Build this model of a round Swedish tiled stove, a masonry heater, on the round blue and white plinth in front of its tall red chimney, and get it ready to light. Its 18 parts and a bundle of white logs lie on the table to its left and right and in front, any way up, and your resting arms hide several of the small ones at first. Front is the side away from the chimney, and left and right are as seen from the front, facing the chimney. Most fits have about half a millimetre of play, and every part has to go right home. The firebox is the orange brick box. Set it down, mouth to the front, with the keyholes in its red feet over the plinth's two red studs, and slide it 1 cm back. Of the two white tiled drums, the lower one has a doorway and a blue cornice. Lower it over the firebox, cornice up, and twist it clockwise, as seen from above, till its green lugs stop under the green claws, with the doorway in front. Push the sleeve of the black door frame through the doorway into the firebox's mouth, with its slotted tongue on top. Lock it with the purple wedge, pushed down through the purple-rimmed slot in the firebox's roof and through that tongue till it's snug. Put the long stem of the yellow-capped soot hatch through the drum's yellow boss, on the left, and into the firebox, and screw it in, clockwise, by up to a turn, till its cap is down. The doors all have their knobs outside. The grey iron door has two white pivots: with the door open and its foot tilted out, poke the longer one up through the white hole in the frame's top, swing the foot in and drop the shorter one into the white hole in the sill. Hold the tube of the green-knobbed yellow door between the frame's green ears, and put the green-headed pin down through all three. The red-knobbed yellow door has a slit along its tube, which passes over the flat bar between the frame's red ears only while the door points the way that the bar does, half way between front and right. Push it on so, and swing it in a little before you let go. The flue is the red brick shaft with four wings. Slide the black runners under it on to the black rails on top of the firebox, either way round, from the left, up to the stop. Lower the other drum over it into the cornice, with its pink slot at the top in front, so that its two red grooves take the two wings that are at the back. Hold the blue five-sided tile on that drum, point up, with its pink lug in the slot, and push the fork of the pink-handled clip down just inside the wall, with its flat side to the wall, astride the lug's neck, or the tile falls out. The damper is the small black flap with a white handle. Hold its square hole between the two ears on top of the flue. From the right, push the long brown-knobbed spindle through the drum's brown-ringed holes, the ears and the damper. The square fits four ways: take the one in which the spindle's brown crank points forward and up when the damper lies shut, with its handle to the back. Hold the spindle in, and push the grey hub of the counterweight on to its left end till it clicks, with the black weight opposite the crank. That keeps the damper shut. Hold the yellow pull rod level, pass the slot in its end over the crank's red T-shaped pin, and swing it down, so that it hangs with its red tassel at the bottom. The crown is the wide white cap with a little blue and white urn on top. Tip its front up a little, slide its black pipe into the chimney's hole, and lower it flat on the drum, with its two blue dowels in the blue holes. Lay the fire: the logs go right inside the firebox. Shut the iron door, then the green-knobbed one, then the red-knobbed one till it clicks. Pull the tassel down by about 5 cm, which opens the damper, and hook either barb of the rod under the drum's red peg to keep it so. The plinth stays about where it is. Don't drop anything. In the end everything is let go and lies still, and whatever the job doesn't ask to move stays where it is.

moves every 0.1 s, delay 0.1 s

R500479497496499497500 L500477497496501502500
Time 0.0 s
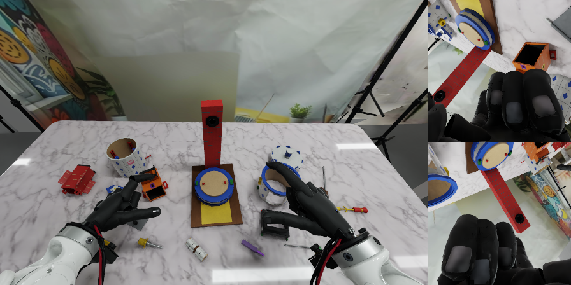C547 R533596296405518525476509403091e585580172 L458614300588542521467525591093e406583180

R500459495492498494500 L499455494493502503500
R505452496491497491500 L492442496492504505500
R510459497490496490500 L484445497488505506500
R514472500490497490500 L478454501489505507500
R516482502491497491500 L475464503490505507500
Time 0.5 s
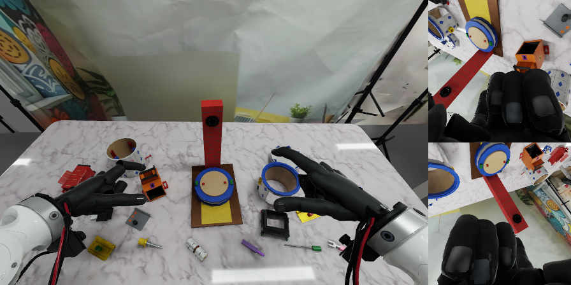C547 R537579294408536514482492402091e595576179 L452591297585553503471542586093e395578190

R513489502493498493500 L479476503492503505500
R515493503493498493500 L476478504491502506500
R517495503490497492500 L472479502488504506500
R516496504493499493500 L476481505492503505500
R516496504493499494500 L476482504491502505500
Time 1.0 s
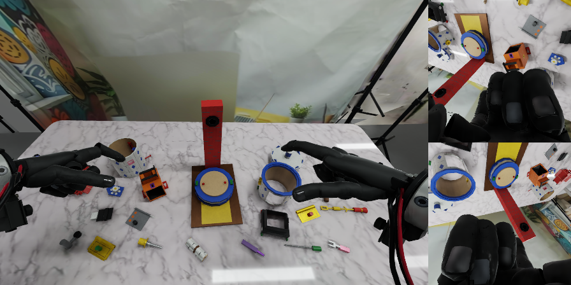C547 R544577295413549504484479403091e606571191 L440581298579559487472555579093e382567205

R516499502491498493500 L476482501489503506500
R517497505493499493500 L476483504491502506500
R516498504491498494500 L488491503495501502500
R517499504491498493500 L496498502
R516500504492499494500 Le496493498
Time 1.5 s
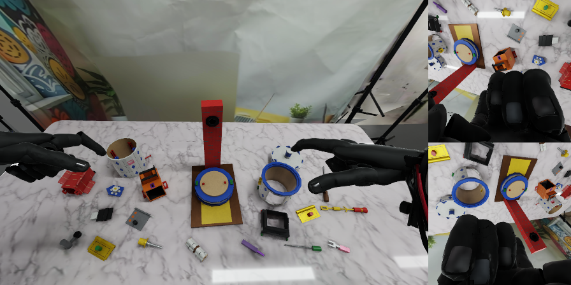C547 R552576296420559492485466407091e614563200 L434576298576562479471561574093e377558212

R509500502495499497500 Le496492498
R507500501496499497500
R507501500496499497500
R508500501496499497500
R507501501496499497500
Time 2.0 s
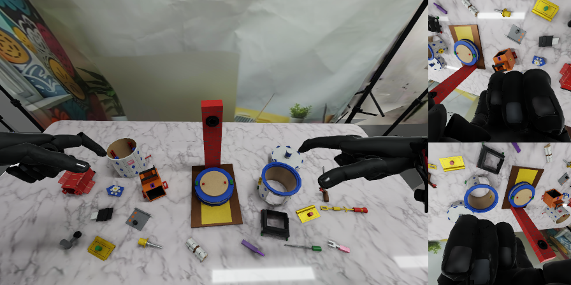C547 R556576296423562486484461409091e617556205 L433576298576562478471561574093e376557212

R507500502496499497500
R506500501496499497500
R506500501497500498500
R503501500 Le498495499
Le498495499
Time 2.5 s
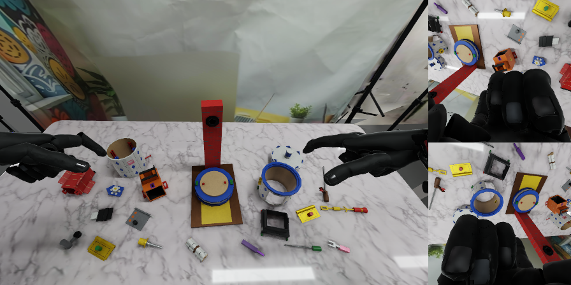C547 R559576297426565482483457411091e619551208 L433576298576562478471561574093e376557212

hold
hold
hold
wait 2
L503511509504500503460
L506523517508499506460
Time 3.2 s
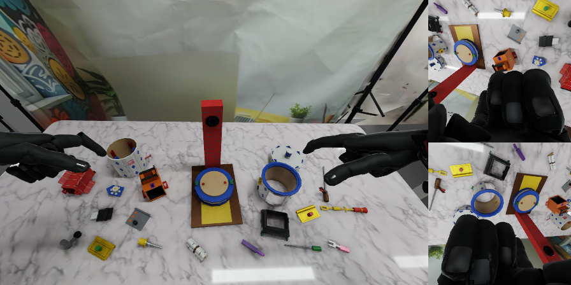C547 R559576297426564482483457411091e619551208 L433577301575564481469558575068e376556212

L509530518508500507476
L508519510505501504493
L508519510505501504500
L507524518508500506500
L510530518508500506500
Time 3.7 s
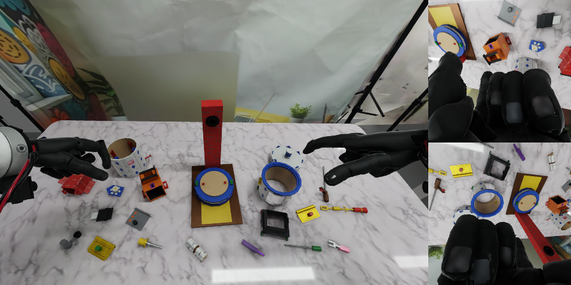C547 R559576297426564482483457411091e619551208 L436591310566575493462541583044e378561214

L507520511505500504500
L508520511505500504500
L507524519508499506500
L510530518508500506500
L507520511505500504500
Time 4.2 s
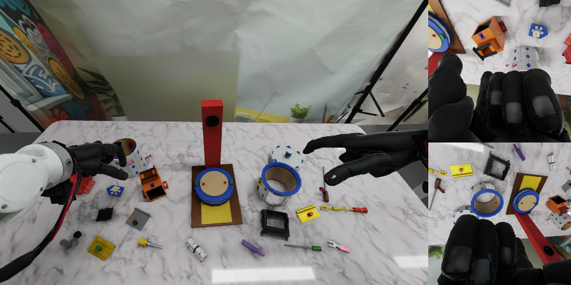C547 R559576297426564482483457411091e619551208 L439601318559581504458527587044e382567216

L507520511505500504500
L507524519508500506500
L510529517507500505500
L507520511505500503500
L505516509504500503500
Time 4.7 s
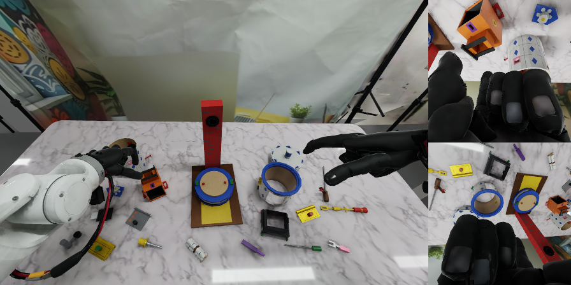C547 R559576297426564482483457411091e619551208 L442613326551585514455512589044e388574219

L504515511505500504500
L506516509504500503500
L505513507503500502500
L504509506502500502500
L503507505502500502500
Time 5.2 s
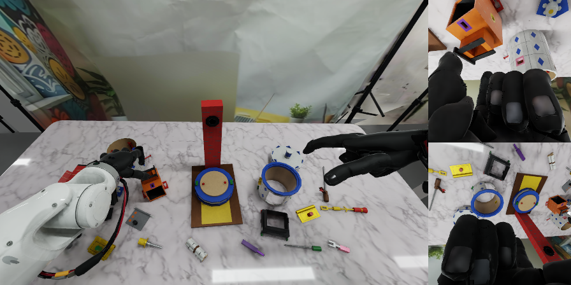C547 R559576297426564482483457411091e619551208 L443619330547586520454504589044e392578220

L503506505
L503506504502500501500
L502505504
L503506503502500501500
L502504503
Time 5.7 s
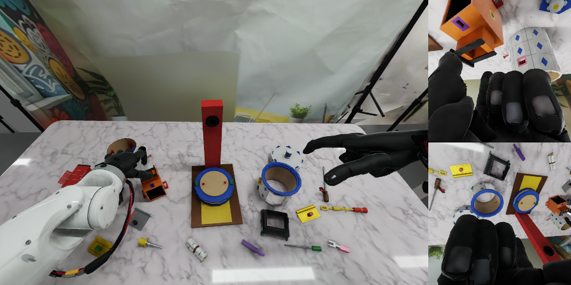C547 R559576297426564482483457411091e619551208 L444622333544587523454500589044e394579221

L502502501
hold
L502500501
L502500501
hold
hold
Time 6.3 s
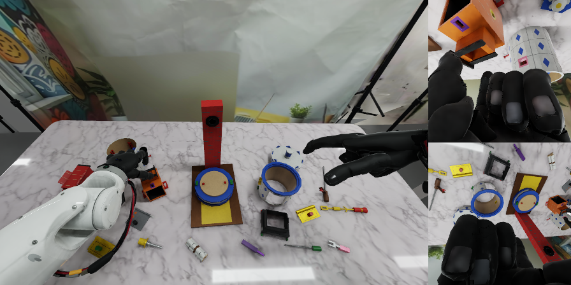C547 R559576297426564482483457411091e619551208 L444622333544586523454500589044e395580221

hold
L501508500
L501514500
L500517498
L500511498
L500509499
L500508499
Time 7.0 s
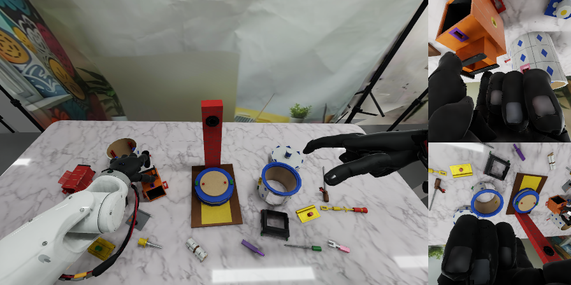C547 R559576297426564482483457411091e619551208 L444628333545586524454499589044e396582220

L500509499
L500508499
L500508499
L500508499
L500507499
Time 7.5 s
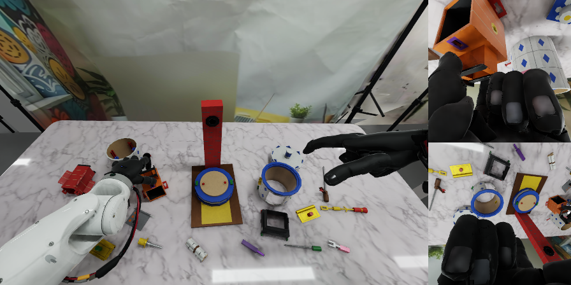C547 R559576297426564482483457411091e619551208 L444631333544586524454499589044e397583220

L500504499
hold
hold
hold
L500501499499500500460
L500500500499500500460
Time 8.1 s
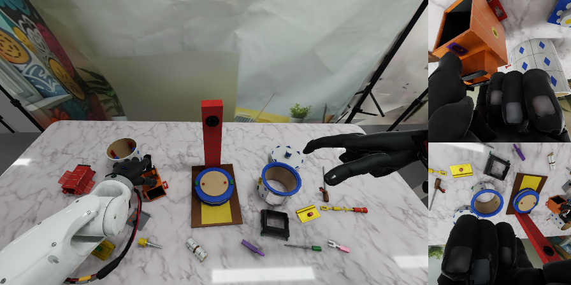C547 R559576297426564482483457411091e619551208 L444632333544586523454500589028e398583220

L500500500500500500476
L500500500500500500476
L500500500500500500476
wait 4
L500489500
L500478500
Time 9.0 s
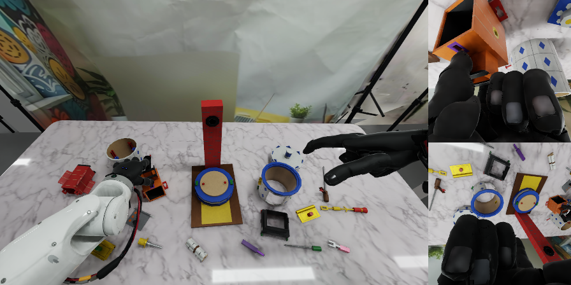C547 R559576297426564482483457411091e619551208 L445630332544587522454501589028e397582220

L500469502
L500467502
L500479502
L500491502
L499498501
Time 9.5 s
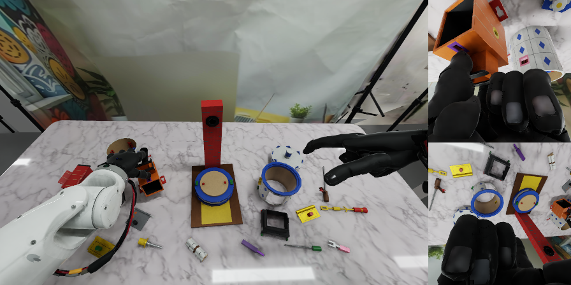C547 R559576297426564482483457411091e620551209 L444621333545587523454500589028e395580222

L499498501
L499498501
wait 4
R492510508500498501460 L514497500500503499490
R485520517499496503460 L528494499499505499490
R483526519499495504460 L537493498499507498490
R490517513499497502472 L525496499499505498490
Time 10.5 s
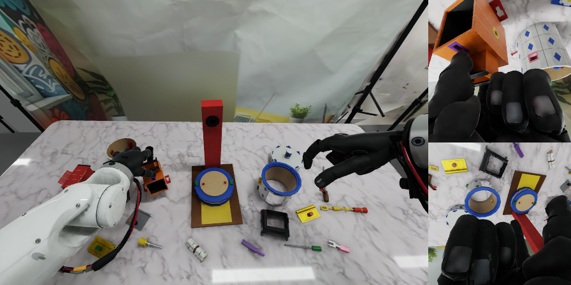C547 R554582302424562479489456411033e619552213 L453619332547586520460501591028e396581224

R488517513499497502491 L524497499499504499490
R485520518500496503500 L530495498499505499490
R481525519499496504500 L536494498499507498490
R489516513500498503500 L524496499500505499490
R489516513500498503500 L523496499500504500490
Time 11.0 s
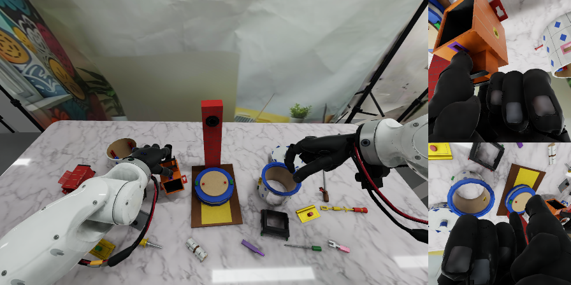C547 R547592310422557474496455411020e613561223 L467616332550585514468503595028e401583229

R485521518500497503500 L530496498499505500490
R481526520499496503500 L536494498499506499490
R489516514500498502500 L523497499500504500490
R489515514500498502500 L523497499500504500490
R485520518500497502500 L529497498500506501490
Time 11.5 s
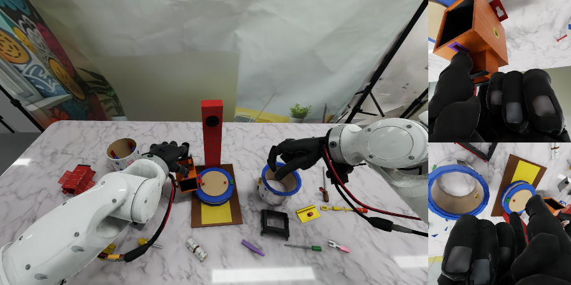C547 R539602319422554469503454411020e605568230 L481613331551586510477503597028e406584234

R481525520499496503500 L536495498500507501490
R490517514 L523498499500504500490
R490517514500499502500 L523497499500505500490
R486521518500497503500 L528497499500507501490
R481525519499496504500 L535495498501508502490
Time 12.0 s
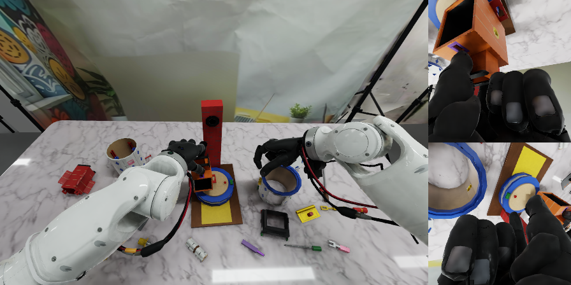C547 R531613327421549464511454412020e597573239 L495611331551586505488501599028e412585239

R490517514 L522498499500505501490
R490517514500498502500 L511506499
R486521519500497503500 L505513500500501501490
R483524519499496503500 L506515499
R491517513 L505512498
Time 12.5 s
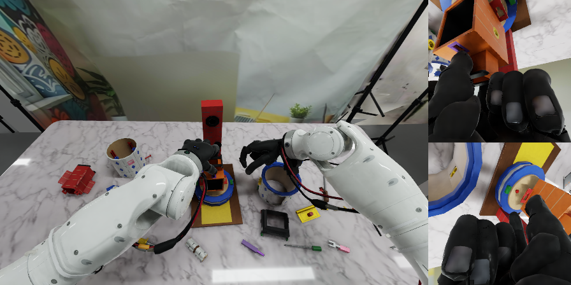C547 R524622335421546460518454413020e587575247 L500614331550587504491500600028e416585242

R493514511499499502500 L503506499
R492513511500498502500 L502502499
R491513510500498502500
R494510509
R496509507500499501500
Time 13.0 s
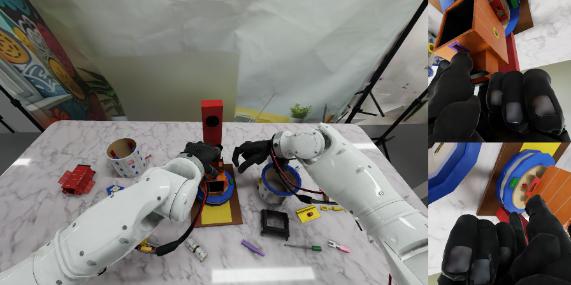C547 R521628340420543458521454414020e580575253 L501615331550587504491501600028e416585241

R496507505
R496506504500499501500
R496505504
R496505504500499500500
R497505504
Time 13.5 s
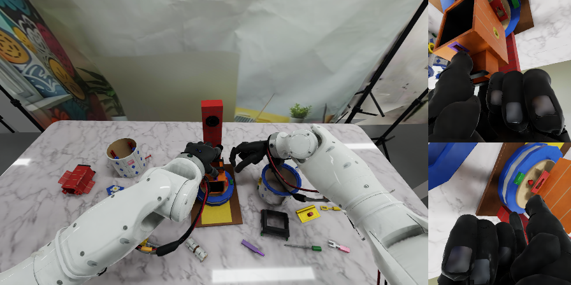C547 R519631342421542456523454414020e575574256 L501615330550587504492501600028e417586241

R497503503500499501500
R499502502
R499500501
hold
hold
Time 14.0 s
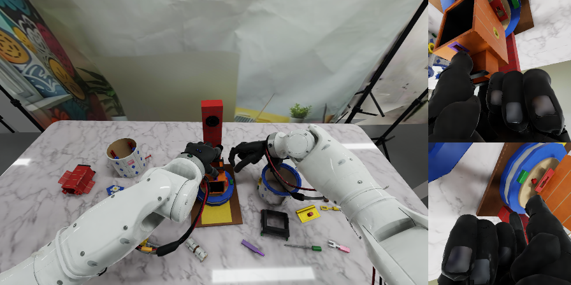C547 R519631343421541455524454414020e574573258 L501615330550587503492501600028e417586241

hold
hold
L499503500
L499505500501499499490
L499505500
L499505500
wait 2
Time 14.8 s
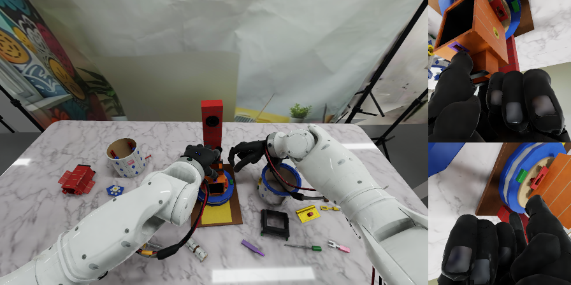C547 R518631343421541455524454414020e574573258 L500617330550586505491500600028e417586240

hold
hold
hold
L501500501
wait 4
L500502500
L500505500
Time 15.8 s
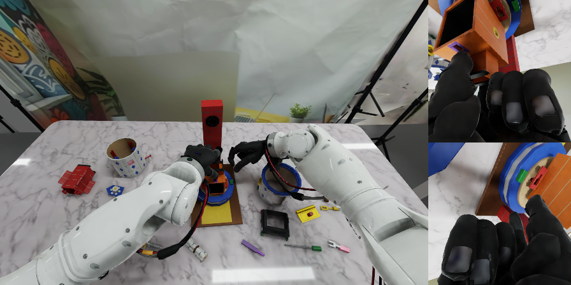C547 R518631343421541455524455414020e574573258 L501617331550586505491500600028e417586240

L500507500
L500507499
L500505499
L500503499
hold
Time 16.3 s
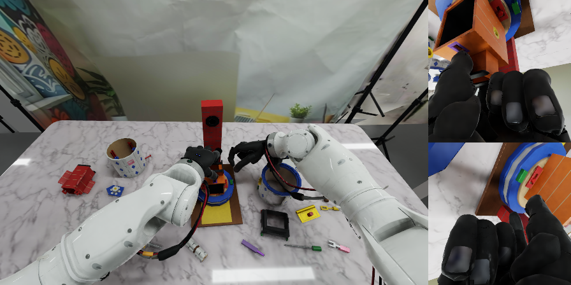C547 R518631343421541455524455414020e574573258 L501619331550586505491500600028e417587239

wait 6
L500500500500500500529
L500500500500500500529
L500500500500500500520
hold
hold
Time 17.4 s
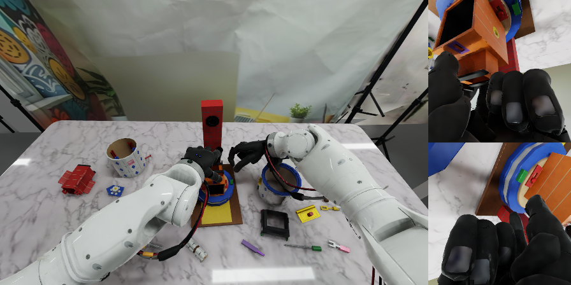C547 R518631343421541455524455414020e574573258 L501619331550586505491500600049e417587240

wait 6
L500489500
L500477500
L500470495503504503488
L499472489506507506488
L501483481508511508495
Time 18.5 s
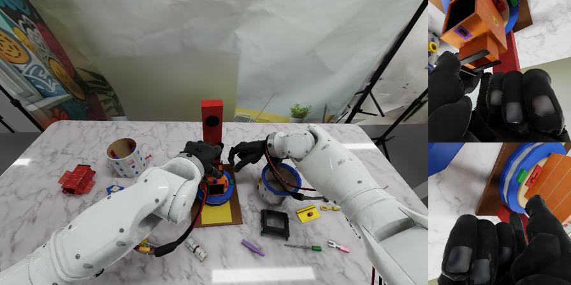C547 R518631343421541455524455414020e574573258 L501609327545589505498495600041e413584241

L502491477509514509500
L501495475508514510500
L500494475508514510500
L501495476509514510500
L501495477509514510500
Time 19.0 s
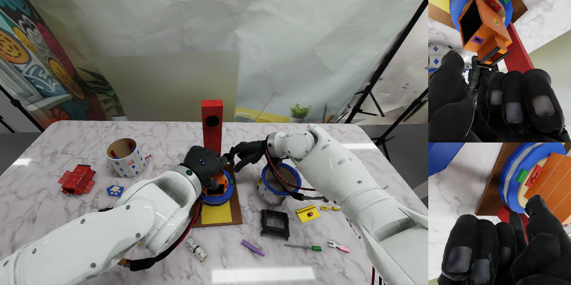C547 R518631343421541455524455414020e574573258 L501607315530595510525482595041e404579239

L501496478509514510500
L501496481509514510500
L501499483509514510500
L501500486509513510500
L500502489508513510500
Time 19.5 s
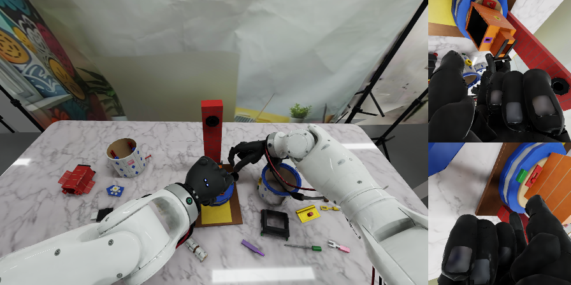C547 R518631343421541455524455414020e574573258 L501607307517597519549475584041e398575239

L501503491509514510500
L500503493509514510500
L500504493508514510500
L499505495509513510500
L500507496509513510500
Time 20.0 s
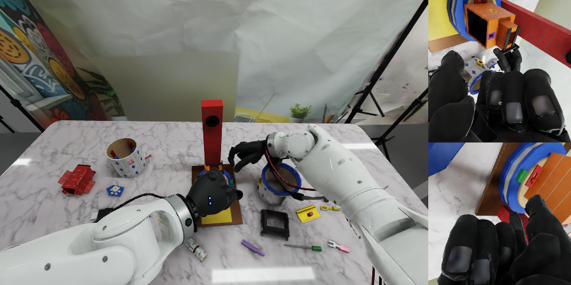C547 R518631343421541455524455414020e574573258 L502608303506595532573474564041e394571240

L500513500509513511500
L499518504509513511500
L498523508508513511500
L498525510508513511500
L499526512508513510500
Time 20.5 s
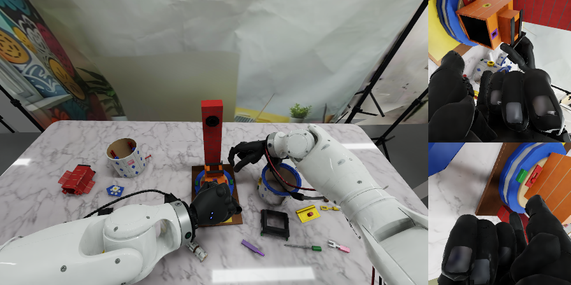C547 R518631343421541455524455414020e574573258 L502618305498589546590481539041e394568243

L499528513508513510500
L499527513508512510500
L499523511507510508500
L499519509505508507500
L499511506503504504500
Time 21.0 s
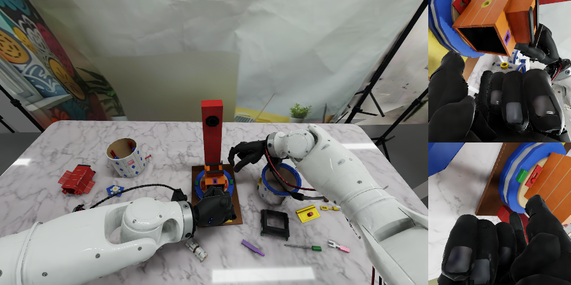C547 R518631343421541455524455414020e574573258 L502630310496581558598492518041e398568248

L499508505502503503500
L500508505503504503500
L500508505503504503500
L500507504502503503500
L500506504502503502500
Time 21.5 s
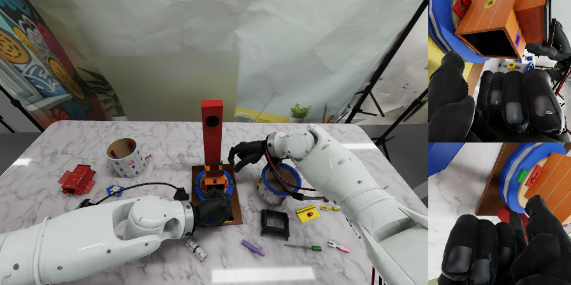C547 R518631343421541455524455414020e574573258 L502634312495578562599497512041e400568250

L500506504502503502500
L500506504502503502500
L500505503502503502500
L500503502
hold
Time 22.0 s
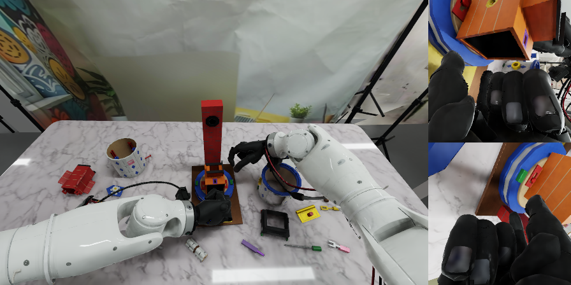C547 R518631343421541455524455414020e574573258 L502637314496577564600500507041e401568251

hold
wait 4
L500500507
L500500512
L499499513
L499499508
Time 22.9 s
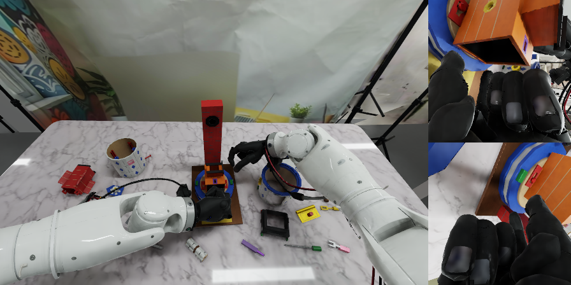C547 R518631343421541455524455414020e573573258 L502637317496576564600500506041e402568252

L500499506
L500499507
L500499508
L499500507
L499500507
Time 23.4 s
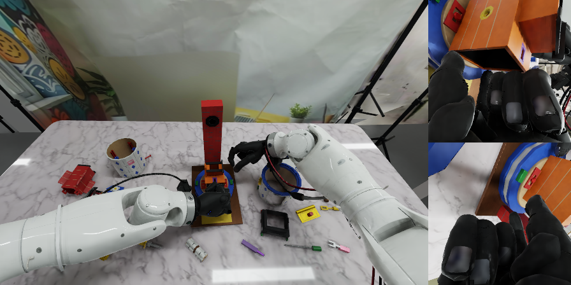C547 R518631343421541455524455414020e573573258 L502637320496576565600500506041e403568253

L499500507
L499499505
L498499503
L498499503
L498499503
L498499503
L498499503
L499499503
L499499503
L498499503
L499499503
L499499503
L499499503
L499499503
R509489496 L499499503501499500486
R517477493 L499499503501499500486
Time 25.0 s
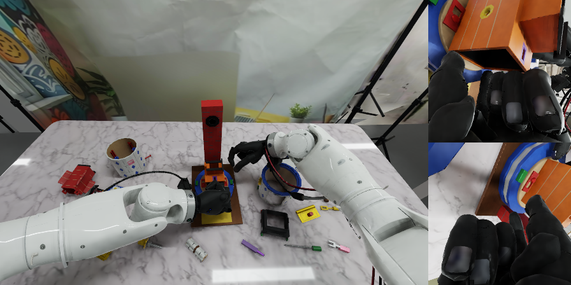C547 R521629342421541455525454415020e577573256 L503637320497577564600499506031e404568254

R521472493 L497499503501499500494
R519472492 L497499504
R520472491 L497499503
R520473492 L497499503
R521474492 L498499495
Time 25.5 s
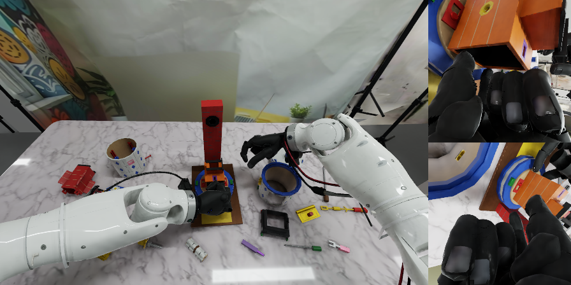C547 R531615337421541455525454414020e587572250 L503637320497577564600499506028e404568253

R524476490 L499498487
R525478490 L500499482
R527485489 L511489484494499499500
R530490487 L520478489490498498500
R531493487 L525470495491498496500
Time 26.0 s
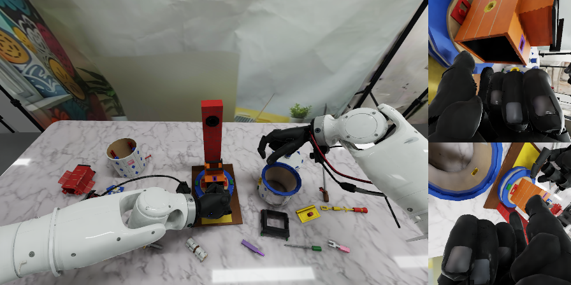C547 R544607332420541455525455414020e595570245 L504632317493580560599500512026e403567253

R531494487 L526470497491497496500
R532496487 L526471498490496496500
R532497487 L527470499490496496500
R532500487 L528478499490496496500
R533503486 L531484500490496496500
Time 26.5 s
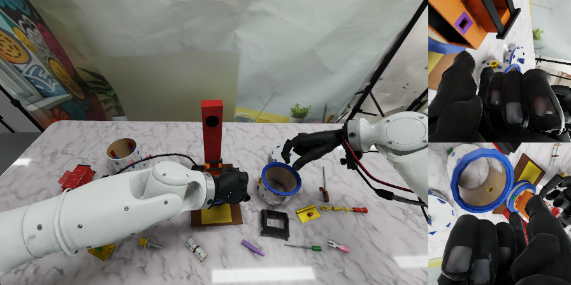C547 R559605325421541455525455414020e603567238 L516618319493589544598497522026e410567258

R533505486 L529490500489496497500
R532507487 L529493501489496497500
R533509487 L530496502489496497500
R532509487 L529498501490496497500
R519505493 L528503501489495496500
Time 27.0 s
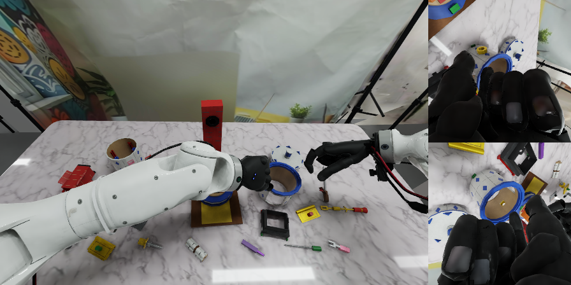C547 R576608318421541455525455414020e607565232 L531615321495597524594497533026e425570263

R506502498 L527507501488495496500
L523508500490496497500
L514505498494498499500
L511505497495498499500
L513505497494498498500
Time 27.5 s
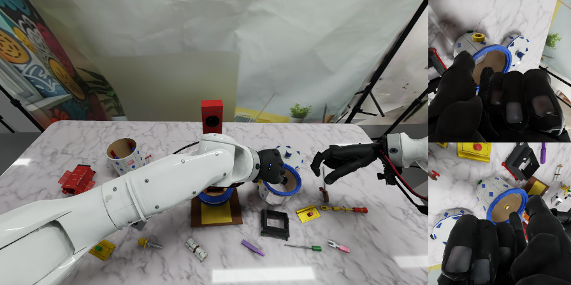C547 R577609318421541455524455414020e608565231 L539617323497599511591498540026e435571264

L513505496494499498500
L511505497495499498500
L510504497496499499500
L510504496496500499500
L510503496497500498500
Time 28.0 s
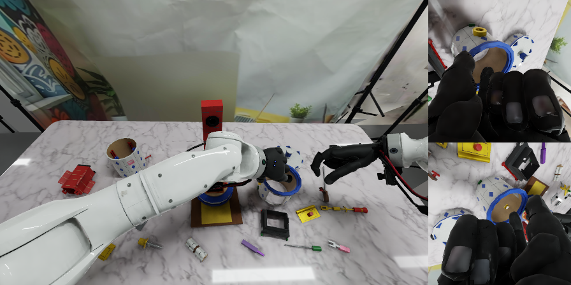C547 R577609318421541455524455414020e608565231 L542619324499600503590500544026e440571264

L509503497497500498500
L508502495497500499500
L506501495
L505500495
L504500495
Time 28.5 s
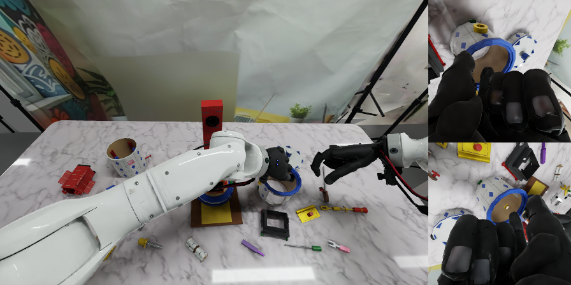C547 R577609318421541455524455414020e608565231 L544620324499600501589500545026e443571264

L504500495
L504500495
L503500495
L502500496
L501500498
hold
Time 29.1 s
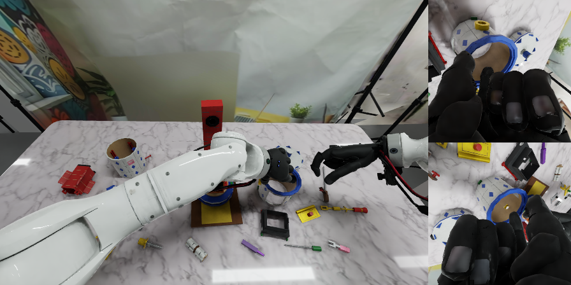C547 R577609318421541455524455414020e608565231 L545620323500600501590500544026e443571264

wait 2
L500508499
L500515499
L499517500
L500510500
L500508500
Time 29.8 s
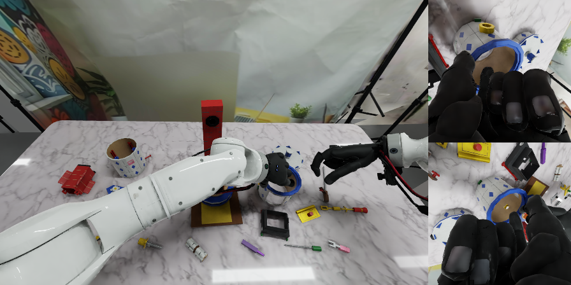C547 R577609318421541455524455414020e608565231 L545625322500600500590500544026e443572264

L500508500
L499509500
L500507500
L500507500
L500507500
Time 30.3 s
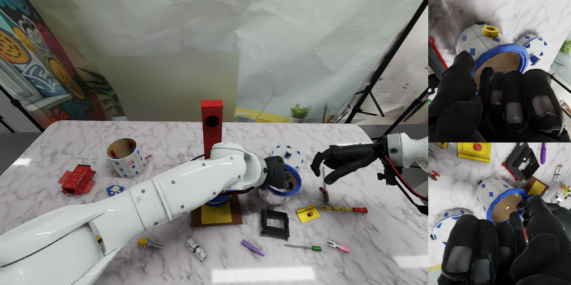C547 R577609318421541455524455414020e608565231 L545628322500600500590500544026e444573263

L500506500
L500503501
hold
hold
hold
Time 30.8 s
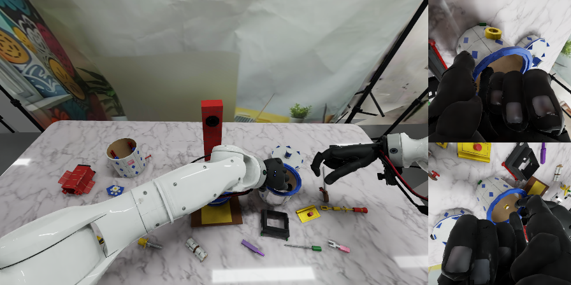C547 R577609318421541455524455414020e608565231 L545630322500600500590500544026e444573263

hold
L500500500500500500475
L500500500500500500475
L500500500500500500495
L500500500500500500495
L500500500500500500495
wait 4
L500489500
L500477500
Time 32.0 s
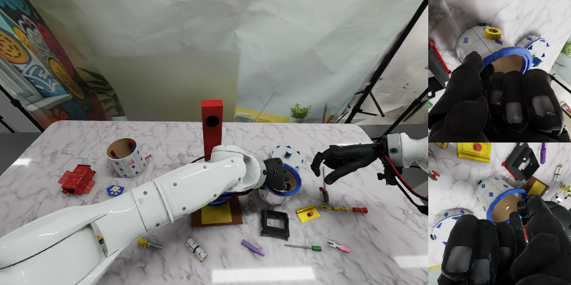C547 R577609318421541455524455414020e608565231 L545628322499600500590501544010e444572263

L501469501
L500469502
L500482501
L500493501
hold
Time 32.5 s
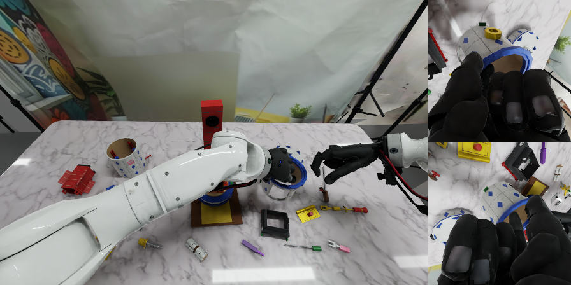C547 R577609318421541455524455414020e608565231 L545618322500600500590500544010e441571264

hold
L493486500501497499495
L487472499502493499495
L486464499503492499495
L493475498502496499495
L492476498502496499495
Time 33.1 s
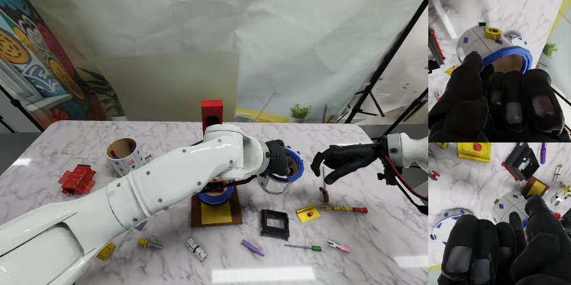C547 R577609318421541455524455414020e608565231 L540608322500600503586498552010e437572263

L487471499502493500495
L486464499503492499495
L492476498502495499495
R487501502500504502500 L489477498502494499495
R473503505501507503500 L483473498502492499495
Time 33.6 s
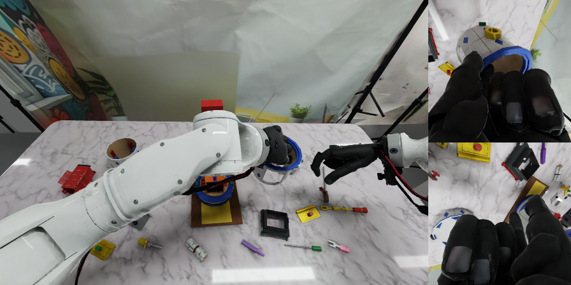C547 R574609319418540459522455413020e608566230 L533594321499600507578496563010e432572263

R465505505502507504500 L481467499503491499495
R476502502501505503500 L489478499502494499495
R477502502501505503500 L484485498501493499495
R471502506502508503500 L473487497500489499495
R463504505502508504500 L469485497501487499495
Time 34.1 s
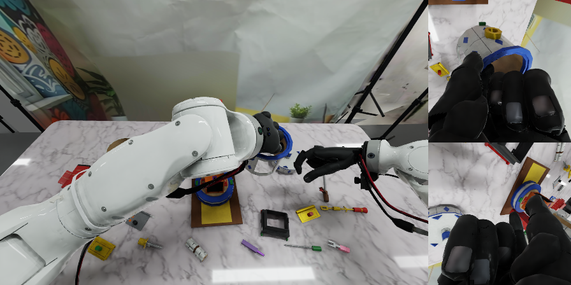C547 R559611321411535471513458410020e606571225 L522584321499600509565494575010e428573261

R478502502501504503500 L483491497501493499495
R478502503501505503500 L483494498500493499495
R471503506502509503500 L474496498498489499495
R462504504502508505500 L468494498498487499495
R478501502501504503500 L481496498499493499495e495506492
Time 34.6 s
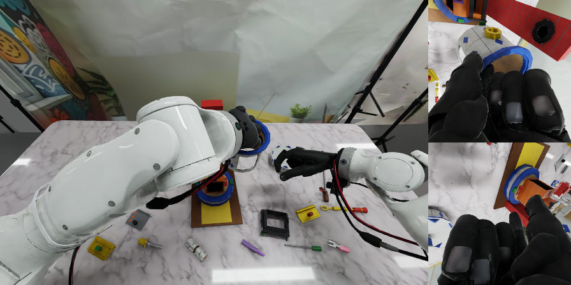C547 R546612324406530483505461408020e602576222 L511582320499600507552495585010e423574258

R479502502501505502500 L483500498499493499495e496507491
R472504506501508503500 L477504497497490499495
R465504503501507505500 L474504497496489499495
R478502502501505503500 L483502499498493499495
R483502502501504502500 L491504500499496500495
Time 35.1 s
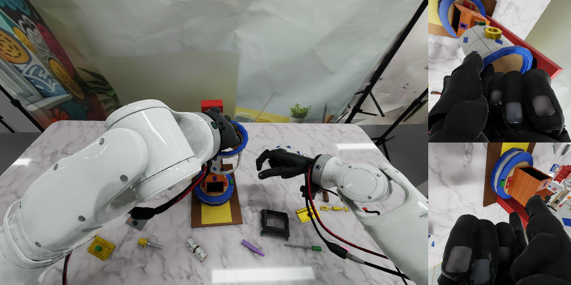C547 R533614326403524494496463407020e596582220 L501583319500600502539498592010e419577255

R483502503501504501500 L493506499499497500495
R482503501501503502500 L494507499
R486501502501503502500 L495505500500498500495
R489502501500503501500 L496503500
R491501501 L497503499499499500495
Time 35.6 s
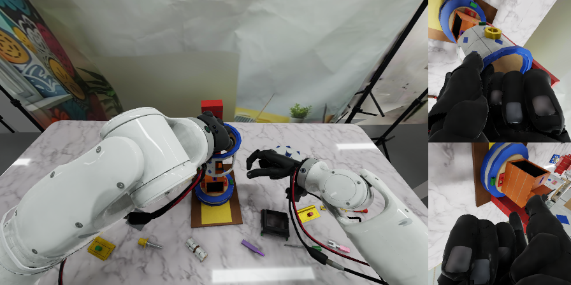C547 R526614327402522500492464407020e592585219 L498586318500600501536499593010e418578253

R492501501500502500500 L498503500
R493501501501502501500 L497503500500499500495
R492501501501502501500 L497503500
R493502501 L497503500500499500495
R495500500
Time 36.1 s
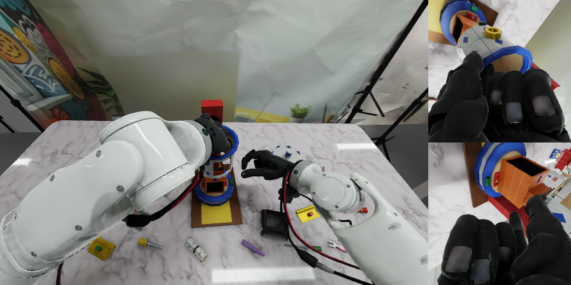C547 R523615327402520503490464407020e590587219 L497587318500600501534500594010e417578252

hold
hold
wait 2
L501504500500499500495
L501508500501498500495
L502512500
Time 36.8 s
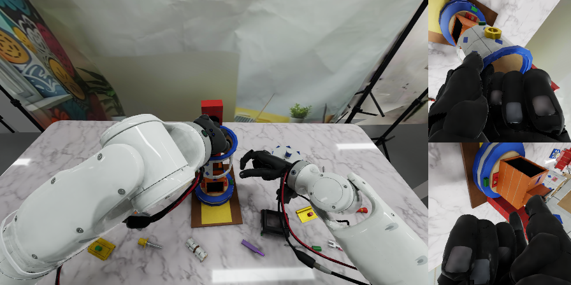C547 R522615327402520503490464407020e589587219 L497589318500600502532498595010e417579251

L501514500
L499510500
L499508500
L500507500
L499509500
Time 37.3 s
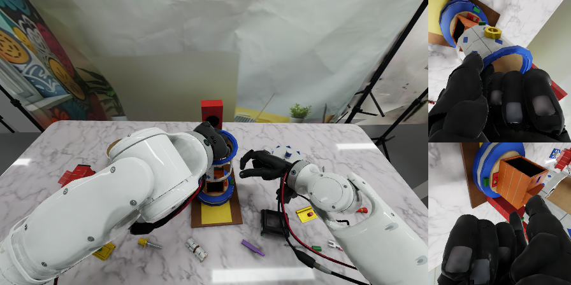C547 R522615327402520503490464407020e589587219 L498593318500600502533498595010e417580249

L499507500
L499507500
L500507501
L499508501
L499505500
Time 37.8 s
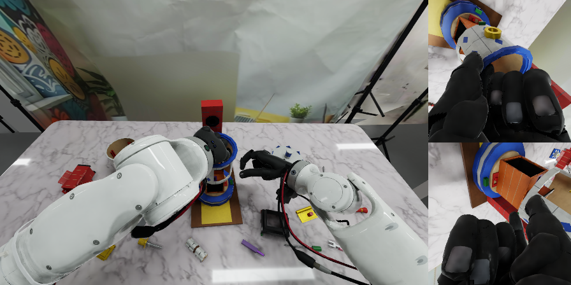C547 R522615327402520503490464407020e589587219 L498596318500600502533498595010e416581248

L499503500
hold
hold
L500504501
L500507501
L500508500
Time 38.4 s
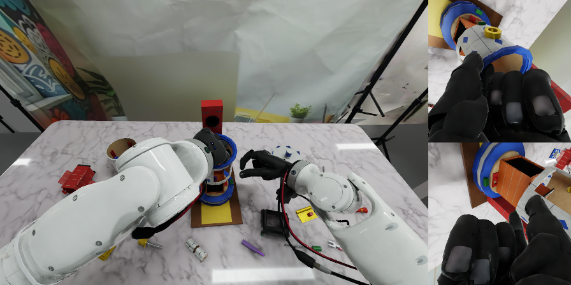C547 R522615327402521503490464407020e589587219 L498598318500600502532498595010e416581248

L499508500
L499508500
L499508500
L500505500
L500503500
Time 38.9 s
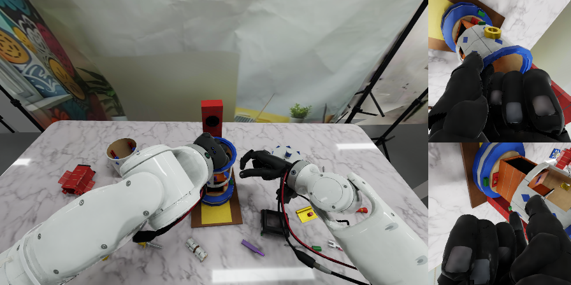C547 R522615327402521503490464407020e589587219 L498601318500600502532499595010e416582246

hold
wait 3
L500506500
L501511500
L500515499
L499515500
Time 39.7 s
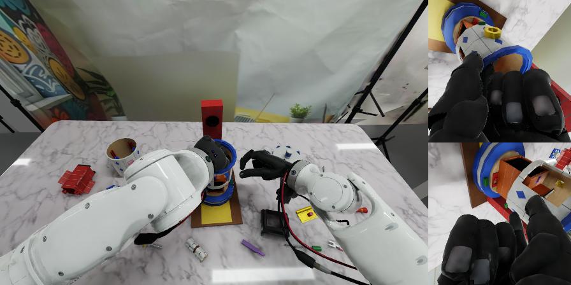C547 R522615327402521503490464407020e589587219 L498605318500600502532498595010e415583245

L499516500
L499516500
L499514499
L499512499
L499509500
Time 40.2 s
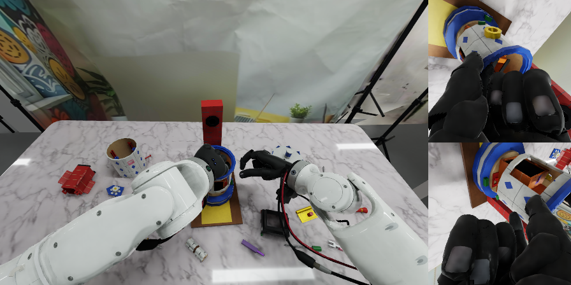C547 R522615327402521503490464407020e589587219 L498611318500600502532498595010e415584243

L499506500
L499505500
L500506500
L499508500
L499508500
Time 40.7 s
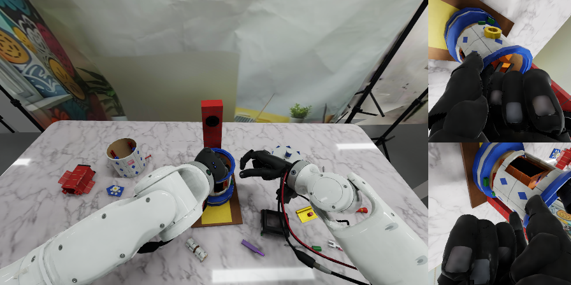C547 R522615327402521503490464407020e589587219 L498614318500600502532498595010e415584242

L499505500
L500502500
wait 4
L500501501
L500501501500499499495
hold
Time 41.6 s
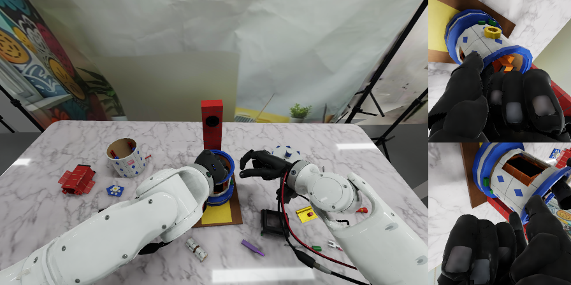C547 R522615327402521503490464407020e589587219 L498616319500600501532499595010e415584242

hold
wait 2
L500501501
L501501501
hold
hold
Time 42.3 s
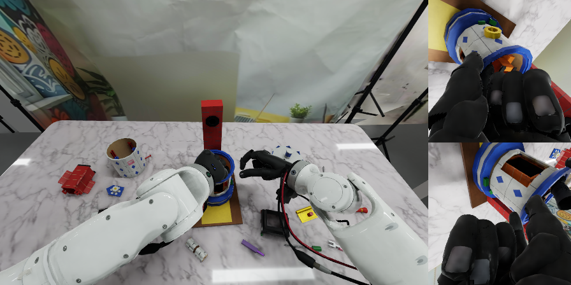C547 R522615327402521503490464407020e589587219 L498616319501600502532498595010e415585242

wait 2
L499502501500502500495
L498503501500503500495
L496504501500503500495
L496504501500503500495
L496504501500503500495
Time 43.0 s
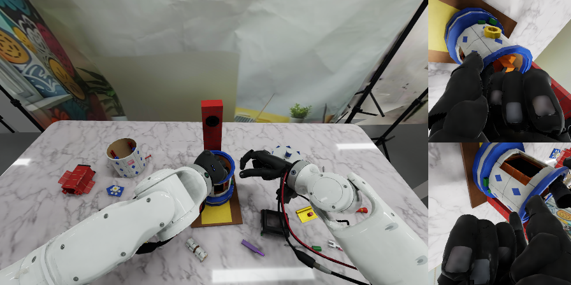C547 R522615327402521503490464407020e589587219 L498617319501600502536498593010e413584241

L497504500500503500495
L497504500500503500495
L497505500500504500495
L497504500
L498502500
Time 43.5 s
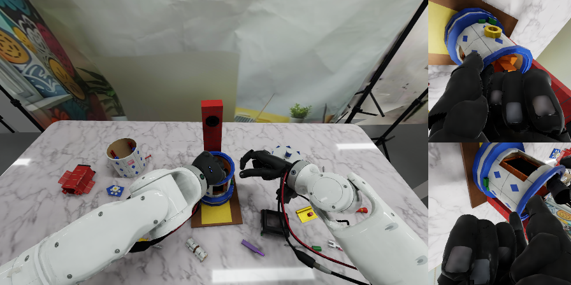C547 R522615327402521503490464407020e589587219 L497618319502600503541497591010e411583241

L498502500
L498502500
L498502500
L498502499
L499502499
L499502500
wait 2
L498501500500503500495
L496501501501507499495
L494501502501509499495
L494500502500509500495
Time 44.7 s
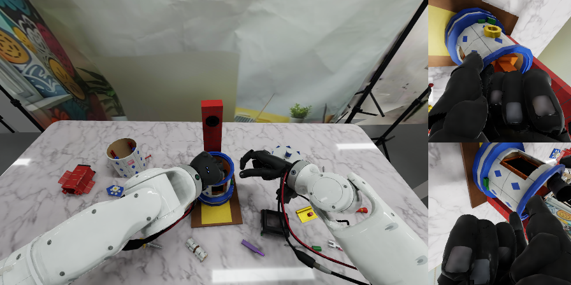C547 R522615327402521503490464407020e589587219 L496619319503600503549496587010e408581241

L494500503500509500495
L494500503500509500495
L495500503500509500495
L495500503500509501495
L495500504500509501495
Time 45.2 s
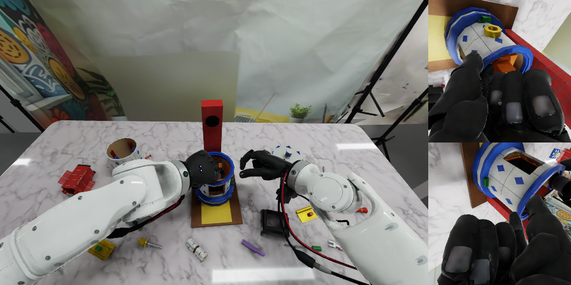C547 R522615327402521503490464407020e589587219 L493619321503600502565496576010e403577242

L495500504500509500495
L497500502500505500495
L498500501
hold
hold
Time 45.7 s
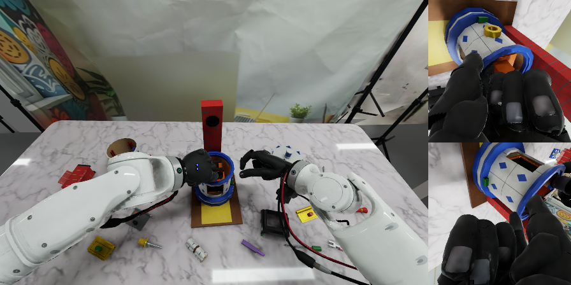C547 R522615327402521503490464407020e589587219 L492619321504600502570496572010e402576243

L499500501500500500520
L499500501500500500520
L499500501500500500510
L502498500
L502499500
L502499499
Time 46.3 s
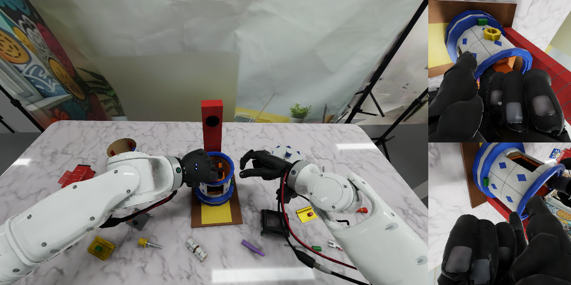C547 R522615327402521503490464407020e590586218 L492619322503600502570497572021e402576243

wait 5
R507488496 L504493496
R514476491 L506487493
R517471491 L507485493
R516471490 L509485490500499500540
R517470489 L512485486500498499540
R517471490 L514485485500498498523
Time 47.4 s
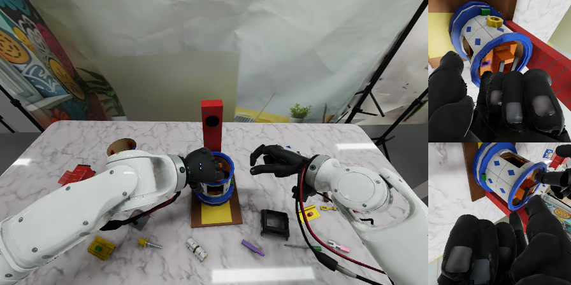C547 R531600322402521503490464407020e597582214 L497612316504600501568496573061e403577242

R516472490 L516490479498496497508
R516472490 L520492473497494495500
R517471490 L522494469497494495500
R510482494 L523496470497494495500
R503494498 L524496471496494495500
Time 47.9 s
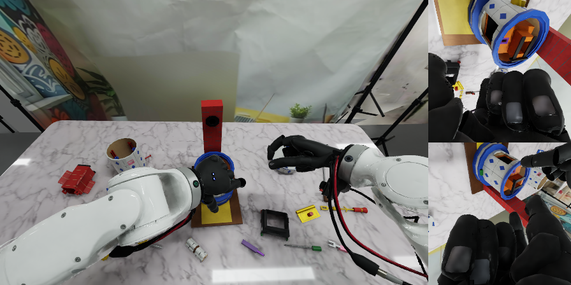C547 R538588318402521503489465407020e602578211 L506608304512599498560494580065e407581239

L524496471496494495500
L527499475496494494500
L530502478496493494500
L531504481496492494500
L532507484495493494500
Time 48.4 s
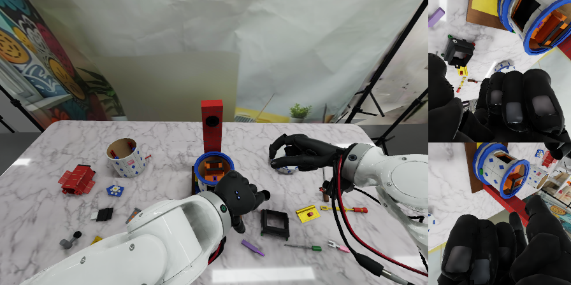C547 R538589318402521503490464407020e602578210 L522607292525597494547494588065e419589235

L533511488495493495500
L533511490495492495500e534513489
L529518496495492495500e531511488
L525526503496493495500
L523529508496493496500
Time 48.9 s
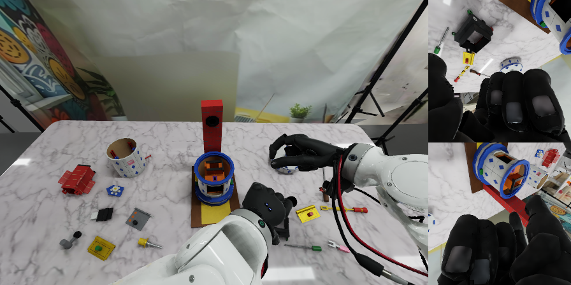C547 R538589318402521503490464407020e602578210 L537614291536593492534496594065e434594231

L521530509496493497500
L519531512497494497500
L516530512497495497500
L509521508497496498500
L506517506498497499500
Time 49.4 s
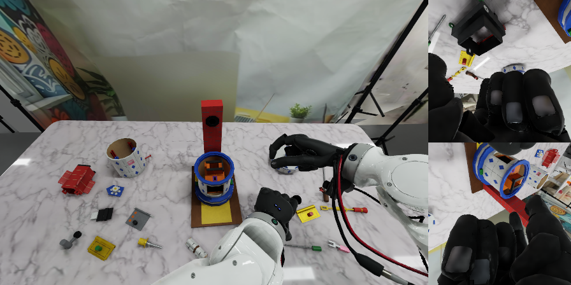C547 R538589318402521503490464407020e602578210 L546625295542590491525498597065e443596229

L507516507498497498500
L507515506498497499500
L505513506498497499500
L505510504
L503509504
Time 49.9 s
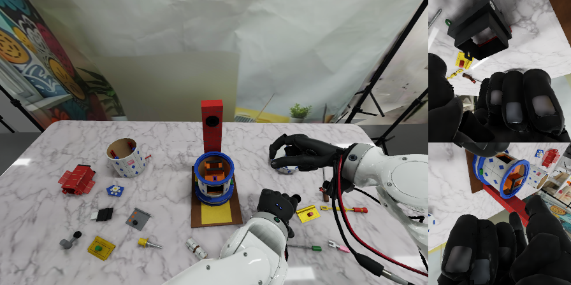C547 R538589318402521503490464407020e602578210 L550632298545589491521500598065e448596228

L502508503499498500500
L502507504
L503507503499499499500
L502507503
L501506502
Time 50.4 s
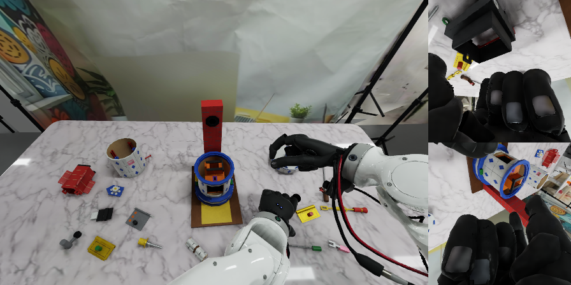C547 R538589318402521503490464407020e602578210 L551634299547588491519500598065e450595228

L500503501
hold
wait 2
L499509500500499500500
L499516500
L499518499
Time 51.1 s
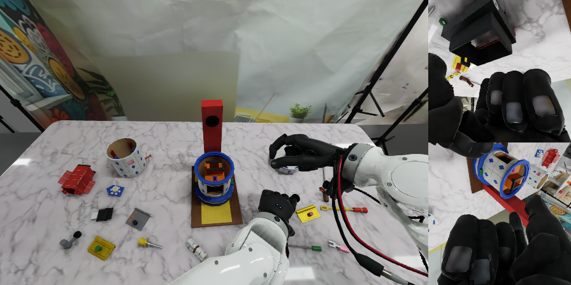C547 R538589318402521503490464407020e602578210 L551637300547588491519500598065e451595228

L499511500
L500508500
L500508499
L500509499
L500508499
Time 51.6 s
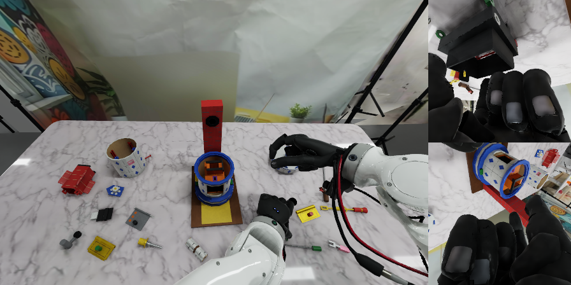C547 R538589318402521503490464407020e602578210 L551642300547588491519500598065e452596227

L500508500
L499508500
L499507499
L500504499
hold
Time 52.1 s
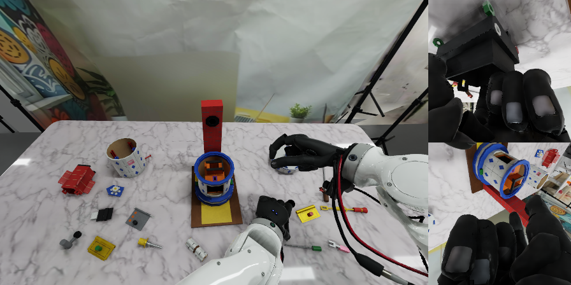C547 R538589318402521503490464407020e602578210 L551645300547588491518500598065e452596227

hold
hold
hold
L500500500500500500460
L500500500500500500460
L498502499500499501460
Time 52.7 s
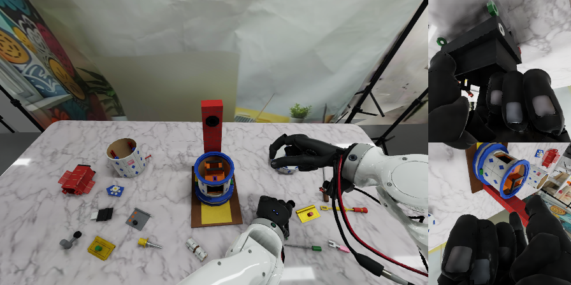C547 R538589318402521503490464407020e602578210 L552644300547588491519500598052e452596227

L498502500500499501460
L499502499500500500460
L499502499
hold
hold
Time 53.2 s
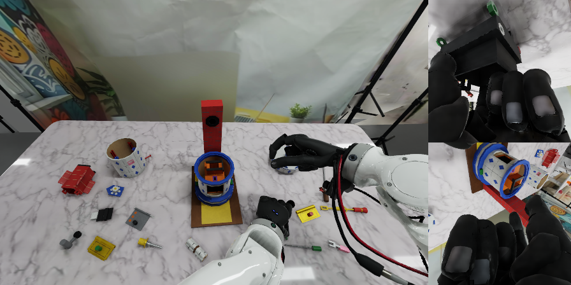C547 R538589318402521503490464407020e602578210 L552644300547588492518499598052e452596227

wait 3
L499490500
L499479500
L502469501
L505463503
L504474503
L503486503
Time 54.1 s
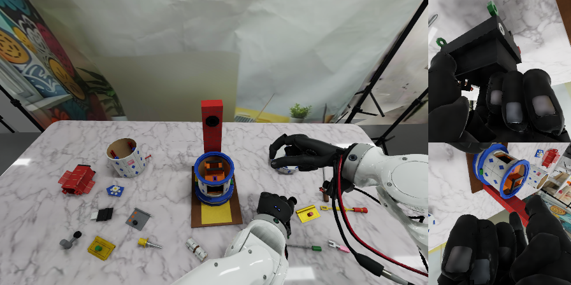C547 R538589318402521503490464407020e602578210 L551635299546588491518501598052e450596227

L502493502
L503494502
L503493502
L503494502
L503496502
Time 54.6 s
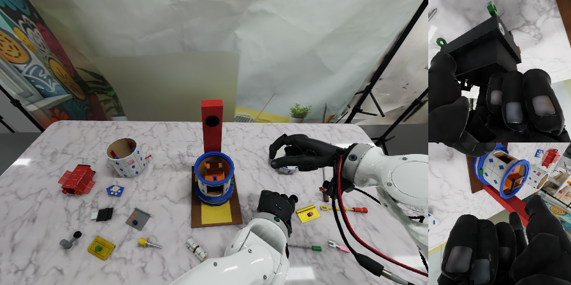C547 R538589318402521503490464407020e602578210 L551634299547588491518500598052e449596228

L502498501
hold
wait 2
L485487496497506496490
L469474492494512491490
L459467494494513489490
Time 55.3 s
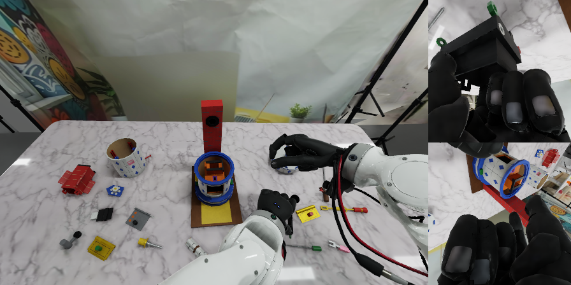C547 R538589318402521503490464407020e602578210 L546629297551584482527503596052e443595227

L461466493494513488490
L462466492494513488490
L461467493494513489490
L461467493495513489490
L460468493495513489490
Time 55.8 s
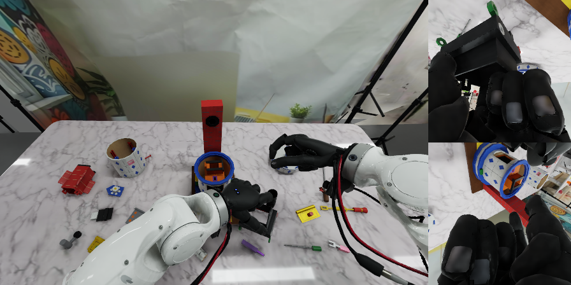C547 R538589318402521503490464407020e602578210 L527612292560568458552506585052e420593226

L461469493494513490490
L461470494494513490490
L461469494495513490490
L460471494494513490490
L461471495494513490490
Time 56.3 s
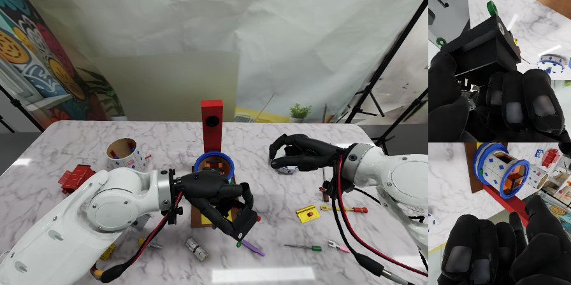C547 R538589318402521503490464407020e602578210 L506594286558546433575501566052e406586228

L461472495494513490490
L476485498497507495490
L492499502
hold
hold
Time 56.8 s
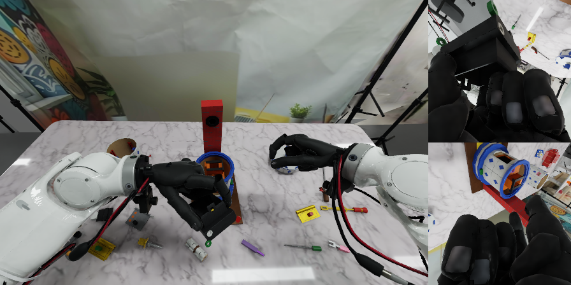C547 R538589318402521503490464407020e602578210 L498588285555540426581498559052e400582230

R503502493493500505500
R505503485486499509500
R508505484484498510500
R508505484484498510500
R509505484483498509500
R508505484484498509500
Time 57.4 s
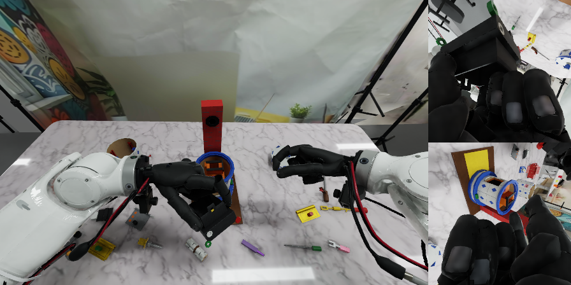C547 R540590309400502495503438421020e603578209 L498588285554540426581499559052e400582230

R508505485484498509500
R507506484483498510500
R506505484484498510500
R505506484484498509500
R503506485483498509500
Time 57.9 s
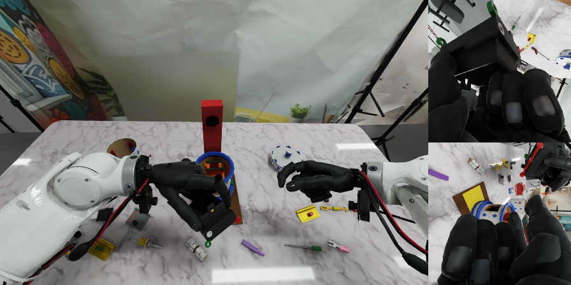C547 R542592299402479493521419446020e603577208 L498588285554540426581499559052e400582230

R501506485483498510500
R498506485483498510500
R496507485483498510500
R492507486483498510500
R490507486483497510500
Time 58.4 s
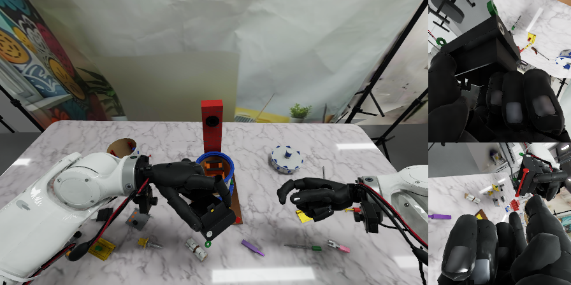C547 R540594292408462498537412470020e602578208 L498588285554540426581499559052e400582230

R488507487484497510500
R487506488484498510500
R486506487483498510500
R486507487483497510500e499501501
R486507487483497510500e501499502
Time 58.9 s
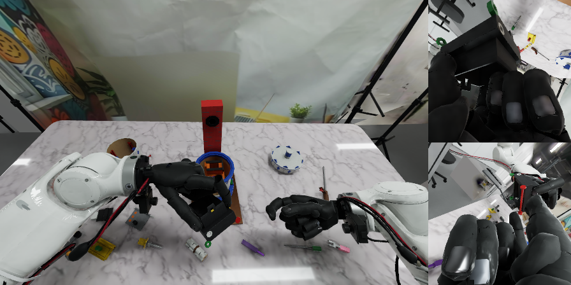C547 R533596285417445508556417499020e599581208 L498588285554540426581499559052e400582230

R486509488483497509500
R484508489483497509500
R481506491483497510500
R479506493483497510500
R478506494483497510500e496503507
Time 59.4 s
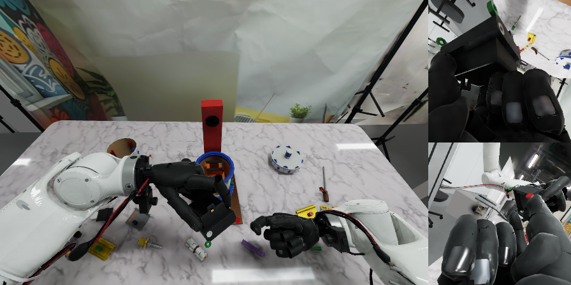C547 R523599280429434524570435528020e595584209 L498588285554540426581499559052e400582230

R477505495484498510500e497502508
R476509494484497508500
R474507495483497510500
R474506497483497510500
R474506497483497510500e488507508
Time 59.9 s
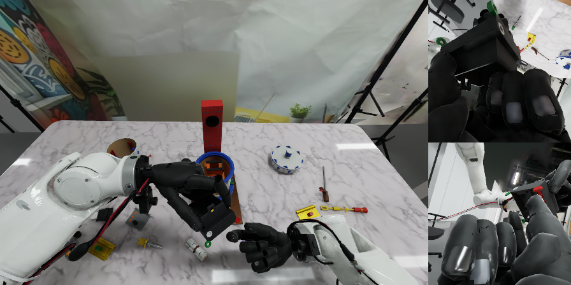C547 R510601278441432542579461548020e589588211 L498588285554540426581499559052e400582230

R474505498483497510500e490505509
R475508496485497508500
R478506497488498507500
R483505498490498505500
R491504498494499503500e502498508
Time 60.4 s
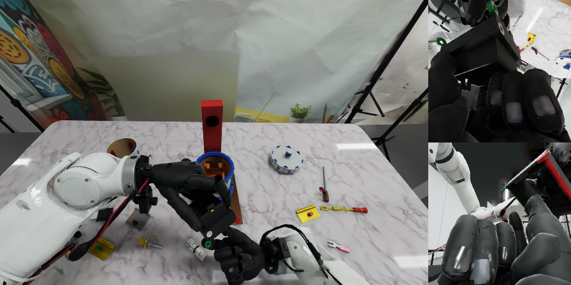C547 R500603277449434555581484557020e583591213 L498588285554540426581499559052e400582230

R492503498495499502500e505496510
R491505498495498501500
R490503498495498502500
R492503499496499503500
R493503499496499502500e502498509
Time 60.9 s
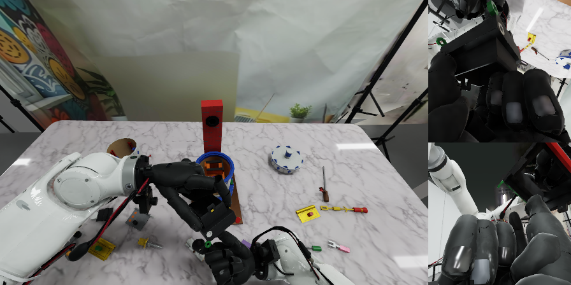C547 R496603277450437559580492559020e582592216 L498588285554540426581499559052e400582230

R493503499495499502500e504496511
R493504497496499501500
R495503497
R498501499e501499504
Re502498504
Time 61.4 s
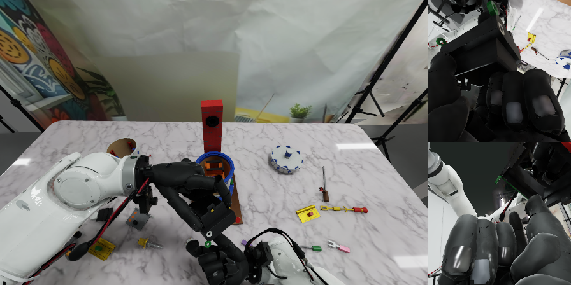C547 R494604277452439563580499560020e582591218 L498588285554540426581499559052e400582230

hold
hold
hold
R497492504
R494484508500501500500
R495481509
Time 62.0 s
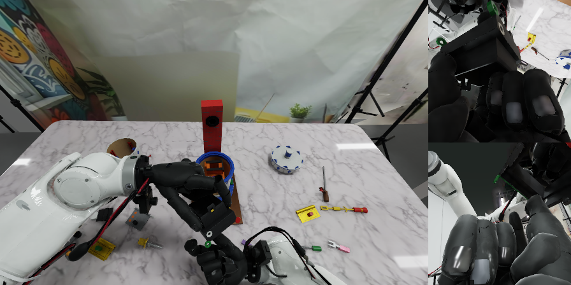C547 R493601278452439563581498559020e583591219 L498588285554540426581499559052e400582230

R496485506e508494510
R497488505e511492514
R496492502
R496495500500499501480
R499498500500500501480
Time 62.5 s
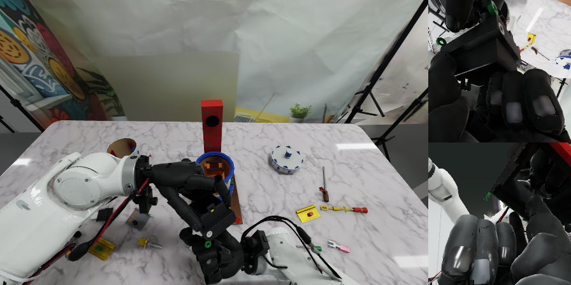C547 R491596281453439563581498559002e585589221 L498588285554540426581499559052e400582230

hold
Re503498503
Re503498503
hold
hold
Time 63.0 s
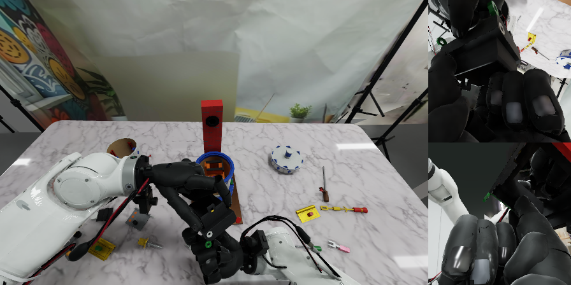C547 R491596281453439563581498559002e585589222 L498588285554540426581499559052e400582230

hold
hold
L500500501500500500518
L500500501500500500518
L500500500500500500514
hold
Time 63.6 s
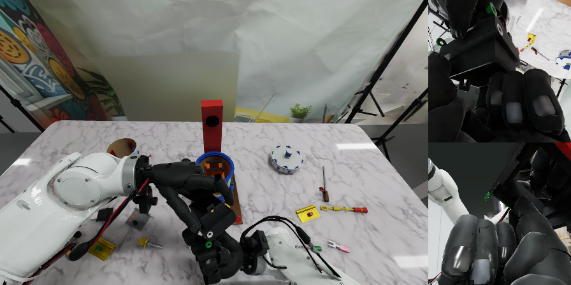C547 R491596280453438563581499559002e585589222 L498588285554540426581499559062e400582230

hold
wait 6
L496492505
L492484511
L489481515
L489482514
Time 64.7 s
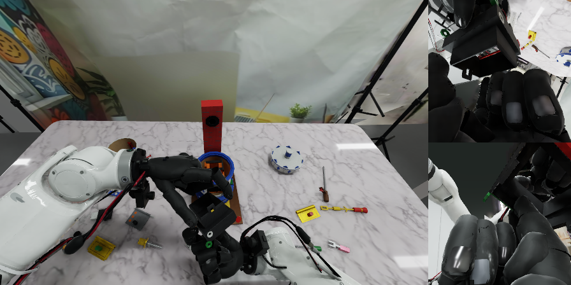C547 R491596281453438563581499559001e585589222 L496583288554539426581498558062e399580232

L494490509
L498498504
hold
hold
hold
R501508504495503498500 L494510512495499502460
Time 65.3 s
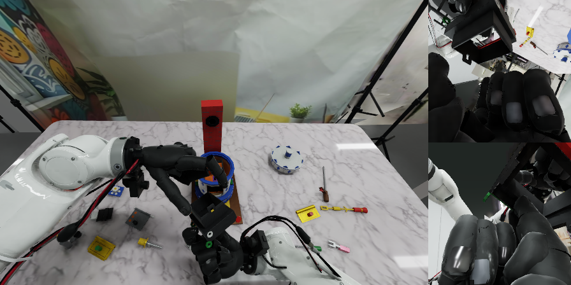C547 R491596281453440565581499558001e586589221 L494581291554539426581500559052e399578236

R501516508490506496500 L489518522491497502460
R502517507489506496500 L489520525491496502481
R502516508490506497500e509495500 L489520524490497502500
R502517509489507497500e510493503 L489520526490497502500
R499518505490505496500 L489520525491496503500
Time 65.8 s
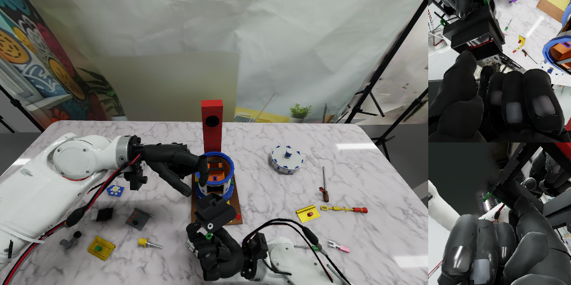C547 R492605286459457580588504547001e588588218 L488591303557528423577513562021e402577241

R499517504490505496500 L489520525490496503500
R501518507489507496500 L488521526490496502500
R501516507490506496500 L489519525491497502500
R501518509488507496500e505497498 L494510514495498501500
R502522512485509495500e505498497 L499502505
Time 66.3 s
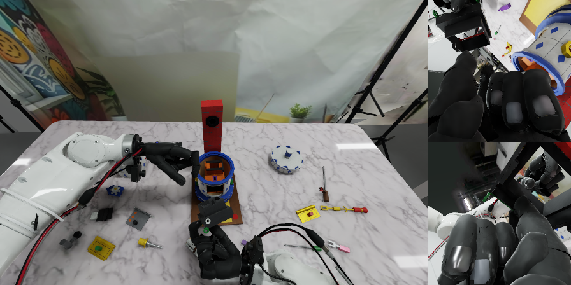C547 R493615291468479592594506534001e589588216 L484599313560520423573524563021e406576247

R500525509484509495500
R501524510485509495500
R501524511485509495500
R501522512485510495500
R499512506491506497500
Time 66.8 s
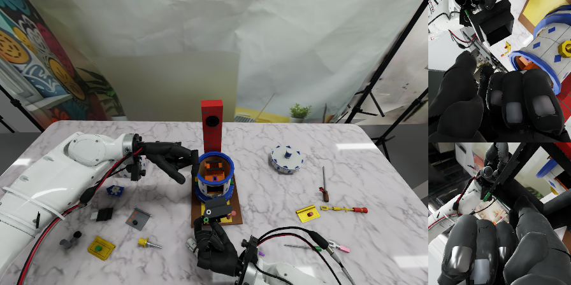C547 R494628297484508598599504516001e589588213 L484599313560520423573524563021e407576247

R500509506493504498500
R501513509491506498500
R500513508491506498500
R499507504495503498500
R500504506497502499500e493504493
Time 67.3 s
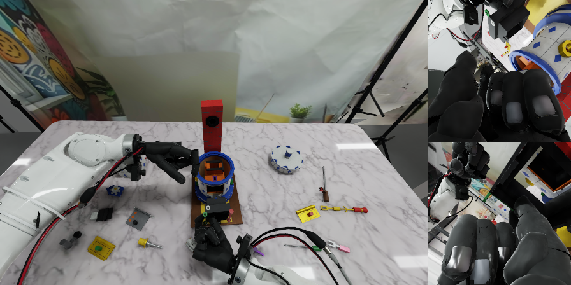C547 R494633300492521597600501508001e587589212 L484599313560520423573524564021e407576247

R500503508498502500500e491505493
R501503508498502500500
R502503507498502499500
R501502507
R500502507499501499500
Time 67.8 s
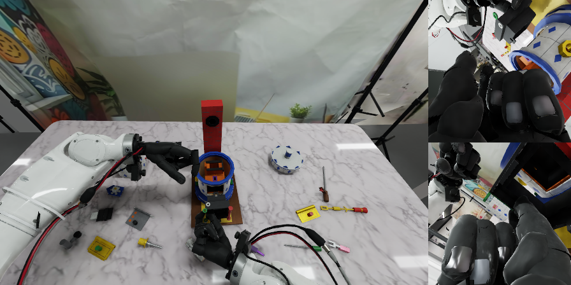C547 R494635303494525597600501506001e585591211 L484599313560520423573524564021e407576247

R500503507498501499500e491505495
R500501505e492504493
R501500502
R501500501
hold
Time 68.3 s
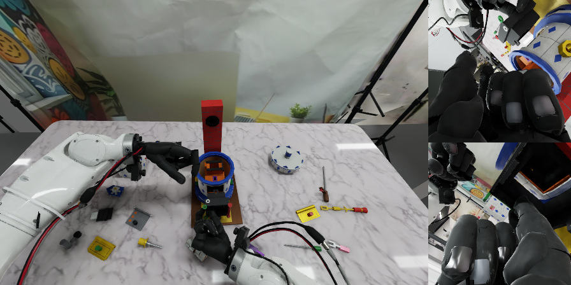C547 R494635305495527596600500505001e583592210 L484599313560520423573524564021e407576247

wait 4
R500500503
R499499506
R499499506
R500499506
R500500507e493503497
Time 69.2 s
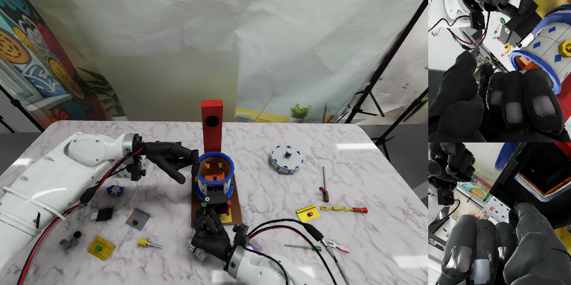C547 R493635307495526596600500505001e582592211 L484599313560520423573524564021e407576247

R500499506e492504495
R501500502
hold
hold
hold
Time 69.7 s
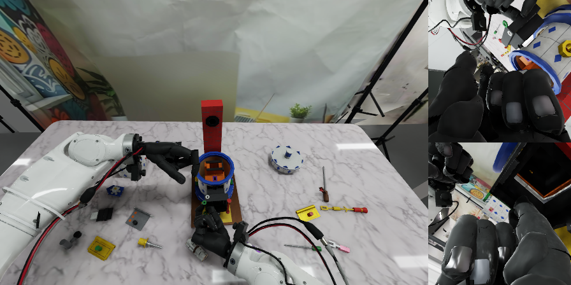C547 R493635308495526596600500505001e580593210 L484599313560520423573524564021e407576247

hold
R500499501
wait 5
R500499503
R500499505
R500499507
R500500507
R500500507e492503498
R500501507e491504497
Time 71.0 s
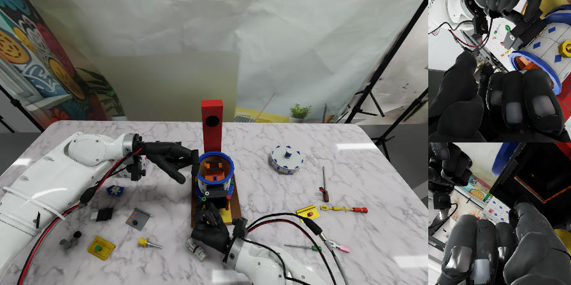C547 R493635311495526596600500505001e579593211 L484599313560520423573524564021e407576247

R501501504
R502500504
hold
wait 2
R500500503499499500500
R500500505498497501500
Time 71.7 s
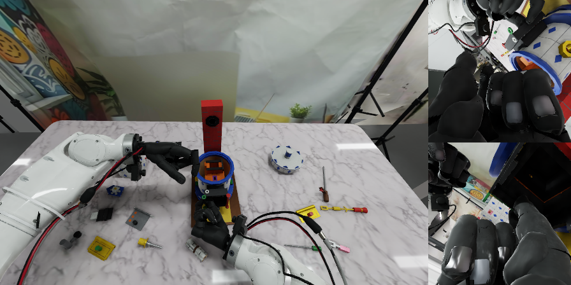C547 R493635312495527596600500506001e577594211 L484599313560520423573524564021e407576247

R500500506
R500501505
R500500503e494503497
Re495502495
hold
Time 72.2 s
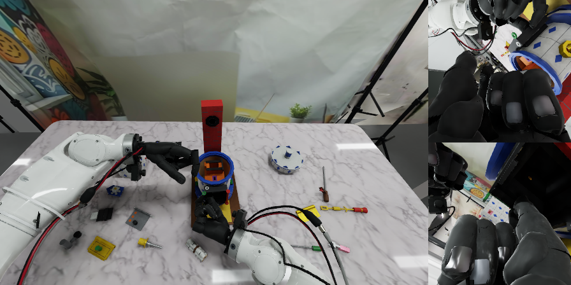C547 R493635315493528596600501507001e576594212 L484599313560520423573524564021e407576247

hold
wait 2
R500501501
R500501503
R500500503
hold
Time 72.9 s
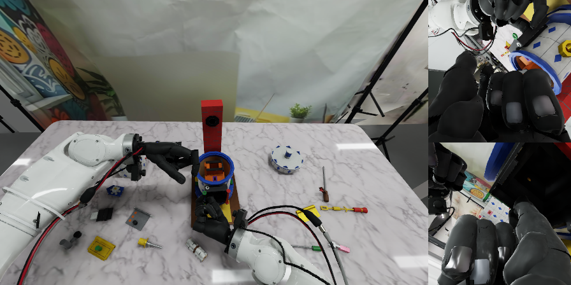C547 R493635315492528596600501508001e575595212 L484599313560520423573524564021e407576247

hold
hold
R500500500499500500528
R500500500499500500528
R500500501500500500515
hold
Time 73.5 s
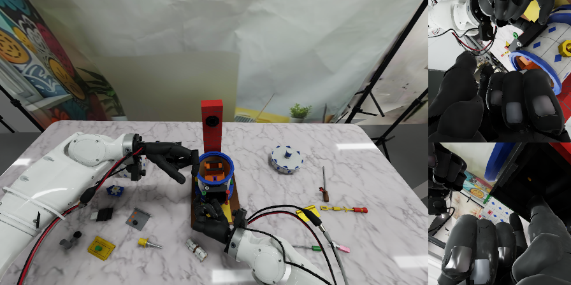C547 R493635316492528596600501508026e576595212 L484599313560520423573524564021e407576247

hold
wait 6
R500500488
R500500476
R505499468503501496500
R508494467506502494500
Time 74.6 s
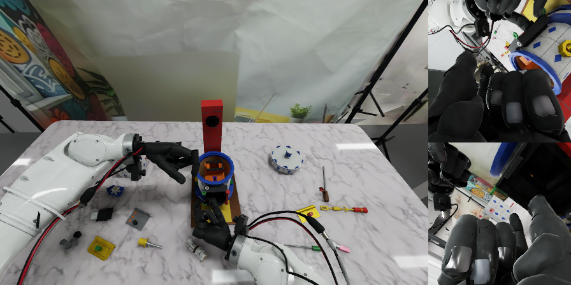C547 R495634307495525597600497506026e579593205 L484599313560520423573524564021e407576247

R512490470509504491500e511493468
R515487474512505489500e510492469
R519485477513506489500
R520486477513506488500
R518486476513506488500
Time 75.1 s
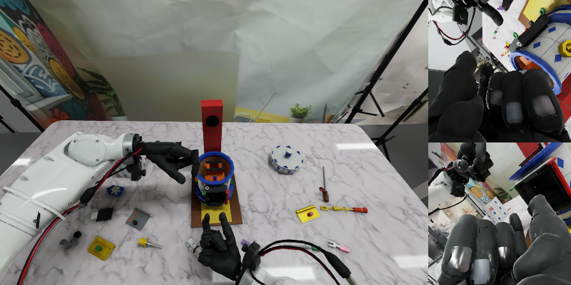C547 R502628295506504600597478495026e585589193 L484599313560520423573524564021e406577246

R517486476513505488500
R514488479511504490500 L506506488502499502507
R513490482509504491500 L512513475504498503507
R511491485508504492500 L513514469505499503500
R511492485508503492500 L513513469505499503500
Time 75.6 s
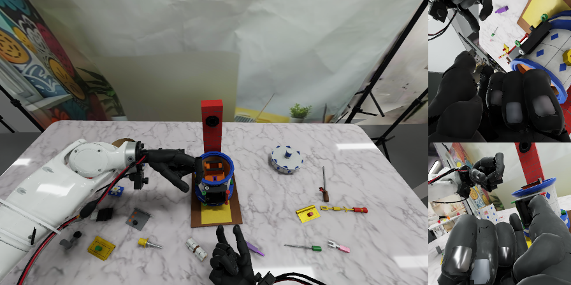C547 R511622285513481597590461480026e591583185 L488604304561527426571523567023e404579239

R512491484509503491500 L514512469506498503500
R512492485508503492500 L514512470505499502500
R511491486508504492500 L515513471505499502500
R512490487509504491500e502492488 L515516472506498503500
R511491488509503492500 L515515472506498503500
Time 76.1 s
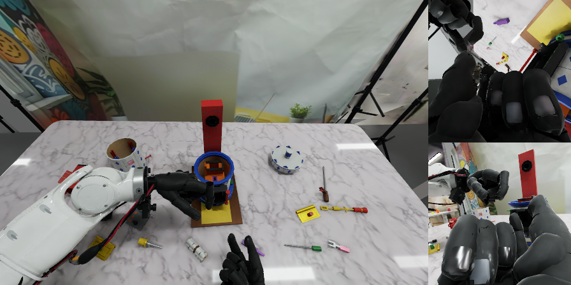C547 R516617278514464592582453469026e593579181 L495611292562537431567520571023e401583227

R513492490508504491500 L518517476506498503500
R513491489509504490500 L521520479506498504500
R512490490509503492500 L522519480505498503500
R511491491508503492500 L523519483506498503500
R512490492508503490500 L524521485507498504500
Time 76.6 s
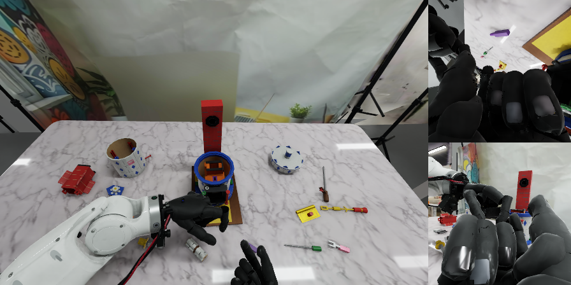C547 R522612273513448584572446456026e595575177 L505622282562550440562516577023e404587218

R511490492508503491500 L524520485506498503500e516511485
R511490494509503491500 L524521494506498503500e519512491
R511489495509503490500 L525523504508497504500
R511490496508503491500 L522523507508497505500
R510490497507503491500 L522522510507497505500
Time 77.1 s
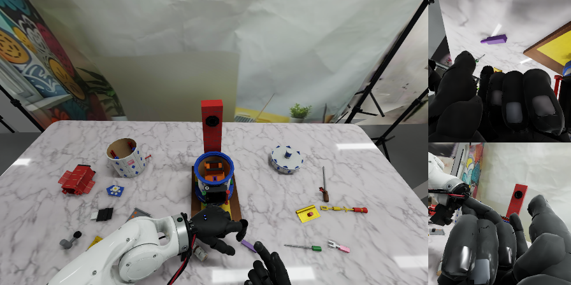C547 R528607270506433574558442443026e599571176 L518634282560564452557508582023e414593215

R510489498508503490500 L522522515508497505500
R510490499508503490500 L521520515508497504500
R512488499509503488500 L511512508504498502500
R514486498510504486500 L503504502
R515484498511504485500e504489492
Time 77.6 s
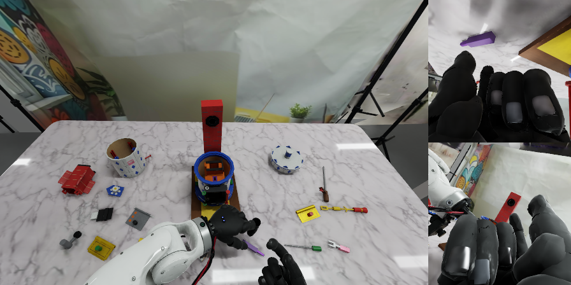C547 R534600269493421561541442430026e602567175 L524640286559570459554504584023e420595218

R514484498511503485500e502489489
R516485500511504484500
R516485499510503484500
R515484499510503484500
R513484500510503484500e497489484
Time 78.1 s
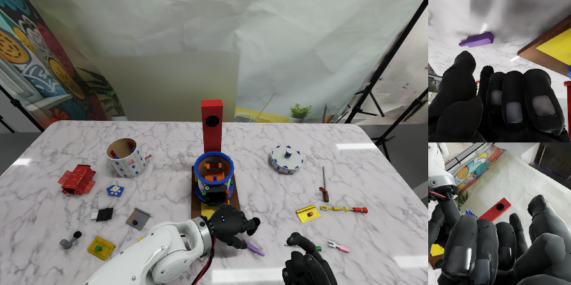C547 R541593268474416547523447418026e604561173 L524640286559570460553504584023e420595218

R513485502509502484500e492491480
R514486504508502483500
R512485507508502482500
R510485508508502483500e497491490
R509486509507501483500e494494489
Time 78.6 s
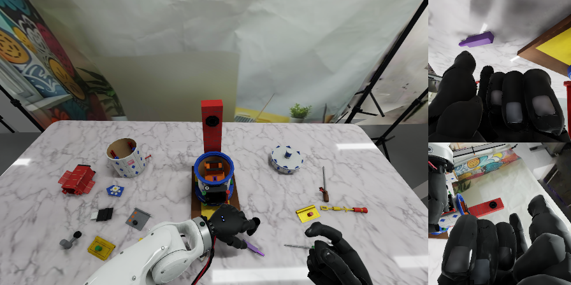C547 R547585271447423535503457410026e604555167 L524640286559570460553504584023e420595218

R509487511507501482500
R509486512507501482500
R508486512507501482500
R507486512506501482500
R506486514506501482500
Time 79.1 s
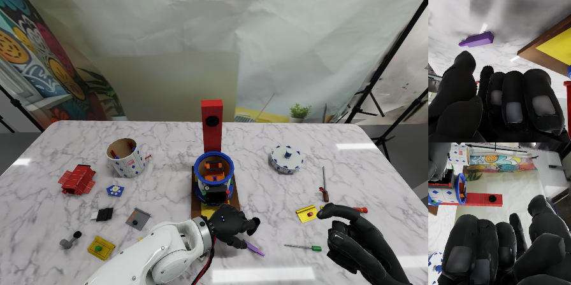C547 R551579277424442529489468406026e604552165 L524640286559570460553504584023e420595218

R505486514506501482500
R505487514506501482500
R505487515506501481500
R505486515506500481500
R505486515506500482500
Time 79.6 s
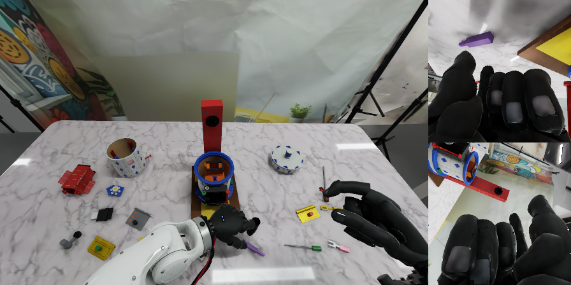C547 R554573285409468525479484404026e606550166 L524640286559570460553504584023e420595218

R504487515505501482500e502502504
R504487516505501482500e502502504
R504486515506500482500
R503487514506500483500
R502489512505500485500
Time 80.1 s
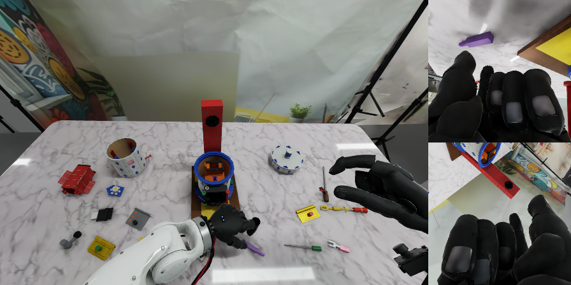C547 R556568293403497525475500403026e608549169 L524640286559570460553504584023e420595218

R501491509503500488500
R501495505502500494500
R500496504502499495500
R501496505502500494500
R501495505502500493500
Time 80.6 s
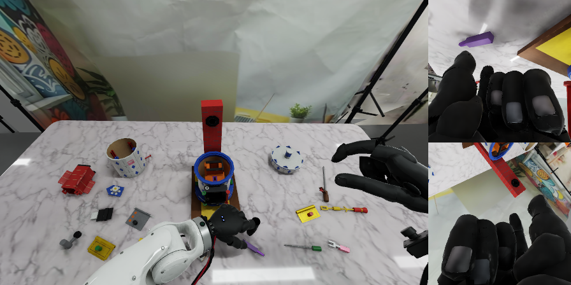C547 R557565296404508526474507404026e610548171 L524640286559570460553504584023e420595218

R500496505502500494500
R500495505502500494500
R501496504501500494500
R500497502501499496500
hold
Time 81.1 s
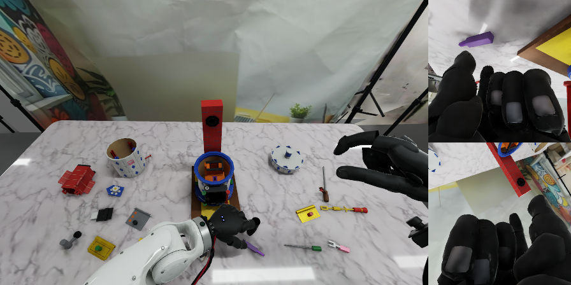C547 R558564298405516527475511404026e611548173 L524640286559570460553504584023e420595218

hold
hold
L500509500501500499500
L500515500
L500517498501500500500
L501510499
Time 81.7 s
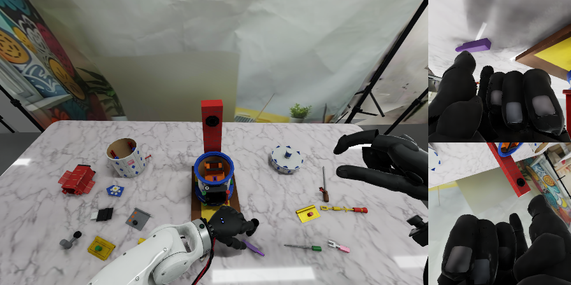C547 R558564298405516526476511404026e612548173 L524645287559571461553502585023e421595218

L501508499501500499500
L500508499
L500509498
L500508499
L501504499
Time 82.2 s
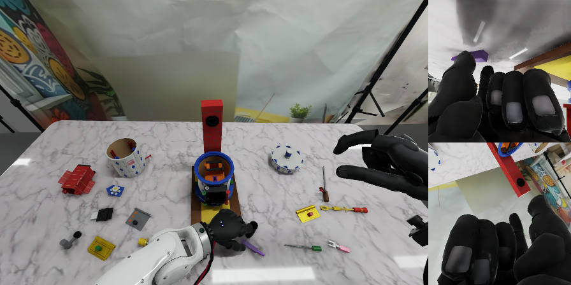C547 R558564298405516526476511404026e612548173 L524649287560570462553500585023e422596218

L500504500
L501505499
L500506499
L501503499
hold
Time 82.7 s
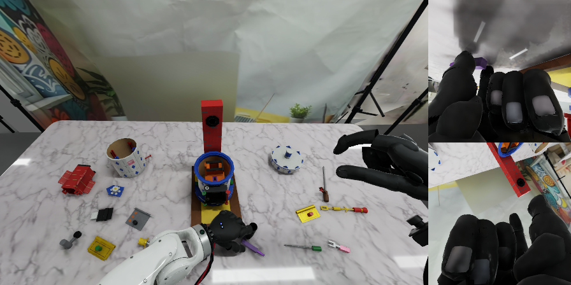C547 R558564298405516526476511404026e612548173 L524651287560570462553500585023e423596218

hold
hold
hold
L500500499501501500475
L500500500501501500475
L499501501500500500495
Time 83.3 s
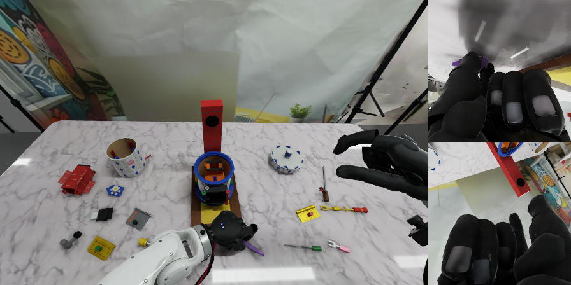C547 R558564298405516526476511404026e612548173 L525650286560570462554499584010e422596218

L499501500500500500495
L499501500500500500495
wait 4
L499490500
L499478500
L501469500
L503467500
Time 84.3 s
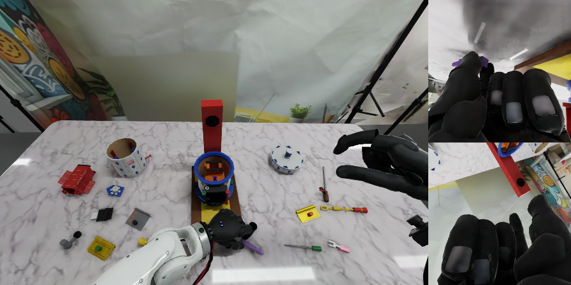C547 R558564298405516526476511404026e612548173 L524645287560571462554500584010e421595218

L502480500
L502491500
L501497499
L501497499
L501497500
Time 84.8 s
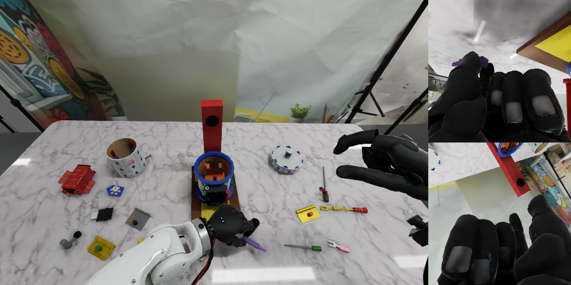C547 R558564298405516526476511404026e612548173 L524640287560571462554500584010e420595217

L501498500
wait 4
R500502501e500501501
R502505503499501500500e499505502
R505510506498502501500e497511503
R508515509496502501500e496517505
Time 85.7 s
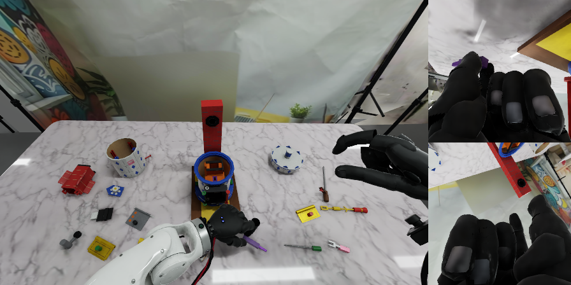C547 R559566299405517526475509404026e611552175 L524640286560570462554500584010e420595217

R508520511495502501500e495521508
R507523514495502501500e494525511
R503527516494501501500e493528516
R499529519493500501500e492530520
R493531521492498502500e491531525
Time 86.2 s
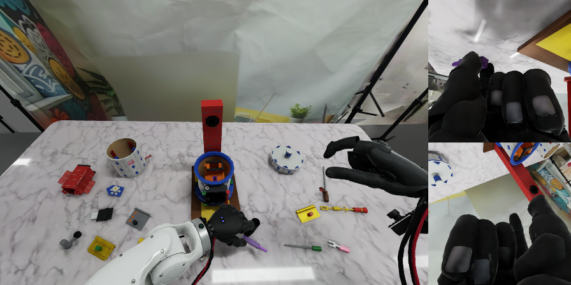C547 R560579307405519525474499403026e607564183 L524640286560570462554500584010e420595217

R485532522491497502500e490531530
R478531523491495501500e489529535
R471529523491493500500e489526539
R466526523491492499500e489522543
R461523522491490498500e488518546
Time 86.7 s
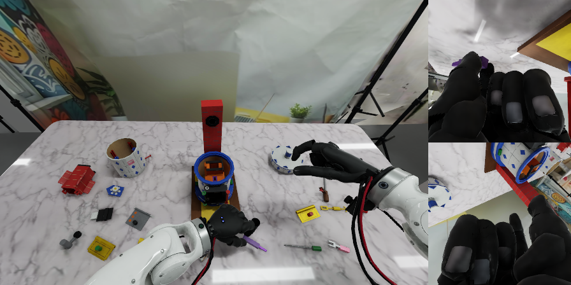C547 R546594318403523510486483402026e602577202 L524640287560570462554500584010e420595217

R459520521492489496500e488513548
R459517519493489494500e488508548
R461514516493489493500e489503547
R465510515493489492500e489499545
R470508513494490491500e490496542
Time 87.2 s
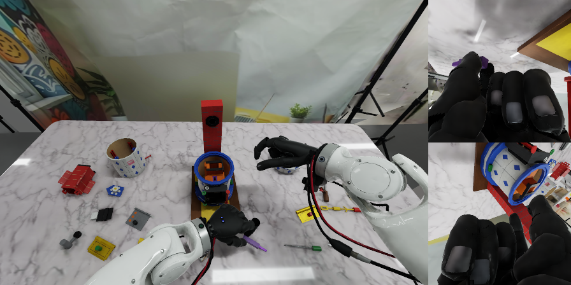C547 R529601326407534489501472404026e597580222 L524640287560570462554500584010e420595217

R475506511496492491500e491493536
R480505509497493492500e492492530
R485504507497494493500e493493524
R490502505498496494500e495494518
R494501503499498497500e498496510
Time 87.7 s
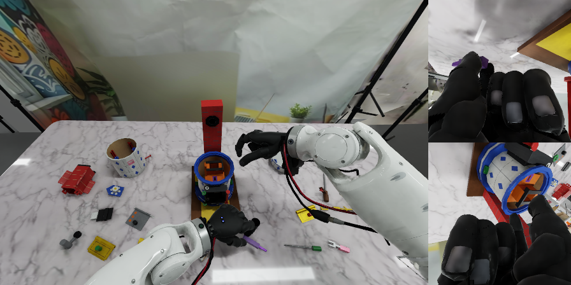C547 R520603331414546476508466406026e594577237 L524640287560570462554500584010e420595217

R497501501e499499503
R498502499
R498501499
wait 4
R499500499500500500492 L497486504505502503495
R499500499500501500492 L495472508510505506495
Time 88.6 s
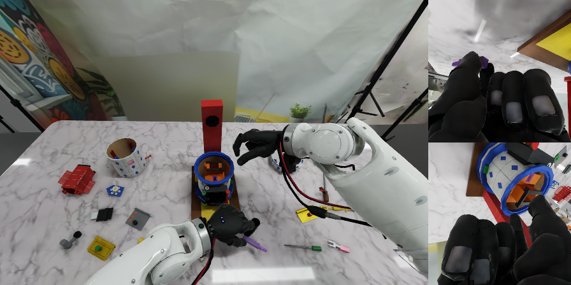C547 R519604331415546475509466406025e593577239 L524638287558572463555499584010e419594218

L496469510510506506495
L496470509510506506495
L494468510512506507495
L495470509511505505495
L495470509511506505495
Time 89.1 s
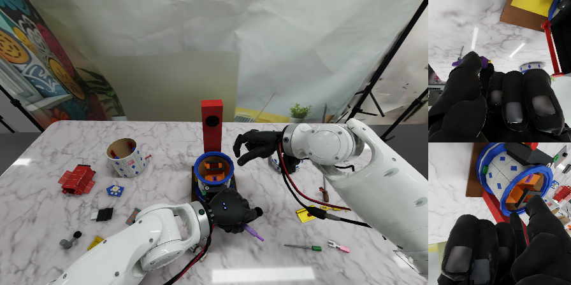C547 R519604331415546476508466406022e593577238 L522622292546584473564490577010e415592224

L493469510512507507495
L495472509510505506495
L494473510511506507495
L492470513514508508495
L495478510510505505495
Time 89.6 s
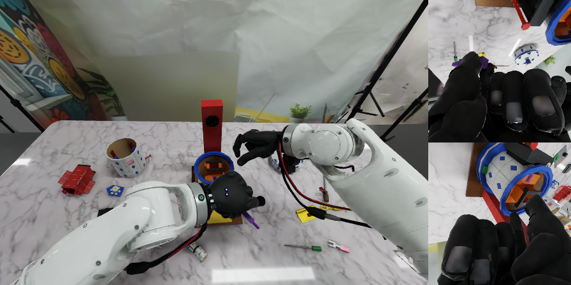C547 R519604331415546476508466406022e593577238 L518608297532594486574484565010e411588232

L494483510510505506495
L491482513513507509495
L490482518515508509495
L490489518516508509495
L489493517515508509495
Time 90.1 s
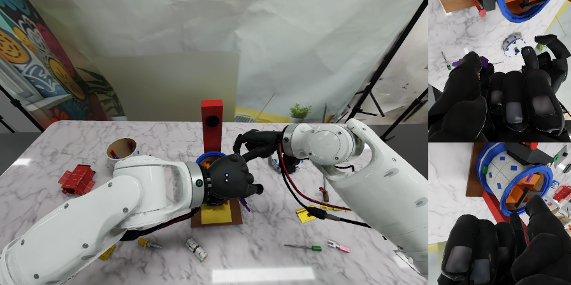C547 R519604331415546476508466406022e593577238 L514599304517598508585481549010e408581241

L489494517515508509495
L489494518515508509495
L490496517515509510495
L490498516515508510495
L490500515514508509495
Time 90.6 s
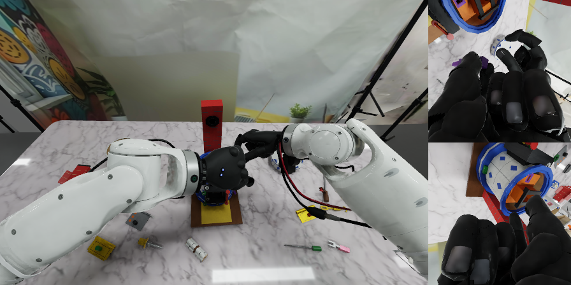C547 R519604331415546476508466406022e593577238 L509596312505595532593485532010e405575246

L490502514514508509495
L490503514515508510495
L491504513515509510495
L491505513514509509495
L491507513514508509495
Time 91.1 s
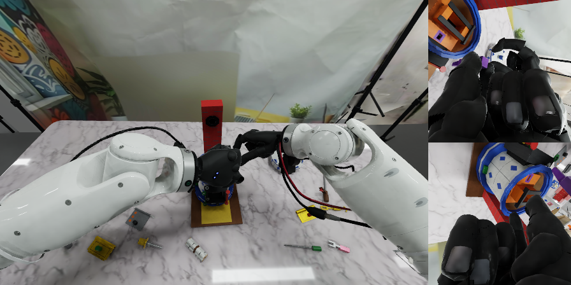C547 R519604331415546476508466406022e593577238 L505597320497581559599495512010e401568250

L492507512513507509495
L494506507508505506495
L496507504504502503495
L497509503
L498509502501501501495
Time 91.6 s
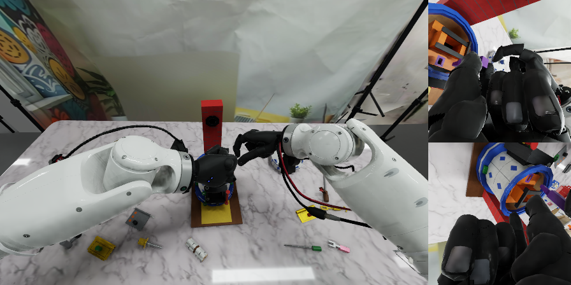C547 R519604331415546476508466406022e593577238 L503599323495573568600502505010e399565252

L498509501501501502495
L497509501501501502495
L498508502502501501495
L498507502
L498505501
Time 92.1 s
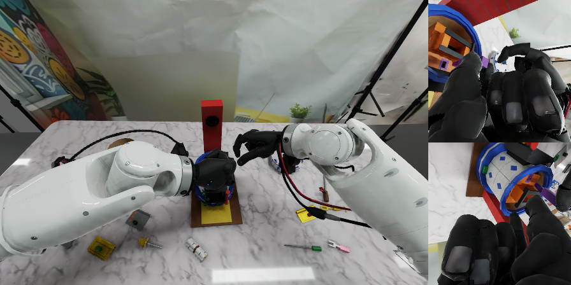C547 R519604331415546476508466406021e593577238 L503602323495571570600503504010e399565251

L498503500
L498502500
L498502500
hold
hold
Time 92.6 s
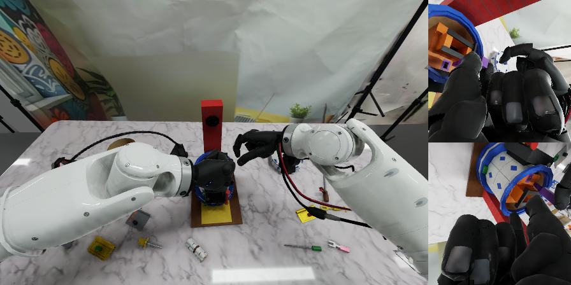C547 R519604331415546476508466406021e593577238 L502603323494571570600504504010e399565251

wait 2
L500503500500499501495
L500506499499498501495
L501506498
L501506498
L501506500
L501505500
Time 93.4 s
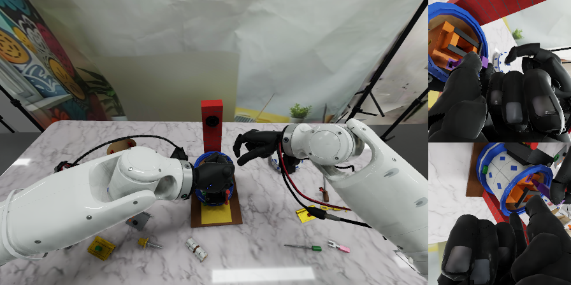C547 R519604331415546476508466406021e593577238 L502606323493572569600505506010e399566251

L501502500
hold
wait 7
L501502500
L501505499
L501507499
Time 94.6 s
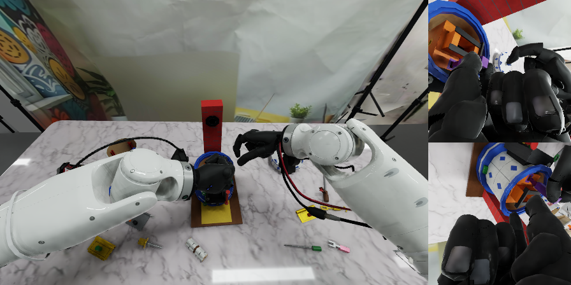C547 R519604331415546476508466406021e593577238 L502607323493572570600504506010e399566251

L500507499
L500506499
L500508499
L500504500
L500502499
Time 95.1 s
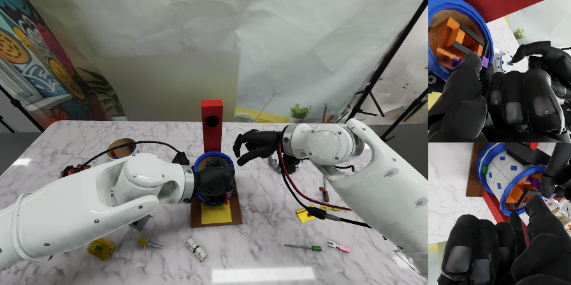C547 R519604331415546476508466406021e593577238 L502610323493572569600504506010e400567250

hold
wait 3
L500502500501498499495
L501504500501497499495
L501506499
L501505499
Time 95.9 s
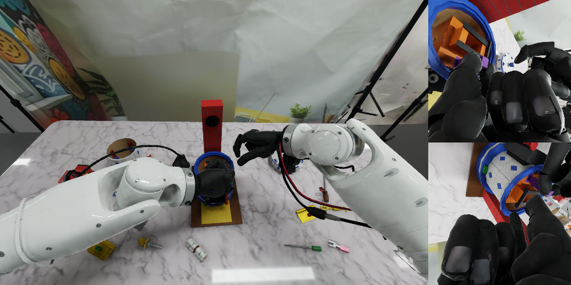C547 R519604331415546476508466406021e593577238 L502611323492571570600503508010e400568250

L500506500
L500506500
L500504500
L500502500
hold
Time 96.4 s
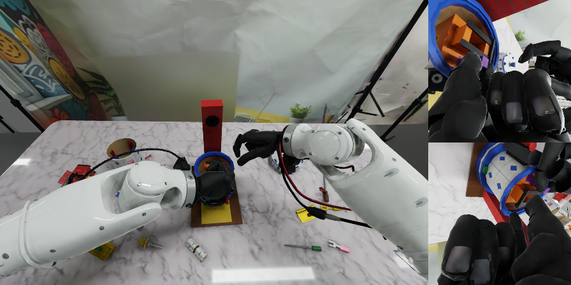C547 R519604331415546476508466406021e593577238 L502613323492571570600503508010e400569249

hold
L500501500500500500520
L500501500500500500520
L500501500500500500510
hold
hold
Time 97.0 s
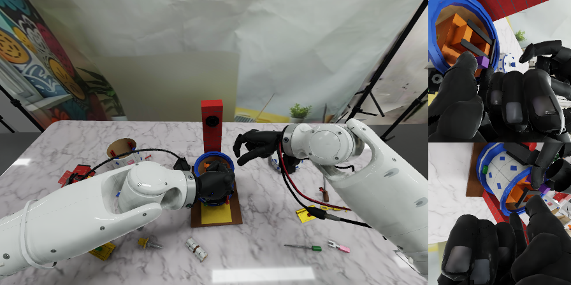C547 R519604331415546476508466406021e593577238 L502613323492571570600503508021e400569249

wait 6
L500488500
L500476500
L494475492497497496508
L488482483494495493508
L484497475491493491500
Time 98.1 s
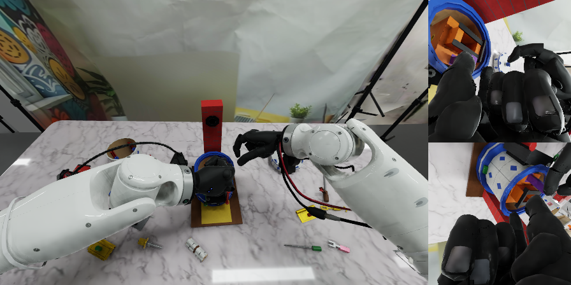C547 R519604331415546476508466406021e593577238 L500606319493575566599499512028e397568247

L483506472490492489500
L487508479492495493500
L487508479492495493500
L484508475490492490500
L486509479492494493500
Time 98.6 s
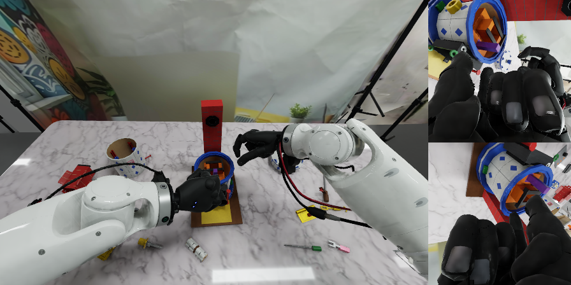C547 R519604331415546476508466406021e593577238 L492610306500586550595485526028e388567234

L487508480493494493500
L483509475490492490500
L486509481492495494500
L486509482492495493500
L482510477490492489500
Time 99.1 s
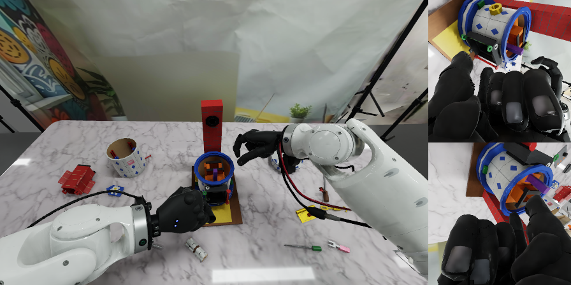C547 R519604331415546476508466406021e593577238 L485614296509592537588475540028e381563224

L485510483493495494500
L485510486492495494500
L480511484489492489500
L473517481487491489500
L472519483487491489500
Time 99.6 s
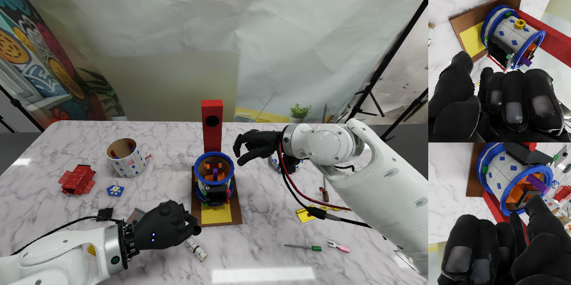C547 R519604331415546476508466406021e593577238 L477620288521595523578469554028e377557216

L472518484488491489500
L472519484488491489500
L473518488487491489500
L474518492487491489500
L475516498488491490500
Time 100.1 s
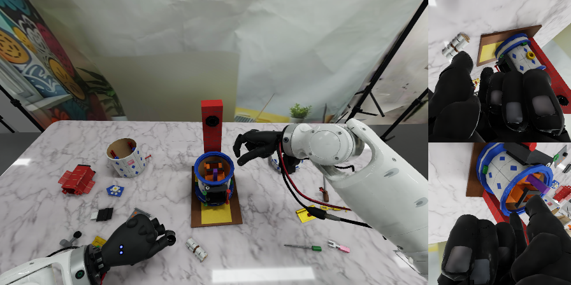C547 R519604331415546476508466406021e593577238 L463628281542590505559469575028e374551211

L476516501487491490500
L477515504487491489500
L478515505488491489500
L480513506489491490500
L483511506491493491500
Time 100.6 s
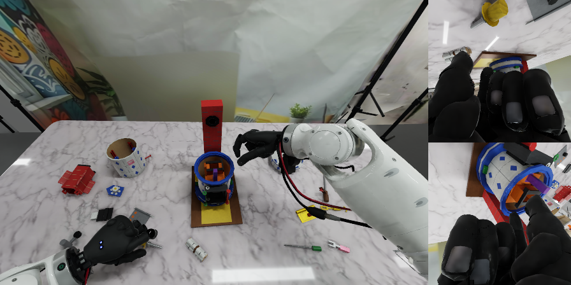C547 R519604331415546476508466406021e593577238 L453635282558581494542476588028e374552210

L487508505493494493500
L492505504496497496500
L494504503496498497500
L493504504496497496500
L493503504497497497500
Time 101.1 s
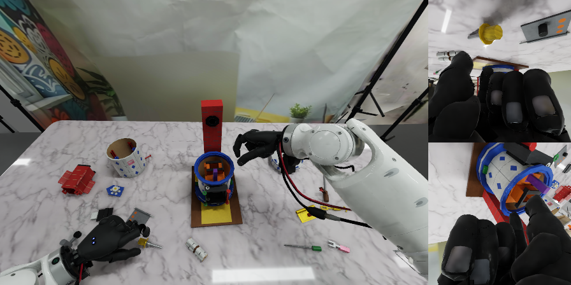C547 R519604331415546476508466406021e593577238 L449638284566574491534481592028e375555210

L494503503497497497500
L494503503496497496500
L494504502496497496500
L495503503497498497500
L498501502
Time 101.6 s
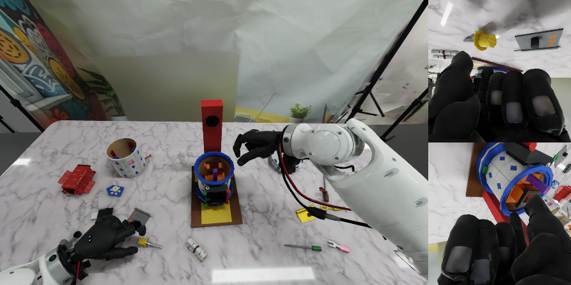C547 R519604331415546476508466406021e593577238 L446640285571569489528486595028e376556210

L499500502
hold
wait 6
L500507501501498500500
L500513503
L500515501500498499500
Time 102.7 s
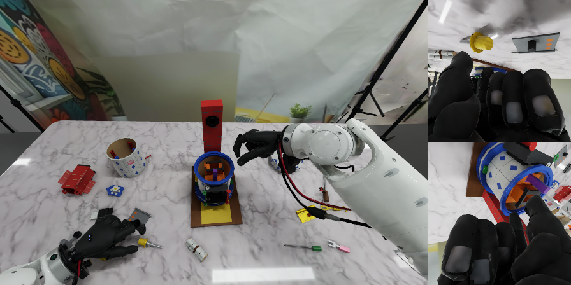C547 R519604331415546476508466406021e593577238 L446642286572569491526485595028e377558210

L500510501
L500508501
L500507501
L500508501501499500500
L500507500
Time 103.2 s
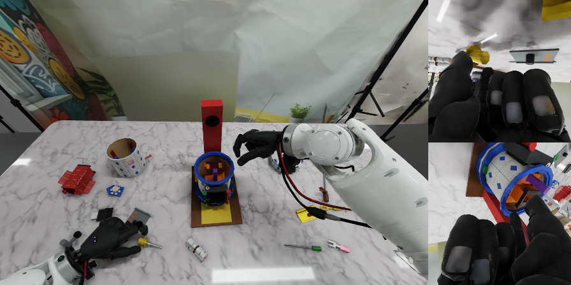C547 R519604331415546476508466406021e593577238 L446647287573568493524484596028e379563210

L500507500
L500507500
L501505500
L500502500
hold
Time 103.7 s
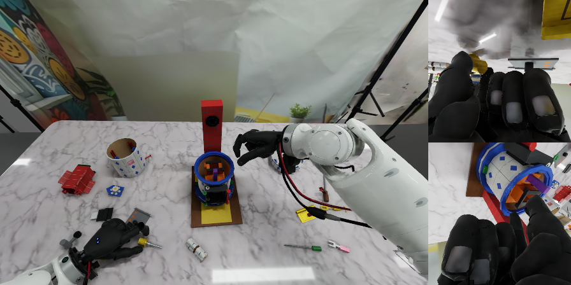C547 R519604331415546476508466406021e593577238 L446649287572569493524484596028e380565210

hold
hold
L500500499500500500470
L500500499500500500470
L500500500500500500489
L500500500500500500489
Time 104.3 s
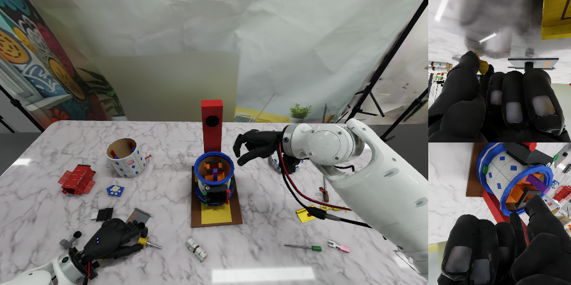C547 R519604331415546476508466406021e593577238 L446649287573568493524484596016e380564210

L500501499500500500489
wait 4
L500489500
L500478500
L501470501
L502470500
L502482500
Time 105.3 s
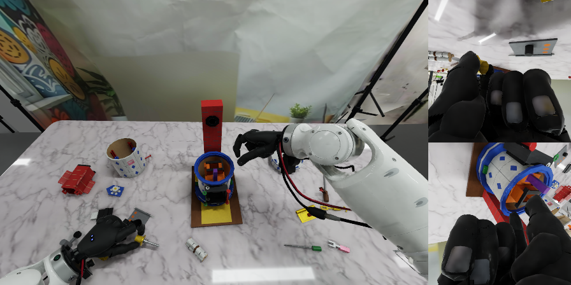C547 R519604331415546476508466406021e593577238 L446639287572569494524484596016e377559210

L501494500
hold
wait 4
L506496514496497498490
L511494528492494496490
L514491535492493495490
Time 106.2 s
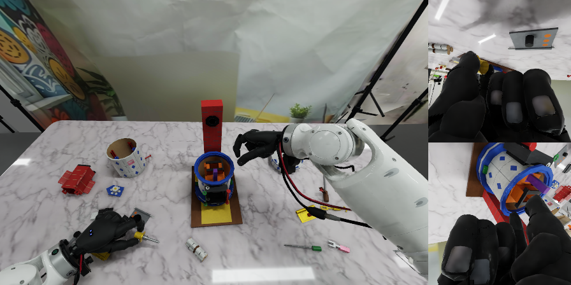C547 R519604331415546476508466406021e593577238 L448638292574566492519490598016e377558211

L514491535492492496490
L514491535492492496490
L514491534492493496490
L513492535492492496490
L512492536492492496490
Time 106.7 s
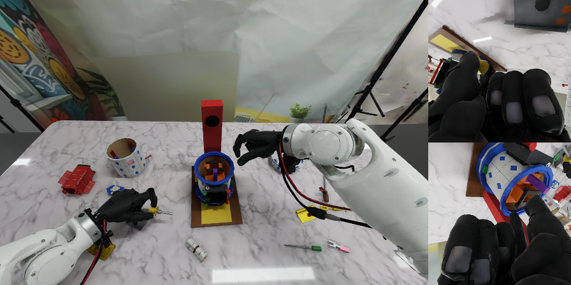C547 R519604331415546476508466406021e593577238 L455634311581559493503508600016e382566217

L512492535492492496490
L511492534492492496490
L510493530493493497490
L508494526494494497490
L506495521495496498490
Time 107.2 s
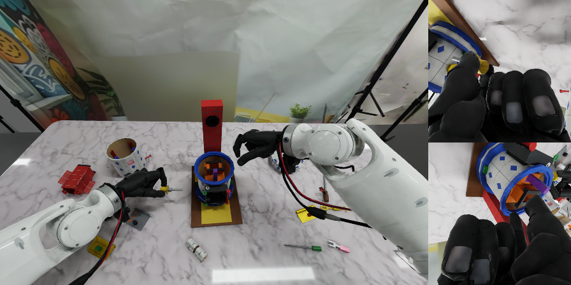C547 R519604331415546476508466406021e593577238 L461631325585553495492522597016e388572223

L504497516497497499490
L506497512498497499490
L508499508
L508499506
L506500505499499499490
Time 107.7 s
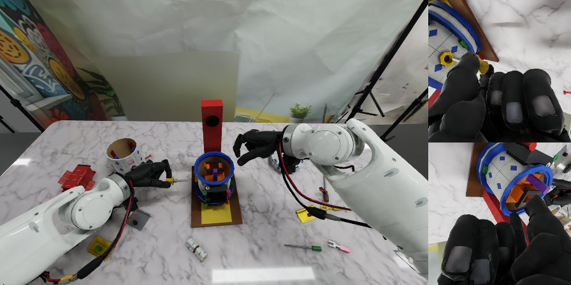C547 R519604331415546476508466406021e593577238 L463630329586552496490525596016e391575227

L505500504
L505499504499499500490
L506499505499499500490
L505499503
L502500502
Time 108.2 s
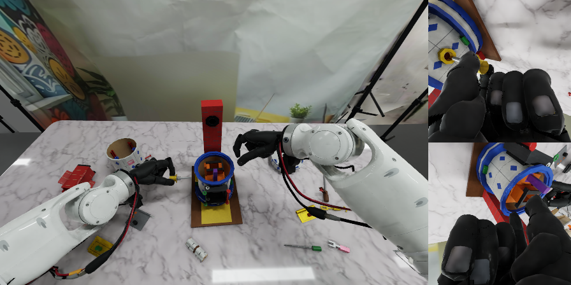C547 R519604331415546476508466406021e593577238 L466630331586551496489526596016e393576228

hold
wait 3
L502502499498499499490
L504502497496499499490
L506501498497500499490
L508499500
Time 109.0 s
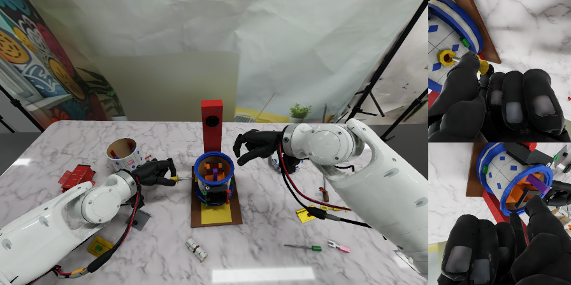C547 R519604331415546476508466406021e593577238 L468631331587550495488530595016e393576229

L505499501
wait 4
L500499500
L501499499
hold
hold
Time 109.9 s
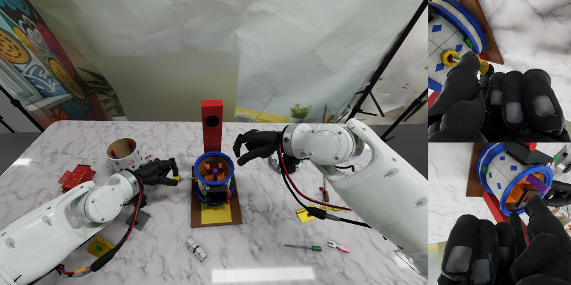C547 R519604331415546476508466406021e593577238 L469630331587550495488530595016e394577230

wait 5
L504500501
L509500502
L514499501
L514499501
L512499501
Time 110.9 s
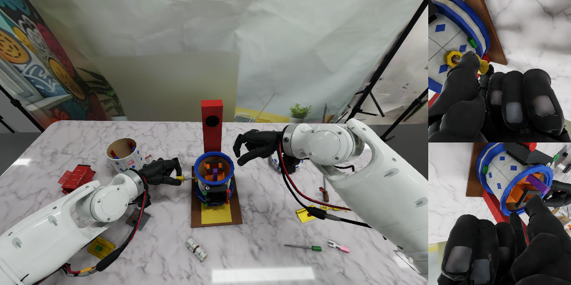C547 R519604331415546476508466406021e593577238 L472631331587550495488530595016e396578230

L511499501
L509500500
L506500500
L506500501
L507500501
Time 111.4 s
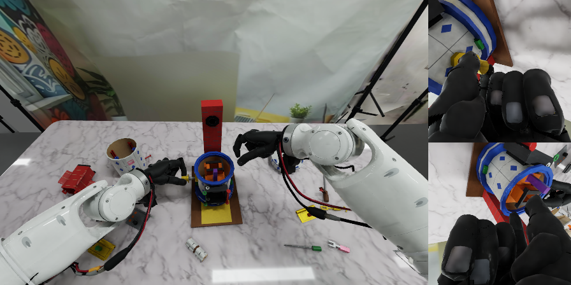C547 R519604331415546476508466406021e593577238 L477630331587550495488530595016e398579231

L508500500
L506500501
L504500501
hold
hold
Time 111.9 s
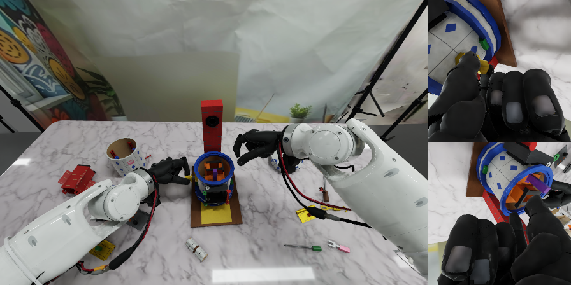C547 R519604331415546476508466406021e593577238 L479630331587550495488530595016e399580232

hold
L503500501
L505500503
L503500502
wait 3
L502500501
L504500501
L504500501
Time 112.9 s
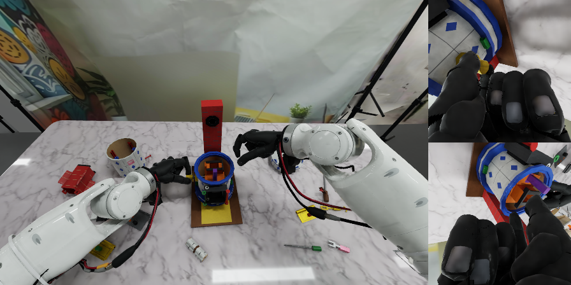C547 R519604331415546476508466406021e593577238 L480630332587550495488530595015e400580233

L503500500
L503500500
L503500499
L502500499
L502500499
L502500499
L502500499
L502500499
L502500499
L502500499
L502500499
L502500499
L502500499507500502490
L501499499514499504490
L501499498517499503490
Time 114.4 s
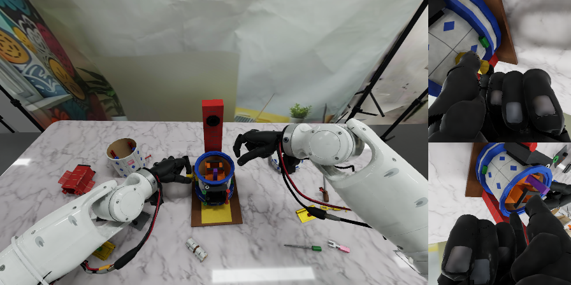C547 R519604331415546476508466406021e593577238 L480630333585553501487520597015e401581232

L501500498517500501490
L500501498516500500490
L500501497517500500490
L500502497517500501490
L500502498517500501490
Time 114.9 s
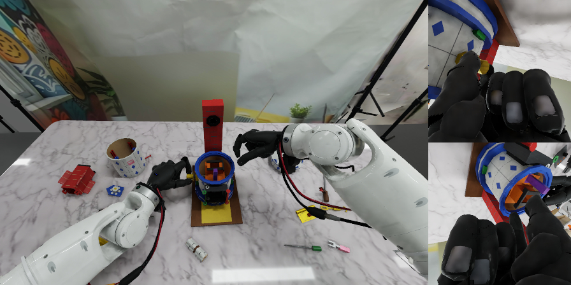C547 R519604331415546476508466406021e593577238 L480630332584551520486484598015e403585227

L500502498517500501490
L500503498516500501490
L500503499516500500490
L500503499517500500490
L500503499517500501490
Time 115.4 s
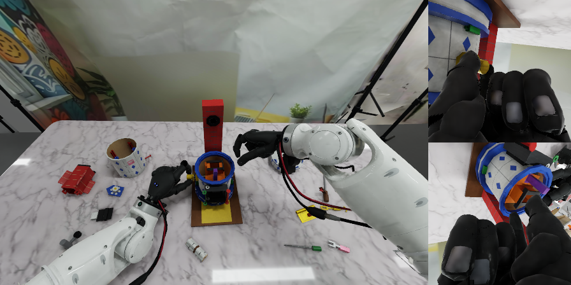C547 R519604331415546476508466406021e593577238 L480630332583544534487456589015e409588227

L500503499516500501490
L500503499509500501490
L499503500
hold
hold
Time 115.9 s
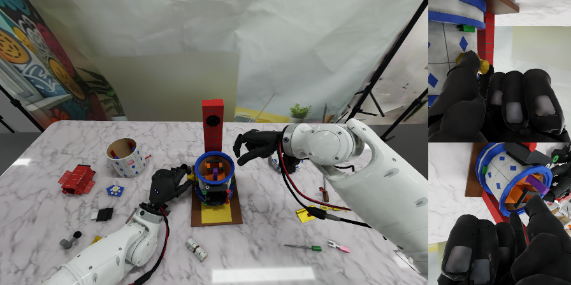C547 R519604331415546476508466406021e593577238 L480630332583539540487443581015e414590229

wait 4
L500501499500500500518
L500501499500500500518
L500501499500500500511
hold
hold
hold
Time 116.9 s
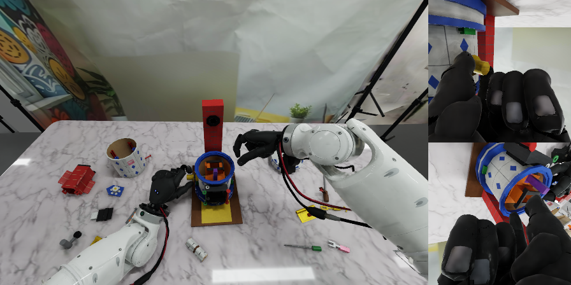C547 R519604331415546476508466406021e593577238 L480631331584539539487445583025e413590229

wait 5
L500500501494502495500
L499500501488504490500
L497499501486504489500
L498499501486504489500
L499498501486504488500
L498499501486504488500
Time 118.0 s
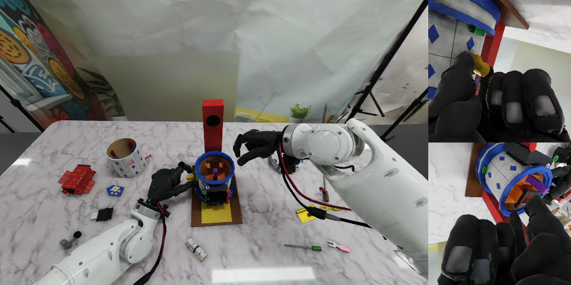C547 R519604331415546476508466406021e593577238 L480631332593527524484472595025e411589228

L498499501486504489500
L498499501486504489500
L498499501487504489500
L497499501487504489500
L497499501486505489500
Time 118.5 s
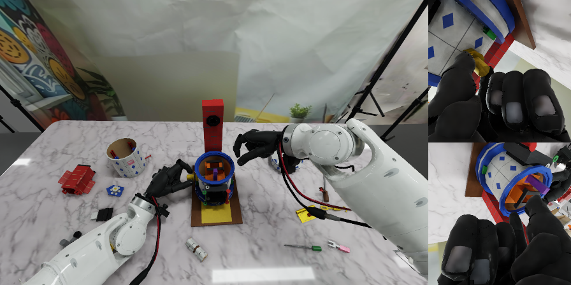C547 R519604331415546476508466406021e593577238 L480631332599511511489501599025e409588228

L498499501486505489500
L498499502486503491500
L497500502485502493500
L498498501483501496500
L499498501482501499500
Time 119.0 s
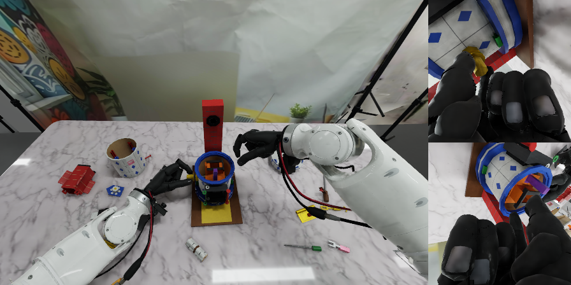C547 R519604331415546476508466406021e593577238 L479631332600500506494528596025e408587228

L500497500482501499500
L500497501482500499500
L500496501483500499500
L500496501483501499500
L499497501482501499500
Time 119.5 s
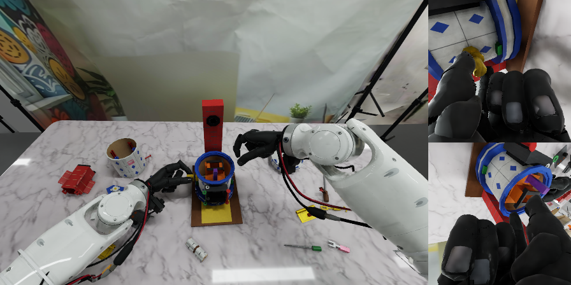C547 R519604331415546476508466406021e593577238 L480631332600500505496559581025e404585229

L499497502482500499500
L499497502482500499500
L500497502482500499500
L500497503482500499500
L500498502482500499500
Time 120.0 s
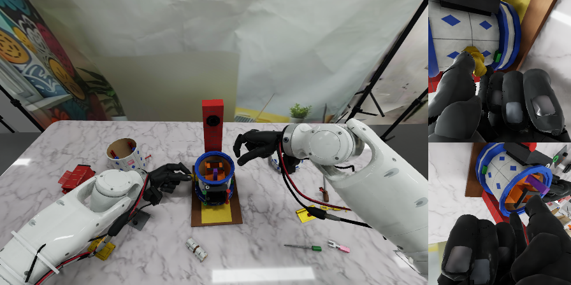C547 R519604331415546476508466406021e593577238 L480631332600500506497583555025e404582235

L499498503482500499500
L499499503482500498500
L499499502482500499500
L499500502481500499500
L500499502481500499500
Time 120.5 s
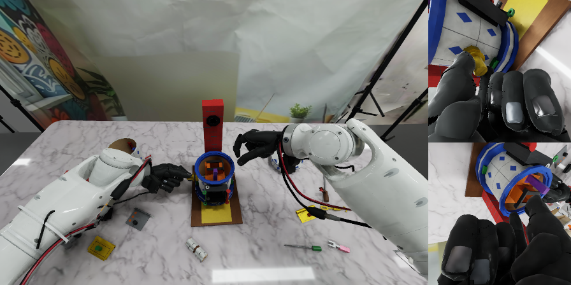C547 R519604331415546476508466406021e593577238 L479631332600499506499598520025e408578246

L499500502481500499500
L499500502482500499500
L499500502482500499500
L499500502481500499500
L498501503481500500500
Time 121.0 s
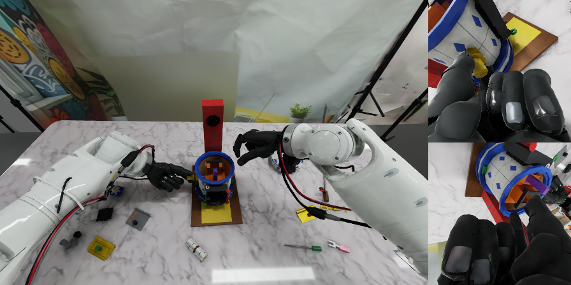C547 R519604331415546476508466406021e593577238 L480631332600498505502599486025e416571258

L497501503481500500473
L497501502481499500473
L496501503489499501489
L496501503497499501489
L496501501500499501489
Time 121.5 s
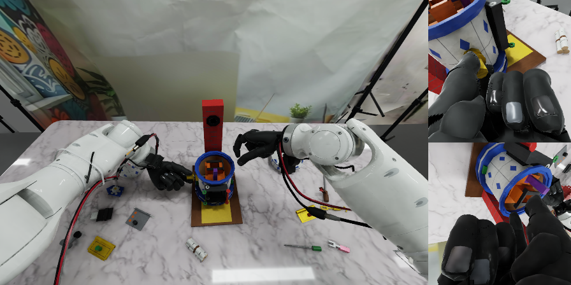C547 R519604331415546476508466406021e593577238 L480631333600499505503594466016e425564267

L497501501
L497501501
L497501501
L498500500
L498500500
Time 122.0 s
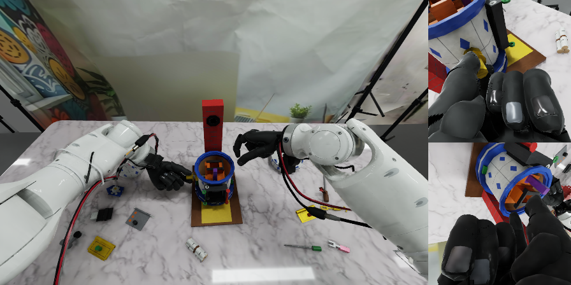C547 R519604331415546476508466406021e593577238 L480631333600499505502594466016e424565266

hold
hold
hold
L500500500507498501490
L501499500515497501490
L502497498519499501490
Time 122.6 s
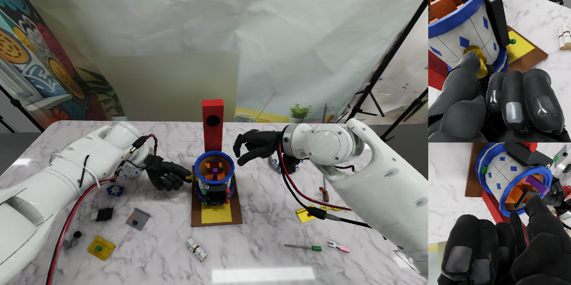C547 R519604331415546476508466406021e593577238 L479631333600500508502597476015e420568262

L502498498519500501490
L503498498518500500490
L503498497518500500490
L503498497519501500490e485509478
L503498497518501500490e486507480
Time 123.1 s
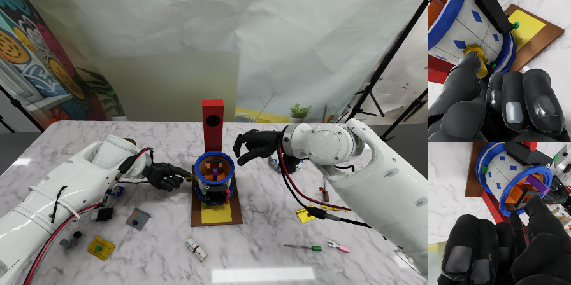C547 R519604331415546476508466406021e593577238 L479631333600499509500599511015e410577248

L503499496518501501490
L504499496518501500490
L504500496517501500490
L504500496517501501490
L504500495518501501490
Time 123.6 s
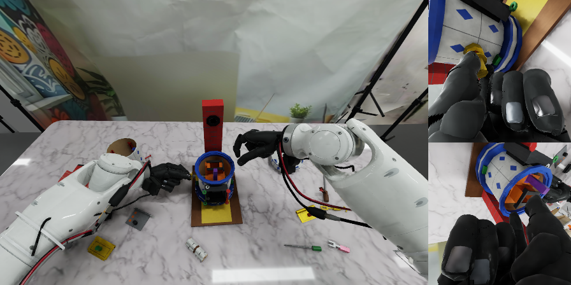C547 R519604331415546476508466406021e593577238 L479630333600499508498590543015e405581238

L504501495518501500490
L504502495517501500490
L504502495517501501490
L504502495517501501490
L504502495517501501490
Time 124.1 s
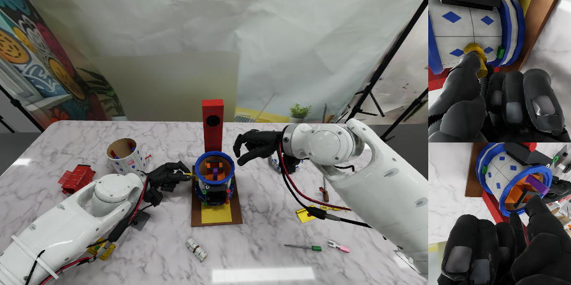C547 R519604331415546476508466406021e593577238 L479630333600498507496570572015e404584231

L504503495517501501490
L504504495517501500490
L504504496516500500490
L504504496516500501490
L505504496517501501490
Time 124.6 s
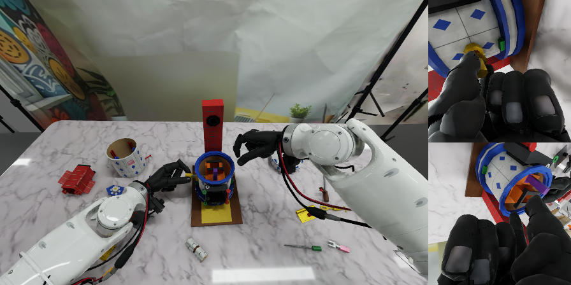C547 R519604331415546476508466406021e593577238 L479630333600497507495541591015e406586228

L505505496516501501490
L504506497516501501490
L504506497516501501490e519509502
L504506497516501501490e520509504
L504505497516500501490
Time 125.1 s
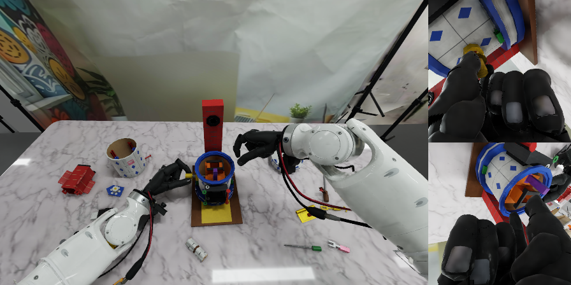C547 R519604331415546476508466406021e593577238 L479630332600497505495509599015e411589229

L504505498509501501490
L504505499
L504504498
L504503498
L504502498
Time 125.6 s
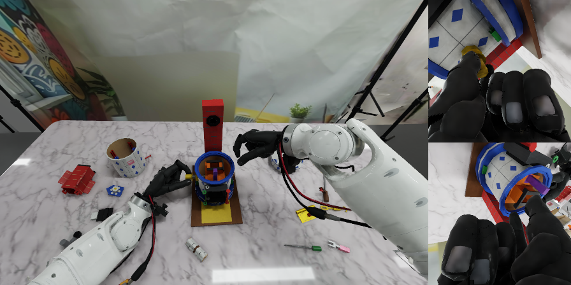C547 R519604331415546476508466406021e593577238 L479631332600497505495501600016e415590230

L504502498
L504502498
L504501498
L504501498
L504501498
L504501498
L503501498
L503501498
L504501498
L504501498
L503501498
L503501498
L504501499499500500518
L504501499499500500518
L503500498500501500511
L501497500
L499498501
L499498501
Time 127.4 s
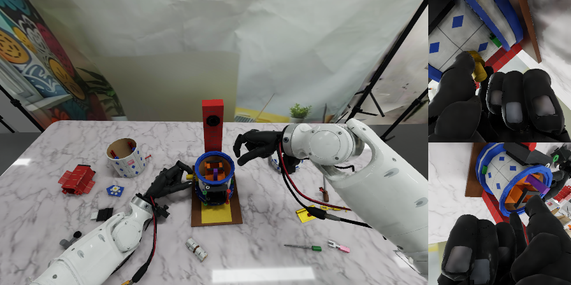C547 R519604331415546476508466406021e593577238 L480632332600497504496501600025e415590230

hold
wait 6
L498499501492500500500
L497498502484499501500
L497496501482500501500
L499495499482501500500
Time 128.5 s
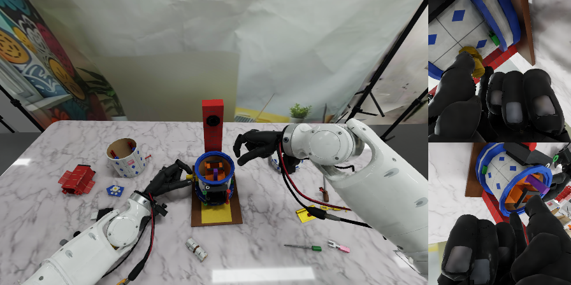C547 R519604331415546476508466406021e593577238 L479631333600499506495523597025e410589228

L499497500482500500500
L500498500483500499500
L501499499482501499500
L500499500482501499500
L500497501483500499500
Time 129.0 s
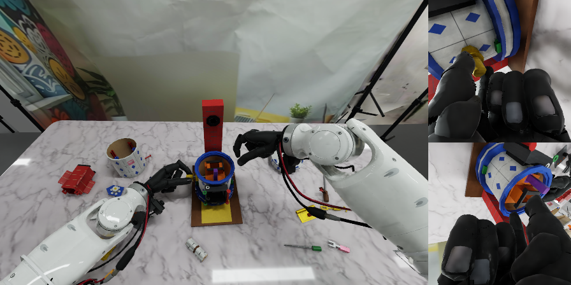C547 R519604331415546476508466406021e593577238 L479631332600499506496552585025e406586227

L500498501482500499500
L500498501482501499500
L499498502482500499500
L499499502482500499500
L499499502482500499500
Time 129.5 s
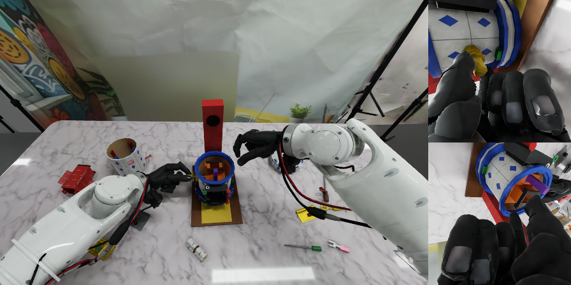C547 R519604331415546476508466406021e593577238 L479631332600499506497580560025e405584233

L499500503482500499500
L500500502482500499500e508498515
L500500502482500499500e509497516
L499500502482500499500
L499500503482500499500
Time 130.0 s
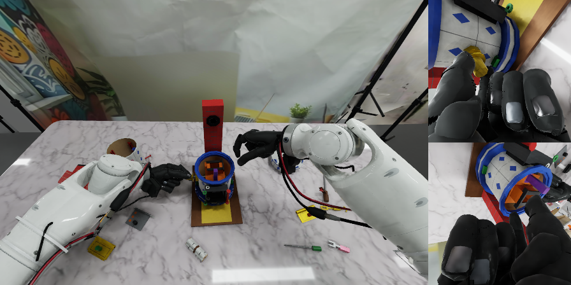C547 R519604331415546476508466406021e593577238 L479631332600499506499594534025e408581240

L500501502481500499500
L500501501481500499500
L499501502481500499500
L499501502481500499500
L499501502482500500500
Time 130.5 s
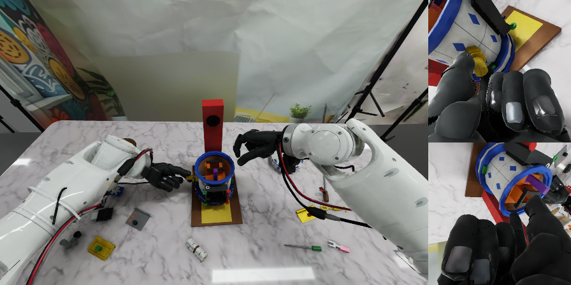C547 R519604331415546476508466406021e593577238 L479631333600499505501600500025e413575252

L499502501481499500473
L499502501481499500473
L498501502489500500490
L498501502497500501491
L499501501499500500491
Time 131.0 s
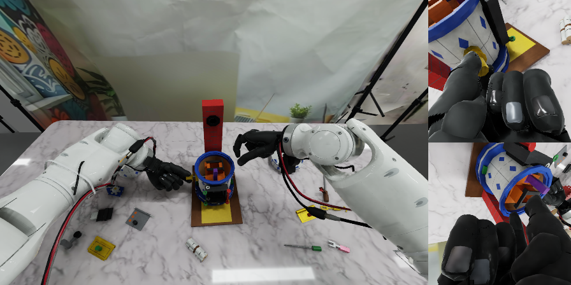C547 R519604331415546476508466406021e593577238 L479631333600499505502597477014e419569262

hold
hold
hold
hold
L500501500508497499491
L500501499515495498491
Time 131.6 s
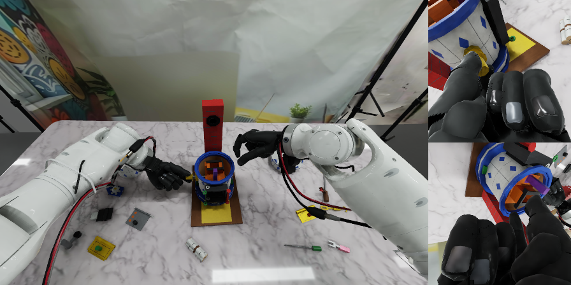C547 R519604331415546476508466406021e593577238 L479631333600498508503599484014e417571258

L500500497518497498491
L500500498519499499491
L501500498519500500491
L500500498518500501491
L500500498518500501491
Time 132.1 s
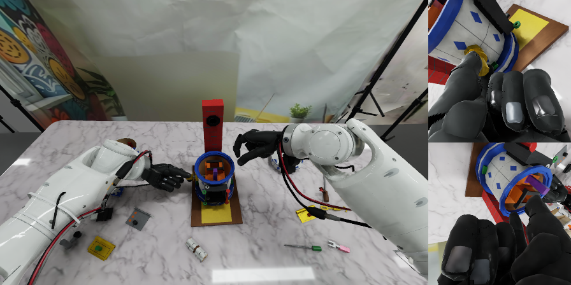C547 R519604331415546476508466406021e593577238 L479631333600495508504599515014e411579246

L500500498519500501491
L500501498519500501491
L500501497518500501491
L500501497518500501491
L500501497518500501491
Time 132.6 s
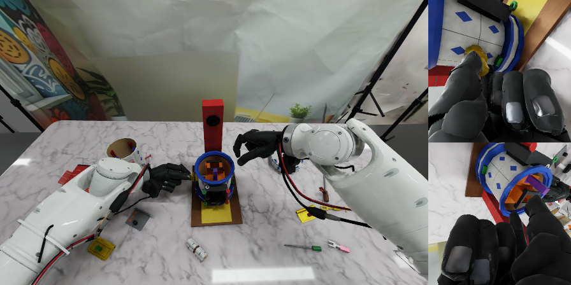C547 R519604331415546476508466406021e593577238 L480631333600494506502586552014e407584235

L500501497518500501491
L500502498518500501491
L500502498518500501491
L500502498518500501491
L499503498518500501491
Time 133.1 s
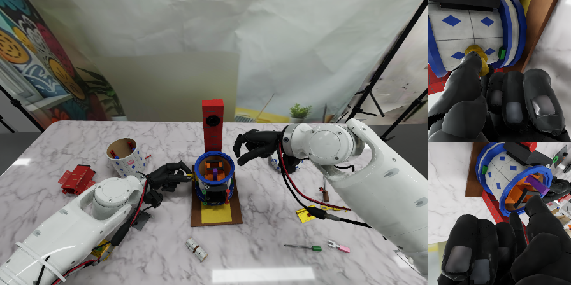C547 R519604331415546476508466406021e593577238 L480630333600495504500562578014e407587229

L500503498518500501491
L500503498517500501491
L500503498517500501491
L500504498518499501491
L501504498518499501491
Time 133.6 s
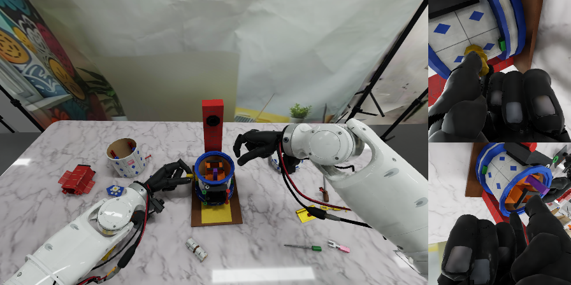C547 R519604331415546476508466406021e593577238 L480630332600495502499531595014e410589228

L500504498517500501491
L500504499517500501491
L500505499517500501491
L500505500517500501491
L499505500509500501491
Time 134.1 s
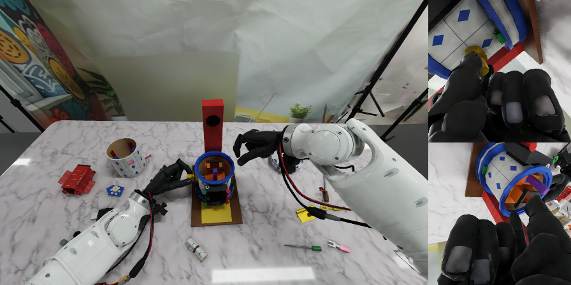C547 R519604331415546476508466406021e593577238 L480630332600496501499500600014e416590230

L499504500
L499504499
L499504499
L499504499
L499504499
L499503500
L499503500
L500502499
L500502499
L500502500
L500502500
L500502499
L500502499
L500502500
L500502500
L500502499
L500502499500500500520
L500502500500500500520
L500502500499500500510
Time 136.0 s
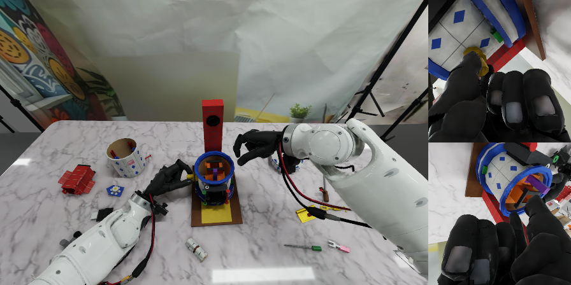C547 R519604331415546476508466406021e593577238 L479632332600497501499500600024e418591231

L502497500
L501496500
L500497500
L500498501
hold
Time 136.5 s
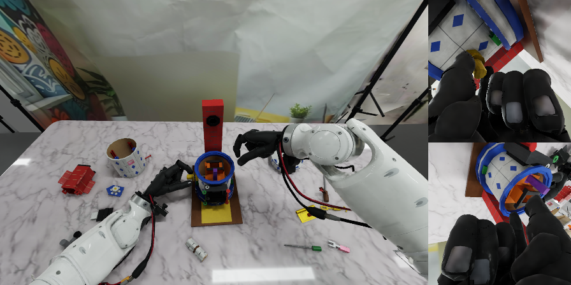C547 R519604331415546476508466406021e593577238 L480631332600497501499500600025e417591230

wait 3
L499499501492499501500
L499498501484497502500
L500495499482498502500
L502494498482499500500
L502495498482500499500
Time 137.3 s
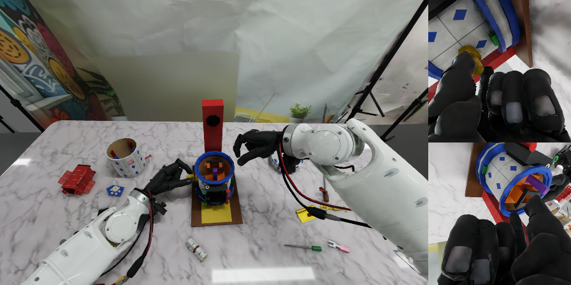C547 R519604331415546476508466406021e593577238 L479631333600499506494530595025e411589227

L501497498482501499500
L501498499482501499500
L500498500482501499500
L501497501482501499500
L500497501482501500500
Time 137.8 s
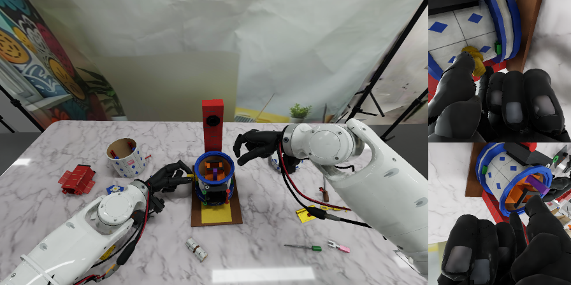C547 R519604331415546476508466406021e593577238 L479632333600499506496558581025e407587227

L500496501482501499500
L500497501482500499500
L500498501482500499500
L500497501481501499500
L500498502481500499500
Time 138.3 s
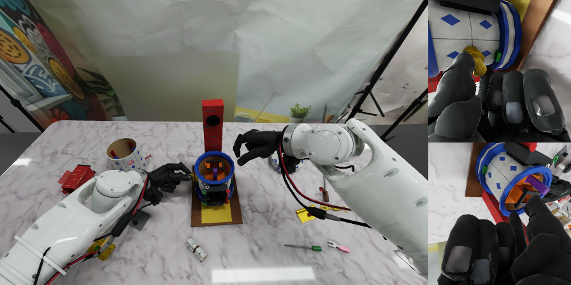C547 R519604331415546476508466406021e593577238 L479631333600499505498583556025e407585233

L500499502482500499500e508497517
L501500500481501499500
L500499502481500499500
L499499503481500499500
L500500501481500499500
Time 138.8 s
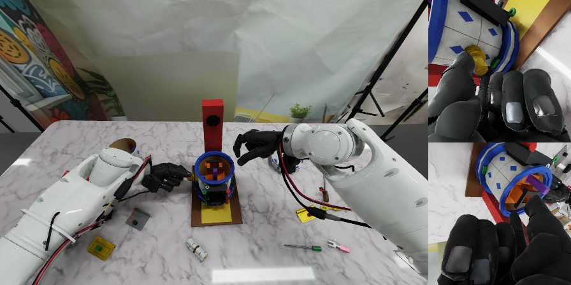C547 R519604331415546476508466406021e593577238 L479631333600499505500598520025e411581244

L500500501481500499473
L500501501481500499473
L499501501489500500490
L499501501497500500490
L500501500499500500490
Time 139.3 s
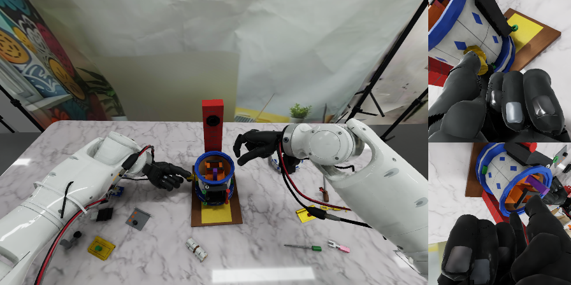C547 R519604331415546476508466406021e593577238 L479631333600499506501600500015e414577252

hold
hold
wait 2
L500500499508498501491
L500499499516496502491
L500498498519497501491
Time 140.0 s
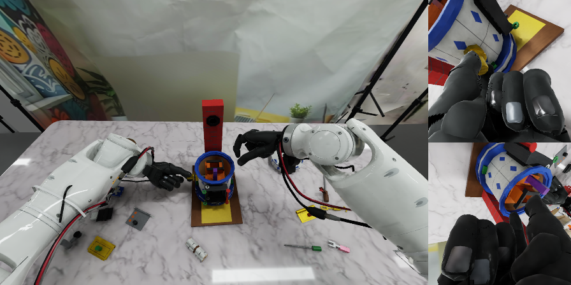C547 R519604331415546476508466406021e593577238 L480631333600500508499599511014e413579248

L500499498519499501491
L500499498519500501491
L500500498519500501491
L500500498519500501491
L500500498519500501491
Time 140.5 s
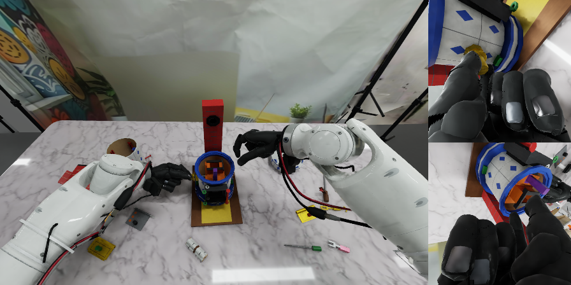C547 R519604331415546476508466406021e593577238 L480631333600499509497589545014e409585235

L500500498519500501491
L500500497519500501491
L500501497519500501491
L500501497519500501491
L500501497519500501491
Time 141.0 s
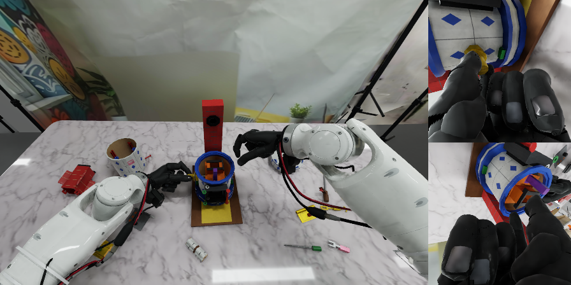C547 R519604331415546476508466406021e593577238 L480630333600497508496567574014e409588227

L500502498518500501491
L500502498518500501491
L500503498518500501491
L500503498518500501491
L500503498518500501491
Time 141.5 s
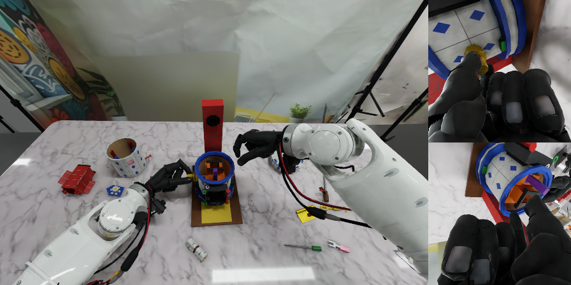C547 R519604331415546476508466406021e593577238 L480630332600497506495533594014e412590225

L500504498518500501491
L500504498518500501491
L500504499518499501491
L500504499518499501491
L500504500510500501491
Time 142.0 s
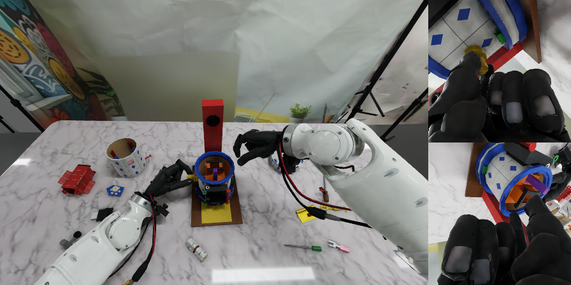C547 R519604331415546476508466406021e593577238 L480630332600496506494501600014e416592226

L499504501
L499503500
L499502499
L499502499
L500502499
L500502499
L500502499
L500502499
L500502500
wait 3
L500501500499500500519
L500501500499500500519
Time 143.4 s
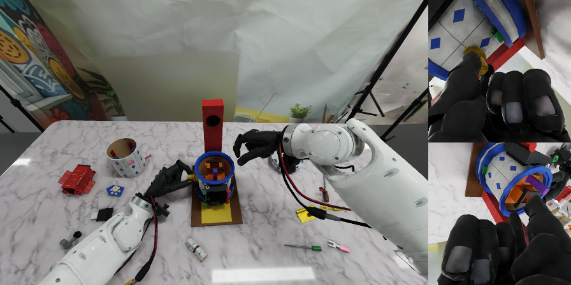C547 R519604331415546476508466406021e593577238 L480631332600497506494500600019e418592228

L500501499500500500510
L499496501
L500496502
L500497501
L500498501
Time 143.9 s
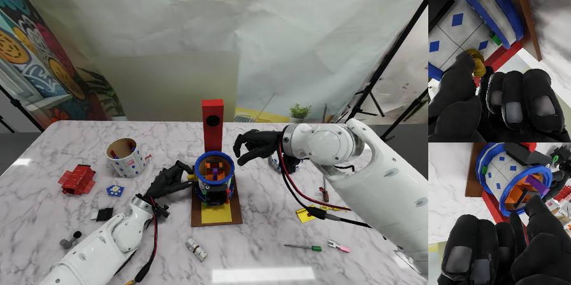C547 R519604331415546476508466406021e593577238 L480631332600497506494500600025e418592228

hold
hold
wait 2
L500499501491500501500
L500499502483501501500
L501495500482502501500
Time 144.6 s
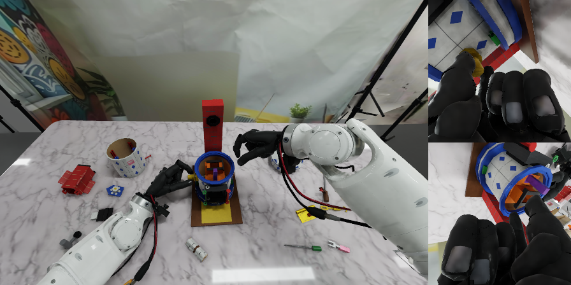C547 R519604331415546476508466406021e593577238 L480631333600498506494517598025e415591226

L502496500482501501500
L501496499482501500500
L501497499482501499500
L500498499482501499500
L501498500482501499500
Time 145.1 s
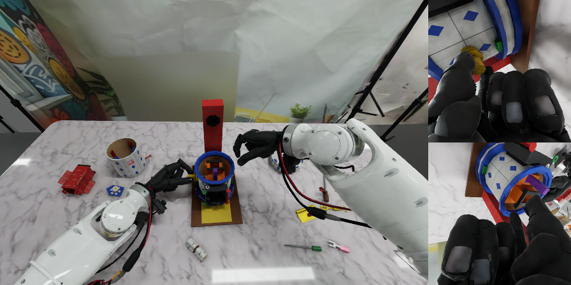C547 R519604331415546476508466406021e593577238 L480631333600500506495550587025e410589226

L500497501482500499500
L500496501482500499500
L500497501482501499500
L500497501482501499500
L499498501481500499500
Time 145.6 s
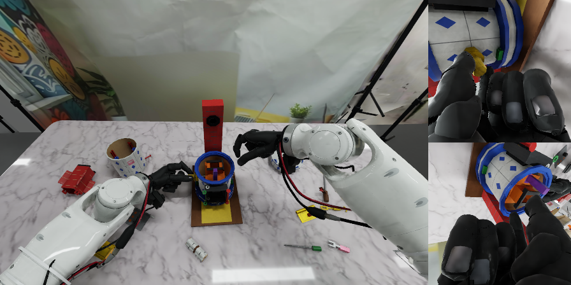C547 R519604331415546476508466406021e593577238 L480631333600499506497577564025e409587231

L499498501481500499500
L499498502482501499500
L500499502482501499500
L500500501481500499500e508495519
L500500501481500499500e509494520
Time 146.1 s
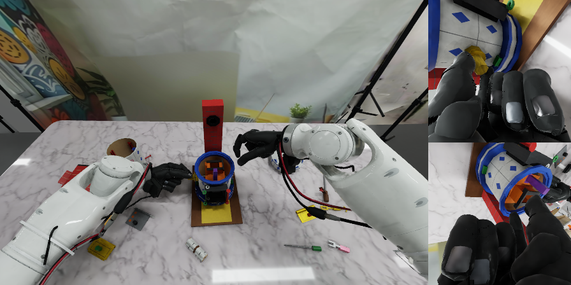C547 R519604331415546476508466406021e593577238 L480631333600499505499594533025e411583240

L500499502481500499500
L499500502481500499500
L500500501481500499473
L500501501481500499473
L500501502489500500490
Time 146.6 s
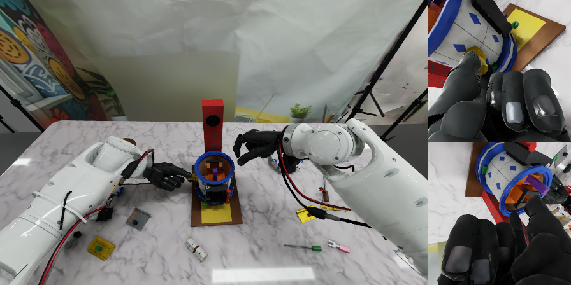C547 R519604331415546476508466406021e593577238 L480631333600499506501600502015e414579249

L499500501497500501490
L500500500499500500491
L500501500
hold
hold
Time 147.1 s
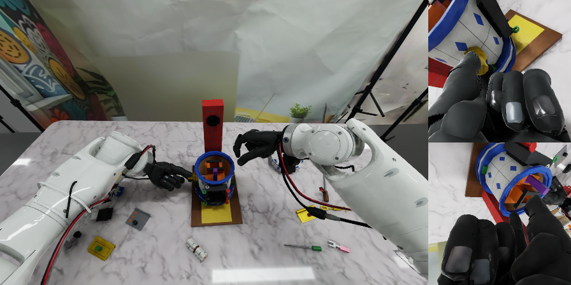C547 R519604331415546476508466406021e593577238 L480631333600499506501600499014e415578250

hold
L500499500508499501491
L501499501516499501491
L501498499519499501491
L501499499519500501491
L501499499520500501491
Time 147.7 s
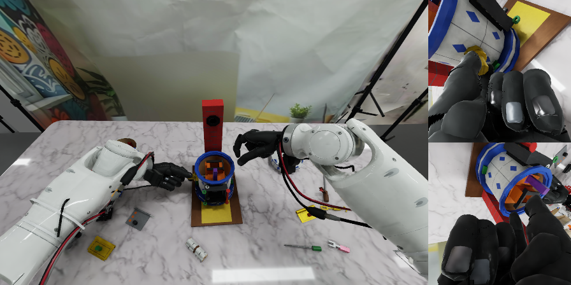C547 R519604331415546476508466406021e593577238 L480631333600499506499597524014e413582243

L501499499519500501491
L501499498519500501491
L501499498519500501491
L501500498518500501491
L501500497518500501491
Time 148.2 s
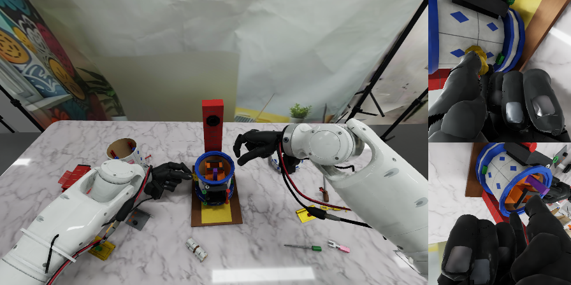C547 R519604331415546476508466406021e593577238 L481630333600499506497581559014e410587232

L501500497519500501491
L501501497519500501491
L500501498518500501491
L501501498518500501491
L501502498518500500491
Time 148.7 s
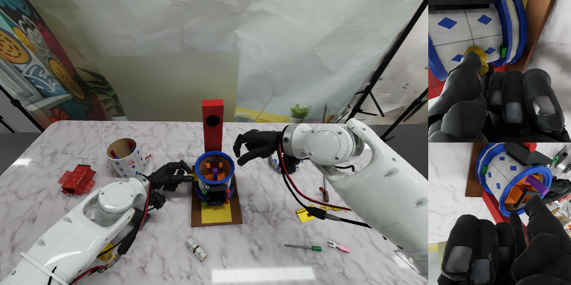C547 R519604331415546476508466406021e593577238 L481630333600499506496555584014e411590225

L501502497517500500491
L500502498517500501491
L501503498518500501491
L501503498518500501491
L501503498517500501491
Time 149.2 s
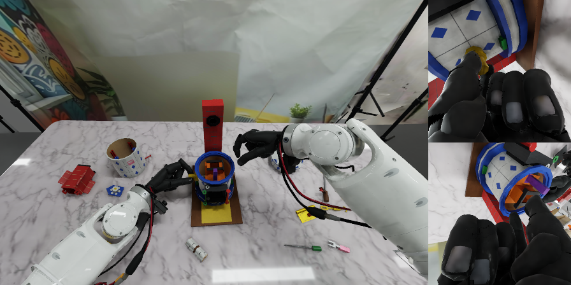C547 R519604331415546476508466406021e593577238 L481630332600499505495523597014e414591224

L501503498518500501491
L501504499518500501491
L500504499509500501491
L500504500
L501503499
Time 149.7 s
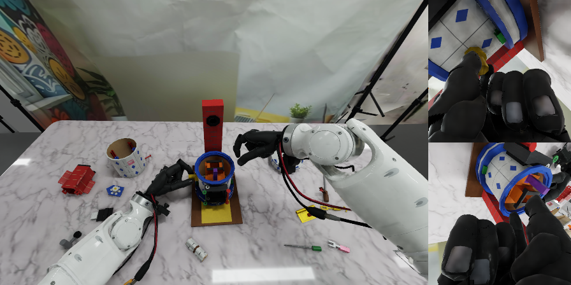C547 R519604331415546476508466406021e593577238 L481630332600498505495504600014e418592226

L501503499
L500503499
L500502499
L501502499
L501502499
L500502499
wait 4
L500501499500500500519
L500501499500500500519
L500501499500500500510
L499497502
L499496503
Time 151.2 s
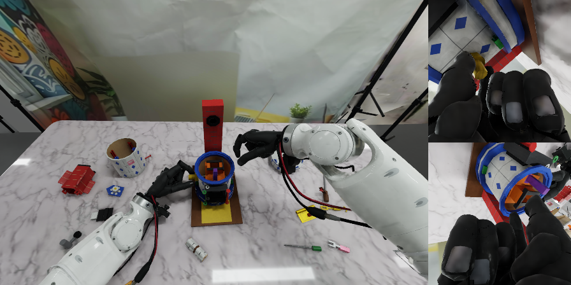C547 R519604331415546476508466406021e593577238 L481631331600499505495505600025e418592226

L499496502
L500497501
hold
hold
hold
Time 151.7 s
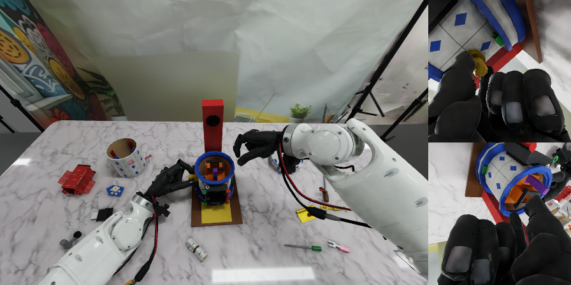C547 R519604331415546476508466406021e593577238 L481630332600498505495504600025e416592225

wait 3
L488498500
L477495499
L467492499498499501489
L466489499496497501489
L478492500498498501500
L480490500496496501500
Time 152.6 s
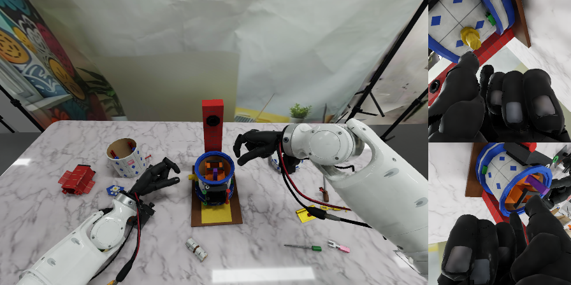C547 R519604331415546476508466406021e593577238 L467626332600499510490509599017e408589221

L474486502492493501500
L467482502491492501500
L482488500495496500500
L482489500495496501500
L474488501492494501500
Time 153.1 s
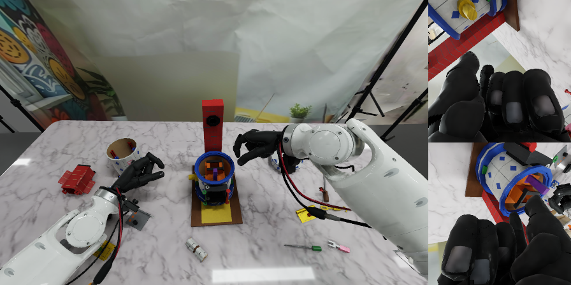C547 R519604331415546476508466406021e593577238 L456621333598501520480521596017e400586215

L467482503492492501500
L481489501495495501500
L481491501495496501500
L472491502491494500500
L464486504491492501500e489490490
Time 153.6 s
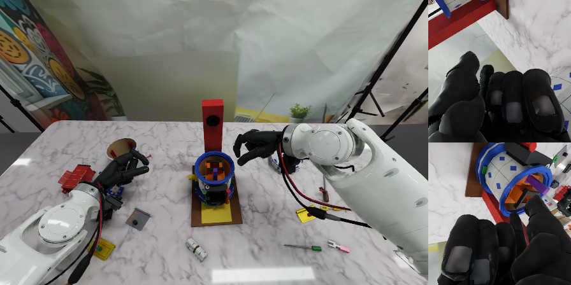C547 R519604331415546476508466406021e593577238 L440614335594506533467535588017e393581211

L479490501495495501500e495496493
L478493501495495501500
L470496502492494501500
L464494504492493501500
L477496503495495501500
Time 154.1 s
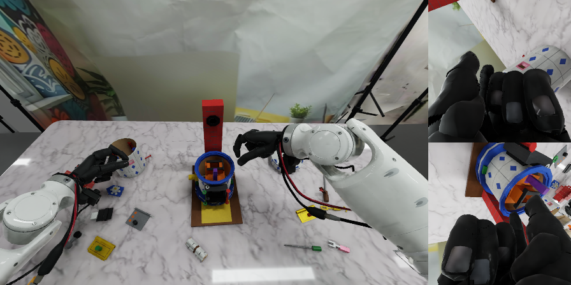C547 R519604331415546476508466406021e593577238 L426611336590512542457545579017e389576209

L477498502495495501500
L470500502493494501500
L463499504493493501500
L475500503495495501500
L475500503495495501500
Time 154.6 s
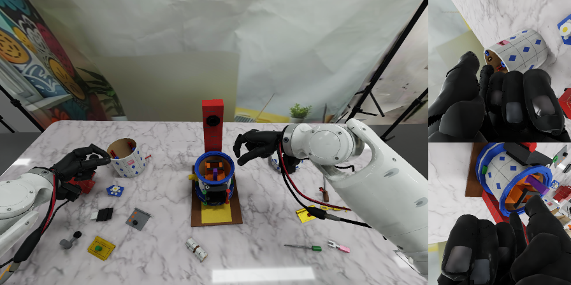C547 R519604331415546476508466406021e593577238 L413611337585517549449552569017e386573209

L469501503493494500500
L461500504492492501500
L474499503495495501500
L475502503494495501500
L469507503492493501500
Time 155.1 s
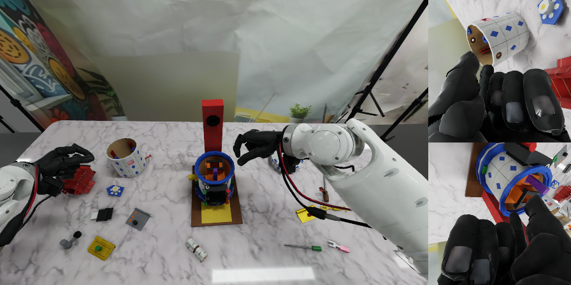C547 R519604331415546476508466406021e593577238 L398612339579524556442560556017e384570211

L463507505491492501500e499498510
L476505503494495500500
L476506503495494500500
L471512503492493501500
L466514504490492501500
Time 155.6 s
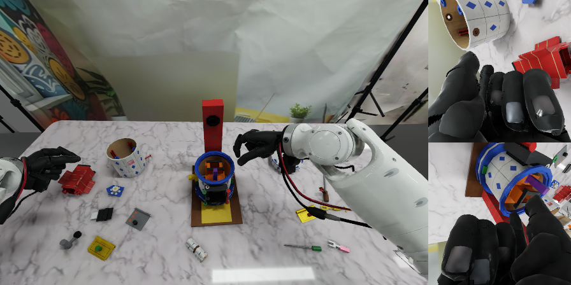C547 R519604331415546476508466406021e593577238 L385616340573532561436565542017e384569216

L477508503494495501500
L477509502494494501500
L471515502492492500500
L469516503492492500500
L479511502494495500500
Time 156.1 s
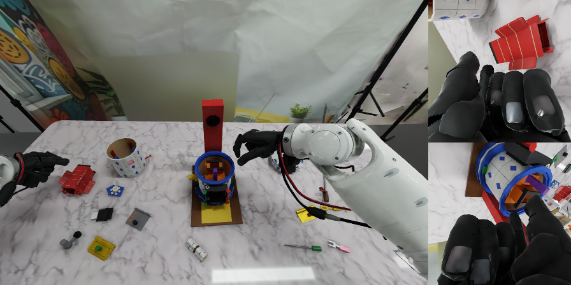C547 R519604331415546476508466406021e593577238 L371623342564541565432569523017e384568223

L483509502495496501500
L483509502495495501500
L485509502495495500500
L488507501496497500500
L490506501497498500500
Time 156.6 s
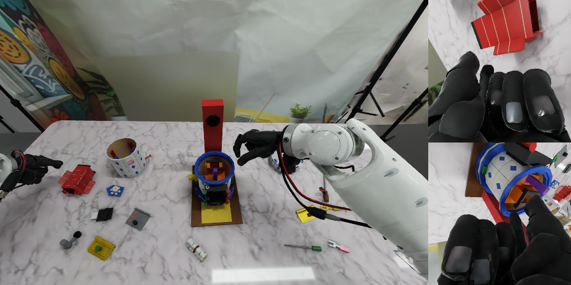C547 R519604331415546476508466406021e593577238 L364626343559547566430570513017e386567229

L491505500497498500500
L493504500497498500500
L493504500
L493504501498498500500
L493504500498498500500
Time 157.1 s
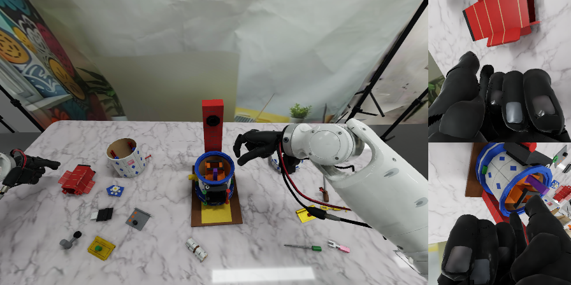C547 R519604331415546476508466406021e593577238 L360628343557549566429570509017e386566232

L496503500
L498502499
hold
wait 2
L505506499
L510511498499500500500
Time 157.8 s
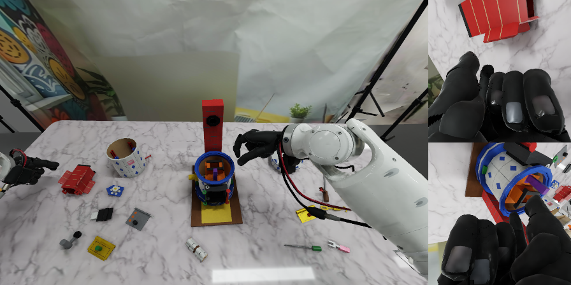C547 R519604331415546476508466406021e593577238 L360629343557550566429570508017e387567233

L512512498
L507506500
L505505500499499499500
L505505500
L505505500
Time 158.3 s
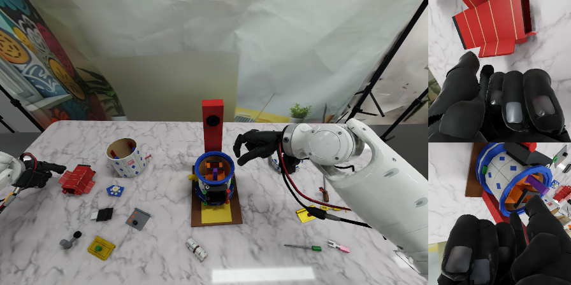C547 R519604331415546476508466406021e593577238 L364634342557550565430571506017e389569233

L504505499
L503503499
L504503500
L504504500
L505504499
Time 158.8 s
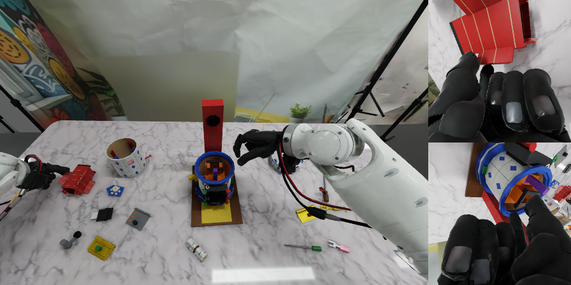C547 R519604331415546476508466406021e593577238 L366636342557550565430571506017e389570233

L502501500
hold
hold
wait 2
L500500500500500500484
L500500500500500500484
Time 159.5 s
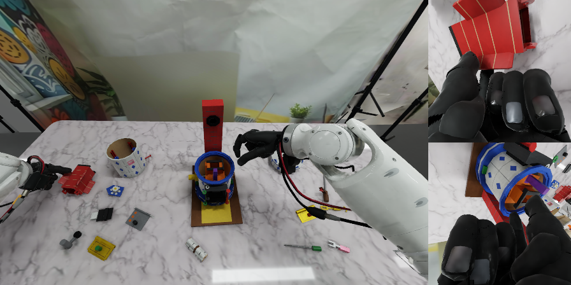C547 R519604331415546476508466406021e593577238 L367636342557550565430571506002e389570233

hold
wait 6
L500489500
L500478500
L499470501
L500470500
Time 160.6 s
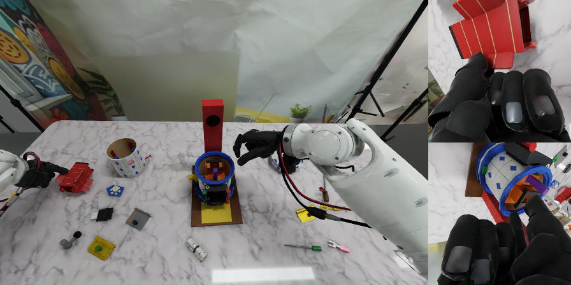C547 R519604331415546476508466406021e593577238 L367628342556551565430571505002e388568232

L500482500
L500494501
hold
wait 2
R513495496 L508495499500504504500
R527490491 L515490498500508508500
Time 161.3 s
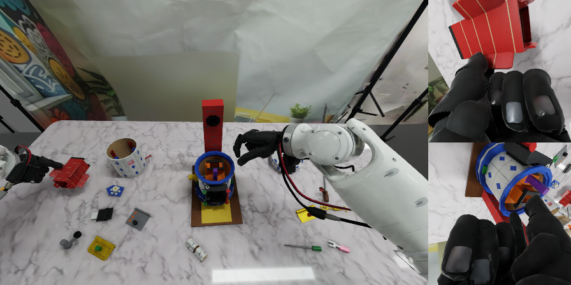C547 R520603330415546476508465407021e595576237 L368625342557552564429570507002e385566230

R533487491 L518488497501510510500
R530487490 L517489497501510510500
R530487489 L518489497500510509500
R531488489 L518489497500509509500
R531488490 L518489497500510510500
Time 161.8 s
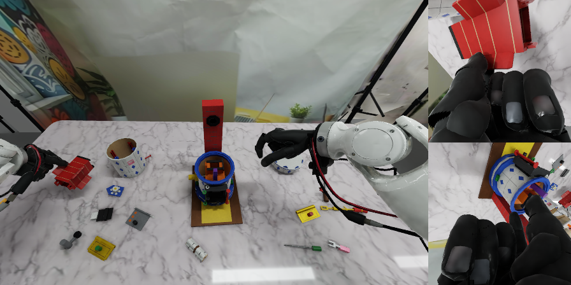C547 R537597325415546476508466406021e604571230 L376619341558561555420557520002e382564226

R531488490 L519489497500510510500
R531488490 L518489497500509509500
R531488490 L519489497500510509500
R532487489 L519488497500510510500
R531488490 L518488498500510509500
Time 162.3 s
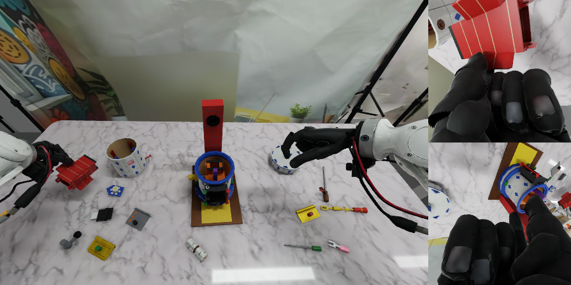C547 R555590319415546476508466406021e611564222 L386613339554571544416541536002e379559225

R518493494 L523487497500512510500
R506499498 L526484496501513513500
L529484496501514514500
L530486496500514514500
L530487496500514513500
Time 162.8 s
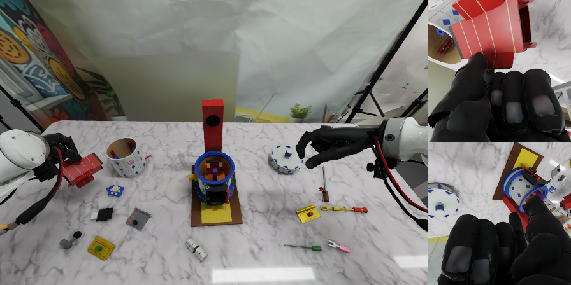C547 R558589318415546476508466406021e614561219 L398606338546582534419523553002e377554226

L531487495500515513500
L530489495500515514500
L532490495500514513500
L533493495500514513500
L534494495501514513500
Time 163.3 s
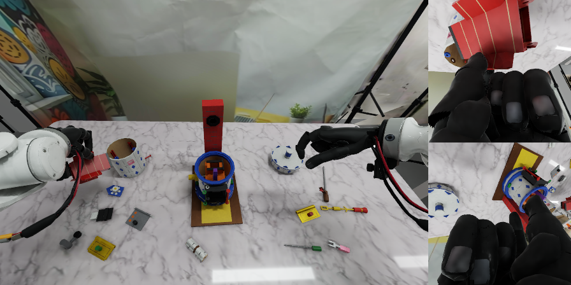C547 R558589318415546476508466406021e614561219 L414601335529593524433502574002e378551231

L537497494500515513500e506507510
L537498494500515513500e508509511
L537498494500514512500
L536498494500514513500
L537498495500514513500
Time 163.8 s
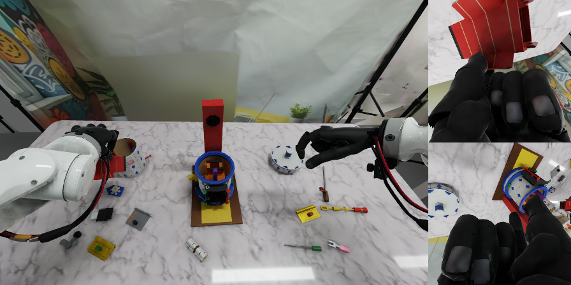C547 R558589318415546476508466406021e614561219 L430599333512597519453488588002e381553236

L537498494500514513500e512511514
L536498494500514513500e513513512
L534499494500514513500
L533499494500514513500
L533500495500514513500
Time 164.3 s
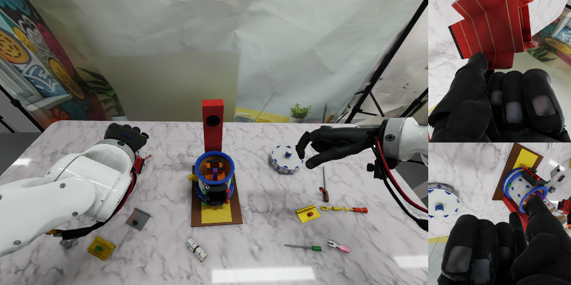C547 R558589318415546476508466406021e614561219 L449598330491598519483479596002e387557244

L532500495500514513500
L531501495500514513500
L529501495500514513500
L529502495500514514500
L527502496500514514500
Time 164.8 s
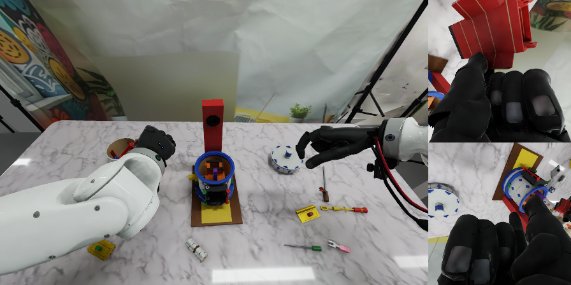C547 R558589318415546476508466406021e614561219 L464599328472593524514479597002e394558252

L527503496500514513500e514506510
L526503497501513513500e514506510
L526504496500513513500
L526504496500513514500
L526503497501514514500
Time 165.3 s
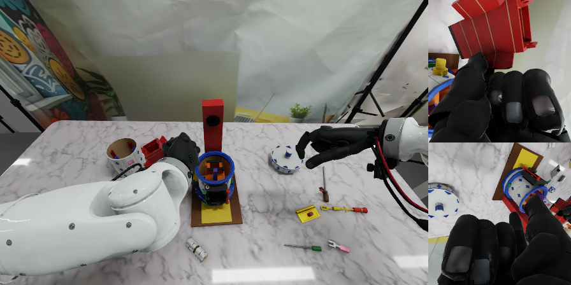C547 R558589318415546476508466406021e614561219 L477600326458585533539485591002e401559257

L526504497500514513500
L525503497500514513500
L524503497501512512500
L520503498501510510500
L516503499500508508500
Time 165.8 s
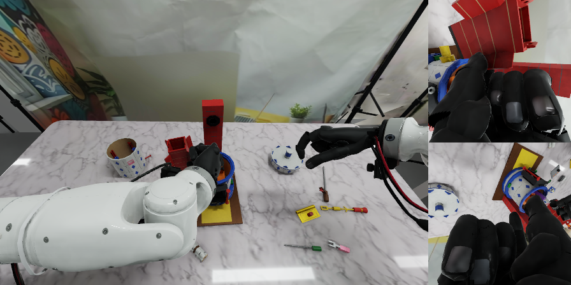C547 R558589318415546476508466406021e614561219 L490602324449573544562497578002e408559263

L510501500500505505500e507503502
L508503500500502502500e506506500
L507505500500501501500
L507506500
L506505500
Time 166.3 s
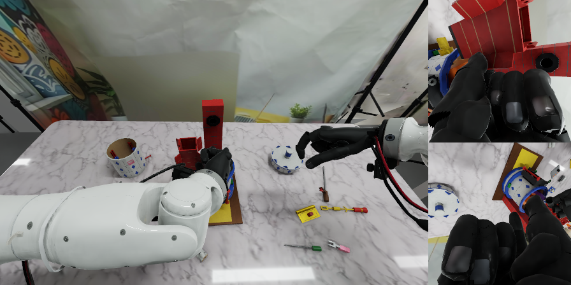C547 R558589318415546476508466406021e614561219 L493604324447571546565499576002e412560265

L506505499500501501500
L505505500
L505505500
L503503500
L502501499
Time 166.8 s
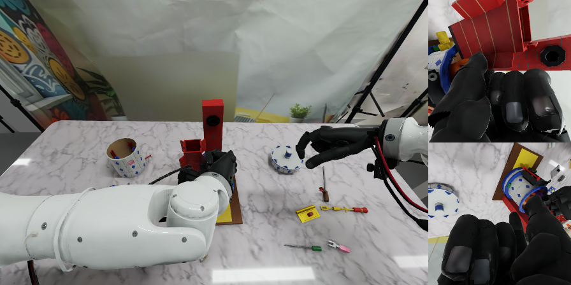C547 R558589318415546476508466406021e613562220 L496606324447571547566500575002e414561265

L500501500
hold
R488506508499500505500
R477513516499500509500
R476515516500500509500
R478514517500501509500
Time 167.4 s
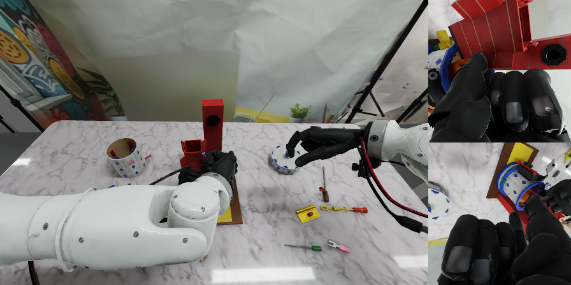C547 R551592322411537476511466407021e609567224 L496606324447571547566500575002e414561265

R476515518500502510500
R477515516500501509500
R478515516500501509500
R476515519500501510500
R477515516499501509500
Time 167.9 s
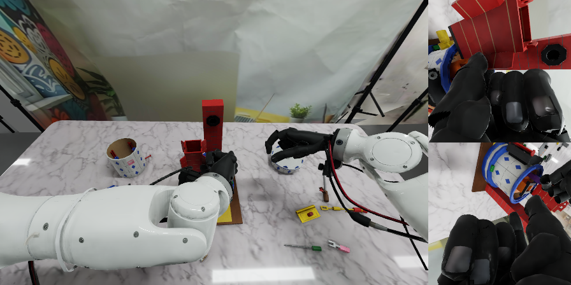C547 R537600332404519477516469406021e597577231 L496606324447571547566500575002e414561265

R478515517499501509500
R478515518500501509500
R478515515500501508500
R488509509500501505500
R491507508500501504500
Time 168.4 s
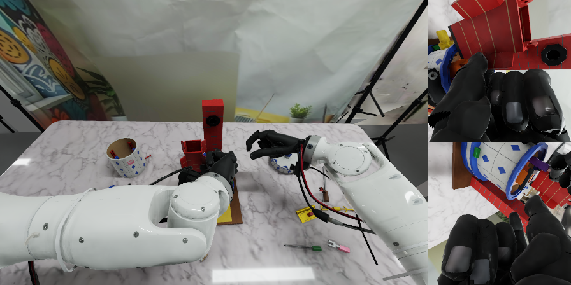C547 R528606338403506478519471406021e588581237 L496606324447571547566500575002e414561265

R490507509500501504500
R488507508500500504500
R491506507500500503500
R493505506500500502500
R494505505500500502500
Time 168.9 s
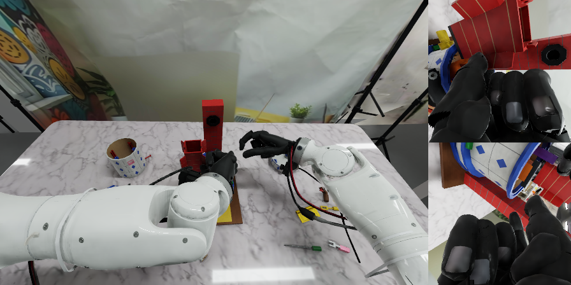C547 R523609342402499479521473406021e583582241 L496606324447571547566500575002e414561265

R495504504500501502500
R494503504500501502500
R494503504
R495503503500500501500
R498501502
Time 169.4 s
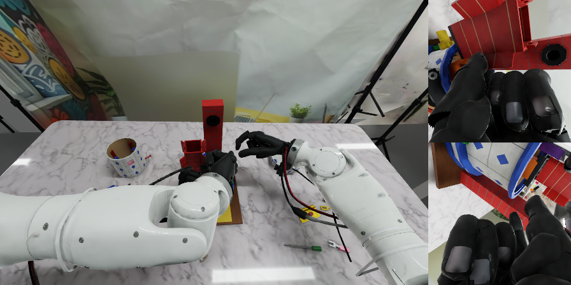C547 R521610344402496480520473406021e581583243 L496606324447571547566500575002e414561265

hold
hold
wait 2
L501502500501502500500
L502503500501503500500
L503503500
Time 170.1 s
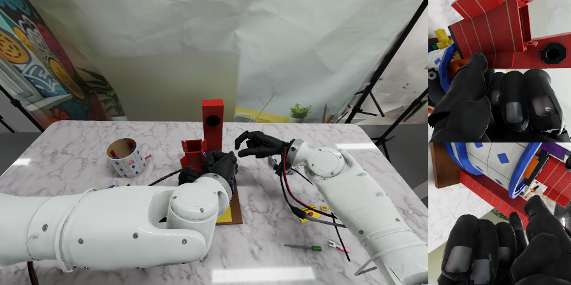C547 R521610344402496480520473406021e580583243 L496607324448570549568499574002e414561265

L506501500
L505500500
L502499500
L501500500
hold
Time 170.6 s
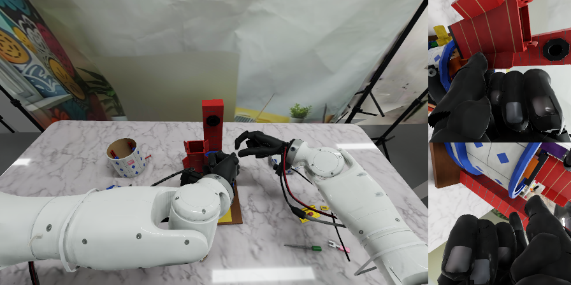C547 R521610344402496480521473406021e580583243 L498607324448570549568499573002e415561265

hold
L501499499
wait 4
L504499500
L506500501
L505500501
L506500501
L507500501
L506501501
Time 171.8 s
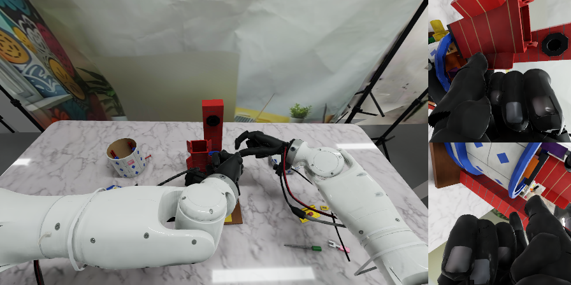C547 R521610344402496480521473406021e580583243 L501607324449570549568499573002e417561266

L502501501
hold
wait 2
L502500500
L505500500500501499500
L506500500
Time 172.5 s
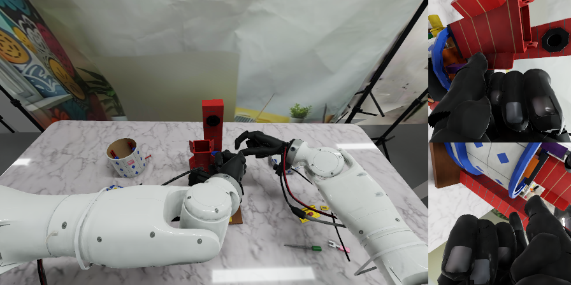C547 R521610344402496480521473406021e580583243 L502607324449570549568499573002e419562267

L507500500
L508500500500502499500
L506500500
L503500500
hold
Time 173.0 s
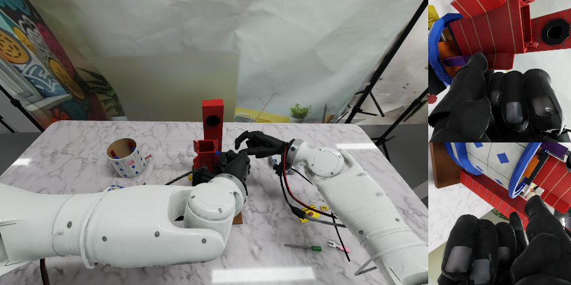C547 R521610344402496480521473406021e580583243 L505607324450571550570498572002e420562267

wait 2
L503500501500500499500
L506500501
L506500500
L507500499500501499500
L509500499
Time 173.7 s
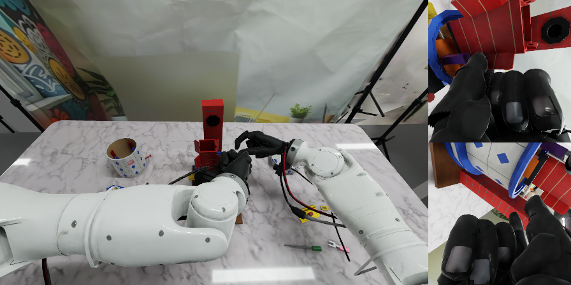C547 R521610344402496480521473406021e580583243 L506607325450571550569498572001e422562267

L510499499
L508499499
L506499499
L505499498
L505499498
L505499498
L505499498
L505499499
L505499499
L505499498
L505499498
L505499498
L505499498
L505499498
L503499499500502498500
L501500499500503498500
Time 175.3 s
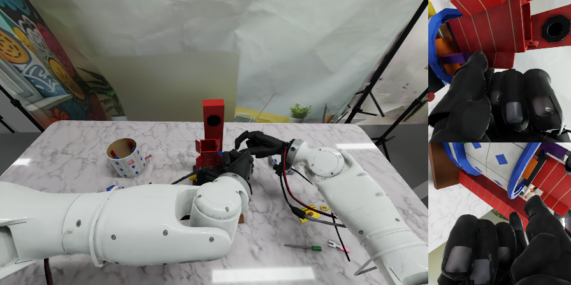C547 R521610344402496480521473406021e580583243 L507607325451571550570497572001e422562267

L500500499501503498500
L498500499501502498500
L498500499
hold
hold
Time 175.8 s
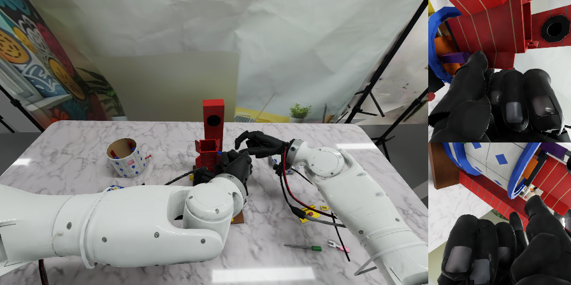C547 R521610344402496480521473406021e580583243 L507607325454572552571495570001e420562267

hold
L499500499500500500521
L500500500500500500521
L500500500500500500511
hold
hold
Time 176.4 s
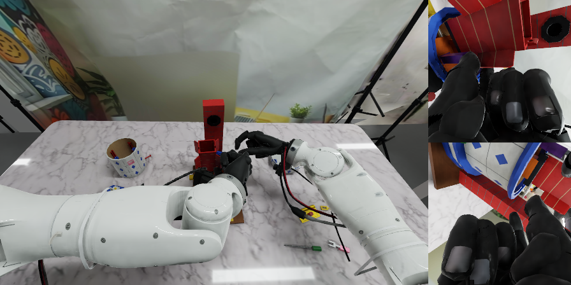C547 R521610344402496480521473406021e580583243 L506606325454572552571495570017e419562267

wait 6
L503489497
L506479493
L504475483500503499530
L500479474499505499530
L492490469499506500514
L489498467499507500500
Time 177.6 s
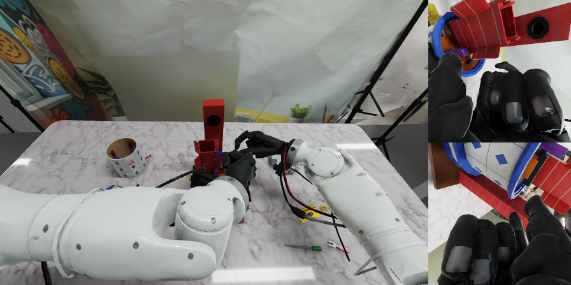C547 R521610344402496480521473406021e580583243 L506598315457573554575495566045e415560266

L486504465498507500500
L493502477499504500500
L490502479498506500500e481501487
L483503475498509500500
L478505470497509500500
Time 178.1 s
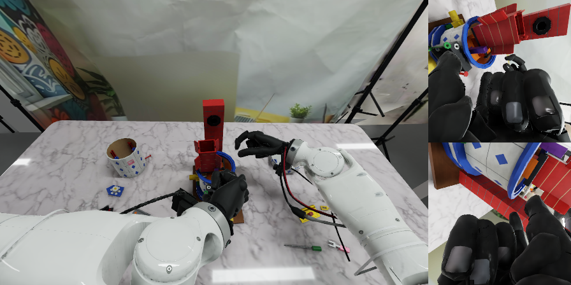C547 R521610344402496480521473406021e580583243 L499600302464574556582497557046e403558259

L473506484497512500500
L468506499496514500500
L468504507498510500500
L472503512498510500500
L471505518497511500500
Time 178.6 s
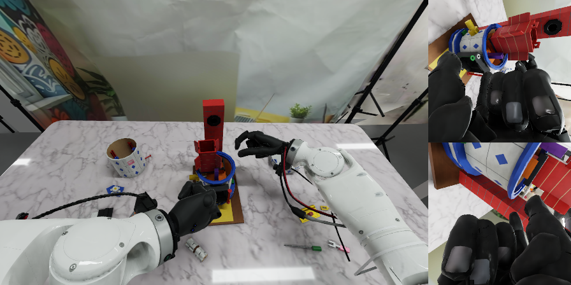C547 R521610344402496480521473406021e580583243 L486603299478578558593499537046e384548246

L467505524498510501500
L467506522498512501500
L465508519497514500500
L473506514498509500500
L476507511497510501500
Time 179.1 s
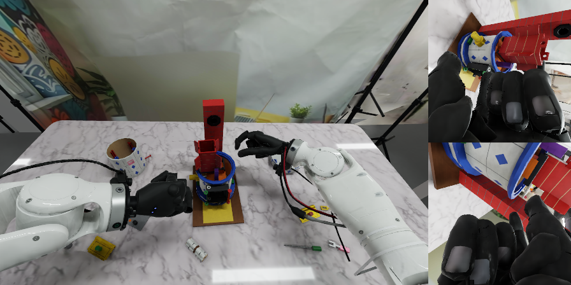C547 R521610344402496480521473406021e580583243 L471606308491581558599500516046e377539238

L477509507496516500500
L478510521496516501500
L487510530496516500500
L503505535498512500500e519512531
L511503536499507501500e522513531
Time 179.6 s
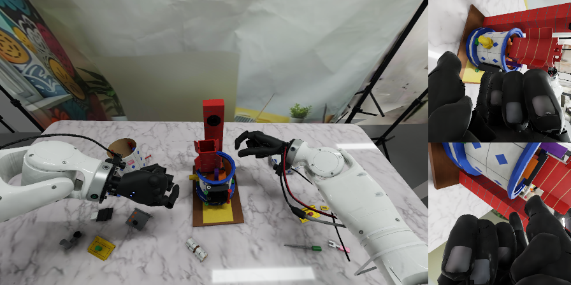C547 R521610344402496480521473406021e580583243 L466611317507585552599500486046e380539243

L517501531499505500500
L509501521
L507500518500502500500
L508500517
L509499516500502500500
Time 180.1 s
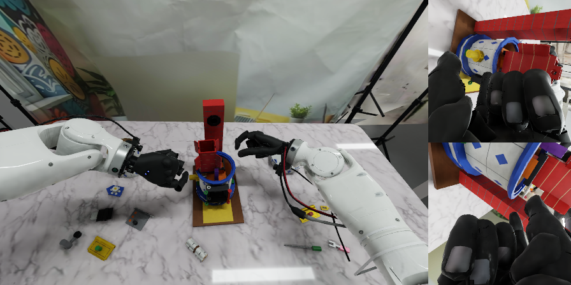C547 R521610344402496480521473406021e580583243 L472611328511586550598500480046e389543254

L507499513
L506499511500501500500
L505499509
L504498508500501500500
L504498507
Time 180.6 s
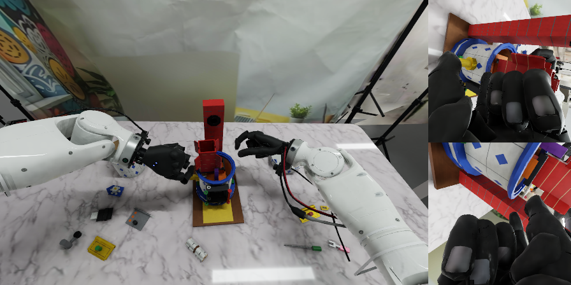C547 R521610344402496480521473406021e580583243 L475611333512586550597500477046e394544259

L504499507500501500500
L504499507
L503499506
L501499503
hold
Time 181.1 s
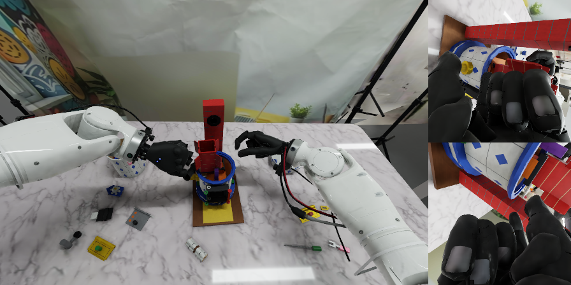C547 R521610344402496480521473406021e580583243 L477611335512586549597500477046e397544261

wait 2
L506499501
L512499501
L512499500
L508500500
L506500500
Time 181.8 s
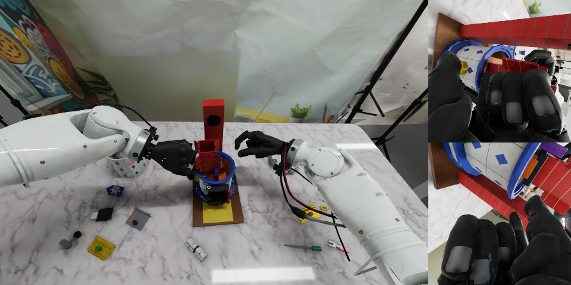C547 R521610344402496480521473406021e580583243 L480611335512586550597500476046e398544263

L507500500
L506500500
L506500501
L506501501
L506501501
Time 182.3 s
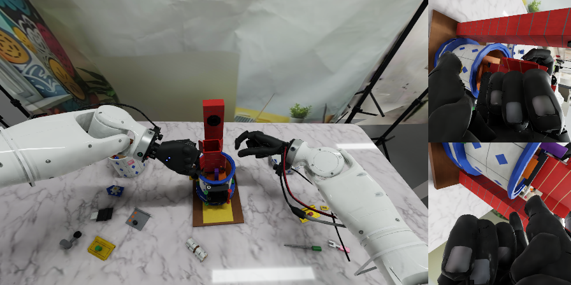C547 R521610344402496480521473406021e580583243 L483611336513586550597500476046e400545263

L506500500
L506500500
L506500500
L507500500
L504501500
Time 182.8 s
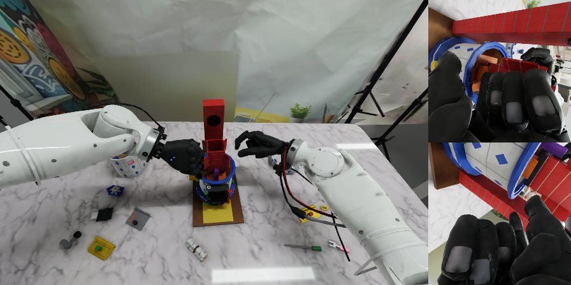C547 R521610344402496480521473406021e581583242 L486611336512586550597500476046e401545264

L502501500
L502501500
L502501500
L502500499
L502500499
L502500499
L502500499
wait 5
R500499485506496499507 L496500499
R501498470513492498507 L490500499
R502500477510494498500 L490500499
R501498477510495499500 L488501499
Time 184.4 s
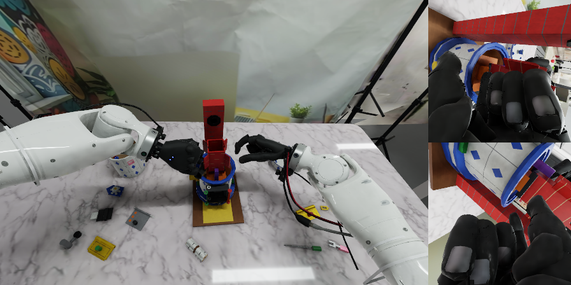C547 R521609335404502471528486405024e584584237 L484611336513586550597499477046e400545264

R501496469514493498500 L485500498
R501500476509495498500 L487501499
R500497477510494499500 L494500499
R501496470515492498500 L498500499
R502499478510495498500
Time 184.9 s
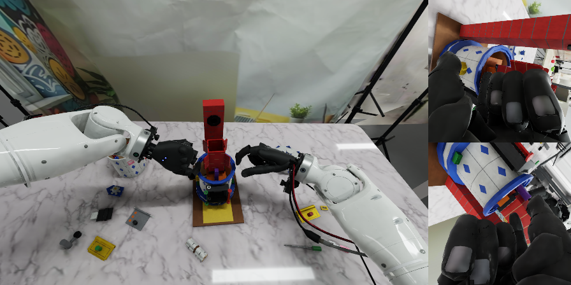C547 R521609321408513462539505408024e588585229 L480611335512586550597499477046e398544262

R501498477509494498500
R501496469514492498500
R501498478510495499500
R500498478510495499500e511496488
R501497470515492497500e513495484
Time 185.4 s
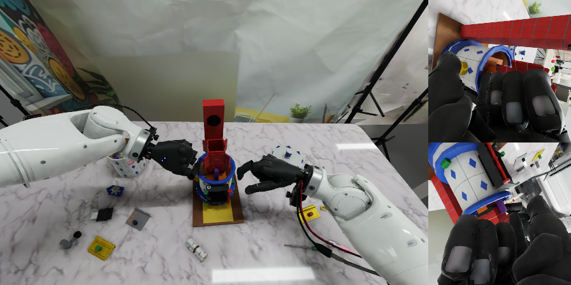C547 R521607311413523457547521414024e592585222 L480611335512586549597499477046e398544262

R500499477509494498500
R498497479509494499500
R500497472515492498500
R499498467516491498500e527478493
R497501467515490497500
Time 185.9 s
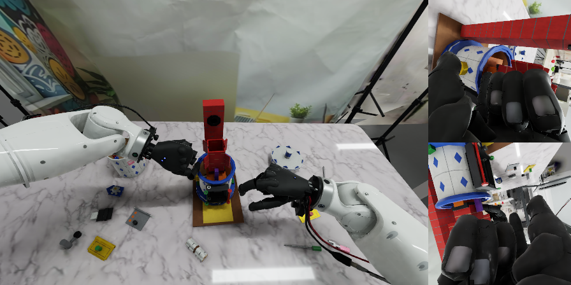C547 R522607296421539453560538429024e598581217 L480611335512586549597500477046e398544262

R494501470516490497500
R494499473516490498500e509491495
R494499477516490498500e511489500
R492502478516490497500
R491502480516491498500
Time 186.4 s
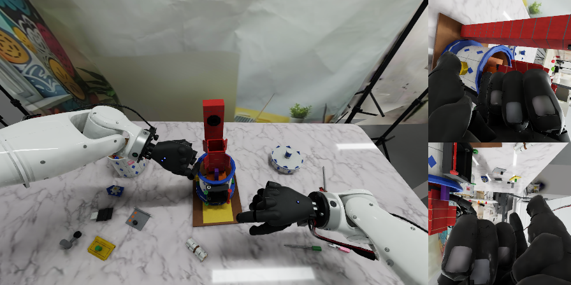C547 R518608283432557454574551456024e605575215 L480611335512586549597500477046e398544262

R492502481517491498500e512485506
R492502480516490498500e513483508
R491503480516490497500
R490503481516490498500
R491503482517490498500
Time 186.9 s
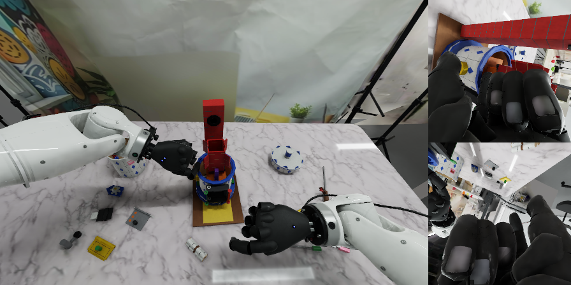C547 R514610273443573463581557486024e608570217 L480611335512586549597500477046e398544262

R491505486517491498500
R490507488516491498500e502496507
R489509493516490497500e499499510
R489512495517490497500
R487513499517491498500
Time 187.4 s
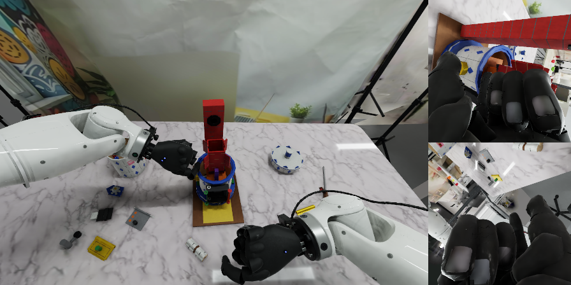C547 R509616269453586481584550521024e607571221 L480611335512586549597500477046e398544262

R487515501516491498500
R487517504516490498500
R487519506516490497500
R487519507516491497500
R487519508516491498500
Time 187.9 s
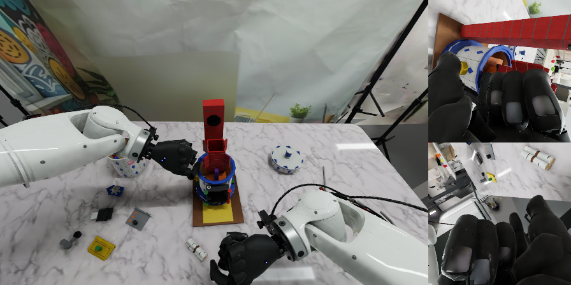C547 R502624271459591499581537546024e602574226 L480611335512586549597500477046e398544262

R487520508516491498500
R487521509516491497500
R488519508515491497500e490501517
R490516506512493498500e493499515
R493514506510495498500
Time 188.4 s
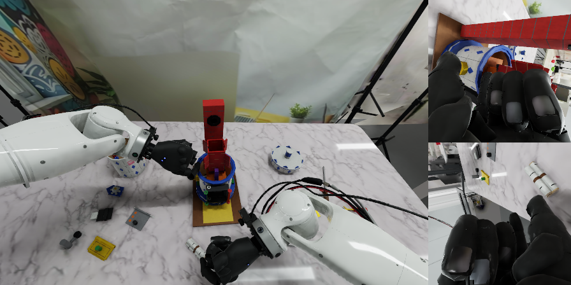C547 R496634275462590518573518566024e597577233 L480611335512586549597500477046e398544262

R496508503506497499500
R496506503505497500500
R496507503505497499500
R496507503505497499500
R496506503505498500500
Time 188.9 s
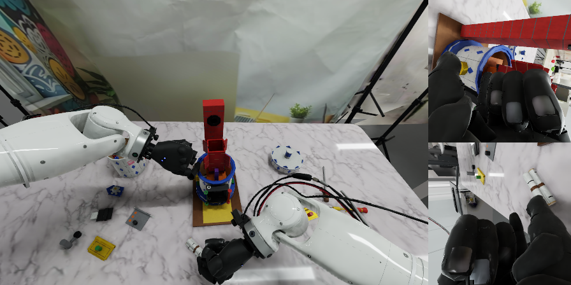C547 R494638276462589525569509572024e595577236 L480611335512586549597500477046e398544262

R496505503504498500500
R497505502504498499500e499496508
R497505502504498499500e500495509
R499504501503498499500
R500502501
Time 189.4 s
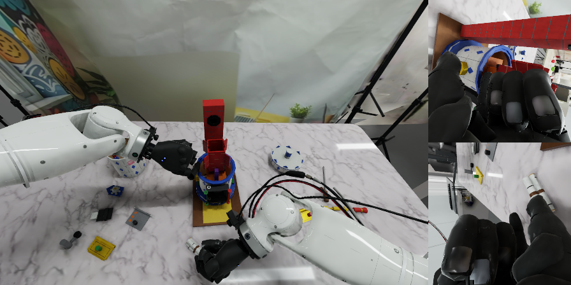C547 R492641277462588530566503575024e593577239 L480611335512586549597500477046e398544262

hold
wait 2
R499509500
R500515500500499501500
R501517498
R502511499
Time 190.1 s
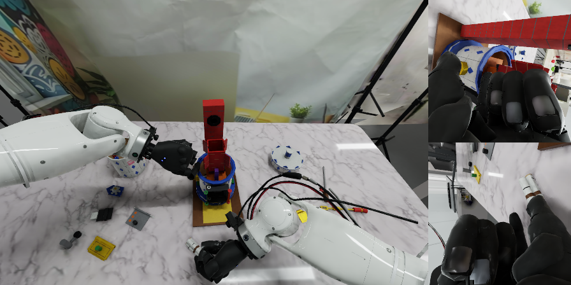C547 R492645278461587530566503575024e592577239 L480611335512586549597500477046e398544262

R500508499e499497506
R500508499e499496507
R501509499
R501508499499500501500
R500507500
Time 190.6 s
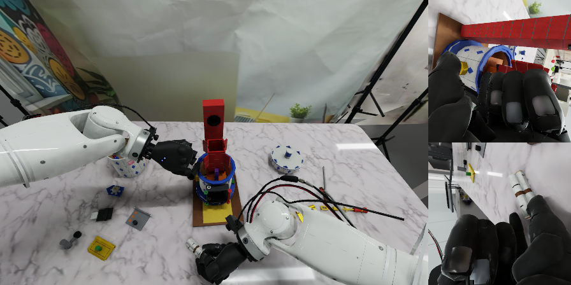C547 R492649278460587530565504576024e591577241 L480611335512586549597500477046e398544262

R501508499
R500506499
R500504499e500497505
R501502499e501496504
R501501499
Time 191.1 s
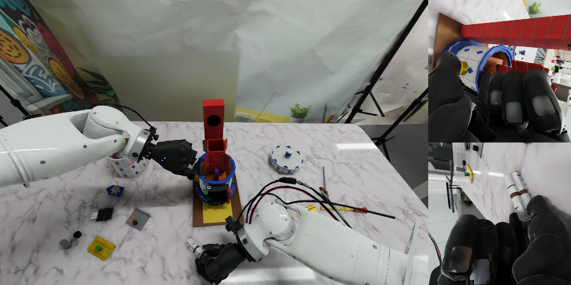C547 R492651278460587530565505576024e590577242 L480611335512586549597500477046e398544262

R502501499
R502501499
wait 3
R501501499500500499474
R500501499500500499474
R499500500
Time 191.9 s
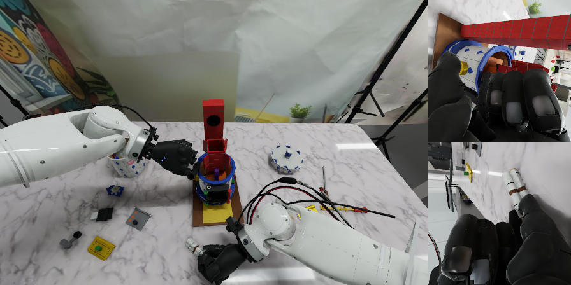C547 R492651277460587529565505576009e591577242 L480611335512586549597500477046e398544262

hold
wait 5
R500488501
R500477500
R499469501
R498468500
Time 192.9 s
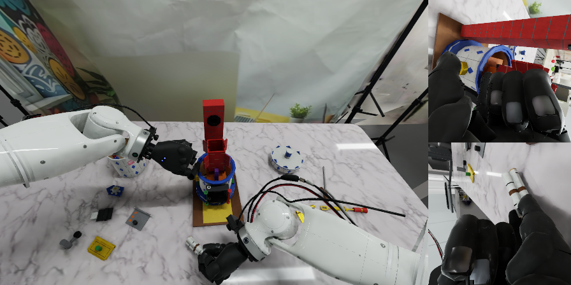C547 R493645277462588529566504575009e593575242 L480611335512586549597500477046e398544262

R498480500
R498492500
R499497499
R499498499
R499498499
R499498500
R499498500
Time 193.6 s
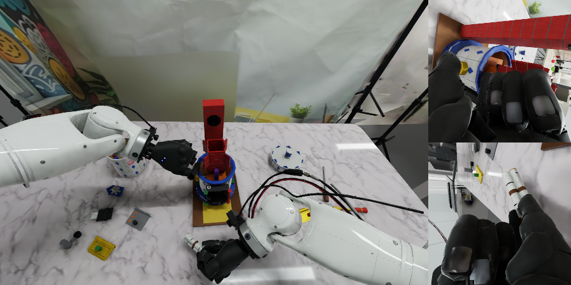C547 R492640277461587529566504575009e595573241 L480611335512586549597500477046e398544262

hold
hold
R504497505500508500497
R508496511500516500497
R511497511500518499497
R509496511499518499497
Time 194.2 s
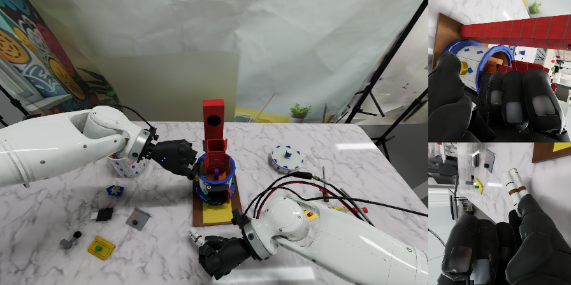C547 R496639282469587537580504559009e599572237 L480611335512586549597500477046e398544262

R510495512499519499497
R511495514500519498497
R511495513500518498497
R511495513500518499497
R507498507500510500497
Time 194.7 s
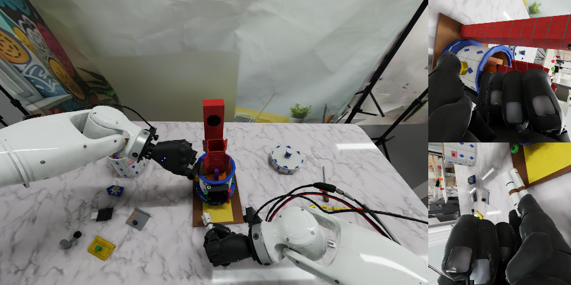C547 R501637289484588544595502532009e603572230 L480611335512586549597500477046e398544262

R506498505500510499497
R507497508500513499497
R506498506499511499497
R504499506499507499497
R502499506500505500497
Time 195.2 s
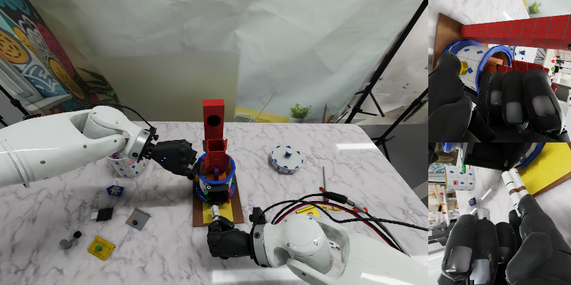C547 R504636292492589546599501515009e604572227 L480611335512586549597500477046e398544262

R502499507500505500497
R502500506500504499497
R502500507500504499497
R501500505500504500497
R501500503
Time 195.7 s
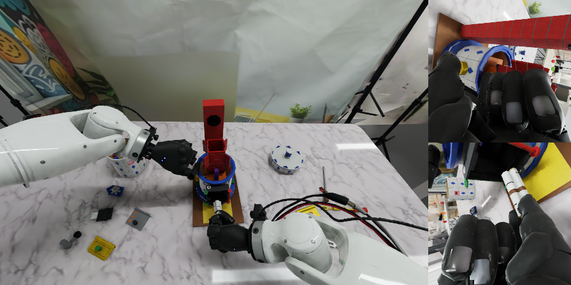C547 R504635296496588547600501507009e603573227 L480611335512586549597500477046e398544262

hold
hold
hold
R500501507
R500501514500500502497
R500501519
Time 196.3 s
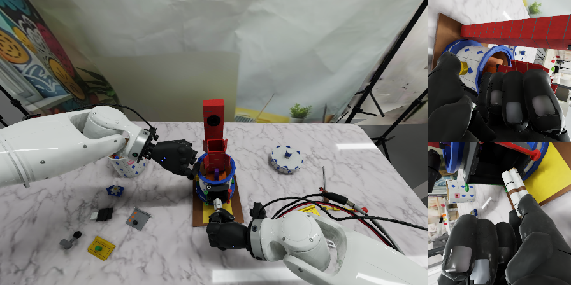C547 R504635298495588547600502507009e602574228 L480611335512586549597500477046e398544262

R501501520
R499500518
R499501516
R499501511
R500501509
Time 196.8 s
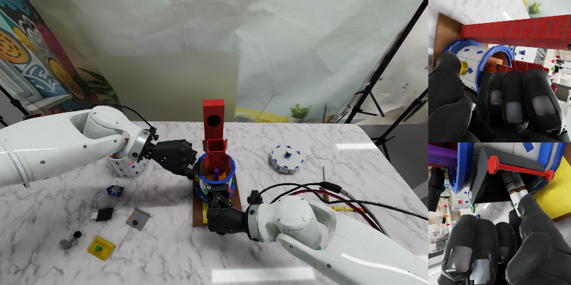C547 R503635307494588547600503507009e599575232 L480611335512586549597500477046e398544262

R500501509
R500500509
R500500508
R500501505
R500503504
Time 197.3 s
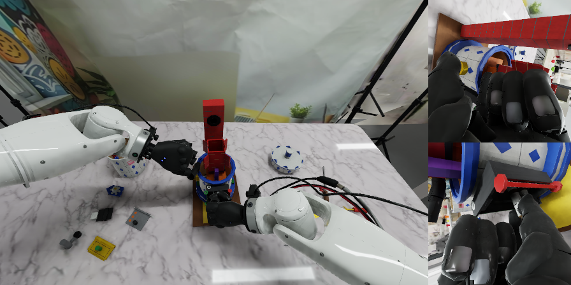C547 R503635310495588547600503507009e597576234 L480611335512586549597500477046e398544262

R500505504
R500504502
R500502500
hold
hold
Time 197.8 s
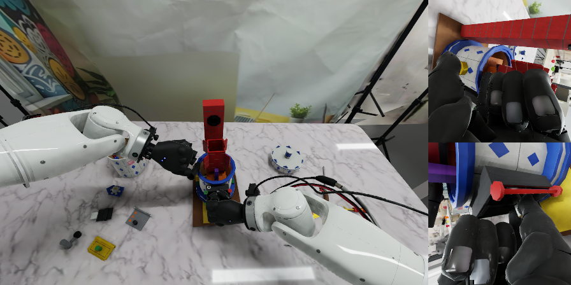C547 R503636311495588547600503506009e597576234 L480611335512586549597500477046e398544262

R500501500500500501535
R500501500500500501535
R500501499500500500518
hold
hold
hold
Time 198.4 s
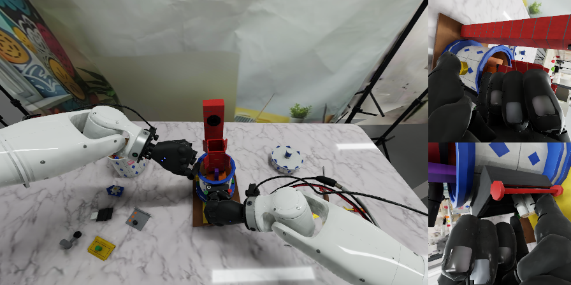C547 R503637311494588547600503507036e598576233 L480611335512586549597500477046e398544262

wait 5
R500500488
R500500476
R506500474501504504540
R511499480502508509540
R520500491503511511529
R524500500504513513515
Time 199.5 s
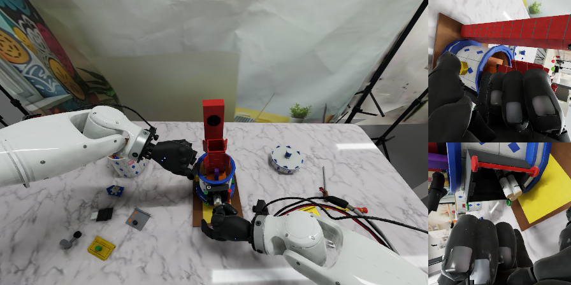C547 R509636302489585552598516494084e603575223 L480611335512586549597500477046e398544262

R516501502502508507507
R514502501501507505500
R515498504502508508500
R517502503502508507500
R513502503501506505500
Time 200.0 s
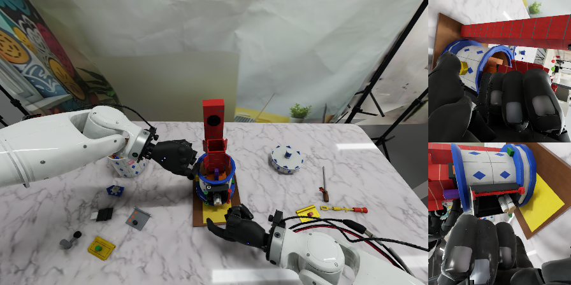C547 R515636303486581557594528483088e605574217 L480611335512586549597500477046e398544262

R510501502501505504500
R509500502502505504500
R509500502501505504500
R509501502501505504500
R509500503501505504500
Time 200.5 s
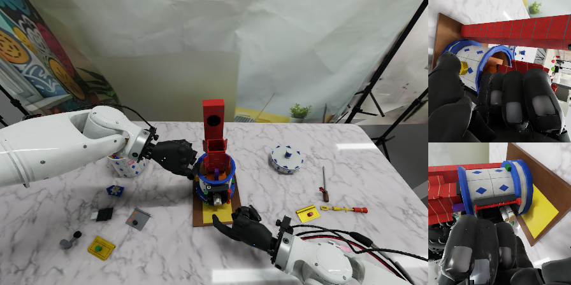C547 R519637304485579560590536476088e605575214 L480611335512586549597500477046e398544262

R509501502501505505500
R505500502501503503500
R502501501
hold
hold
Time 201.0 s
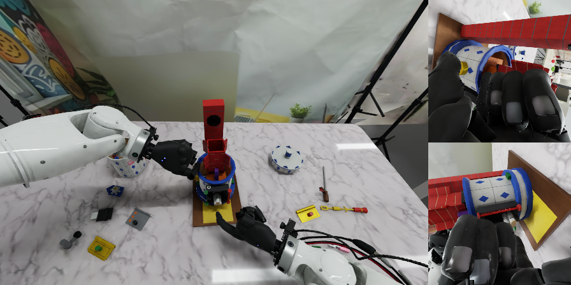C547 R522637304484578561588540472088e605575213 L480611335512586549597500477046e398544262

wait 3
R500500509
R499500517
R500499517
R500500512
R500500509
R499500509
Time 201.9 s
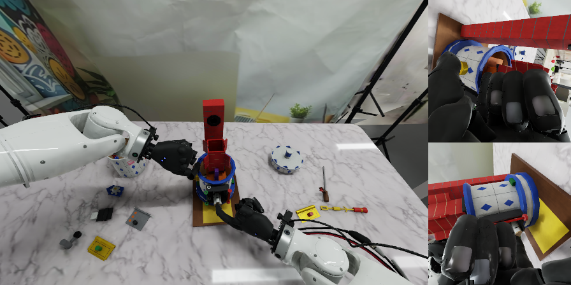C547 R521637311484578561587540472088e603577216 L480611335512586549597500477046e398544262

R500500509
R500500509
R500500509
R499500509
R499500508
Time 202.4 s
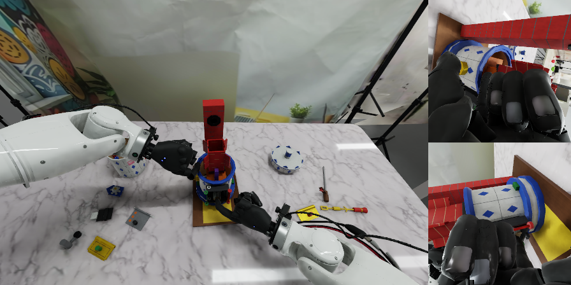C547 R521637316484578561587540472088e601578218 L480611335512586549597500477046e398544262

R500500507
R500500506
R500500506
R500500505
R500500505
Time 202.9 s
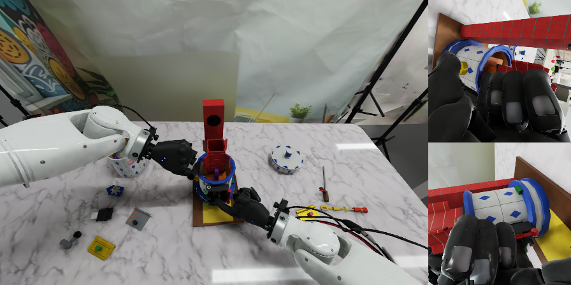C547 R521637319484578561587540472088e600579220 L480611335512586549597500477046e398544262

R499501506
R499500506
R500500506
R500500506
R500500506
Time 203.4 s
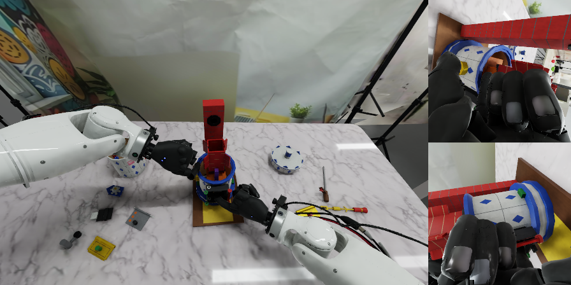C547 R520637322484578561587540472088e598580222 L480611335512586549597500477046e398544262

R500500505
R500501505
R500501506
R500500504
R501500502
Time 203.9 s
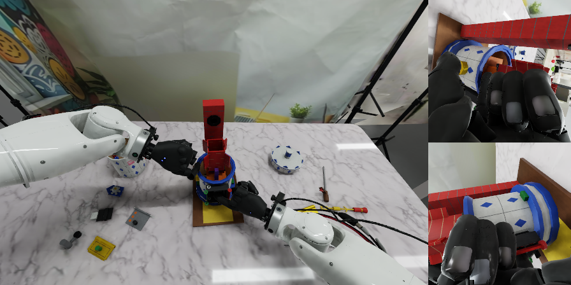C547 R520637323484578561588540473089e597580223 L480611335512586549597500477046e397543262

R502500502
R502500502
R502500502
R502500501
R502500501
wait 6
L500480497
L500460493
L502447494
L502448493
L502449493
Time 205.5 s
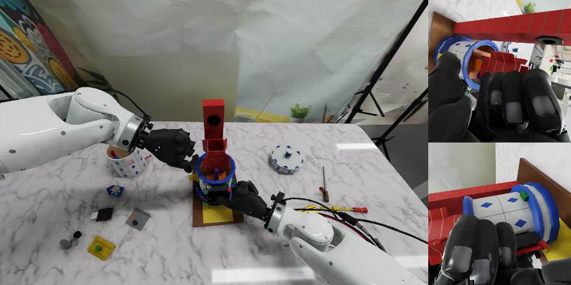C547 R520637324484578561588540473089e597580223 L479594332512586549597500477046e393538260

L501450492
L502469496
L501489499
hold
hold
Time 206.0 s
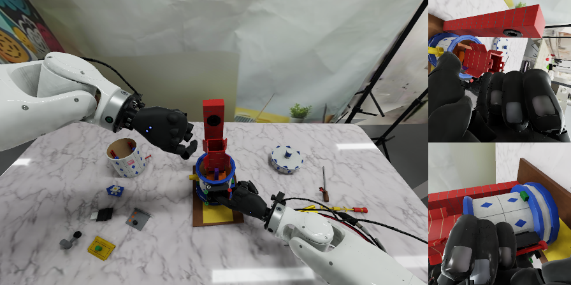C547 R520637324484578561588540473089e597580223 L480581330512586549597500476046e390534257

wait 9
L502501499499500498500e500502500
L507502496498500494500e500507499
L514504492497498489500e498513496
L518505489495496483500e496519493
L521504486492494479500e496524489
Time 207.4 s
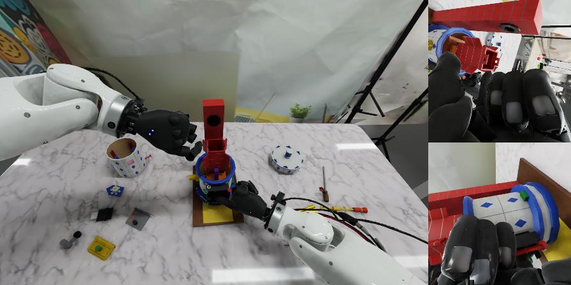C547 R520637324484578561588540473089e597580223 L485582327525585546596483480046e389538255

L519504488490490476500e495528486
L514502491489486473500e494530481
L506504495486482472500e493531476
L495507500483477472500e493530473
L484513504481473474500e492527469
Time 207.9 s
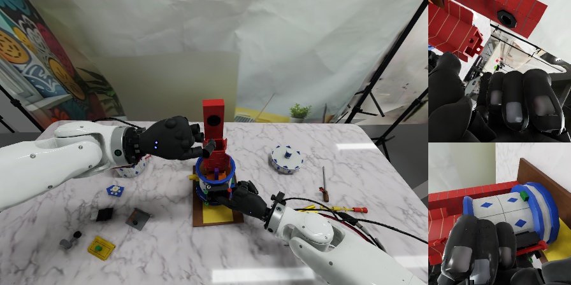C547 R520637324484578561588540473089e597580223 L489583326554574540572435522046e385553244

L471523505478470476500e492524466
L461534504475468478500e492521464
L452546501473467482500e493517463
L447555493472467485500e493512464
L444561484471468488500e493508465
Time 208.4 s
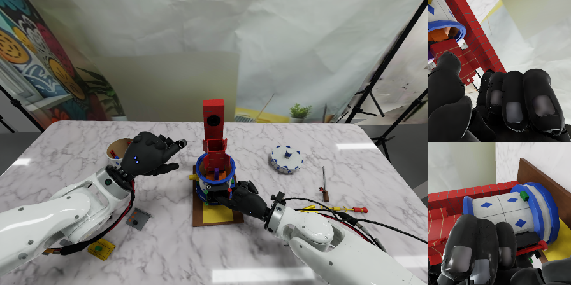C547 R520637324484578561588540473089e597580223 L468601328556572540522440577046e382561228

L445565474470470491500e494504467
L449563465471472494500e494501470
L456558459473476496500e495499474
L464550458477480497500e496498478
L471540462481484498500e497497483
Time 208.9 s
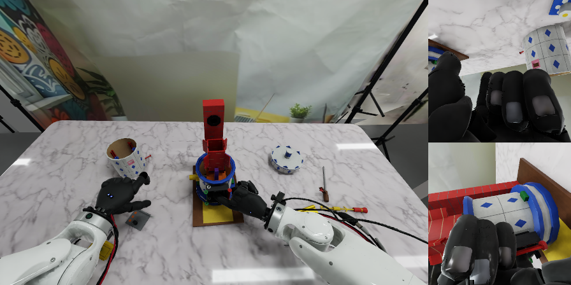C547 R520637324484578561588540473089e597580223 L441634309547585524470489595046e379562214

L480528469486489499500e497497488
L488515482492493500500e498498493
L496505493497497500500e500499497
hold
hold
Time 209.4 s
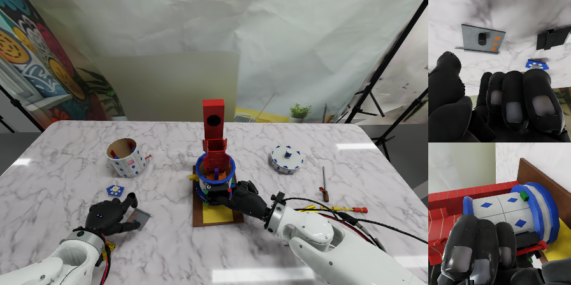C547 R520637324484578561588540473089e598580223 L437640302546587519463499593046e378561210

hold
hold
R502500492 L499500501500500500478
R502500483 L499501501500500499478
R499500477 L499501501500500500492
R496500478 L498500500
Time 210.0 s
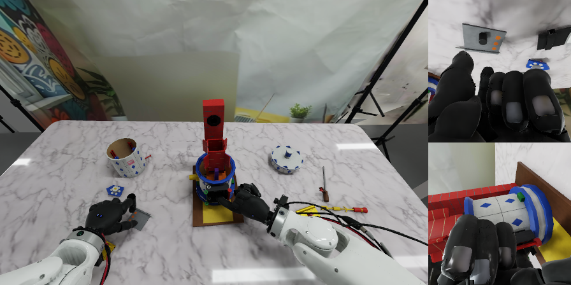C547 R522637319485578561587539471089e599579221 L437640302546586519462500593026e378561210

R497500482
R497500485
R496500487
R496500488
R497500489
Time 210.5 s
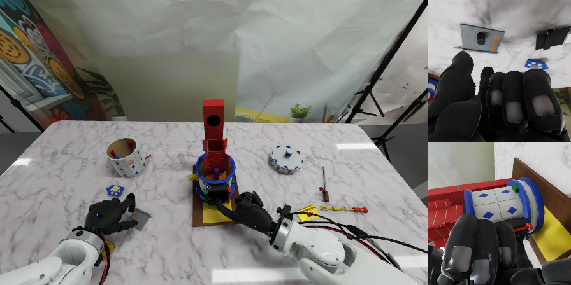C547 R522637313485578561587539471089e602577217 L437640302546587519462499593026e378561210

R497500490
R496501489
R496501490
R497501493
R497500496
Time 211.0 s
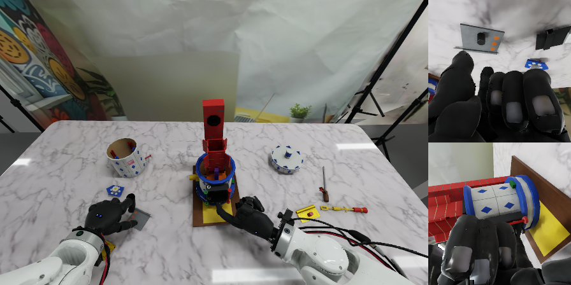C547 R522637311485578561587539471089e603577216 L437640302546587519462499593026e378561210

R497500496
R496500496
R496500496
R497500497
R498500498
hold
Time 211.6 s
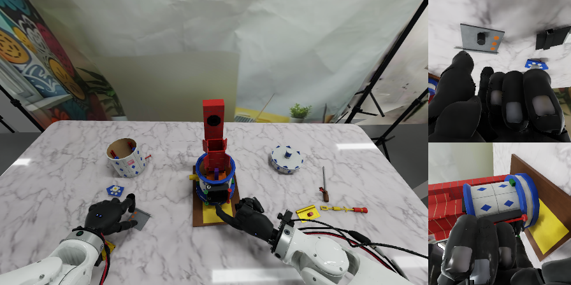C547 R521637310484578561587540472089e603577215 L437640302546587519462499593026e378562210

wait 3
L500508500
L500515500
L500517500
L499510500500500499500
L500508501
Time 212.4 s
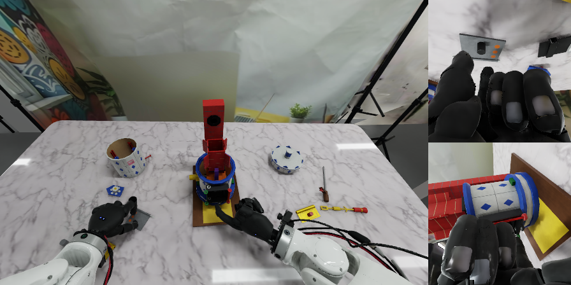C547 R521637310484578561588540472089e603577215 L437644302547586519463499593026e380564210

L499508501
L500508500
L500507500
L500508500
L500508501
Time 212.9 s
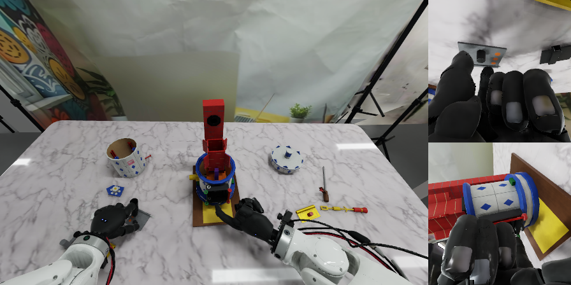C547 R521637310484578561588540472089e603577215 L437648302547586519463500593026e381566210

L500506501
L500503501
hold
hold
hold
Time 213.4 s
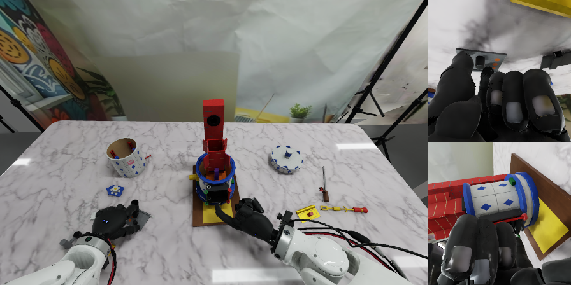C547 R521637310484578561588540472089e603577215 L436650302547586519463500593026e382567210

L501500500501501500475
L501500500500501500475
hold
hold
hold
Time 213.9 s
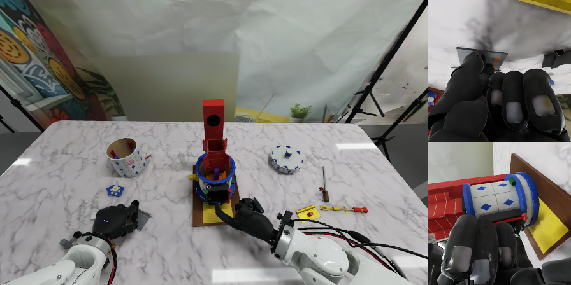C547 R521637310484578561588540472089e603577215 L437649302547586519463499593009e381566210

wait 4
L500489500
L500478500
L501470502
L501470501
L501481501
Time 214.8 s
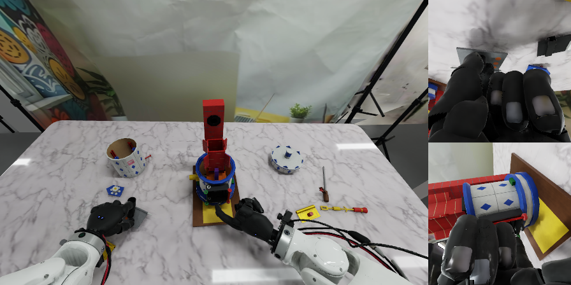C547 R521637310484578561588540472089e603577215 L436640302547587518463500593009e379562210

L502493501
hold
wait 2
R514495496 L500498497500497495496
R527490492 L500498494499495491496
R535489492 L499497493499495490496
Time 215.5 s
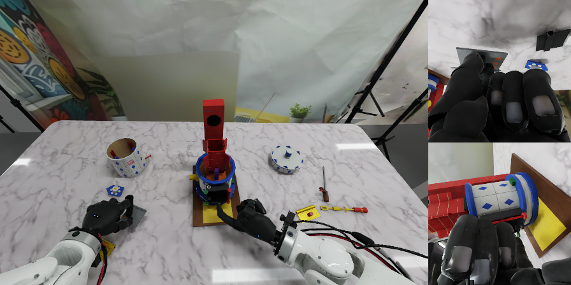C547 R528635307484578561588540472089e607572213 L437638300553582520459505591009e377559209

R522491495 L499497496500497493496
R522491495 L499498495499497493496
R528488493 L499497493499495491496
R535487492 L498497493499494490496
R521491495 L499498495499497493496
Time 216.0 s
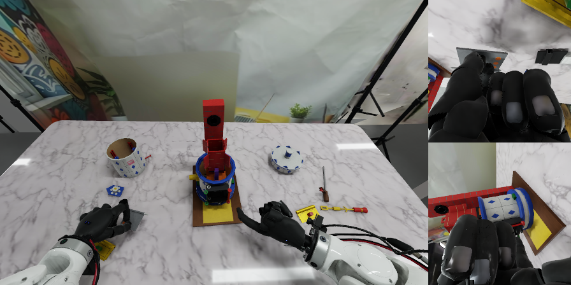C547 R541630304484578561588540472089e614562211 L436638297563574522454513588009e376558206

R518486500 L499498495499497493496
R521477502 L499497494499495490496
R526472505 L499497493499494489496
R514482503 L499497496500497494496
R498484511 L502498496499497494496
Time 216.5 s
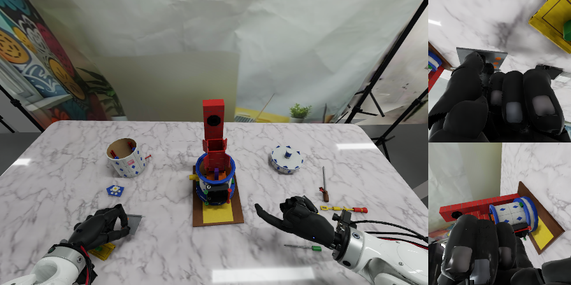C547 R550621305484578561588539472089e619552210 L436637294573564525450524583009e375556203

R487479518 L503497495499495490496
R485473523 L504497494499494489496
R481477523 L506497495498494490496
R477482523 L510496497499495489496
R475483523 L511496497499495489496
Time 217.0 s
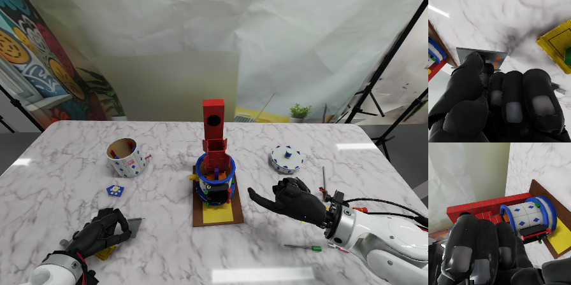C547 R541612314484578561588540472089e618554213 L439636291580551530448535578009e376556201

R485488516 L507498498499496493496
R495493507 L514497499499495490496
R501499502 L523496499498492485496
R501499502 L529495499498491483496
R501499502 L529494499498491482496
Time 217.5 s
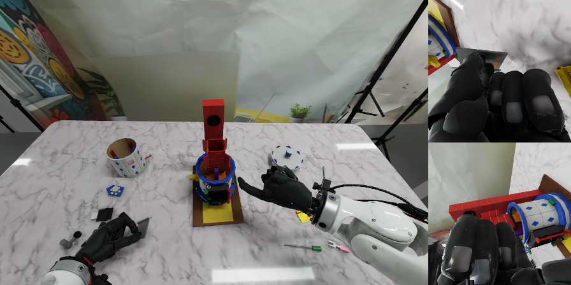C547 R537609317484578561588540473089e616558215 L448635290586534539449550570009e380563197

R501500502 L530495500498491482496
R502500501 L531496501498491483496
R502500501 L533496503497492484496
L534497506497492484496
L522498505499494490496
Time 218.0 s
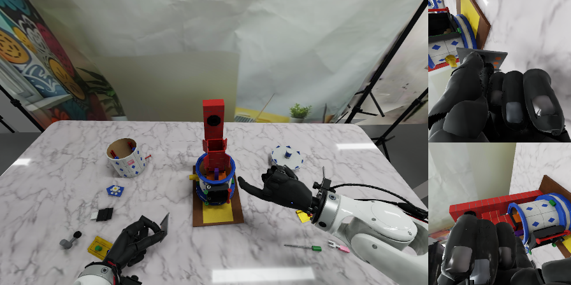C547 R537609318484577561588540473089e616558215 L466633290586508551458569559009e391576192

L523498505499495490496
L529498507498493488496
L527498506498494489496
L526499507498494490496
L530499509498493488496
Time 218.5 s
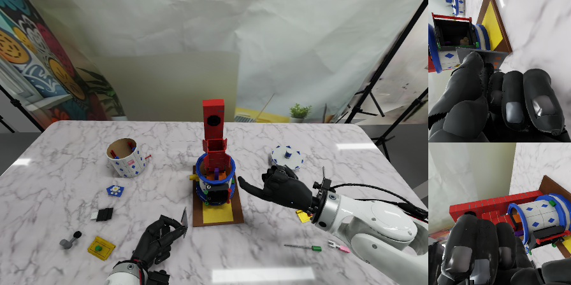C547 R537609318484577561588540472089e616558215 L478632293581495559466577553009e402585191

L529498507499495489496
L525500506499495490496
L523500506498495491496
L521500505498496492496
L516499505499496494496
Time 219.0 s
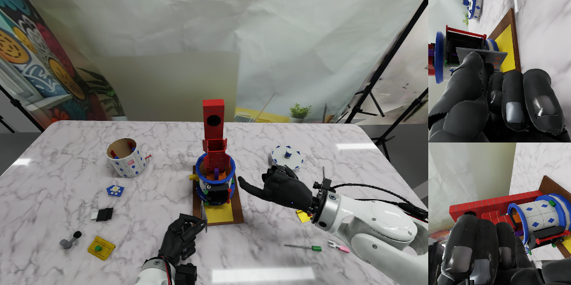C547 R537609318484577561588540472089e616558215 L492631296573482566477584549009e415592191

L511500504499497496496
L508500506499498497496
L504501508500498497496
L503500507
L503501507499499498496
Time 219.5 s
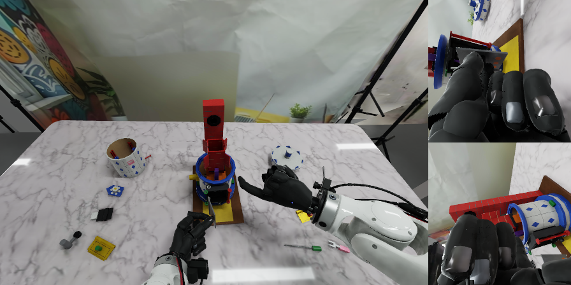C547 R537609318484577561588540472089e616558215 L496631298570479568480586547009e421594192

L503500507
L502500507500498498496
L502500506
L501500504
L500500502
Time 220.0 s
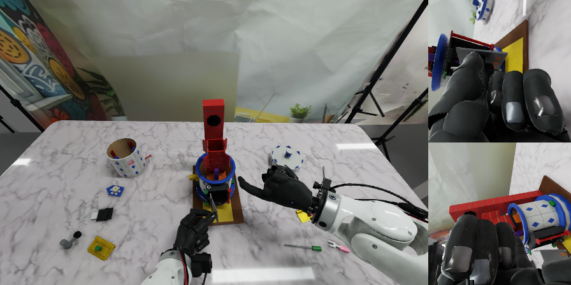C547 R537609318484577561588540472089e616558215 L498631301568477570482587546009e423595193

hold
hold
L499500504
L498500506
L498500508500498500496
L498500507
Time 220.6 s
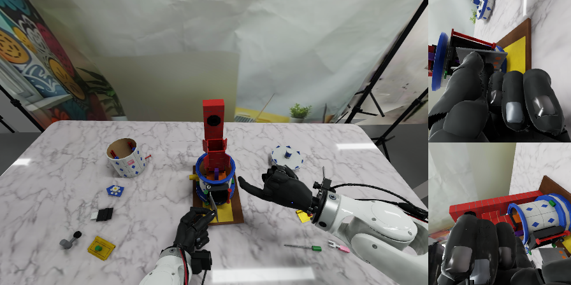C547 R537609318484577561588540472089e616558215 L497631303567477571482587546009e424596194

L498500507501498501496
L497500508
L498500505
L499500502
hold
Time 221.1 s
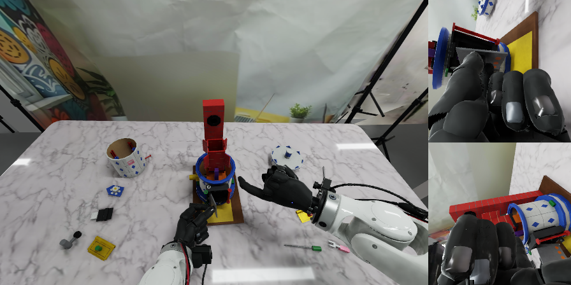C547 R537609318484577561588540472089e616558215 L497631305566477571480586546009e425596195

hold
L500498501
L500496502
L499495502
L499494503
L499494503501499500496
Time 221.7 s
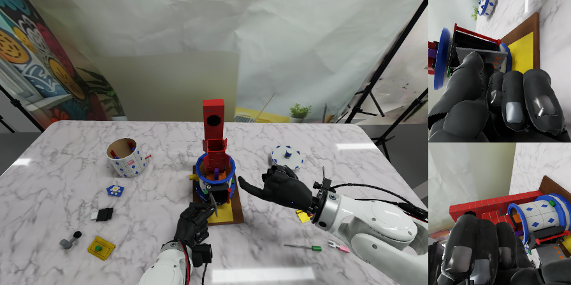C547 R537609318484577561588540472089e616558215 L497630305566477571480586546009e425596196

L499494503502499500496
L499495502
L499497501
L500497501
L500497501
L499498501
L499498501
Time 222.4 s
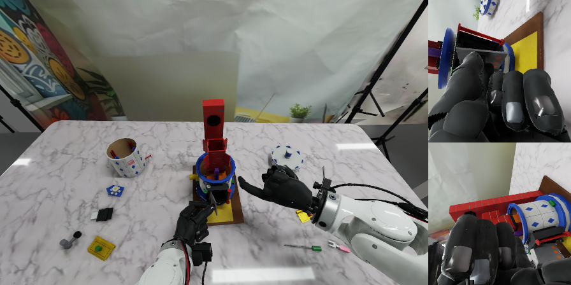C547 R537609318484577561588540472089e616558215 L497628306566476571480586547009e425596196

hold
hold
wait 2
L499501501504501502496
L498501502507502503496
L499504501507501503496
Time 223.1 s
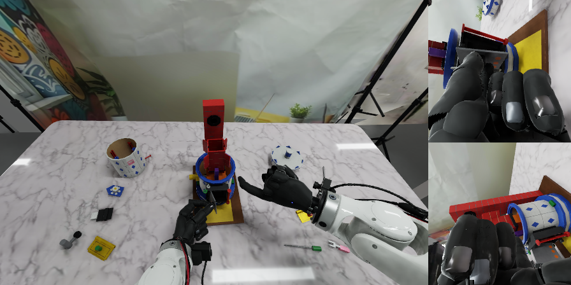C547 R537609318484577561588540472089e616558215 L496627307567473569478582554009e424596196

L499505501508500503496
L500506501508501503496
L500506501507501502496
L500506501507500502496
L500506501508500503496
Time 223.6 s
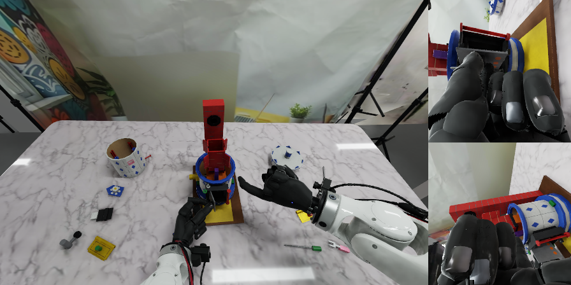C547 R537609318484577561588540472089e616558215 L496629308569466564475572564009e424596198

L501505500504500502496
L501504500
hold
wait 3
L500503500
L500504500
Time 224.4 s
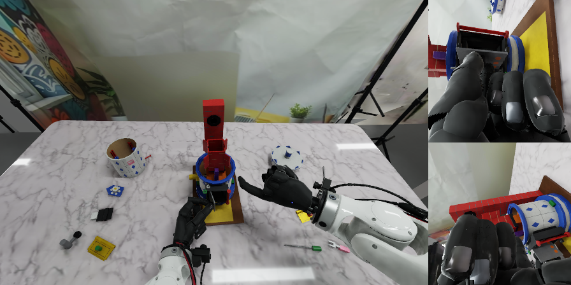C547 R537609318484577561588540472089e616558215 L496630308569465563474569567009e424596199

L500505500
L501505500
L500503501
L500502500
hold
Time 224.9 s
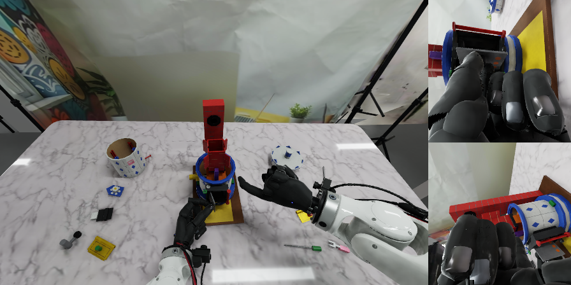C547 R537609318484577561588540472089e616558215 L496631308569465563474569567009e427597199

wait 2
L502501501500495500496
L503500501500490500496
L503501501500488500496
L503501501500488500496
L502501500500493500496
hold
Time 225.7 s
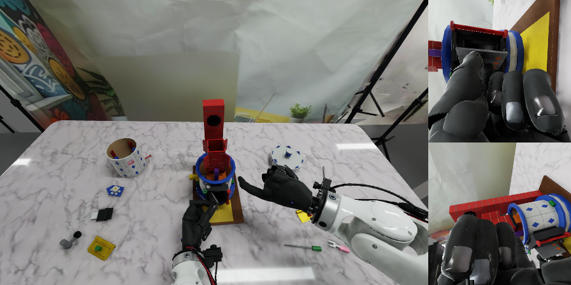C547 R537609318484577561588540472089e616558215 L498631308557464574463569562009e434598198

hold
hold
L499501500499500500518
L499500500499500500518
L499500500500500500508
hold
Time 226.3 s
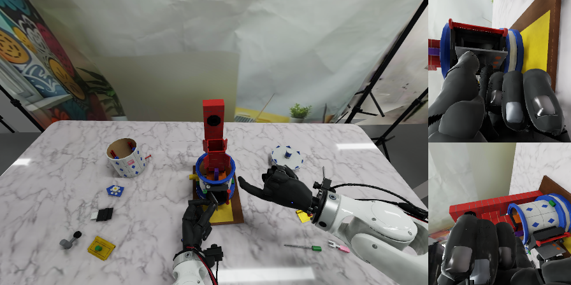C547 R537609318484577561588540472089e616558215 L497631308557465574463569562018e434598197

hold
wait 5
L490499495
L479498490
L483498493
L492495490500504499529
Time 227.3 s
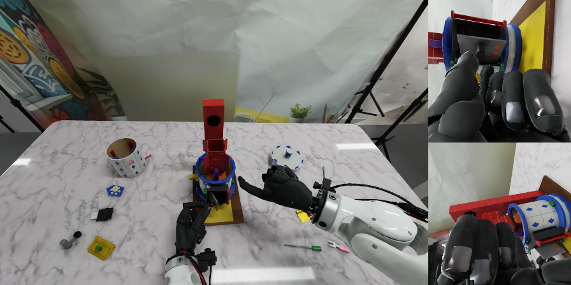C547 R537609318484577561588540472089e616558215 L492631305558465574462569562018e430597195

L496494486500508500529
L495497489500505501512
L502496492500505500500
L508496492499506500500
L507496493499506500500
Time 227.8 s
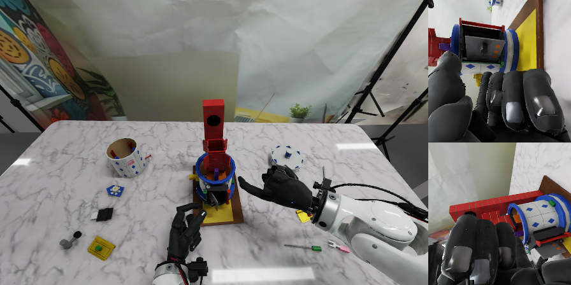C547 R537609318484577561588540472089e616558215 L492629300567466566470569565045e422595192

L506496495500505500500
L504497496500504500500
L505497495500504500500
L505498495500504500500
L505498496500504500500
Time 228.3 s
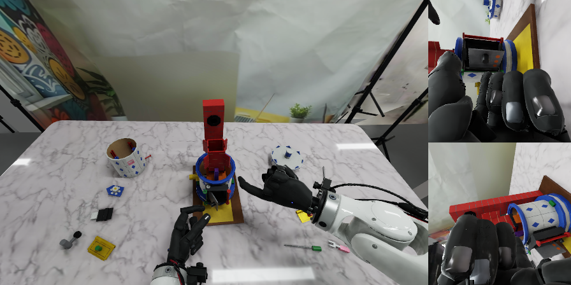C547 R537609318484577561588540472089e616558215 L495628297572467561475569567045e419594192

L503498498
L501498499
hold
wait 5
L506500504
L513499508
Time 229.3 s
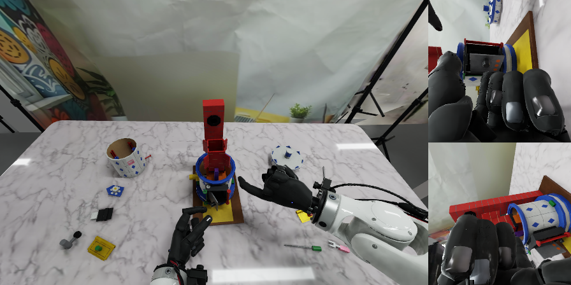C547 R537609318484577561588540472089e616558215 L497628297573467560476570568045e420594193

L517499508
L518500506
L518501506
L515501508
L510501507
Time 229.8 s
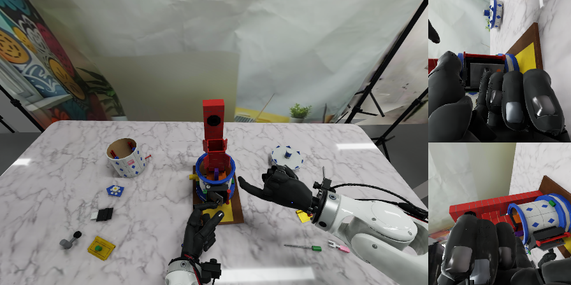C547 R537609318484577561588540472089e616558215 L505628301573467560476570568045e426596196

L507500506
L507500507
L506500507
L505500506
L505500505
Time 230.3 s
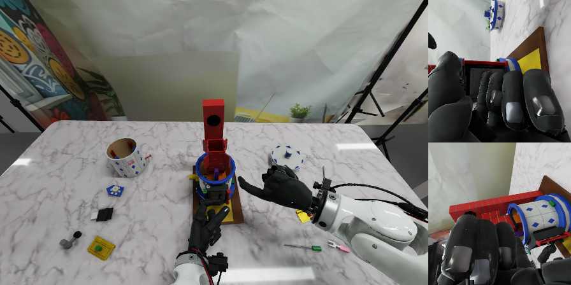C547 R537609318484577561588540472089e616558215 L508628303573467560476570568045e429597198

L504500506
L503500507
L502501505
L500500503
L499500502
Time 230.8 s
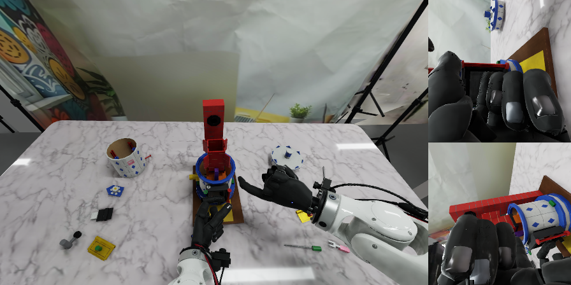C547 R537609318484577561588540472089e616558215 L509628305573467560476569568045e430598199

L499500502
L499500502
L499500502
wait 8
L499500490500500499478
L499499477500500499478
L485489481503506494493
L472478493505512489500
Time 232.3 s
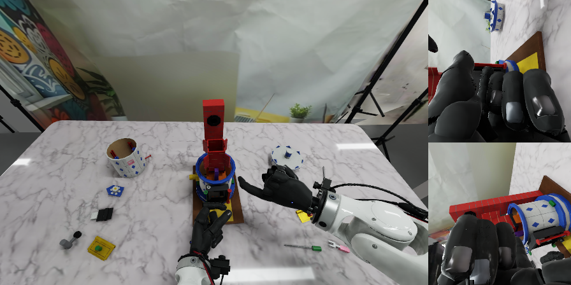C547 R537609318484577561588540472089e616558215 L508626299574462556482570569026e425596197

L460473503506513489500
L462472503506514488500
L461472503507514489500
L460473504507513489500
L463476504507511491500
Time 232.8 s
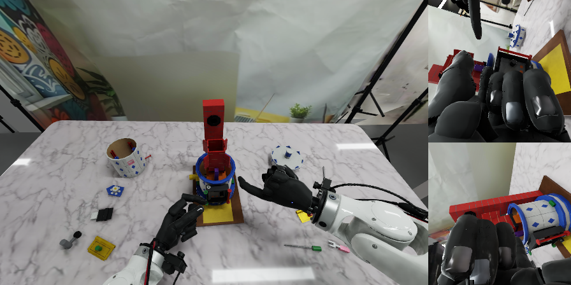C547 R537609318484577561588540472089e616558215 L486611300573439530519561577026e403587198

L466482503507509494500
L469486503506508495500
L468488504506507497500
L466488504507506498500
L465489503507505499500
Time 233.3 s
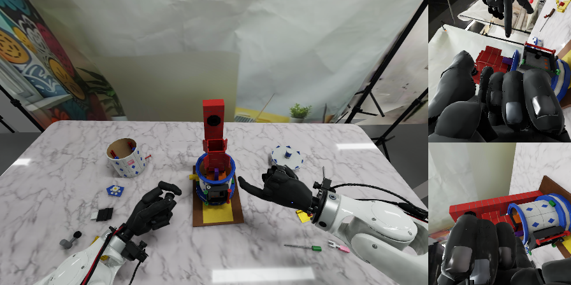C547 R537609318484577561588540472089e616558215 L469603302571430512535549580026e393580202

L477494502504503500500
L477497502505501501500
L470496502508501502500
L463496504509501504500
L476498503506500503500
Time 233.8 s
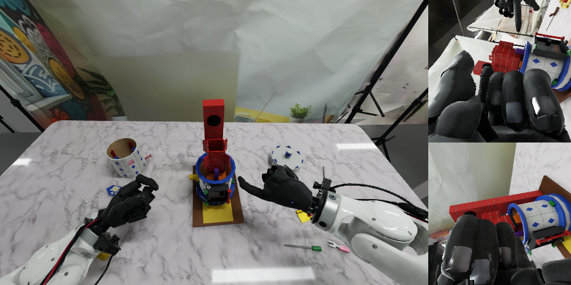C547 R537609318484577561588540472089e616558215 L456600303572431502537541583026e389577203

L476500502506499504500
L469500501508499505500
L461500503509497507500
L477501502506498505500
L477502501506499506500
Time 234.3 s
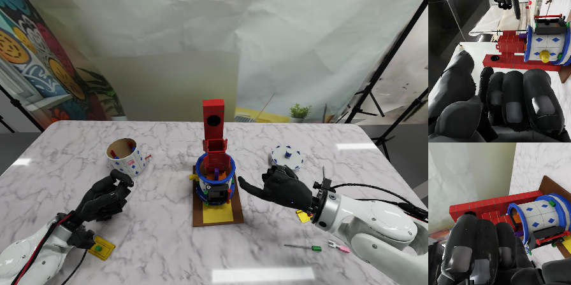C547 R537609318484577561588540472089e616558215 L442599304578437496531533589026e387574205

L470502499509499508500
L466502500509498509500
L467503498509498510500
L465503496510499512500e501501499
L473503498508499510500e504505497
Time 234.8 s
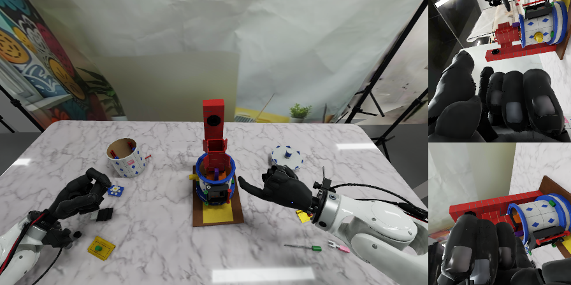C547 R537609318484577561588540472089e616558215 L427600302587453486527522594026e385571205

L475504497507498511500
L474507492508498515500
L475510491507497518500
L482513491505497518500e500499484
L489514490504496518500e505503478
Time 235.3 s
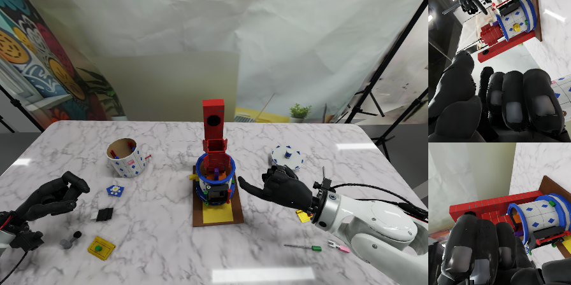C547 R537609318484577561588540472089e616558215 L416604299597480485518516597026e384569202

L490512491504494517500
L494512491503494517500
L497515490502495517500
L499515490501494517500
L500515491501493517500e513504472
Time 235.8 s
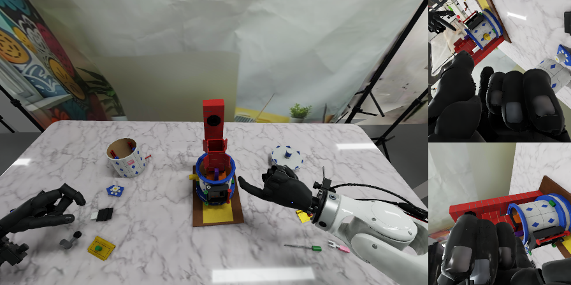C547 R537609318484577561588540472089e616558215 L412614294598518497501515599026e387570189

L502515490501494517500e515505472
L502515491501494517500
L503515491501493517500
L504516491501493517500
L505516491501494517500
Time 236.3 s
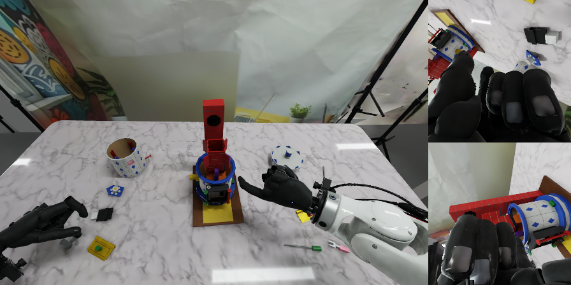C547 R537609318484577561588540472089e616558215 L413623291588546508485513598026e394571177

L505515491500494517500
L506516491500493517500
L506516491501493517500
L506509494501497509500
L506508494500497507500e504497493
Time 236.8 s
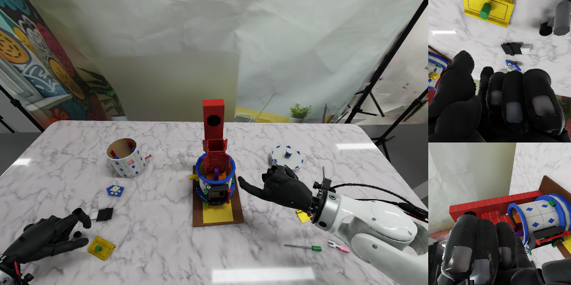C547 R537609318484577561588540472089e616558215 L414631287571569517471506596026e401572168

L504511495500496511500
L507511493500497510500
L505505496500498505500
L504505497500498504500
L503506497500498505500
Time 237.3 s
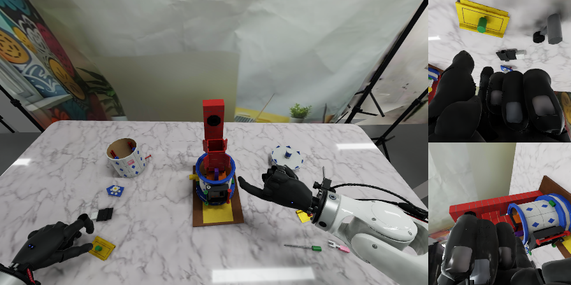C547 R537609318484577561588540472089e616558215 L414635285558579521465501594026e404571165

L505507496500498505500
L504506496500498505500
L504506496500499505500
L504506497500499505500
L503504498
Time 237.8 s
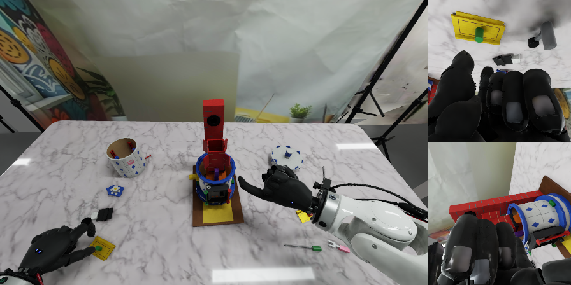C547 R537609318484577561588540472089e616558215 L415638284548585523461497592026e406572164

L503501499
hold
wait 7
L501508499
L501515499
L501517499499499501500
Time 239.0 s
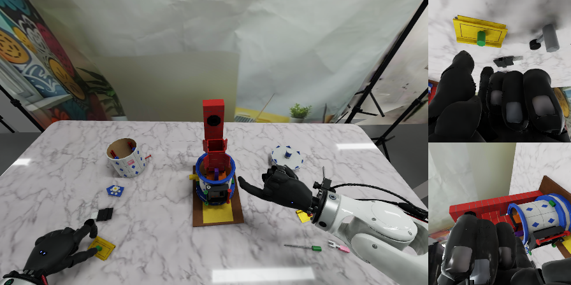C547 R537609318484577561588540472089e616558215 L416641283548584523462497592026e407573164

L500511500
L500508500
L499508499
L499509499
L499508500
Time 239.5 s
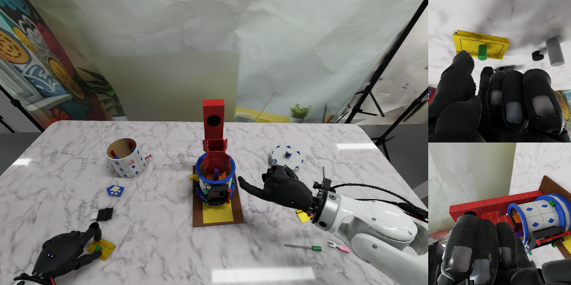C547 R537609318484577561588540472089e616558215 L416646283547585523461497592026e408575165

L500508500
L500508500
L500507499
L499504500
L499502500
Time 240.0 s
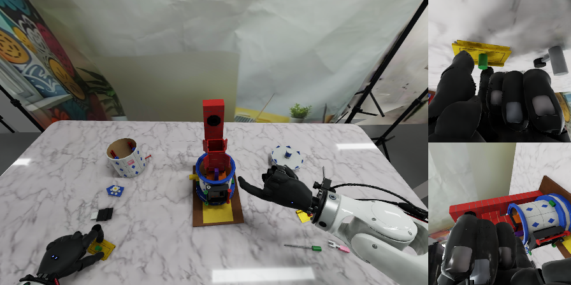C547 R537609318484577561588540472089e616558215 L416648283547585523461497592026e408575166

hold
hold
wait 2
L500500500500500500475
L500500500500500500475
hold
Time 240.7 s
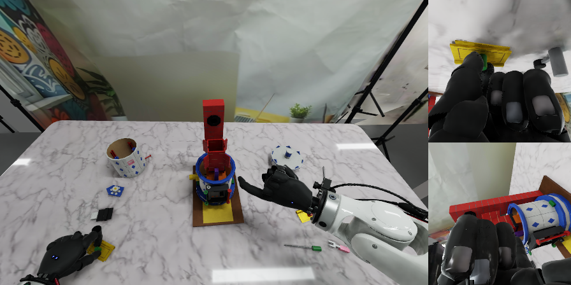C547 R537609318484578561588540472089e616558215 L416649283547585523461497592009e408575166

hold
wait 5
L500489500
L500477500
L499470501
L499470501
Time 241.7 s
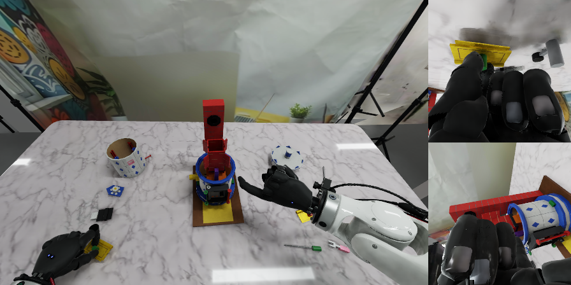C547 R537609318484578561588540472089e616558215 L416640283547585523461497592009e407573164

L500482501
L500493501
hold
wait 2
R501501501499501501500e499502499
R504505503495505504500e498505497
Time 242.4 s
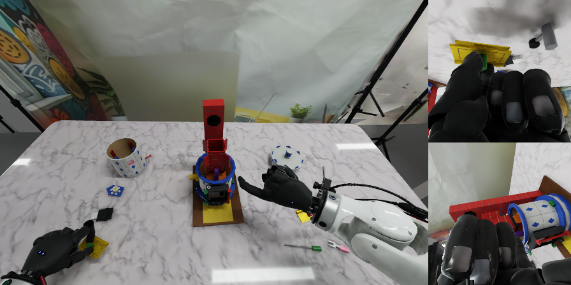C547 R538609318484578561587540472089e616559214 L416638283547585523461497592009e407571163

R509511505490509507500e495511495
R514517505485512510500e493516491
R519522504481516513500e490519487
R523528500478518516500e488521482
R526533492475519519500e486522477
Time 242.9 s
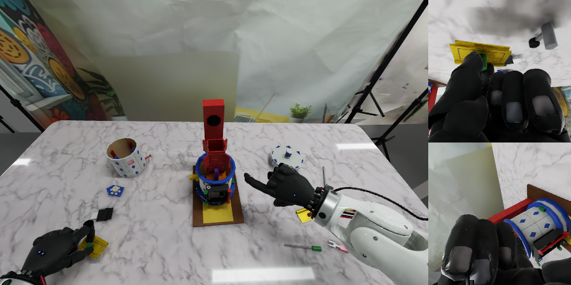C547 R545618319478589540567544440089e612566209 L416637283547585523461497592009e407571163

R529535484472519521500e484521472
R531535477472519523500e483519468
R533533470474520524500e482516465
R534530463475519525500e481512462
R534524460478518525500e481508462
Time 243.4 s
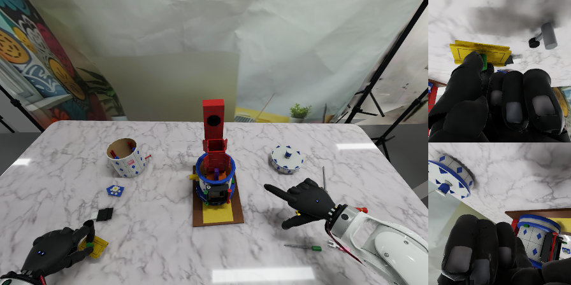C547 R559635305445583507525524406089e603575193 L416637283547585523461497592009e407571163

R535518459481517523500e481504463
R534512459485516521500e482501465
R532507463489514518500e484498469
R528504467492512515500e487497474
R522501475495509510500e490497481
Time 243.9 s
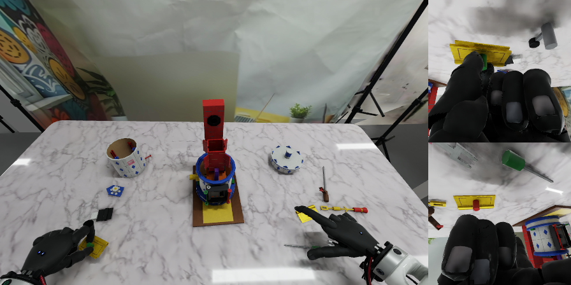C547 R574641286419558507493503400089e595576178 L416637283547585523461497592009e407571163

R514501485497505505500e494498489
R506500494499502502500e498499496
R502500499
hold
hold
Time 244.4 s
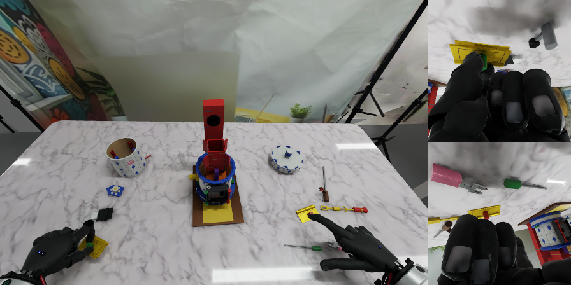C547 R577641282417555509489500401089e593575173 L416637283547585523461497592009e407571163

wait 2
R499499500500500501460
R499499500500500501460
R500500500500500500464
R500500500500500500480
R500500500500500500494
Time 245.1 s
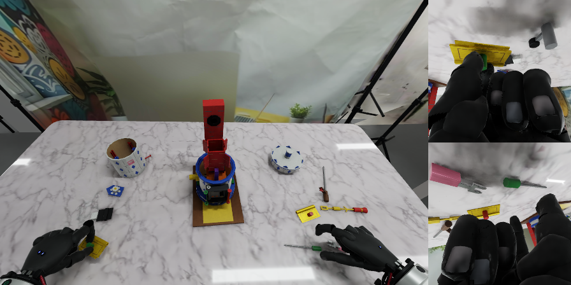C547 R577641282417554509489500401027e593575174 L416637283547585523461497592009e407571163

hold
hold
hold
R500508500
R500515499
R498516499
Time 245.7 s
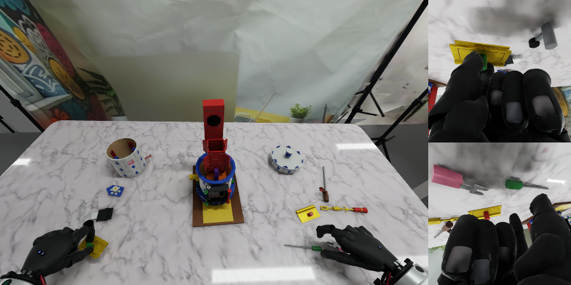C547 R577644282417555509489500401027e592576175 L416637283547585523461497592009e407571163

R499510499
R499508500500500500495
R499508500500500500495
R498508499
R499508499
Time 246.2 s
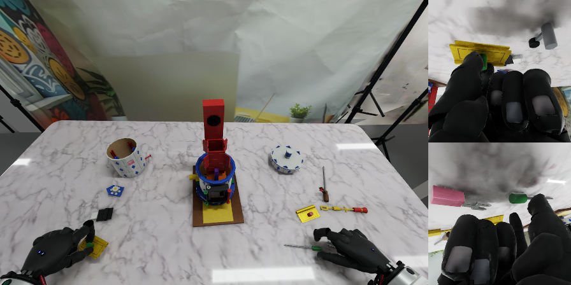C547 R577648282417555510489500401024e591578176 L416637283547585523461497592009e407571163

R499508499
R499508500
R499506500
R499503499
hold
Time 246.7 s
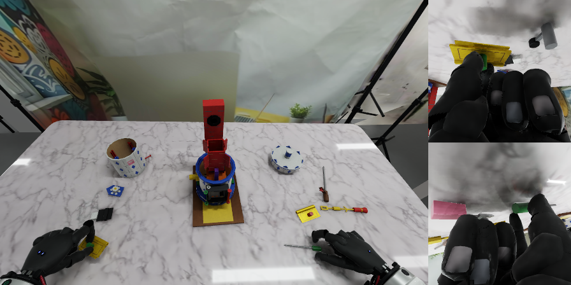C547 R577651282417555510488500401024e591579177 L416637283547585523461497592009e407571163

hold
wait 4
R499500500499500500479
R499500500500500500479
R501500501500501499495
R501501500500501500495
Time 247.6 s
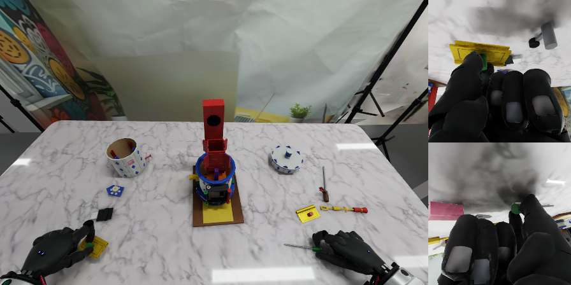C547 R577651282417555510489500401010e591579177 L416637283547585523461497592009e407571163

R500500500500500500495
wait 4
R500489500
R500478500
R501470502
R501470502
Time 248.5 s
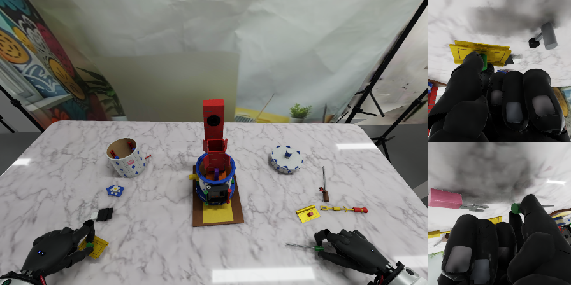C547 R577643282417555509488499401010e592577175 L416637283547585523461497592009e407571163

R500481501
R500493501
hold
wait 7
L504499502500501499496e499501501
L515495506502502495496e498502504
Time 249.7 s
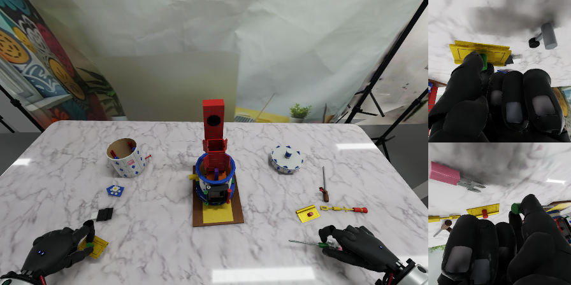C547 R577640282417555509489500401010e593575173 L416637283548585523461497592009e406572163

L530489511505503490496e497504507
L544483516507505485496e496506510
L555477518508507481496e494508514
L562470518510507477496e493508516
L565464515510507474496e492509518
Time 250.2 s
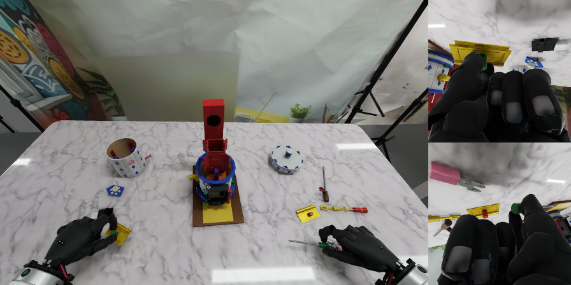C547 R577640282417555509489500401010e593575173 L439627291572563527468496595009e404574169

L566460512509507472496e491509521
L563456509508507470496e490508523
L558455504506506469496e490508524
L549457501503505468496e490506524
L542461498500504469496e490505525
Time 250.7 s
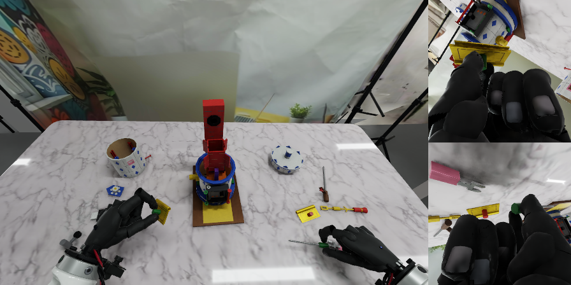C547 R577640282417555509489500401010e593575173 L468605295596511524475501597009e399578180

L533468497497502471496e489503525
L525476497495500472496e490502525
L518485497492499474496e490501524
L512495497490498478496e490499523
L507502496488497481496e490497521
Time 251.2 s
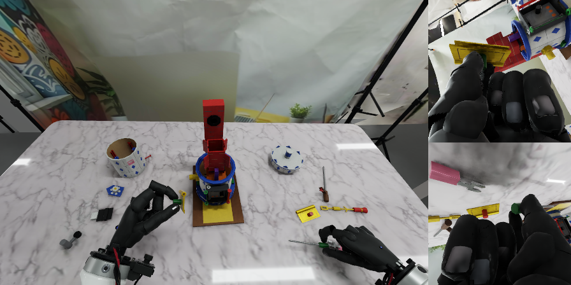C547 R577640282417555509489500401010e593575173 L479595294588464530479527594009e393578193

L503508496487497484496e491496519
L500513496487496487496e492496517
L498517496487496490496e493496515
L498517496488496493496e494496513
L497515496491496495496e496497510
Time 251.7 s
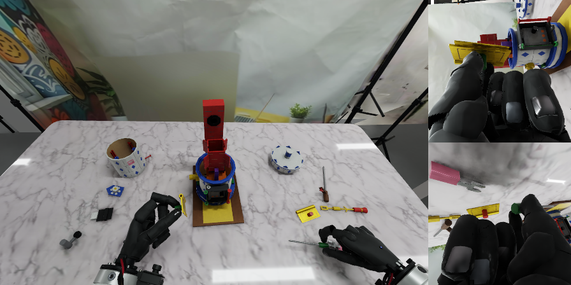C547 R577640282417555509489500401010e593575173 L477602293578457546479551583009e390577200

L497511497493498496496e497498507
L498508498496499498496e498498504
L499502499e499500503
hold
hold
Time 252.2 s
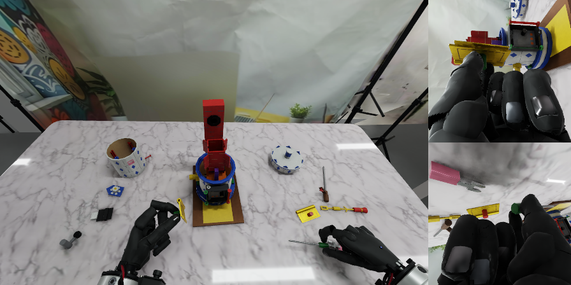C547 R577640282417555509489500401010e593575173 L477605292575457550479557580009e390577202

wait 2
R490494503502497495495 L507513504
R481489507503494490495 L515525508
R479488506503494490495 L516525507
R478488506504494490495 L515525508
R476488506504493489495 L517529509
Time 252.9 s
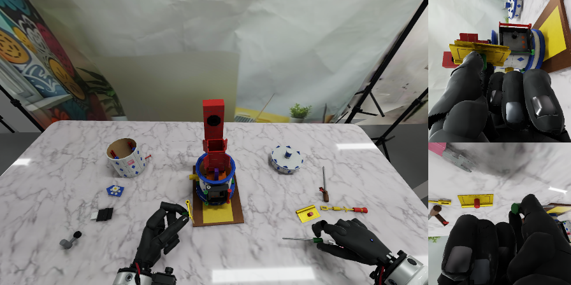C547 R569635285427568506498507400010e593574172 L483616295575457550479557580009e398584204

R477488505504494491495 L515525507
R478488506504494491495 L515526507
R476488506504493489495 L517528508
R478488506504494490495 L516525507
R475486507504493489495 L509516512
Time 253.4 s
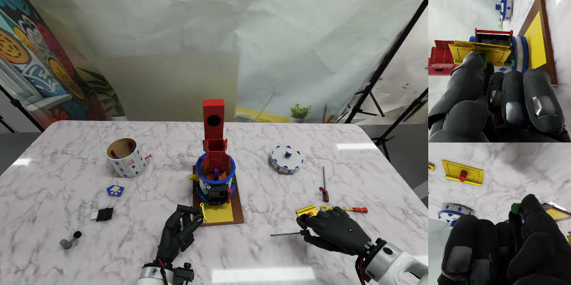C547 R559629289440580504510513401010e594575174 L490629299575457551479557579009e407590207

R471484509505492487495 L505509517
R477487507504494492495 L502504513
R477487506503494492495 L501501505
R474486508504493488495
R475485507504494492495
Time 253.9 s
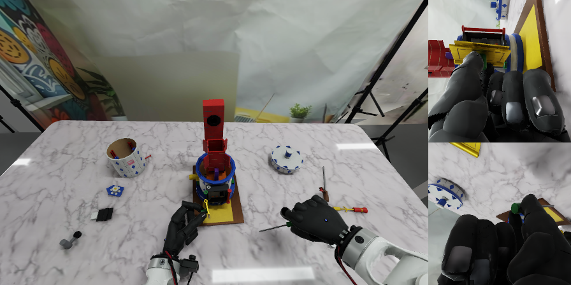C547 R548623293456590504523516404010e595577178 L491631303575457550479557579009e410592210

R475486507504494492495
R473485509505494488495
R473484508504494491495
R472484507504494491495
R471483509505493488495
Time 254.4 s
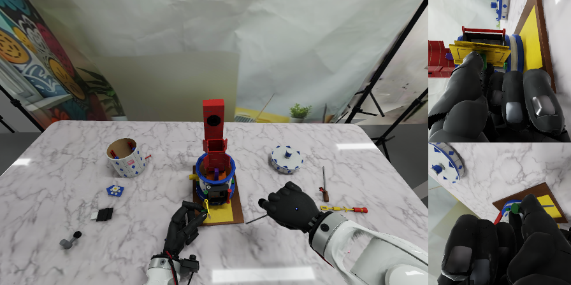C547 R537616297472596507535517408010e594581189 L491630303575457550479557579009e411592210

R471484507504493491495
R472485508504493491495
R470484509504493489495
R473485507504494491495
R473485507504493490495
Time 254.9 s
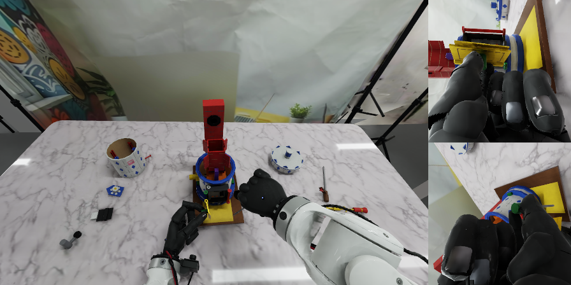C547 R523608301489599512548516414010e589588203 L491630303575457550479557580009e411592210

R471484508505492487495
R478487507504494491495
R478489506503494491495
R474486509505493486495
R479489505504494491495
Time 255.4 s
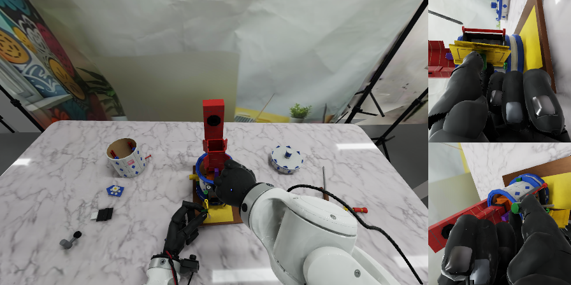C547 R510601306509598520562510422010e580592219 L491630303575457550479557580009e411592210

R480490505504494491495
R478488508504494487495
R480489505503495492495
R486492505503495493495
R487493505503495491495e494493524
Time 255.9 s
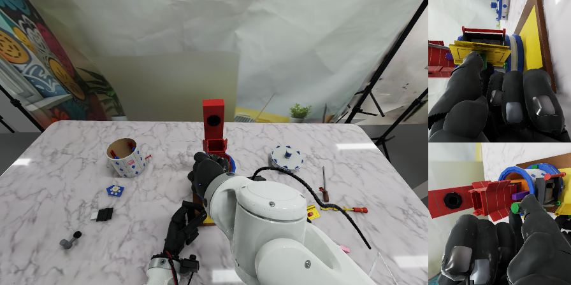C547 R501596309523594527570503429010e571592231 L491630303575457550479557580009e411592210

R485492505503496492495e494491526
R488494504503497493495
R491496502502498496495
R493499502501498496495
R494500502502498496495e503491516
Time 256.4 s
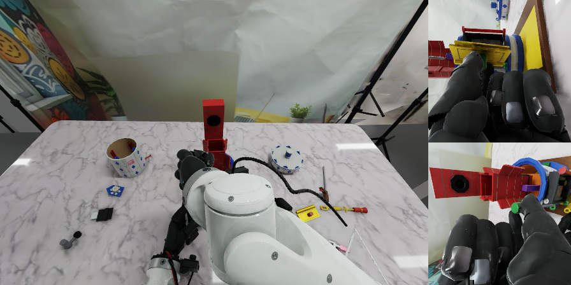C547 R496594310529590531573499432010e569589238 L491630303575457550479557580009e411592210

R493500502502498496495e505489518
R494500502502498496495
R493500502501498496495
R494501502501498496495
R496501501e501494509
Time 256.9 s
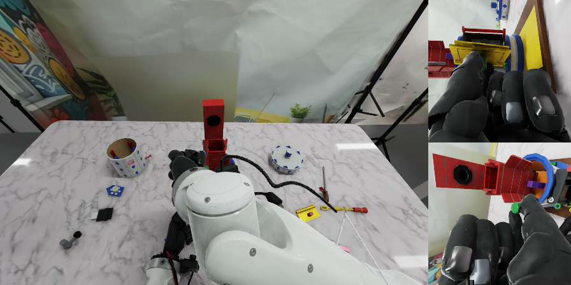C547 R493594311534588534576496435010e569587244 L491630303575457550479557580009e411592210

Re503495506
hold
hold
hold
L500500503
L499500506
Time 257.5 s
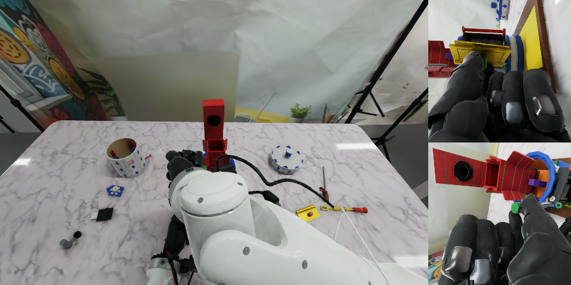C547 R492594311534587535576496435010e569586245 L491630304575457550479557579009e411592210

L499500507
L499502507
L500503506
L499502505
L499501502
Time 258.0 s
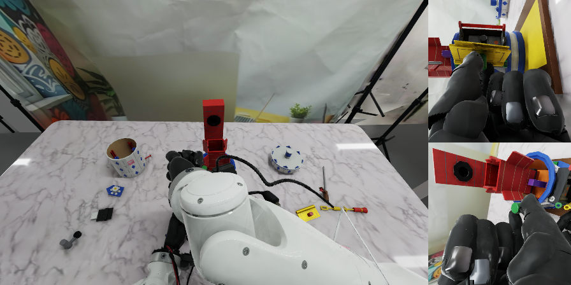C547 R492594311534587535576496435010e569586245 L491631307575457550479557580009e412592212

hold
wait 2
L501500500497499501496
L501500501495499501496
L500499501494499500496
L499500501494500500496
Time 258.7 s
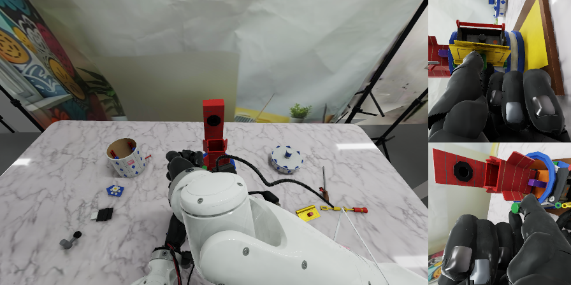C547 R492594311534587535576496435010e569586245 L492631307575460553478561576009e411592212

L499499502494500500496
L499499502494500500496
L499499502494500500496
L499499501494500500496
L499499501497500500496
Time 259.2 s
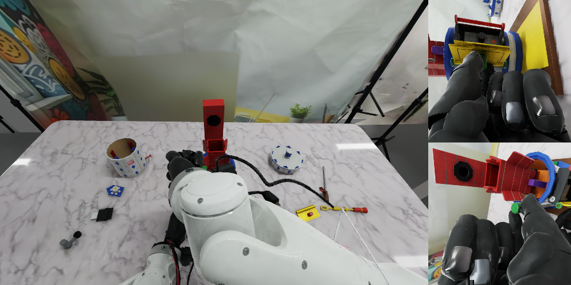C547 R492594311534587535576496435010e569586245 L491631308574466558479570569009e409591212

hold
hold
hold
L498500499
L498499499
hold
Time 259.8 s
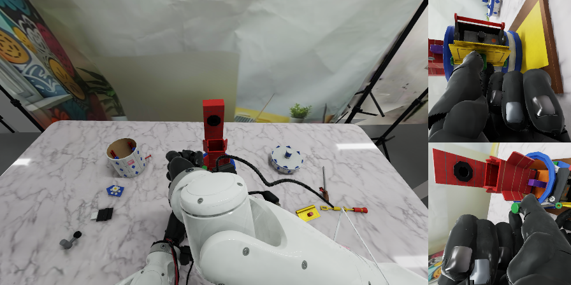C547 R492594311534587535576496435010e569586245 L491630308574466558478570568009e409591212

hold
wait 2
R500503500501501501495
R500506500
R499509498500501500495
R499508499
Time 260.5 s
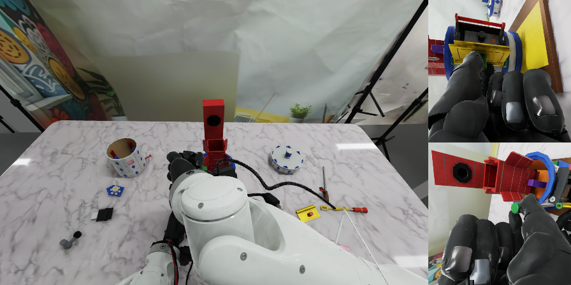C547 R493596312535587535574497433010e570586244 L491630308574466558479570568009e409591212

R499508499
R499506499
R499504499
R499502499e503497503
Re503497503
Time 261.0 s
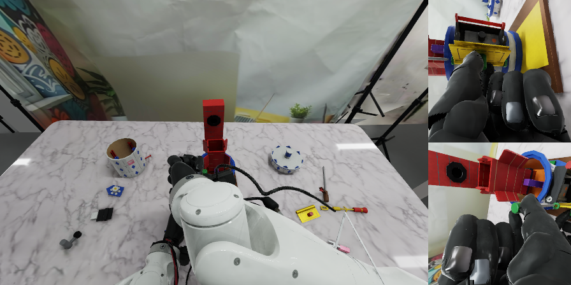C547 R492598311535587535574497433010e570586244 L491630308574466558478570568009e409591212

hold
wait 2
R499502500
R499505500
R499507500
R500508500
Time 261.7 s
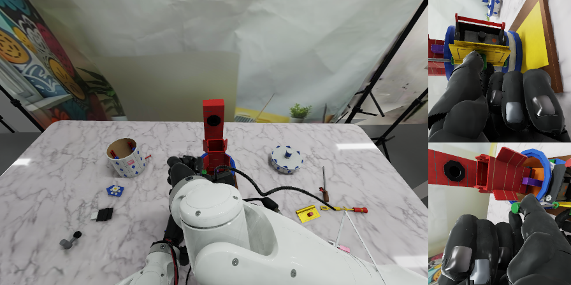C547 R492600312535587535574497433010e571586244 L491630308574466558478570568009e409591212

R500508499
R500508499
R500505500
R500502500
hold
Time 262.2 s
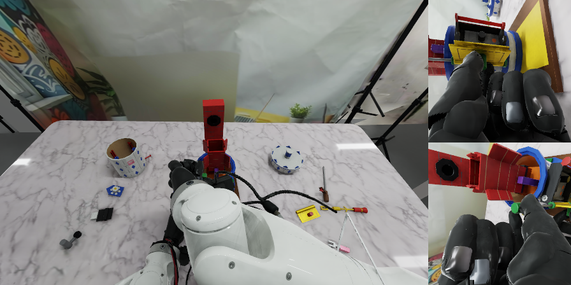C547 R492602311535587535574497433010e572586244 L491630308574466558478570568009e409591212

hold
R500504500
R500508501
R500510500
R500510500
R500511500
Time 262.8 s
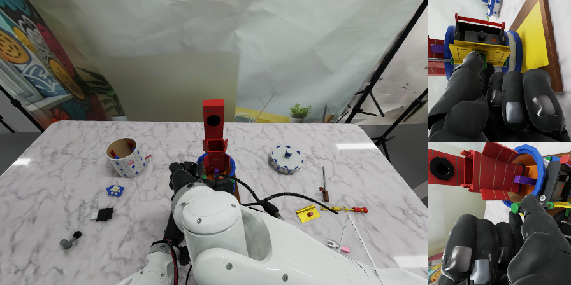C547 R492606312534587535574498433010e572586243 L491630308574466558478570568009e409591212

R500511500
R500510500
R500510499
R500511499
R500511499
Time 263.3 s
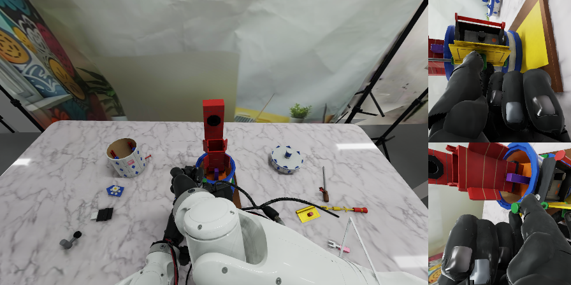C547 R492610312534587535574498433010e573586242 L491630308574467558478570568009e409591212

R501511500
R501511500
R500512499
R500512499
R501511499
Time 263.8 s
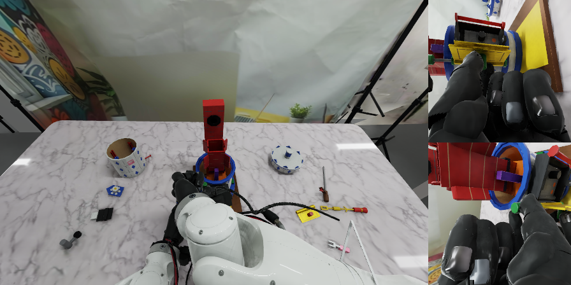C547 R492615312534587535574498433010e574586241 L491630308574467558478570568009e409591212

R501509499
R500507500
R500507500
R500508500
R500507500
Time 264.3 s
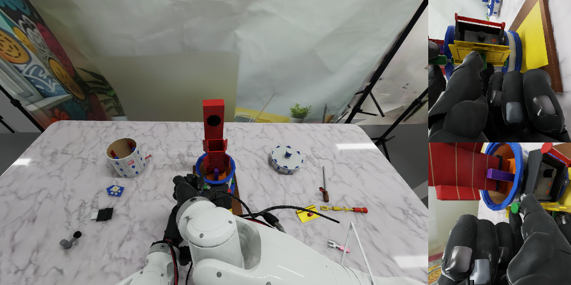C547 R492619312534587535574498433010e574587241 L491630308574467558478570568009e409591212

R500504500
R500502499
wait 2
R500501500500500500527
R500501500500500500527
R500501500500500500513
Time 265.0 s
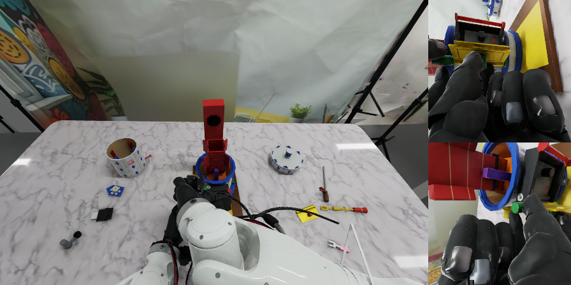C547 R492620312535587535574497433028e574587241 L491630308574467558478570568009e409591212

hold
hold
hold
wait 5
R500491500 L501500500500494500496
R500484500 L502500499500489500496
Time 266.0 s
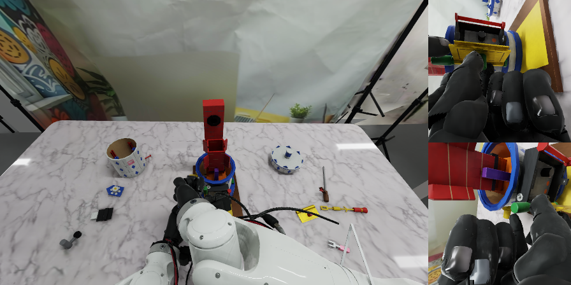C547 R492618311535587535574497433028e574587241 L491630308571466562474570567009e411592211

R500483501 L503501498499490500496
R499485501 L502501499499493500496
R499488500 L501501499500494500496
R499489501 L501501499500494500496
R500491501 L501501500500495500496
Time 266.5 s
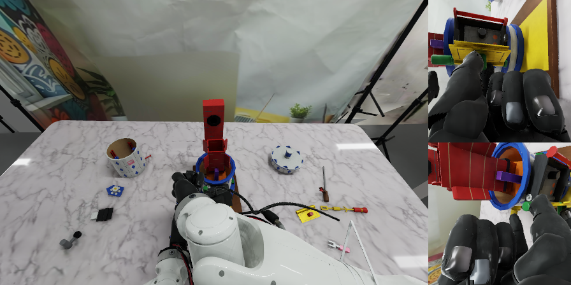C547 R492613311535587535574497433028e573586242 L492630308563467570467570563009e417595209

R500491501 L501501500500495500496
R500491500 L501501500500495500496
R499493500 L501501500500497500496
R499496501 L501500499500492500496
R500498501 L502500499500486500496
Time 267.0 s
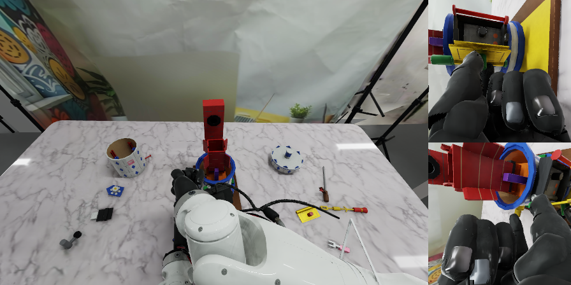C547 R492610311535587535574498433028e573586242 L492630308554467577459569559009e422596208

L503501499499491499496
hold
hold
hold
hold
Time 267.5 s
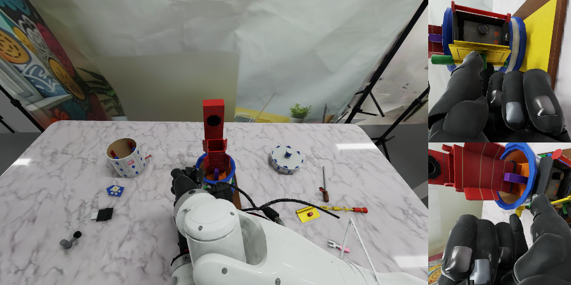C547 R492610312535587535574498433028e573586242 L493630307550467580456570556012e427598208

hold
hold
L500500500500500500531
L500500500500500500531
L500500500500500500517
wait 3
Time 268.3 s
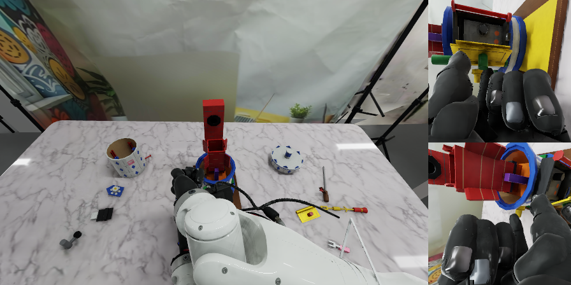C547 R492610312535587535574498433028e574586242 L493630307550467580456570556031e426597208

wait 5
R507487501 L494496500
R515474502 L488493500
R519467504 L484490500
R512478502 L490493500
R512479503 L488494497499501498515
R518475502 L483495493496502497515
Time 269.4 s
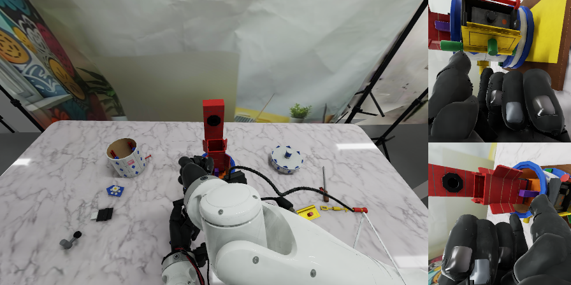C547 R500597312535587535575497434028e578583243 L486627307550468580458572555042e419595205

R522468505 L479494493496503496507
R513479503 L488494496498502497500
R518485504 L488497492496503496500e484492488
R528487503 L485500487492505493500e477488485
R534483506e532480499 L480501486491505493500
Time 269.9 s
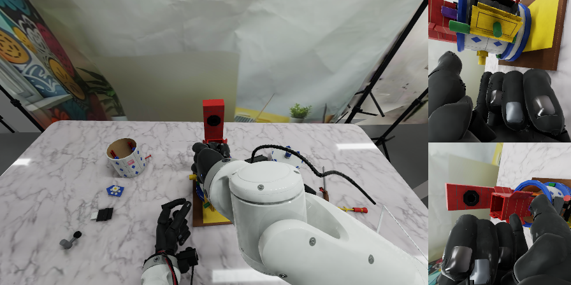C547 R512587314535587535575497433028e586579243 L477627302552472580468581549045e409591201

R519490503e522483502 L489498492496503496500
R521494504 L490499492496503496500
R528499503 L488501489493504493500
R537498506 L484501488492504493500
R522499503 L491499493495503496500
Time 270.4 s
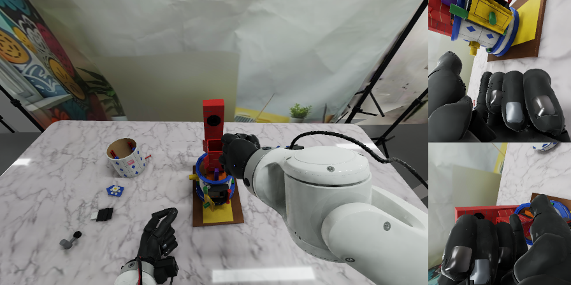C547 R526585316535587535574497433028e599571238 L471627297554476580479589541045e398584197

R522504503 L495499495495504496500
R527510503e526480482 L497501493493505493500
R536512506e528476478 L494501492492505493500
R522508504 L497500495495503496500
R509504501 L502500497493504494500
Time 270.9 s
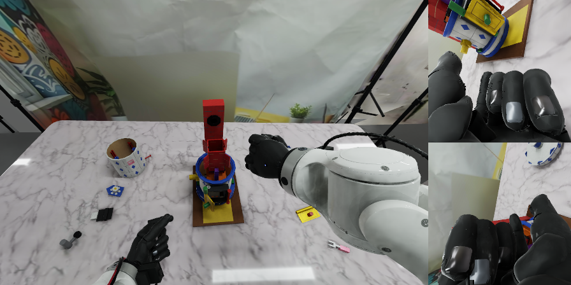C547 R537588318535587535574497433028e609564231 L469628294558479579489594532045e392578197

L508503495489507490500
L509502497488508489500
L511502499488507489500
L519501504488507489500
L526503508488508489500
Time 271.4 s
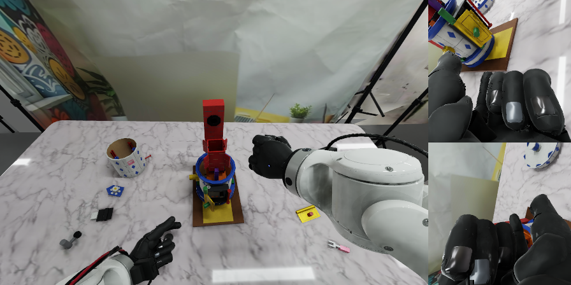C547 R537588318535587535574497433028e610563230 L476631292564486575512599508045e391577201

L530501511489507490500
L527502512491505492500
L524502510493504493500
L512501506496502496500
L510501504497502497500
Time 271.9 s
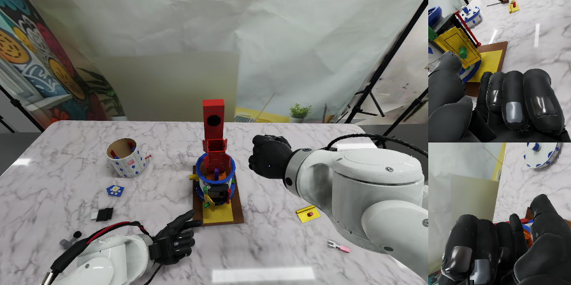C547 R537589318535587535574497433028e610563230 L489632296569488571526596491045e397584208

L513501504496503497500
L513501505496503496500
L510501504497502497500
L508501503497501498500
L508500502498501498500
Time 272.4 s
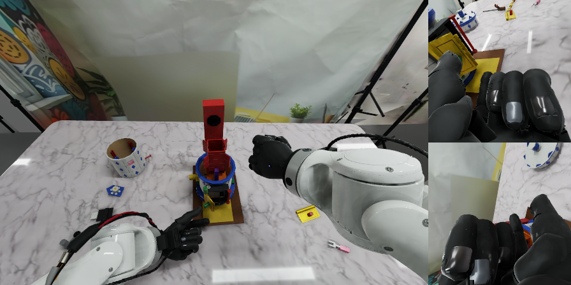C547 R537589318535587535574497433028e610563230 L494632297571488569531594484045e400586212

L506501503498501498500
L507501502498501498500
L507500502498501498500
L505500501
L502500501
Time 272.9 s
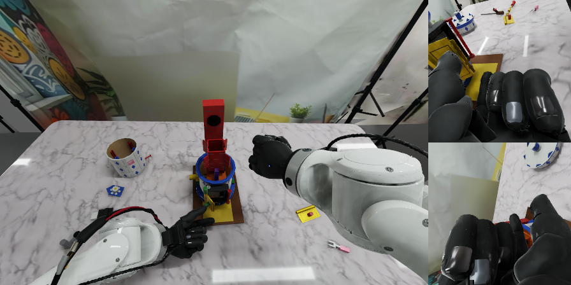C547 R537589318535587535574497433028e610563230 L497632299572488569533592481045e403588214

hold
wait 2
L507501504
L513502508
L515500509
L513500508
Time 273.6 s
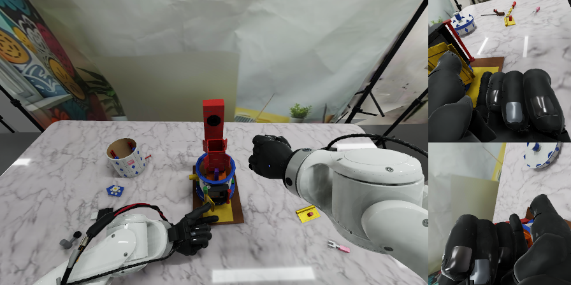C547 R537589318535587535574497433029e610563230 L501633301572488569533592481045e406589216

L508500505
L505500505
L505501506
L505500506
L504500505
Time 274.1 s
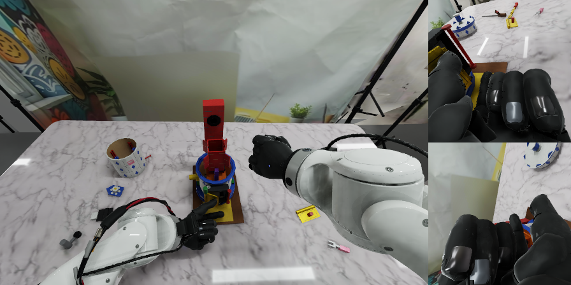C547 R537589318535587535574497433029e610563230 L504633304572488568533592481045e410591219

L503500505
L502500506
L501501506
L501500504
hold
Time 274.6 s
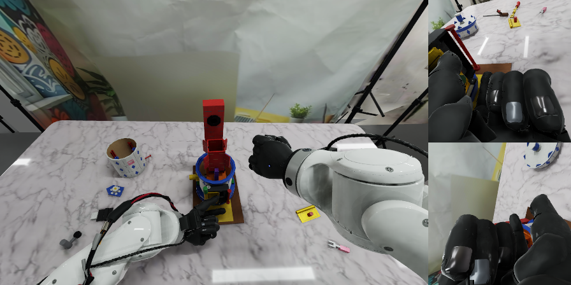C547 R537589318535587535574497433029e610563229 L505633306572488569533592481045e411591220

hold
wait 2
R505505499501505506496 L500500494
R509511498502510513500 L501500488
R512515497503512515500 L501501483
R511515496503512515500 L501500482
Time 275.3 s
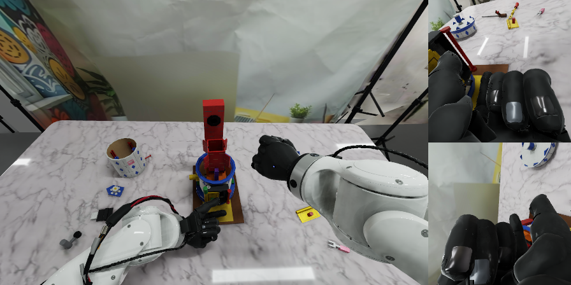C547 R540592318525590535565511425028e612563224 L506633303572488569533592481045e411591219

R511515495502512514500 L500500489
R511514496502512514500 L500500496
R512515497503512515500
R513516497503512515500
R513517496502512514500
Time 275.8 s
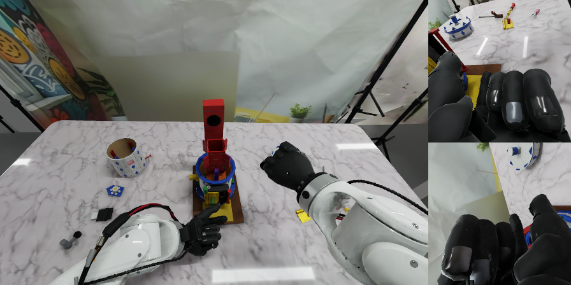C547 R547599316505593537538533414028e613564213 L506633300572489568533592481045e410591217

R513516496502512514500
R513516497503512515500
R513517497503512515500e493511481
R514519496502512515500e492513481
R515519496502513515500
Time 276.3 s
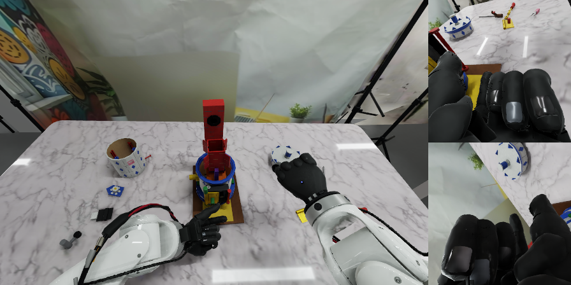C547 R552606315490590543511544411028e612567206 L506633300572489568533592481045e410591216

R515519496502513515500
R515520496502512515500
R516520496502512514500
R516520496503513514500
R516520496503513515500
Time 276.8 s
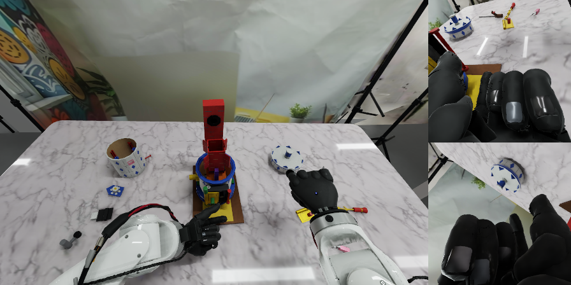C547 R560614313477582553478548415028e606573197 L506633300572489568533592481045e410591216

R516520496502512515500
R516518496502512514500
R516518496503513515500e470520477
R515518497503513515500e465521477
R515519496502513515500
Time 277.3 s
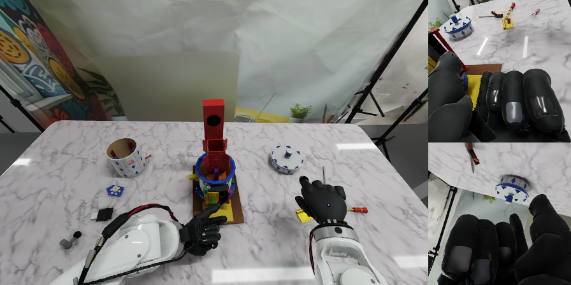C547 R568624311467569565444541428028e593582187 L506633300572488568533592481045e410591216

R514516497503512515500
R513516497503512515500
R513516497502512515500
R512516497502512515500
R512515497503512514500e466511493
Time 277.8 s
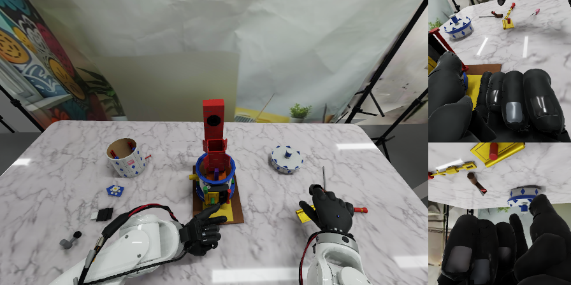C547 R574631310466556576421526445028e578588182 L506633300572488568533592481045e410591216

R512515496503512515500e466510494
R508510497501508509500
R507508498501507507500
R507508499502508509500
R506509499502507510500
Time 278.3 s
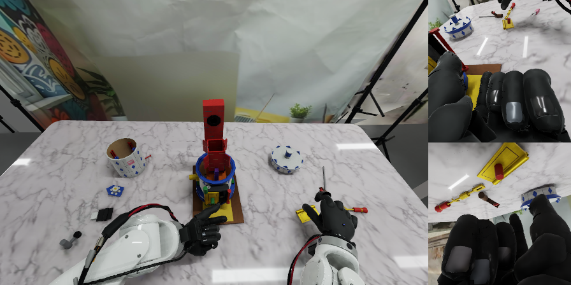C547 R578636308469547583410512459028e568592180 L506633300572488568533592481045e410591216

R504505500502504505500
R503504500501503504500
R503505500501504506500
R504505500501505507500
R504505500502505506500
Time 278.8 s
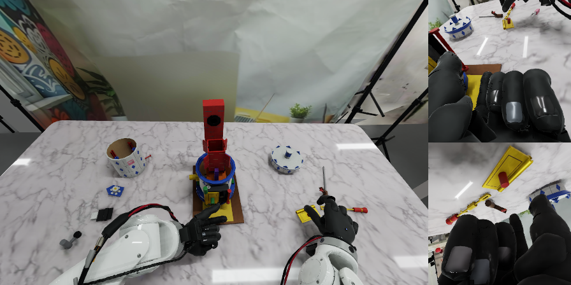C547 R580638308471542586406505466028e563593181 L506633300572488568533592481045e410591216

R504505500502504506500
R502504500501502504500
hold
hold
hold
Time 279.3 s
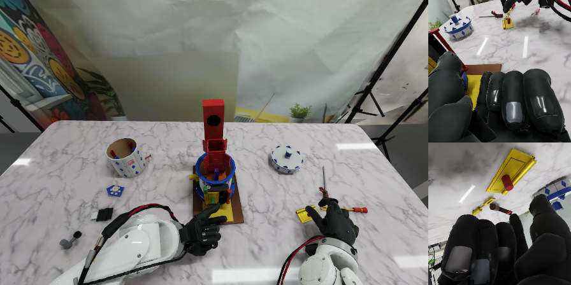C547 R581639308472539588405500469028e560593181 L506633300572488568533592481045e410591216

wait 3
R499508500501501501500
R499515499
R500517498
R501510499500500501500
R500508500
R500508500
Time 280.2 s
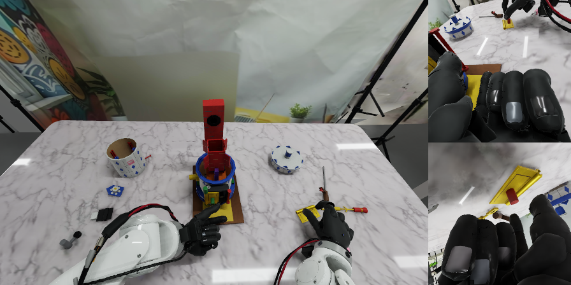C547 R581645308472537588405499470028e559594183 L506633300572488568533592481045e410591216

R500508499501500500500
R500507500
R500508499
R500507500
R500506500
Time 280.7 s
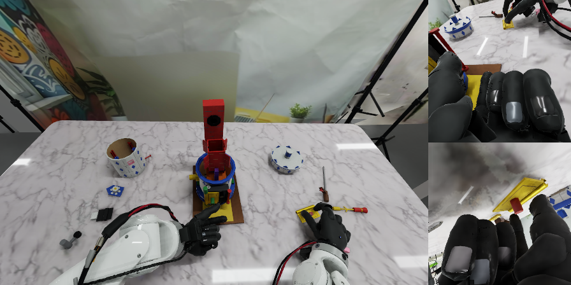C547 R581649308472537589405500470028e558595184 L506633300572488568533592481045e410591216

R500503500
hold
hold
hold
R500500500500500500474
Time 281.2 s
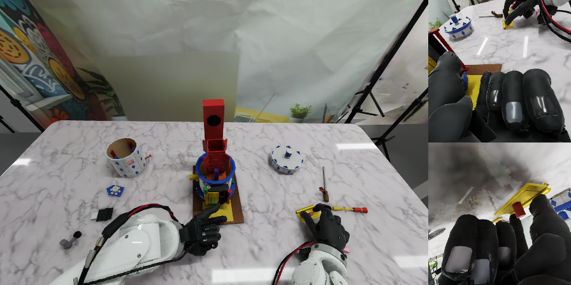C547 R581649308472537589405500470028e558595184 L506633300572488568533592481045e410591216

R500500500500500500474
hold
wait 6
R500489500
R500477500
R501469501
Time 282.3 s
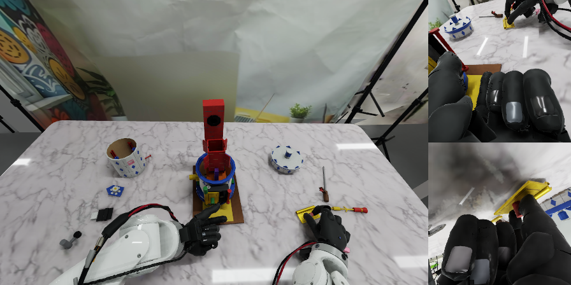C547 R581644308472537588405499470010e558594183 L506633300572488568533592481045e410591216

R500469501
R500481501
R499491501
R499498500
hold
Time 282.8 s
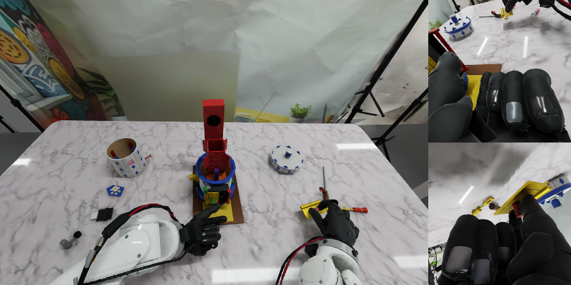C547 R581638308472537589405499470010e560593181 L506633300572488568533592481045e410591216

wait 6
R499500501e501500501
R496499504500499503496e504501503
R492499509500497506496e508501505
R487498514500496508496e513501509
R481497516499494510496e517501511
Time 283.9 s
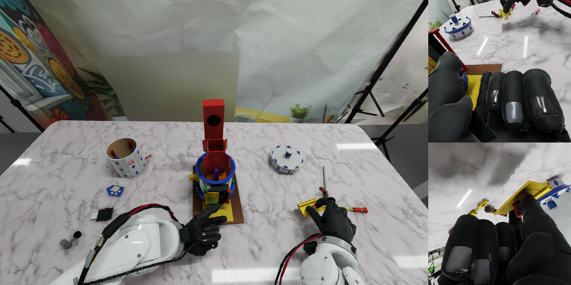C547 R578638311466535588406492467010e564593183 L506633300572488568533592481045e410591216

R476497518499492512496e520501513
R472496519498491514496e522500515
R467495518497489516496e525498517
R463493515496488516496e527497519
R460493511494487516496e529495520
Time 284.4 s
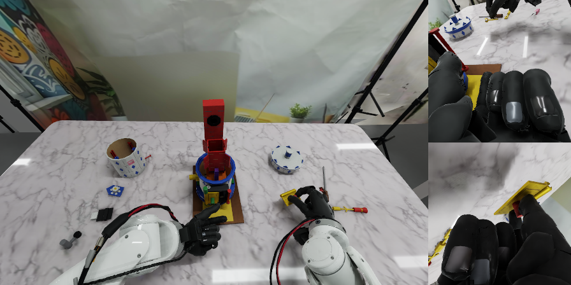C547 R563637319443527578419466453010e575592190 L506633300572488568533592481045e410591216

R457493507493485517496e530492521
R457491502492484517496e530490522
R458491495490484517496e530487522
R460490489488485516496e530485522
R463489483487485515496e529482521
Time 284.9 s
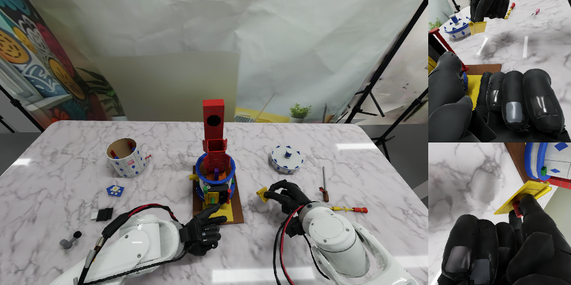C547 R541633318418516555450434444010e591586201 L506633300572488568533592481045e410591216

R466488478486485515496e528480520
R472487474485485514496e527478519
R477486471484487513496e525477517
R482484470484489512496e523476515
R486483469485489511496e521476513
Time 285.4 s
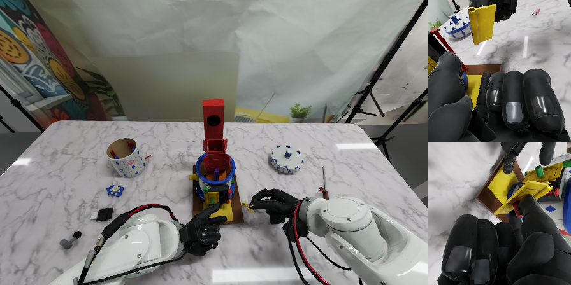C547 R527626304405504530483411458010e605575210 L506633300572488568533592481045e410591216

R490482471485491511496e519476511
R494482474485493510496e516477509
R496482476487494508496e514479507
R498482480489496507496e512481505
R499484483490497507496e509483504
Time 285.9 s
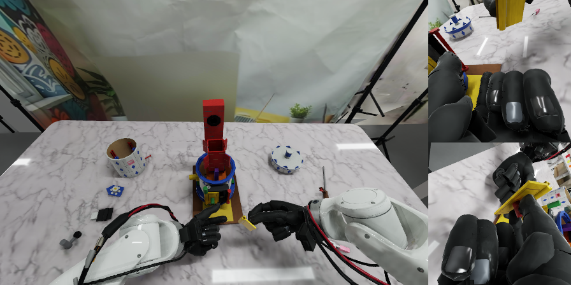C547 R524617290402493519504402482010e613564214 L506633300572488568533592481045e410591216

R500487487492497506496e507487503
R500490491494498504496e505491502
R501494495496499502496e503494501
R500497498e501497500
hold
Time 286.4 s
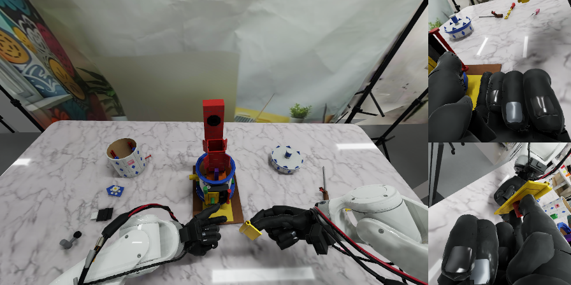C547 R524612286402489517510401491010e615560215 L506633300572488568533592481045e409591217

hold
hold
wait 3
R500510511 L496500501504504503472
R500520523 L491500503508507506472
R502521524 L491500504508506505491
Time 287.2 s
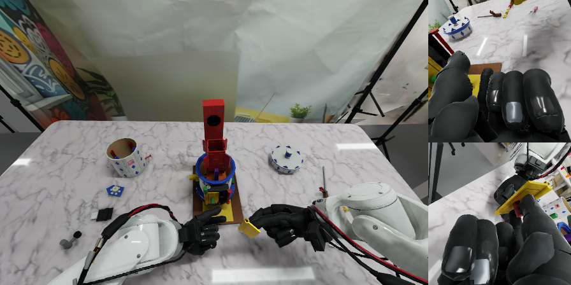C547 R523617291402488516511401491010e612563219 L504633301576487563527595486019e407589218

R503521524 L490501503508506505500
R502524527 L487502503509508506500
R502521524 L487502504508506506500
R503520523 L487502505508506506500
R502519522 L488502504508506505500
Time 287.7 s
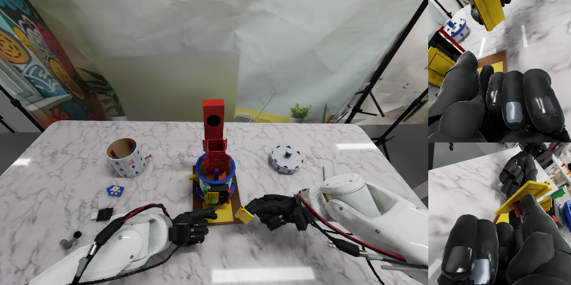C547 R524626302402488516511401491010e606570227 L499633302584486552518598497019e402586220

R501517520 L487502504507505505500
R502513515 L491502502504504504500
R498508512 L490501503505504504500
R495505510 L489501504507505504500
R494503509 L489502504506505504500
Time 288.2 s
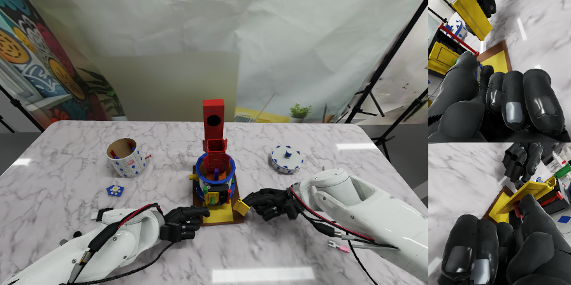C547 R522631309402488517511401491010e600573233 L492633304590487542510599509019e397582222

R496503508 L492502503505504504500
R498502505 L495502502503502503500
R500502502 L495502501504502503500
L494501502506504504500
L493501502506505504500
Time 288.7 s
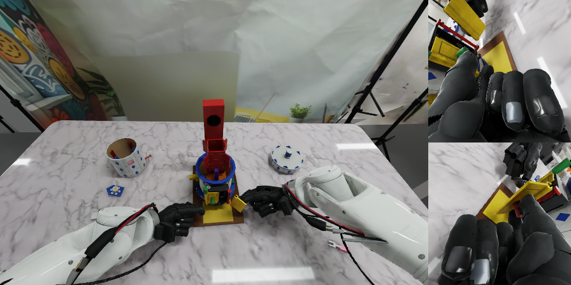C547 R521632311402488517511401491010e599574235 L490634305593489536505599516019e395580223

L493501503506505504500
L495502502503502503500
L498501501
hold
hold
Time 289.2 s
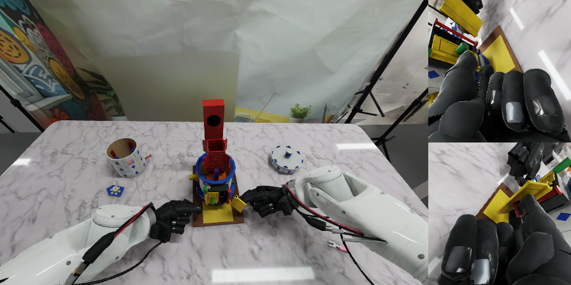C547 R521632311402488517510401491010e598574235 L488634306594491532502598521019e394578224

hold
R498500502501502500496
R497500504501503500496
R497499503
R499499502
hold
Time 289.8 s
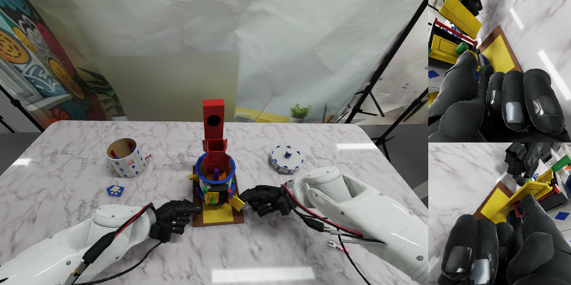C547 R520632312402488519510401490010e598575235 L488634306594491532502598521019e394578224

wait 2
R499500502
R498501502501499501496
R497501503
R497502502500499499496
R497501502498499498496
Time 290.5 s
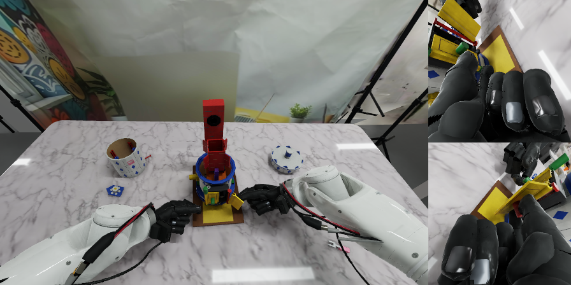C547 R519632314402488518510401490010e597575236 L488634306594491532502598521019e394578224

R497501502498500498496
R498500502498500497496
R498500501497500496496
R497499501497499496496
R497499501497499496496
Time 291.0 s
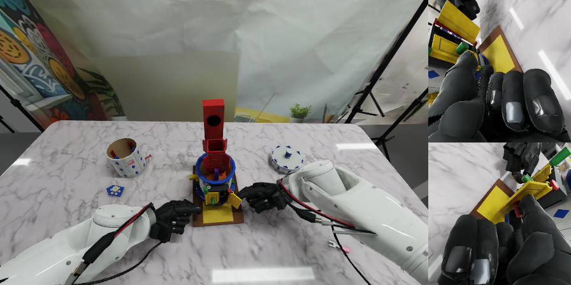C547 R518633314402494519505400495010e596574238 L488634306594491532502598521019e394578224

R497499501497500496496
R497499501497500496496
R498499500e501495506
Re502495504
hold
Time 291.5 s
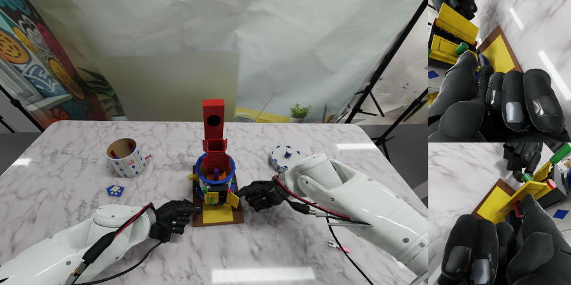C547 R518632315402500519500400499010e596574240 L488634306594491532502598521019e394578224

hold
hold
R500500499500508500496
R501500497500516500496
R499499495500519501496
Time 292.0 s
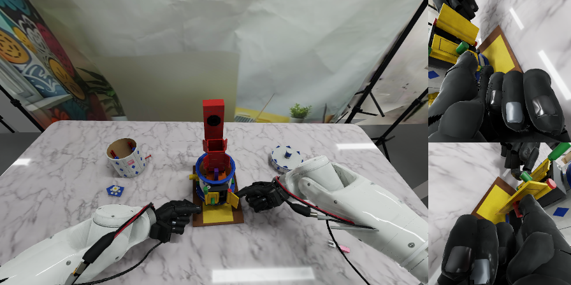C547 R518632314406500534500400499010e596576234 L488634306594491532502598521019e394578224

R499499495500520501496
R499499495500519500496e503509469
R498499495500519500496e503505474
R497499495501519500496
R497499495501519501496
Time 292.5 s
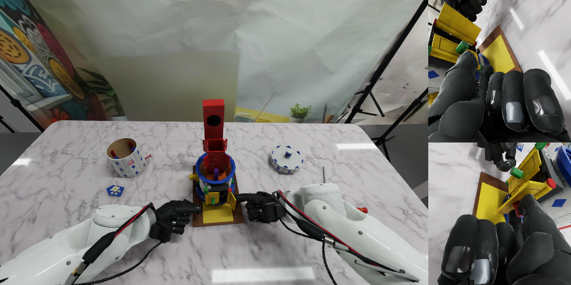C547 R518632313424499565500400499009e595583217 L488634306594491532502598521019e394578224

R496499495500519501496
R496499495500520501496
R496499496500520501496e485511479
R496499496500519501496e484510482
R495499496500519501496
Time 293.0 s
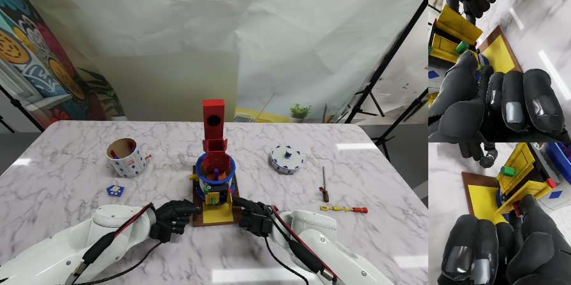C547 R517632311452499588500400499009e586590205 L488634306594491532502598521019e394578224

R495499496500519501496
R495499497500519501496
R494499497500519501496
R494499498500519501496
R494499498500519501496
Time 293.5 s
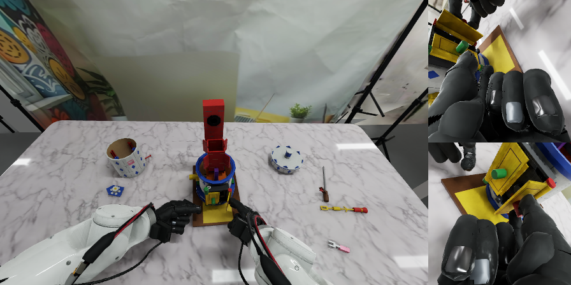C547 R515632309487499599500400499009e571595198 L488634306594491532502598521019e394578224

R493499498500519501496
R493500498500519501496
R493500499500519501496
R493500499500519501496
R495500500500510501496
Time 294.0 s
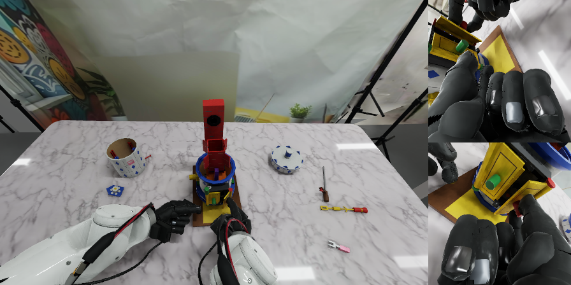C547 R513632309521499598500400499009e557598197 L488634306594491532502598521019e394578224

R496500500
R498499501
R498499501
R498500501
R498500501
R498499500
R498499500
R498499500
R498499500
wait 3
R499499500500500500519
R499500500500500500519
R499500500500500500509
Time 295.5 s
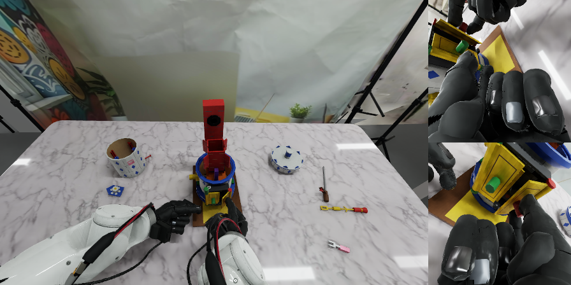C547 R512632309521498598501400498019e553598197 L488634306594491532502598521019e394578224

R503502499
R503502499
R503502500
R502502500
hold
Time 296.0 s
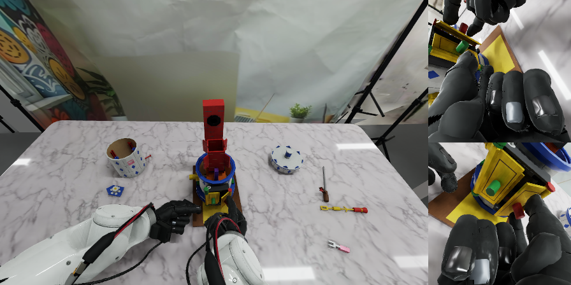C547 R512632309521499598501400498020e554598197 L488634306594491532502598521019e394578224

hold
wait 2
R508500493
R515500486
R517493483501498501528
R514485484503496501528
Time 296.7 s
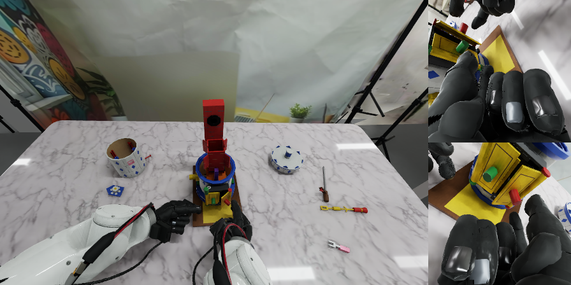C547 R517632304521499598501400499035e558597193 L488634306594491532502598521019e394578224

R504468491506492501512e518493482
R494455497508487502500e518494488
R491457500509485502500
R491467499508485502500
R488481498505485501500
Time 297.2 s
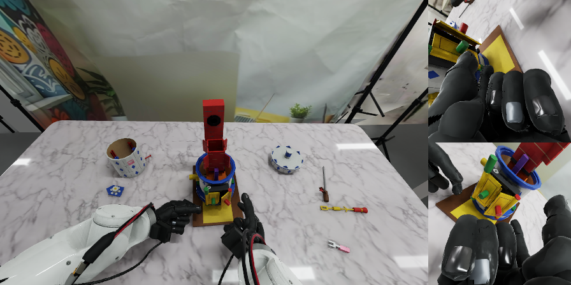C547 R515614301496486599505401487048e569594188 L488634306594491532502598521019e394578224

R487491499502484499500
R492497500501490499500
R497500501501495499500
R495505500499495499500
R495507500499495499500
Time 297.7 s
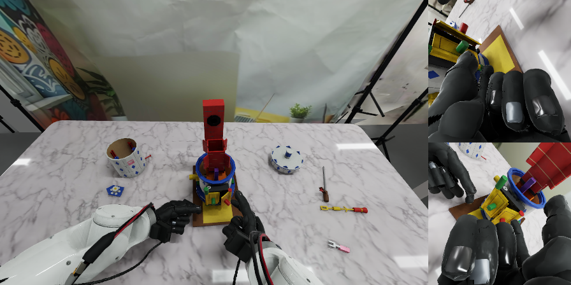C547 R512614301482487597505401487048e576592189 L488634306594491532502598521019e394578224

R496506500499495500500
R496506499499495499500
R497505500499495499500
R496505500499496499500
R498502501
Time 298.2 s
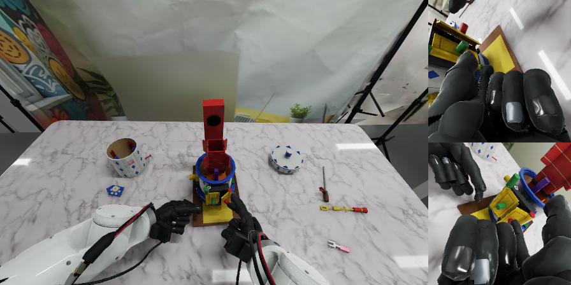C547 R510617301474489596504401490048e578592191 L488634306594491532502598521019e394578224

hold
hold
hold
R494500505500499501500
R489501509500498501500
R492501507
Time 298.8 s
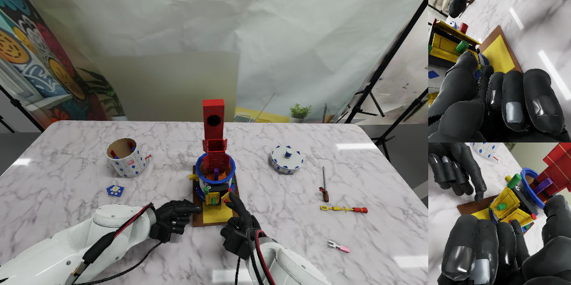C547 R508618303472489595505401490048e576593193 L488634306594491532502598521019e394578224

R492501504
R490500504
R492499503
R495500504
R496501505
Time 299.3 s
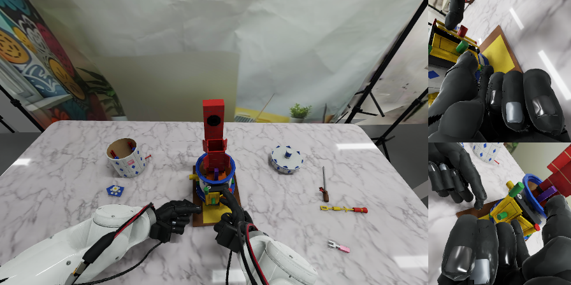C547 R505618305472489595505401490048e574594196 L488634306594491532502598521019e394578224

R495500506
R495500505
R497500505
R499500505
R499500503
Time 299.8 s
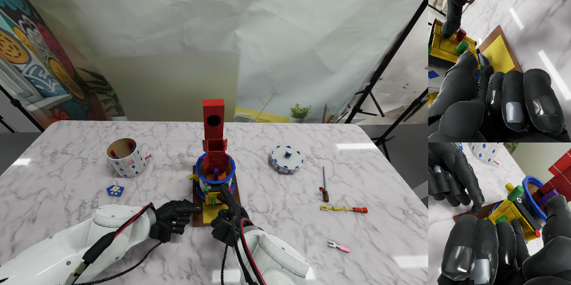C547 R503618307472489595505401490048e572595198 L488634306594491532502598521019e394578224

hold
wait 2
R501500495
R501500491
R501500489
R499499493
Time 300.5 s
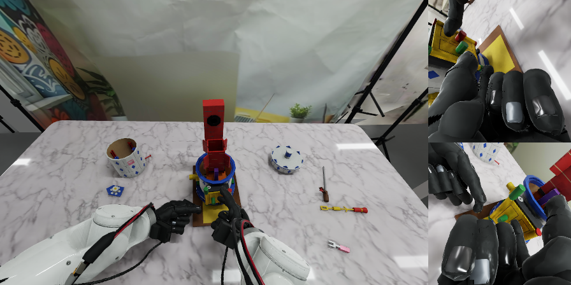C547 R503618305472489595505401490048e573595196 L488634306594491532502598521019e394578224

R499499494
R500499494
R500500492
R500499492
R500499493
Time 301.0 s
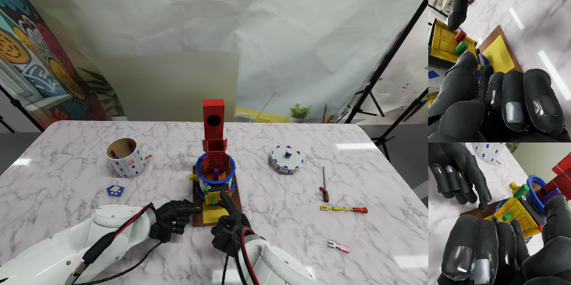C547 R503618302472489595505401490048e573594194 L488634306594491532502598521019e394578224

R500499496
hold
hold
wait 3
L493498505504501506500
L487496509508502513500
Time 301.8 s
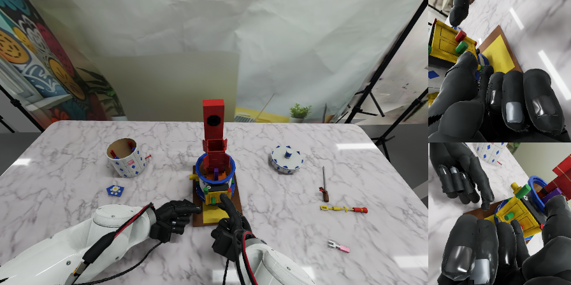C547 R503618301472489595505401490048e574594193 L486634307595496531496597525019e393577225

L481493514510503516500
L479491516510503515500
L474490519510502515500
L473490520509502515500
L482494514506501509500
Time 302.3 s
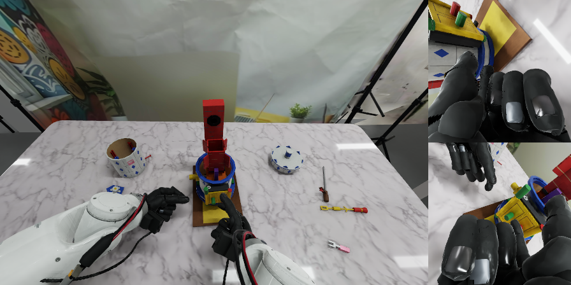C547 R503618301472489595505401490048e574594193 L475631314595516528474588540019e390573228

L482493514506501509500
L476493517507502512500
L479492516506501510500
L479494514506501510500
L474493517508502512500
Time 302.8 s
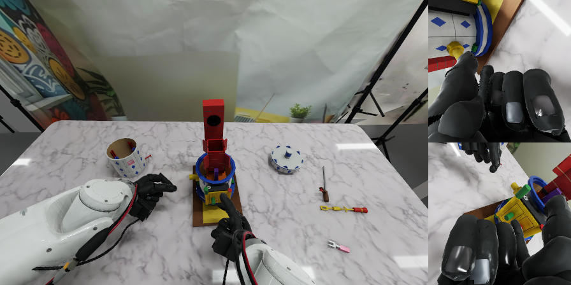C547 R503618301472489595505401490048e574594193 L464627323591531528459575551019e387568231

L479493516506501509500
L478494516505501510500
L474494518507502513500
L477494515506501510500
L478495514506501509500
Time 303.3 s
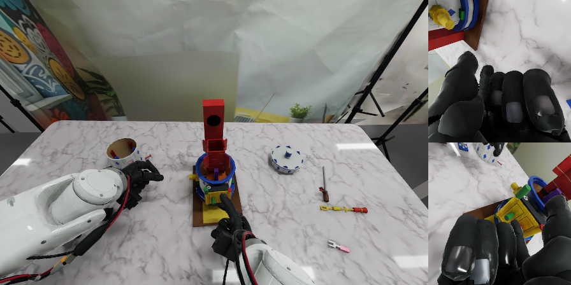C547 R503618301472489595505401490048e574594193 L453623331585544530448560561019e385563233

L474494518507501512500
L478494515505501510500e496488507
L478494515506501510500e496487507
L472493519508501513500
L478495515506501510500
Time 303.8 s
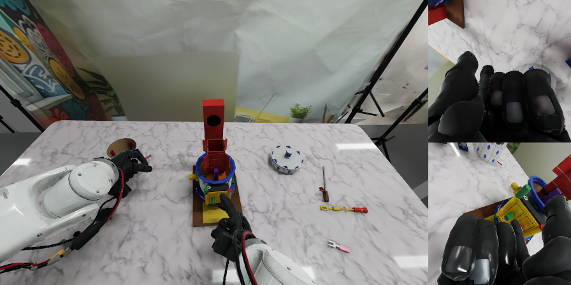C547 R503618301472489595505401490048e574594193 L442620339576555534439542568019e383559235

L479495514505501510500
L476495515506501512500
L479495514506501509500
L483496511505501508500
L484496510505501509500
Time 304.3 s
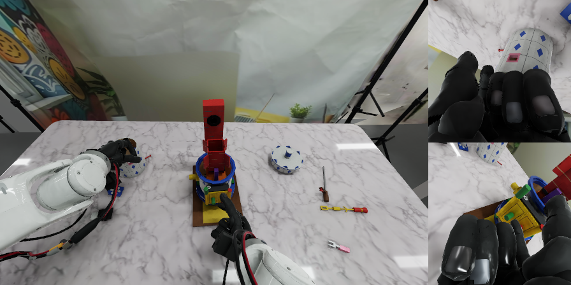C547 R503618301472489595505401490048e574594193 L433618345567563538436524573019e383557237

L485496509505500509500
L488498507504500507500
L493499504502500504500
L494499504502500504500
L494498504503501505500
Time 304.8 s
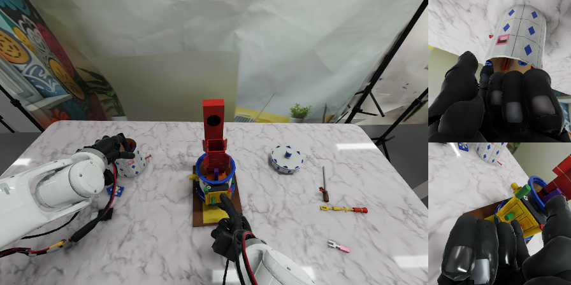C547 R503618301472489595505401490048e574594193 L428616348560568542434511575019e383556238

L494499504503501505500
L494499504503501506500
L493498505504500506500
L495499504503500504500
L497500502
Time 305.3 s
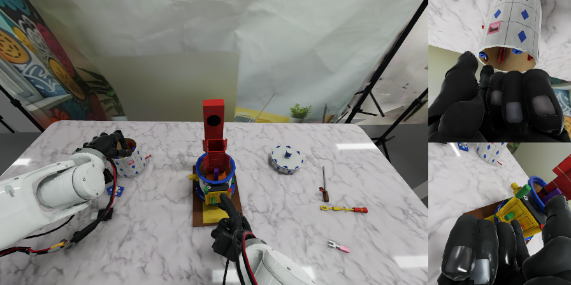C547 R503618301472489595505401490048e574594193 L425615350554571546435502576019e383556238

hold
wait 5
L501508500
L500515500
L500517499
L499511499
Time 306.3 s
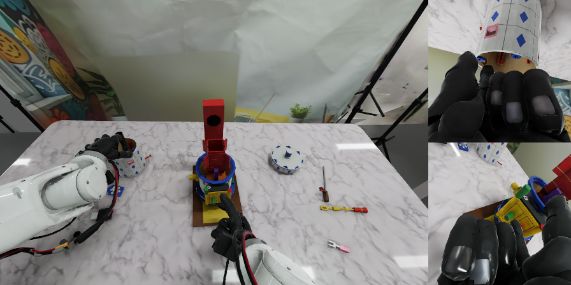C547 R503618301472489595505401490048e574594193 L425620351554571546435501576019e384557239

L499508499
L499508500501500501500
L499509499
L500508499
L499507499
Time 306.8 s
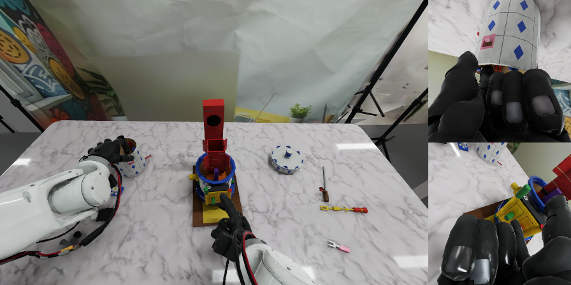C547 R503618301472489595505401490048e574594193 L425624350554571546435500576019e385559239

L500507500
L500507500
L500504499
hold
hold
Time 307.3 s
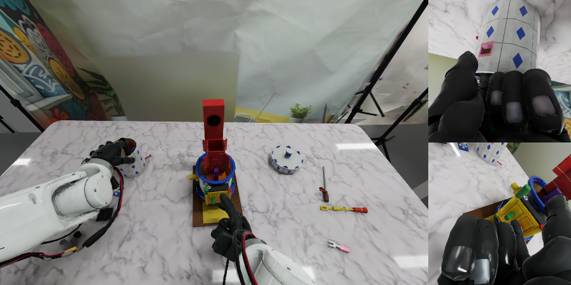C547 R503618301472489595505401490048e574594193 L425625350554571546435500576019e386560239

hold
hold
L499500500500500500481
L499500500500500500481
hold
hold
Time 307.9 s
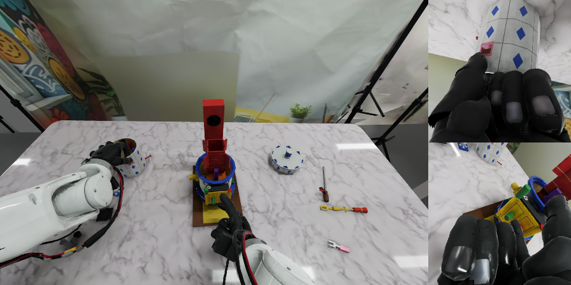C547 R503618301472489595505401490048e574594193 L425625350554571546435500576002e385559239

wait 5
L500489500
L500478500
L502469502
L503468502
L503480502
L503492502
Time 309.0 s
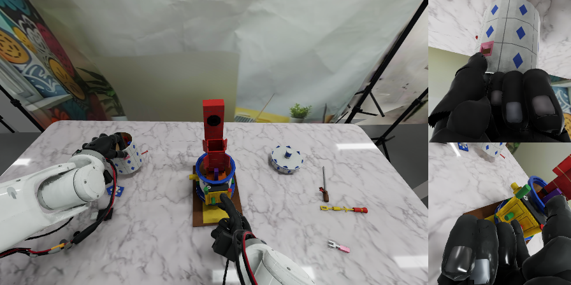C547 R503618301472489595505401490048e574594193 L425615350553571546435500576002e383555238

L502498500
L502498500
L502498501
L501499501
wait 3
L501487500
L501474500
L500467501
L500468501
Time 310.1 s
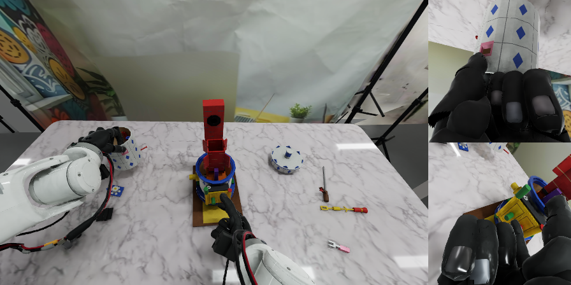C547 R503618301472489595505401490048e574594193 L425607350553571546435500576002e381553238

L500481500
L500492500
hold
hold
hold
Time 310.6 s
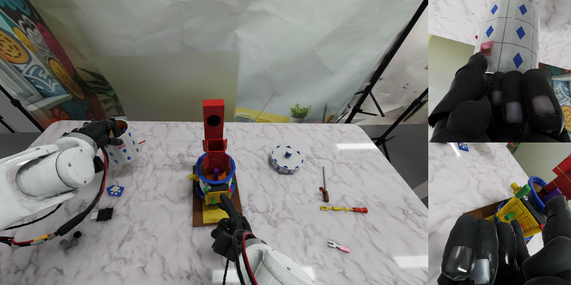C547 R503618301472489595505401490048e574594193 L425602350553571546435500576002e380550237

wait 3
L502499500e500500500
L508493501499502499500e501500501
L518485502499504497500e501500502
L528474503501506495500e502500504
L536466502501508495500e502499505
L541459500500510494500e503499507
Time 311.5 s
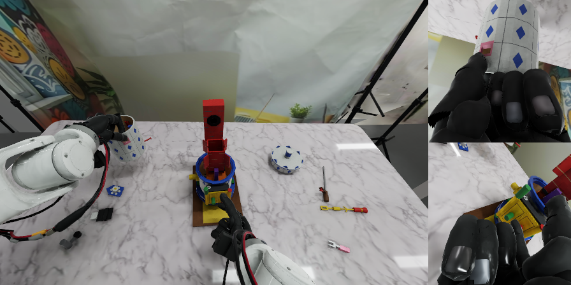C547 R503618301472489595505401490048e574594193 L435594350560569540441505580002e380550238

L545452497500511494500e504499507
L546446493501512495500e504499508
L546442487501513496500e504499508
L544439482502513496500e504499508
L541437477502513497500e504498508
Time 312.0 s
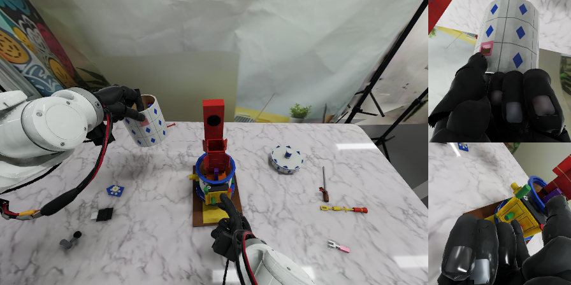C547 R503618301472489595505401490048e574594193 L457568345573564525460510591002e382549242

L536439471502513499500e504498509
L532440467504512500500e504498508
L527444463504511501500e504498508
L522449461504511502500e504497508
L516454461504509502500e504497507
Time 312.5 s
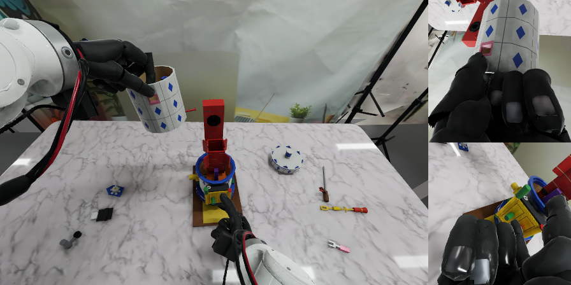C547 R503618301472489595505401490048e574594193 L473538325575565510482506598002e384548246

L511460461504508503500e504498507
L508465462504507503500e504498507
L505471465504505503500e504498506
L502477469504504503500e503498506
L501482474503503503500e503498505
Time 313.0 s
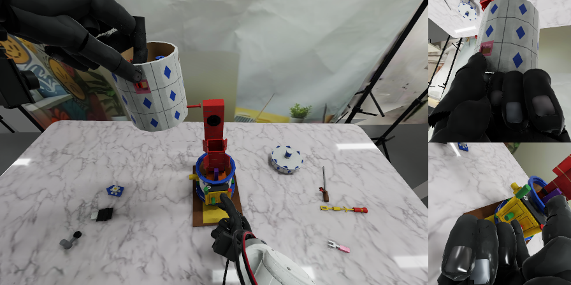C547 R503618301472489595505401490048e574594193 L475524307572570506491501600002e385547248

L500486479503502502500e503498504
L500490485502502501500e502499503
L500494491e501499502
L501497497e501499502
L501498500
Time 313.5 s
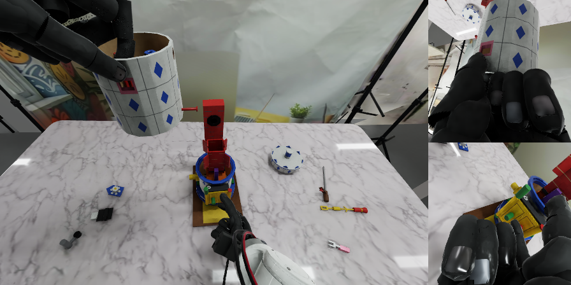C547 R503618301472489595505401490048e574594193 L475521301570571506493499600002e386546250

hold
hold
hold
R507492507504502499471 L509510506
R514484514508505498471 L518521511
R517480517509506498490 L523528511
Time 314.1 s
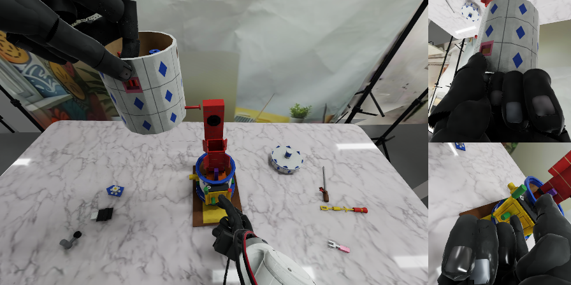C547 R507614304476483595503402483020e575594194 L479526304571570507493498600002e388548251

R510487511505503499500 L516519506
R510487511506503499500 L516519507
R514483515508505498500 L519522512e517519508
R518480517509506497500 L523529512e521523509
R511487511506504498500 L515520507
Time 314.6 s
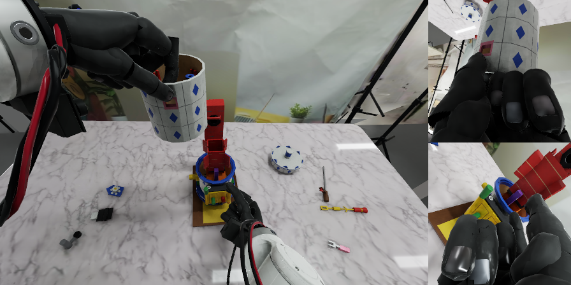C547 R513607310482472594498404471020e575594195 L488535309571570507493497600002e394554254

R511487511506504499500 L514519508
R514483514508505498500 L518522512501499500500
R517481517509506498500 L523529512e523524504
R511488511505504499500 L515519507e520522502
R511488511505504498500 L515520506
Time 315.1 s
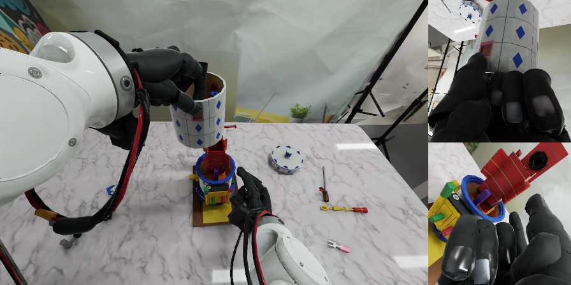C547 R519599316488461591493408460020e576594198 L496545313570571507493497600002e402563256

R514484514508505498500 L518522511
R516483515508505498500 L520526511
R511488511505503499500 L514519508e519519497
R510489510505503499500 L508514505e516519494
R510490510505504498500 L504511503
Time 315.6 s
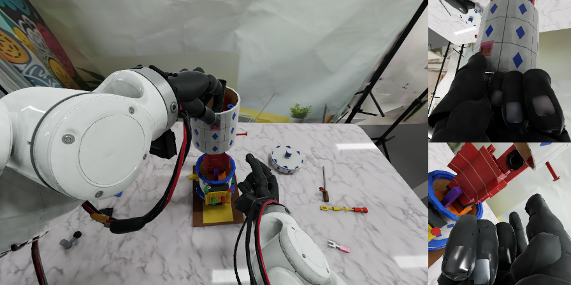C547 R525592323493451587486414450020e575594201 L504555318570571507493498600002e410571255

R509491509504503499500 L502509504
R507493507503502499500 L502507504
R506494506503502499500 L502506503e509511495
R505495505503502499500 L501505502e510512494
R505495504 L501505501
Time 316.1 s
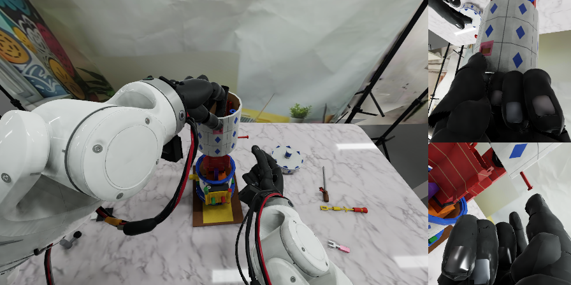C547 R528588325495446584483417446020e575595203 L505558319570571507493497600002e413574253

R504495504502501500500 L501505502
R504495505502502500500 L501504502
R504496504 L501503501
R503498502 L501502501e506506497
R502500501 Le506506497
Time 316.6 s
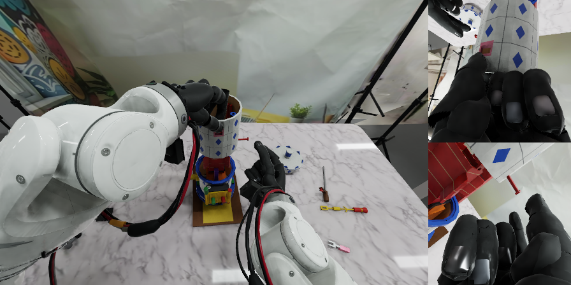C547 R529587327496444583482419445020e575595204 L505559320570571507493497600002e414577252

hold
hold
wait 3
L499503500501500501500
L498506500502500501500
L499508500
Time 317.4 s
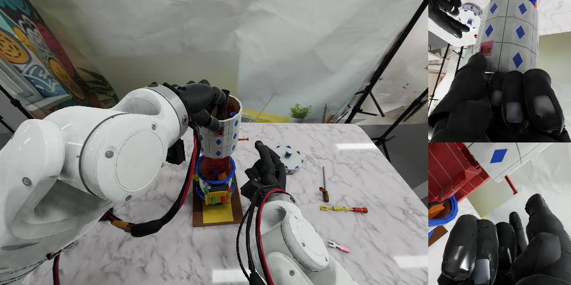C547 R530587327497444583482419445020e575595204 L505560320570571508492496600002e415578251

L499508499
L500507500
L500505500e504507494
L500505500e505507494
L500506500
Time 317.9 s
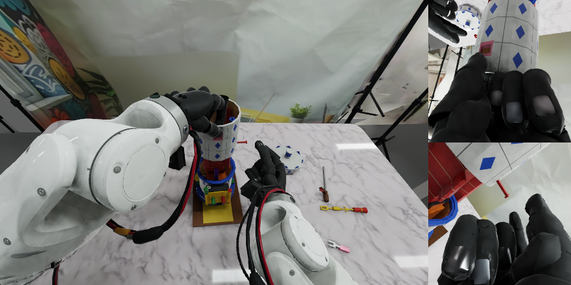C547 R530587327497444583482419445020e575595204 L505564320570571508493496600002e415580248

L499504500
hold
hold
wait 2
L499500501
L499501501
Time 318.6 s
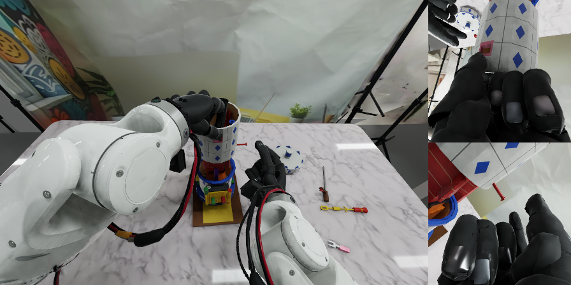C547 R530587327497444583482419445020e575595204 L505565320570571508492496600002e415581247

hold
hold
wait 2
L500503501
L500506501
L500507500
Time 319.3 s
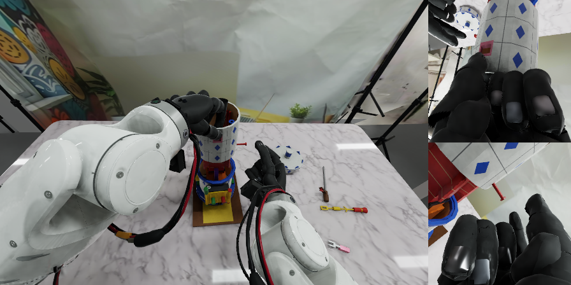C547 R530587327497444583482419445020e575595204 L504566320570571509492496600002e415582246

L500507500
L500507500
L500507499
L500505499
L501502500
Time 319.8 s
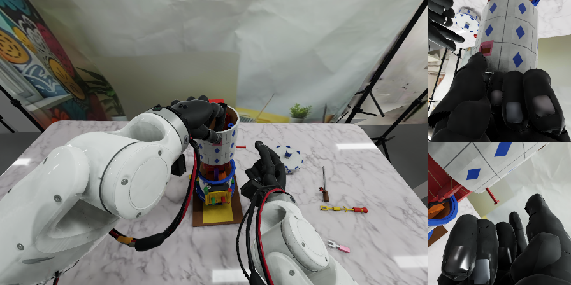C547 R530587327497444583482419445020e575595204 L504568320570571508492496600002e415583245

hold
hold
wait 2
L500505500
L500509500
L499512500
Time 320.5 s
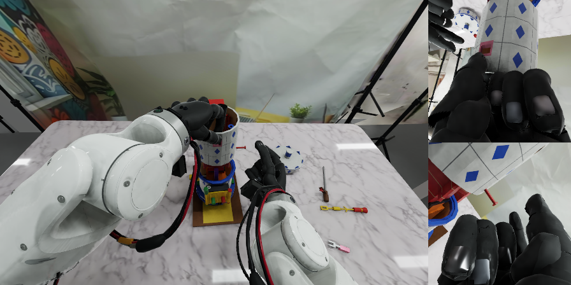C547 R530587327497444583482419445020e575595204 L505570320570571509492495600002e415583244

L499513500
L499513500
L500513499
L500513499
L499513500
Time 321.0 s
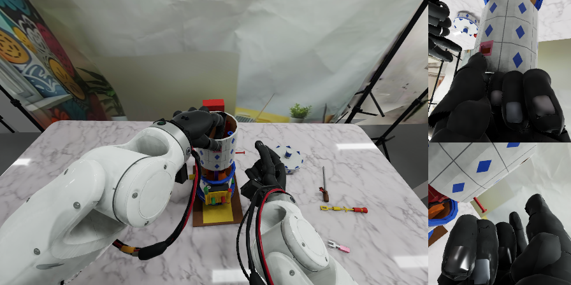C547 R530587327497444583482419445020e575595204 L505575320570571509492495600002e414585240

L499514500
L499513500
L500513499
L499513499
L499513499
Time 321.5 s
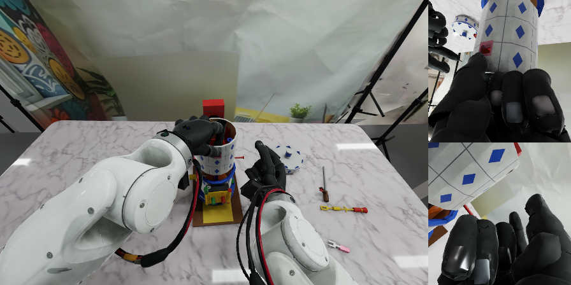C547 R530587327497444583482419445020e575595204 L504582320570571509492495600002e414587237

L499511500
L500509500
L500508500
L500508500
L499508499
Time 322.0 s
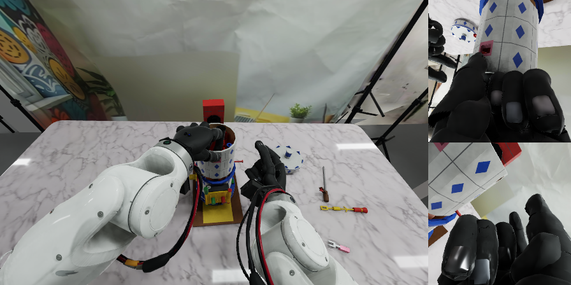C547 R530587327497444583482419445020e575595204 L504586321570571509492496600002e414587235

L499506499
L499504500
hold
hold
hold
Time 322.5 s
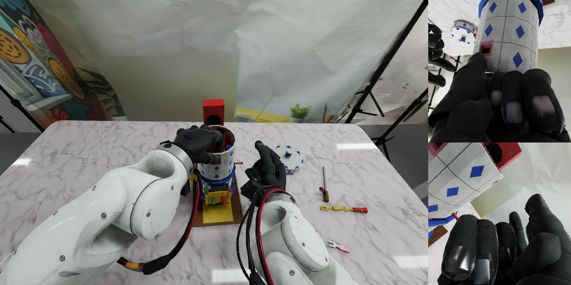C547 R530587327497444583482419445020e575595204 L504587321570571508492496600002e413588234

hold
L500502500
L500503500501499500500
L501504499
L501504499
L501504500501499500500
L501503500
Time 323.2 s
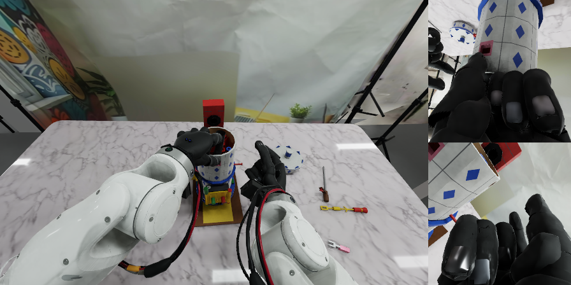C547 R530587327497444583482419445020e575595204 L504589320570571510491494599002e413588233

L501502499
hold
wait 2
L501501500500500500516
L500501500500500500516
L500501500500500500509
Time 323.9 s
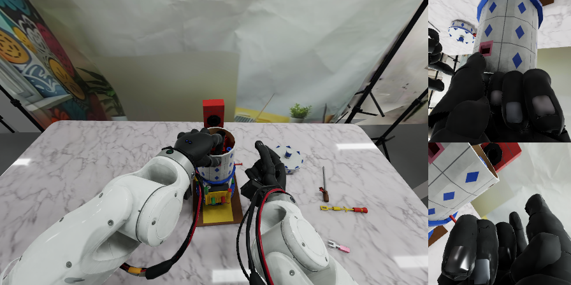C547 R530587327497444583482419445020e575595204 L505589320570571511491494599011e414588233

hold
hold
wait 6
L500490500
L500480500
L501472500
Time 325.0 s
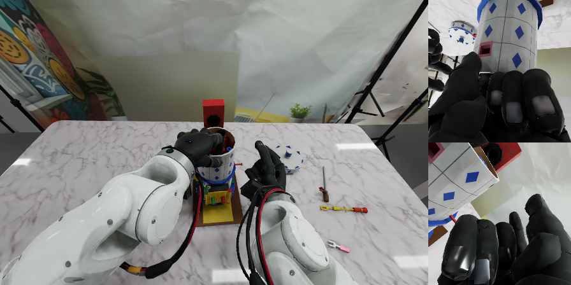C547 R530587327497444583482419445020e575595204 L504585320569571510491494599013e414588235

L501471500
L500482500
L500492501
hold
hold
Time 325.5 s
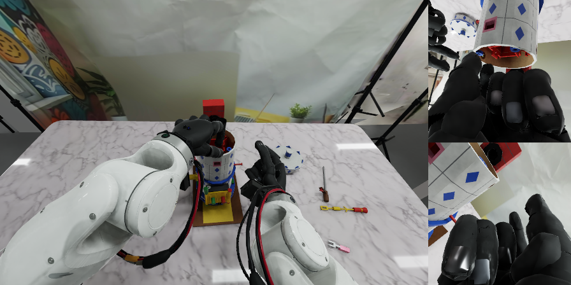C547 R530587327497444583482419445020e575595204 L505579320570571511491494599013e413586237

L493498503503502498485
L488497506506504496485
L484500508506503496500
L490501505503501498500
L491502504502500498500
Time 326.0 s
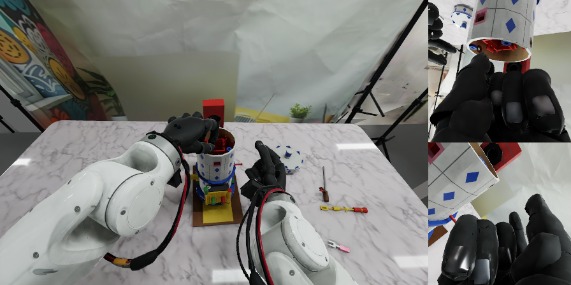C547 R530587327497444583482419445020e575595204 L501578323574566513495486599000e410587232

L493500504503501497500
L491501505502501498500
L492500504502502499500
L492500504502501498500
L492501504502501498500
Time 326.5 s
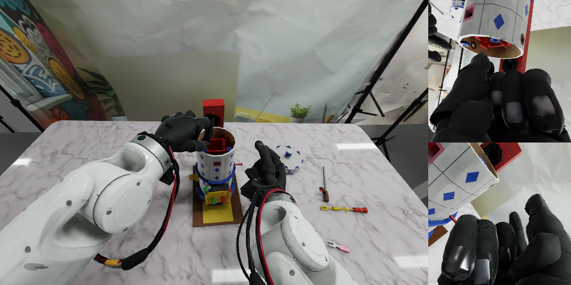C547 R530587327497444583482419445020e575595204 L497577325577562513498482598000e408587230

L493501503502501499500
L495501502
L498501501
hold
hold
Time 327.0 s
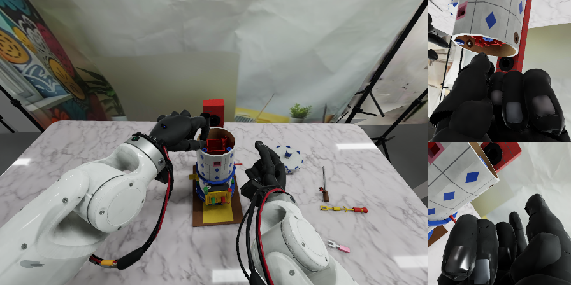C547 R530587327497444583482419445020e575595204 L496578325578561514498480598000e407587228

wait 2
L499505500
L500509500
L500511499
L500510499
L500506500
L500506500
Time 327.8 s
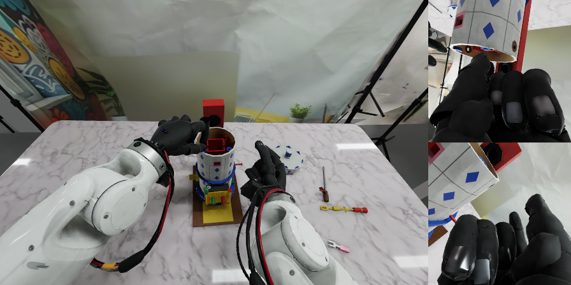C547 R530587327497444583482419445020e575595204 L496582325578561514498480598000e407587227

L500506500
L500508499
L500507499
L500505499
L500504499
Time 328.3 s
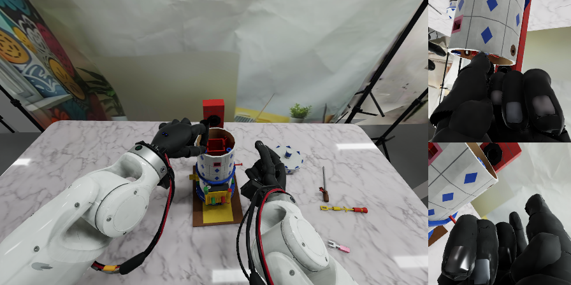C547 R530587327497444583482419445020e575595204 L496583325578561514498480598000e407587226

L500503500
L500503500
L500503499
L500503500
L500503500
L500502500
L500502500
L500502500
L500502499
L500502499
L500502500
L500496500
L500490500
L501484500
L501479500
L501484500
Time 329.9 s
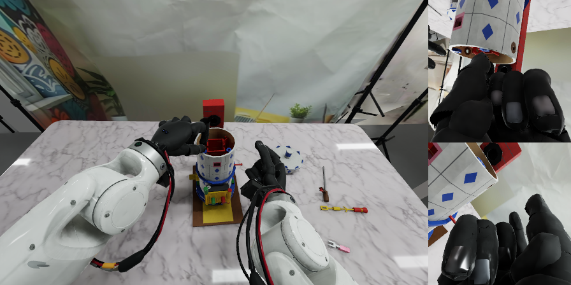C547 R530587327497444583482419445020e575595204 L496580325577562513498481598000e407587227

L500491500
L500495500
L500495500
L501495500
L501495500
L501496500
L500497500
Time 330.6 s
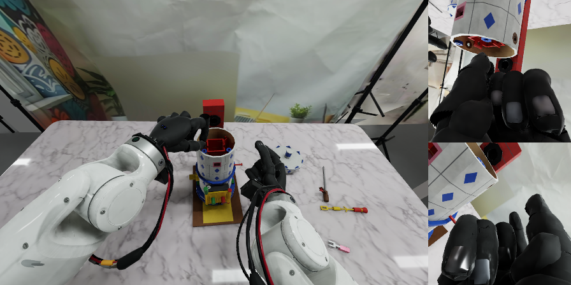C547 R530587327497444583482419445020e575595204 L496578325577562514498481598000e406586228

hold
hold
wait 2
L487506497499500503534
L473511495499500507534
L465514494499499509518
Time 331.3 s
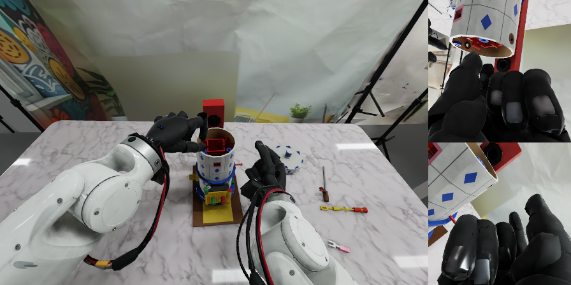C547 R530587327497444583482419445020e575595204 L489581324574566513499481598029e402584226

L480508496499499505500
L480508496499500505500
L472511494499500507500
L465514494499499509500
L481509496500500506500
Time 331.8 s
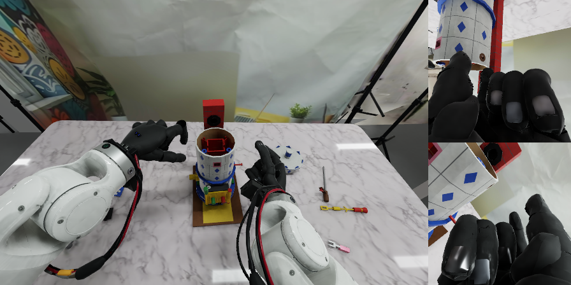C547 R530587327497444583482419445020e575595204 L476586322565575513500483599031e392578220

L480509496500500506500
L472512494499500507500
L466514494499499508500
L480508497499499505500
L481509497499500506500
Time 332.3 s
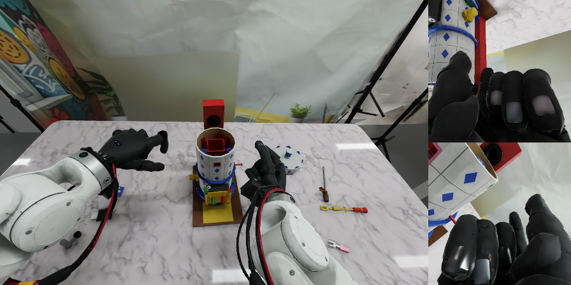C547 R530587327497444583482419445020e575595204 L465590320557581512501484599031e385571215

L473512495499500508500
L466515495499499509500
L480509497499500505500
L480511498499500506500
L472515498499500508500
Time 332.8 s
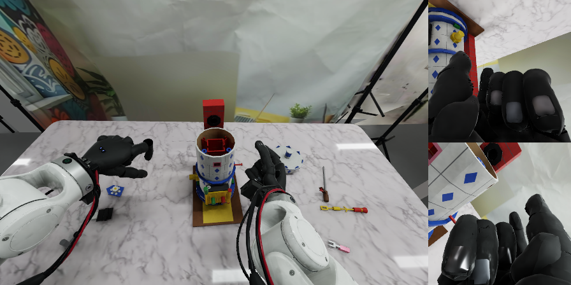C547 R530587327497444583482419445020e575595204 L452596318546588511504486599031e380564211

L466519498499499510500
L479512499499499506500
L481513500499499506500
L474518501499500509500
L468522501499499511500e493484501
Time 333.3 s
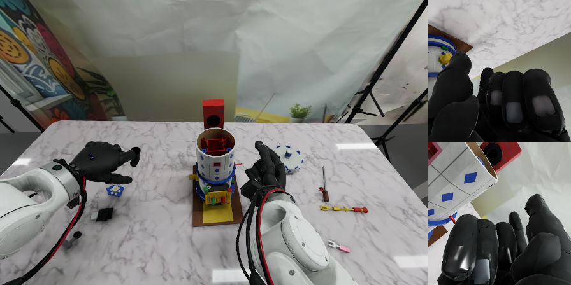C547 R530587327497444583482419445020e575595204 L439604318532594510504488599031e376557210

L480514500499499507500
L481515500498500507500
L475519502499500509500
L468523502498499511500
L481514500499499506500
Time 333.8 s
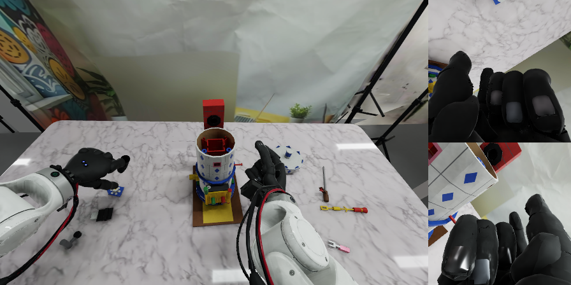C547 R530587327497444583482419445020e575595204 L427612318518598508505490599031e375554210

L482515502499499507500
L477521504498500511500
L475524505498499512500
L478525509498499514500
L481529511497499516500
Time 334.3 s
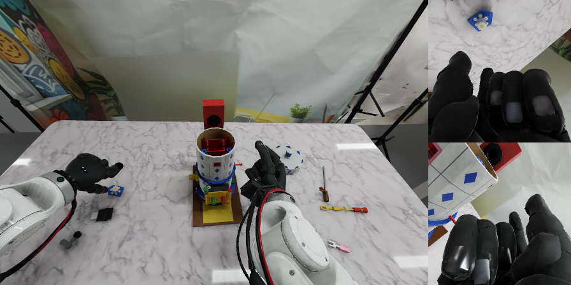C547 R530587327497444583482419445020e575595204 L417621321499600507506493600031e376557212

L490520508498499510500
L494518509499499509500
L492519511499499512500
L494520510498500511500
L497511506498500506500
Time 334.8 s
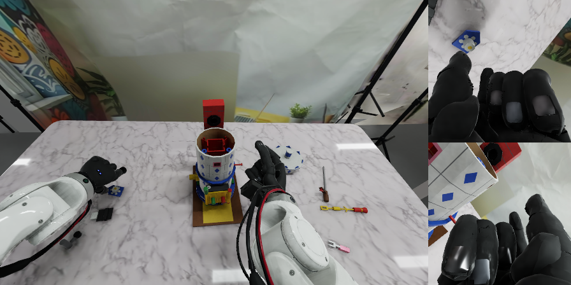C547 R530587327497444583482419445020e575595204 L413631327478597504506497600031e382566218

L497509505499499505500
L496510506499500506500
L498511504498500505500
L497509504499499505500
L498508503500500504500
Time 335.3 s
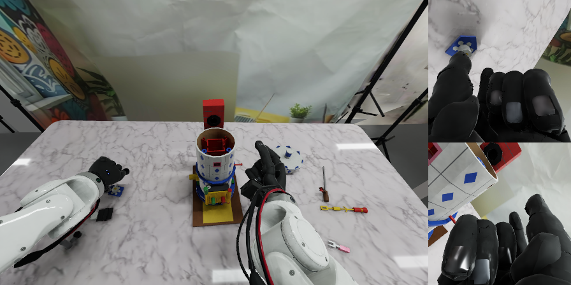C547 R530587327497444583482419445020e575595204 L412635329469595503505499600031e385570221

L498507503499500503500
L498507503499500504500
L498507503499500504500
L498506501
L498503501
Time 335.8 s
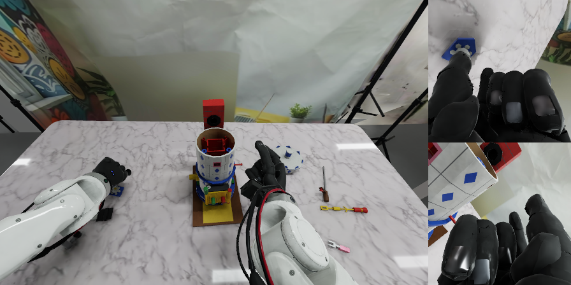C547 R530587327497444583482419445020e575595204 L411638330464593502505500600031e387572223

hold
hold
hold
L500509500
L501515500501500501500
L501516499
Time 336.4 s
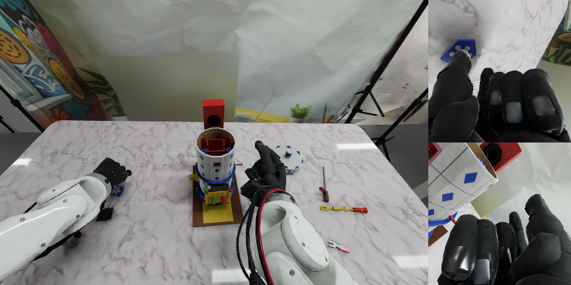C547 R530587327497444583482419445020e575595204 L411640331463593502505499600031e388573224

L500512498
L499509499
L500509499
L500509499
L500508499
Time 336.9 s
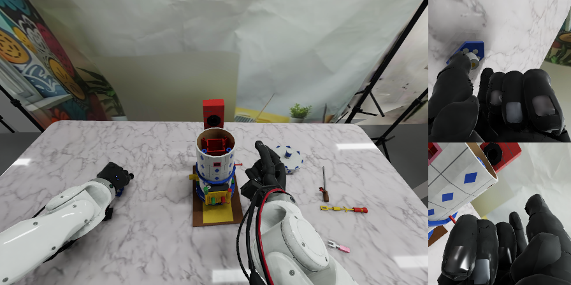C547 R530587327497444583482419445020e575595204 L411645331463593502505499600031e390575224

L500508499
L500508499
L499506499
L499504499
L500502500
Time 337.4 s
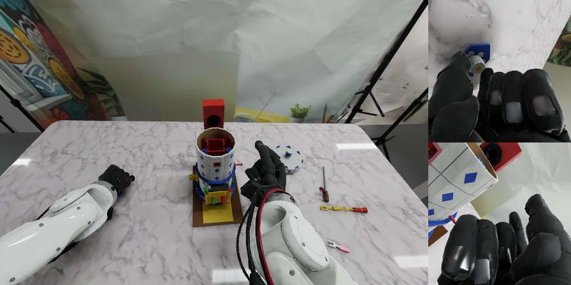C547 R530587327497444583482419445020e575595204 L411648331463593502505499600031e391575224

hold
hold
hold
hold
L500500500500500500467
L500500500500500500467
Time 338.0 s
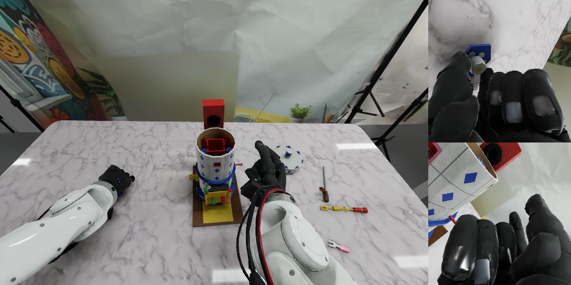C547 R530587327497444583482419445020e575595204 L411648331463593502505500600018e391575224

L500500500500500500487
L500500500500500500487
L500500500500500500488
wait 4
L500489500
L500478500
L499470501
L500470501
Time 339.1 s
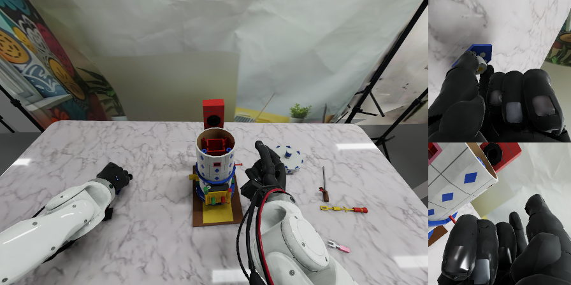C547 R530587327497444583482419445020e575595204 L411641330463593502505500600017e389574224

L501481501
L500493501
hold
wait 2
R512504493501498495507
R524509486501495490507
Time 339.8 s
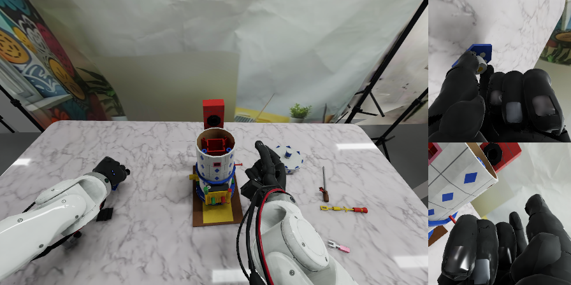C547 R533588325492444583479420444023e580592201 L411637331463593502505499600017e387572223

R531512484501495488500
R529510483501495489500
R529511483501495489500
R529510483501495489500
R529511483501495489500
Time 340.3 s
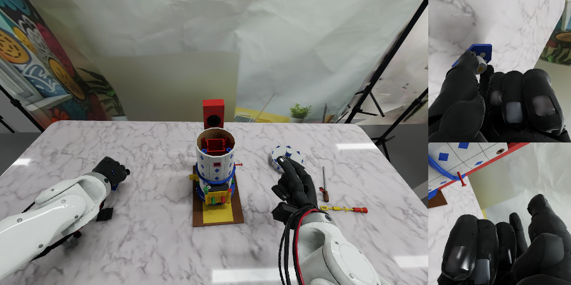C547 R546593317474446580470426440024e596581193 L411637331463593502505500600017e387572223

R529512483501495488500
R528512484500495488500
R529512484500495488500
R529512484501495488500
R527513485501495489500
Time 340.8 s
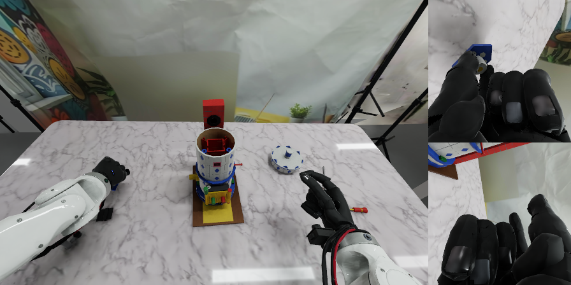C547 R562599308454453575460435435024e610564188 L411637331463593502505500600017e387572223

R527514484500495488500
R529515483500495487500
R525513486500495489500
R524515486500495488500
R526517484501494486500
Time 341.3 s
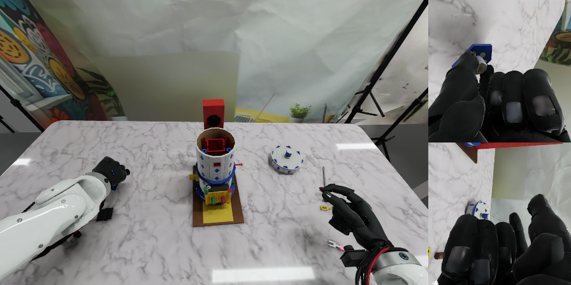C547 R575606300438464570454445430024e617551188 L411637331463593502505500600017e387572223

R521515487500495489500
R521515487500495489500
R523517485501493486500
R520515489500496489500
R520515489500496490500
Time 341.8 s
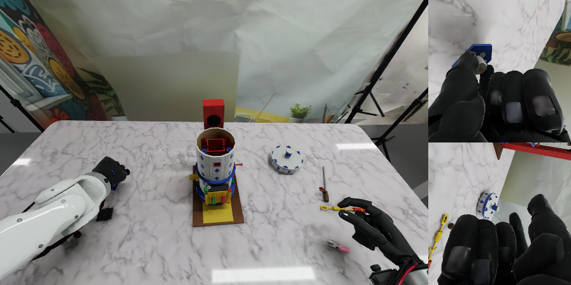C547 R585614294426477563450456425024e619545189 L411637331463593502505500600017e387572223

R522517486501494487500
R520515489500496489500
R519515489501495488500
R520517487502493485500
R521521488501493483500
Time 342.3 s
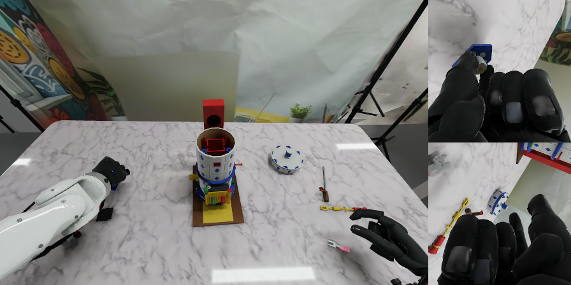C547 R594621288416493554450468419024e619544189 L411637331463593502505500600017e387572223

R516520490500493483500
R512518492501493483500
R509519493501493483500e498507498
R506518495501493484500
R505517496501493484500
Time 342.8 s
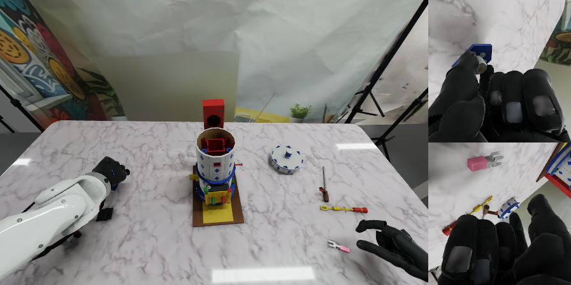C547 R599631283411520542455485412025e619546189 L411637331463593502505500600017e387572223

R503510498500497490500
R502509498500497492500
R500510498501495490500
R502510499501496490500
R501506499500498494500
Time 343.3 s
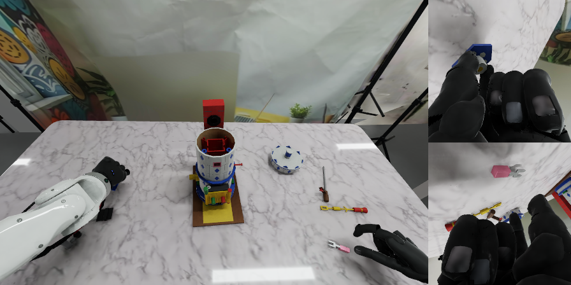C547 R600637282414537535460494408025e619547190 L411637331463593502505500600017e387572223

R501505499500498495500
R500506498500497494500
R501507498501497493500
R501507498501497493500
R501507499500497494500
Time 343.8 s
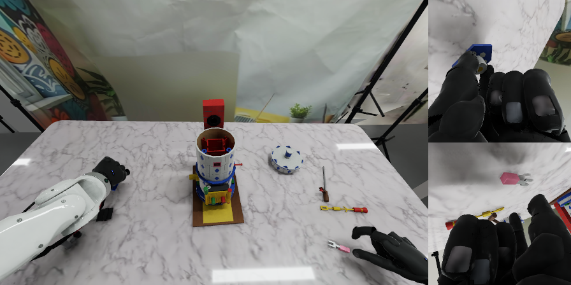C547 R600640281417546531465499406025e618548190 L411637331463593502505500600017e387572223

R500504499500498496500
hold
hold
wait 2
R500509500
R499515500499501500500
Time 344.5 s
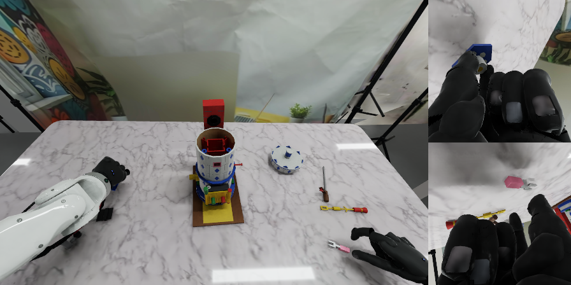C547 R600643281418548530466500406025e618550190 L411637331463593502505500600017e387572223

R499516500
R500509501
R501508500500500499496
R500508500
R499509500
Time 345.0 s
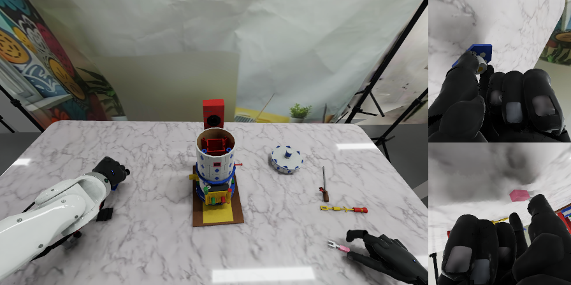C547 R600648282418549530465500406024e615555189 L411637331463593502505500600017e387572223

R500508500
R500508500
R500508500
R499506500
R500503499
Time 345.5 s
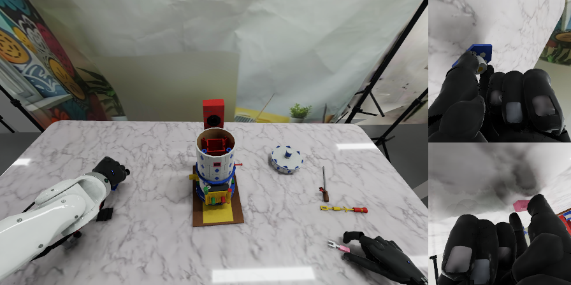C547 R599651282418549530465500406024e614559189 L411637331463593502505500600017e387572223

hold
hold
hold
R499500500500501500479
R499500500500501500479
R501501500499500500495
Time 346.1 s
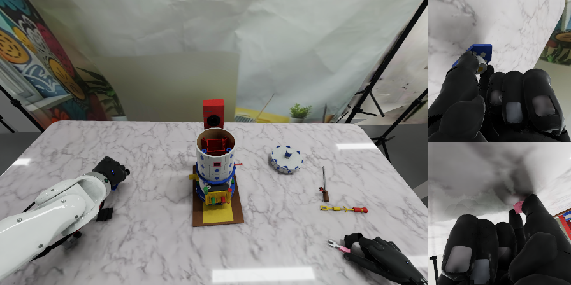C547 R599651281418549531465500406011e614559189 L411637331463593502505500600017e387572223

R501501500499500500495
R501501500500500500495
hold
hold
hold
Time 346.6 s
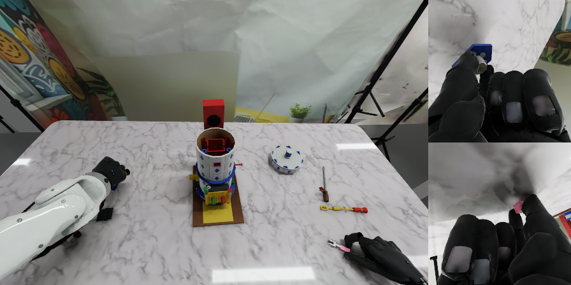C547 R599651281418549531465500406010e615556190 L411637331463593502505500600017e387572223

hold
R500489499
R500478500
R498470502
R497470502
R497482501
R497492502
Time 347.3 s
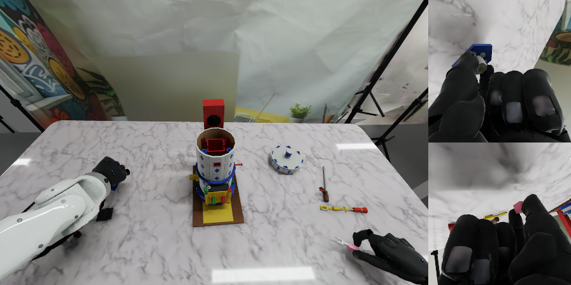C547 R600641281418549530465499406010e619547190 L411637331463593502505500600017e387572223

R498497502
R499497503
R499497503
R499497502
R499498502
hold
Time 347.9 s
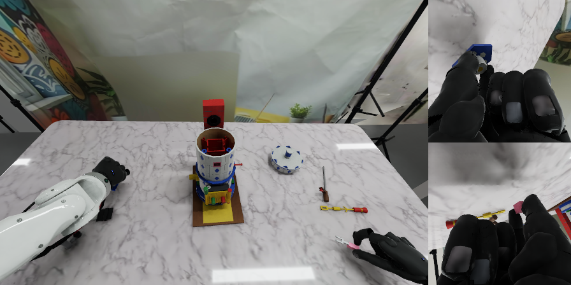C547 R599640281418549530465500406010e619547191 L411637331463593502505500600017e387572223

hold
hold
hold
R498500500e500499500
R493498503500499500495e500501501
R486496507501496501495e500503502
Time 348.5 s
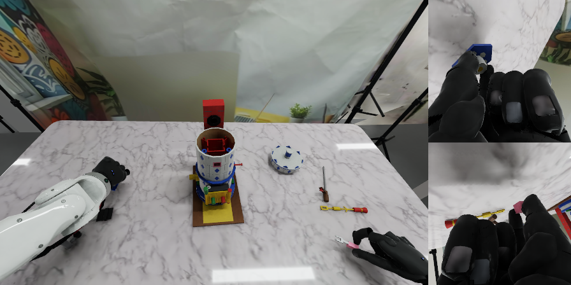C547 R598640282418549530465500406010e619547191 L411637331463593502505500600017e387572223

R479493511503494502495e499506504
R471492513504492502495e499508505
R464490514504490503495e498509506
R459485517505489503495e498510508
R454482519506487502495e498511510
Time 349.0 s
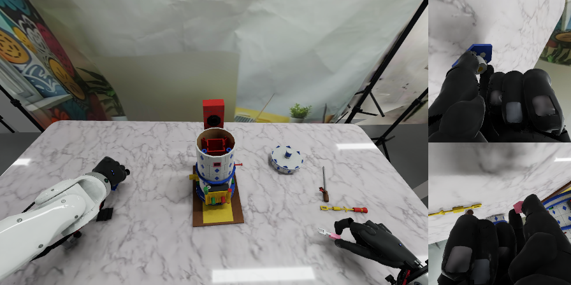C547 R583635289413544521480505402010e618551194 L411637331463593502505500600017e387572223

R449479519507485502495e498512513
R446476519508484502495e497513515
R443473518509482501495e497513517
R441469516510481499495e497512520
R440467514511481498495e497511522
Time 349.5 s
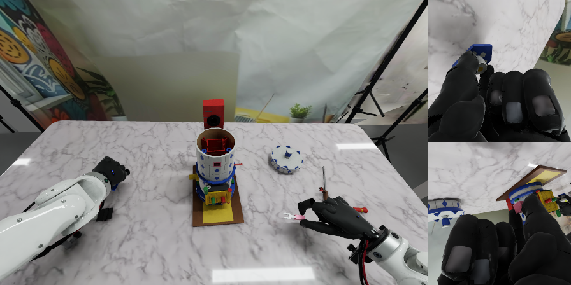C547 R556623298409542499510520402010e617557202 L411637331463593502505500600017e387572223

R440465512512479497495e496510525
R442464508513478495495e496508527
R445462506515479493495e496505529
R447463503516479492495e495503531
R450465500517479490495e495500532
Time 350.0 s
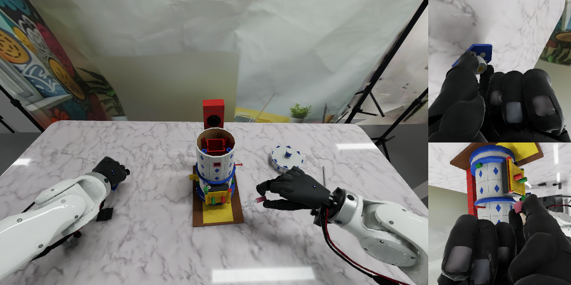C547 R524603302421557477551540424010e614560218 L411637331463593502505500600017e387572223

R455467498518479488495e495496533
R460468497519480487495e495493534
R465471497519481486495e495489533
R471474496520483485495e495486532
R476476498521484484495e495483530
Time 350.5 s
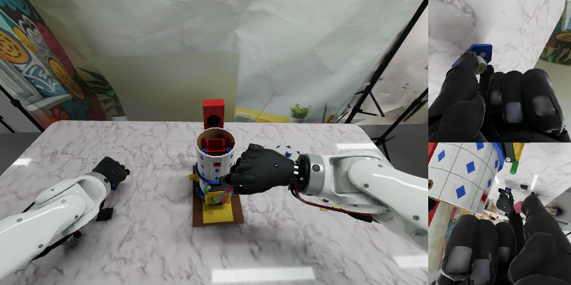C547 R507590301445581478580543458010e612556232 L411637331463593502505500600017e387572223

R480478499521485483495e495480529
R485479501522487483495e495478526
R490481502522489483495e496476523
R493482504521490483495e496475521
R495482506520491484495e495475519
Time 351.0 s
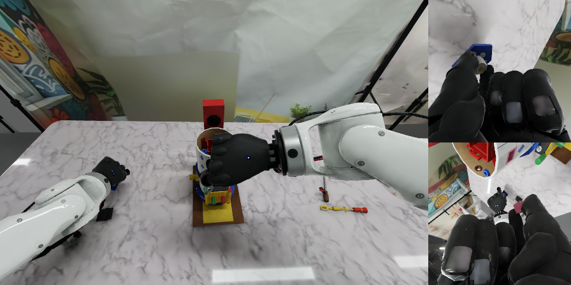C547 R500580302476597504597524491010e610545245 L411637331463593502505500600017e387572223

R498482508520493485495e496475515
R500483508519494486495e497475512
R501484508517495487495e497476510
R502484508516496489495e497478508
R503485507514497490495e498481505
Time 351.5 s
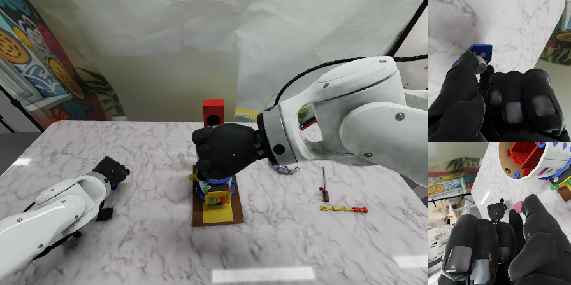C547 R500571307499593537600499506010e608533252 L411637331463593502505500600017e387572223

R503488506511498491495e498484504
R502490505509498493495e498487503
R502493504507499495495e499490501
R502496503504500497495e500494500
R501498501e500498500
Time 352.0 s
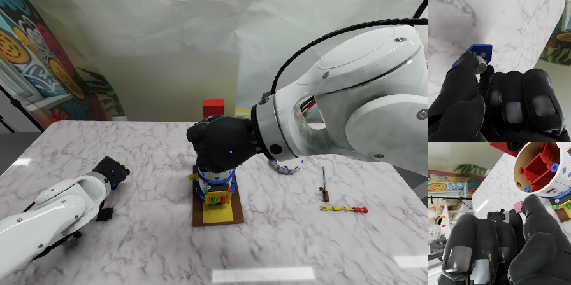C547 R501567309507588548599489507010e607528253 L411637331463593502505500600017e387571223

hold
hold
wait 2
R500505514 L511495491503505503490
R500511528 L521491481506509507490
R501513530500500501495 L524494479506509506490
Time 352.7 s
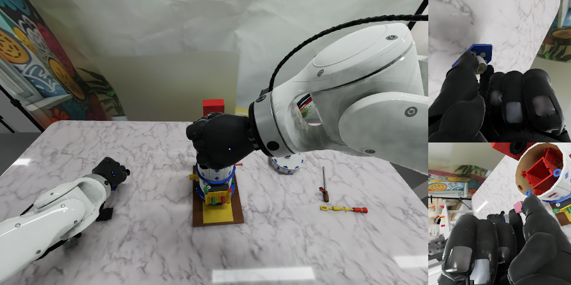C547 R501569316507587549599488508010e605528255 L415634326458590511513494599017e385570221

R502514521 L525494478506510506490
R502515515 L526491477507511507490
R501514511 L524494479505509505490
R500507506 L524494479505509505490
R500503502 L525491478507510507490
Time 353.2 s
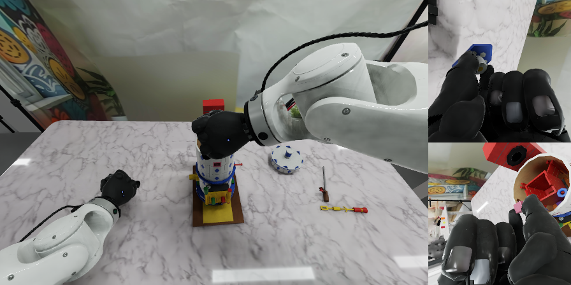C547 R501574322506587549599489507010e603529257 L427629317451582530531484594017e382568215

L523494479505509506490
Re500494500 L524493481505509506490
Re500494500 L527490481507510507490
L525493482505509505490
L525493484505509505490
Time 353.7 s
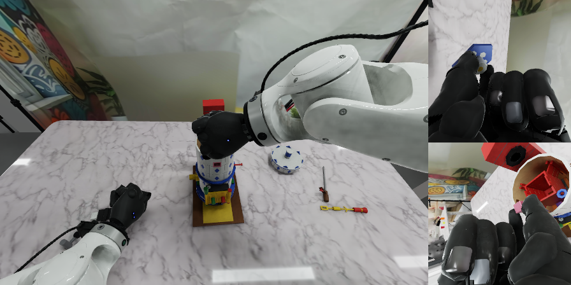C547 R501574322506587549599489507010e603528258 L439624308448571547548479585017e382567212

L528489485507510507490
L526492486505508506490
L527492489505508505490
L531489490507510506490
L529491491506509505490
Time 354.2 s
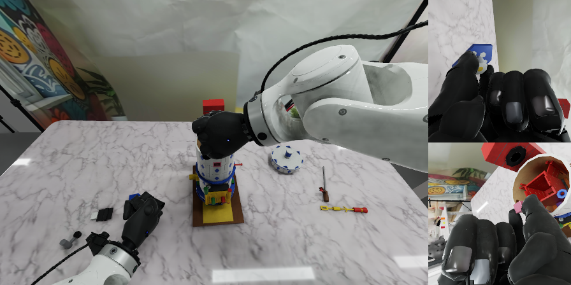C547 R501574322506587549599489507010e603528258 L451619303449559562563476574017e383569212

L529490492506509506490e505505507
L532487492507510507490e505506508
L530489492506509505490
L530489494506509505490
L533488495507511507490
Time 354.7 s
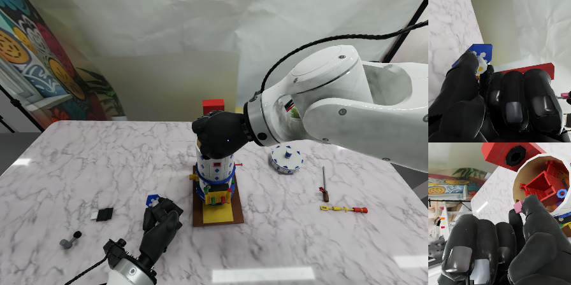C547 R501574322506587549599489507010e603528258 L466613299454545576576476560017e386572215

L527490496506509506490
L527490499506509506490
L532487502508512508490e505502520
L523491502506509506490e503498521
L522491505506509506490
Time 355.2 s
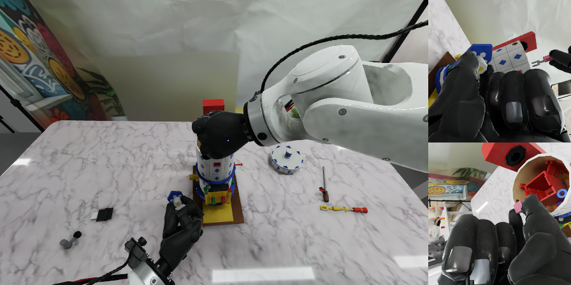C547 R501574322506587549599489507010e603528258 L480608299464530588588480543017e389574220

L529489507508511508490
L521492506506508506490
L520492507506508506490e504494526
L527490510508511508490e505491534
L521491508507509506490
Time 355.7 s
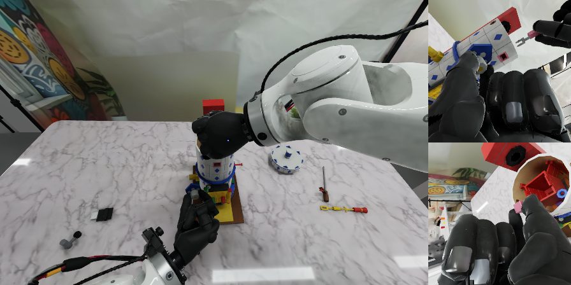C547 R501574322506587549599489507010e603528258 L493602302478513597597488523017e391573231

L517493506505507505490
L518494507505508506490
L518492507506508505490e506488527
L514495506505506504490e505485528
L511496507503504503490
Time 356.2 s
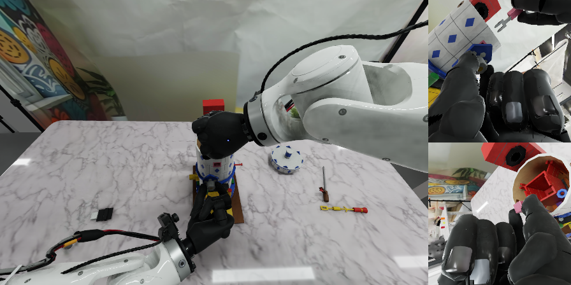C547 R501574322506587549599489507010e603528258 L500599305489504599599495511017e393570240

L506498508502502502490
L504498507502502502490
L504498506e504487518
L505498506501502501490e505485521
L505498506502503502490
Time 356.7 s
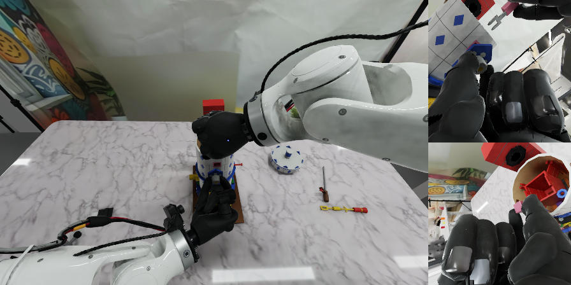C547 R501574322506587549599489507010e603528258 L503598309492501600600497508017e395566247

L504499506
L503500504
L502500501e503492510
Le502492509
hold
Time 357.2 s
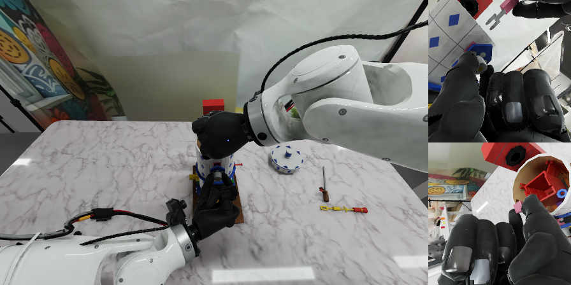C547 R501574322506587549599489507010e603528258 L503598310493500600600498507017e396563251

hold
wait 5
L499501502
L498502503
L498502504
L499501504e503491510
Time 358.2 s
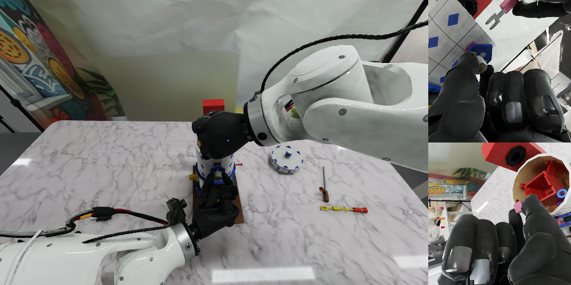C547 R501574322506587549599489507010e603528258 L503598311493501600600498507017e397561252

L499500503e503491510
hold
hold
hold
hold
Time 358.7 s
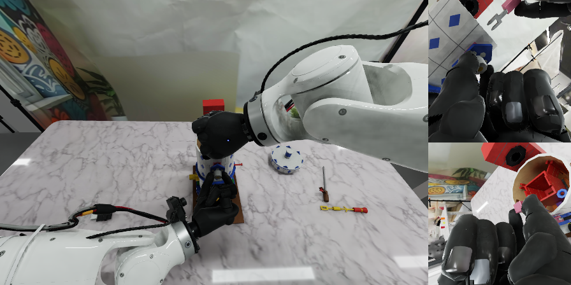C547 R501574322506587549599489507010e603528258 L503598312493500600600498507017e397559254

L500500501
L501500501
hold
Le501496504
Le501496504
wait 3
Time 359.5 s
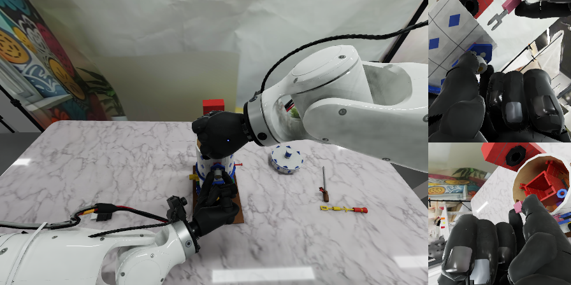C547 R501574322506587549599489507010e603528258 L503598312493500600600498507017e398559255

L500500502
L500500505
L500500506
L500499506
L500499506e503490509
L499499507e504489510
L500499504
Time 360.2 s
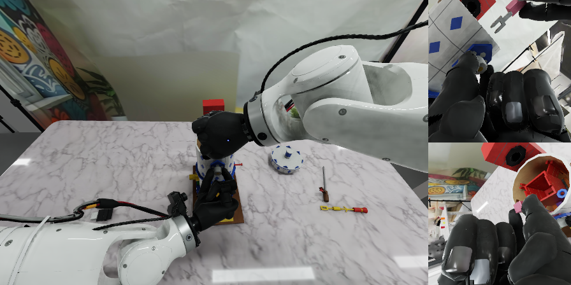C547 R501574322506587549599489507010e603528258 L503598315493500600600497507017e399557257

hold
hold
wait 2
R501503498499497499495
R501507497498495499495
R502509500499497499495
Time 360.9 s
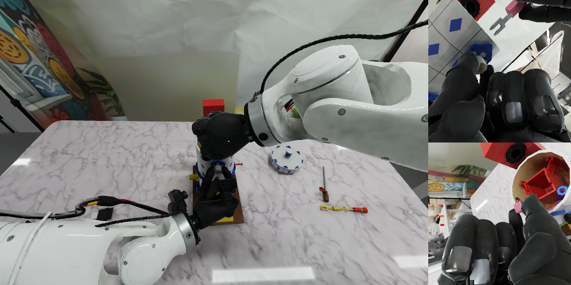C547 R502576321505588547599488512010e603528258 L503598315493500600600498507017e399556258

R501510500
R500506499
R500506499
R500506499
R500507498
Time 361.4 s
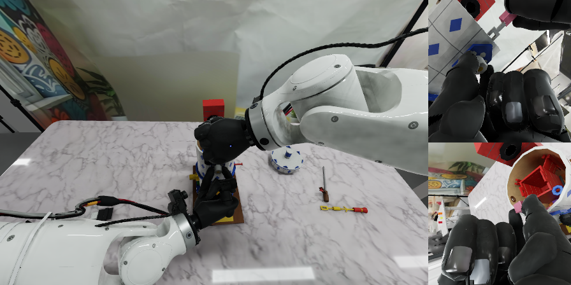C547 R502579321505588547599488512010e603529258 L503598315493500600600498507017e399556258

R500507499
R501507499
R501507499
R500504499
hold
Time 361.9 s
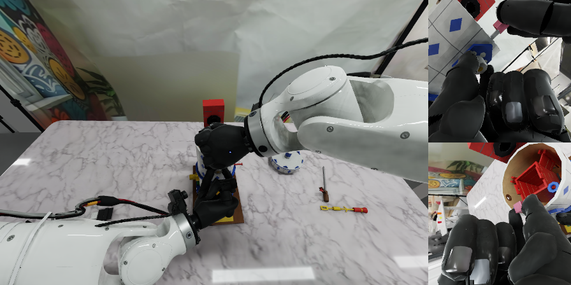C547 R502581320505588547599488512010e603530257 L503598315493500600600498507017e399556258

hold
hold
hold
R501501500
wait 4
R500501499
R500503499
R500504500
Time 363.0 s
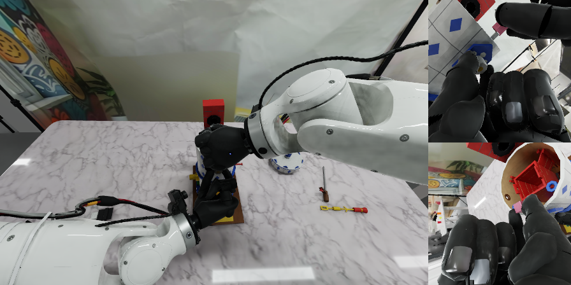C547 R502582320505588548599488512010e603530257 L503598315493500600600498507017e399556258

R500504500500499499495
R500504500500497499495
R500504500500495500495
R500504500500502500495
R500505499499509499495
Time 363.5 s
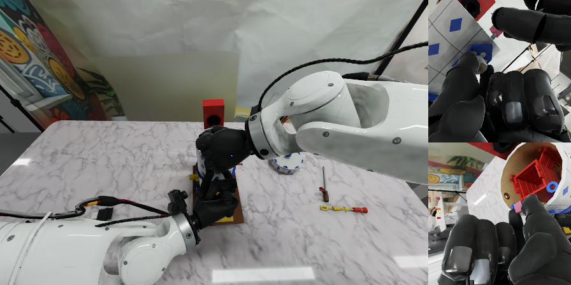C547 R502583321504588548598488514010e603530257 L503598315493500600600498507017e399556258

R500505498500504499495
R500505498500496500495
R501506498499496500496
R501507499
R501509499
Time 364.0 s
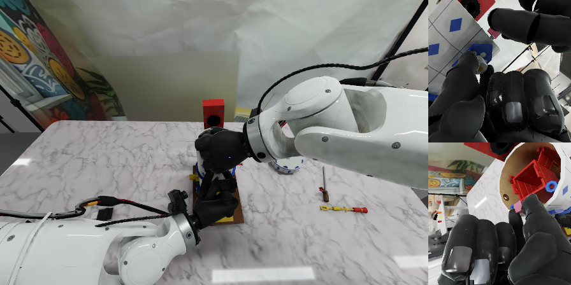C547 R501584321504587549598488513010e603531257 L503598315493500600600498507017e399556258

R502510498
R502508498
R501504498
R501502499
R501502499
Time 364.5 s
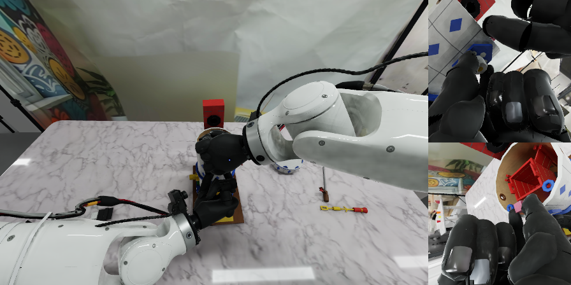C547 R502586320505587548598487513011e603532257 L503598315493500600600498507017e399556258

R501503499
R501502499
R500502499
R500502499
hold
hold
hold
R500501499500500500521 L499500500500500500520
R500501499500500500521 L500500500500500500520
R500500500500500500510 L500500500500500500511
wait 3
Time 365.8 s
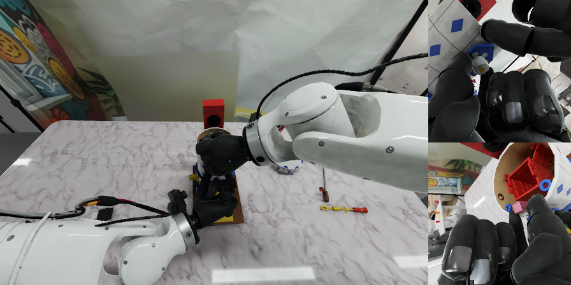C547 R502586320505588548598487513019e603531257 L503598316493500600600498507028e399556258

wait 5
R500490500 L500499491
R500481500 L500499483
R499473501 L499501478
R497466504 L497502478499500499500
R498476504 L489506484496497495505e496499497
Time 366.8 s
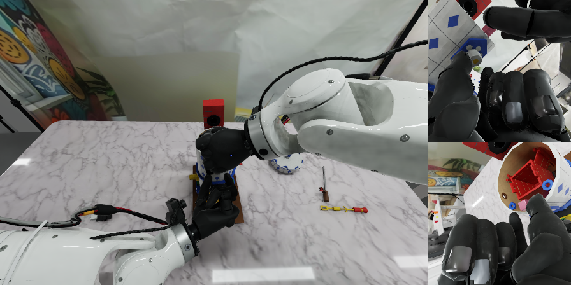C547 R502579319506588547598486513023e603529257 L502598307492501600600496508030e397557256

R498487503 L481509490493495491505e494498495
R498494502 L478510495492495490500
R498494502 L477510499492494490500
R498493503 L478510500492494490500
R498493503 L478509500492494490500
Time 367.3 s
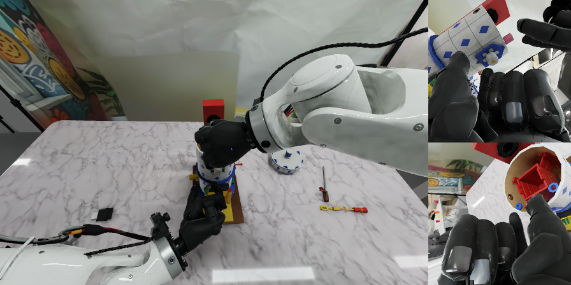C547 R502578320506588547598487513023e604528257 L493602306486516598597481517032e393557252

R498495502 L477509500492494490500
R499497501 L477509500492494490500
R500498501 L477509501492494490500
L477509501492494490500
L477509500492494490500
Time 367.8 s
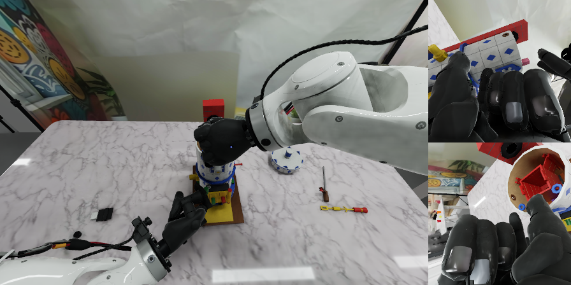C547 R502577320505588548598487513023e604528257 L481607306480533592589467531032e389557246

L478509500492494490500
L478509500492494490500
L478509500492494490500
L478509500492494490500
L478508500492495490500
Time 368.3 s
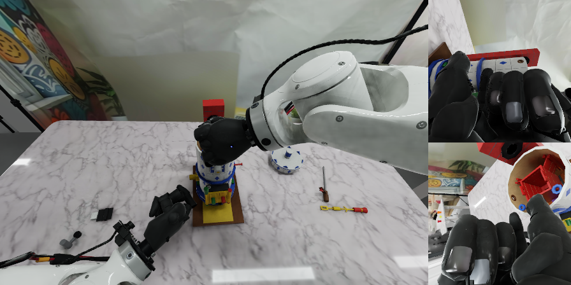C547 R502577320505588548598487513023e604528257 L470612306479550584578457546032e384555241

L478508500492495490500
L477509500492494490500
L478509500492494490500
L478509501492494491500
L477509501493494491500
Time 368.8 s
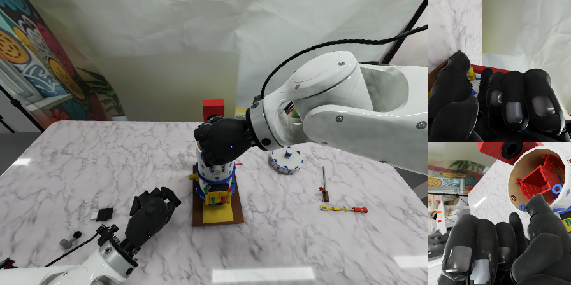C547 R502577320505588548598487513023e604528257 L458617306482567572562451561032e380552236

L477508501493494490500
L476509500492494490500e492496484
L477509501493495491500e492497482
L476509501493494491500
L476508501492494490500
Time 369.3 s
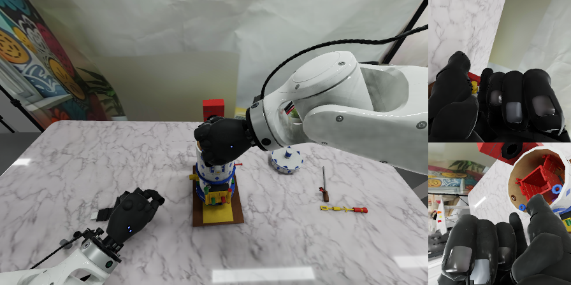C547 R502577320505588548598487513023e604528257 L446622306490580559546451574032e377549230

L476508501492494490500
L476508502493494491500
L477508502493494491500
L476509501493494490500e495497485
L476508501493494490500e495497485
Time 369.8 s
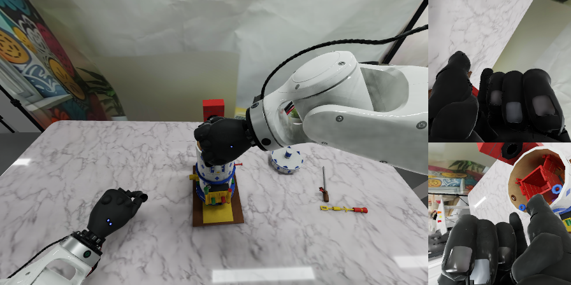C547 R502577320505588548598487513023e604528257 L435626307501589546529455585032e374546225

L475509501493494491500
L476508501493495491500
L476509501492494491500
L476508502492494491500
L476508501493494491500
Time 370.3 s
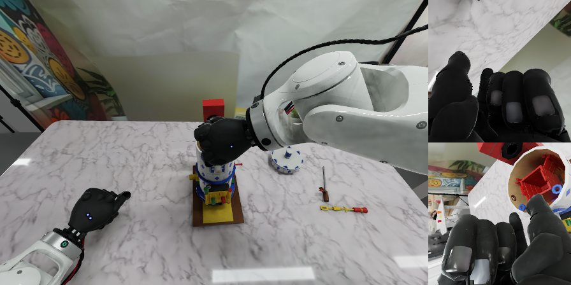C547 R502577320505588548598487513023e604528257 L425630307512593535514464592032e372544221

L475509501493494491500
L476509501492494490500
L475508501492494490500
L475508501493494491500
L475509501493494491500
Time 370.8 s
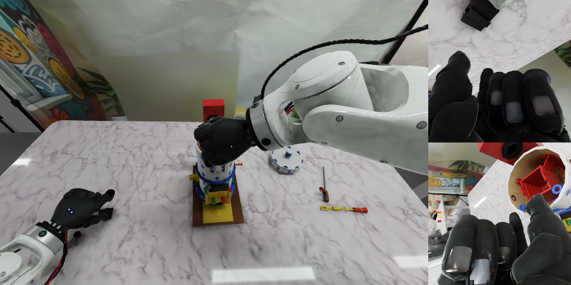C547 R502577320505588548598487513023e604528257 L413636307529593522497478597032e372541218

L475509501492495491500
L476508502493495492500
L479506502495495493500
L484504502496496495500
L490503501498498498500
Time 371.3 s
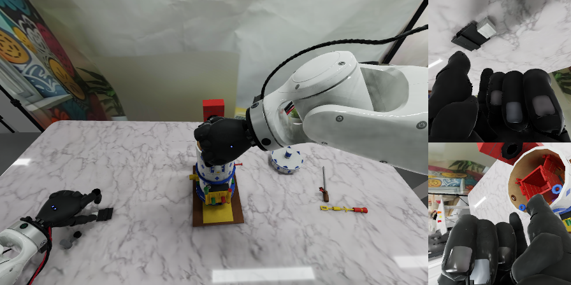C547 R502577320505588548598487513023e604528257 L404639308539591515488489599032e371541218

L491503501498498498500
L491503500497498497500
L492503501497498497500
L492502501498498497500
L492502501498498497500
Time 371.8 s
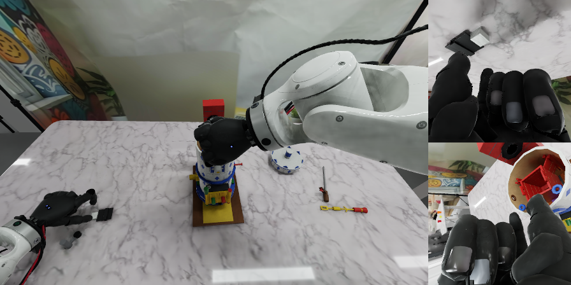C547 R502577320505588548598487513023e604528257 L401640308543589512484494599032e371541218

L493502501498498497500
L495502501498499498500
L497502500
hold
hold
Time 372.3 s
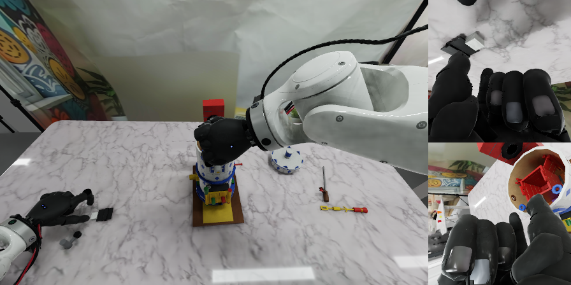C547 R502577320505588548598487513023e604528257 L398641308546588511483497598032e372541219

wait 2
L500508501499499500500
L500515501498499499500
L500517499
L499511498
L499509498499500500496
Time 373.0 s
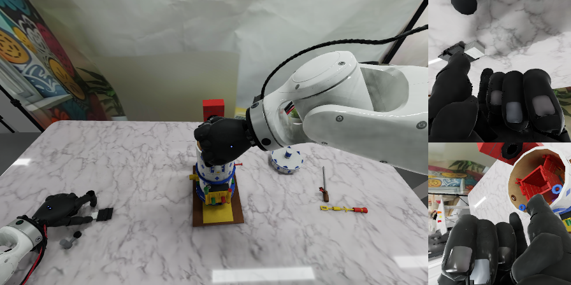C547 R502577320505588548598487513023e604528257 L399646308547588510482499598032e373544221

L500509499
L500509499
L500508499
L499505499
L500505499
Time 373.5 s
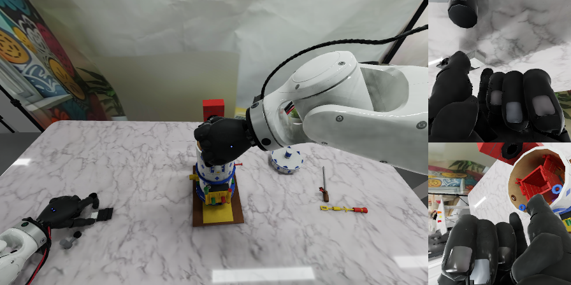C547 R502577320505588548598487513023e604528257 L399650308547588509482499598032e374547222

L500506499
L500507499
L499504499
L500502499
L500502499
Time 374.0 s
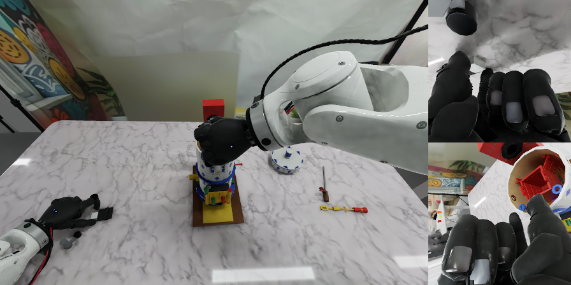C547 R502577320505588548598487513023e604528257 L399651308547588509482499598032e374548223

L500502499
L500501499
L500501499
L500502499
L500502499
L500502499
L500502499
L500501499
L500501499
L500502499
L500502499499499500470
L500501499499499500470
L500501499499500500483
L500502498499500500483
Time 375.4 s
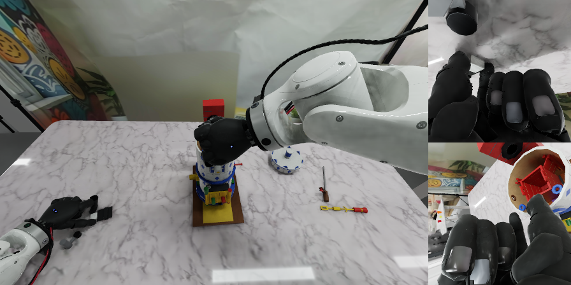C547 R502577320505588548598487513023e604528257 L399651308547588509482500598022e374548223

L500502498500500500483
L500501499
L500501499
L500501499
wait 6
L500490499
L500479499
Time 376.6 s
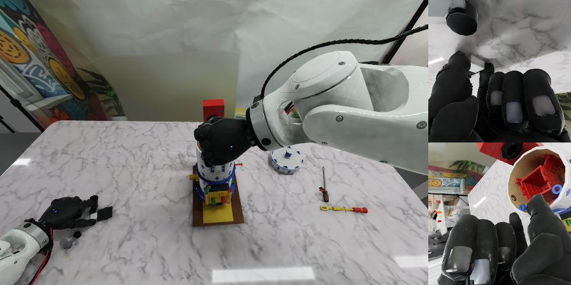C547 R502577320505588548598487513023e604528257 L399650307547588508481501598022e373545221

L500469502
L501466505
L501478505
L501489505
L501495503
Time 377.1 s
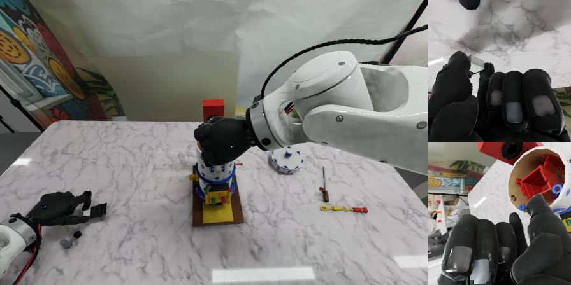C547 R502577320505588548598487513023e604528257 L399642307547588508481501598022e371540218

L500495503
L500495503
L500495503
L500497503
L499498502
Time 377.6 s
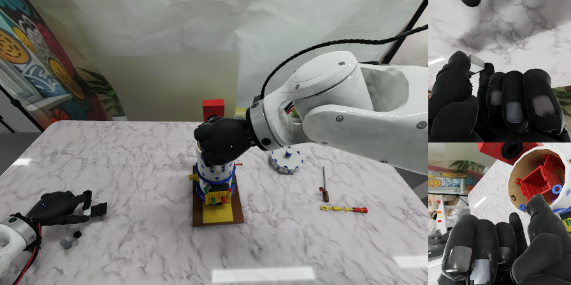C547 R502577320505588548598487513023e604528257 L399641307547588509482500598022e371540218

hold
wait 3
R502496502495500503505
R505492505490500506505
R508490510488501507500
R508490510488502507500
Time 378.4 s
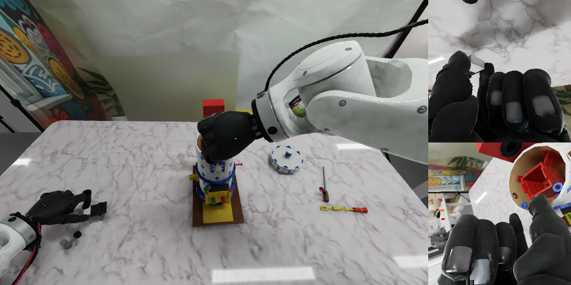C547 R504574322497594535599498515027e603528257 L399641308547588509482500598022e371540218

R508490509488501507500
R507490508488500507500
R507491509488501507500
R507491509489501507500
R508492508489502508500
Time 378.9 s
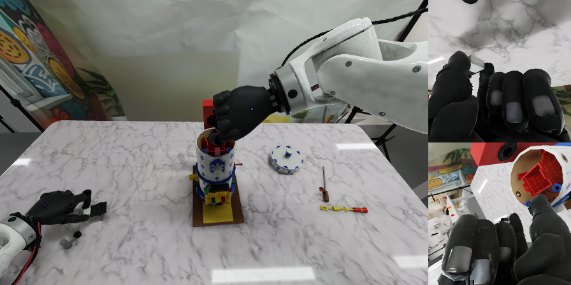C547 R507569325485598516598513514027e602527258 L399641308547588509482500598022e371540218

R509494507488502508500
R509496506488502507500e497496503
R509496507488502507500e496496504
R511500506489503507500
R512502505489504508500
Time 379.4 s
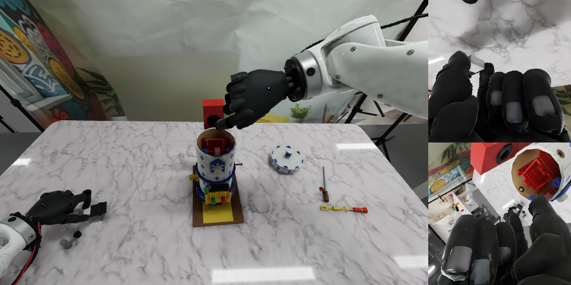C547 R511566328471596497595529506027e601527260 L399641308547588509482500598021e371540218

R513504503488504508500
R513504503488505508500
R513505502489505508500
R513506502489505508500e502500498
R513507501489505508500e503499498
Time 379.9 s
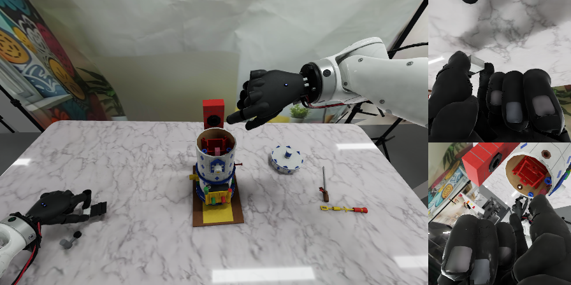C547 R517567329454586479589545490027e603531258 L399641308547588509482500598021e371540218

R515510501490506506500
R515510501490506507500
R514510500489506507500
R514510499489506507500
R514511499490506507500
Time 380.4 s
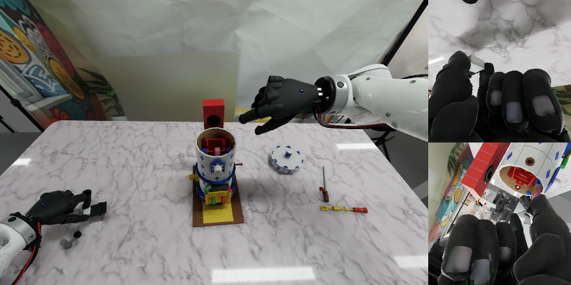C547 R525571329440574471580553471027e605533256 L399640308547588509482500598021e371540218

R515512499490507508500
R515513498490507508500e505502494
R515514498490507507500e505501494
R515514498490507506500
R516513498490507507500
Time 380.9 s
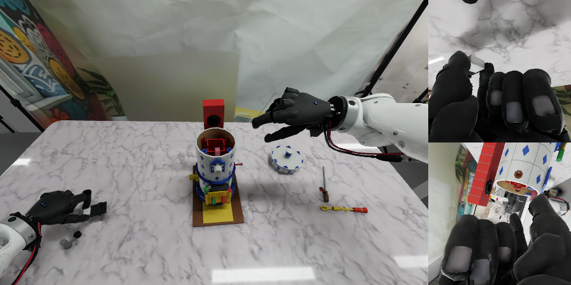C547 R531575329427561468568557454027e607536252 L399640308547588509482500598021e371540218

R515514497489507507500
R515514497489507507500
R515515497490507506500
R516516497490508507500
R516516497490508507500
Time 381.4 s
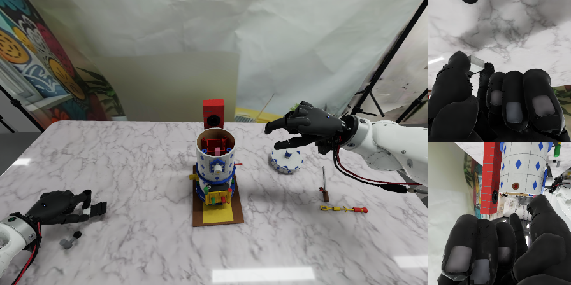C547 R540582328414542470550555434027e610540248 L399640308547588509482500598021e371540218

R516516497490508506500
R515515497491508506500
R515515497491507507500e502501496
R515516497490507507500e502501497
R517516497490508506500
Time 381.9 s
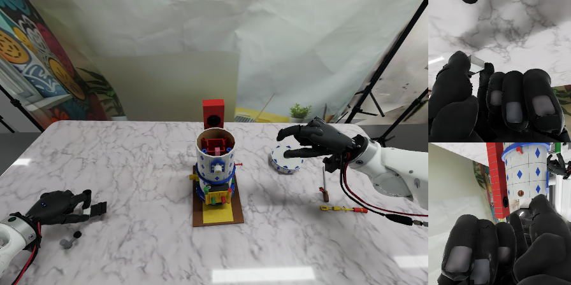C547 R549589328406526478533549419027e612542244 L399640308547588509482500598021e371540218

R518516497490509506500
R510511497494505503500
R508510497495504502500
R510509499495505503500
R511511498494505503500
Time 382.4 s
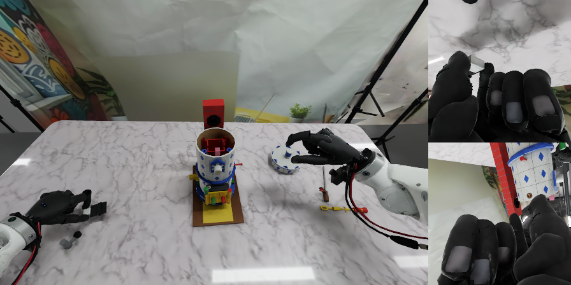C547 R555593327403518486521542412027e613543242 L399640308547588509482500598021e371540218

R506507498496503502500
R505506498497502502500
R504506499497502502500
R505506499496503502500
R505505498496503502500
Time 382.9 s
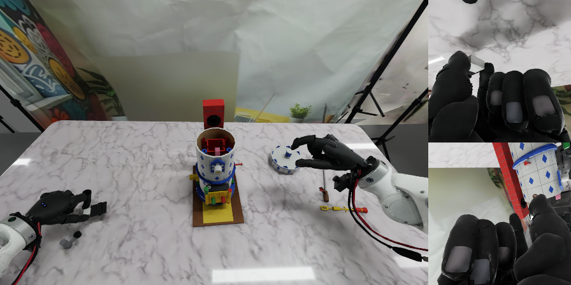C547 R558595327401513490514537408027e614544240 L399640308547588509482500598021e371540218

R506506498497503502500
R505507498497503502500
R503505499
R501502499
hold
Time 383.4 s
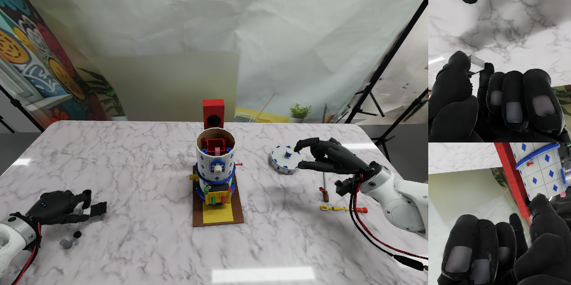C547 R560597327401511494510534407027e614544239 L399640308547588509482500598021e371540218

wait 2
R509507500496504502500
R518513500493508504500
R522517498491510504500
R521517499491510504500
R521516499491510504500
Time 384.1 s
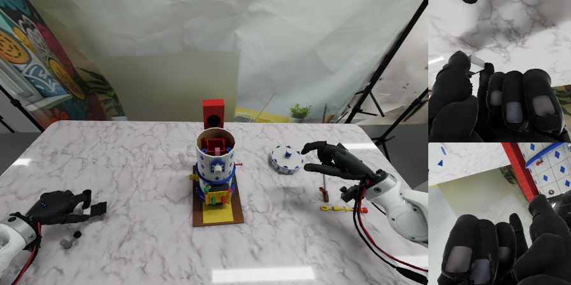C547 R569602327400504507494524403027e615544237 L399640308547588509482500598021e371540218

R521517499491510503500
R523517500492511502500
R523517500492511502500
R523516500492511502500
R523516500492511501500
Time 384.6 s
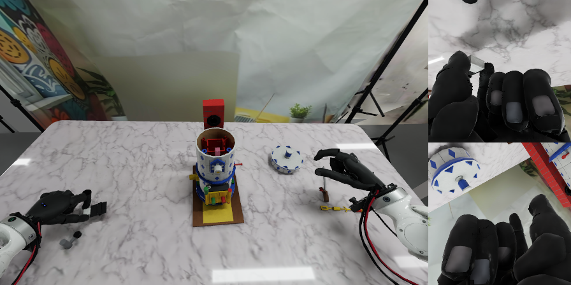C547 R581610328404501527473509404027e616544233 L399640308547588509482500598021e371540218

R522516500492511501500
R521515500493511500500
R519515500493512500500
R519514500492512500500
R515514498492511499500
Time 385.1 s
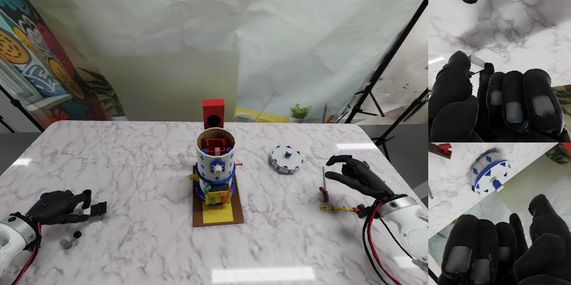C547 R594618329413507549450495413027e618543230 L399640308547588509482500598021e371540218

R512512498493511499500
R509511498493511499500
R509510498493512499500
R508509498493512499500
R506509498493511498500
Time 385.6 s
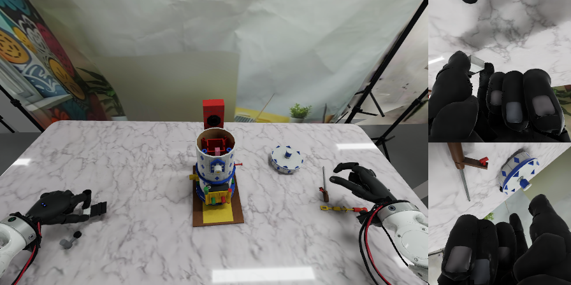C547 R600624327425516564434486426027e619542228 L399640308547588509482500598021e371540218

R505507499494511498500
R503507498494511498500
R502507498494511498500
R503507498494512498500
R501506498494512498500
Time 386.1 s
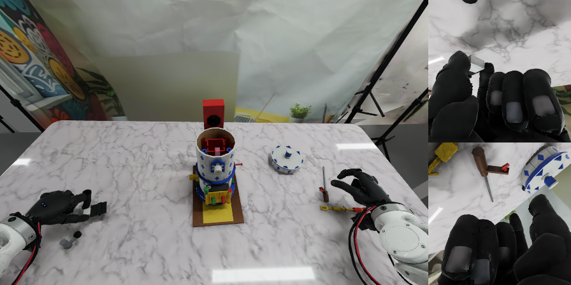C547 R604630326444530577417481447027e619541228 L399640308547588509482500598021e371540218

R497506498493511498500
R496505497493510498500
R496505498494510497500
R497505497494511497500
R496506497494511497500
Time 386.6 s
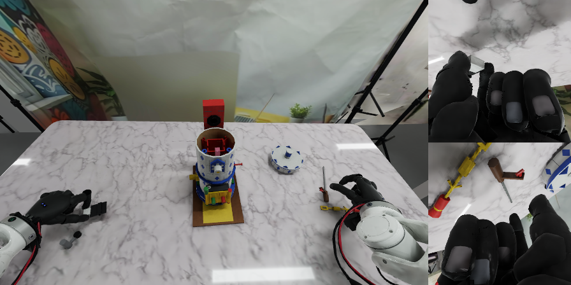C547 R604633324461541582408480466027e618543232 L399640308547588509482500598021e371540218

R496506497494511497500
R495506497493511497500
R495505497493511497500
R495505497494511497500
R496506496494511496500
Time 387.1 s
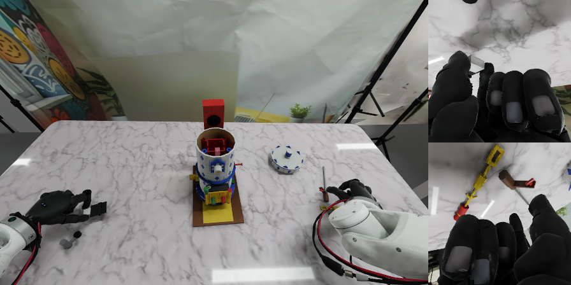C547 R602636321482554582402483490027e613547238 L399640308547588509482500598021e371540218

R497506496493511496500
R497506497493511496500
R497505498494511496500e486508517
R497505497494511497500e471474550
R499504498494511496500
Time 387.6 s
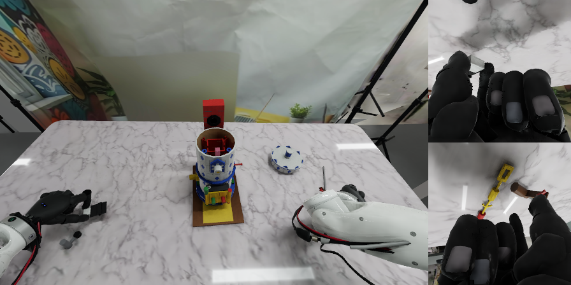C547 R598642317503567575402487515027e603547251 L399640308547588509482500598021e371540218

R505499500494510493500e457467552
R508498502495509493500e464482534
R504501500497506495500
R501502500497506496500
R500504497495509497500
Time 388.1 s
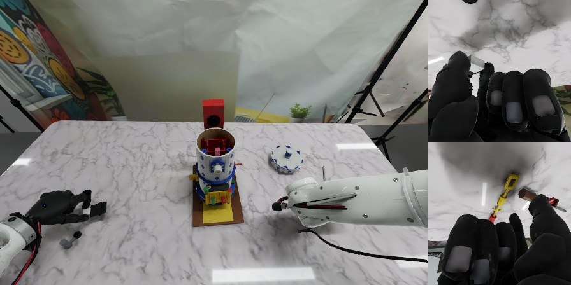C547 R599643316519573566405497531027e589539267 L399640308547588509482500598021e371540218

R500502500496507497500
R502500502499503498500
R502499502e494497504
Re496497503
hold
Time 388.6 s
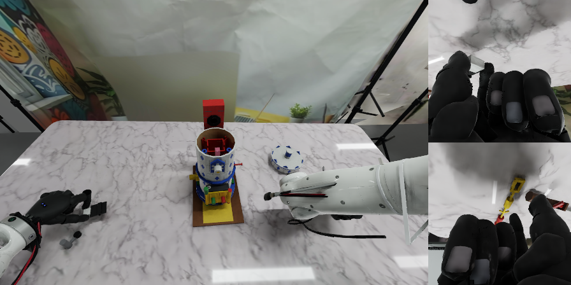C547 R599644316524574563406500535027e583539271 L399640308547588509482500598021e371540218

hold
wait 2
R502506505
R504512509
R504512509
R503507506e482499508
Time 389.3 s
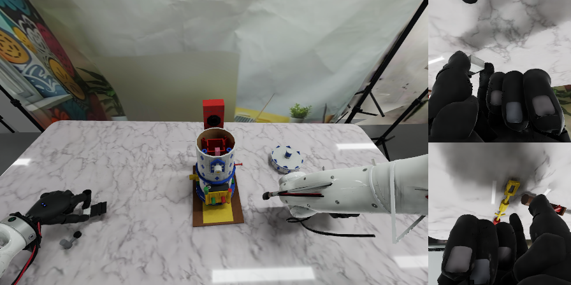C547 R600648318524574563407499536027e580541272 L399640308547588509482500598021e371540218

R502506505e480497509
R504503507
R505504505
R502506504
R502506504e485502504
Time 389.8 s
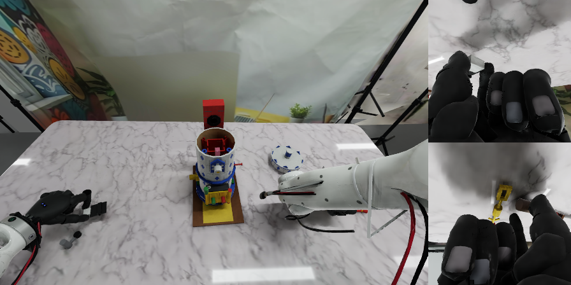C547 R601650321524574563407499536027e574542274 L399640308547588509482500598021e371540218

R502506504e483502505
R503502505
R503501502
hold
hold
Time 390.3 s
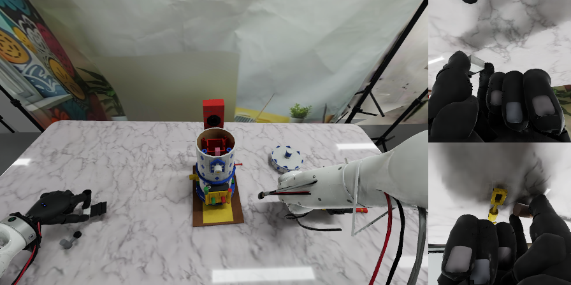C547 R602651323524573564406500535027e571543275 L399640308547588509482500598021e371540218

hold
R500501499499499500471
R500500499499499500471
R500501498499500500492
R500501499500500500492
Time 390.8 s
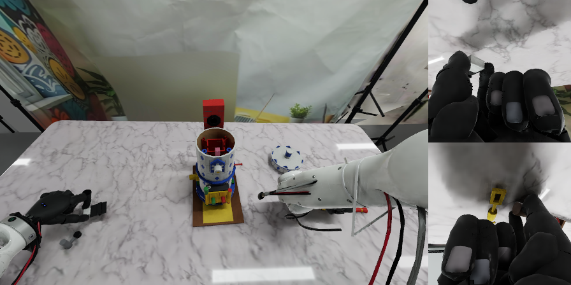C547 R602651323524573564406500535014e572541275 L399640308547588509482500598021e371540218

R500501499500500500492
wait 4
R500489499
R500478499
R500470503
R500470504
R500482503e495481504
R500492502e492491503
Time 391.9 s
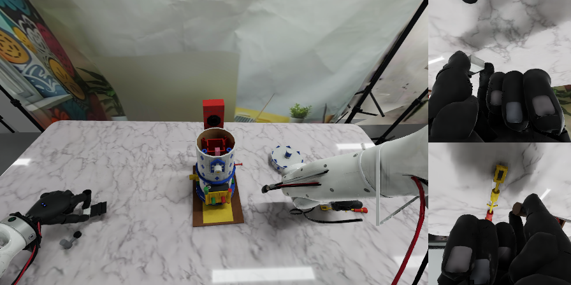C547 R602641321523574563406500535014e574533275 L399640308547588509482500598021e371540218

R500496503
R501497503
R501497504
R501497504
R501497503
R500498502
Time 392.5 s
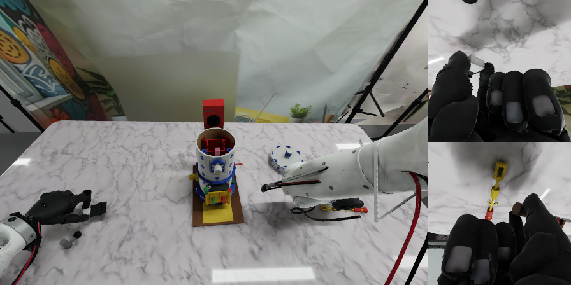C547 R602640322523574563406500535014e572532276 L399640308547588509482500598021e371540218

hold
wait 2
L506497504501502499490e500501502
L523488514504508498490e501503506
L547474528508515497490e503505512
L568459537511522496490e505506519
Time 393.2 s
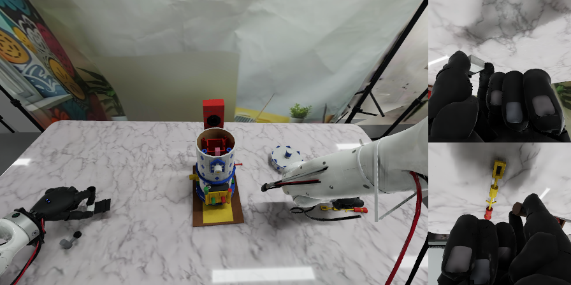C547 R602640322523574563406500535014e572532276 L411633315551586508497493600021e373541223

L584445540514529497490e507505525
L593433537517535499490e509503531
L596425529520538503490e511498536
L592421520522540508490e513491539
L584422509522540513490e515484540
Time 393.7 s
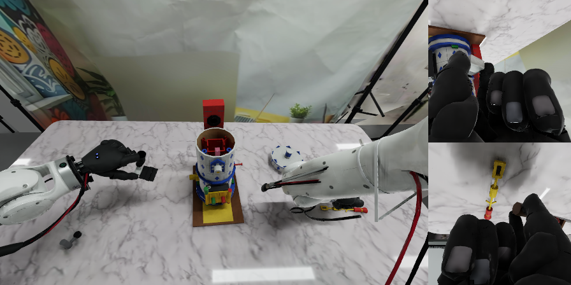C547 R602640322523574563406500535014e572532276 L453603328549587501554468578021e377540236

L572426503523538518490e517477539
L558432498525535523490e518471536
L544439498526530526490e519466532
L531445500525525528490e519463526
L521451503523520528490e519462521
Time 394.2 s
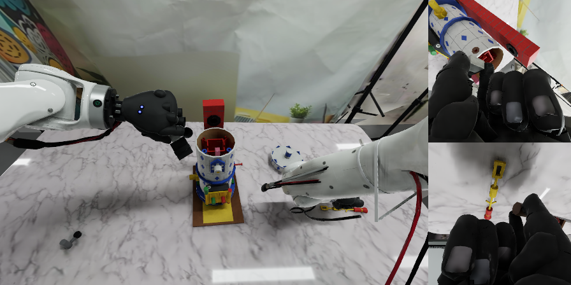C547 R602640322523574563406500535014e572532276 L481569328508596525598488514021e386525253

L513455505522515525490e517464515
L507462506519510521490e513469509
L503471505514506515490e510477505
L502482502508503509490e506486503
L501493500503501504490e503494501
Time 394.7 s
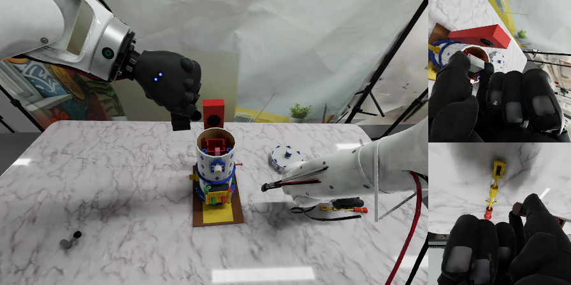C547 R602640322523574563406500535014e573531276 L483554330487587548599514502021e392514259

L502499499
hold
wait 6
R499488500501496502492 L512509505
R498475501503492505492 L523517509
R499470499504491507492 L527522509
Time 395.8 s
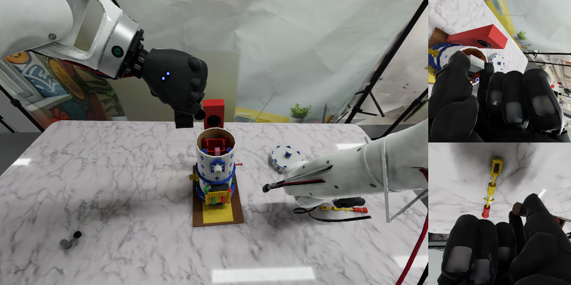C547 R601633324515572568404495527014e575524275 L490558332486586549599515501021e397513262

R498482496502494505492 L516514507
R498482496501494504492e504473495 L517515507e515497510
R497476498503491506492e508466490 L523518511e520497513
R499469499504490506492 L526522511500501501490
R500482495501495504492 L515514508
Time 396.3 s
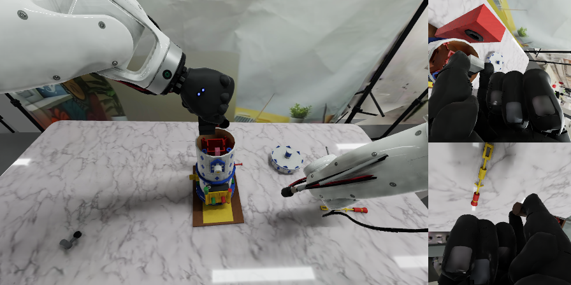C547 R600621324499568573402484513014e582508269 L501566336487586549599515500021e405514268

R498480497503493505492 L508516505
R496472499506489507492 L507520505
R499477497505493506492 L506518503
R496482497506492506492 L502508502
R493479500509489507492 L499501502
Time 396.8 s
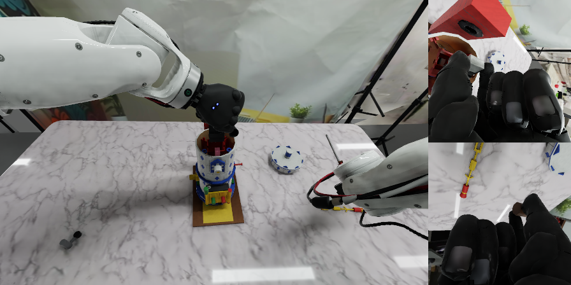C547 R598610325481560578403475495014e590498261 L504573337487586549599515500021e409516271

R493480499511489508492e523489475
R492483498512489508492e523495477
R492487498512490508492
R492488500513490508492
R492492500513491508492
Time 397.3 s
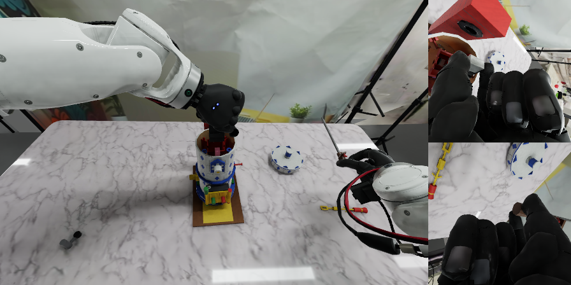C547 R593600326456535583412466468014e599495252 L504573337487586549599515500021e409517271

R492494499513491507492
R492496500514491506492
R493497501514492506492
R493498502515492505492
R492498502516492505492
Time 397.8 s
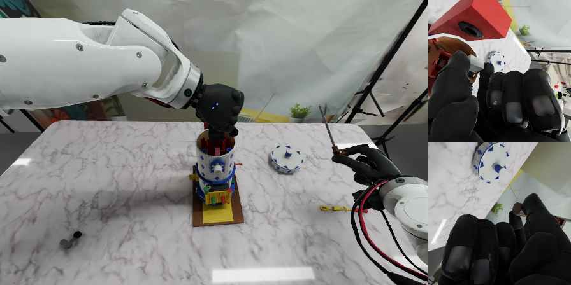C547 R586596328438503578425470441014e605505250 L504573338487586549599515500021e409517271

R490498503515492503492
R490497504516492501492e510530500
R489496505516492500492e512534496
R492497504516494499492
R489495505517494496492
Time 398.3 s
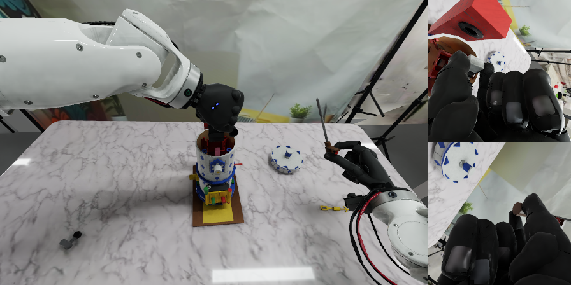C547 R581593329427482566435488425014e608518250 L504573338487586549599515500021e409517271

R488497505517495494492e503533499
R488497506516496493492e512537486
R492496506516498491492
R491494506516499490492
R491495506516499489492
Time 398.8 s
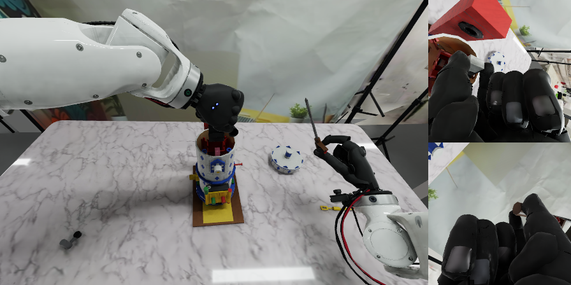C547 R573590331418476553443521421014e611535247 L504573338487586549599515500021e409517271

R493495506515500488492
R493496506514501487492
R493496505513501487492
R493496505513501487492
R493498505512502486492
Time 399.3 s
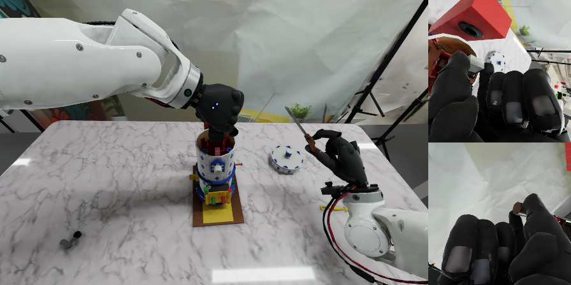C547 R567588334412484546453554430014e611547242 L504573338487586549599515500021e409517271

R493498506512502485492
R494499505510501484492
R495500505509502483492
R495502504507502482492e501505494
R494502503506502482492e503504492
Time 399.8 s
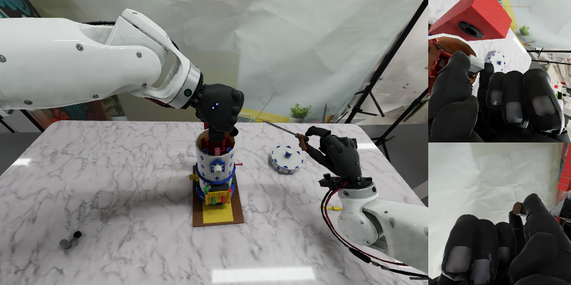C547 R562588336411505546476578443014e611551241 L504573338487586549599515500021e409517271

R498504503504504482492
R497505503503504482492
R496505502502504482492
R496507501500504482492
R498504500500502490492e505498492
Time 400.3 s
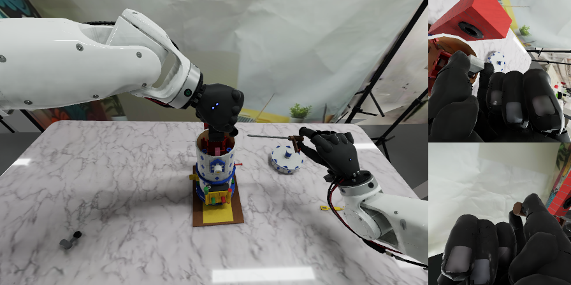C547 R560590337420530552497585447014e613550238 L504573338487586549599515500021e409517271

R497502499500501495492e503502493
R496503500500502495492
R494502500500502494492
R493502500500501494492
R496502500500501495492
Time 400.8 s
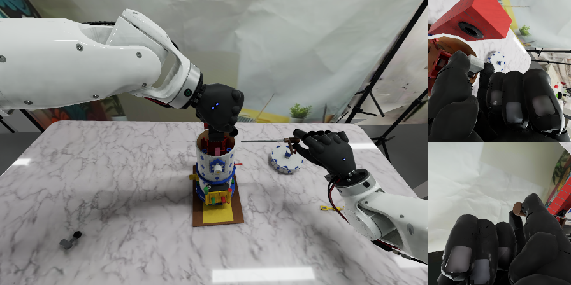C547 R557591337424538553506585448014e614548236 L504573338487586549599515500021e409517271

R499502500
hold
hold
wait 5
L500503500
L500506500
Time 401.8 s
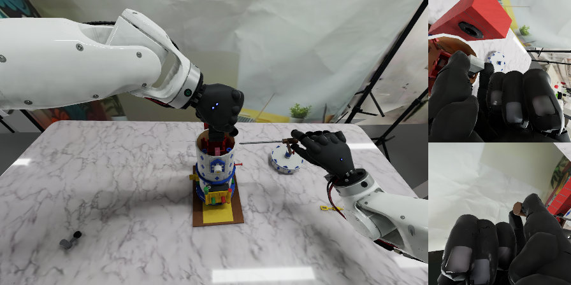C547 R557592337425539554507585448014e614548236 L504573338487586549599515500021e409517271

L499506499
L499506499
L500507499
L500506499
L500503499
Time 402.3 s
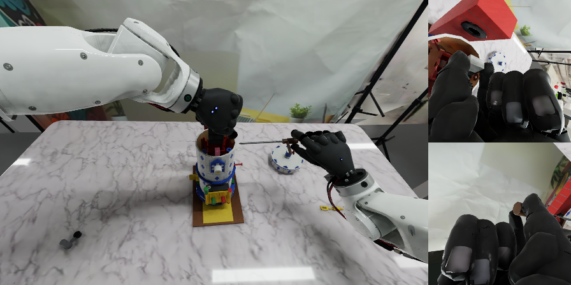C547 R557592337425539554507585448014e614548236 L503576338487586549599515500021e409518271

hold
hold
hold
hold
L501501499
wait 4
L500503499
L500506499
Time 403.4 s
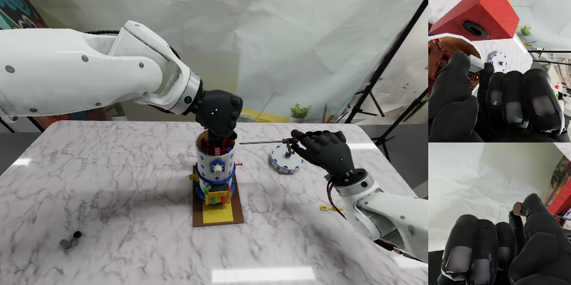C547 R557592337425539554507585448014e614548236 L503577337487586549599515500021e409518271

L500507500
L500506501
L500506501
L499507501
L499507501
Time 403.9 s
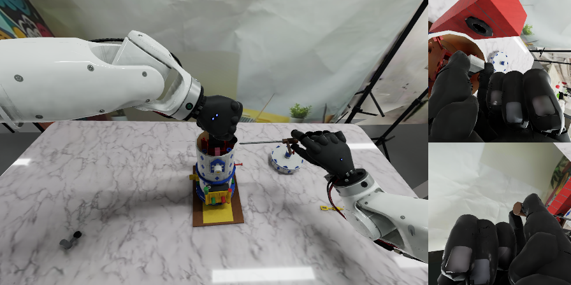C547 R557592337425539554507585448014e614548236 L504580337487586549599515500021e409520272

L499507501
L500506501
L500506501
L500504501
hold
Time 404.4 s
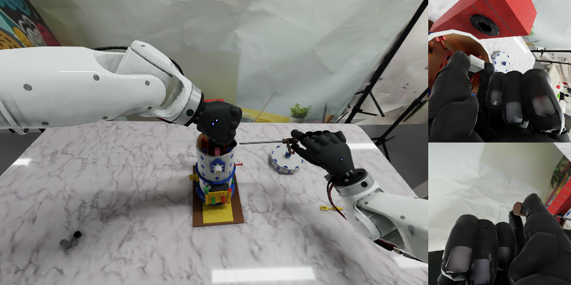C547 R557592337425539554507585448014e614548236 L504583337487586549599515500021e409521272

hold
hold
L500499501499499498490
L500499501497498496490
L499499500498499497490
hold
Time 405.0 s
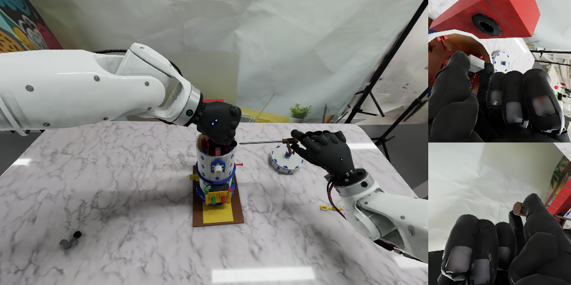C547 R557592337425539554507585448014e614548236 L503583337488587547599513501021e409522272

hold
hold
hold
L501499499
L502499499
L502499500
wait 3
R499499498500500501492
R498499497
R496499497
R495499499
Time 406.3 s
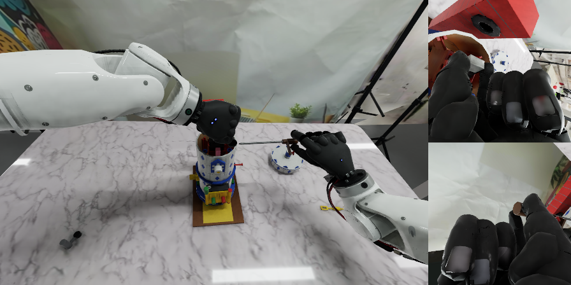C547 R556591336425539554506585448014e614548236 L504582337489588547599512501021e409522272

R496500499
R498500500
hold
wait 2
R499501500500499501492
hold
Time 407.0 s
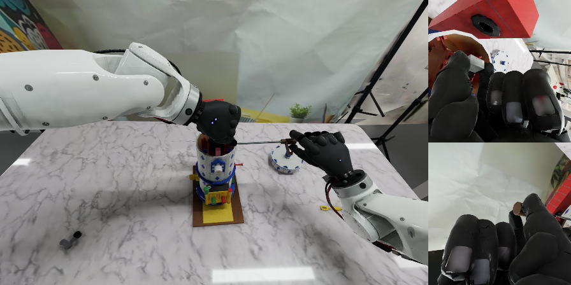C547 R555591336425538554506585448014e614548236 L504582337489588547599512501021e409522272

hold
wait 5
R499499500
R499498499
hold
hold
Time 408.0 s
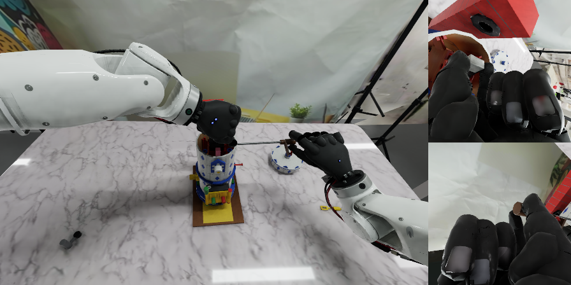C547 R555591335424538553506585448014e614548236 L504582337489588547599512501021e409522272

hold
hold
R497500501
R494500502
R491500501
R491500500
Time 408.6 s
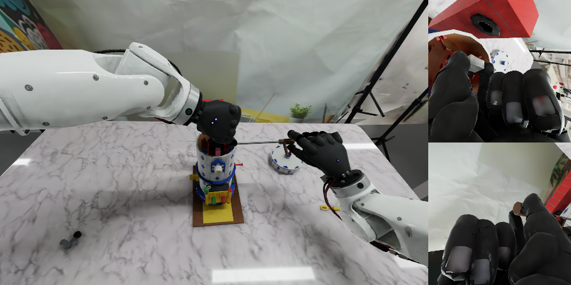C547 R554591336425538553506585448014e614548237 L504582337489588547599512501021e409522272

R491500499
R491500499
R494500499
R494500499
R492500499
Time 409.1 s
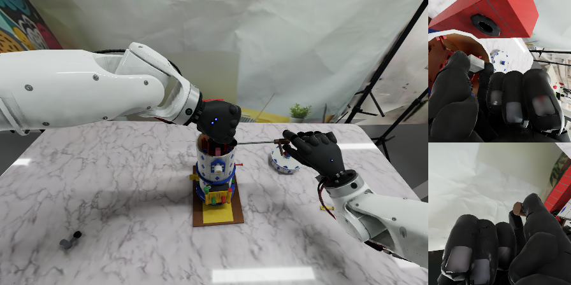C547 R551591336425538554506585448014e613549237 L504582337489588547599512501021e409522272

R493500499
R497500499
hold
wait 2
R496500500
R493500500
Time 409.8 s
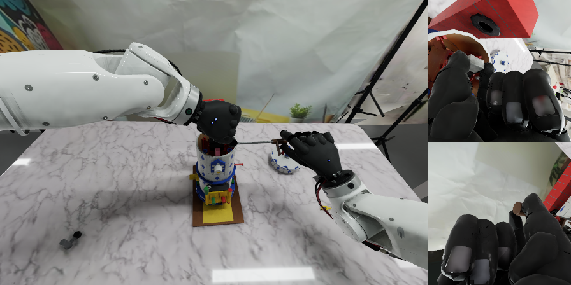C547 R549591336425538554506585448013e613549238 L504582337489588547599512501021e409522272

R492500499
R492500499
R492501499
R492501499
R493501499
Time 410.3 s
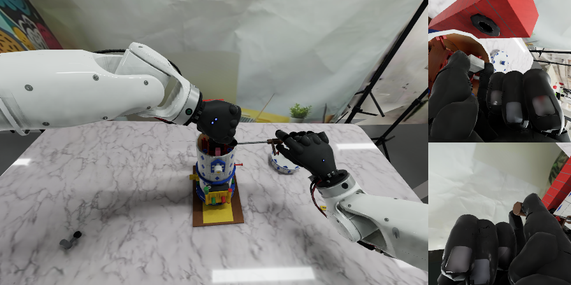C547 R545591336425538554506585448013e612550239 L504582337489588547599512501021e409522272

R492501499
R492501499
R490501498
R494501499
R497501499
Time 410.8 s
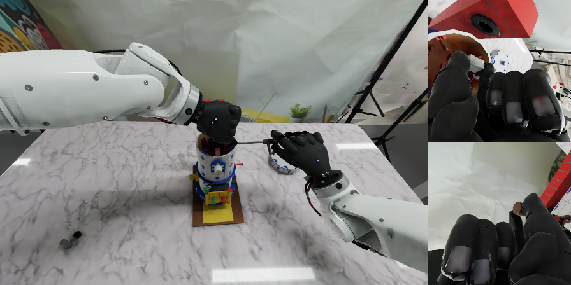C547 R542591335425538554506585448013e612550239 L504582337489588547599512501021e409522272

hold
hold
L500500500500500500524
L500500500500500500524
L499500499500500500515
hold
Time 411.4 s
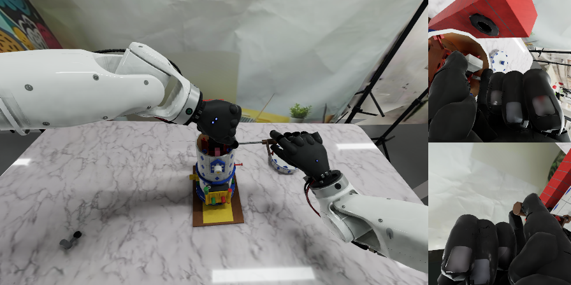C547 R542591335424538553506585448013e612550240 L504582337489588547599512501036e409522272

hold
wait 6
R497500500499501501492
R494500500
R493500500
R492500499
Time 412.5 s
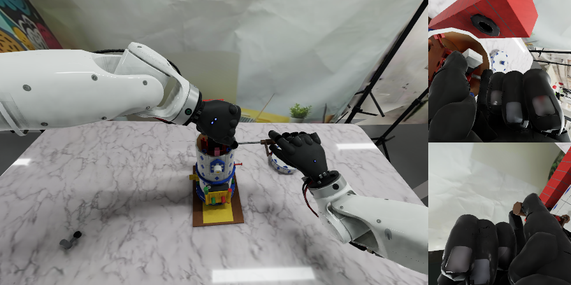C547 R541591335425538554505585447013e611551240 L504582337489587547599512501036e409522271

R490500499
R487500498
R485499497
R483499496
R480499495500497502492
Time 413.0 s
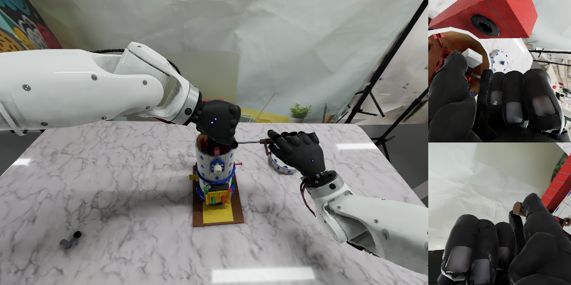C547 R540591336428539557504585447013e611551240 L504582337489587547599512501037e409522271

R478499494500497502492
R476499493499496502492
R474499492499495503492
R475499492499495503493 L502501499
R477499491499494503493 L502501499
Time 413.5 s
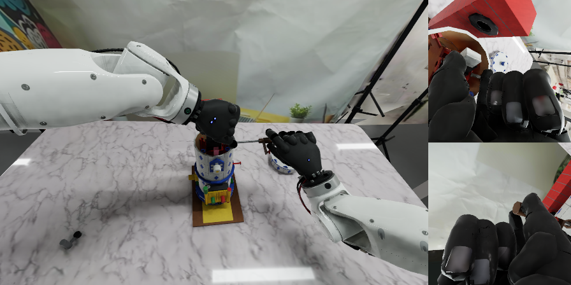C547 R539591337429539559503585447013e610552241 L503582338488587547599512502037e409521271

R478499490499494502493 L503501498
R478499490499494502493 L503501498
R478499490500494503493 L503501498
R478499490500494503493 L503501498
R478499490500494502493 L503501498
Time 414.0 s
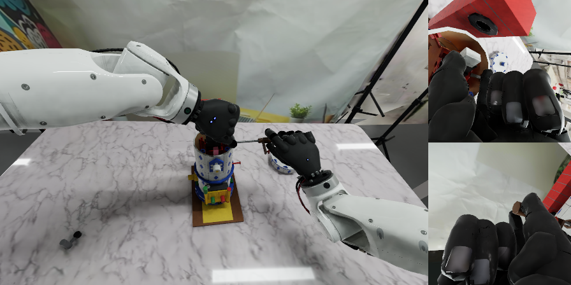C547 R539591337429539559503585447013e610552241 L503582338488587547599512502038e409521271

R478499490499494502493 L503501498
R478499490499494502493 L503501498
R479499490500494502493 L503501498
R479499490500494502493 L503501498
R479499490500494502493 L503501498
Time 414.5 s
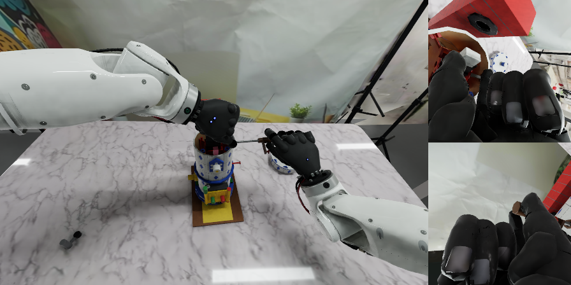C547 R539591338429539559503585447012e610552241 L503582338488587547599512502038e409521271

R479499490500494502493 L503501498
R500500500500500500493 L503501498
L503501498
R502500499 L503501498
R502500499 L503501498
L502501499
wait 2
R501499499
R502498499
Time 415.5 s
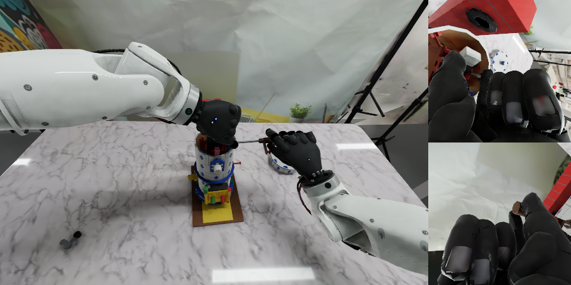C547 R540591337429539558503585447012e610552241 L504582337489587547599512501038e409522272

R502499500
R501499500
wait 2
R501498500
R501497500
R501498500
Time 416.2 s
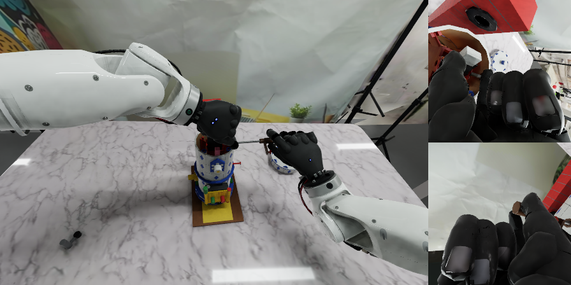C547 R540591337428539558503585447012e611551241 L504582337489588547599512501038e409522272

hold
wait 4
R498500501500499500493
R495500500500499501493
R492500500
R490500499
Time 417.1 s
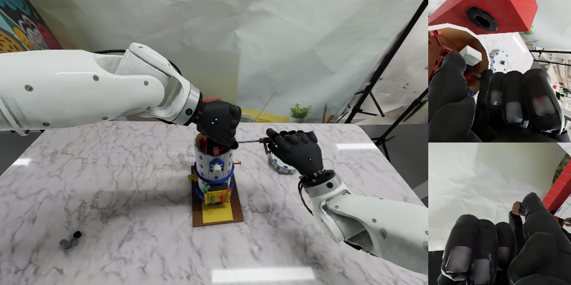C547 R540591337428539558503585447012e611551241 L504582337489587547599512501038e409522272

R489499498
R487499497
R484500497
R482500496
R480499495500497501493
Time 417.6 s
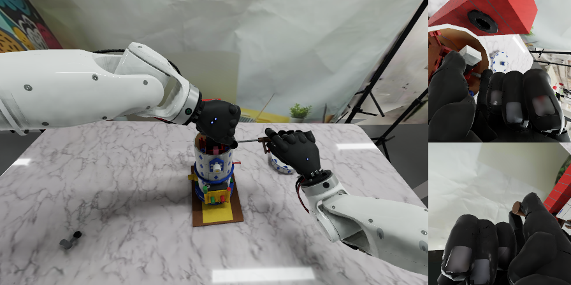C547 R539591338430539560502585447012e610552241 L503582338489587547599512501038e409522272

R477499494500496502493
R478499493500495502493
R476499492500495502493
R473499492500495502493 L501500498
R474499491499494502493 L502500498
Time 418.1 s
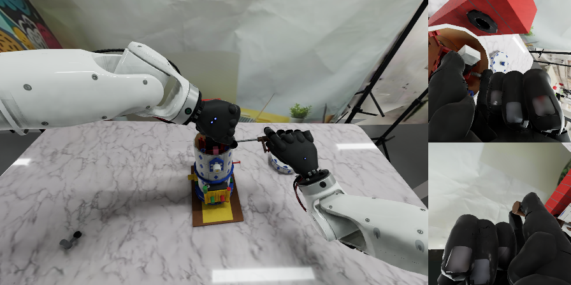C547 R538591339432540562502585448012e610552242 L503582338488587547599512502039e409522272

R476499491499494503494 L503500498
R477499490500494503494 L503500498
R477499490500494502494 L503500497
R477499490500494502494 L504500497
R477499490500494502494 L504500498
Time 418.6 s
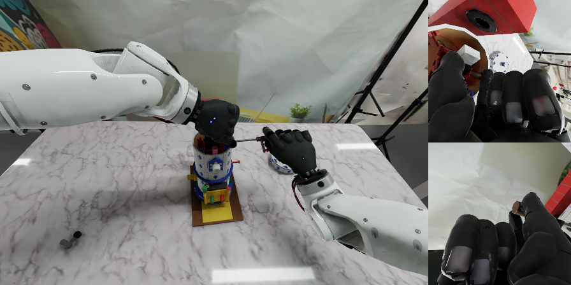C547 R538591339432540562502585447012e609552242 L503582338488587547599512502039e409522271

R477499490500494502494 L503500498
R477499490500494502494 L503500497
R477499490500494502494 L504500497
R477499490500493502494 L504500498
R477499490500493502494 L503500498
R477499490499494503494 L503500497
R477499490499494503494 L504500497
R477499490500494502494 L504500498
R500500500500500500494 L503500498
L503500497
R502500499 L503500497
L503501498
L502501499
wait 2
R500499499501499500494
R502498499
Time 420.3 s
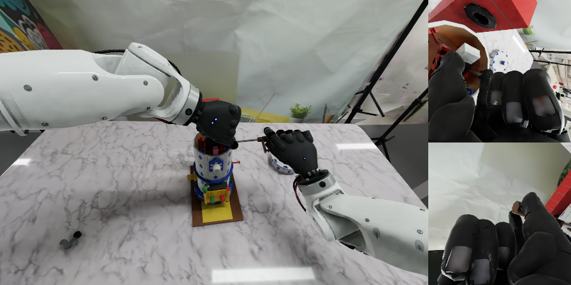C547 R539591339431539561502585448012e610552242 L504582337489588547599512501039e409522272

R502499499
hold
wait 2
R501500499501499500494
hold
hold
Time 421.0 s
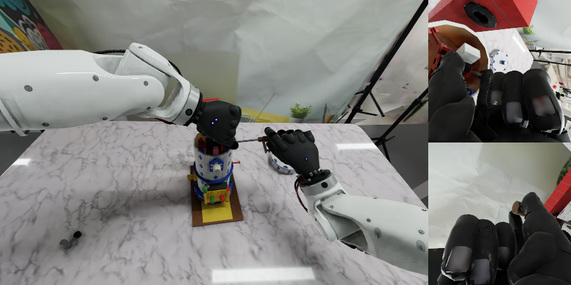C547 R539591338431539561503586449012e610552242 L504582337489588547599512501039e409522272

hold
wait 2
R498501499500498500494
R495502499499497501494
R492502499
R490501498
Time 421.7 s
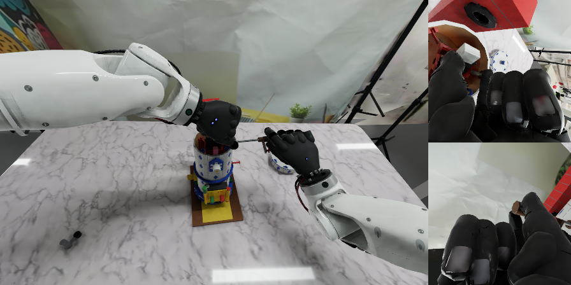C547 R539591338430539560503586448012e610552242 L504582337489587547599512501039e409522272

R488500498
R486500497
R484500496
R482500495
R479500494 L501500498
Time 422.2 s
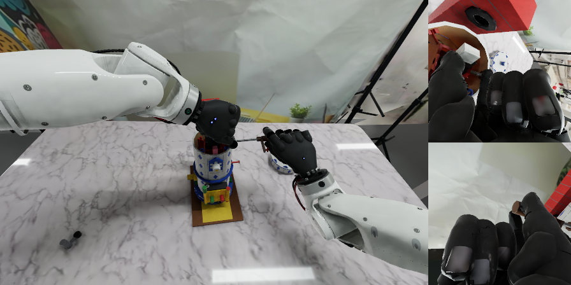C547 R538591339432539562503586448012e609553242 L503582338489587547599512502039e409522271

R477500493500497501494 L502500498
R478500492500496502494 L502500498
R476500492499495502494 L502500498
R473499491499495502494 L503501498
R473499491499495502494 L503501498
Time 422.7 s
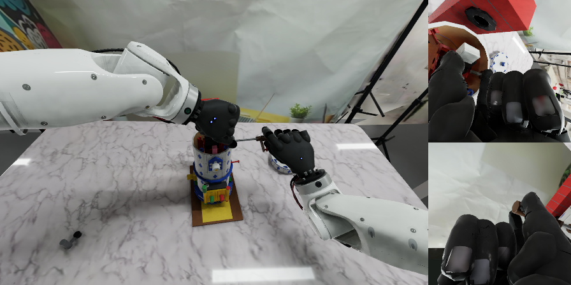C547 R537591340434540563502586448012e608553243 L503582338488587547599512502039e409522271

R475499491500494502494 L503501497
R475499491500494502494 L504501496
R475498491500494502494 L504501496
R476498490500494503494 L504501496
R476499490499493503494 L504501496
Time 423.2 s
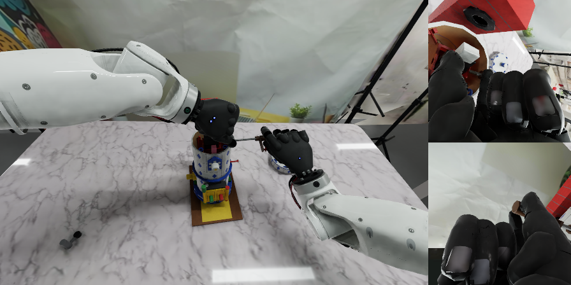C547 R537592340434540564502586448011e608553243 L503582338488587548599512502039e409522271

R476498490499493502494 L504501496
R476498491500494502494 L504501496
R476499490500494503494 L504501496
R476498490500494503494 L504501496
R476498490500494502494 L504501496
R476498490500494502494 L504501496
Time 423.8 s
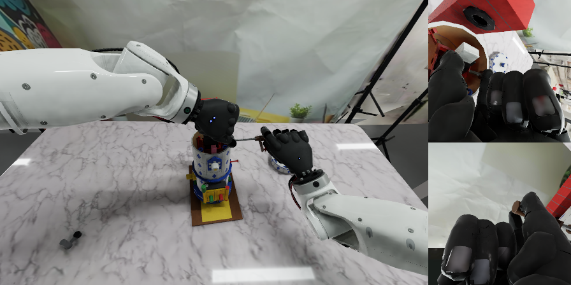C547 R537592340434540564502586449011e608553243 L503582338488587548599512502039e409522271

R477498490499493502494 L504501496
R477498490499493502494 L504501496
R500500500500500500494 L504501496
L504501496
R502500499 L504501496
L504501496
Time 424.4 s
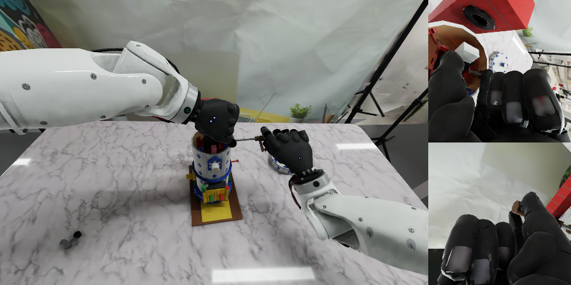C547 R537592340434540563502586448011e608553243 L503582338488587547599512502039e409522271

L502501497
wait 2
L499500502
hold
R501498500500498500494
R503497501500496501494
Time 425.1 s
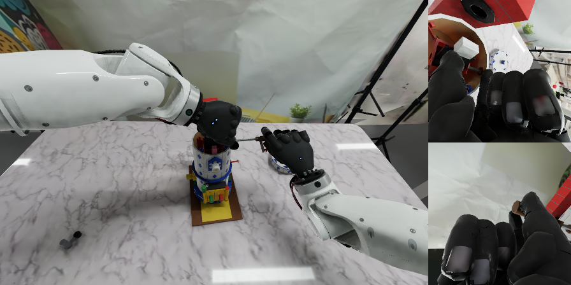C547 R537591340432540561503585448011e609553243 L504582337489588547599512501039e409522272

R503497501
R502499501
hold
R501499501
R502499501
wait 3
L500494496
L499488493
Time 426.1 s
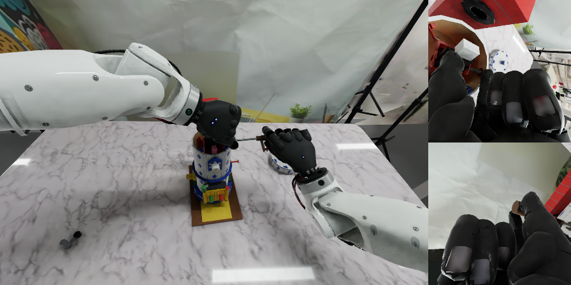C547 R538591340431539560504586448011e609552243 L504581336489588547599512501039e408521271

L500484492
L500484492
L500484491
L500484491
L501490494
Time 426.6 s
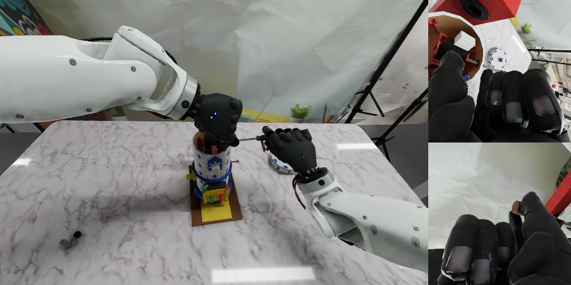C547 R538591340431539561504586448011e609552243 L503574333489588547599512501039e406519270

L501496498
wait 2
R498500500
R496500499
R494499499
R493499499
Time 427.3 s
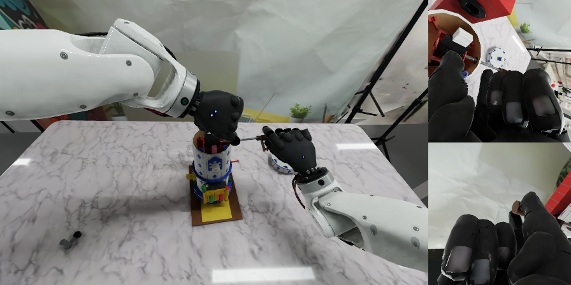C547 R537591340431539561503586448011e609552243 L504574332489588547599512501039e406518269

R495500499
R497500499
R497501499
R497501499
R498501499
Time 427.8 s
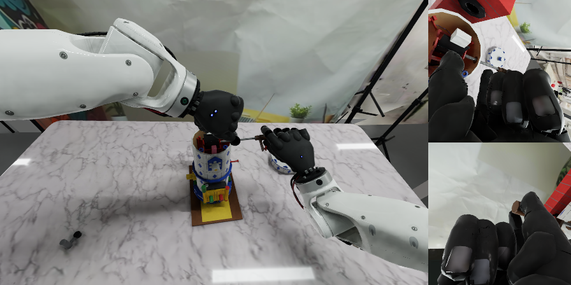C547 R537591340431539561503586448011e609553243 L504574332489588547599512501039e406518269

hold
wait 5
R497500499
R494500499
R494500500
R495500500
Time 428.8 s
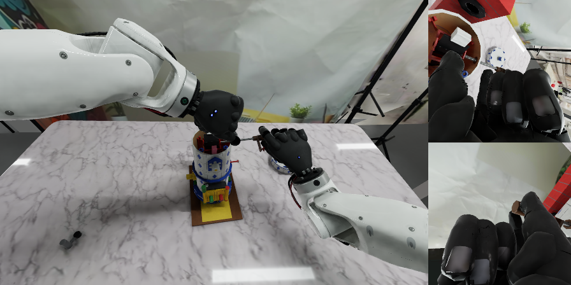C547 R534591339431539561503586448011e608553244 L504574332489588547599512501039e406518269

R494500500
R495500500
R498500500
hold
hold
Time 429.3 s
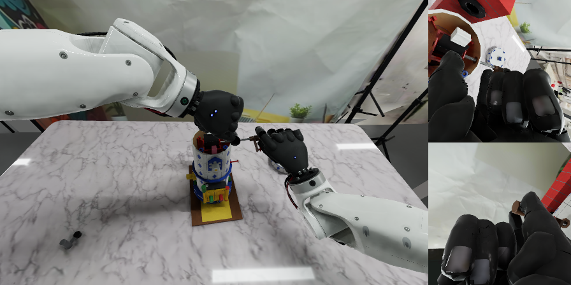C547 R533591339431539560503586448011e607554244 L504574332489588547599512501039e406518269

hold
R498500500
R495500499
R493500499
R492500499
R492500499
R492500498
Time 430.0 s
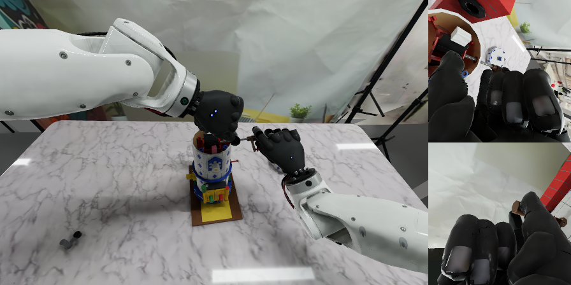C547 R530591339431539561503586448011e607554245 L504574332489588547599512501039e406518269

R495500499
R498500499
hold
hold
R497500500
R494500499
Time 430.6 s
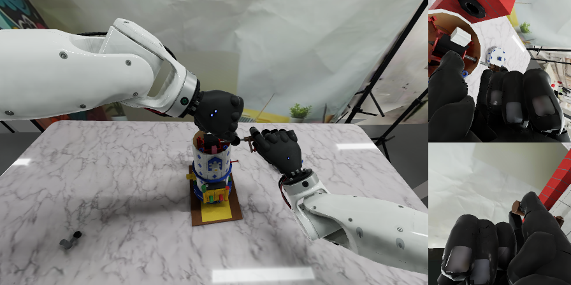C547 R528591339431539561503586448011e606554246 L504574332489588547599512501039e406518269

R492500498
R492500498
R492500499
R492500499
R492500499
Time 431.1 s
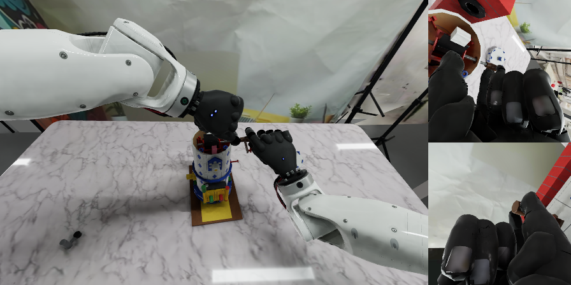C547 R525591338431539561503586448011e605555247 L504574332489588547599512501039e406518269

R492500498
R495500499
R497500499
R499500500
hold
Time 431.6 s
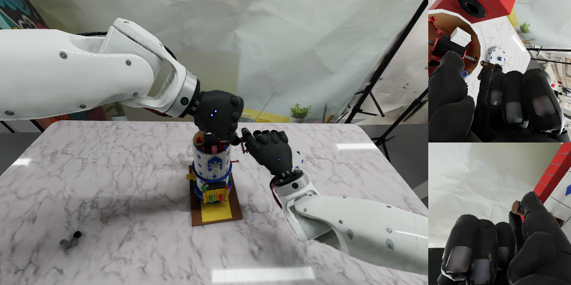C547 R523591338431539561503586448011e604556248 L504574332489588547599512501039e406518269

R497500500
R495500499
R494500499
R494500499
R493501499
R493500499
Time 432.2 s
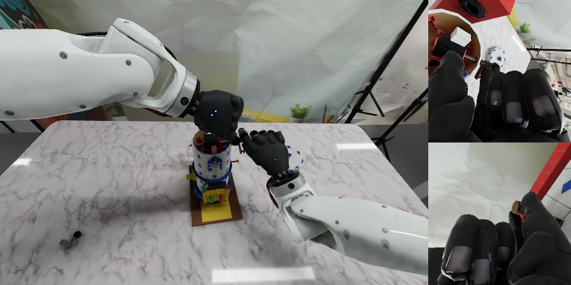C547 R520591338431539561503586448011e603556248 L504574332489588547599512501039e406518269

R496500499
hold
hold
hold
L500480496
L500460493
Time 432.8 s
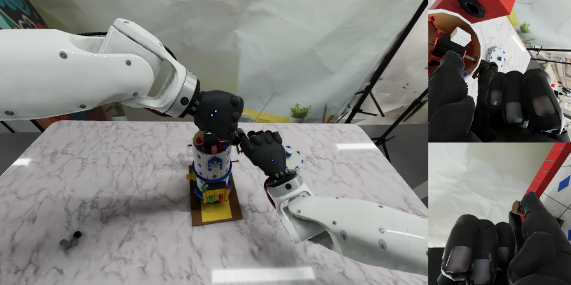C547 R519591337431539561503586448011e603556249 L503569331489588546599512501039e405515269

L501448494
L500449493
L500450493
L501450493
L501470497e502478494
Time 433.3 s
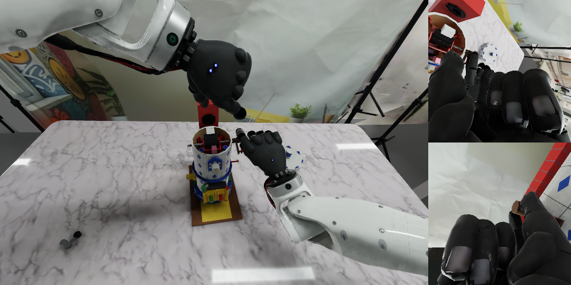C547 R519591337431539561503586448011e603556249 L503545327489588547599512501039e404507266

L501489501e502486496
hold
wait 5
Le500500500
L502501499499500499500e500503501
L504504497498501497500e499508502
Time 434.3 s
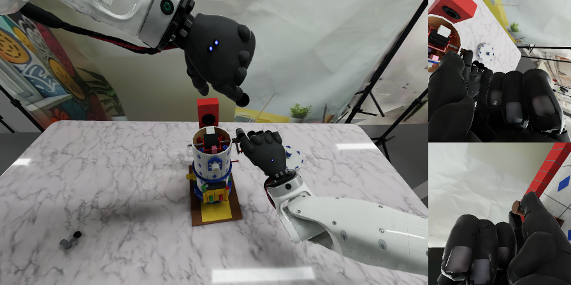C547 R519591337431539561503586448011e603556249 L504544327490588547599511501039e405505265

L505506496497501496500e498514504
L505507495495501494500e497518504
L506508495494501493500e496522504
L506510495493500492500e495526504
L506510495493500490500e494530503
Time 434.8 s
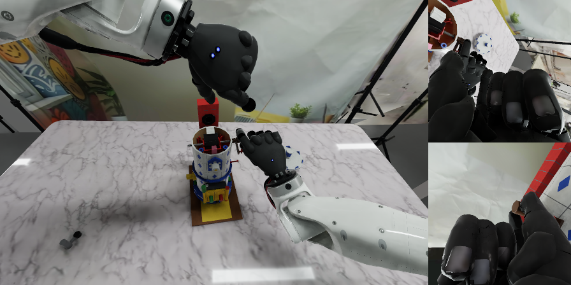C547 R519591337431539561503586448011e603556249 L507547325500592539600501498039e403514267

L504510495492499489500e493533501
L502511495491498489500e493536499
L499512497491498488500e493538497
L496514498490497487500e492541494
L492515500489495487500e492542490
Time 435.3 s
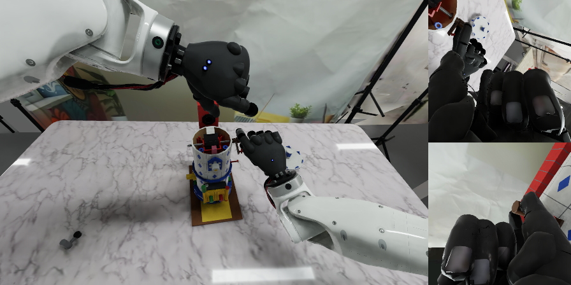C547 R519591337431539561503586448011e603556249 L507554323521595523597478504039e400534265

L487516502489494487500e492543487
L482518504489493487500e491543482
L477522505489491488500e491542478
L472525506489490489500e490540474
L466528506489489489500e490538470
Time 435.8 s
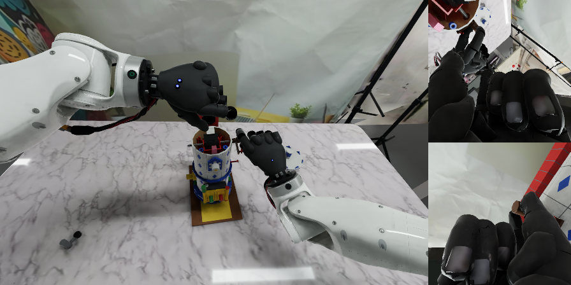C547 R519591337431539561503586448011e603556249 L497564326539592509588460524039e395554255

L461532505489488490500e489535466
L456536504489486492500e489532462
L452538501489486494500e490528460
L448541498490486495500e490523458
L445543495490485497500e490518456
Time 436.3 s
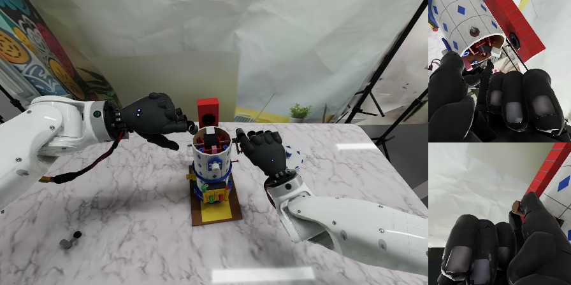C547 R519591337431539561503586448011e603556249 L476581327549587503575456549039e391567238

L442544491489485499500e490514455
L441543486490486500500e490509455
L440542482491486501500e490504455
L439541478491486503500e490499456
L440538475491487504500e491495458
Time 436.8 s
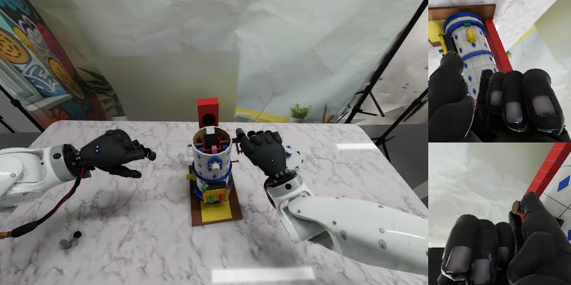C547 R519591337431539561503586448011e603556249 L446603320548588501559467573039e386572216

L442534472491489505500e491492462
L444530470492490506500e492489464
L446526470492491507500e492486467
L450522470493492508500e492484470
L453518470493493508500e493483473
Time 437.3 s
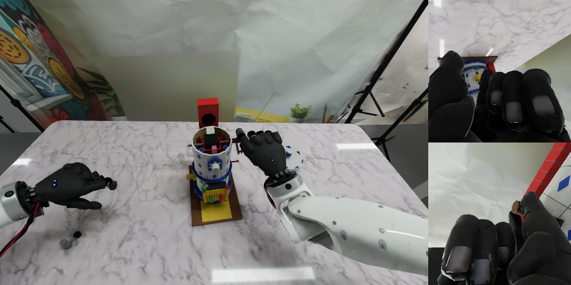C547 R519591337431539561503586448011e603556249 L418618305539592496547484587039e382567199

L457514471494494507500e494482476
L461511473494495507500e494482480
L465509475495496507500e495482483
L470506478495497507500e495483486
L474504481496498506500e496485489
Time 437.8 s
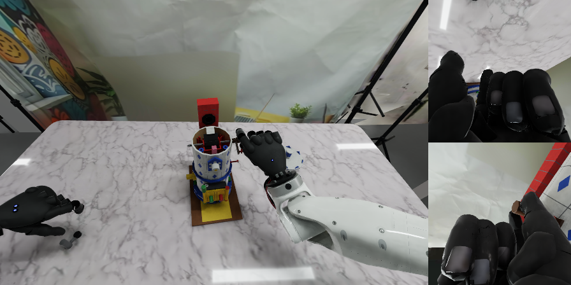C547 R519591337431539561503586448011e603556249 L399623292529595489540498591039e379559189

L478502484497498505500e496486491
L482502487497499505500e497488493
L487500490497499504500e498491495
L491500493498500503500e498493497
L495500496e499495498
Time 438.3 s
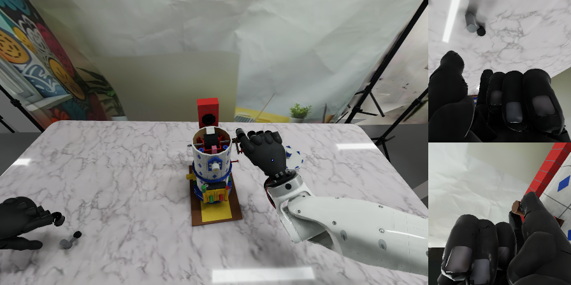C547 R519591337431539561503586448011e603556249 L391624286522596486538505592039e378553185

L498499498e499498500
hold
hold
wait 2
L501510500500500500491
L501518501500500500491
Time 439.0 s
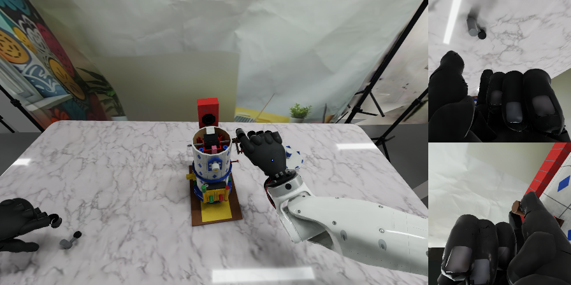C547 R519591337431539561503586448011e603556249 L390626286522597486538505592034e377552186

L500520499
L500511500e495492508
L500509500e494491508
L499510499
L499511498
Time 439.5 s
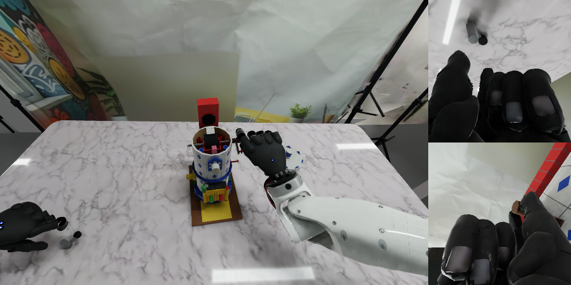C547 R519591337431539561503586448011e603556249 L391632285522596485538505592032e376551189

L500508500
L500508500
L499507500
L499507501
L499506501
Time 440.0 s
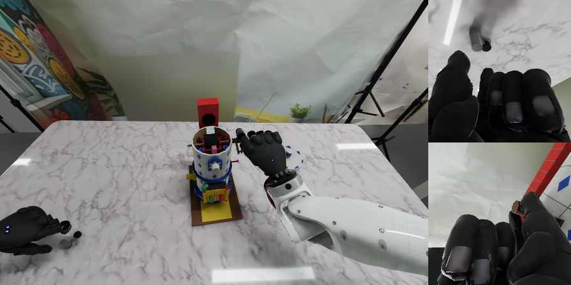C547 R519591337431539561503586448011e603556249 L391636286522596485538505592032e376552190

L500503500
hold
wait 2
L499508501
L500514501
L500516500
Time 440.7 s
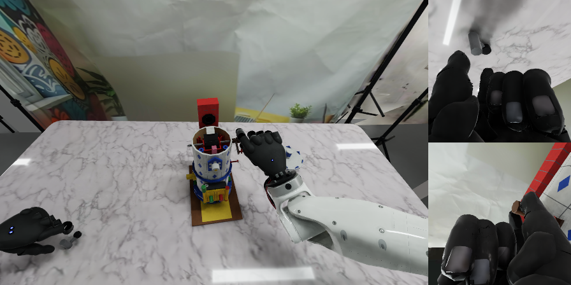C547 R519591337431539561503586448011e603556249 L390640286521597485538505592032e376554192

L500510500
L500508500
L500508500
L500508499
L500507500
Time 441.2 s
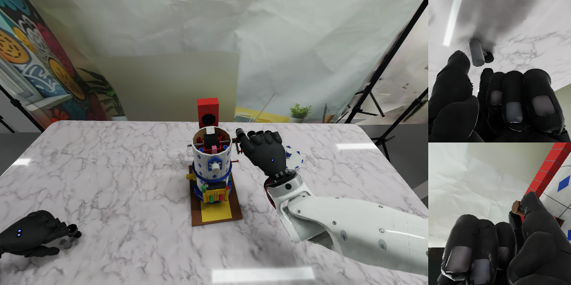C547 R519591337431539561503586448011e603556249 L390644286522597485538506592032e377556193

L500507501
L500507500
L500506500
L500503500
hold
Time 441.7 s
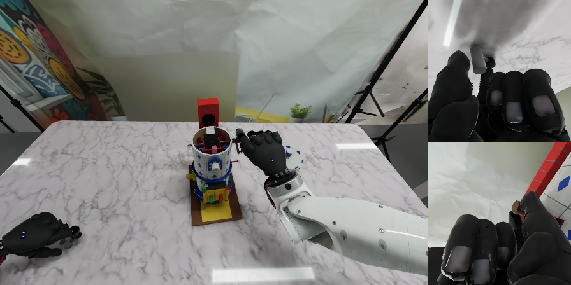C547 R519591337431539561503586448011e603556249 L390646286522597485538506592032e378558194

hold
hold
L500501500499500500470
L500501500499500500470
L500500500500500500492
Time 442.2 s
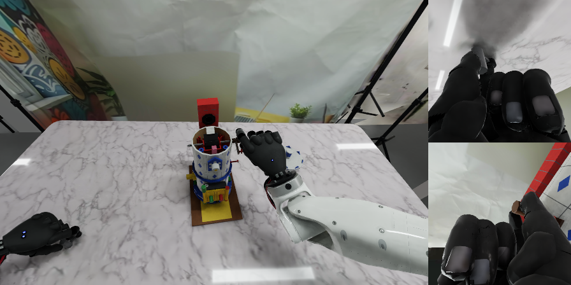C547 R519591337431539561503586448011e603556249 L391646286522596485538506592013e378558194

L500500500500500500492
L500500499499500500492
hold
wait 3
L500489500
L500478500
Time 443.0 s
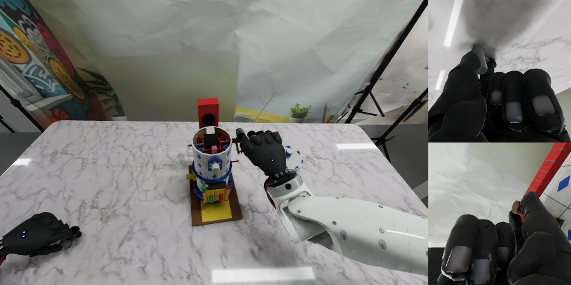C547 R519591337431539561503586448011e603556249 L390644285522596484538507592013e377556193

L500471502
L500471501
L500483501
L500494501
hold
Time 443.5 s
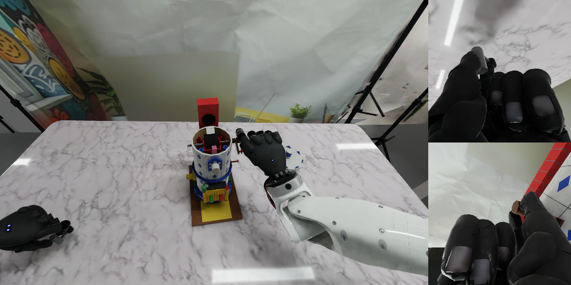C547 R519591337431539561503586448011e603556249 L390636286521596484538507592013e376552191

hold
hold
L513492507501499493491
L524486514501498486491
L520488513501498488491
L519489513501498489491
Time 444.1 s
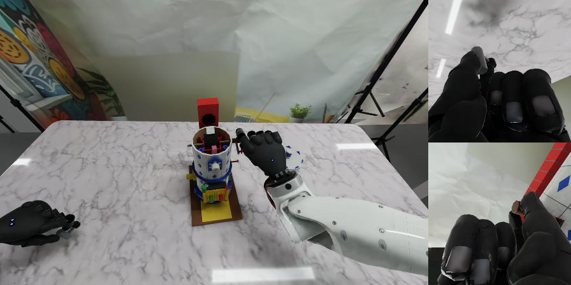C547 R519591337431539561503586448011e603556249 L397631290534593485537501593013e376553193

L524487515501497486491
L520489512501498488491e499502509
L520489512500498488491e498501510
L524487514500498486491
L520489512500499489491
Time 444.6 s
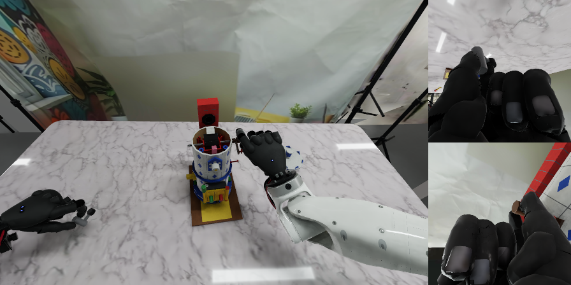C547 R519591337431539561503586448011e603556249 L410624297558581488532491594013e377557197

L520489512500498489491
L524486515501497486491
L520489512501499488491e502506509
L520489513501499488491e502506511
L523487516500498486491
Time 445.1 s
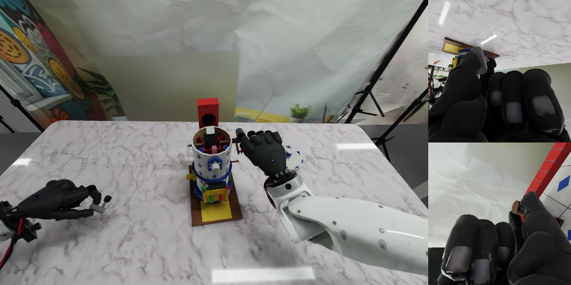C547 R519591337431539561503586448011e603556249 L420618303573568490527484595013e379562200

L521490512500498488491
L521489512501498489491
L524486515501497486491
L521488513501498488491
L521489513500498488491e506509510
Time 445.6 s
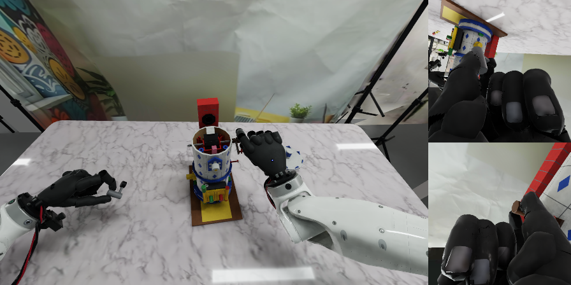C547 R519591337431539561503586448011e603556249 L432611309587549493519478596013e383569204

L524486515500498485491e508511512
L521490512501499489491
L521489513501498488491
L524485516500497485491
L521489512500498488491
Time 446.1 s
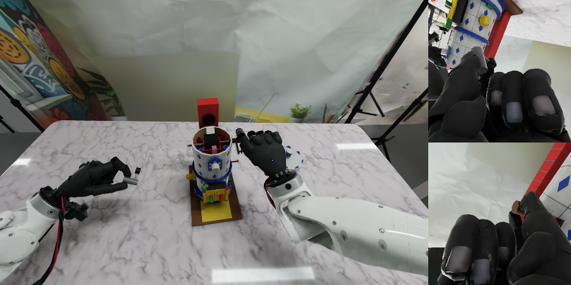C547 R519591337431539561503586448011e603556249 L444604317597524497509474596013e390577209

L521489512501498489491
L525486516501498486491
L522488513500499488491
L520488513500498488491
L524486515501497485491
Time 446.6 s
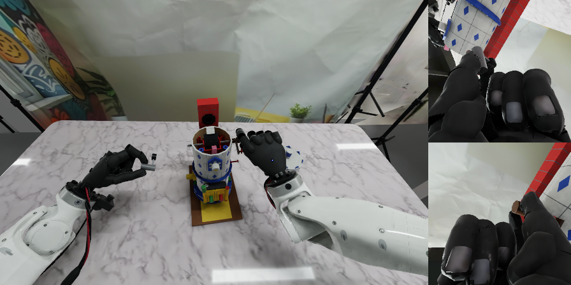C547 R519591337431539561503586448011e603556249 L455597323600502501500472596013e398584214

L522488512501498487491
L519490512500498489491e514508511
L517490512500498490491e514507512
L519491510500499491491
L514492509500499492491
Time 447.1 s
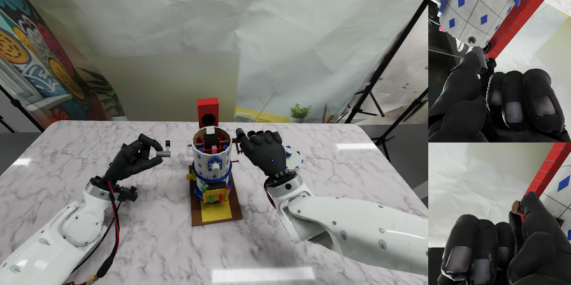C547 R519591337431539561503586448011e603556249 L465593328599485503493472596013e405589217

L507496506500499495491
L506498504
L508498503500499498491
L509498503
L508498502500500498491
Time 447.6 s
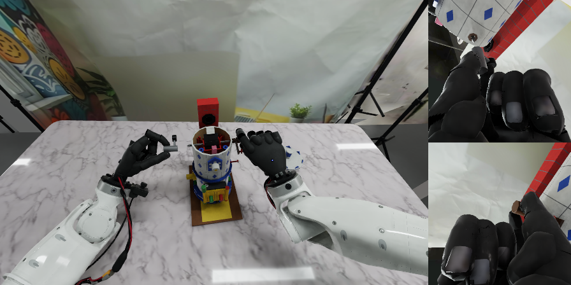C547 R519591337431539561503586448011e603556249 L469591330598479504491473596013e410591219

L506498503
L506499503500500498491
L506499503
L505499502500499498491
L503500501
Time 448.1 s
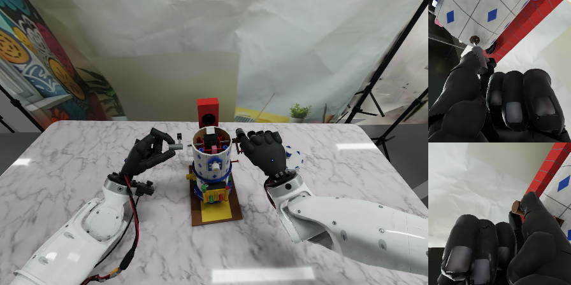C547 R519591337431539561503586448011e603556249 L472590331597477504490473596013e412591221

hold
hold
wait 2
L503501501
L505501501
L505500501
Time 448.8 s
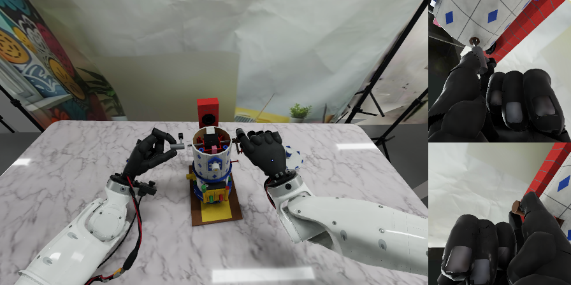C547 R519591337431539561503586448011e603556249 L473591331597476504489473596013e413592221

L503499501
hold
hold
hold
L500499500501500500491
L501499500502499500491
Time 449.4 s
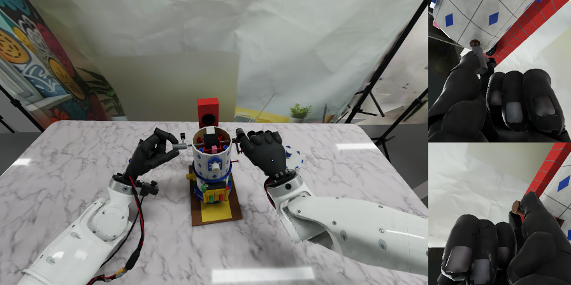C547 R519591337431539561503586448011e603556249 L474590331597476504489473596013e414592221

hold
hold
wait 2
L502500500
L504500500
L505500501
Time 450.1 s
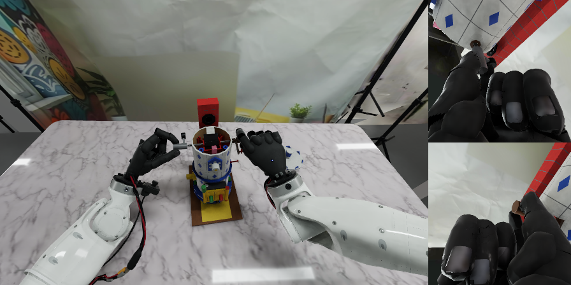C547 R519591337431539561503586448011e603556249 L475590331597476505488472595013e415592221

L506500501
L506500501
L506500501
L506500501
L507500501
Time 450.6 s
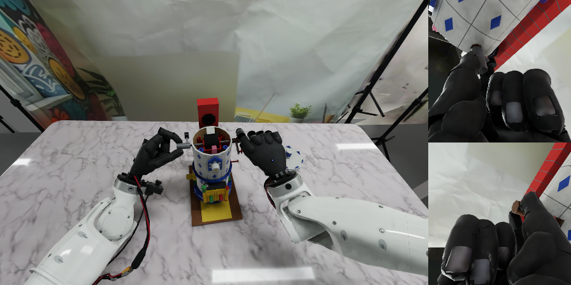C547 R519591337431539561503586448011e603556249 L477590332597476505488472595013e416593222

L504500500
hold
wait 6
R500500500500500500523 L501500500500500500526
R500500500500500500523 L501500500500500500526
R500500500500500500511 L501500500500501500514
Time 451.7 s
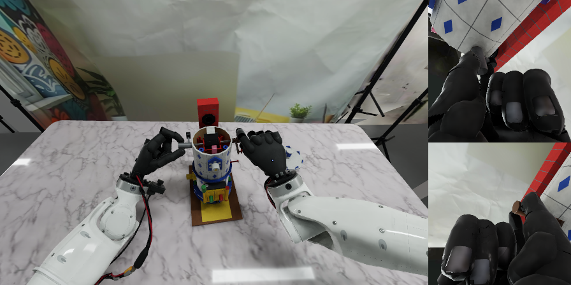C547 R520591337431539561503586448024e603556249 L478591332597476505488472595029e417593222

hold
hold
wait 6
R507500500 L492500500
R513500500 L486500500
R517500500 L484500500
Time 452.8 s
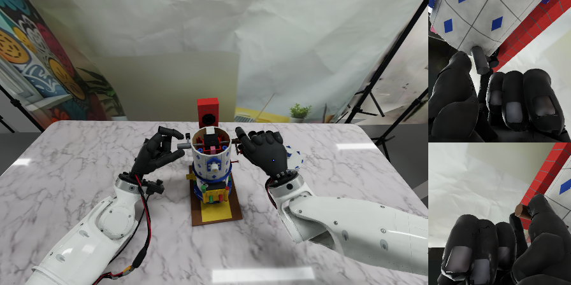C547 R522591337430539560504586448025e604556248 L475590332597476504489472595030e415593222

R512500501 L492501499
R510500501 L494501500
R510500501 L493500500
R512501502 L492501500
R511500502 L493500500
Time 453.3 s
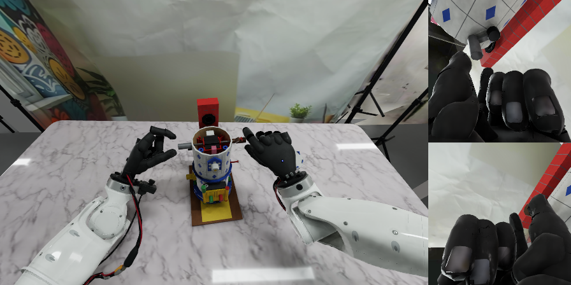C547 R526591337430539560504586448025e606555246 L471590332597476504489472595030e413592222

R511500502 L493501499
R511500502 L493501499
R510501502 L494501500
R508501502 L497501500
R505500501
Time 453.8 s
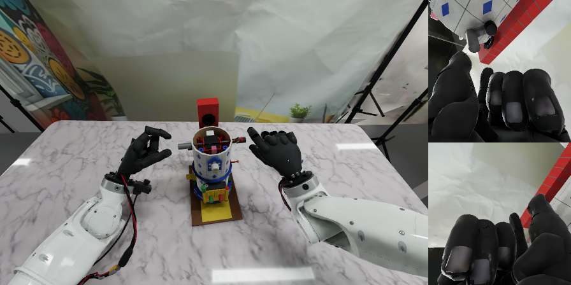C547 R528591337430539560504586448025e607554245 L468590332597476504489472595030e412591221

R504500501
R504500502
R504500502
R504500502e501503496
R503500501e501503496
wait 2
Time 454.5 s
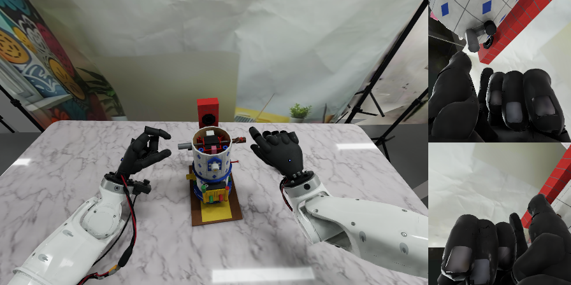C547 R529591337431539561503586448025e607555244 L468590332597476504489472595030e412591221

hold
R501502501e500501499
R504504503498500500500e501503497
R507506506496500501500e502504494
R513509510494501502500e502506492
R518514512492502502500e502508489
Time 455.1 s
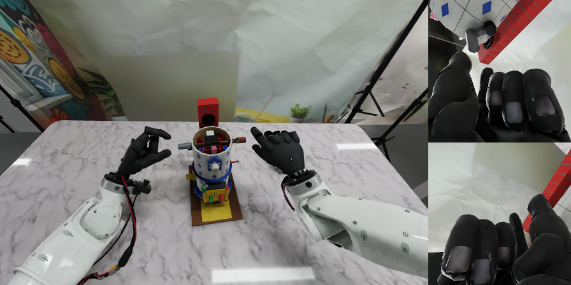C547 R532594340430542558502582443025e608556242 L468590332597476504489472595030e412591221

R523517512490503501500e503509486
R529520512489503501500e504510484
R535523512488503501500e504510482
R541528510487504499500e504510481
R547530506486504498500e505508479
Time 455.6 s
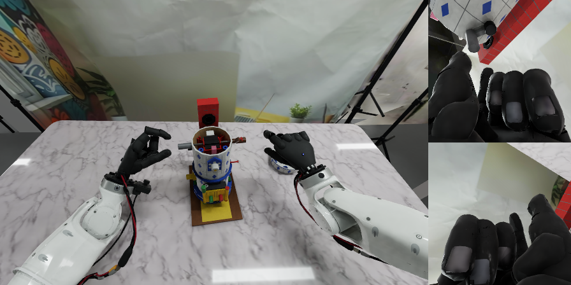C547 R547605345432553551498568427025e609561234 L468590332597476504489472595030e412591221

R553532501485504498500e505507478
R559534496484504497500e505506477
R563535490483504496500e505504476
R565534484483504495500e505502477
R567532478483504495500e505500477
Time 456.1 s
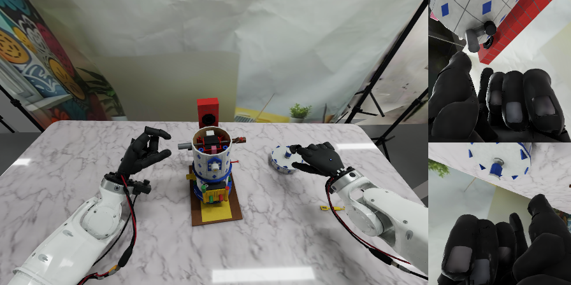C547 R576624341438570535497543410025e612563223 L468590332597476504489472595030e412591221

R567530472483504494500e505499478
R566527468483504494500e505498479
R562523466484504494500e504497481
R557519465486504494500e504496483
R551515465487503495500e504496485
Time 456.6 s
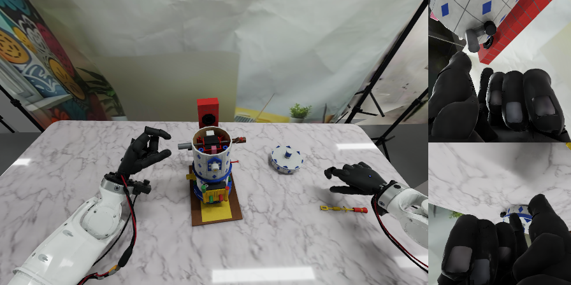C547 R609638323448584513494512401025e614562213 L468590332597476504489472595030e412591221

R543511468488502496500e503496487
R536507473491502496500e502496490
R526505480493501497500e502497493
R515503487496501498500e501499496
R507501495e500499498
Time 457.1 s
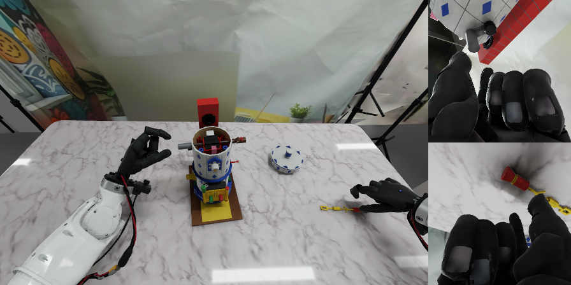C547 R622641312452588504492500400025e615561208 L468590332597476504489472595030e412591221

R502501498
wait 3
R501500500
R501499499499499500500
hold
hold
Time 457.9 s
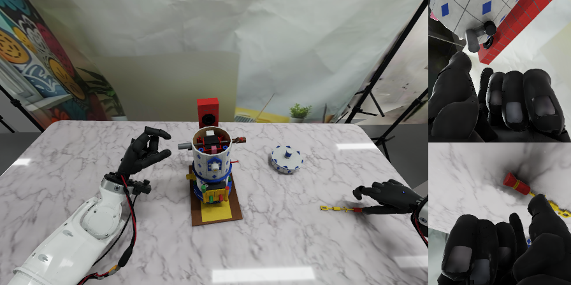C547 R623641312452588503493499400025e615561208 L468590332597476504489472595031e412591221

hold
hold
R500509500
R499516500501500500500
R498517499
R500509500
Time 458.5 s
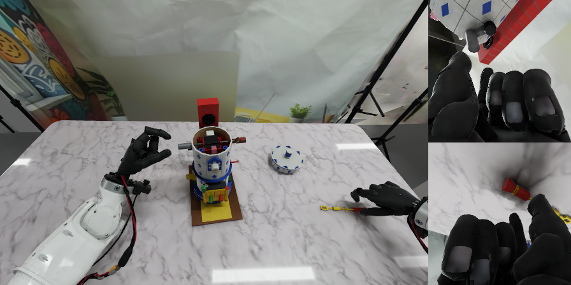C547 R622646311452588503493500400025e614563209 L468590332597476504489472595031e412591221

R501506501
R500507501
R499509499
R499507500
R500504500
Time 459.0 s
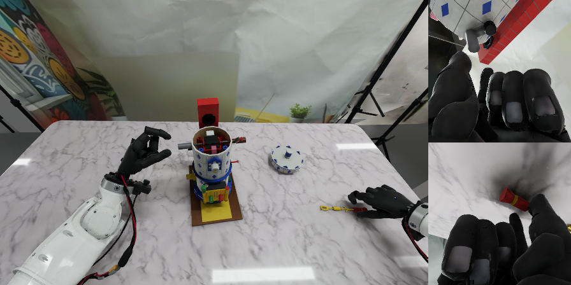C547 R623650312453588503493500400025e612566211 L468590332597476504489472595031e412591221

R499504500
R499506500
R499506500
R500503500
hold
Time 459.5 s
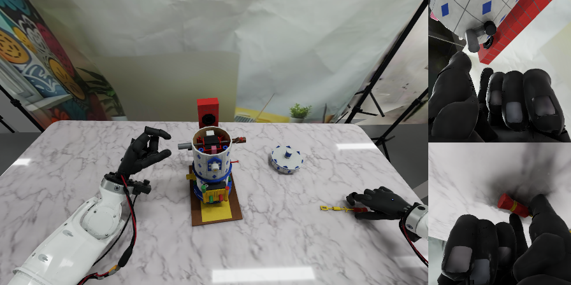C547 R623652312452588503493500400026e611567212 L468590332597476504489472595031e412591221

hold
hold
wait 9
R499501500500501500473
R499501500500501500473
R499501500500500500488
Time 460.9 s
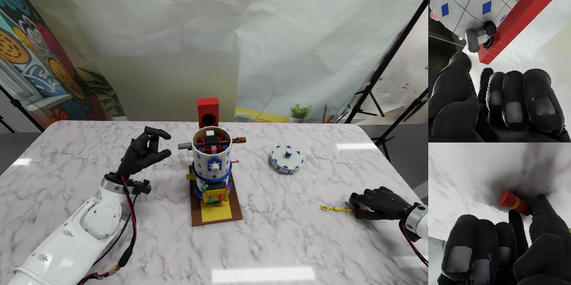C547 R623652312452588504492500400013e611567212 L468590332597476504489472595031e412591221

R499501500500500500493
R499501500500500500493
R499501500500500500493
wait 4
R499490500
R499479500
R501470501
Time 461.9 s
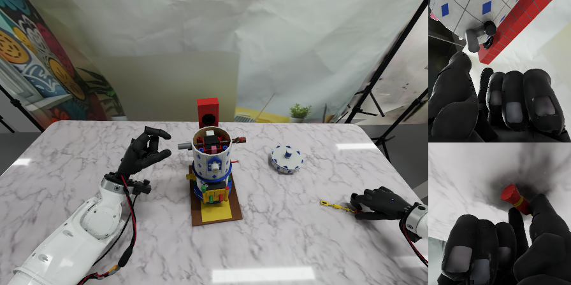C547 R622648311452588503492499400012e612565210 L468590332597476504489472595031e412591221

R500469502
R499482501
R499494501
hold
hold
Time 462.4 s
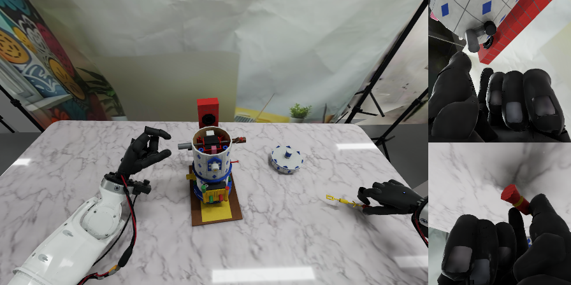C547 R622641311451587503491498400012e616558207 L468590332597476504489472595031e412591221

hold
R496491496495505506493
R493483491490509511493
R492478490490509511493
R491479490490509512493
R490481489489508512493
R491480490490509512493
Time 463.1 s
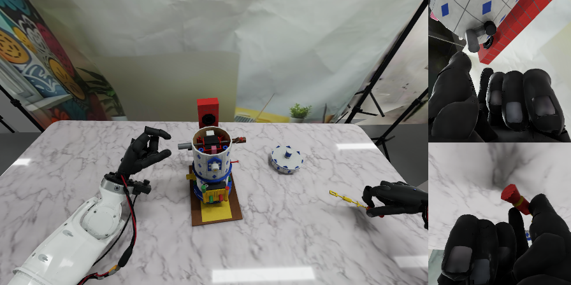C547 R618632306434575497478477405012e619553204 L468590332597476504489472595031e412591221

R489479491490509512493
R487480490489509511493
R482478492489509511493
R478478493489509512493
R472476496490509512493
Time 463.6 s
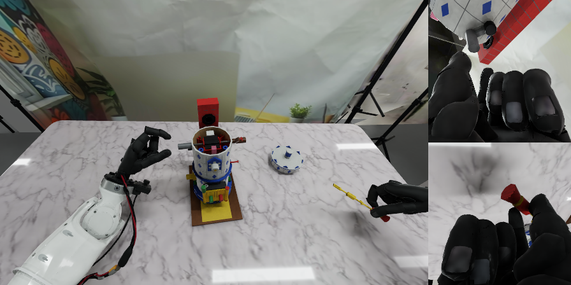C547 R610622301418557498469452418012e621546202 L468590332597476504489472595031e412591221

R467475498490509512493
R462474499490508513493
R460475499490508513493
R459474500490509512493
R459474500490509512493
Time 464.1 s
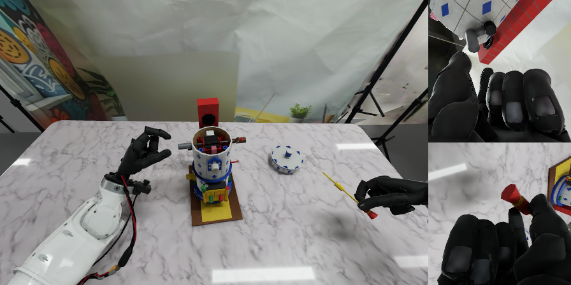C547 R589608300406534506470428438012e621545201 L468590332597476504489472595031e412591221

R462477501491507511493
R466481503492506510493
R471485502493505508493
R470486503494505507493
R468485504494506508493
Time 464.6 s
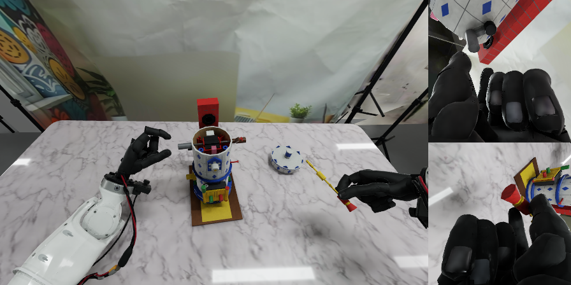C547 R573599301403519514476415452012e621547204 L468590332597476504489472595031e412591221

R467485504493506508493
R467486505493506508493
R466487506494506508493
R465487506494506508493
R478491503496503505493
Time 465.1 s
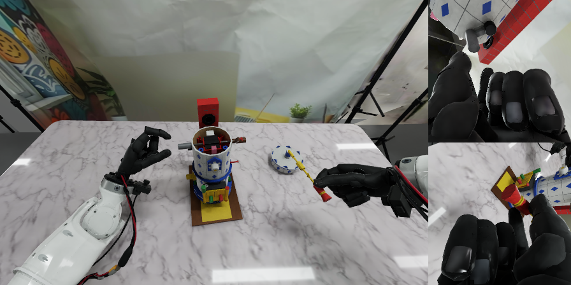C547 R558594303403508523484408466012e619552208 L468590332597476504489472595031e412591221

R479491504497502505493e498504509
R472489506494505507493e495510512
R466488506493506508493
R478491504496503505493
R478490504497503505493e500497510
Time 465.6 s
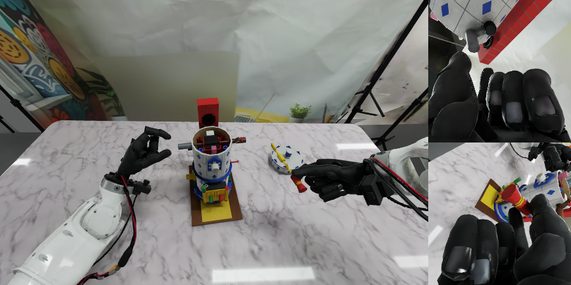C547 R544588306405499531493403476012e616558214 L468590332597476504489472595031e412591221

R474489506495505506493e504488513
R474493503495504505493
R480494503496503504493
R487496502498502503493e502493508
R490497501499501501493
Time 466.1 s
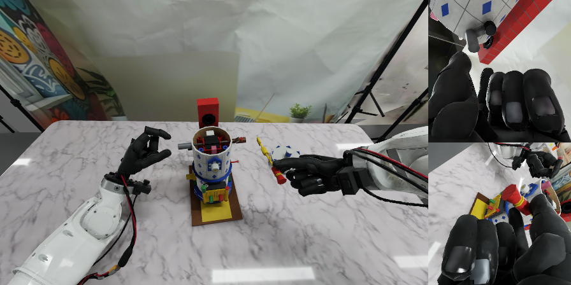C547 R534585308407493537500401483012e616558218 L468590332597476504489472595031e412591221

R490498501499501501493
R488496500499501502493
R491497500499501501493e503491506
R492498500499501501493e505486507
R494499501
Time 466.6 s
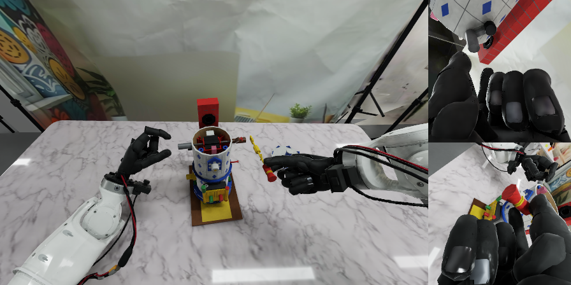C547 R529584308409492540502401485012e616556221 L468590332597476504489472595031e412591221

R493498500499500501493
R493497501499501502493
R495499501e504487505
R498499500e506484504
hold
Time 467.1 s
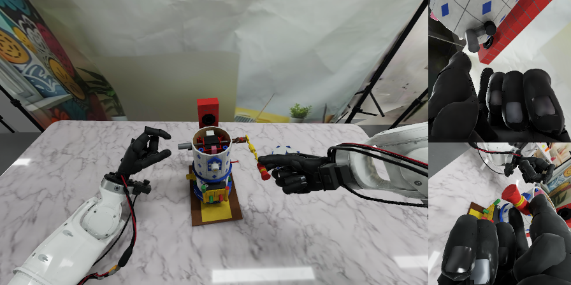C547 R527583309409491541503401486012e617554222 L468590332597476504489472595031e412591221

hold
hold
hold
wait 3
L508482496497501502487
L516464493495502505487
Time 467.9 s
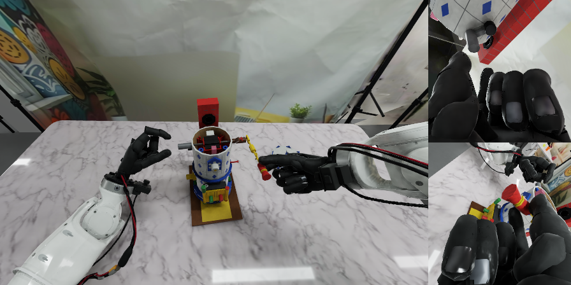C547 R527583309409491541503401486012e617552223 L469589332597478506489475596027e410590221

L521453488497504505495
L523453487496504505500
L528461484495504506500
L533466481494505507500
L536481481493505507500
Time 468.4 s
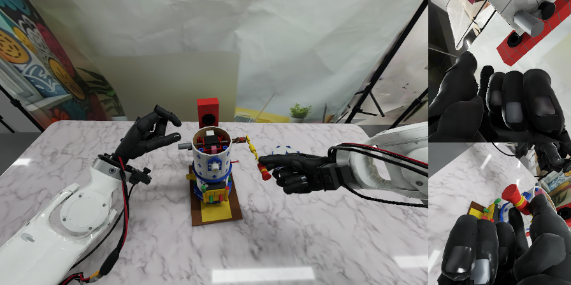C547 R527583309409491541503401486012e617552223 L482570326599489502497485599021e404588217

L533490482495505506500e504502501
L529496485495504505500e506503501
L517496491497502502500
L513500492498502502500
L513504493497502504500
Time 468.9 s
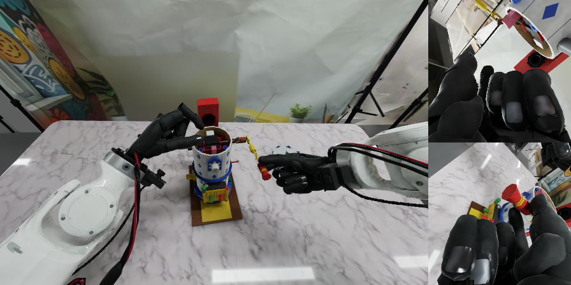C547 R527583309409491541503401486012e617552223 L493568321600497498502493600021e404588218

L514504493497503503500
L511503494498502502500
L509503495498501502500
L508502496498501502500
L508501496
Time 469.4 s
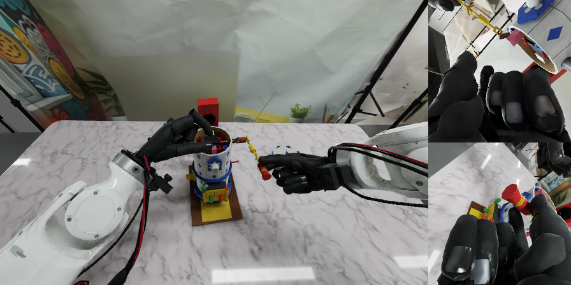C547 R527583309409491541503401486012e617552223 L498570318600502495505498600021e405588219

L507501496499502501500
L507502496498502501500
L506501497
L504500497
L502499499
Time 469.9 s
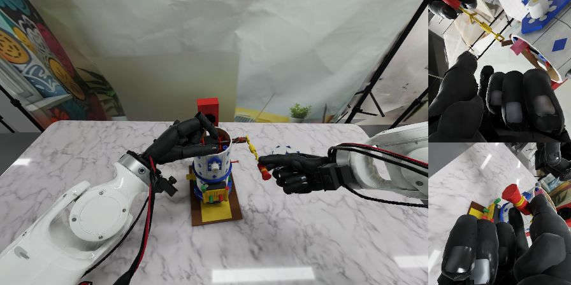C547 R527583309409491541503401486012e617552222 L501571317600503494506500600021e405588219

hold
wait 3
R497501500503501502494
R495501500505501504494
R494502498503501502494
R494501499e502494502
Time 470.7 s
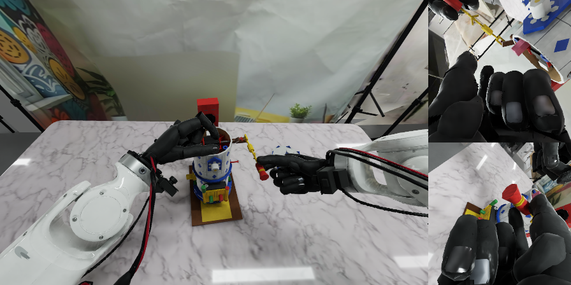C547 R525583308410486542507402482012e618552222 L501571317600503493507500600021e406588220

R496500499e502494503
hold
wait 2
R500502501
R500502501
hold
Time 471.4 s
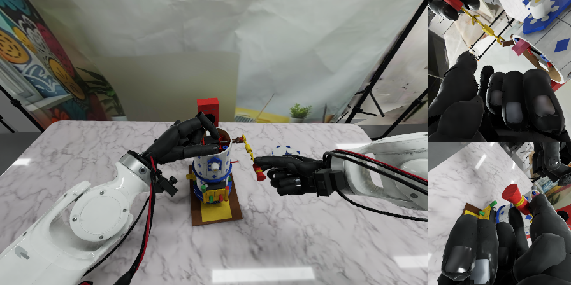C547 R524583308410486542507402481012e618551222 L501571317600503493507500600021e406588220

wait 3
R497501500
R495500499
R493499498
R492499498
R494499498e501496504
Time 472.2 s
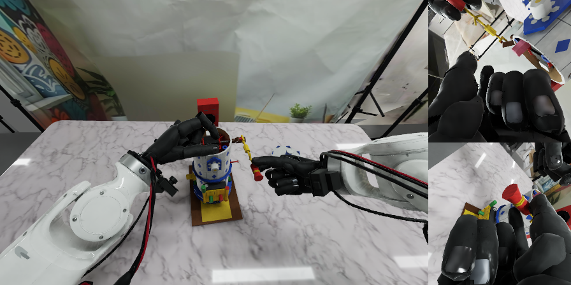C547 R522584309410487542506402481012e617552223 L501571317600503493507499600021e406588220

R496499498e502494503
R498499498
R498499499
hold
hold
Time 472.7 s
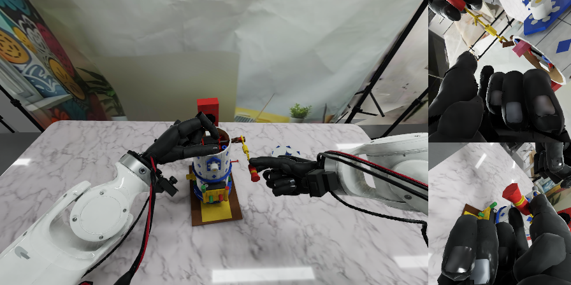C547 R522583308410486541507402481012e618551223 L501571317600503493507499600021e406588220

R502499500500498501494
R504499500501497501494
R506501501502497500494
R507501501502497500494
R505500502
R502500502e501494502
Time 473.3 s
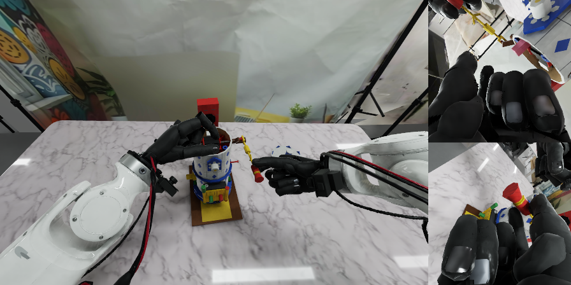C547 R523583308408485537508402480012e618550223 L501571317600503493507499600021e406588220

Re501495502
hold
hold
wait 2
R501500500501500502494
R500500500502500504494
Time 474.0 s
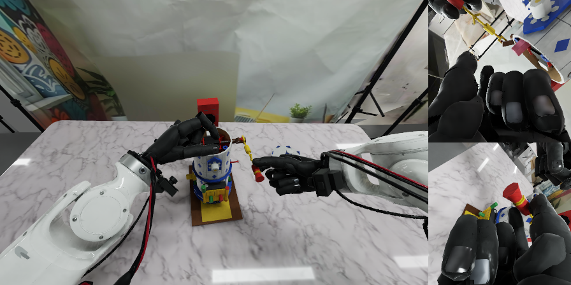C547 R523583308409482536510403478012e618549223 L501571317600503493507499600021e406588220

hold
hold
hold
hold
R497500499
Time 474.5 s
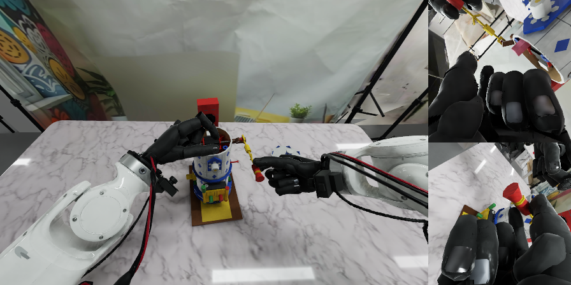C547 R523584308409481536511403478012e618549223 L501571317600503493507499600021e406588220

R495500499
R493500499
R492500498
R494500498
R497500498
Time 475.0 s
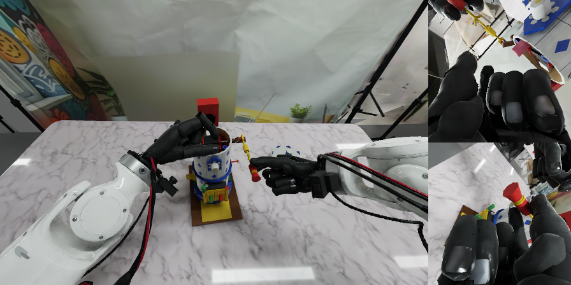C547 R521584308409481537511403477012e618550224 L501571317600503493507499600021e406588220

R498500498
R498500498
R498500498
R499500499
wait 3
R502500500500498500494
R505500501500496500494
R507500503500496501494
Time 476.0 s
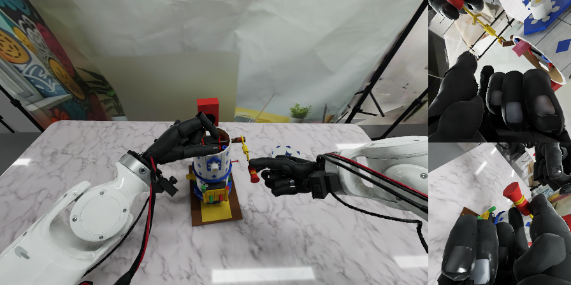C547 R522584308408480533513403479012e618550224 L501571317600503493507499600021e406588220

R508500503501497501494
R506500503
R504500503
R502500502
R502500502
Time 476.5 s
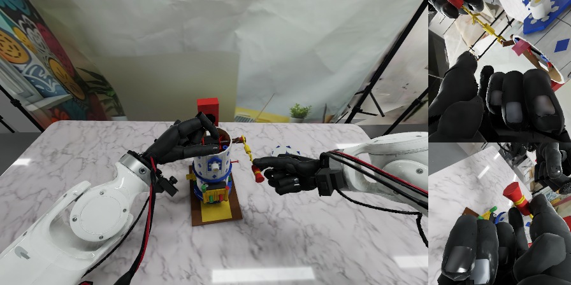C547 R523584308407480531514403479012e618550224 L501571317600503493507499600021e406588220

R502499502
R502499502
R501500502
R501500501
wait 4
R499499499500500502494
R498499499500499504494
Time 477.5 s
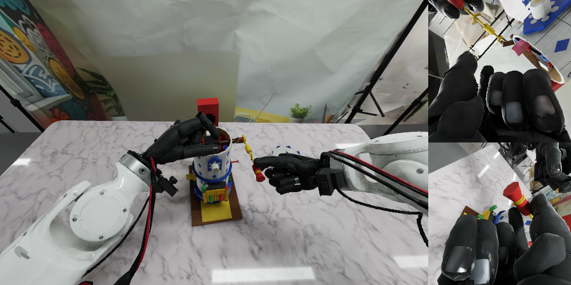C547 R523583308407479531515404478012e618550224 L501571317600503493507499600021e406588220

R499500499499499503494
hold
hold
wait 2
R498501499
R497501499
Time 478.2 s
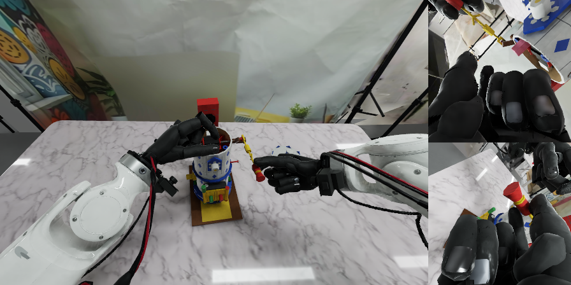C547 R523583308408476530518404479011e618550224 L501571317600503493507499600021e406588220

R496501500
R495500499
R494500498
R494500498
R496500498
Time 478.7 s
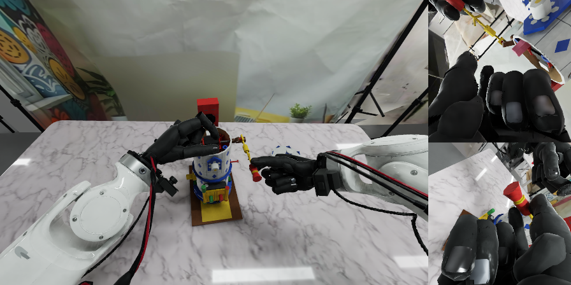C547 R521583308408476530518404478011e617551225 L501571317600503493507499600021e406588220

R498501499
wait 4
R499500499
R499499500
hold
hold
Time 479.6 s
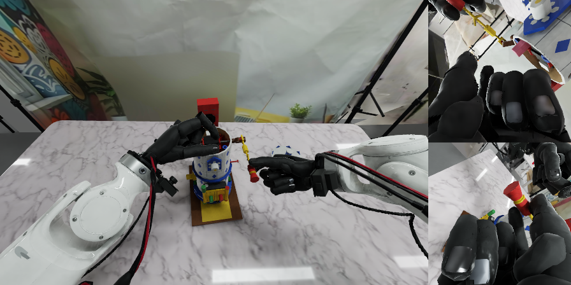C547 R521583308408476530518404479011e617552225 L501571317600503493507499600021e406588220

hold
hold
R499499500
R498498500
R499498500
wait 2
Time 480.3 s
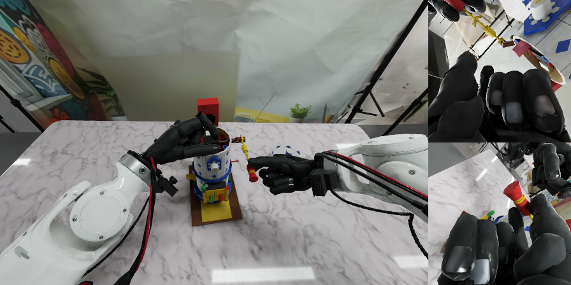C547 R520583308408477530518404479011e617552225 L501571317600503493507499600021e406588220

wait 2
R499499501
hold
R500499502
R500500501
hold
R500501500
R499501499
Re502495501
R499499500e502494502
R499500501
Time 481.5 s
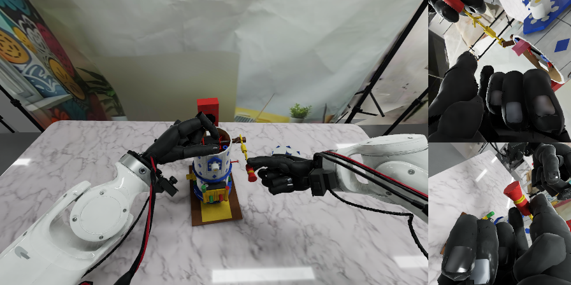C547 R520583308408476530518404479011e617551226 L501571317600503493507499600021e406588220

R499499501
R499500500
R499501500
R499502499
R498502499
R499501499
hold
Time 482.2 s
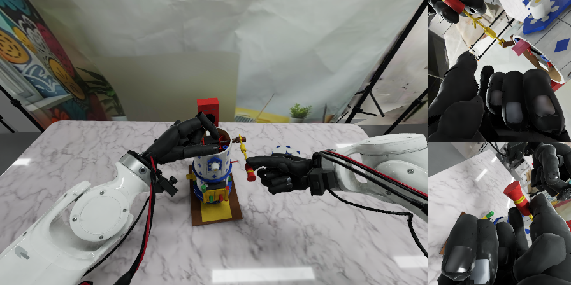C547 R519583308408476530518404479011e617551226 L501571317600503493507499600021e406588220

hold
hold
R501507500507499502494
R501513500514498504494
R502517500515497504494
R502517500515497504494
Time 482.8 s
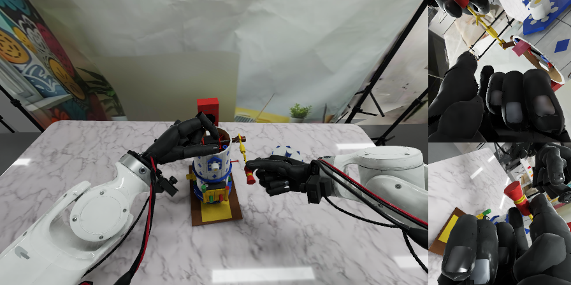C547 R519587308408467521523411460011e616553225 L501571317600503493507499600021e406588220

R502517502515497504494
R502517503515497504494
R502517504515498503494
R501517504515499502494
R500516506516499502494
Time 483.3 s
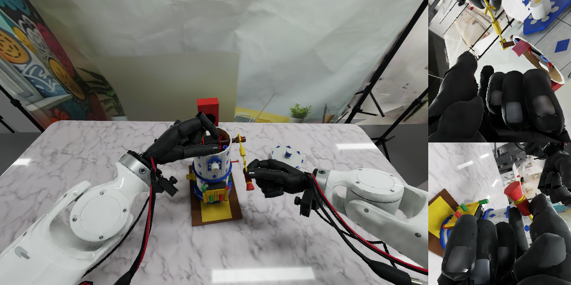C547 R520594310410458507529426439011e614559225 L501571317600503493507499600021e406588220

R499516506516500503494
R500516507516500502494
R500516509515500502494
R500514511516500502494
R500514510516500502494
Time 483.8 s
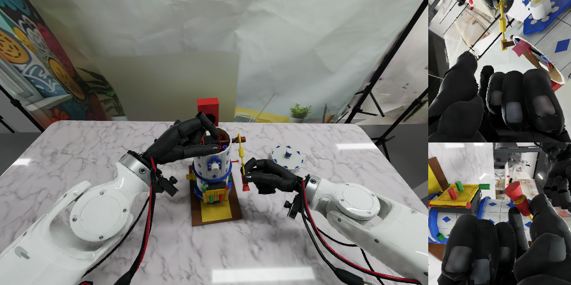C547 R519600314412454492533451420011e607568228 L501571317600503493507499600021e406588220

R501514511516501502494
R500514512516501502494
R500513514516500501494
R500512514516500501494
R501509509509501501494e482513506
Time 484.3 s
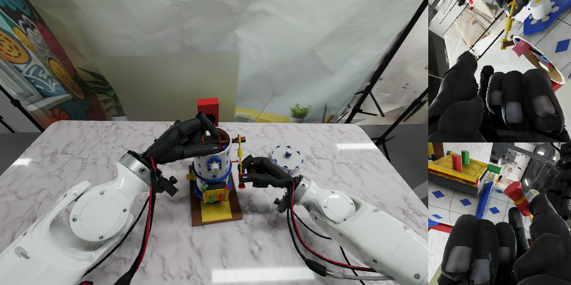C547 R518605320414455477535479409011e597576233 L501571317600503493507499600021e406588220

R501508508507501501494e482512505
R501506509510500501494
R501505510510501501494
R502504508505501500494
R501503507505501500494
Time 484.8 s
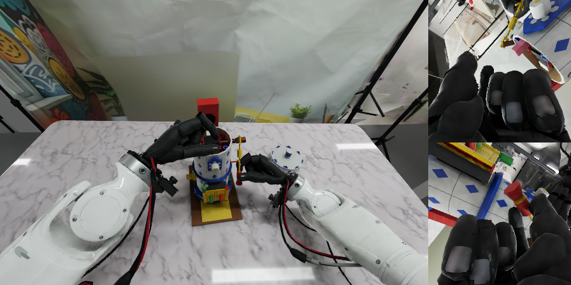C547 R518608323415456472535493407011e586582238 L501571317600503493507499600021e406588220

R500503507507500500494
R500503508508500501494e474511507
R501504509508500501494e455523498
R504502509504502502494
R507501507501504502494
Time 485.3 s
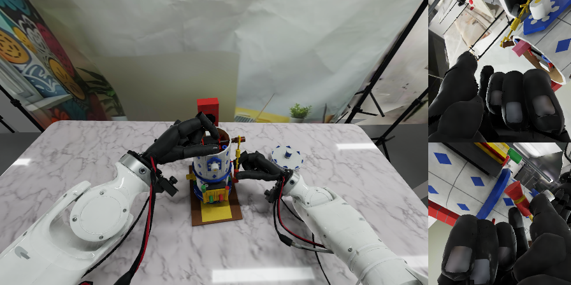C547 R516609326415460465536504407011e574587240 L501571317600503493507499600021e406588220

R508500505500503502494
R504500502
hold
Re505499499
Re508499498
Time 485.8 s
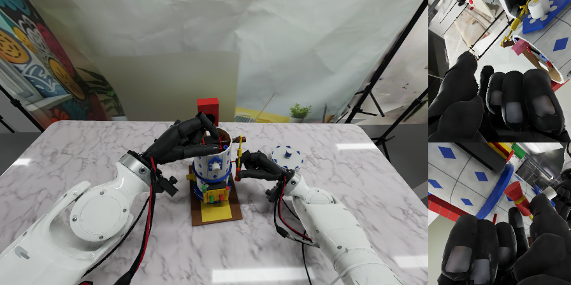C547 R518609326415459466535505406011e568589240 L501571317600503493507499600021e406588220

Re507499498
Re507499498
Re507499498
Re507499498
Re508499498
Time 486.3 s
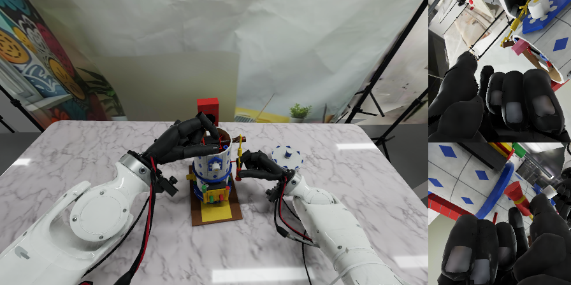C547 R518609326415459466535505406011e568589240 L501571317600503493507499600021e406588220

Re508499498
R499500499501500500523
R499500499501500500523
R500500500500500500512
Re504499500
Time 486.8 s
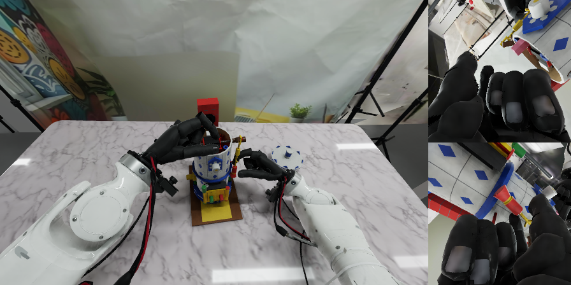C547 R518609326415459466535505406026e567589239 L501571317600503493507499600021e406588220

Re504499500
R498501499
hold
hold
hold
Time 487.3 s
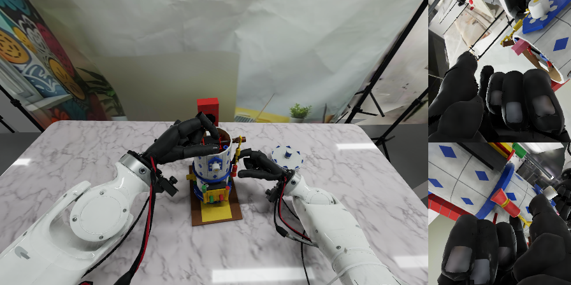C547 R518610326415459466535505406026e567589240 L501571317600503493507499600021e406588220

R504500501
R508499502
R512498504
R512499504
R514499504
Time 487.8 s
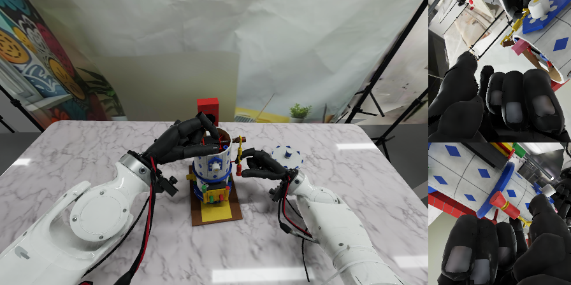C547 R522609327415460466535504407026e566589241 L501571317600503493507499600021e406588220

R514499505
R513498505
R508498504
R506499503
R506499502
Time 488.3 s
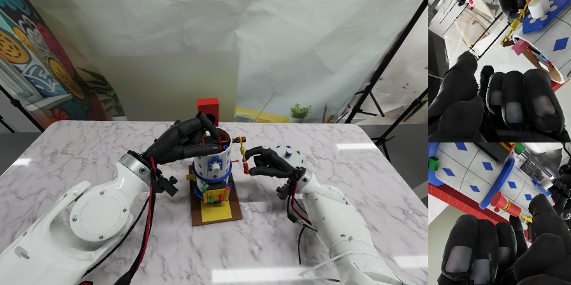C547 R526609328415460466535504406026e563587244 L501571317600503493507499600021e406588220

R508499503
R508500503
R508499503
R505499503
R502499502
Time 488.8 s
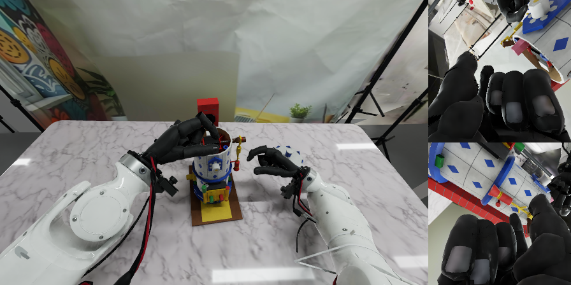C547 R530609329415460467534504406026e562586247 L501571317600503493507499600021e406588220

hold
hold
hold
hold
hold
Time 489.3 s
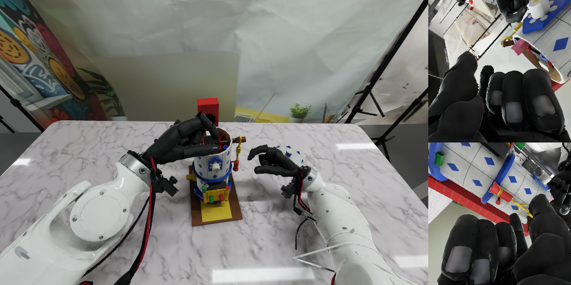C547 R530609329415460467534504406026e561586247 L501571317600503493507499600021e406588220

hold
hold
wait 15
R506503505498507496509
R512505509497514491509
R520506513498517490500
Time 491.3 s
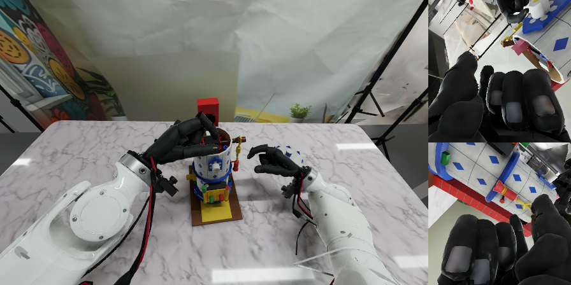C547 R532611331410464477526499403034e560588243 L501571317600503493507499600021e406588220

R525506517498517490500
R528507519497516490500
R528508519497516491500
R518504512499510495500e506503491
R517505512498510495500e508503492
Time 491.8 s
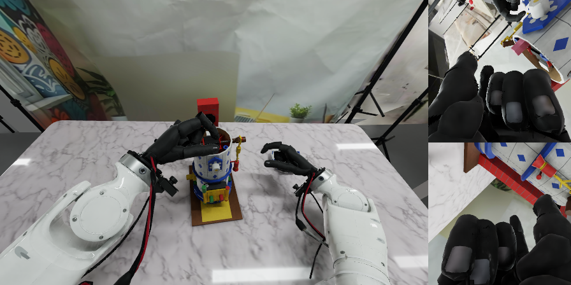C547 R545615341402480505496491400034e558593235 L501571317600503493507499600021e406588220

R522511517497513491500
R517507512498509494500
R518506513498509495500
R525510518497514492500
R519504514499510494500
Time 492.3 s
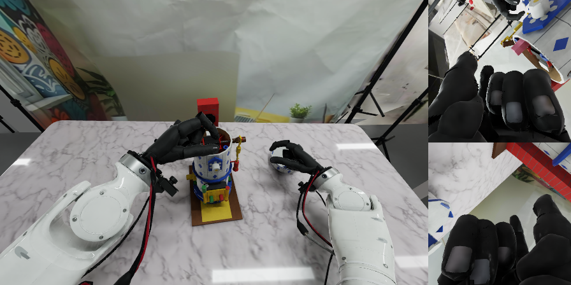C547 R555620348404494526475488404034e559594233 L501571317600503493507499600021e406588220

R518505513499510494500
R524510518497514492500
R517505513498510495500
R517505514498510495500e504499501
R522508517498512492500e504499502
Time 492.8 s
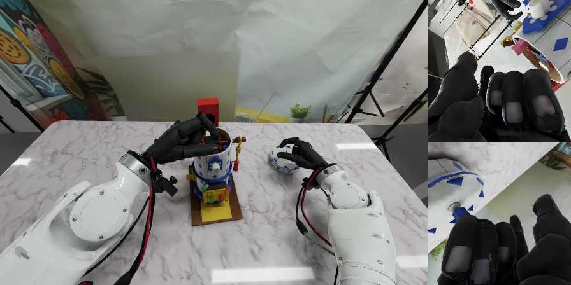C547 R565624356411507545455489412034e558593234 L501571317600503493507499600020e406588220

R516507512498508493500
R512505510498508495500
R513504510498509495500
R510503509499508496500
R508502508499506496500
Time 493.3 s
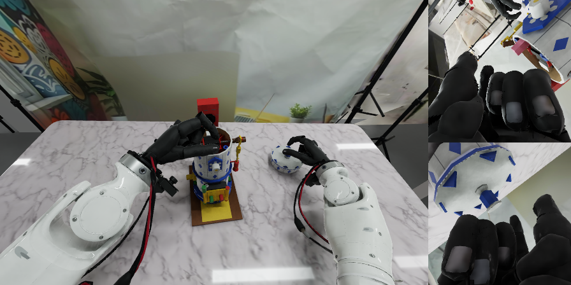C547 R572627361420517557441490420034e558593235 L501571317600503493507499600020e406588220

R505502505499504498500
R504501504499504497500
R505502504499506496500
R504501505499506496500
R504502504499506497500
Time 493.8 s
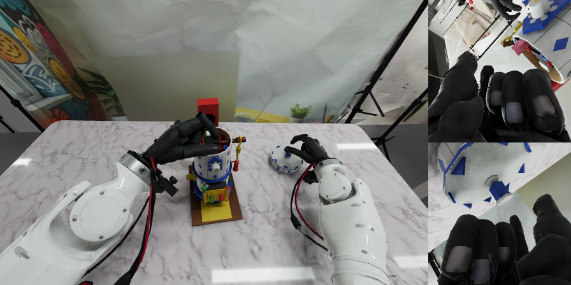C547 R574629363426523563434492425034e556593235 L501571317600503493507499600020e406588220

R505501504499506496500
R503500504500504497500
R501498502
hold
hold
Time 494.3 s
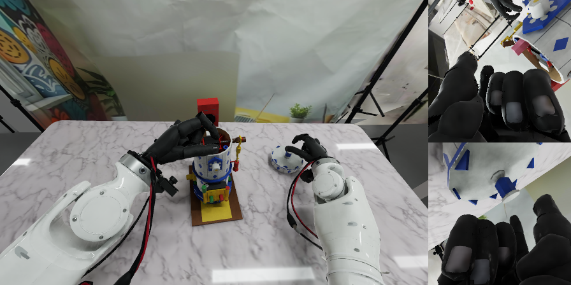C547 R576629364430526567430494429034e555593236 L501571317600503493507499600020e406588220

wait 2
R500508500
R500515500
R500517499
R500510500
R500507500
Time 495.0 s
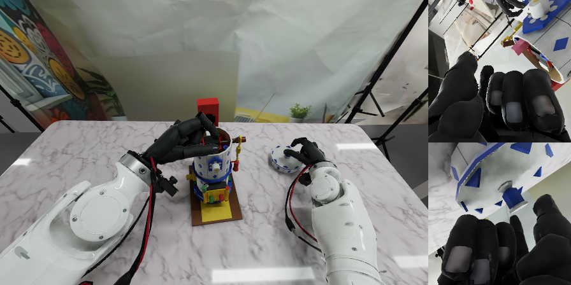C547 R576634364431526567429494430034e556593236 L501571317600503493507499600020e406588220

R500506501
R500507500
R500506500
R501507500
R501507501
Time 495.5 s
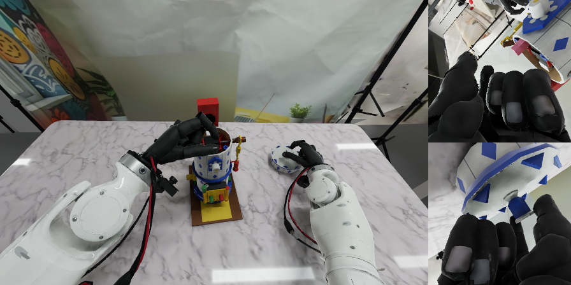C547 R576638364431525567429494429034e557592237 L501571317600503493507499600020e406588220

R500505500
hold
hold
hold
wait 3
R500500500500501499464
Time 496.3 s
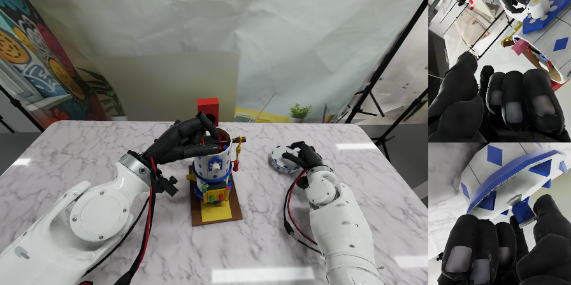C547 R576639364431526567429494429027e557592238 L501571317600503493507499600020e406588220

R500500500500501499464
R500501500500500500485
R500501500500500500485
R500501500499500500485
hold
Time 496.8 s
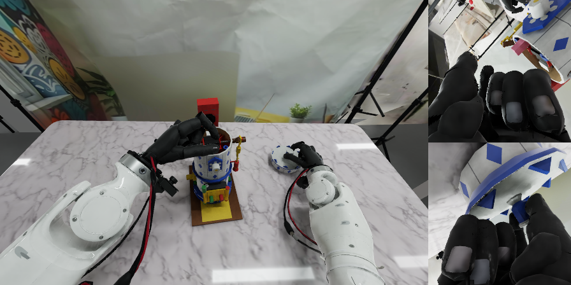C547 R576639364431526567429495430020e557592238 L501571317600503493507499600020e406588220

hold
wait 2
R500489500
R500478500
R501469501
R503467501
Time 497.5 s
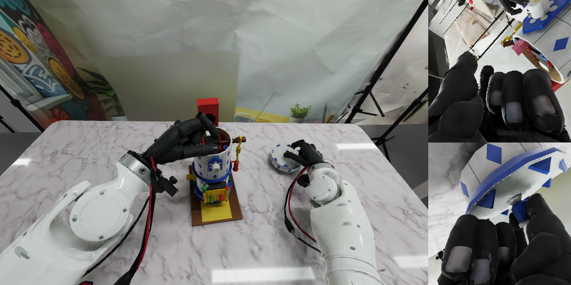C547 R575633364431527567430493429020e556593236 L501571317600503493507499600020e406588220

R502479501
R502490501
R501498500
R501498501
R501497501
R501497501
R501497501
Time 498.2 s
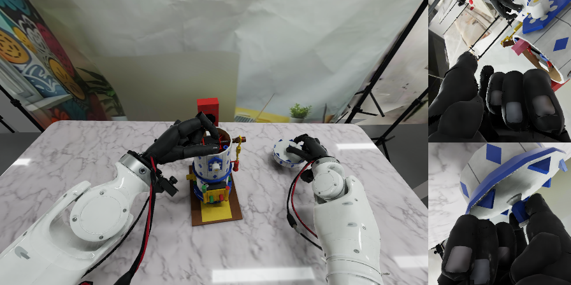C547 R576628364431527567429494430020e554594234 L501571317600503493507499600020e405588220

hold
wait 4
R493480491500497500490 L502481492505497506500
R485459482500494500490 L504462484510494511500
R483447479501494500490 L506450481512494512500
R483446479501494500490 L505452484512493512500
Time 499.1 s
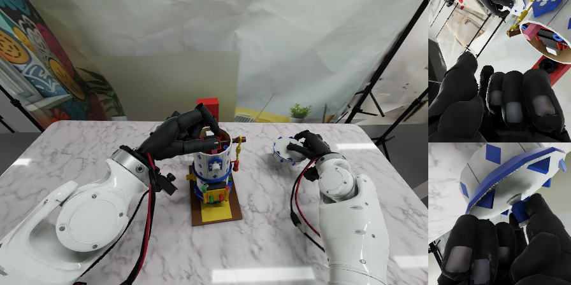C547 R570613357426526561435493424020e552595229 L502557313598518505498488599020e403586223

R485455482501495499490 L499465499509495509500
R488463485501496499490 L494479512506498506500
R488467486500495500490 L488486522504497507500
R492478491500497500490e505501495 L491491516503497505500
R492479491500497500490e505501495 L490497520501498503500e502498508
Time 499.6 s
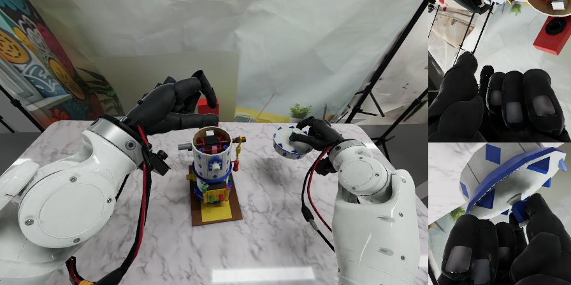C547 R565596350421526556441493420020e550597225 L499548318595528511495479598020e402583231

R489476487499496499490 L487504527
R488467487500496499490 L484503533499498502500
R492478491 L489503522
R492479491500497500490 L490499521499499502500
R488475488499495500490 L488497527498500503500
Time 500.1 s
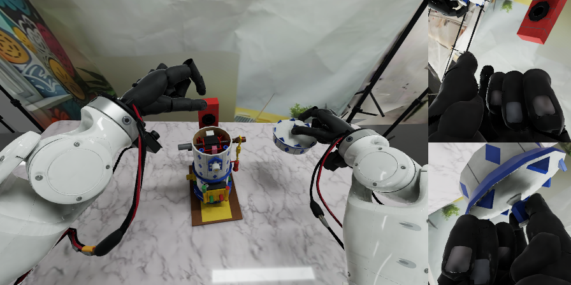C547 R560585345418527551445492417020e551597224 L494549329594532512495480598020e402581236

R487467487501495500490 L485495533498499503500
R491478491 L489497522
R490480490500497499490 L492500514496500501500
R485477487499495500490 L493503513493502502500
R483469486500494500490 L491502516493501501500
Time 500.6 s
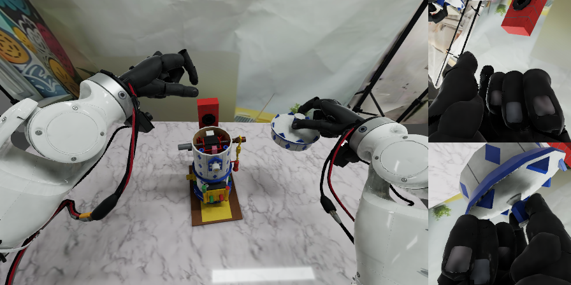C547 R553571338414527544453491412020e552596226 L488549340593536508496488599020e403577242

R489480491500496499490e508499504 L493501511495500501500
R485483491500495499490e507499502 L493513510496502499500
R477484487499493500490 L492526512495503496500
R472479485500492500490 L489534516492502496500
R483487491500495500490 L493522510495501498500
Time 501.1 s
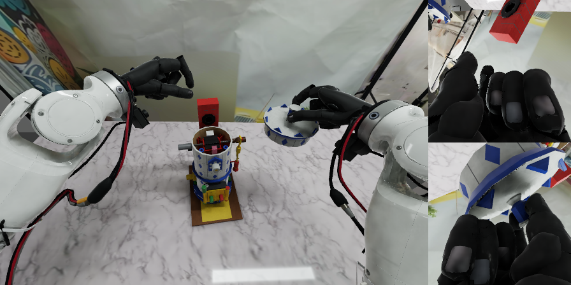C547 R544562333410527535461491408020e554595229 L485557345594533501500497600020e404577243

R480491491500495500490 L493520509496502497500e506506498
R473492488499492500490 L493526511495503496500
R466489486499490500490 L490534514493502496500
R479493491500494500490 L493523509495501497500
R477495493500493500490e506499501 L493523509495502497500
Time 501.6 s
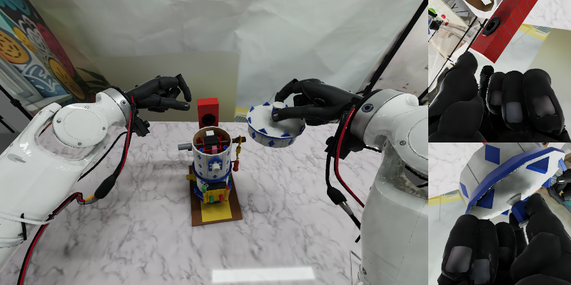C547 R532557327406527523474490404020e553595231 L482569350596527494505505600020e407579244

R470497492499491500490e507499503 L492527511495503496500
R464497492499489500490 L490534514494502496500
R477499495499493500490 L494522509496501498500
R478504501499493500490 L497509504
R470509505498489500490e504497508
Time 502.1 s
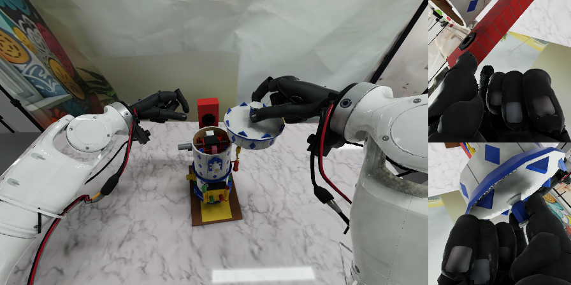C547 R520556325404527510487489401020e554594233 L479579354597523490508510599020e409579245

R464512506498487500490e504496510
R479510505499493499490
R480510506499493500490
R477511507499491500490
R477512507499492500490
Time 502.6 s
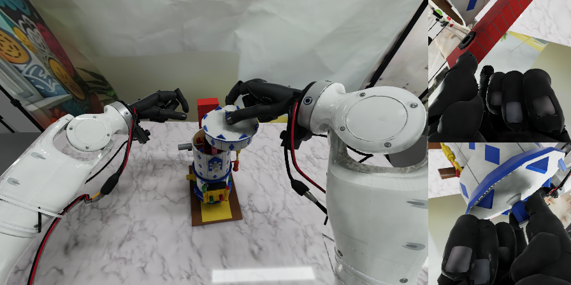C547 R506561328404527492504487401020e554592237 L479579354597523490508510599020e409579245

R482510506499494500490
R485508505499495500490
R492505503499497500490
R496506503
R497508503
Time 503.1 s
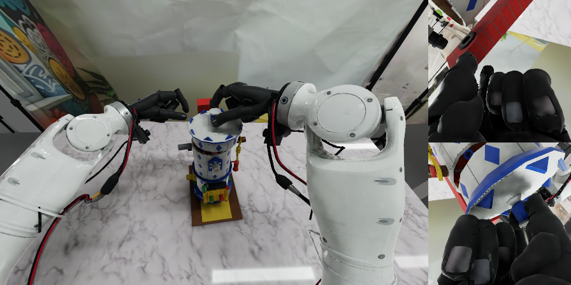C547 R501564331405526486511487402020e552591240 L479579354597523490508510599020e409579245

R497508503
R497508503500499500490
R497508503
R497508503
R497508502499499500490
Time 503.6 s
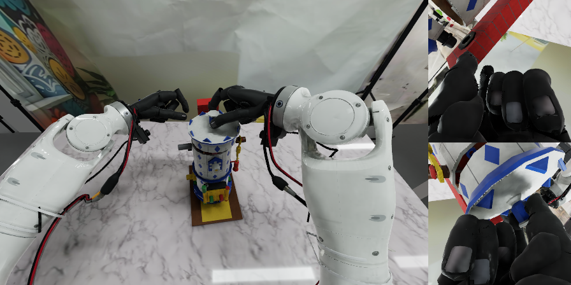C547 R500567332405526485512487402020e552591240 L479579354597523490508510599020e409579245

R498505501
R498502500
hold
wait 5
R500503500
R500505500501500500490
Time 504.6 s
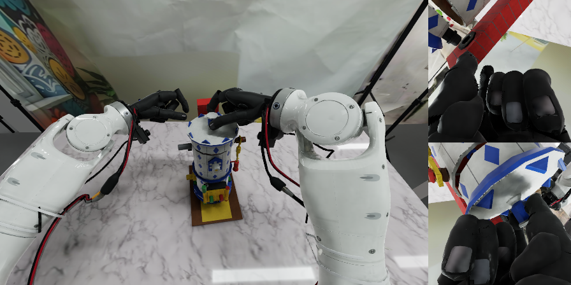C547 R499569333405526484512486402020e552591239 L479579354597523490508510599020e409579245

R500507500
R500507500
R500506500501501500490
R500506500
R500504499
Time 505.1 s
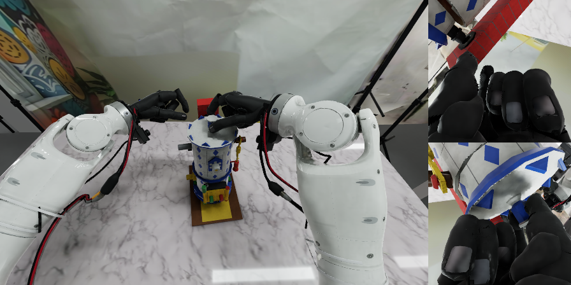C547 R499572333405526485512488401020e552592238 L479579354597523490508510599020e409579245

hold
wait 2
R500501502
R500501505
R499500506
R499500506
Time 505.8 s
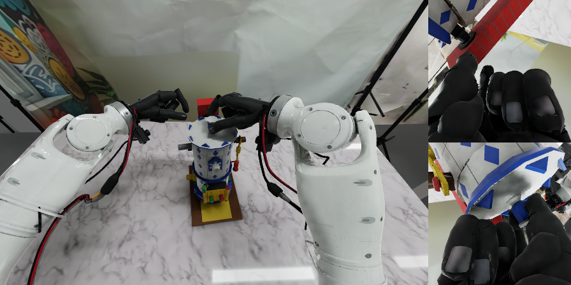C547 R499572334405526486512488401020e551592238 L479579354597523490508510599020e409579245

R499500506
R500500506
R500500504
hold
hold
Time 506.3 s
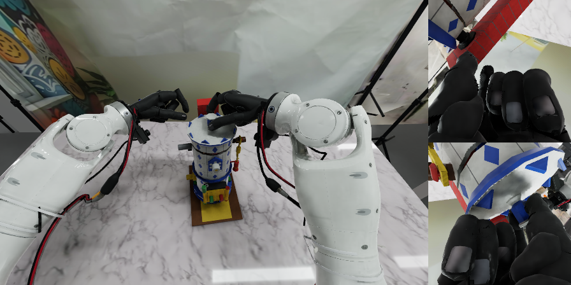C547 R498572336405526485512488401020e551591239 L479579354597523490508510599020e409579245

hold
R500501500501499500490
R500502499502499500490
R500502499503499500490
R500502498503499500490
R500503498503500501490
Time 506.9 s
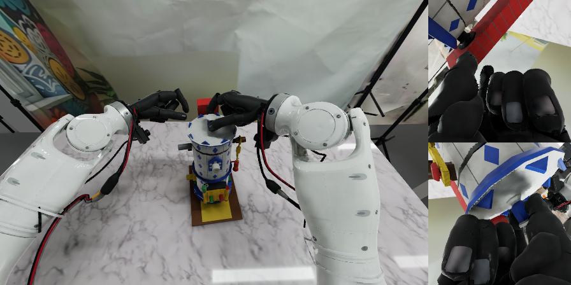C547 R498573336405527486513492401020e552592238 L479579354597523490508510599020e409579245

R500503498503500501490
R500503498503499500490
R500503498503499500490
R500502499
R500502499
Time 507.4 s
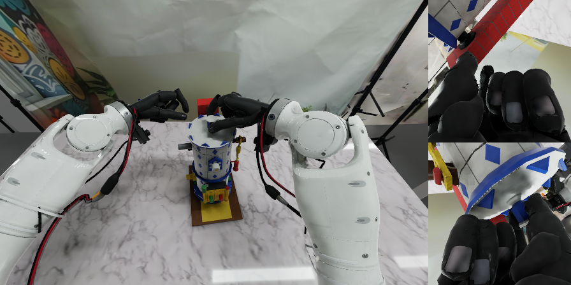C547 R498573335405527487513497401020e552593236 L479579354597523490508510599020e409579245

hold
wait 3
R500501499500500500526
R500501499500500500526
R500501500500500500515
hold
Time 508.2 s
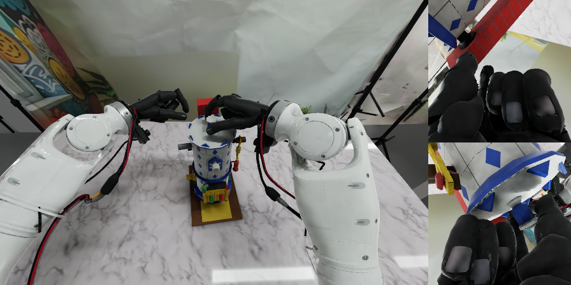C547 R498574335405527486514497401037e552593237 L479579354597523490508510599020e409579245

hold
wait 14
R500488500
R500477500
R501473495505501497488
R503477491510503495488
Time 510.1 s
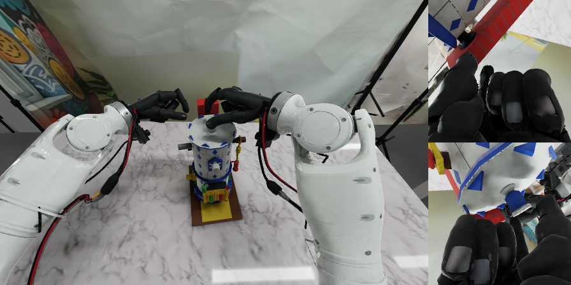C547 R499567335405528488512499401034e552592237 L479579354597523490508510599020e409579245

R504486486514504493500
R505494484516504492500
R505498483516504491500
R505498483516504491500
R504497482516503491500
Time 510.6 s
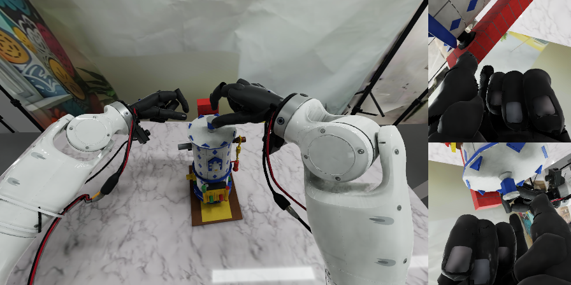C547 R502562328410543507505526404028e556596227 L479579354597523490508510599020e409579245

R504498482516503491500
R504498483516503491500
R503499484515503491500
R503499485516503491500
R504500485516502491500
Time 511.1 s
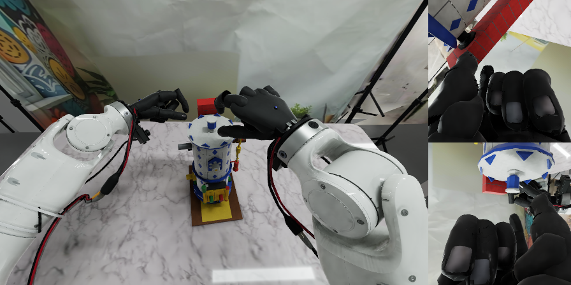C547 R505560321420552528505553415028e562598214 L479579354597523490508510599020e409579245

R504502486516501491500
R504502488516501492500
R504503490515500491500
R505504492515500491500
R506504494515499491500
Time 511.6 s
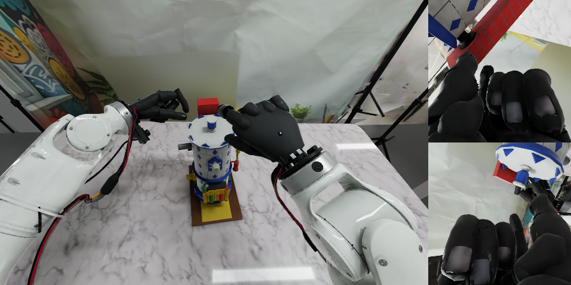C547 R509560316429553546514575436028e571596203 L479579354597523490508510599020e409579245

R505506495515499491500
R507507498515498490500
R507508498514497490500
R509507500515497490500
R508507500515496490500
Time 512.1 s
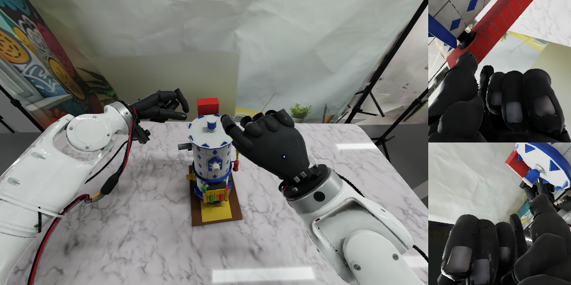C547 R511561314436549558531587461028e581592200 L479579354597523490508510599020e409579245

R508507500514496489500
R508506500513496489500
R508506501513495489500
R509506502513494488500
R509508503512493487500
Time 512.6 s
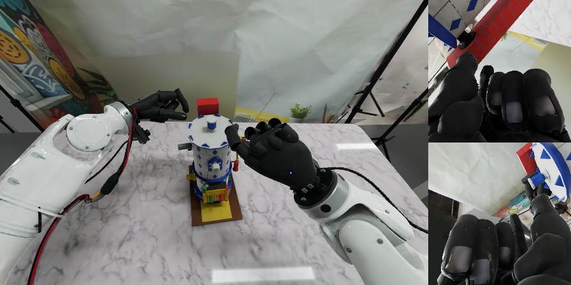C547 R515564313439546565551585488028e590587204 L479579354597523490508510599020e409579245

R508510504511493487500
R508512506510492487500
R507514507509491487500
R508516509508491486500
R507517509508491486500
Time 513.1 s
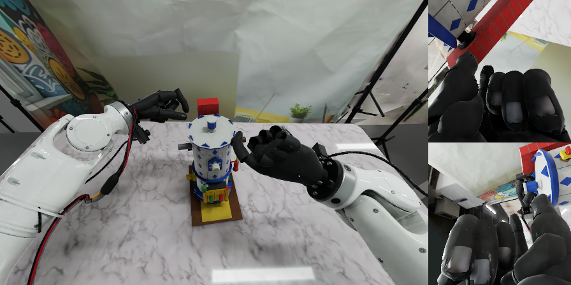C547 R518570316440549563572568516028e598581214 L479579354597523490508510599020e409579245

R507517510507491486500
R507518510506490486500
R507519511506490485500
R507519512506491485500
R507519512506490486500
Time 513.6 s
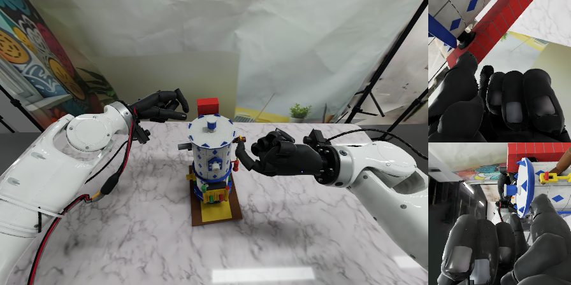C547 R521579320443557559582543538028e601575227 L479579354597523490508510599020e409579245

R506519511506490486500
R506520512505491485500
R506519511505490485500
R505517511505491487500e501480526
R504515510504493489500e503480522
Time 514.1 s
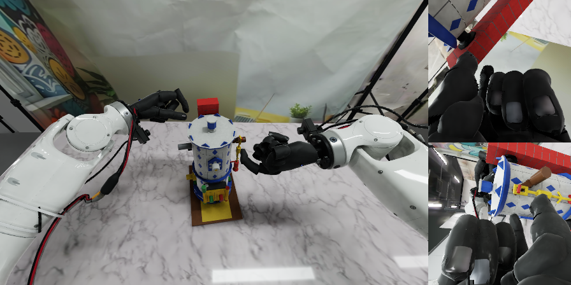C547 R524588325448565556581518556028e600569239 L479579354597523490508510599020e409579245

R505514507503494490500
R503508504502496495500
R501506503501497496500
R501508503501497495500e503486510
R501507504502497495500e505483511
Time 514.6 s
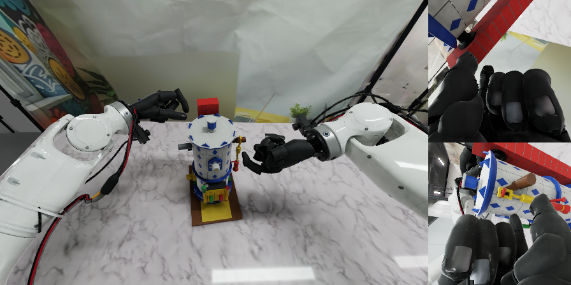C547 R525591327451568554578507562028e600564246 L479579354597523490508510599020e409579245

R504509504502497494500
R503508503501497495500
R502507503501497495500
R501505502501498497500e501490506
R500502501e503491503
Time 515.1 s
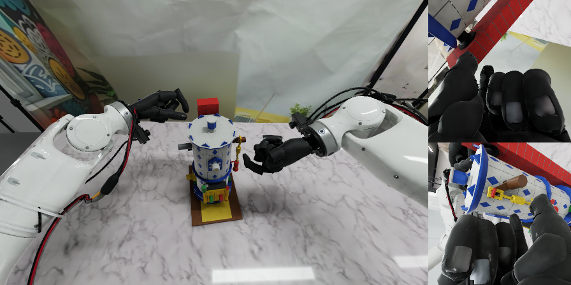C547 R525594329453570554575500566028e600560249 L479579354597523490508510599020e409579245

R502502501
hold
hold
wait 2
R494504502500501500500
R489506503499502500500
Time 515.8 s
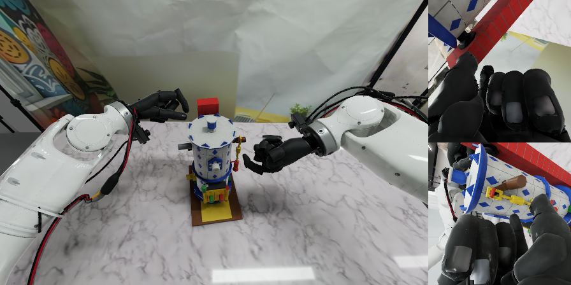C547 R525595329454570554576499565028e600558250 L479579354597523490508510599020e409579245

R488507502
R494504501e500493505
R496503502e502490505
R496504502
R494504502
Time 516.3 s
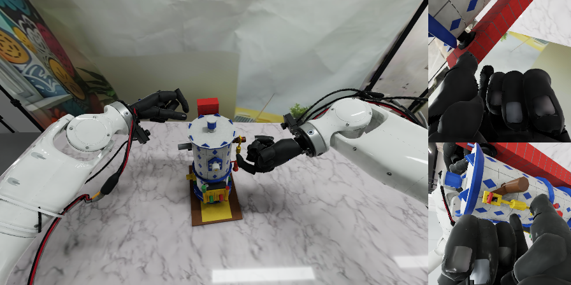C547 R521597330454571554576500564028e599557252 L479579354597523490508510599020e409579245

R495503502
R496503502
R494503502e500493504
R495502501e501491504
R499502500
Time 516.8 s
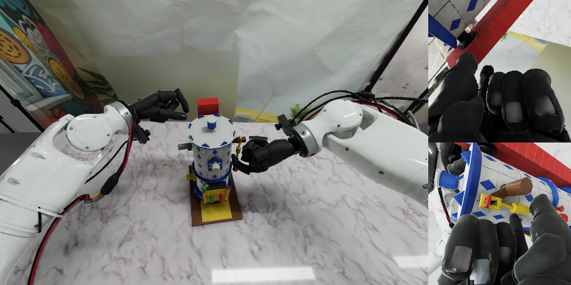C547 R518598331454571554576500565028e598556254 L479579354597523490508510599020e409579245

hold
hold
hold
R500500501500501500473
R500500501500501500473
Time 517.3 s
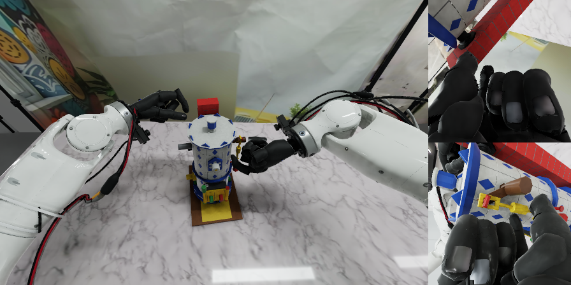C547 R518598331454571554577500564010e599555254 L479579354597523490508510599020e409579245

hold
hold
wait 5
R501504496
R502508492
R502511491
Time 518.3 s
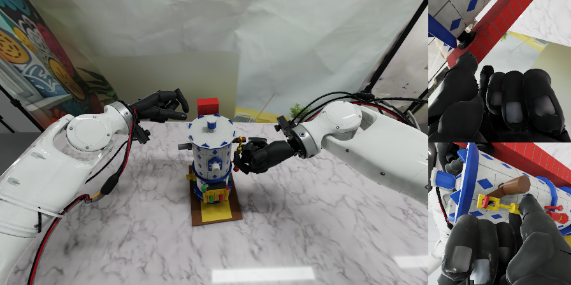C547 R519599330455571554577500564009e599555253 L479579354597523490508510599020e409579245

R502511491499500498496
R501512493
R500513495e501496501
R500515498e499497503
R501515500
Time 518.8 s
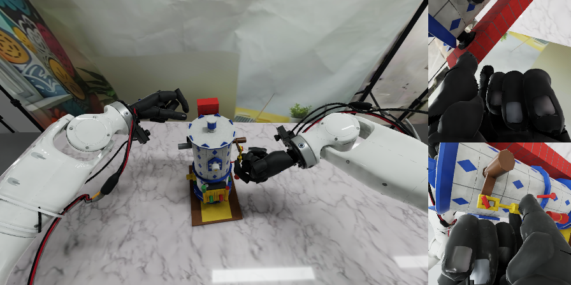C547 R519606327456572554577500564009e600556252 L479579354597523490508510599020e409579245

R500508501
R500507502502500500496
R499508504504499500496
R499509504503499500496
R500505502
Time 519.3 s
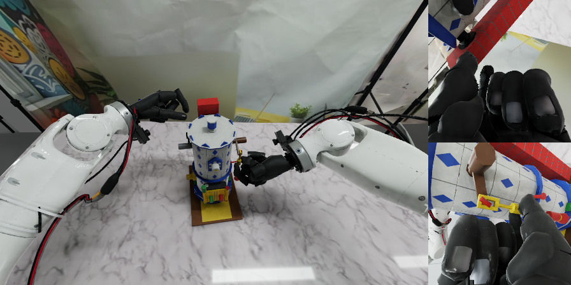C547 R519610329456570556577497564009e599556253 L479579354597523490508510599020e409579245

R500504502502500501496
R499505504504500501496
R499506505505500500496e499497503
R499505504504500500496e499497503
R500503501
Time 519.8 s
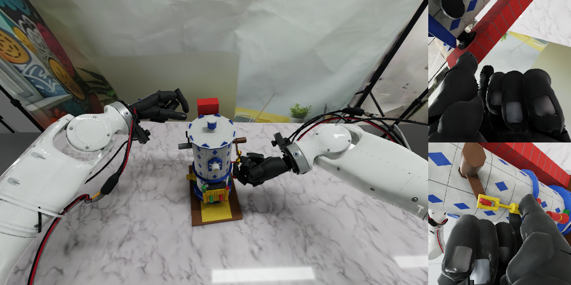C547 R519612331455566561577494563009e598557253 L479579354597523490508510599020e409579245

R500502500
hold
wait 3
R499501503504500501496
R499501505508500502496
R499501504507500501496
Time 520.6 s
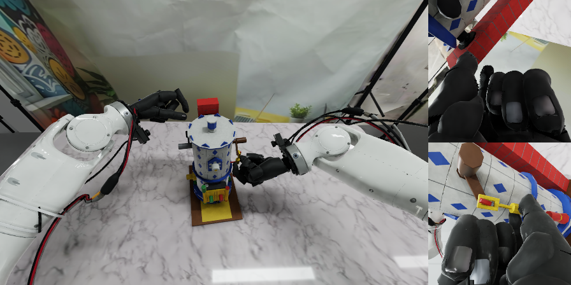C547 R519612332454561565577491563009e598557253 L479579354597523490508510599020e409579245

R500498502506500501496
R500495500507500501496
R500496500504500501496
R500497500
hold
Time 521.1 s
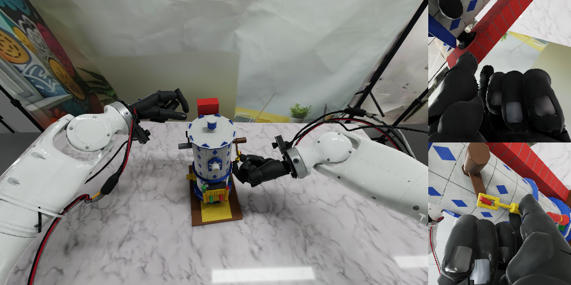C547 R519612332454556569577487562009e599557252 L479579354597523490508510599020e409579245

hold
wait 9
R500500500500500500521
R500500500500500500521
R500500500500500500510
hold
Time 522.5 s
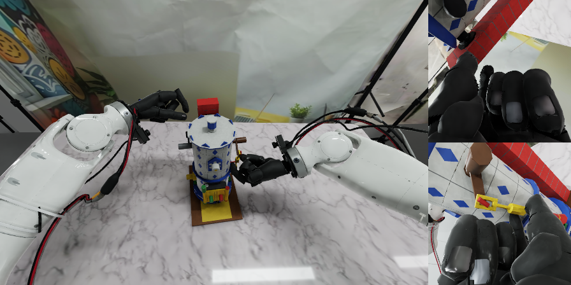C547 R519611333454556569577487562022e600557252 L479579354597523490508510599020e409579245

hold
hold
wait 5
R510496495
R520493491
R522492490
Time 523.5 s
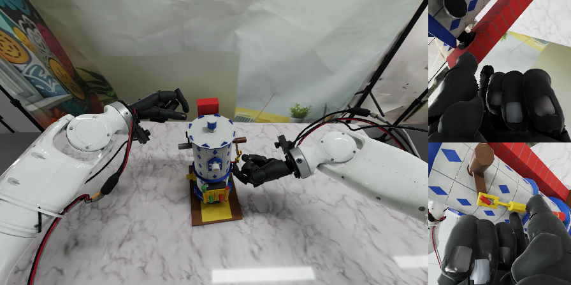C547 R523610331454556569578487562022e602556250 L479579354597523490508510599020e409579245

R516493490
R512494492
R507497495
R505497496
R506497495
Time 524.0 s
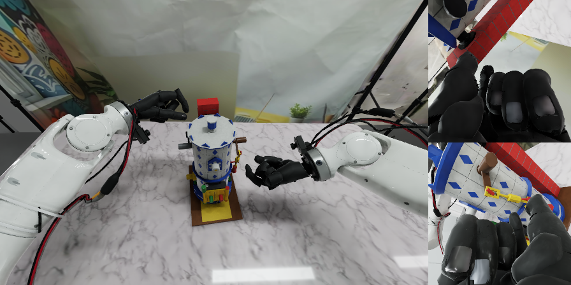C547 R530607327454556569578487562022e607553245 L479579354597523490508510599020e409579245

R507497496
R505497496
R505497497
R506498497
R506498497
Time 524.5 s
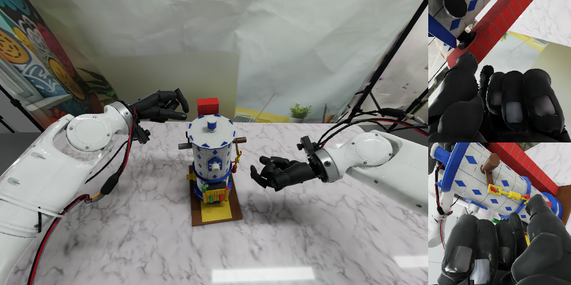C547 R533606326454556569578487562022e609552244 L479579354597523490508510599020e409579245

R503499497
hold
hold
hold
hold
R511495492500500500540 L489500491
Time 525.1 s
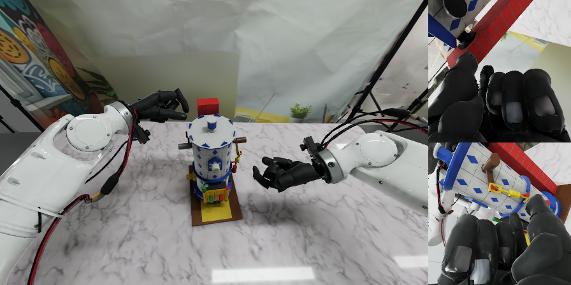C547 R534605325454555569577488562033e611551241 L479579353597523489508510599020e407579243

R523490484500500500540 L478500482
R517493488500500499540 L482500488
R514493487500500500530 L484500487500500500540
R520490482500500500514 L478499481500501500540
R518494488 L482501487500500501540
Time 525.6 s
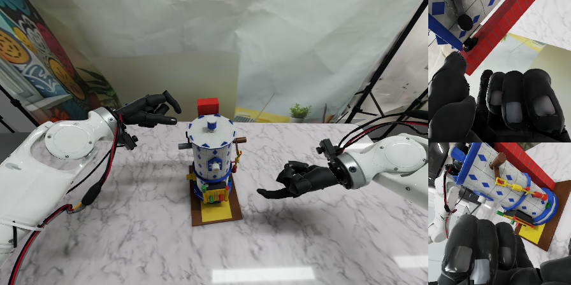C547 R545601318455556570578487561088e615547235 L470579346597522489509511599054e402579238

R511494490 L486500489500500500535
R514493487 L485499487500500500520
R518493488 L482500488500500501506
R508496492 L490500492
R502498497 L492500493
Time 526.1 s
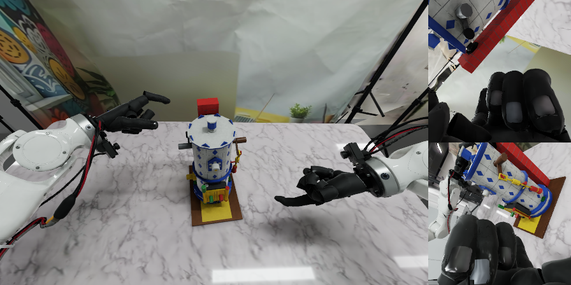C547 R551598313455556570578487561088e619543229 L463579341597523489509511599088e396578231

L491500492
L491500493
L493500494
L494499495
L494499495
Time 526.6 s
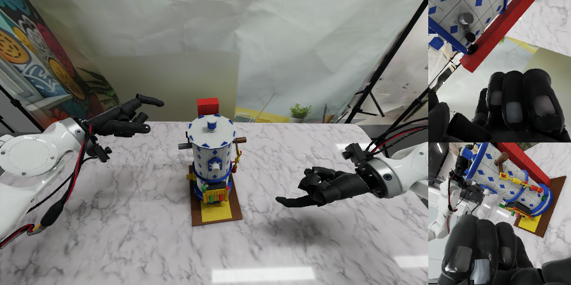C547 R551598313454556569578487562088e619542229 L459579338597523489509511599088e393577228

L494500495
L494500495
L496500497
L498499499
hold
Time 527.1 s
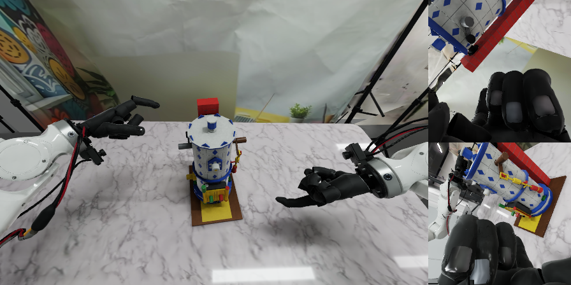C547 R551598313454556569578487562088e619542229 L457579337597523489509511599088e392576226

hold
hold
hold
hold
hold
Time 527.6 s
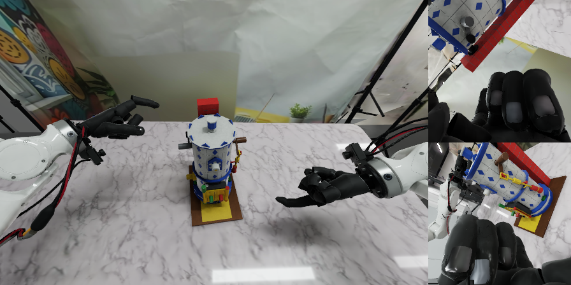C547 R551598313454556569578487562089e619542229 L457579337597523489509511599088e392576226

hold
hold
hold
hold
hold
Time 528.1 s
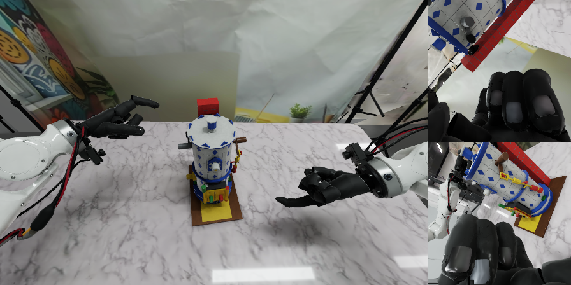C547 R551598313454556569578487562089e619542229 L457579337597523489509511599088e392576226

hold
hold
hold
hold
hold
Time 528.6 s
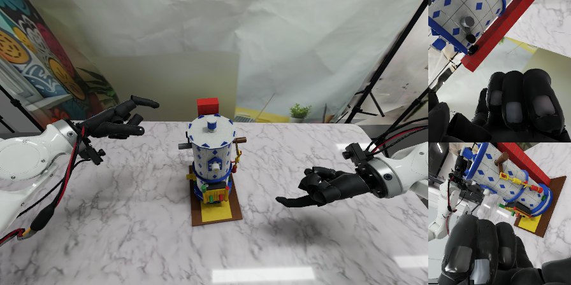C547 R551598313454556569578487562089e619542229 L457579337597523489509511599088e392576226

done
